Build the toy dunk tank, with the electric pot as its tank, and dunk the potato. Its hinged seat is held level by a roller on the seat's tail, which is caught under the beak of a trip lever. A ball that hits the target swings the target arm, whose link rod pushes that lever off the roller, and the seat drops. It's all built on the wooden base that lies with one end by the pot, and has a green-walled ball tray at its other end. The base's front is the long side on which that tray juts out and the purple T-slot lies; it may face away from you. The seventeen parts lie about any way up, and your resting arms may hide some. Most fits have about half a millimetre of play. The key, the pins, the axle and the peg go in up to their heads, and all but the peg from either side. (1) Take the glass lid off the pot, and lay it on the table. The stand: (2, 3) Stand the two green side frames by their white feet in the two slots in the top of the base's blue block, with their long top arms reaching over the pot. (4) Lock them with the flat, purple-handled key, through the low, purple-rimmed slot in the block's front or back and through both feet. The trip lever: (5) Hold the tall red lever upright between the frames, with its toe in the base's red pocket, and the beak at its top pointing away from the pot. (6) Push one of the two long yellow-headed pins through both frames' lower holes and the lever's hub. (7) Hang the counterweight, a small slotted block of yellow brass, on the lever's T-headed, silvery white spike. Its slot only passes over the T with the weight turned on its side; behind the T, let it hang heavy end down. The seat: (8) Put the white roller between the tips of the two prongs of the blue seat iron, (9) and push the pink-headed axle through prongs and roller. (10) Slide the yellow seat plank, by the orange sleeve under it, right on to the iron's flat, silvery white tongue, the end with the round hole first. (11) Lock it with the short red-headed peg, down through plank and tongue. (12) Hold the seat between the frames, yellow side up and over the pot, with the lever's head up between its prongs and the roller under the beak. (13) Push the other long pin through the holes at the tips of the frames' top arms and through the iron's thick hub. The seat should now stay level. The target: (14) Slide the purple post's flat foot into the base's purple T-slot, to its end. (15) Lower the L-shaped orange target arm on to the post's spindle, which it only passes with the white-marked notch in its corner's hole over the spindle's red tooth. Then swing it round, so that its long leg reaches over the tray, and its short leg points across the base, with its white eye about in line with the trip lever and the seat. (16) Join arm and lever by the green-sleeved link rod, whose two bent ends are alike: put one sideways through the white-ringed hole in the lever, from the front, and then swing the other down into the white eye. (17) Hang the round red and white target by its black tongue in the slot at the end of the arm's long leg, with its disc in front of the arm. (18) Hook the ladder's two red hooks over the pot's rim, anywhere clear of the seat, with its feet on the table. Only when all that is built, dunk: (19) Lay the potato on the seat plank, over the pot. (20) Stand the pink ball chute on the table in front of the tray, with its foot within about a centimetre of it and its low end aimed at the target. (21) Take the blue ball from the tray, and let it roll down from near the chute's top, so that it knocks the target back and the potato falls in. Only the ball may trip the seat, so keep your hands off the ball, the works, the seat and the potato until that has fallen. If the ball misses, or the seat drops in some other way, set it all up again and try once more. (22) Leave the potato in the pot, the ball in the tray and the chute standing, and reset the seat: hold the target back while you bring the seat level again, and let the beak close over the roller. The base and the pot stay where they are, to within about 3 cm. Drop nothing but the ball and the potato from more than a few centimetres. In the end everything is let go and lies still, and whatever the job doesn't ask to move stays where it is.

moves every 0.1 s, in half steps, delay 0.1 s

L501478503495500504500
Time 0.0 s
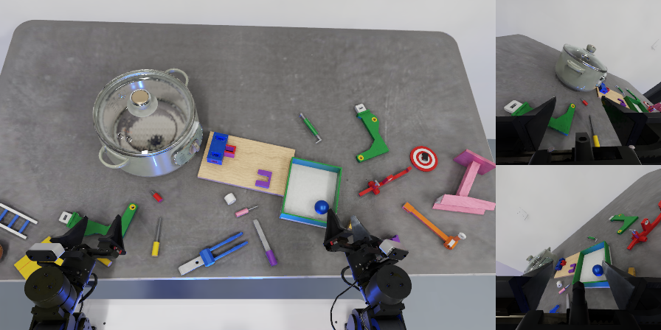C566 R564702310477519596573568504089 L435708307521523595589455491088

L501458503490500506500
L500414518486498513472
L498392530484498519472
L500392552482500522483
L501404564481500524500
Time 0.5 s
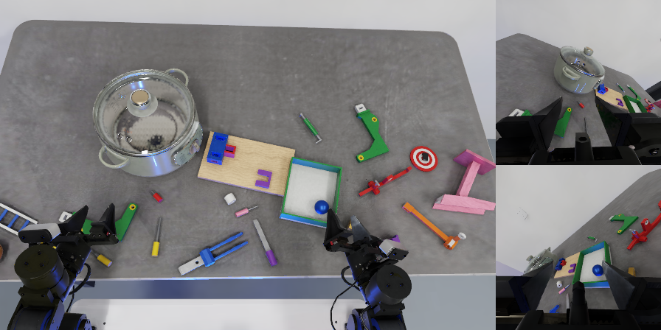C566 R564702310477519596573568504089 L437694311521536591592461495062

L508422581480502526500
L510430589480502526500
L514452586484502523500
L514464577487502520500
L514474568488502519500
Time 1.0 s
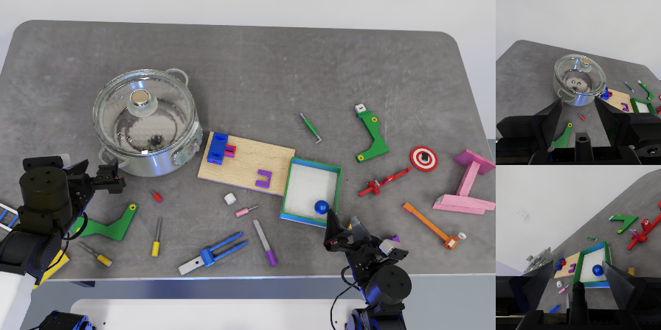C566 R564702310477519596573568504089 L440680329515554583597476498060

L515480571491502518500
L519486573491504518500
L520490571491504518500
L522496570491504518500
L522504570491502518500
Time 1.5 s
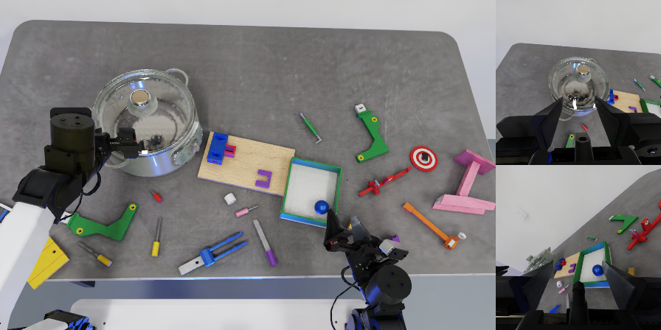C566 R564702310477519596573568504089 L445678345511564576599488496060

L521508565493502517500
L512502542496502512500
L507502535501502507500
L505506534502500505500
L506508537500500504500
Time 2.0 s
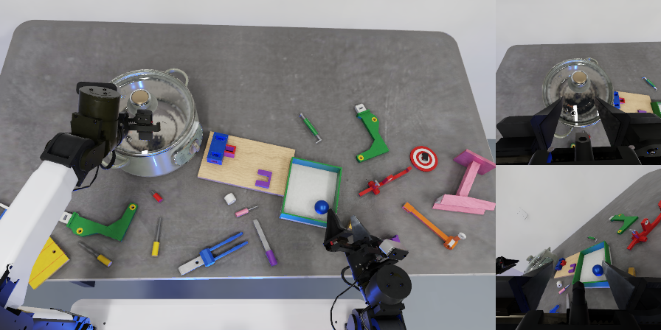C566 R564702310477519596573568504089 L450682356507570571600496494060

L506500532
L504498527503500504500
L503500524
L503498524
L503496524503500504500
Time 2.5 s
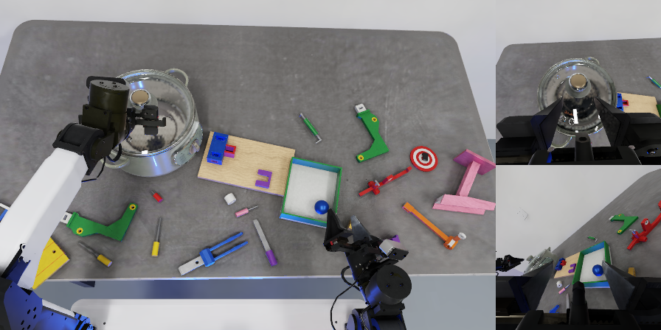C566 R564702310477519596573568504089 L451686360506571570600498493060

L503496524
L501496521
L499494515
L498490512
L498488512
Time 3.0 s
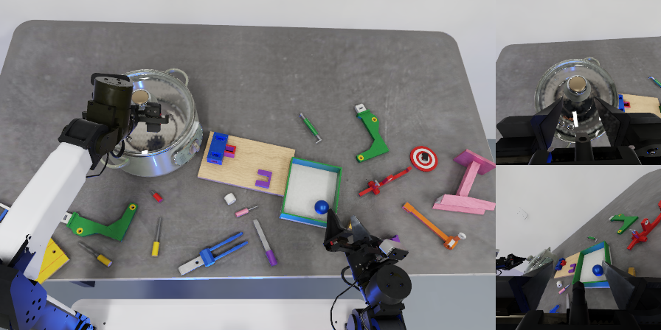C566 R564702310477519596573568504089 L452687362506572570600499493060

L498488512
L498494508
L498498504
hold
hold
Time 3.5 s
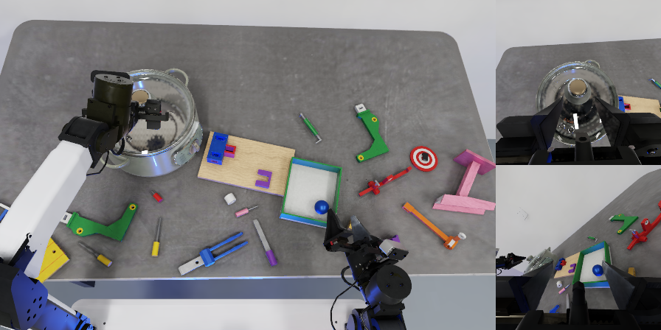C566 R564702310477519596573568504089 L452686364505570571600499493060

L499510515
L501520525
L501520521
L502516517
L505512516
L505514516
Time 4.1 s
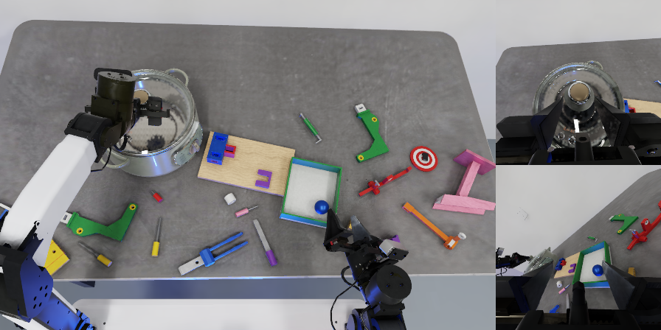C566 R564702310477519596573568504089 L451689368504570571600500494060

L504512513
L503508511
L504508509
L504508509
L503510511
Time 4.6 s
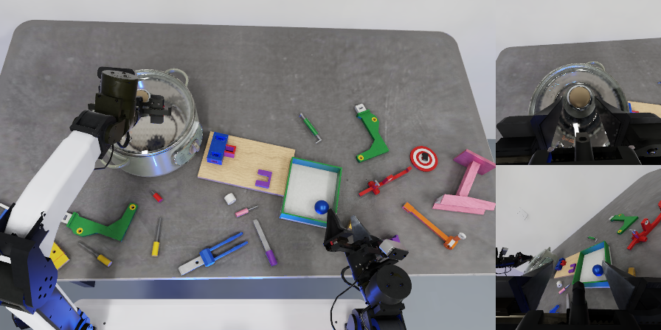C566 R564702310477519596573568504089 L451692371504570571600500494060

L504508509
L504504505
L504502500
L504500500500502500460
L504500500500502500460
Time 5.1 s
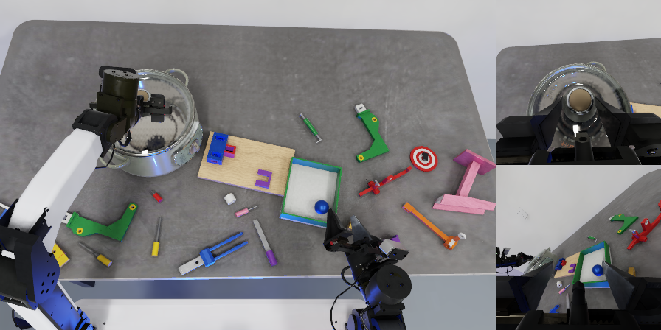C566 R564702310477519596573568504089 L452693372504570571600500494054

L503502499500502500460
L501500498500500500460
L503502499500500500460
L502502501500500500460
L501502498
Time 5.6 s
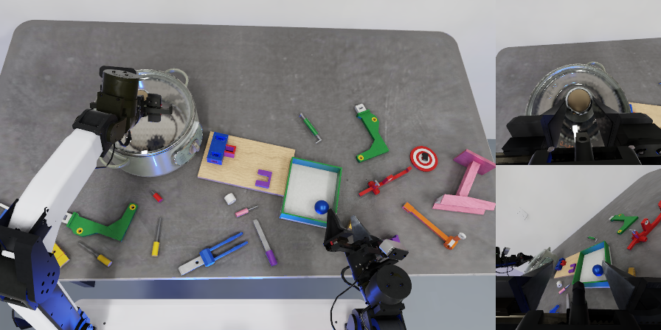C566 R564702310477519596573568504089 L452693372505570571600500493045

L501500498
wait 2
L500476500
L499452502
L501410507
L504368518507500499490
L502342522514500498490
L498348512513498498490
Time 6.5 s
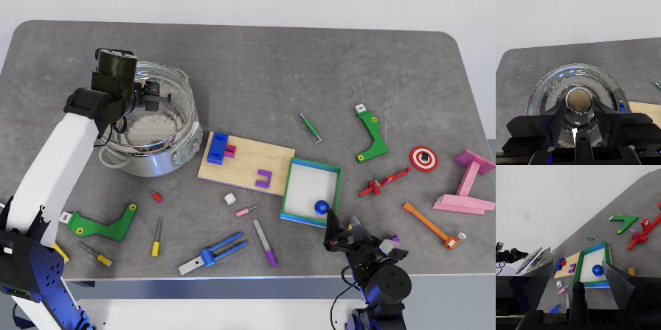C566 R564702310477519596573568504089 L452680373504573568600501493045

L468408515504498500490
L440458525
L424484533
L427490536504498500490
L440488538510502498490
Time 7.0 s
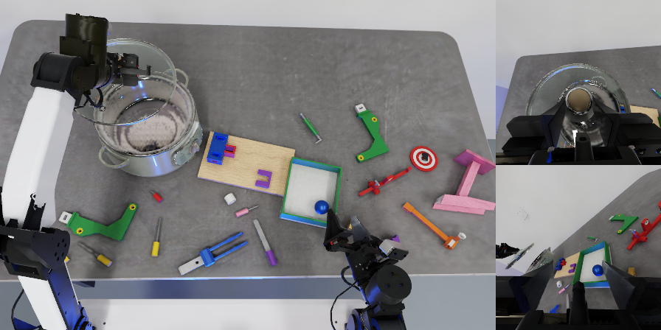C566 R564702310477519596573568504089 L442669377502575566600501495045

L441494539511504497490
L461488532512502499490
L458490530512502499490
L449492532514502498490
L439498536513502498490
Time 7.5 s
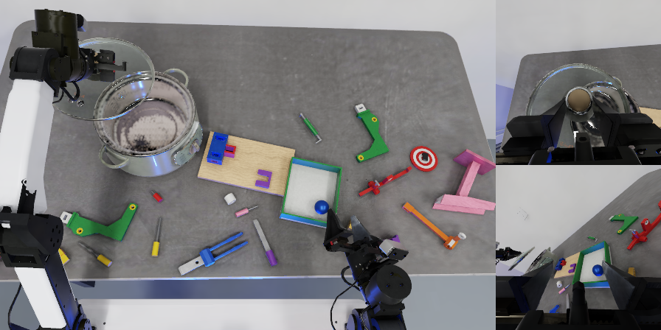C566 R564702310477519596573568504089 L430674382504576565600501494045

L451492529513500500490
L453490525513502500490
L449488528514504498490
L440494530515504497490
L450490523513500500490
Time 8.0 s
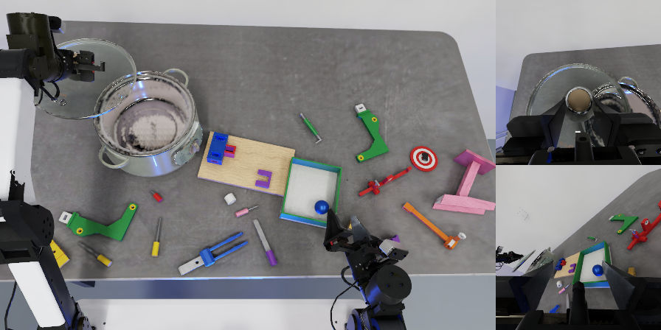C566 R564702310477519596573568504089 L417681386505576565600500493045

L449488521513500500490
L446490522515504501490
L439498522514506498490
L450492519513502500490
L451492515513502500490
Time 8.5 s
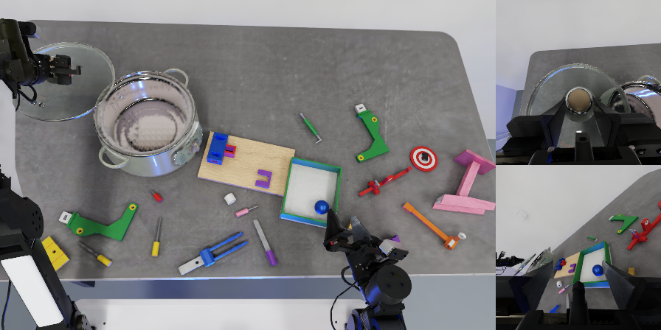C566 R564702310477519596573568504089 L403687387504576565600500495045

L451496517516504499490
L445506519516506499490
L453496516513502500490
L458500516514502503490
L462510516515504501490
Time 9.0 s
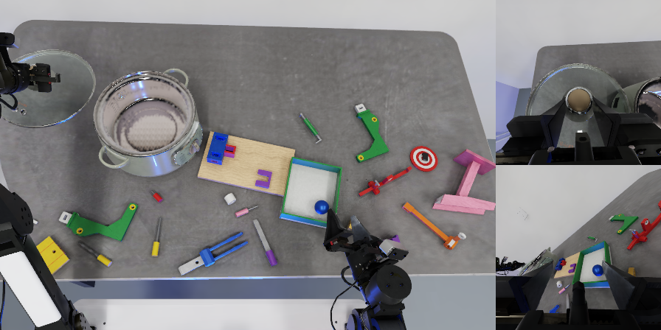C566 R564702310477519596573568504089 L391694387503576565600500496045

L459522519516506499490
L465506516515502501490
L478512516515502501490
L494522520517504502490
L500530518515506501490
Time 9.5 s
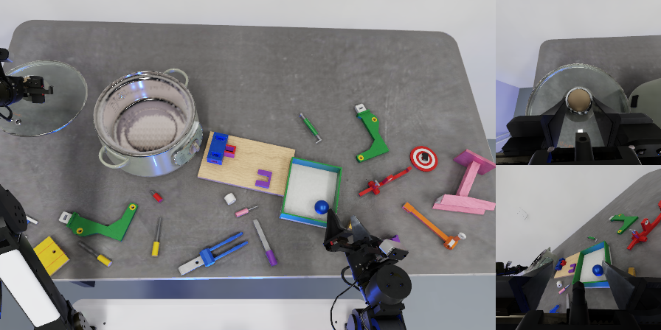C566 R564702310477519596573568504089 L384706387503575566600499496045

L497510519515504501490
L496500521515504501490
L499498520517504502490
L498502517515504501490
L499500515513504500490
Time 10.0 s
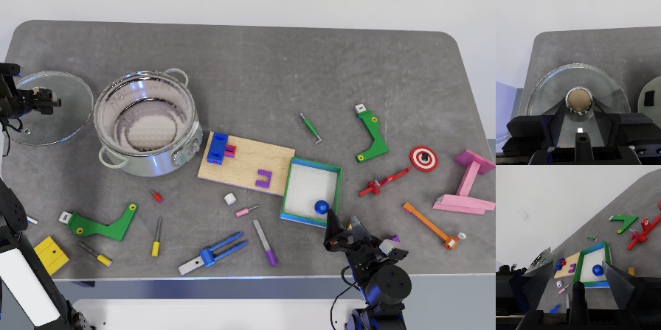C566 R564702310477519596573568504089 L384716387503574567600500495045

L500490518513504500490
L499484520513504500490
L499484520513504500490
L500486518513504500490
L501486516513504500490
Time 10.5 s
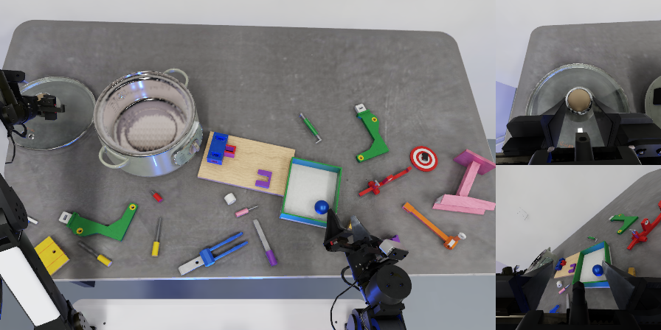C566 R564702310477519596573568504089 L384722387503575567600500495045

L500484518513502500490
L500478518513502500490
L499472520513502500490
L499470520513502500490
L499468520513502500490
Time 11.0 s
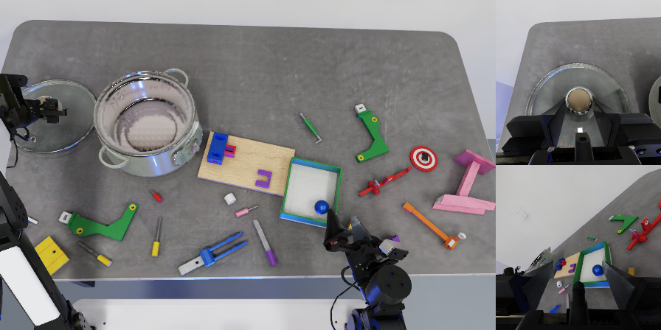C566 R564702310477519596573568504089 L384724386503574567600500495045

L499470520513502500490
L500470518512502499490
L501474516510502498490
L500480509507502499490
L499484506
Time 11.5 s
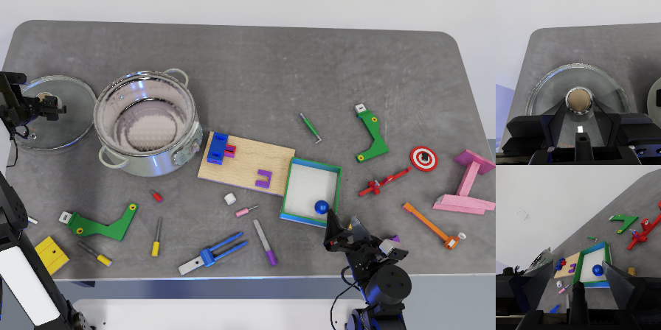C566 R564702310477519596573568504089 L384723388504572569600500494045

L498488504
L497494501
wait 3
L502506501
L502514501498500499490
L500518500
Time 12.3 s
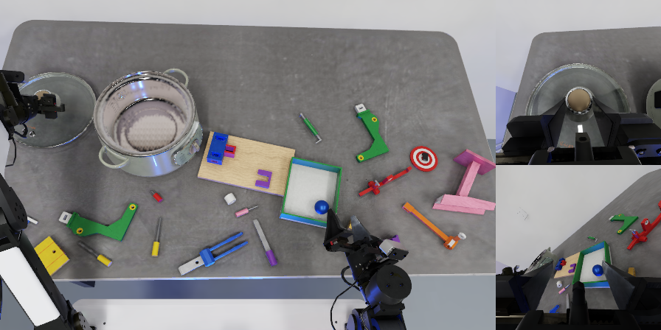C566 R564702310477519596573568504089 L384721389504570571600500494045

L501526498494500499490
L501526498494500499490
L502526496
L502524496
L501520498
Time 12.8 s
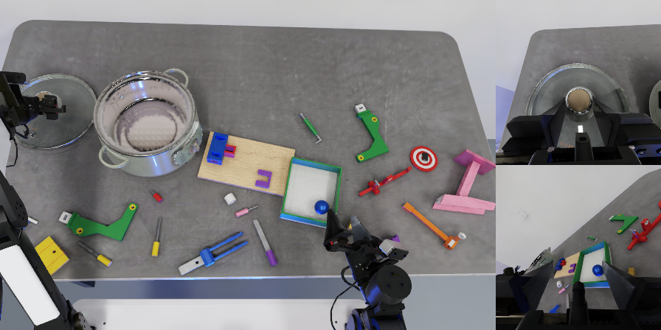C566 R564702310477519596573568504089 L384723389504571570600500494045

L502520496
L503520495
L502518496
L502516496
L502516496
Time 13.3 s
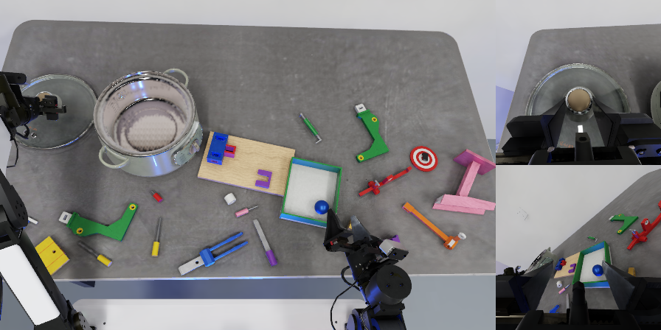C566 R564702310477519596573568504089 L384724389504571570600500494045

L502512496
L502508496
L501506498
hold
hold
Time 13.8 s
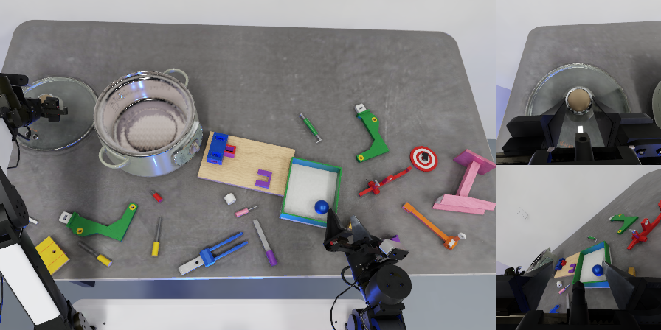C566 R564702310477519596573568504089 L384725389504572569600500494045

L500502500500500500514
L500502500500500500510
L500502500500500500508
L502516488492500498500
L503522486490500497500
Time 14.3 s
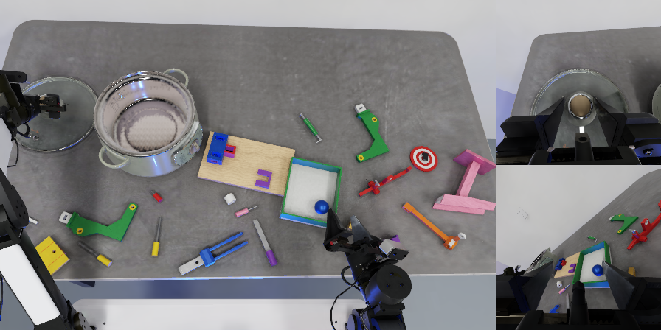C566 R564702310477519596573568504089 L384722390503569572600501494054

L501516489493500496500
L501512494
L499508497
L498504499
hold
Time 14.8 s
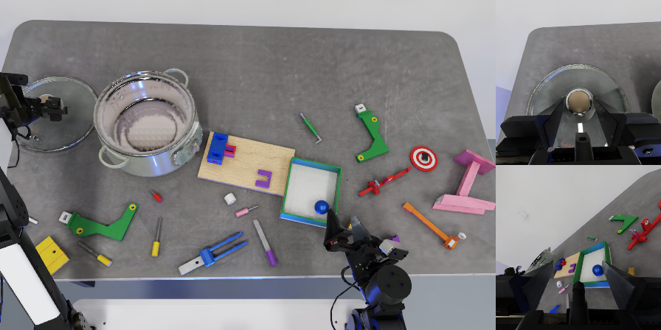C566 R564702310477519596573568504089 L384725389505572569600500493054

hold
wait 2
R503490504497500492500 L499494493
R505480507495498484500 L499488488
R510466519490494472468 L499478479
R512458529487492464468 L499474475
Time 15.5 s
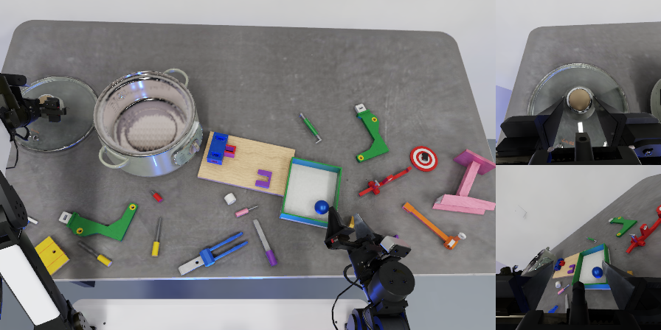C566 R564700310478521595576565503089 L384724388505572569600499494054

R513456545486488461480 L499474475
R514462555484488460500 L499478475
R519476564485486463500 L502486483
R521482567486486466500 L502494492
R519492555489488474500 L504500497
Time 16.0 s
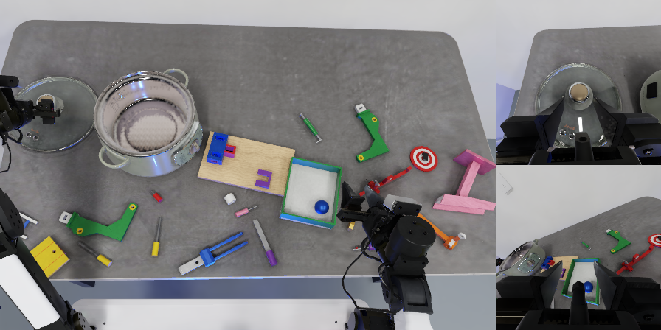C566 R569689323480539590592540503057 L383719383505572570600499494054

R521498556490488477500
R524506562489486478500
R528510568487486477500
R530516568488486480500
R533522567490486481500
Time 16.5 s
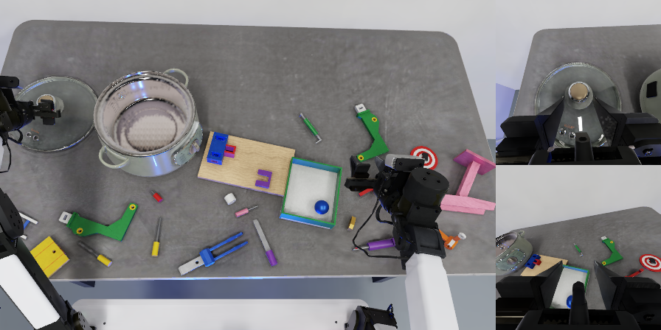C566 R575687338481549585597523509057 L383719383505572569600499494054

R534528565489486483500
R533530562490484484500
R535536559491484486500
R536542557490486488500
R538544553492486489500
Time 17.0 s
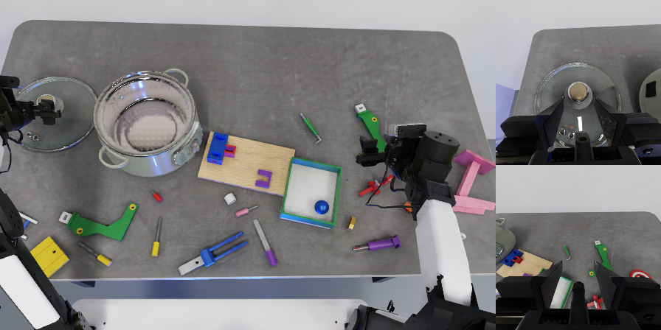C566 R584693353480558579598511517057 L384719383505572569600499494054

R537550551491486491500
R538552549491486491500
R538556544491486491500
R537560542493488492500
R536564539492488494500
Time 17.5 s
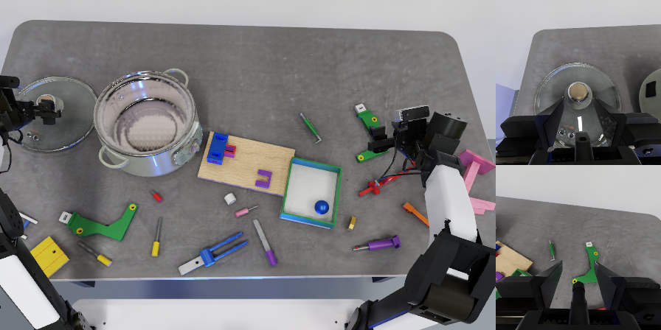C566 R594702365478563574597503526057 L384719383505572569600499494054

R537566537494486495500
R536568535493488496500
R530566529495488497500
R518550518496492500500
R507544517496492500500
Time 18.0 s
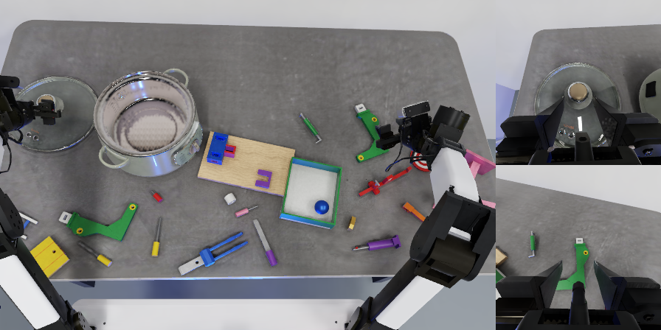C566 R603714374476567570594499533057 L384719383505572569600499494054

R503540520497494501500
R501544516496496503500
R498540512496496503500
R498534512
R496530512
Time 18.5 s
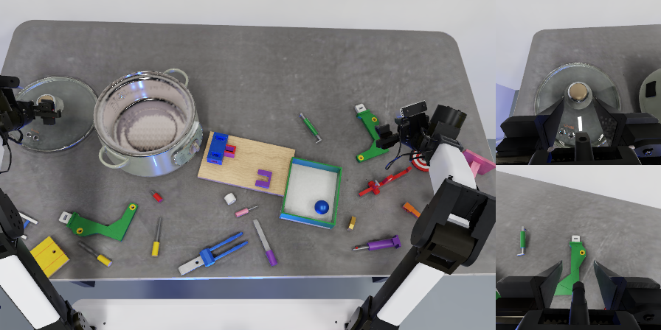C566 R605720378475568569594498535057 L384719383505572569600499494054

R495530509
R495530509496496503500
R495530509496496503500
R495528506496496503500
R493524501496498503500
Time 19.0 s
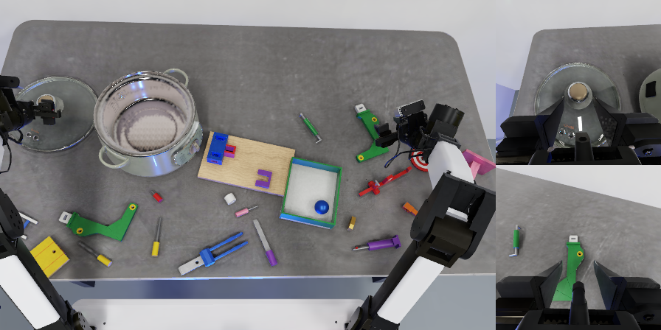C566 R606723380475568569593497536057 L384719383505572569600499494054

R492520498
R492520498
R494518499495498504500
R494518499
R495516497
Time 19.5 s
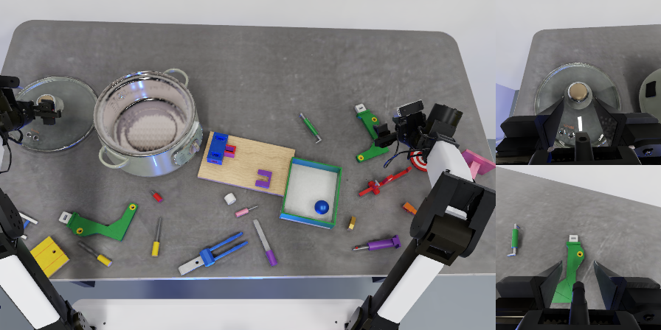C566 R606724380475568569593497537057 L384719383505572569600499494054

R495510497
R496506498
R498504499
hold
hold
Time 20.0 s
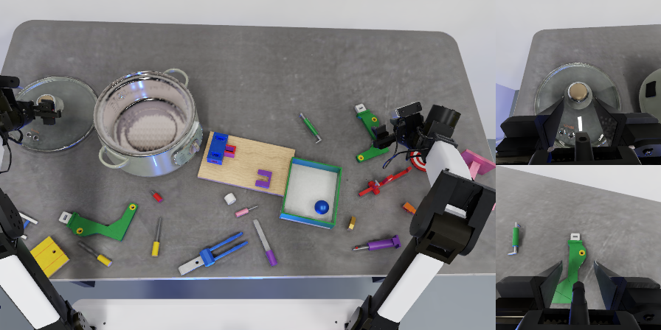C566 R605726380473569567593500538057 L384719383505572569600499494054

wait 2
R495514509
R491524518
R492522516
R495514518
R500512518
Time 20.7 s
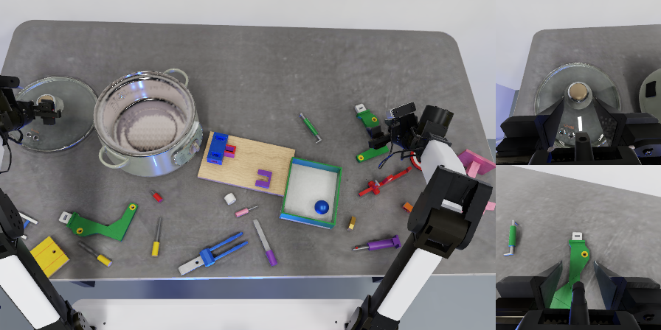C566 R603730382472569567592500539057 L384719383505572569600499494054

R497516519
R497514514
R501508512
R501506512
R500508513
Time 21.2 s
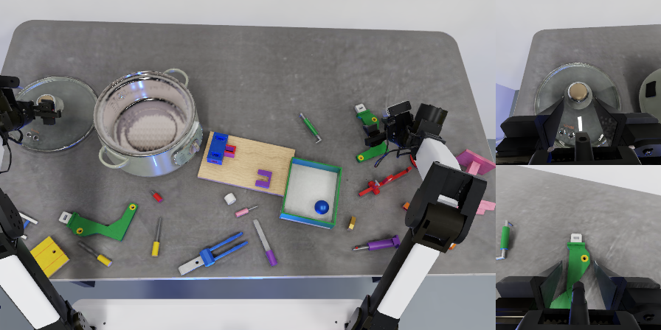C566 R602732385472569567592500539057 L384719383505572569600499494054

R498512512
R499510511
R503504508
R504500505
R504500502498502499460
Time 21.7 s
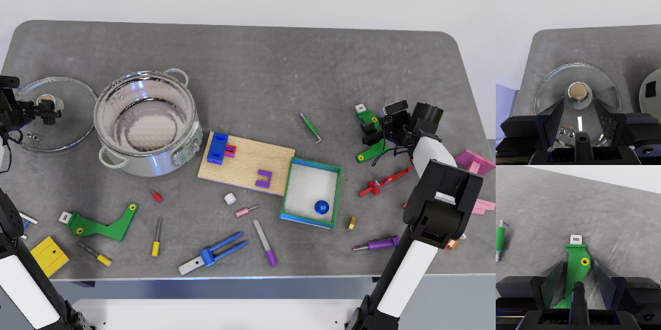C566 R602734387472569567592500539057 L384719383505572569600499494054

R504500502498502499460
R504502500498502499460
R503502499500502500460
R502502501500502500460
R502502501498502499460
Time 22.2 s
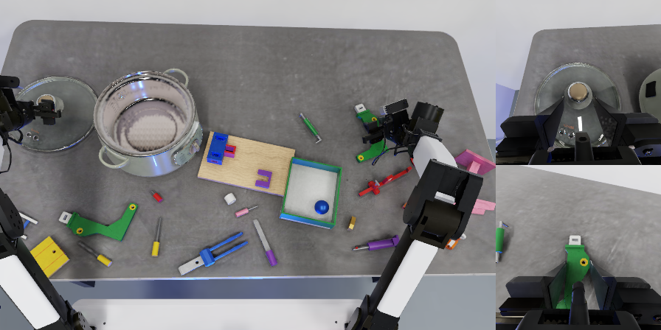C566 R602734387472569567592500538041 L384719383505572569600499494054

hold
hold
hold
hold
R491478500498502504490 L518482509504498500500
R482456500496502507490 L536466518509498500500
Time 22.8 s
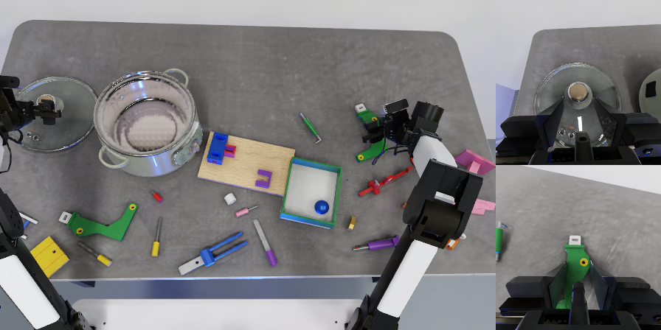C566 R602734387473569567593500538041 L384719383505572569600500494054

R460446499494504515490 L550450526513498498482
R444444503496504521490 L556448527513498498482
R435454500492506525490 L555448524511496497490
R454466498494504520490 L533466515506496497500
R454466498494504520490 L534466513507496495500
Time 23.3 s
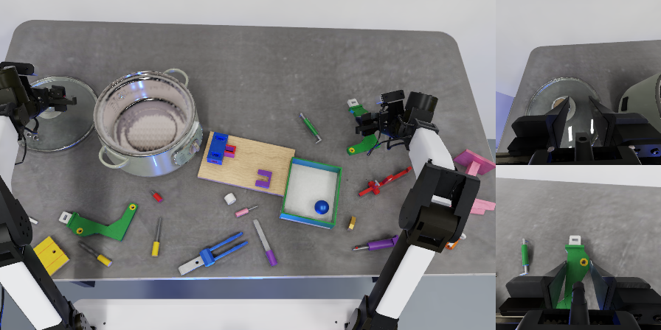C566 R593727387468571563594513532041 L396708388505566575600500494037

R450462497493504521490 L540456514512496495500
R435456495492504525490 L555442520514496494500
R452462498497502519490 L540462514509498496500
R454466497495504518490 L537466510507498495500
R452466493492506520490 L538456509510494494500
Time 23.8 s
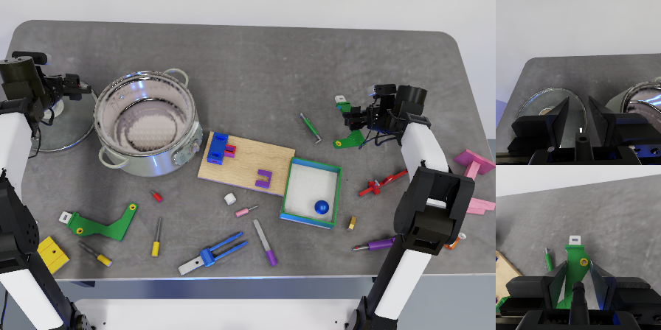C566 R582722385462571559592528526041 L406700391506560580600497495037

R436460489490506524490 L555440511515496492500
R454466494495502518490 L540458510512498495500
R456466493493504517490 L537464506510498494500
R452466489490506520490 L539462502509496491500
R439458487488506523490 L556446504513498489500
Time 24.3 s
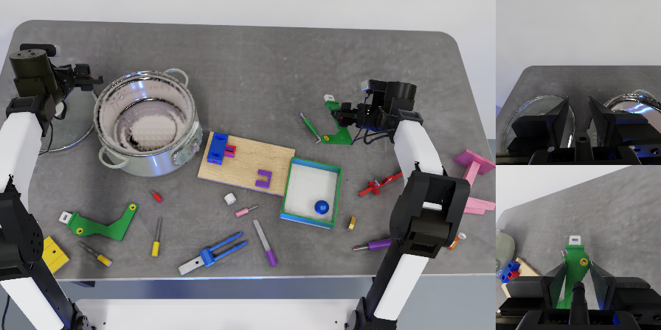C566 R572718383456571555589541518041 L415690392507553584600493496037

R454464492493502517490 L541460503511498492500
R460468490492504516490 L538464501509498491500
R453468487488506519490 L541458499512496490500
R440460485486506522490 L557448498514498487500
R456466489493502517490 L540462501511498492500
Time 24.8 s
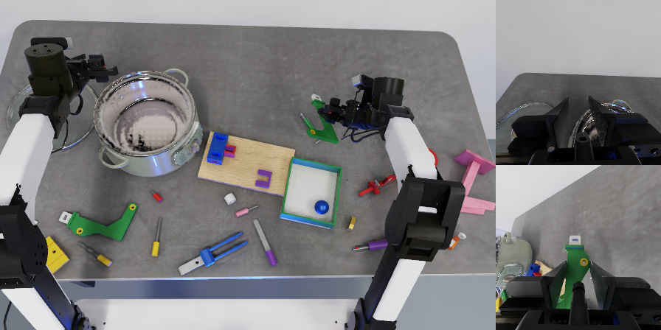C566 R562713380450571550584554508041 L427680392510545589599487495037

R461468489492502516490 L539468498510498489500
R456468484487504516490 L544464493511496488500
R440464480484506521490 L561452491515498483500
R455468486492504516490 L543464495511500488500
R462470487490504515490 L539470493511500488500
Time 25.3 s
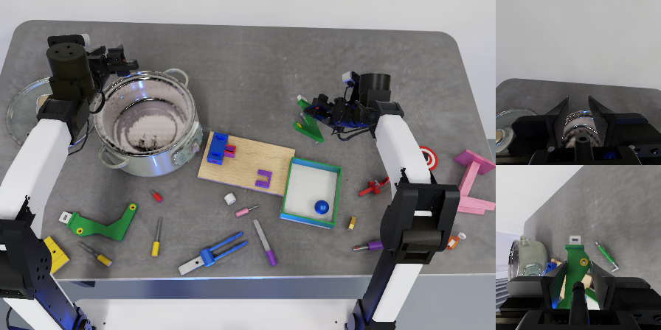C566 R551709376444570544577563497041 L440671391515535592597478493037

R459472483487504516490 L547470488511498483500
R444466478484504519490 L564458486516500479500
R458470485490502515490 L546468490512500486500
R461468484488504514490 L540474487511500483500
R460470482485506515490 L548478482513500480500
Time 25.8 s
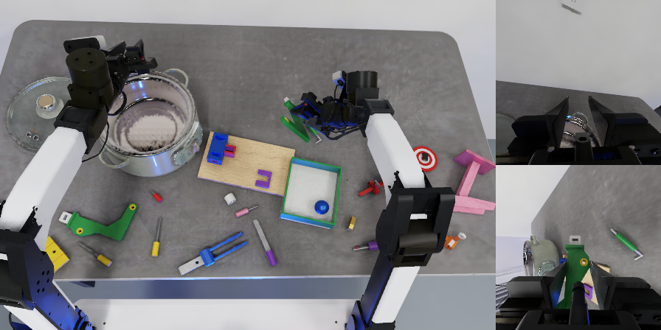C566 R543706372440570538571569485041 L451664388519525595594468489037

R445466476482506518490 L567470476516502474500
R441464474481506519490 L571474472517504473500
R442464472478506520490 L568480470517504471500
R450466474480506517490 L555486472514502473500
R449468473478506516490 L554494465513504471500
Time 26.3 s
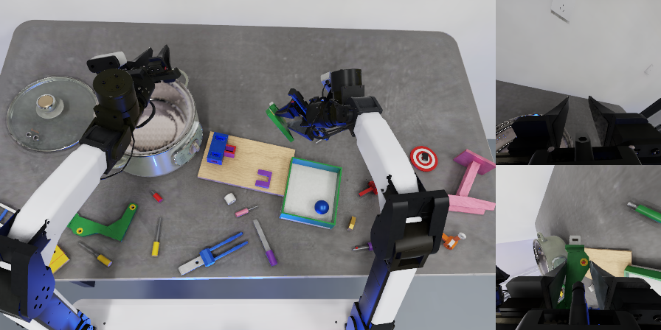C566 R531702367434569530562572469041 L467661382526511596586453482037

R447468472476508517490 L552500460514504469500
R451470472478506516490 L549502462512504472500
R452470471477506515490 L544502458513506471500
R449468469475508514490 L542504450512506468500
R451470472479506514490 L537504454510506472500
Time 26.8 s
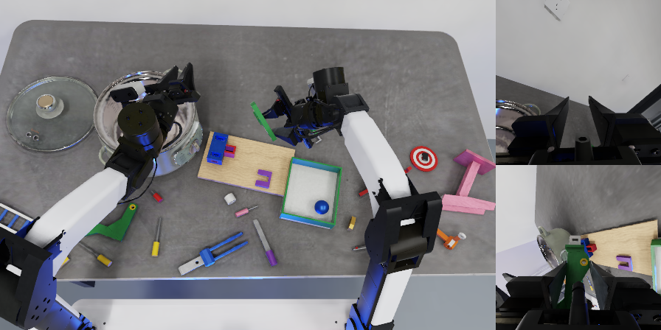C566 R521698361430568521553569451041 L479663372532497595574438473037

R451472468477506513490 L533500449510506472500
R451470468474506511490 L530502441510508467500
R455470470477506510490 L526504446508508471500
R455472465476506512490 L521500443507508470500
R456476464472508510490 L516502439508508468500
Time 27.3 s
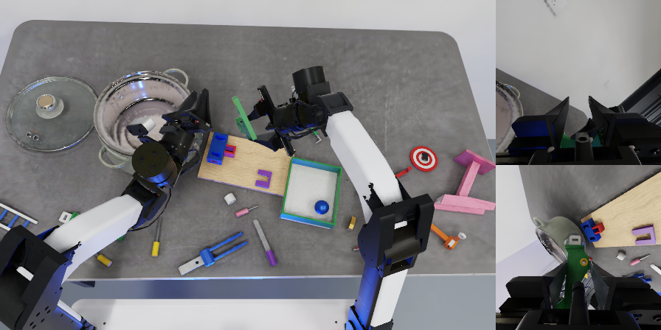C566 R510694354427567512545561435041 L488666359536483592557426464037

R459474465475504509490 L515500445506508471500
R464472470478504509490 L509498453504508475500
R471478474480504508490 L504500457502508479500
R473482475481504506490 L504502462503508481500
R475482478486502506490 L503500468502506483500
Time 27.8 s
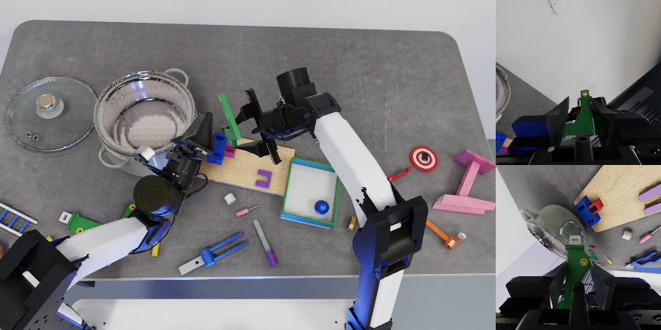C566 R503692348425566504540551423041 L490667348538474589540418459037

R481482481488502505490 L502500474502504488500
R485486485493500505490 L502502483500502491500
R491486491 L502500488500504491500
R496486495 L506500489501506489500
R496486498 L506500488499506488500
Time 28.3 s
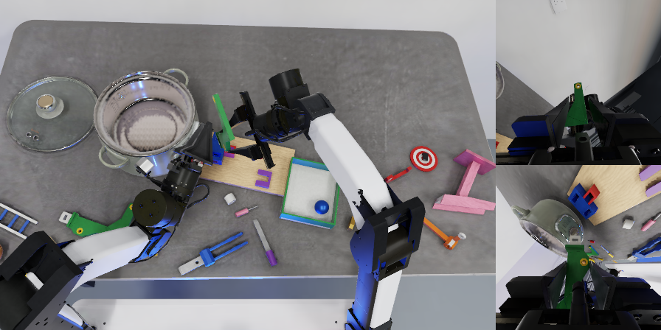C566 R499691345424565500537544418041 L491666342538468587529415456037

R496486498 L508498484500506487500
R497488496 L507498486499506488500
R497492496 L504502493499504493500
R498494499 L501504498
R498494499 L502504501
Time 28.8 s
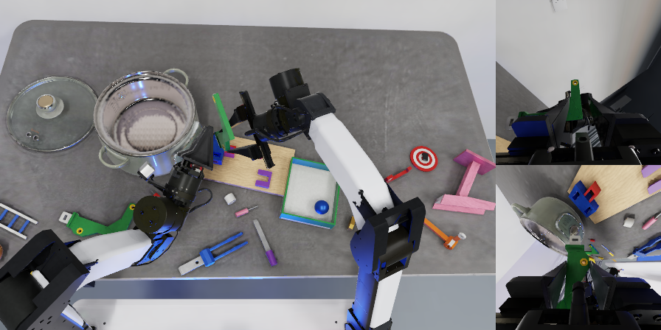C566 R499690344423564500537544419041 L492665339538464585520413454037

R500496500 L502504501
L502504501
L502504501
L502504501
L502504501
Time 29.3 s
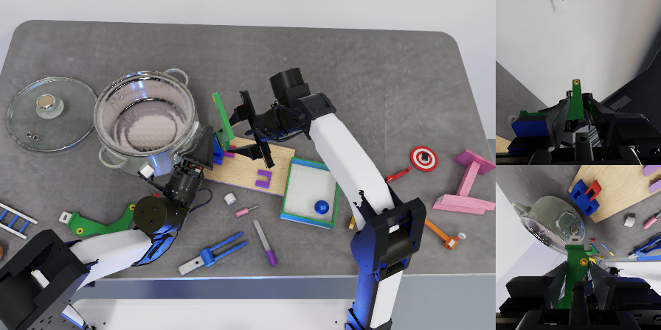C566 R499689344423564500537545419041 L492665339538464585520413454037

hold
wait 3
L511496513
L520494526498502499500
L518494523
L511492522
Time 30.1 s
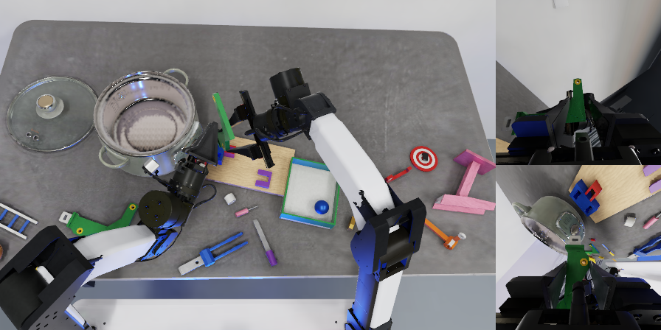C566 R499689344423564500537545419041 L495665342539465585520413455037

L510490521
L510490521
L507492517
L505494512
L505494512
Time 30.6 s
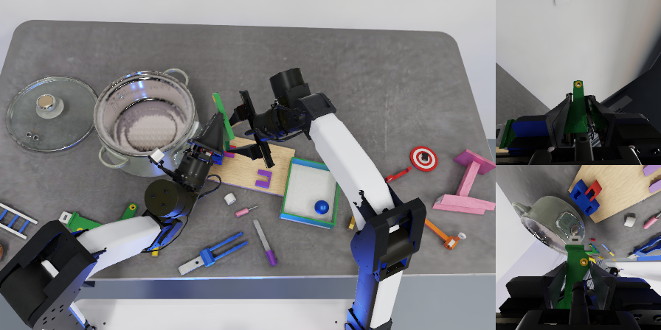C566 R499689344423564500537545419041 L497664346539465585520413456037

L505494512
L506492514
L502494513
L501496507
L501496503
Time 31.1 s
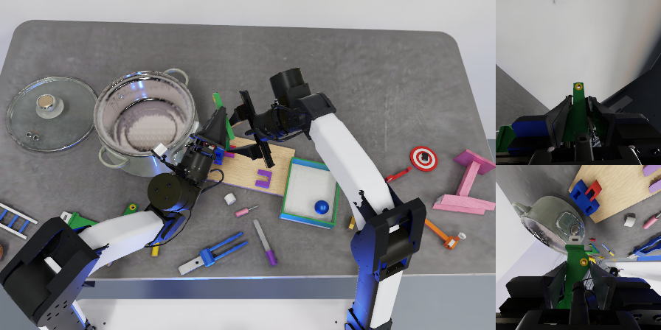C566 R499689344423564500537545419041 L498663349539465585520413456037

L502496501500500500463
L502498501500500500463
L503496499501500498472
L501494498501500498473
L500494500501500498473
L500496500
L500496500
L498496499
L498496499
L500496500
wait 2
L498498499499500497514
L498498499499500497510
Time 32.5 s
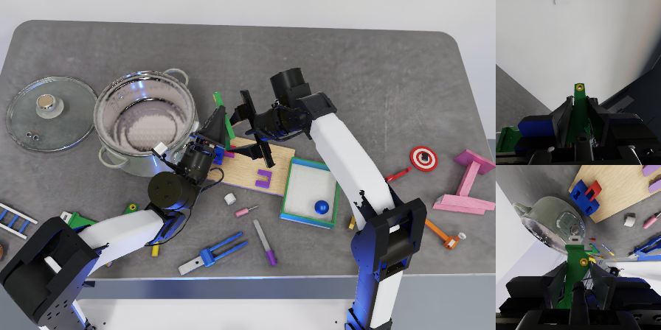C566 R499689345423564500537545419041 L498663349538466586521413456028

L500498500500500500508
L502506501
L503508499
L503508499
L503506499
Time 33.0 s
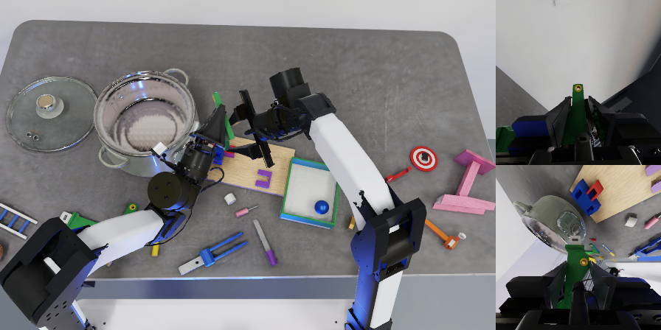C566 R498689345423563500537546419041 L498662349538465586519412456037

L502506501
L498510490
L494514481501500503500
L486512475
L482508475
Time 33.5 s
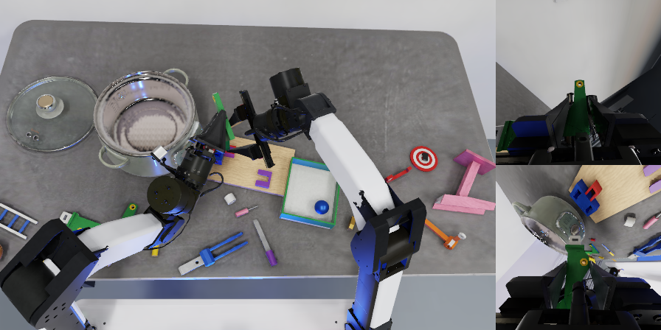C566 R499689344423564500537545419041 L498664347540466585521413456037

L482504477
L489502487
L488502492
L487504491
L486504488
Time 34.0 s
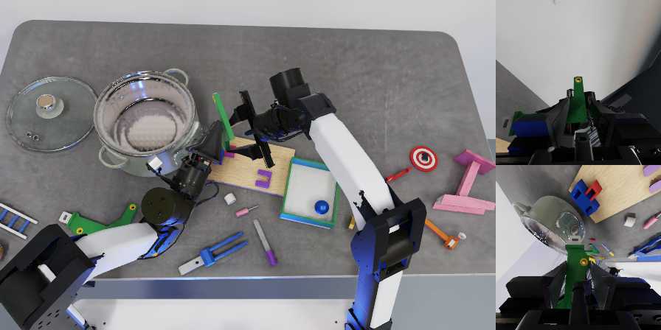C566 R499689344423564500537545419041 L496666342540466585520413455037

L486502488
L488504489
L488504492
L490502497
L491498500
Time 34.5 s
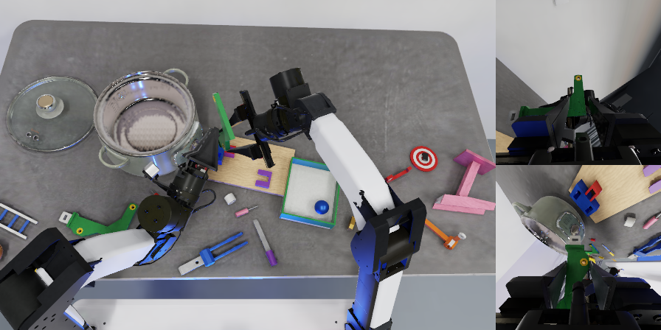C566 R499689344423564500537545419041 L495667339540466585520413455037

L493498501
L493500501
L492500503
L492500503
L495500502
L496500503
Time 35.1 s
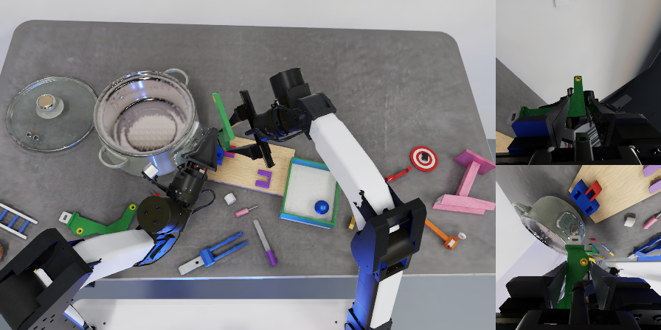C566 R499689344423564500537545419041 L494666339539465585520413455037

hold
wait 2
L506492514
L509486525499500497500
L510488523
L512494520
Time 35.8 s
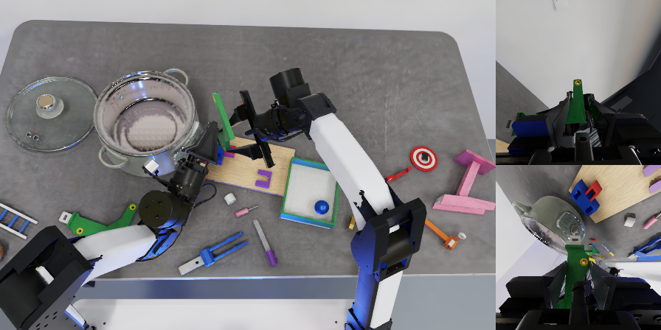C566 R499689344423564500537545419041 L494665342537465586520413455037

L512494520
L513492518
L512494515
L511496510
L510496512
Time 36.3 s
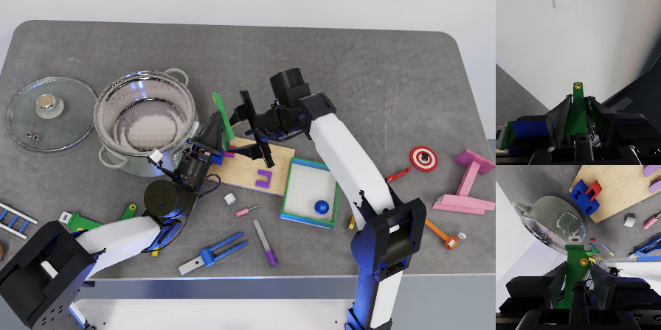C566 R499689344423564500537545419041 L496663346537465586520413456037

L511494513
L511494513
L509496509
L506498505
L505500503
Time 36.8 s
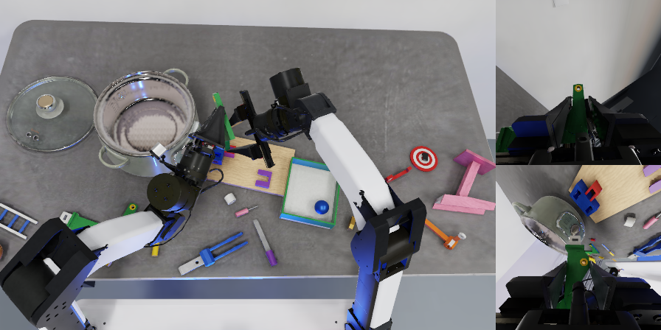C566 R499689344423564500537545419041 L497662349537465586520413456037

L506500501500504500463
L504500500500504500463
L505498498501504498475
L505498498499504497476
L505498498499502497476
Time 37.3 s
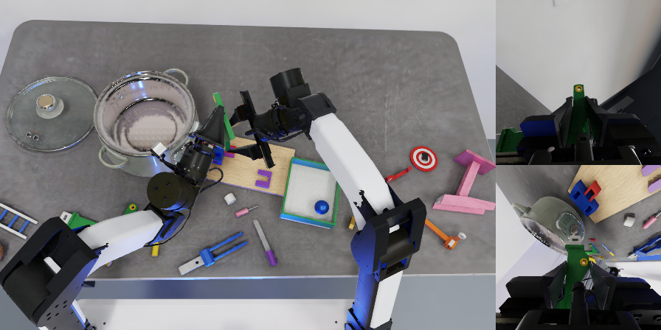C566 R499689344423564500537544418041 L497663349538466586521413456024

L504498497
hold
hold
hold
hold
hold
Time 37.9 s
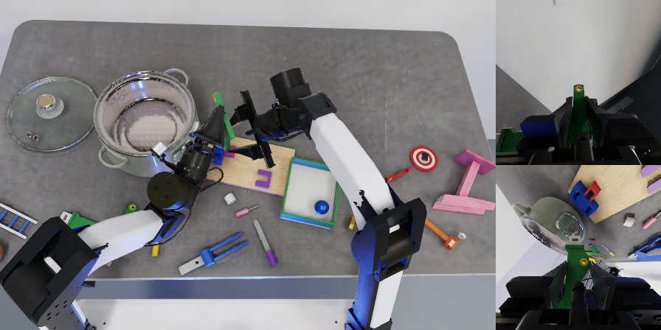C566 R499689344423564500537544418041 L497663349538466586520412456024

R497498501502500501514
R497498501500500500510
R498498499500500500509
R503502499 L500500500501500503478
R504504500 L500500500501500503478
R504504500 L500500500501500503478
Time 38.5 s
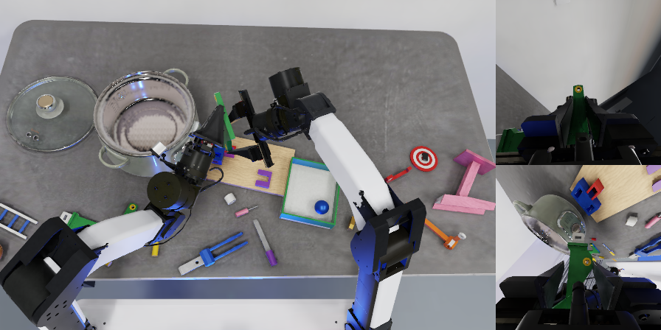C566 R498688344422563500537546419051 L497662349538465586519412456022

R504504500
R504504500
R504504502
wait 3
R509494500
R516486499
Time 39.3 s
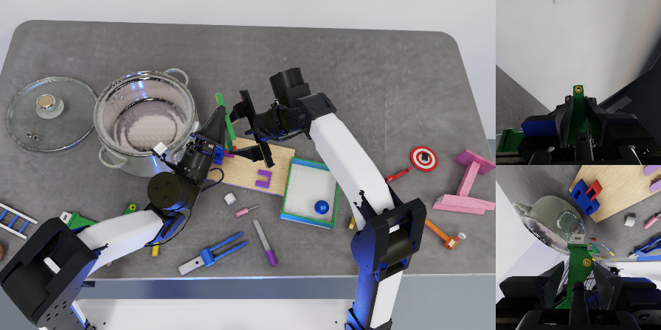C566 R499689344423564500537545419051 L498662349539465585519412456022

R528476499
R536470496
R543466495504498500500
R547468493506496497500
R557476487516492490500 L496504516497492496490
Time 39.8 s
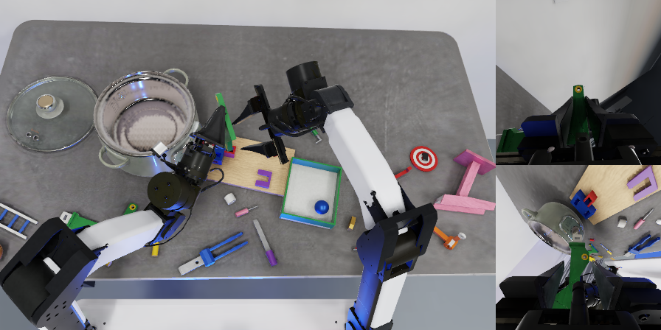C566 R507684345424565502536545418051 L498662349539465585519412456022

R564486481527490483500 L492508528492484494490
R567494479534488477500 L485516546486474488490
R567498479535486475500 L480520555481468484490
R566502478533484475500 L478528556480464483490
R566504478533482475500 L478530552481462484490
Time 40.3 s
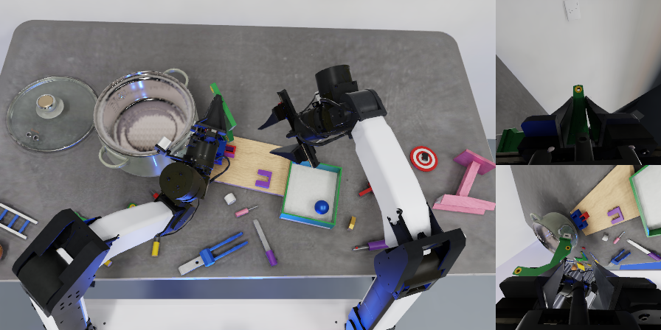C566 R522681341433574511549554431051 L495665357521471593520408466022

R563504474532482474500 L477532544482460482490
R564504472531482471500 L474534541484460483490
R565506471529480470500 L474536534484460483490
R566506469527480469500 L472540528486460484490
R565510466526480468500 L474542520486460484490
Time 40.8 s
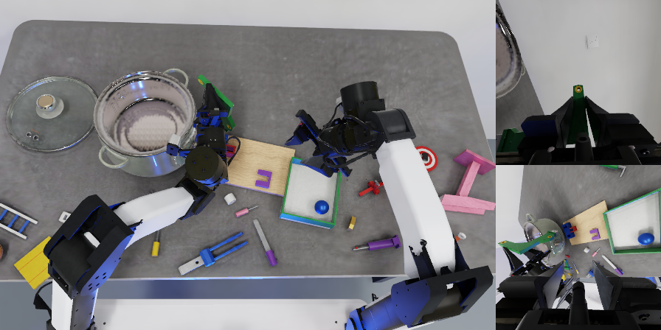C566 R537683334448583521568555451051 L490671367488482598516403484022

R563508465524480467500 L474544516488458485490
R563510465521478468500 L475544509487458486490
R564510463521478468500 L476548503489458487490
R563512461520476465500 L479560498490462488490
R561512460518476464500 L483574493492464489490
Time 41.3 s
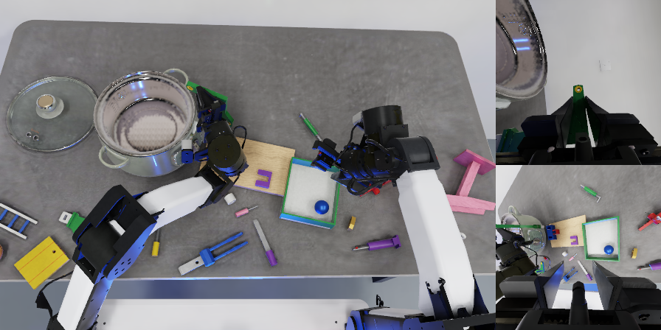C566 R552685326466590528586542470051 L484681370456493590509400496022

R560514459514476464500 L489552494495478493490
R561514457512476464500 L496522495497490496490
R555512459510476467500
R545510465508480471500
R535510471506482476500
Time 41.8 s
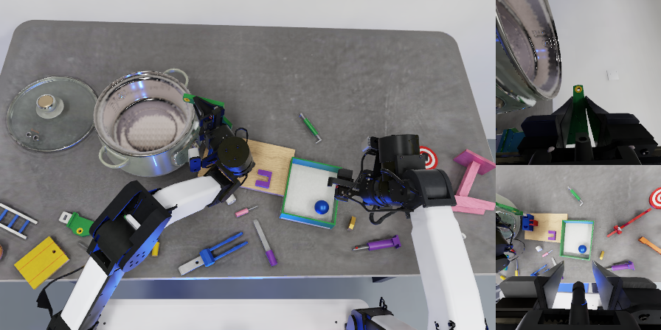C566 R565689316485593533597520488051 L482688370445497584506400500022

R523504482506488485500
R518502487504490488500
R516502486504492488500
R516504486504492488500
R515502488503494490500
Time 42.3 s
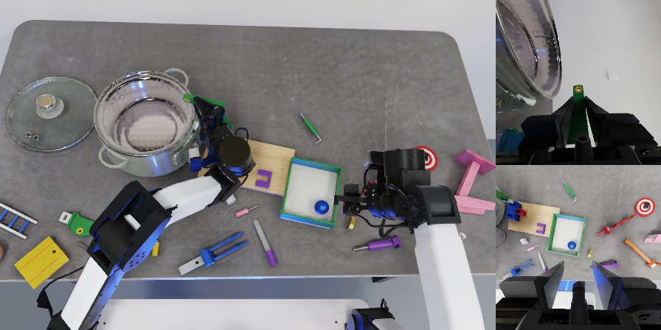C566 R570690312493594534600509496051 L483688370445497583506400500022

R513500489502494492500
R512500490502494492500
R510502489502494492500
R510502489502494492500
R508498493503496495500
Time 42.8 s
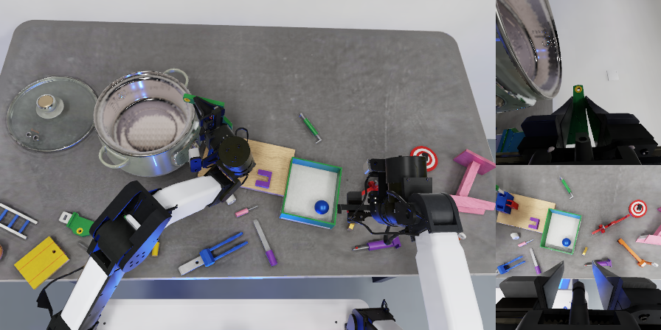C566 R573692309499594534600501500051 L483688370445497583506400500022

R504496497
hold
hold
hold
hold
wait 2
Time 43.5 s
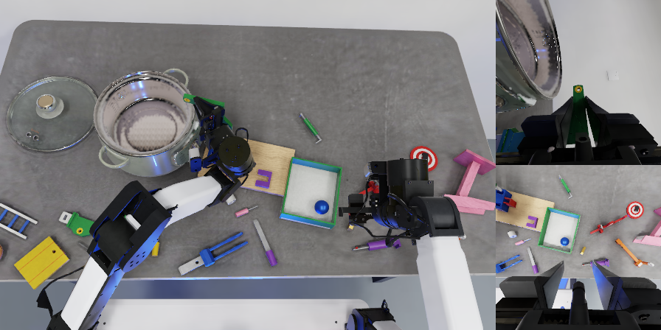C566 R574691309500594535600500501051 L483688370445497583506400500022

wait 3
L497494501501496498490
L496488500503490499490
L496492500502492501490
L496496498
hold
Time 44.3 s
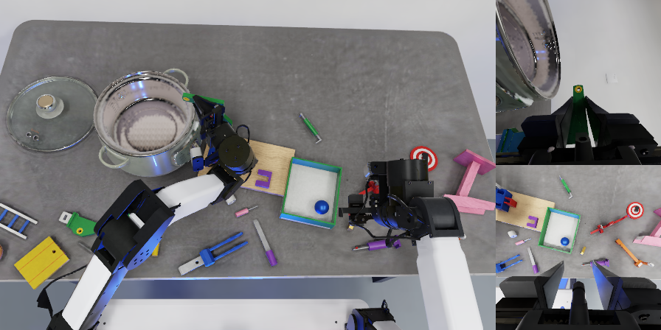C566 R574691308500594535600500502051 L482687370442497581505400499022

hold
hold
hold
hold
hold
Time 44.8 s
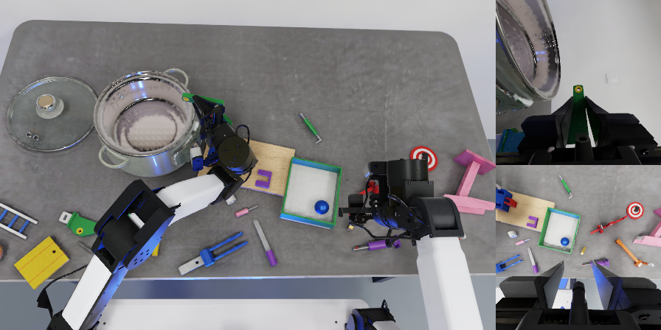C566 R574691309500594535600500502051 L482687370441496581506400500022

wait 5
L500502500
L500506500
L500506500
L500506500
L500506500
L500506500
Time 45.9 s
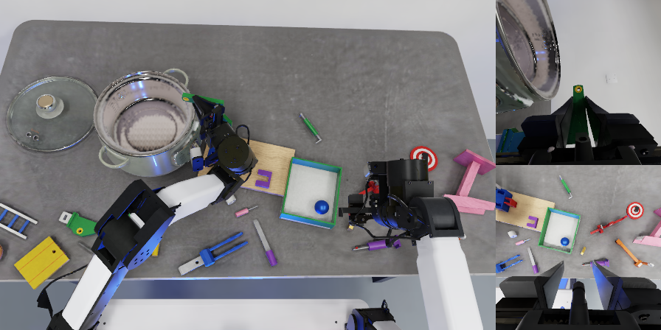C566 R574691309500594535600500502051 L482687370441496581505400499022

L500506500
hold
hold
L500504500
L500506500
L500506500
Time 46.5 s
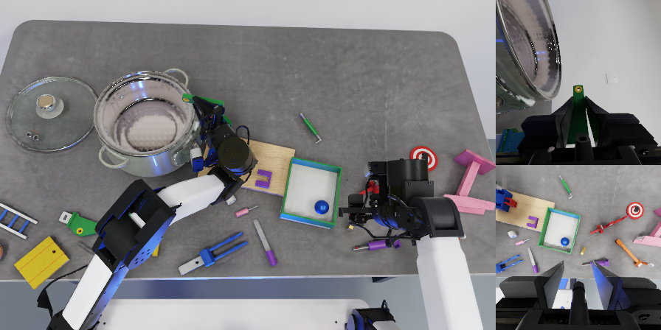C566 R574691309500594535600500502051 L482688370441496581505400499022

L500506500
L500508500
L500510500
L500512500
L499512502
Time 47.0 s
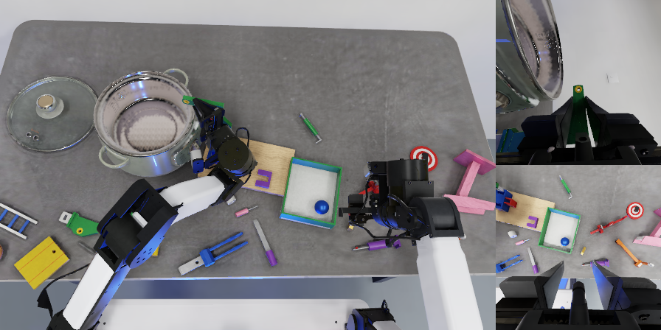C566 R574691309500594535600500502051 L482690370441496581505400499022

L501516503
L501520503
L501518503
L502516501
L502516501494498503490
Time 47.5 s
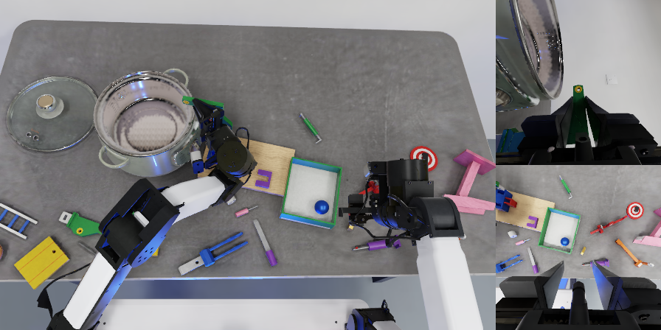C566 R574691309500594535600500502051 L482690370441496581503400497022

L502516501494498503490
L500518500494498503490
L500516500495500504490
L500516500495500504490
L500514500495500504490
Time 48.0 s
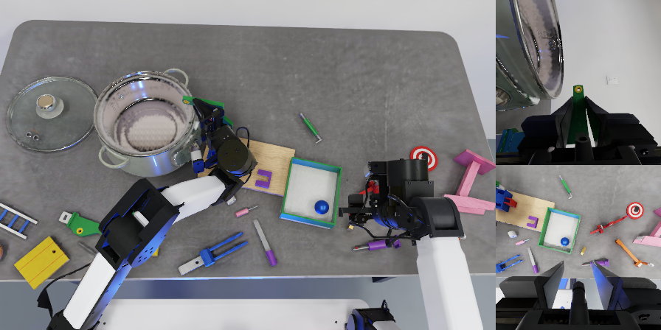C566 R574691309500594535600500502051 L482690370441496581502400497022

L500514500495500504490
L500514500495500504490
L500514500495500504490
L500514500495500504490
L500514500495500504490
L500514500495500504490
L500514500495500504490
L500514500495500506490
L500514500495500506490
L501500498493504505490
L499486497490508506490
L497480496490506506490
L499474497
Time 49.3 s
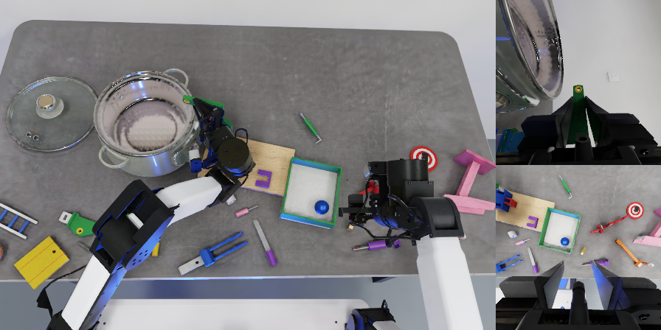C566 R574691309500594535600500502051 L482690370444498583506400501022

L500476500
L498478499505500496490
L498478499505500494490
L498478499505500494490
L498478499505500494490
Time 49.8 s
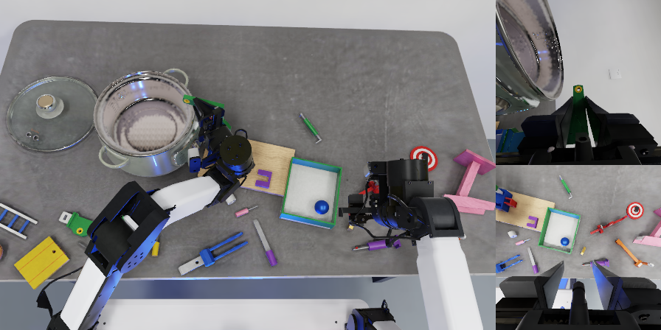C566 R574691309500594535600500502051 L482689370445499584508400504022

L498480499507500495490
L498482499505500494490
L500488500
L500494500
hold
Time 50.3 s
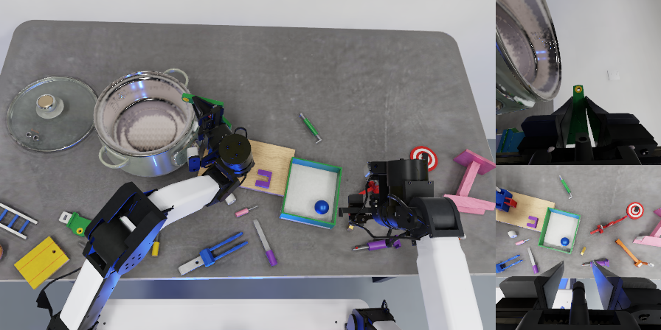C566 R574691309500594535600500502051 L482687369445498583506400502022

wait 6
L500498500500498500490
L500502500
L500508500
L500512500
L502510501
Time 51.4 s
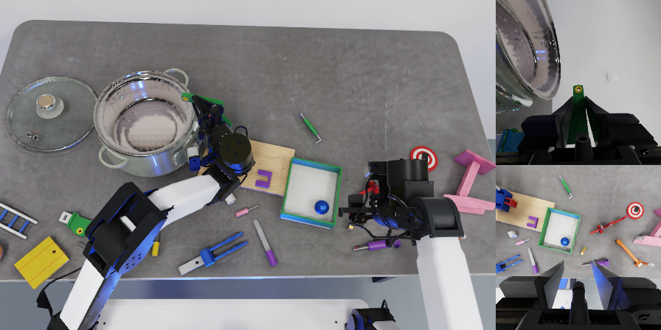C566 R574691309500594535600500502051 L482687369444498583504400501022

L500508500
L500506500
L500506500
L500506500
L500506500
L500504500
hold
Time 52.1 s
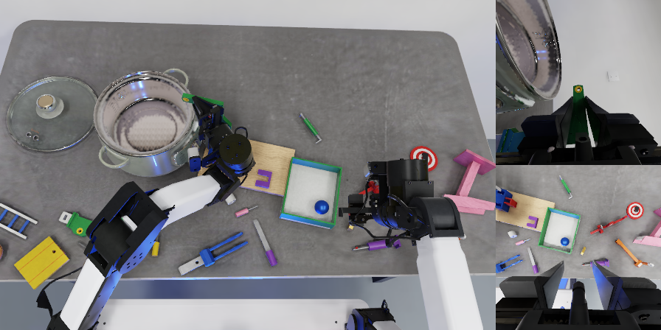C566 R574691309500594535600500502051 L482687369444498583505400501022

hold
L501504498
L500506500
L500506500
L500506500
L500508500
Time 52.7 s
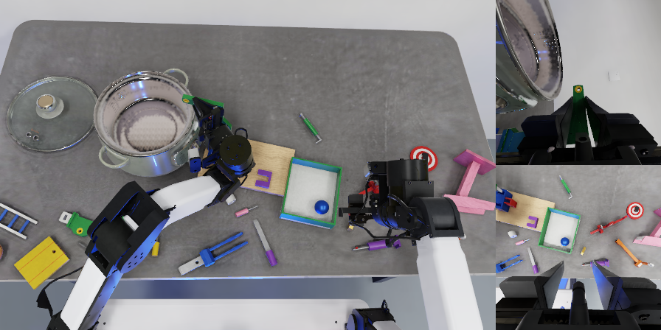C566 R574691309500594535600500502051 L482689369444498583506400502022

L500510500
L500512500
L500512500
L500512500
L502512501
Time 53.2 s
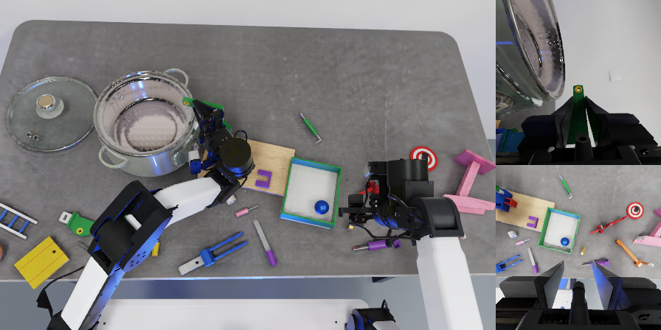C566 R574691309500594535600500502051 L482691369444499583506400502022

L502508501
L500502500
hold
hold
hold
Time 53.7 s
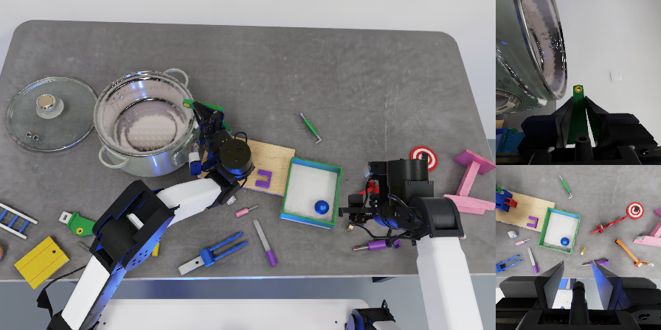C566 R574691309500594535600500502051 L482693369444498583506400502022

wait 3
L502506501
L500512500
L500516500
L502520501
L503524504
L503522504
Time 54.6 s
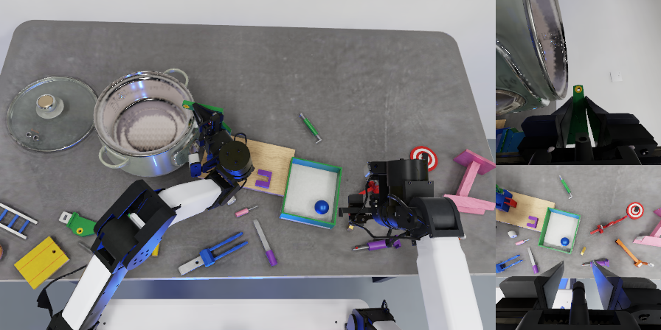C566 R574691309500594535600500502051 L482694369444498583505400501022

L503516504
L503512504
L503512504
L503510504
L503508504
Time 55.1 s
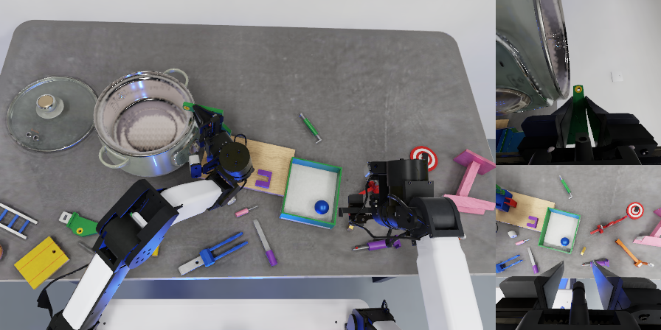C566 R574691309500594535600500502051 L482696369443498582505400501022

L502506501
L502504501
L502504501
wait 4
L502502501499500502514
L502502501499500502510
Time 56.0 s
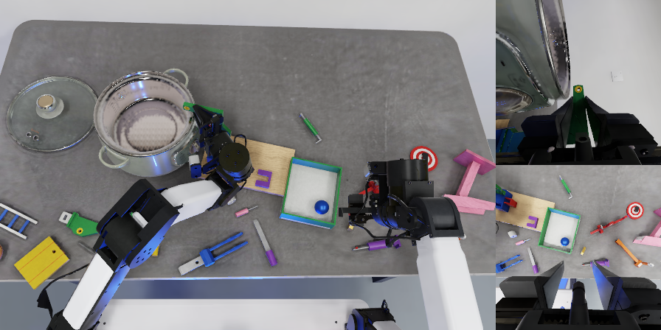C566 R574691309500594535600500502051 L482696369444498583505400501023

L500502500499498502508
L494496495
L494494495
L494494495
L495496497
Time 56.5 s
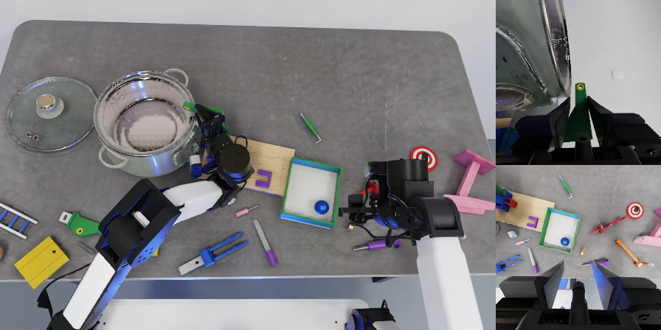C566 R574691309500594535600500502051 L483697370445498584506400502032

L496496500
L496496500
hold
hold
hold
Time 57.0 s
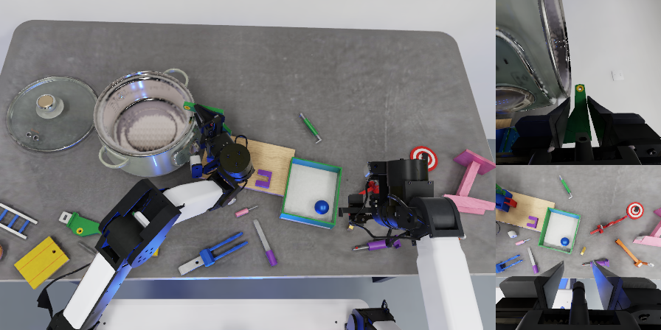C566 R574691309500594535600500502051 L482697369444498583506400502032

L504498493
L510498485
L517498475
L523498469
L529492466496506507500
L532486465491508513500
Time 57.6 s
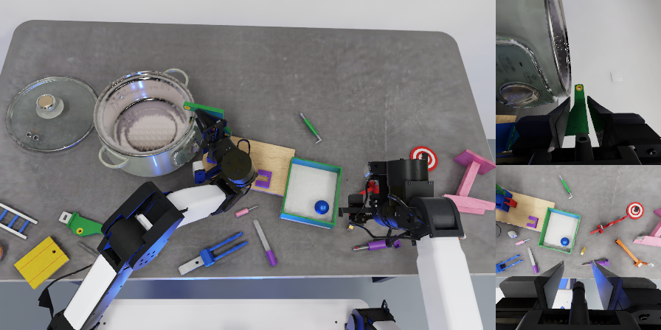C566 R574691309500594535600500502051 L484696365443498582506400502032

L528478476484510523500
L523474487479510532500
L519478494474512536500
L522480493473514538500
L521480495473514538500
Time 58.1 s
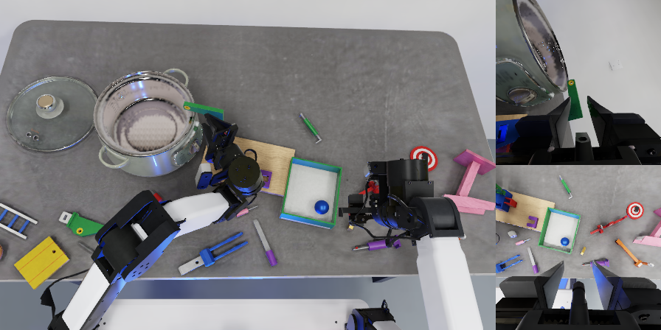C566 R574691309500594535600500502051 L489692360447500585526405516032

L519484494473514538500
L515486492473514538500
L515486492474514536500
L514488489474514536500
L513488489473514538500
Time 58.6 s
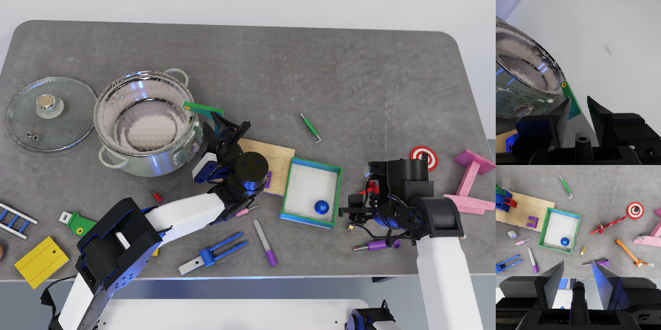C566 R574691309500594535600500502051 L491688359453503588553421531032

L509490487473514538500
L507490486474514536500
L506492485474514536500
L504492484474514536500
L503494481474514536500
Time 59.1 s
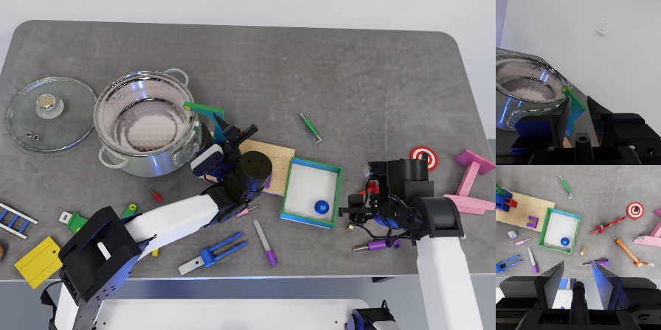C566 R574691309500594535600500502051 L491685356459508591575447539032

L501494480475514535500
L499496479475514535500
L496496478475514535500
L495498475474516534500
L495498475474516534500
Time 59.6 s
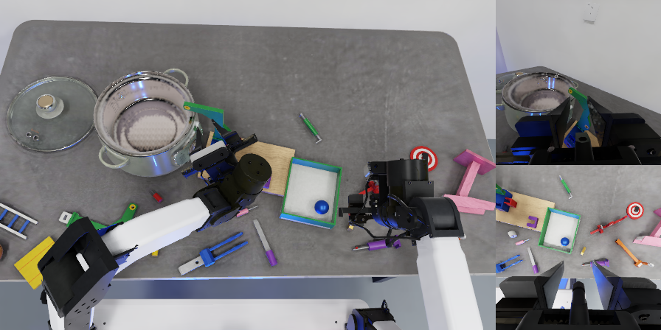C566 R574691309500594535600500502051 L489683351463515592589478540032

L491498473474514534500
L490500472475514535500
L487502473475514535500
L486504475474514534500
L483506476474514532500
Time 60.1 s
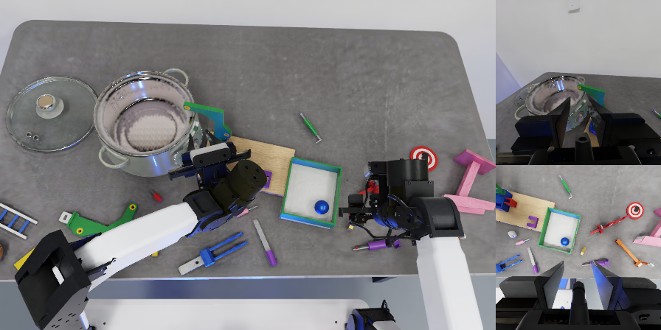C566 R574691309500594535600500502051 L485683345466523591594512532032

L483508476474516532500
L482510477474516532500
L482512479473514531500
L479516480473514531500
L478516482473514531500
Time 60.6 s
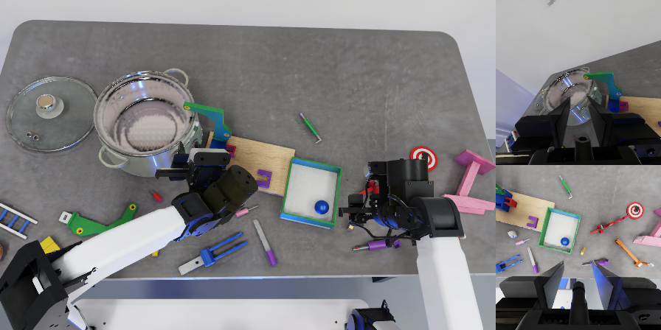C566 R574691309500594535600500502051 L480685340467532589588543517032

L478518482474514529500
L476520481474514529500
L476520481472514528500
L475520483472514528500
L475522483473514526500
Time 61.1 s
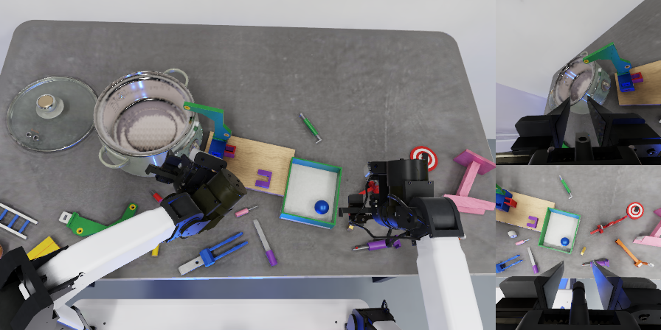C566 R574691309500594535600500502051 L473690336465542584574567497032

L476524481473516526500
L476524481471516526500
L476524481469516525500
L474526480469516525500
L474528480469516525500
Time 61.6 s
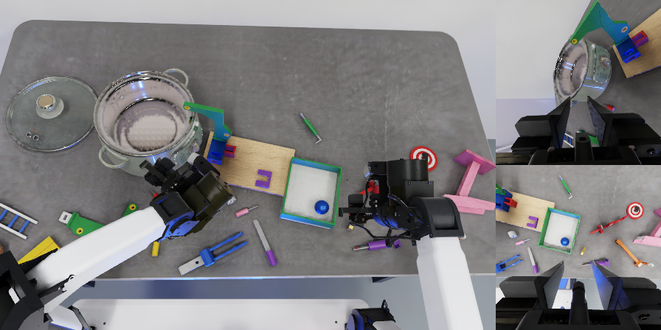C566 R574691309500594535600500502051 L466695332463552577555579473032

L474528480469516525500
L475528478468516522500
L473528477467516521500
L474528475467516521500
L474528475468518519500
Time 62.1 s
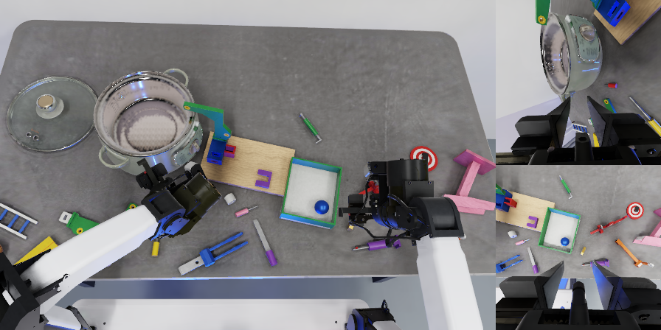C566 R574691309500594535600500502051 L459702328459562567532579447032

L474530475466518518500
L475528474467518517500
L476530472465518516500
L476528472465518516500
L475528469463518515500
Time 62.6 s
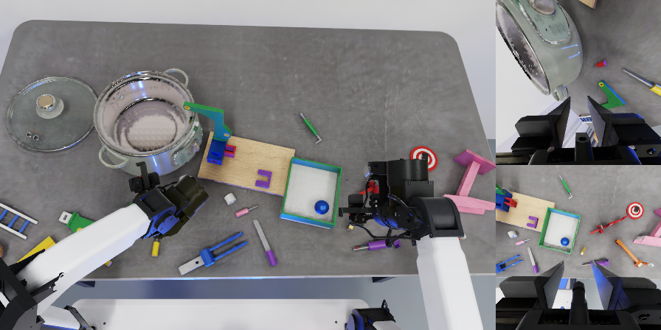C566 R574691309500594535600500502051 L451708322455571555510565425032

L475528467463520515500
L475528467462520512500
L475526465462520512500
L476526463461520509500
L476526460461520509500
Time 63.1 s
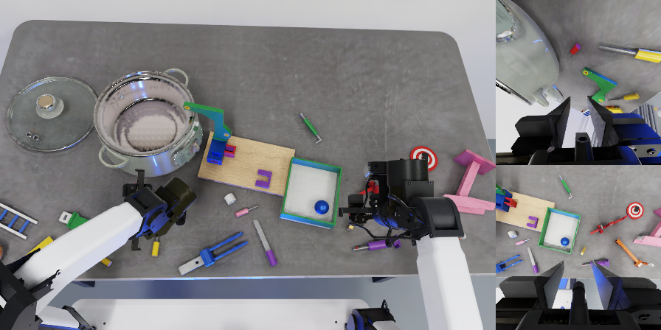C566 R574691309500594535600500502051 L444714316452578540490541409032

L476526460460520508500
L476524459461520507500
L478522459464518504500
L487516469474512502500
L490518479482508500500
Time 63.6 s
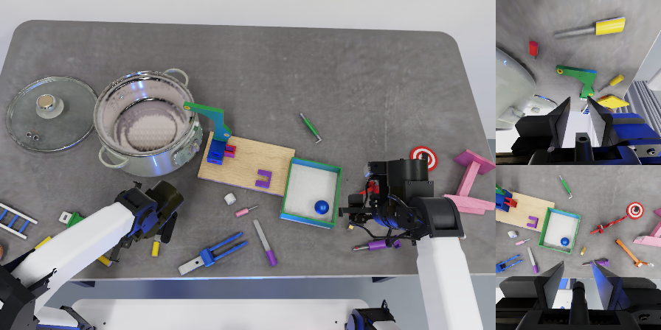C566 R574691309500594535600500502051 L438719308450583525474513404032

L490520484486506497500
L491520486488504496500
L496516491491504495500
L497514492493502496500
L497514492493502496500
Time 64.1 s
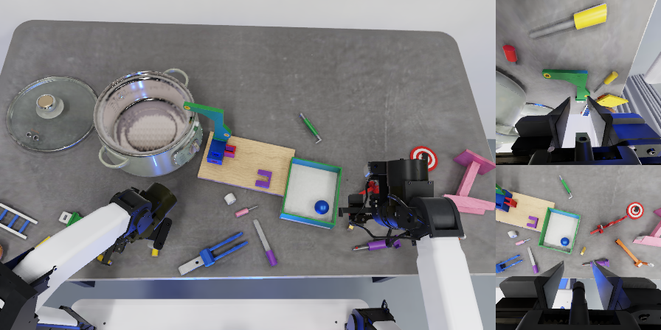C566 R574691309500594535600500502051 L435723306450584519470504405032

L497514492493502496500
L497512492493502496500
L502508492
L504506493
L505504494
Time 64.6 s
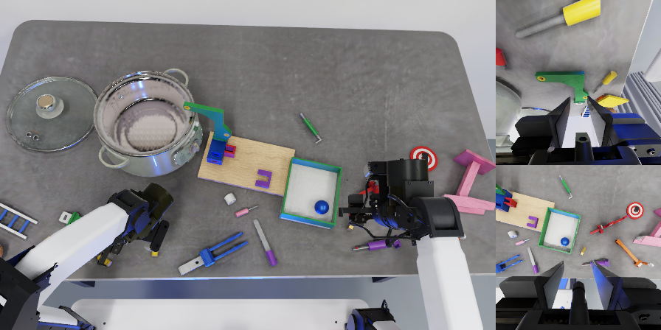C566 R574691309500594535600500502051 L433725305449585517468500405032

L505502494
L506502497
L506502497
L505502496
hold
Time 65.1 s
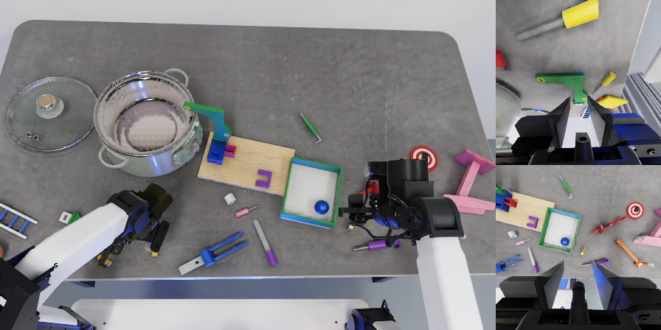C566 R574691309500594535600500502051 L433725305450585516468500405032

hold
hold
hold
L492514503
L484526505499500497500
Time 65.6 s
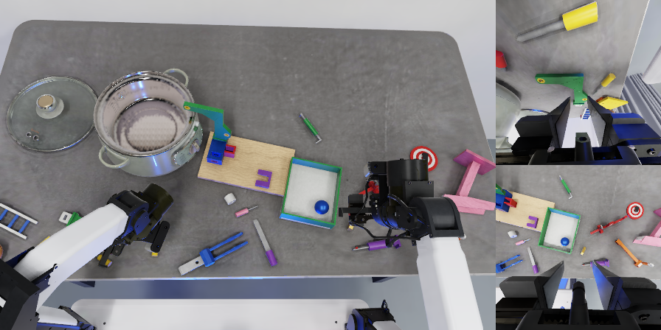C566 R574691309500594535600500502051 L434725304451586516468500405032

L486522506
L490520506
L490520506
L490520506
L492516507
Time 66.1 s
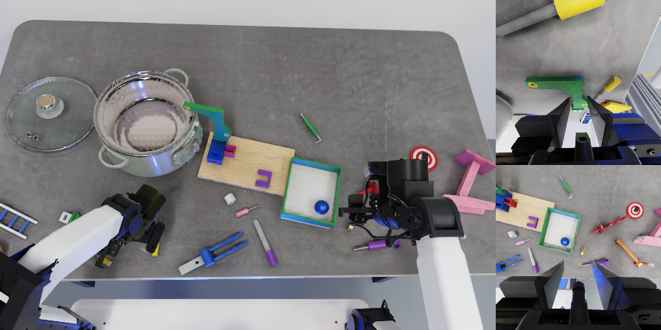C566 R574691309500594535600500502051 L430731305452586516469500405032

L495510506
L493510505
L491514504
L492516503
L495512502
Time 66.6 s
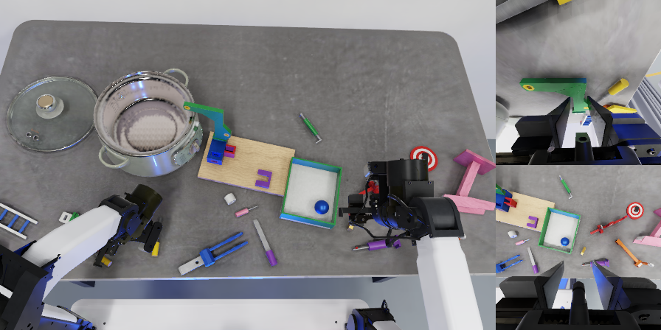C566 R574691309500594535600500502051 L429733306452586516469500405032

L497506501
hold
L500502500498502499468
L500502500498502499468
L501504498498502499479
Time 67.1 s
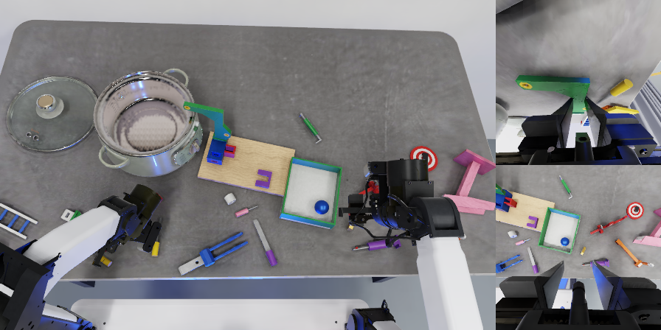C566 R574691309500594535600500502051 L428734306451586517469501405022

L501504498498502499479
L503504499498500499479
hold
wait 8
L506478501504498497490
L512454504508496497490
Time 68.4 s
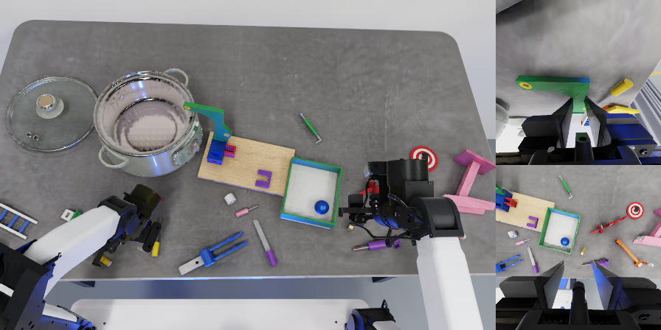C566 R574691309500594535600500502051 L428734306452586517468500405022

L528430510521488495490
L536418518532480494490
L541418517538474493490
L540422514539472491490
L538422509540472489490
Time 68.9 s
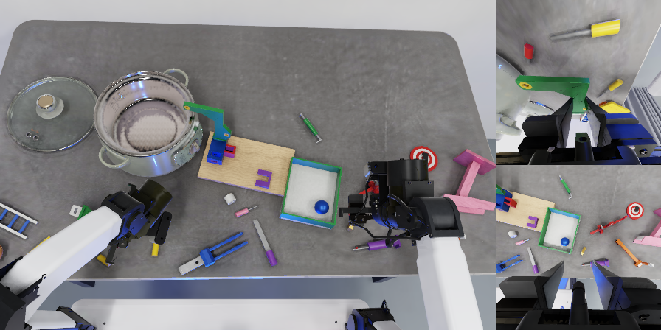C566 R574691309500594535600500502051 L438721308459588525478517404022

L537422506539472486490
L535422502538472484490
L534422500539472482490
L532424499538472479490
L531428500537472476490
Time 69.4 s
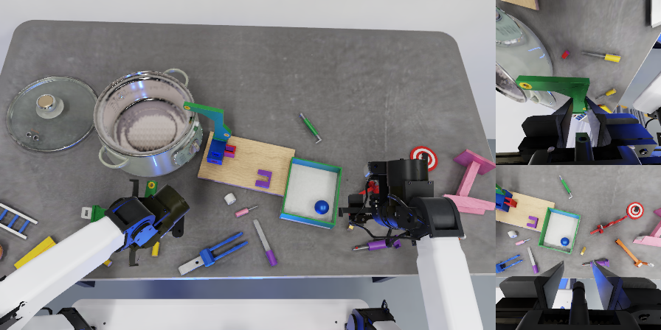C566 R574691309500594535600500502051 L450706306467586538500540409022

L529434504535472475490
L531436505534472473490
L531442509533472472490
L532446512530472468490
L534452517528472467490
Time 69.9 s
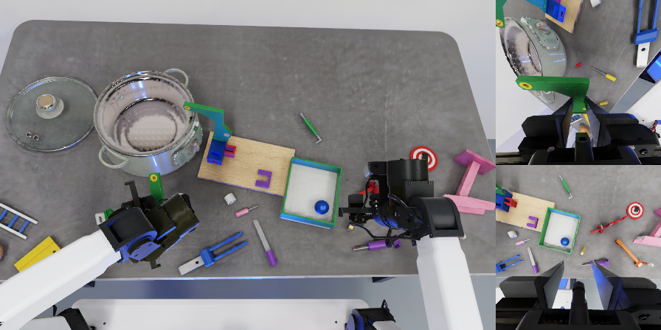C566 R574691309500594535600500502051 L459695305478585548526553419022

L536456521529472466490
L542462528527472465490
L546466533527472462490
L549472541525472461490
L552476547523472460490
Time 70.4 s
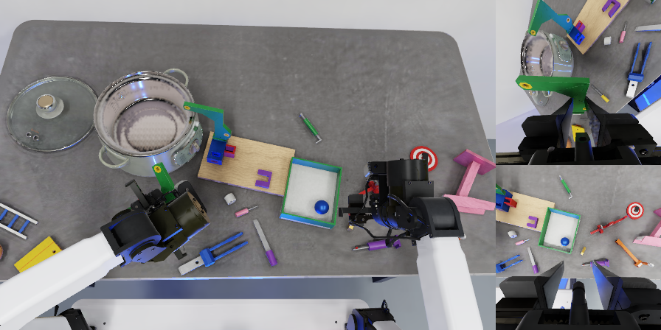C566 R574691309500594535600500502051 L469690308490582556553552433022

L553482559524472458490
L553486568524472458490
L549490575523474460490
L545494578522476462490
L530490560519482472490
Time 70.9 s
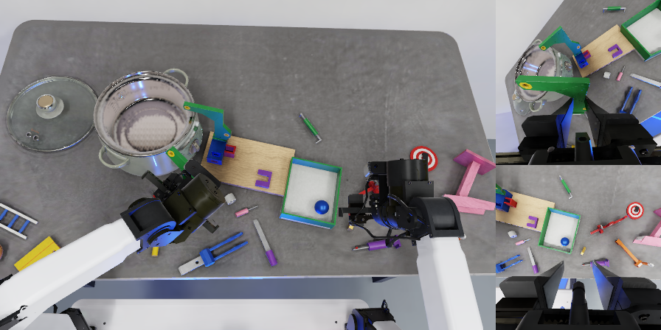C566 R574691309500594535600500502051 L481692320503578563576539448022

L528488564522482471490
L528488573521480468490
L521486563518480473490
L521484565519480472490
L522484575524480467490
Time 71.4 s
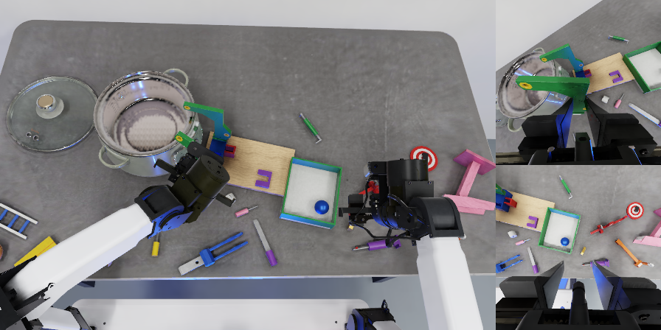C566 R574691309500594535600500502051 L488695332511571569588526459022

L514482564521482473490
L510482559520484474490
L508482558520484474490
L505484559520482474490
L504480545516486481490
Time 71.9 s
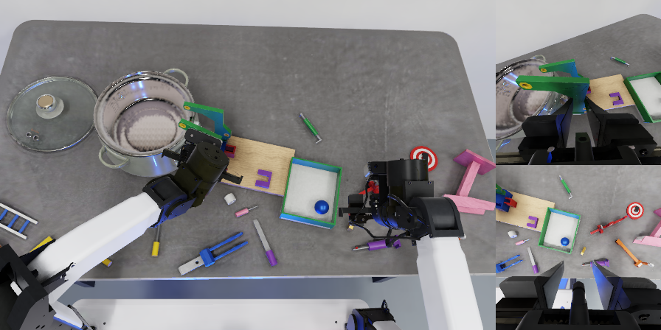C566 R574691309500594535600500502051 L492696344518562576594512469022

L499482536515488483490
L497488532514488487490
L497490532514488487490
L496488529513488489490
L495486527513488489490
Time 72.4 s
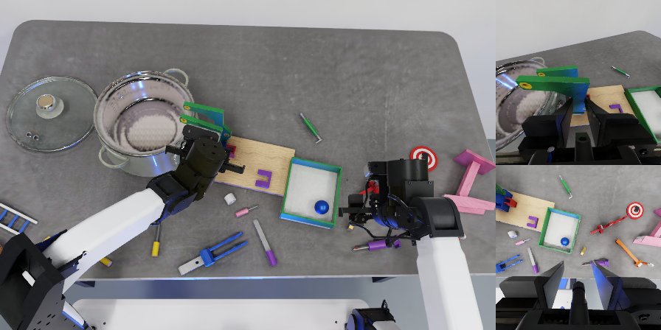C566 R574691309500594535600500502051 L494698350520557580596504473022

L493486526512488490490
L493486526512490490490
L493486523512490490490
L493482519511490492490
L493480514509490496490
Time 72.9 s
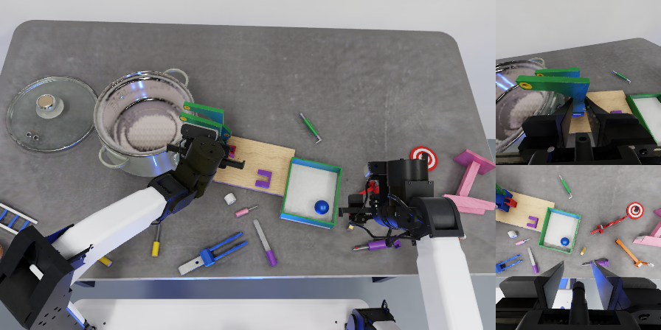C566 R574691309500594535600500502051 L494700353521553582597500475022

L494480512506492497490
L492480512506492497490
L492478512508492497490
L492478512509492496490
L493480510508492497490
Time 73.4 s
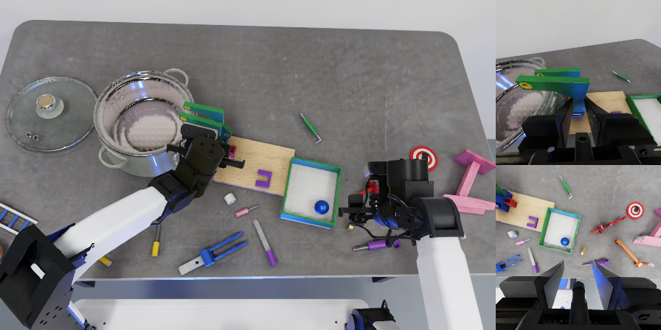C566 R574691309500594535600500502051 L494700353521553582597500476022

L496484507505494498490
L498492504
hold
hold
hold
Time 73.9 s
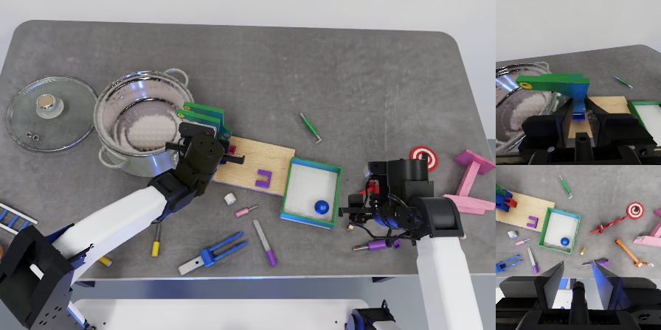C566 R574691309500594535600500502051 L493697354519550585598499479022

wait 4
L499502502498498495490
L499504502497496489490
L499502502497498489490
L500504500498500495490
hold
hold
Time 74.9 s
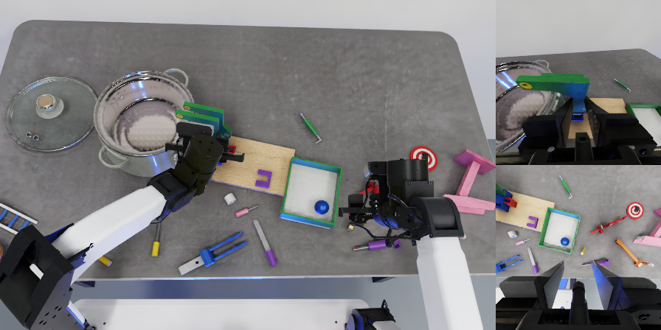C566 R574691309500594535600500502051 L493697355519550585598494481022

hold
hold
hold
hold
hold
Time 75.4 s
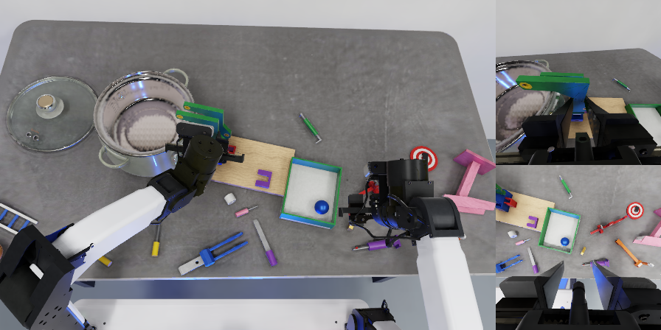C566 R574691309500594535600500502051 L493698355520550584598494481022

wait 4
L500504500
L500508500
L500506500
hold
hold
hold
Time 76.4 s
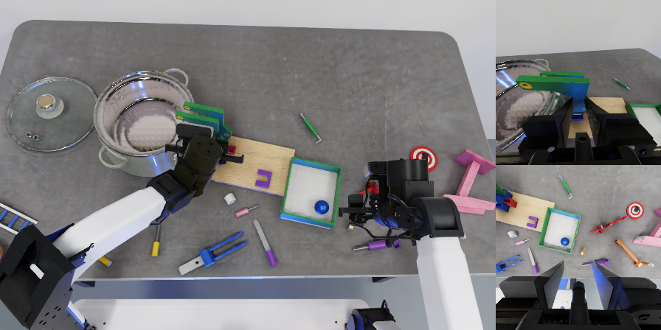C566 R574691309500594535600500502051 L493698354520550584598494480022

L499504502
L500506500
L500506500
L500506500
L502508501
L502512501
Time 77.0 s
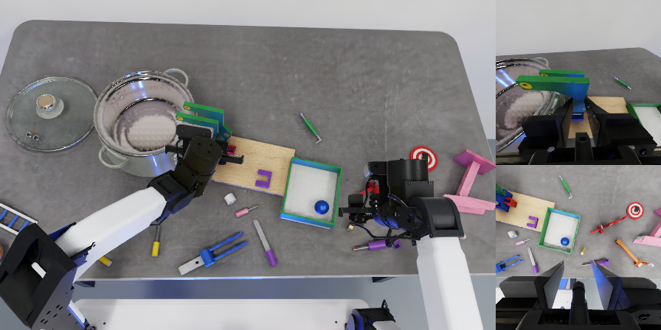C566 R574691309500594535600500502051 L493699355520550584598494481022

L500514500
L500512500
L500512500
L500512500
L498508499
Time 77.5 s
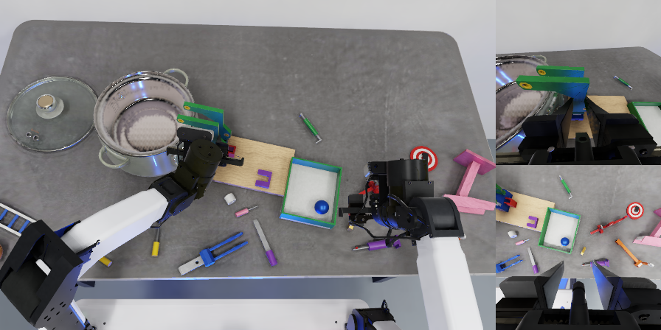C566 R574691309500594535600500502051 L493702355520550584598494480022

L497504501
hold
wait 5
L500508500
L500514500500500500490
L500514500
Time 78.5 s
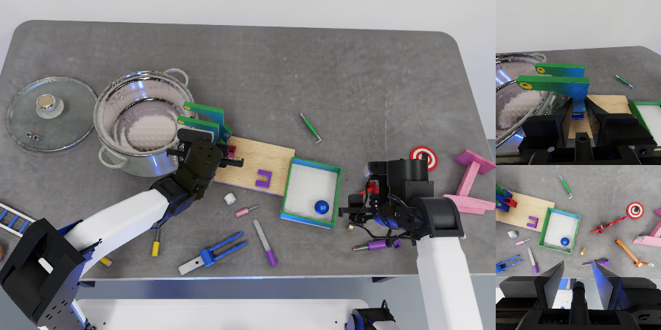C566 R574691309500594535600500502051 L493704355520550584598494480022

L500512500
L500514500
L500516500
L500510500
hold
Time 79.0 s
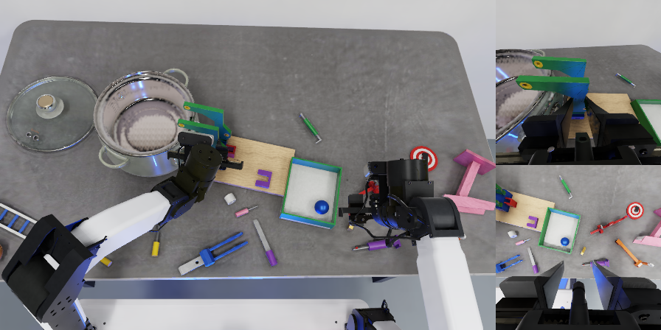C566 R574691309500594535600500502051 L493707355520550584598494480021

hold
hold
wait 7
L501502498498502499514
L499502497500502500510
L498502499500502500508
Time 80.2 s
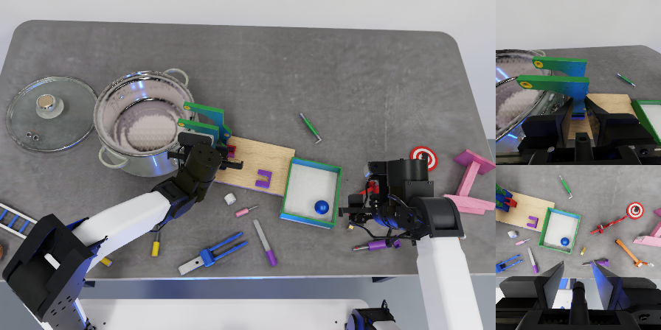C566 R574691309500594535600500502051 L493707355520549585598494480022

L499492502
L501490503
L501490503
L501492503
L501494503
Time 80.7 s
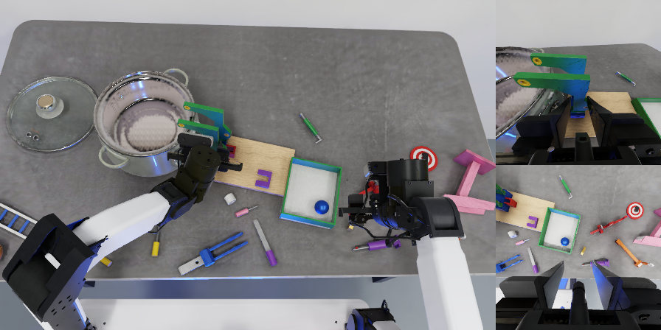C566 R574691309500594535600500502051 L493708354521550584598494479031

L499496502
hold
hold
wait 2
L499496493
L497492485
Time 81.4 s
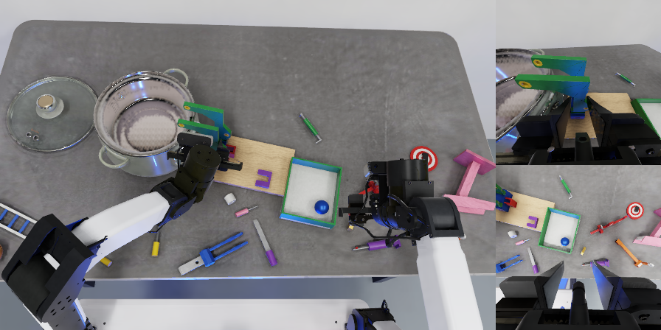C566 R574691309500594535600500502051 L493707355521549584598493479031

L495488475
L492490469
L483484464496496503500
L474478464495494504500
L455474470490494506500
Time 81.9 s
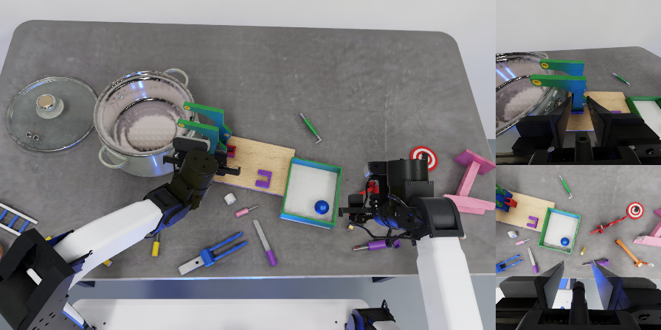C566 R574691309500594535600500502051 L491702349521549585598494480031

L440474473486494511500
L437480478483494511500
R487506495500498500500 L439482475483496511500
R474510489499496497500 L437482470481498510500
R471510487 L439480470482498509500
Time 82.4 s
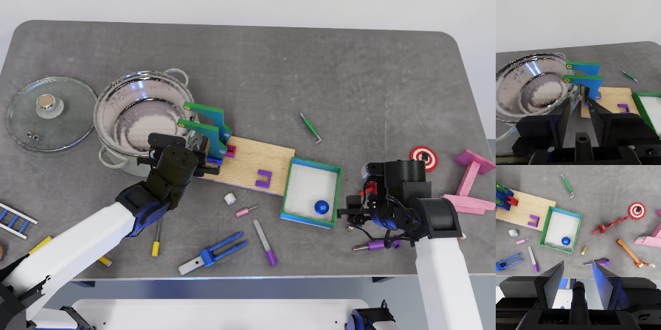C566 R572692308499594535600499504051 L478694344513557581599498485031

R461514480501498494480 L441482467482498509500
R449520472504496493480 L439486462481498510500
R450520470504496493488 L442488461482498509500
R453518469507496495500 L442490461482498509500
R452520466510494494500 L439492457480498508500
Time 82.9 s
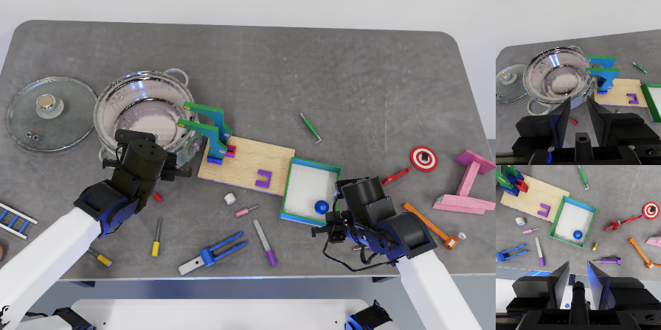C566 R561696301500594535599495512031 L463688337507566575599503488031

R455518465511496497500 L441494458480496508500
R458524469514496498500 L441498454481496506500
R455530470520494501500 L440502451479496505500
R457530475520492501500 L442504452479498505500
R457532478521492507500 L444508451478498504500
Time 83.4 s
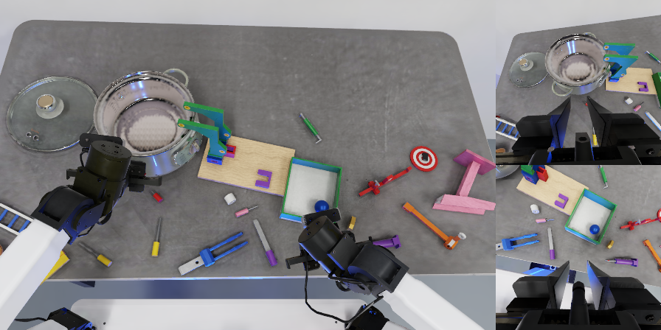C566 R549703292498590543597492522031 L449685328501575566600506492031

R456538480522492509500 L441512449477496501500
R458536481520492510500 L444512451477496501500
R460538482520492513500 L448516448476496499500
R463540481519492515500 L451520447477496497500
R467536481518492514500 L453520451477494497500
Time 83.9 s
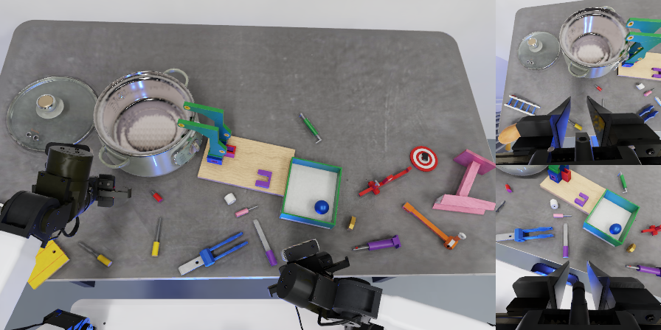C566 R540712286488584552595494531031 L436687319497584554600506496031

R478520491514498512500 L471518465483498498500
R484516501511500510500 L481514468485498494500
R487518507509500509500 L485512468488498494500
R487520507508498506500 L486512466488498494500
R489516508507498504500 L488512471489498494500
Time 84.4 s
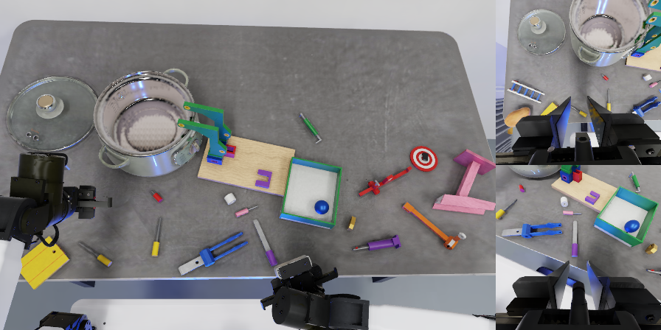C566 R534721283479579558593499535031 L428690311497590543600503500031

R491512509507498504500 L491510475489498494500
R494510508505500503500 L493510478491500495500
R495508506505500503500 L495508479493500496500
R495508506 L494508481493500496500
R495508506506500501500 L493508478491498495500
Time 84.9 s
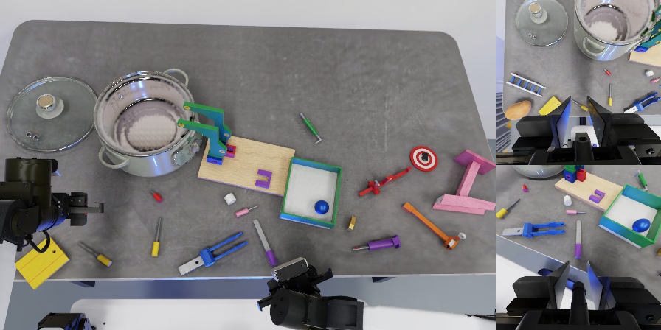C566 R532724283475577559593501537031 L425691307498592538600501502031

R497506505 L496508482493500496500
R499502506 L502506488
R502498505 L505504491
R502498505 L504504493
R503498506 L504504493
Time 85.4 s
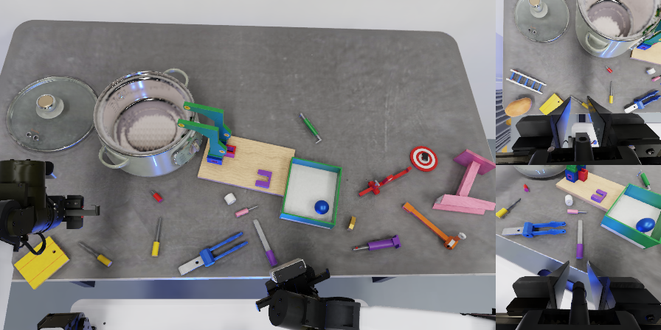C566 R531726283474576559593502538031 L424691306499593536600500503031

R502498505 L504504493
R503498504 L503502495
hold
hold
hold
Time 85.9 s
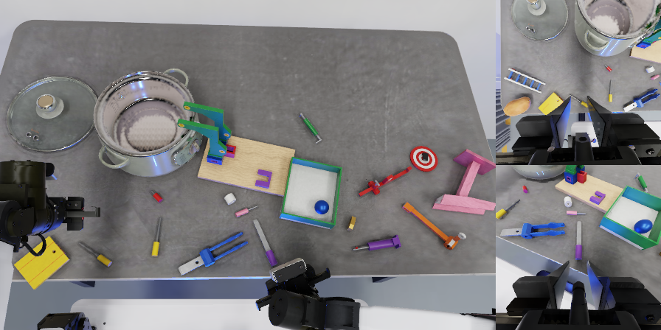C566 R531725284475575561593501537031 L424692305500594535600499502031

hold
R497514510
R494524520
R492520516
R486516513
R487516511
R487516511
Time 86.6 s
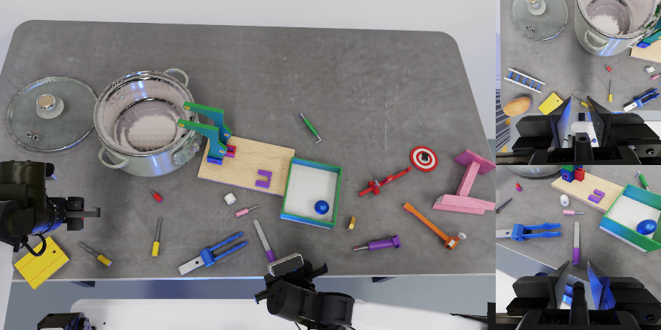C566 R531729287477575562593500536031 L424692305500594535600499502031

R488514510
R490510506
R491510504
R490512506
R492514507
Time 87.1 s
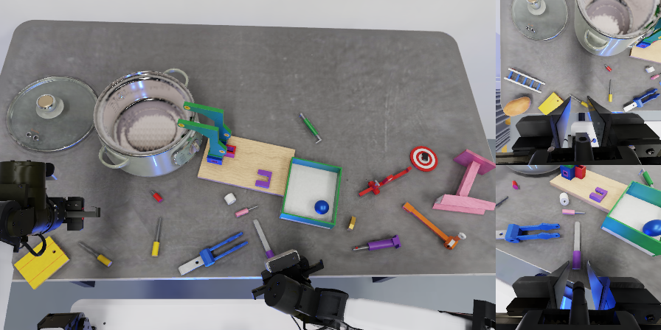C566 R530732290476575562593499536031 L424692305500594535600499502031

R490508506
R492504503
R494502499
R495502497499500502469
R496502498499500502469
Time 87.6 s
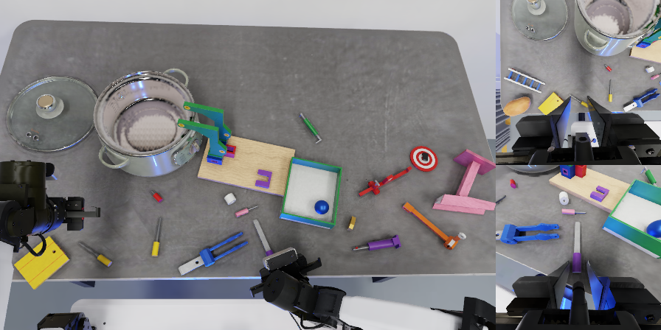C566 R529734291476575562593499537025 L424692305500594535600499502031

R496500498499500502482
R498500499499500502485
R498500499499500502485
R498500499500500500485
hold
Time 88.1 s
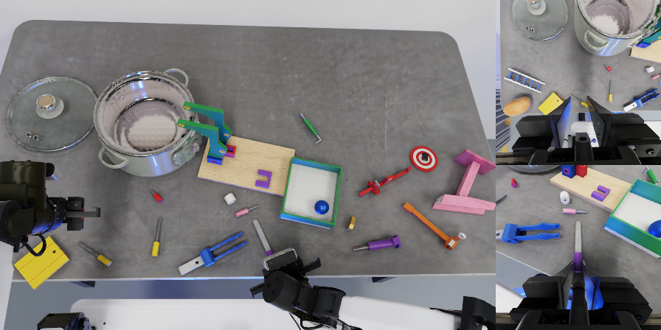C566 R529734291476575561593500537016 L424692305500594535600499502031

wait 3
R496480503
R493458505500504500490
R464440526500518500490
R441438544497530496490
R432456548499534497490
R442476542501532498490
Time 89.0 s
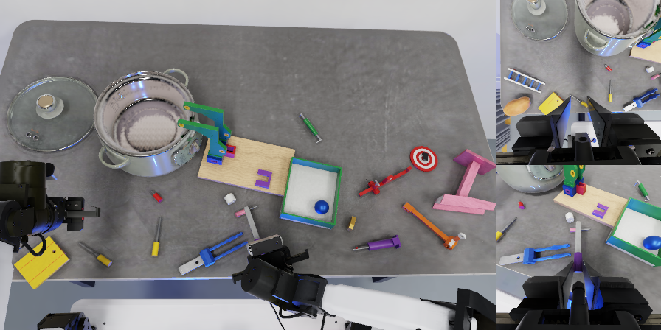C566 R519722296482576563596501526016 L424692305500594535600499502031

R450488540501530498490
R468492526501520498490
R467498528503520499490
R457506534504522497490
R445506541505526498490
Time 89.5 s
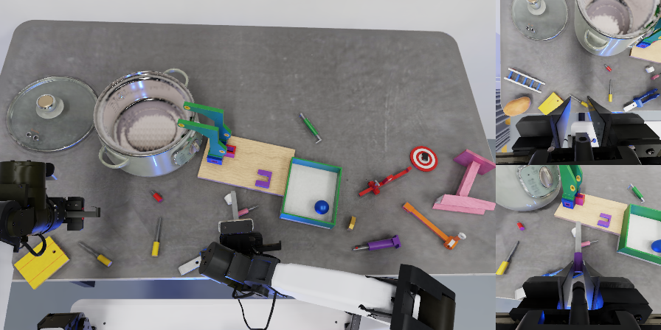C566 R507721304494576565600500508016 L424692305500594535600499502031

R467504528504518497490
R472512528505520496490
R463520533506522497490
R457526536508524497490
R473518526506518497490
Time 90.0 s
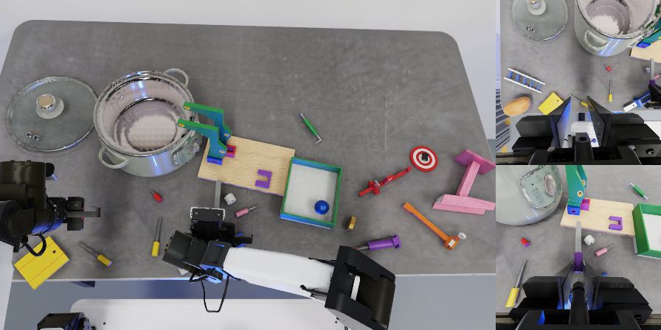C566 R494724311504574567600501493016 L424692305500594535600499502031

R484516526505514496490
R490516528505512496490
R494518529505510496490
R497514523505508496490
R499512520504506497490
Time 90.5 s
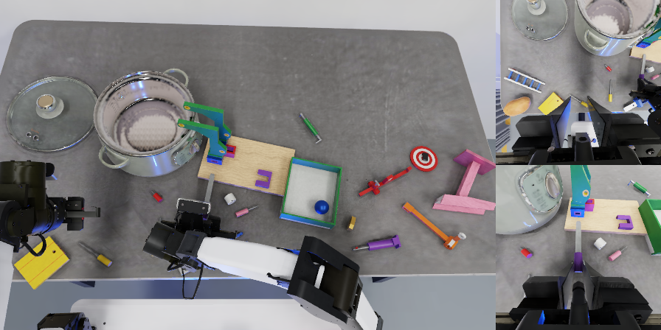C566 R488727317511572568599501483016 L424692305500594535600499502031

R501510516504506497490
R499510515504506497490
R497510514505506496490
R501510516503506495490
R504508513503504495490
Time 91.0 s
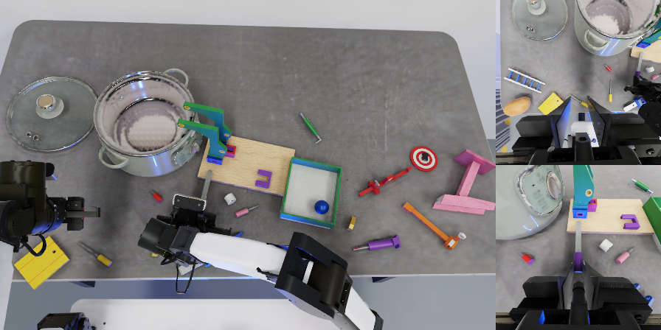C566 R486729320512571569598503480016 L424692305500594535600499502031

R507506508501504494490
R507504504
R509504505
R510504503
R508504502
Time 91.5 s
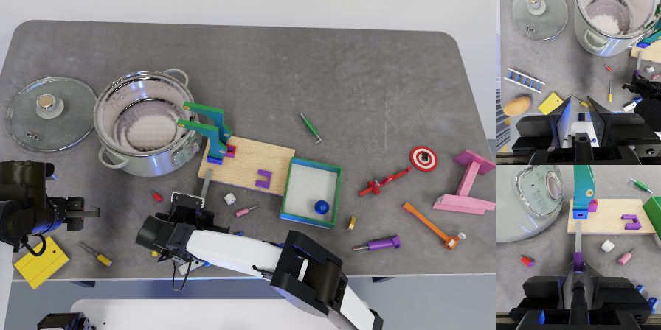C566 R485730321514571569598502478016 L424692305500594535600499502031

R506502501
R504502502
hold
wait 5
R500500500501498503490
hold
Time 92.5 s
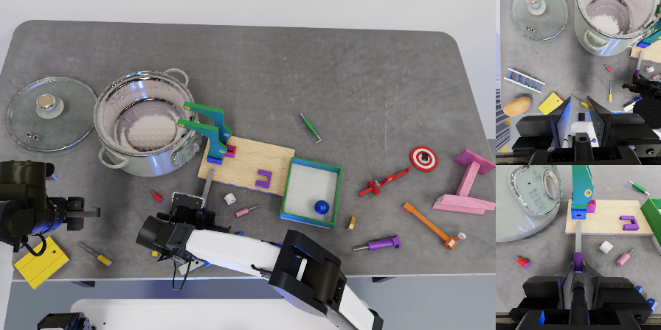C566 R486730321516570569597500478016 L424692305500594535600499502031

R500498504
R498494508
R499498506
hold
hold
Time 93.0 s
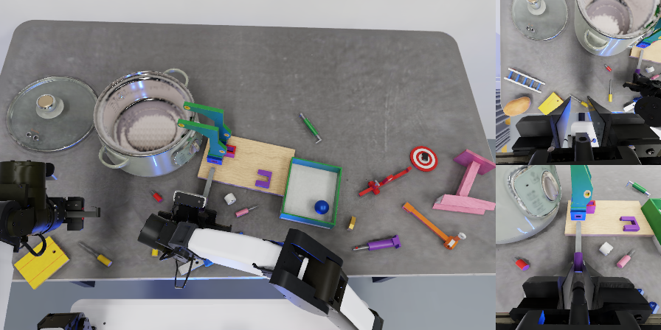C566 R487730322515570570597501478016 L424692305500594535600499502031

hold
R501500503
R501500507
R502500510
R502500510
R501500512
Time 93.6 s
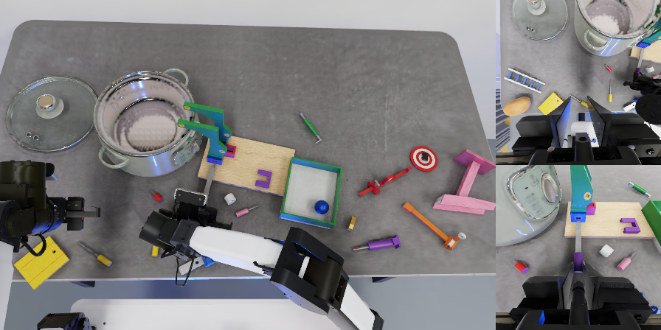C566 R487730323515570570598501478016 L424692305500594535600499502031

R501500516
R501502516
R501502516
R501502512
R502502513
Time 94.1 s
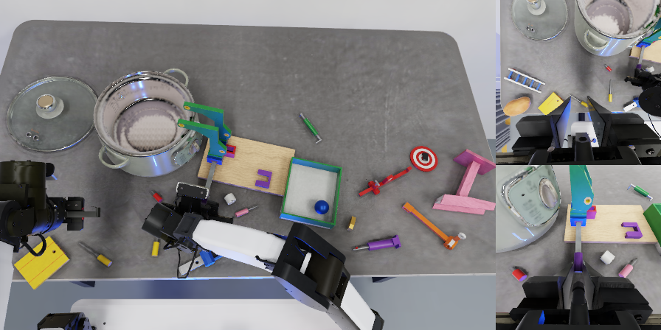C566 R488730327515570570598501478016 L424692305500594535600499502031

R502502514
R502500514
R500500509
R500502504
hold
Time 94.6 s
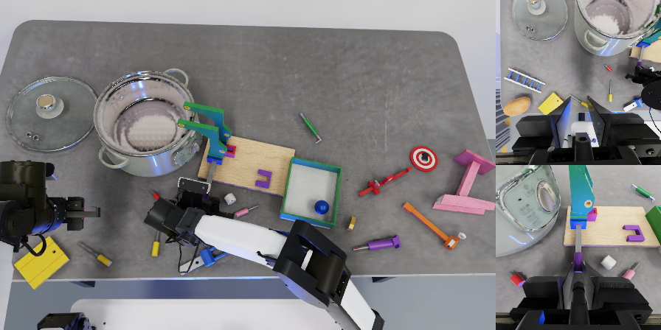C566 R488730329515571569598501478016 L424692305500594535600499502031

hold
hold
hold
hold
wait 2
R502500513
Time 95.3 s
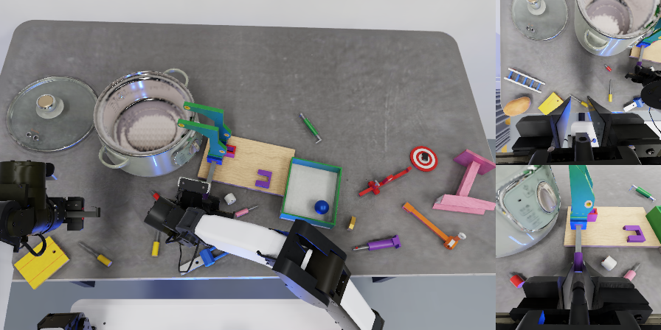C566 R488730330515570570598501478016 L424692305500594535600499502031

R506500523
R507500531
R507500531
R506500532
R506500532
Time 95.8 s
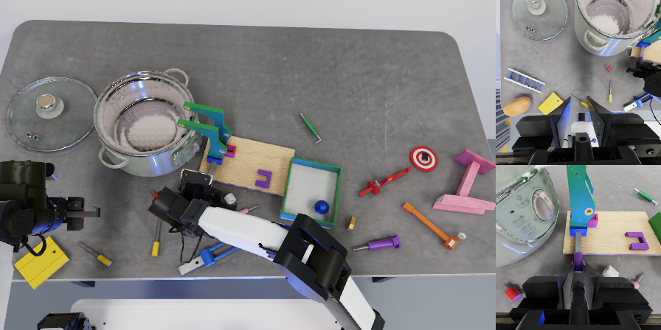C566 R490730335515570570598501478016 L424692305500594535600499502031

R507500531
R505500530
R503500520
R502500517
R502500517
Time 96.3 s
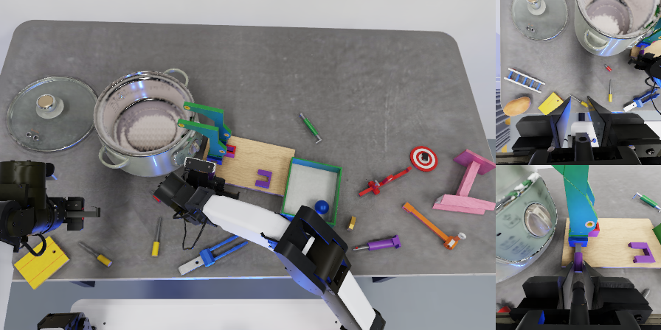C566 R491730342515570570598501478016 L424692305500594535600499502031

R502500519
R501500512
R502500510
R501500512
R501500516
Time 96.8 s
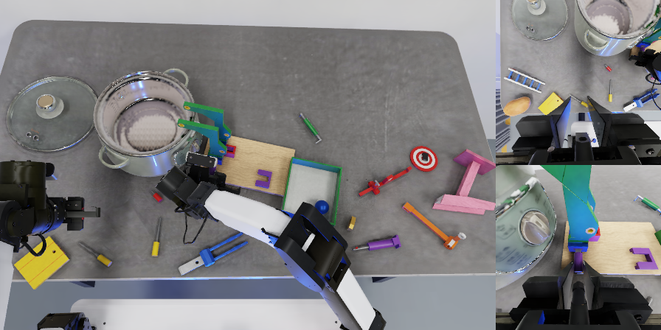C566 R492730345515570570598501478016 L424692305500594535600499502031

R501500516
R502500510
R500500504
R500500504
R500500504
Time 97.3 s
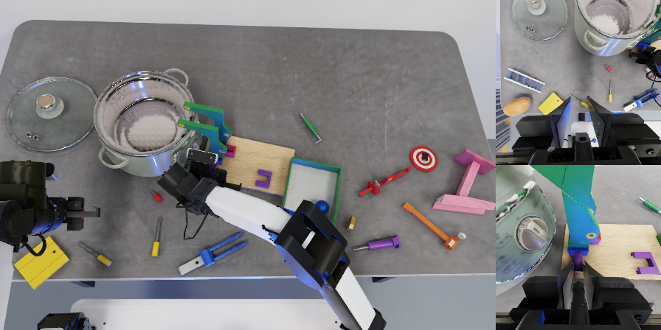C566 R492730347515570570598500478016 L424692305500594535600499502031

R500500504
R500500504
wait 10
R496500503499500502514
R496500503499500502510
R499500502502500501508
R500504491
R498502490
R500498496
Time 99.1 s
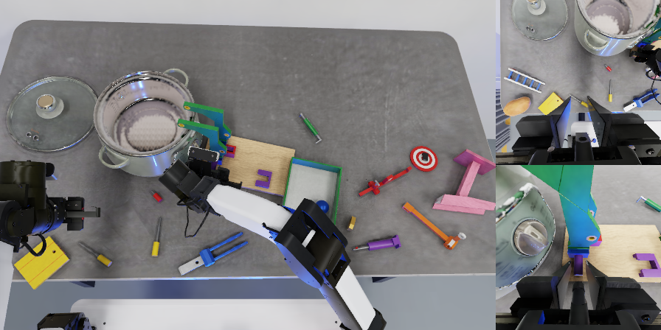C566 R492730348514570570598502478026 L424692305500594535600499502031

R504498497
R503498499
hold
hold
hold
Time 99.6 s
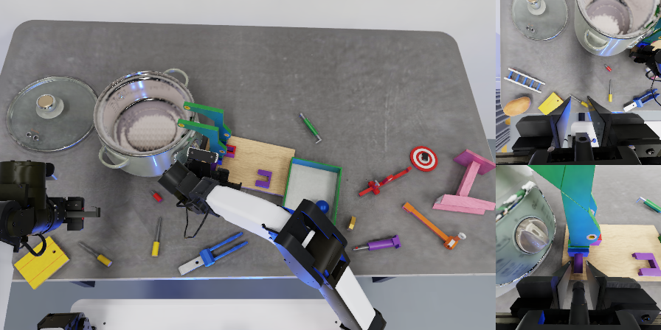C566 R492730348515570570598501478026 L424692305500594535600499502031

R499492493
R498488487
R496480478
R496478473
R508468475497502501500
R520462479496506500500
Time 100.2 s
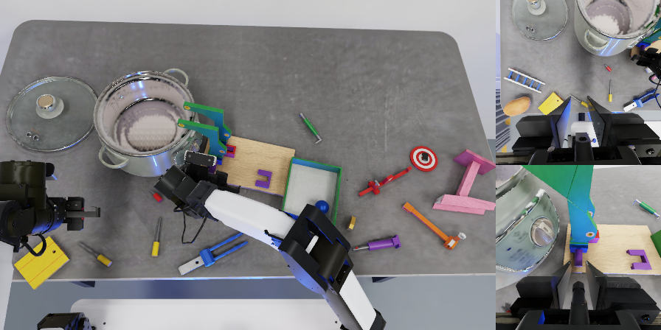C566 R491726343514570570598501479026 L424692305500594535600499502031

R544460493493510501500
R562464503491512500500
R570466509488514501500
R569470506487514502500
R568472504485514503500
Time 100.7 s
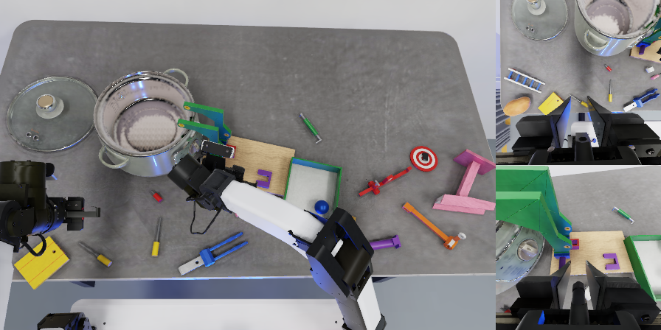C566 R503716343520573565596499471026 L424692305500594535600499502031

R569472502487514502500
R571472498487514502500
R571472494487514504500
R571474494487514504500
R570476491487514504500
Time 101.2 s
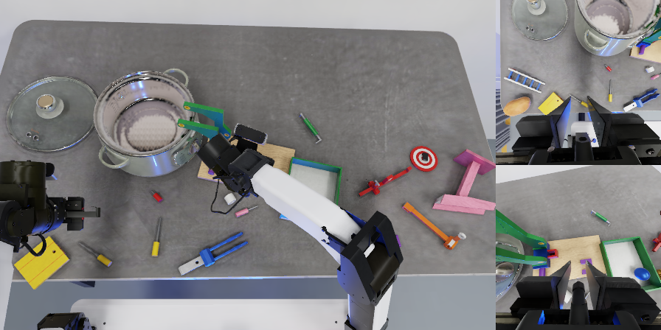C566 R520708344526579556592498461026 L424692305500594535600499502031

R570478487487514504500
R571478485487514504500
R571482485488516505500
R572484483486516506500
R571486485486516506500
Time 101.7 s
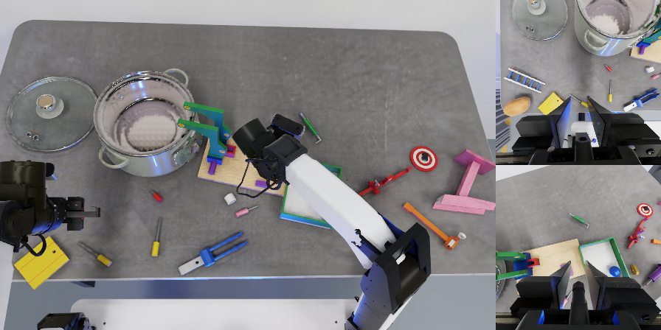C566 R537702341530583546587496450026 L424692305500594535600499502031

R574490484486518509500
R574494484486518509500
R573494486486518509500
R572500488486518511500
R573506490486520511500
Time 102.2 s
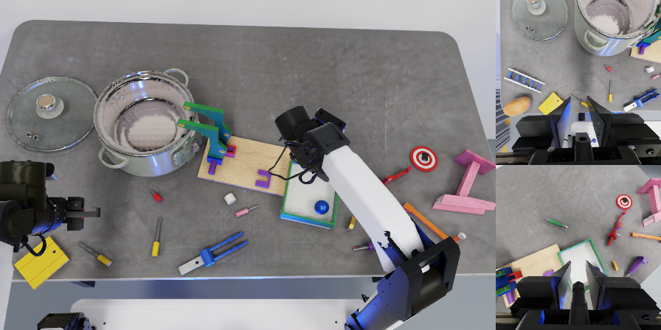C566 R555699339532589533578496438026 L424692305500594535600499502031

R572508492486520511500
R569514497487518511500
R568518504488518514500
R566522507490518515500
R566524507493518514500
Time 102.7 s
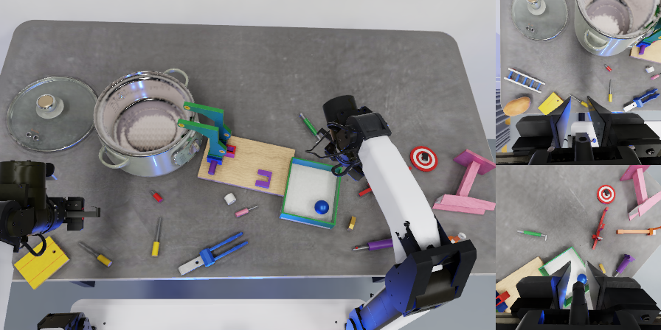C566 R573702338529594519567495426026 L424692305500594535600499502031

R566524507494518515500
R565526509495518513500
R564528506495516513500
R563526505497516514500
R559522504499514515500
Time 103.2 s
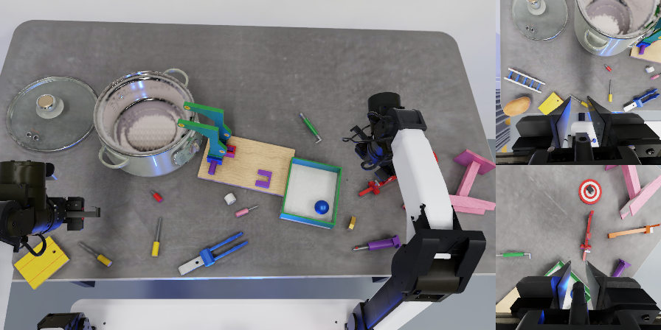C566 R590708339523597510554496416026 L424692305500594535600499502031

R538516504501510512500
R525518504501506507500
R520522506501504507500
R521526504501504507500
R516522504502504505500
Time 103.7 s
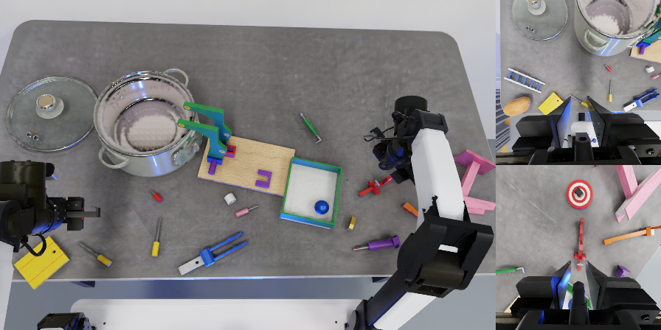C566 R599712339519598508548498412026 L424692305500594535600499502031

R512516504
R509514505502502505500
R510514503
R508514502
R508512502500502504500
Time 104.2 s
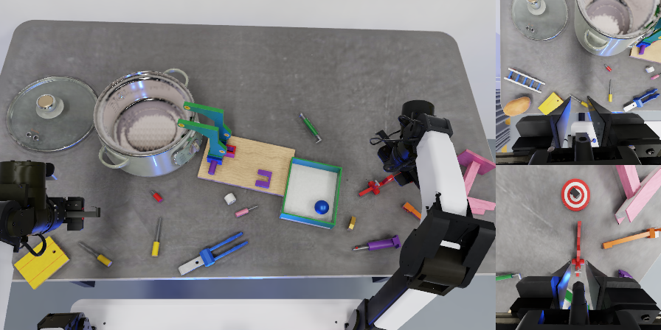C566 R602716339517598507546499411026 L424692305500594535600499502031

R505510503
R503506504
R500502504
R498502504
R498502504
R498502504
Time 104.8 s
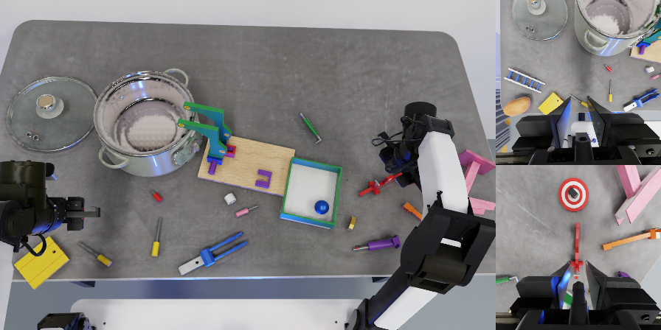C566 R603717339516598507545498411026 L424692305500594535600499502031

hold
hold
hold
hold
R503516504
R504530505502502501500
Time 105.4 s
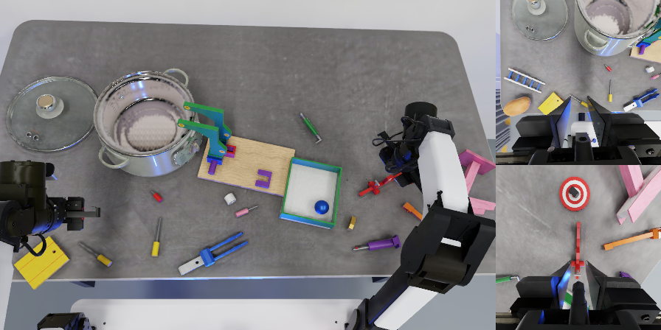C566 R603718339515599507545500411026 L424692305500594535600499502031

R503528504
R503522504
R504522505
R504524502
R504520502
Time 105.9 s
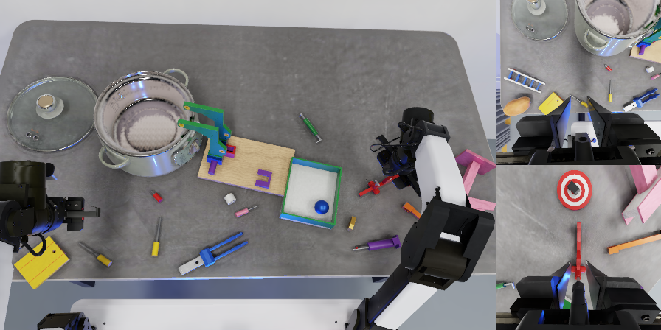C566 R604724340515599508545500410026 L424692305500594535600499502031

R502514501
R502512501
R502514501
R502516501
R502514501
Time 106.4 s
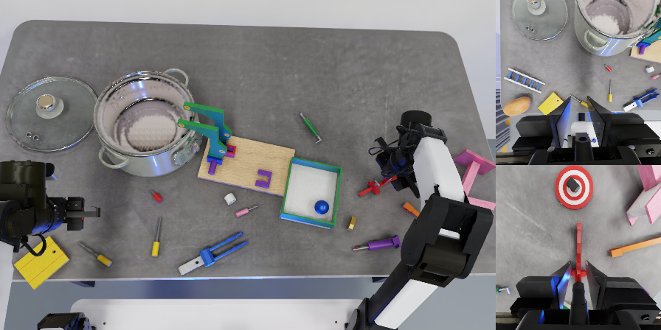C566 R605727340515599508544500410026 L424692305500594535600499502031

R500508500
hold
R501500498500500500474
R501500498500500500474
R499500497500500500487
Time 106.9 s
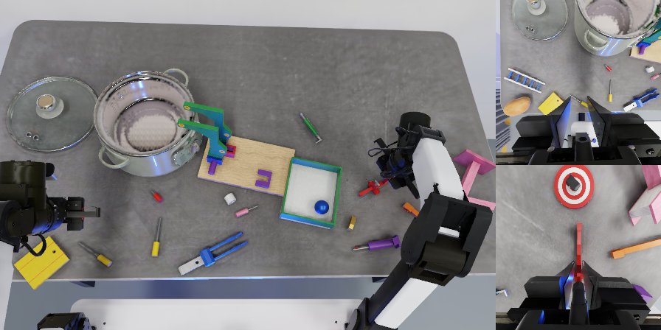C566 R605729341515599508544500410011 L424692305500594535600499502031

R498500499500500500493
R498500499500500500493
R498500499500500500493
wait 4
R493480505504496502493
R488460510507494504493
R470452523516484508493
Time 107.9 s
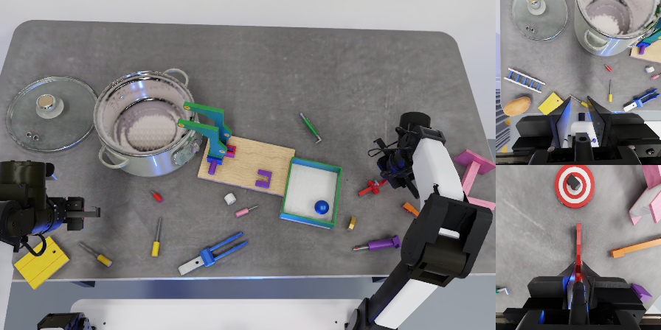C566 R604727341514599509545502411008 L424692305500594535600499502031

R454458532523474512493
R441468535527468514493
R442468538528468515493
R443466536529468513493
R443464536530468511493
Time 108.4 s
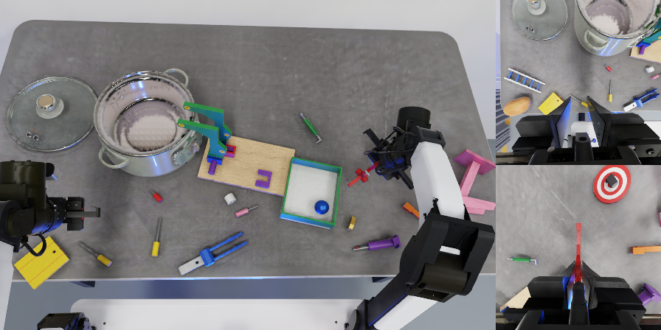C566 R593719347501596527561521424008 L424692305500594535600499502031

R442462533530468511493
R443462531531466509493
R443460527531466509493
R441460526531466509493
R441458526534466509493
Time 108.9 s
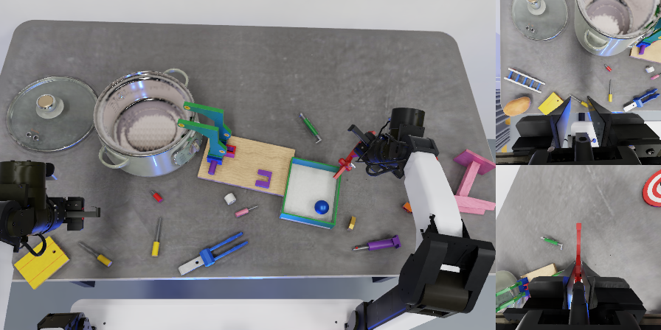C566 R580712352484588545575540447008 L424692305500594535600499502031

R441460526534466509493
R442460529535466507493
R442460529535466507493
R443460527535466507493
R444460525535466507493
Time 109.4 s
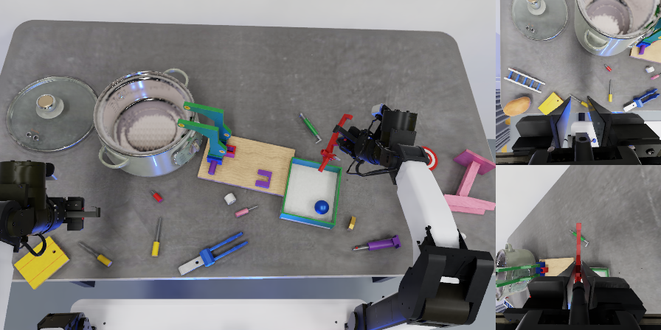C566 R567705356466575557581554477008 L424692305500594535600499502031

R442460524536466505493
R442460524536466505493
R442462524536466505493 L515514492496498503500
R443466522536466505493 L530528486491496504500
R448472518534470504493 L541540478492492512500
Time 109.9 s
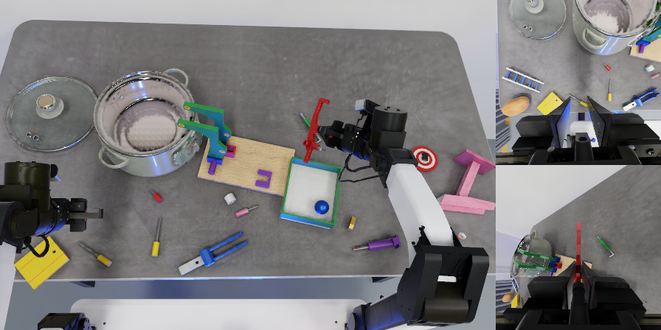C566 R554699360448560561580559511008 L426693304500594534600500501031

R455474517529474504493 L543544473493488517500
R460476516528478503493 L542542472495486518500
R461478514528476503493 L540540471505486521500
R457478514529474504493 L540540467513488523500
R462480512528478503493 L531532471516488522500
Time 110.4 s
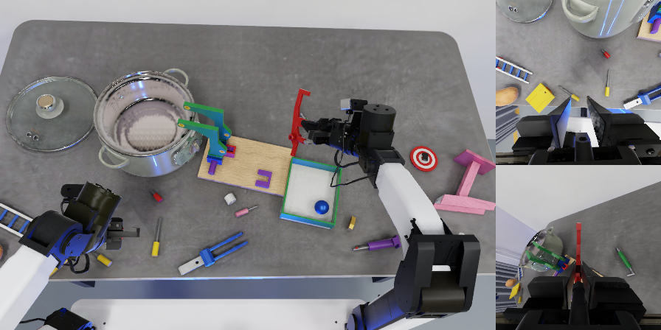C566 R544697363436547560575556536008 L438704296487595529599513503031

R458482512530476502493 L529524474527490518500
R451482513534472504493 L532522474536494517500
R445488510537468503493 L531516475543496509500
R444488507538466504493 L527508483544498502500
R446490504538468504493 L525502486545502496500
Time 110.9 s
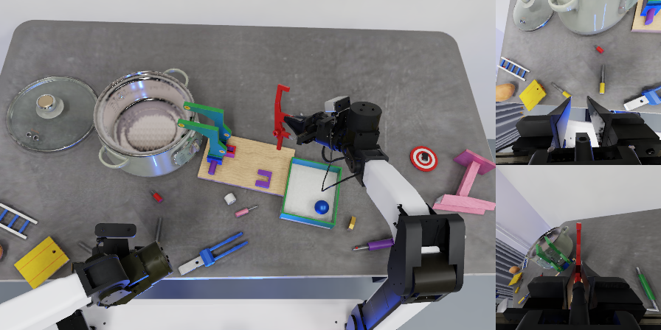C566 R533696366423534555564548560008 L448711288477584549597523506031

R446490499540468505493 L526498489543506491500
R448490496540468505493 L526494489540508487500
R451494490540468505493 L527492487540510484500
R451496486541470503493 L527498487537512481500
R451498481541470503493 L529504488534512477500
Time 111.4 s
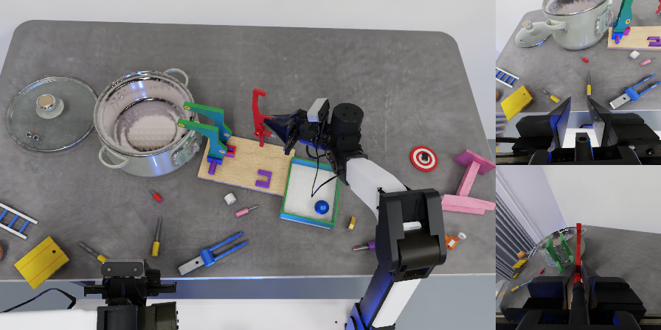C566 R521698365411519542546531583008 L455712284490568572599513502031

R455502479538470504493 L525528491527510478500
R461502480534474504493 L520544492521508482500
R470500484528480503493 L515542497516506486500
R472500488523486503493 L509530509512504490500
R478504491517490502493 L503522520507500495500
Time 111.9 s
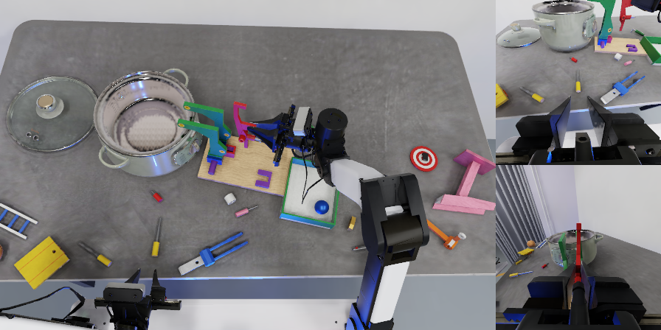C566 R512700361404509528529512595008 L460721281504557582600500495031

R480506492512492502493 L501520521
R485504494511492501493 L502516519
R486502497510494503493 L499512515505502503500
R488500496508494502493 L497508514505502503500
R488502496508494502493 L497508514504502505500
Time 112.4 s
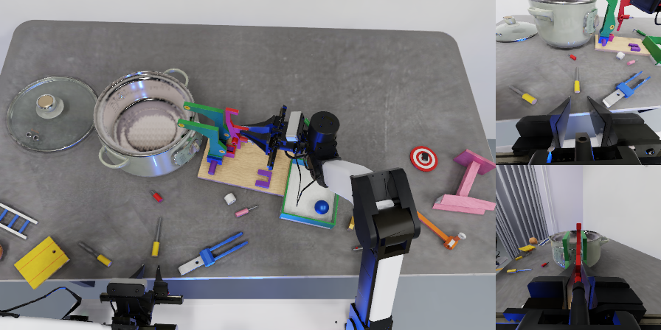C566 R508701360403506524524505597008 L460726284505557582600497495031

R490502497508494502493 L497508514504502505500
R490502497506496501493 L498508512505502503500
R493500496506496501493 L495506509
R495498497 L496500507
L495496504
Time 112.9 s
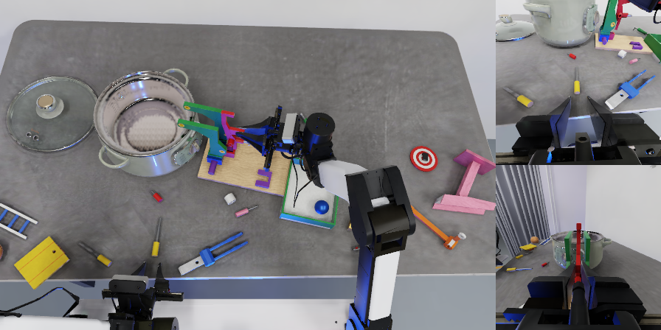C566 R506702359402505522522503598008 L460729286506557582600497494031

L495496504
L495496504
L495496504
L495498504
L496498503
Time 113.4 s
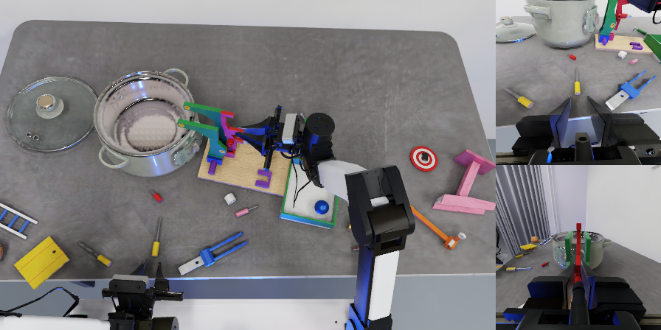C566 R506702359402504521521501598008 L460728286506556583600498494031

hold
hold
hold
L500510513
L500516527501498503500
L504514522
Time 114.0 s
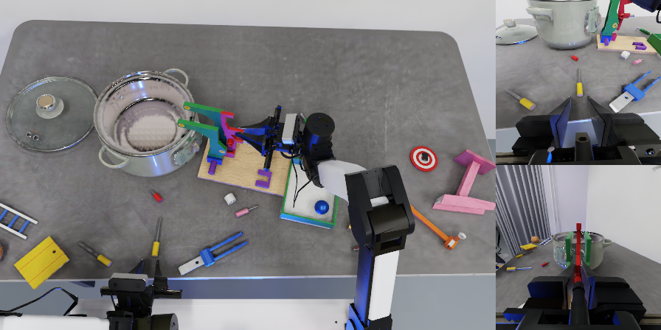C566 R506702359402504521521501598008 L459729288504555584600500495031

L509514518
L505516516
L508516515
L509514514
L509510509
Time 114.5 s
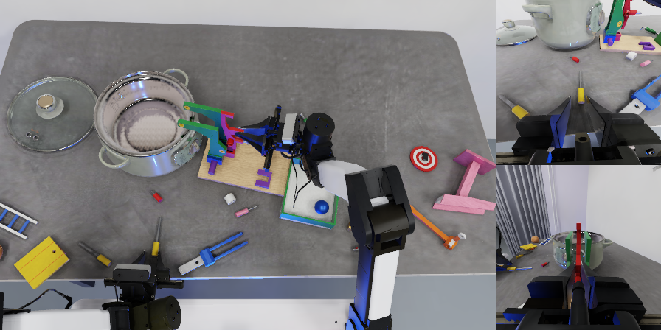C566 R506702359402504521521501598008 L459732293502554584600501496031

L507510508
L504512509
L506512510
L508510506
L508506502
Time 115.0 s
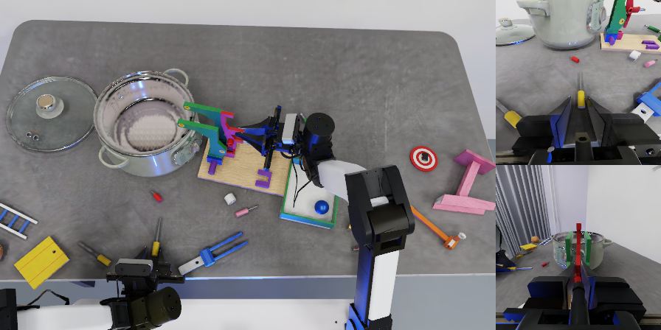C566 R506702359402504521521501598008 L459734296503554584600502496031

L505504498
L504504497497502496469
L504504497497502496469
L505504498497502496483
L503504499498502499488
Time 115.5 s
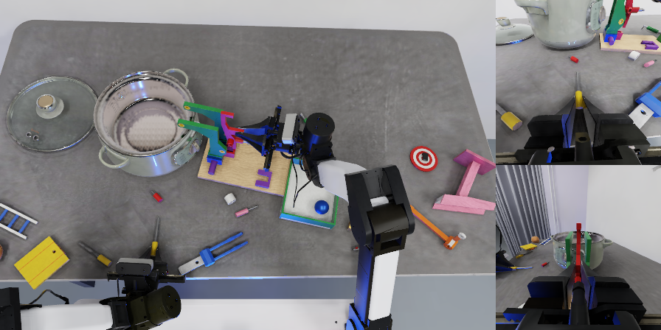C566 R506702359402504521521501598008 L460734296503554584600501496012

L503502499498502499488
L501502498498502499488
hold
hold
hold
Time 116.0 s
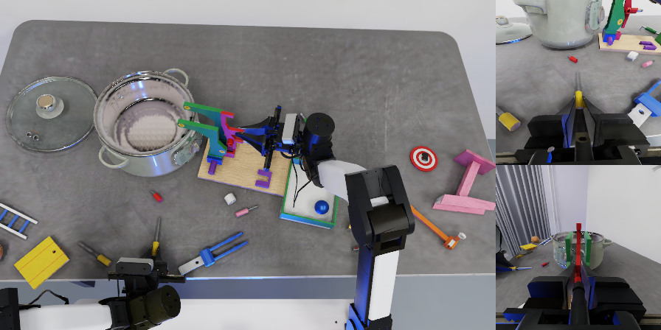C566 R506702359402504521521501598008 L460734296505554584600500495012

hold
L507480504
L514458507
L535452525502502501490
L547460536502504501490
L550468537
L555468542504506497490
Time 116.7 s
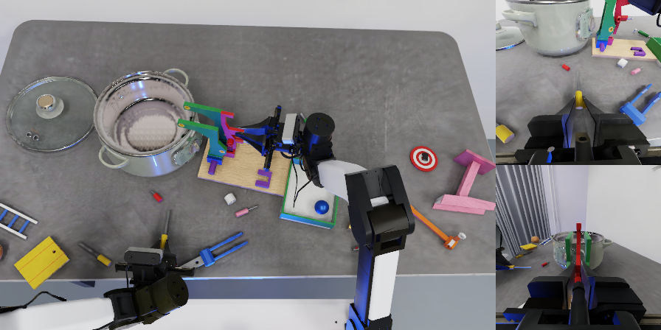C566 R506702359402504521521501598008 L467728300507557582600499492012

L557472547505506498490
L553472546505506498490
L551472549507506499490
L552474556508506497490
L548476552508506497490
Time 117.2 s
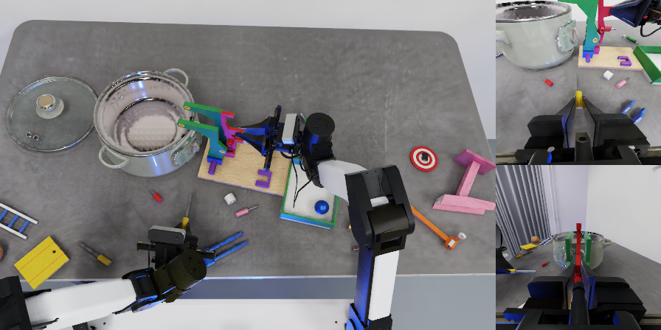C566 R506702359402504521521501598008 L479724309512556582599499486012

L547474556511506497490
L544476559510506498490
L540476557511504497490
L526480536508502497490
L519484532507500499490
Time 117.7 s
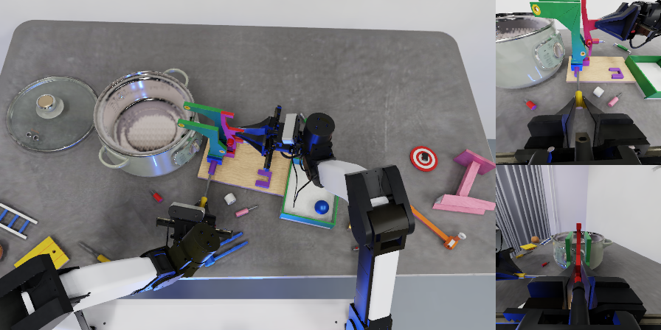C566 R506702359402504521521501598008 L488721320517553583598499481012

L517486533507500499490
L514486534507500499490
L514484530506500497490
L511486526506500497490
L510486523505500498490
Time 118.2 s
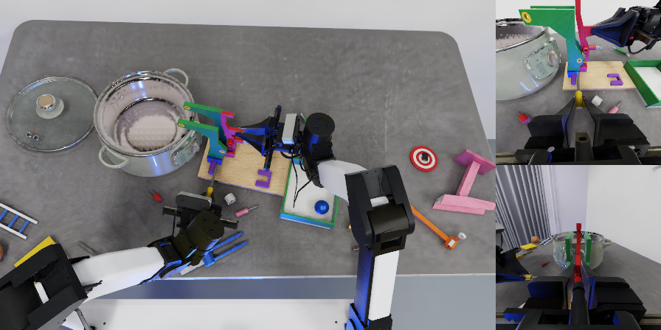C566 R506702359402504521521501598008 L491720326518552584598500479012

L509488522505498498490
L510486521505498498490
L508488520505498498490
L507488517505498498490
L504490513505498498490
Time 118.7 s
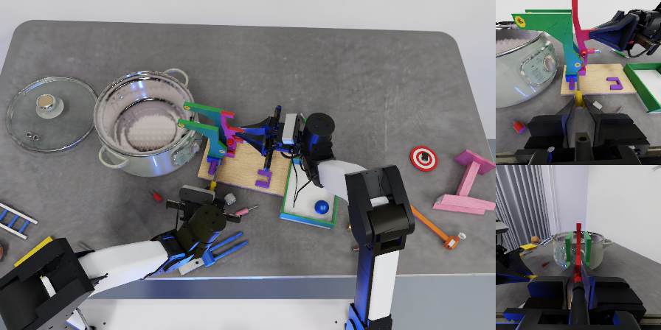C566 R506702359402504521521501598008 L493720329519551584597500478012

L503488508505498498490
L501488507505498498490
L501490507504496497490
L501490507504496497490
L499492506
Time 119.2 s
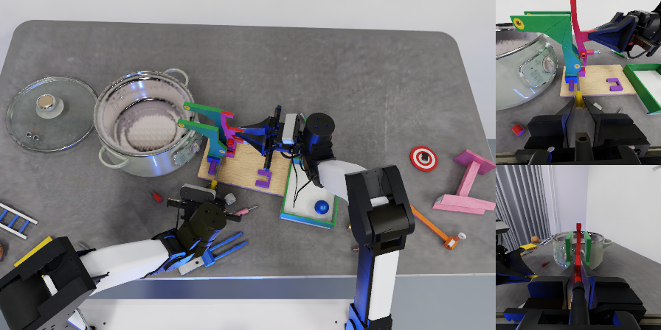C566 R506702359402504521521501598008 L493720330520550584597500477013

L498494504
L499496502
hold
hold
hold
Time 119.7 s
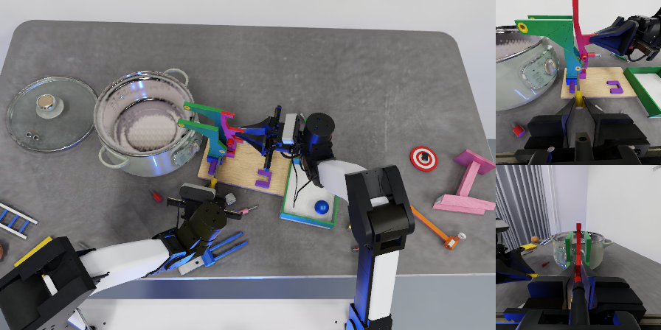C566 R506702359402504521521501598008 L493719331519549585598499479013

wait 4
R503502499
R503502499501502498493
R498504499
R493504501
R490504502
R487506502
R484510505
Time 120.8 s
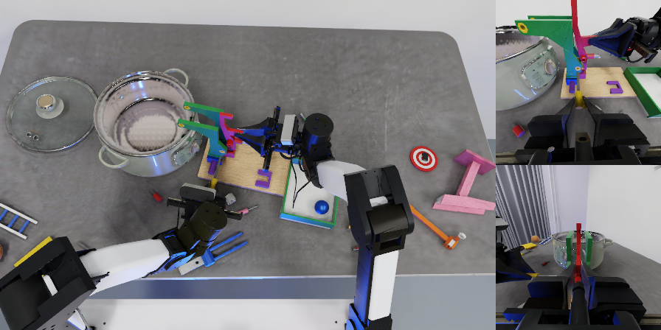C566 R505703359402505521521500598008 L493719331519549585598499479013

R482510504
R485508503
R492508503501500503493
R496512503502500505493
R498510499
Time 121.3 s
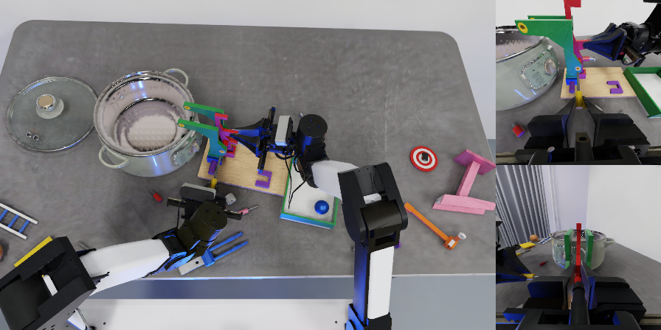C566 R502705360402504521521500598008 L493719331519549585598500479013

R498508499500502504493
R498508499501500507493
R498510499
R498504499
hold
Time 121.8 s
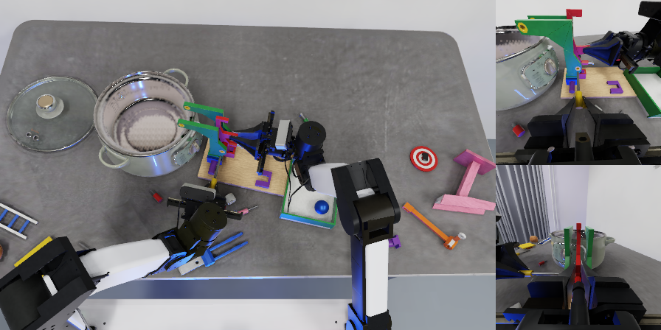C566 R502708360402500521521500598008 L493719331519549585598500479013

hold
hold
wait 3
L500498500
L502498505
L503498508
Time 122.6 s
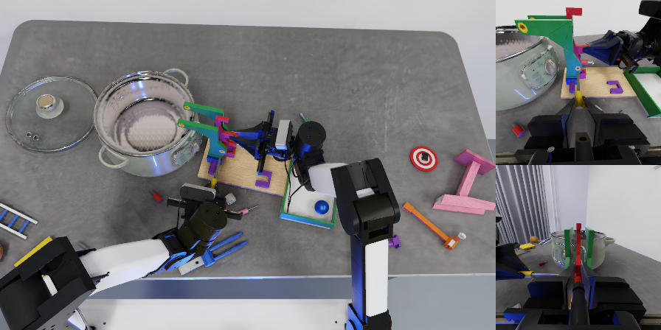C566 R502708360402500521521500598008 L493718331519549585598500479013

L501500507
L501502503
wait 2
L500502504
L503502508
L503500511
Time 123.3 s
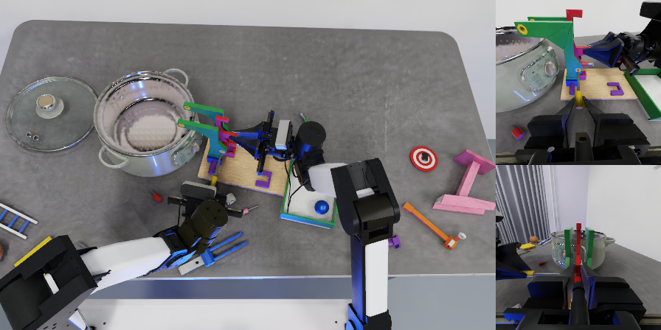C566 R502708360402500521521500598008 L493718332518549585598500479013

L504500509
L503500511
L504500513
L505498512
L504500513
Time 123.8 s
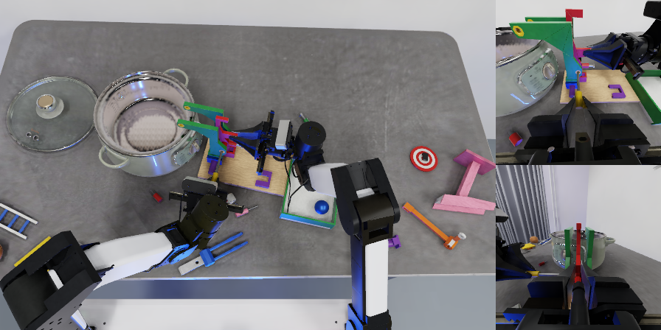C566 R502708360402500521521500598008 L494718335518549585598500479013

L503500515
L502500513
L502500505
L501500503
hold
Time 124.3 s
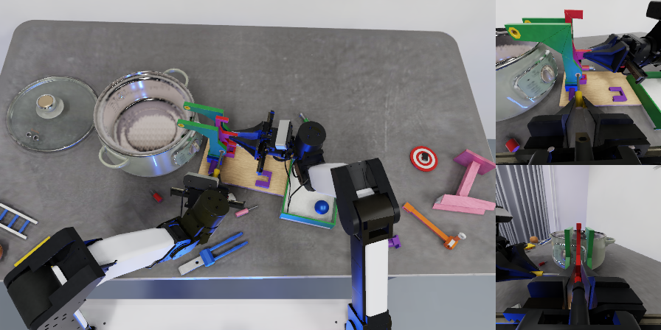C566 R502708360402500521521500598008 L495718337519549585598500479013

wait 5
L502500513
L505500525
L506500532
L508500533
L503500520
L503500515
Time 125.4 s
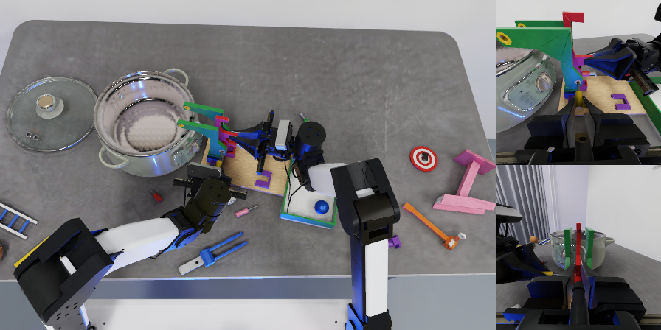C566 R502708360402500521521500598008 L496718343519549585598499479013

L504500518
L505500521
L502500513
L502500510
L503500511
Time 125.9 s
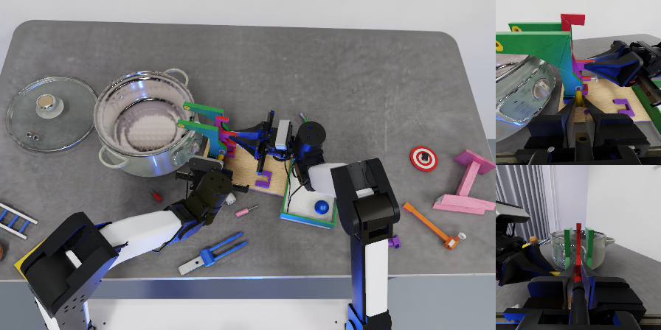C566 R502708360402500521521500598008 L497718347519549585598499479013

L504500513
L503500515
L503500511
L502500505
hold
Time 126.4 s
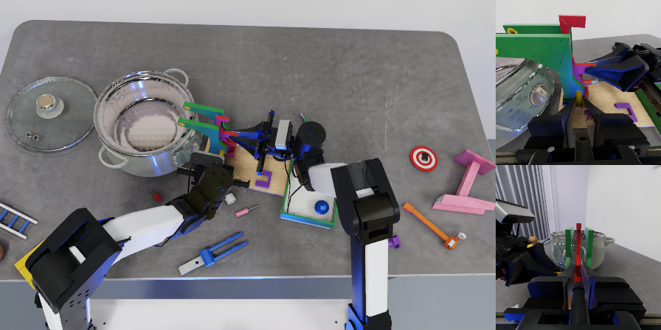C566 R502708360402500521521500598008 L497718349519549585598500479013

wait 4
L501500503498502499514
L501500503500502500510
L500500500500500500508
L501502494
L500502496
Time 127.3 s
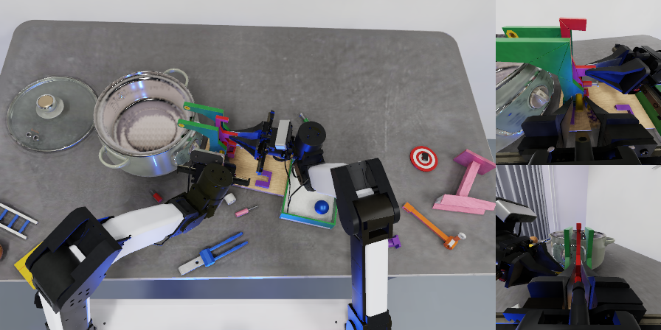C566 R502708360402500521521500598008 L498718350519549585598499478022

L497502496
L496502498
hold
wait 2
R500500500500500500514
R500500500500500500510
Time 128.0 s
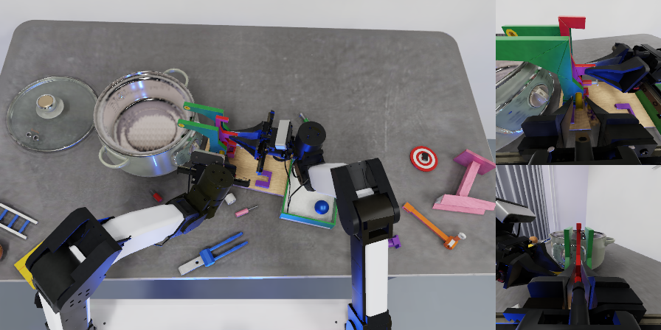C566 R502708360402500521521500598009 L498718350519550585598500479022

R500500500500500500507
hold
hold
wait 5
R509500500 L499496493
R517500498 L497492485
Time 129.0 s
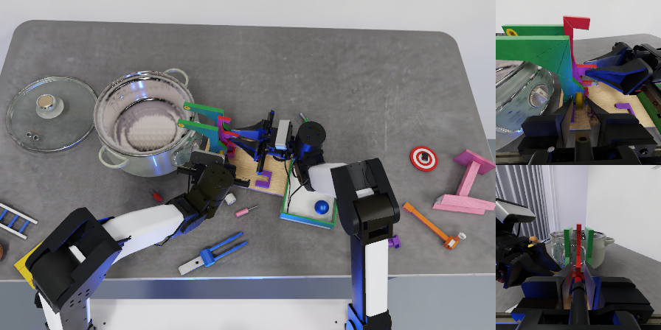C566 R502708360402500521521500598018 L497718349519550585598500479022

R530500495 L495486475
R533498492 L495484470
R543494495496502500500 L485476468499498502500
R550494499488504501500 L476470467495498504500
R547494509479508501500 L456462477492496507500
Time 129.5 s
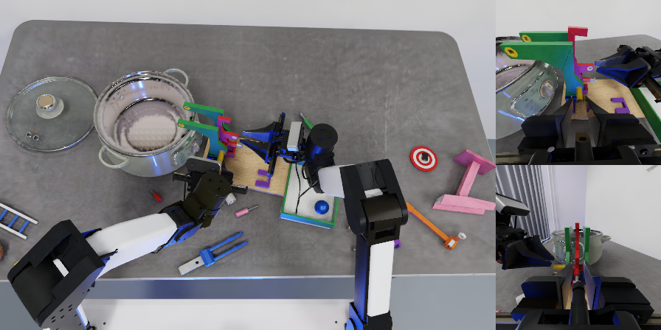C566 R510708359403500522522502597018 L495714343518550585598500479022

R540498514473512500500 L442462486486496509500
R532498512471512499500 L438466493484496510500
R532498512471512499534 L440468489483498511500
R535500516470514500534 L440466485484498510500
R533500515472514501521 L441466483484498510500
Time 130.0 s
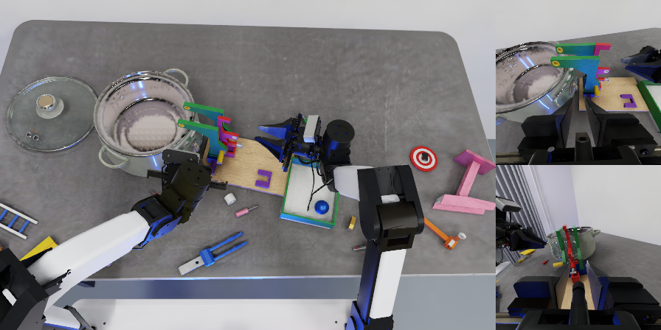C566 R519707361405505529530520593038 L481704340511558580599504484022

R532500512472514501500 L441470479485498508500
R533500510470514500500 L440470473483498507500
R533500510472514501500 L441472474483498507500
R534502509472514501500 L440474471483498507500
R533502506472514501500 L439480466483498507500
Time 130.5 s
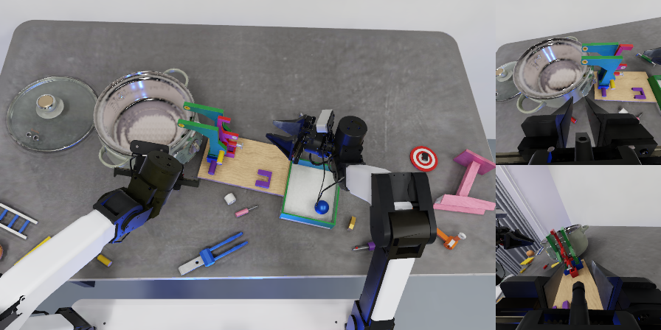C566 R527706364408512537539539583050 L466696336504568573599508487022

R531500505472514501500 L439480466483498507500
R532500503472514501500 L440484464482498504500
R532502503472516501500 L439486462480498503500
R533502501474516502500 L442488461481498502500
R531502500474514502500 L441490458481498502500
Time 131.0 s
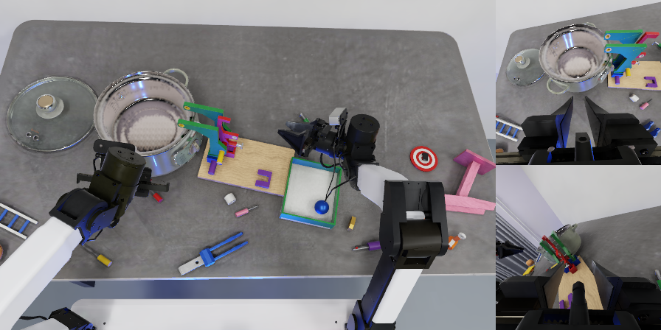C566 R535706365413519545547556568050 L451692328498577564599510491022

R532502499474514502500 L440494455479498501500
R533502497474514502500 L443496454479496501500
R532502494474516502500 L445500454479496496500
R533502492472516501500 L444502451479496493500
R531502493474516502500 L449502451477496493500
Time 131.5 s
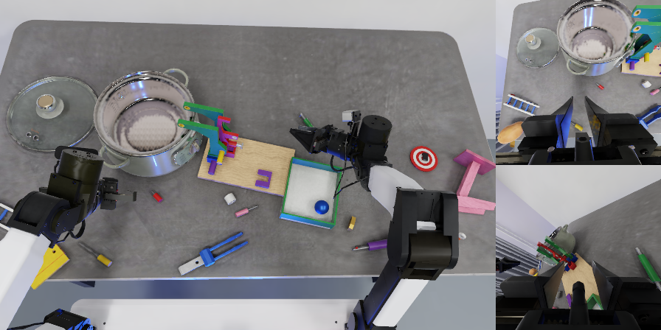C566 R542707364417527549552570549050 L435692318494586551600509496022

R531502492474516502500 L454502445478494491500
R532504490473516504500 L457500439478494486500
R531504489476514503500 L462498440481494485500
R534506486471518503500 L483498464488498489500
R539506482466520505500 L500498487497502494500
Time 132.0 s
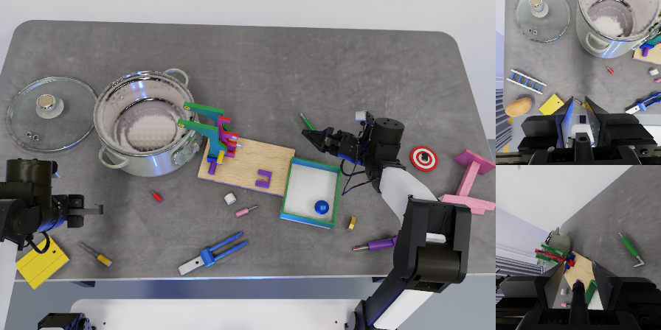C566 R549708361423535553554579527050 L424693306497594535600502504022

R542508479463524506500 L507496499
R541510478463524506500 L506494501
R539512477463524506500 L504496502
R540514476462524507500 L504496502
R539514473462524507500 L504496502
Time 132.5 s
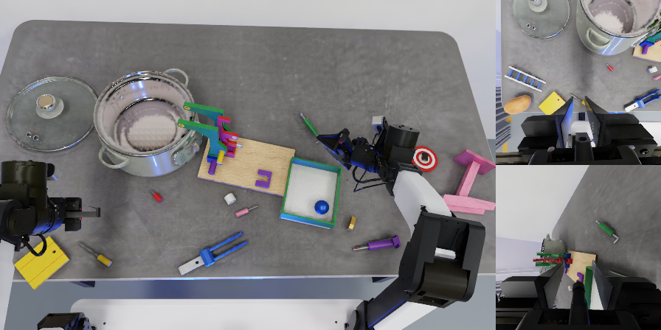C566 R559710356430547554552585494050 L424693305499594534600500503022

R537512472463524506500 L502496501
R535512471463524506500
R535512471465524507500
R534514470464526508500
R532514469465526507500
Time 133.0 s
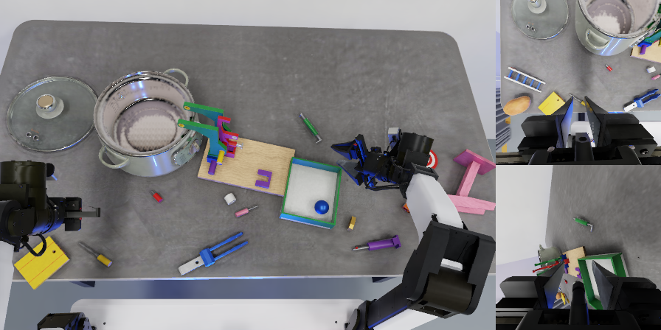C566 R567713349437558552542581460050 L424692305499594535600500503022

R530514468463526506500
R531514466462526507500
R529512466462526507500
R530512464465526507500
R527512465465524507500
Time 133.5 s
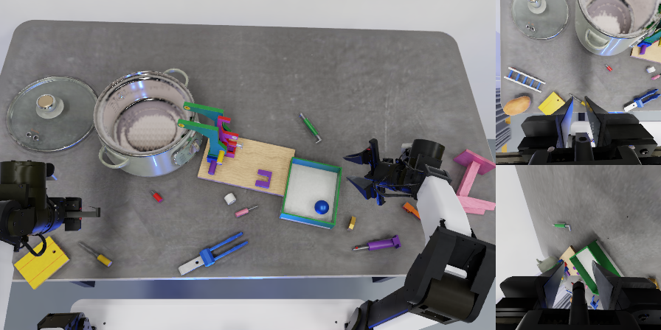C566 R573716343442567547527570434050 L424692305499594535600500503022

R527512465463526506500
R525512461463526506500
R524512458462526507500
R523510460463526506500
R521510459463526506500
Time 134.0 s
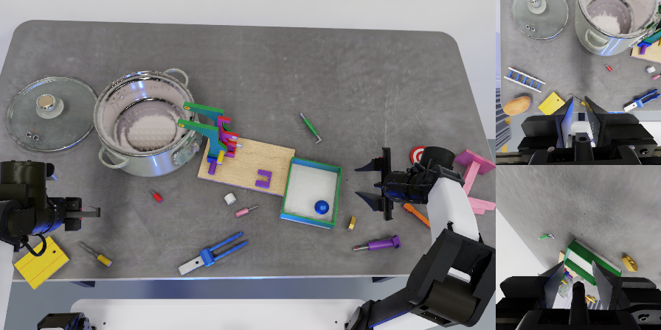C566 R580718334447576537507548412050 L424692305500594535600500503022

R520510456462526507500
R519508454461526507500
R518506453461526507500
R516504452461526507500
R512504450461526507500
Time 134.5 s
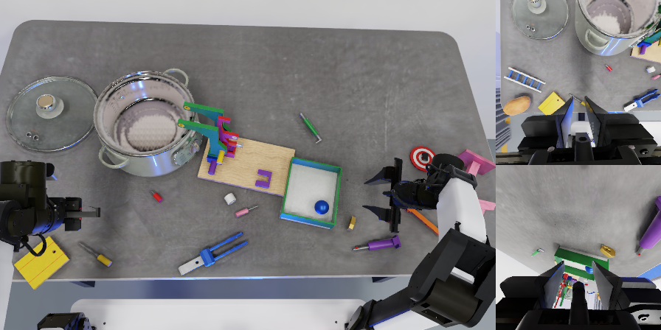C566 R584720326449581527488525404050 L424692305500594535600500503022

R511502449461526507500
R508502450461524505500
R506500454466522505500
R503500463471518503500
R499504472478512502500
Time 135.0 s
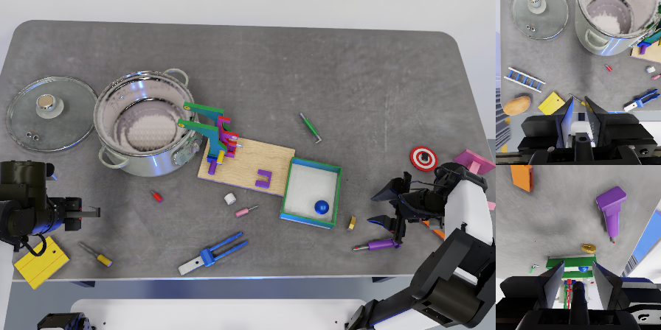C566 R586720316448584515467496406050 L424692305500594535600500503022

R493510478484508501500
R492512480486506502500
R493512483488506501500
R492512485488506501500
R492512485488506501500
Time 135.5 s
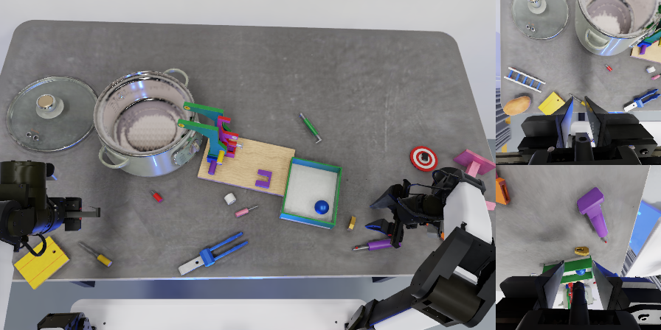C566 R585722313447584510461487409050 L424692305500594535600500503022

R495506488491504500500
R498504490494502499500
R497502492
R497500492
R498498495
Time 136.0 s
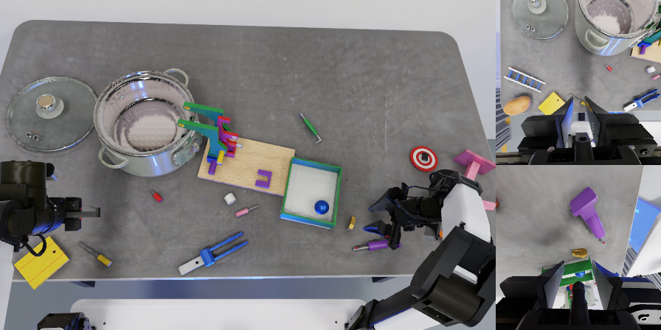C566 R585724312447585509459484410050 L424692305500594535600500503022

R498498495
R498498495
R498500495
hold
hold
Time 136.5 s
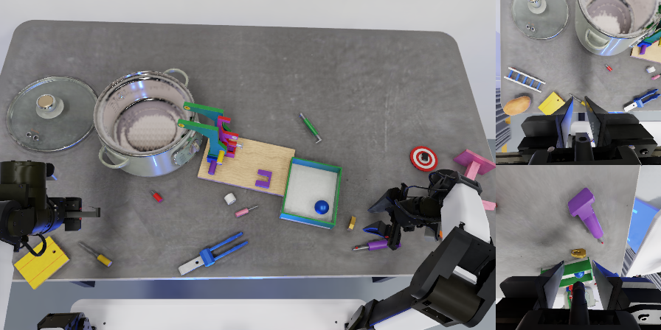C566 R585724311448585508459483411050 L424692305500594535600500503022

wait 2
R491514500
R481526502499498502500
R487522504
R490520506
R490520506
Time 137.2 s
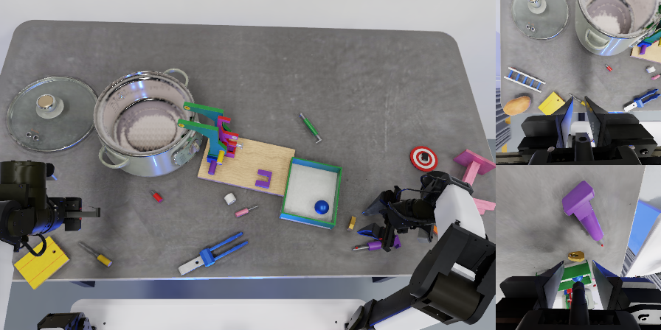C566 R582727311447585505460481410050 L424692305500594535600500503022

R490520506
R492516507
R495512506
R493512505
R493512505
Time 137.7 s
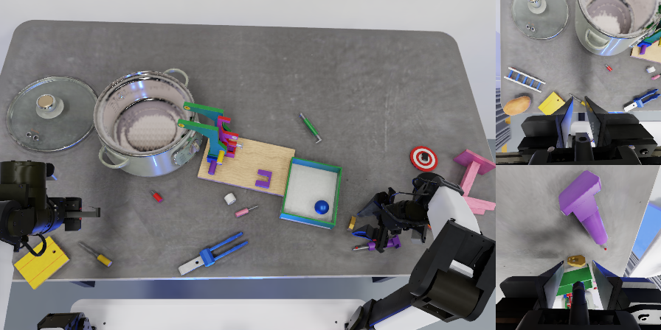C566 R580731311448585505460481410050 L424692305500594535600500503022

R490514506
R494510508
R496506507
R500502504
R498500504502500501460
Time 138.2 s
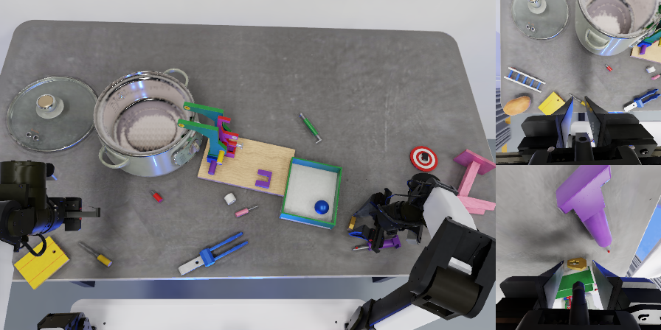C566 R579733311448585506460481410050 L424692305500594535600500503022

R498500504502500501460
R498500504502500501463
R499500502502500501465
R499500502500500500465
R500500500500500500465
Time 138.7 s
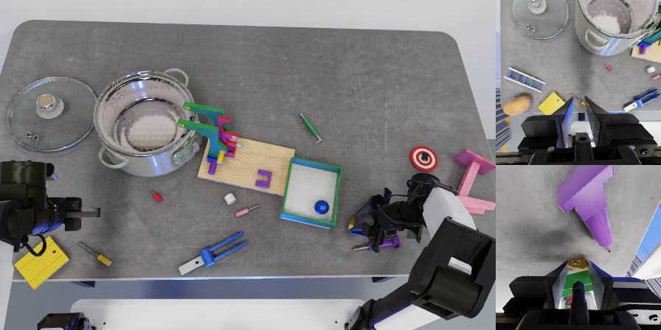C566 R579733312448585506460482410036 L424692305500594535600500503022

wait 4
R498478504
R495456506
R472436524502494496490
R449430537503490495490
R431432546505488496490
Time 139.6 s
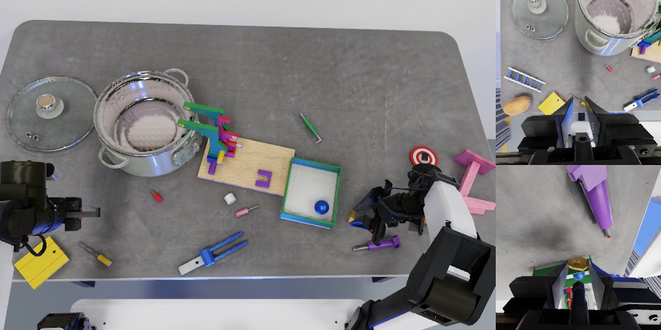C566 R576725315449586507462485409036 L424692305500594535600500503022

R427438545505492496490
R432454544504494497490
R440468546504496497490
R449480541504496497490
R447488545505496498490
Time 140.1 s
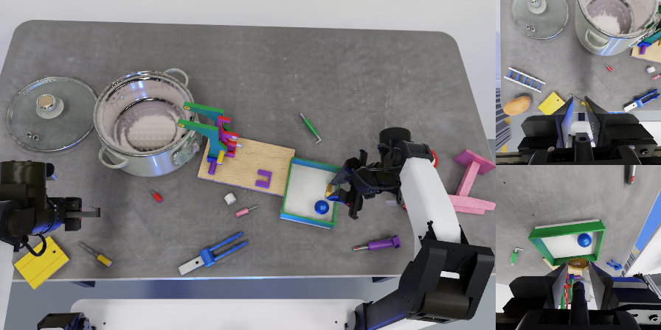C566 R560713327450587507470490405036 L424692305500594535600500503022

R447492549505496498490
R447496549504496500490
R447502549504498500490
R445506550506498501490
R446508548506498501490
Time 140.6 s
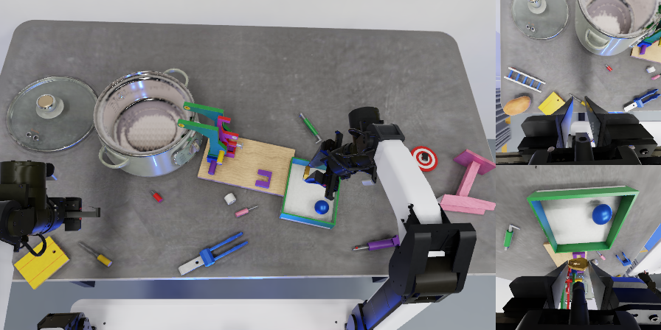C566 R547712337450586507474493404036 L424692305500594535600500503022

R444510547506498501490
R440514546505498503490
R441514544505498503490
R439514540505498503490
R436514537505498503490
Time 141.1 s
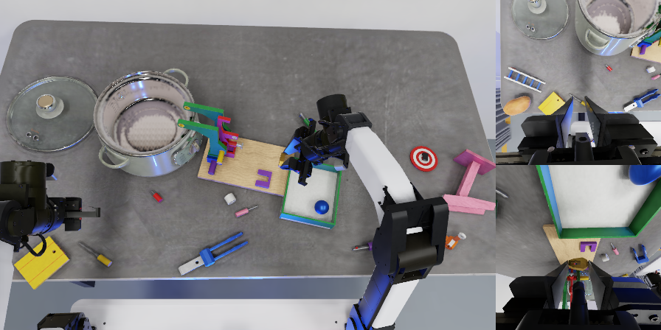C566 R533715347448585509477496403036 L424692305500594535600500503022

R439514531505498503490
R461508523
R469504520
R470504518502500501490
R466506514
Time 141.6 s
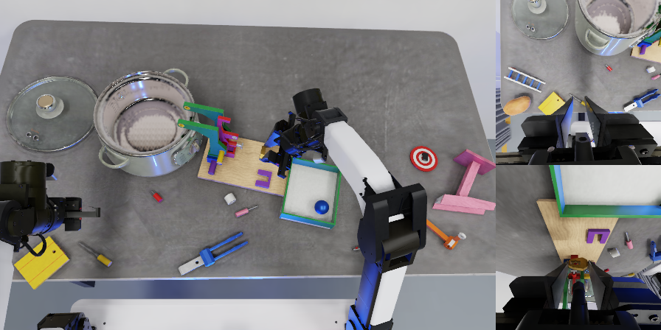C566 R522718352447584510479498402036 L424692305500594535600500503022

R472504510
R478502511
R483502511502500501490
R484504510
R484504510
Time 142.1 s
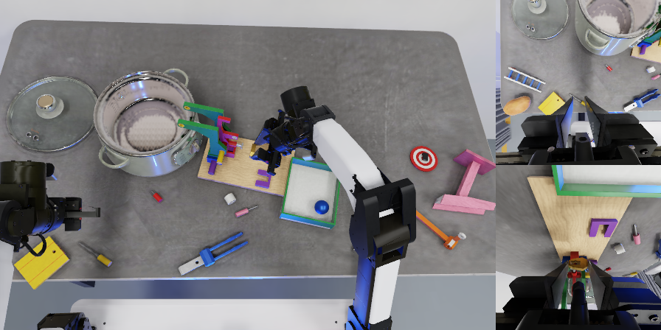C566 R516718353446584509480497402036 L424692305500594535600500503022

R482502509504498502490
R485502508
R490502506
R495502506
R497500505
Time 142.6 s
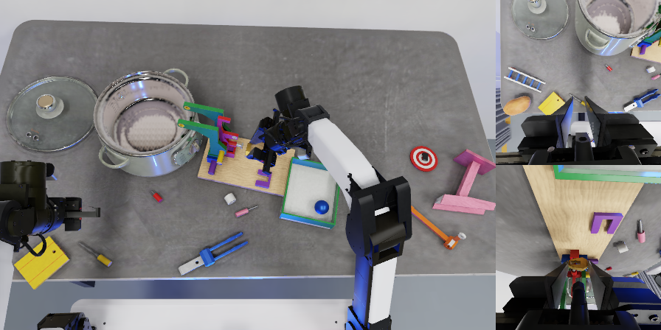C566 R514719354446583509481498402036 L424692305500594535600500503022

R497500505
R497500505
R498502504
hold
hold
hold
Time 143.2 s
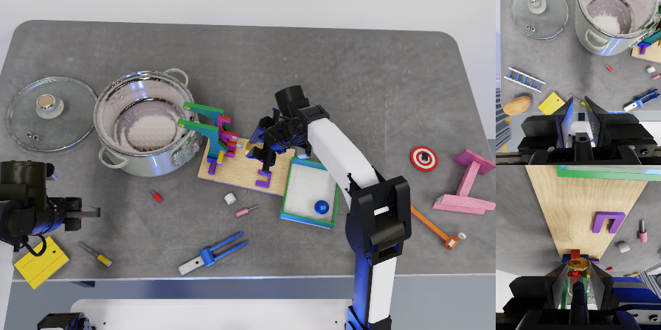C566 R514719355445583510480499402036 L424692305500594535600500503022

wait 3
R500502500499502497490
R499502502
R496500503
R494498503
R495498502
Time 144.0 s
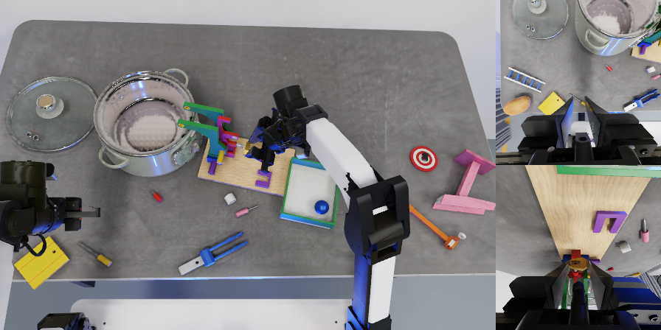C566 R513719355446584510480499402036 L424692305500594535600500503022

hold
hold
hold
R498502499
R496500500
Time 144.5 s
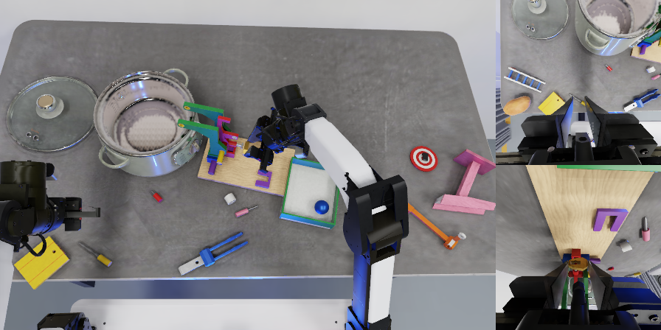C566 R512719355446584510480499402036 L424692305500594535600500503022

R493500501
R495500502
R493500501
R490498502
R487498502
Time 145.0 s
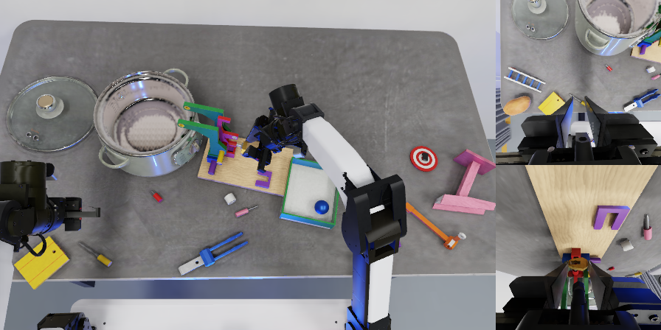C566 R511719356447584510479499402036 L424692305500594535600500503022

R485500503
R486500502
R486500502
R486500502
R486500502
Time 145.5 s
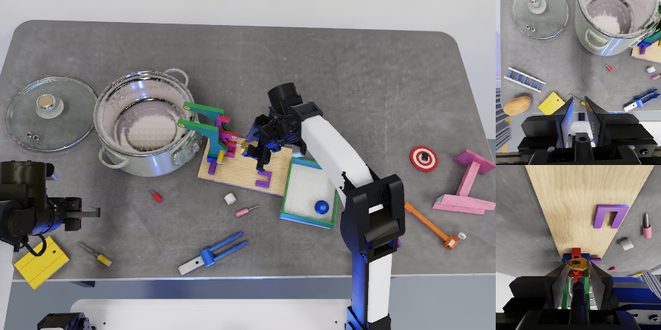C566 R511719356448585510478498402036 L424692305500594535600500503022

R486498502
R486498502
R486500502
R486500502
R486498502
R486498502
R486500502
R486500502
R486498502
R486498502
R486500502
R486500502
R486498502
R493498501504498502490
R498500499
R504500497503498499490
R508500497
R513500496
R518500496
R518500496
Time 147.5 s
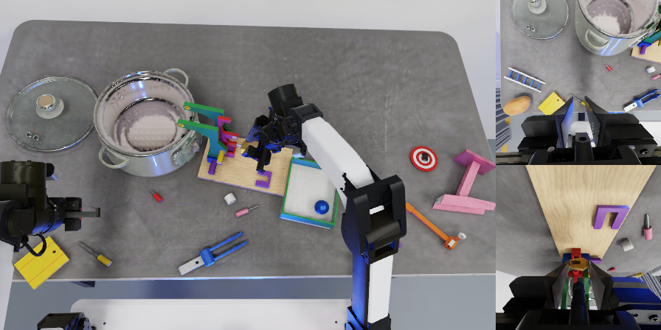C566 R511719355448585510479499402036 L424692305500594535600500503022

R514498498
R512494499
R510492498
R509494500
R511494501
R509496500
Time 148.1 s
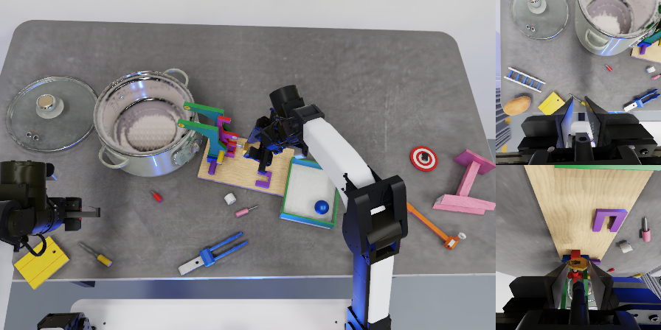C566 R512720355448585510479499402036 L424692305500594535600500503022

R505496498
hold
hold
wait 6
R500502500501500503490
hold
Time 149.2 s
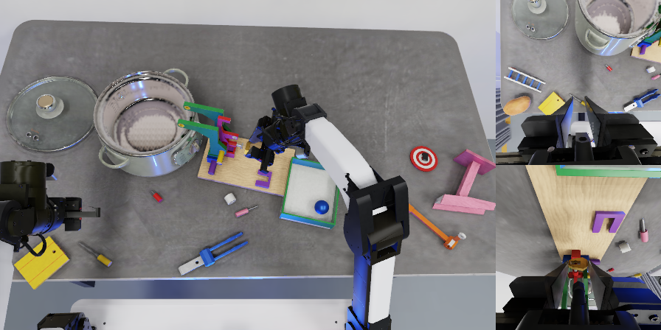C566 R513719355448585510479499402036 L424692305500594535600500503022

R495500504
R491498504
R492498503
R494504499
R498506499
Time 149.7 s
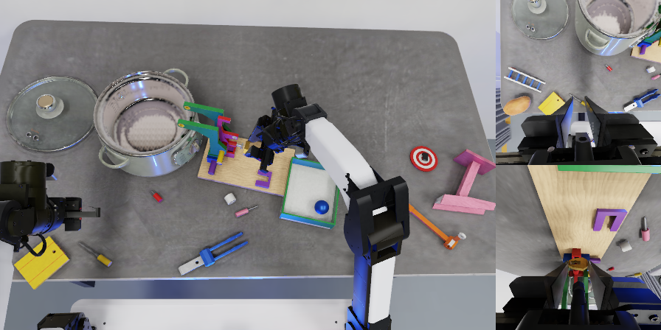C566 R513719355447584511479500402036 L424692305500594535600500503022

R498506499
R498506499
R498506499
R498504499
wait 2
R497500501
R496500500
R495500502
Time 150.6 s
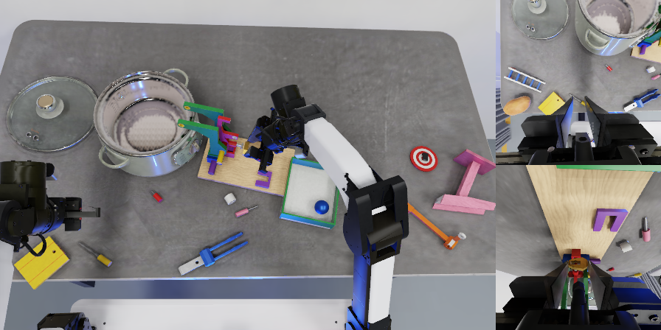C566 R512719355447584510479499402036 L424692305500594535600500503022

R494498503
R492498503
R489498503
R487498502
R485498503
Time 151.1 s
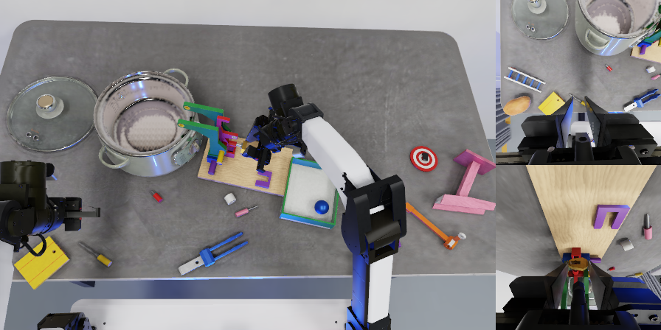C566 R511719356447584510479499402036 L424692305500594535600500503022

R485500503
R485498503
R485498503
R485498503
R485498503
R485498503
R485498503503498504490
R486498502503498504490
R486498502503496504490
R485498503504496505490
R486500502504496505490
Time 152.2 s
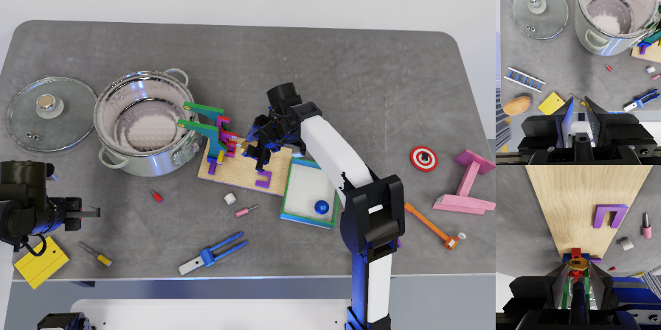C566 R511719356449585510478498402036 L424692305500594535600500503022

R485498503504496505490
R485498503503496504490
R486498502503496504490
R485498503504496505490
R485498503504496505490
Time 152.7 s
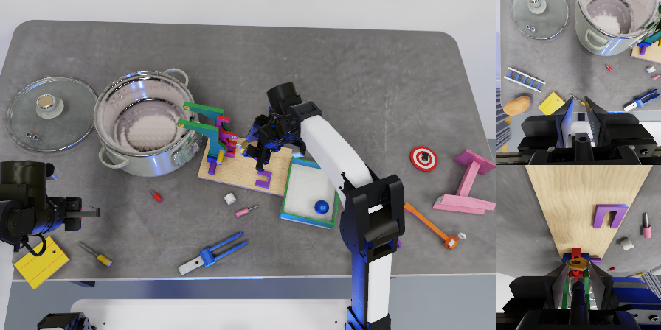C566 R511719356449585510478498402036 L424692305500594535600500503022

R485498503504496505490
R493498501504496505490
R497500501504496505490
R503500499
R508498497
R513500498500496500490
R518500496
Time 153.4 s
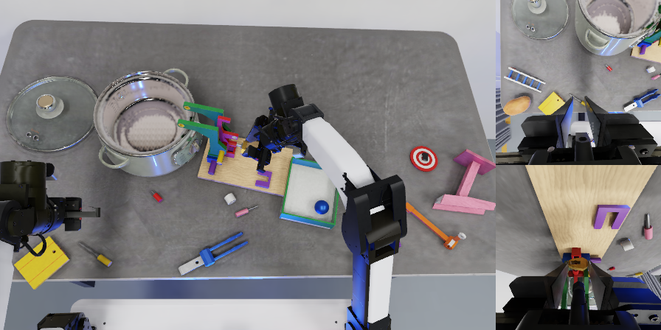C566 R511719356447584511479499402036 L424692305500594535600500503022

R515500497
R513500498
R508498497
R508498497
R508498497
R508498497
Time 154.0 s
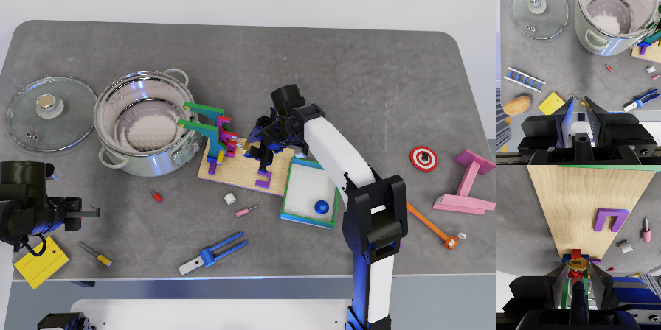C566 R512720355447584510480499402036 L424692305500594535600500503022

R507496499
R504496500
hold
hold
hold
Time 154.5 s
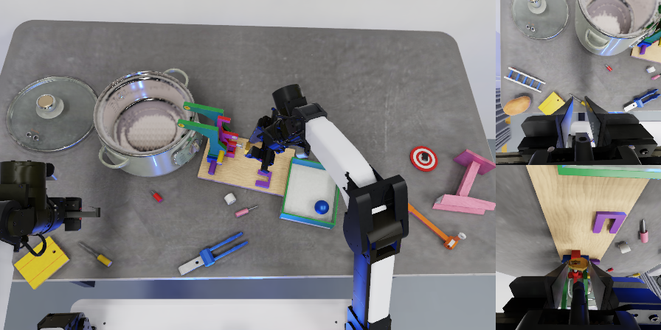C566 R513719355447584509480499402036 L424692305500594535600500503022

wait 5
R501502503501502503490
R498500504
R494500503
R492500503
R493500501
R496502500
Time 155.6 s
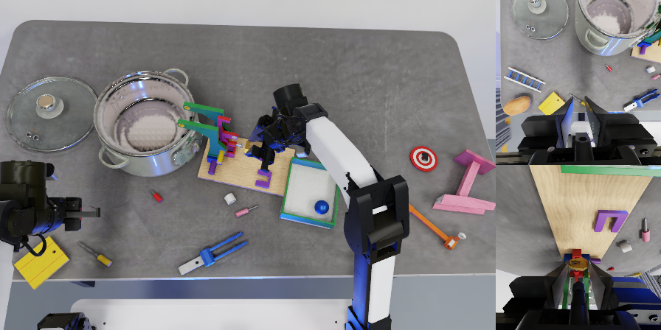C566 R513719356446584510480499402036 L424692305500594535600500503022

R496504498
R496504500
R496504500
R498504499
hold
R496502500
R496500500
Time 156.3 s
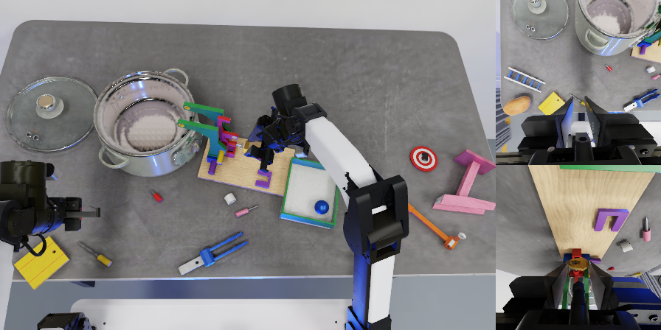C566 R513719356446584510480499402036 L424692305500594535600500503022

R493500501
R495500502
R492500503
R489500503
R489500503
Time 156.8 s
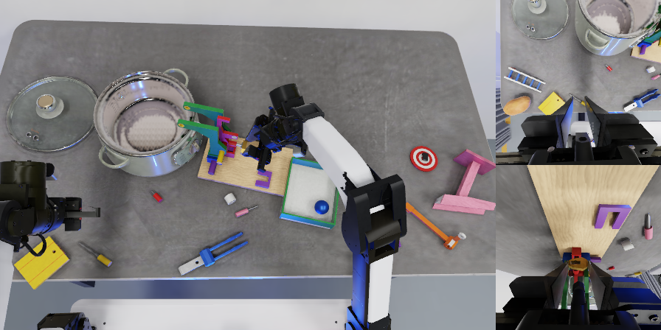C566 R511719356446584510480499402036 L424692305500594535600500503022

R487500504
R487500504
R487500504
R487500504
R487500504
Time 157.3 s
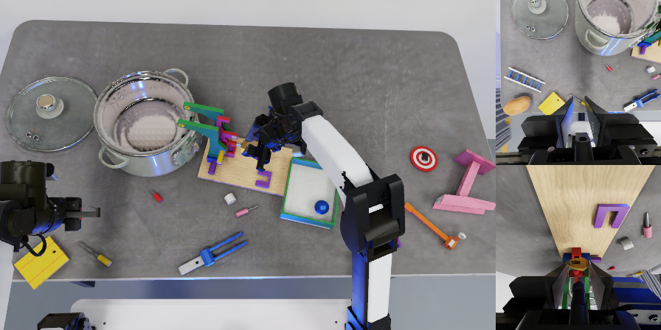C566 R511719356447584509479498402036 L424692305500594535600500503022

R487500504
R487500504
R487498504
R487498504
R487500504
R487500504
R487500504
R487500504
R487498504
R487500504
R487500504
R487498504
R487498504
R493500501
R498500499504496500490
R505500498
R508500497
R513500496
R518500496
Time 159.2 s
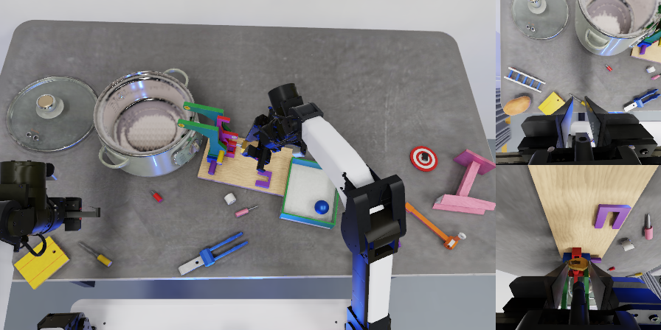C566 R511719356447584511480500402036 L424692305500594535600499503022

R518500496
R516500495
R514496498
R513496498
R514496498
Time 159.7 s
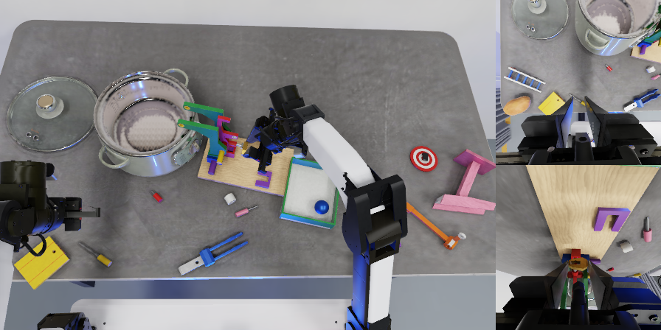C566 R512720355447584510481500402036 L424692305500594535600499503022

R514496498
R510498498
R506500497
hold
hold
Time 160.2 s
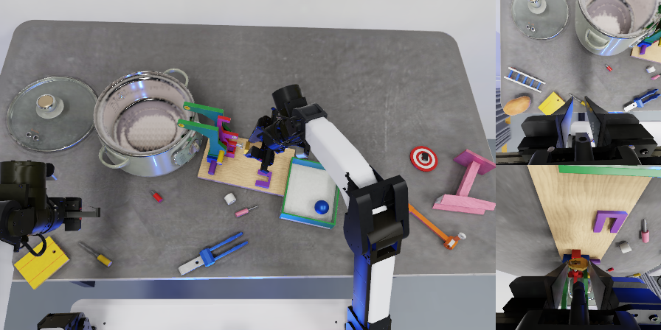C566 R513719355447584510480499402036 L424692305500594535600499503022

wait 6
R500500500
R499500497499502502490
R496500498
R490498502
R490498502
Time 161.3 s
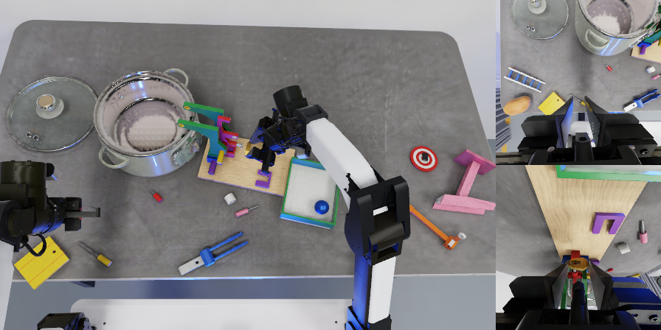C566 R514719355447584510480499402036 L424692305500594535600499503022

R490500502
R496502500
R496502500
R496502500
R496502500
R496502500
hold
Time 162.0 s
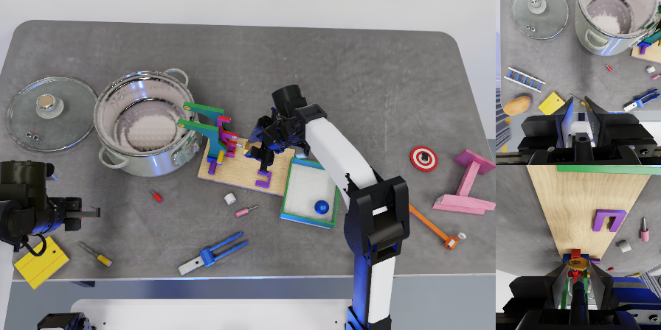C566 R513719355447584510480499402036 L424692305500594535600499503022

hold
R497500501
R495500502
R493500501
R493500501
R493500501
R490500502
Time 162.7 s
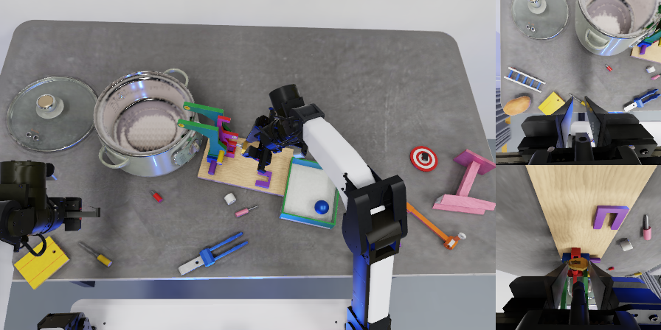C566 R511719355447584510480499402036 L424692305500594535600499503022

R488500501
R486500502
R495500502
hold
hold
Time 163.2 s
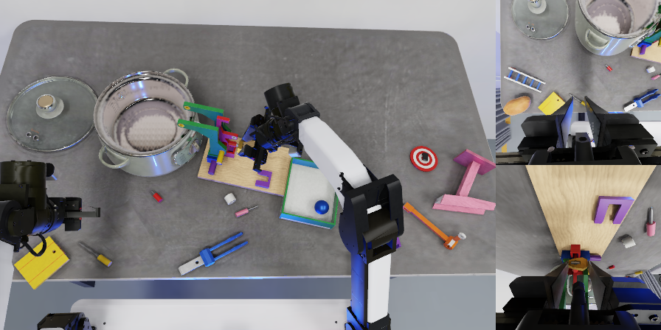C566 R509719356446584510480499402036 L424692305500594535600499503022

hold
hold
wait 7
R495500502
R489500503
R485498503499500497490
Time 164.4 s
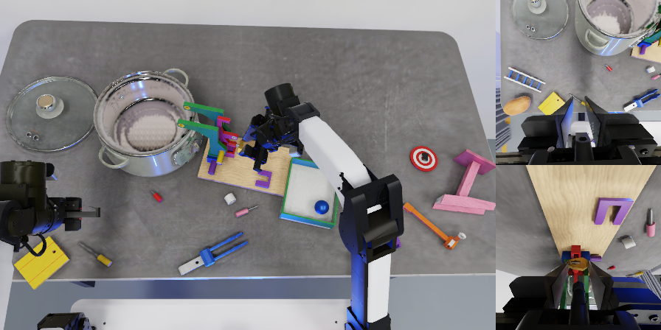C566 R509719356447584510479499402036 L424692305500594535600499503022

R487500500
R494500499
hold
hold
hold
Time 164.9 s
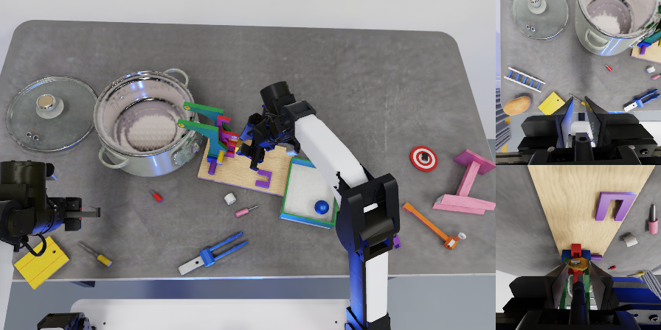C566 R508719356448585510479499402036 L424692305500594535600499503022

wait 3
R498500499510500498490
R500500500518500496490
R499500502523500494490
R498500504526502493490
R498500504526502493490
R498500504525500495490
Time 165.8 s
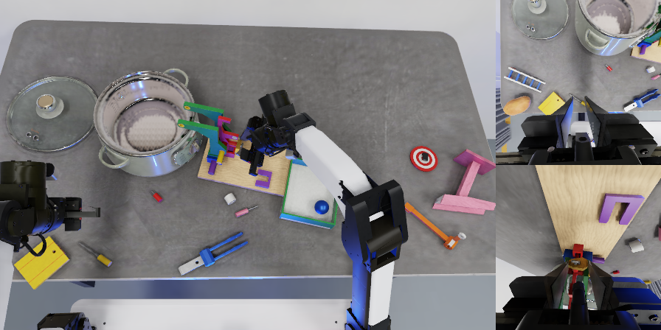C566 R508719356450584521479511403036 L424692305500594535600499503022

R499500502525500495490
R499500502528500494490
R498500504528500494490
R498500504526500493490
R498500504526500493490
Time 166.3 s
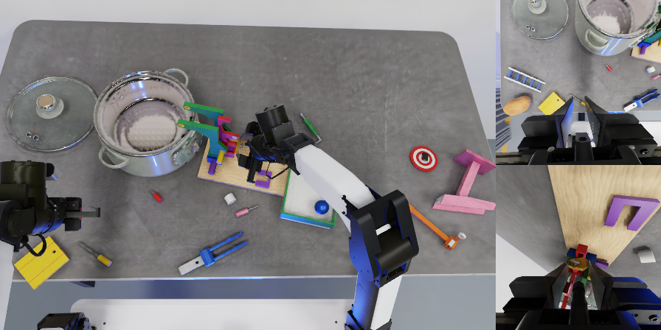C566 R508719357454580539478532408036 L424692305500594535600499503022

R499500502526500493490
R499500502526500493490
R498500504526500493490
R498500504528500494490
R499500502528500494490
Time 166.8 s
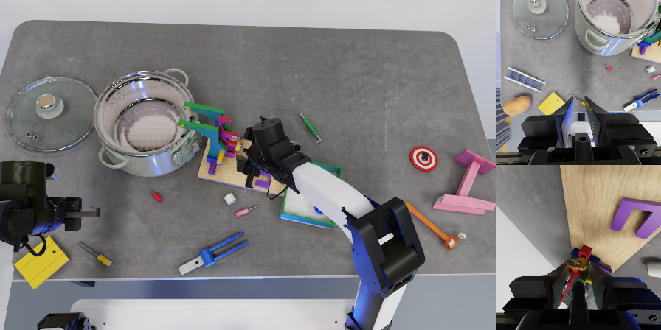C566 R508720357458573554479550416036 L424692305500594535600499503022

R499498502528500494490
R499498502527500491490
R498498504527500491490
R498498504526498493490
R499500502526498493490
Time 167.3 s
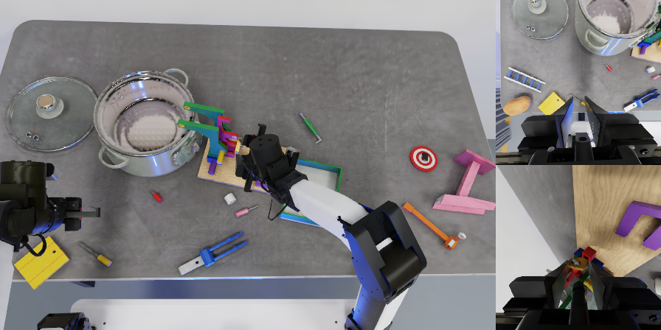C566 R508720357462562568481567428036 L424692305500594535600499503022

R497500501526500493490
R499498502529500492490
R499498502529500492490
R497498501518498496490
R497498501508498497490
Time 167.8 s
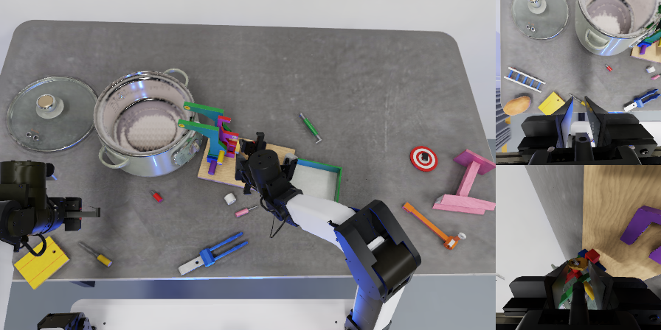C566 R508720358465550579483580443036 L424692305500594535600499503022

hold
hold
R498500499501498498514
R498500499501498498510
R498500499501498498509
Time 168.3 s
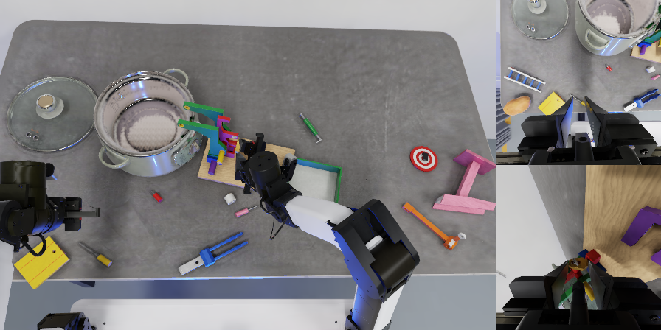C566 R508720358465549580484581444041 L424692305500594535600499503022

hold
hold
hold
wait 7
R504496493
R507492486
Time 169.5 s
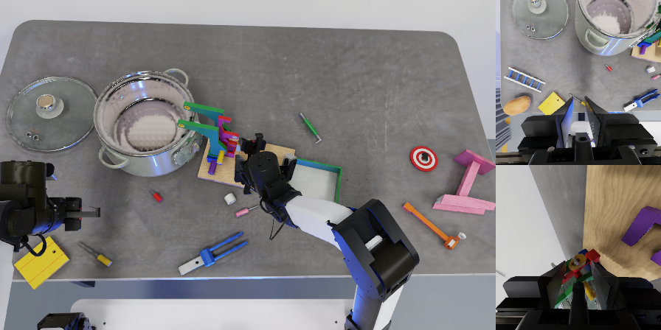C566 R508720357465549580485581444046 L424692305500594535600499503022

R511486479
R513484475499502502500
R525486470495506497500
R534488466490510493500
R550496469481514481500
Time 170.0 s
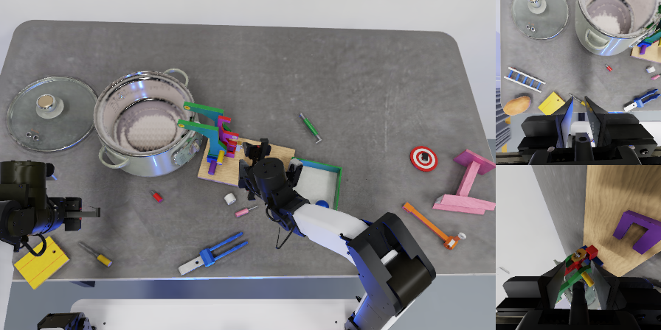C566 R511716352465549580484581444046 L424692305500594535600499503022

R562506471474518473500
R573510468469520468488
R579508464470520466488
R579502460470518466493
R581496456473516466500
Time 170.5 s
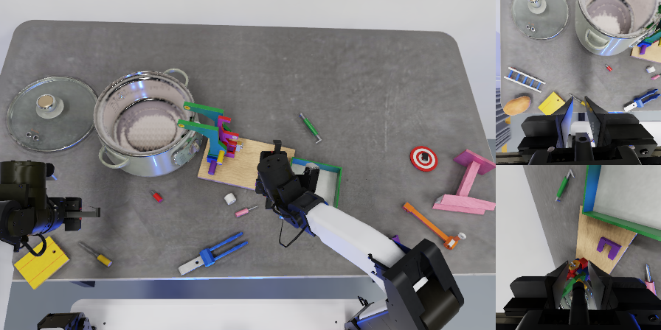C566 R524714345486568572493572431035 L424692305500594535600499503022

R560498468479512476500
R560500466481512476500
R567498458480512474500
R562496462483512476500
R563500461482512475500
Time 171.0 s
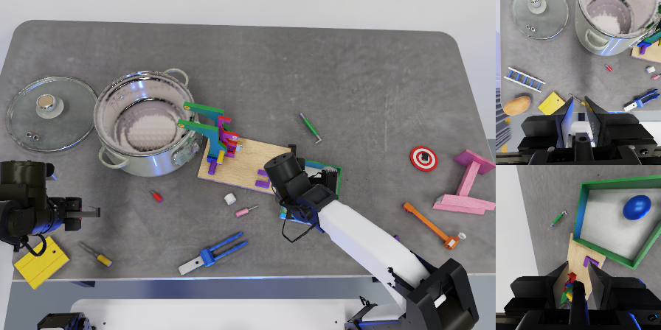C566 R537712336505579561500561421034 L424692305500594535600499503022

R569502454479512471500
R564502459483510473500
R565506457483510473500
R569508454482510470500
R562508458483510473500
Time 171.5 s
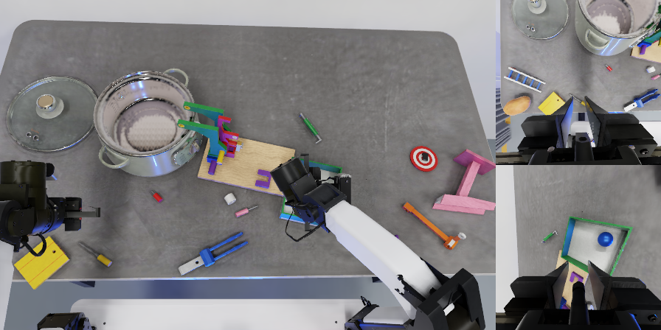C566 R549712328524583550506550414034 L424692305500594535600499503022

R561512455483508473500
R566514451482508470500
R561512457483508473500
R560514459483508471500
R564518454482506470500
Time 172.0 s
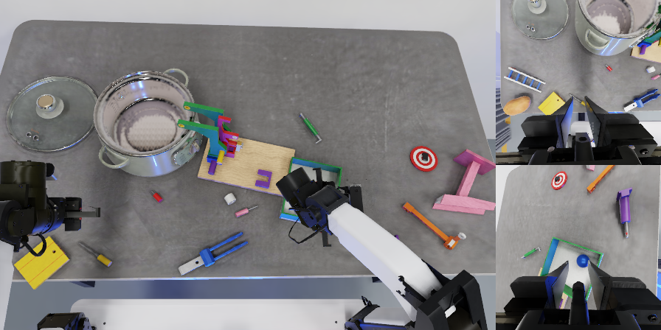C566 R561716318542583537511536407034 L424692305500594535600499503022

R558516458483506473500
R556514457483504473500
R561516453483504468500
R556512457483504471500
R558508458483502471500
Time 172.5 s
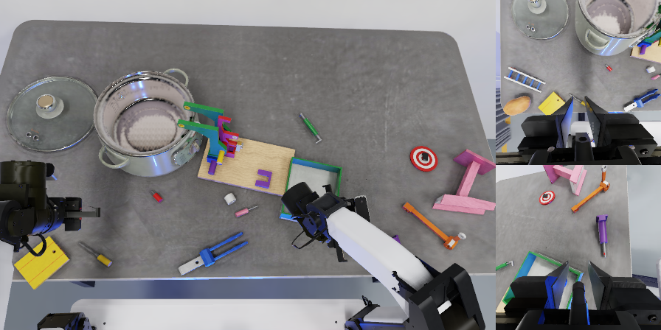C566 R573721309558577525514521403034 L424692305500594535600499503022

R558506458483502473500
R555506459483502473500
R547506470486500479500
R541506478489500483500
R534504486493500487500
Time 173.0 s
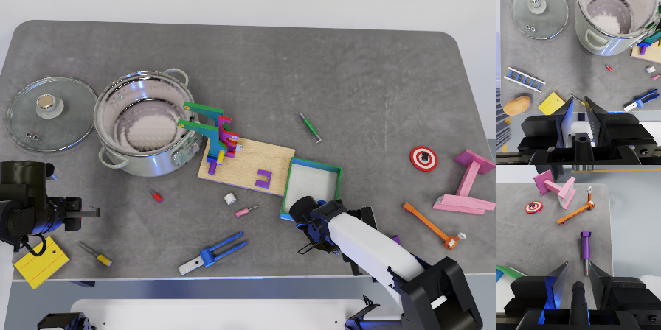C566 R582724301570570517515508402034 L424692305500594535600499503022

R530504491495500488500
R525502491496500491500
R522500491496500491500
R520500492496500491500
R520500492496500491500
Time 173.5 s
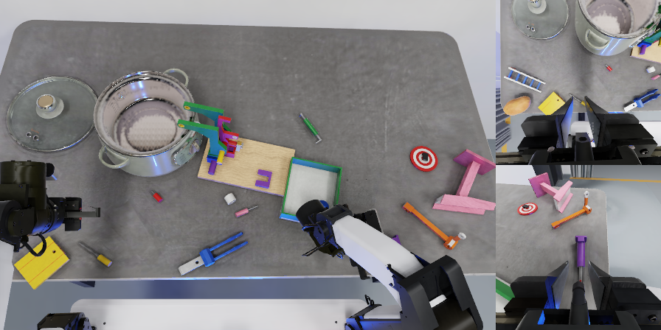C566 R588726299573567514516503401034 L424692305500594535600499503022

R520500492497500494500
R517498493497500494500
R512496495
R508494497
R506494497
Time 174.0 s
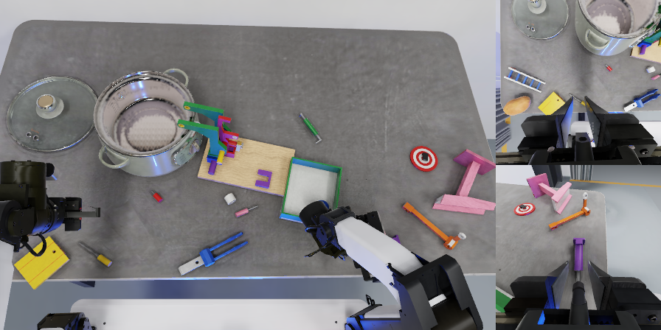C566 R590727298575565513516501401034 L424692305500594535600499503022

R506494497
R506494497
R506496497
R504496497
hold
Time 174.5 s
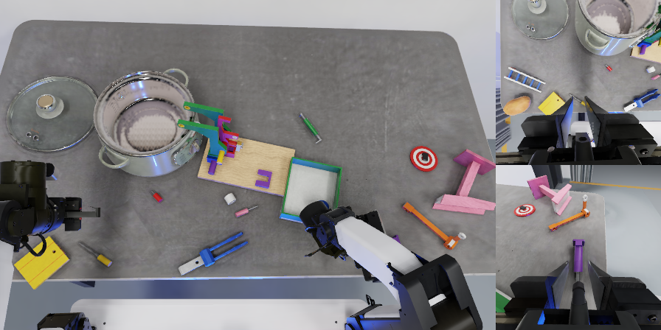C566 R591726298576564512516500401034 L424692305500594535600499503022

hold
hold
hold
R512512502
R525522504
R520520506
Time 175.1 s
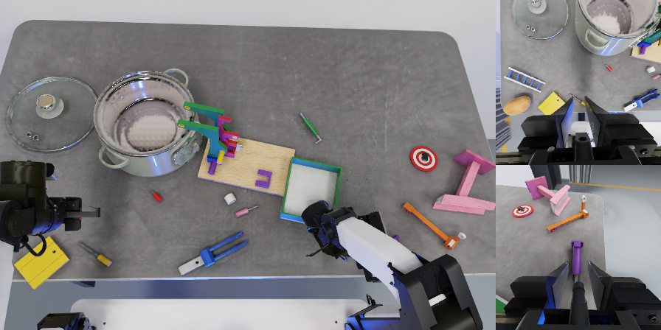C566 R593727298576564511515500401034 L424692305500594535600499503022

R515516510
R516514508
R516514508
R512512508
R508510506
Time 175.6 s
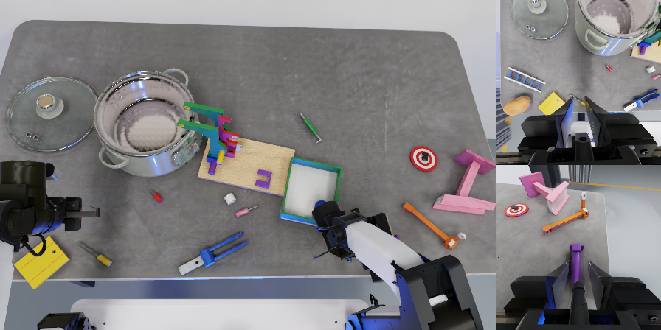C566 R597731298576564511515500401034 L424692305500594535600499503022

R509510505
R511510506
R511510506
R508508506
R503504506
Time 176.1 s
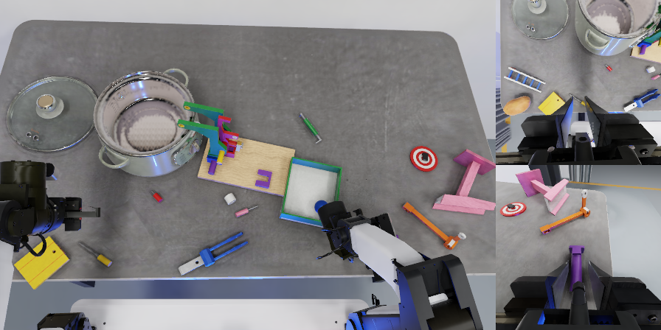C566 R599733299576564512515500401034 L424692305500594535600499503022

R500502504
R501502503502500501466
R499502502502500501466
R499500502502500501480
R499500502502500501482
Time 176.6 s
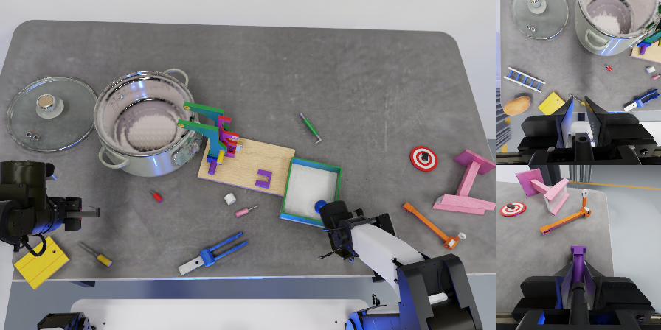C566 R600734299576564512515500401019 L424692305500594535600499503022

R499500502502500501482
R499500502500500500482
hold
hold
hold
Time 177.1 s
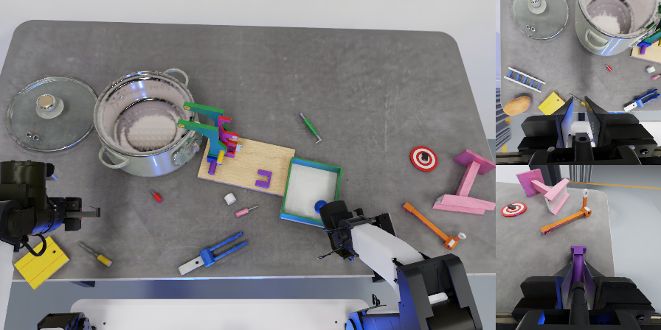C566 R600734299576564512515501401019 L424692305500594535600499503022

hold
R495480506501500503490
R491460513503502506490
R474456529507504517490
R458466537507508526490
R461480532507506526490
R459480531507508526490
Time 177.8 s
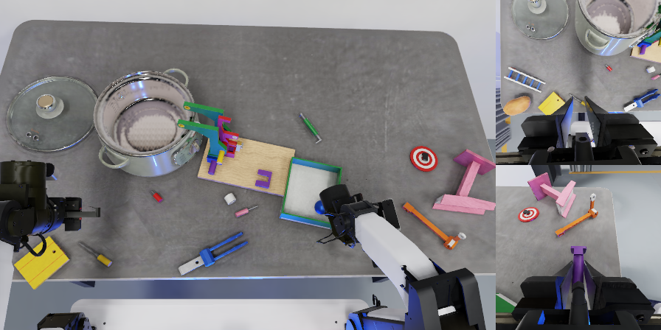C566 R594725306569571514513508401019 L424692305500594535600499503022

R452474536508508529490
R458478532508506524490
R457478527507506526490
R450472531505508530490
R453474530507506526490
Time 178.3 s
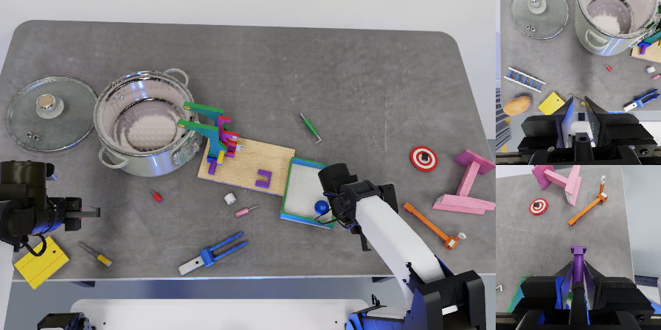C566 R584719315554582517506516401019 L424692305500594535600499503022

R448470527505506530490
R439460531506508537490
R430458536508508540490
R431466529505508539490
R449480516501506528490
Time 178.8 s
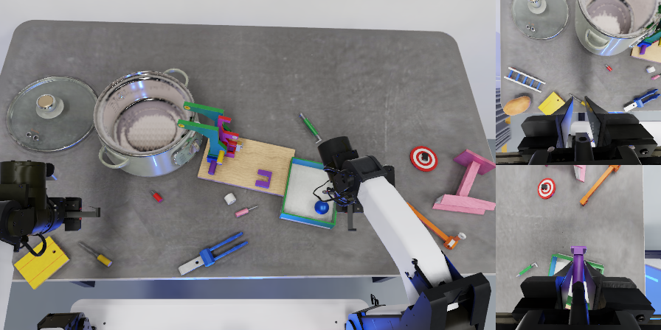C566 R571710323532593521497523403019 L424692305500594535600499503022

R447484520503506529490
R438484524503506533490
R449488521504504527490
R445494523501504528490
R435496529501504532490
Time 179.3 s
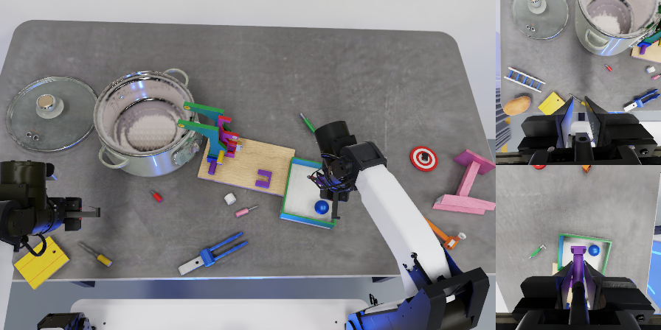C566 R559706328512597522488523403019 L424692305500594535600499503022

R444496525503504529490
R442500524502502530490
R432504530502502535490
R441506528502502530490
R440510530502502530490
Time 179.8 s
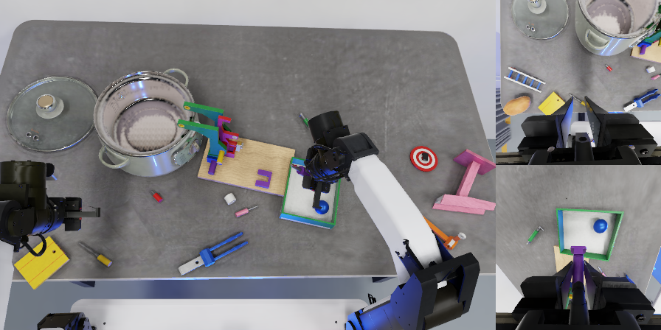C566 R546706333491597522482520404019 L424692305500594535600499503022

R432514532501502532490
R438514529500502530490
R436516528501500532490
R433522529500500534490
R438524524500500531490
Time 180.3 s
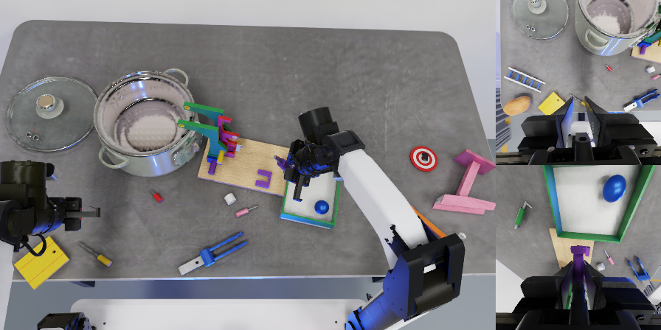C566 R534711339471593522477516404019 L424692305500594535600499503022

R437524521499498533490
R433526521498498535490
R442522517498498530490
R446516513499496529490
R452514511499496529490
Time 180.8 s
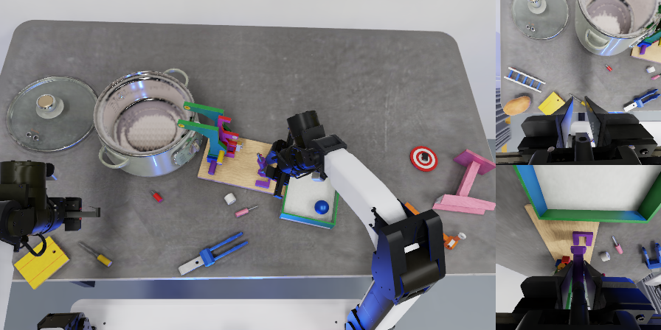C566 R522717342452585519476508403019 L424692305500594535600499503022

R455516508498496526490
R461512507498498521490
R474502507499498515490
R483506502499498515490
R488510501499498515490
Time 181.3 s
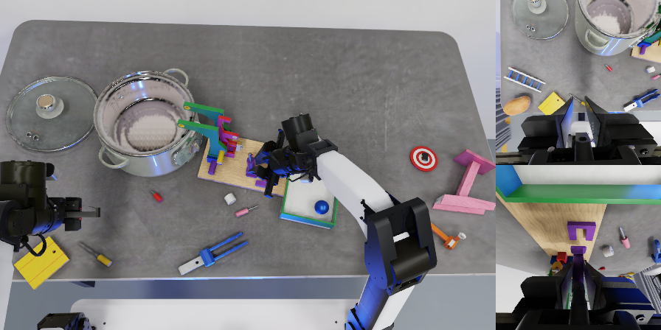C566 R515721343440578517477503403019 L424692305500594535600499503022

R490514502499498515490
R490510502500496513490
R490510502498496512490
R488510501497496514490
R491508500498498512490
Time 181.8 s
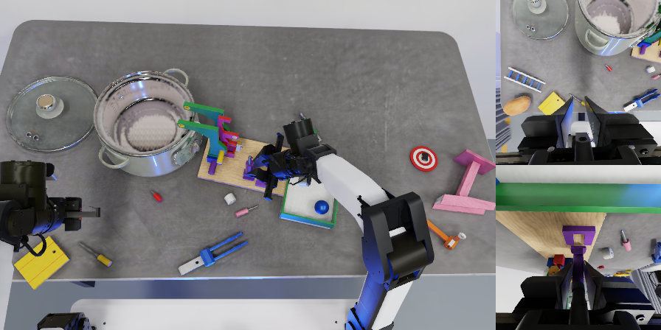C566 R513725343434574515478500402019 L424692305500594535600499503022

R493502501500498509490
R494496503501500507490
R495496504
R496496503
R496496503
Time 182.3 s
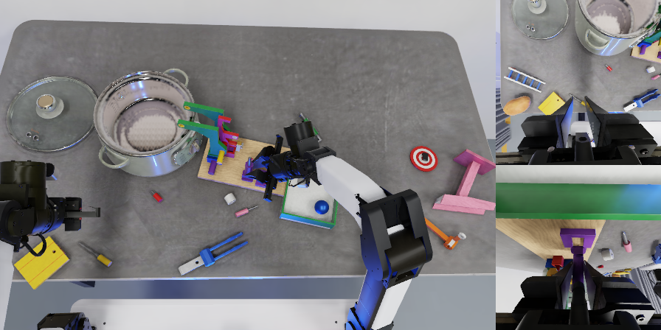C566 R513726343432572515478499402019 L424692305500594535600499503022

R497498501
hold
hold
hold
hold
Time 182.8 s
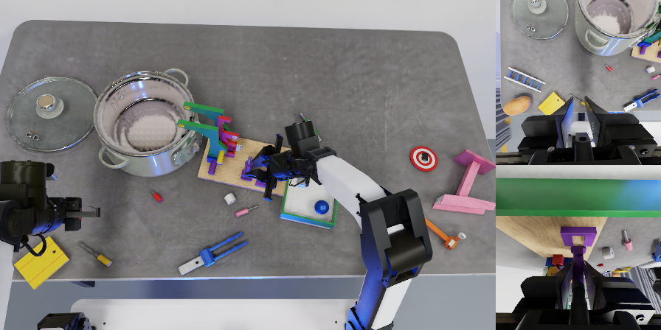C566 R512725343431571514478499402019 L424692305500594535600499503022

hold
R497500501
R497498501501500498490
R502500501
R505504498
R508506497
R510508498
R506502501
R506502501
R506502501
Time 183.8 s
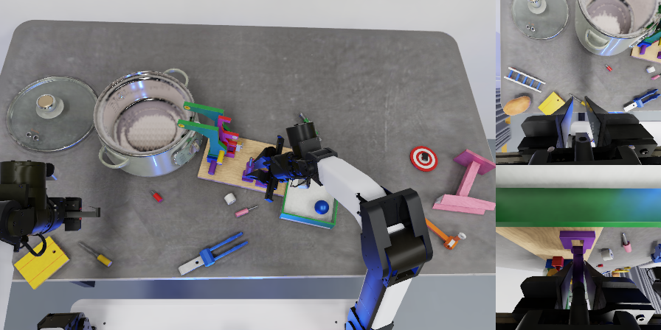C566 R513726342430570514478498402019 L424692305500594535600499503022

R504502500
R504502500
R504502500
R504502500
R506502501
R507502499
R508500497
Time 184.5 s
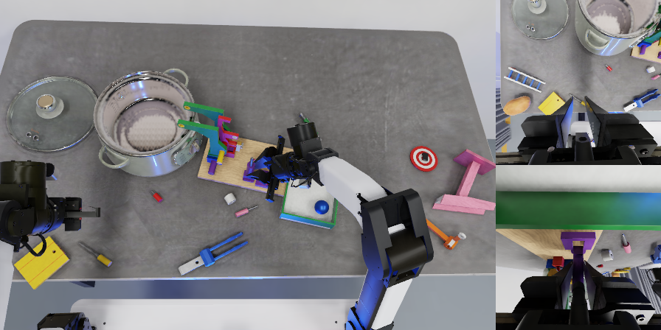C566 R514726343431571514478499402019 L424692305500594535600499503022

R509502496
R513502496
R515502497
R511502497
R506502497
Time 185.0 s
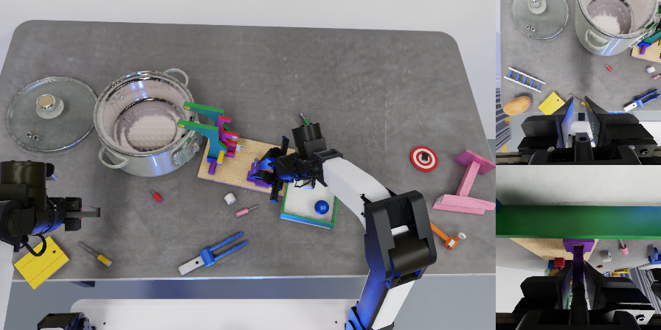C566 R516726342431571515478499402019 L424692305500594535600499503022

hold
hold
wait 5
R508500497
R515500497
R520500497
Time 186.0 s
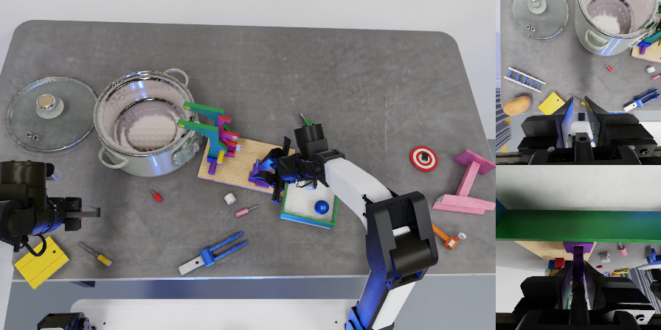C566 R518726342431571515478499402019 L424692305500594535600499503022

R517500498
R515500497
R513500496
R513500496
R508500497
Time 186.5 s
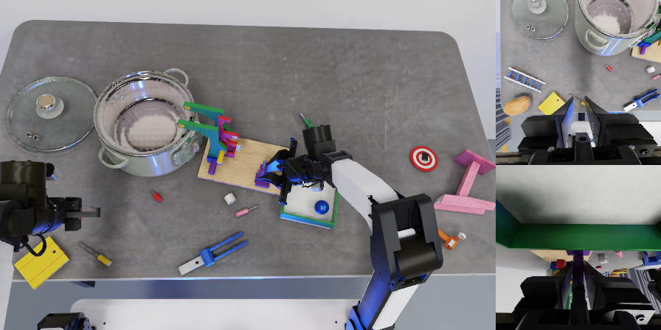C566 R522726341431571515478499402019 L424692305500594535600499503022

hold
hold
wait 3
R502500501498500499514
R502500501498500499510
R500500500498500499508
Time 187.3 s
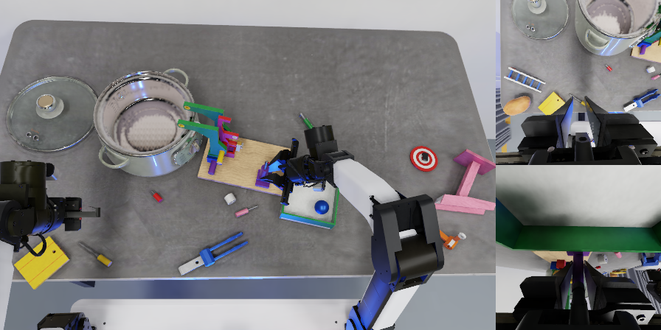C566 R523726341431571514478499402024 L424692305500594535600499503022

R495498502
R495498502
R495498502
R496498503
hold
hold
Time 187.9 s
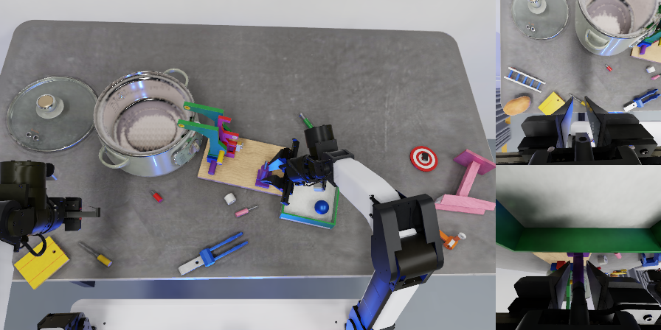C566 R523726341432572514478498402029 L424692305500594535600499503022

hold
R505494498
R511488497
R521478495
R523474494502500501500
R537470494
R548470498503502499500
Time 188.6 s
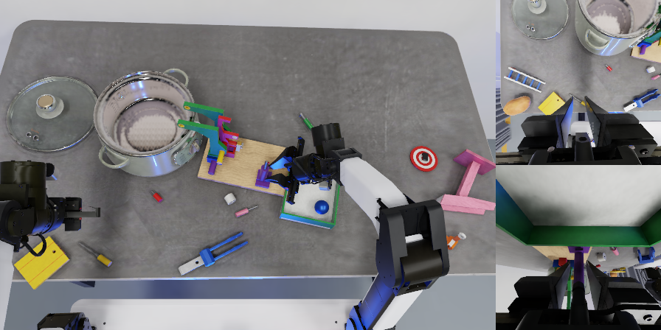C566 R526723340431571515478499402029 L424692305500594535600499503022

R566474503502506496500
R573480506501508494500
R575486507500508491500
R575488503500508491493
R579490500500510491493
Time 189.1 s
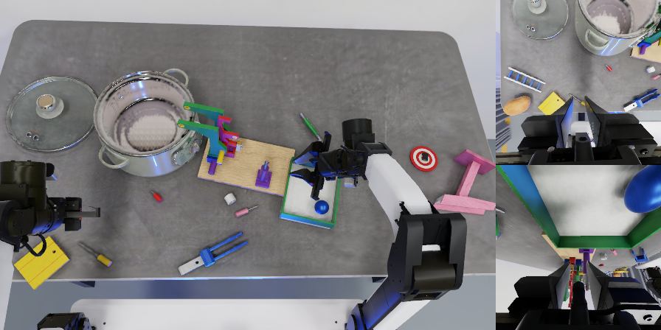C566 R541717342435573520472502404027 L424692305500594535600499503022

R579490500500510491500
R579488496500508491500
R579486491500508491500
R578488489498508490500
R575488485498508490500
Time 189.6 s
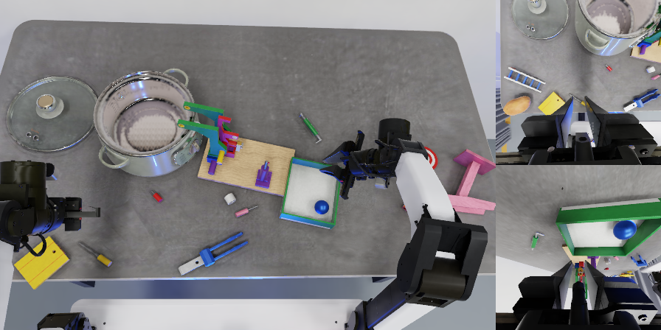C566 R560714343441576526465504407022 L424692305500594535600499503022

R577486481498508490500
R576486479497508492500
R574486475497508492500
R574486471496508491500
R572486470496508491500
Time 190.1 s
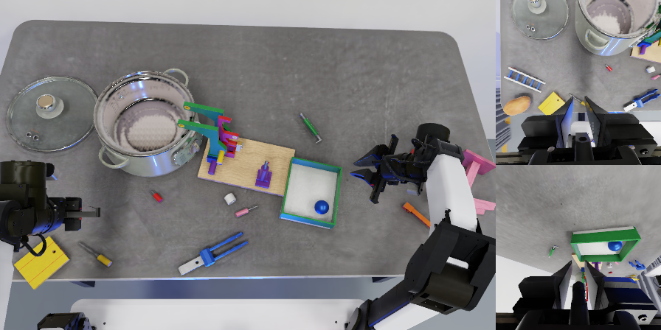C566 R577711339447580530458506410022 L424692305500594535600499503022

R571488467495510493500
R570490464497510494500
R570490464497508494500
R571490463495508493500
R570494460494508495500
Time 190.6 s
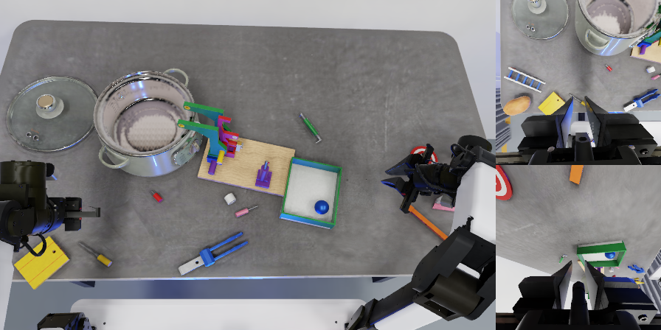C566 R594708333454582533450506413022 L424692305500594535600499503022

R569496459493508496500
R567498458493508496500
R567500458494508495500
R565502457493510496500
R566506455493510496500
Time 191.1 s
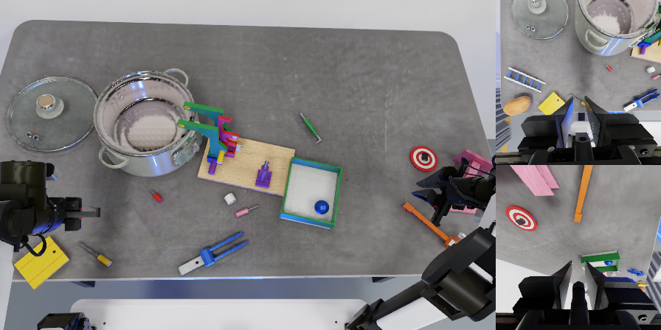C566 R609707326458584534444506417022 L424692305500594535600499503022

R564508454495508497500
R562508454495508497500
R561508453494508499500
R562510451494508499500
R557514451494508499500
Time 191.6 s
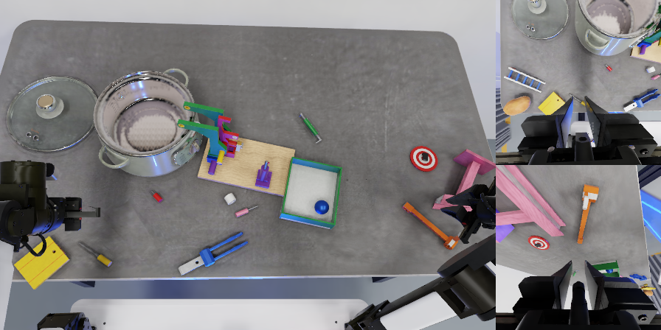C566 R627708316463586536436505423022 L424692305500594535600499503022

R554516447494508499500
R549514449494508499500
R543512452493506501500
R531510462495504502500
R518516469495504502500
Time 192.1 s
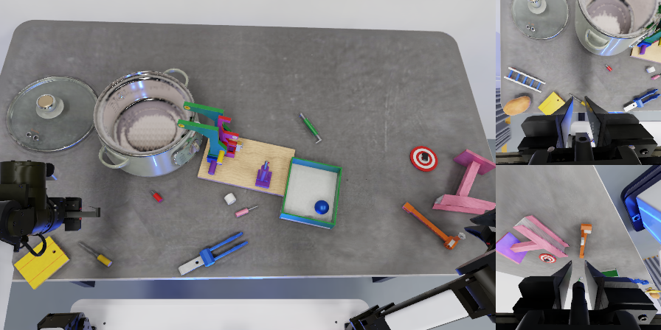C566 R639711306467587536431504428022 L424692305500594535600499503022

R510520476
R509520482
R508518484498502499500
R507516486
R507514486
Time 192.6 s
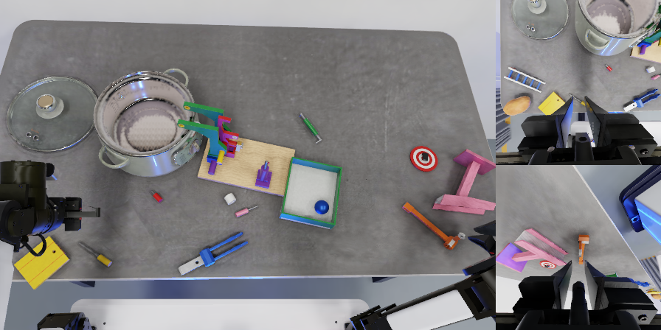C566 R642715302467587536429502429022 L424692305500594535600499503022

R506512488496502500500
R505514487
R504512488
R503508490
R499502493
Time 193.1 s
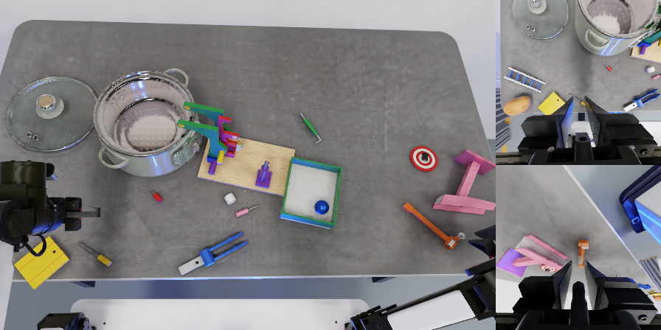C566 R644718300468588536429502430022 L424692305500594535600499503022

R499502493
R499500493
R499500493
R498500495
hold
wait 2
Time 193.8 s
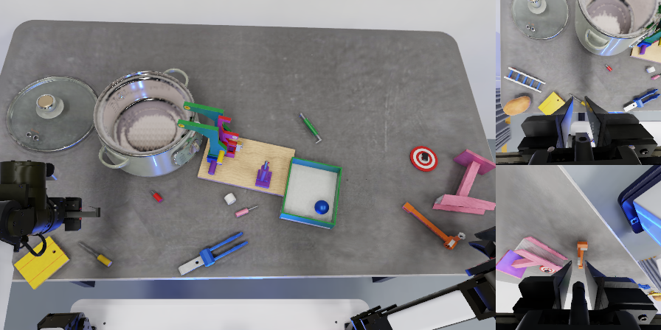C566 R644718299468588535428501430022 L424692305500594535600499503022

hold
R493516505
R488528510
R493524510
R498520512
R496520512
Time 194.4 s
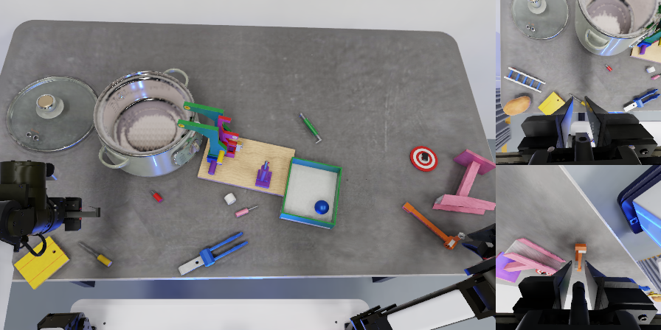C566 R642722300467588534429500430022 L424692305500594535600499503022

R494520512
R496516512
R500512509
R498512508
R495514509
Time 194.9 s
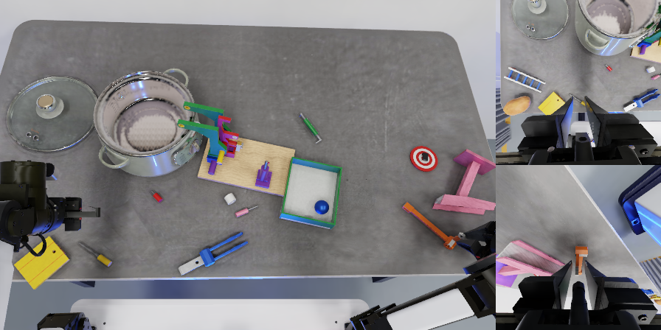C566 R641726301468588534429501430022 L424692305500594535600499503022

R494516511
R498512508
R500508504
R500504504
R500502504500502500478
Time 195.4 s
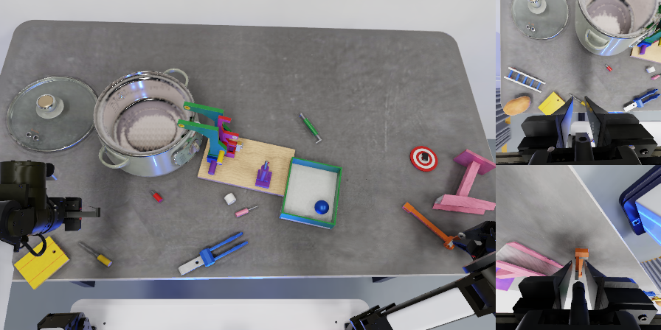C566 R640728302468589534429501429022 L424692305500594535600499503022

R500502504500502500478
R500502504500502500490
R499502502500500500495
R499502502500500500495
R499502502500500500495
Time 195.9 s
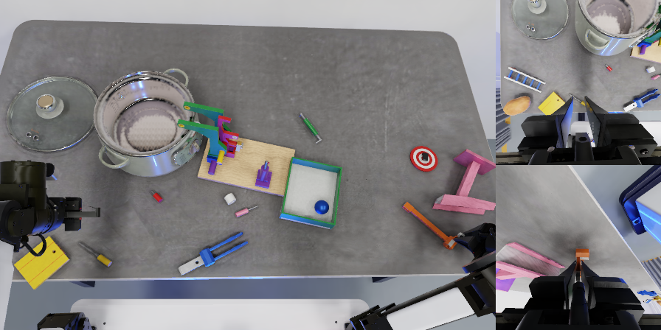C566 R640728303468588534428501430006 L424692305500594535600499503022

hold
hold
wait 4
R494478503 L520496513504498493500
R487458507 L541494526509498487500
R468446517503500504495 L561488534511496479500
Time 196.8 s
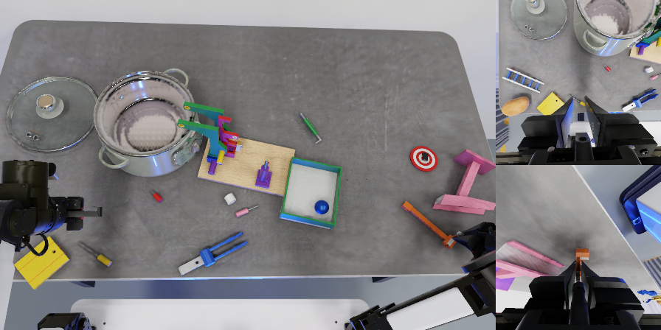C566 R640728303468588534429501430006 L425692305500594535600499503022

R452450523503500508495 L569484536511494474500
R441454528503500511495 L572484535510492472500
R461468518503502508495 L546488524507494481500
R460470516503502508495 L549488519506494480500
R451470517502502510495 L562486519506496476500
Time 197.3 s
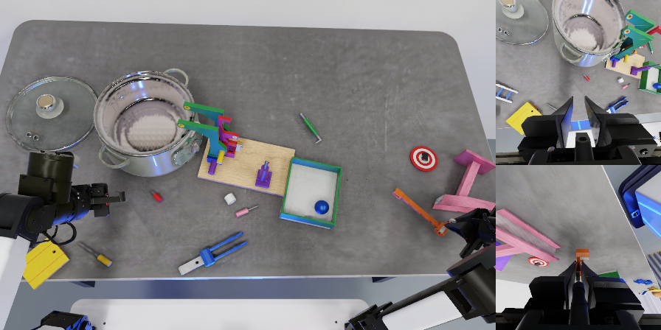C566 R630718308464587534430499429006 L440690312516589542598480505022

R435460525503500511495 L577482524506496471500
R456470515504500509495 L552486518504496479500
R456472511503502508495 L552488513501496480500
R447472511502500510495 L563488513501496476500
R433464517502500513495 L579486516501498471500
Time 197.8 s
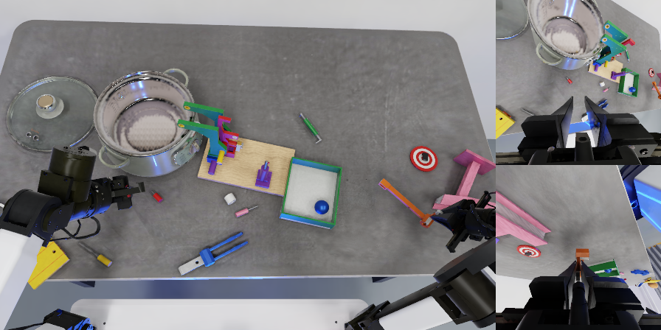C566 R621713312460585535430497428006 L452687315529585544594465506022

R454474510502502510495 L552488513501498480500
R453474507502502510495 L552492509498498481500
R444474507502500510495 L564492506496498478500
R429468511502498513495 L581490508495500470500
R452476506502500510495 L553492507497498480500
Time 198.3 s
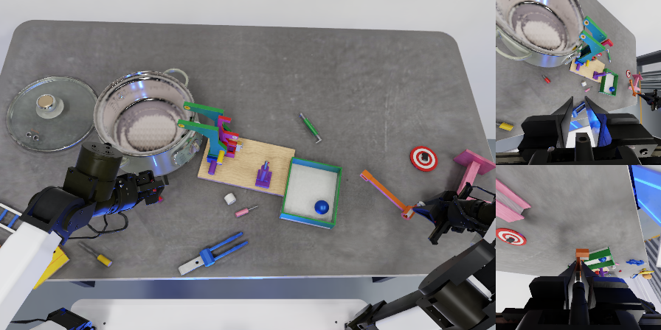C566 R606708315453581535433493426006 L469685316545579542585448506022

R453478505501502512495 L554494505497500480500
R442476504500500513495 L565498500493500478500
R427470505502498514495 L581500499491502473500
R452478502502500510495 L552498500494500481500
R453482500499500511495 L553500498491502482500
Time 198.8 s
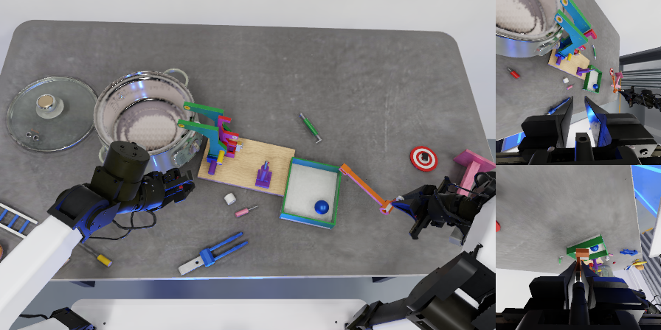C566 R593704317446577534435488425006 L484685316559572537575434508022

R442482499498500512495 L564502495490504481500
R426476500499498515495 L580504490486506475500
R453480500501500512495 L552500495491502482500
R454484497498500512495 L551502493490502484500
R443484493498498512495 L562504485489504483500
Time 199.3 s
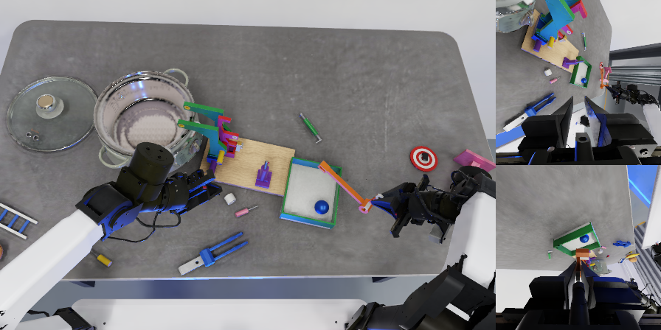C566 R580701316440573532438482423006 L497685314570565529565425512022

R425480493498496517495 L576506479484506478500
R452484498498500512495 L552504486490504484500
R454486494498500512495 L549508492491502486500
R441486488495498513495 L560514488491504486500
R425482484495494518495 L574520484487506486500
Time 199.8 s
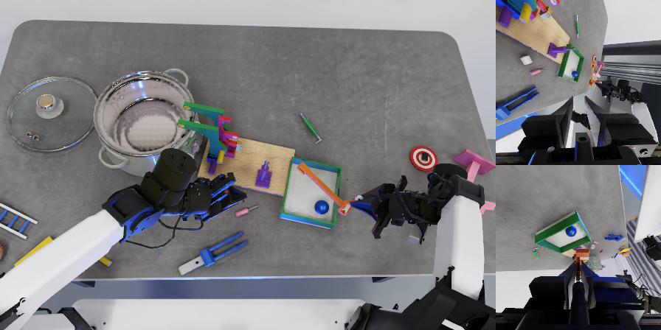C566 R567700314433569527443475422006 L510687311579558521556419517022

R427484480493494519495 L548514489491504491500
R430484475492494520495 L521500499
R434484475493496519495 L504494505
R456486484495498513495 L501496503
R466486487494498511495
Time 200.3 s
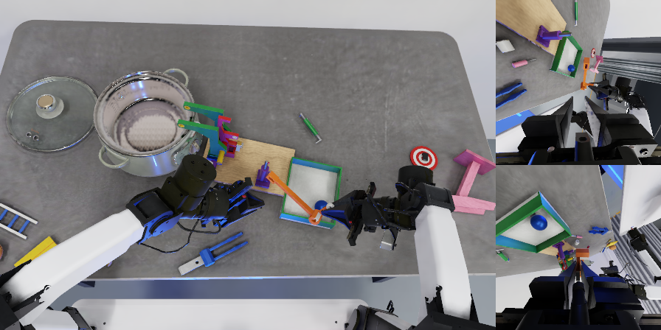C566 R551698309423562519452464420006 L518690308582556515553417520022

R470488484494498511495
R469486482494498511495
R474486484497498510495
R479488489497498510495
R483488489496498507495
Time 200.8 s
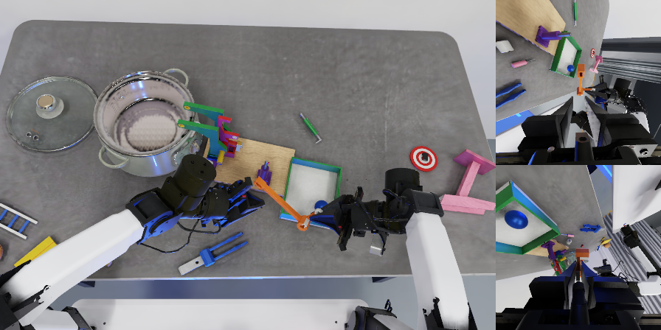C566 R545698305420558514456459420006 L518689309582555516552417520022

R484488492498498508495
R483488489498500508495
R483488489498500508495
R486488493499500506495
R492488498
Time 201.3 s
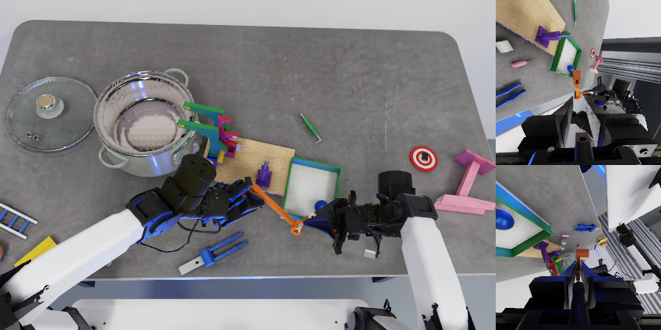C566 R541697303418556511459456420006 L518689309582555516552417520022

R496488500
R498488499
R498488499
R498490499
R498490499
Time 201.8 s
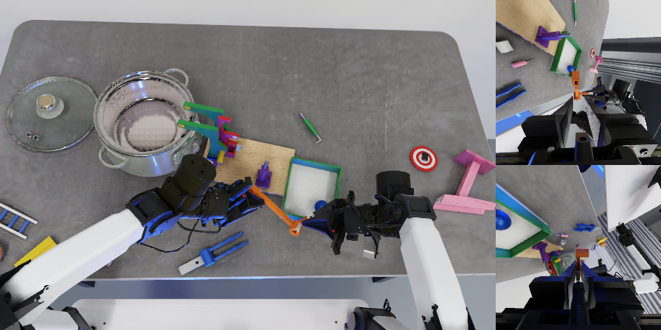C566 R541697303418556511459456420006 L518689309582555516552417520022

R498492499
R500494500
hold
hold
hold
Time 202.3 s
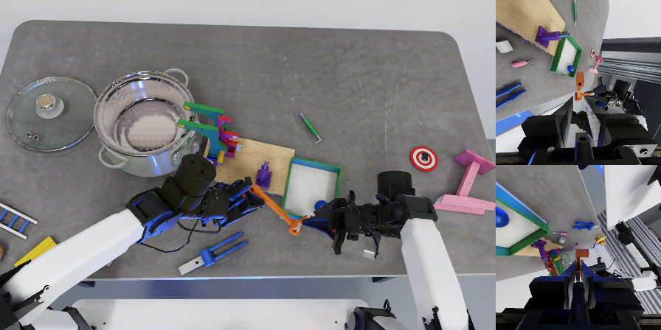C566 R541696303417555511460455420006 L518689309582555516552417520022

hold
L513508505503500499500
L527516509505502498500
L521512507
L520508506
L520508506
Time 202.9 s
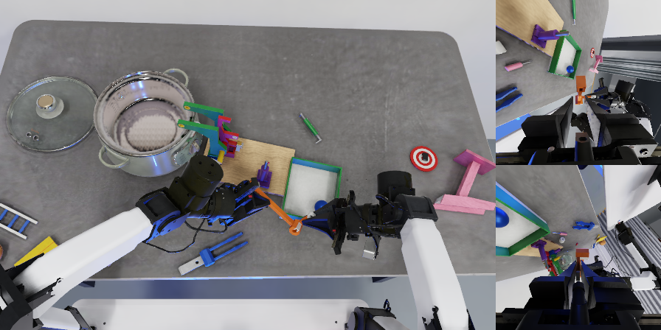C566 R541696303417555511460455420006 L521692310582554516552416518022

L519512503
L514510503
L512506502
L512508502
L512508502
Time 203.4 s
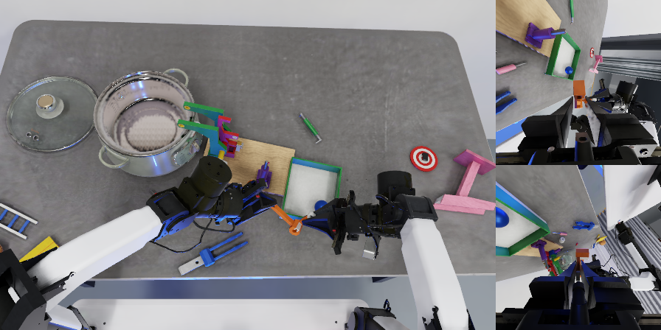C566 R541696303417555511460455420006 L525694310583554516552416517022

L514508503
L510506503
L504504500
hold
L502502501497498501477
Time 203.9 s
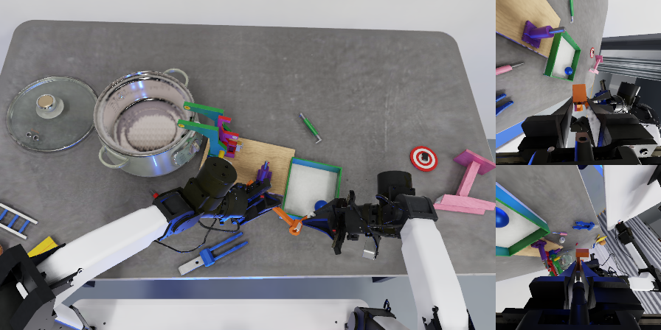C566 R541696303417555511460455420006 L527695311583554516552416517022

L500502500497498501477
L500502500497498501489
L501500498500500500494
L501500498500500500494
L501500498500500500494
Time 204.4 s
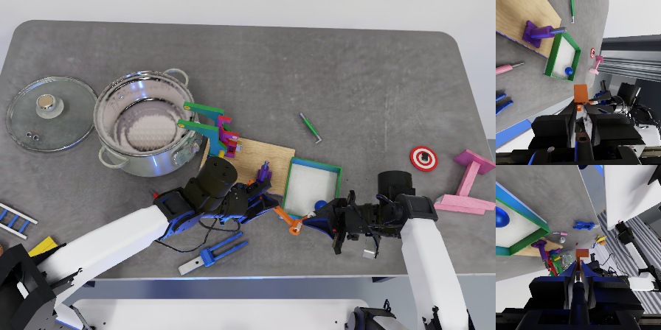C566 R541696303417555511460455420006 L527695311582554516552416518007

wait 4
R498500499500500500514
R498500499498500499510
R500500500498500499507
hold
hold
hold
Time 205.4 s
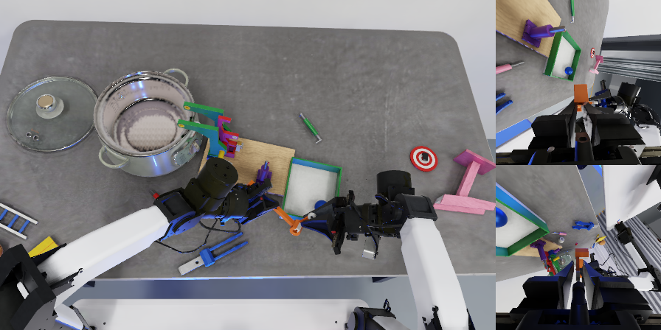C566 R540696303417554511460455420016 L527695311582554516552416517007

hold
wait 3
R510494498
R517488498
R528480494
R534476491
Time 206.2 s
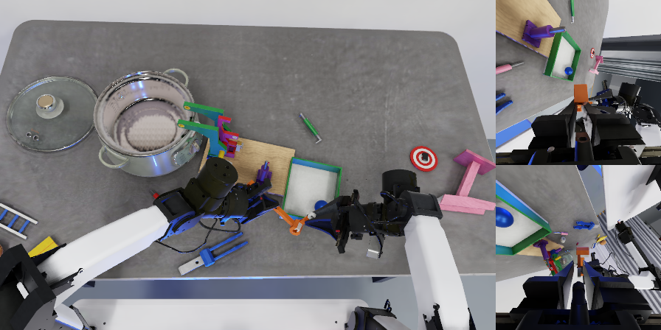C566 R543694303417555512459455421016 L527695311582554516552416517007

R534468495504494502500
R530460500505488503500
R500452513510478503500 L486492506506502501494
R472448524513470505500 L474484511513504500494
R467462521512476504500 L475486509514506503494
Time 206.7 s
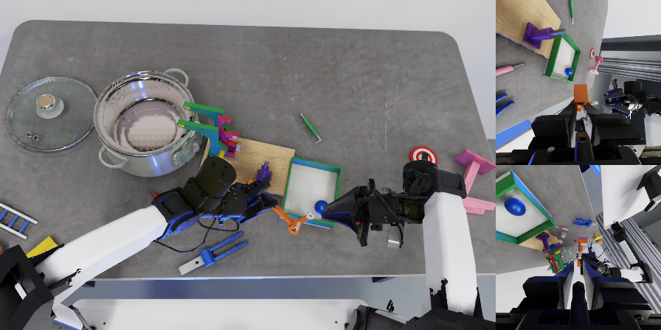C566 R548685305416554507466458416016 L526694312582554517552416516007

R460466520509478505506 L463484510521510504494
R450462522511474506506 L446476513527512505494
R454466519508476506500 L450474514525510504494
R449468516507476508500 L452476506527512505494
R439468518510474507500 L446480504530512507494
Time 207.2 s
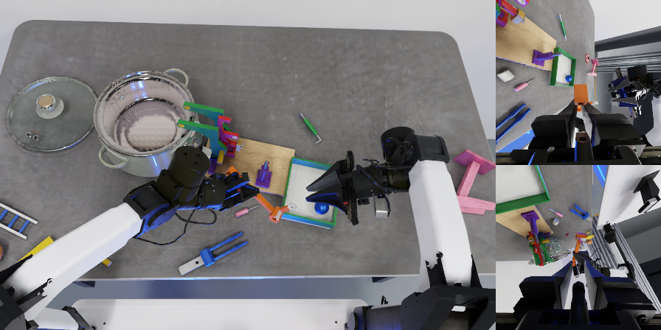C566 R539677311415552494484464408021 L516688316583552523553415499007

R444472516510478507500 L450480506527510505494
R443476513509478509500 L453480503527512505494
R435478516509476509500 L448480500528512508494
R437480512509476509500 L454482498528510508494
R436484510509478509500 L456482498528510508494
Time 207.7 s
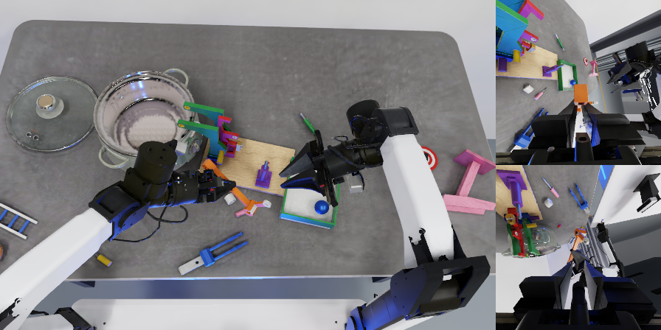C566 R525672315415549482504471404021 L503682317582549529555420477007

R430488509509476509500 L454484494528512508494
R431490507508476511500 L455484495528512508494
R429494506508476511500 L457486491527512509494
R425498502508476511500 L456486489527510509494
R426500500506478510500 L458486490525510508494
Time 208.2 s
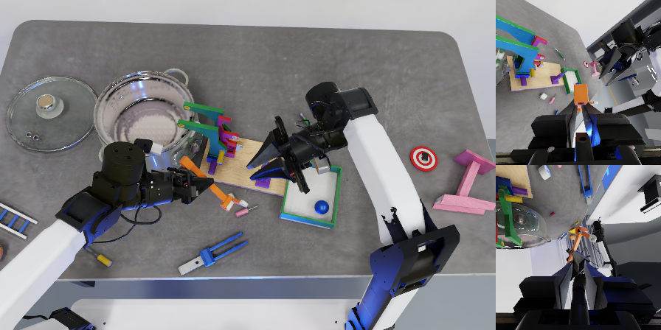C566 R509669318417546469524479405021 L492678317582546534558430458007

R425504497506478510500 L461486489528510508494
R424508494508478511500 L460488486528510510494
R426510491506478510500 L463488485527510509494
R427512489506478510500 L464490483527510509494
R427514485505478512500 L462490482528510510494
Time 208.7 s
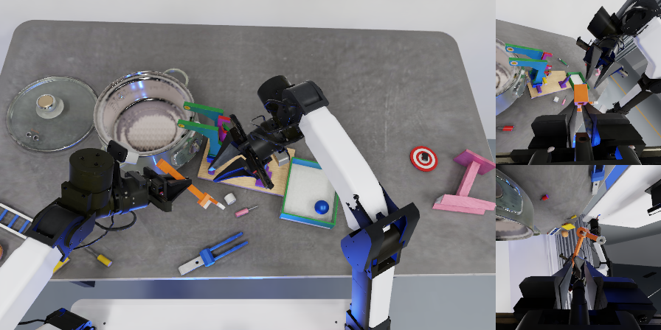C566 R492671317421543457541485410021 L482674315580544540559445442007

R430514479505480512500 L466490483526510511494
R431514476505480512500 L469492482526510511494
R433516477505480512500 L470494480526510511494
R439518475503482511500 L472494481524508510494
R457512482503488508500 L483496485517506507494
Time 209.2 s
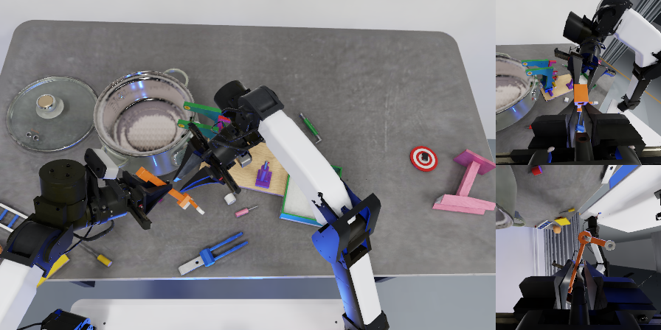C566 R476675312426540446555492417021 L474672312579541545560463429007

R478504491502494505500 L481496481518508509494
R491500500 L477496479521508511494
R496502500 L477494479522508509494
R496504498 L486498484515506506494
R496504498 L489498486512506506494
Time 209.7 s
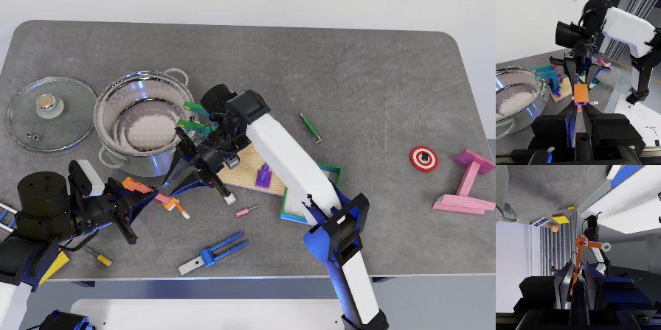C566 R473676310427539444558494419021 L468671309577539550560479423007

L491498486512506506494
L489498486512506506494
L490498484512506506494
L490498484512506506494
L492498485511504506494
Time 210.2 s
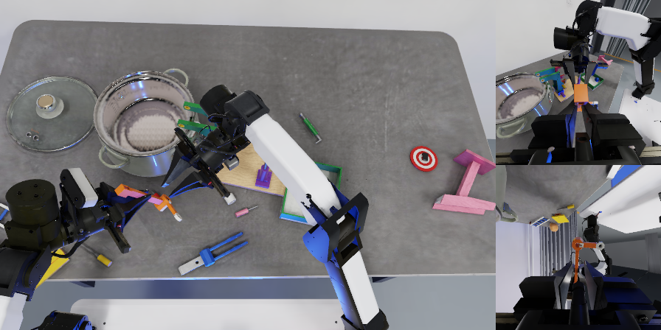C566 R473676310427539444559494419021 L465671307576538552559490420007

L497500489505504503494
L499500493
L501500494
L504500493
L503500495
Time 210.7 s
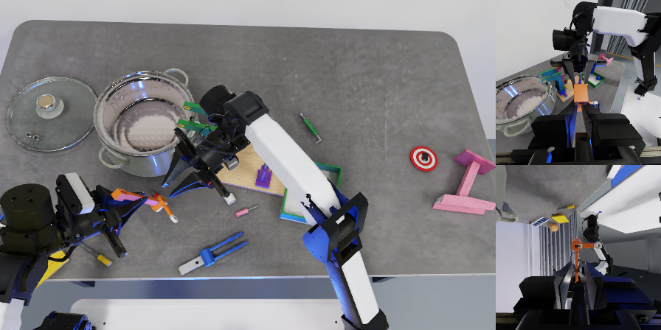C566 R472676310427539444559494419021 L464671306576538553559495419007

L503500495
L503500495
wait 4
R486508493499498502500
R476514485
R478510486500498504500
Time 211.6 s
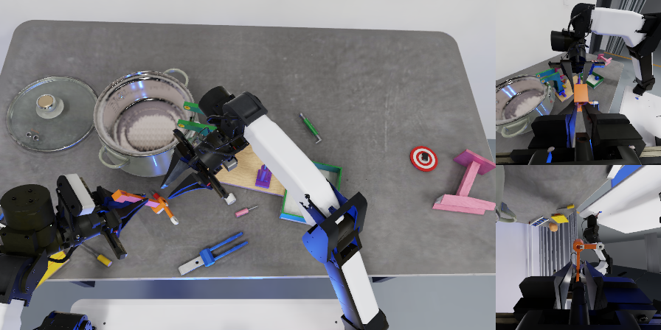C566 R471677309427538443560494420021 L465671305577538552558494419007

R480502490
R484498492
R481500488
R485500490
R491498495
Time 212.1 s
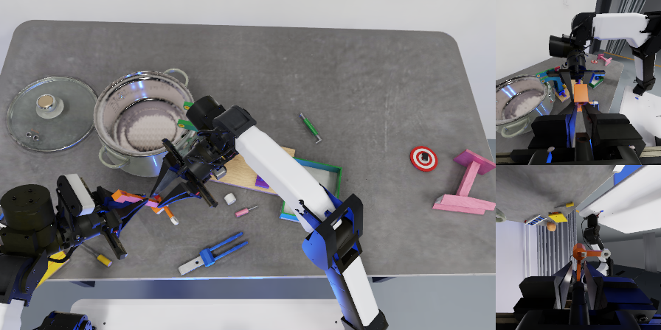C566 R466680306427537442560495421021 L465671305577538552558494419007

R491498495
R490500493
R488502492
R491500495
R496498500
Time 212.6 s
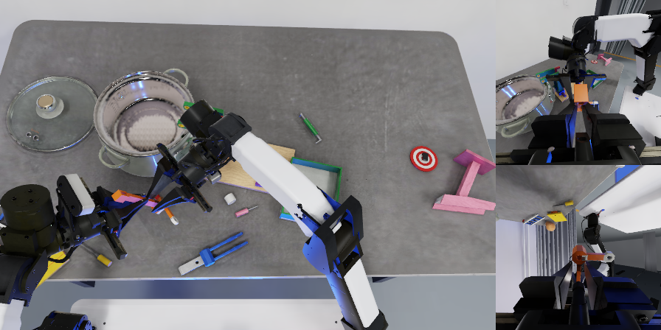C566 R464681304427536442561495421021 L465671305577538552558494419007

R499496502
R502496501501502498479
R502496501501502498479
R501496503501502498491
R501498503503502499494
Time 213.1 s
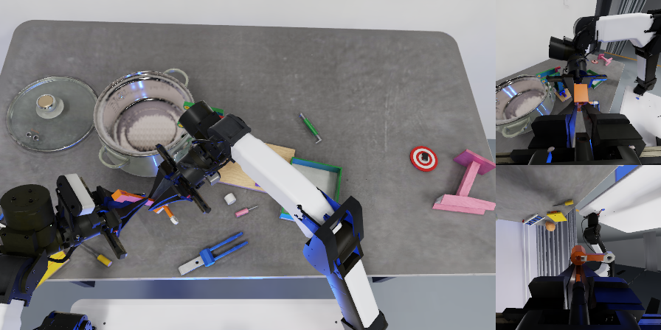C566 R464681303427536442560494420007 L464671305576538552558495419007

R501498503503502499494
R501500503503502499494
hold
hold
hold
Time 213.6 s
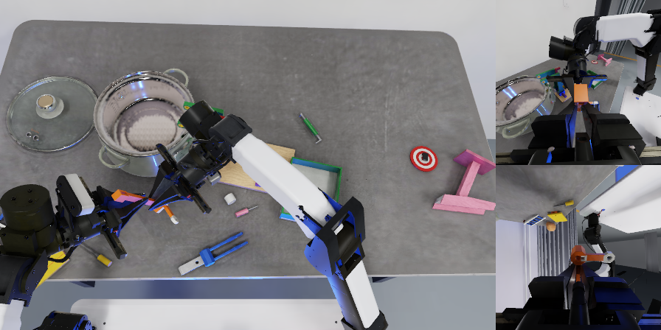C566 R464680303427537443560494420007 L465671305577537552558495419007

hold
L500502500498500499514
L500502500498500499510
L500500500500500500507
R502496496 L498496504
R502496496 L498496504
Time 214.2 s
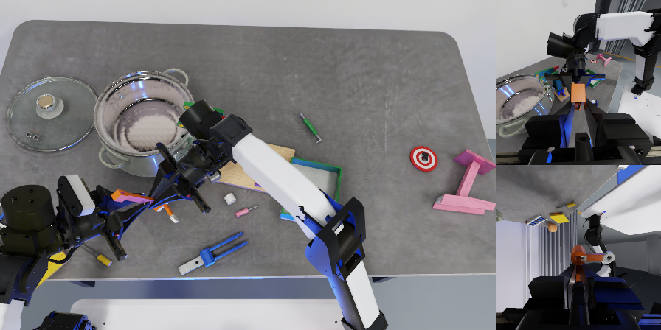C566 R464681304426538444559496419007 L465671305577538551557493418016

R502496496 L498496504
R499496497 L498496504
R499498497
hold
hold
hold
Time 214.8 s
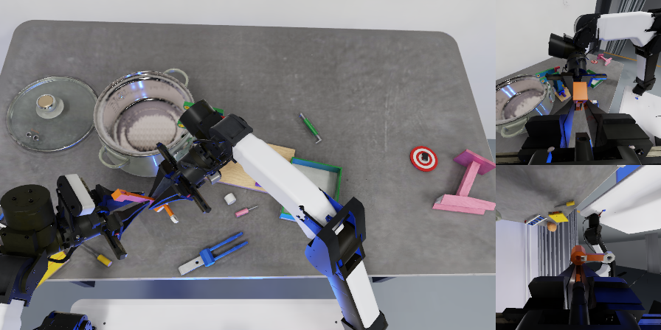C566 R464680304426537444559495420007 L465671305577538552558494419016

hold
L492496494
L484492487
L475486478
L471482474
L470482471
L473484470
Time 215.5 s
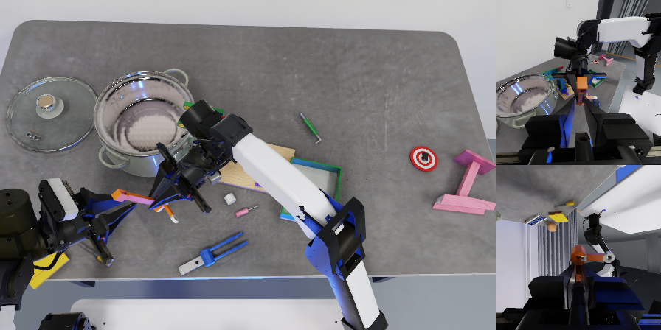C566 R464680304426537443559495420007 L459668303575538554560495420016

R510502503513498498494 L487492477499506497500
R521504504525498495494 L498500486499506497500
R531508505537496490494 L503502495
R538506509544496489494 L504502497
R544508511545494487494 L504502497
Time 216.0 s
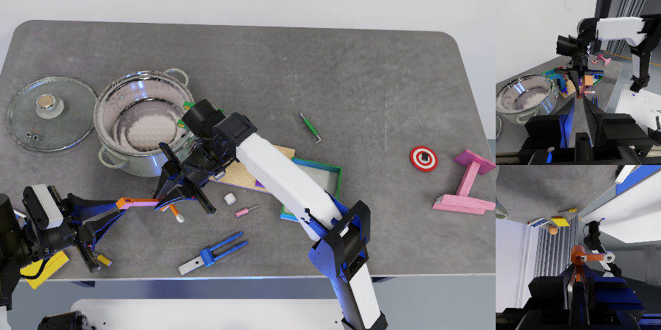C566 R467681304429547448561505421007 L456666300576537553559496419016

R546508511545492487494 L504500497
R550512512544490485494
R553512514542488484494
R557514521542486484494
R557514525543484482494
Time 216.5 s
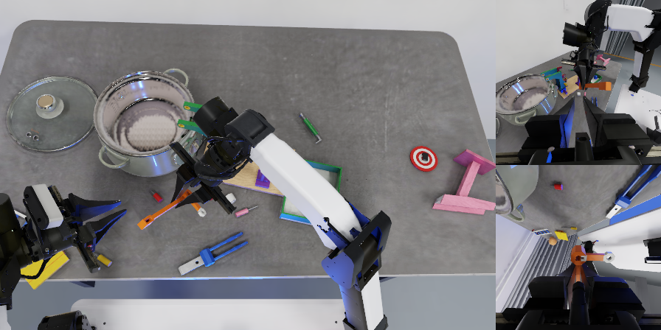C566 R477682306438568462568523431007 L456666299577537552558495419016

R559518530541482481494
R561520534540482480494
R566524539539480477494
R566522541537478476494
R567526544535476475494
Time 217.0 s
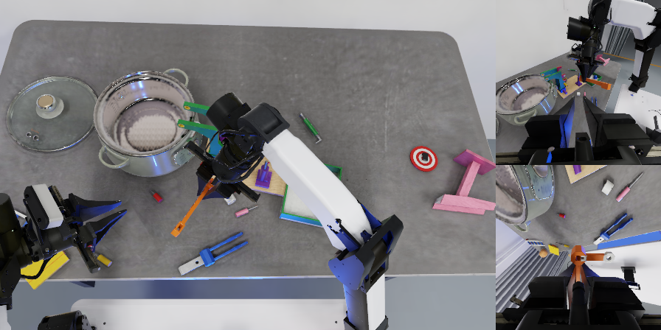C566 R490686312453585476580530449007 L456666299577537552558495419016

R570528548533474475494
R571532550530474473494
R573532551528472472494
R551522536520480479494
R551520536516480479494
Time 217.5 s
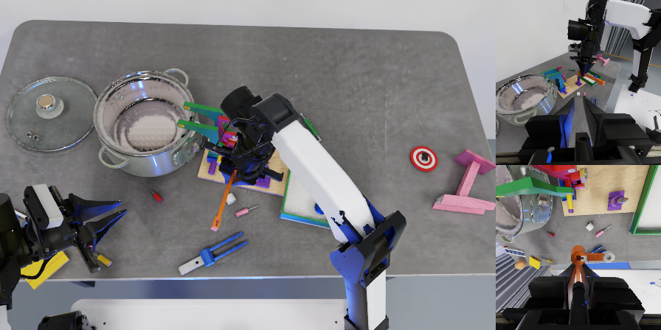C566 R503692322471595489593525471007 L456666299577537552558494419016

R558524539517476475494
R554520535514482478494
R551516531511480479494
R551516528511480479494
R556518531512480477494
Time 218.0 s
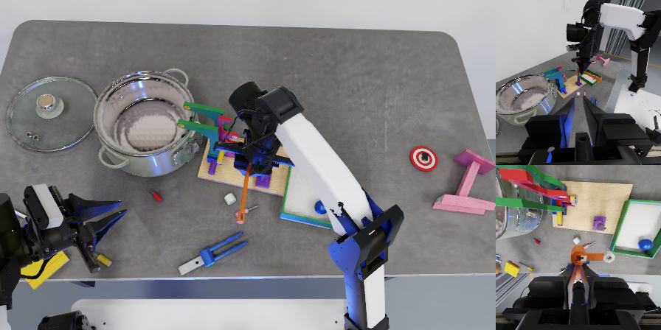C566 R513696329485599494598514487007 L456666299577537552558494419016

R539512520508486484494
R530512516505490487494
R527516514504492488494
R528518515504492488494
R526514516506492489494
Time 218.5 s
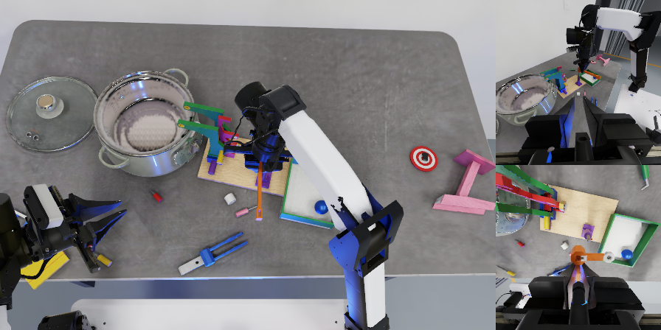C566 R519699332495600496600505497007 L456666299577537552558494419016

R521510516505494491494
R522510514505494491494
R522510514505494491494
R520510513505494491494
R517506511506496492494
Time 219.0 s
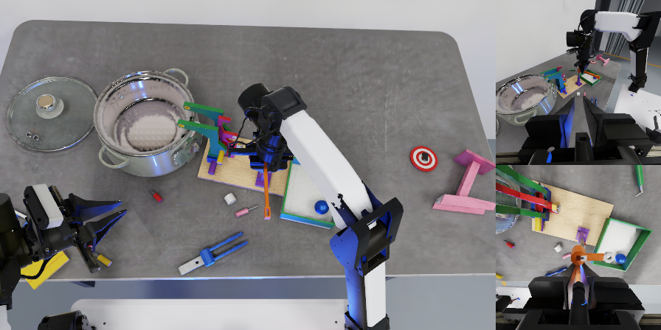C566 R523702333499600497600501502007 L456666299577537552558494419016

R513502509505498494494
R512498508505500496494
R510496507
R508496506
R508496506
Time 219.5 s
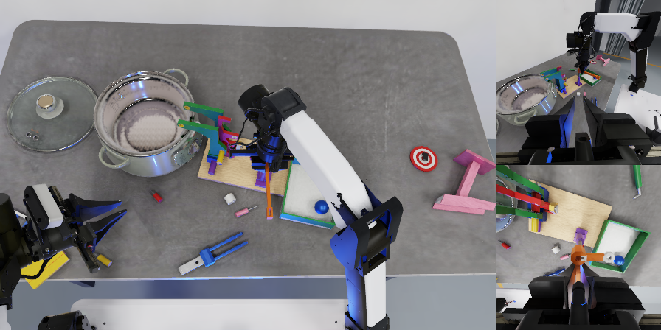C566 R524703334501600497600499503007 L456666299577537552558494419016

R506496505
R505498503
R504498502
hold
hold
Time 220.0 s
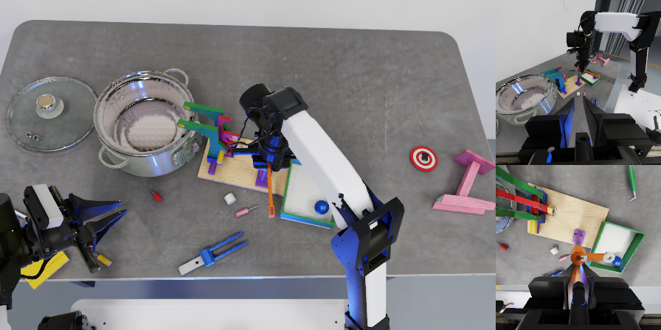C566 R525702335502600499600498503007 L456666299577537552558494419016

hold
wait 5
R500504500497500501494
R501504498
R499508497
R497508496
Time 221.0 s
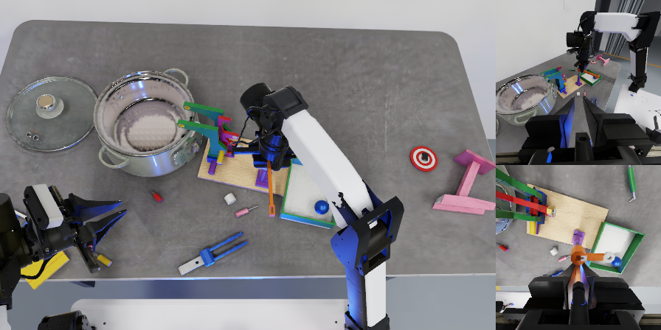C566 R525703335502600499600498503007 L456666299577537552558494419016

R496506498
R496502498
R496498498
R496496498
R496496498
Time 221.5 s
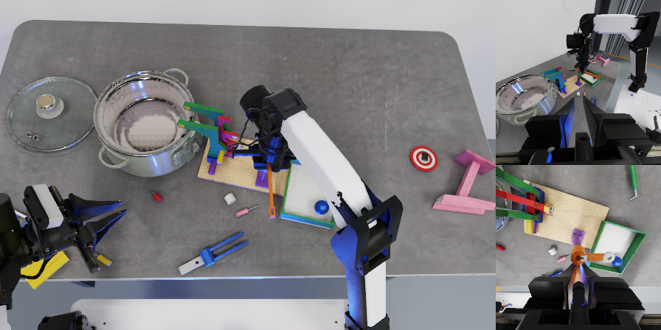C566 R525704335503600498600497503007 L456666299577537552558494419016

R496496498
R496498498
hold
R498502499
R498506499
R497508501
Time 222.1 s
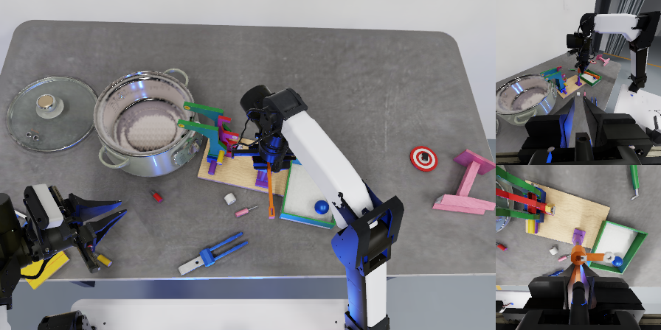C566 R525704334502600498600498503007 L456666299577537552558494419016

R499508502
R499512502
R500514500
R500516500
R500516500
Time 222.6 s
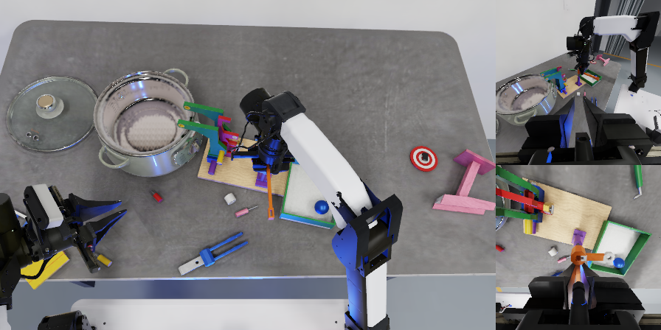C566 R525707334502600498600498503007 L456666299577537552558494419016

R499510502
hold
hold
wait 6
R500508500
R500518500
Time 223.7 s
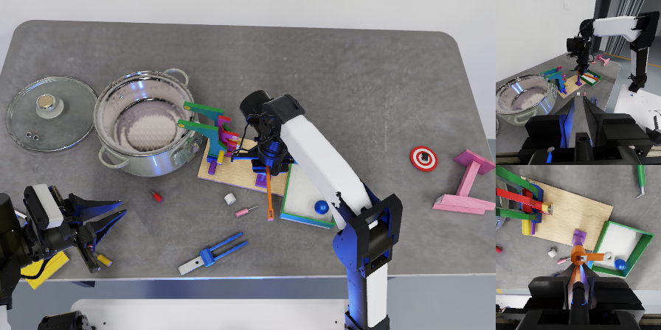C566 R525709334502600498600498503007 L456666299577537552558494419016

R500514500
R499512502
R500514500
R500514500498498499494
R500514500
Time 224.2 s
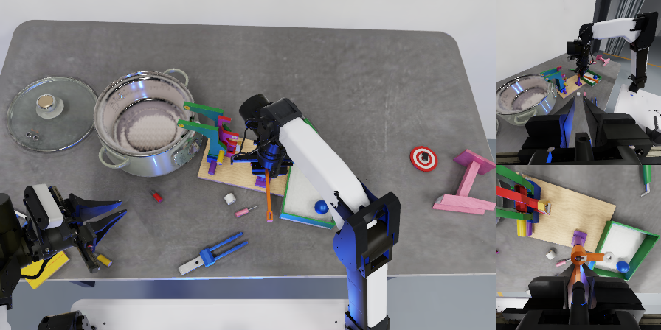C566 R525712334502600498600498503007 L456666299577537552558494419016

R500516500
R500518500
R500510500
R500506500
hold
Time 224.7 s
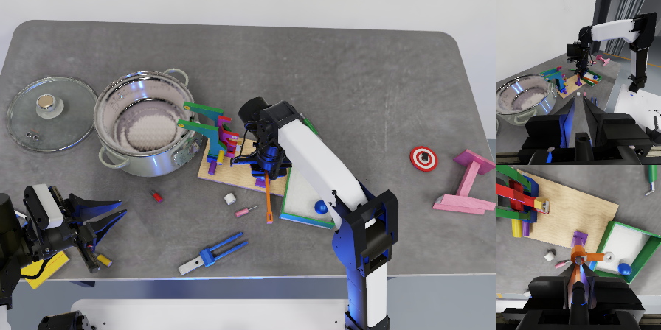C566 R524714334502600498600498504007 L456666299577537552558494419016

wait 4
R504502500500484500494
R508500502503470499494
R511500501503460499494
R511500501503456499494
R512500504503456499494
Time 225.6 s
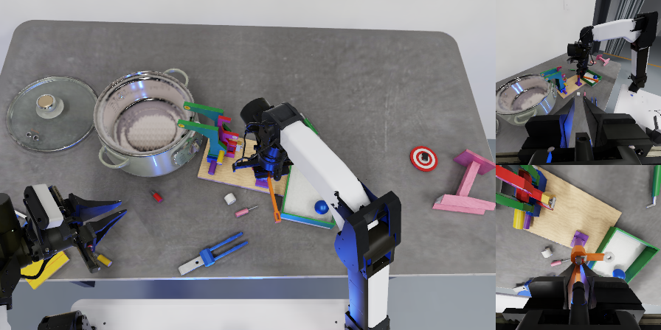C566 R526715335502600499598498521007 L456666299577537552558494419016

R512500504501456498494
R510500503501456498494
R512500504501456498494
R509500505501456498494
R509500505501456498494
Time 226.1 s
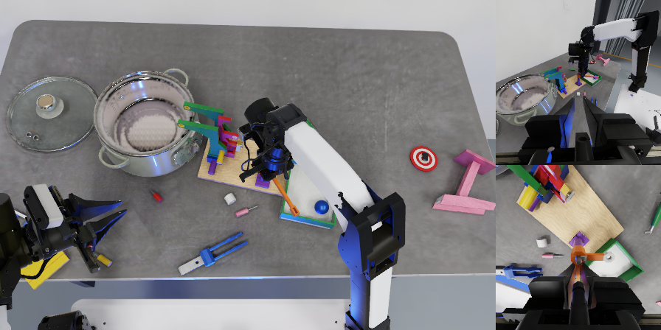C566 R527715336502600501585498552007 L456666299577537552558494419016

R508500506501456498494
R508500506498456499494
R508500506498456499494
R508500506500456500494
R508500506500456500494
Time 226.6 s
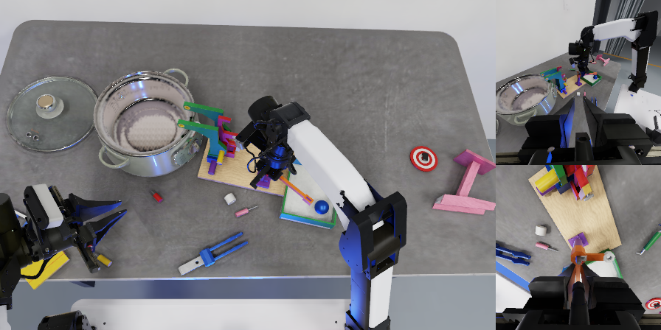C566 R529715337502600502563497578007 L456666299577537552558494419016

R505500507500456500494
R505500507499456497494
R505500507499456497494
R505500507500456500494
R503500508500456500494
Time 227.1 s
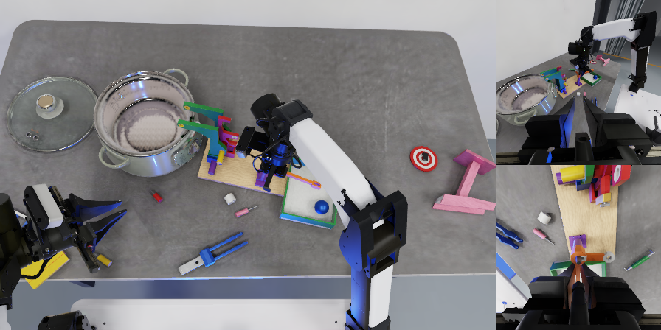C566 R530715339501600503534497594007 L456666299577537552558494419016

R502500505498472499494
R502500501498486499494
hold
hold
hold
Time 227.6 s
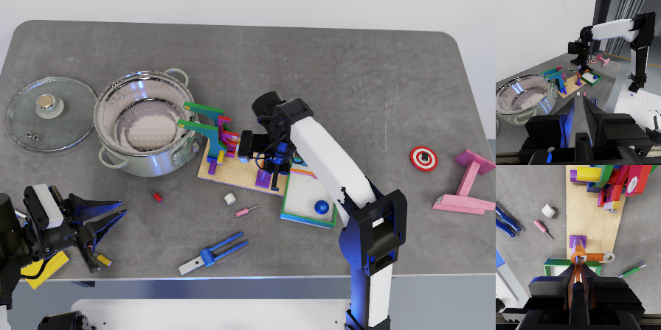C566 R530715340501600503518497598007 L456666299577537552558494419016

R503500499500502500514
R503500499500502500510
R501498498500500500507
R498496499
R497496501
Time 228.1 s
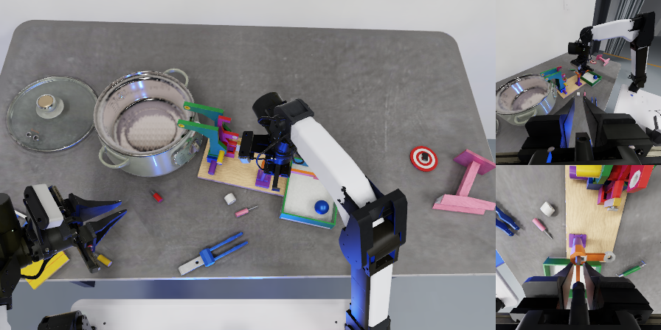C566 R531715340502600503518497598016 L456666299577537552558494419016

R497496501
R496498498
hold
R496490498
R496482500
R496460498
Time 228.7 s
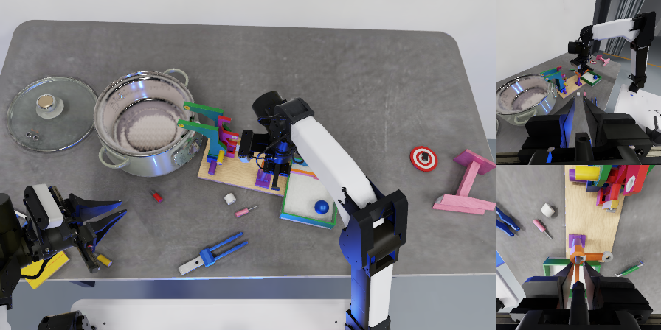C566 R530714341501600504518496598016 L456666299577537552558494419016

R498446495
R499462493
R502490492
R501506494
R500504496
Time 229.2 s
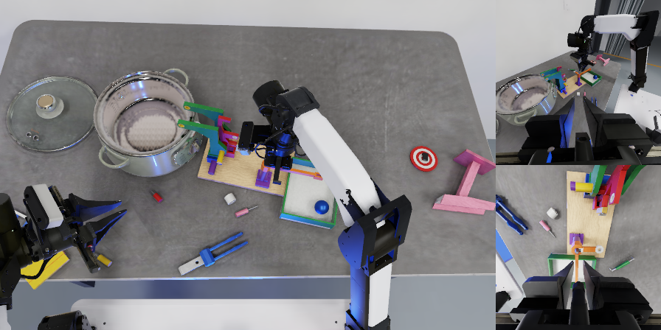C566 R530705341501600504518495598016 L456666299577537552558494419016

R499504497
R499504497
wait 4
R507504517503508504500
R512510533507516508500
R522516557509528514510
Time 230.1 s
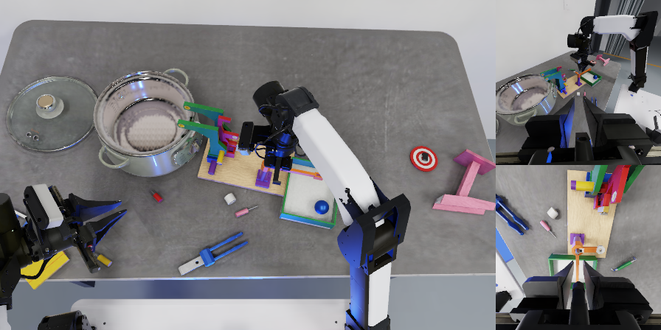C566 R530706341500600504520496598016 L456666299577537552558494419016

R528520568511536517510
R534522574512538520506
R536520573512538520500
R522512550509526514500
R524512549509524514500
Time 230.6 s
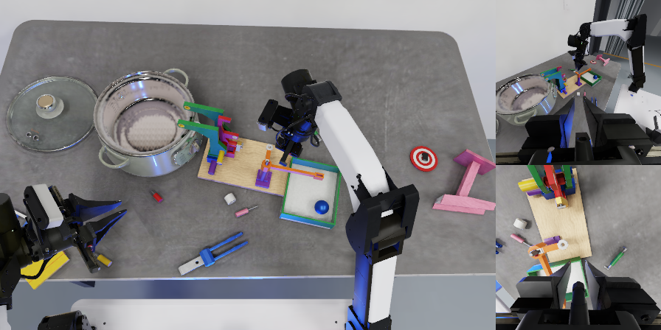C566 R538711355490599512546494589026 L456666299577537552558494419016

R531514554510528516500
R531512548510524512500
R536510548510526512500
R535510554511526514500
R535510550510524512500
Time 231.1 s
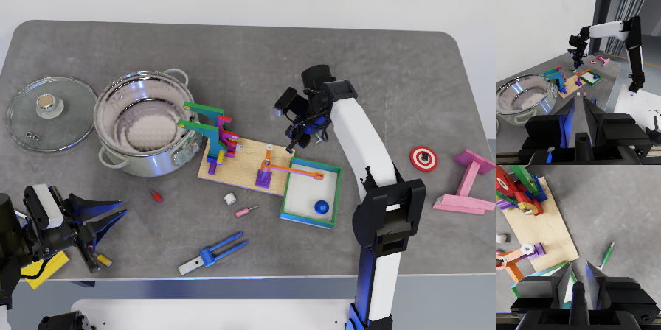C566 R545715365483597519562495579026 L456666299577537552558494419016

R540512548510524512500
R535510545511522513500
R540512548511524513500
R528506533507516508500
R515508528506510505500
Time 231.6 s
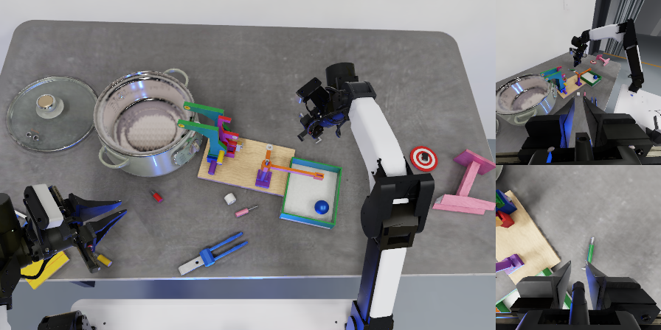C566 R554718374479594528575497566026 L456666299577537552558494419016

R511514526506508505500
R515516528506510505500
R515512523504508505500
R510510521505506503500
R509508518505506503500
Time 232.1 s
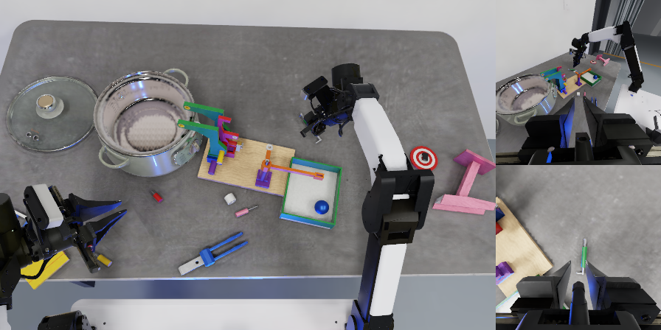C566 R557722378477592531579499561026 L456666299577537552558494419016

R510508519505506503500
R510508519505506503500
R511508517504506502500
R507504513
R506500510
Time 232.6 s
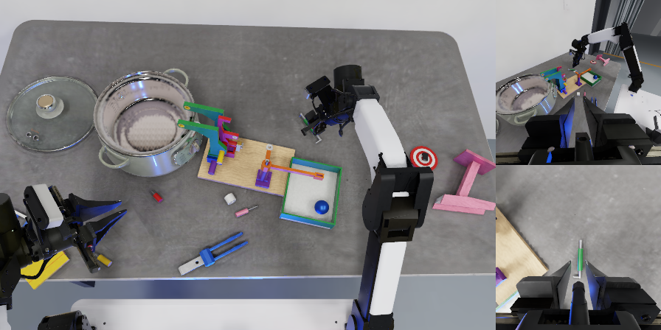C566 R558724380477592533581500558026 L456666299577537552558494419016

R504496509
R504496509
R504498509
R503498508
R503498506
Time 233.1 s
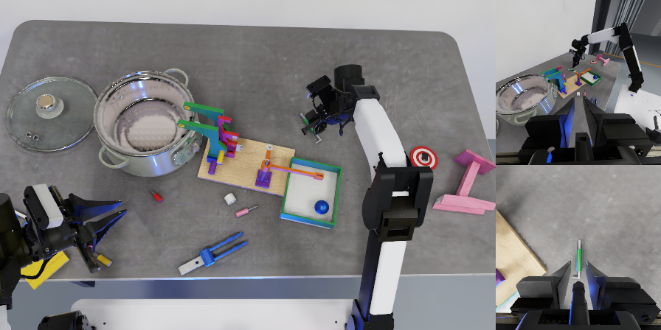C566 R558724380477591533581499558026 L456666299577537552558494419016

R503498504
hold
hold
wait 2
R496516507
R493528514501500503500
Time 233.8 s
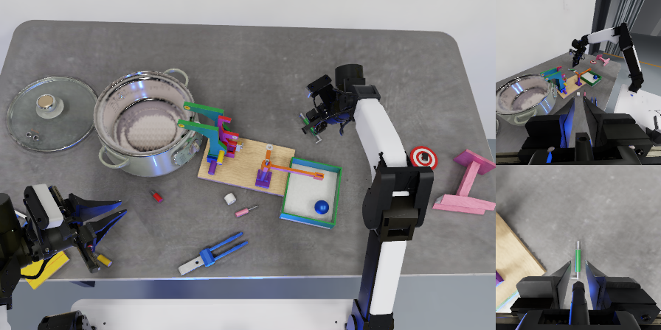C566 R558724381477591534582499558026 L456666299577537552558494419016

R493526510
R489520508
R489516508
R489520508
R492518507
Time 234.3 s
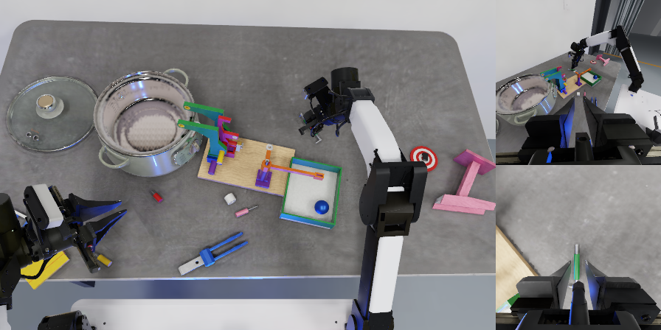C566 R557730384476591534582500557026 L456666299577537552558494419016

R493512505
R492510503
R491512504
R493516505
R494514503
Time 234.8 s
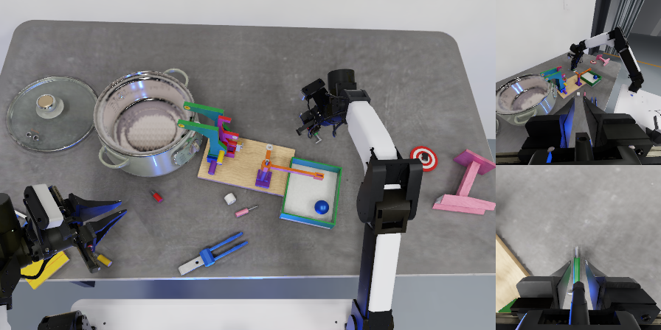C566 R556733385476591535582500557026 L456666299577537552558494419016

R496504503
hold
R496500498500500500474
R496500498500500500474
R496500498500500500487
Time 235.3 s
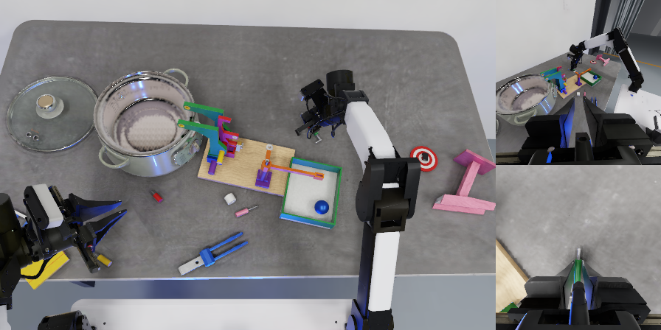C566 R556734385476591535582500557012 L456666299577537552558494419016

R496500498500500500489
R499500497500500500489
R499500497500500500489
hold
hold
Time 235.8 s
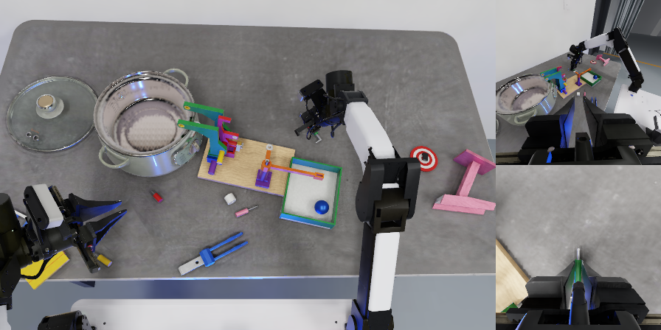C566 R556734385476590535582500557011 L456666299577537552558494419016

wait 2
R496478503503498499490
R494456503508494497490
R480438508520486492490
R469432511531478489490
R462438512534474486490
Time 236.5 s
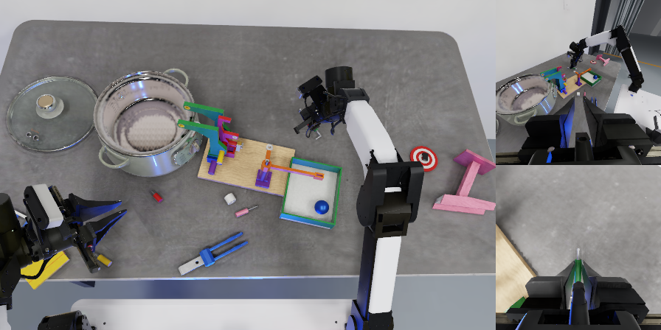C566 R553726385476589539579494561011 L456666299577537552558494419016

R464440513537474485490
R467438512539474486490
R466438509539476486490
R463436506540476484490
R462436503540476484490
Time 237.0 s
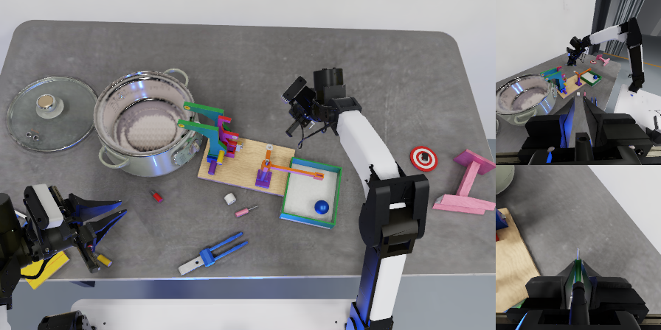C566 R544714385475579556564470571011 L456666299577537552558494419016

R464432499541478485490
R465430498541480485490
R465428493541480485490
R467428490541480485490
R470428484544482485490
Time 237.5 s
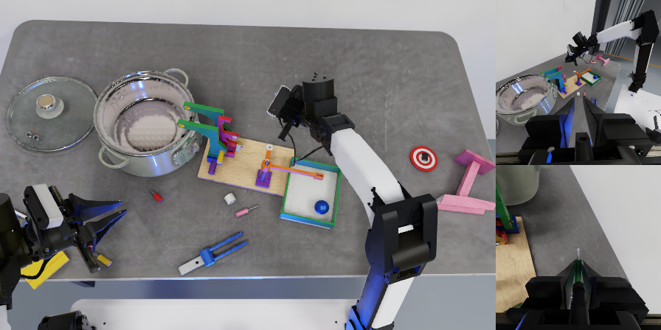C566 R535701382472564572547444568011 L456666299577537552558494419016

R470426480544484485490
R470424475544484485490
R472422472543486486490
R475430467544486485490
R474434459545488483490
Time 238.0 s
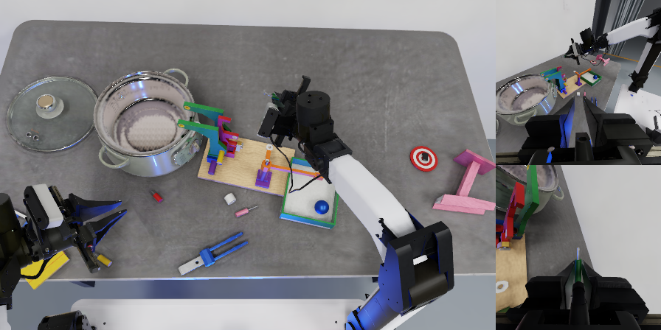C566 R527687374466543584530421553012 L456666299577537552558494419016

R474444455542490479490
R474448450541490478490
R475468449536492474490
R476482447534494468490
R475508449526496464490 L501510521500500509500
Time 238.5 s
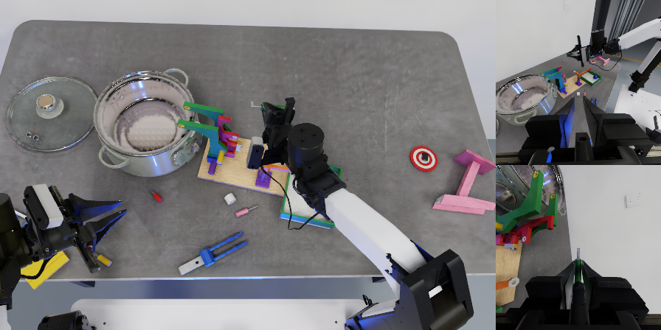C566 R520679361463526589510406531012 L456666299577537552558494419016

R477524454520498461490 L501518541498502517500
R481536463513500462490 L504528563498500526500
R485540472508500463490 L506532571500502530500
R491532482506500471490 L504526561502500526500
R493534483503500472490 L507528560504500527500
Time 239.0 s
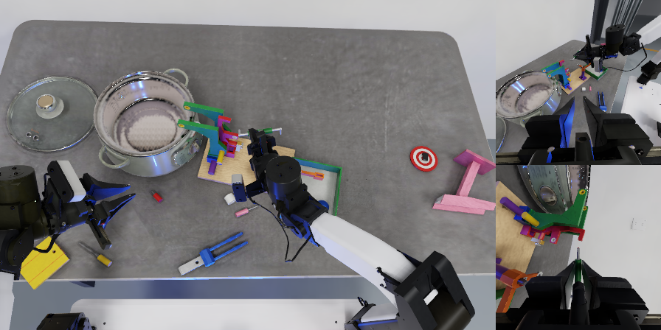C566 R513689351467528590481405523012 L458672310572550549556500417016

R491538482502502470490 L515530562504502527500
R490536484503502472490 L514530559503502524500
R492540485505502473490 L518532557505502525500
R491540486508504472490 L524534558507504526500
R489532490509504473490 L524532553508502524500
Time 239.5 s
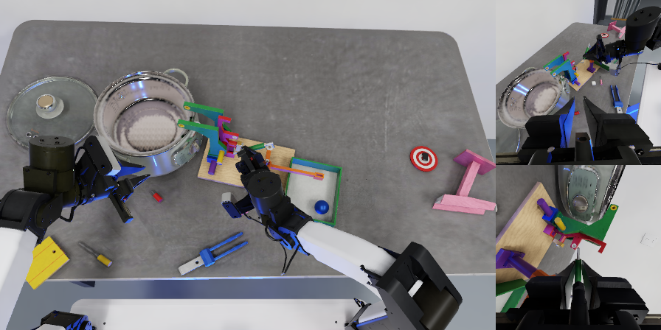C566 R510700346474535590459412522012 L462680323562563547552511415016

R491520504516510486490 L527532552508502524500
R493514517524516497490 L531534552509504527500
R495508518524516501490 L530534547508504524500
R500492522523516512490 L533534544508504524500
R505482525524516519490 L537532542510504523500
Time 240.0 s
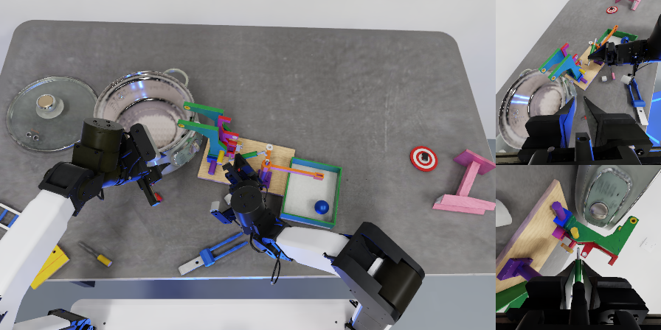C566 R508708347484527595452414516012 L470689333551573546545523414016

R506480523521516520490 L536532539510502521500
R507482517515512515490 L520520526507500513500
R509484514512510515490 L518514523508500511500
R510488512511508514490 L519512519508502511500
R511490510511508514490 L522516518505502512500
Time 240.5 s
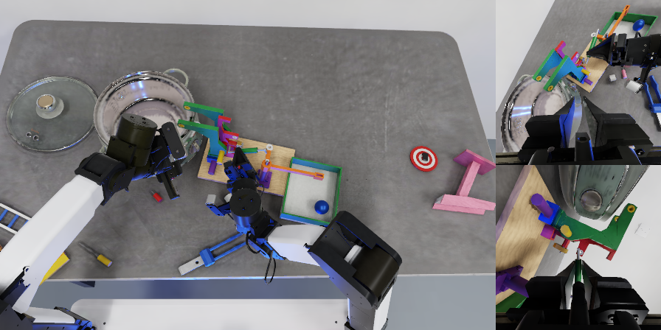C566 R508707350489515598462408510012 L477696339542577549539533414016

R511490510510508512490 L517512515504502509500
R510492507509508509490 L512510515505500507500
R510492507507508508490 L511508513504500505500
R508490506507506508490 L511506513504500505500
R508490506507506508490 L511506513503500506500
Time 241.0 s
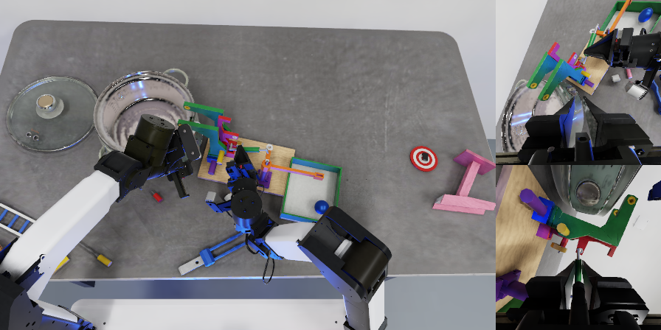C566 R509707351492510599467406507012 L480699341539578549536537414016

R508492506507506508490 L511506513503502506500
R508492506505506507490 L509506509
R508492506503504506490 L503502506
R507492504502504505490 L502500505
R507494504 L500498504
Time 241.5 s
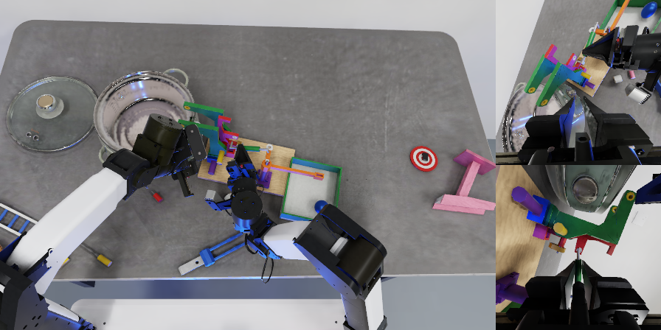C566 R509706352494507600470405505012 L482701342537579550534539414016

R505494503 L500498504
R505494503 L500500504
R505494503 L500498504
R504496502 L501500503
hold
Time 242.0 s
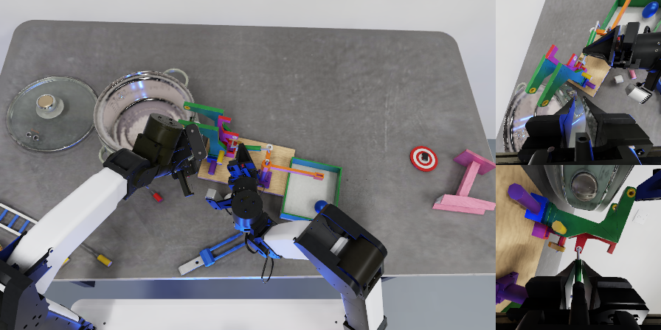C566 R510706352495507600471404505012 L482701343537578550534539414016

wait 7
R501500498
R503500504
R503500506
R502500505
hold
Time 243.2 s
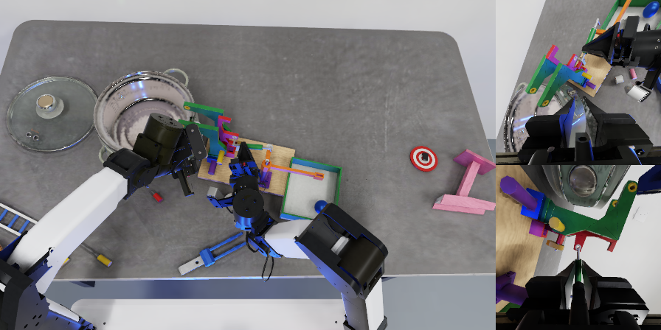C566 R511705353496506600472404505012 L482701343536578550534539414016

R496502500
R496502500
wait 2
R499502502
R499502506
R501502507
R503500508
R503500511
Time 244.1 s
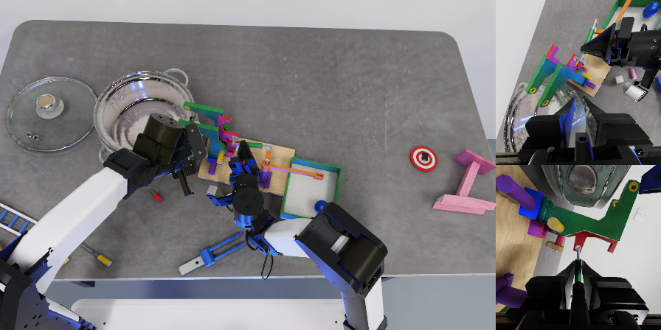C566 R511705354495506600472404505012 L482701343536578550534539414016

R504500513
R504500513
R504500513
R504500509
R502498505
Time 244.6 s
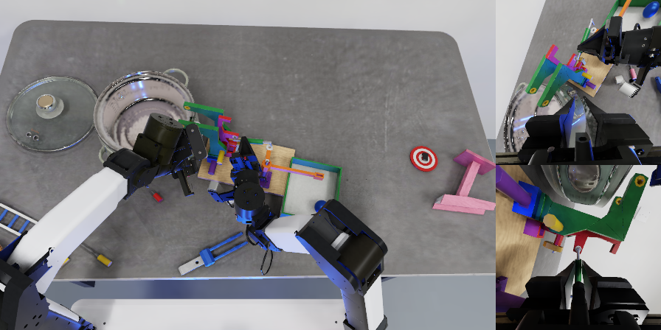C566 R511705357495506600472404505012 L482701343536578550534539414016

R502500501
hold
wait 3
R496496503
R492494503
R495496502
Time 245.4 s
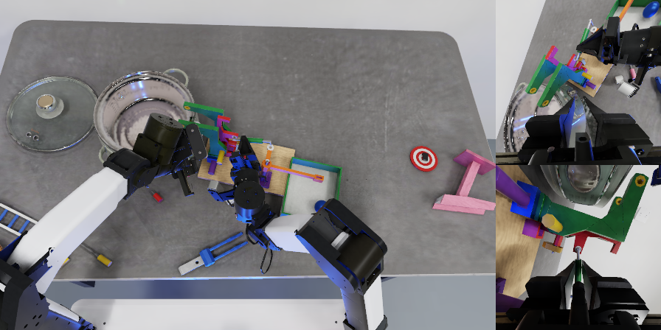C566 R511705357495506600472404505012 L482701343536578550534539414016

R496498500
hold
R496498498
hold
hold
hold
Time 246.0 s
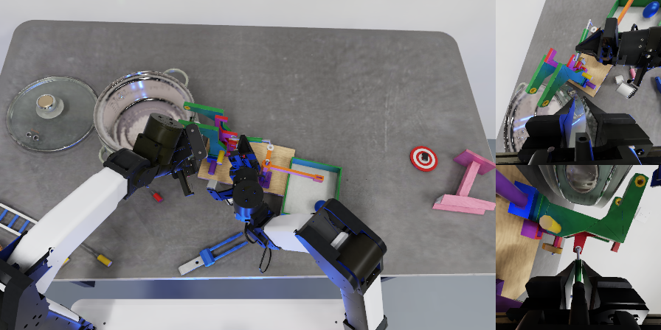C566 R511705357495506600472404505012 L482701343536578550534539414016

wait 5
R502500501
R504500500
R504502500503500504490
R504502500504500509490
R504500502503500508490
R504500502501500507490
hold
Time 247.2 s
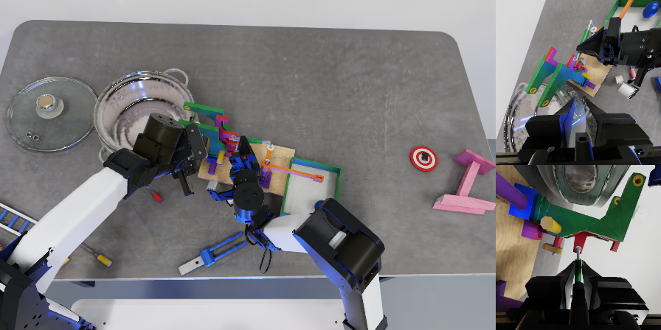C566 R511705357495505600474403504012 L482701343536578550534539414016

hold
hold
hold
hold
R502500501502500505490
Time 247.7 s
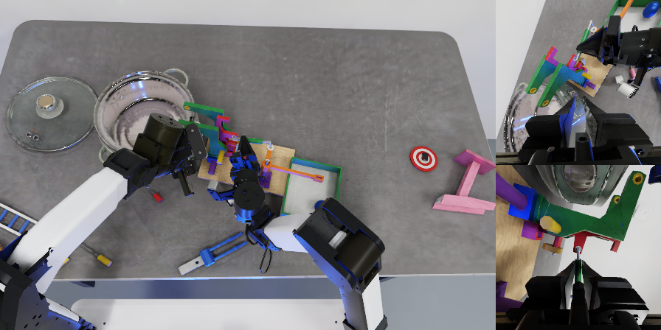C566 R511706357495505600475403504012 L482701343536578550534539414016

R502500501503500508490
R500500500503500511490
R500500500503500511490
R502502501503502515490
R503504499503502520490
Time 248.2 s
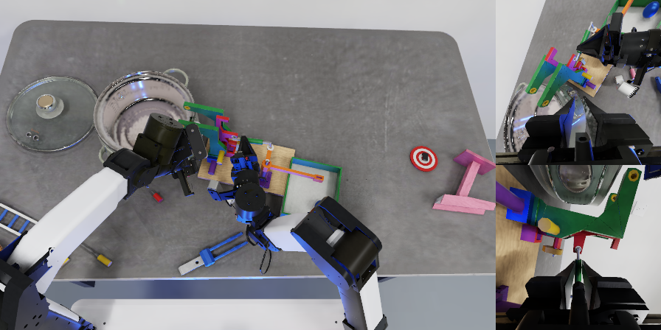C566 R511706357495503600482402502012 L482701343536578550534539414016

R503504499505500521490
R503504499504500518490
R502504501504500518490
R502504501504500518490
R502504501503500511490
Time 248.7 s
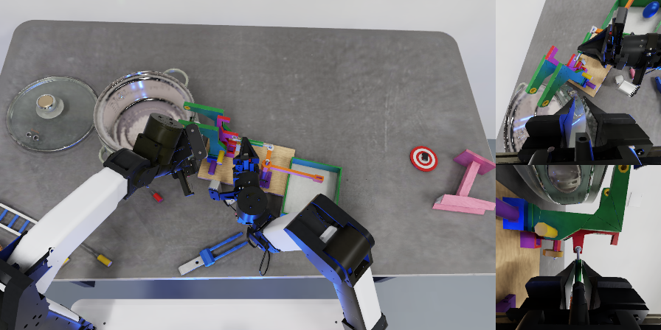C566 R511707357495499600496400499012 L482701343536578550534539414016

hold
hold
hold
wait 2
R500500500500500500514
R500500500500500500510
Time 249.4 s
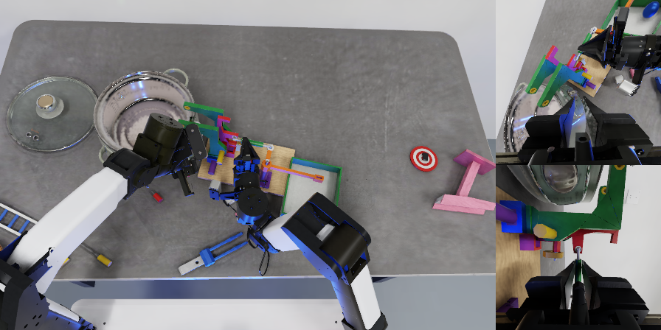C566 R512707357495498600499400498012 L482701343536578550534539414016

R500500500500500500508
hold
hold
hold
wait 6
R500500491
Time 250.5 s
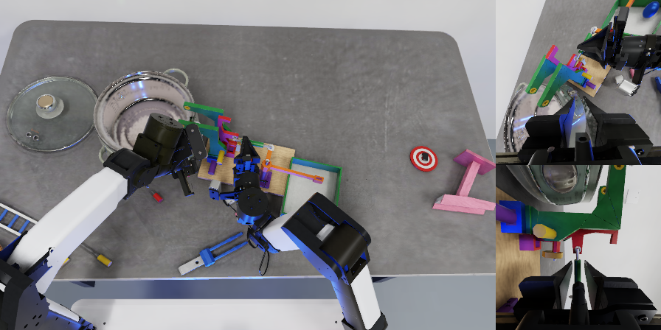C566 R512707357495498600499400498022 L482701343536578550534539414016

R502500483
R501496471
R500492466
R494480477504490502500
R488468489504480502500
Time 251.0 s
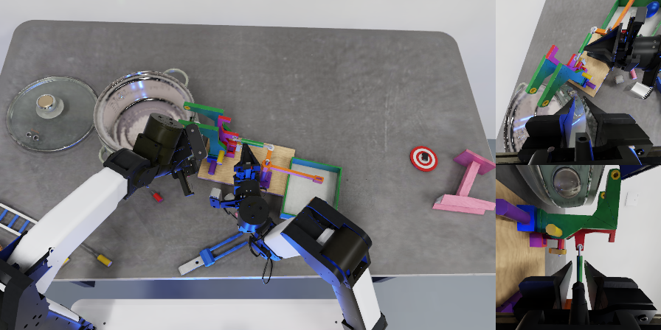C566 R512708352493499600499400499022 L482701343536578550534539414016

R477456493504466502500
R472456488501458498500
R470458480498454499507
R471460474498454499507
R474466464497454501505
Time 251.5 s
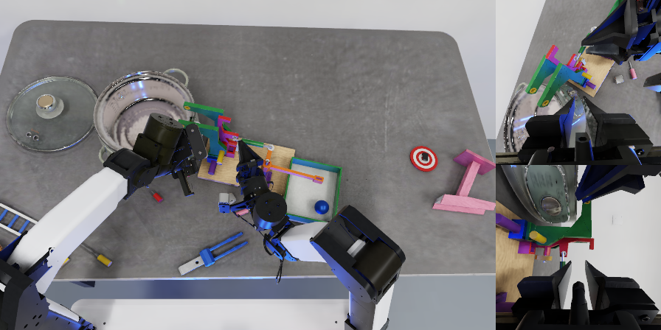C566 R508698349466498594500400497026 L482701343536578550534539414016

R476468459497456501500
R480470451497454501500
R483472446497454501500
R487476439496454500500
R488478433496454500500
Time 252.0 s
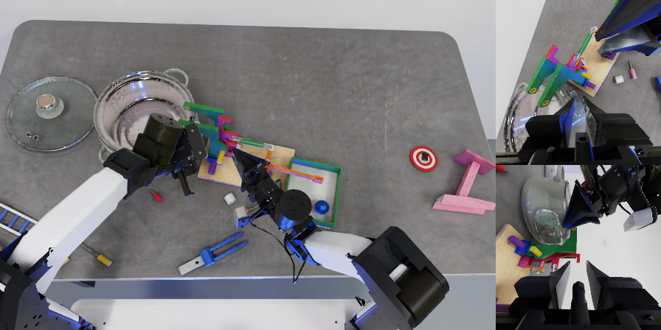C566 R504690339436499576501400499029 L482701343536578550534539414016

R493482427496454500500
R495486423496456500500
R499488419493456501500
R502488418493456501500
R502494445496470500500
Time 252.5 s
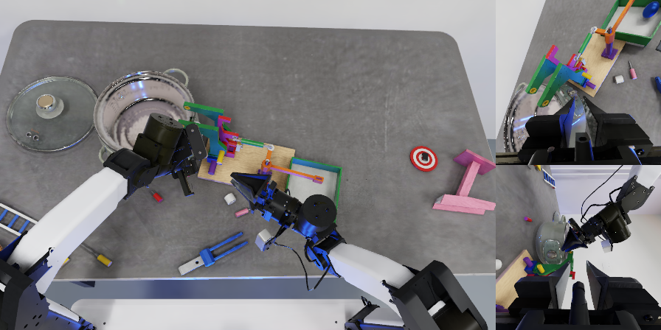C566 R503686322413500550501400502029 L482701343536578550534539414016

R504498444496472500500
R510496433494468499500
R506494440496470500500
R512496438493470501500
R517500432488470501500
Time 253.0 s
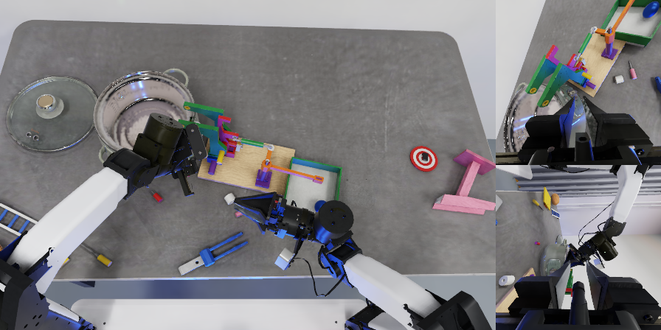C566 R505684308404500528501400505029 L482701343536578550534539414016

R513498439491472500500
R522500453480476499500
R534502457471478499500
R537502481461486498500
R536502509457498496500
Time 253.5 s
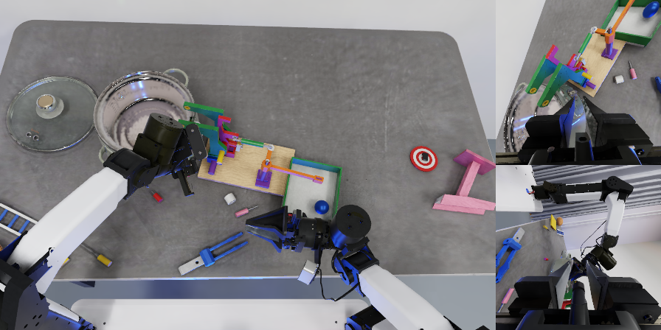C566 R511683297400502509499402518029 L482701343536578550534539414016

R533500537455512495500
R530500547457516496500
R531502557459522497500
R531504561461524498500
R533506567463528497500
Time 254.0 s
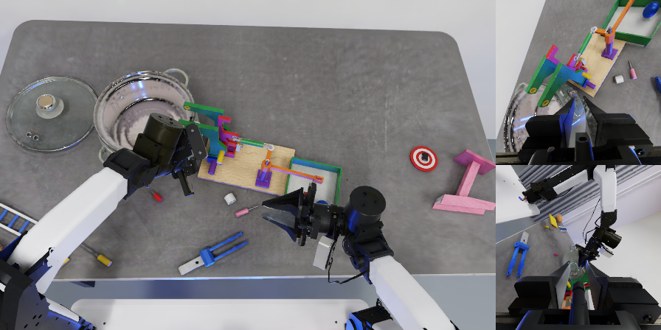C566 R519684307402509519501412547029 L482701343536578550534539414016

R534506569465530498500
R538508569467532499500
R541510569467532499500
R527506543479520498500
R528508542480520499500
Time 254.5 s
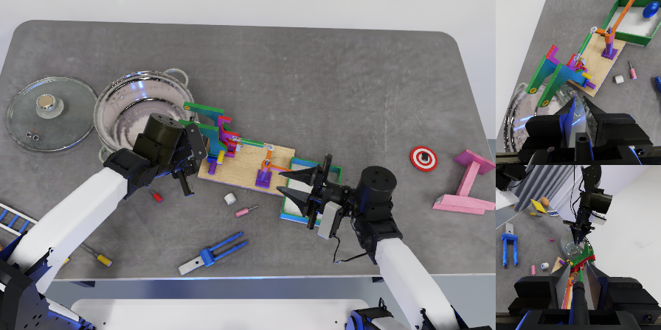C566 R528685323409517537513426566029 L482701343536578550534539414016

R537510551476524499500
R530506542482522500500
R532508542480522499500
R540510548478526500500
R533510540482522500500
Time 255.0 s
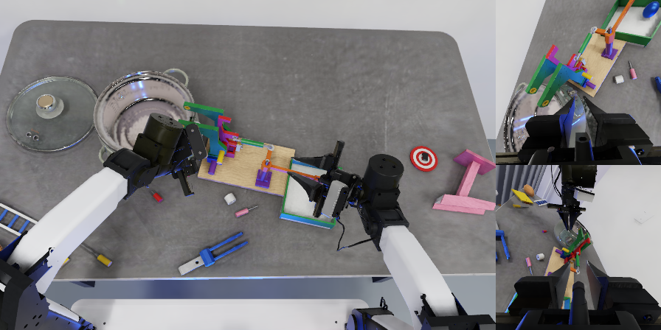C566 R535687333416525549525437574029 L482701343536578550534539414016

R537512537481522502500
R547512545479526501500
R538508535484522501500
R540510532482522500500
R550512539479526501500
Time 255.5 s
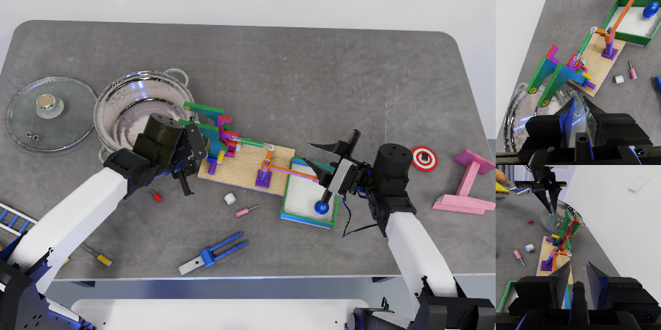C566 R544691342426532559539449577029 L482701343536578550534539414016

R542510533484522501500
R543514529481522502500
R554514535478526502500
R544512527484522501500
R546514524484524501500
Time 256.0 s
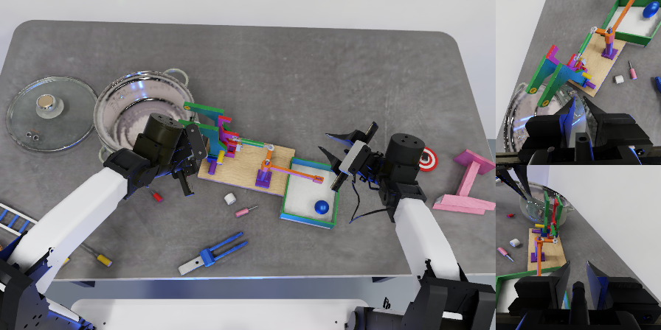C566 R556694350438541567554461574029 L482701343536578550534539414016

R555514529481526502500
R548510525486522502500
R548514520485524503500
R558516523482528504500
R551512520486522502500
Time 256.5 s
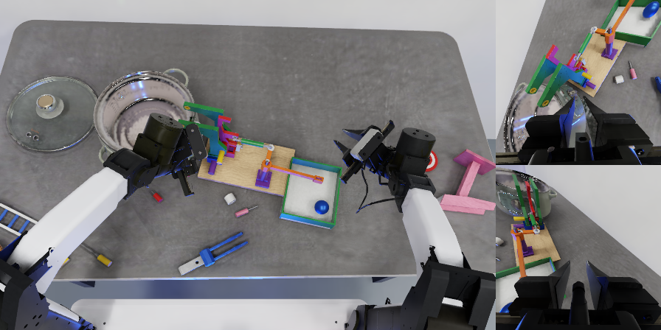C566 R567698356450549571568471567029 L482701343536578550534539414016

R553512516484522501500
R561516516481526502500
R552514513486524502500
R552516509485524503500
R562516512482528504500
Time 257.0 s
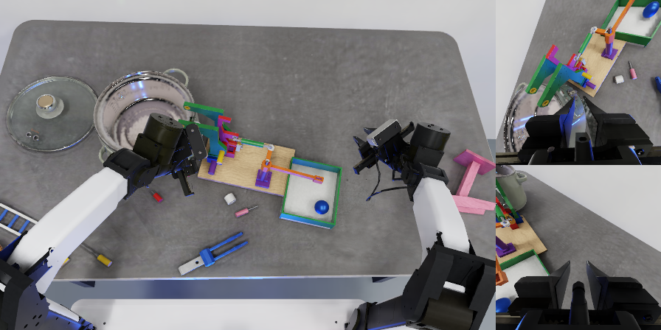C566 R580702359463558573581481556029 L482701343536578550534539414016

R554514510486524502500
R554516505486524502500
R563518505485526503500
R556514504487524502500
R554516501486524502500
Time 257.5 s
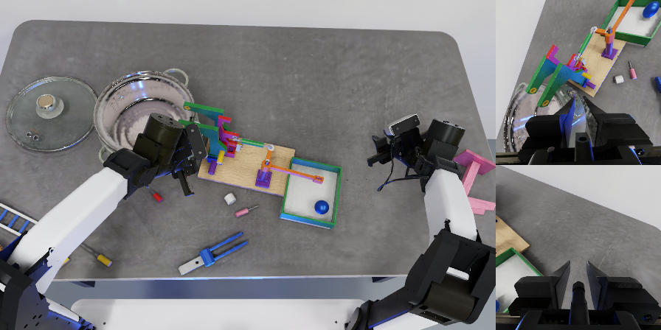C566 R594706361477566571591489540029 L482701343536578550534539414016

R563516501485528503500
R557516498486524502500
R555518495486524502500
R562518494485526503500
R556516493487524502500
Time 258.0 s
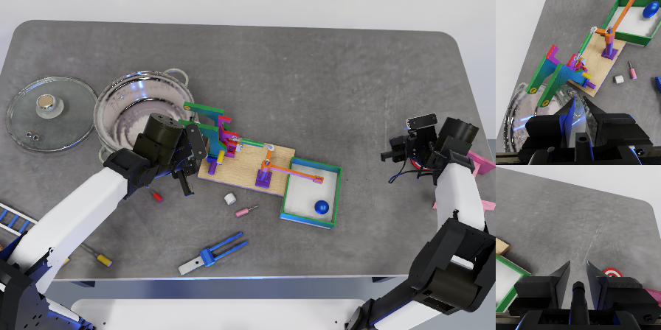C566 R608711361489574567597495522029 L482701343536578550534539414016

R556518488487524502500
R560518488485528503500
R555516490486524502500
R552518486486524502500
R550518486488522501500
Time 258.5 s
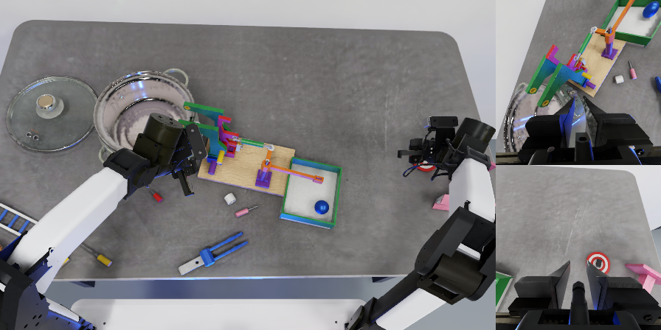C566 R621715358500581559600499502029 L482701343536578550534539414016

R554518483488524501500
R534510491493516501500
R524512497496510500500
R520516501496508500500
R522518500496508500500
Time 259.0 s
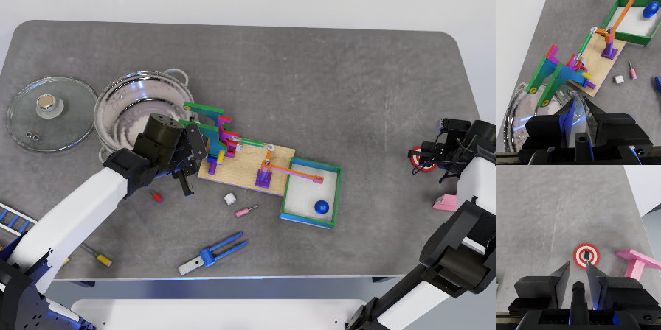C566 R630719355506585553599500488029 L482701343536578550534539414016

R519512503496508498500
R517508502498506499500
R514508503498504499500
R514508503498504499500
R514508503498504499500
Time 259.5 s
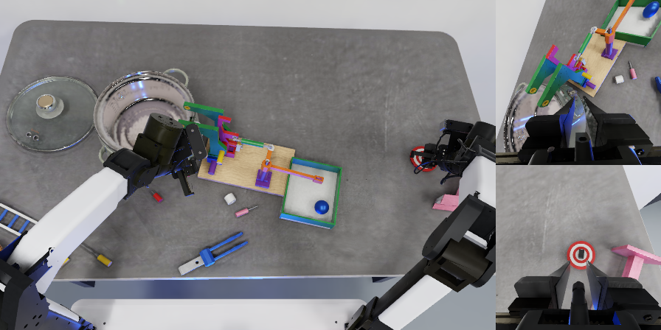C566 R633723355509586550598500482029 L482701343536578550534539414016

R512508502
R508504502
R504498505
R503496504
R503498504
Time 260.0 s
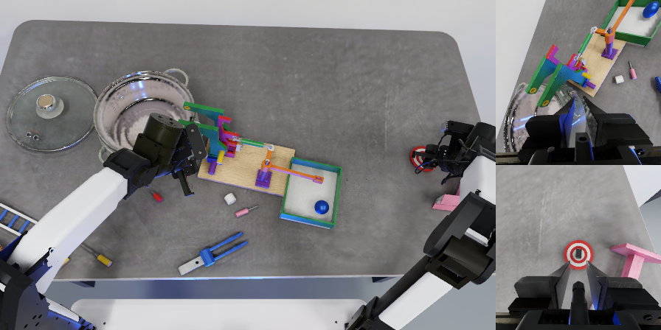C566 R635724355509587549598501481029 L482701343536578550534539414016

hold
hold
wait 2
R502512510498504499500
R502526517
R502524514
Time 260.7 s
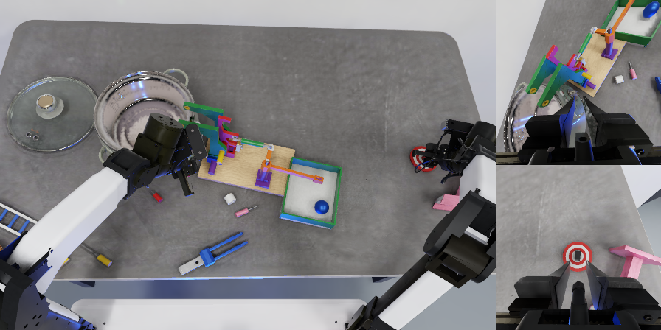C566 R635725356511587549598499480029 L482701343536578550534539414016

R501520512
R502514513
R502518513
R502516510
R501512507
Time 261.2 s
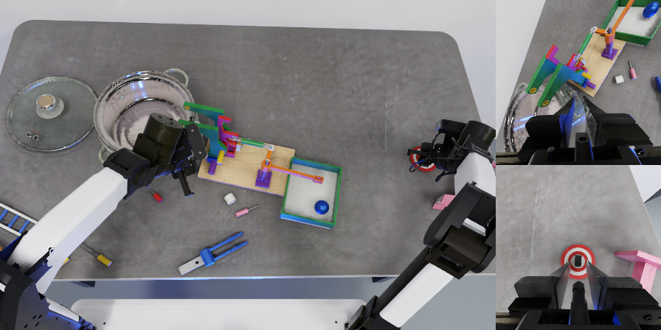C566 R636730359511587548598499479029 L482701343536578550534539414016

R501510507
R503510508
R503514508
R499510506
R498506504
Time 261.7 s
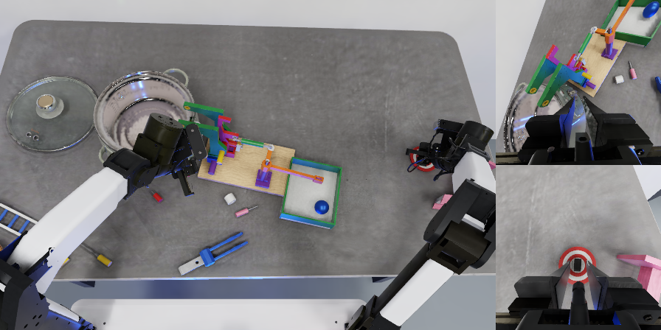C566 R636733361511587548598499479029 L482701343536578550534539414016

hold
R500500500500502500471
R500500500500502500471
R500500500500502500484
R500502500502502501487
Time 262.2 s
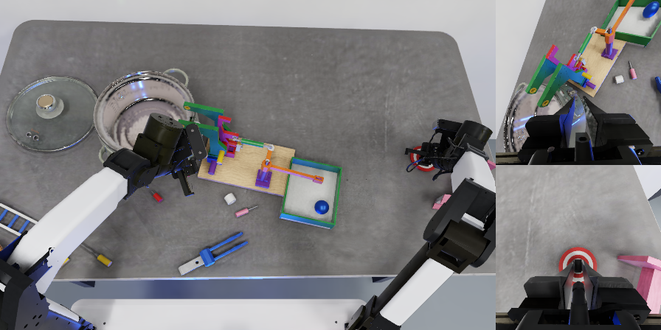C566 R636733361511587548598499479014 L482701343536578550534539414016

R500502500500502500487
R498502499500500500487
hold
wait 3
R491478500498496499490 L513500496505510498500
R486456502499492497490 L528500494511520497500
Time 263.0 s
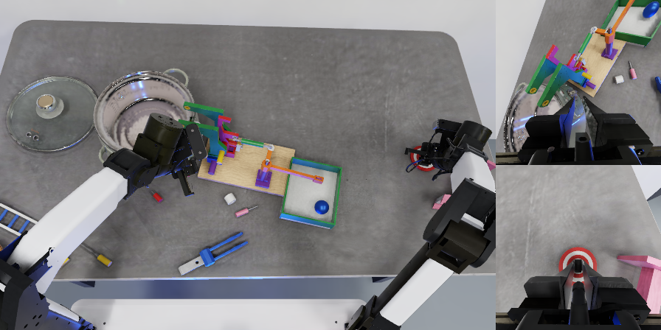C566 R636733361512587549598499478014 L483701343537578550533540414016

R462444503497480494490 L541496490516528495500
R447444502496470491490 L546492490519532494500
R453466500495472493490 L533492492513524496500
R453468496495472493490 L534492491515526497500
R446464492495466493490 L537494485518530496500
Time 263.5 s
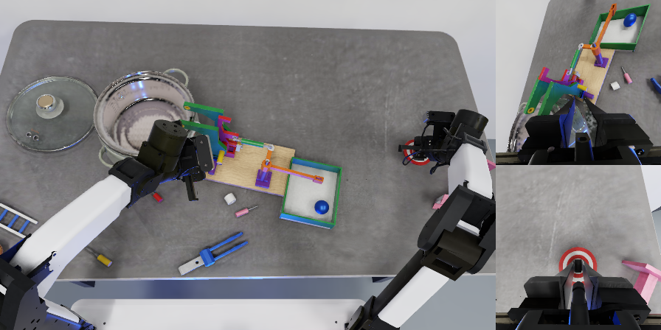C566 R627724361507588547600495494014 L490700341549571550519547414016

R453466496498472495490 L531494489515524497500
R452468493498470495490 L531492489516524495500
R446466488497466492490 L535490484521528495500
R454472492498474495490 L528492485516522495500
R451472490498472495490 L529490483518524496500
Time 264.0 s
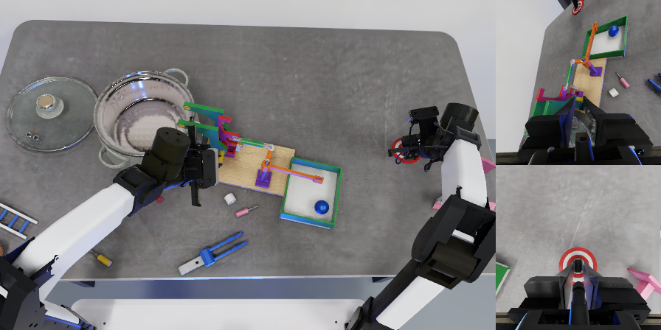C566 R616718359502589545598490516014 L497699338560564548505556418016

R446470483497466494490 L532490481521528495500
R455472488498472495490 L526494484516522495500
R454472485498470495490 L524492483518522496500
R446470479497466494490 L529490479522526496500
R456474484498474495490 L524492483518520496500
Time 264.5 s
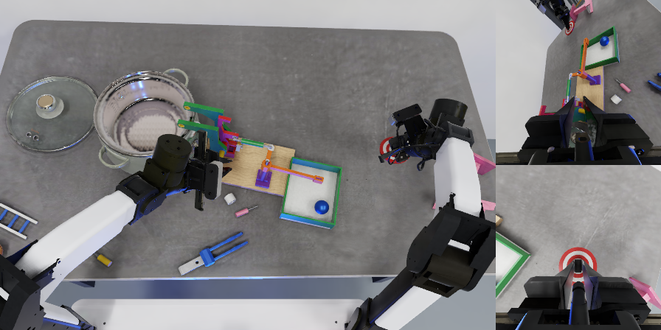C566 R604712356495590542591487539014 L503698334571555544492568427016

R456474481498472495490 L524494483519522494500
R449472476498466495490 L526494480523526494500
R435466469499456493490 L532494474528532494500
R433468468498456495490 L531492471531532493500
R435472464498456495490 L528494472531530493500
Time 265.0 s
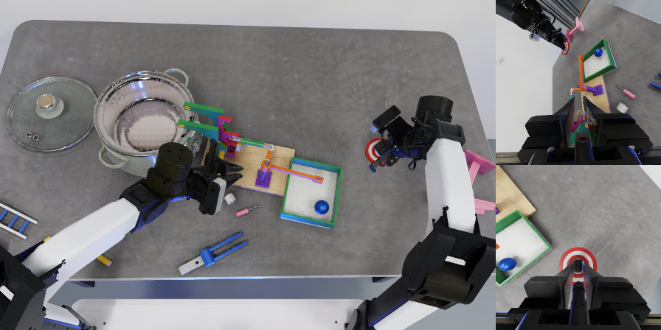C566 R592706351489592539577483562014 L510696330581545537483580442016

R437474465498456495490 L526494471533530492500
R440474464498454495490 L524496472533528492500
R441476462498454495490 L522498471533528492500
R441476462500456496490 L520498470533528492500
R442478463502456496490 L517498468533528492500
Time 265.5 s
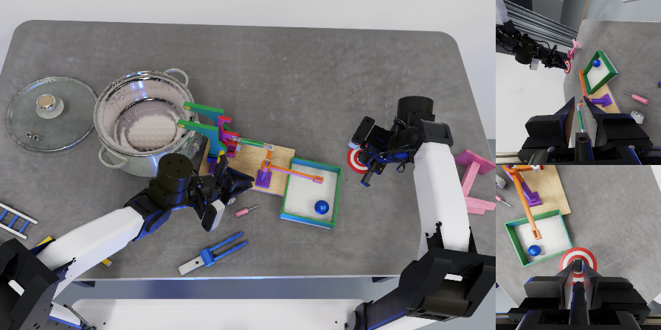C566 R578701344482593532550481584014 L515696323591531527478592468016

R445482463501456498490 L514500469534526491500
R448482462499454497490 L512502468534526491500
R448482462499454497490 L510502467536526492500
R450484463501454498490 L509502466536524492500
R450484463503456499490 L507504465536524492500
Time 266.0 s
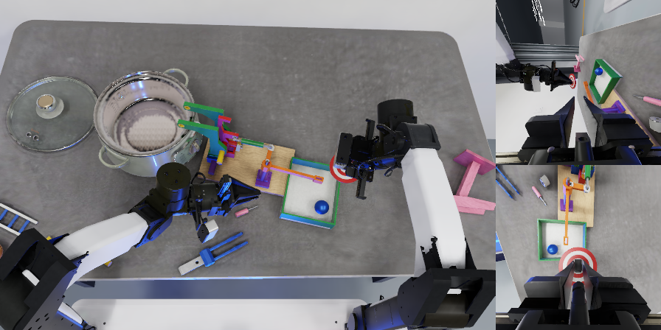C566 R566698336476594524518480596014 L518696317597519514481598498016

R451486464503456499490 L506504463534524491500
R452488462501454498490 L504504462535522489500
R454490463501454498490 L503504459535522489500
R456490464501456498490 L518504462534520491500
R458490464502456501490 L532504465531518492500
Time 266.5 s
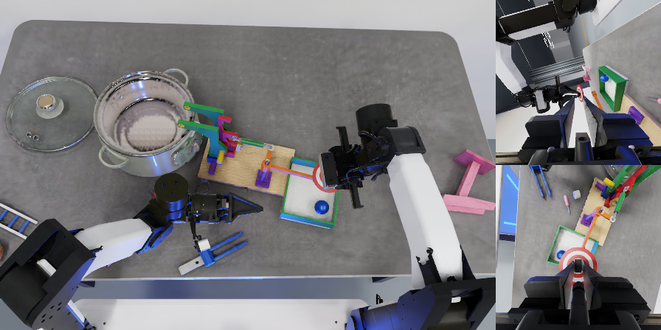C566 R555696329472595517483478596014 L520697308600509500491596527016

R459490463502456501490 L522506480519508494500
R459492463502454501490 L508502493508502497500
R459492461502454501490
R462492460501454503490 L499504502
R463492458501456503490 L499504502
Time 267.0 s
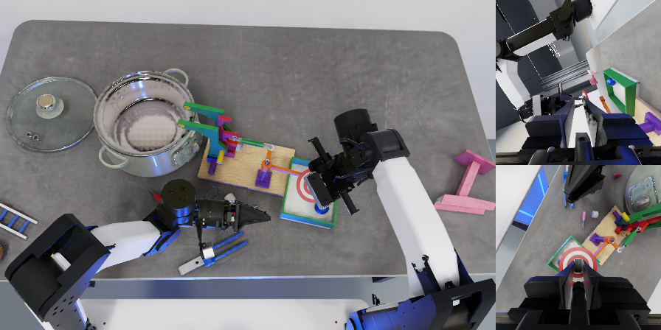C566 R546696322469595508451477584014 L523697305600506495497593537016

R465492459501456503490 L499504502
R477492470501472503490
R481492472501474503490
R481492472501474503490
R480494469499472502490
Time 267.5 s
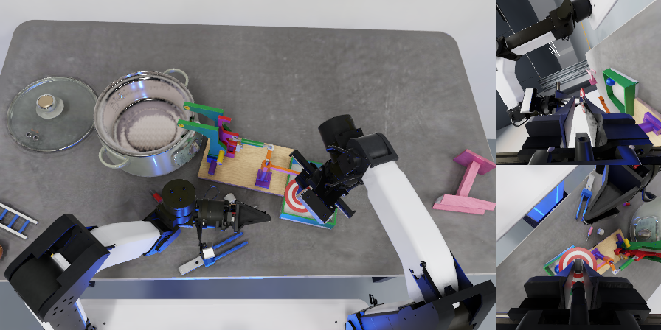C566 R540695316468595502433476570014 L523697305600506495496593537016

R489494478499482502490
R490494479499486502490
R490494479498486504490
R489494478498484504490
R489494478499484502490
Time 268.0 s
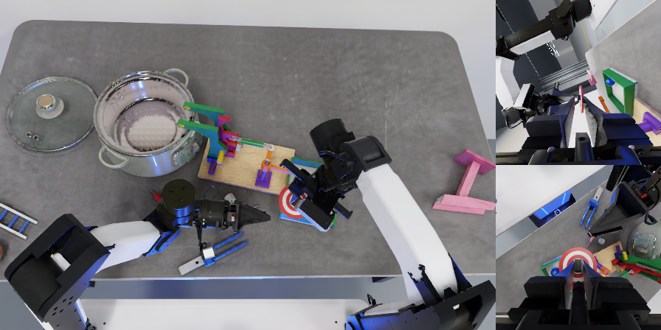C566 R536695312468595498422475557014 L523697305600506495496593537016

R489494478499484502490
R492494480497486501490
R497494485497490501490
R499494488
R500494491
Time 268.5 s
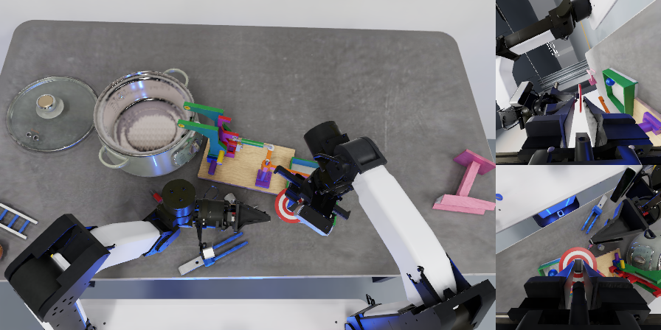C566 R535695310468595495417475550014 L523697305600506495496593537016

R499494493
R499494493
R500496491
R499496493
R498498495
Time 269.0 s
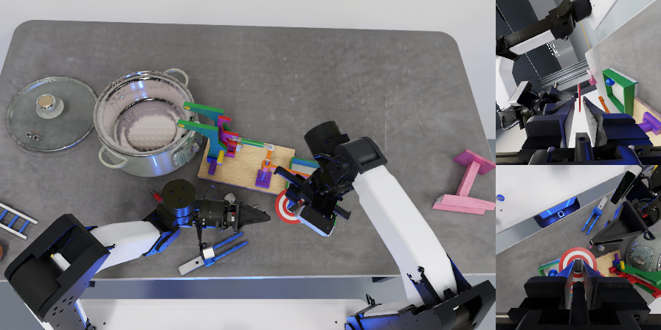C566 R535694309468595494417475549014 L523697305600506495496593537016

hold
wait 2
L516502499
L530502500
L524502501498500499500
L522500500
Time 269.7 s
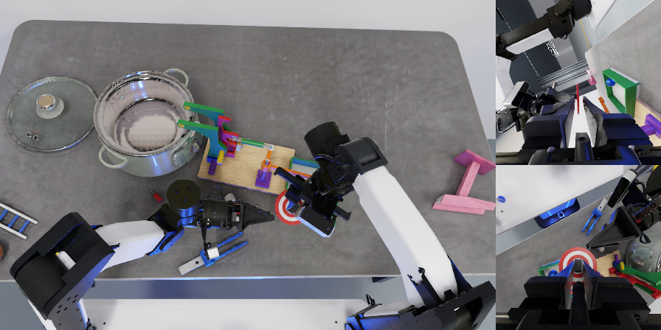C566 R534694309468594494417475549014 L526698305600507495496593537016

L524500501
L525498499
L521498499
L514498503
L515498501
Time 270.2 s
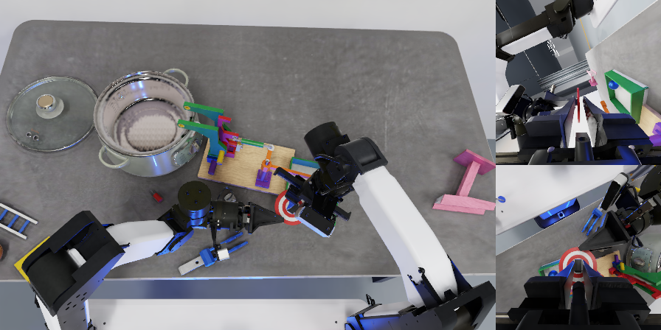C566 R534694309468594494417475549014 L531698304600506495496593537016

L516500499
L518500500
L515500501
L508500502
hold
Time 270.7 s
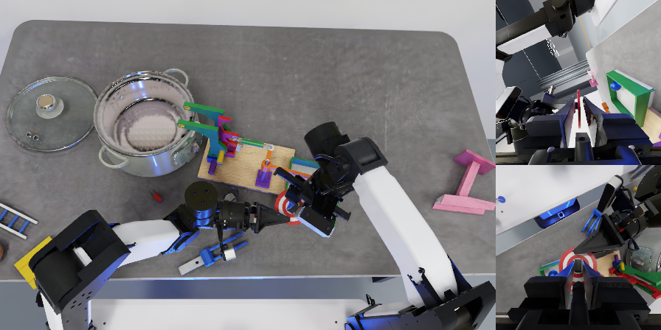C566 R534694309468594494417475549014 L534698304600506495496593537016

L502500501498500499483
L502500501498500499483
L502498501501500498494
hold
hold
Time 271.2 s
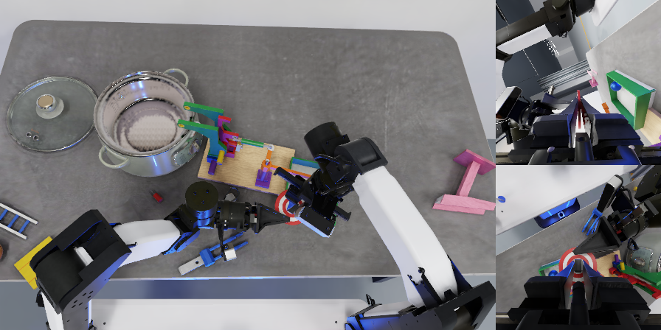C566 R535694309468595494417475549014 L534698304600506495496593537004

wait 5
R500498500499500502514
R500498500499500502510
R500500500499500502508
R504502502
R505502503
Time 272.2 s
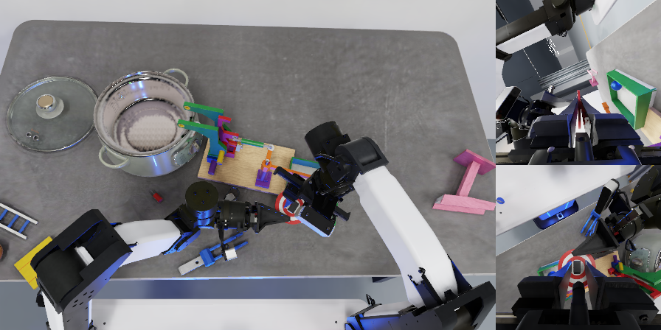C566 R534694309466594494417473549023 L534698305600506496496593537004

R504502502
R504502502
hold
hold
hold
hold
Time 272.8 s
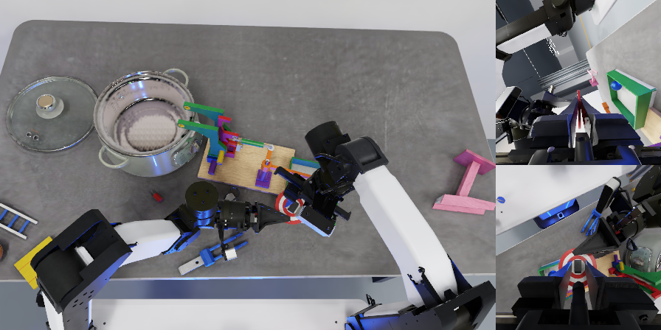C566 R534694309467594494417474549023 L534698305600506496496593537004

R504490500
R508478502
R512466502
R513460500
R521458499497510496500
R527460500496520495500
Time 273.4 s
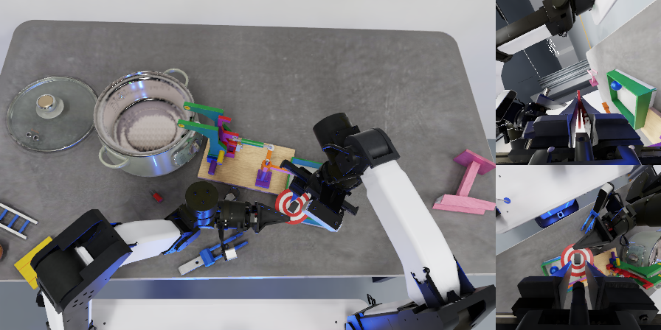C566 R537687310467594495417474550023 L534698305600506496496593537004

R530476500494534495500 L507500504490500502496
R527492500492540494500 L515500510482500504496
R522500500494544495500 L524498515470500509496
R521502502494546495500 L529502517461498514496
R521502504495546497500 L530502516456498515496
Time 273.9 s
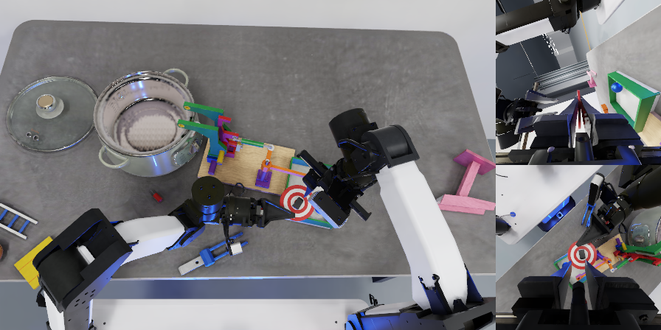C566 R542683310470595498430479568023 L537697306600507495495595530004

R520502506496546498500 L528504515456496515496
R520502506496546498500 L527502517456496515496
R520502506496546498500 L527502514456496515496
R520504506496546498500 L525502513456494515496
R519504507498546499500 L523502512455494517496
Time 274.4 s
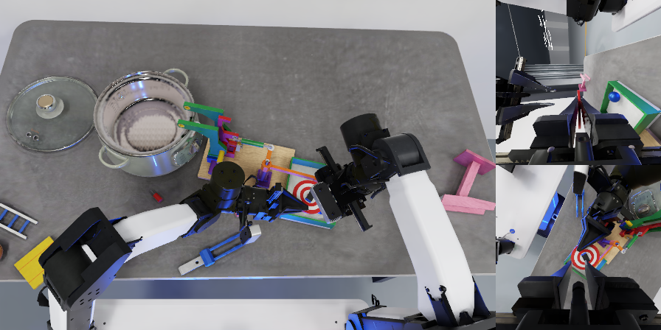C566 R548684310474596505460484590023 L544696310598517493483598496004

R519502507498546499500 L523502512455494517496
R519502507500546500500 L520502513455492517496
R518504505499546502500 L519504512455492517496
R518504505499546502500 L519504512456492515496
R519504507499546502500 L516506513458492516496
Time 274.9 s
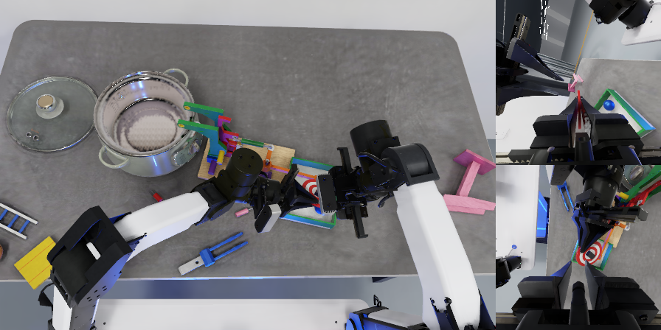C566 R553685310477597510489487599023 L549694312596525491474591467004

R519502507501546503500 L516506513457492518496
R519502507501548503500 L514506512457490518496
R518502505501548503500 L512508511457490518496
R518504505501546503500 L511510513457490518496
R520504506503546504500 L509510514458490516496
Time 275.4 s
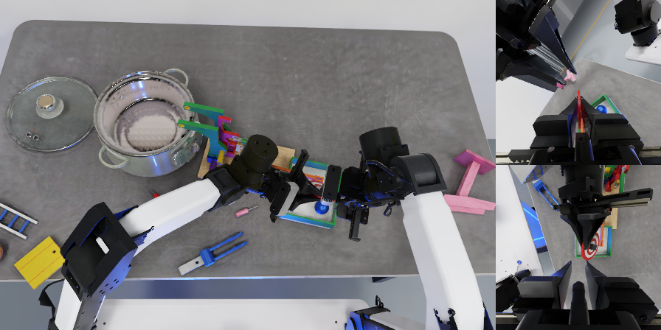C566 R558687310482597516527490596023 L553694316593534488466570437004

R519504507503546504500 L506510514458488516496
R519502507503546504500 L506510514458488516496
R517502507504546505500 L504510513458488516496
R519502507504546505500 L502514513457490518496
R519502507504546505500 L500514513459488519496
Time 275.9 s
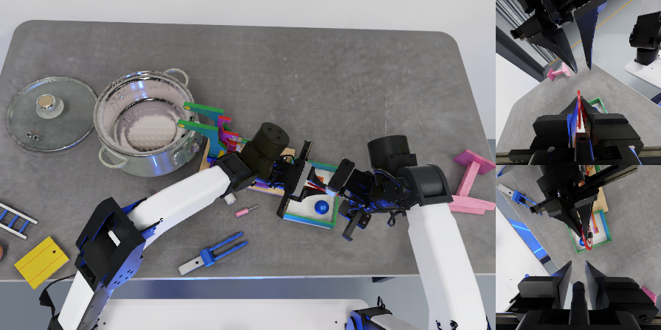C566 R563688310486597521558491581023 L555696319590542485466544417004

R519502507504546505500 L500512513459488517496
R520504506506546505500 L500512513459488517496
R519502507506546505500 L498512512459488517496
R519502507506544505500 L498514521462488516496
R516502508506540505500 L500514530469490513496
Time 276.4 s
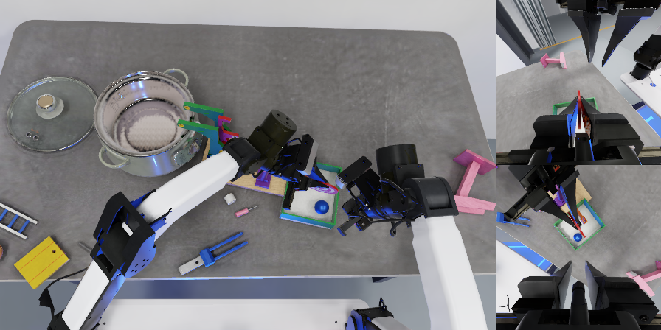C566 R567690309491596526582492557023 L556698323585549481471514405004

R512500506506532505500 L501514528478492509496
R514500507506534505500 L498512512486496506496
R517500507508540506500 L500504500493500501496
R514498507507528504500
R512498508507526504500
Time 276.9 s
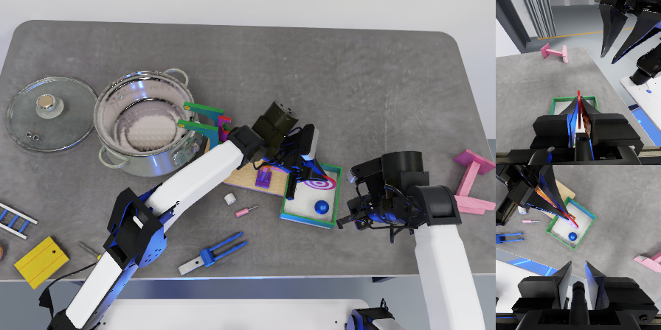C566 R570691308494596529594496533023 L556700328583551479476500403004

R514500507507530504500
R514500507507530504500
R514498507509530505500
R514498507509532505500
R514498507510530503500
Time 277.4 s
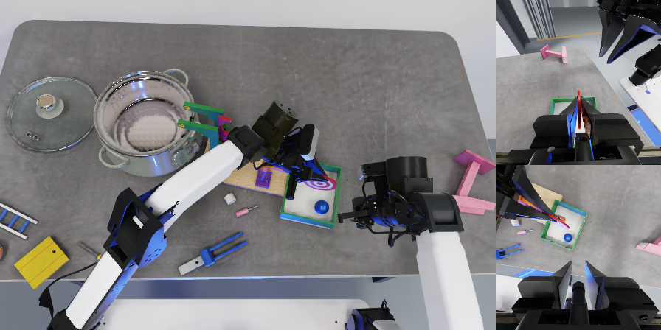C566 R573692307497595531599499513023 L556699327584550478475500403004

R509498509508520502500
R506496510506508501500
R504494509505504498500
R503494508
R502494510
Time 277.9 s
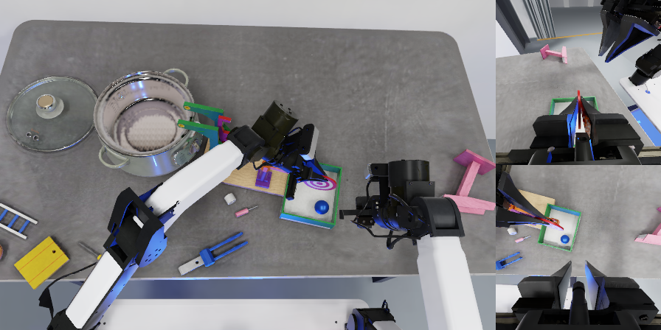C566 R574692307499595533600500503023 L556700327584550478475500403004

R502494510
R501496507
R500498504
hold
hold
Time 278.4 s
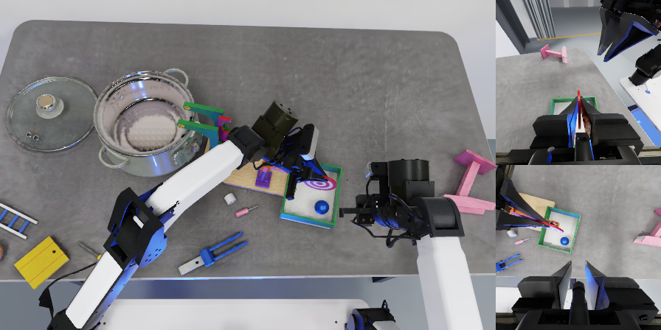C566 R574692308500594534600500502023 L556700327584550478475500403004

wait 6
L502500501
L503502506
L504502509
L501504512
L501504512
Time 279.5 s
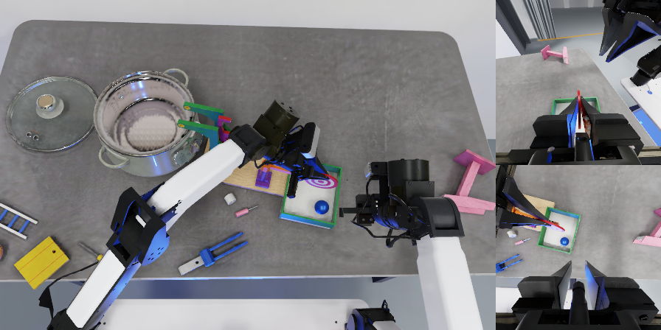C566 R574692309500594535600500502023 L557700329584550479475500403004

L499508506
L500512500
L499508497
L498506499
L499504497
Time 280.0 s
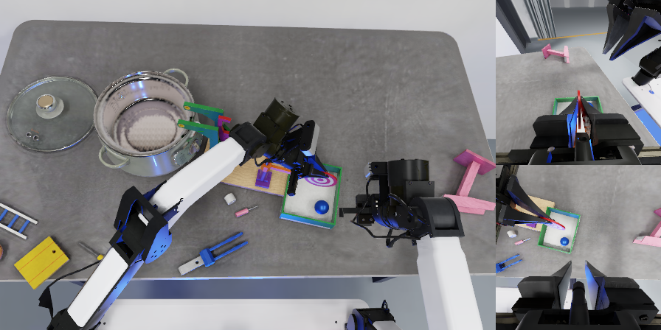C566 R574692309500594535600500502023 L557701330584550479476500403004

L500502500
L500504500
L499506497
L498508499
L500508500
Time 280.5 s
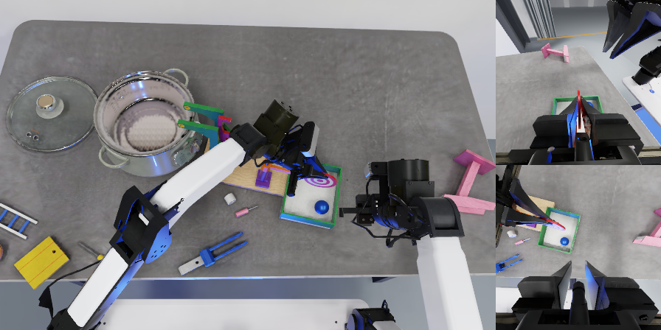C566 R574692309500594535600500502023 L557702330584550478475499403004

L500506500
L500512500
L500508500
L500506500
L500510500
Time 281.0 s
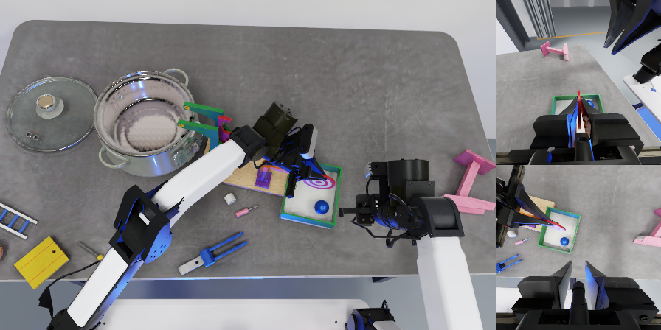C566 R574692309500594535600500502023 L557704330584550478475499403004

L501514498
L500512500
L500506500
hold
hold
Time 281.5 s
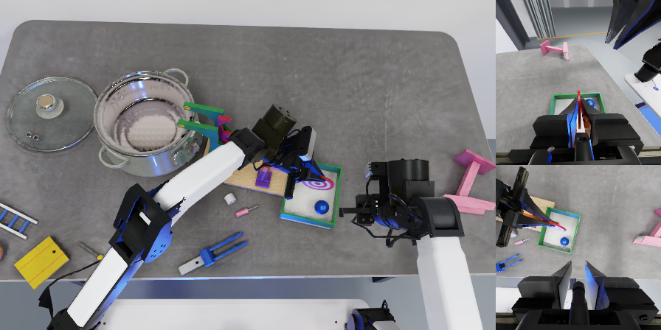C566 R574692309500594535600500502023 L557707330584550478475500403004

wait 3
L501502498500500500514
L500502500500500500510
L500500500500500500507
hold
hold
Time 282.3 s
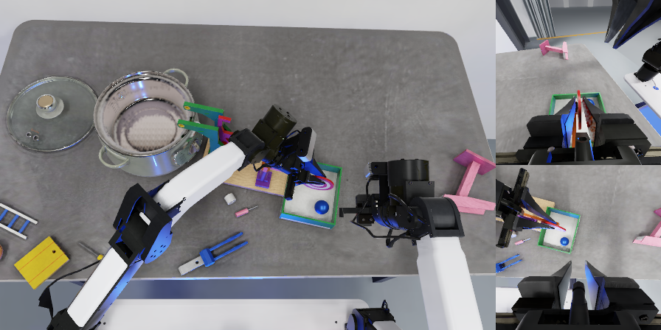C566 R574692309500594535600500502023 L557707330584550478475500403014

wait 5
L492496503
L485492503
L476486508
L469482508
L473486495495498506500
L480488483491494513500
L475488467486486527500
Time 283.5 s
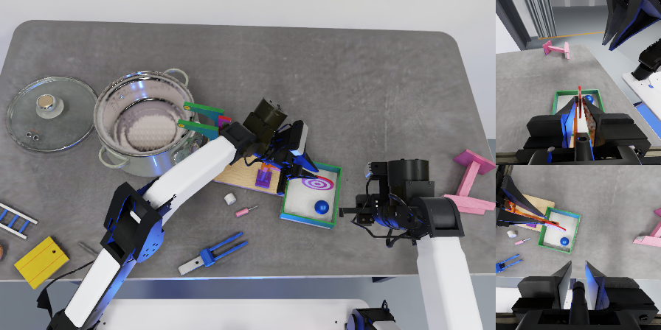C566 R574692309500594535600500502023 L551703331583551479477499403014

L468486457483480534500
L458482451482478538538
L452484450482476538538
L443492450483476541525
L439496453483476541506
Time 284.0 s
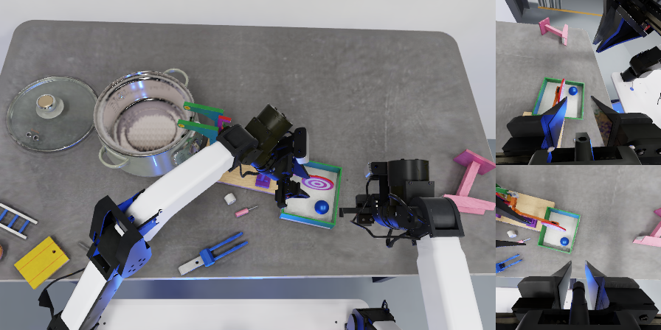C566 R574692309500594535600500502023 L544697321571569484492485401048

L434504450486476540500
L431510451488476541500
L453508469492484528500
L452516471495484527500
L441524467496482529500
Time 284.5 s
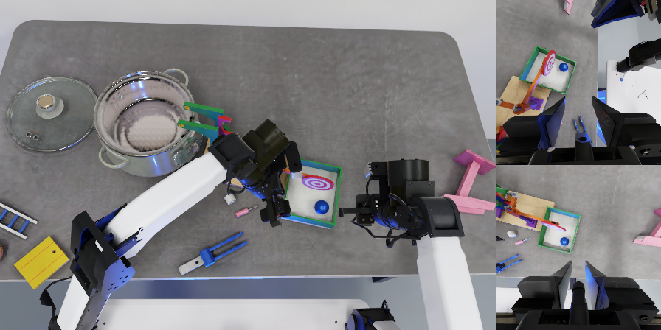C566 R574692309500594535600500502023 L531697311552584487512478403051

L448518471498484526500
L449520472499486524500
L442530468500484527500
L439530470500484527500
L440532471502486526500
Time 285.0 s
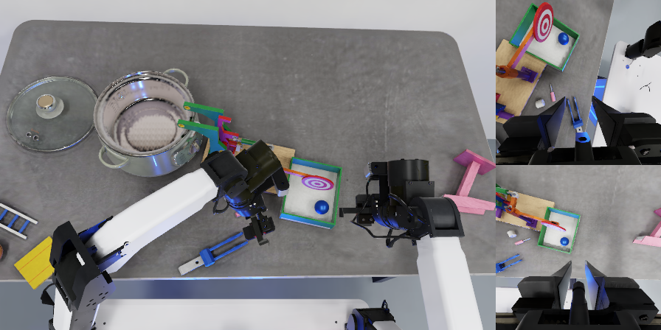C566 R574692309500594535600500502023 L519702303535593490527480406051

L438536472502486526500
L434538470502486526500
L457524482502488517500
L457524482505490516500
L446532479506490519500
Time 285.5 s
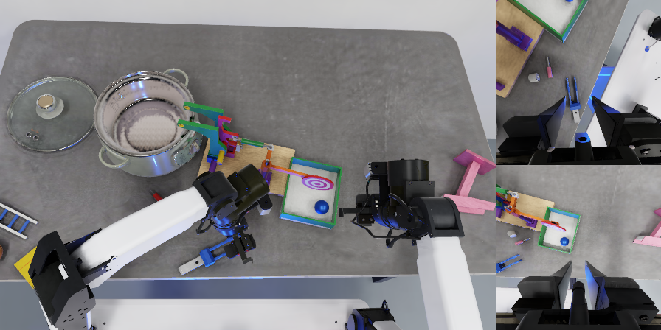C566 R574692309500594535600500502023 L506710297519598494538487408051

L438534477507488522500
L455526486505490516500
L469524491505492512500
L475528492505494507500
L477526493503496506500
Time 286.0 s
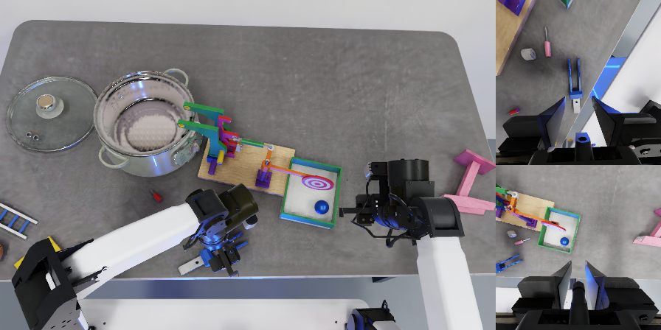C566 R574692309500594535600500502023 L496717292506600497544495410051

L482522495504496505500
L486518497503496504500
L488514498503498504500
L488512498503498504500
L486512497503498504500
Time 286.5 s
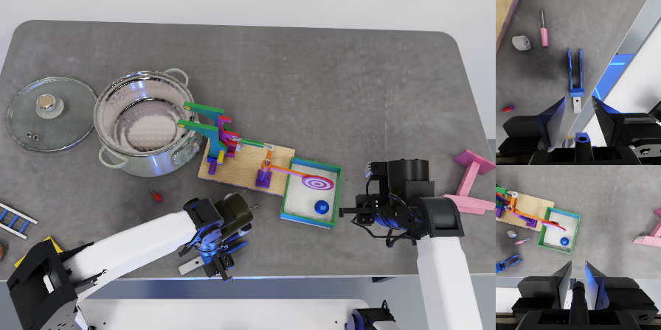C566 R574692309500594535600500502023 L493721291504600498545497411051

L486512497502496505500
L488510498503496504500
L491506500
L496504500
hold
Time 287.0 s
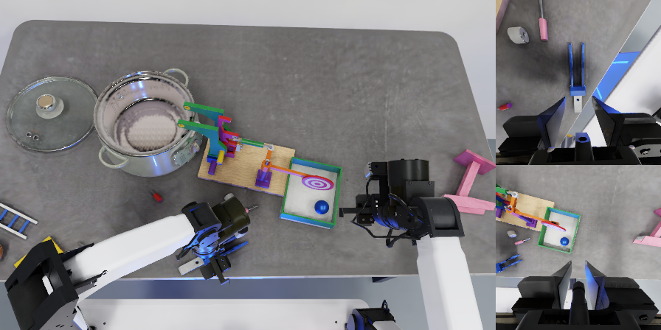C566 R574692309500594535600500502023 L491723290502600499547498412051

L496500500
L496500500
L496500500
L496500500
hold
hold
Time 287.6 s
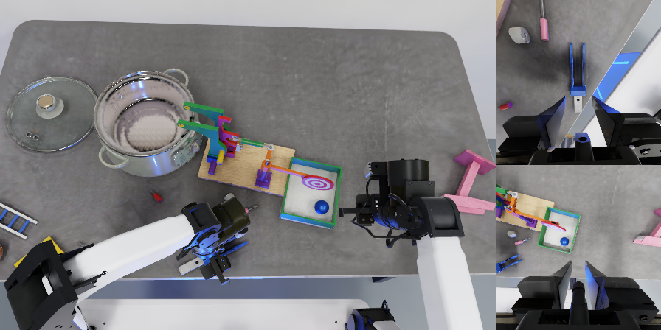C566 R574692309500594535600500502023 L491723290501600500547499412051

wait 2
L499516502
L497532501
L499528502
L503524504
L503522504
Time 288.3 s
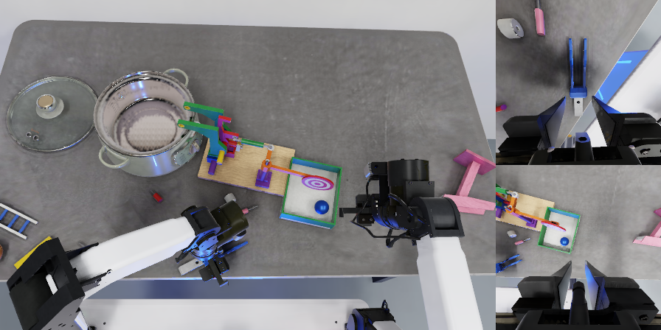C566 R574692309500594535600500502023 L490727290501600499547499412051

L501524503
L503520504
L503514504
L502514501
L502516501
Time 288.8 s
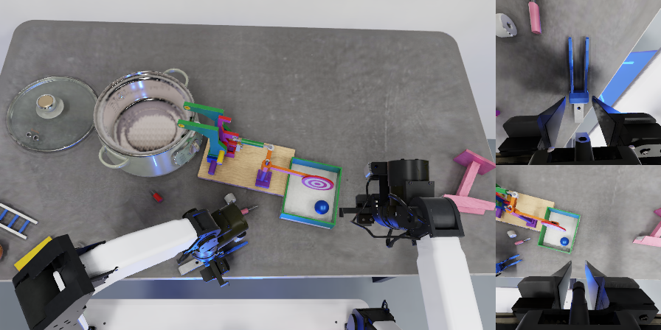C566 R574692309500594535600500502023 L490732290501600500548499412051

L502518501
L502514501
L501506503
L501502503
L499502502501502503460
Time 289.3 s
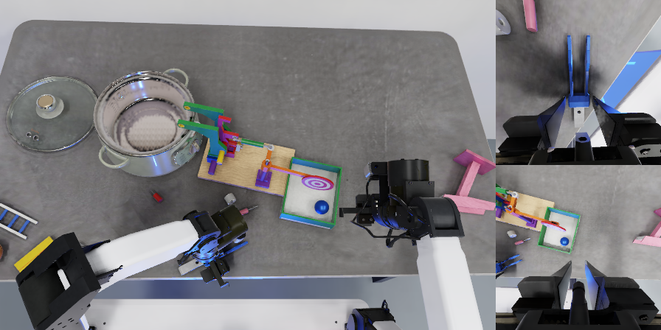C566 R574692309500594535600500502023 L490734290501600500548499412051

L500502500501502503460
L502500501500502500462
L502500501500502500464
L502500501500500500464
L503500499500500500464
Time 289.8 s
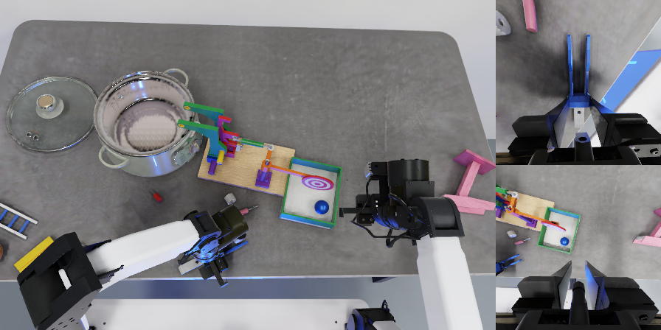C566 R574692309500594535600500502023 L490735290500600500547500412036

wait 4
L494482503500502500490
L489462508500506500490
L466460523500520500490
L444470534499530502490
L443482531499530502490
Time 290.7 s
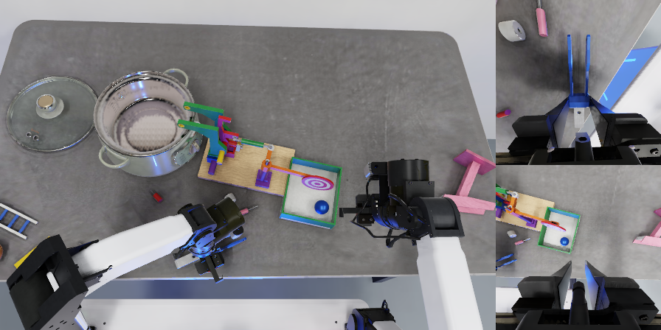C566 R574692309500594535600500502023 L487729294501600501541500409036

L441488526499534502490
L437490526499538502490
L444492521499532502490
L443494518499536502490
L434496518500540500490
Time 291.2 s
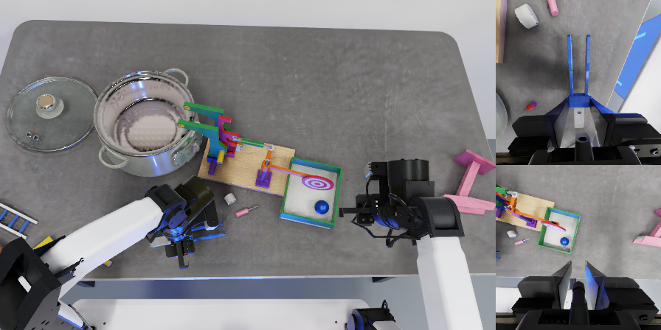C566 R574692309500594535600500502023 L474726300500600501519501402036

L445496514500532500490
L451498508500532500490
L452498506498532499490
L449498507498530499490
L468500501498522499490
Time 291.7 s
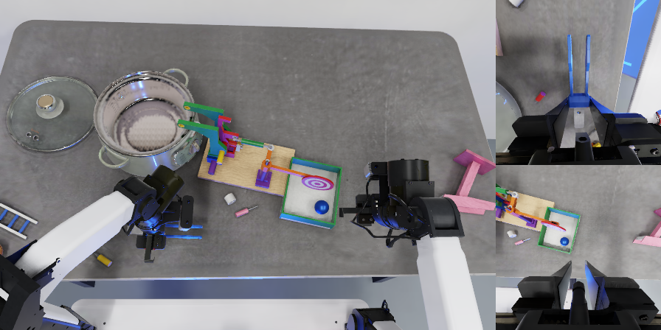C566 R574692309500594535600500502023 L462726304500600502498502400036

L477508497498518499490
L481512497498514499490
L483512498498512499490
L487510500499510497490
L488510498499510497490
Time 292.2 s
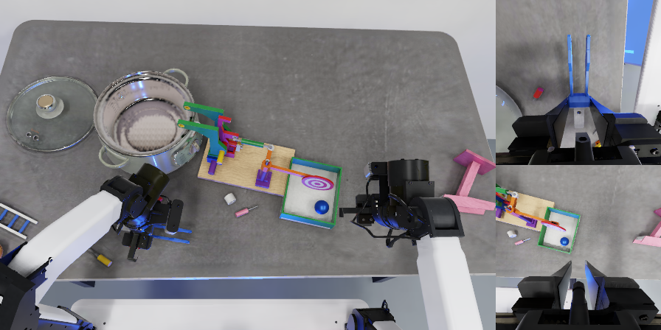C566 R574692309500594535600500502023 L455727305499600501485501401036

L488508498499510497490
L488508496499510497490
L488508496499508497490
L495506497499506497490
hold
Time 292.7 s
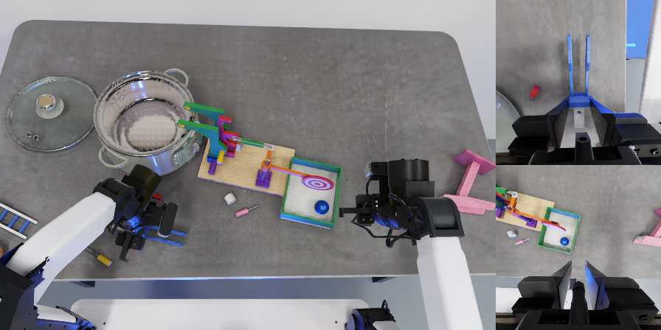C566 R574692309500594535600500502023 L452729305499600501479501402036

hold
L500502496
L500502496
hold
hold
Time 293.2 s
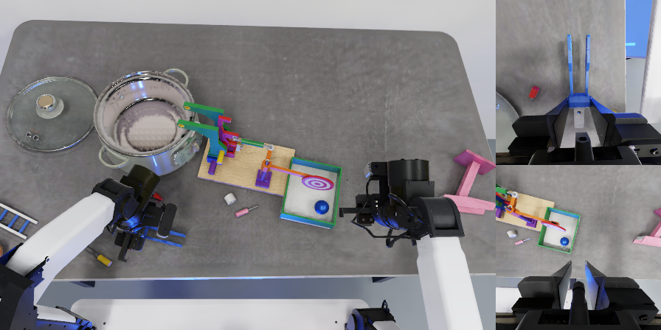C566 R574692309500594535600500502023 L452730305500600501478501403036

hold
hold
L500508500
L500514500
L500516500499498502490
L499516502
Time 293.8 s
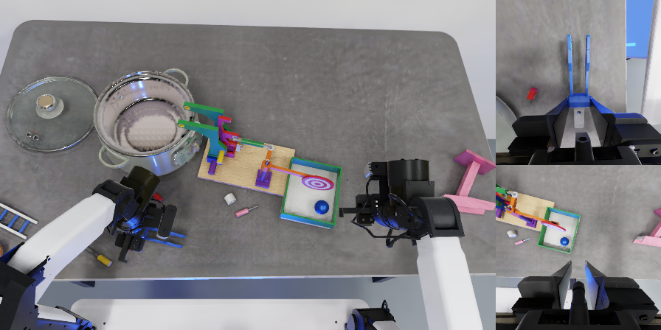C566 R574692309500594535600500502023 L452731304501600501478501403036

L497514501
L497512501
L499512502
L499508502
L499504502
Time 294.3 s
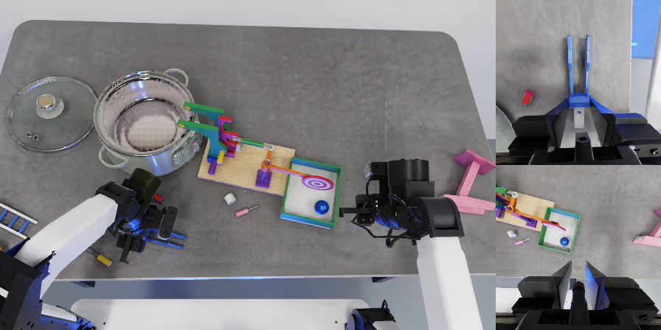C566 R574692309500594535600500502023 L451734304500600500478500402036

hold
hold
L498502499500498500514
L498502499500498500510
L498500499500498500509
hold
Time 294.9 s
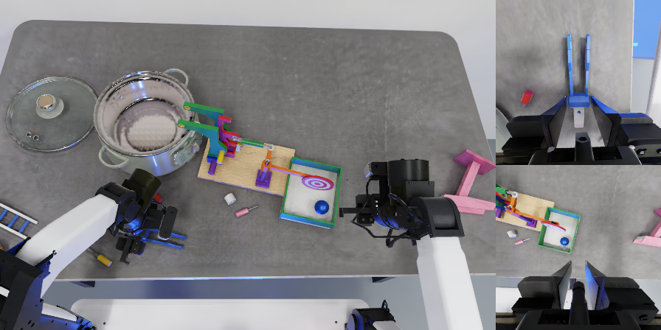C566 R574692309500594535600500502023 L451735304500600500478501402045

hold
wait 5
L500492500
L500482500
L502470501
L502464501
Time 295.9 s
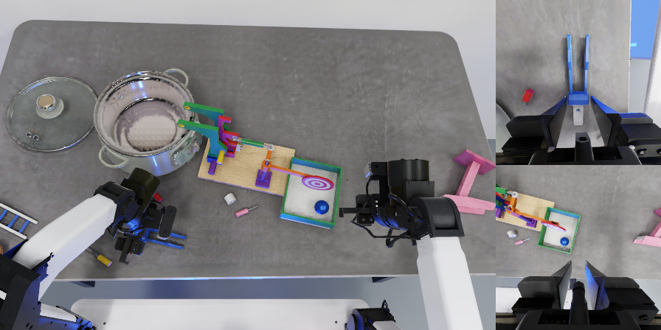C566 R574692309500594535600500502023 L451733304500600500479501402045

L496454503502492501500
L491448504503484499500
L485454508504470497500
L480462508504462497500
L480468508506460497500
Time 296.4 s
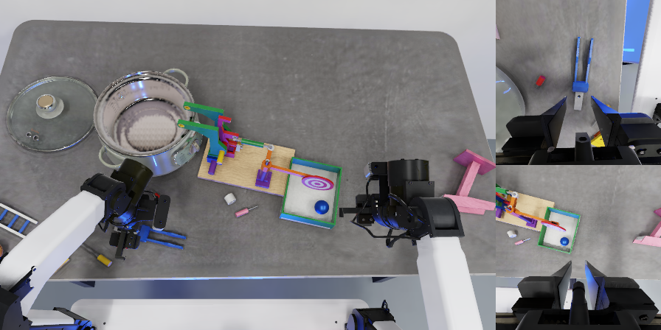C566 R574692309500594535600500502023 L449723305501600503491503400045

L481468510507458495500
L481470510507458495500
L481470510507458495500
L480470508505458494500
L480470508506458492500
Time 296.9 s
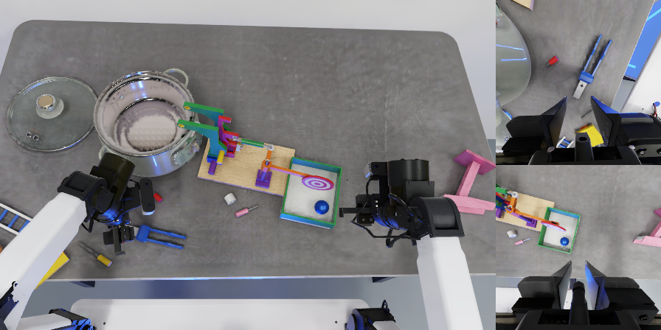C566 R574692309500594535600500502023 L444716307503600509524508403045

L481472506508458493500
L481472506508458493500
R484502510502494501500 L481472506508458493500
R465506520503488499500 L478470507508458493500
R445508528505484498516 L481474506506462492500
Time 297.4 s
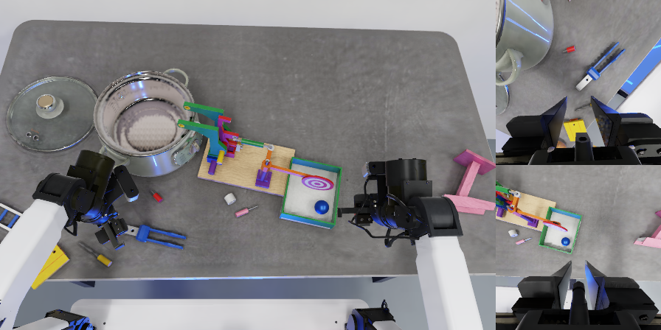C566 R572692309499594535600500505023 L439710308503599515554511417045

R435510529507484499516 L484476505505468494500
R435510529507484499509 L489480503505472494500
R436512528507486499500 L489478503507472495500
R433514526507486499500 L487478504507472495500
R434514522508486502500 L487478504507472495500
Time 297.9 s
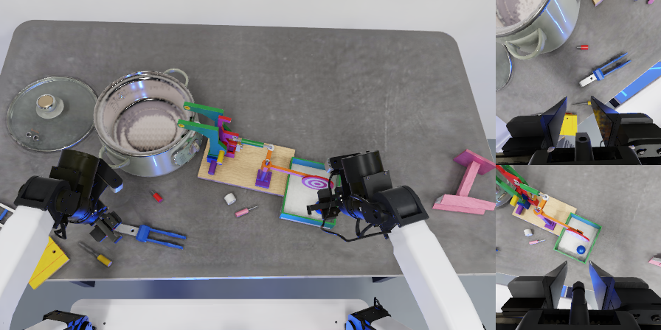C566 R557695315493592538598499520039 L435705307503598519574510433045

R434518522508486502500 L487480504507472495500
R433520521508486502500 L487478504508472493500
R433520521506488501500 L487478504507472495500
R434524520505488503500 L486478502507472495500
R433528517507488504500 L486478502507472495500
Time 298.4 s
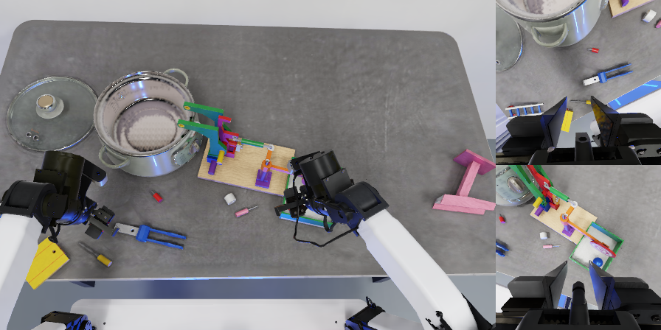C566 R541700319487591540594499533039 L432702307503597523587509451045

R435526516507490504500 L486478502507474495500
R436528514507490504500 L486478502508472493500
R435534512508490502500 L484478501508472493500
R437534508505490503500 L486478502508472493500
R436534505507490504500 L486480502507474495500
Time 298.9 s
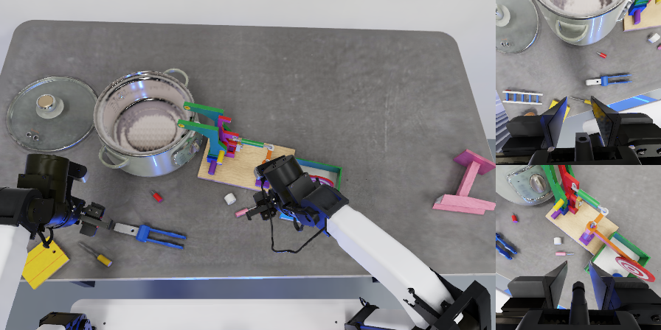C566 R525708321481589541590499543039 L428698306502596527596506471045

R437536504507490504500 L487480500507474495500
R443534502505490503500 L487480500509474496500
R463522506504496502500 L490484502506482497500
R473520509504498502500 L492486503506486497500
R478524509 L492486503506486497500
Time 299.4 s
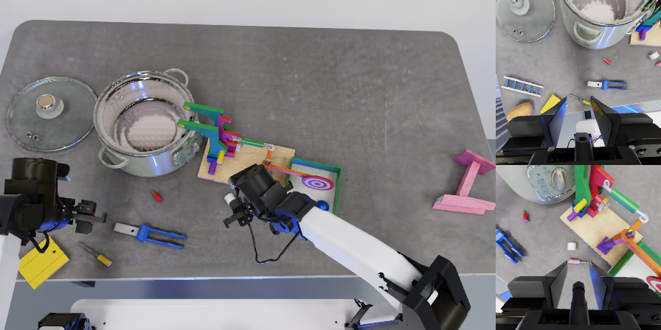C566 R513715321476588542586500551039 L426695305501595530599503489045

R478526507504498502500 L494486503506486497500
R483522507 L494486503505490498500
R487516507 L494488503504492500500
R488514505 L495488504504492500500
R490514506502500501500 L495490504506492501500
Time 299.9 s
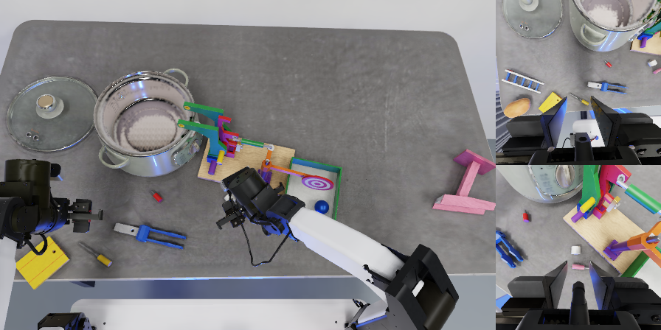C566 R509720322474587542585500552039 L425694304500595532600500497045

R490514506 L494490503507494499500
R488514505501498498500 L493490505506494501500
R492510503 L495492506504496500500
R496506503 L497494505
R498502504 L497494505
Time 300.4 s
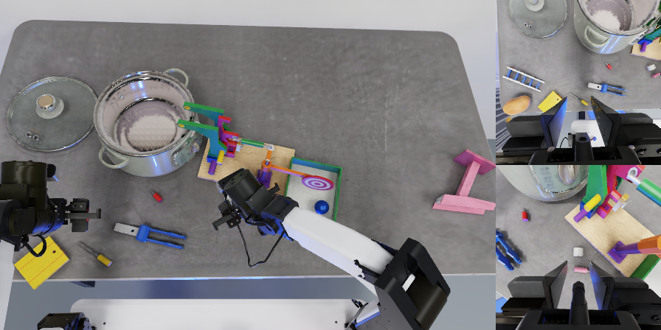C566 R507723322474587542585500553039 L424693304500594533600499502045

L499494506
L499494506
L499494506
L500496504
hold
hold
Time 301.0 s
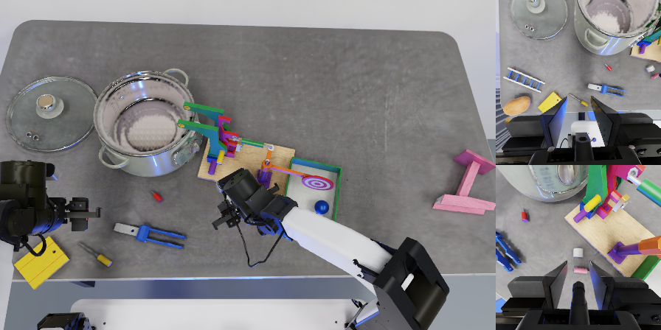C566 R507723323474587542585500553039 L424692305500594534600499502045

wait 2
R496514507
R491526513501500503500
R494522512
R494518511
R493518510
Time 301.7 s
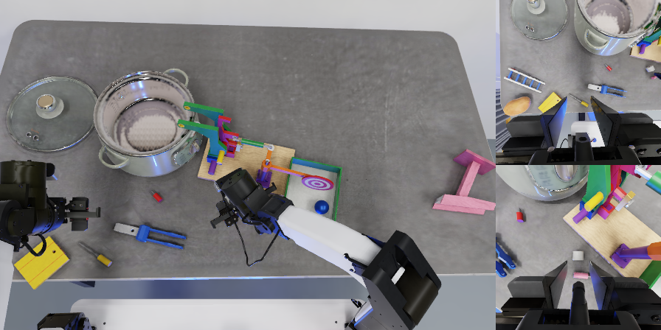C566 R505726325474586543585500552039 L424692305500594535600500502045

R494522508
R495518509
R496512507
R495510504
R495512504
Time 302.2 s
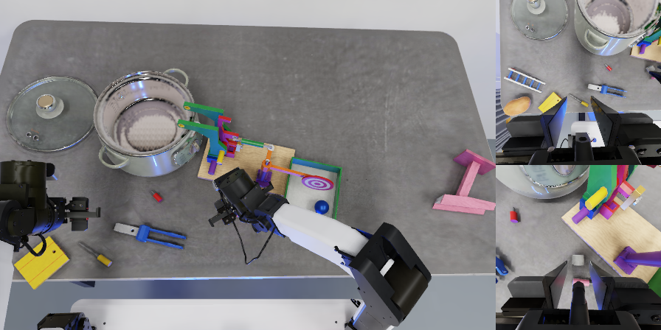C566 R504730326474586543585500552039 L424692305500594535600500502045

R495514506
R497510505
R499506502
hold
R500502500500498500461
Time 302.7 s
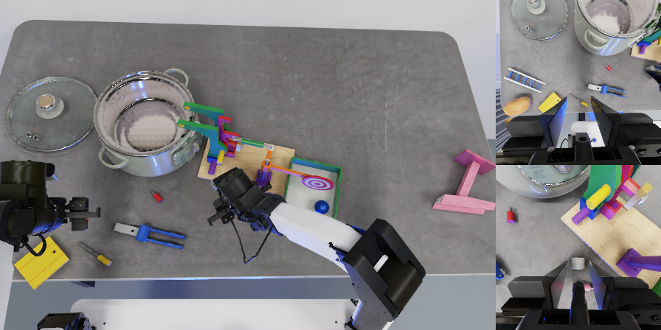C566 R504732327474586544585500552039 L424692305500594535600500502045

R501502498500498500461
R501502498498498499476
R501502498498500499477
R501502498498500499477
R501502498498500499477
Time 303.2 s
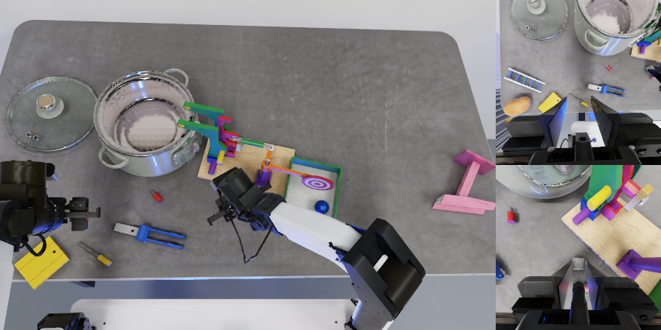C566 R503732328473586544585500553023 L424692305500594535600500502045

hold
hold
hold
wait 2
R506478501 L517506515504510500500
R510456503500502500490 L535514532508518497500
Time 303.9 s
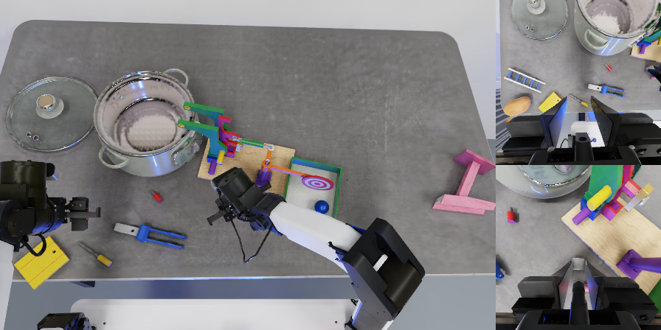C566 R504732327474586543585500553023 L424692305500594535600500501046

R528440510500506500490 L550520539512524495480
R545438514500510500490 L557522538513528493480
R553448512499510497490 L555520533513526493488
R554452505499510497490 L558520532513526493500
R559452504498510499490 L561518530513528493500
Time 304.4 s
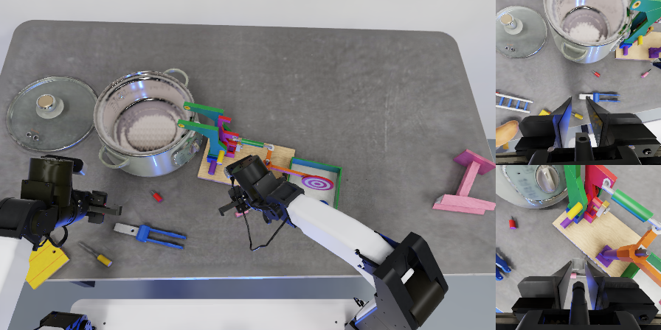C566 R512721329477588543588500548023 L435696313510590543599497483026

R557452503498510499490 L559518526510528494500
R557454498498510499490 L560518522510526494500
R559454495498510499490 L563522522513528493500
R559456495498510499490 L562520519511526492500
R561458491499512497490 L565520518511526492500
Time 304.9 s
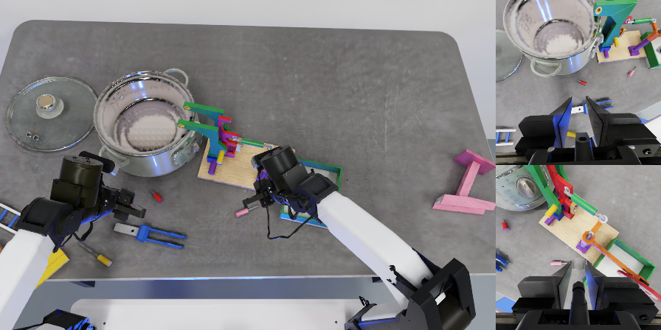C566 R527711328482589542592500540023 L449701318523585547593495463026

R563460488497512496490 L568522517512528490500
R560462488498512499490 L565524513512528490500
R564464486498512499490 L566524512514528491500
R566466482498512499490 L570524509514528491500
R562468480498512499490 L566524507511526492500
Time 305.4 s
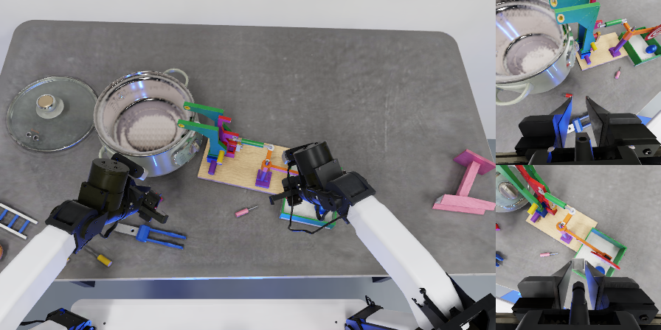C566 R542703325488591540596499530023 L463706321537579548583494445026

R561470478498512499490 L566526503511526492500
R565470475496512498490 L568528499512528490500
R562472476496512498490 L564528497512528490500
R561476473497514501490 L564528495512528490500
R565478471497516501490 L565528488514528491500
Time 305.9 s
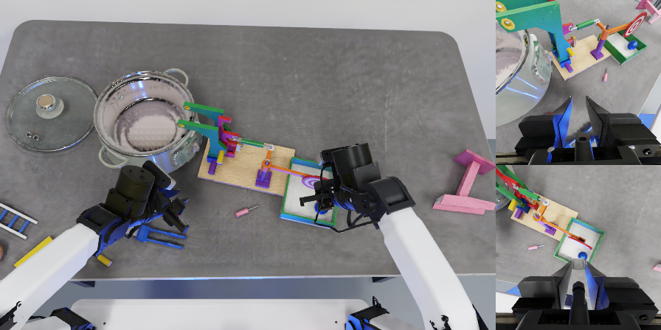C566 R556697320494592538598499520023 L476712321550574546572494431026

R560480470497514501490 L561528487512526490500
R560482463496514500490 L560528484513526489500
R554482461497516501490 L559528481513526489500
R550482460497514501490 L554526478512526490500
R531486475500508500490 L537514485510518494500
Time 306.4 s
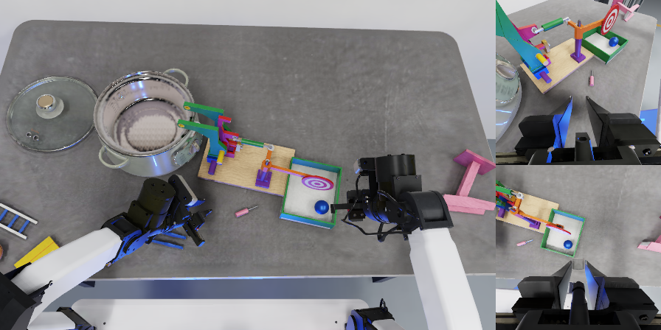C566 R572693311499594535600500504023 L491721317564566540555497417026

R513492489 L532514490507514495500
R502492501 L531518493505512496500
R501494503 L529520492504510497500
R501494503 L524516492504508497500
R501494503 L519514494504508497500
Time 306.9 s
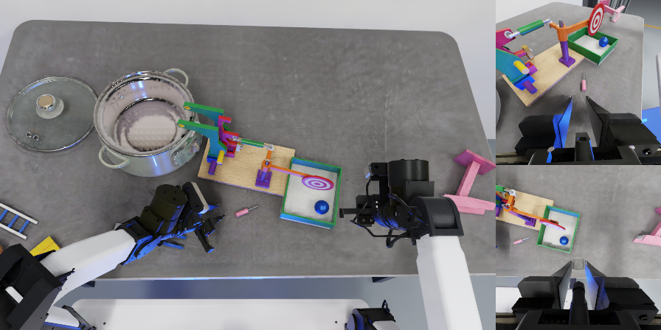C566 R575693308500594534600499502023 L498724316569562537548499412026

R499494502 L513514496501506498500
R499494502 L513512493501506498500
R500496504 L515512492501506498500
R498498504 L515512492501506498500
L512510495
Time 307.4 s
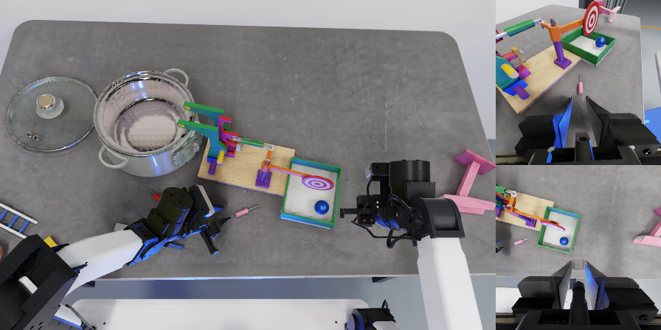C566 R575692308500594535600499502023 L502727315571560536545500411026

L506506497
L504504497
L504502497
L502502496
hold
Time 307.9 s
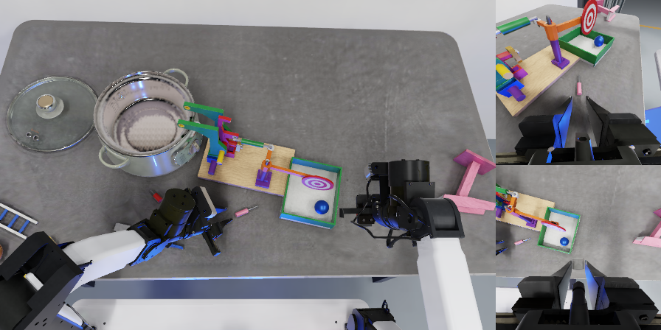C566 R575692309500594535600499502023 L503727315572560535544500410026

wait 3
L513512505501502498500
L522520509
L520514508
L520508510
L517510511
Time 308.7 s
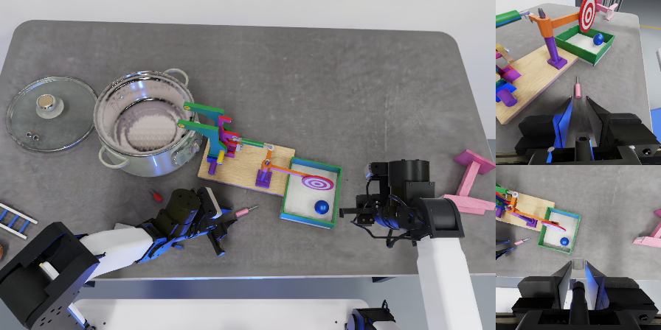C566 R575692309500594535600499502023 L506731316573560534543499409026

L515512510
L513510509
L510506507
L510506507
L510508507
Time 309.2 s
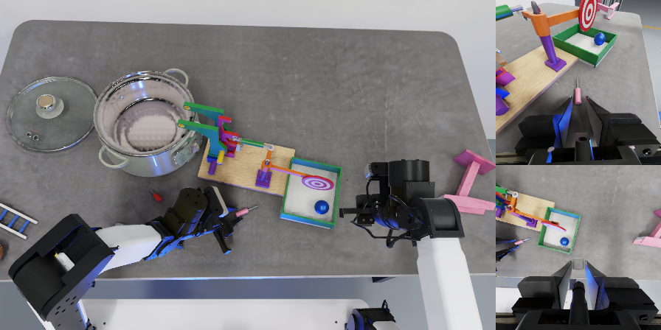C566 R575692309500594535600499502023 L509733317573559534542500409026

L510510507
L508508506
L503502506
hold
L499500502500498500473
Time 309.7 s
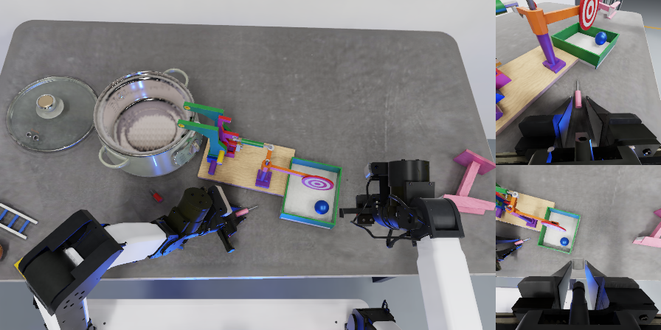C566 R575692309500594535600499502023 L511734318573559534542500409026

L499502502500498500473
L499502502500498500486
L499502502499500502490
L497500501499500502490
L498500499500500500490
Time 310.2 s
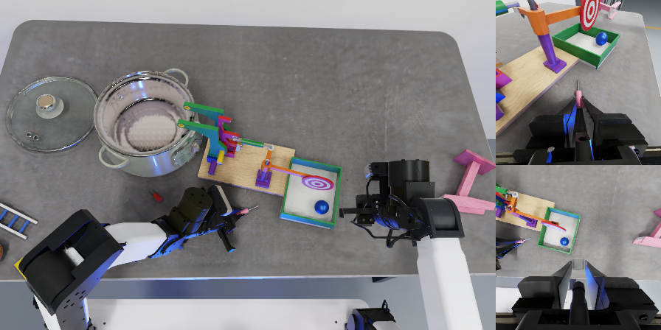C566 R575692309500594535600499502023 L511734318573559534543500410010

hold
hold
hold
hold
R488502510498486499490 L500478500
R475502518498472499490 L498456499502498501490
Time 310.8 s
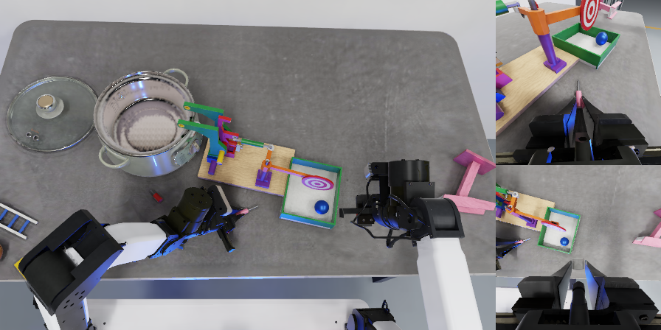C566 R574692309499594535600499503023 L511734318573559534543500410010

R467504521498464499490 L492436494511490501490
R465504520498464499490 L487432486517482502490
R471502517498470499490 L486446488514480503490
R468504517498466499490 L480466474505474503490
R461504518500460500490 L469482459499466502490
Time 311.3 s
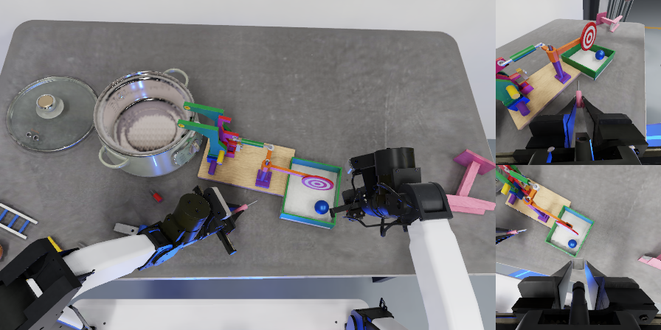C566 R568693313492594532596498527023 L509720316569555547551508415010

R455506522500456500490 L468508445489462503490
R453506521500456500490 L470528441482462504490
R469504513500470500490 L475528462485474503490
R470504509500472500490 L474528464485474503490
R467506512500468500490 L471532456485472503490
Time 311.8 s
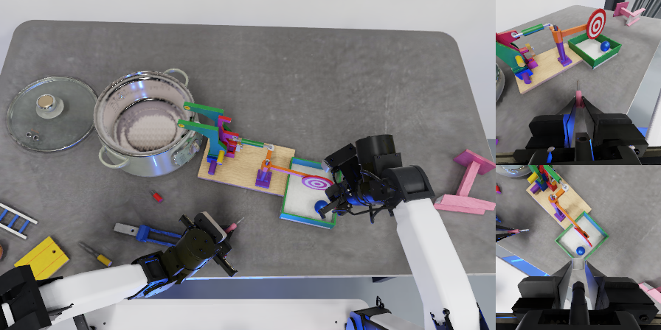C566 R559694318485595528584498554023 L503722304555561557569504428010

R468506510499472502490 L472534458487476504490
R469506508501472503490 L466534462488474505490
R464504508501468503490 L461534457489470503490
R464506508501470503490 L461534457490472506490
R465508507501470503490 L455532461495470506490
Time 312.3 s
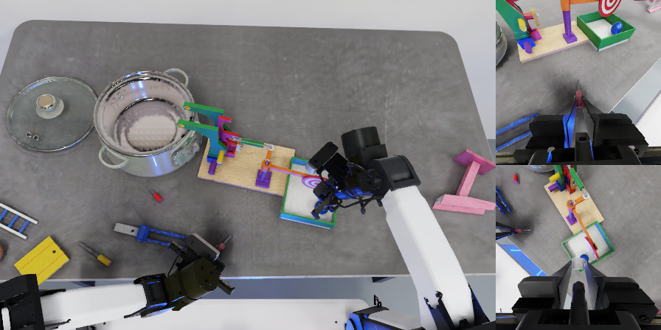C566 R552696320479595524570498572023 L497730293542569559581500441010

R462508507501468503490 L446530461497468505490
R462506507501470503490 L445528463500470504490
R461508505501468503490 L436524462505470503490
R457510505501466503490 L422526459508470506490
R462510503501470503490 L429524468507474508490
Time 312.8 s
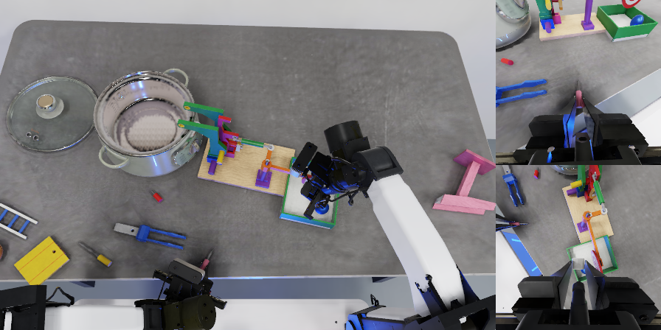C566 R545697322474594520553497585023 L489733285531568567591500458010

R458510503501466503490 L428514474512478502490
R452510502501460503490 L424504477520480497490
R444514500502456505490 L430494495524484492490
R442516499502456505490 L449484516526488489490
R441516496503454506490 L473486517518494491490
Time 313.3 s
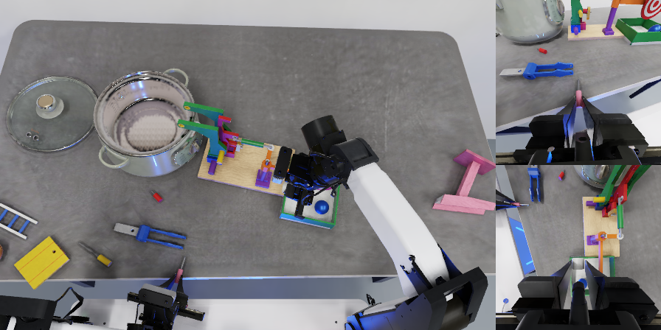C566 R533700323467594512524496597023 L473734280520555581597501475010

R442518495503454506490 L494488508510498494490
R443518493503454508490 L498492504
R441518492503454508490 L496494503
R441518488503454508490 L496494503
R440520485503454508490 L496494503
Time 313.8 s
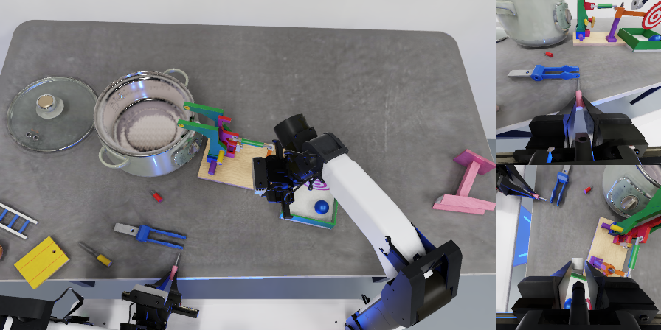C566 R520705323461592503489492599023 L472733282521551584597499476010

R441522483503454508490 L496496503
R441522483502454510490
R443522479502456510490
R442522477502456510490
R441524474502456510490
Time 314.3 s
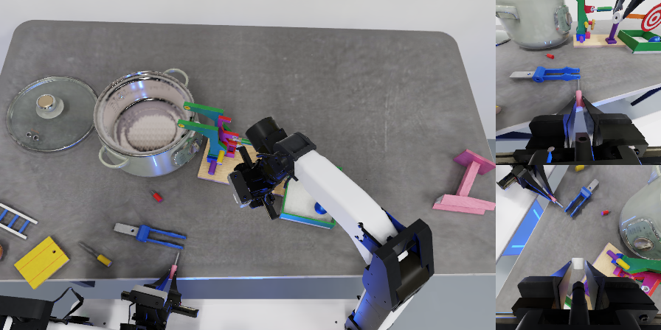C566 R508709321457590494460487591023 L471733282521549584597499476010

R442524472502454513490
R446526470502454513490
R447526468502456513490
R446528465501456512490
R447528463500456513490
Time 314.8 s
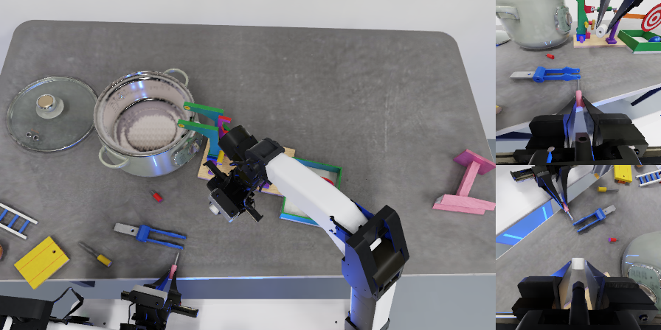C566 R493715315455587482430478568023 L471733282521549584597499476010

R449528460500456513490
R450528458502456514490
R468518470500472509490
R474518471498476508490
R476518472498476508490
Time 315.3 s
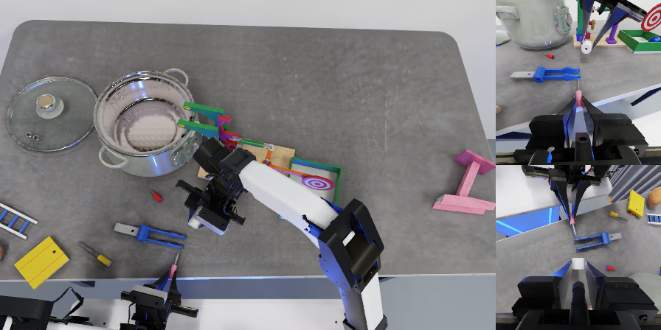C566 R482720308454584472416469544023 L471733282521549584597499476010

R475522467495474509490
R483514476495482506490
R488512480495486504490
R490512479495486504490
R490514477494486503490
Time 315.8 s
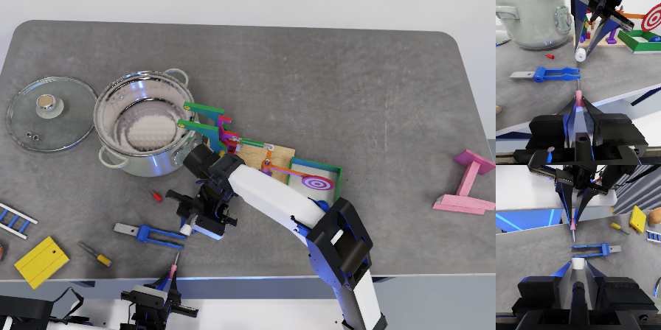C566 R477723304454582466412463530023 L471733282521549584597499476010

R493512478494488503490
R493512478494490503490
R493512478495490502490
R493514478493490501490
R498510483493492501490
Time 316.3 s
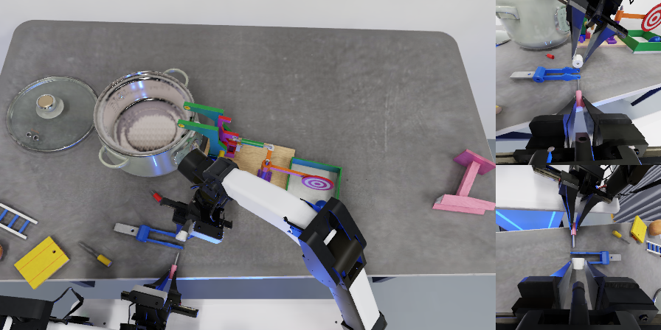C566 R475725301455581462411460522023 L471733282521549584597499476010

R502506488493496501490
R504504488492498498490
R505506491492500498490
R505506491493500496490
R505506491493500496490
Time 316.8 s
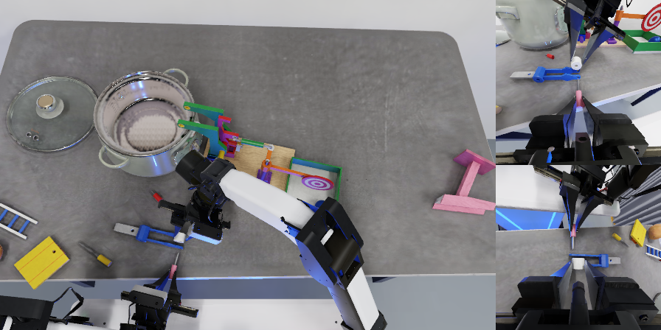C566 R474725300455580461411459520023 L471733282521549584597499476010

R504504493
R503502495
hold
hold
hold
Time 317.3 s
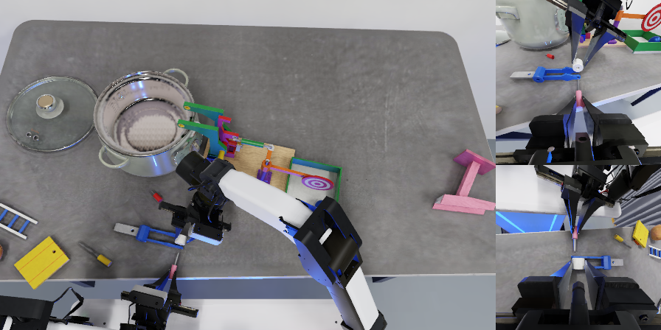C566 R475726299456580459410461521023 L471733282521549584597499476010

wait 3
R500498500504500500490
R499494502507502499490
R498496504509502500490
R498502504506500501490
R500504504
R500502504
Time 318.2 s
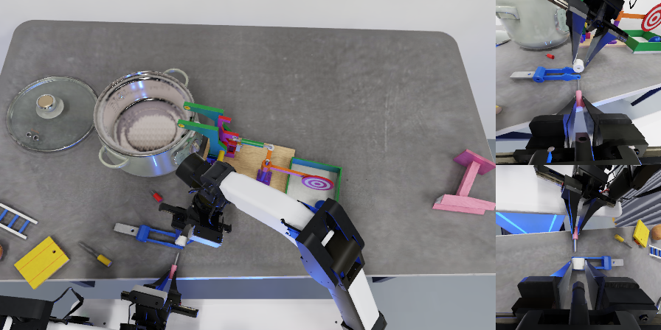C566 R475726299456580460410461521023 L471733282521549584597499476010

R498502504
R498502504
R500502504
R500502504
hold
R499502502
R499504502
R500508500
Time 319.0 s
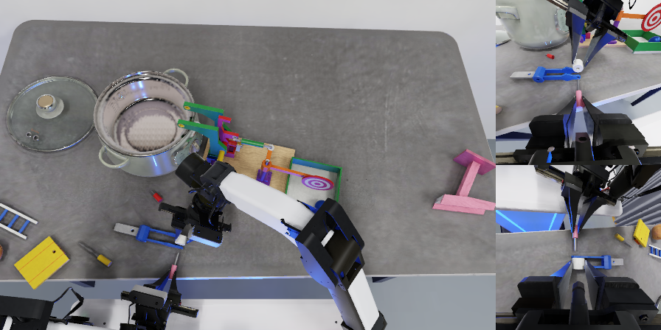C566 R475726299456581461410460520023 L471733282521549584597499476010

R500508500
R500510500
R500512500
R501514498
R500514500
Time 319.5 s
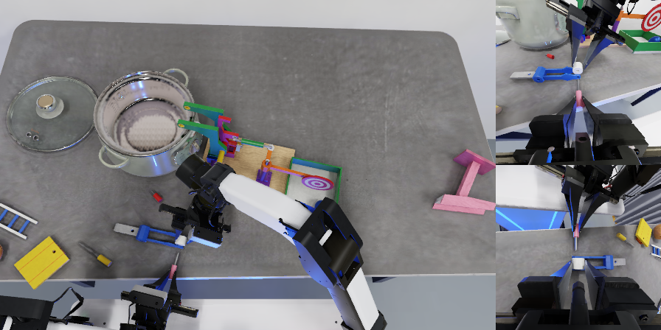C566 R474728299456581462410460520023 L471733282521549584597499476010

R500514500
R500514500
R500514500
R500514500
R502508501
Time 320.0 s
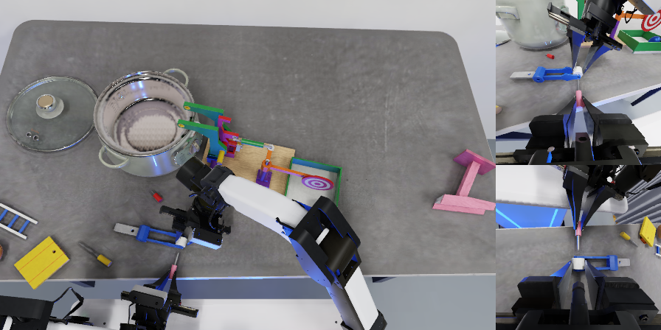C566 R474731299456581461410460520023 L471733282521549584597499476010

hold
hold
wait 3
L501502498
L501502498497500501490
L504502502
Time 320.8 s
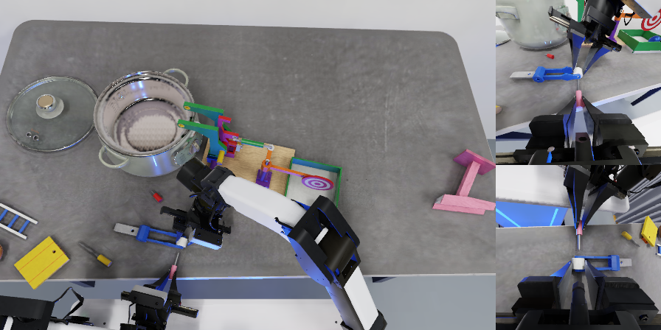C566 R475732299456581461410461520023 L471733282521549584597500476010

L503502506
L504502505
L504502500
L503504499
L501504498
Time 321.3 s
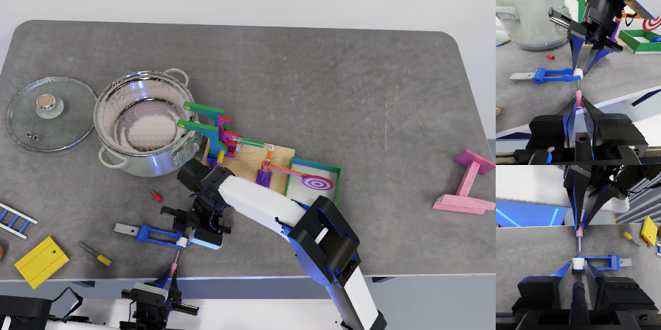C566 R475732299456581461410461520023 L471733283520550584597500477010

L501504498
L501504498
L502502501
L502502505
L501500507
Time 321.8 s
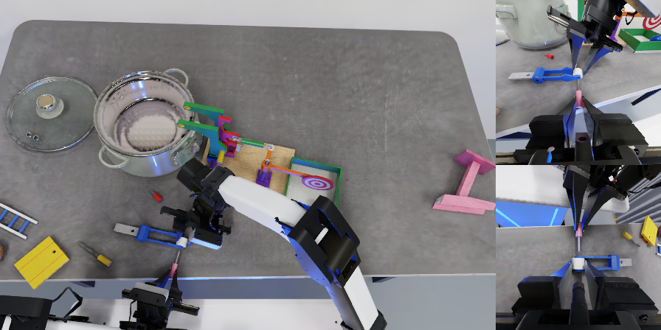C566 R475732299456581461410461520023 L472733283520550584597500477010

L503500506
L504500509
L505500512
L504500513
L506498514
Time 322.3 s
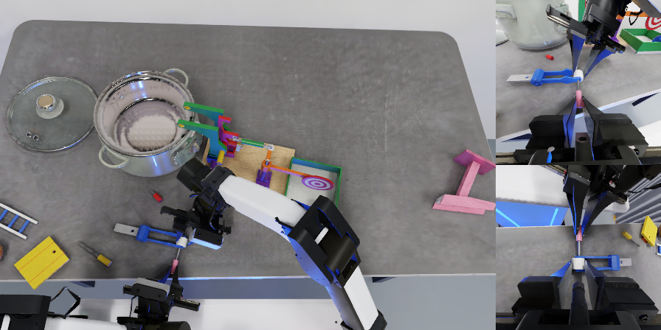C566 R475732299456581461410460520023 L472733285520551584597500477010

L504498509
L504496505
L501496503
L501496503
L502496501
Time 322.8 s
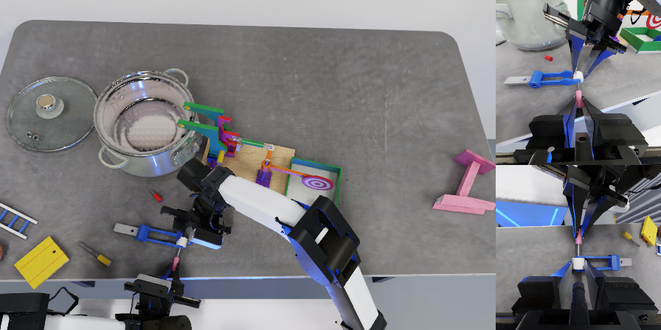C566 R475732299456581462410460520023 L472734287521551583597500476010

L502496501
L502496501
L501496503
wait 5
L503498508
L503500515
L504500518
L505500516500500500490
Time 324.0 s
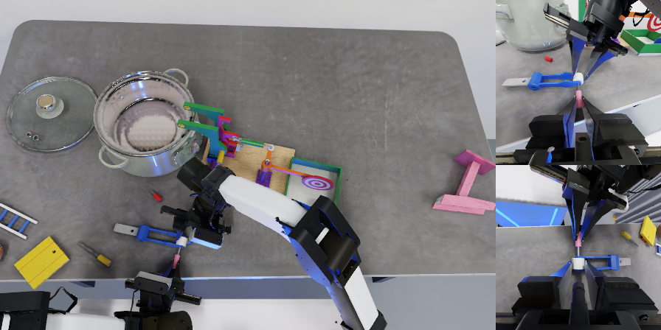C566 R475731300455581462411460520023 L473733288520551584597499477010

L504500513
L504498513498498499490
L504500513
L504500513
L504500509
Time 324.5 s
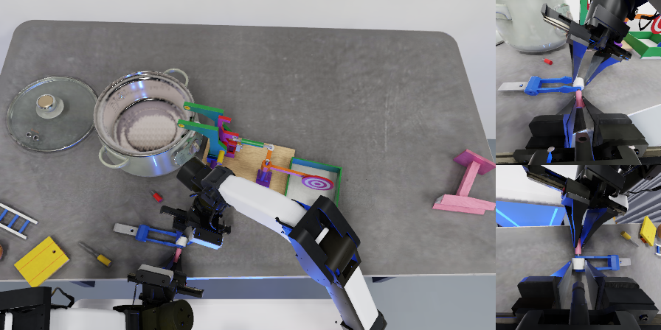C566 R474731300455581462411460520023 L473733292520551584598499478010

hold
hold
hold
hold
hold
L500500500500500500514
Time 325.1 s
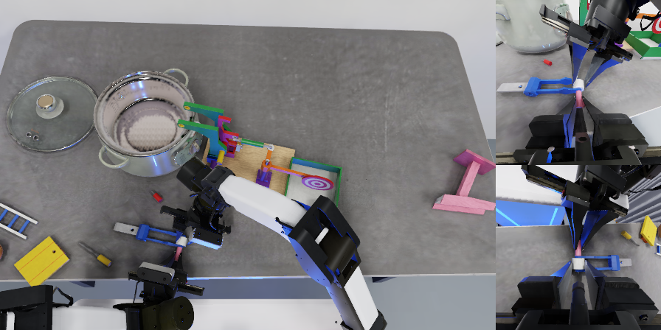C566 R475732300456581462410460520023 L474733293520551584597499478010

L500498500500500500510
L501500498500500500508
L498508495
L498508495
L500506496
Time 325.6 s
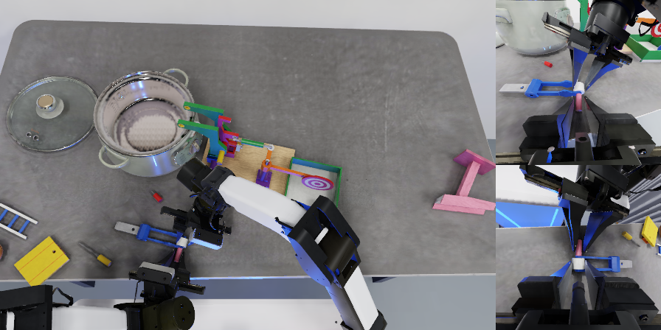C566 R475732299456581461410461520023 L474732293519550585598499479020

L500506496
L499504497
hold
hold
hold
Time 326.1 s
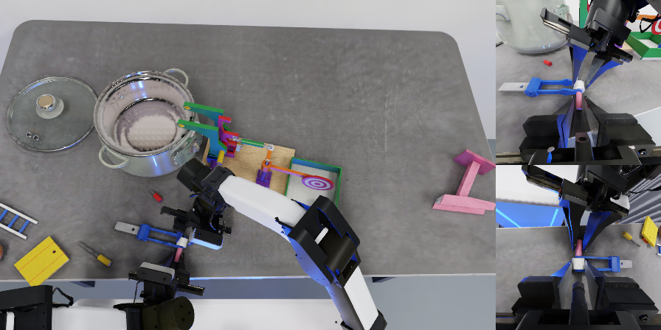C566 R475732299456581461410461520023 L474733293520551584597499478020

hold
L499496493
L497492485
L494486477
L491480475
L480472478499498511500
L470464484496500521500
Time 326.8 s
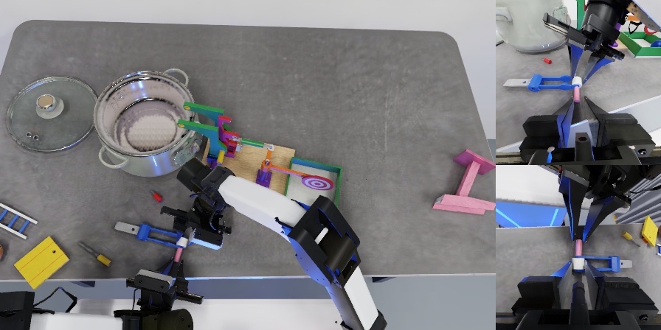C566 R475732299456581461410461520023 L473731288521552583597499476020

L457460505494502533500
L447464520490502542500
L441464526486506545540
L440464525484510544540
L434470522482512543540
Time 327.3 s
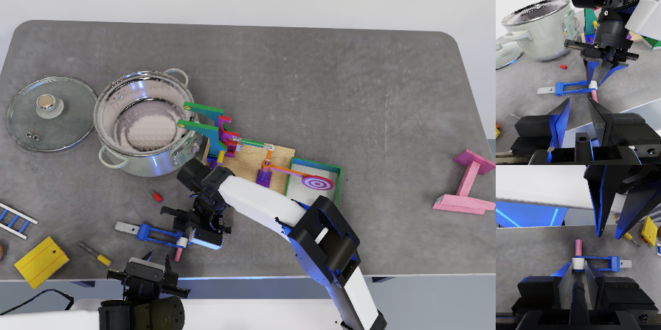C566 R475732299456581461410461520023 L463721290508562578595519476042

L434474520481514544536
L435480513478512543523
L434484511475512539510
L435490509473510535500
L439494509472508533500
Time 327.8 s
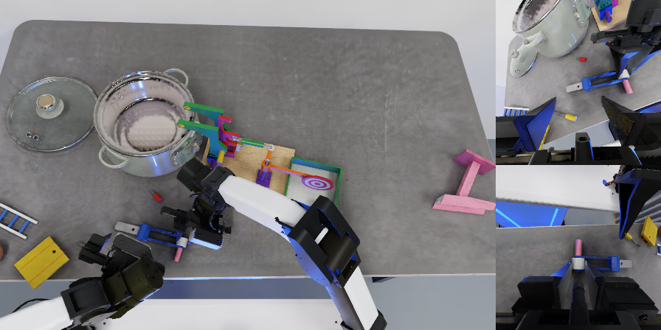C566 R475732299456581461410461520023 L447717295491574567584542466087

L443500506469508529500
L444504507466506527500
L444506505464506522500
L444506503463506519500
L442504499460508511500
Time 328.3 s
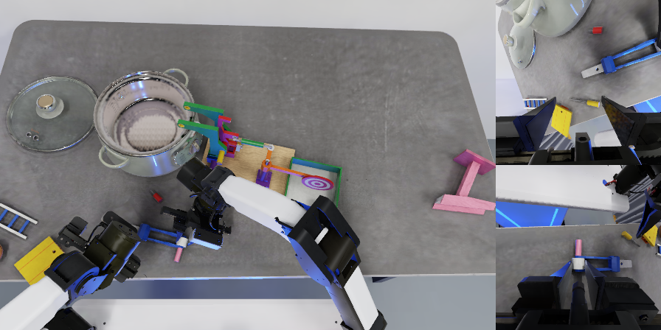C566 R475732299456581461410461520023 L432717296474585546574548453087

L441504496458508507500
L439502491459510501500
L439504487460512495500
L437500483463512485500
L436500480464512479500
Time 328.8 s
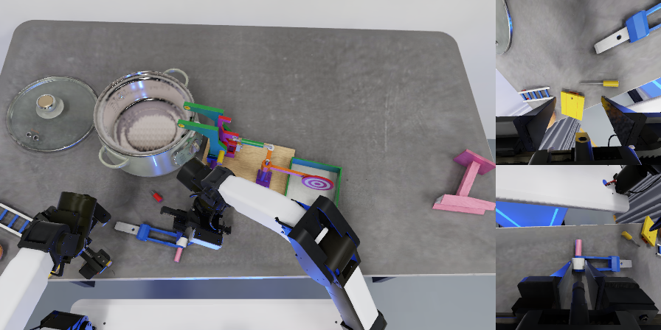C566 R475732299456581461410461520023 L416719295473595518573532440087

L440498478471514474500
L451498477480514474500
L463496481486514475500
L480496490493510483500
L489506494498508486500
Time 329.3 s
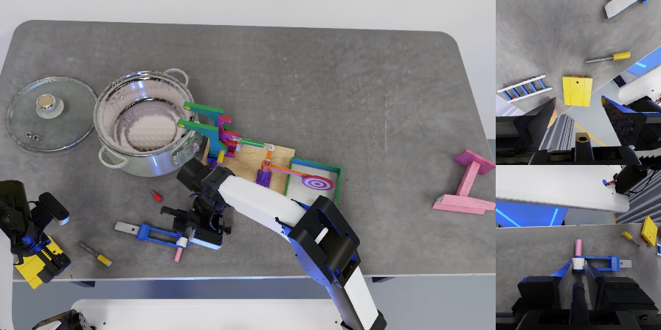C566 R475732299456581461410461520023 L402718290489599501573509433087

L492514494500506487500
L489516494499506488500
L493514496501506489500
L494512499502504492500
L496512498502502492500
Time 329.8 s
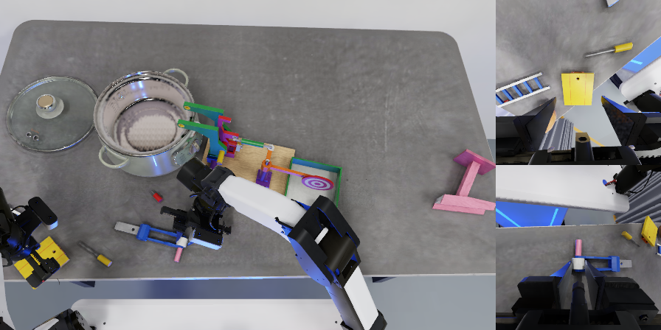C566 R475732299456581461410461520023 L399721288495600500572503431087

L496510498502502492500
L496510498502504492500
L498508499502504492500
L502504501501502494500
L505500503
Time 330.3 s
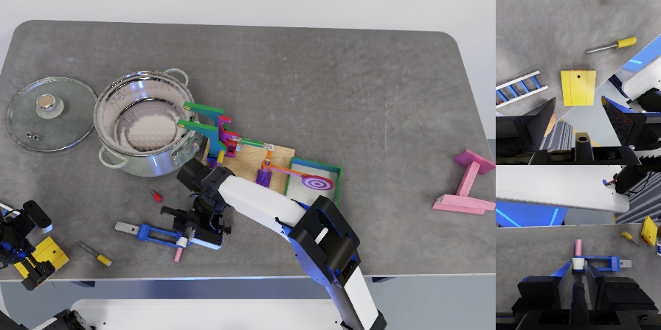C566 R475732299456581461410461520023 L397723287499600500572501430087

L504500505
L505500503
L504498505
L503498504
hold
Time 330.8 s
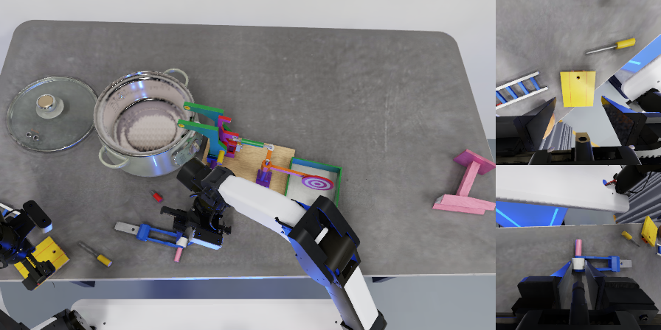C566 R475732299456581461410461520023 L397724287500600500572500430087

hold
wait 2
L500516500
L500530500
L500528500
L499524502
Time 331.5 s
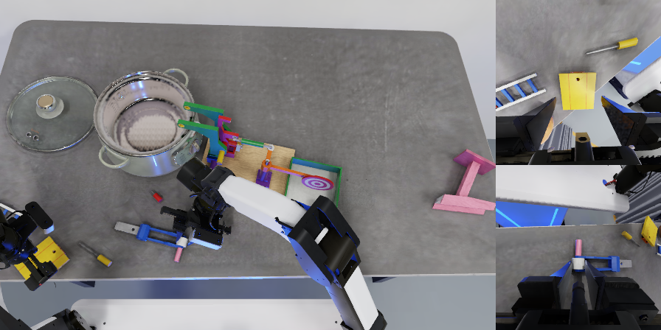C566 R475732299456581461410461520023 L398726287501600500571499430087

L499524502
L500526500
L500522500
L500516500
L499514502
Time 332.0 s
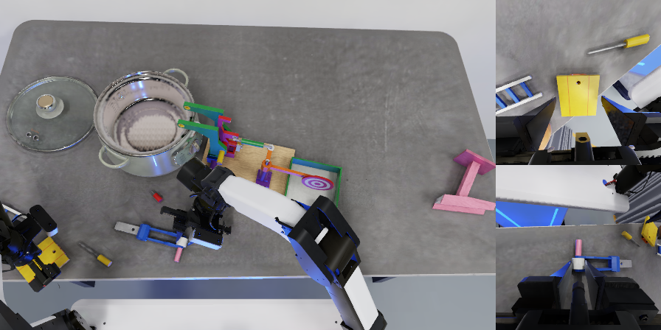C566 R475732299456581461410461520023 L398731287501600500571499430087

L500516500
L500518500
L500514500
L500508500
L500504500
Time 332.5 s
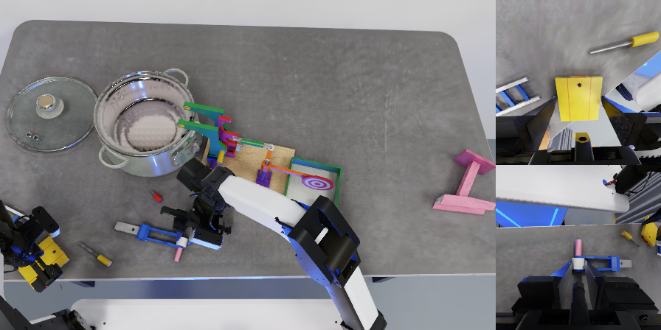C566 R475732299456581461410461520023 L397734287501600500571499430087

L501504498500500500460
L503502499500500500460
L501502498500500500460
L501502498500500500460
L501502498500500500460
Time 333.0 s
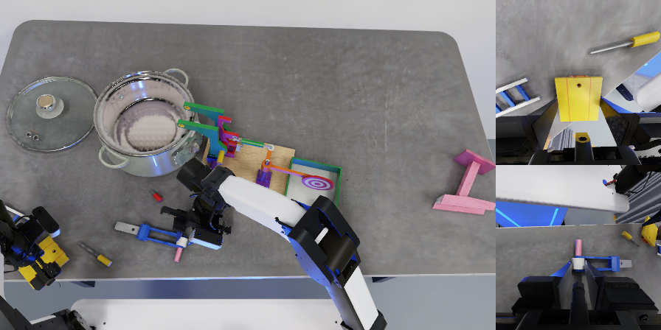C566 R475732299456581461410461520023 L397734288501600500571500430076

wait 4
L503482506500508500490
L506460514500516500490
L510462528502528501490
L514476539502538501490
L519490541502544501490
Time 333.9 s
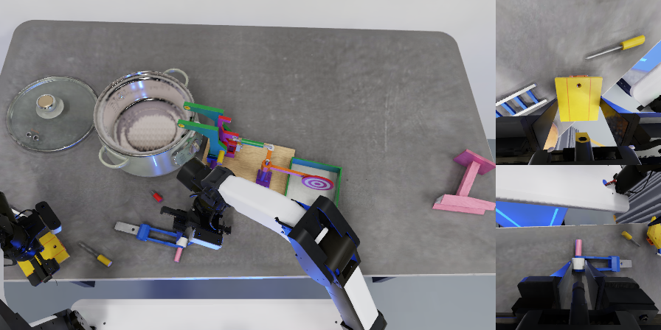C566 R475732299456581461410461520023 L399730291501600500562500422076

L518492543502544501490
L520496544504544502490
L521496547504544502490
L523498546504544502490
L526498545504544502490
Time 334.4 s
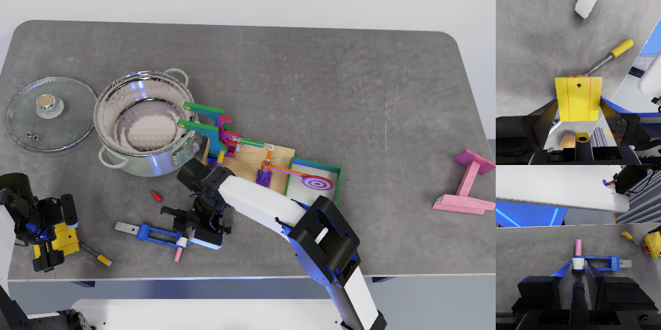C566 R475732299456581461410461520023 L405730299502600500532499405076

L529500544505544503490
L532500543505544503490
L532500542504544502490
L531498536504540502490
L522496527504528502490
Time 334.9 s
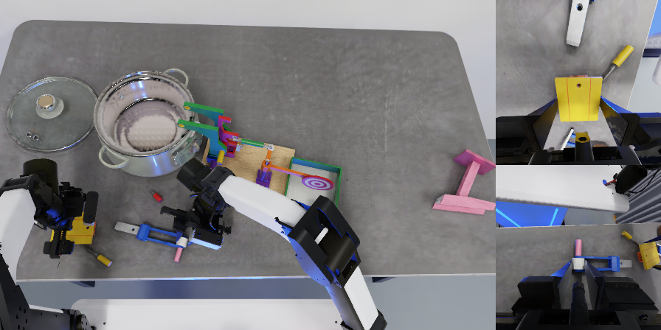C566 R475732299456581461410461520023 L413732307502600500498500400076

L521496520504520502490
L519496515504514502490
L518496514504512502490
L514496512502510501490
L513496509502510501490
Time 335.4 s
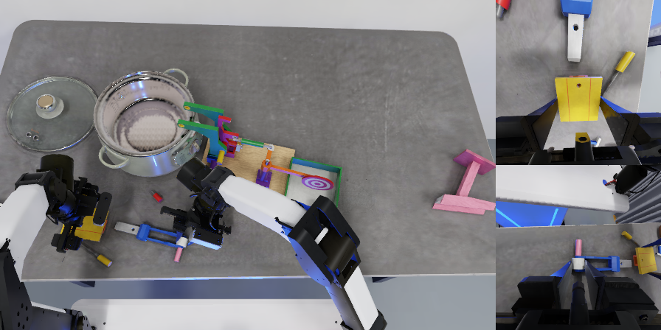C566 R475732299456581461410461520023 L418733310502600501484502401076

L515494510502508501490
L514494512504508502490
L512494511504506502490
L504494509
L501494507
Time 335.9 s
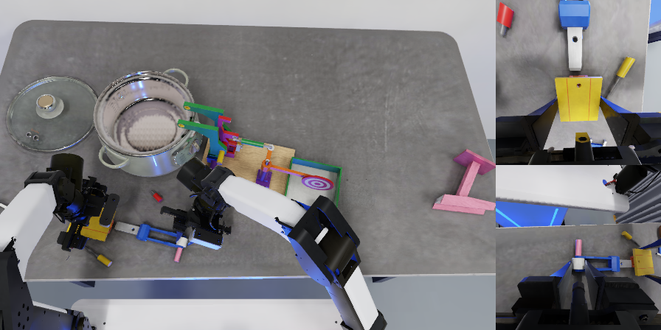C566 R475732299456581461410461520023 L422733311502600502478502403076

L499494506
L497494505
L496494507
L497494505
L497494505
L498496504
hold
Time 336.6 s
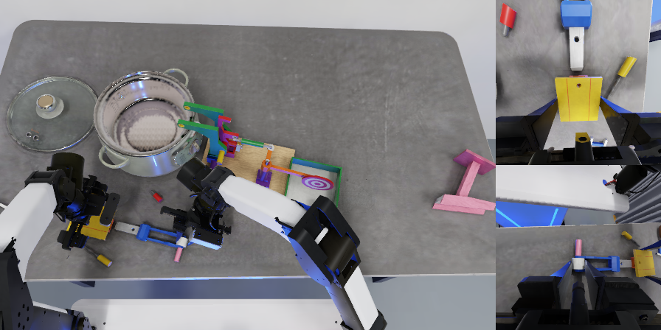C566 R475732299456581461410461520023 L421733312502600502477503403076

hold
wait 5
L504502502498502499490
L505502503496504500490
L508500502
L510500498
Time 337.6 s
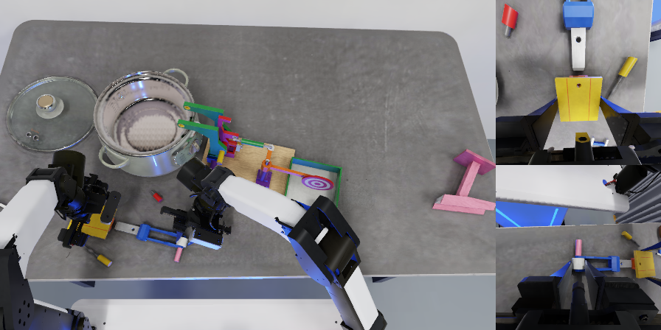C566 R475732299456581461410461520023 L422733312501600501477501403076

L508500497
L504500497
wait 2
L504502497
L506502497
L506502497
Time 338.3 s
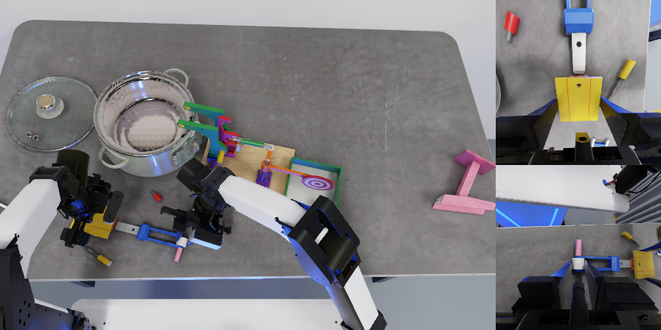C566 R475732299456581461410461520023 L423732312501600501476501403076

L506500497
L511500497
L514502494
L515502492
L516502495
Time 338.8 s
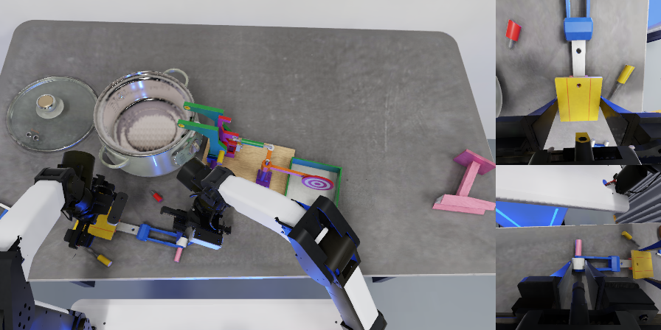C566 R475732299456581461410461520023 L426732311501600501476501403076

L510500498
L505502498
hold
hold
hold
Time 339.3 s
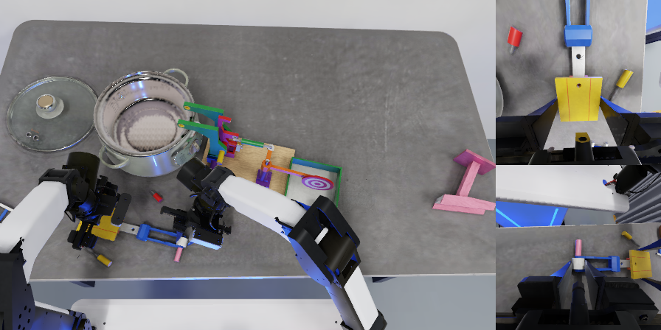C566 R475732299456581461410461520023 L427733311501600500476501403076

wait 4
L513500498
L523500494
L529500492
L529500492
L526500493
L523500494
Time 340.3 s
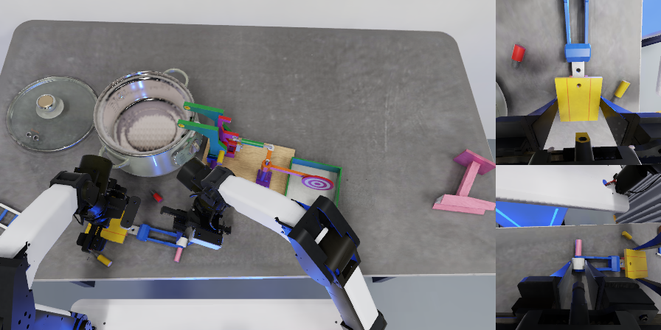C566 R475732299456581461410461520023 L433733310502600500475501403076

L518500496
L510500498
L508500497
L511500497
L513500496
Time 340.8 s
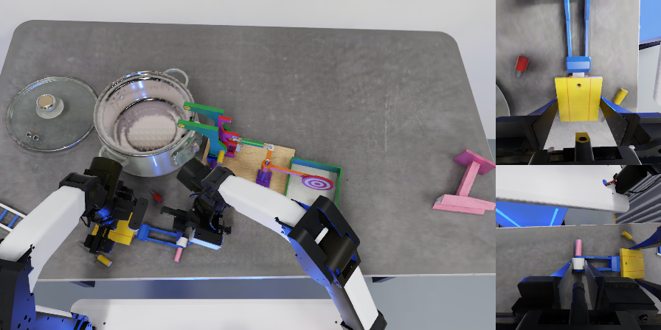C566 R475732299456581461410461520023 L437733309502600500476501403076

L513500496
L508500497
L504500500
hold
hold
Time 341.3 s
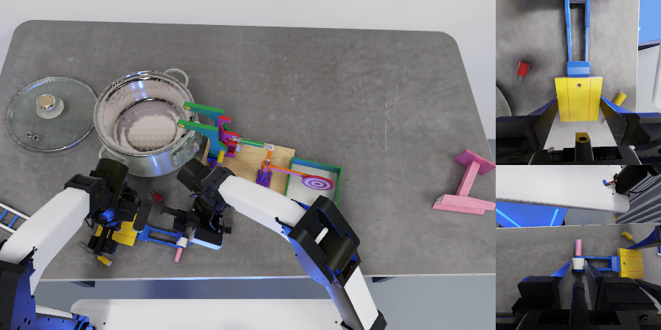C566 R475732299456581461410461520023 L438733308501600501476501403076

hold
hold
L503500499499500497514
L503500499499500497510
L503500499499500497509
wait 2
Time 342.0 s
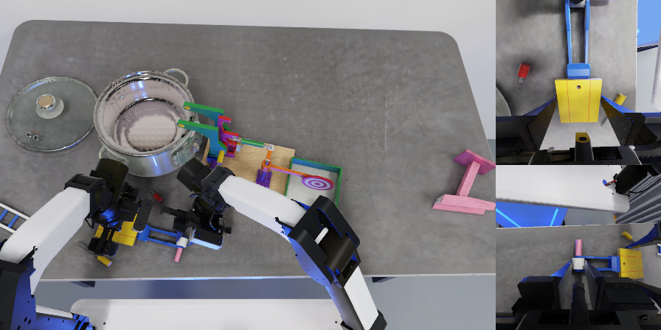C566 R475732299456581461410461520023 L439733308502600500476501403085

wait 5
R500500500500502500514
R500500500500500500510
R500500500501500498508
hold
R504502497
R502502496
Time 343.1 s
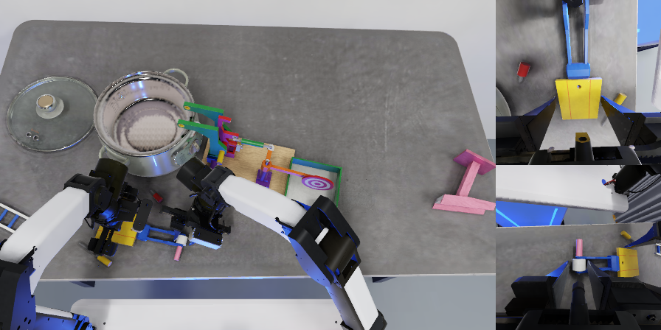C566 R474732300455581462410460520033 L439733308502600500476501403085

hold
hold
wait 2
R504494505 L500492500
R507486508 L500482500
R513476514 L498472499
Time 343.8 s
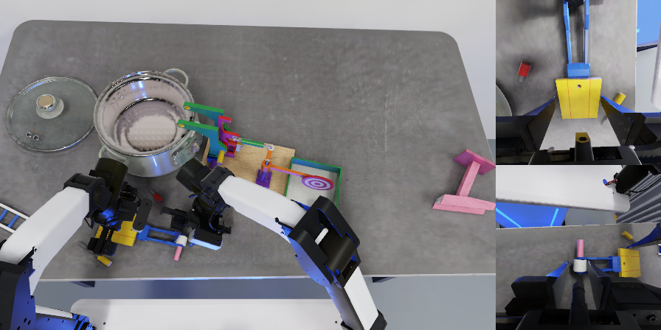C566 R475732299457581462410461520033 L439732308502600501476501403085

R517470515499500502500 L497468496499500502500
R524462519499504502500 L497480496
R529458522498508499500 L500492496
R538454527497520494500
R545456530495532488500
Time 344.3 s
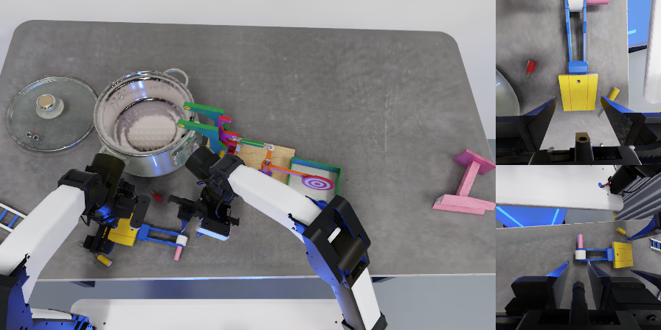C566 R480724304455582463411462524033 L438727308501600500476501403085

R550458530492540485500 L507484508503506508500
R551462528492542485500 L513468514504514513500
R553464523492542485500 L524472524507522522500
R552466522494542486500 L530486525506526528500
R551466520493542487500 L537494528509528530460
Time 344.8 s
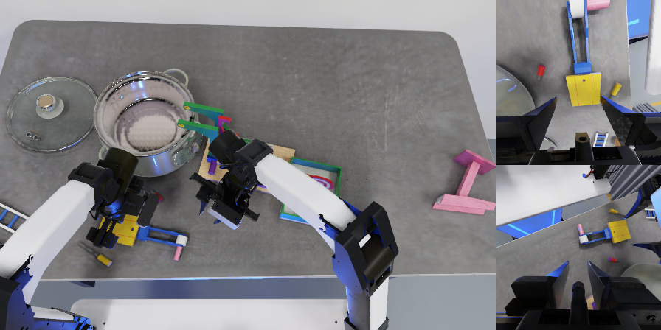C566 R491714310455585473419473552033 L442722312492600505465501406085

R551468520493542487500 L540494527510528528460
R552470518493544487500 L546494528513528527460
R553470516495544488500 L549494528515528528475
R552470513494544490500 L554494526517528527487
R552472513494542490500 L557494525518528525500
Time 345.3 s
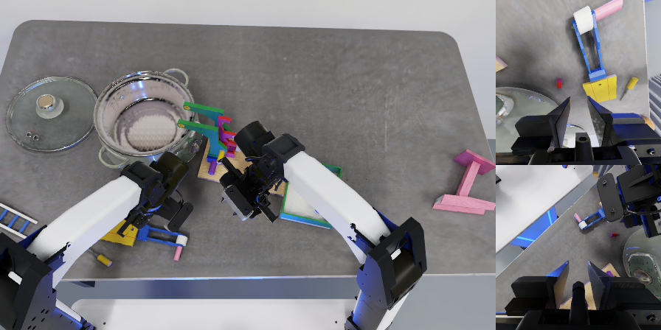C566 R503707314456588484438483577033 L454721318473595518443499418030

R553474512494542490500 L548512529518526521500
R554476510496544491500 L537530533518522518500
R552478509495544493500 L518524523512512511500
R549478510495544493500 L506512510504506505500
R550480508495544493500 L498502504
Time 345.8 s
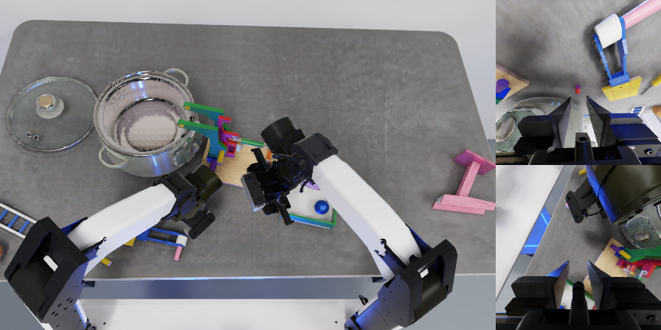C566 R516701316459591495466490594033 L463724323465588534430499428028

R551480506497544494500
R551482506496544495500
R551484506496544495500
R549486505497544496500
R549486505497544496500
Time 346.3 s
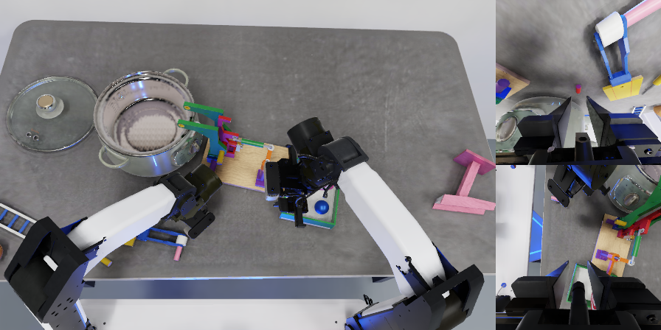C566 R528697316464593504500496600033 L463724323465587534430500429028

R549486505499544497500
R548486502499546497500
R548488502499546497500
R548490502499544497500
R548492502499544497500
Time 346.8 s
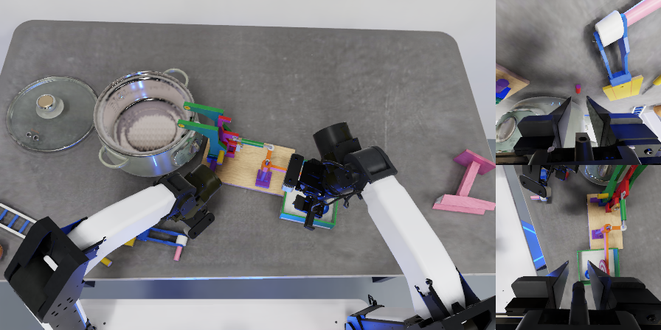C566 R539694316470594513534498594033 L462724323465587534430499429028

R546490502500544500500
R546492502500544500500
R546492502501544498500
R547494500501546498500
R547494500503546499500
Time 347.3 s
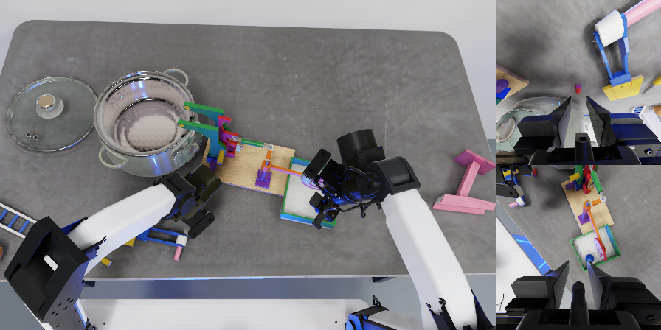C566 R550693315477595520564499577033 L462725323465587534430499429028

R546494499502546501500
R546494499502544501500
R545494496504544500500
R545496496504544500500
R545494496504544500500
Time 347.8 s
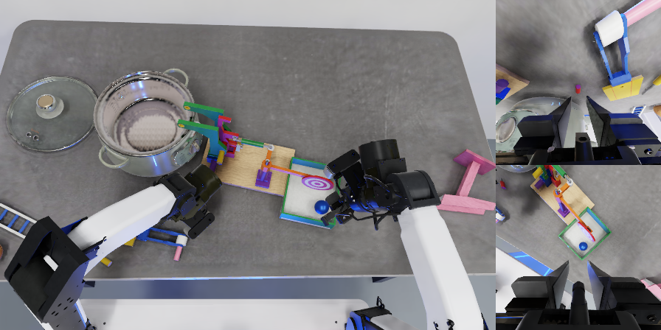C566 R561693313485595527586499551033 L462725323465587534430499429028

R545494496506546501500
R528496499504530500500
R525496499504526500500
R526496498504526500500
R529494497507526499500
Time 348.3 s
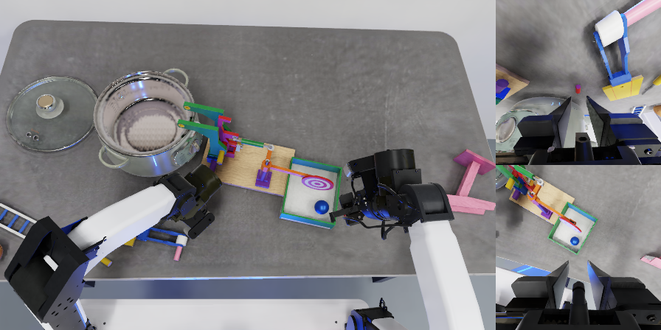C566 R568692310492595530597500526033 L462725323465587534430499429028

R520494501505518498500
R517496502505516498500
R517496502504516500500
R518494500507518499500
R519494498507518499500
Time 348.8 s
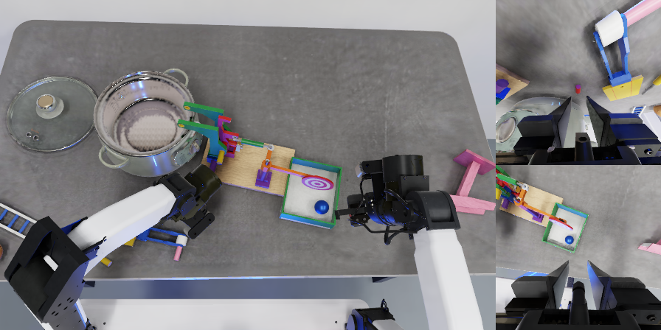C566 R572692309496595532599501512033 L462725323465587534430499429028

R521494499507518499500
R516496504505512498500
R509496505505506498500
R505496507
R505494507
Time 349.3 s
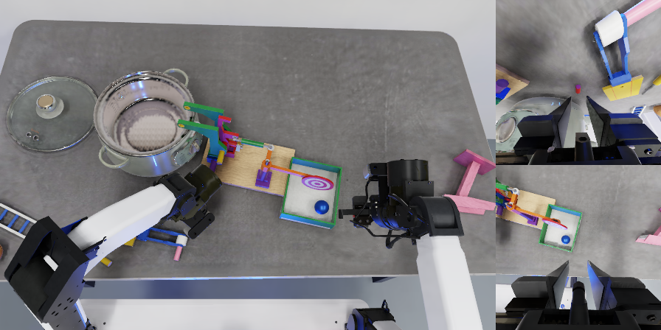C566 R574692308498594533600501503033 L462725323465587534430499429028

R505494507
R505494507
R503496506
R503498504
hold
hold
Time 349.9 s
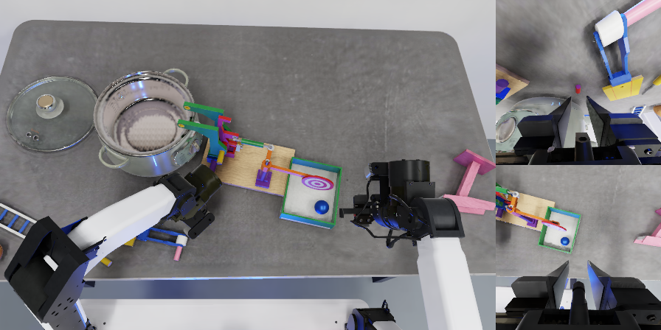C566 R574692308499594535600500502033 L462725323465587534430499429028

hold
L495514506
L490528511
L492524512
L494518511
L495518509
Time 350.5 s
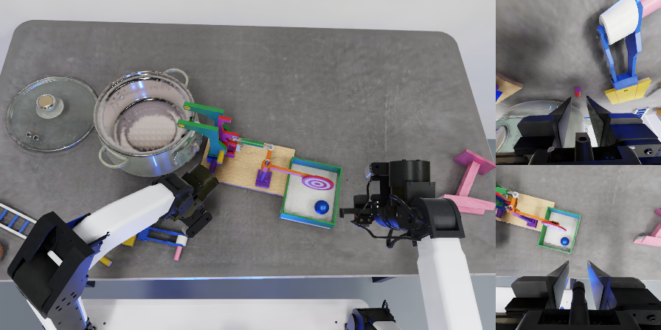C566 R575692308499594535600500502033 L461728325465587534430499429028

L494520508
L495516509
L497512505
L497512505
L495514504
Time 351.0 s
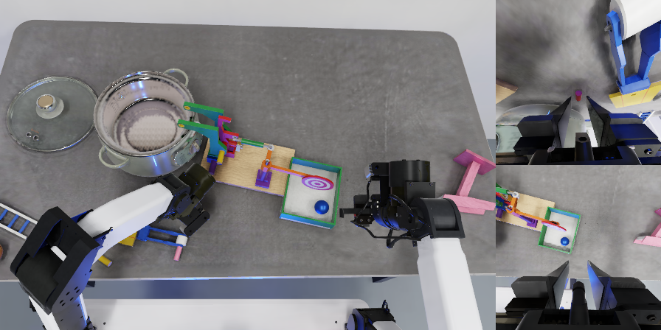C566 R575692308499594535600500502033 L459732326465587534430499429028

L495514506
L498510504
L501506503
hold
L501502498501500498471
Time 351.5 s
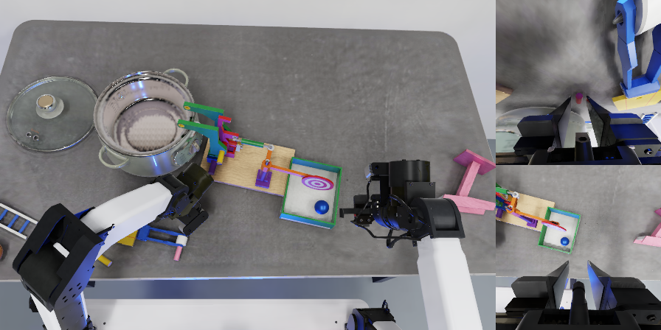C566 R575692308499594535600500502033 L458734327465587534430499429028

L501502498500500500471
L500500500500500500484
L502500501500500500488
L502500501500500500488
L500500500500500500488
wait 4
L496480495499498497490
L493462492496498495490
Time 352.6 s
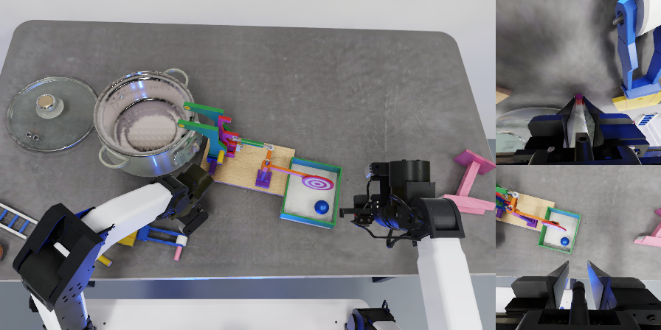C566 R575692308499594535600500502033 L458734327465587534430499429012

L477456470487490486490
L465464450479484480490
L469480455481488484490
L472488449478488482490
L470484440476484476490
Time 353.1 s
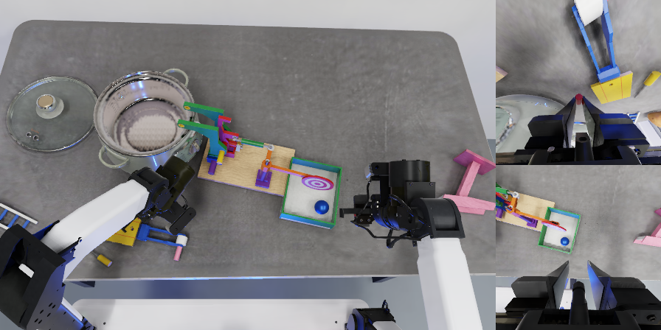C566 R575692308499594535600500502033 L453726320472593523436500424012

L477486452482486482490
L485486447482486479490
L484486435480484474490
L486486450483486480490
L492488446483486480490
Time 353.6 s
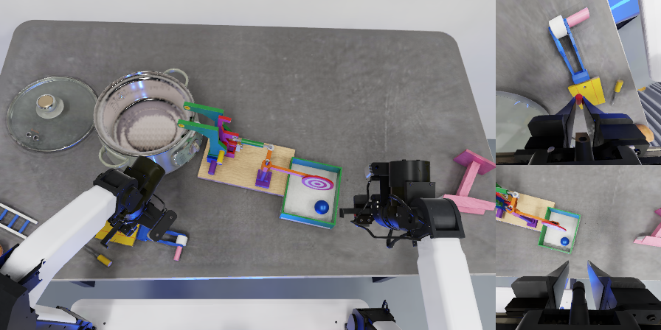C566 R575692308499594535600500502033 L447721309487599507445499417012

L494486438480482474490
L496482430476478467490
L500486435477476466490
L507490443480476465490
L512492450480476465490
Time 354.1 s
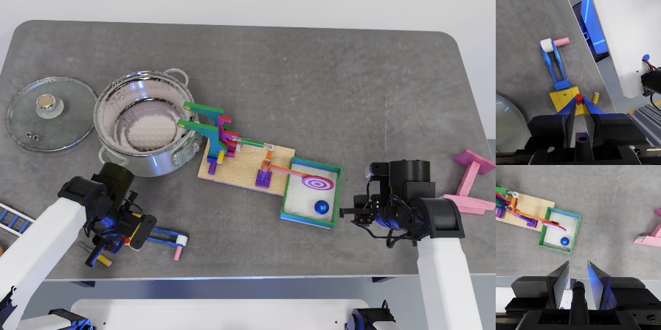C566 R575692308499594535600500502033 L445718296508599493458497409012

L518494462481476463490
L520494470484476462490
L521494482486476461490
L523494490488476462490
L521496502491476461490
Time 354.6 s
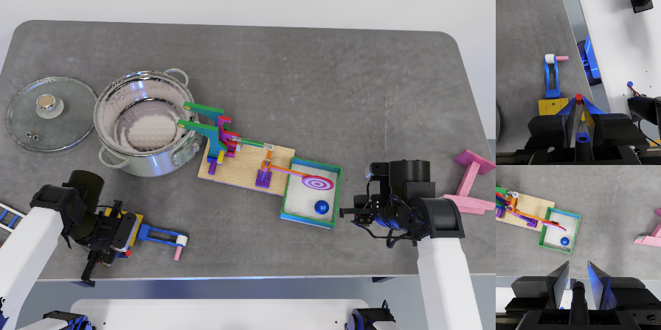C566 R575692308499594535600500502033 L448717289537592485476494403012

L520498510493476461490
L516498522498476461490
L513498527498476461490
L507500535500474462490
L503502538501472462490
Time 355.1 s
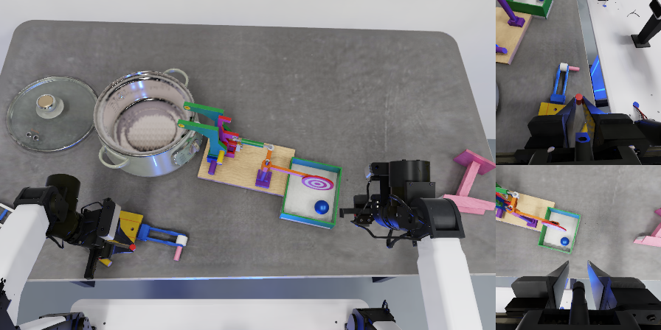C566 R575692308499594535600500502033 L450718293563577491495492400012

L499500540506472463490
L495498540508472463490
L491496538509474466490
L489496535508476471490
L491494527510482476490
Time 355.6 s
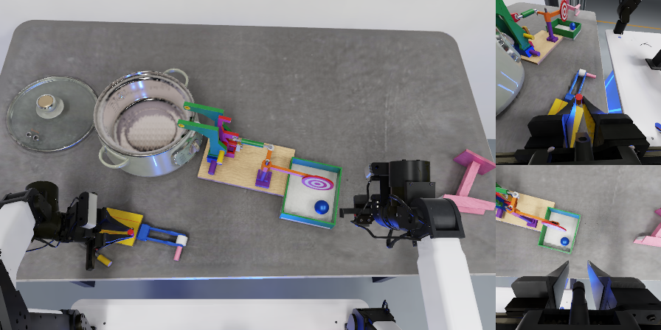C566 R575692308499594535600500502033 L448719301581558509515493401012

L493500519507486481490
L495504513507490486490
L494506511506490489490
L494506511506490489490
L494506511506490489490
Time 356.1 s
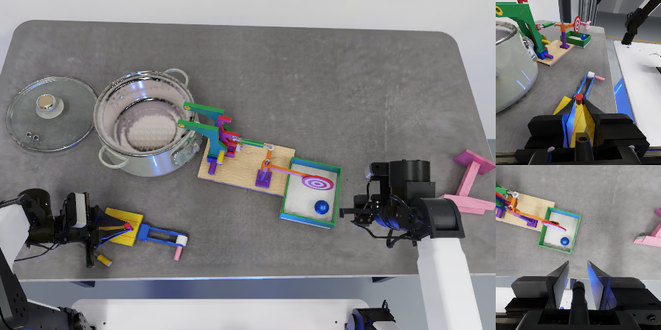C566 R575692308499594535600500502033 L446720305586548519524495403012

L496506512504492488490
L498500508502494492490
L501496503
L502494501
L502496501
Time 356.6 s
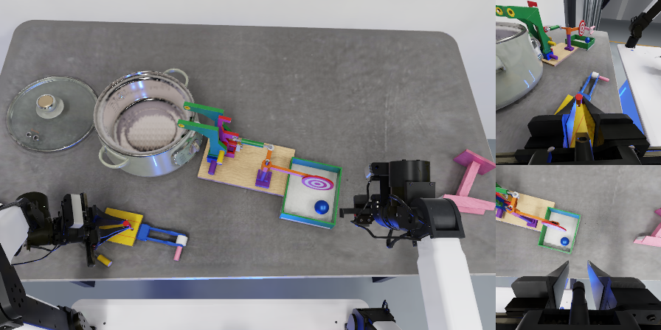C566 R575692308499594535600500502033 L445722307587544523528495404012

L502496501
L502496501
hold
hold
hold
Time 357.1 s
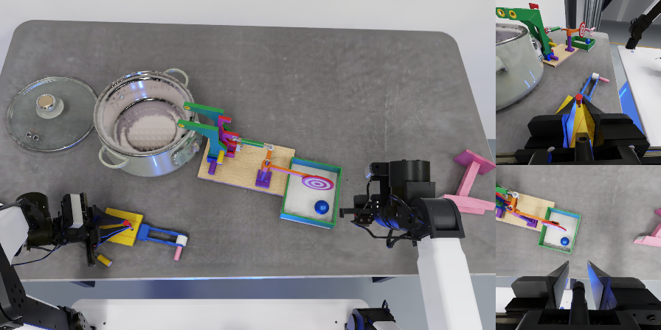C566 R575692308499594535600500502033 L445721307587543524529495404012

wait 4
L501500498
L501504498
L501508498
L500508500
hold
hold
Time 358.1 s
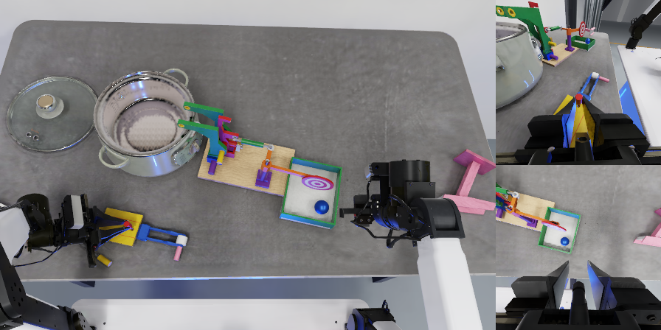C566 R575692308499594535600500502033 L445722306587543524529495404012

hold
L500502500
L500506500
L502508501
L503508499
L503510499
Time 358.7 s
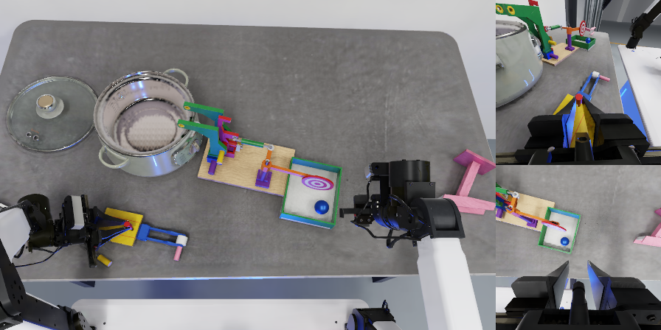C566 R575692308499594535600500502033 L445723306587543524529495404012

L503514499
L502516501
L502514501
L503514499
L503514499
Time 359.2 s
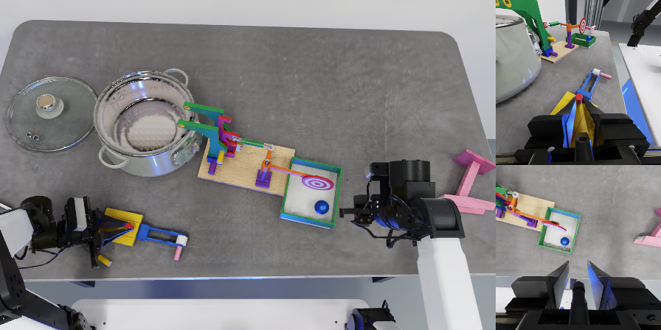C566 R575692308499594535600500502033 L445727306587543524529495404012

L503510499
L500504500
hold
hold
hold
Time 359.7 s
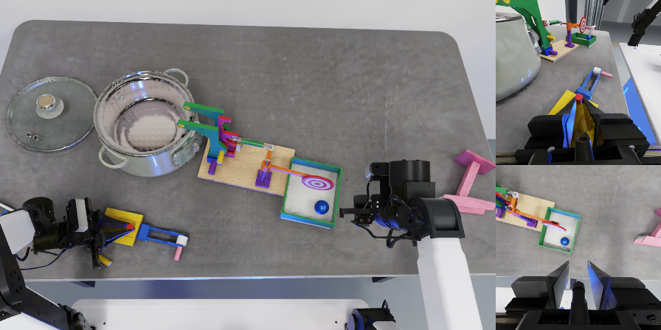C566 R575692308499594535600500502033 L446728306587542524529495404012

hold
L501502498502502501514
L501502498502502501510
L500502500502502501508
hold
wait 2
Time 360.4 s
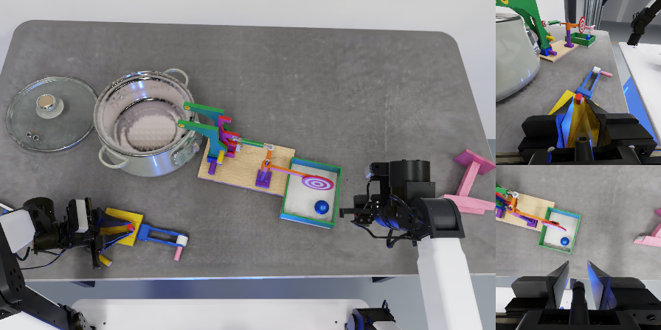C566 R575692308499594535600500502033 L446728306587542524528496404022

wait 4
L493496496
L485492494
L475488492
L472484490498498499500
L469482486490500502500
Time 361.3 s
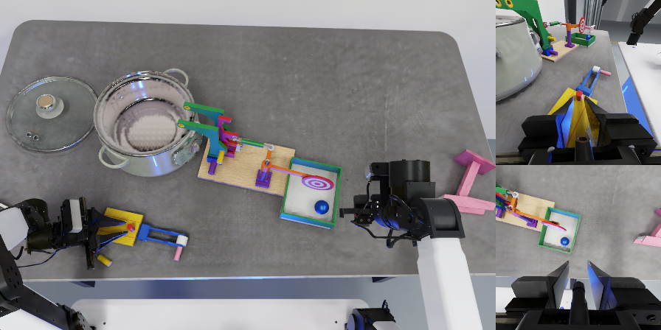C566 R575692308499594535600500502033 L442726306587543524529496404022

L470482484484500505500
R483502516502492501500 L481486485473500513500
R466502530506484501500 L489490486466498518500
R447504542510476503540 L494492490466496518500
R438502546513474505540 L495494493467492517500
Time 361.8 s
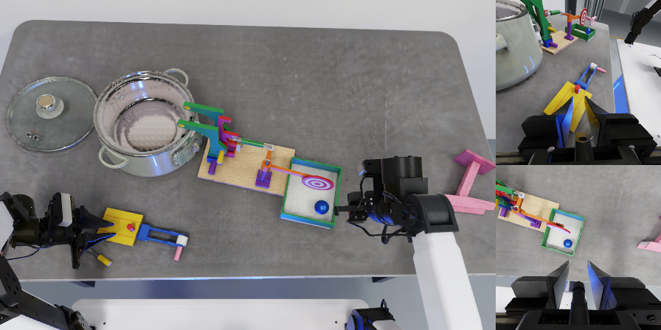C566 R571692312497593536600500508039 L437723304583554517530484406022

R434504545512472504540 L495494493469492516500
R430504540511472506523 L494494495474490516500
R425504536511472506510 L494494495476488517500
R423502535512474506500 L492492498477488518500
R450500523509482505500 L494494499483492511500
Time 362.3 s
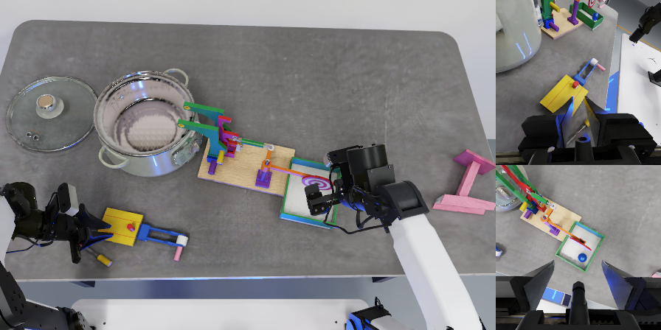C566 R557694320487590541596501528087 L436722303575566510537472411022

R448500518508482506500 L496494500485490512500
R434504518508478506500 L494492499485488515500
R419504521510474507500 L492488503484484519500
R444504516506482505500 L493492501487488511500
R443504511506482505500 L493492501489486512500
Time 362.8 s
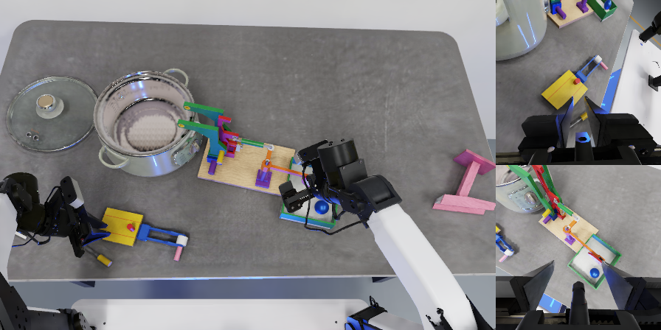C566 R541696325476587543589503545087 L435719303564576506548466419022

R432504510508480506500 L493488501487484516500
R418508511510476507500 L491484504488482519500
R444504509508484506500 L494490503491486513500
R443506506506482505500 L492490503492484512500
R431510503506480505500 L491486504493482514500
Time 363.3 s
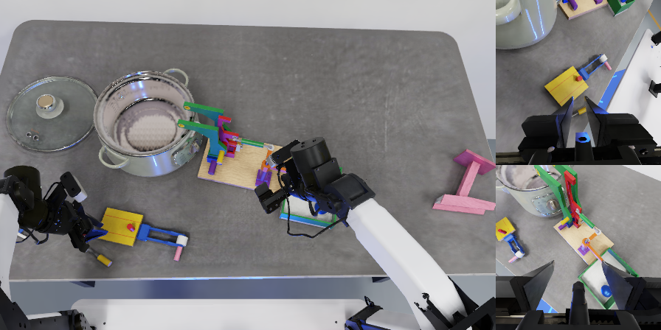C566 R527697327467584544582503557087 L434717302555584506559466427022

R416514501507476508500 L490482506493478519500
R441506501507482508500 L493488505494484512500
R443508497507482508500 L490488506496482512500
R433512495508480506500 L490484506497480514500
R419518492507476508500 L489478508498476517500
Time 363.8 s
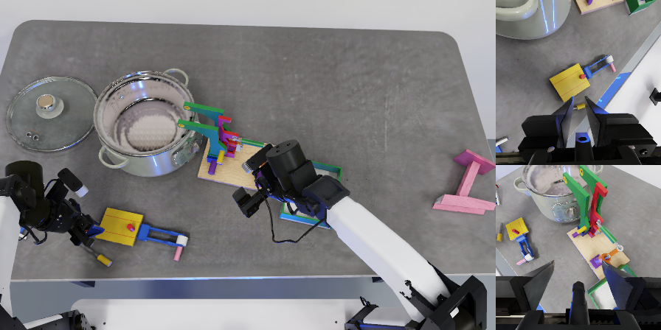C566 R513700327457580542573503569087 L432714303544589507571470437022

R444510496503484506500 L492484507498482512500
R443510493503484506500 L490484506499480511500
R434514488505482507500 L489480508501478512500
R419520483507476508500 L488476510502474514500
R443512488505484507500 L492484507501480512500
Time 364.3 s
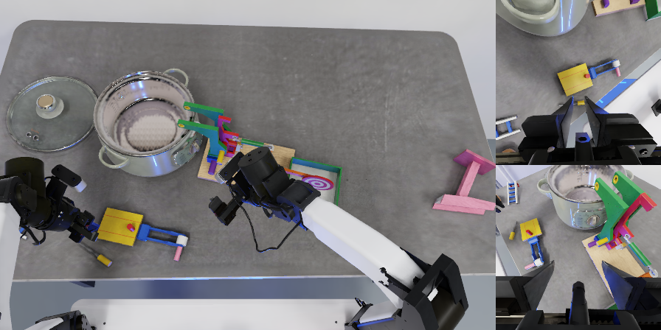C566 R498704325448577538562503579087 L430710303533594512583477448022

R445514485505484507500 L490482506502480510500
R438518481507482508500 L489476508503476511500
R424526472507476508500 L488472510505472512500
R447516481503484506500 L491482509504480509500
R448516480505484507500 L492480507505480507500
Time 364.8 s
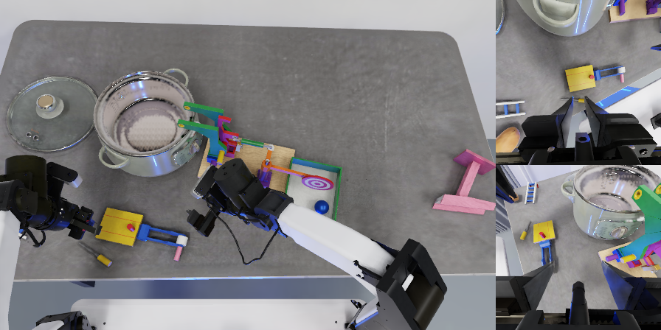C566 R484709320440573533550502586087 L428706304523596516591485462022

R441520474505482507500 L491474509509476509500
R429526463506478510500 L488468510510472512500
R450518474503484506500 L489478508507480508500
R450516474503484506500 L489478508508478506500
R444520469505482507500 L489474508510476507500
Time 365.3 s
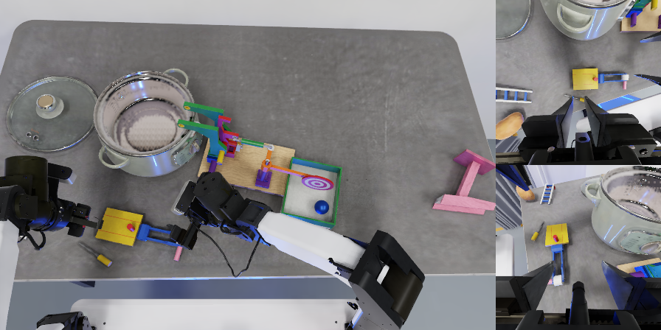C566 R473714315433569528539501592087 L427701304513597522597492476022

R438526459504480509500 L489468508512474508500
R454520467503484506500 L492476507511480506500
R462518478503488506500 L492480507510482503500
R465518484502492505500 L492480507510484503500
R465518484502492505500 L494480508510484503500
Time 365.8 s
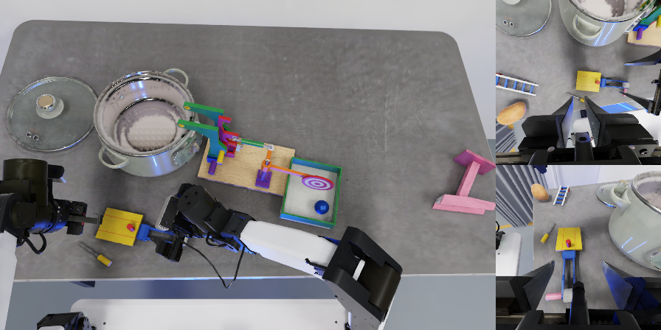C566 R462719309428565522529500596087 L426696304506596528599496490022

R471514487501494503500 L494482508509486505500
R474512489501494503500 L494484508507488504500
R480510492 L494486508508490502500
R482512491501496503500 L494486508508492502500
R484510492 L495486509508492502500
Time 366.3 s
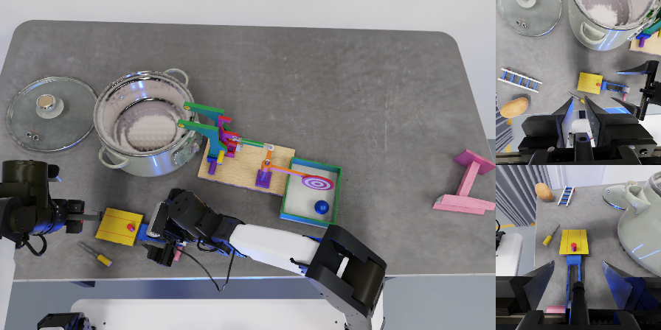C566 R457722307426564520526499597087 L425694304503595531600498497022

R484510492501494503500 L495488509508492502500
R483510493 L495488509508492502500
R488508494 L495490509506494501500
R492504494 L495490509505496503500
R496504495 L496492507505496503500
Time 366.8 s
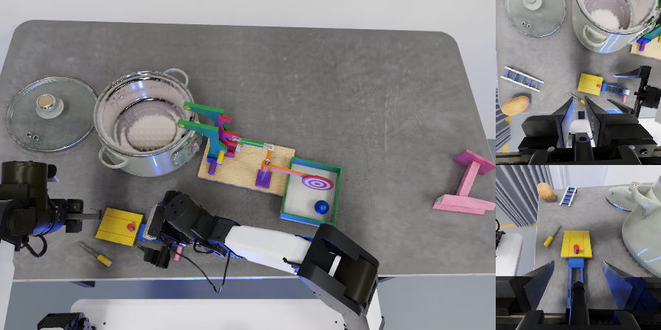C566 R455723306425563519524499597087 L425693304501594533600499501022

R496504495 L496494507
R496504495 L496494507
R496504495 L496494507
R496502495 L498496508
L499496506
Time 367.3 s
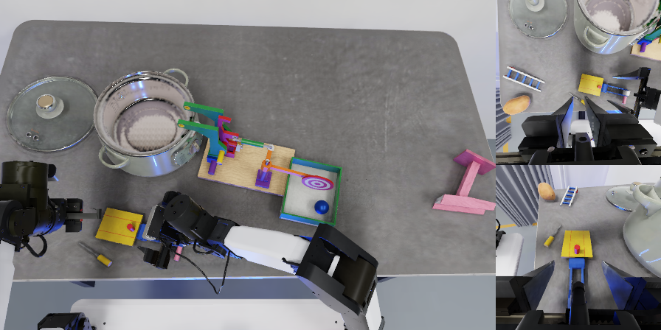C566 R455724306425563519524499597087 L424692304500594534600500502022

L498498504
hold
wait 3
R487510502
R476520503
R481518502
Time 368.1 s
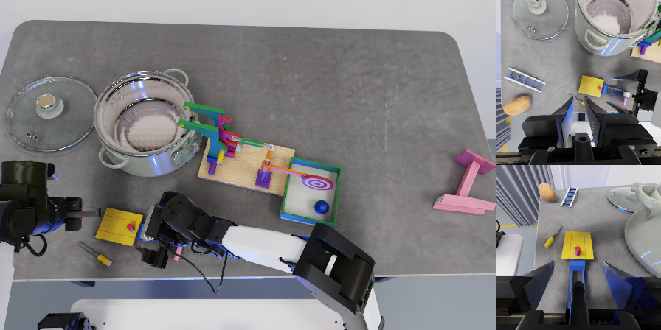C566 R453725306424563518523499597087 L424692305499594535600500503022

R485516503
R485512508
R485514508
R487512507
R490508506
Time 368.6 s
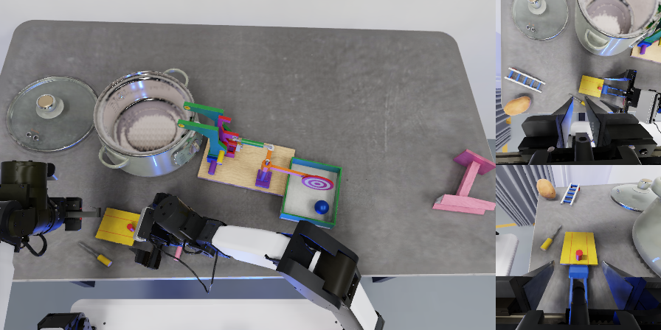C566 R448729306424563518522499598087 L424692305499594535600500503022

R491508504
R491510504
R491512504
R493510505
R497504505
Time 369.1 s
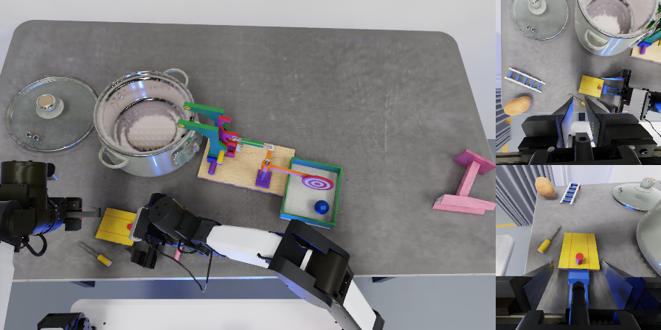C566 R446730306424563517522499598087 L424692305499594535600500502022

hold
R501500503498502499460
R501502503498502499460
R504504502498502499460
R504502502498502499460
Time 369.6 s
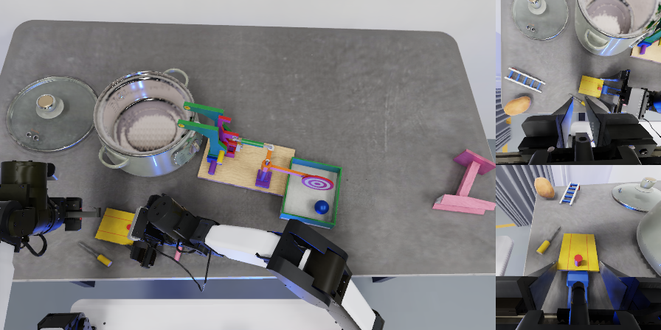C566 R445731307424563518522499598076 L424692305499594535600500502022

R504502502499500497460
R504502502
R504504502
R502502501
hold
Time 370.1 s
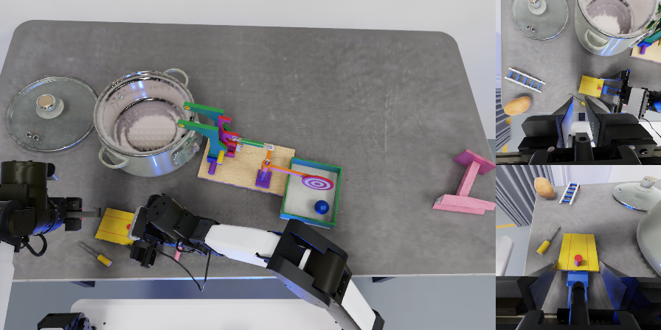C566 R445731307424563517522500598076 L424692305499594535600500502022

hold
hold
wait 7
R500476500
R499450502
R495424502
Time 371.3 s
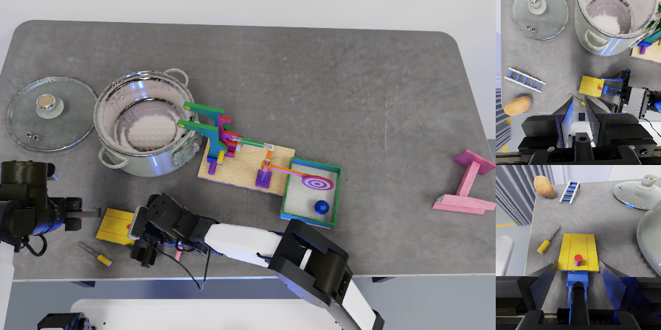C566 R446730307426565517522500598076 L424692305499594535600500502022

R487402504503500508490
R484400505504498509490
R487404511503498508490
R491408518503498508490
R494412520503498508490
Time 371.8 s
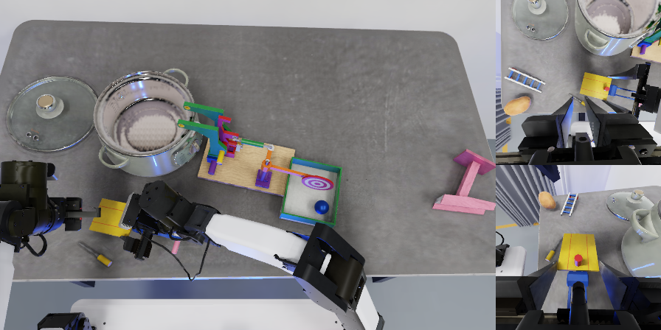C566 R446714309427566517523500597076 L424692305499594535600500502022

R496418534503498508490
R501424546502496510490
R502432553502496510490
R505442555502496510490
R507446556502494510490
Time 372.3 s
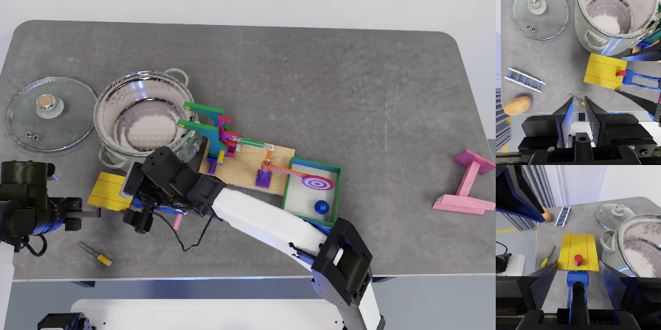C566 R448700319426565517524501597076 L424692305499594535600500502022

R509448556503494511490
R513450558503496511490
R513452557503494511490
R513454557503494511490
R518454557505494512490
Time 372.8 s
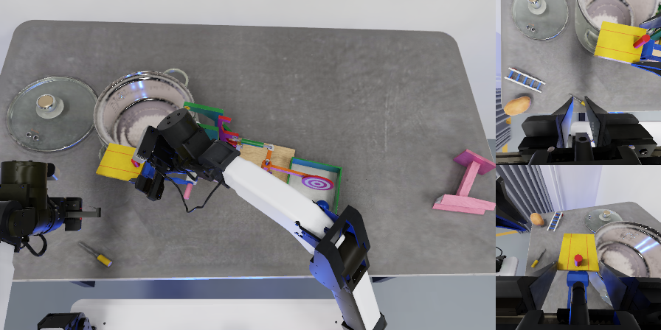C566 R454693334424563517523502597076 L424692305499594535600500502022

R522454557505494512490
R523456555505494512490
R526456554505496512490
R530458551505494512490
R529458549507494513490
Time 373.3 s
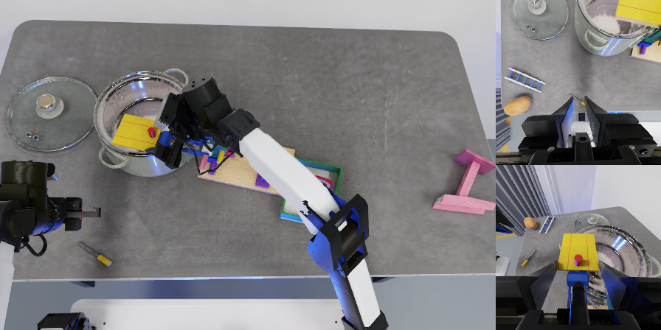C566 R462687348422560517523502597076 L424692305499594535600500502022

R533458549507494513490
R537458546506494514490
R536460543507494513490
R539474543507494513490
R541490542509494514490
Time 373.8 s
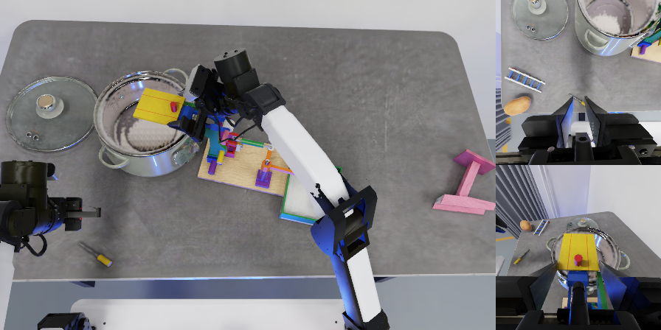C566 R473682361419556518523502597076 L424692305499594535600500502022

R526492527508494511490
R504484513509496509490 L508514497494492499500
R484472496509494509490 L515528497488484498500
R483474493507494508490 L522546491480472499506
R487474495507494508490 L527554487478466502506
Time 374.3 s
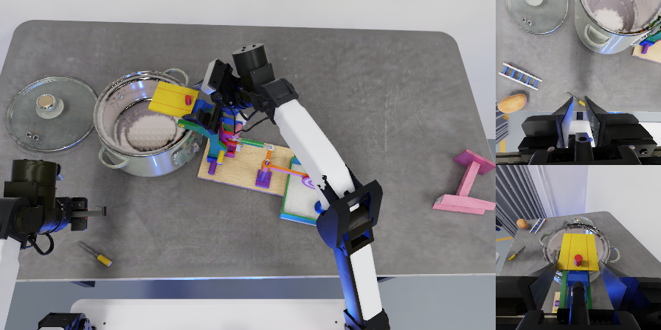C566 R479684366418554519523502597076 L426696304499595530600499507023

R488474496507494508490 L528558481478460509500
R490478497505496507490 L526556480480458512500
R495484497504498505490 L522554475484456519500
R496490498 L521552473486456522500
L516548470492458525500
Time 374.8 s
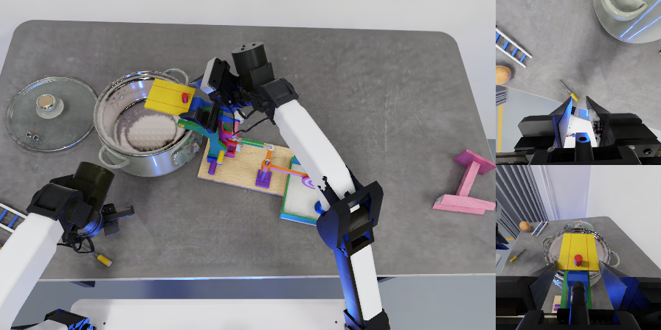C566 R477681366416551519521499598076 L434709300486598511594509533027

L512546468496458529500
L509540469503460533500
L505538469508462536500
L500532469516466538500
L497528471521470538500
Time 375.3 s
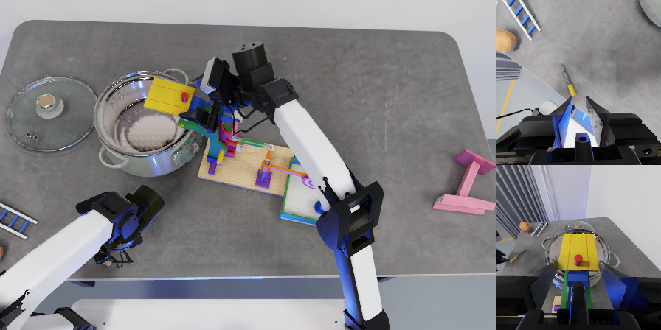C566 R477681365416550519521499598076 L439719294466594503579527555027

L495522475526474536500
L494518477530476534500
L492512480535480532500
L490508484536484530500
L488500489527490523500
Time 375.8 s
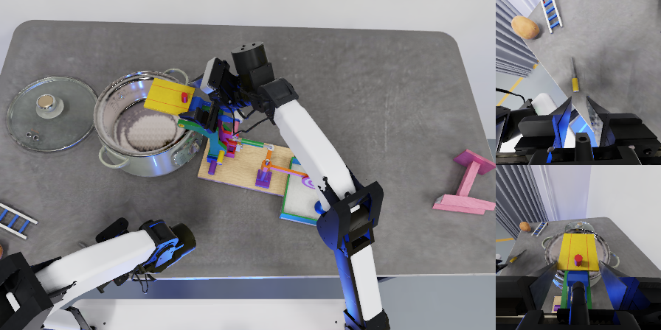C566 R477681366416550519521499598076 L441727287442580513559531574027

L488498492528494519500
L488498492531496518500
L490498493527496517500
L491496495533498515500
L492496494539500516500
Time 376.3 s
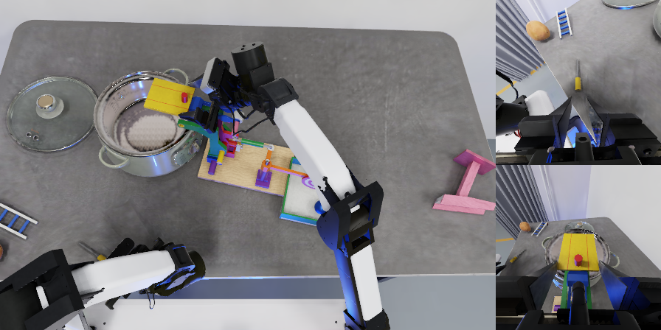C566 R477681366416550519521499598076 L441728284433570526553520582027

L494494495545502514500
L495492497546504511500
L493490501531504509500
L492488503514500507500
L490488502505500507500
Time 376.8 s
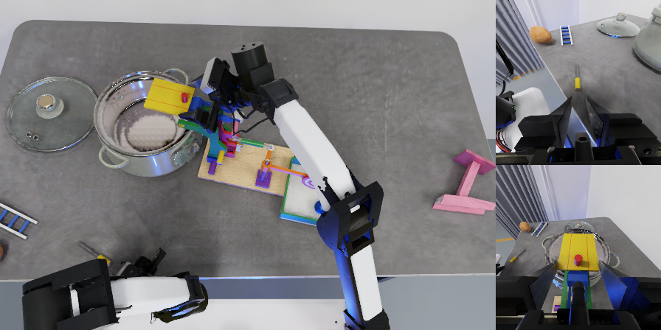C566 R477681365416550519521499598076 L441729283431557544553500585027

L490488502503502508500
L490488502501502507500
L490488502500502509500
L493492501501502507500
L496496500
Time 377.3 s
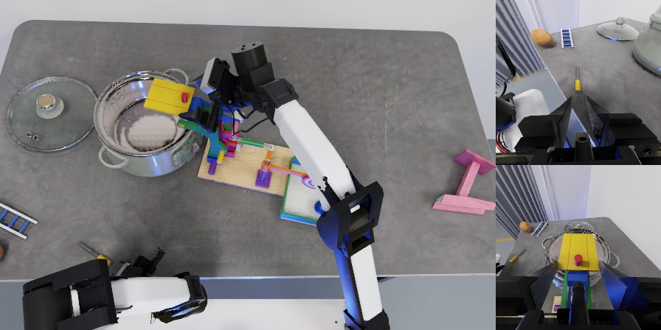C566 R477681365416550519521499598076 L441728283430555545553499585027

hold
hold
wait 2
L486508509
L477516515
L484516514
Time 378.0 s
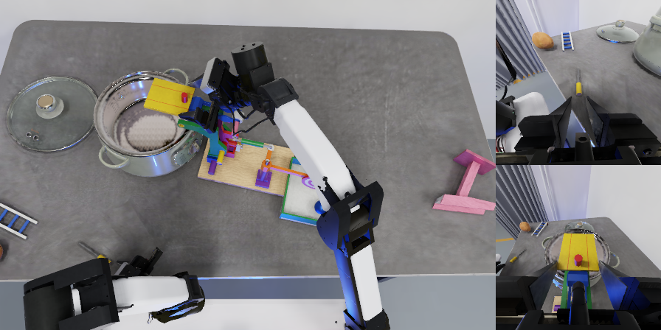C566 R477681365416550519521499598076 L438729284429554545553500585027

L489516512
L487514511
L487514511
L492512512
L495510509
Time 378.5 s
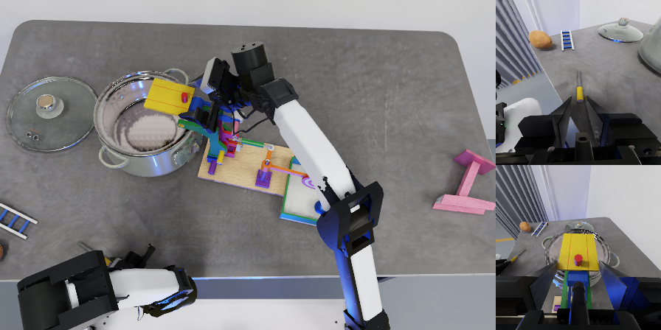C566 R477681365416550519521499598076 L434732286429554545553500585027

L495510509
L494510508
L491512509
L494510508
L499506506
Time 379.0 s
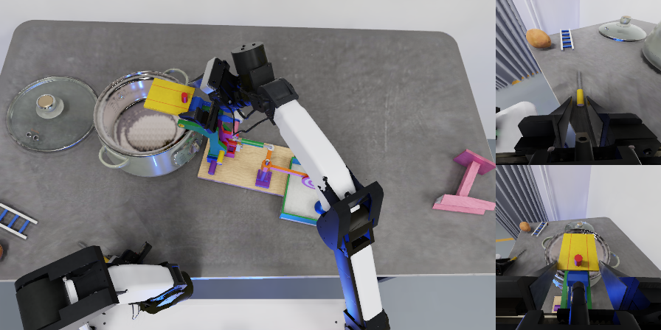C566 R477681365416550519521499598076 L432733288429554545553500585027

L503502504
L504502502498500499472
L504502502498500499472
L502502501500500500485
L502502501501500498488
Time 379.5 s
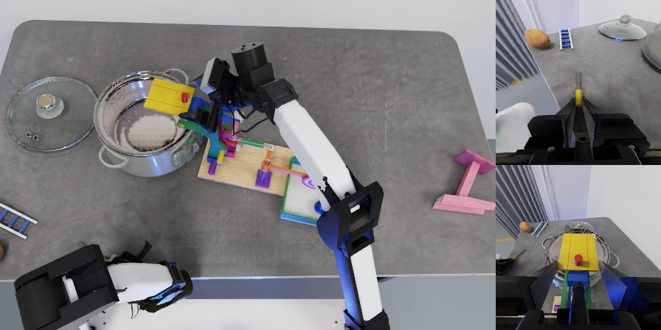C566 R477681365416550519521499598076 L432734288429554545554501584012

L502502501501500498488
L502502501501500498488
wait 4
L500480500
L502458501
L502420501496502503490
L500396500494504503490
L507426504483512498490
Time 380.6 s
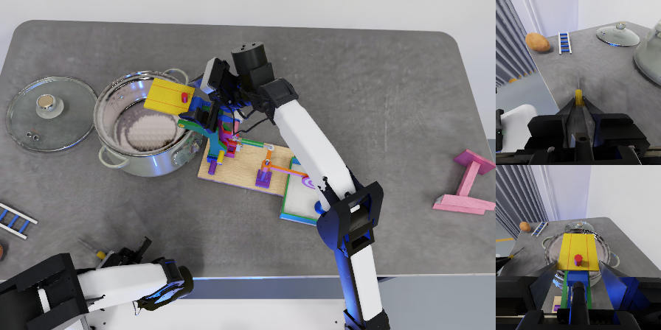C566 R477681365416550519521499598076 L434725289431556546554497584012

L513466505474520493490
L526496511472526488490
L536504517474530484490
L543506522479534484490
L545504526481538484490
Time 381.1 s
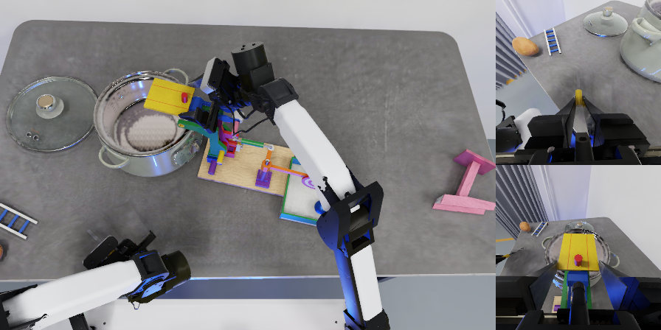C566 R477681365416550519521499598076 L439719292446570546567503574012

L547498531488540485490
L548492534491542486490
L549486536497542489490
L548482538499544488490
L547476540505544491490
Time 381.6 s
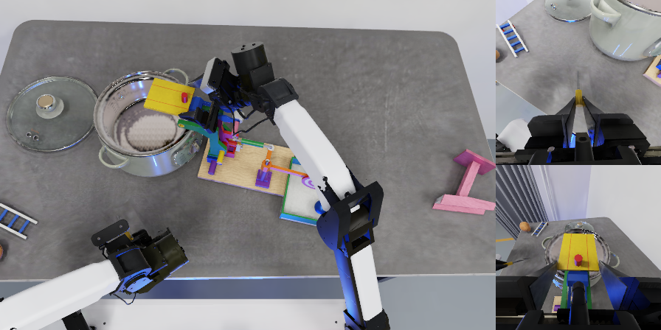C566 R477681365416550519521499598076 L449718298470579553586499550012

L546470542509544491490
L543464543512542495490
L543458543516542495490
L541452544520540497490
L540446545523540499490
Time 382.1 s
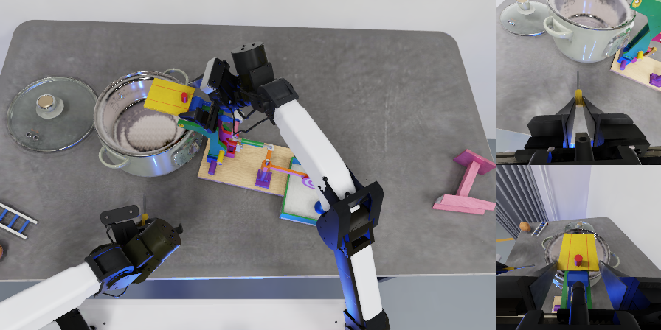C566 R477681365416550519521499598076 L458711307493576565598492520012

L535442545524538501490
L533440544528536503490
L531436545529534504490
L530432547534532504490
L527438557533530506490
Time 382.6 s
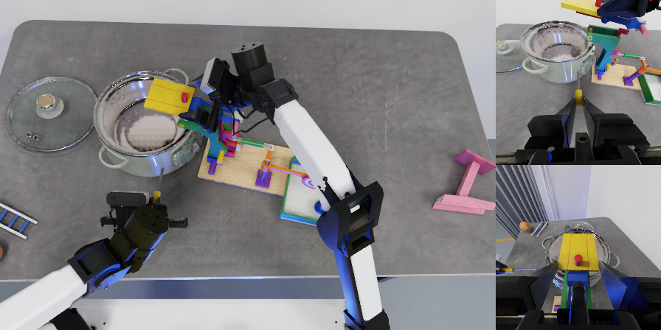C566 R477681365416550519521499598076 L464700316511563577599493492012

L527446561533526506490
L522462545523518503490
L518480539513510500490
L513496536507504499490
L512498538506502497490
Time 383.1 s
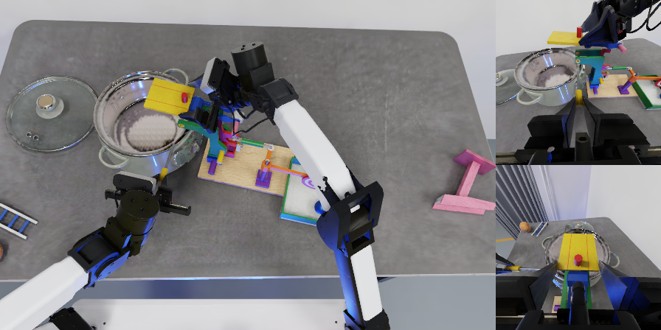C566 R477681365416550519521499598076 L467695326518552584598501478012

L512488533507502495490
L512486529505502494490
L512486524505502494490
L511488522505502494490
L510486521506502497490
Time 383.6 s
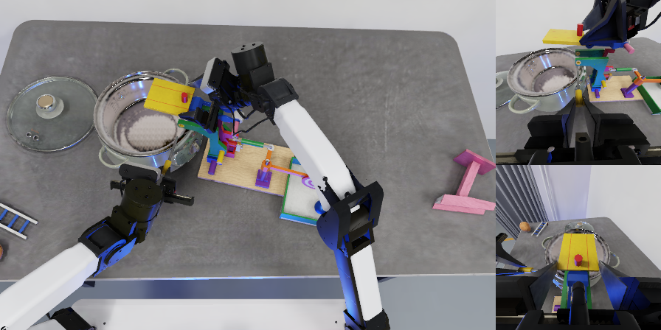C566 R477681365416550519521499598076 L468697332519552584597501478012

L510486523506500497490
L510486521506500497490
L508484515505500494490
L506482510505502494490
L507482508505502494490
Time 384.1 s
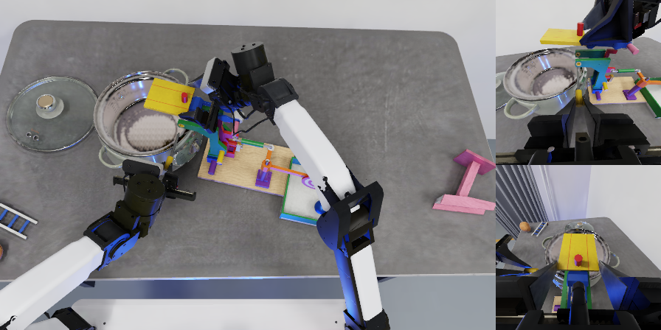C566 R477681365416550519521499598076 L469698334519551584597501478012

L507482508505502496490
L506482505506500497490
L506484505506500497490
L504488505
L501492503
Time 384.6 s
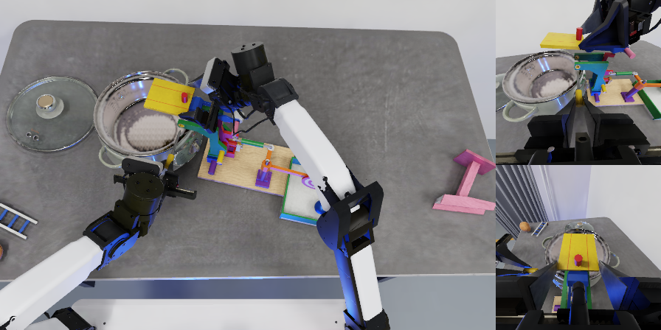C566 R477681365416550519521499598076 L470697335520550584597500477012

L501496503
hold
hold
hold
hold
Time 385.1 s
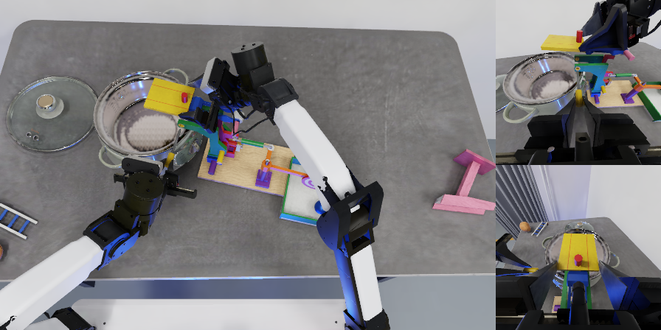C566 R477681365416550519521499598076 L470696335520549585597499477012

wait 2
R501498498
R499498497499498502490
R499500497
R499502497
R500506500500500500490
R500504500
R500508500501500498490
R500510500500500496490
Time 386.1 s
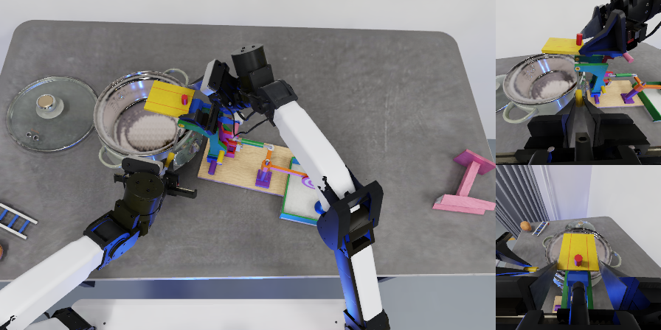C566 R477683365416551518520500598076 L470696335520549585597499477012

R499514502
R499520502498500495490
R501526503498502495490
R501526503498502495490
R501522503500502496490
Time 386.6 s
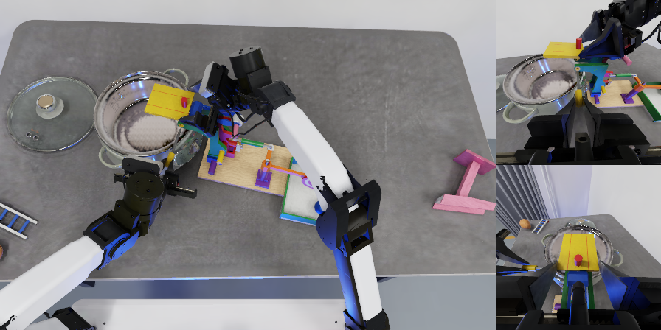C566 R477685365417553517520500598076 L470696335520549585597499477012

R499518502500500496490
R501516503
R501510503
R501508503
R501506503
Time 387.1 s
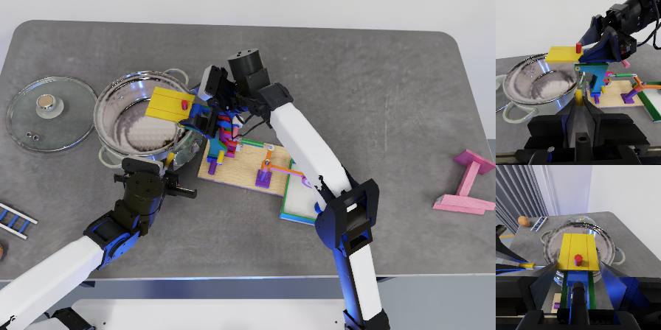C566 R477687365417554517520500598076 L470696335520549585597499477012

R501508503
R501508503
R502506501
hold
hold
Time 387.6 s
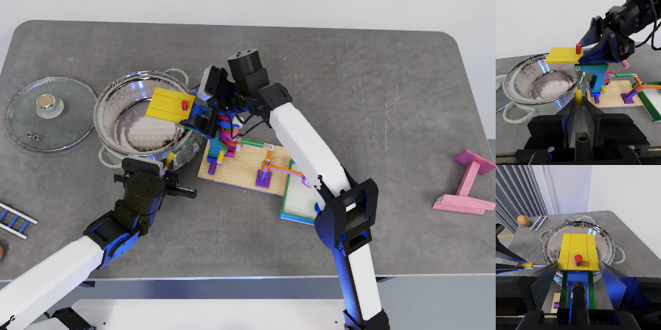C566 R477688365418555517520500598076 L470696335520549585597499477012

hold
R490500502
R482500504500500504490
R475502505
R473500504501500507490
R473498504503500508490
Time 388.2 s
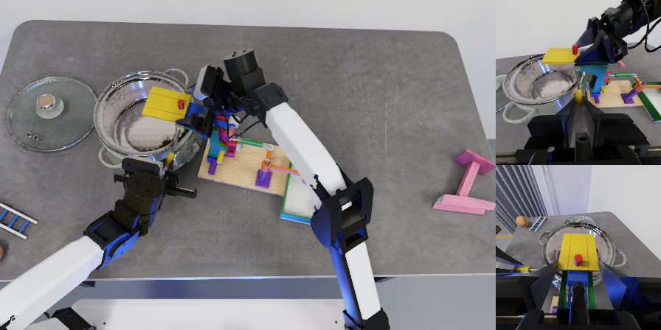C566 R474689366417554517520500598076 L470696335520549585597499477012

R472496506503500508490
R480498503
R490506502500500500490
R495508502
R497512501499500497490
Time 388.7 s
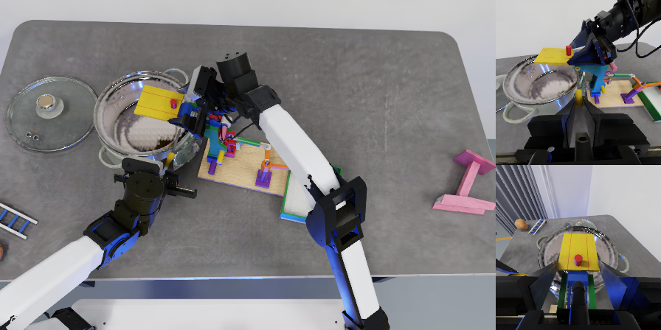C566 R470689367416551518520499598076 L470696335520549585597499477012

R497516501500500496490
R496516500498500495490
R496516500
R498510499
R498504499
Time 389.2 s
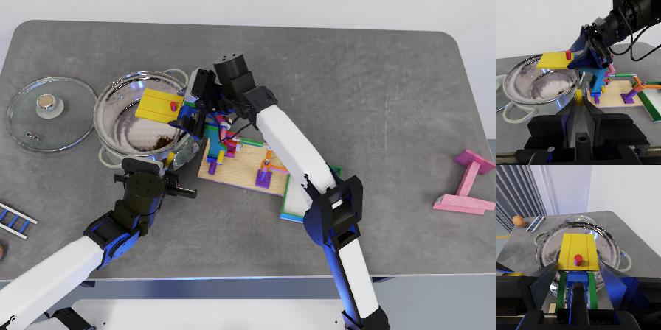C566 R470693367418554517521500598076 L470696335520549585597499477012

hold
hold
hold
hold
hold
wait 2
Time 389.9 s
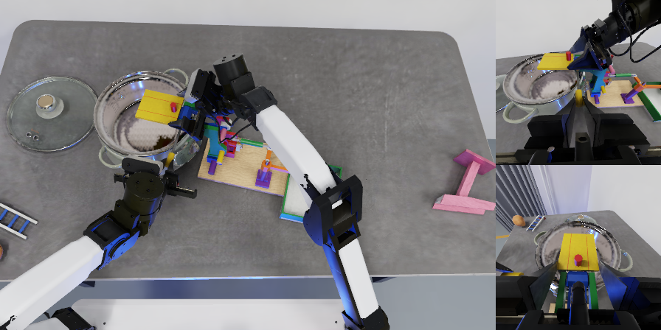C566 R470693367418554517521500598076 L470696335520549585597499477012

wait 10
L499498497
L500498496497498501490
L500498500
L500502504
L500504504
L496502503
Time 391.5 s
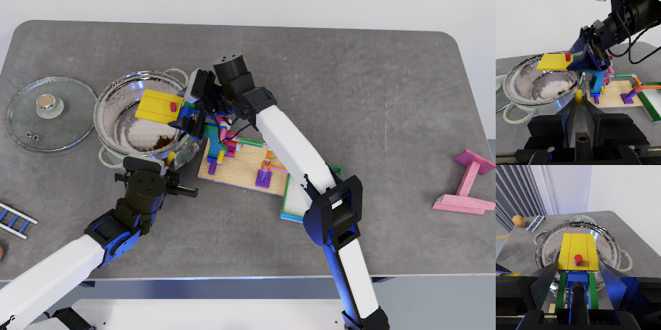C566 R470693367418554517521500598076 L470695335519549585598500478012

L497500501
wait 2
L501500503
L501500507
L502500510
L503502508
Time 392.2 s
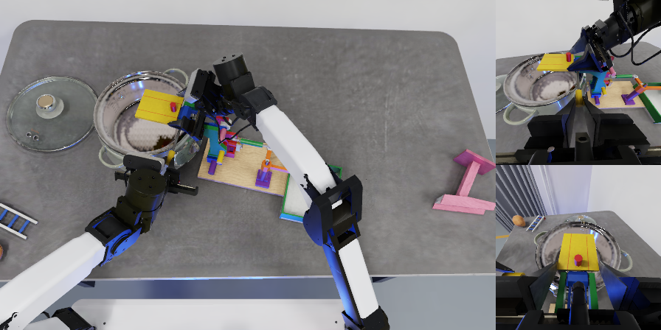C566 R470693367418554517521500598076 L470695337519549585598500479012

L503500511
L504500513
L504498513
L504498513
L504500513
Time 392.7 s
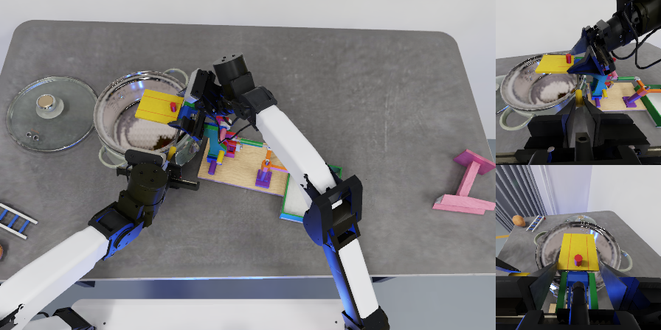C566 R470693367418554517521500598076 L471696339519550585598499479012

L503500511
L503500506
hold
hold
hold
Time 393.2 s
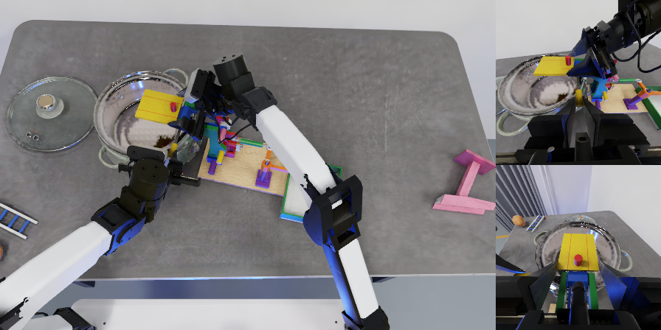C566 R470693367418554517521500598076 L471696341519550585598500479012

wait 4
L502500513
L504500527
L508498533
L508498533
L505502530
L505502525
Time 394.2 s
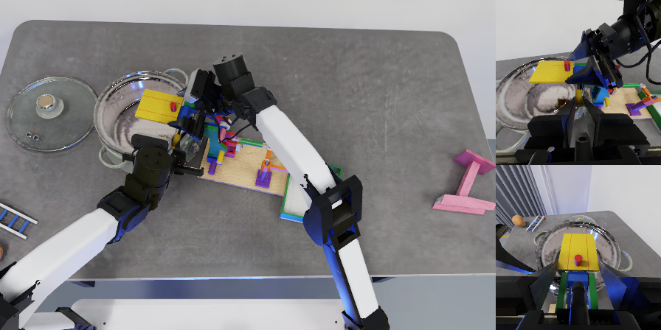C566 R470693367418554518521500598076 L473696347519550585598500478012

L505500521
L502500513
L502500510
L502500513
L503502515
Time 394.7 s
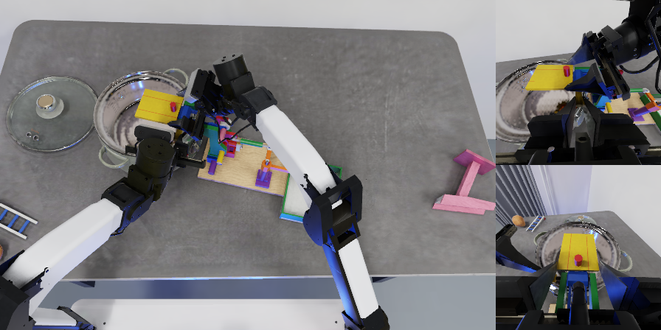C566 R470693367418554518521500598076 L473696351519550585598500478012

L503502515
L502502513
L502502505
hold
hold
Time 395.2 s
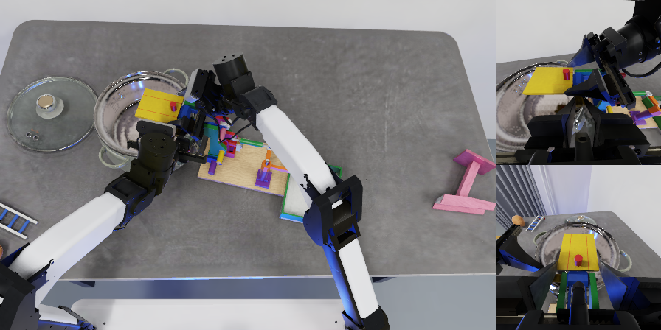C566 R470693367418554518521499598076 L474696354519550585598500478013

hold
hold
hold
L499502502500500500514
L500500500500500500510
L498500499500500500508
L500496500
L500496500
L500496500
L500496500
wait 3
R499500502501500498514
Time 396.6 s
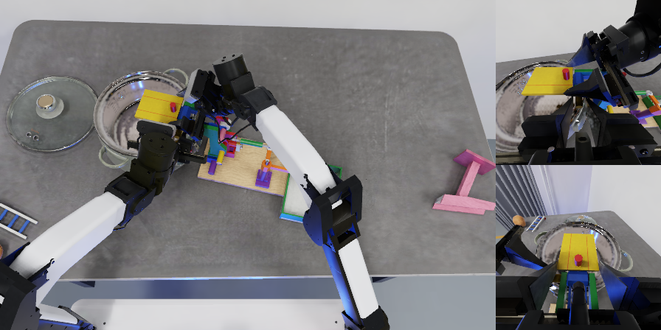C566 R470693367418554517520500598076 L474696354519550584598500478022

R499500502501502498510
R500502500501502498508
R501510498
R501510498
R501508498
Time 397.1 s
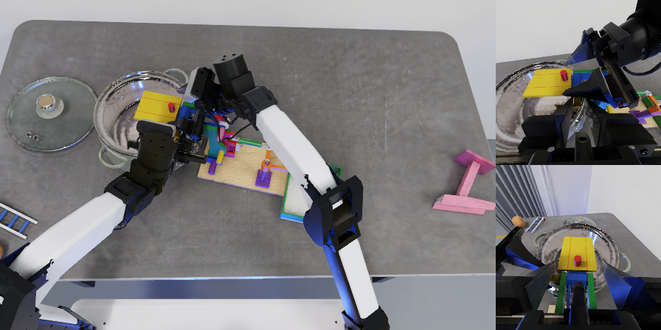C566 R469691367417553518521498598085 L474696354519550584598500478022

R501508498
R501508498
R501506498
R501506498
R501504498
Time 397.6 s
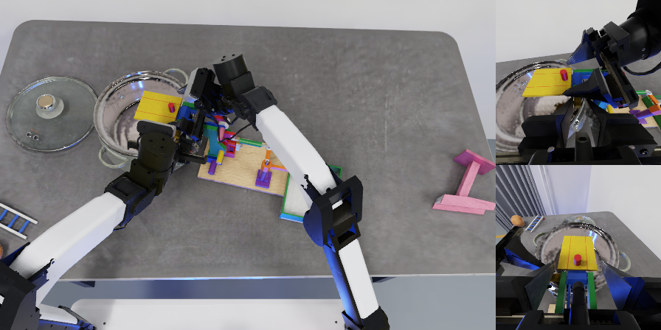C566 R470692367418554519521498598085 L474696354519551584598500478022

L499496502
L499496502
L499496502
L499496502
L501494503
L499496502
L499496502
L499496502
R497494501500498504500 L498492495
R497490501501500507500 L497490485
R496482500501500512500 L495484475
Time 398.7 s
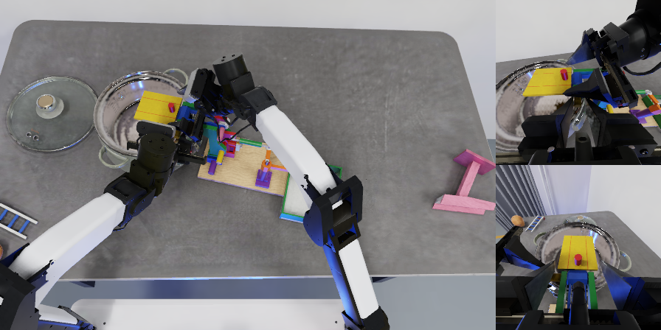C566 R469692367417553518521499598085 L474696353519550584598500478022

R494478503502500514500 L496482469
R494472503502498517500 L501478462
R495472504502498517500 L508480454496500500500
R497476505502500513500 L521480446491498500500
R499470511506500510500 L530492437485496503500
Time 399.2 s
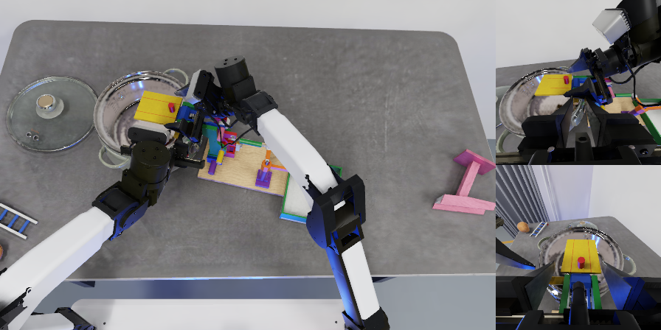C566 R468691366413547516520502598084 L474686347520545587598498479022

R501468512508502506500 L533492436482496504500
R502474510506502505500 L532486433486498502478
R502480510506502505500 L527486431487496502478
R503480511506502505500 L517488432487492507489
R503482508504502505500 L514486433489494508500
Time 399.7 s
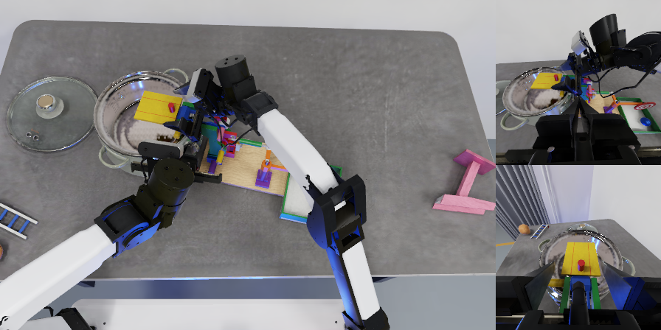C566 R468689366412545517519501598084 L483676334519546587598493483000

R503488506 L507484434492494507500
R503494504 L505482433494494508500
R501496503 L517484437498492504500
L527488440503490499500
L521500455504492502500
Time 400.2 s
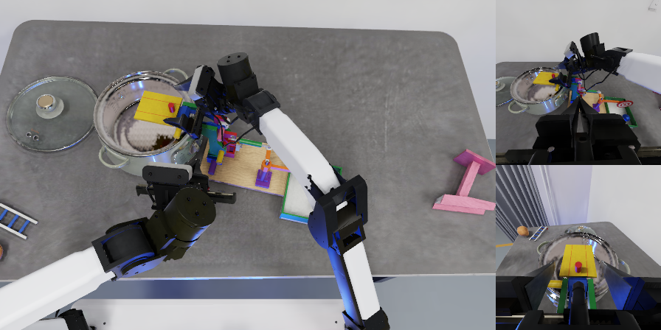C566 R468687367412543518520500598084 L489665320517543588598488487000

L518532491501492503500
L522558523500494504500
L527576534498496504500
L521576538498498504500
L513578540498500504500
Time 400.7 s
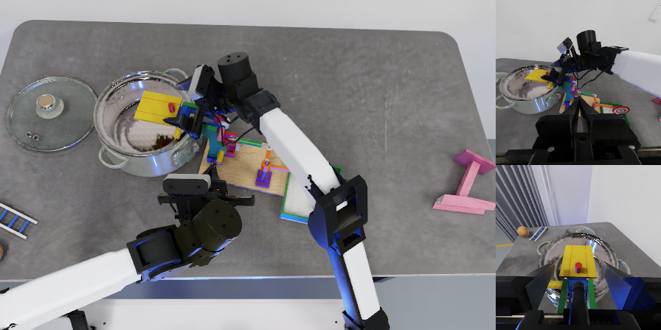C566 R468687367412543518520500598084 L495670322513538591598483493000

L510578541497500505500
L506580541499500506500
L499580540499500506500
L497576537499502506500
L500558522496504507500
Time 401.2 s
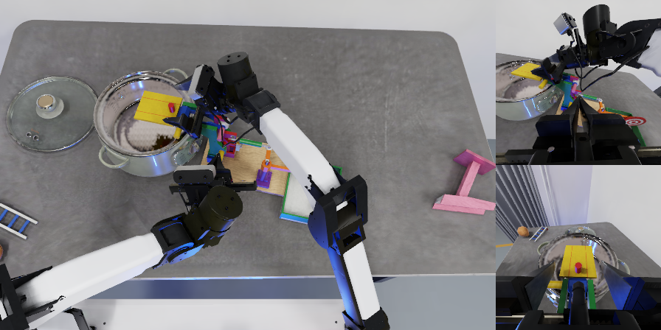C566 R468687367412543518520500598084 L497684334511534593598479496000

L499548520495504509500
L499546520494504511500
L495550518494504511500
L498546512493504510500
L498542508493504510500
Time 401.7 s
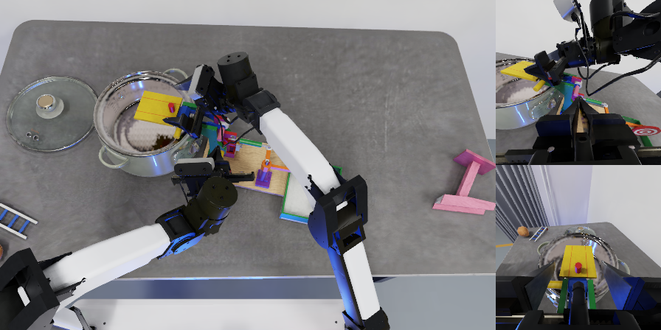C566 R468687367412543518520500598084 L496689341511531594597477496000

L499540506492504512500
L499540506492504512500
L497542505492504512500
L498538504492504512500
L499536502492504512500
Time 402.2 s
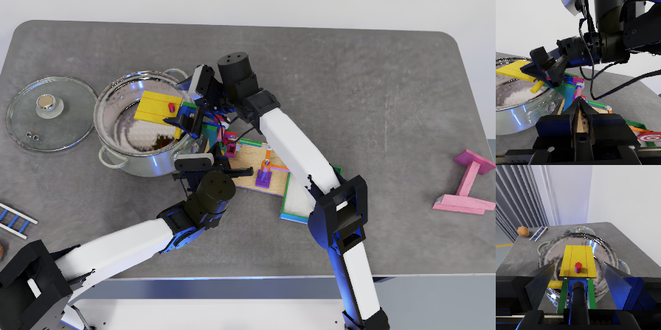C566 R468687367412543518520500598084 L496691344511530595597476496000

L499536497490504511500
L501532494490504511500
L502530492490504511500
L500530491492504512500
L500532491490504511500
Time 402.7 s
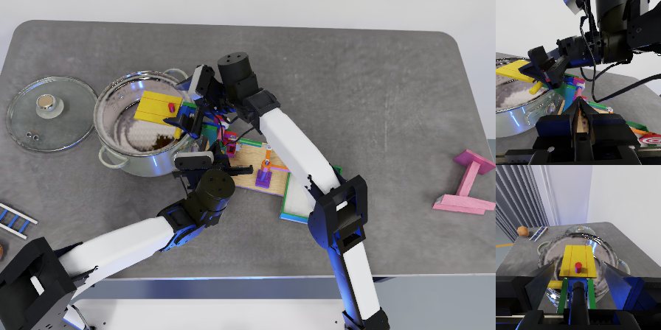C566 R468687367412543518520500598084 L496692345511530595597476496000

L500532491490504511500
L500528491493504510500
L501518494495502506500
L499508497
hold
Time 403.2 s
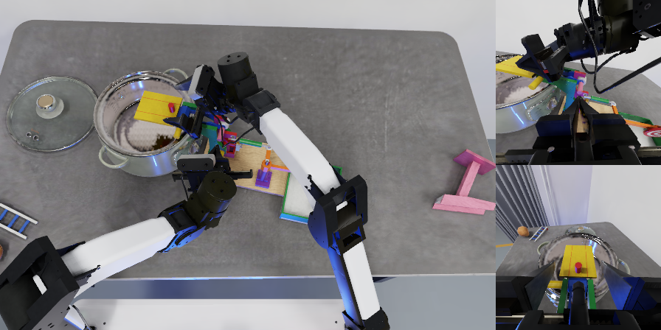C566 R468687367412543518520500598084 L496696344511534593598481496000

hold
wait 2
L503500504
L503502508
L503502511
L502500513
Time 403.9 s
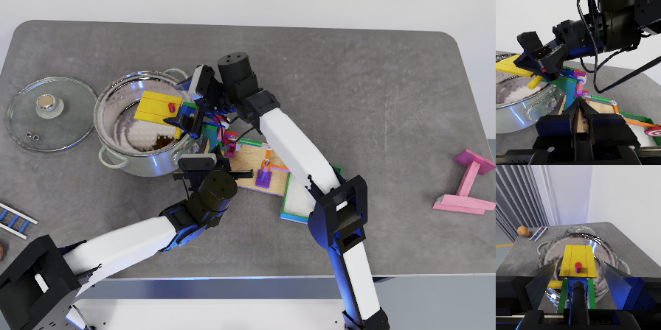C566 R468687367412543518520500598084 L496696345511535593598481496000

L504498513
L502500513
L502500513
L502500513
L503500508
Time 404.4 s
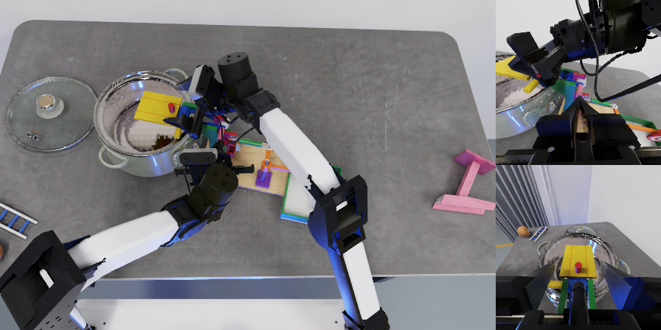C566 R468687367412543518520500598084 L497696348511535593598481496000

L502500505
hold
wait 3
L497500492
L497500480
L492500467
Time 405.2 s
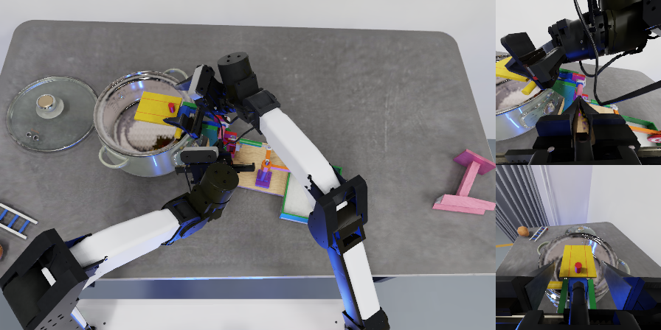C566 R468687367412543518520500598084 L497696348511535593598481495000

L491502461
L470496466497496501500
L451490472494492503500
R515494501497504496500 L430486491490488506500
R529488501496510495500 L421488504486484509500
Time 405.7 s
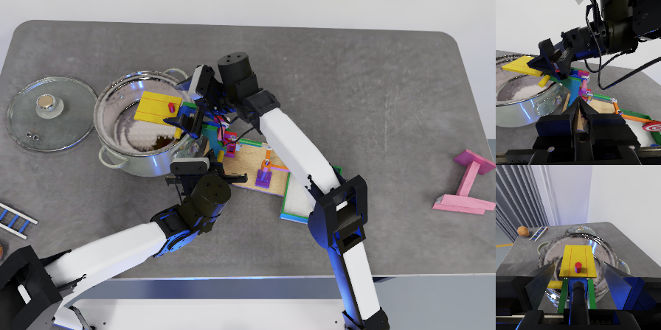C566 R468687367412544518520501598084 L491693341509536593598482497000

R539482502494514495500 L420490510484484510500
R528482503497510496500 L453494505487492507500
R540482501494512495500 L453492500488492505540
R558482496489518490500 L440490498487490504540
R573472498489524490500 L424480499485486503540
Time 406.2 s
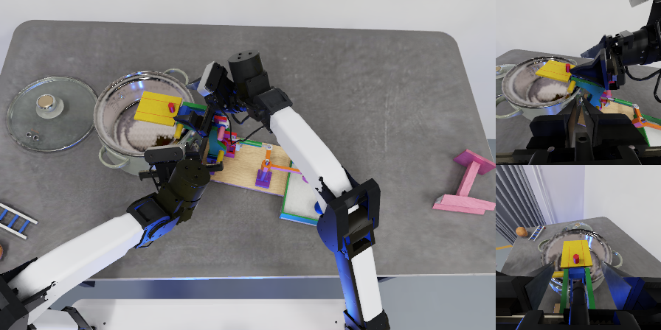C566 R476685367415548522528505596084 L476691343498545589599488509019

R547478500495516493500 L450490497489492503531
R546486494493516492500 L451494490487492502518
R558490487489520490500 L442490486485490503508
R577478486489524490500 L424480485485486503500
R551478493495516493500 L452490489488492501500
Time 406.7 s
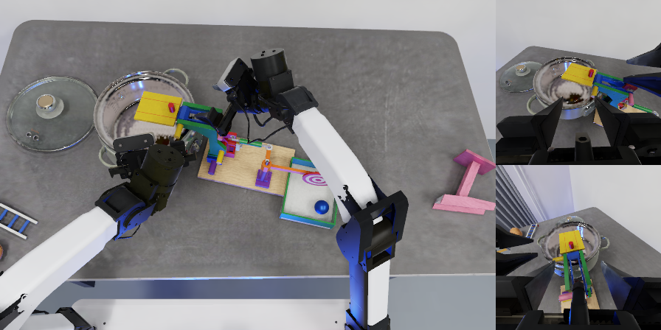C566 R490680365423556531542509590084 L461686343489553584598492519060

R547488488493516492500 L453494482487492502500
R558494480489520490500 L443490475486490502500
R575484478489524490500 L428482469484486501500
R550484486495516493500 L453490478488490501500
R548494482493516492500 L455496474487490500500
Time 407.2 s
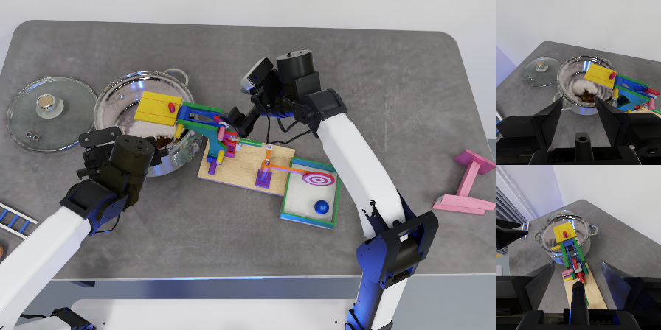C566 R503676361431562537555512582084 L448682339481561577596495527060

R558498476491518491500 L444496469485488499500
R574492471489524490500 L430490461482484500500
R549490480495516493500 L456494473489490499500
R548498477493516492500 L455502470487488500500
R558502471491518491500 L443504466483484498500
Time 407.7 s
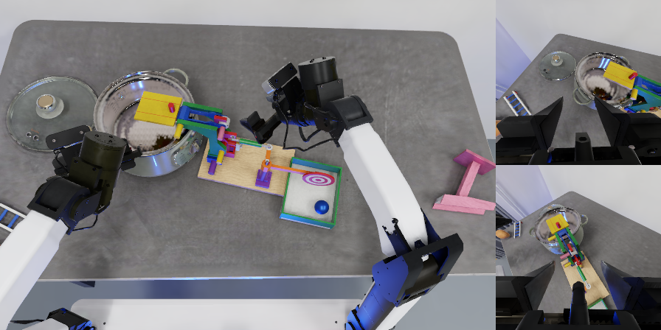C566 R515675356440569541566514574084 L436681333474568569593498536060

R574500466489524490500 L429502459479480496500
R573500464492524489500 L434506461480480494500
R573506459490524488500 L440514464479480493500
R571506458490524488500 L441516467479480493500
R571508458489524490500 L443522475480480492500
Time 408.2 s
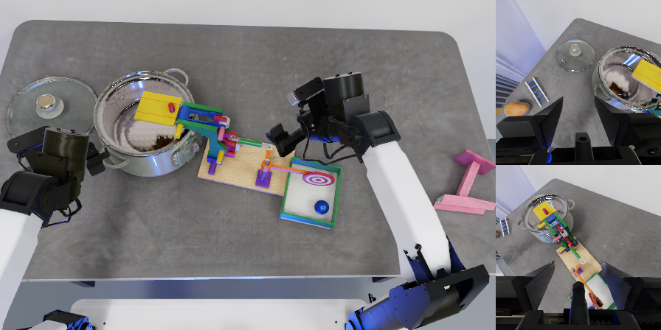C566 R531677348453576544579514560084 L420682326467578553586502551060

R570512457489524490500 L445528480481482493500
R568514456490524488500 L447530486481482493500
R567514454490524488500 L446536492482482491500
R565516453490524488500 L445540497484480487500
R563516452490524488500 L445544498484480487500
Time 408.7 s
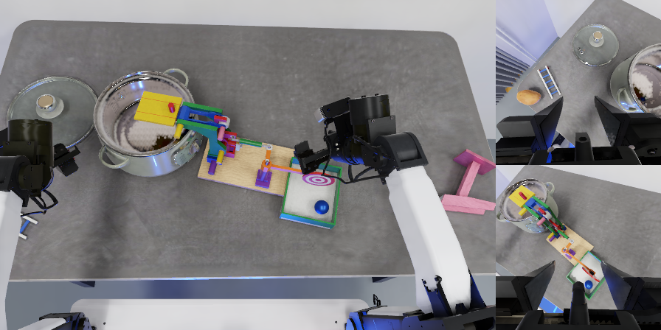C566 R546680337467583544589512544084 L406689323465587535577505564060

R562518449490524488500 L444542496487480486500
R563520447490524488500 L443544493489480487500
R561522448490524488500 L443542493489480486500
R559522447490524488500 L444542491490482484500
R556522444490524488500 L444544487492480485500
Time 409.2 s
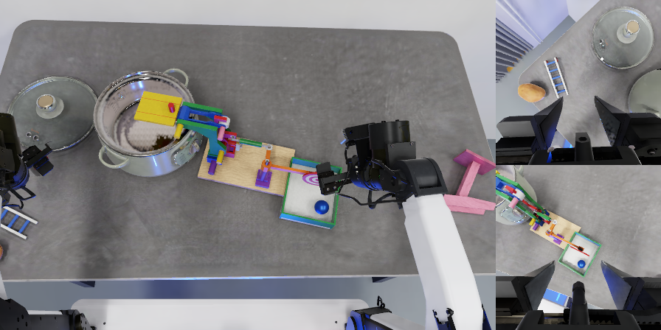C566 R560685325481589541596508526084 L392700322471594519565505576060

R555522443490524488500 L443544484492480485500
R536512465495516493500 L466526491496488491500
R535514462496516491500 L468528488497488489500
R540520453494518490500 L460534482496486487500
R545520444490520488500 L449542476494482486500
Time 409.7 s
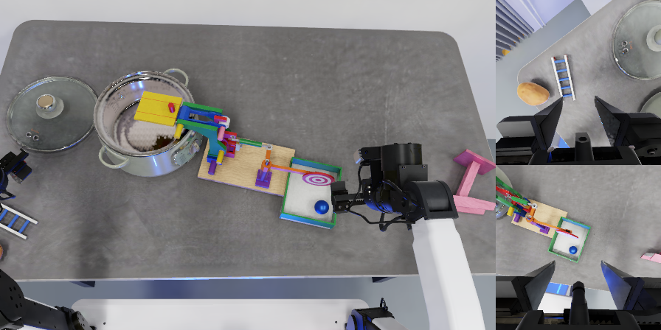C566 R569690315492592537599504511084 L381709319479597511554502584060

R534512461494516490500 L468528483497488489500
R518506478498508495500 L480526490499492493500
R509500491 L486528493498494495500
R506498497 L487530491498494495500
R504498497 L489526490498496495500
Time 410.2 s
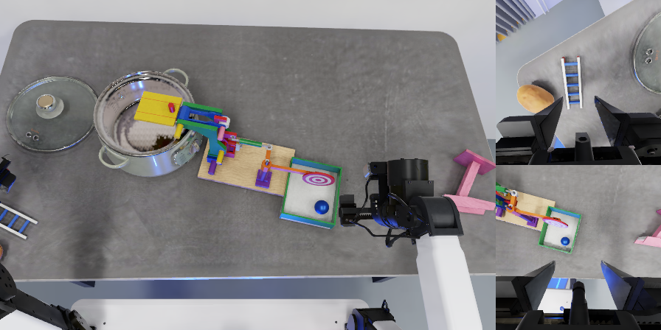C566 R574692309499594534600500503084 L373717316485599507546501589060

R503496499 L493522492
R503496499 L495518493499498497500
L497516494497498496500
L495516493497496496500
L497516492
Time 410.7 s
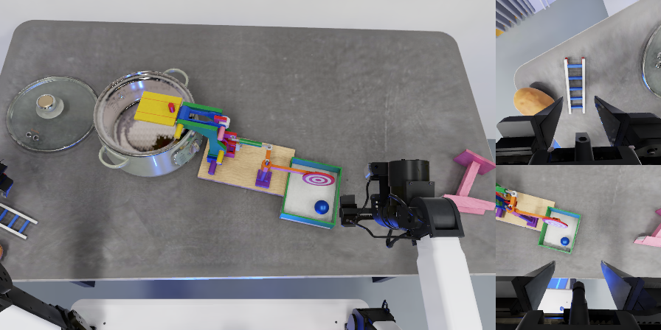C566 R574692308499594535600500502084 L371721315487599506543500590060

L497514494
L501510494
L502506496
L505502496
L505502496
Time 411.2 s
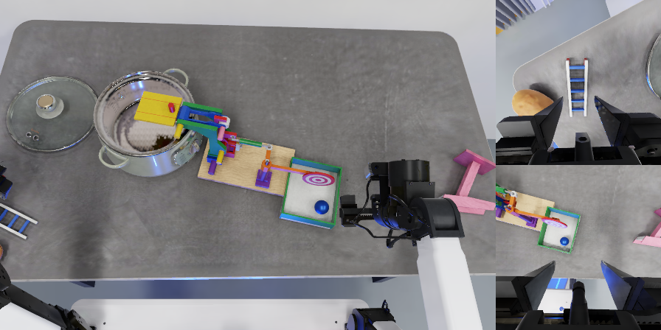C566 R575692308500594535600500502084 L370723314488599506542500591060

L505502496
L505502496
L504502497
L504502497
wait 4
L498516499501498498500
L497530501
L496528503
L494524503
L494522503
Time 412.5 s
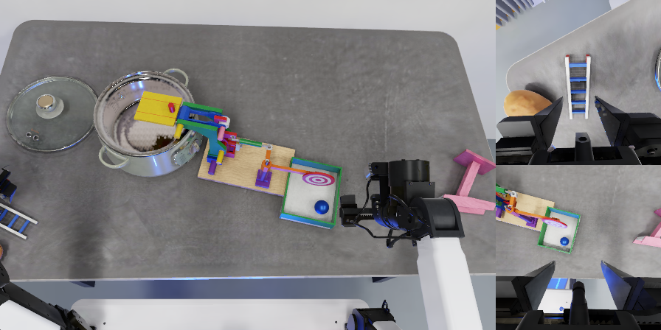C566 R575692308500594535600500502084 L370727314489599505542500591060

L494524503
L494520503
L494514503
L495514502
L495516502
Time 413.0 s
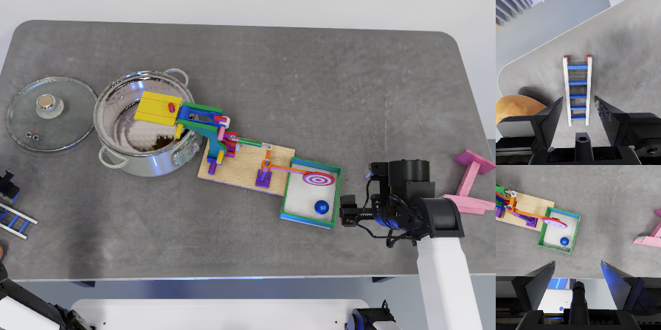C566 R575692308500594535600500502084 L370732314489599505542500591060

L495518502
L495512502
L496506500
L496504500
L496502500500500500460
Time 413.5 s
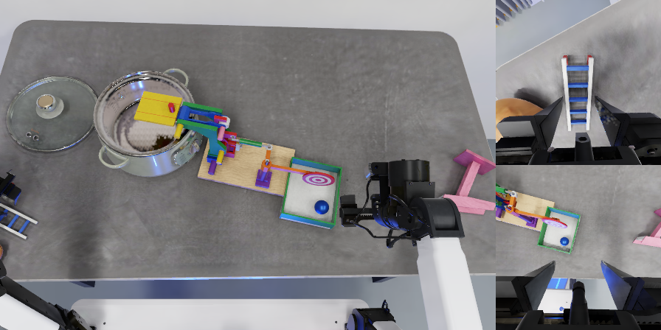C566 R575692308500594535600500502084 L369734315489599505542500591060

L497502501500500500460
L497502501500500500460
L497502501500500500460
L497500501500500500460
L498500499500500500460
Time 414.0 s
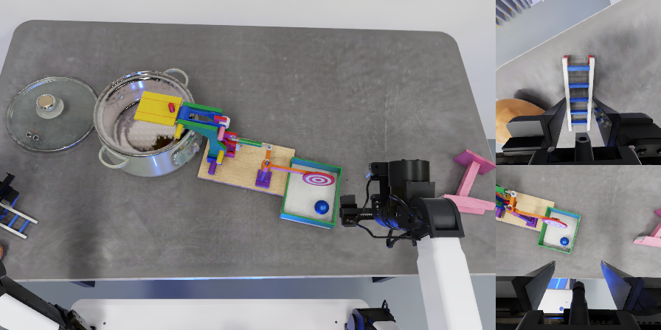C566 R575692308500594535600500502084 L369734315489599505542500591045

L500500500
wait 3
L503480504499502502490
L504458509501504503490
L515446528500516513490
L525446542499526524490
L535450550500532530490
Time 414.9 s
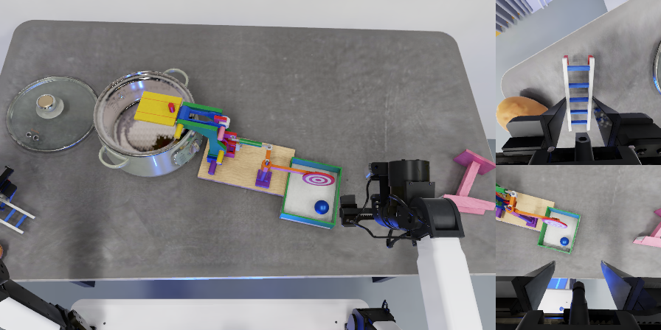C566 R575692308500594535600500502084 L371728318485599507547501588045

L534448551502532530490
L534448551506530532490
L538448553506530532490
L545446553508528533490
L548444552508528533490
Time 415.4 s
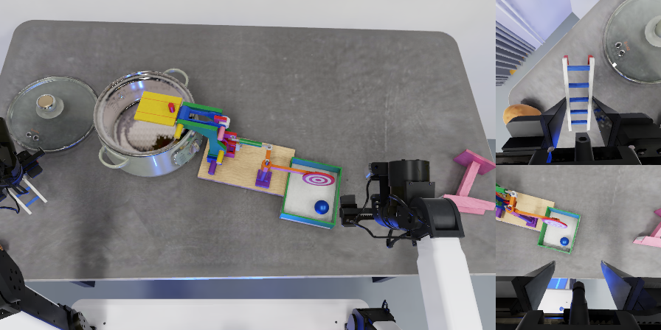C566 R575692308500594535600500502084 L381717330466593516567512573045

L553438550512528533490
L556434549515528532490
L563430544517528532490
L567430539517526532490
L573424533520524531490
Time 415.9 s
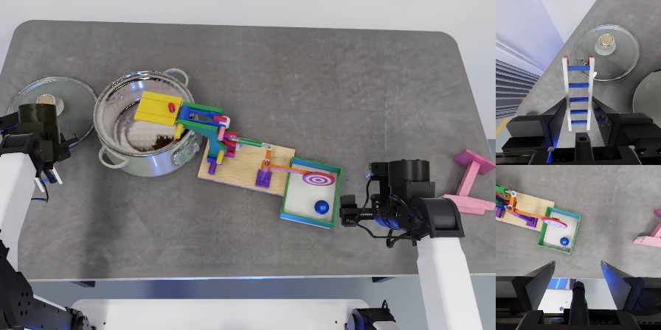C566 R575692308500594535600500502085 L396704341451580535579523557045

L576422531521524529490
L583418523524524528490
L586416517525524526490
L586412508528522524490
L585412501527520521490
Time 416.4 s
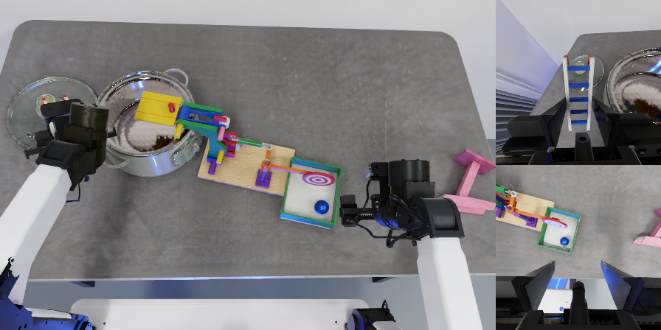C566 R575692308500594535600500502085 L417687347447562558584532543045

L586410491528518519490
L585412483529518517490
L581408474531516514490
L578408466533514510490
L575410455532514508490
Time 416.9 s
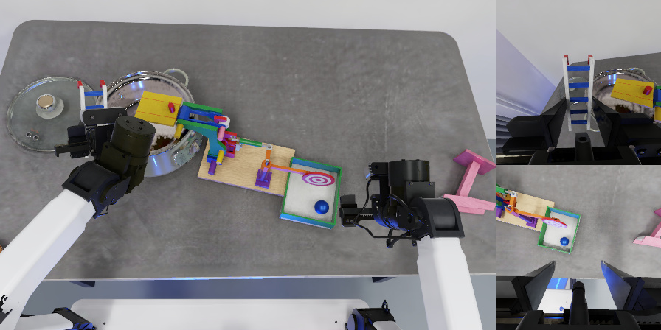C566 R575692308500594535600500502085 L438669344452540578587535535045

L570408451533514506490
L560424450529510501490
L552442452526508498490
L546452454522508496490
L526468471516504495490
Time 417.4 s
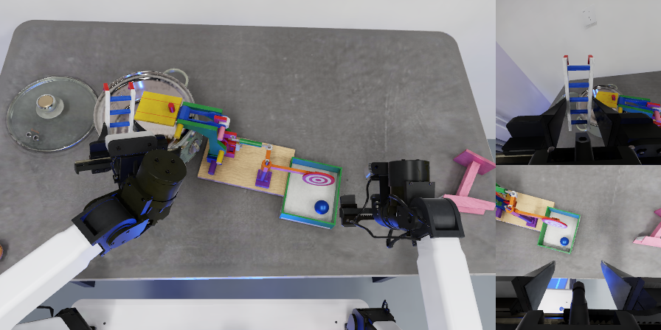C566 R575692308500594535600500502085 L453654334461523589590531532045

L532500483514502491490
L547528488514504487490
L556534488515504485490
L538542500511502483490
L525552508509498482490
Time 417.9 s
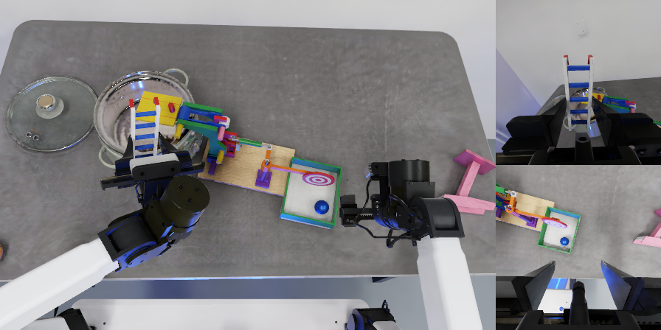C566 R575692308500594535600500502085 L465657329467515593593523529045

L521564516507498483490
L512538511505500487490
L505538512502500488490
L503550515501498485490
L505570521500498487490
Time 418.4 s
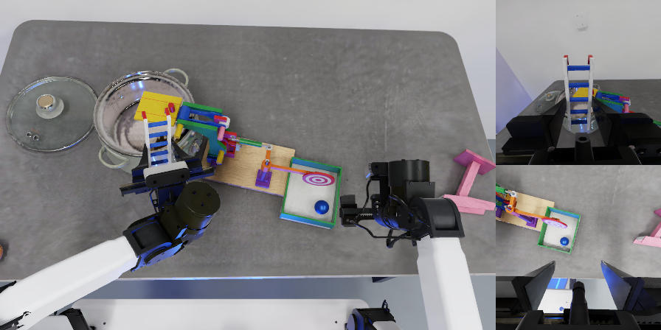C566 R575692308500594535600500502085 L468669332467516593594515530045

L504544513501500489490
L499540511502500488490
L496550512500500487490
L494572515498498487490
L500546509501500489490
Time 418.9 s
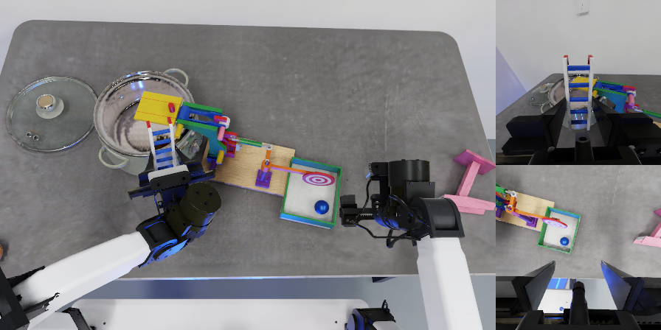C566 R575692308500594535600500502085 L468685336467520592594511531045

L496542507502498488490
L491552509501498485490
L488566510498498487490
L495544506501500489490
L496532503503500490490
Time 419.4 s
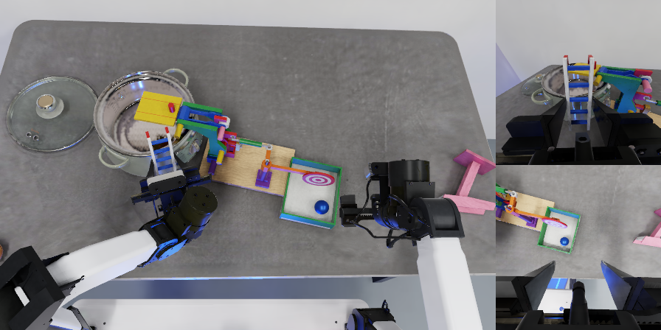C566 R575692308500594535600500502085 L466698338467524591594506532046

L495530502502498492490
L495532502501498494490
L496526500501500494490
L496520500501500494490
L498514499501500494490
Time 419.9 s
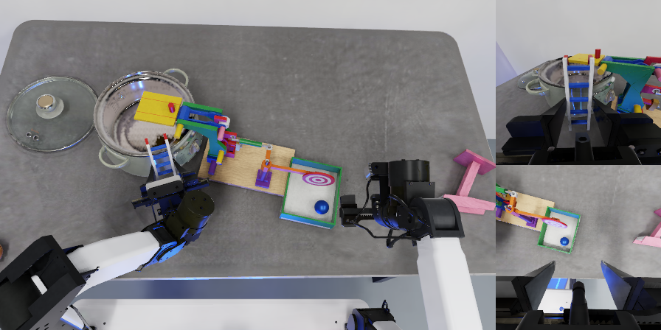C566 R575692308500594535600500502085 L465706338467526591594503533045

L498514499
L498514499
L497514501
L497512501503500495490
L500506500
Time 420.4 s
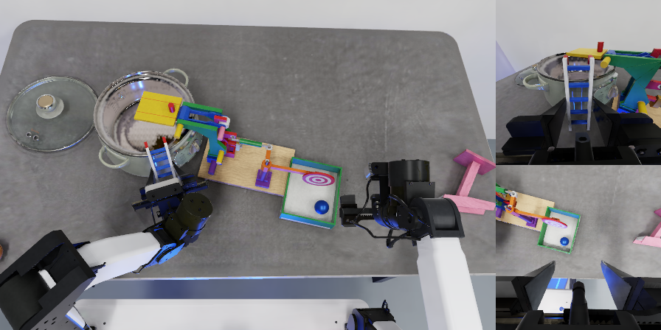C566 R575692308500594535600500502085 L464710338468526591594501533046

hold
hold
hold
hold
hold
hold
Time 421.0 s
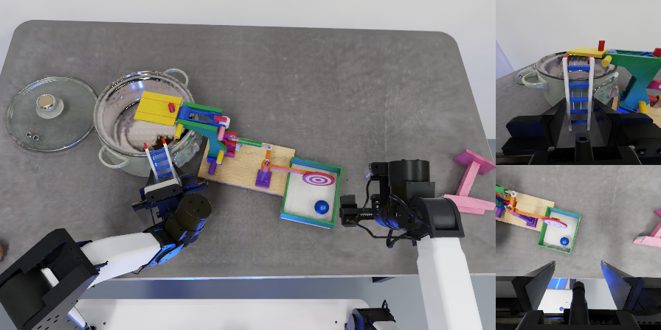C566 R575692308500594535600500502085 L464711338468526591594500533046

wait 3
L500506500
L500512500
L498516499497498501490
L498516499
L498518499
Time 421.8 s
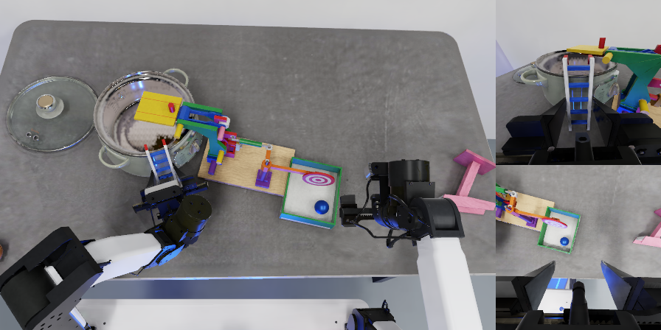C566 R575692308500594535600500502085 L464713338468527591594500534046

L500516500
L500516500
L500512500
L497510501
L497512501
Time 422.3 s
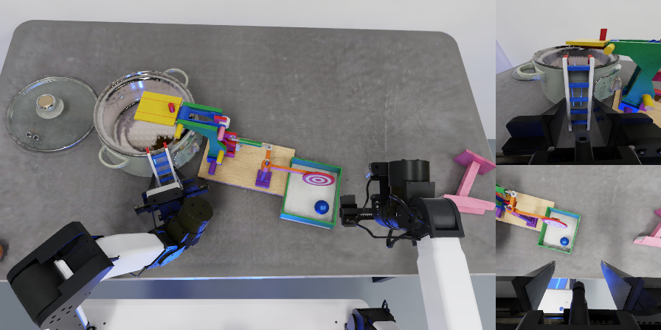C566 R575692308500594535600500502085 L464716338468527591594500534046

L497510501
L497504501
hold
hold
L497500501500498500514
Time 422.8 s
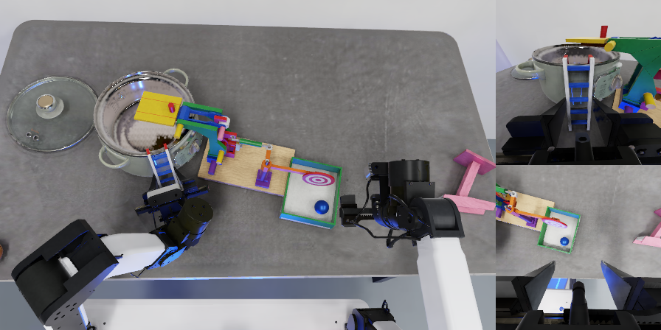C566 R575692308500594535600500502085 L464717338468527591594499534046

L497500501500498500510
L497500501499498502509
hold
hold
hold
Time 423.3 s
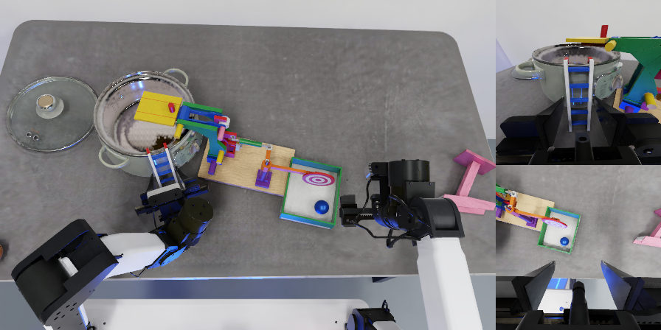C566 R575692308500594535600500502085 L464717338467527590594500534055

hold
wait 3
L503498490
L507494483
L511490474
L512490468501502498500
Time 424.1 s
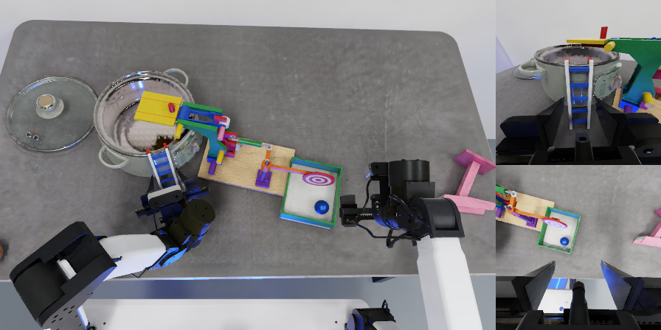C566 R575692308500594535600500502085 L465717336467527590594500535055

L516480465
L521468464
L522432480
L517402493
L502386501497498501520
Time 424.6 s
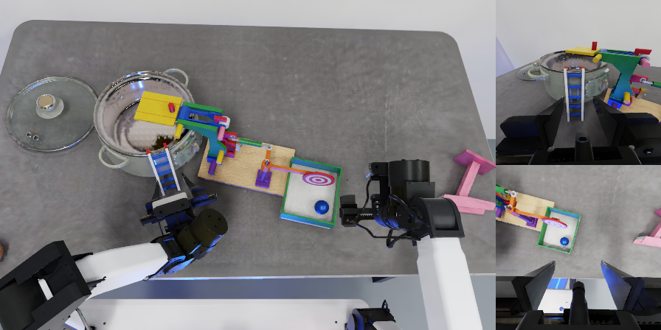C566 R575692308500594535600500502085 L470706331468527591594498534055

L488390498496498503520
L460424504493490501512
L440454512491484500500
L432474514488480498500
L433492512489480494500
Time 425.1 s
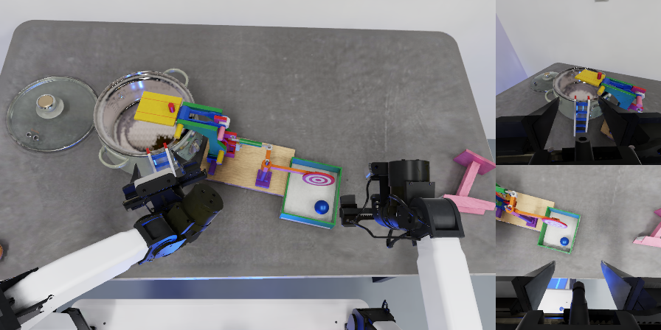C566 R575692308500594535600500502085 L462686333460529587591498542074

L429508511490478493500
L426518511488476492500
L430522509491476491500
L429528506492476489500
L435530504492476489500
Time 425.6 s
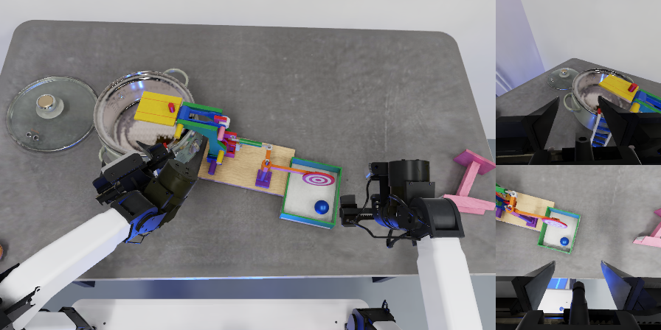C566 R575692308500594535600500502085 L444687336445537575580497560074

L433534499492476489500
L433534495492474489500
L436530494494476490500
L436532489492474489500
L435532487492474489500
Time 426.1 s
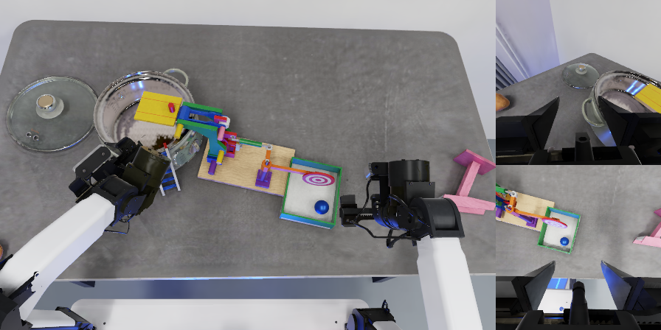C566 R575692308500594535600500502085 L428694336434545560565495576074

L442530486493476492500
L442528481496474491500
L438532477495472488500
L445528476494476490500
L447528472494474490500
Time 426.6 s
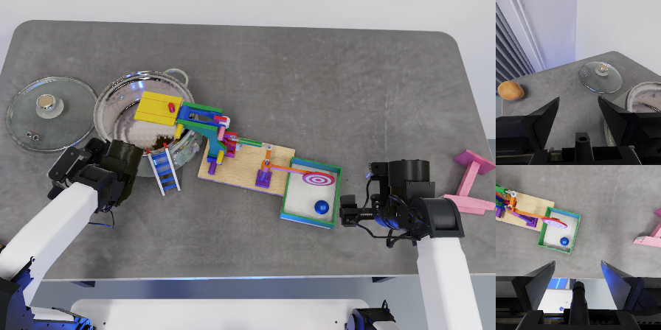C566 R575692308500594535600500502085 L413700332425552542546494589074

L442530468494472490500
L450524470496474491500
L452524466496474491500
L449526460497470489500
L458522464496476491500
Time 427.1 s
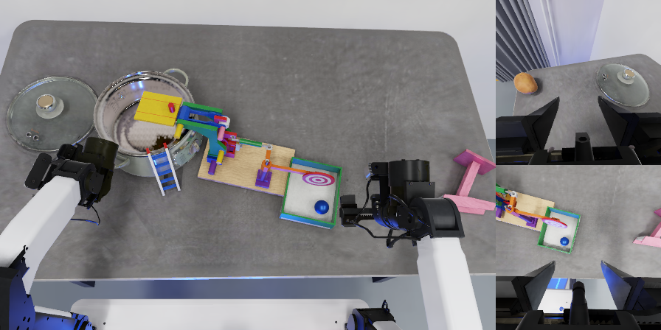C566 R575692308500594535600500502085 L400705326422557524525494597074

L459524461496474491500
L454526454496470491500
L465520459496474491500
L467520456496474491500
L461522448497468489500
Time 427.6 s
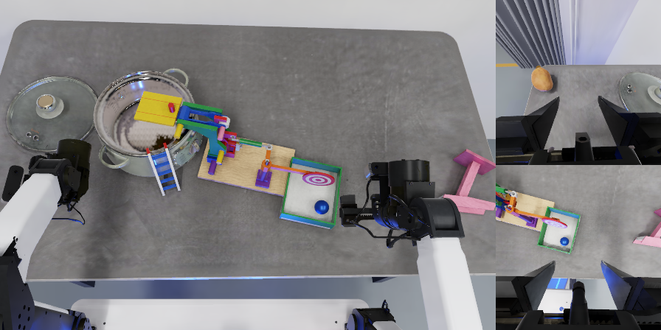C566 R575692308500594535600500502085 L390709318422562506504495600074

L469518459497474492500
L474518455497474494500
L468520445497468492500
L474516455497476494500
L479518453497476492500
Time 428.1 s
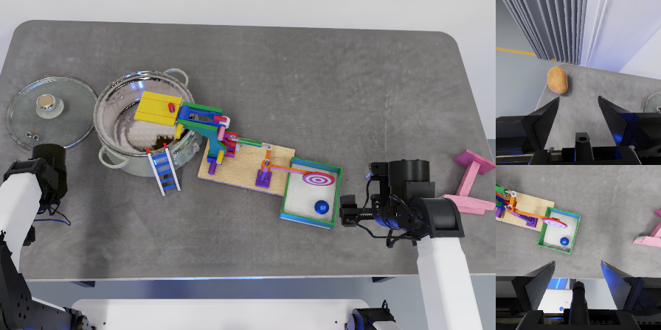C566 R575692308500594535600500502085 L380713307426566486478496597074

L480520451497474492500
L478518450497474494500
L484518462497482494500
L487518469498488495500
L489518474497490496500
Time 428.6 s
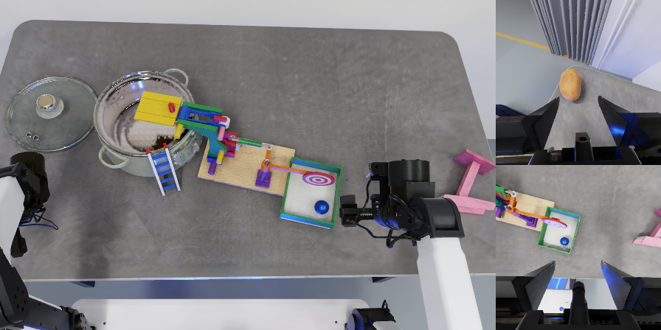C566 R575692308500594535600500502085 L375717299432568474462497592074

L491516482497494496500
L492512485497496496500
L494512486497496496500
L494510486
L496512487497496496500
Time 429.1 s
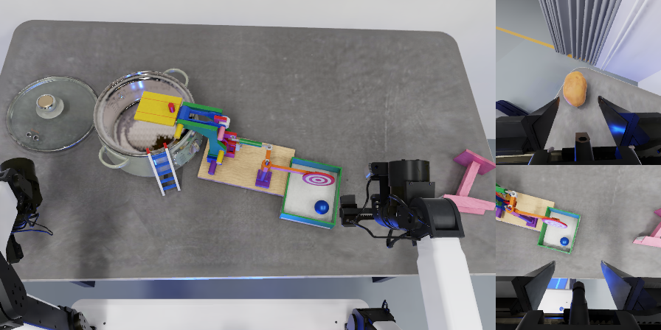C566 R575692308500594535600500502085 L372720294435569469456498590074

L496510487
L498508490
L501504494
L502502496
L503502495
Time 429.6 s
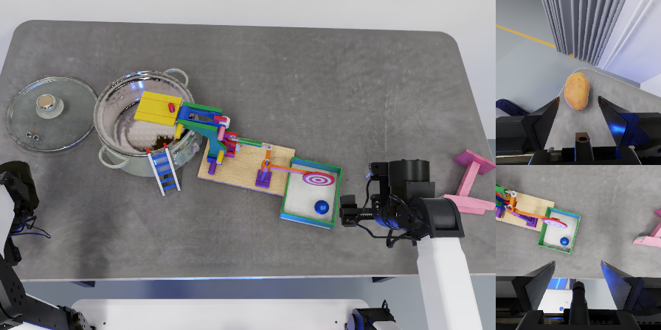C566 R575692308500594535600500502085 L371721293436569468454499589074

L505502496
L504502497
hold
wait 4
L488510492508500497500
L478520486514500494500
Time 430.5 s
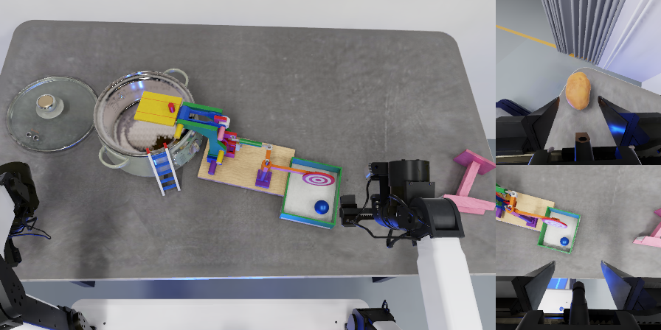C566 R575692308500594535600500502085 L371722292436570468454500589074

L480516492513500496500
L482516500508502497500
L482516500
L483516498
L485514499
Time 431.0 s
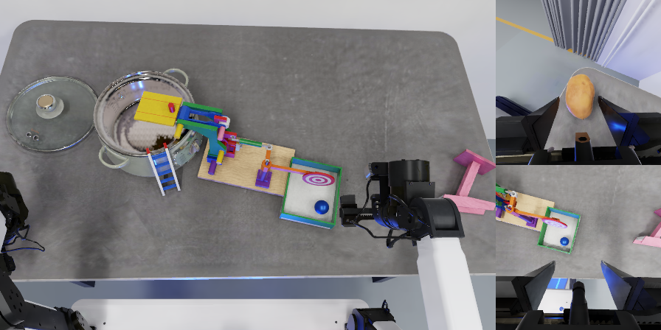C566 R575692308500594535600500502085 L367726289439574472454496589074

L488510501
L488508501
L489510499
L488512498
L489508499
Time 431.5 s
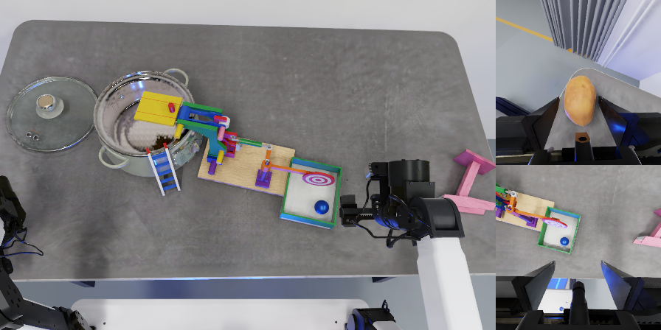C566 R575692308500594535600500502085 L365728288439574472454496589074

L493504501
L495502502
L496500503502500501474
L496500503502500501474
L497500501502500501484
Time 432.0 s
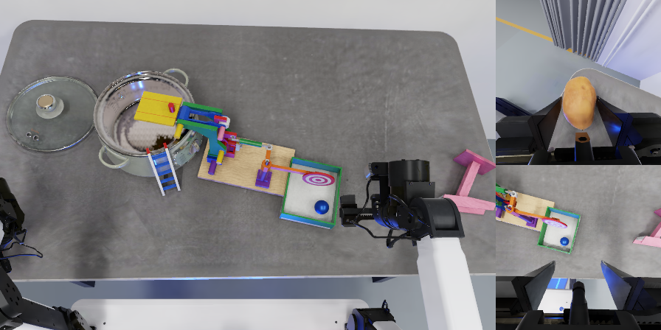C566 R575692308500594535600500502085 L364729288439574472455496589064

L497500501501498503488
L497500501501498503488
L497498501501498503488
hold
hold
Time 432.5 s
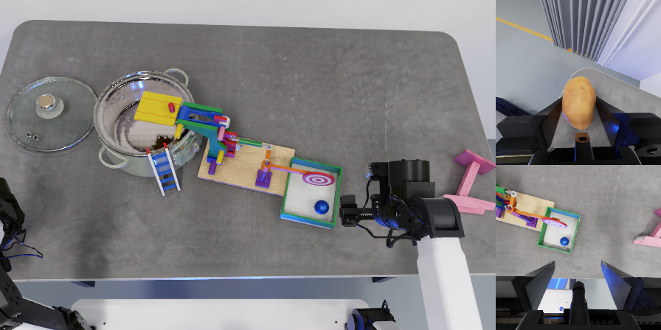C566 R575692308500594535600500502085 L364729288439574472454496589060

hold
hold
L501478507500502500490
L502460513501504498490
L509454534499516497490
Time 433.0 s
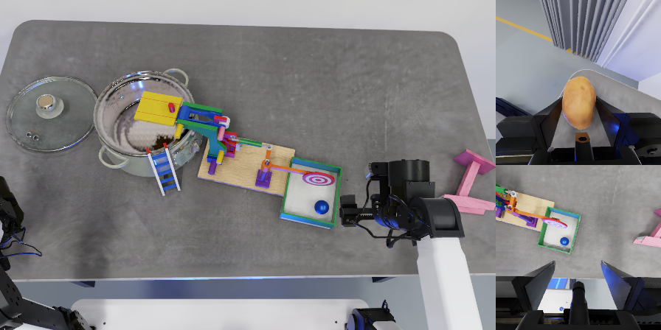C566 R575692308500594535600500502085 L364727289438574473454494589060

L515462553498526495490
L520468562497530492490
L521468563497532492490
L527468566497532492490
L528472559498530495490
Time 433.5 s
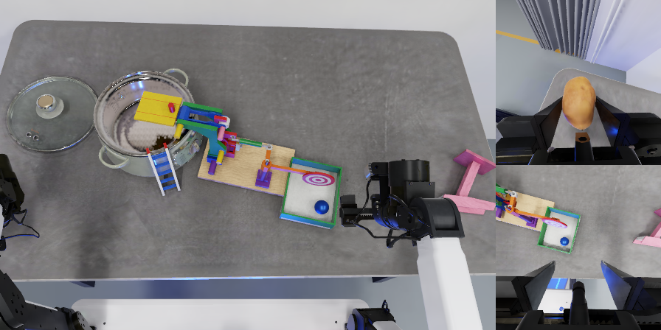C566 R575692308500594535600500502085 L367717302435575485472495596060

L530474559498532495490
L532472560498534495490
L533472558498532495490
L536472557497530496490
L540470557497532496490
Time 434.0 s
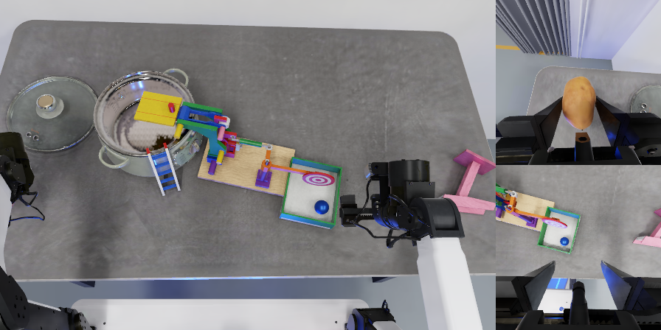C566 R575692308500594535600500502085 L373710316435576501495495600060

L539472554498530495490
L542474553497532496490
L546474555499532497490
L545476553499532497490
L546474551499532497490
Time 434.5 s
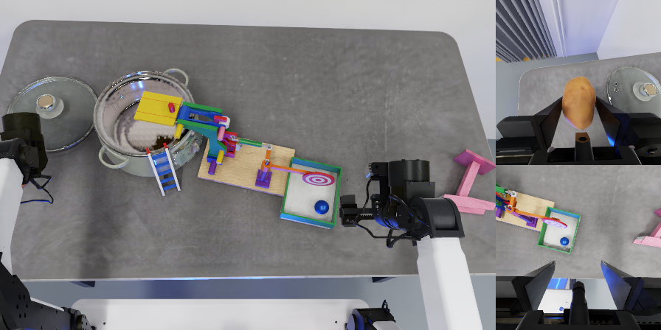C566 R575692308500594535600500502085 L383703329438577516519495598060

L552474552499532497490
L550474551499532497490
L553476550498532499490
L556476549498532499490
L557476547498532499490
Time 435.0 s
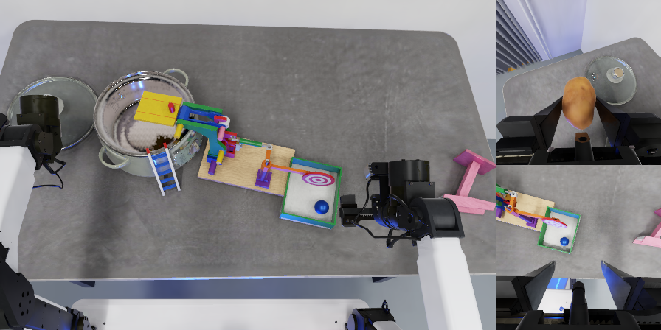C566 R575692308500594535600500502085 L394697341444577530541495591060

L557476546500532500490
L562476546500532500490
L565478545500532500490
L566478543500532500490
L566480541500532500490
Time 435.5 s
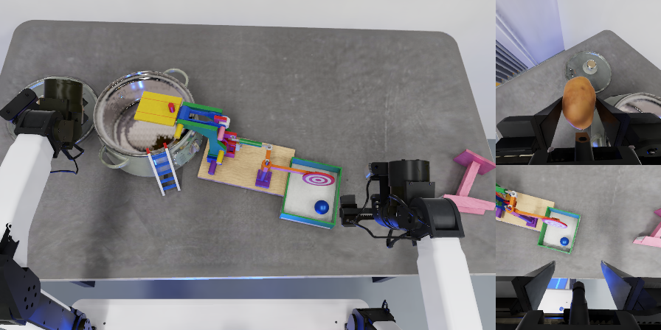C566 R575692308500594535600500502085 L407691351451576542561495579060

L568480542502532501490
L570480539502532501490
L572478540503532499490
L575478539503532499490
L548488525502522501490
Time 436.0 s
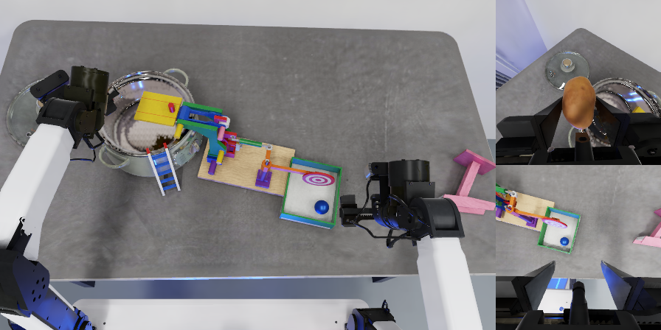C566 R575692308500594535600500502085 L421687359460575552576495564060

L550490521502522501490
L560484527504526502490
L579478534504532500490
L556486522503522499490
L553488519503522499490
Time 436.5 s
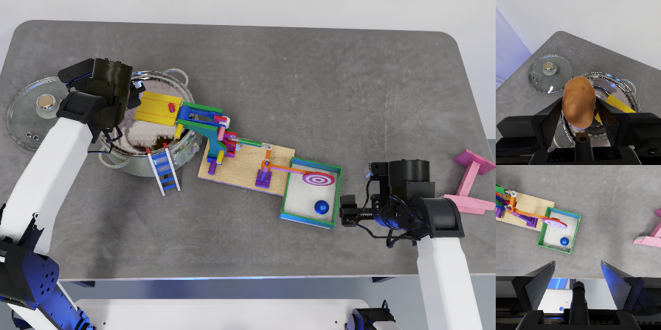C566 R575692308500594535600500502085 L436683365471574561588495547060

L560486520504524502490
L570484521504526500490
L559488517504522500490
L545496512503518499490
L539502511503516499490
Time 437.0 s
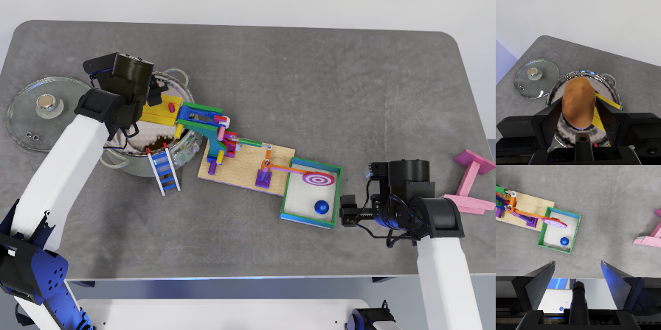C566 R575692308500594535600500502085 L447681368479572566594496534060

L539504511503516499490
L534502509503514499490
L528504508503510499490
L524506506503510499490
L524506506501510498490
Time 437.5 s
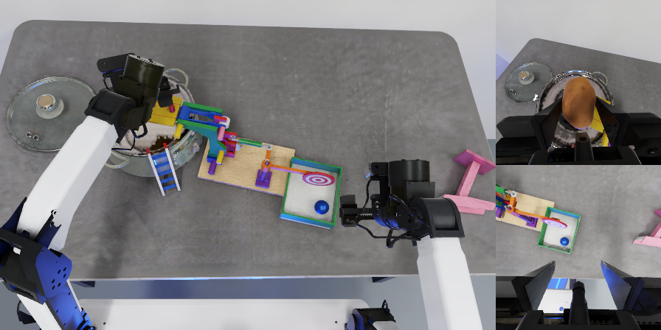C566 R575692308500594535600500502085 L453681369484571568596496527060

L524504506501510498490
L524504506501508498490
L519500507503506499490
L512498506
L509496505
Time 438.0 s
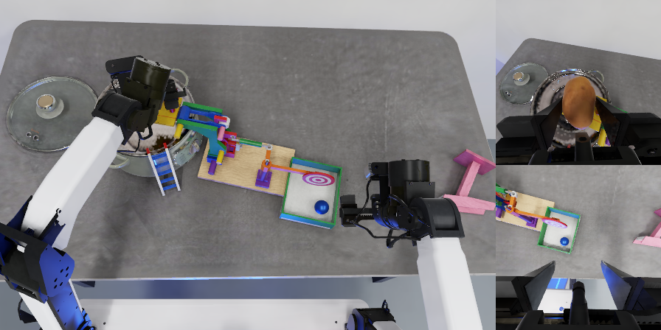C566 R575692308500594535600500502085 L456683370486571569597497523060

L507496504
L507496504
L505498503
L504498502
hold
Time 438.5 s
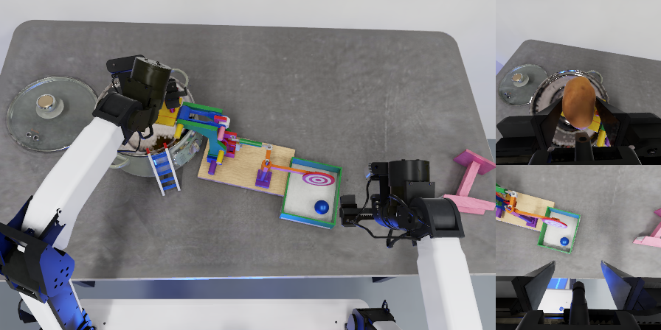C566 R575692308500594535600500502085 L457682370487571570597497522060

hold
hold
L502508501
L502514501
L501516498
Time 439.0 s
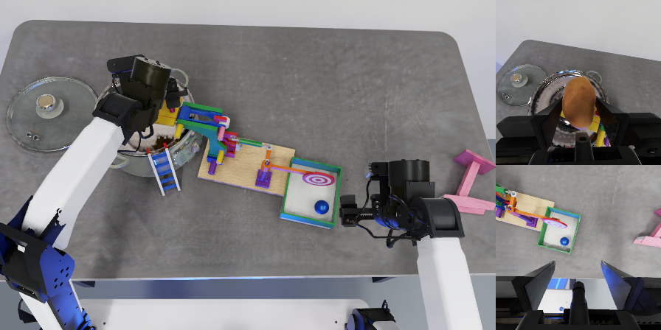C566 R575692308500594535600500502085 L457683370487570570598496521060

L501516498
L501516498
L500514500
L498512499
L498512499
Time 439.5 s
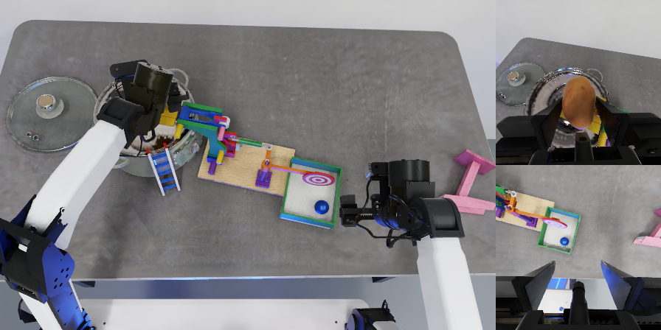C566 R575692308500594535600500502085 L458686371488570570598496521060

L499510497
L498504499
hold
hold
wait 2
L499502497498500499514
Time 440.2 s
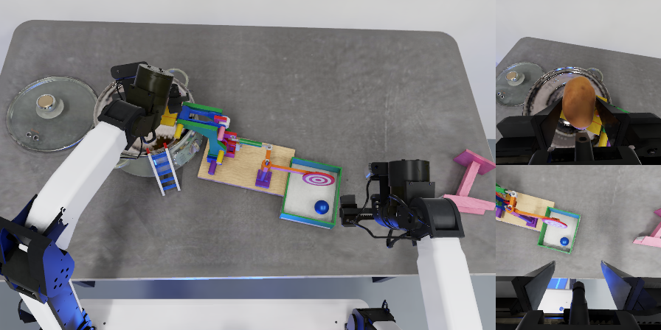C566 R575692308500594535600500502085 L458687371488570570598496521060

L498502499498500499510
L498502499498500499507
hold
hold
hold
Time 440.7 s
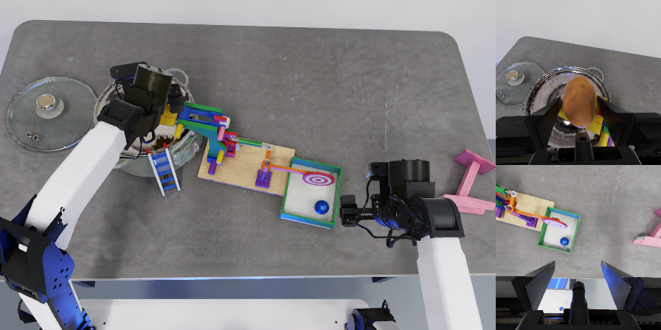C566 R575692308500594535600500502085 L458688370488571570598496521070

hold
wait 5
R515502515502506501500 L503494495
R533502528504512502500 L504488488
R550502542506516501460 L505482482
R560502545509516500460 L505478482
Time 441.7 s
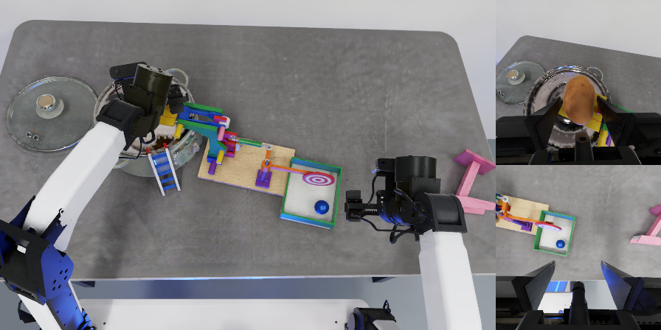C566 R579692311502593536600499496078 L458686369488571569598496521070

R562502546509516500463 L504480484
R564504542509516500483 L496480478
R566504539509514500494 L491478470498500504500
R567506535509514500500 L488476467
R566508534509514500500 L473484457493502505500
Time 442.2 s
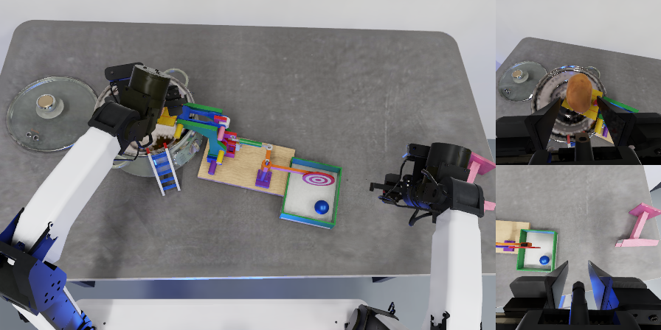C566 R595694320508591540598500482036 L458681364489571569598495521070

R567510532507512499500 L456488446487504507500
R568512531507512499500 L446490438485506508500
R544508520507508499500 L466498457488504505500
R544510519507508499500 L469502455488506505500
R554514521507508499500 L463504445487506504500
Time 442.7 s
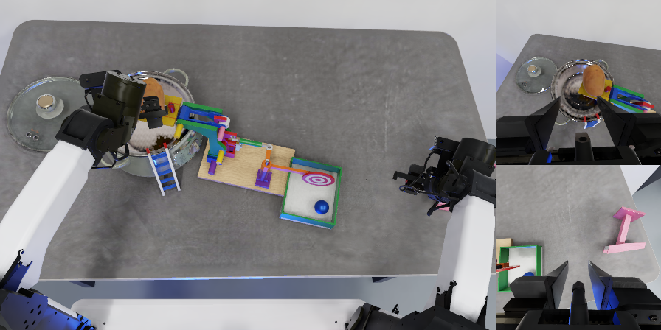C566 R609697326513590543596500471035 L449677353488575565598499519070

R567520523505512498500 L453498435486506506500
R544512519505508498500 L468500457489506503500
R546514515505506498500 L472508454487508502500
R555520515505508498500 L467512442486508502500
R567528514505510498500 L459510431485508503500
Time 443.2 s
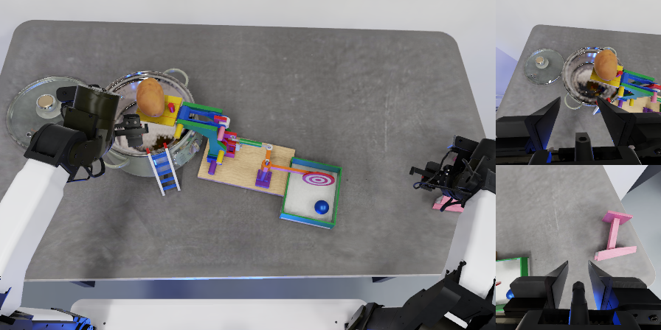C566 R621701329517588544593500464035 L441676342489581558599502516070

R545516514505506498500 L473508452489506503500
R545516512505506498500 L476516451487506502500
R554522510506508497500 L471520442484508501500
R568532508506512497500 L464524430482508500500
R546522508505506498500 L477518452488508501500
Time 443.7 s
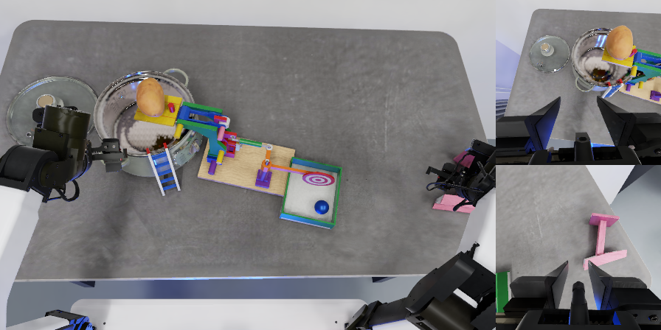C566 R633706331521587545590500457035 L434678330490585551599504513070

R545524505505506498500 L482524452489508499500
R552528504505506498500 L480534447486508497500
R560536502504510497500 L476536438484508496500
R542526502504506497500 L485528454488508498500
R533522506 L491524461490508497500
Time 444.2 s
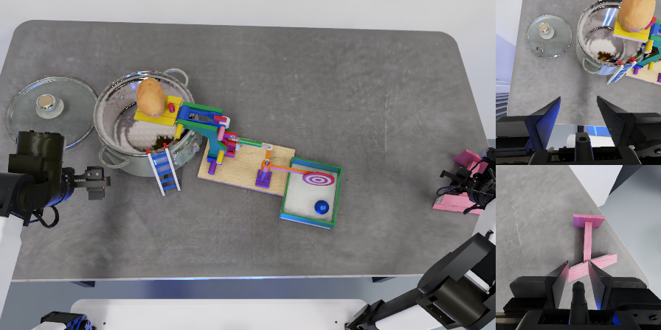C566 R646714331527585545587499450035 L427684316494591542600503508070

R528524508503502499500 L493524465493508496500
R523526507 L493524465493506496500
R520520508503502499500 L497520471495506497500
R516516508 L497516476495506497500
R514514507 L498512478496504498500
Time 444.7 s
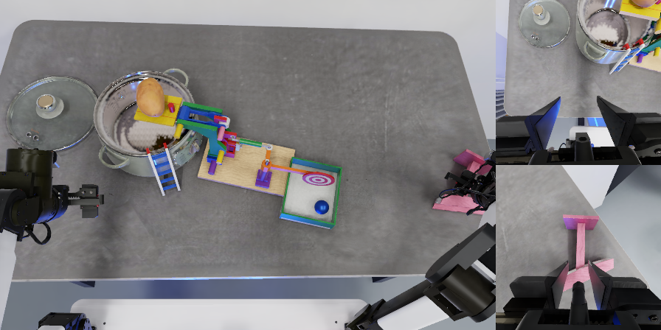C566 R651718332528585545586499448035 L425689310497593538600501505070

R512514504502502501500 L498512481
R512512504 L499510484496504498500
R512512504 L498510486496504498500
R512512504 L499512484496504498500
R507508504 L500510487
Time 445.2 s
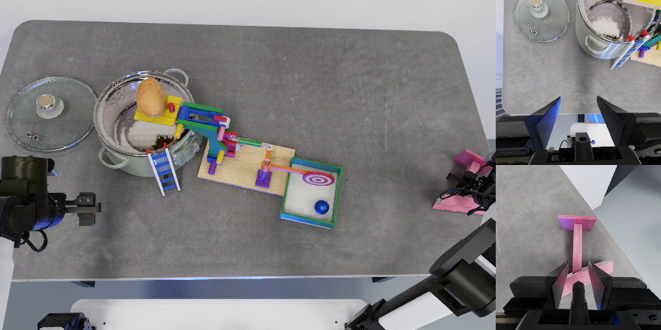C566 R654721332529584545585499447035 L424691306499593536600500504070

R503506504 L500506491
R501504503 L500502496
R501504503 L502502496
R501504503 L502502496
R499504502 L502502496
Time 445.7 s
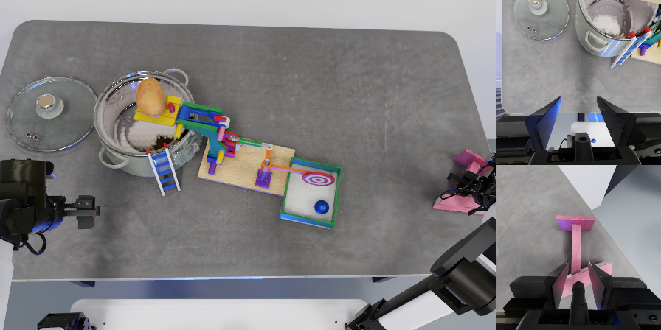C566 R655722333529584546585499447035 L424692305499594535600500503070

L502502496
hold
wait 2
R504516509502502501500
R507528517
R503524515
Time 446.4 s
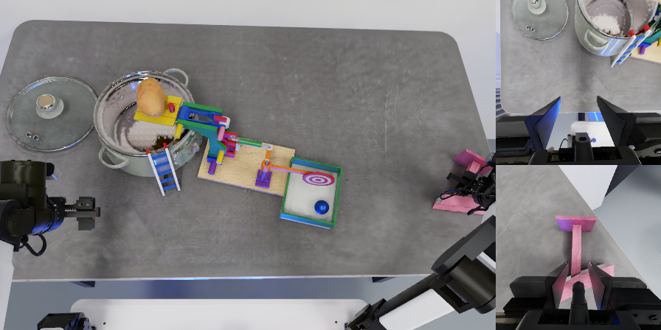C566 R655723334529584546585500447035 L424692305500594535600499503070

R504518513
R507516513
R507518513
R505512512
R503510508
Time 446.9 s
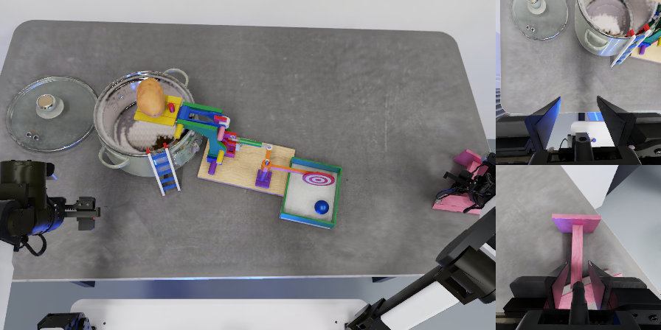C566 R657728337529583547585500448035 L424692305500594535600499502070

R502512505
R502514505
R503516506
R503514504
R500510500
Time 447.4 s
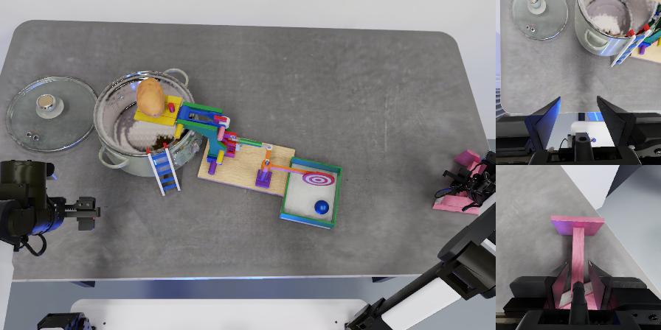C566 R658730339529583548585500448035 L424692305500594535600499502070

R497508496
R496508495497502501465
R496508495497502501465
R497506496497502501479
R496506498497500501481
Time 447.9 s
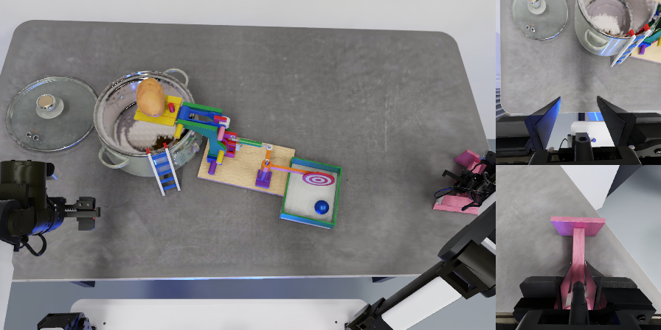C566 R658730339529583548585500448020 L424692305500594535600499502070

R497506496497500501481
R497506496499500502480
R497506496
R497506496
R496504498
R496504498
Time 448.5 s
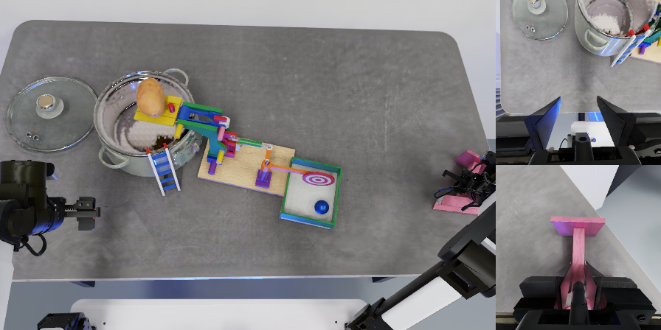C566 R658730339530583548585500447020 L424692305500594535600499502070

R496504498
R496504498
R496504498
R496504498
R496504498
R496504498
R496504498
R496504498
R496504498
R498480499496498498490
R499456502496496495490
R494440508488486489490
R498428517482478482490
R500424522481472476490
R499428520480472474490
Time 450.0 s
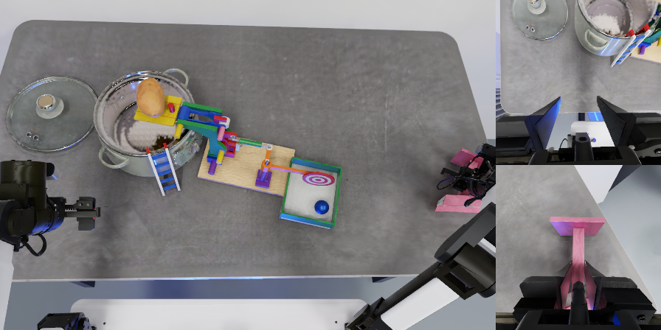C566 R655725338528588538589491455020 L424692305500594535600499502070

R497434514479472476490
R497434514479470476490
R497438514481470476490
R494444511481472476490
R494452511478472477490
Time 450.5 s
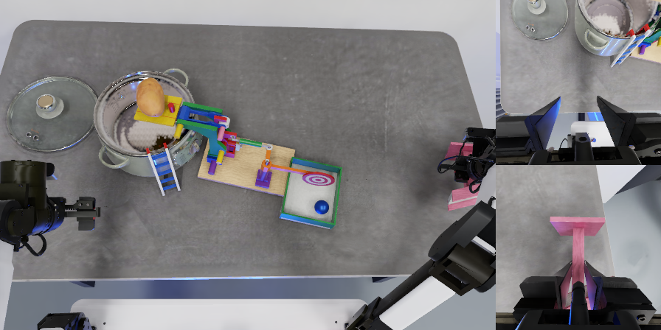C566 R651716340532591526594472481020 L424692305500594535600499502070

R494454511478472477490
R495460513480470478490
R494464511480472478490
R495468513481472476490
R497470514479472476490
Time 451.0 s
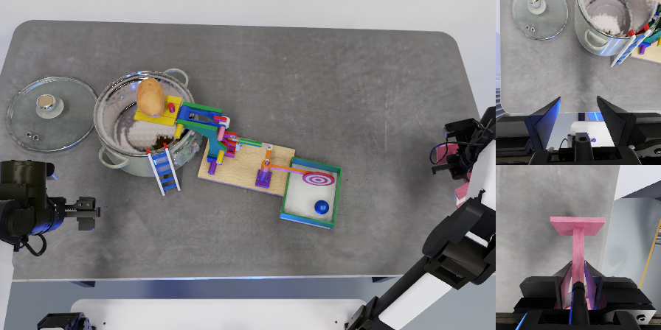C566 R647713340537591515592461508020 L424692305500594535600499502070

R499472515480472478490
R499474515480472478490
R497474514481472476490
R496474516479472476490
R497474514478472477490
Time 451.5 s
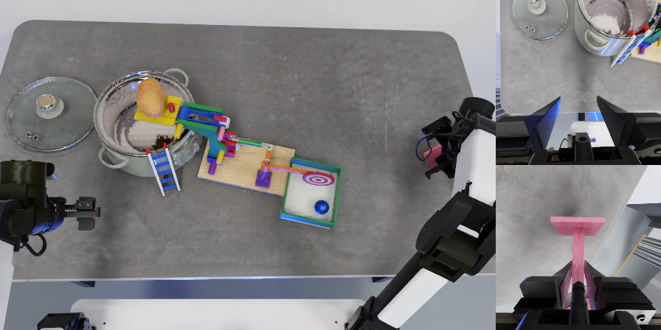C566 R643712342548588505579455541020 L424692305500594535600499502070

R500474513478472477490
R500472513481472476490
R499472515481474476490
R496474516480474478490
R496474516478474477490
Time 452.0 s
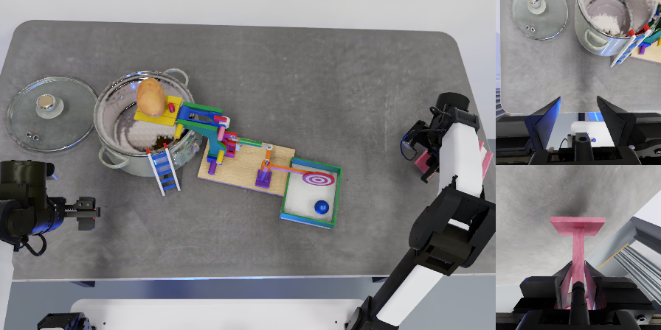C566 R639712343558581498561458567020 L424692305500594535600499502070

R497472514479472476490
R497472514479472476490
R498472517481472476490
R498468517481472476490
R498470517481472476490
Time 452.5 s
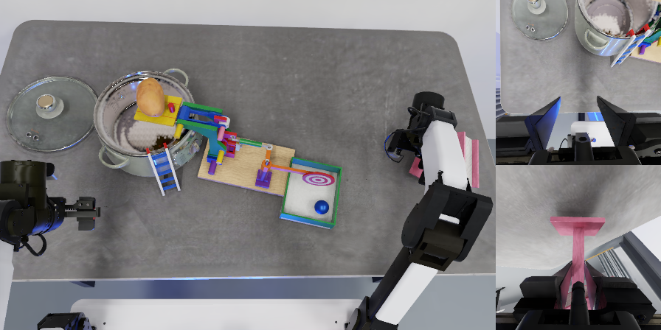C566 R636712345568574496541467585020 L424692305500594535600499502070

R498468517481472476490
R496466516482474475490
R496466516482474475490
R494468515480474474490
R494468515479474476490
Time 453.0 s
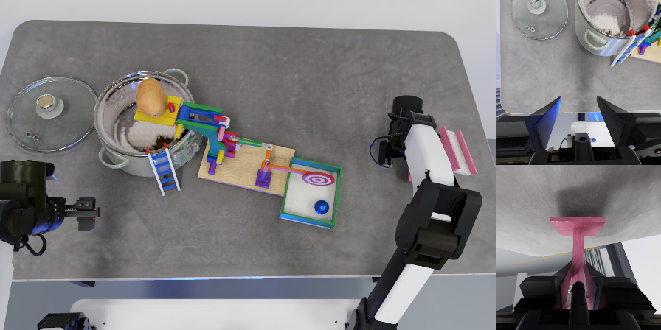C566 R632712347578563499514485598020 L424692305500594535600499502070

R500474513486482479490
R503478511495490484490
R506482510500494487490
R504484509500494487490
R506486510500494487490
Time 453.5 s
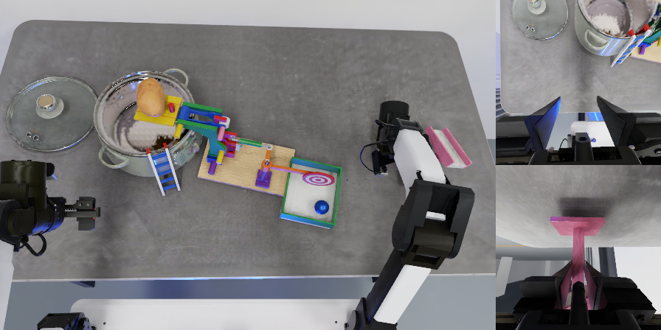C566 R630714347582557501500497600020 L424692305500594535600499502070

R506486510500496487490
R506480510504498488490
R507476508505500491490
R509472509506502492490
R510470507506502492490
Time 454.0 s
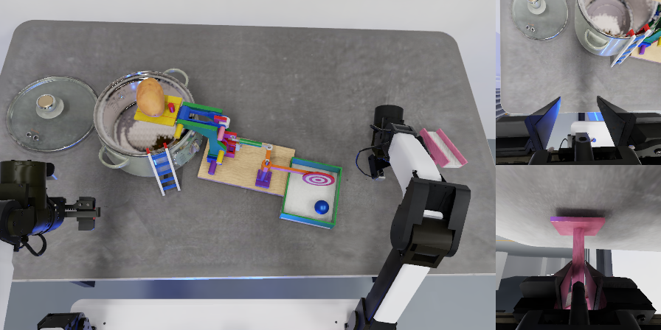C566 R629716348584555503496501600020 L424692305500594535600499502070

R510472507506502492490
R510472507506502492490
R508476506505502494490
R505484503505502496490
R504492500
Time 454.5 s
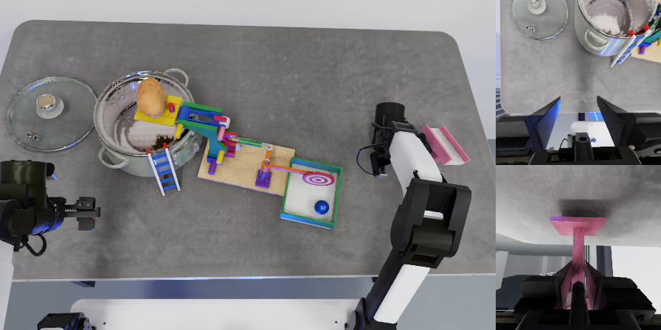C566 R630713349585552503497499600020 L424692305500594535600499502070

R502496501
hold
hold
R500508500
R498516499
R498516499
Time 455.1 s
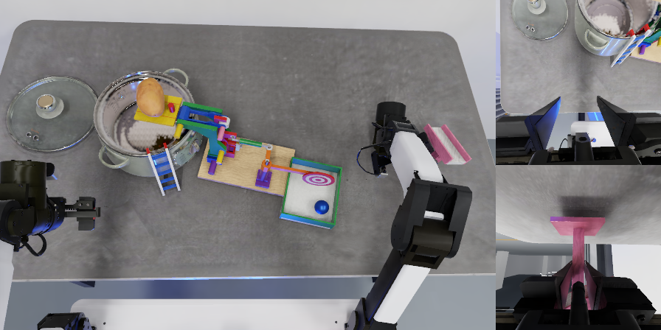C566 R630713349586552503497498600020 L424692305500594535600499502070

R498516499498500499490
R499518502
R497520501499500497490
R497520501
R497516501
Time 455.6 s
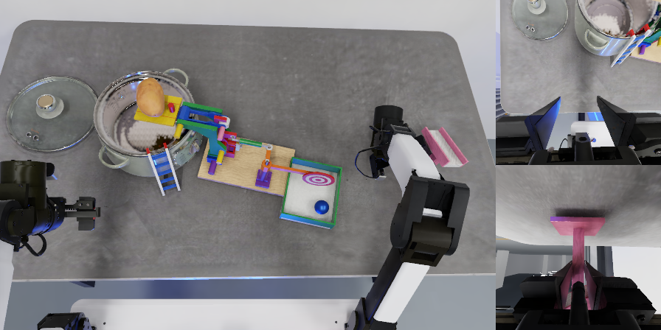C566 R630716349586551503497499600020 L424692305500594535600499502070

R499512502
R497508501
R497506501
R498506499
R498506499
R497504501
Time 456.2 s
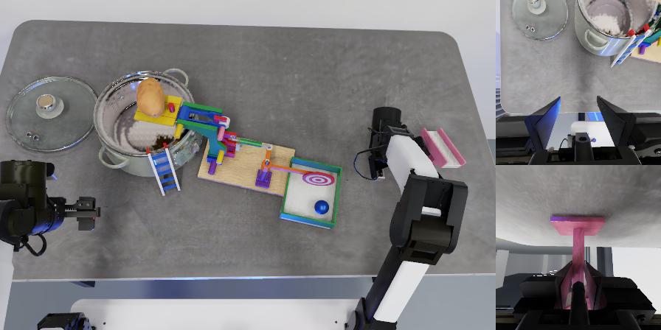C566 R630717349586550503497499600020 L424692305500594535600499502070

hold
hold
hold
R500502500499500502514
R500502500499500502510
R500502500500500500508
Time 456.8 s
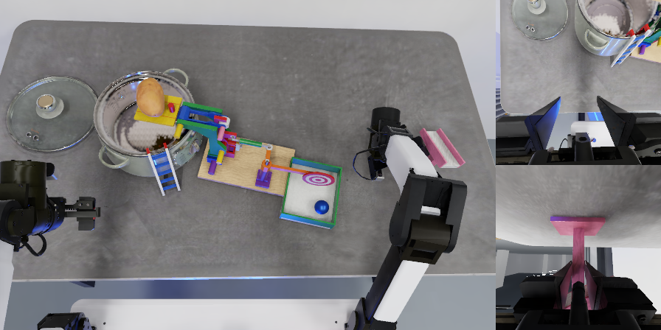C566 R630717349587550503497499600025 L424692305500594535600499502070

R498506499
R498508499
R498506499
R497506501
R497504501
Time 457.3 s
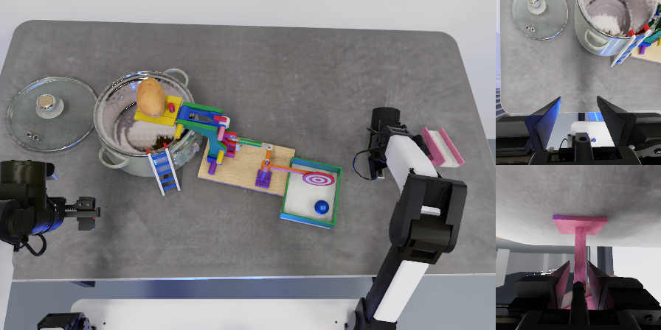C566 R630717349587549503498499600030 L424692305500594535600499502070

hold
hold
hold
hold
R494496499
R485490499
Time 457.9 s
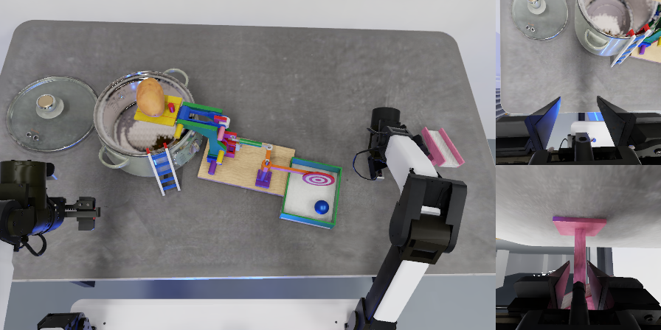C566 R630718349586550503497499600030 L424692305500594535600499502070

R475484501
R470478500
R469476500507504504500
R468474497513508509500
R476478499523514516500
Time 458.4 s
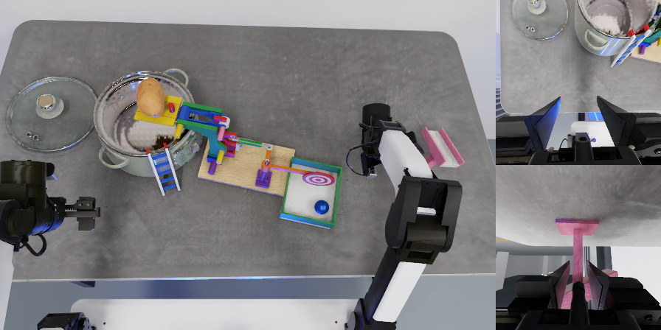C566 R624714349585552504498496600030 L424692305500594535600499502070

R482486500527518521500
R489490499530520525531
R492490498530522525531
R492488498530524525520
R489488499528524524500
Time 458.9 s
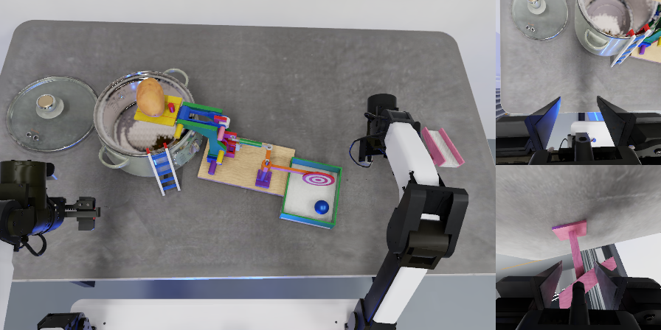C566 R620711350576565505514476596059 L424692305500594535600499502070

R488488496527524525500
R488486498527524525500
R486484497527526525500
R486484497527526525500
R484482496525526526500
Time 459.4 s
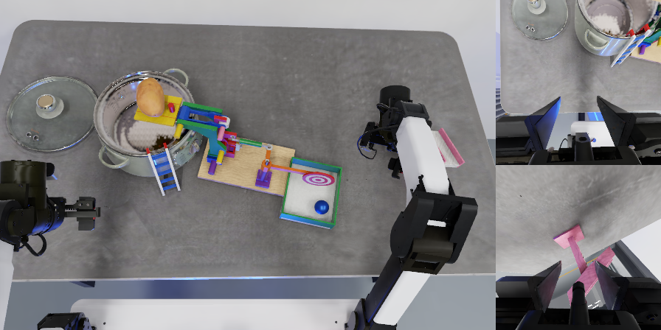C566 R617708350564577507537462585061 L424692305500594535600499502070

R483482498525528526500
R483480498525528526500
R484480496525528526500
R482478495523528525500
R481476497522530527500
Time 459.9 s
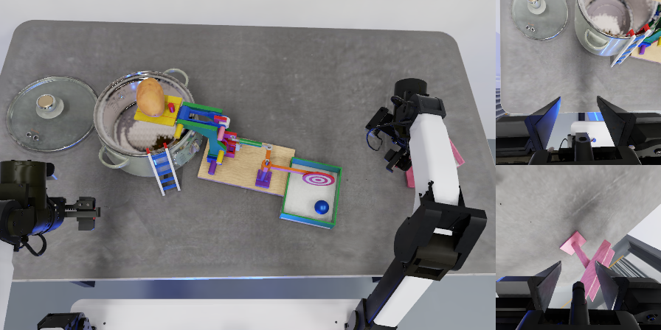C566 R614704349549587511561457567061 L424692305500594535600499502070

R481476497521530529500
R482474495521530529500
R482472495519530528500
R482472495517532527500
R482472495517532529500
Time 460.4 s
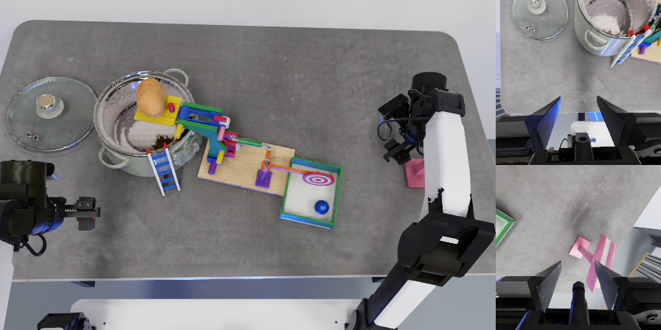C566 R610698348533593515582464544061 L424692305500594535600499502070

R483470493517532529500
R487468495517532529500
R488466496515532528500
R491464495514530530500
R494464495513530531500
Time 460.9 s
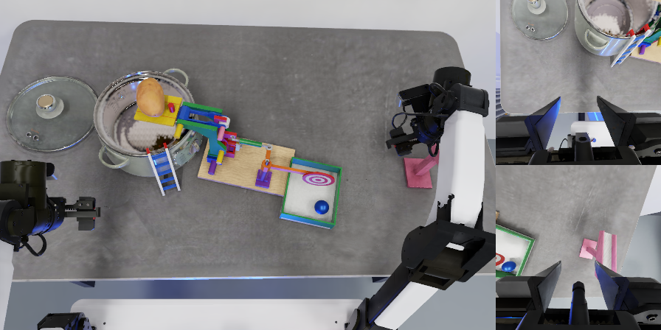C566 R607692347517596520596479519061 L424692305500594535600499502070

R513466496511530531500
R528466499511530531500
R553486498506520519500
R562500498502510510500
R563506501
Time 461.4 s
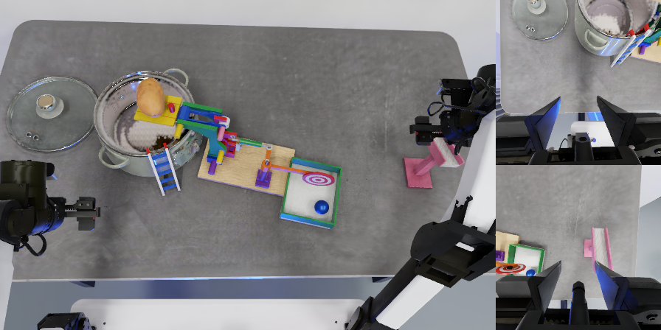C566 R615685347503597526600498496061 L424692305500594535600499502070

R545504501
R533510501
R525518504
R524520506
R519516507
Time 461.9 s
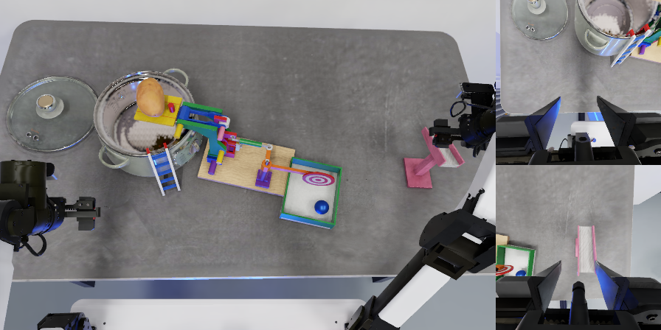C566 R624689346502597525600499495061 L424692305500594535600499502070

R517512507
R515510506
R513510505
R512510506
R512510506
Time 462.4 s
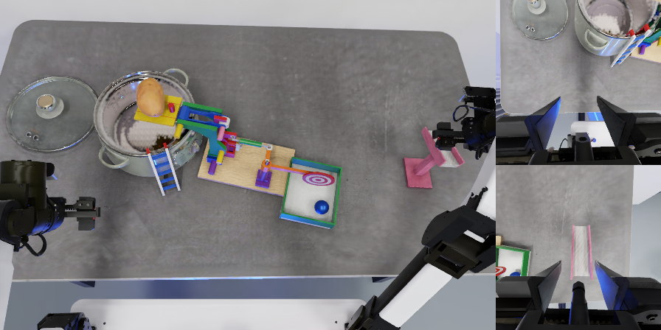C566 R627692347502597525600499495061 L424692305500594535600499502070

R511506506
R507502504
R503500504
R503498504
R503498504
R503498504
hold
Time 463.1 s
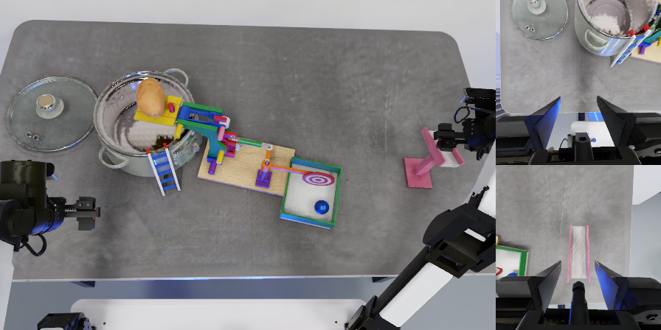C566 R629693347502597525600499496061 L424692305500594535600499502070

hold
hold
hold
R500516504503500499500
R502530510
R502522510
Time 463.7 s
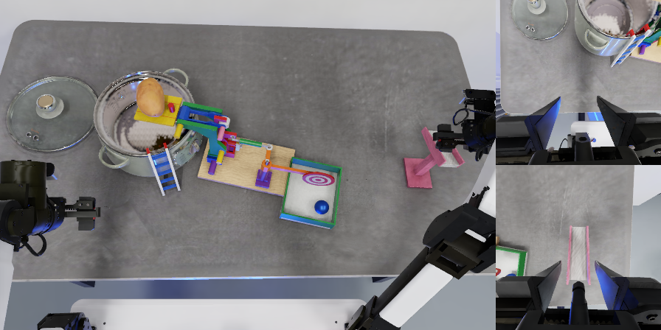C566 R629694347502597526600499496061 L424692305500594535600499502070

R501516512
R498518508
R498520508
R498516508
R499510506
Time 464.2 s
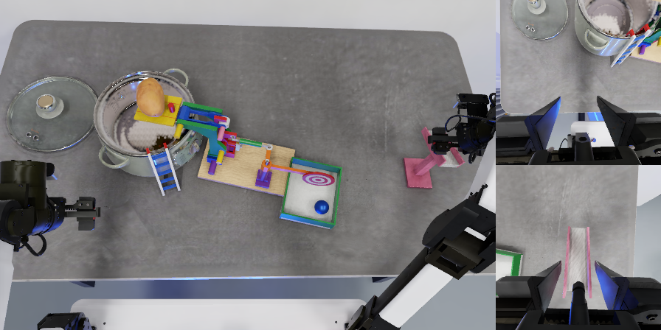C566 R629700349502596526600499497061 L424692305500594535600499502070

R499512506
R497514505
R497516505
R497514505
R500508504
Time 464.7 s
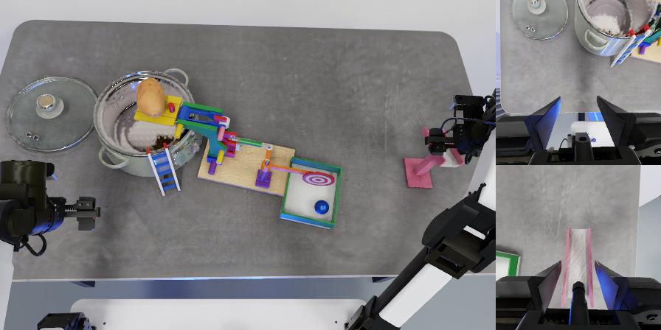C566 R629703350502596527600499497061 L424692305500594535600499502070

R499504502
R500502500500500500460
R498500499500500500460
R497500501500500500460
R499500502500500500460
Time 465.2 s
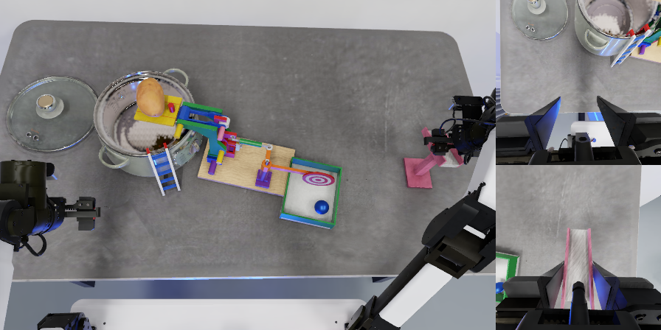C566 R629703350502596527600499497046 L424692305500594535600499502070

R499500502500500500460
R498500499500500500460
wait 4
R496480500
R491460500
R469450495501502498490
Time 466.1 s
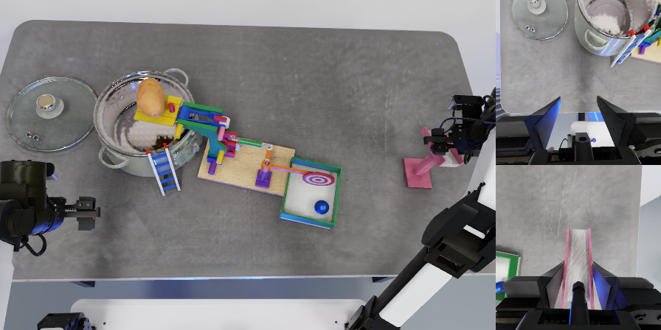C566 R629702350502596527600499497046 L424692305500594535600499502070

R447456488501504498490
R434460484500506500490
R435462482501508498490
R438466477501508498490
R439470475501508498490
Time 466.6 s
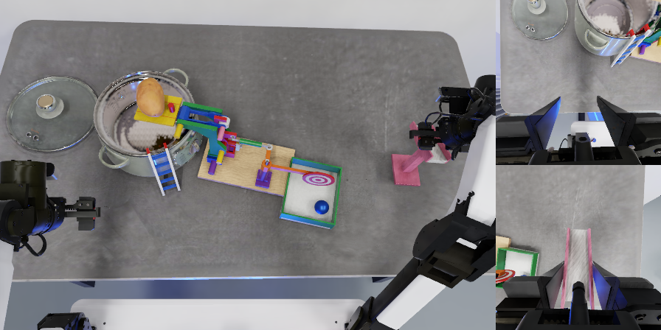C566 R615693348502596526600499495046 L424692305500594535600499502070

R440472471504508497490
R441474467504508497490
R442474468504508497490
R445476467505510496490
R444480460504510497490
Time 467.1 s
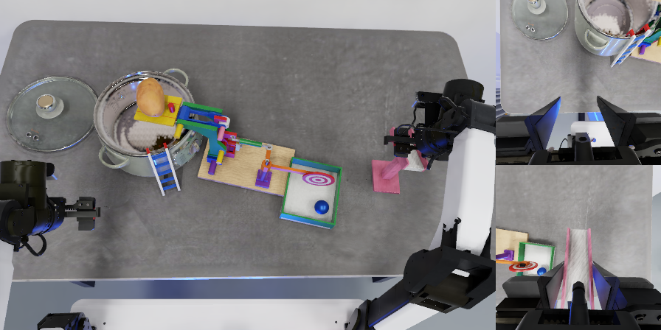C566 R599688340503596527600499492046 L424692305500594535600499502070

R447482459504510497490
R451484455506510497490
R454486449506510497490
R456486450508510497490
R459490449508510497490
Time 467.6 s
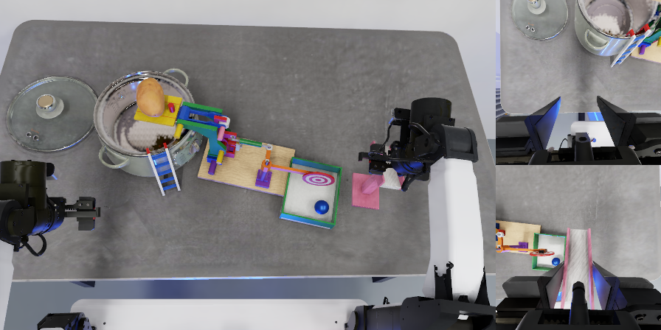C566 R586686330504596528599499487046 L424692305500594535600499502070

R460496448507510499490
R462496447507512499490
R458498451506510501490
R451502455505510503490
R450504458504510505490
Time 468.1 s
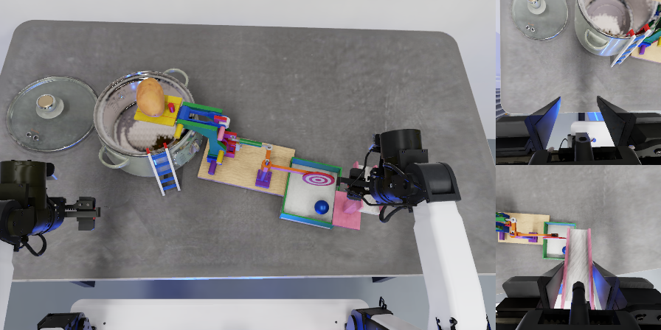C566 R572686315504595531598502483046 L424692305500594535600499502070

R444502464502510505490
R440500471499508506490
R440502478498508508490
R442506472496508503490
R446508470496508500490
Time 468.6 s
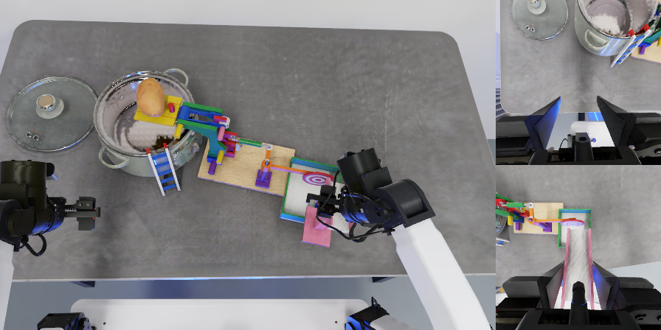C566 R556688307498596528598508481046 L424692305500594535600499502070

R457506471496506498490
R472504481499506497490
R494512495504506493490
R508520502506504489490
R514522507506502488490
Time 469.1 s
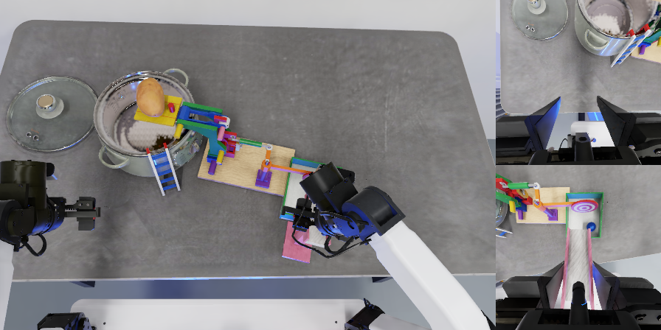C566 R547692301499597523598506479046 L424692305500594535600499502070

R511516510507502490490
R509510509506502492490
R509508509508502493490
R510508507508500493490
R509508509506500492490
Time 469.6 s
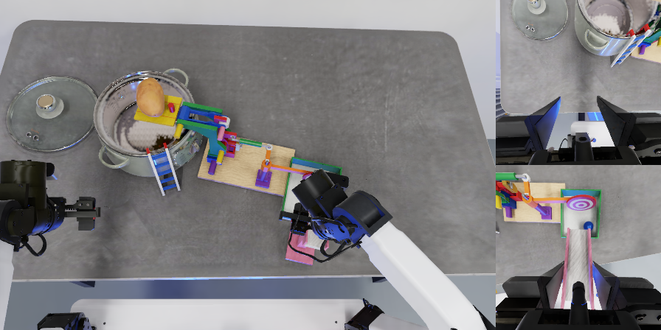C566 R548697300504597523598501479046 L424692305500594535600499502070

R509506509505500494490
R509500509507502495490
R509496509506502497490
R509494509506502497490
R507494508506502497490
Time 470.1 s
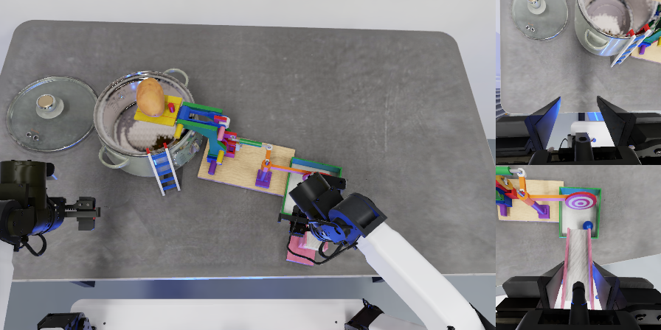C566 R548699300506597524598499480046 L424692305500594535600499502070

R507494508506502497490
R509494509506502497490
R506494505
R504496505
hold
hold
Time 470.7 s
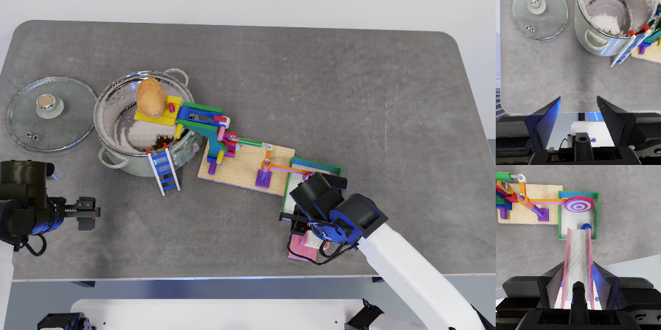C566 R549699301507596526598498479046 L424692305500594535600499502070

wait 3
R501508503
R502514505
R502512505
R500512504
R500514504
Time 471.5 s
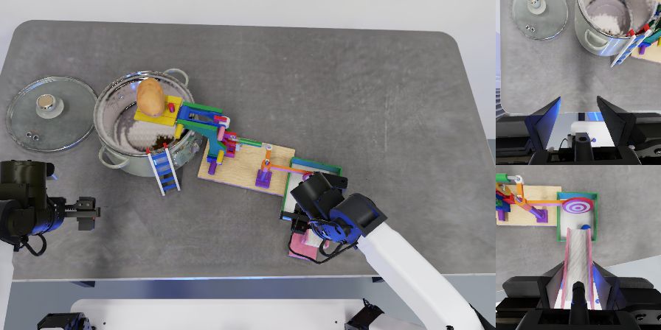C566 R549700302507596527597499478046 L424692305500594535600499502070

R499516502
R499514502
R499514502
R499508502
R497504501
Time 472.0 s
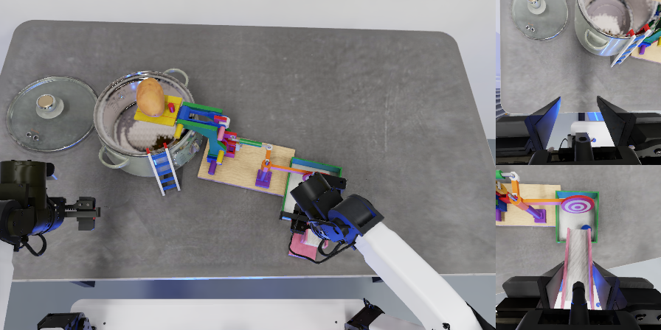C566 R550703303508596527597498478046 L424692305500594535600499502070

hold
hold
R498502499499498502514
R498502499499498502510
R498502499497498501509
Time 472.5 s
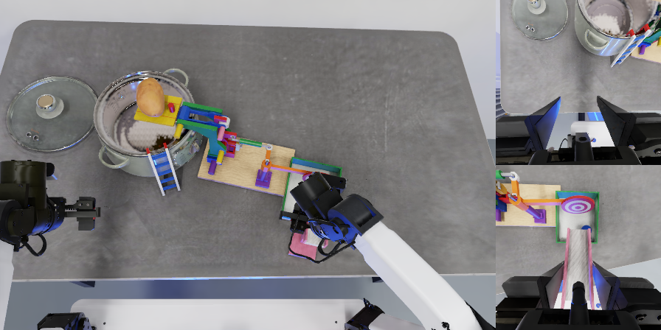C566 R550703304507596527598499478051 L424692305500594535600499502070

R498504495
R498504495
R500502496
hold
hold
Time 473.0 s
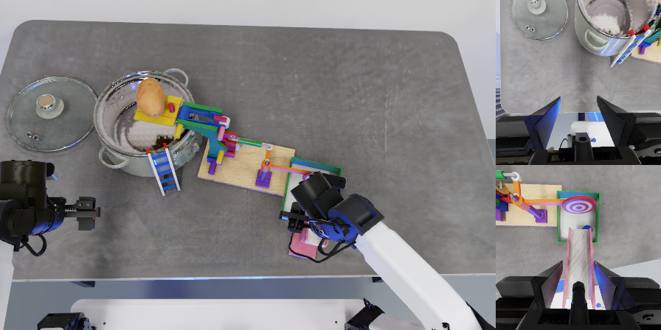C566 R549703303507596527598499479056 L424692305500594535600499502070

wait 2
R501492498
R499482497
R498472495503500499500
R498466490
R505466491497512501500
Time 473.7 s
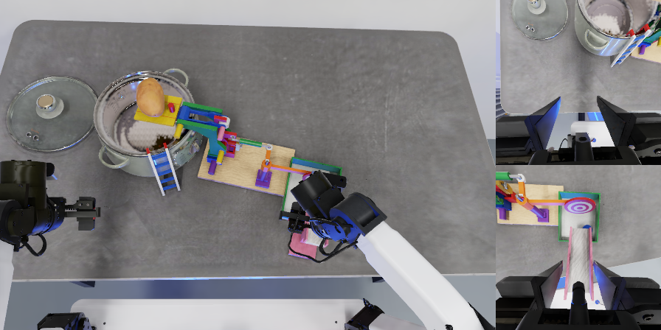C566 R549700302506596526598499480056 L424692305500594535600499502070

R508466493491520504500
R513482496484530510500
R514496498482534513500
R512504502481536515489
R511504506480536517489
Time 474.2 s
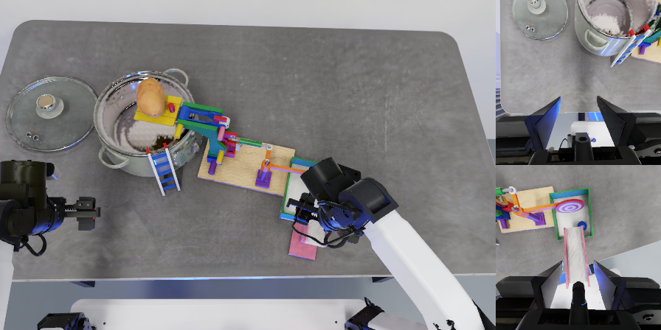C566 R551695302504599516593502462054 L424692305500594535600499502070

R510504507482536518493
R510504507482536518500
R510504507482536518500
R512502508484536519500
R511500510484536519500
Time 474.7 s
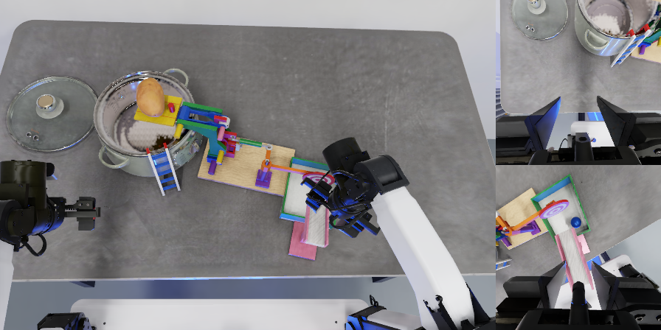C566 R554696304493600502578507438045 L424692305500594535600499502070

R510500512485536517500
R510498512484538519500
R512498511484538519500
R513496514485538519500
R513496514485536519500
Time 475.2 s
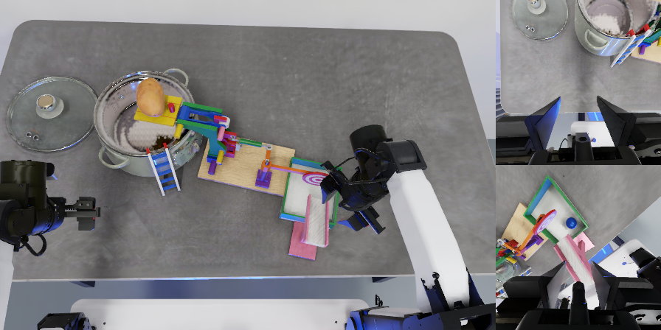C566 R557696308478597495556508417045 L424692305500594535600499502070

R514494516485536519500
R514494516485536519500
R516492517487538520500
R519492516487538520500
R519494519487538520500
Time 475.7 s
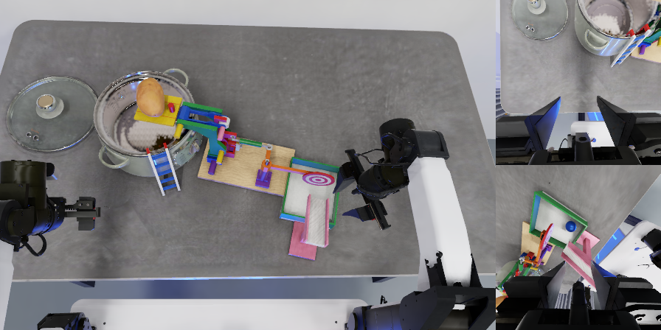C566 R561695312462592494529506404045 L424692305500594535600499502070

R520498522486536522500
R522502523488536523500
R524504524488536523500
R527520525491536522500
R530534529491538522500
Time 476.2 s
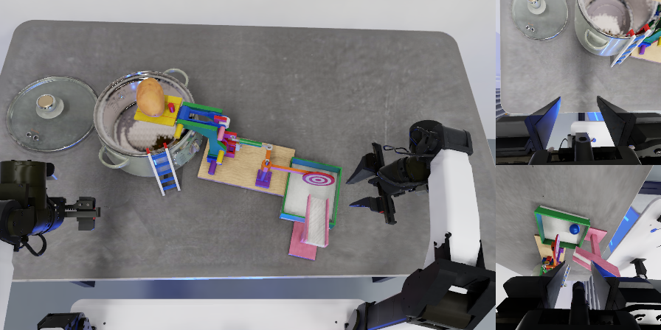C566 R567696318446584500500500400045 L424692305500594535600499502070

R519556519494526515500
R506568510498514508500
R502568505498506504500
R503546508
R495536504
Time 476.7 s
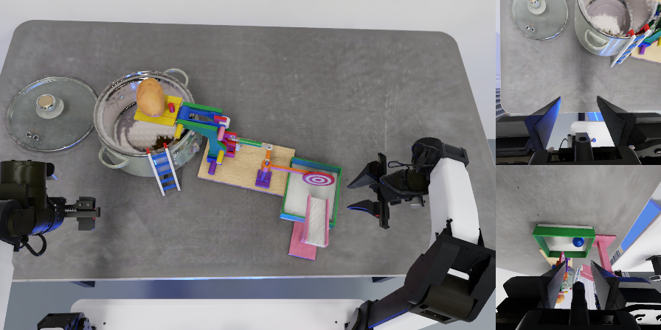C566 R570709320439579505486496401045 L424692305500594535600499502070

R488534501
R485534499
R487526502
R490522502
R491518500
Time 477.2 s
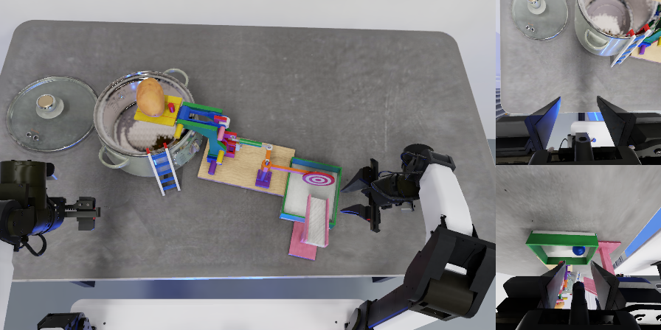C566 R568716320440579506486496401045 L424692305500594535600499502070

R492516498
R493514501
R493516501
R492514498
R494508499
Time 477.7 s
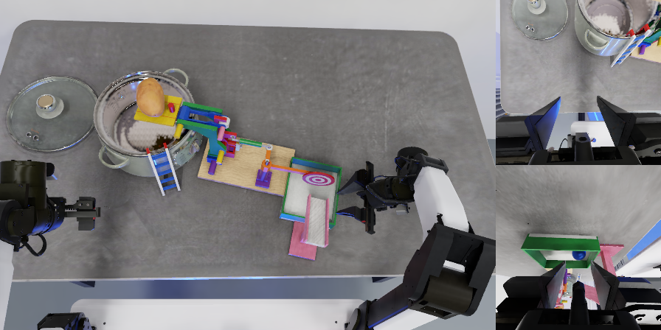C566 R567720320440580506486496401045 L424692305500594535600499502070

R496504500
hold
hold
hold
hold
hold
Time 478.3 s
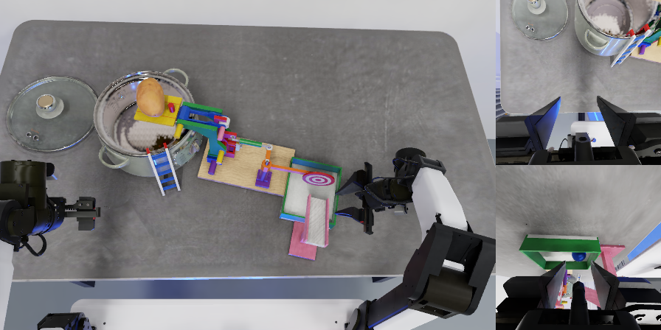C566 R566721321439579506485496401045 L424692305500594535600499502070

hold
hold
R489512499
R479524498
R481520502
R487516507
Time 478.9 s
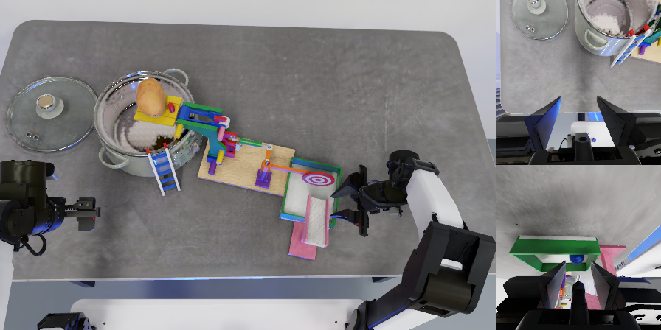C566 R563723320439579505485495401045 L424692305500594535600499502070

R487516507
R487518504
R489514503
R494510503
R494510503
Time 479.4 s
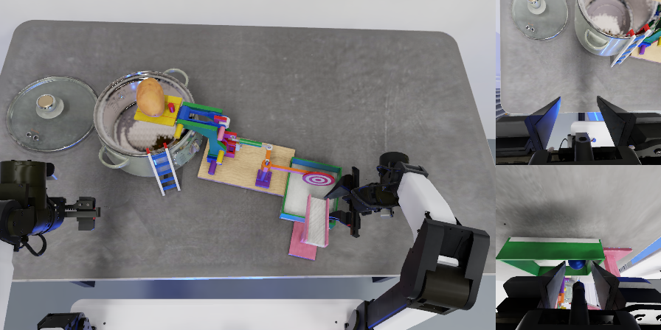C566 R561727320439579505485495401045 L424692305500594535600499502070

R493512505
R491512504
R494508503
R498504504
hold
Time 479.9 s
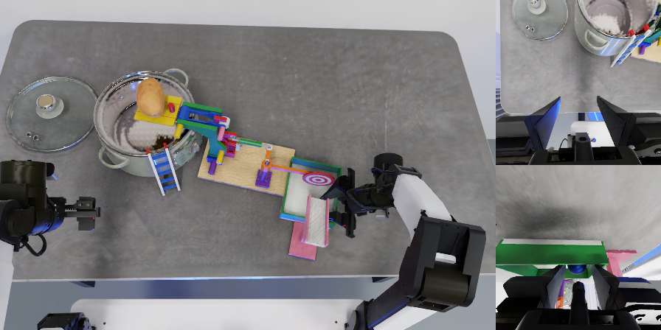C566 R559729320439579505485495401045 L424692305500594535600499502070

R501500503501502503478
R501500503502502501478
R502500501500500500488
R502500501500500500488
R502500501500500500488
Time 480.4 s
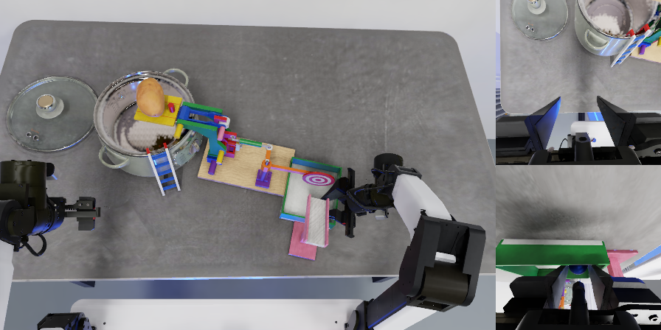C566 R559729321438579506484495401036 L424692305500594535600499502070

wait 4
R512474499
R522446498
R524436492508488493490
R519442485515476485490
R515454481519470481490
R512460481519468481490
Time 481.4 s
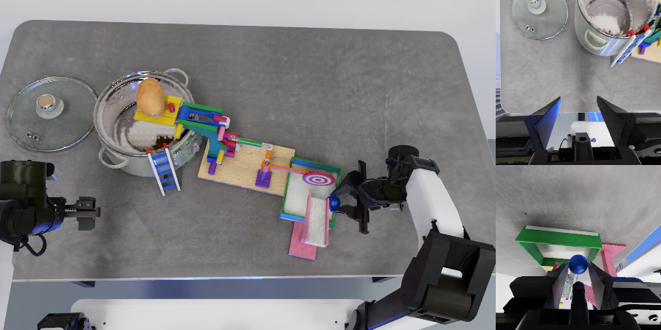C566 R564718320443582506492502400036 L424692305500594535600499502070

R507466481519466481490
R507468483519466481490
R507468483520466479490
R508468484520466479490
R509468482520466479490
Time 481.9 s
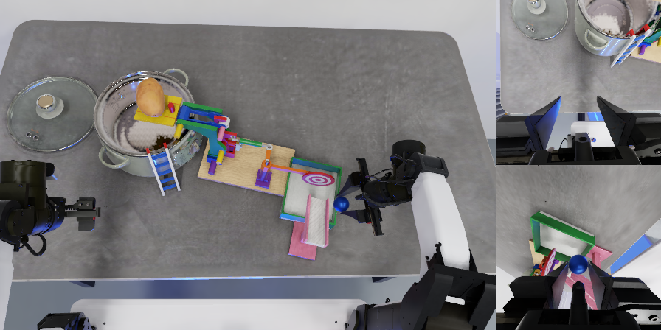C566 R566710316455589507518516403036 L424692305500594535600499502070

R509468482518464478490
R509468482518464478490
R509470482518464478490
R509468482518466478490
R511468483518466478490
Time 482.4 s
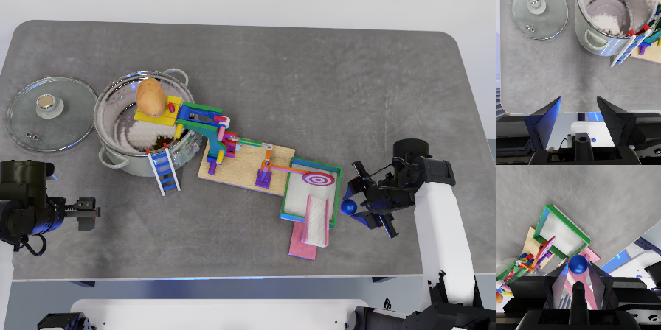C566 R568703312468594509545524414036 L424692305500594535600499502070

R511468483516464477490
R510468480516464477490
R510468480515464476490
R510466480515464476490
R510468480515464476490
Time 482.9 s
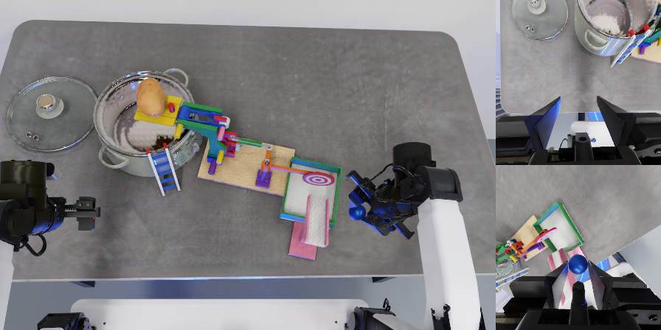C566 R570696307482597514570523432036 L424692305500594535600499502070

R509466478515464476490
R508466480514464473490
R507466479514466473490
R504468479512466472490
R499466479511466474490
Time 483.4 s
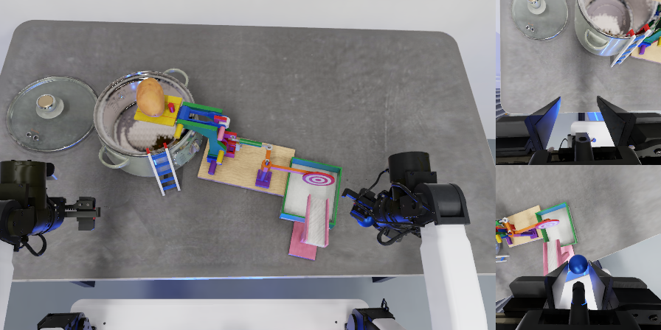C566 R572688302496598520589513456036 L424692305500594535600499502070

R480468483511468474490
R461470484510470476490
R444484491508484484490
R437496496508496493490
R439502500505504498490
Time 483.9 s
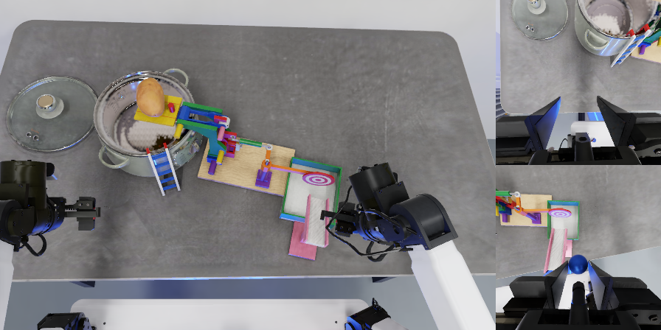C566 R563683297506597525598499480036 L424692305500594535600499502070

R456498502506506501490
R468504501507506499490
R475510501507504499490
R477512501506504501490
R480510503506504501490
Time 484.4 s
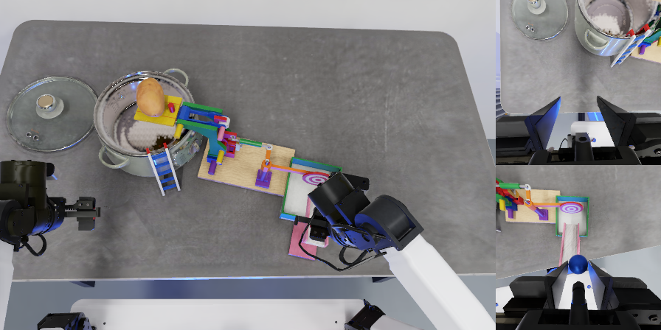C566 R553686296507596526598498479036 L424692305500594535600499502070

R482506504508504502490
R487506504506502501490
R487504504506502501490
R487504504507502499490
R487504504506502501490
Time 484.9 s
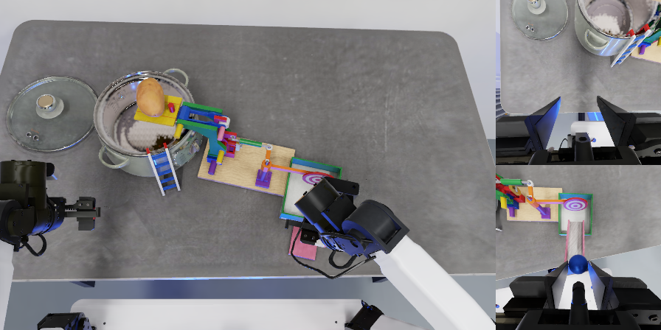C566 R550688295507596526598498479036 L424692305500594535600499502070

R490502506506502501490
R495498506506502501490
R499496506
R501496507
R499496506
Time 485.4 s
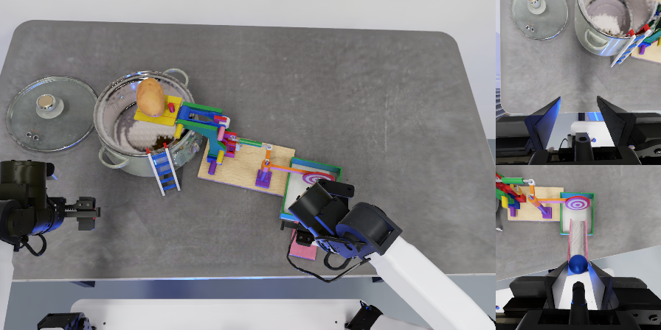C566 R548689295508596527598499478036 L424692305500594535600499502070

R499496506
R499498506
R500498504
hold
hold
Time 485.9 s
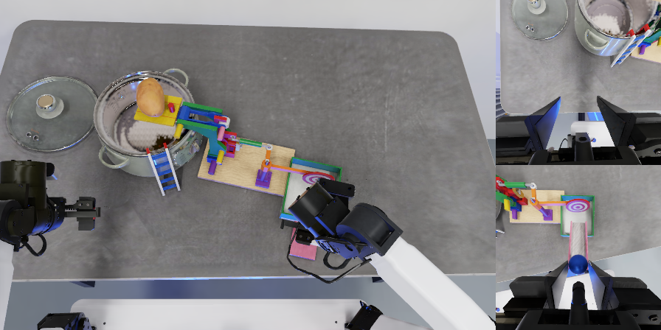C566 R548689295508595529597499478036 L424692305500594535600499502070

hold
R500506500
R500512500
R500512500
R499512502
R499512502
R499508502
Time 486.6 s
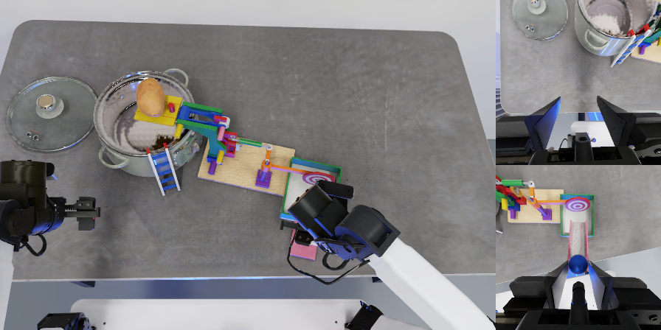C566 R548691296508595529597499477036 L424692305500594535600499502070

hold
hold
hold
R501502498500500500525
R501500498500500500525
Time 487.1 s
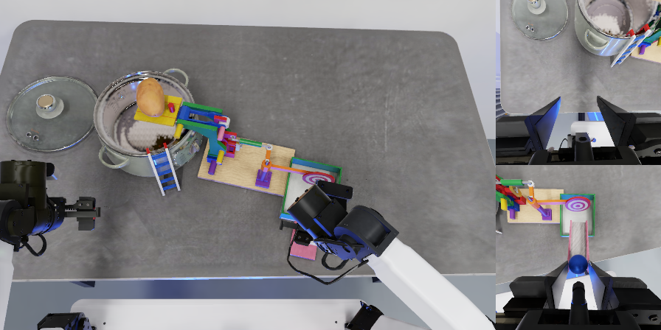C566 R548692296507595530597499477039 L424692305500594535600499502070

R500500500500500500518
hold
hold
hold
hold
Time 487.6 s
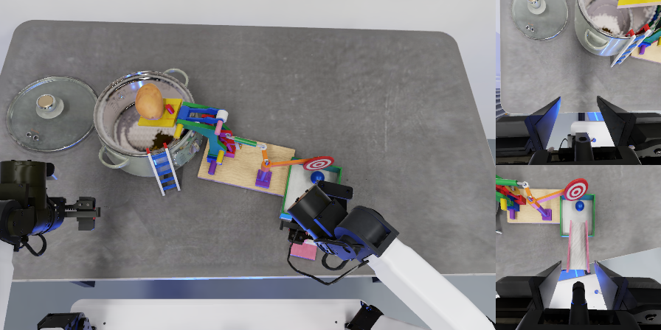C566 R548692296507595530597499477059 L424692305500594535600499502070

hold
hold
R499492497
R498482495
R498462486
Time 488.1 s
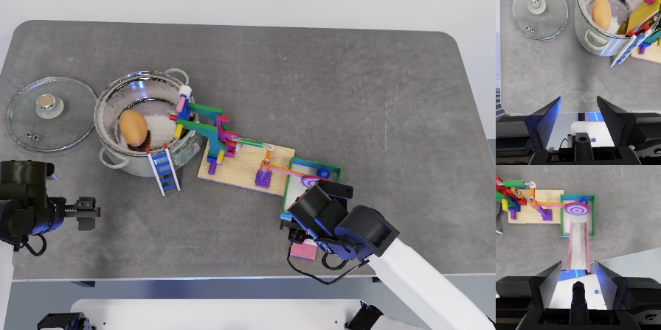C566 R548691296507595530597500477059 L424692305500594535600499502070

R499446479
R502462483
R505488491
R505502496
hold
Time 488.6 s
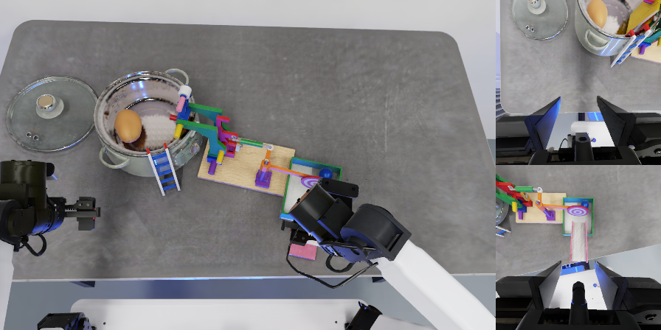C566 R547683293507595530597500478059 L424692305500594535600499502070

hold
hold
hold
hold
hold
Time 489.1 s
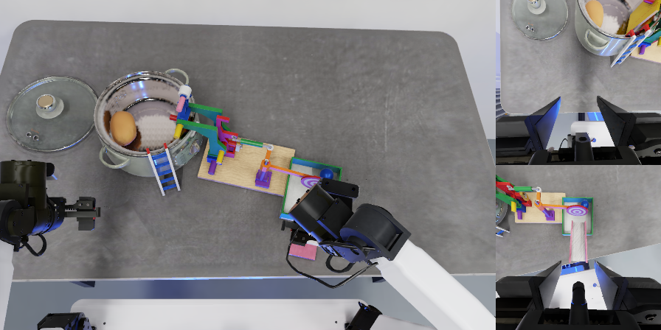C566 R547683293507595530597500477059 L424692305500594535600499502070

R501502507499510502500
R499504515497520505500
R499508524495532509460
R495508527495540513460
R494510529494542515473
R496510529494544515492
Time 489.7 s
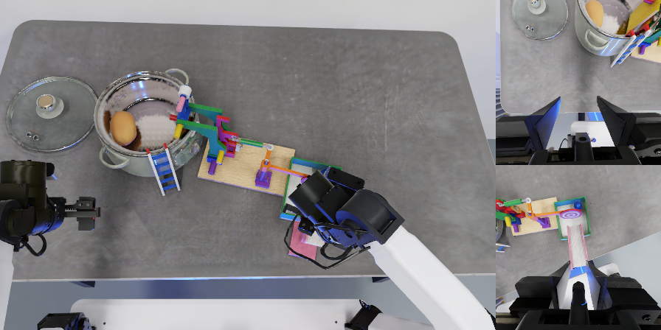C566 R548684298509596526591502458024 L424692305500594535600499502070

R498512530494544512500 L505496516506508505500
R500512531494544512500 L512490533514514512500
R501512532495544513500 L519482550522520518460
R501512532495544513500 L521478560527522523460
R503512533495542513500 L528472564531524523469
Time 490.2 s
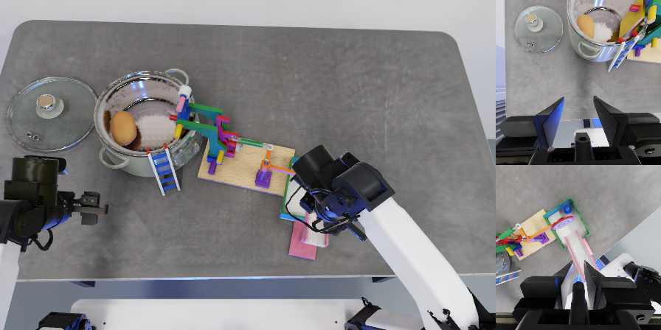C566 R549687305510598518570506429020 L427690311498590543600506493047

R505514534495542513500 L532468564534524522488
R508514533495542513500 L540466561535522520500
R508514533496542512500 L544464559534520517500
R502510522495528509500 L530476542523512512500
R503510520495528509500 L532476539524510510500
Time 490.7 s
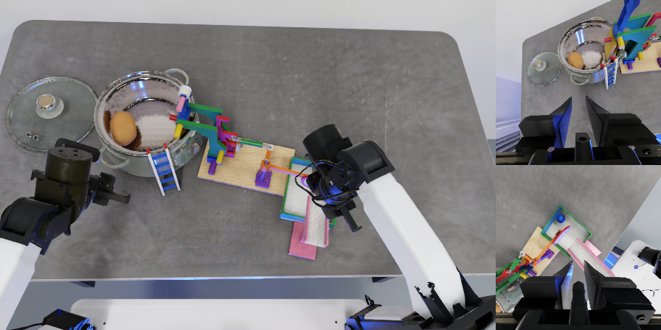C566 R551690312507599513544508410020 L437683323496576564595524478026

R508512524497532510500 L542474544528512512500
R507512522496528507500 L538474540526512511500
R507512522498526508500 L542472540527510509500
R510512523497530510500 L551470540529512508500
R510512523496528507500 L550474539526510507500
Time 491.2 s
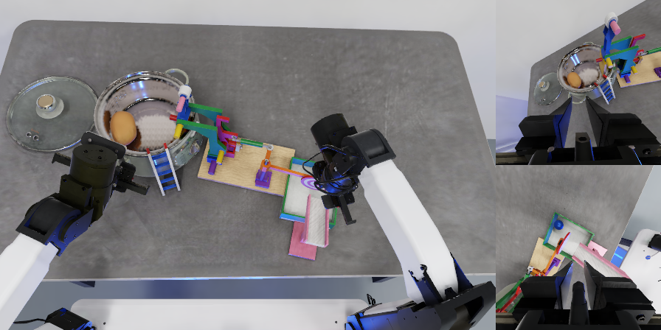C566 R553693317505599510525508404020 L445679331497565576591534475026

R510514523495528509500 L551474536529508506500
R510514523495530509500 L559474535531508505500
R511514522496528507500 L558474532529508504500
R511516522496528507500 L560474529530508502500
R513516523497528510500 L560476524530508500500
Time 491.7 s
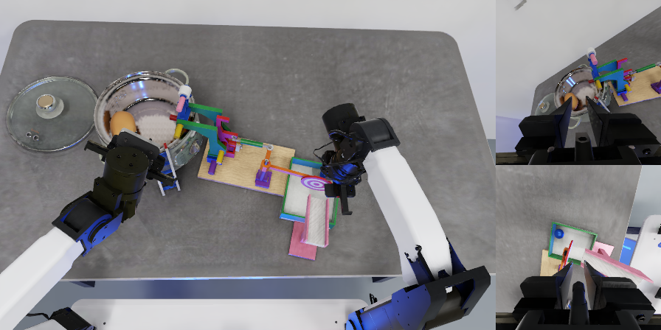C566 R557696323502600506500506400020 L461674339504545589586544474026

R512516520497526510500 L557478521528506499500
R506510514497518505500 L537480515521502499500
R503516511497514505500 L527486518516500499500
R504522509497512505500 L521492520513500500500
R505524507498512504500 L521496520512500499500
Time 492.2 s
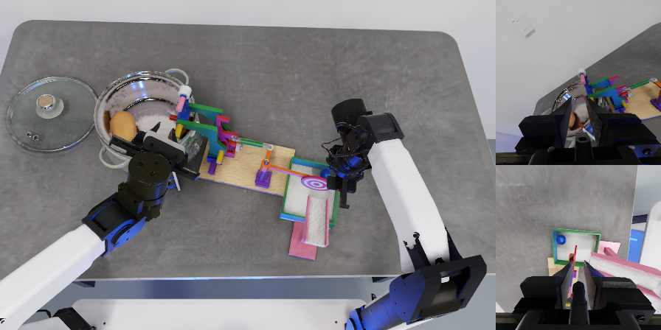C566 R559699326499600505484505401020 L471671343508531595585548478026

R501520507498508504500 L519496516510500498500
R502514505498506504500 L515494515507500499500
R502514505498506504500 L511496513507500499500
R500514504498506504500 L511494513507500499500
R500514504498506504500 L512492511507500499500
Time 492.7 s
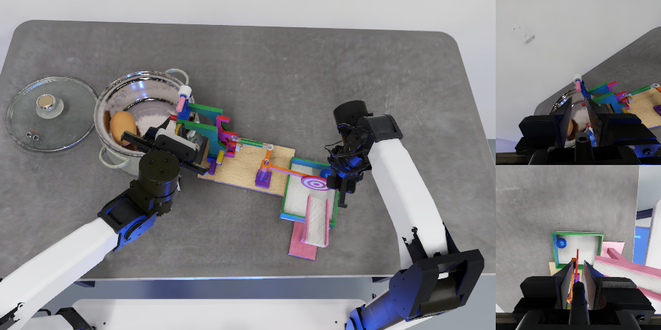C566 R561703328499600505478504402020 L475671346509526596585549479026

R501514503498506504500 L512494511505500498500
R501510503498504504500 L507494508
R499506502 L504492505
R497504501 L501494503
R498504499 L501494503
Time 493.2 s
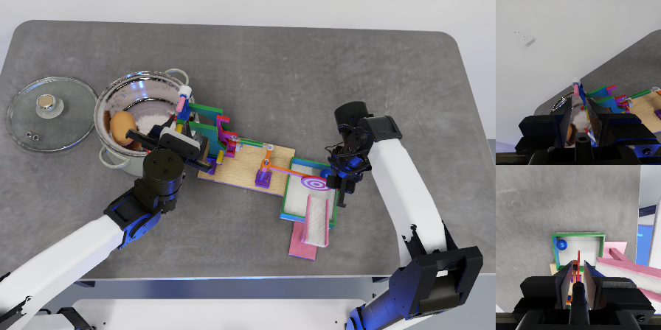C566 R561704328498600505476504403020 L477671347510524597585549479026

R498504499 L499494502
L499496502
hold
hold
hold
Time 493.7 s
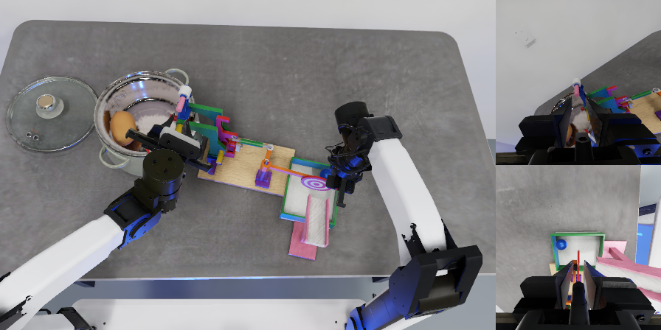C566 R561705328497600504475503403020 L477671348510523597585549480026

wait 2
R500516500 L499502515
R497534501498500499500 L498506530502498501500
R498544504 L501510541
R497544505 L507510544
R497536505 L506506537
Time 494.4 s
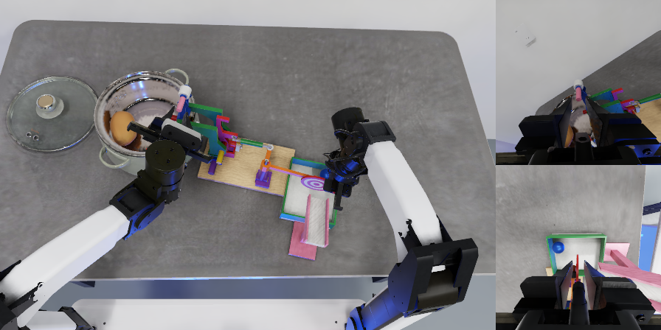C566 R561711328498600502475502403020 L477672353508522597585549482026

R497528505 L505506530
R498516504503500499489 L503502515501502498482
R499506502501500498489 L503502506501502498482
R499500502501500498495 L504500502500502500490
hold
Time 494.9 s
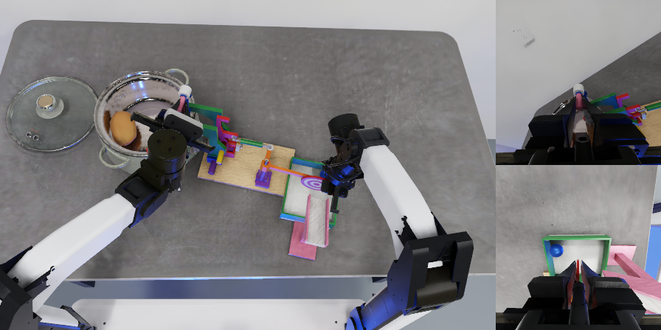C566 R561716329497600503475502403008 L477673358508522597585549482011

hold
hold
hold
hold
R502498510500494500500
R504498518500486500500
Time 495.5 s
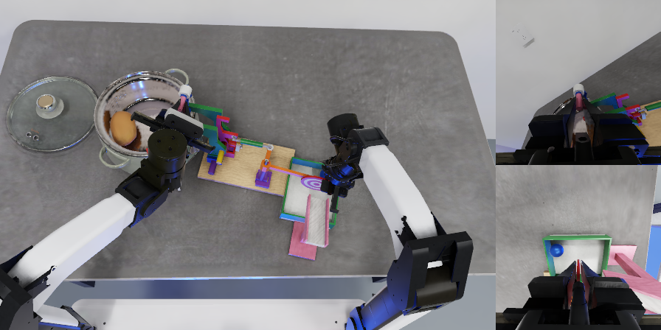C566 R561716329498600503475503403008 L477673358508522597585549482011

R507500522500482500500
R508500520500480500500
R507500522499480502500
R504500522497480501500
R502502522497480501500
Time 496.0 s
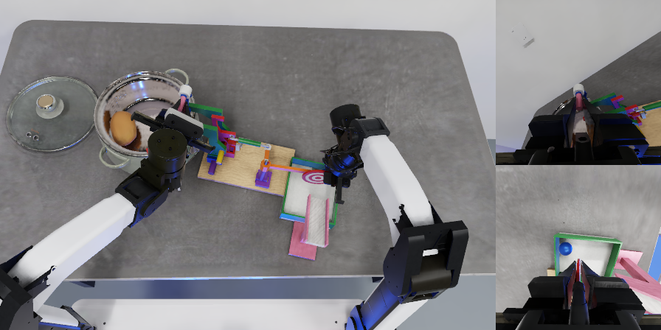C566 R562716334498600504486504401008 L477673358508522597585549482011

R502502519499480502500
R503500511499486502500
R502500510499488502500
R501500512499488502500
R499502511499488502500
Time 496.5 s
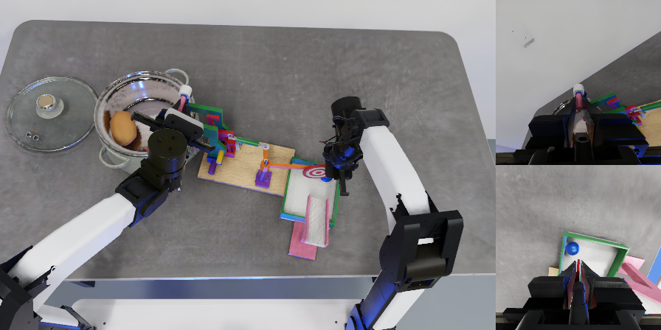C566 R563716339498600503499503400008 L477673358508522597585549482011

R498500512499488502500
R500500513499486502500
R500500513499488502500
R500502504499492502500
hold
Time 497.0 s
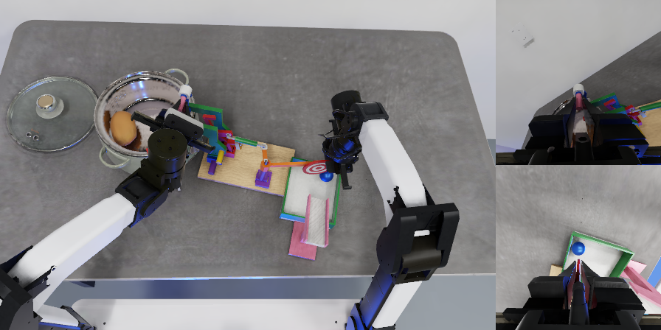C566 R563716342498600503507503400008 L477673358508522597585549482011

hold
hold
hold
hold
hold
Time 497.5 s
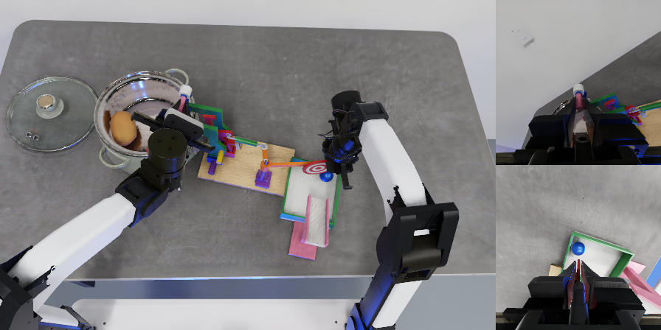C566 R563716342497600503508503400008 L477673358508522597585549482011

hold
L511502497502500510500
L522506493504500518500
L529508492505500525500
L528510494506500528500
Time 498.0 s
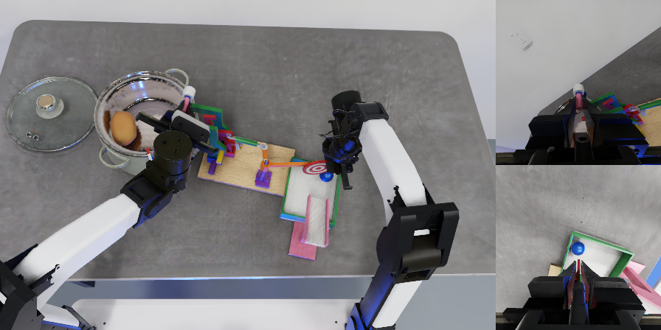C566 R563716342497600503508503400008 L480674358508521597581555481011

L523510494506498528500
L523510494506498528500
L522512493506498528500
L522514493509498527500
L521516495509498527500
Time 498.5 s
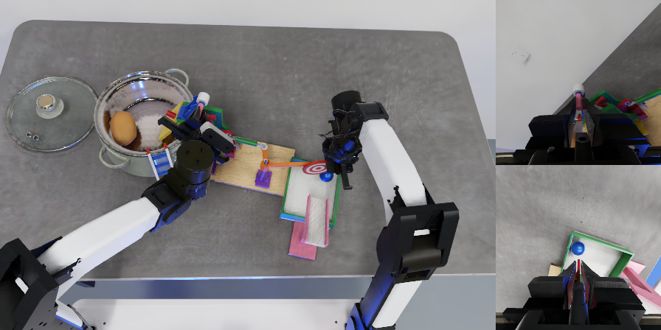C566 R563716342497600503508503400008 L487677356505518598568572484011

L522518493507498526500
L519518494507498526500
L519520494507498526500
L517522493507498526500
L517524493507498526500
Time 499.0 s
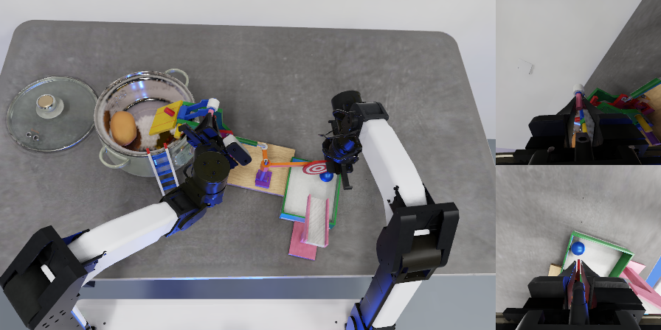C566 R563716342497600503508503400008 L492681355501514599551585488011

L514524494507498526500
L514524494507498526500
L512526495507500526500
L510526494507500526500
L509528496507500526500
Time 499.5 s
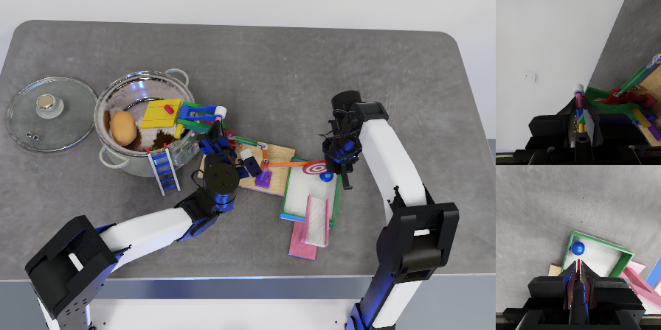C566 R563716342497600503508503400008 L496687355498509600532594492011

L507528495507498526500
L505518496504498518500
L502516496505500516500
L502516496505500516500
L502522496503500515500
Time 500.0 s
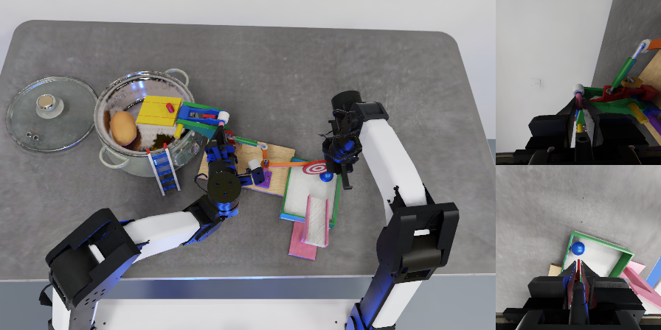C566 R563716342497600503508503400008 L497692354497504600516599497011

L500512496502500510500
L500512496503500508500
L499514497503500511500
L499520497502500513500
L499518497502498513500
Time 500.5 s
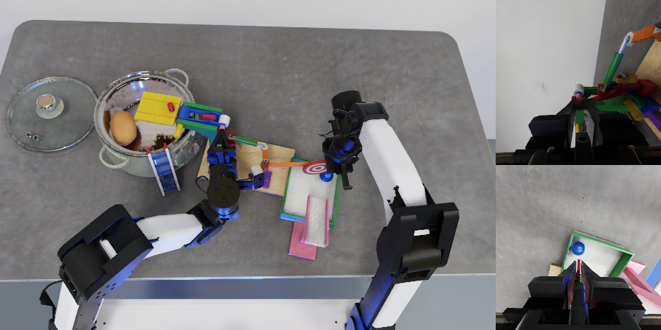C566 R563716342497600503508503400008 L498695354497501600506600499011

L497512496503498508500
L497506496
L497502496
L499504497
L499504497
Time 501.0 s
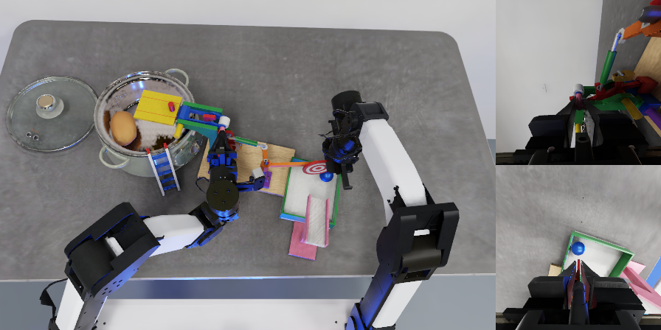C566 R563716342497600503508503400008 L498697354497500600502600500011

L499504497
hold
hold
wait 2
R501500489500508500508
R500500478500516500508
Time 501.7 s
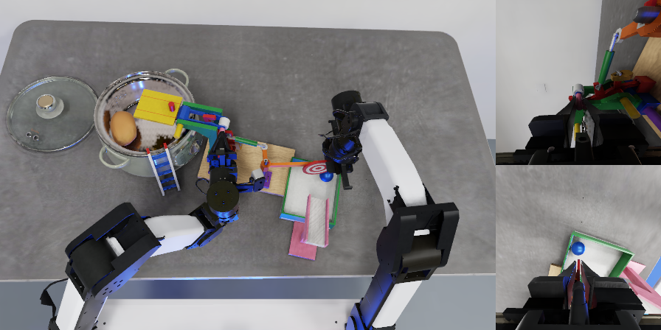C566 R563716341497600503508503400009 L497697354497500600501600500011

R498498474500522500513
R497500476500522500509
R496500478500520500511
R497500480500518500507
R498500487501512498500
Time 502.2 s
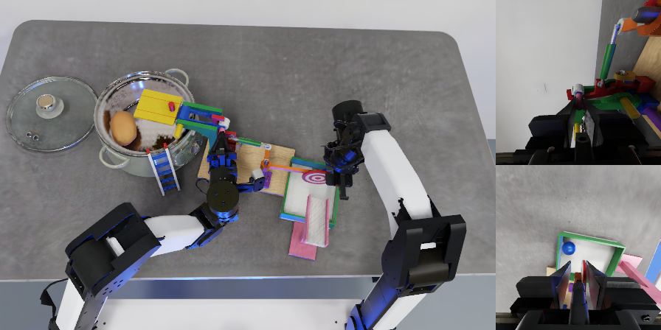C566 R562716336497600503494503400027 L497697354496500600502600500011

R498500495501506498500
R500490500
R501480498 L501500503
R502466496 L500500504
R503462495 L500498504
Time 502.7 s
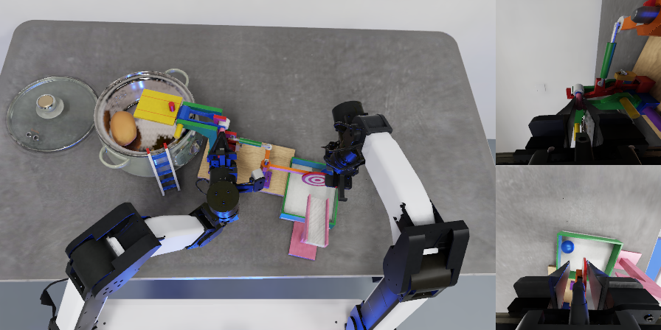C566 R562713335497600504491504400030 L497698354496500600501600500011

R503464495 L502498505
R504478493 L502498505
R504482493 L500498504
R503482495
R502482496 L501498503
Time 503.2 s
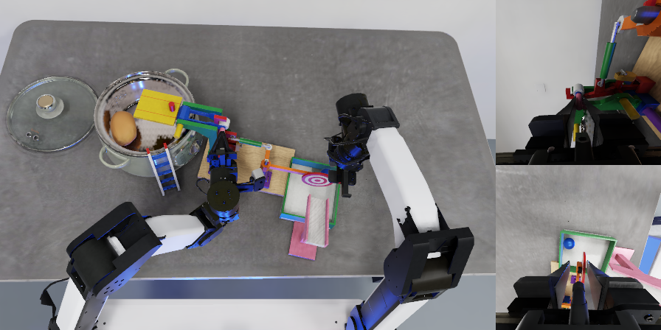C566 R562707335497600504491504400030 L498698354496500600502600500011

R503484495
R503486495
R503484495
R503486495
R503492495
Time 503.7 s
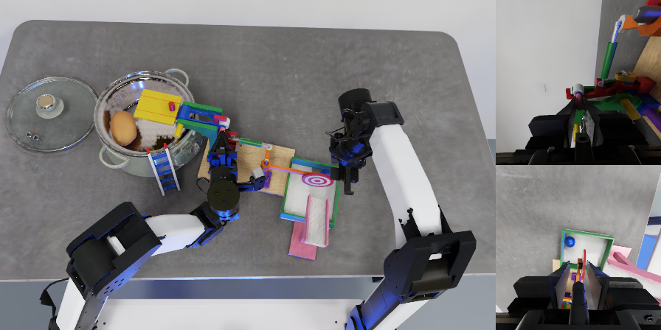C566 R562703335497600504491504401030 L498697354496500600502600500011

R503498495
R502498496
hold
hold
hold
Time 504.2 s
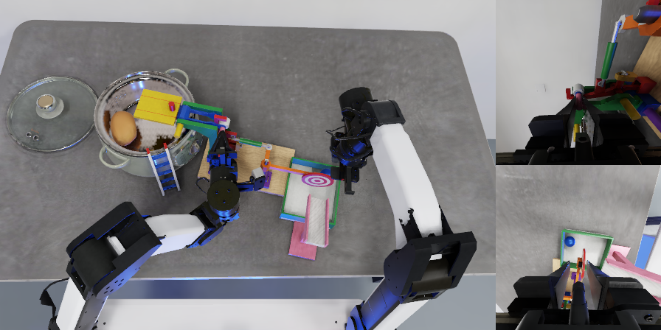C566 R562702334497600504491504400030 L498697355496500600502600500011

hold
hold
hold
R500470500500500500520 L498496499
R500440500501500503520 L499492497
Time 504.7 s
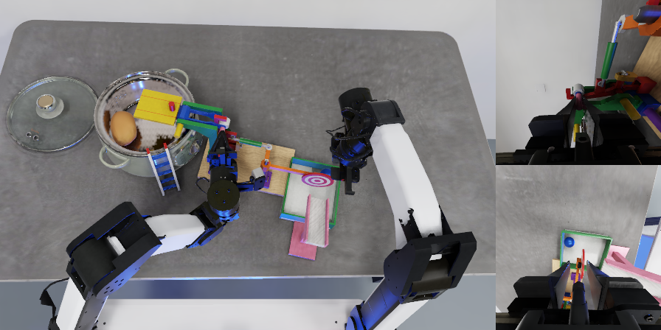C566 R562701334497600504491503401034 L498697355496500600502600500011

R502454496499500502512 L499494497
R502466492497500501540 L499498497500500500510
R499464493496498500539 L499500497499500502510
R500470496497498501525 L499500497499500502507
R501492494497498501506
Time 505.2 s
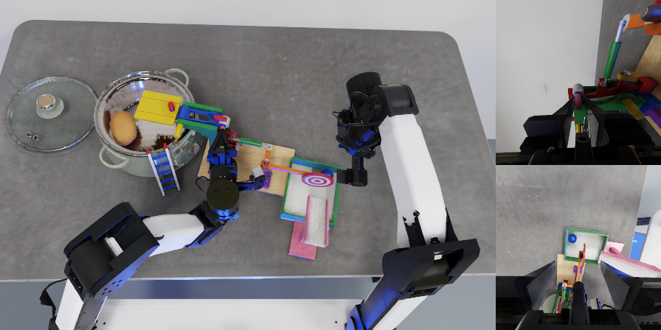C566 R562690335497600505490505401085 L497696355496500600502600500019

R500504496 L502502488
L502502479
L502500465
L502496456
L502496452
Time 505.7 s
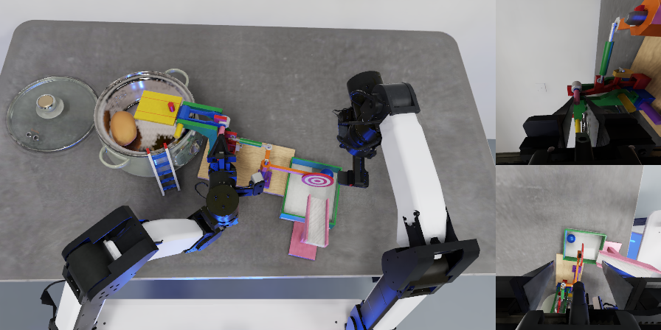C566 R562689334497600504490504401088 L497697350496501600501600499020

L502496452
L499494454501498498530
L499490459501498498530
L500490466500500500518
L500492473
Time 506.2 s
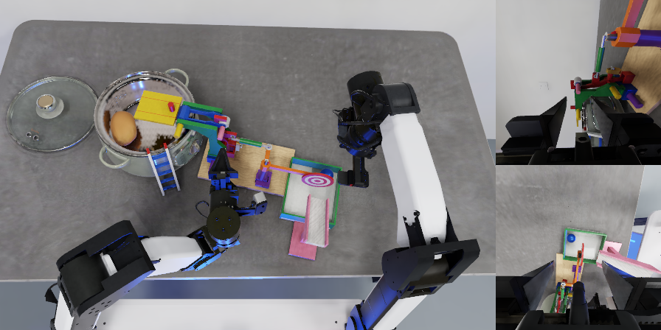C566 R562690334497600504491504400088 L498696340497500600501600500048

L499496484
L498496486500498500539
L499496484500498500539
L500494482500500500526
L500496482500500500507
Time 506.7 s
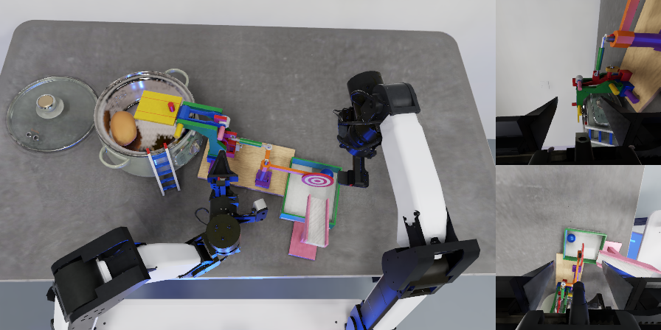C566 R562690334497600504491504400088 L498695336497500600502600500083

L500496482
L501496485
L500496491
L497498496
hold
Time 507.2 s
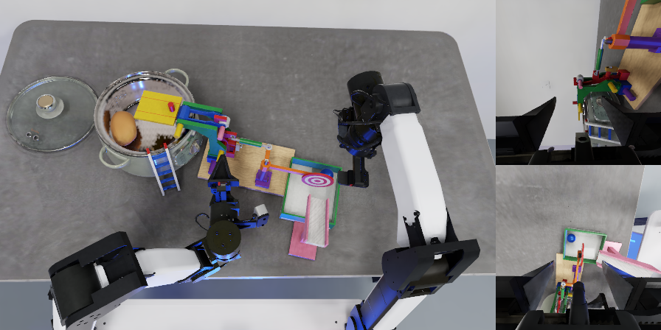C566 R562690334497600504491504400088 L499694333497500600502600500087

hold
hold
hold
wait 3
L510504503498504490500
L520510506495506479500
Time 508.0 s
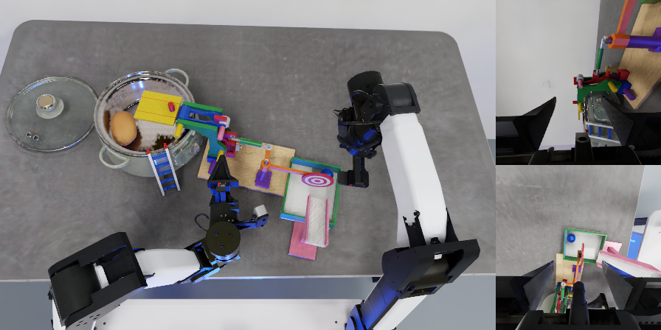C566 R562690334497600504491504400088 L498694333496500600502600500087

L530514507492510467460
L536518505491510461460
L536520505490510459460
L534522504490510459478
L532524503488508458490
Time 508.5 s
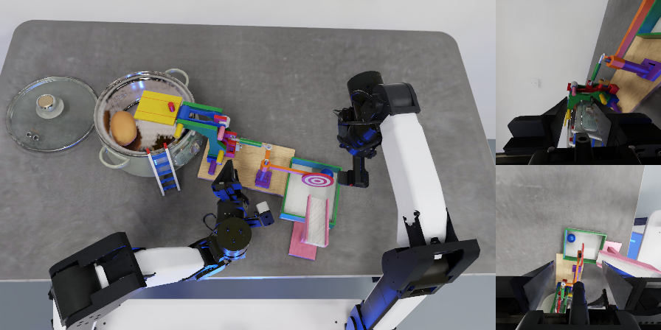C566 R562690334497600504491504400088 L504697334503506600527596493039

L533524501485508459500
L531524500485506459500
L530526500483506459500
L528526499483504459500
L528526499481502459500
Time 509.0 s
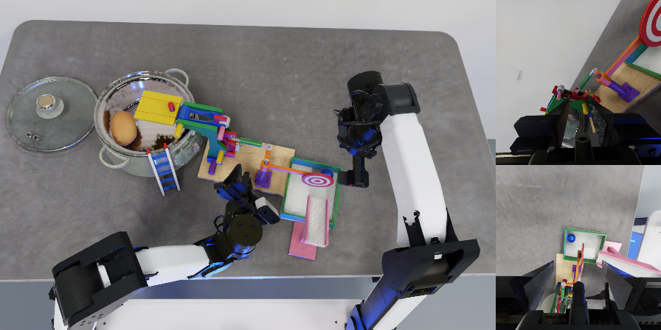C566 R562690334497600504491504400088 L510702334510515598554582482034

L526524498481500459500
L524526497480500460500
L522528496479498462500
L523528494479498462500
L522528493477496461500
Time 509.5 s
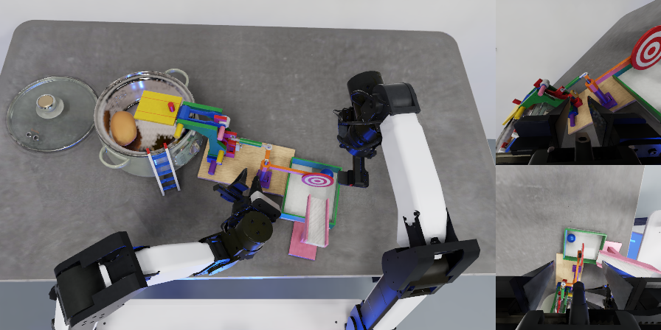C566 R562690334497600504491504400088 L515707333515525596575560472034

L519528494477494461500
L517528493476494463500
L517528493475492465500
L515528492475490465500
L514528491475488465500
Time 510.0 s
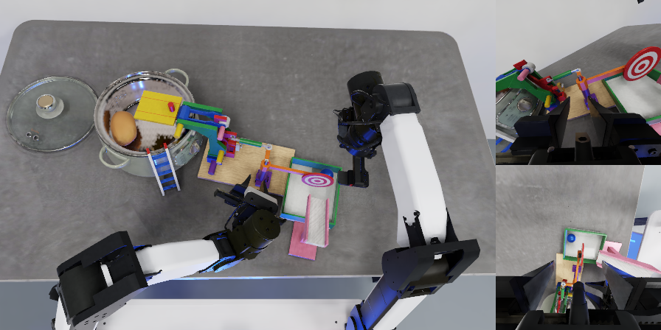C566 R562690334497600504491504400088 L519712332519536591590531469034

L513530493475488467500
L513530493476486467500
L509528500481490476500
L507522508488492485500
L504518513491496491500
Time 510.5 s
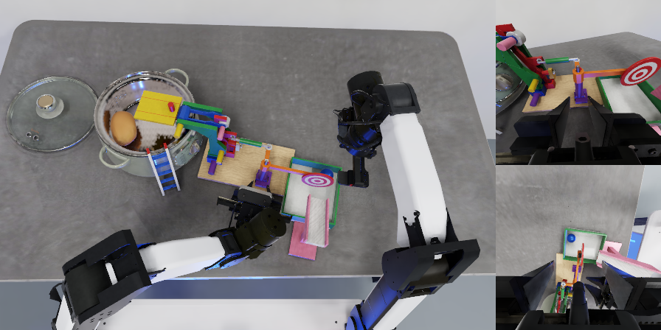C566 R562690334497600504491504400088 L521717331520546586597505475034

L504516513495496493500
L505514512494496495500
L506514510495496493500
L504510509496498495500
L502508505
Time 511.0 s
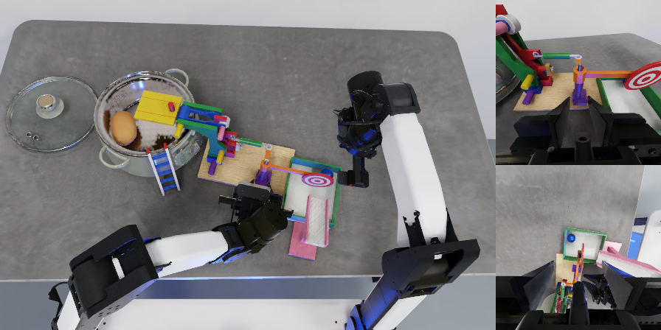C566 R562690334497600504491504400088 L522720333520549585598498478034

L503504504
L503502504
L501502503
L501504503
L499504502
hold
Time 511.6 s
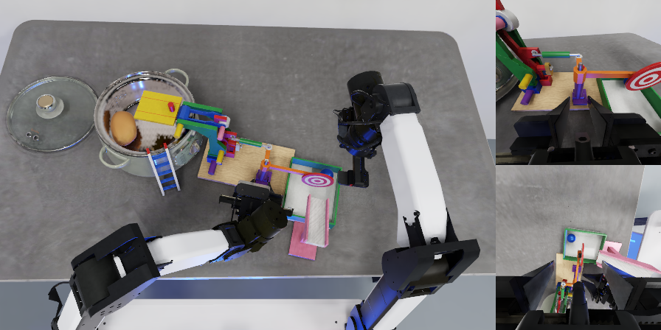C566 R562690334497600504491504400088 L522721334520549585598498478034

hold
hold
L506508514
L509516527
L504516522
L505512521
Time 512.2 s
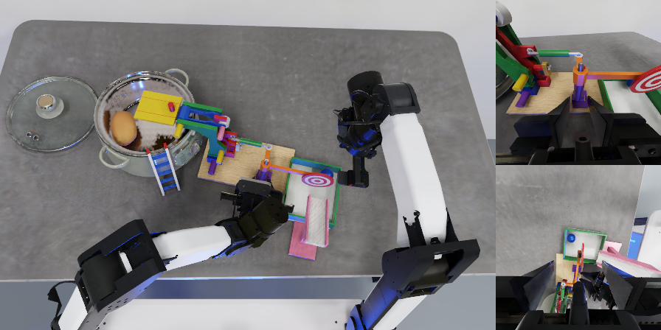C566 R562690334497600504491504400088 L523723336519550585598498479034

L508508520
L507510522
L504508518
L506506514
L504506513
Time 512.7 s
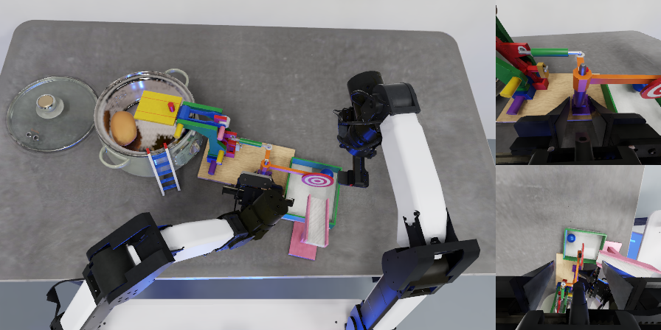C566 R562690334497600504491504400088 L524725341520550585598497479034

L504506513
L503506511
L503502506500500500466
L504500502500502500466
L500500500500502500480
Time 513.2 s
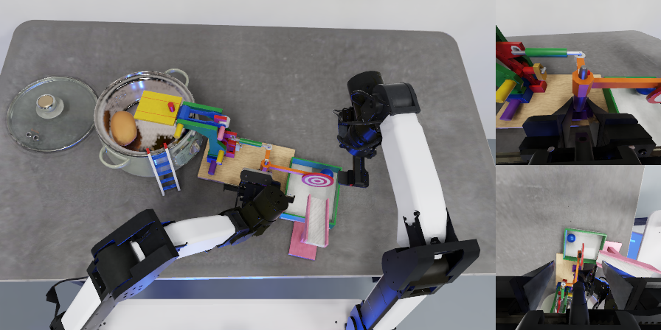C566 R562690334497600504491504400088 L524727343520550585598497479020

L502500501500502500481
L502500501500500500482
L500500500500500500482
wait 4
L503500499
L503500499
L505500498
L505500498
L505500498
L505500498
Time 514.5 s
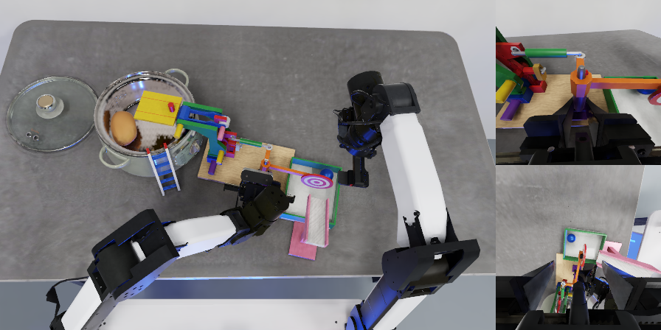C566 R562690334497600504491504400088 L524727343519550585598498479019

L505500498
L504500500
L504500500
L504500500
L504500500
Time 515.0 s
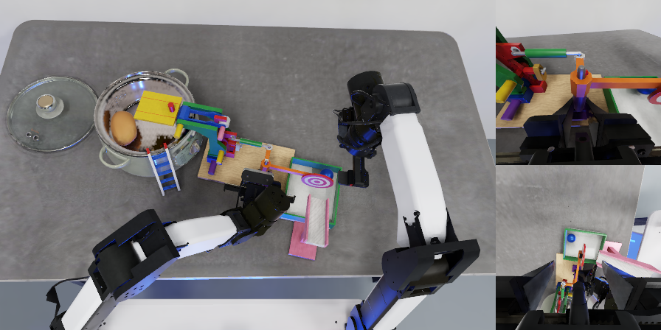C566 R562690334497600504491504400088 L524727343519550585598499479019

L504500500
L504500500
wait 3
L504500500
hold
L504500500
L503500499499502497514
L504500500499502497510
L503500499499502497508
L494500499
L494500499
L494500499
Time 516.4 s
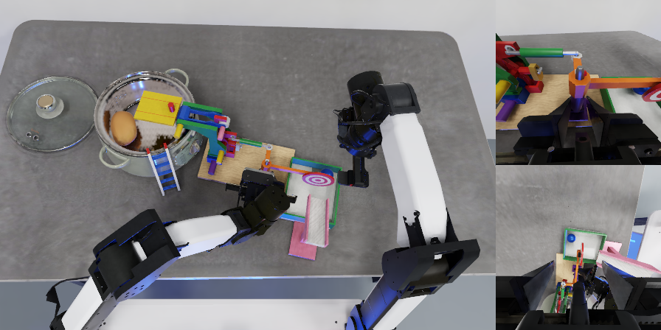C566 R562690334497600504491504400088 L526727343521550584597496478028

L494500499
L496498500
L492492489501498503500
L489486478502496505500
L486480470
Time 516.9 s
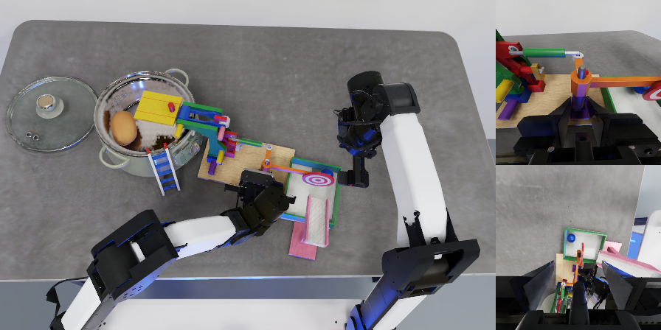C566 R562690334497600504491504400088 L525726342520550584598497478028

L488482467
L490486472
L490492484
L490494488
L491494486
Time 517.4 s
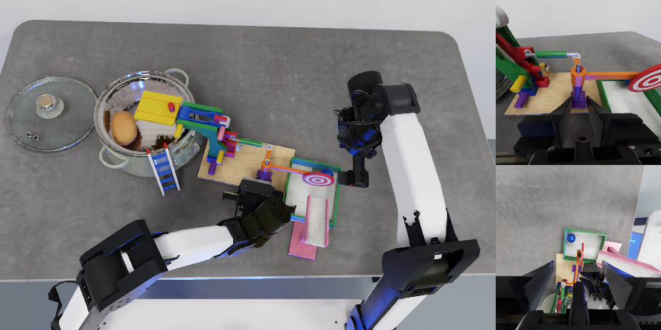C566 R562690334497600504491504400088 L524722336520550585598498479028

L494492486
L493492487
L493494487
L491494486
L492496489
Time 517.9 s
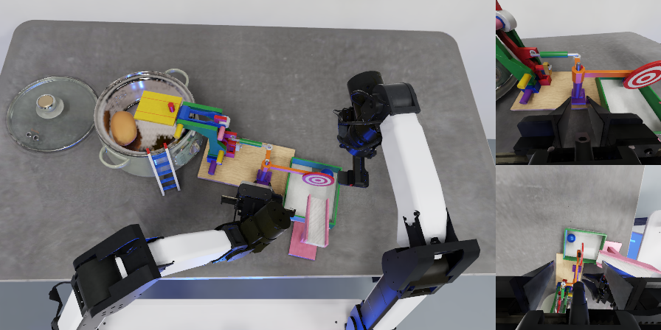C566 R562690334497600504491504400088 L523720333520550585598498479028

L494496495
L496500500
L496500500
L496500500
L496502500
hold
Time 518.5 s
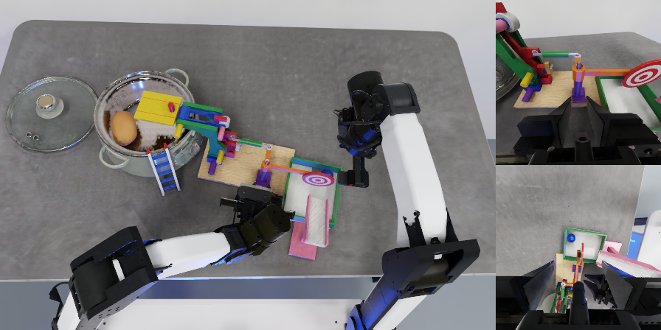C566 R562690334497600504491504400088 L522720331519550585598498479028

hold
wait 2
L488482505496500503500
L475466509494500503500
L450440514490498506540
L433426517486498511540
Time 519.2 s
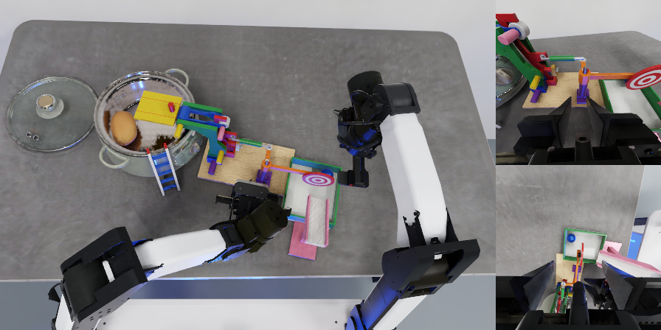C566 R562690334497600504491504400088 L518716332517552584598500480035

L418422510483496511540
L412430500482498513527
L410438487482498513515
L410438483482498513505
L418450480483498511500
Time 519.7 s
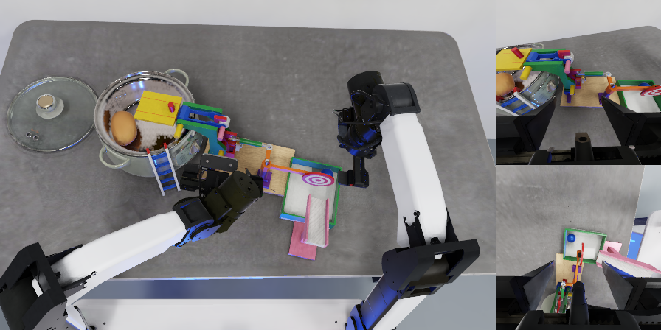C566 R562690334497600504491504400088 L498697333508562578599506485087

L427460480485498508500
L434468479485498508500
L435470478486498506500
L433472477486498506500
L431474478487498504500
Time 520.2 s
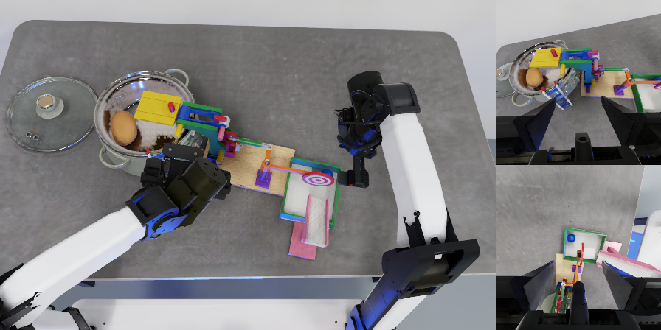C566 R562690334497600504491504400088 L481688329501570571599510488087

L430478475487498504500
L431482473485498503500
L431488473484498505500
L430492470482498504500
L430494470483498502500
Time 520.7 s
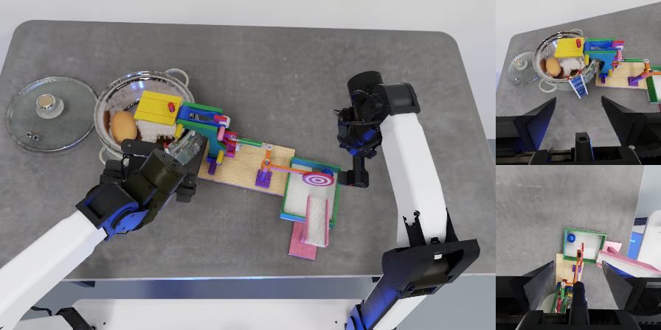C566 R562690334497600504491504400088 L463684324495578563599513491087

L430496470484498501500
L430506470482498500500
L431516469480498499500
L432518469479496498500
L435520469480496494500
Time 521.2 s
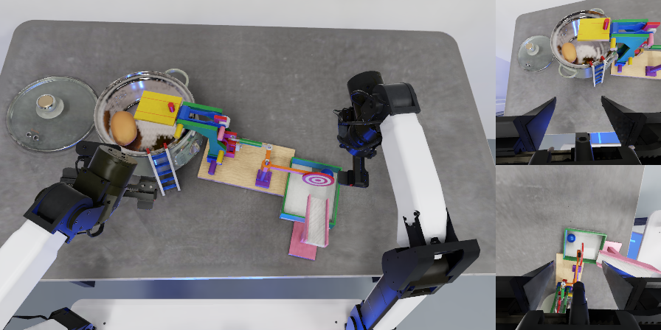C566 R562690334497600504491504400088 L445684317492585552599513495087

L436524467481496493500
L444522469482498491500
L465514480488502492500
L477510479491502491500
L478510477494500490500
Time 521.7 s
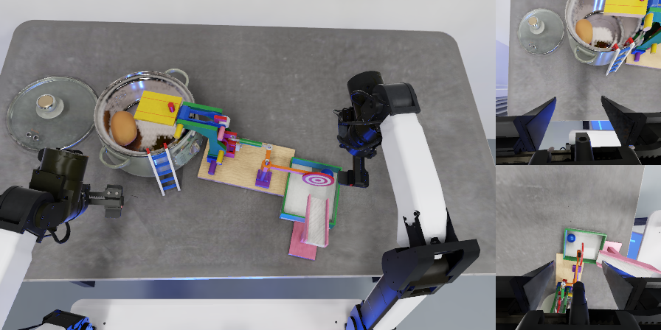C566 R562690334497600504491504400088 L432689311493591540600508500087

L478508477494500490500
L483506480496500491500
L489504486497502492500
L493504487498502495500
L494504490498502495500
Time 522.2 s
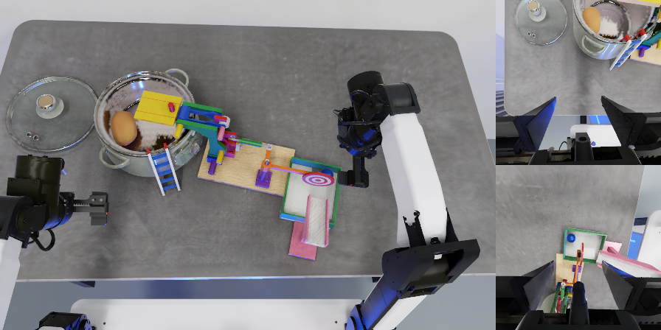C566 R562690334497600504491504400088 L426691307496593536600503502087

L492502489498500495500
L492502489498500495500
L494502490498502495500
L498500495
L504498497
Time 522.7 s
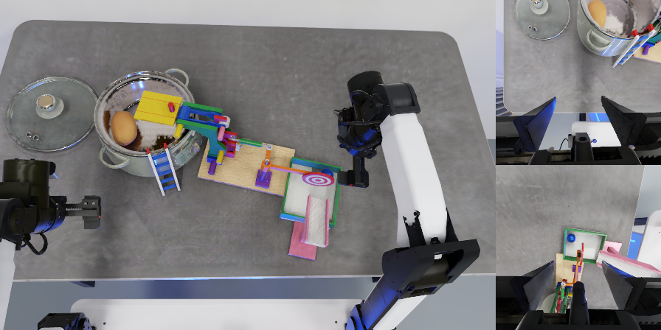C566 R562690334497600504491504400088 L423692305497594534600501504087

L505498498
L505498498
L504496500
L504496500
L504496500
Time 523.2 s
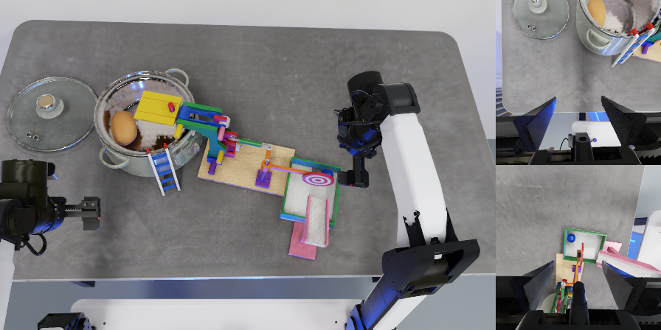C566 R562690334497600504491504400088 L424692305498594534600501503087

L502498501
hold
hold
hold
hold
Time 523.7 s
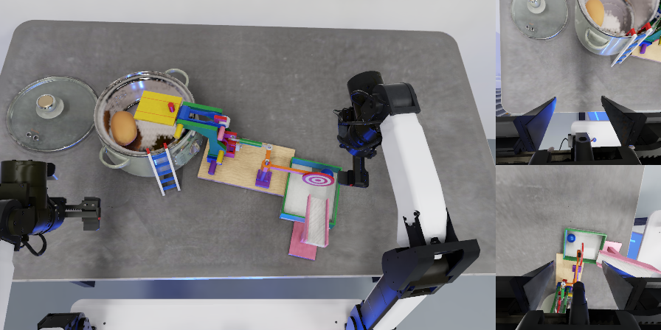C566 R562690334497600504491504400088 L424692305499594534600500502087

hold
hold
hold
hold
hold
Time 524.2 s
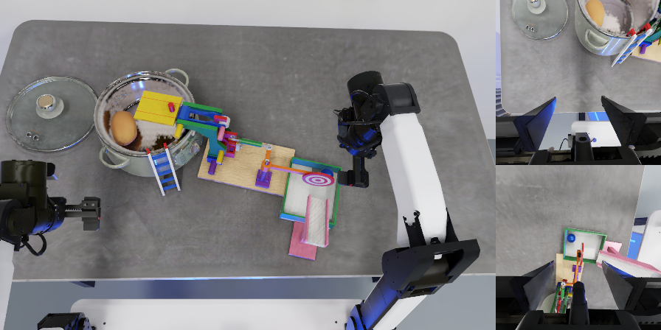C566 R562689334497600504491504400088 L424692305499594534600500502087

hold
hold
hold
hold
hold
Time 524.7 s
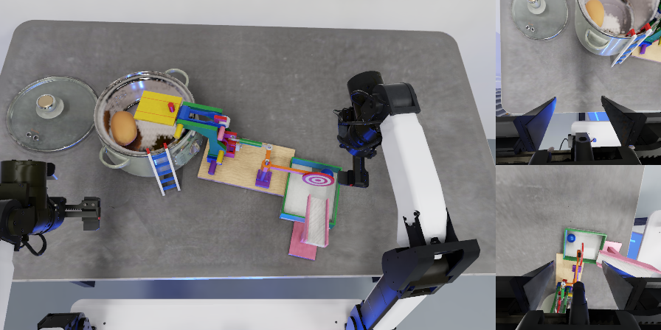C566 R562689334497600504491504400088 L424692305499594534600500502087

done
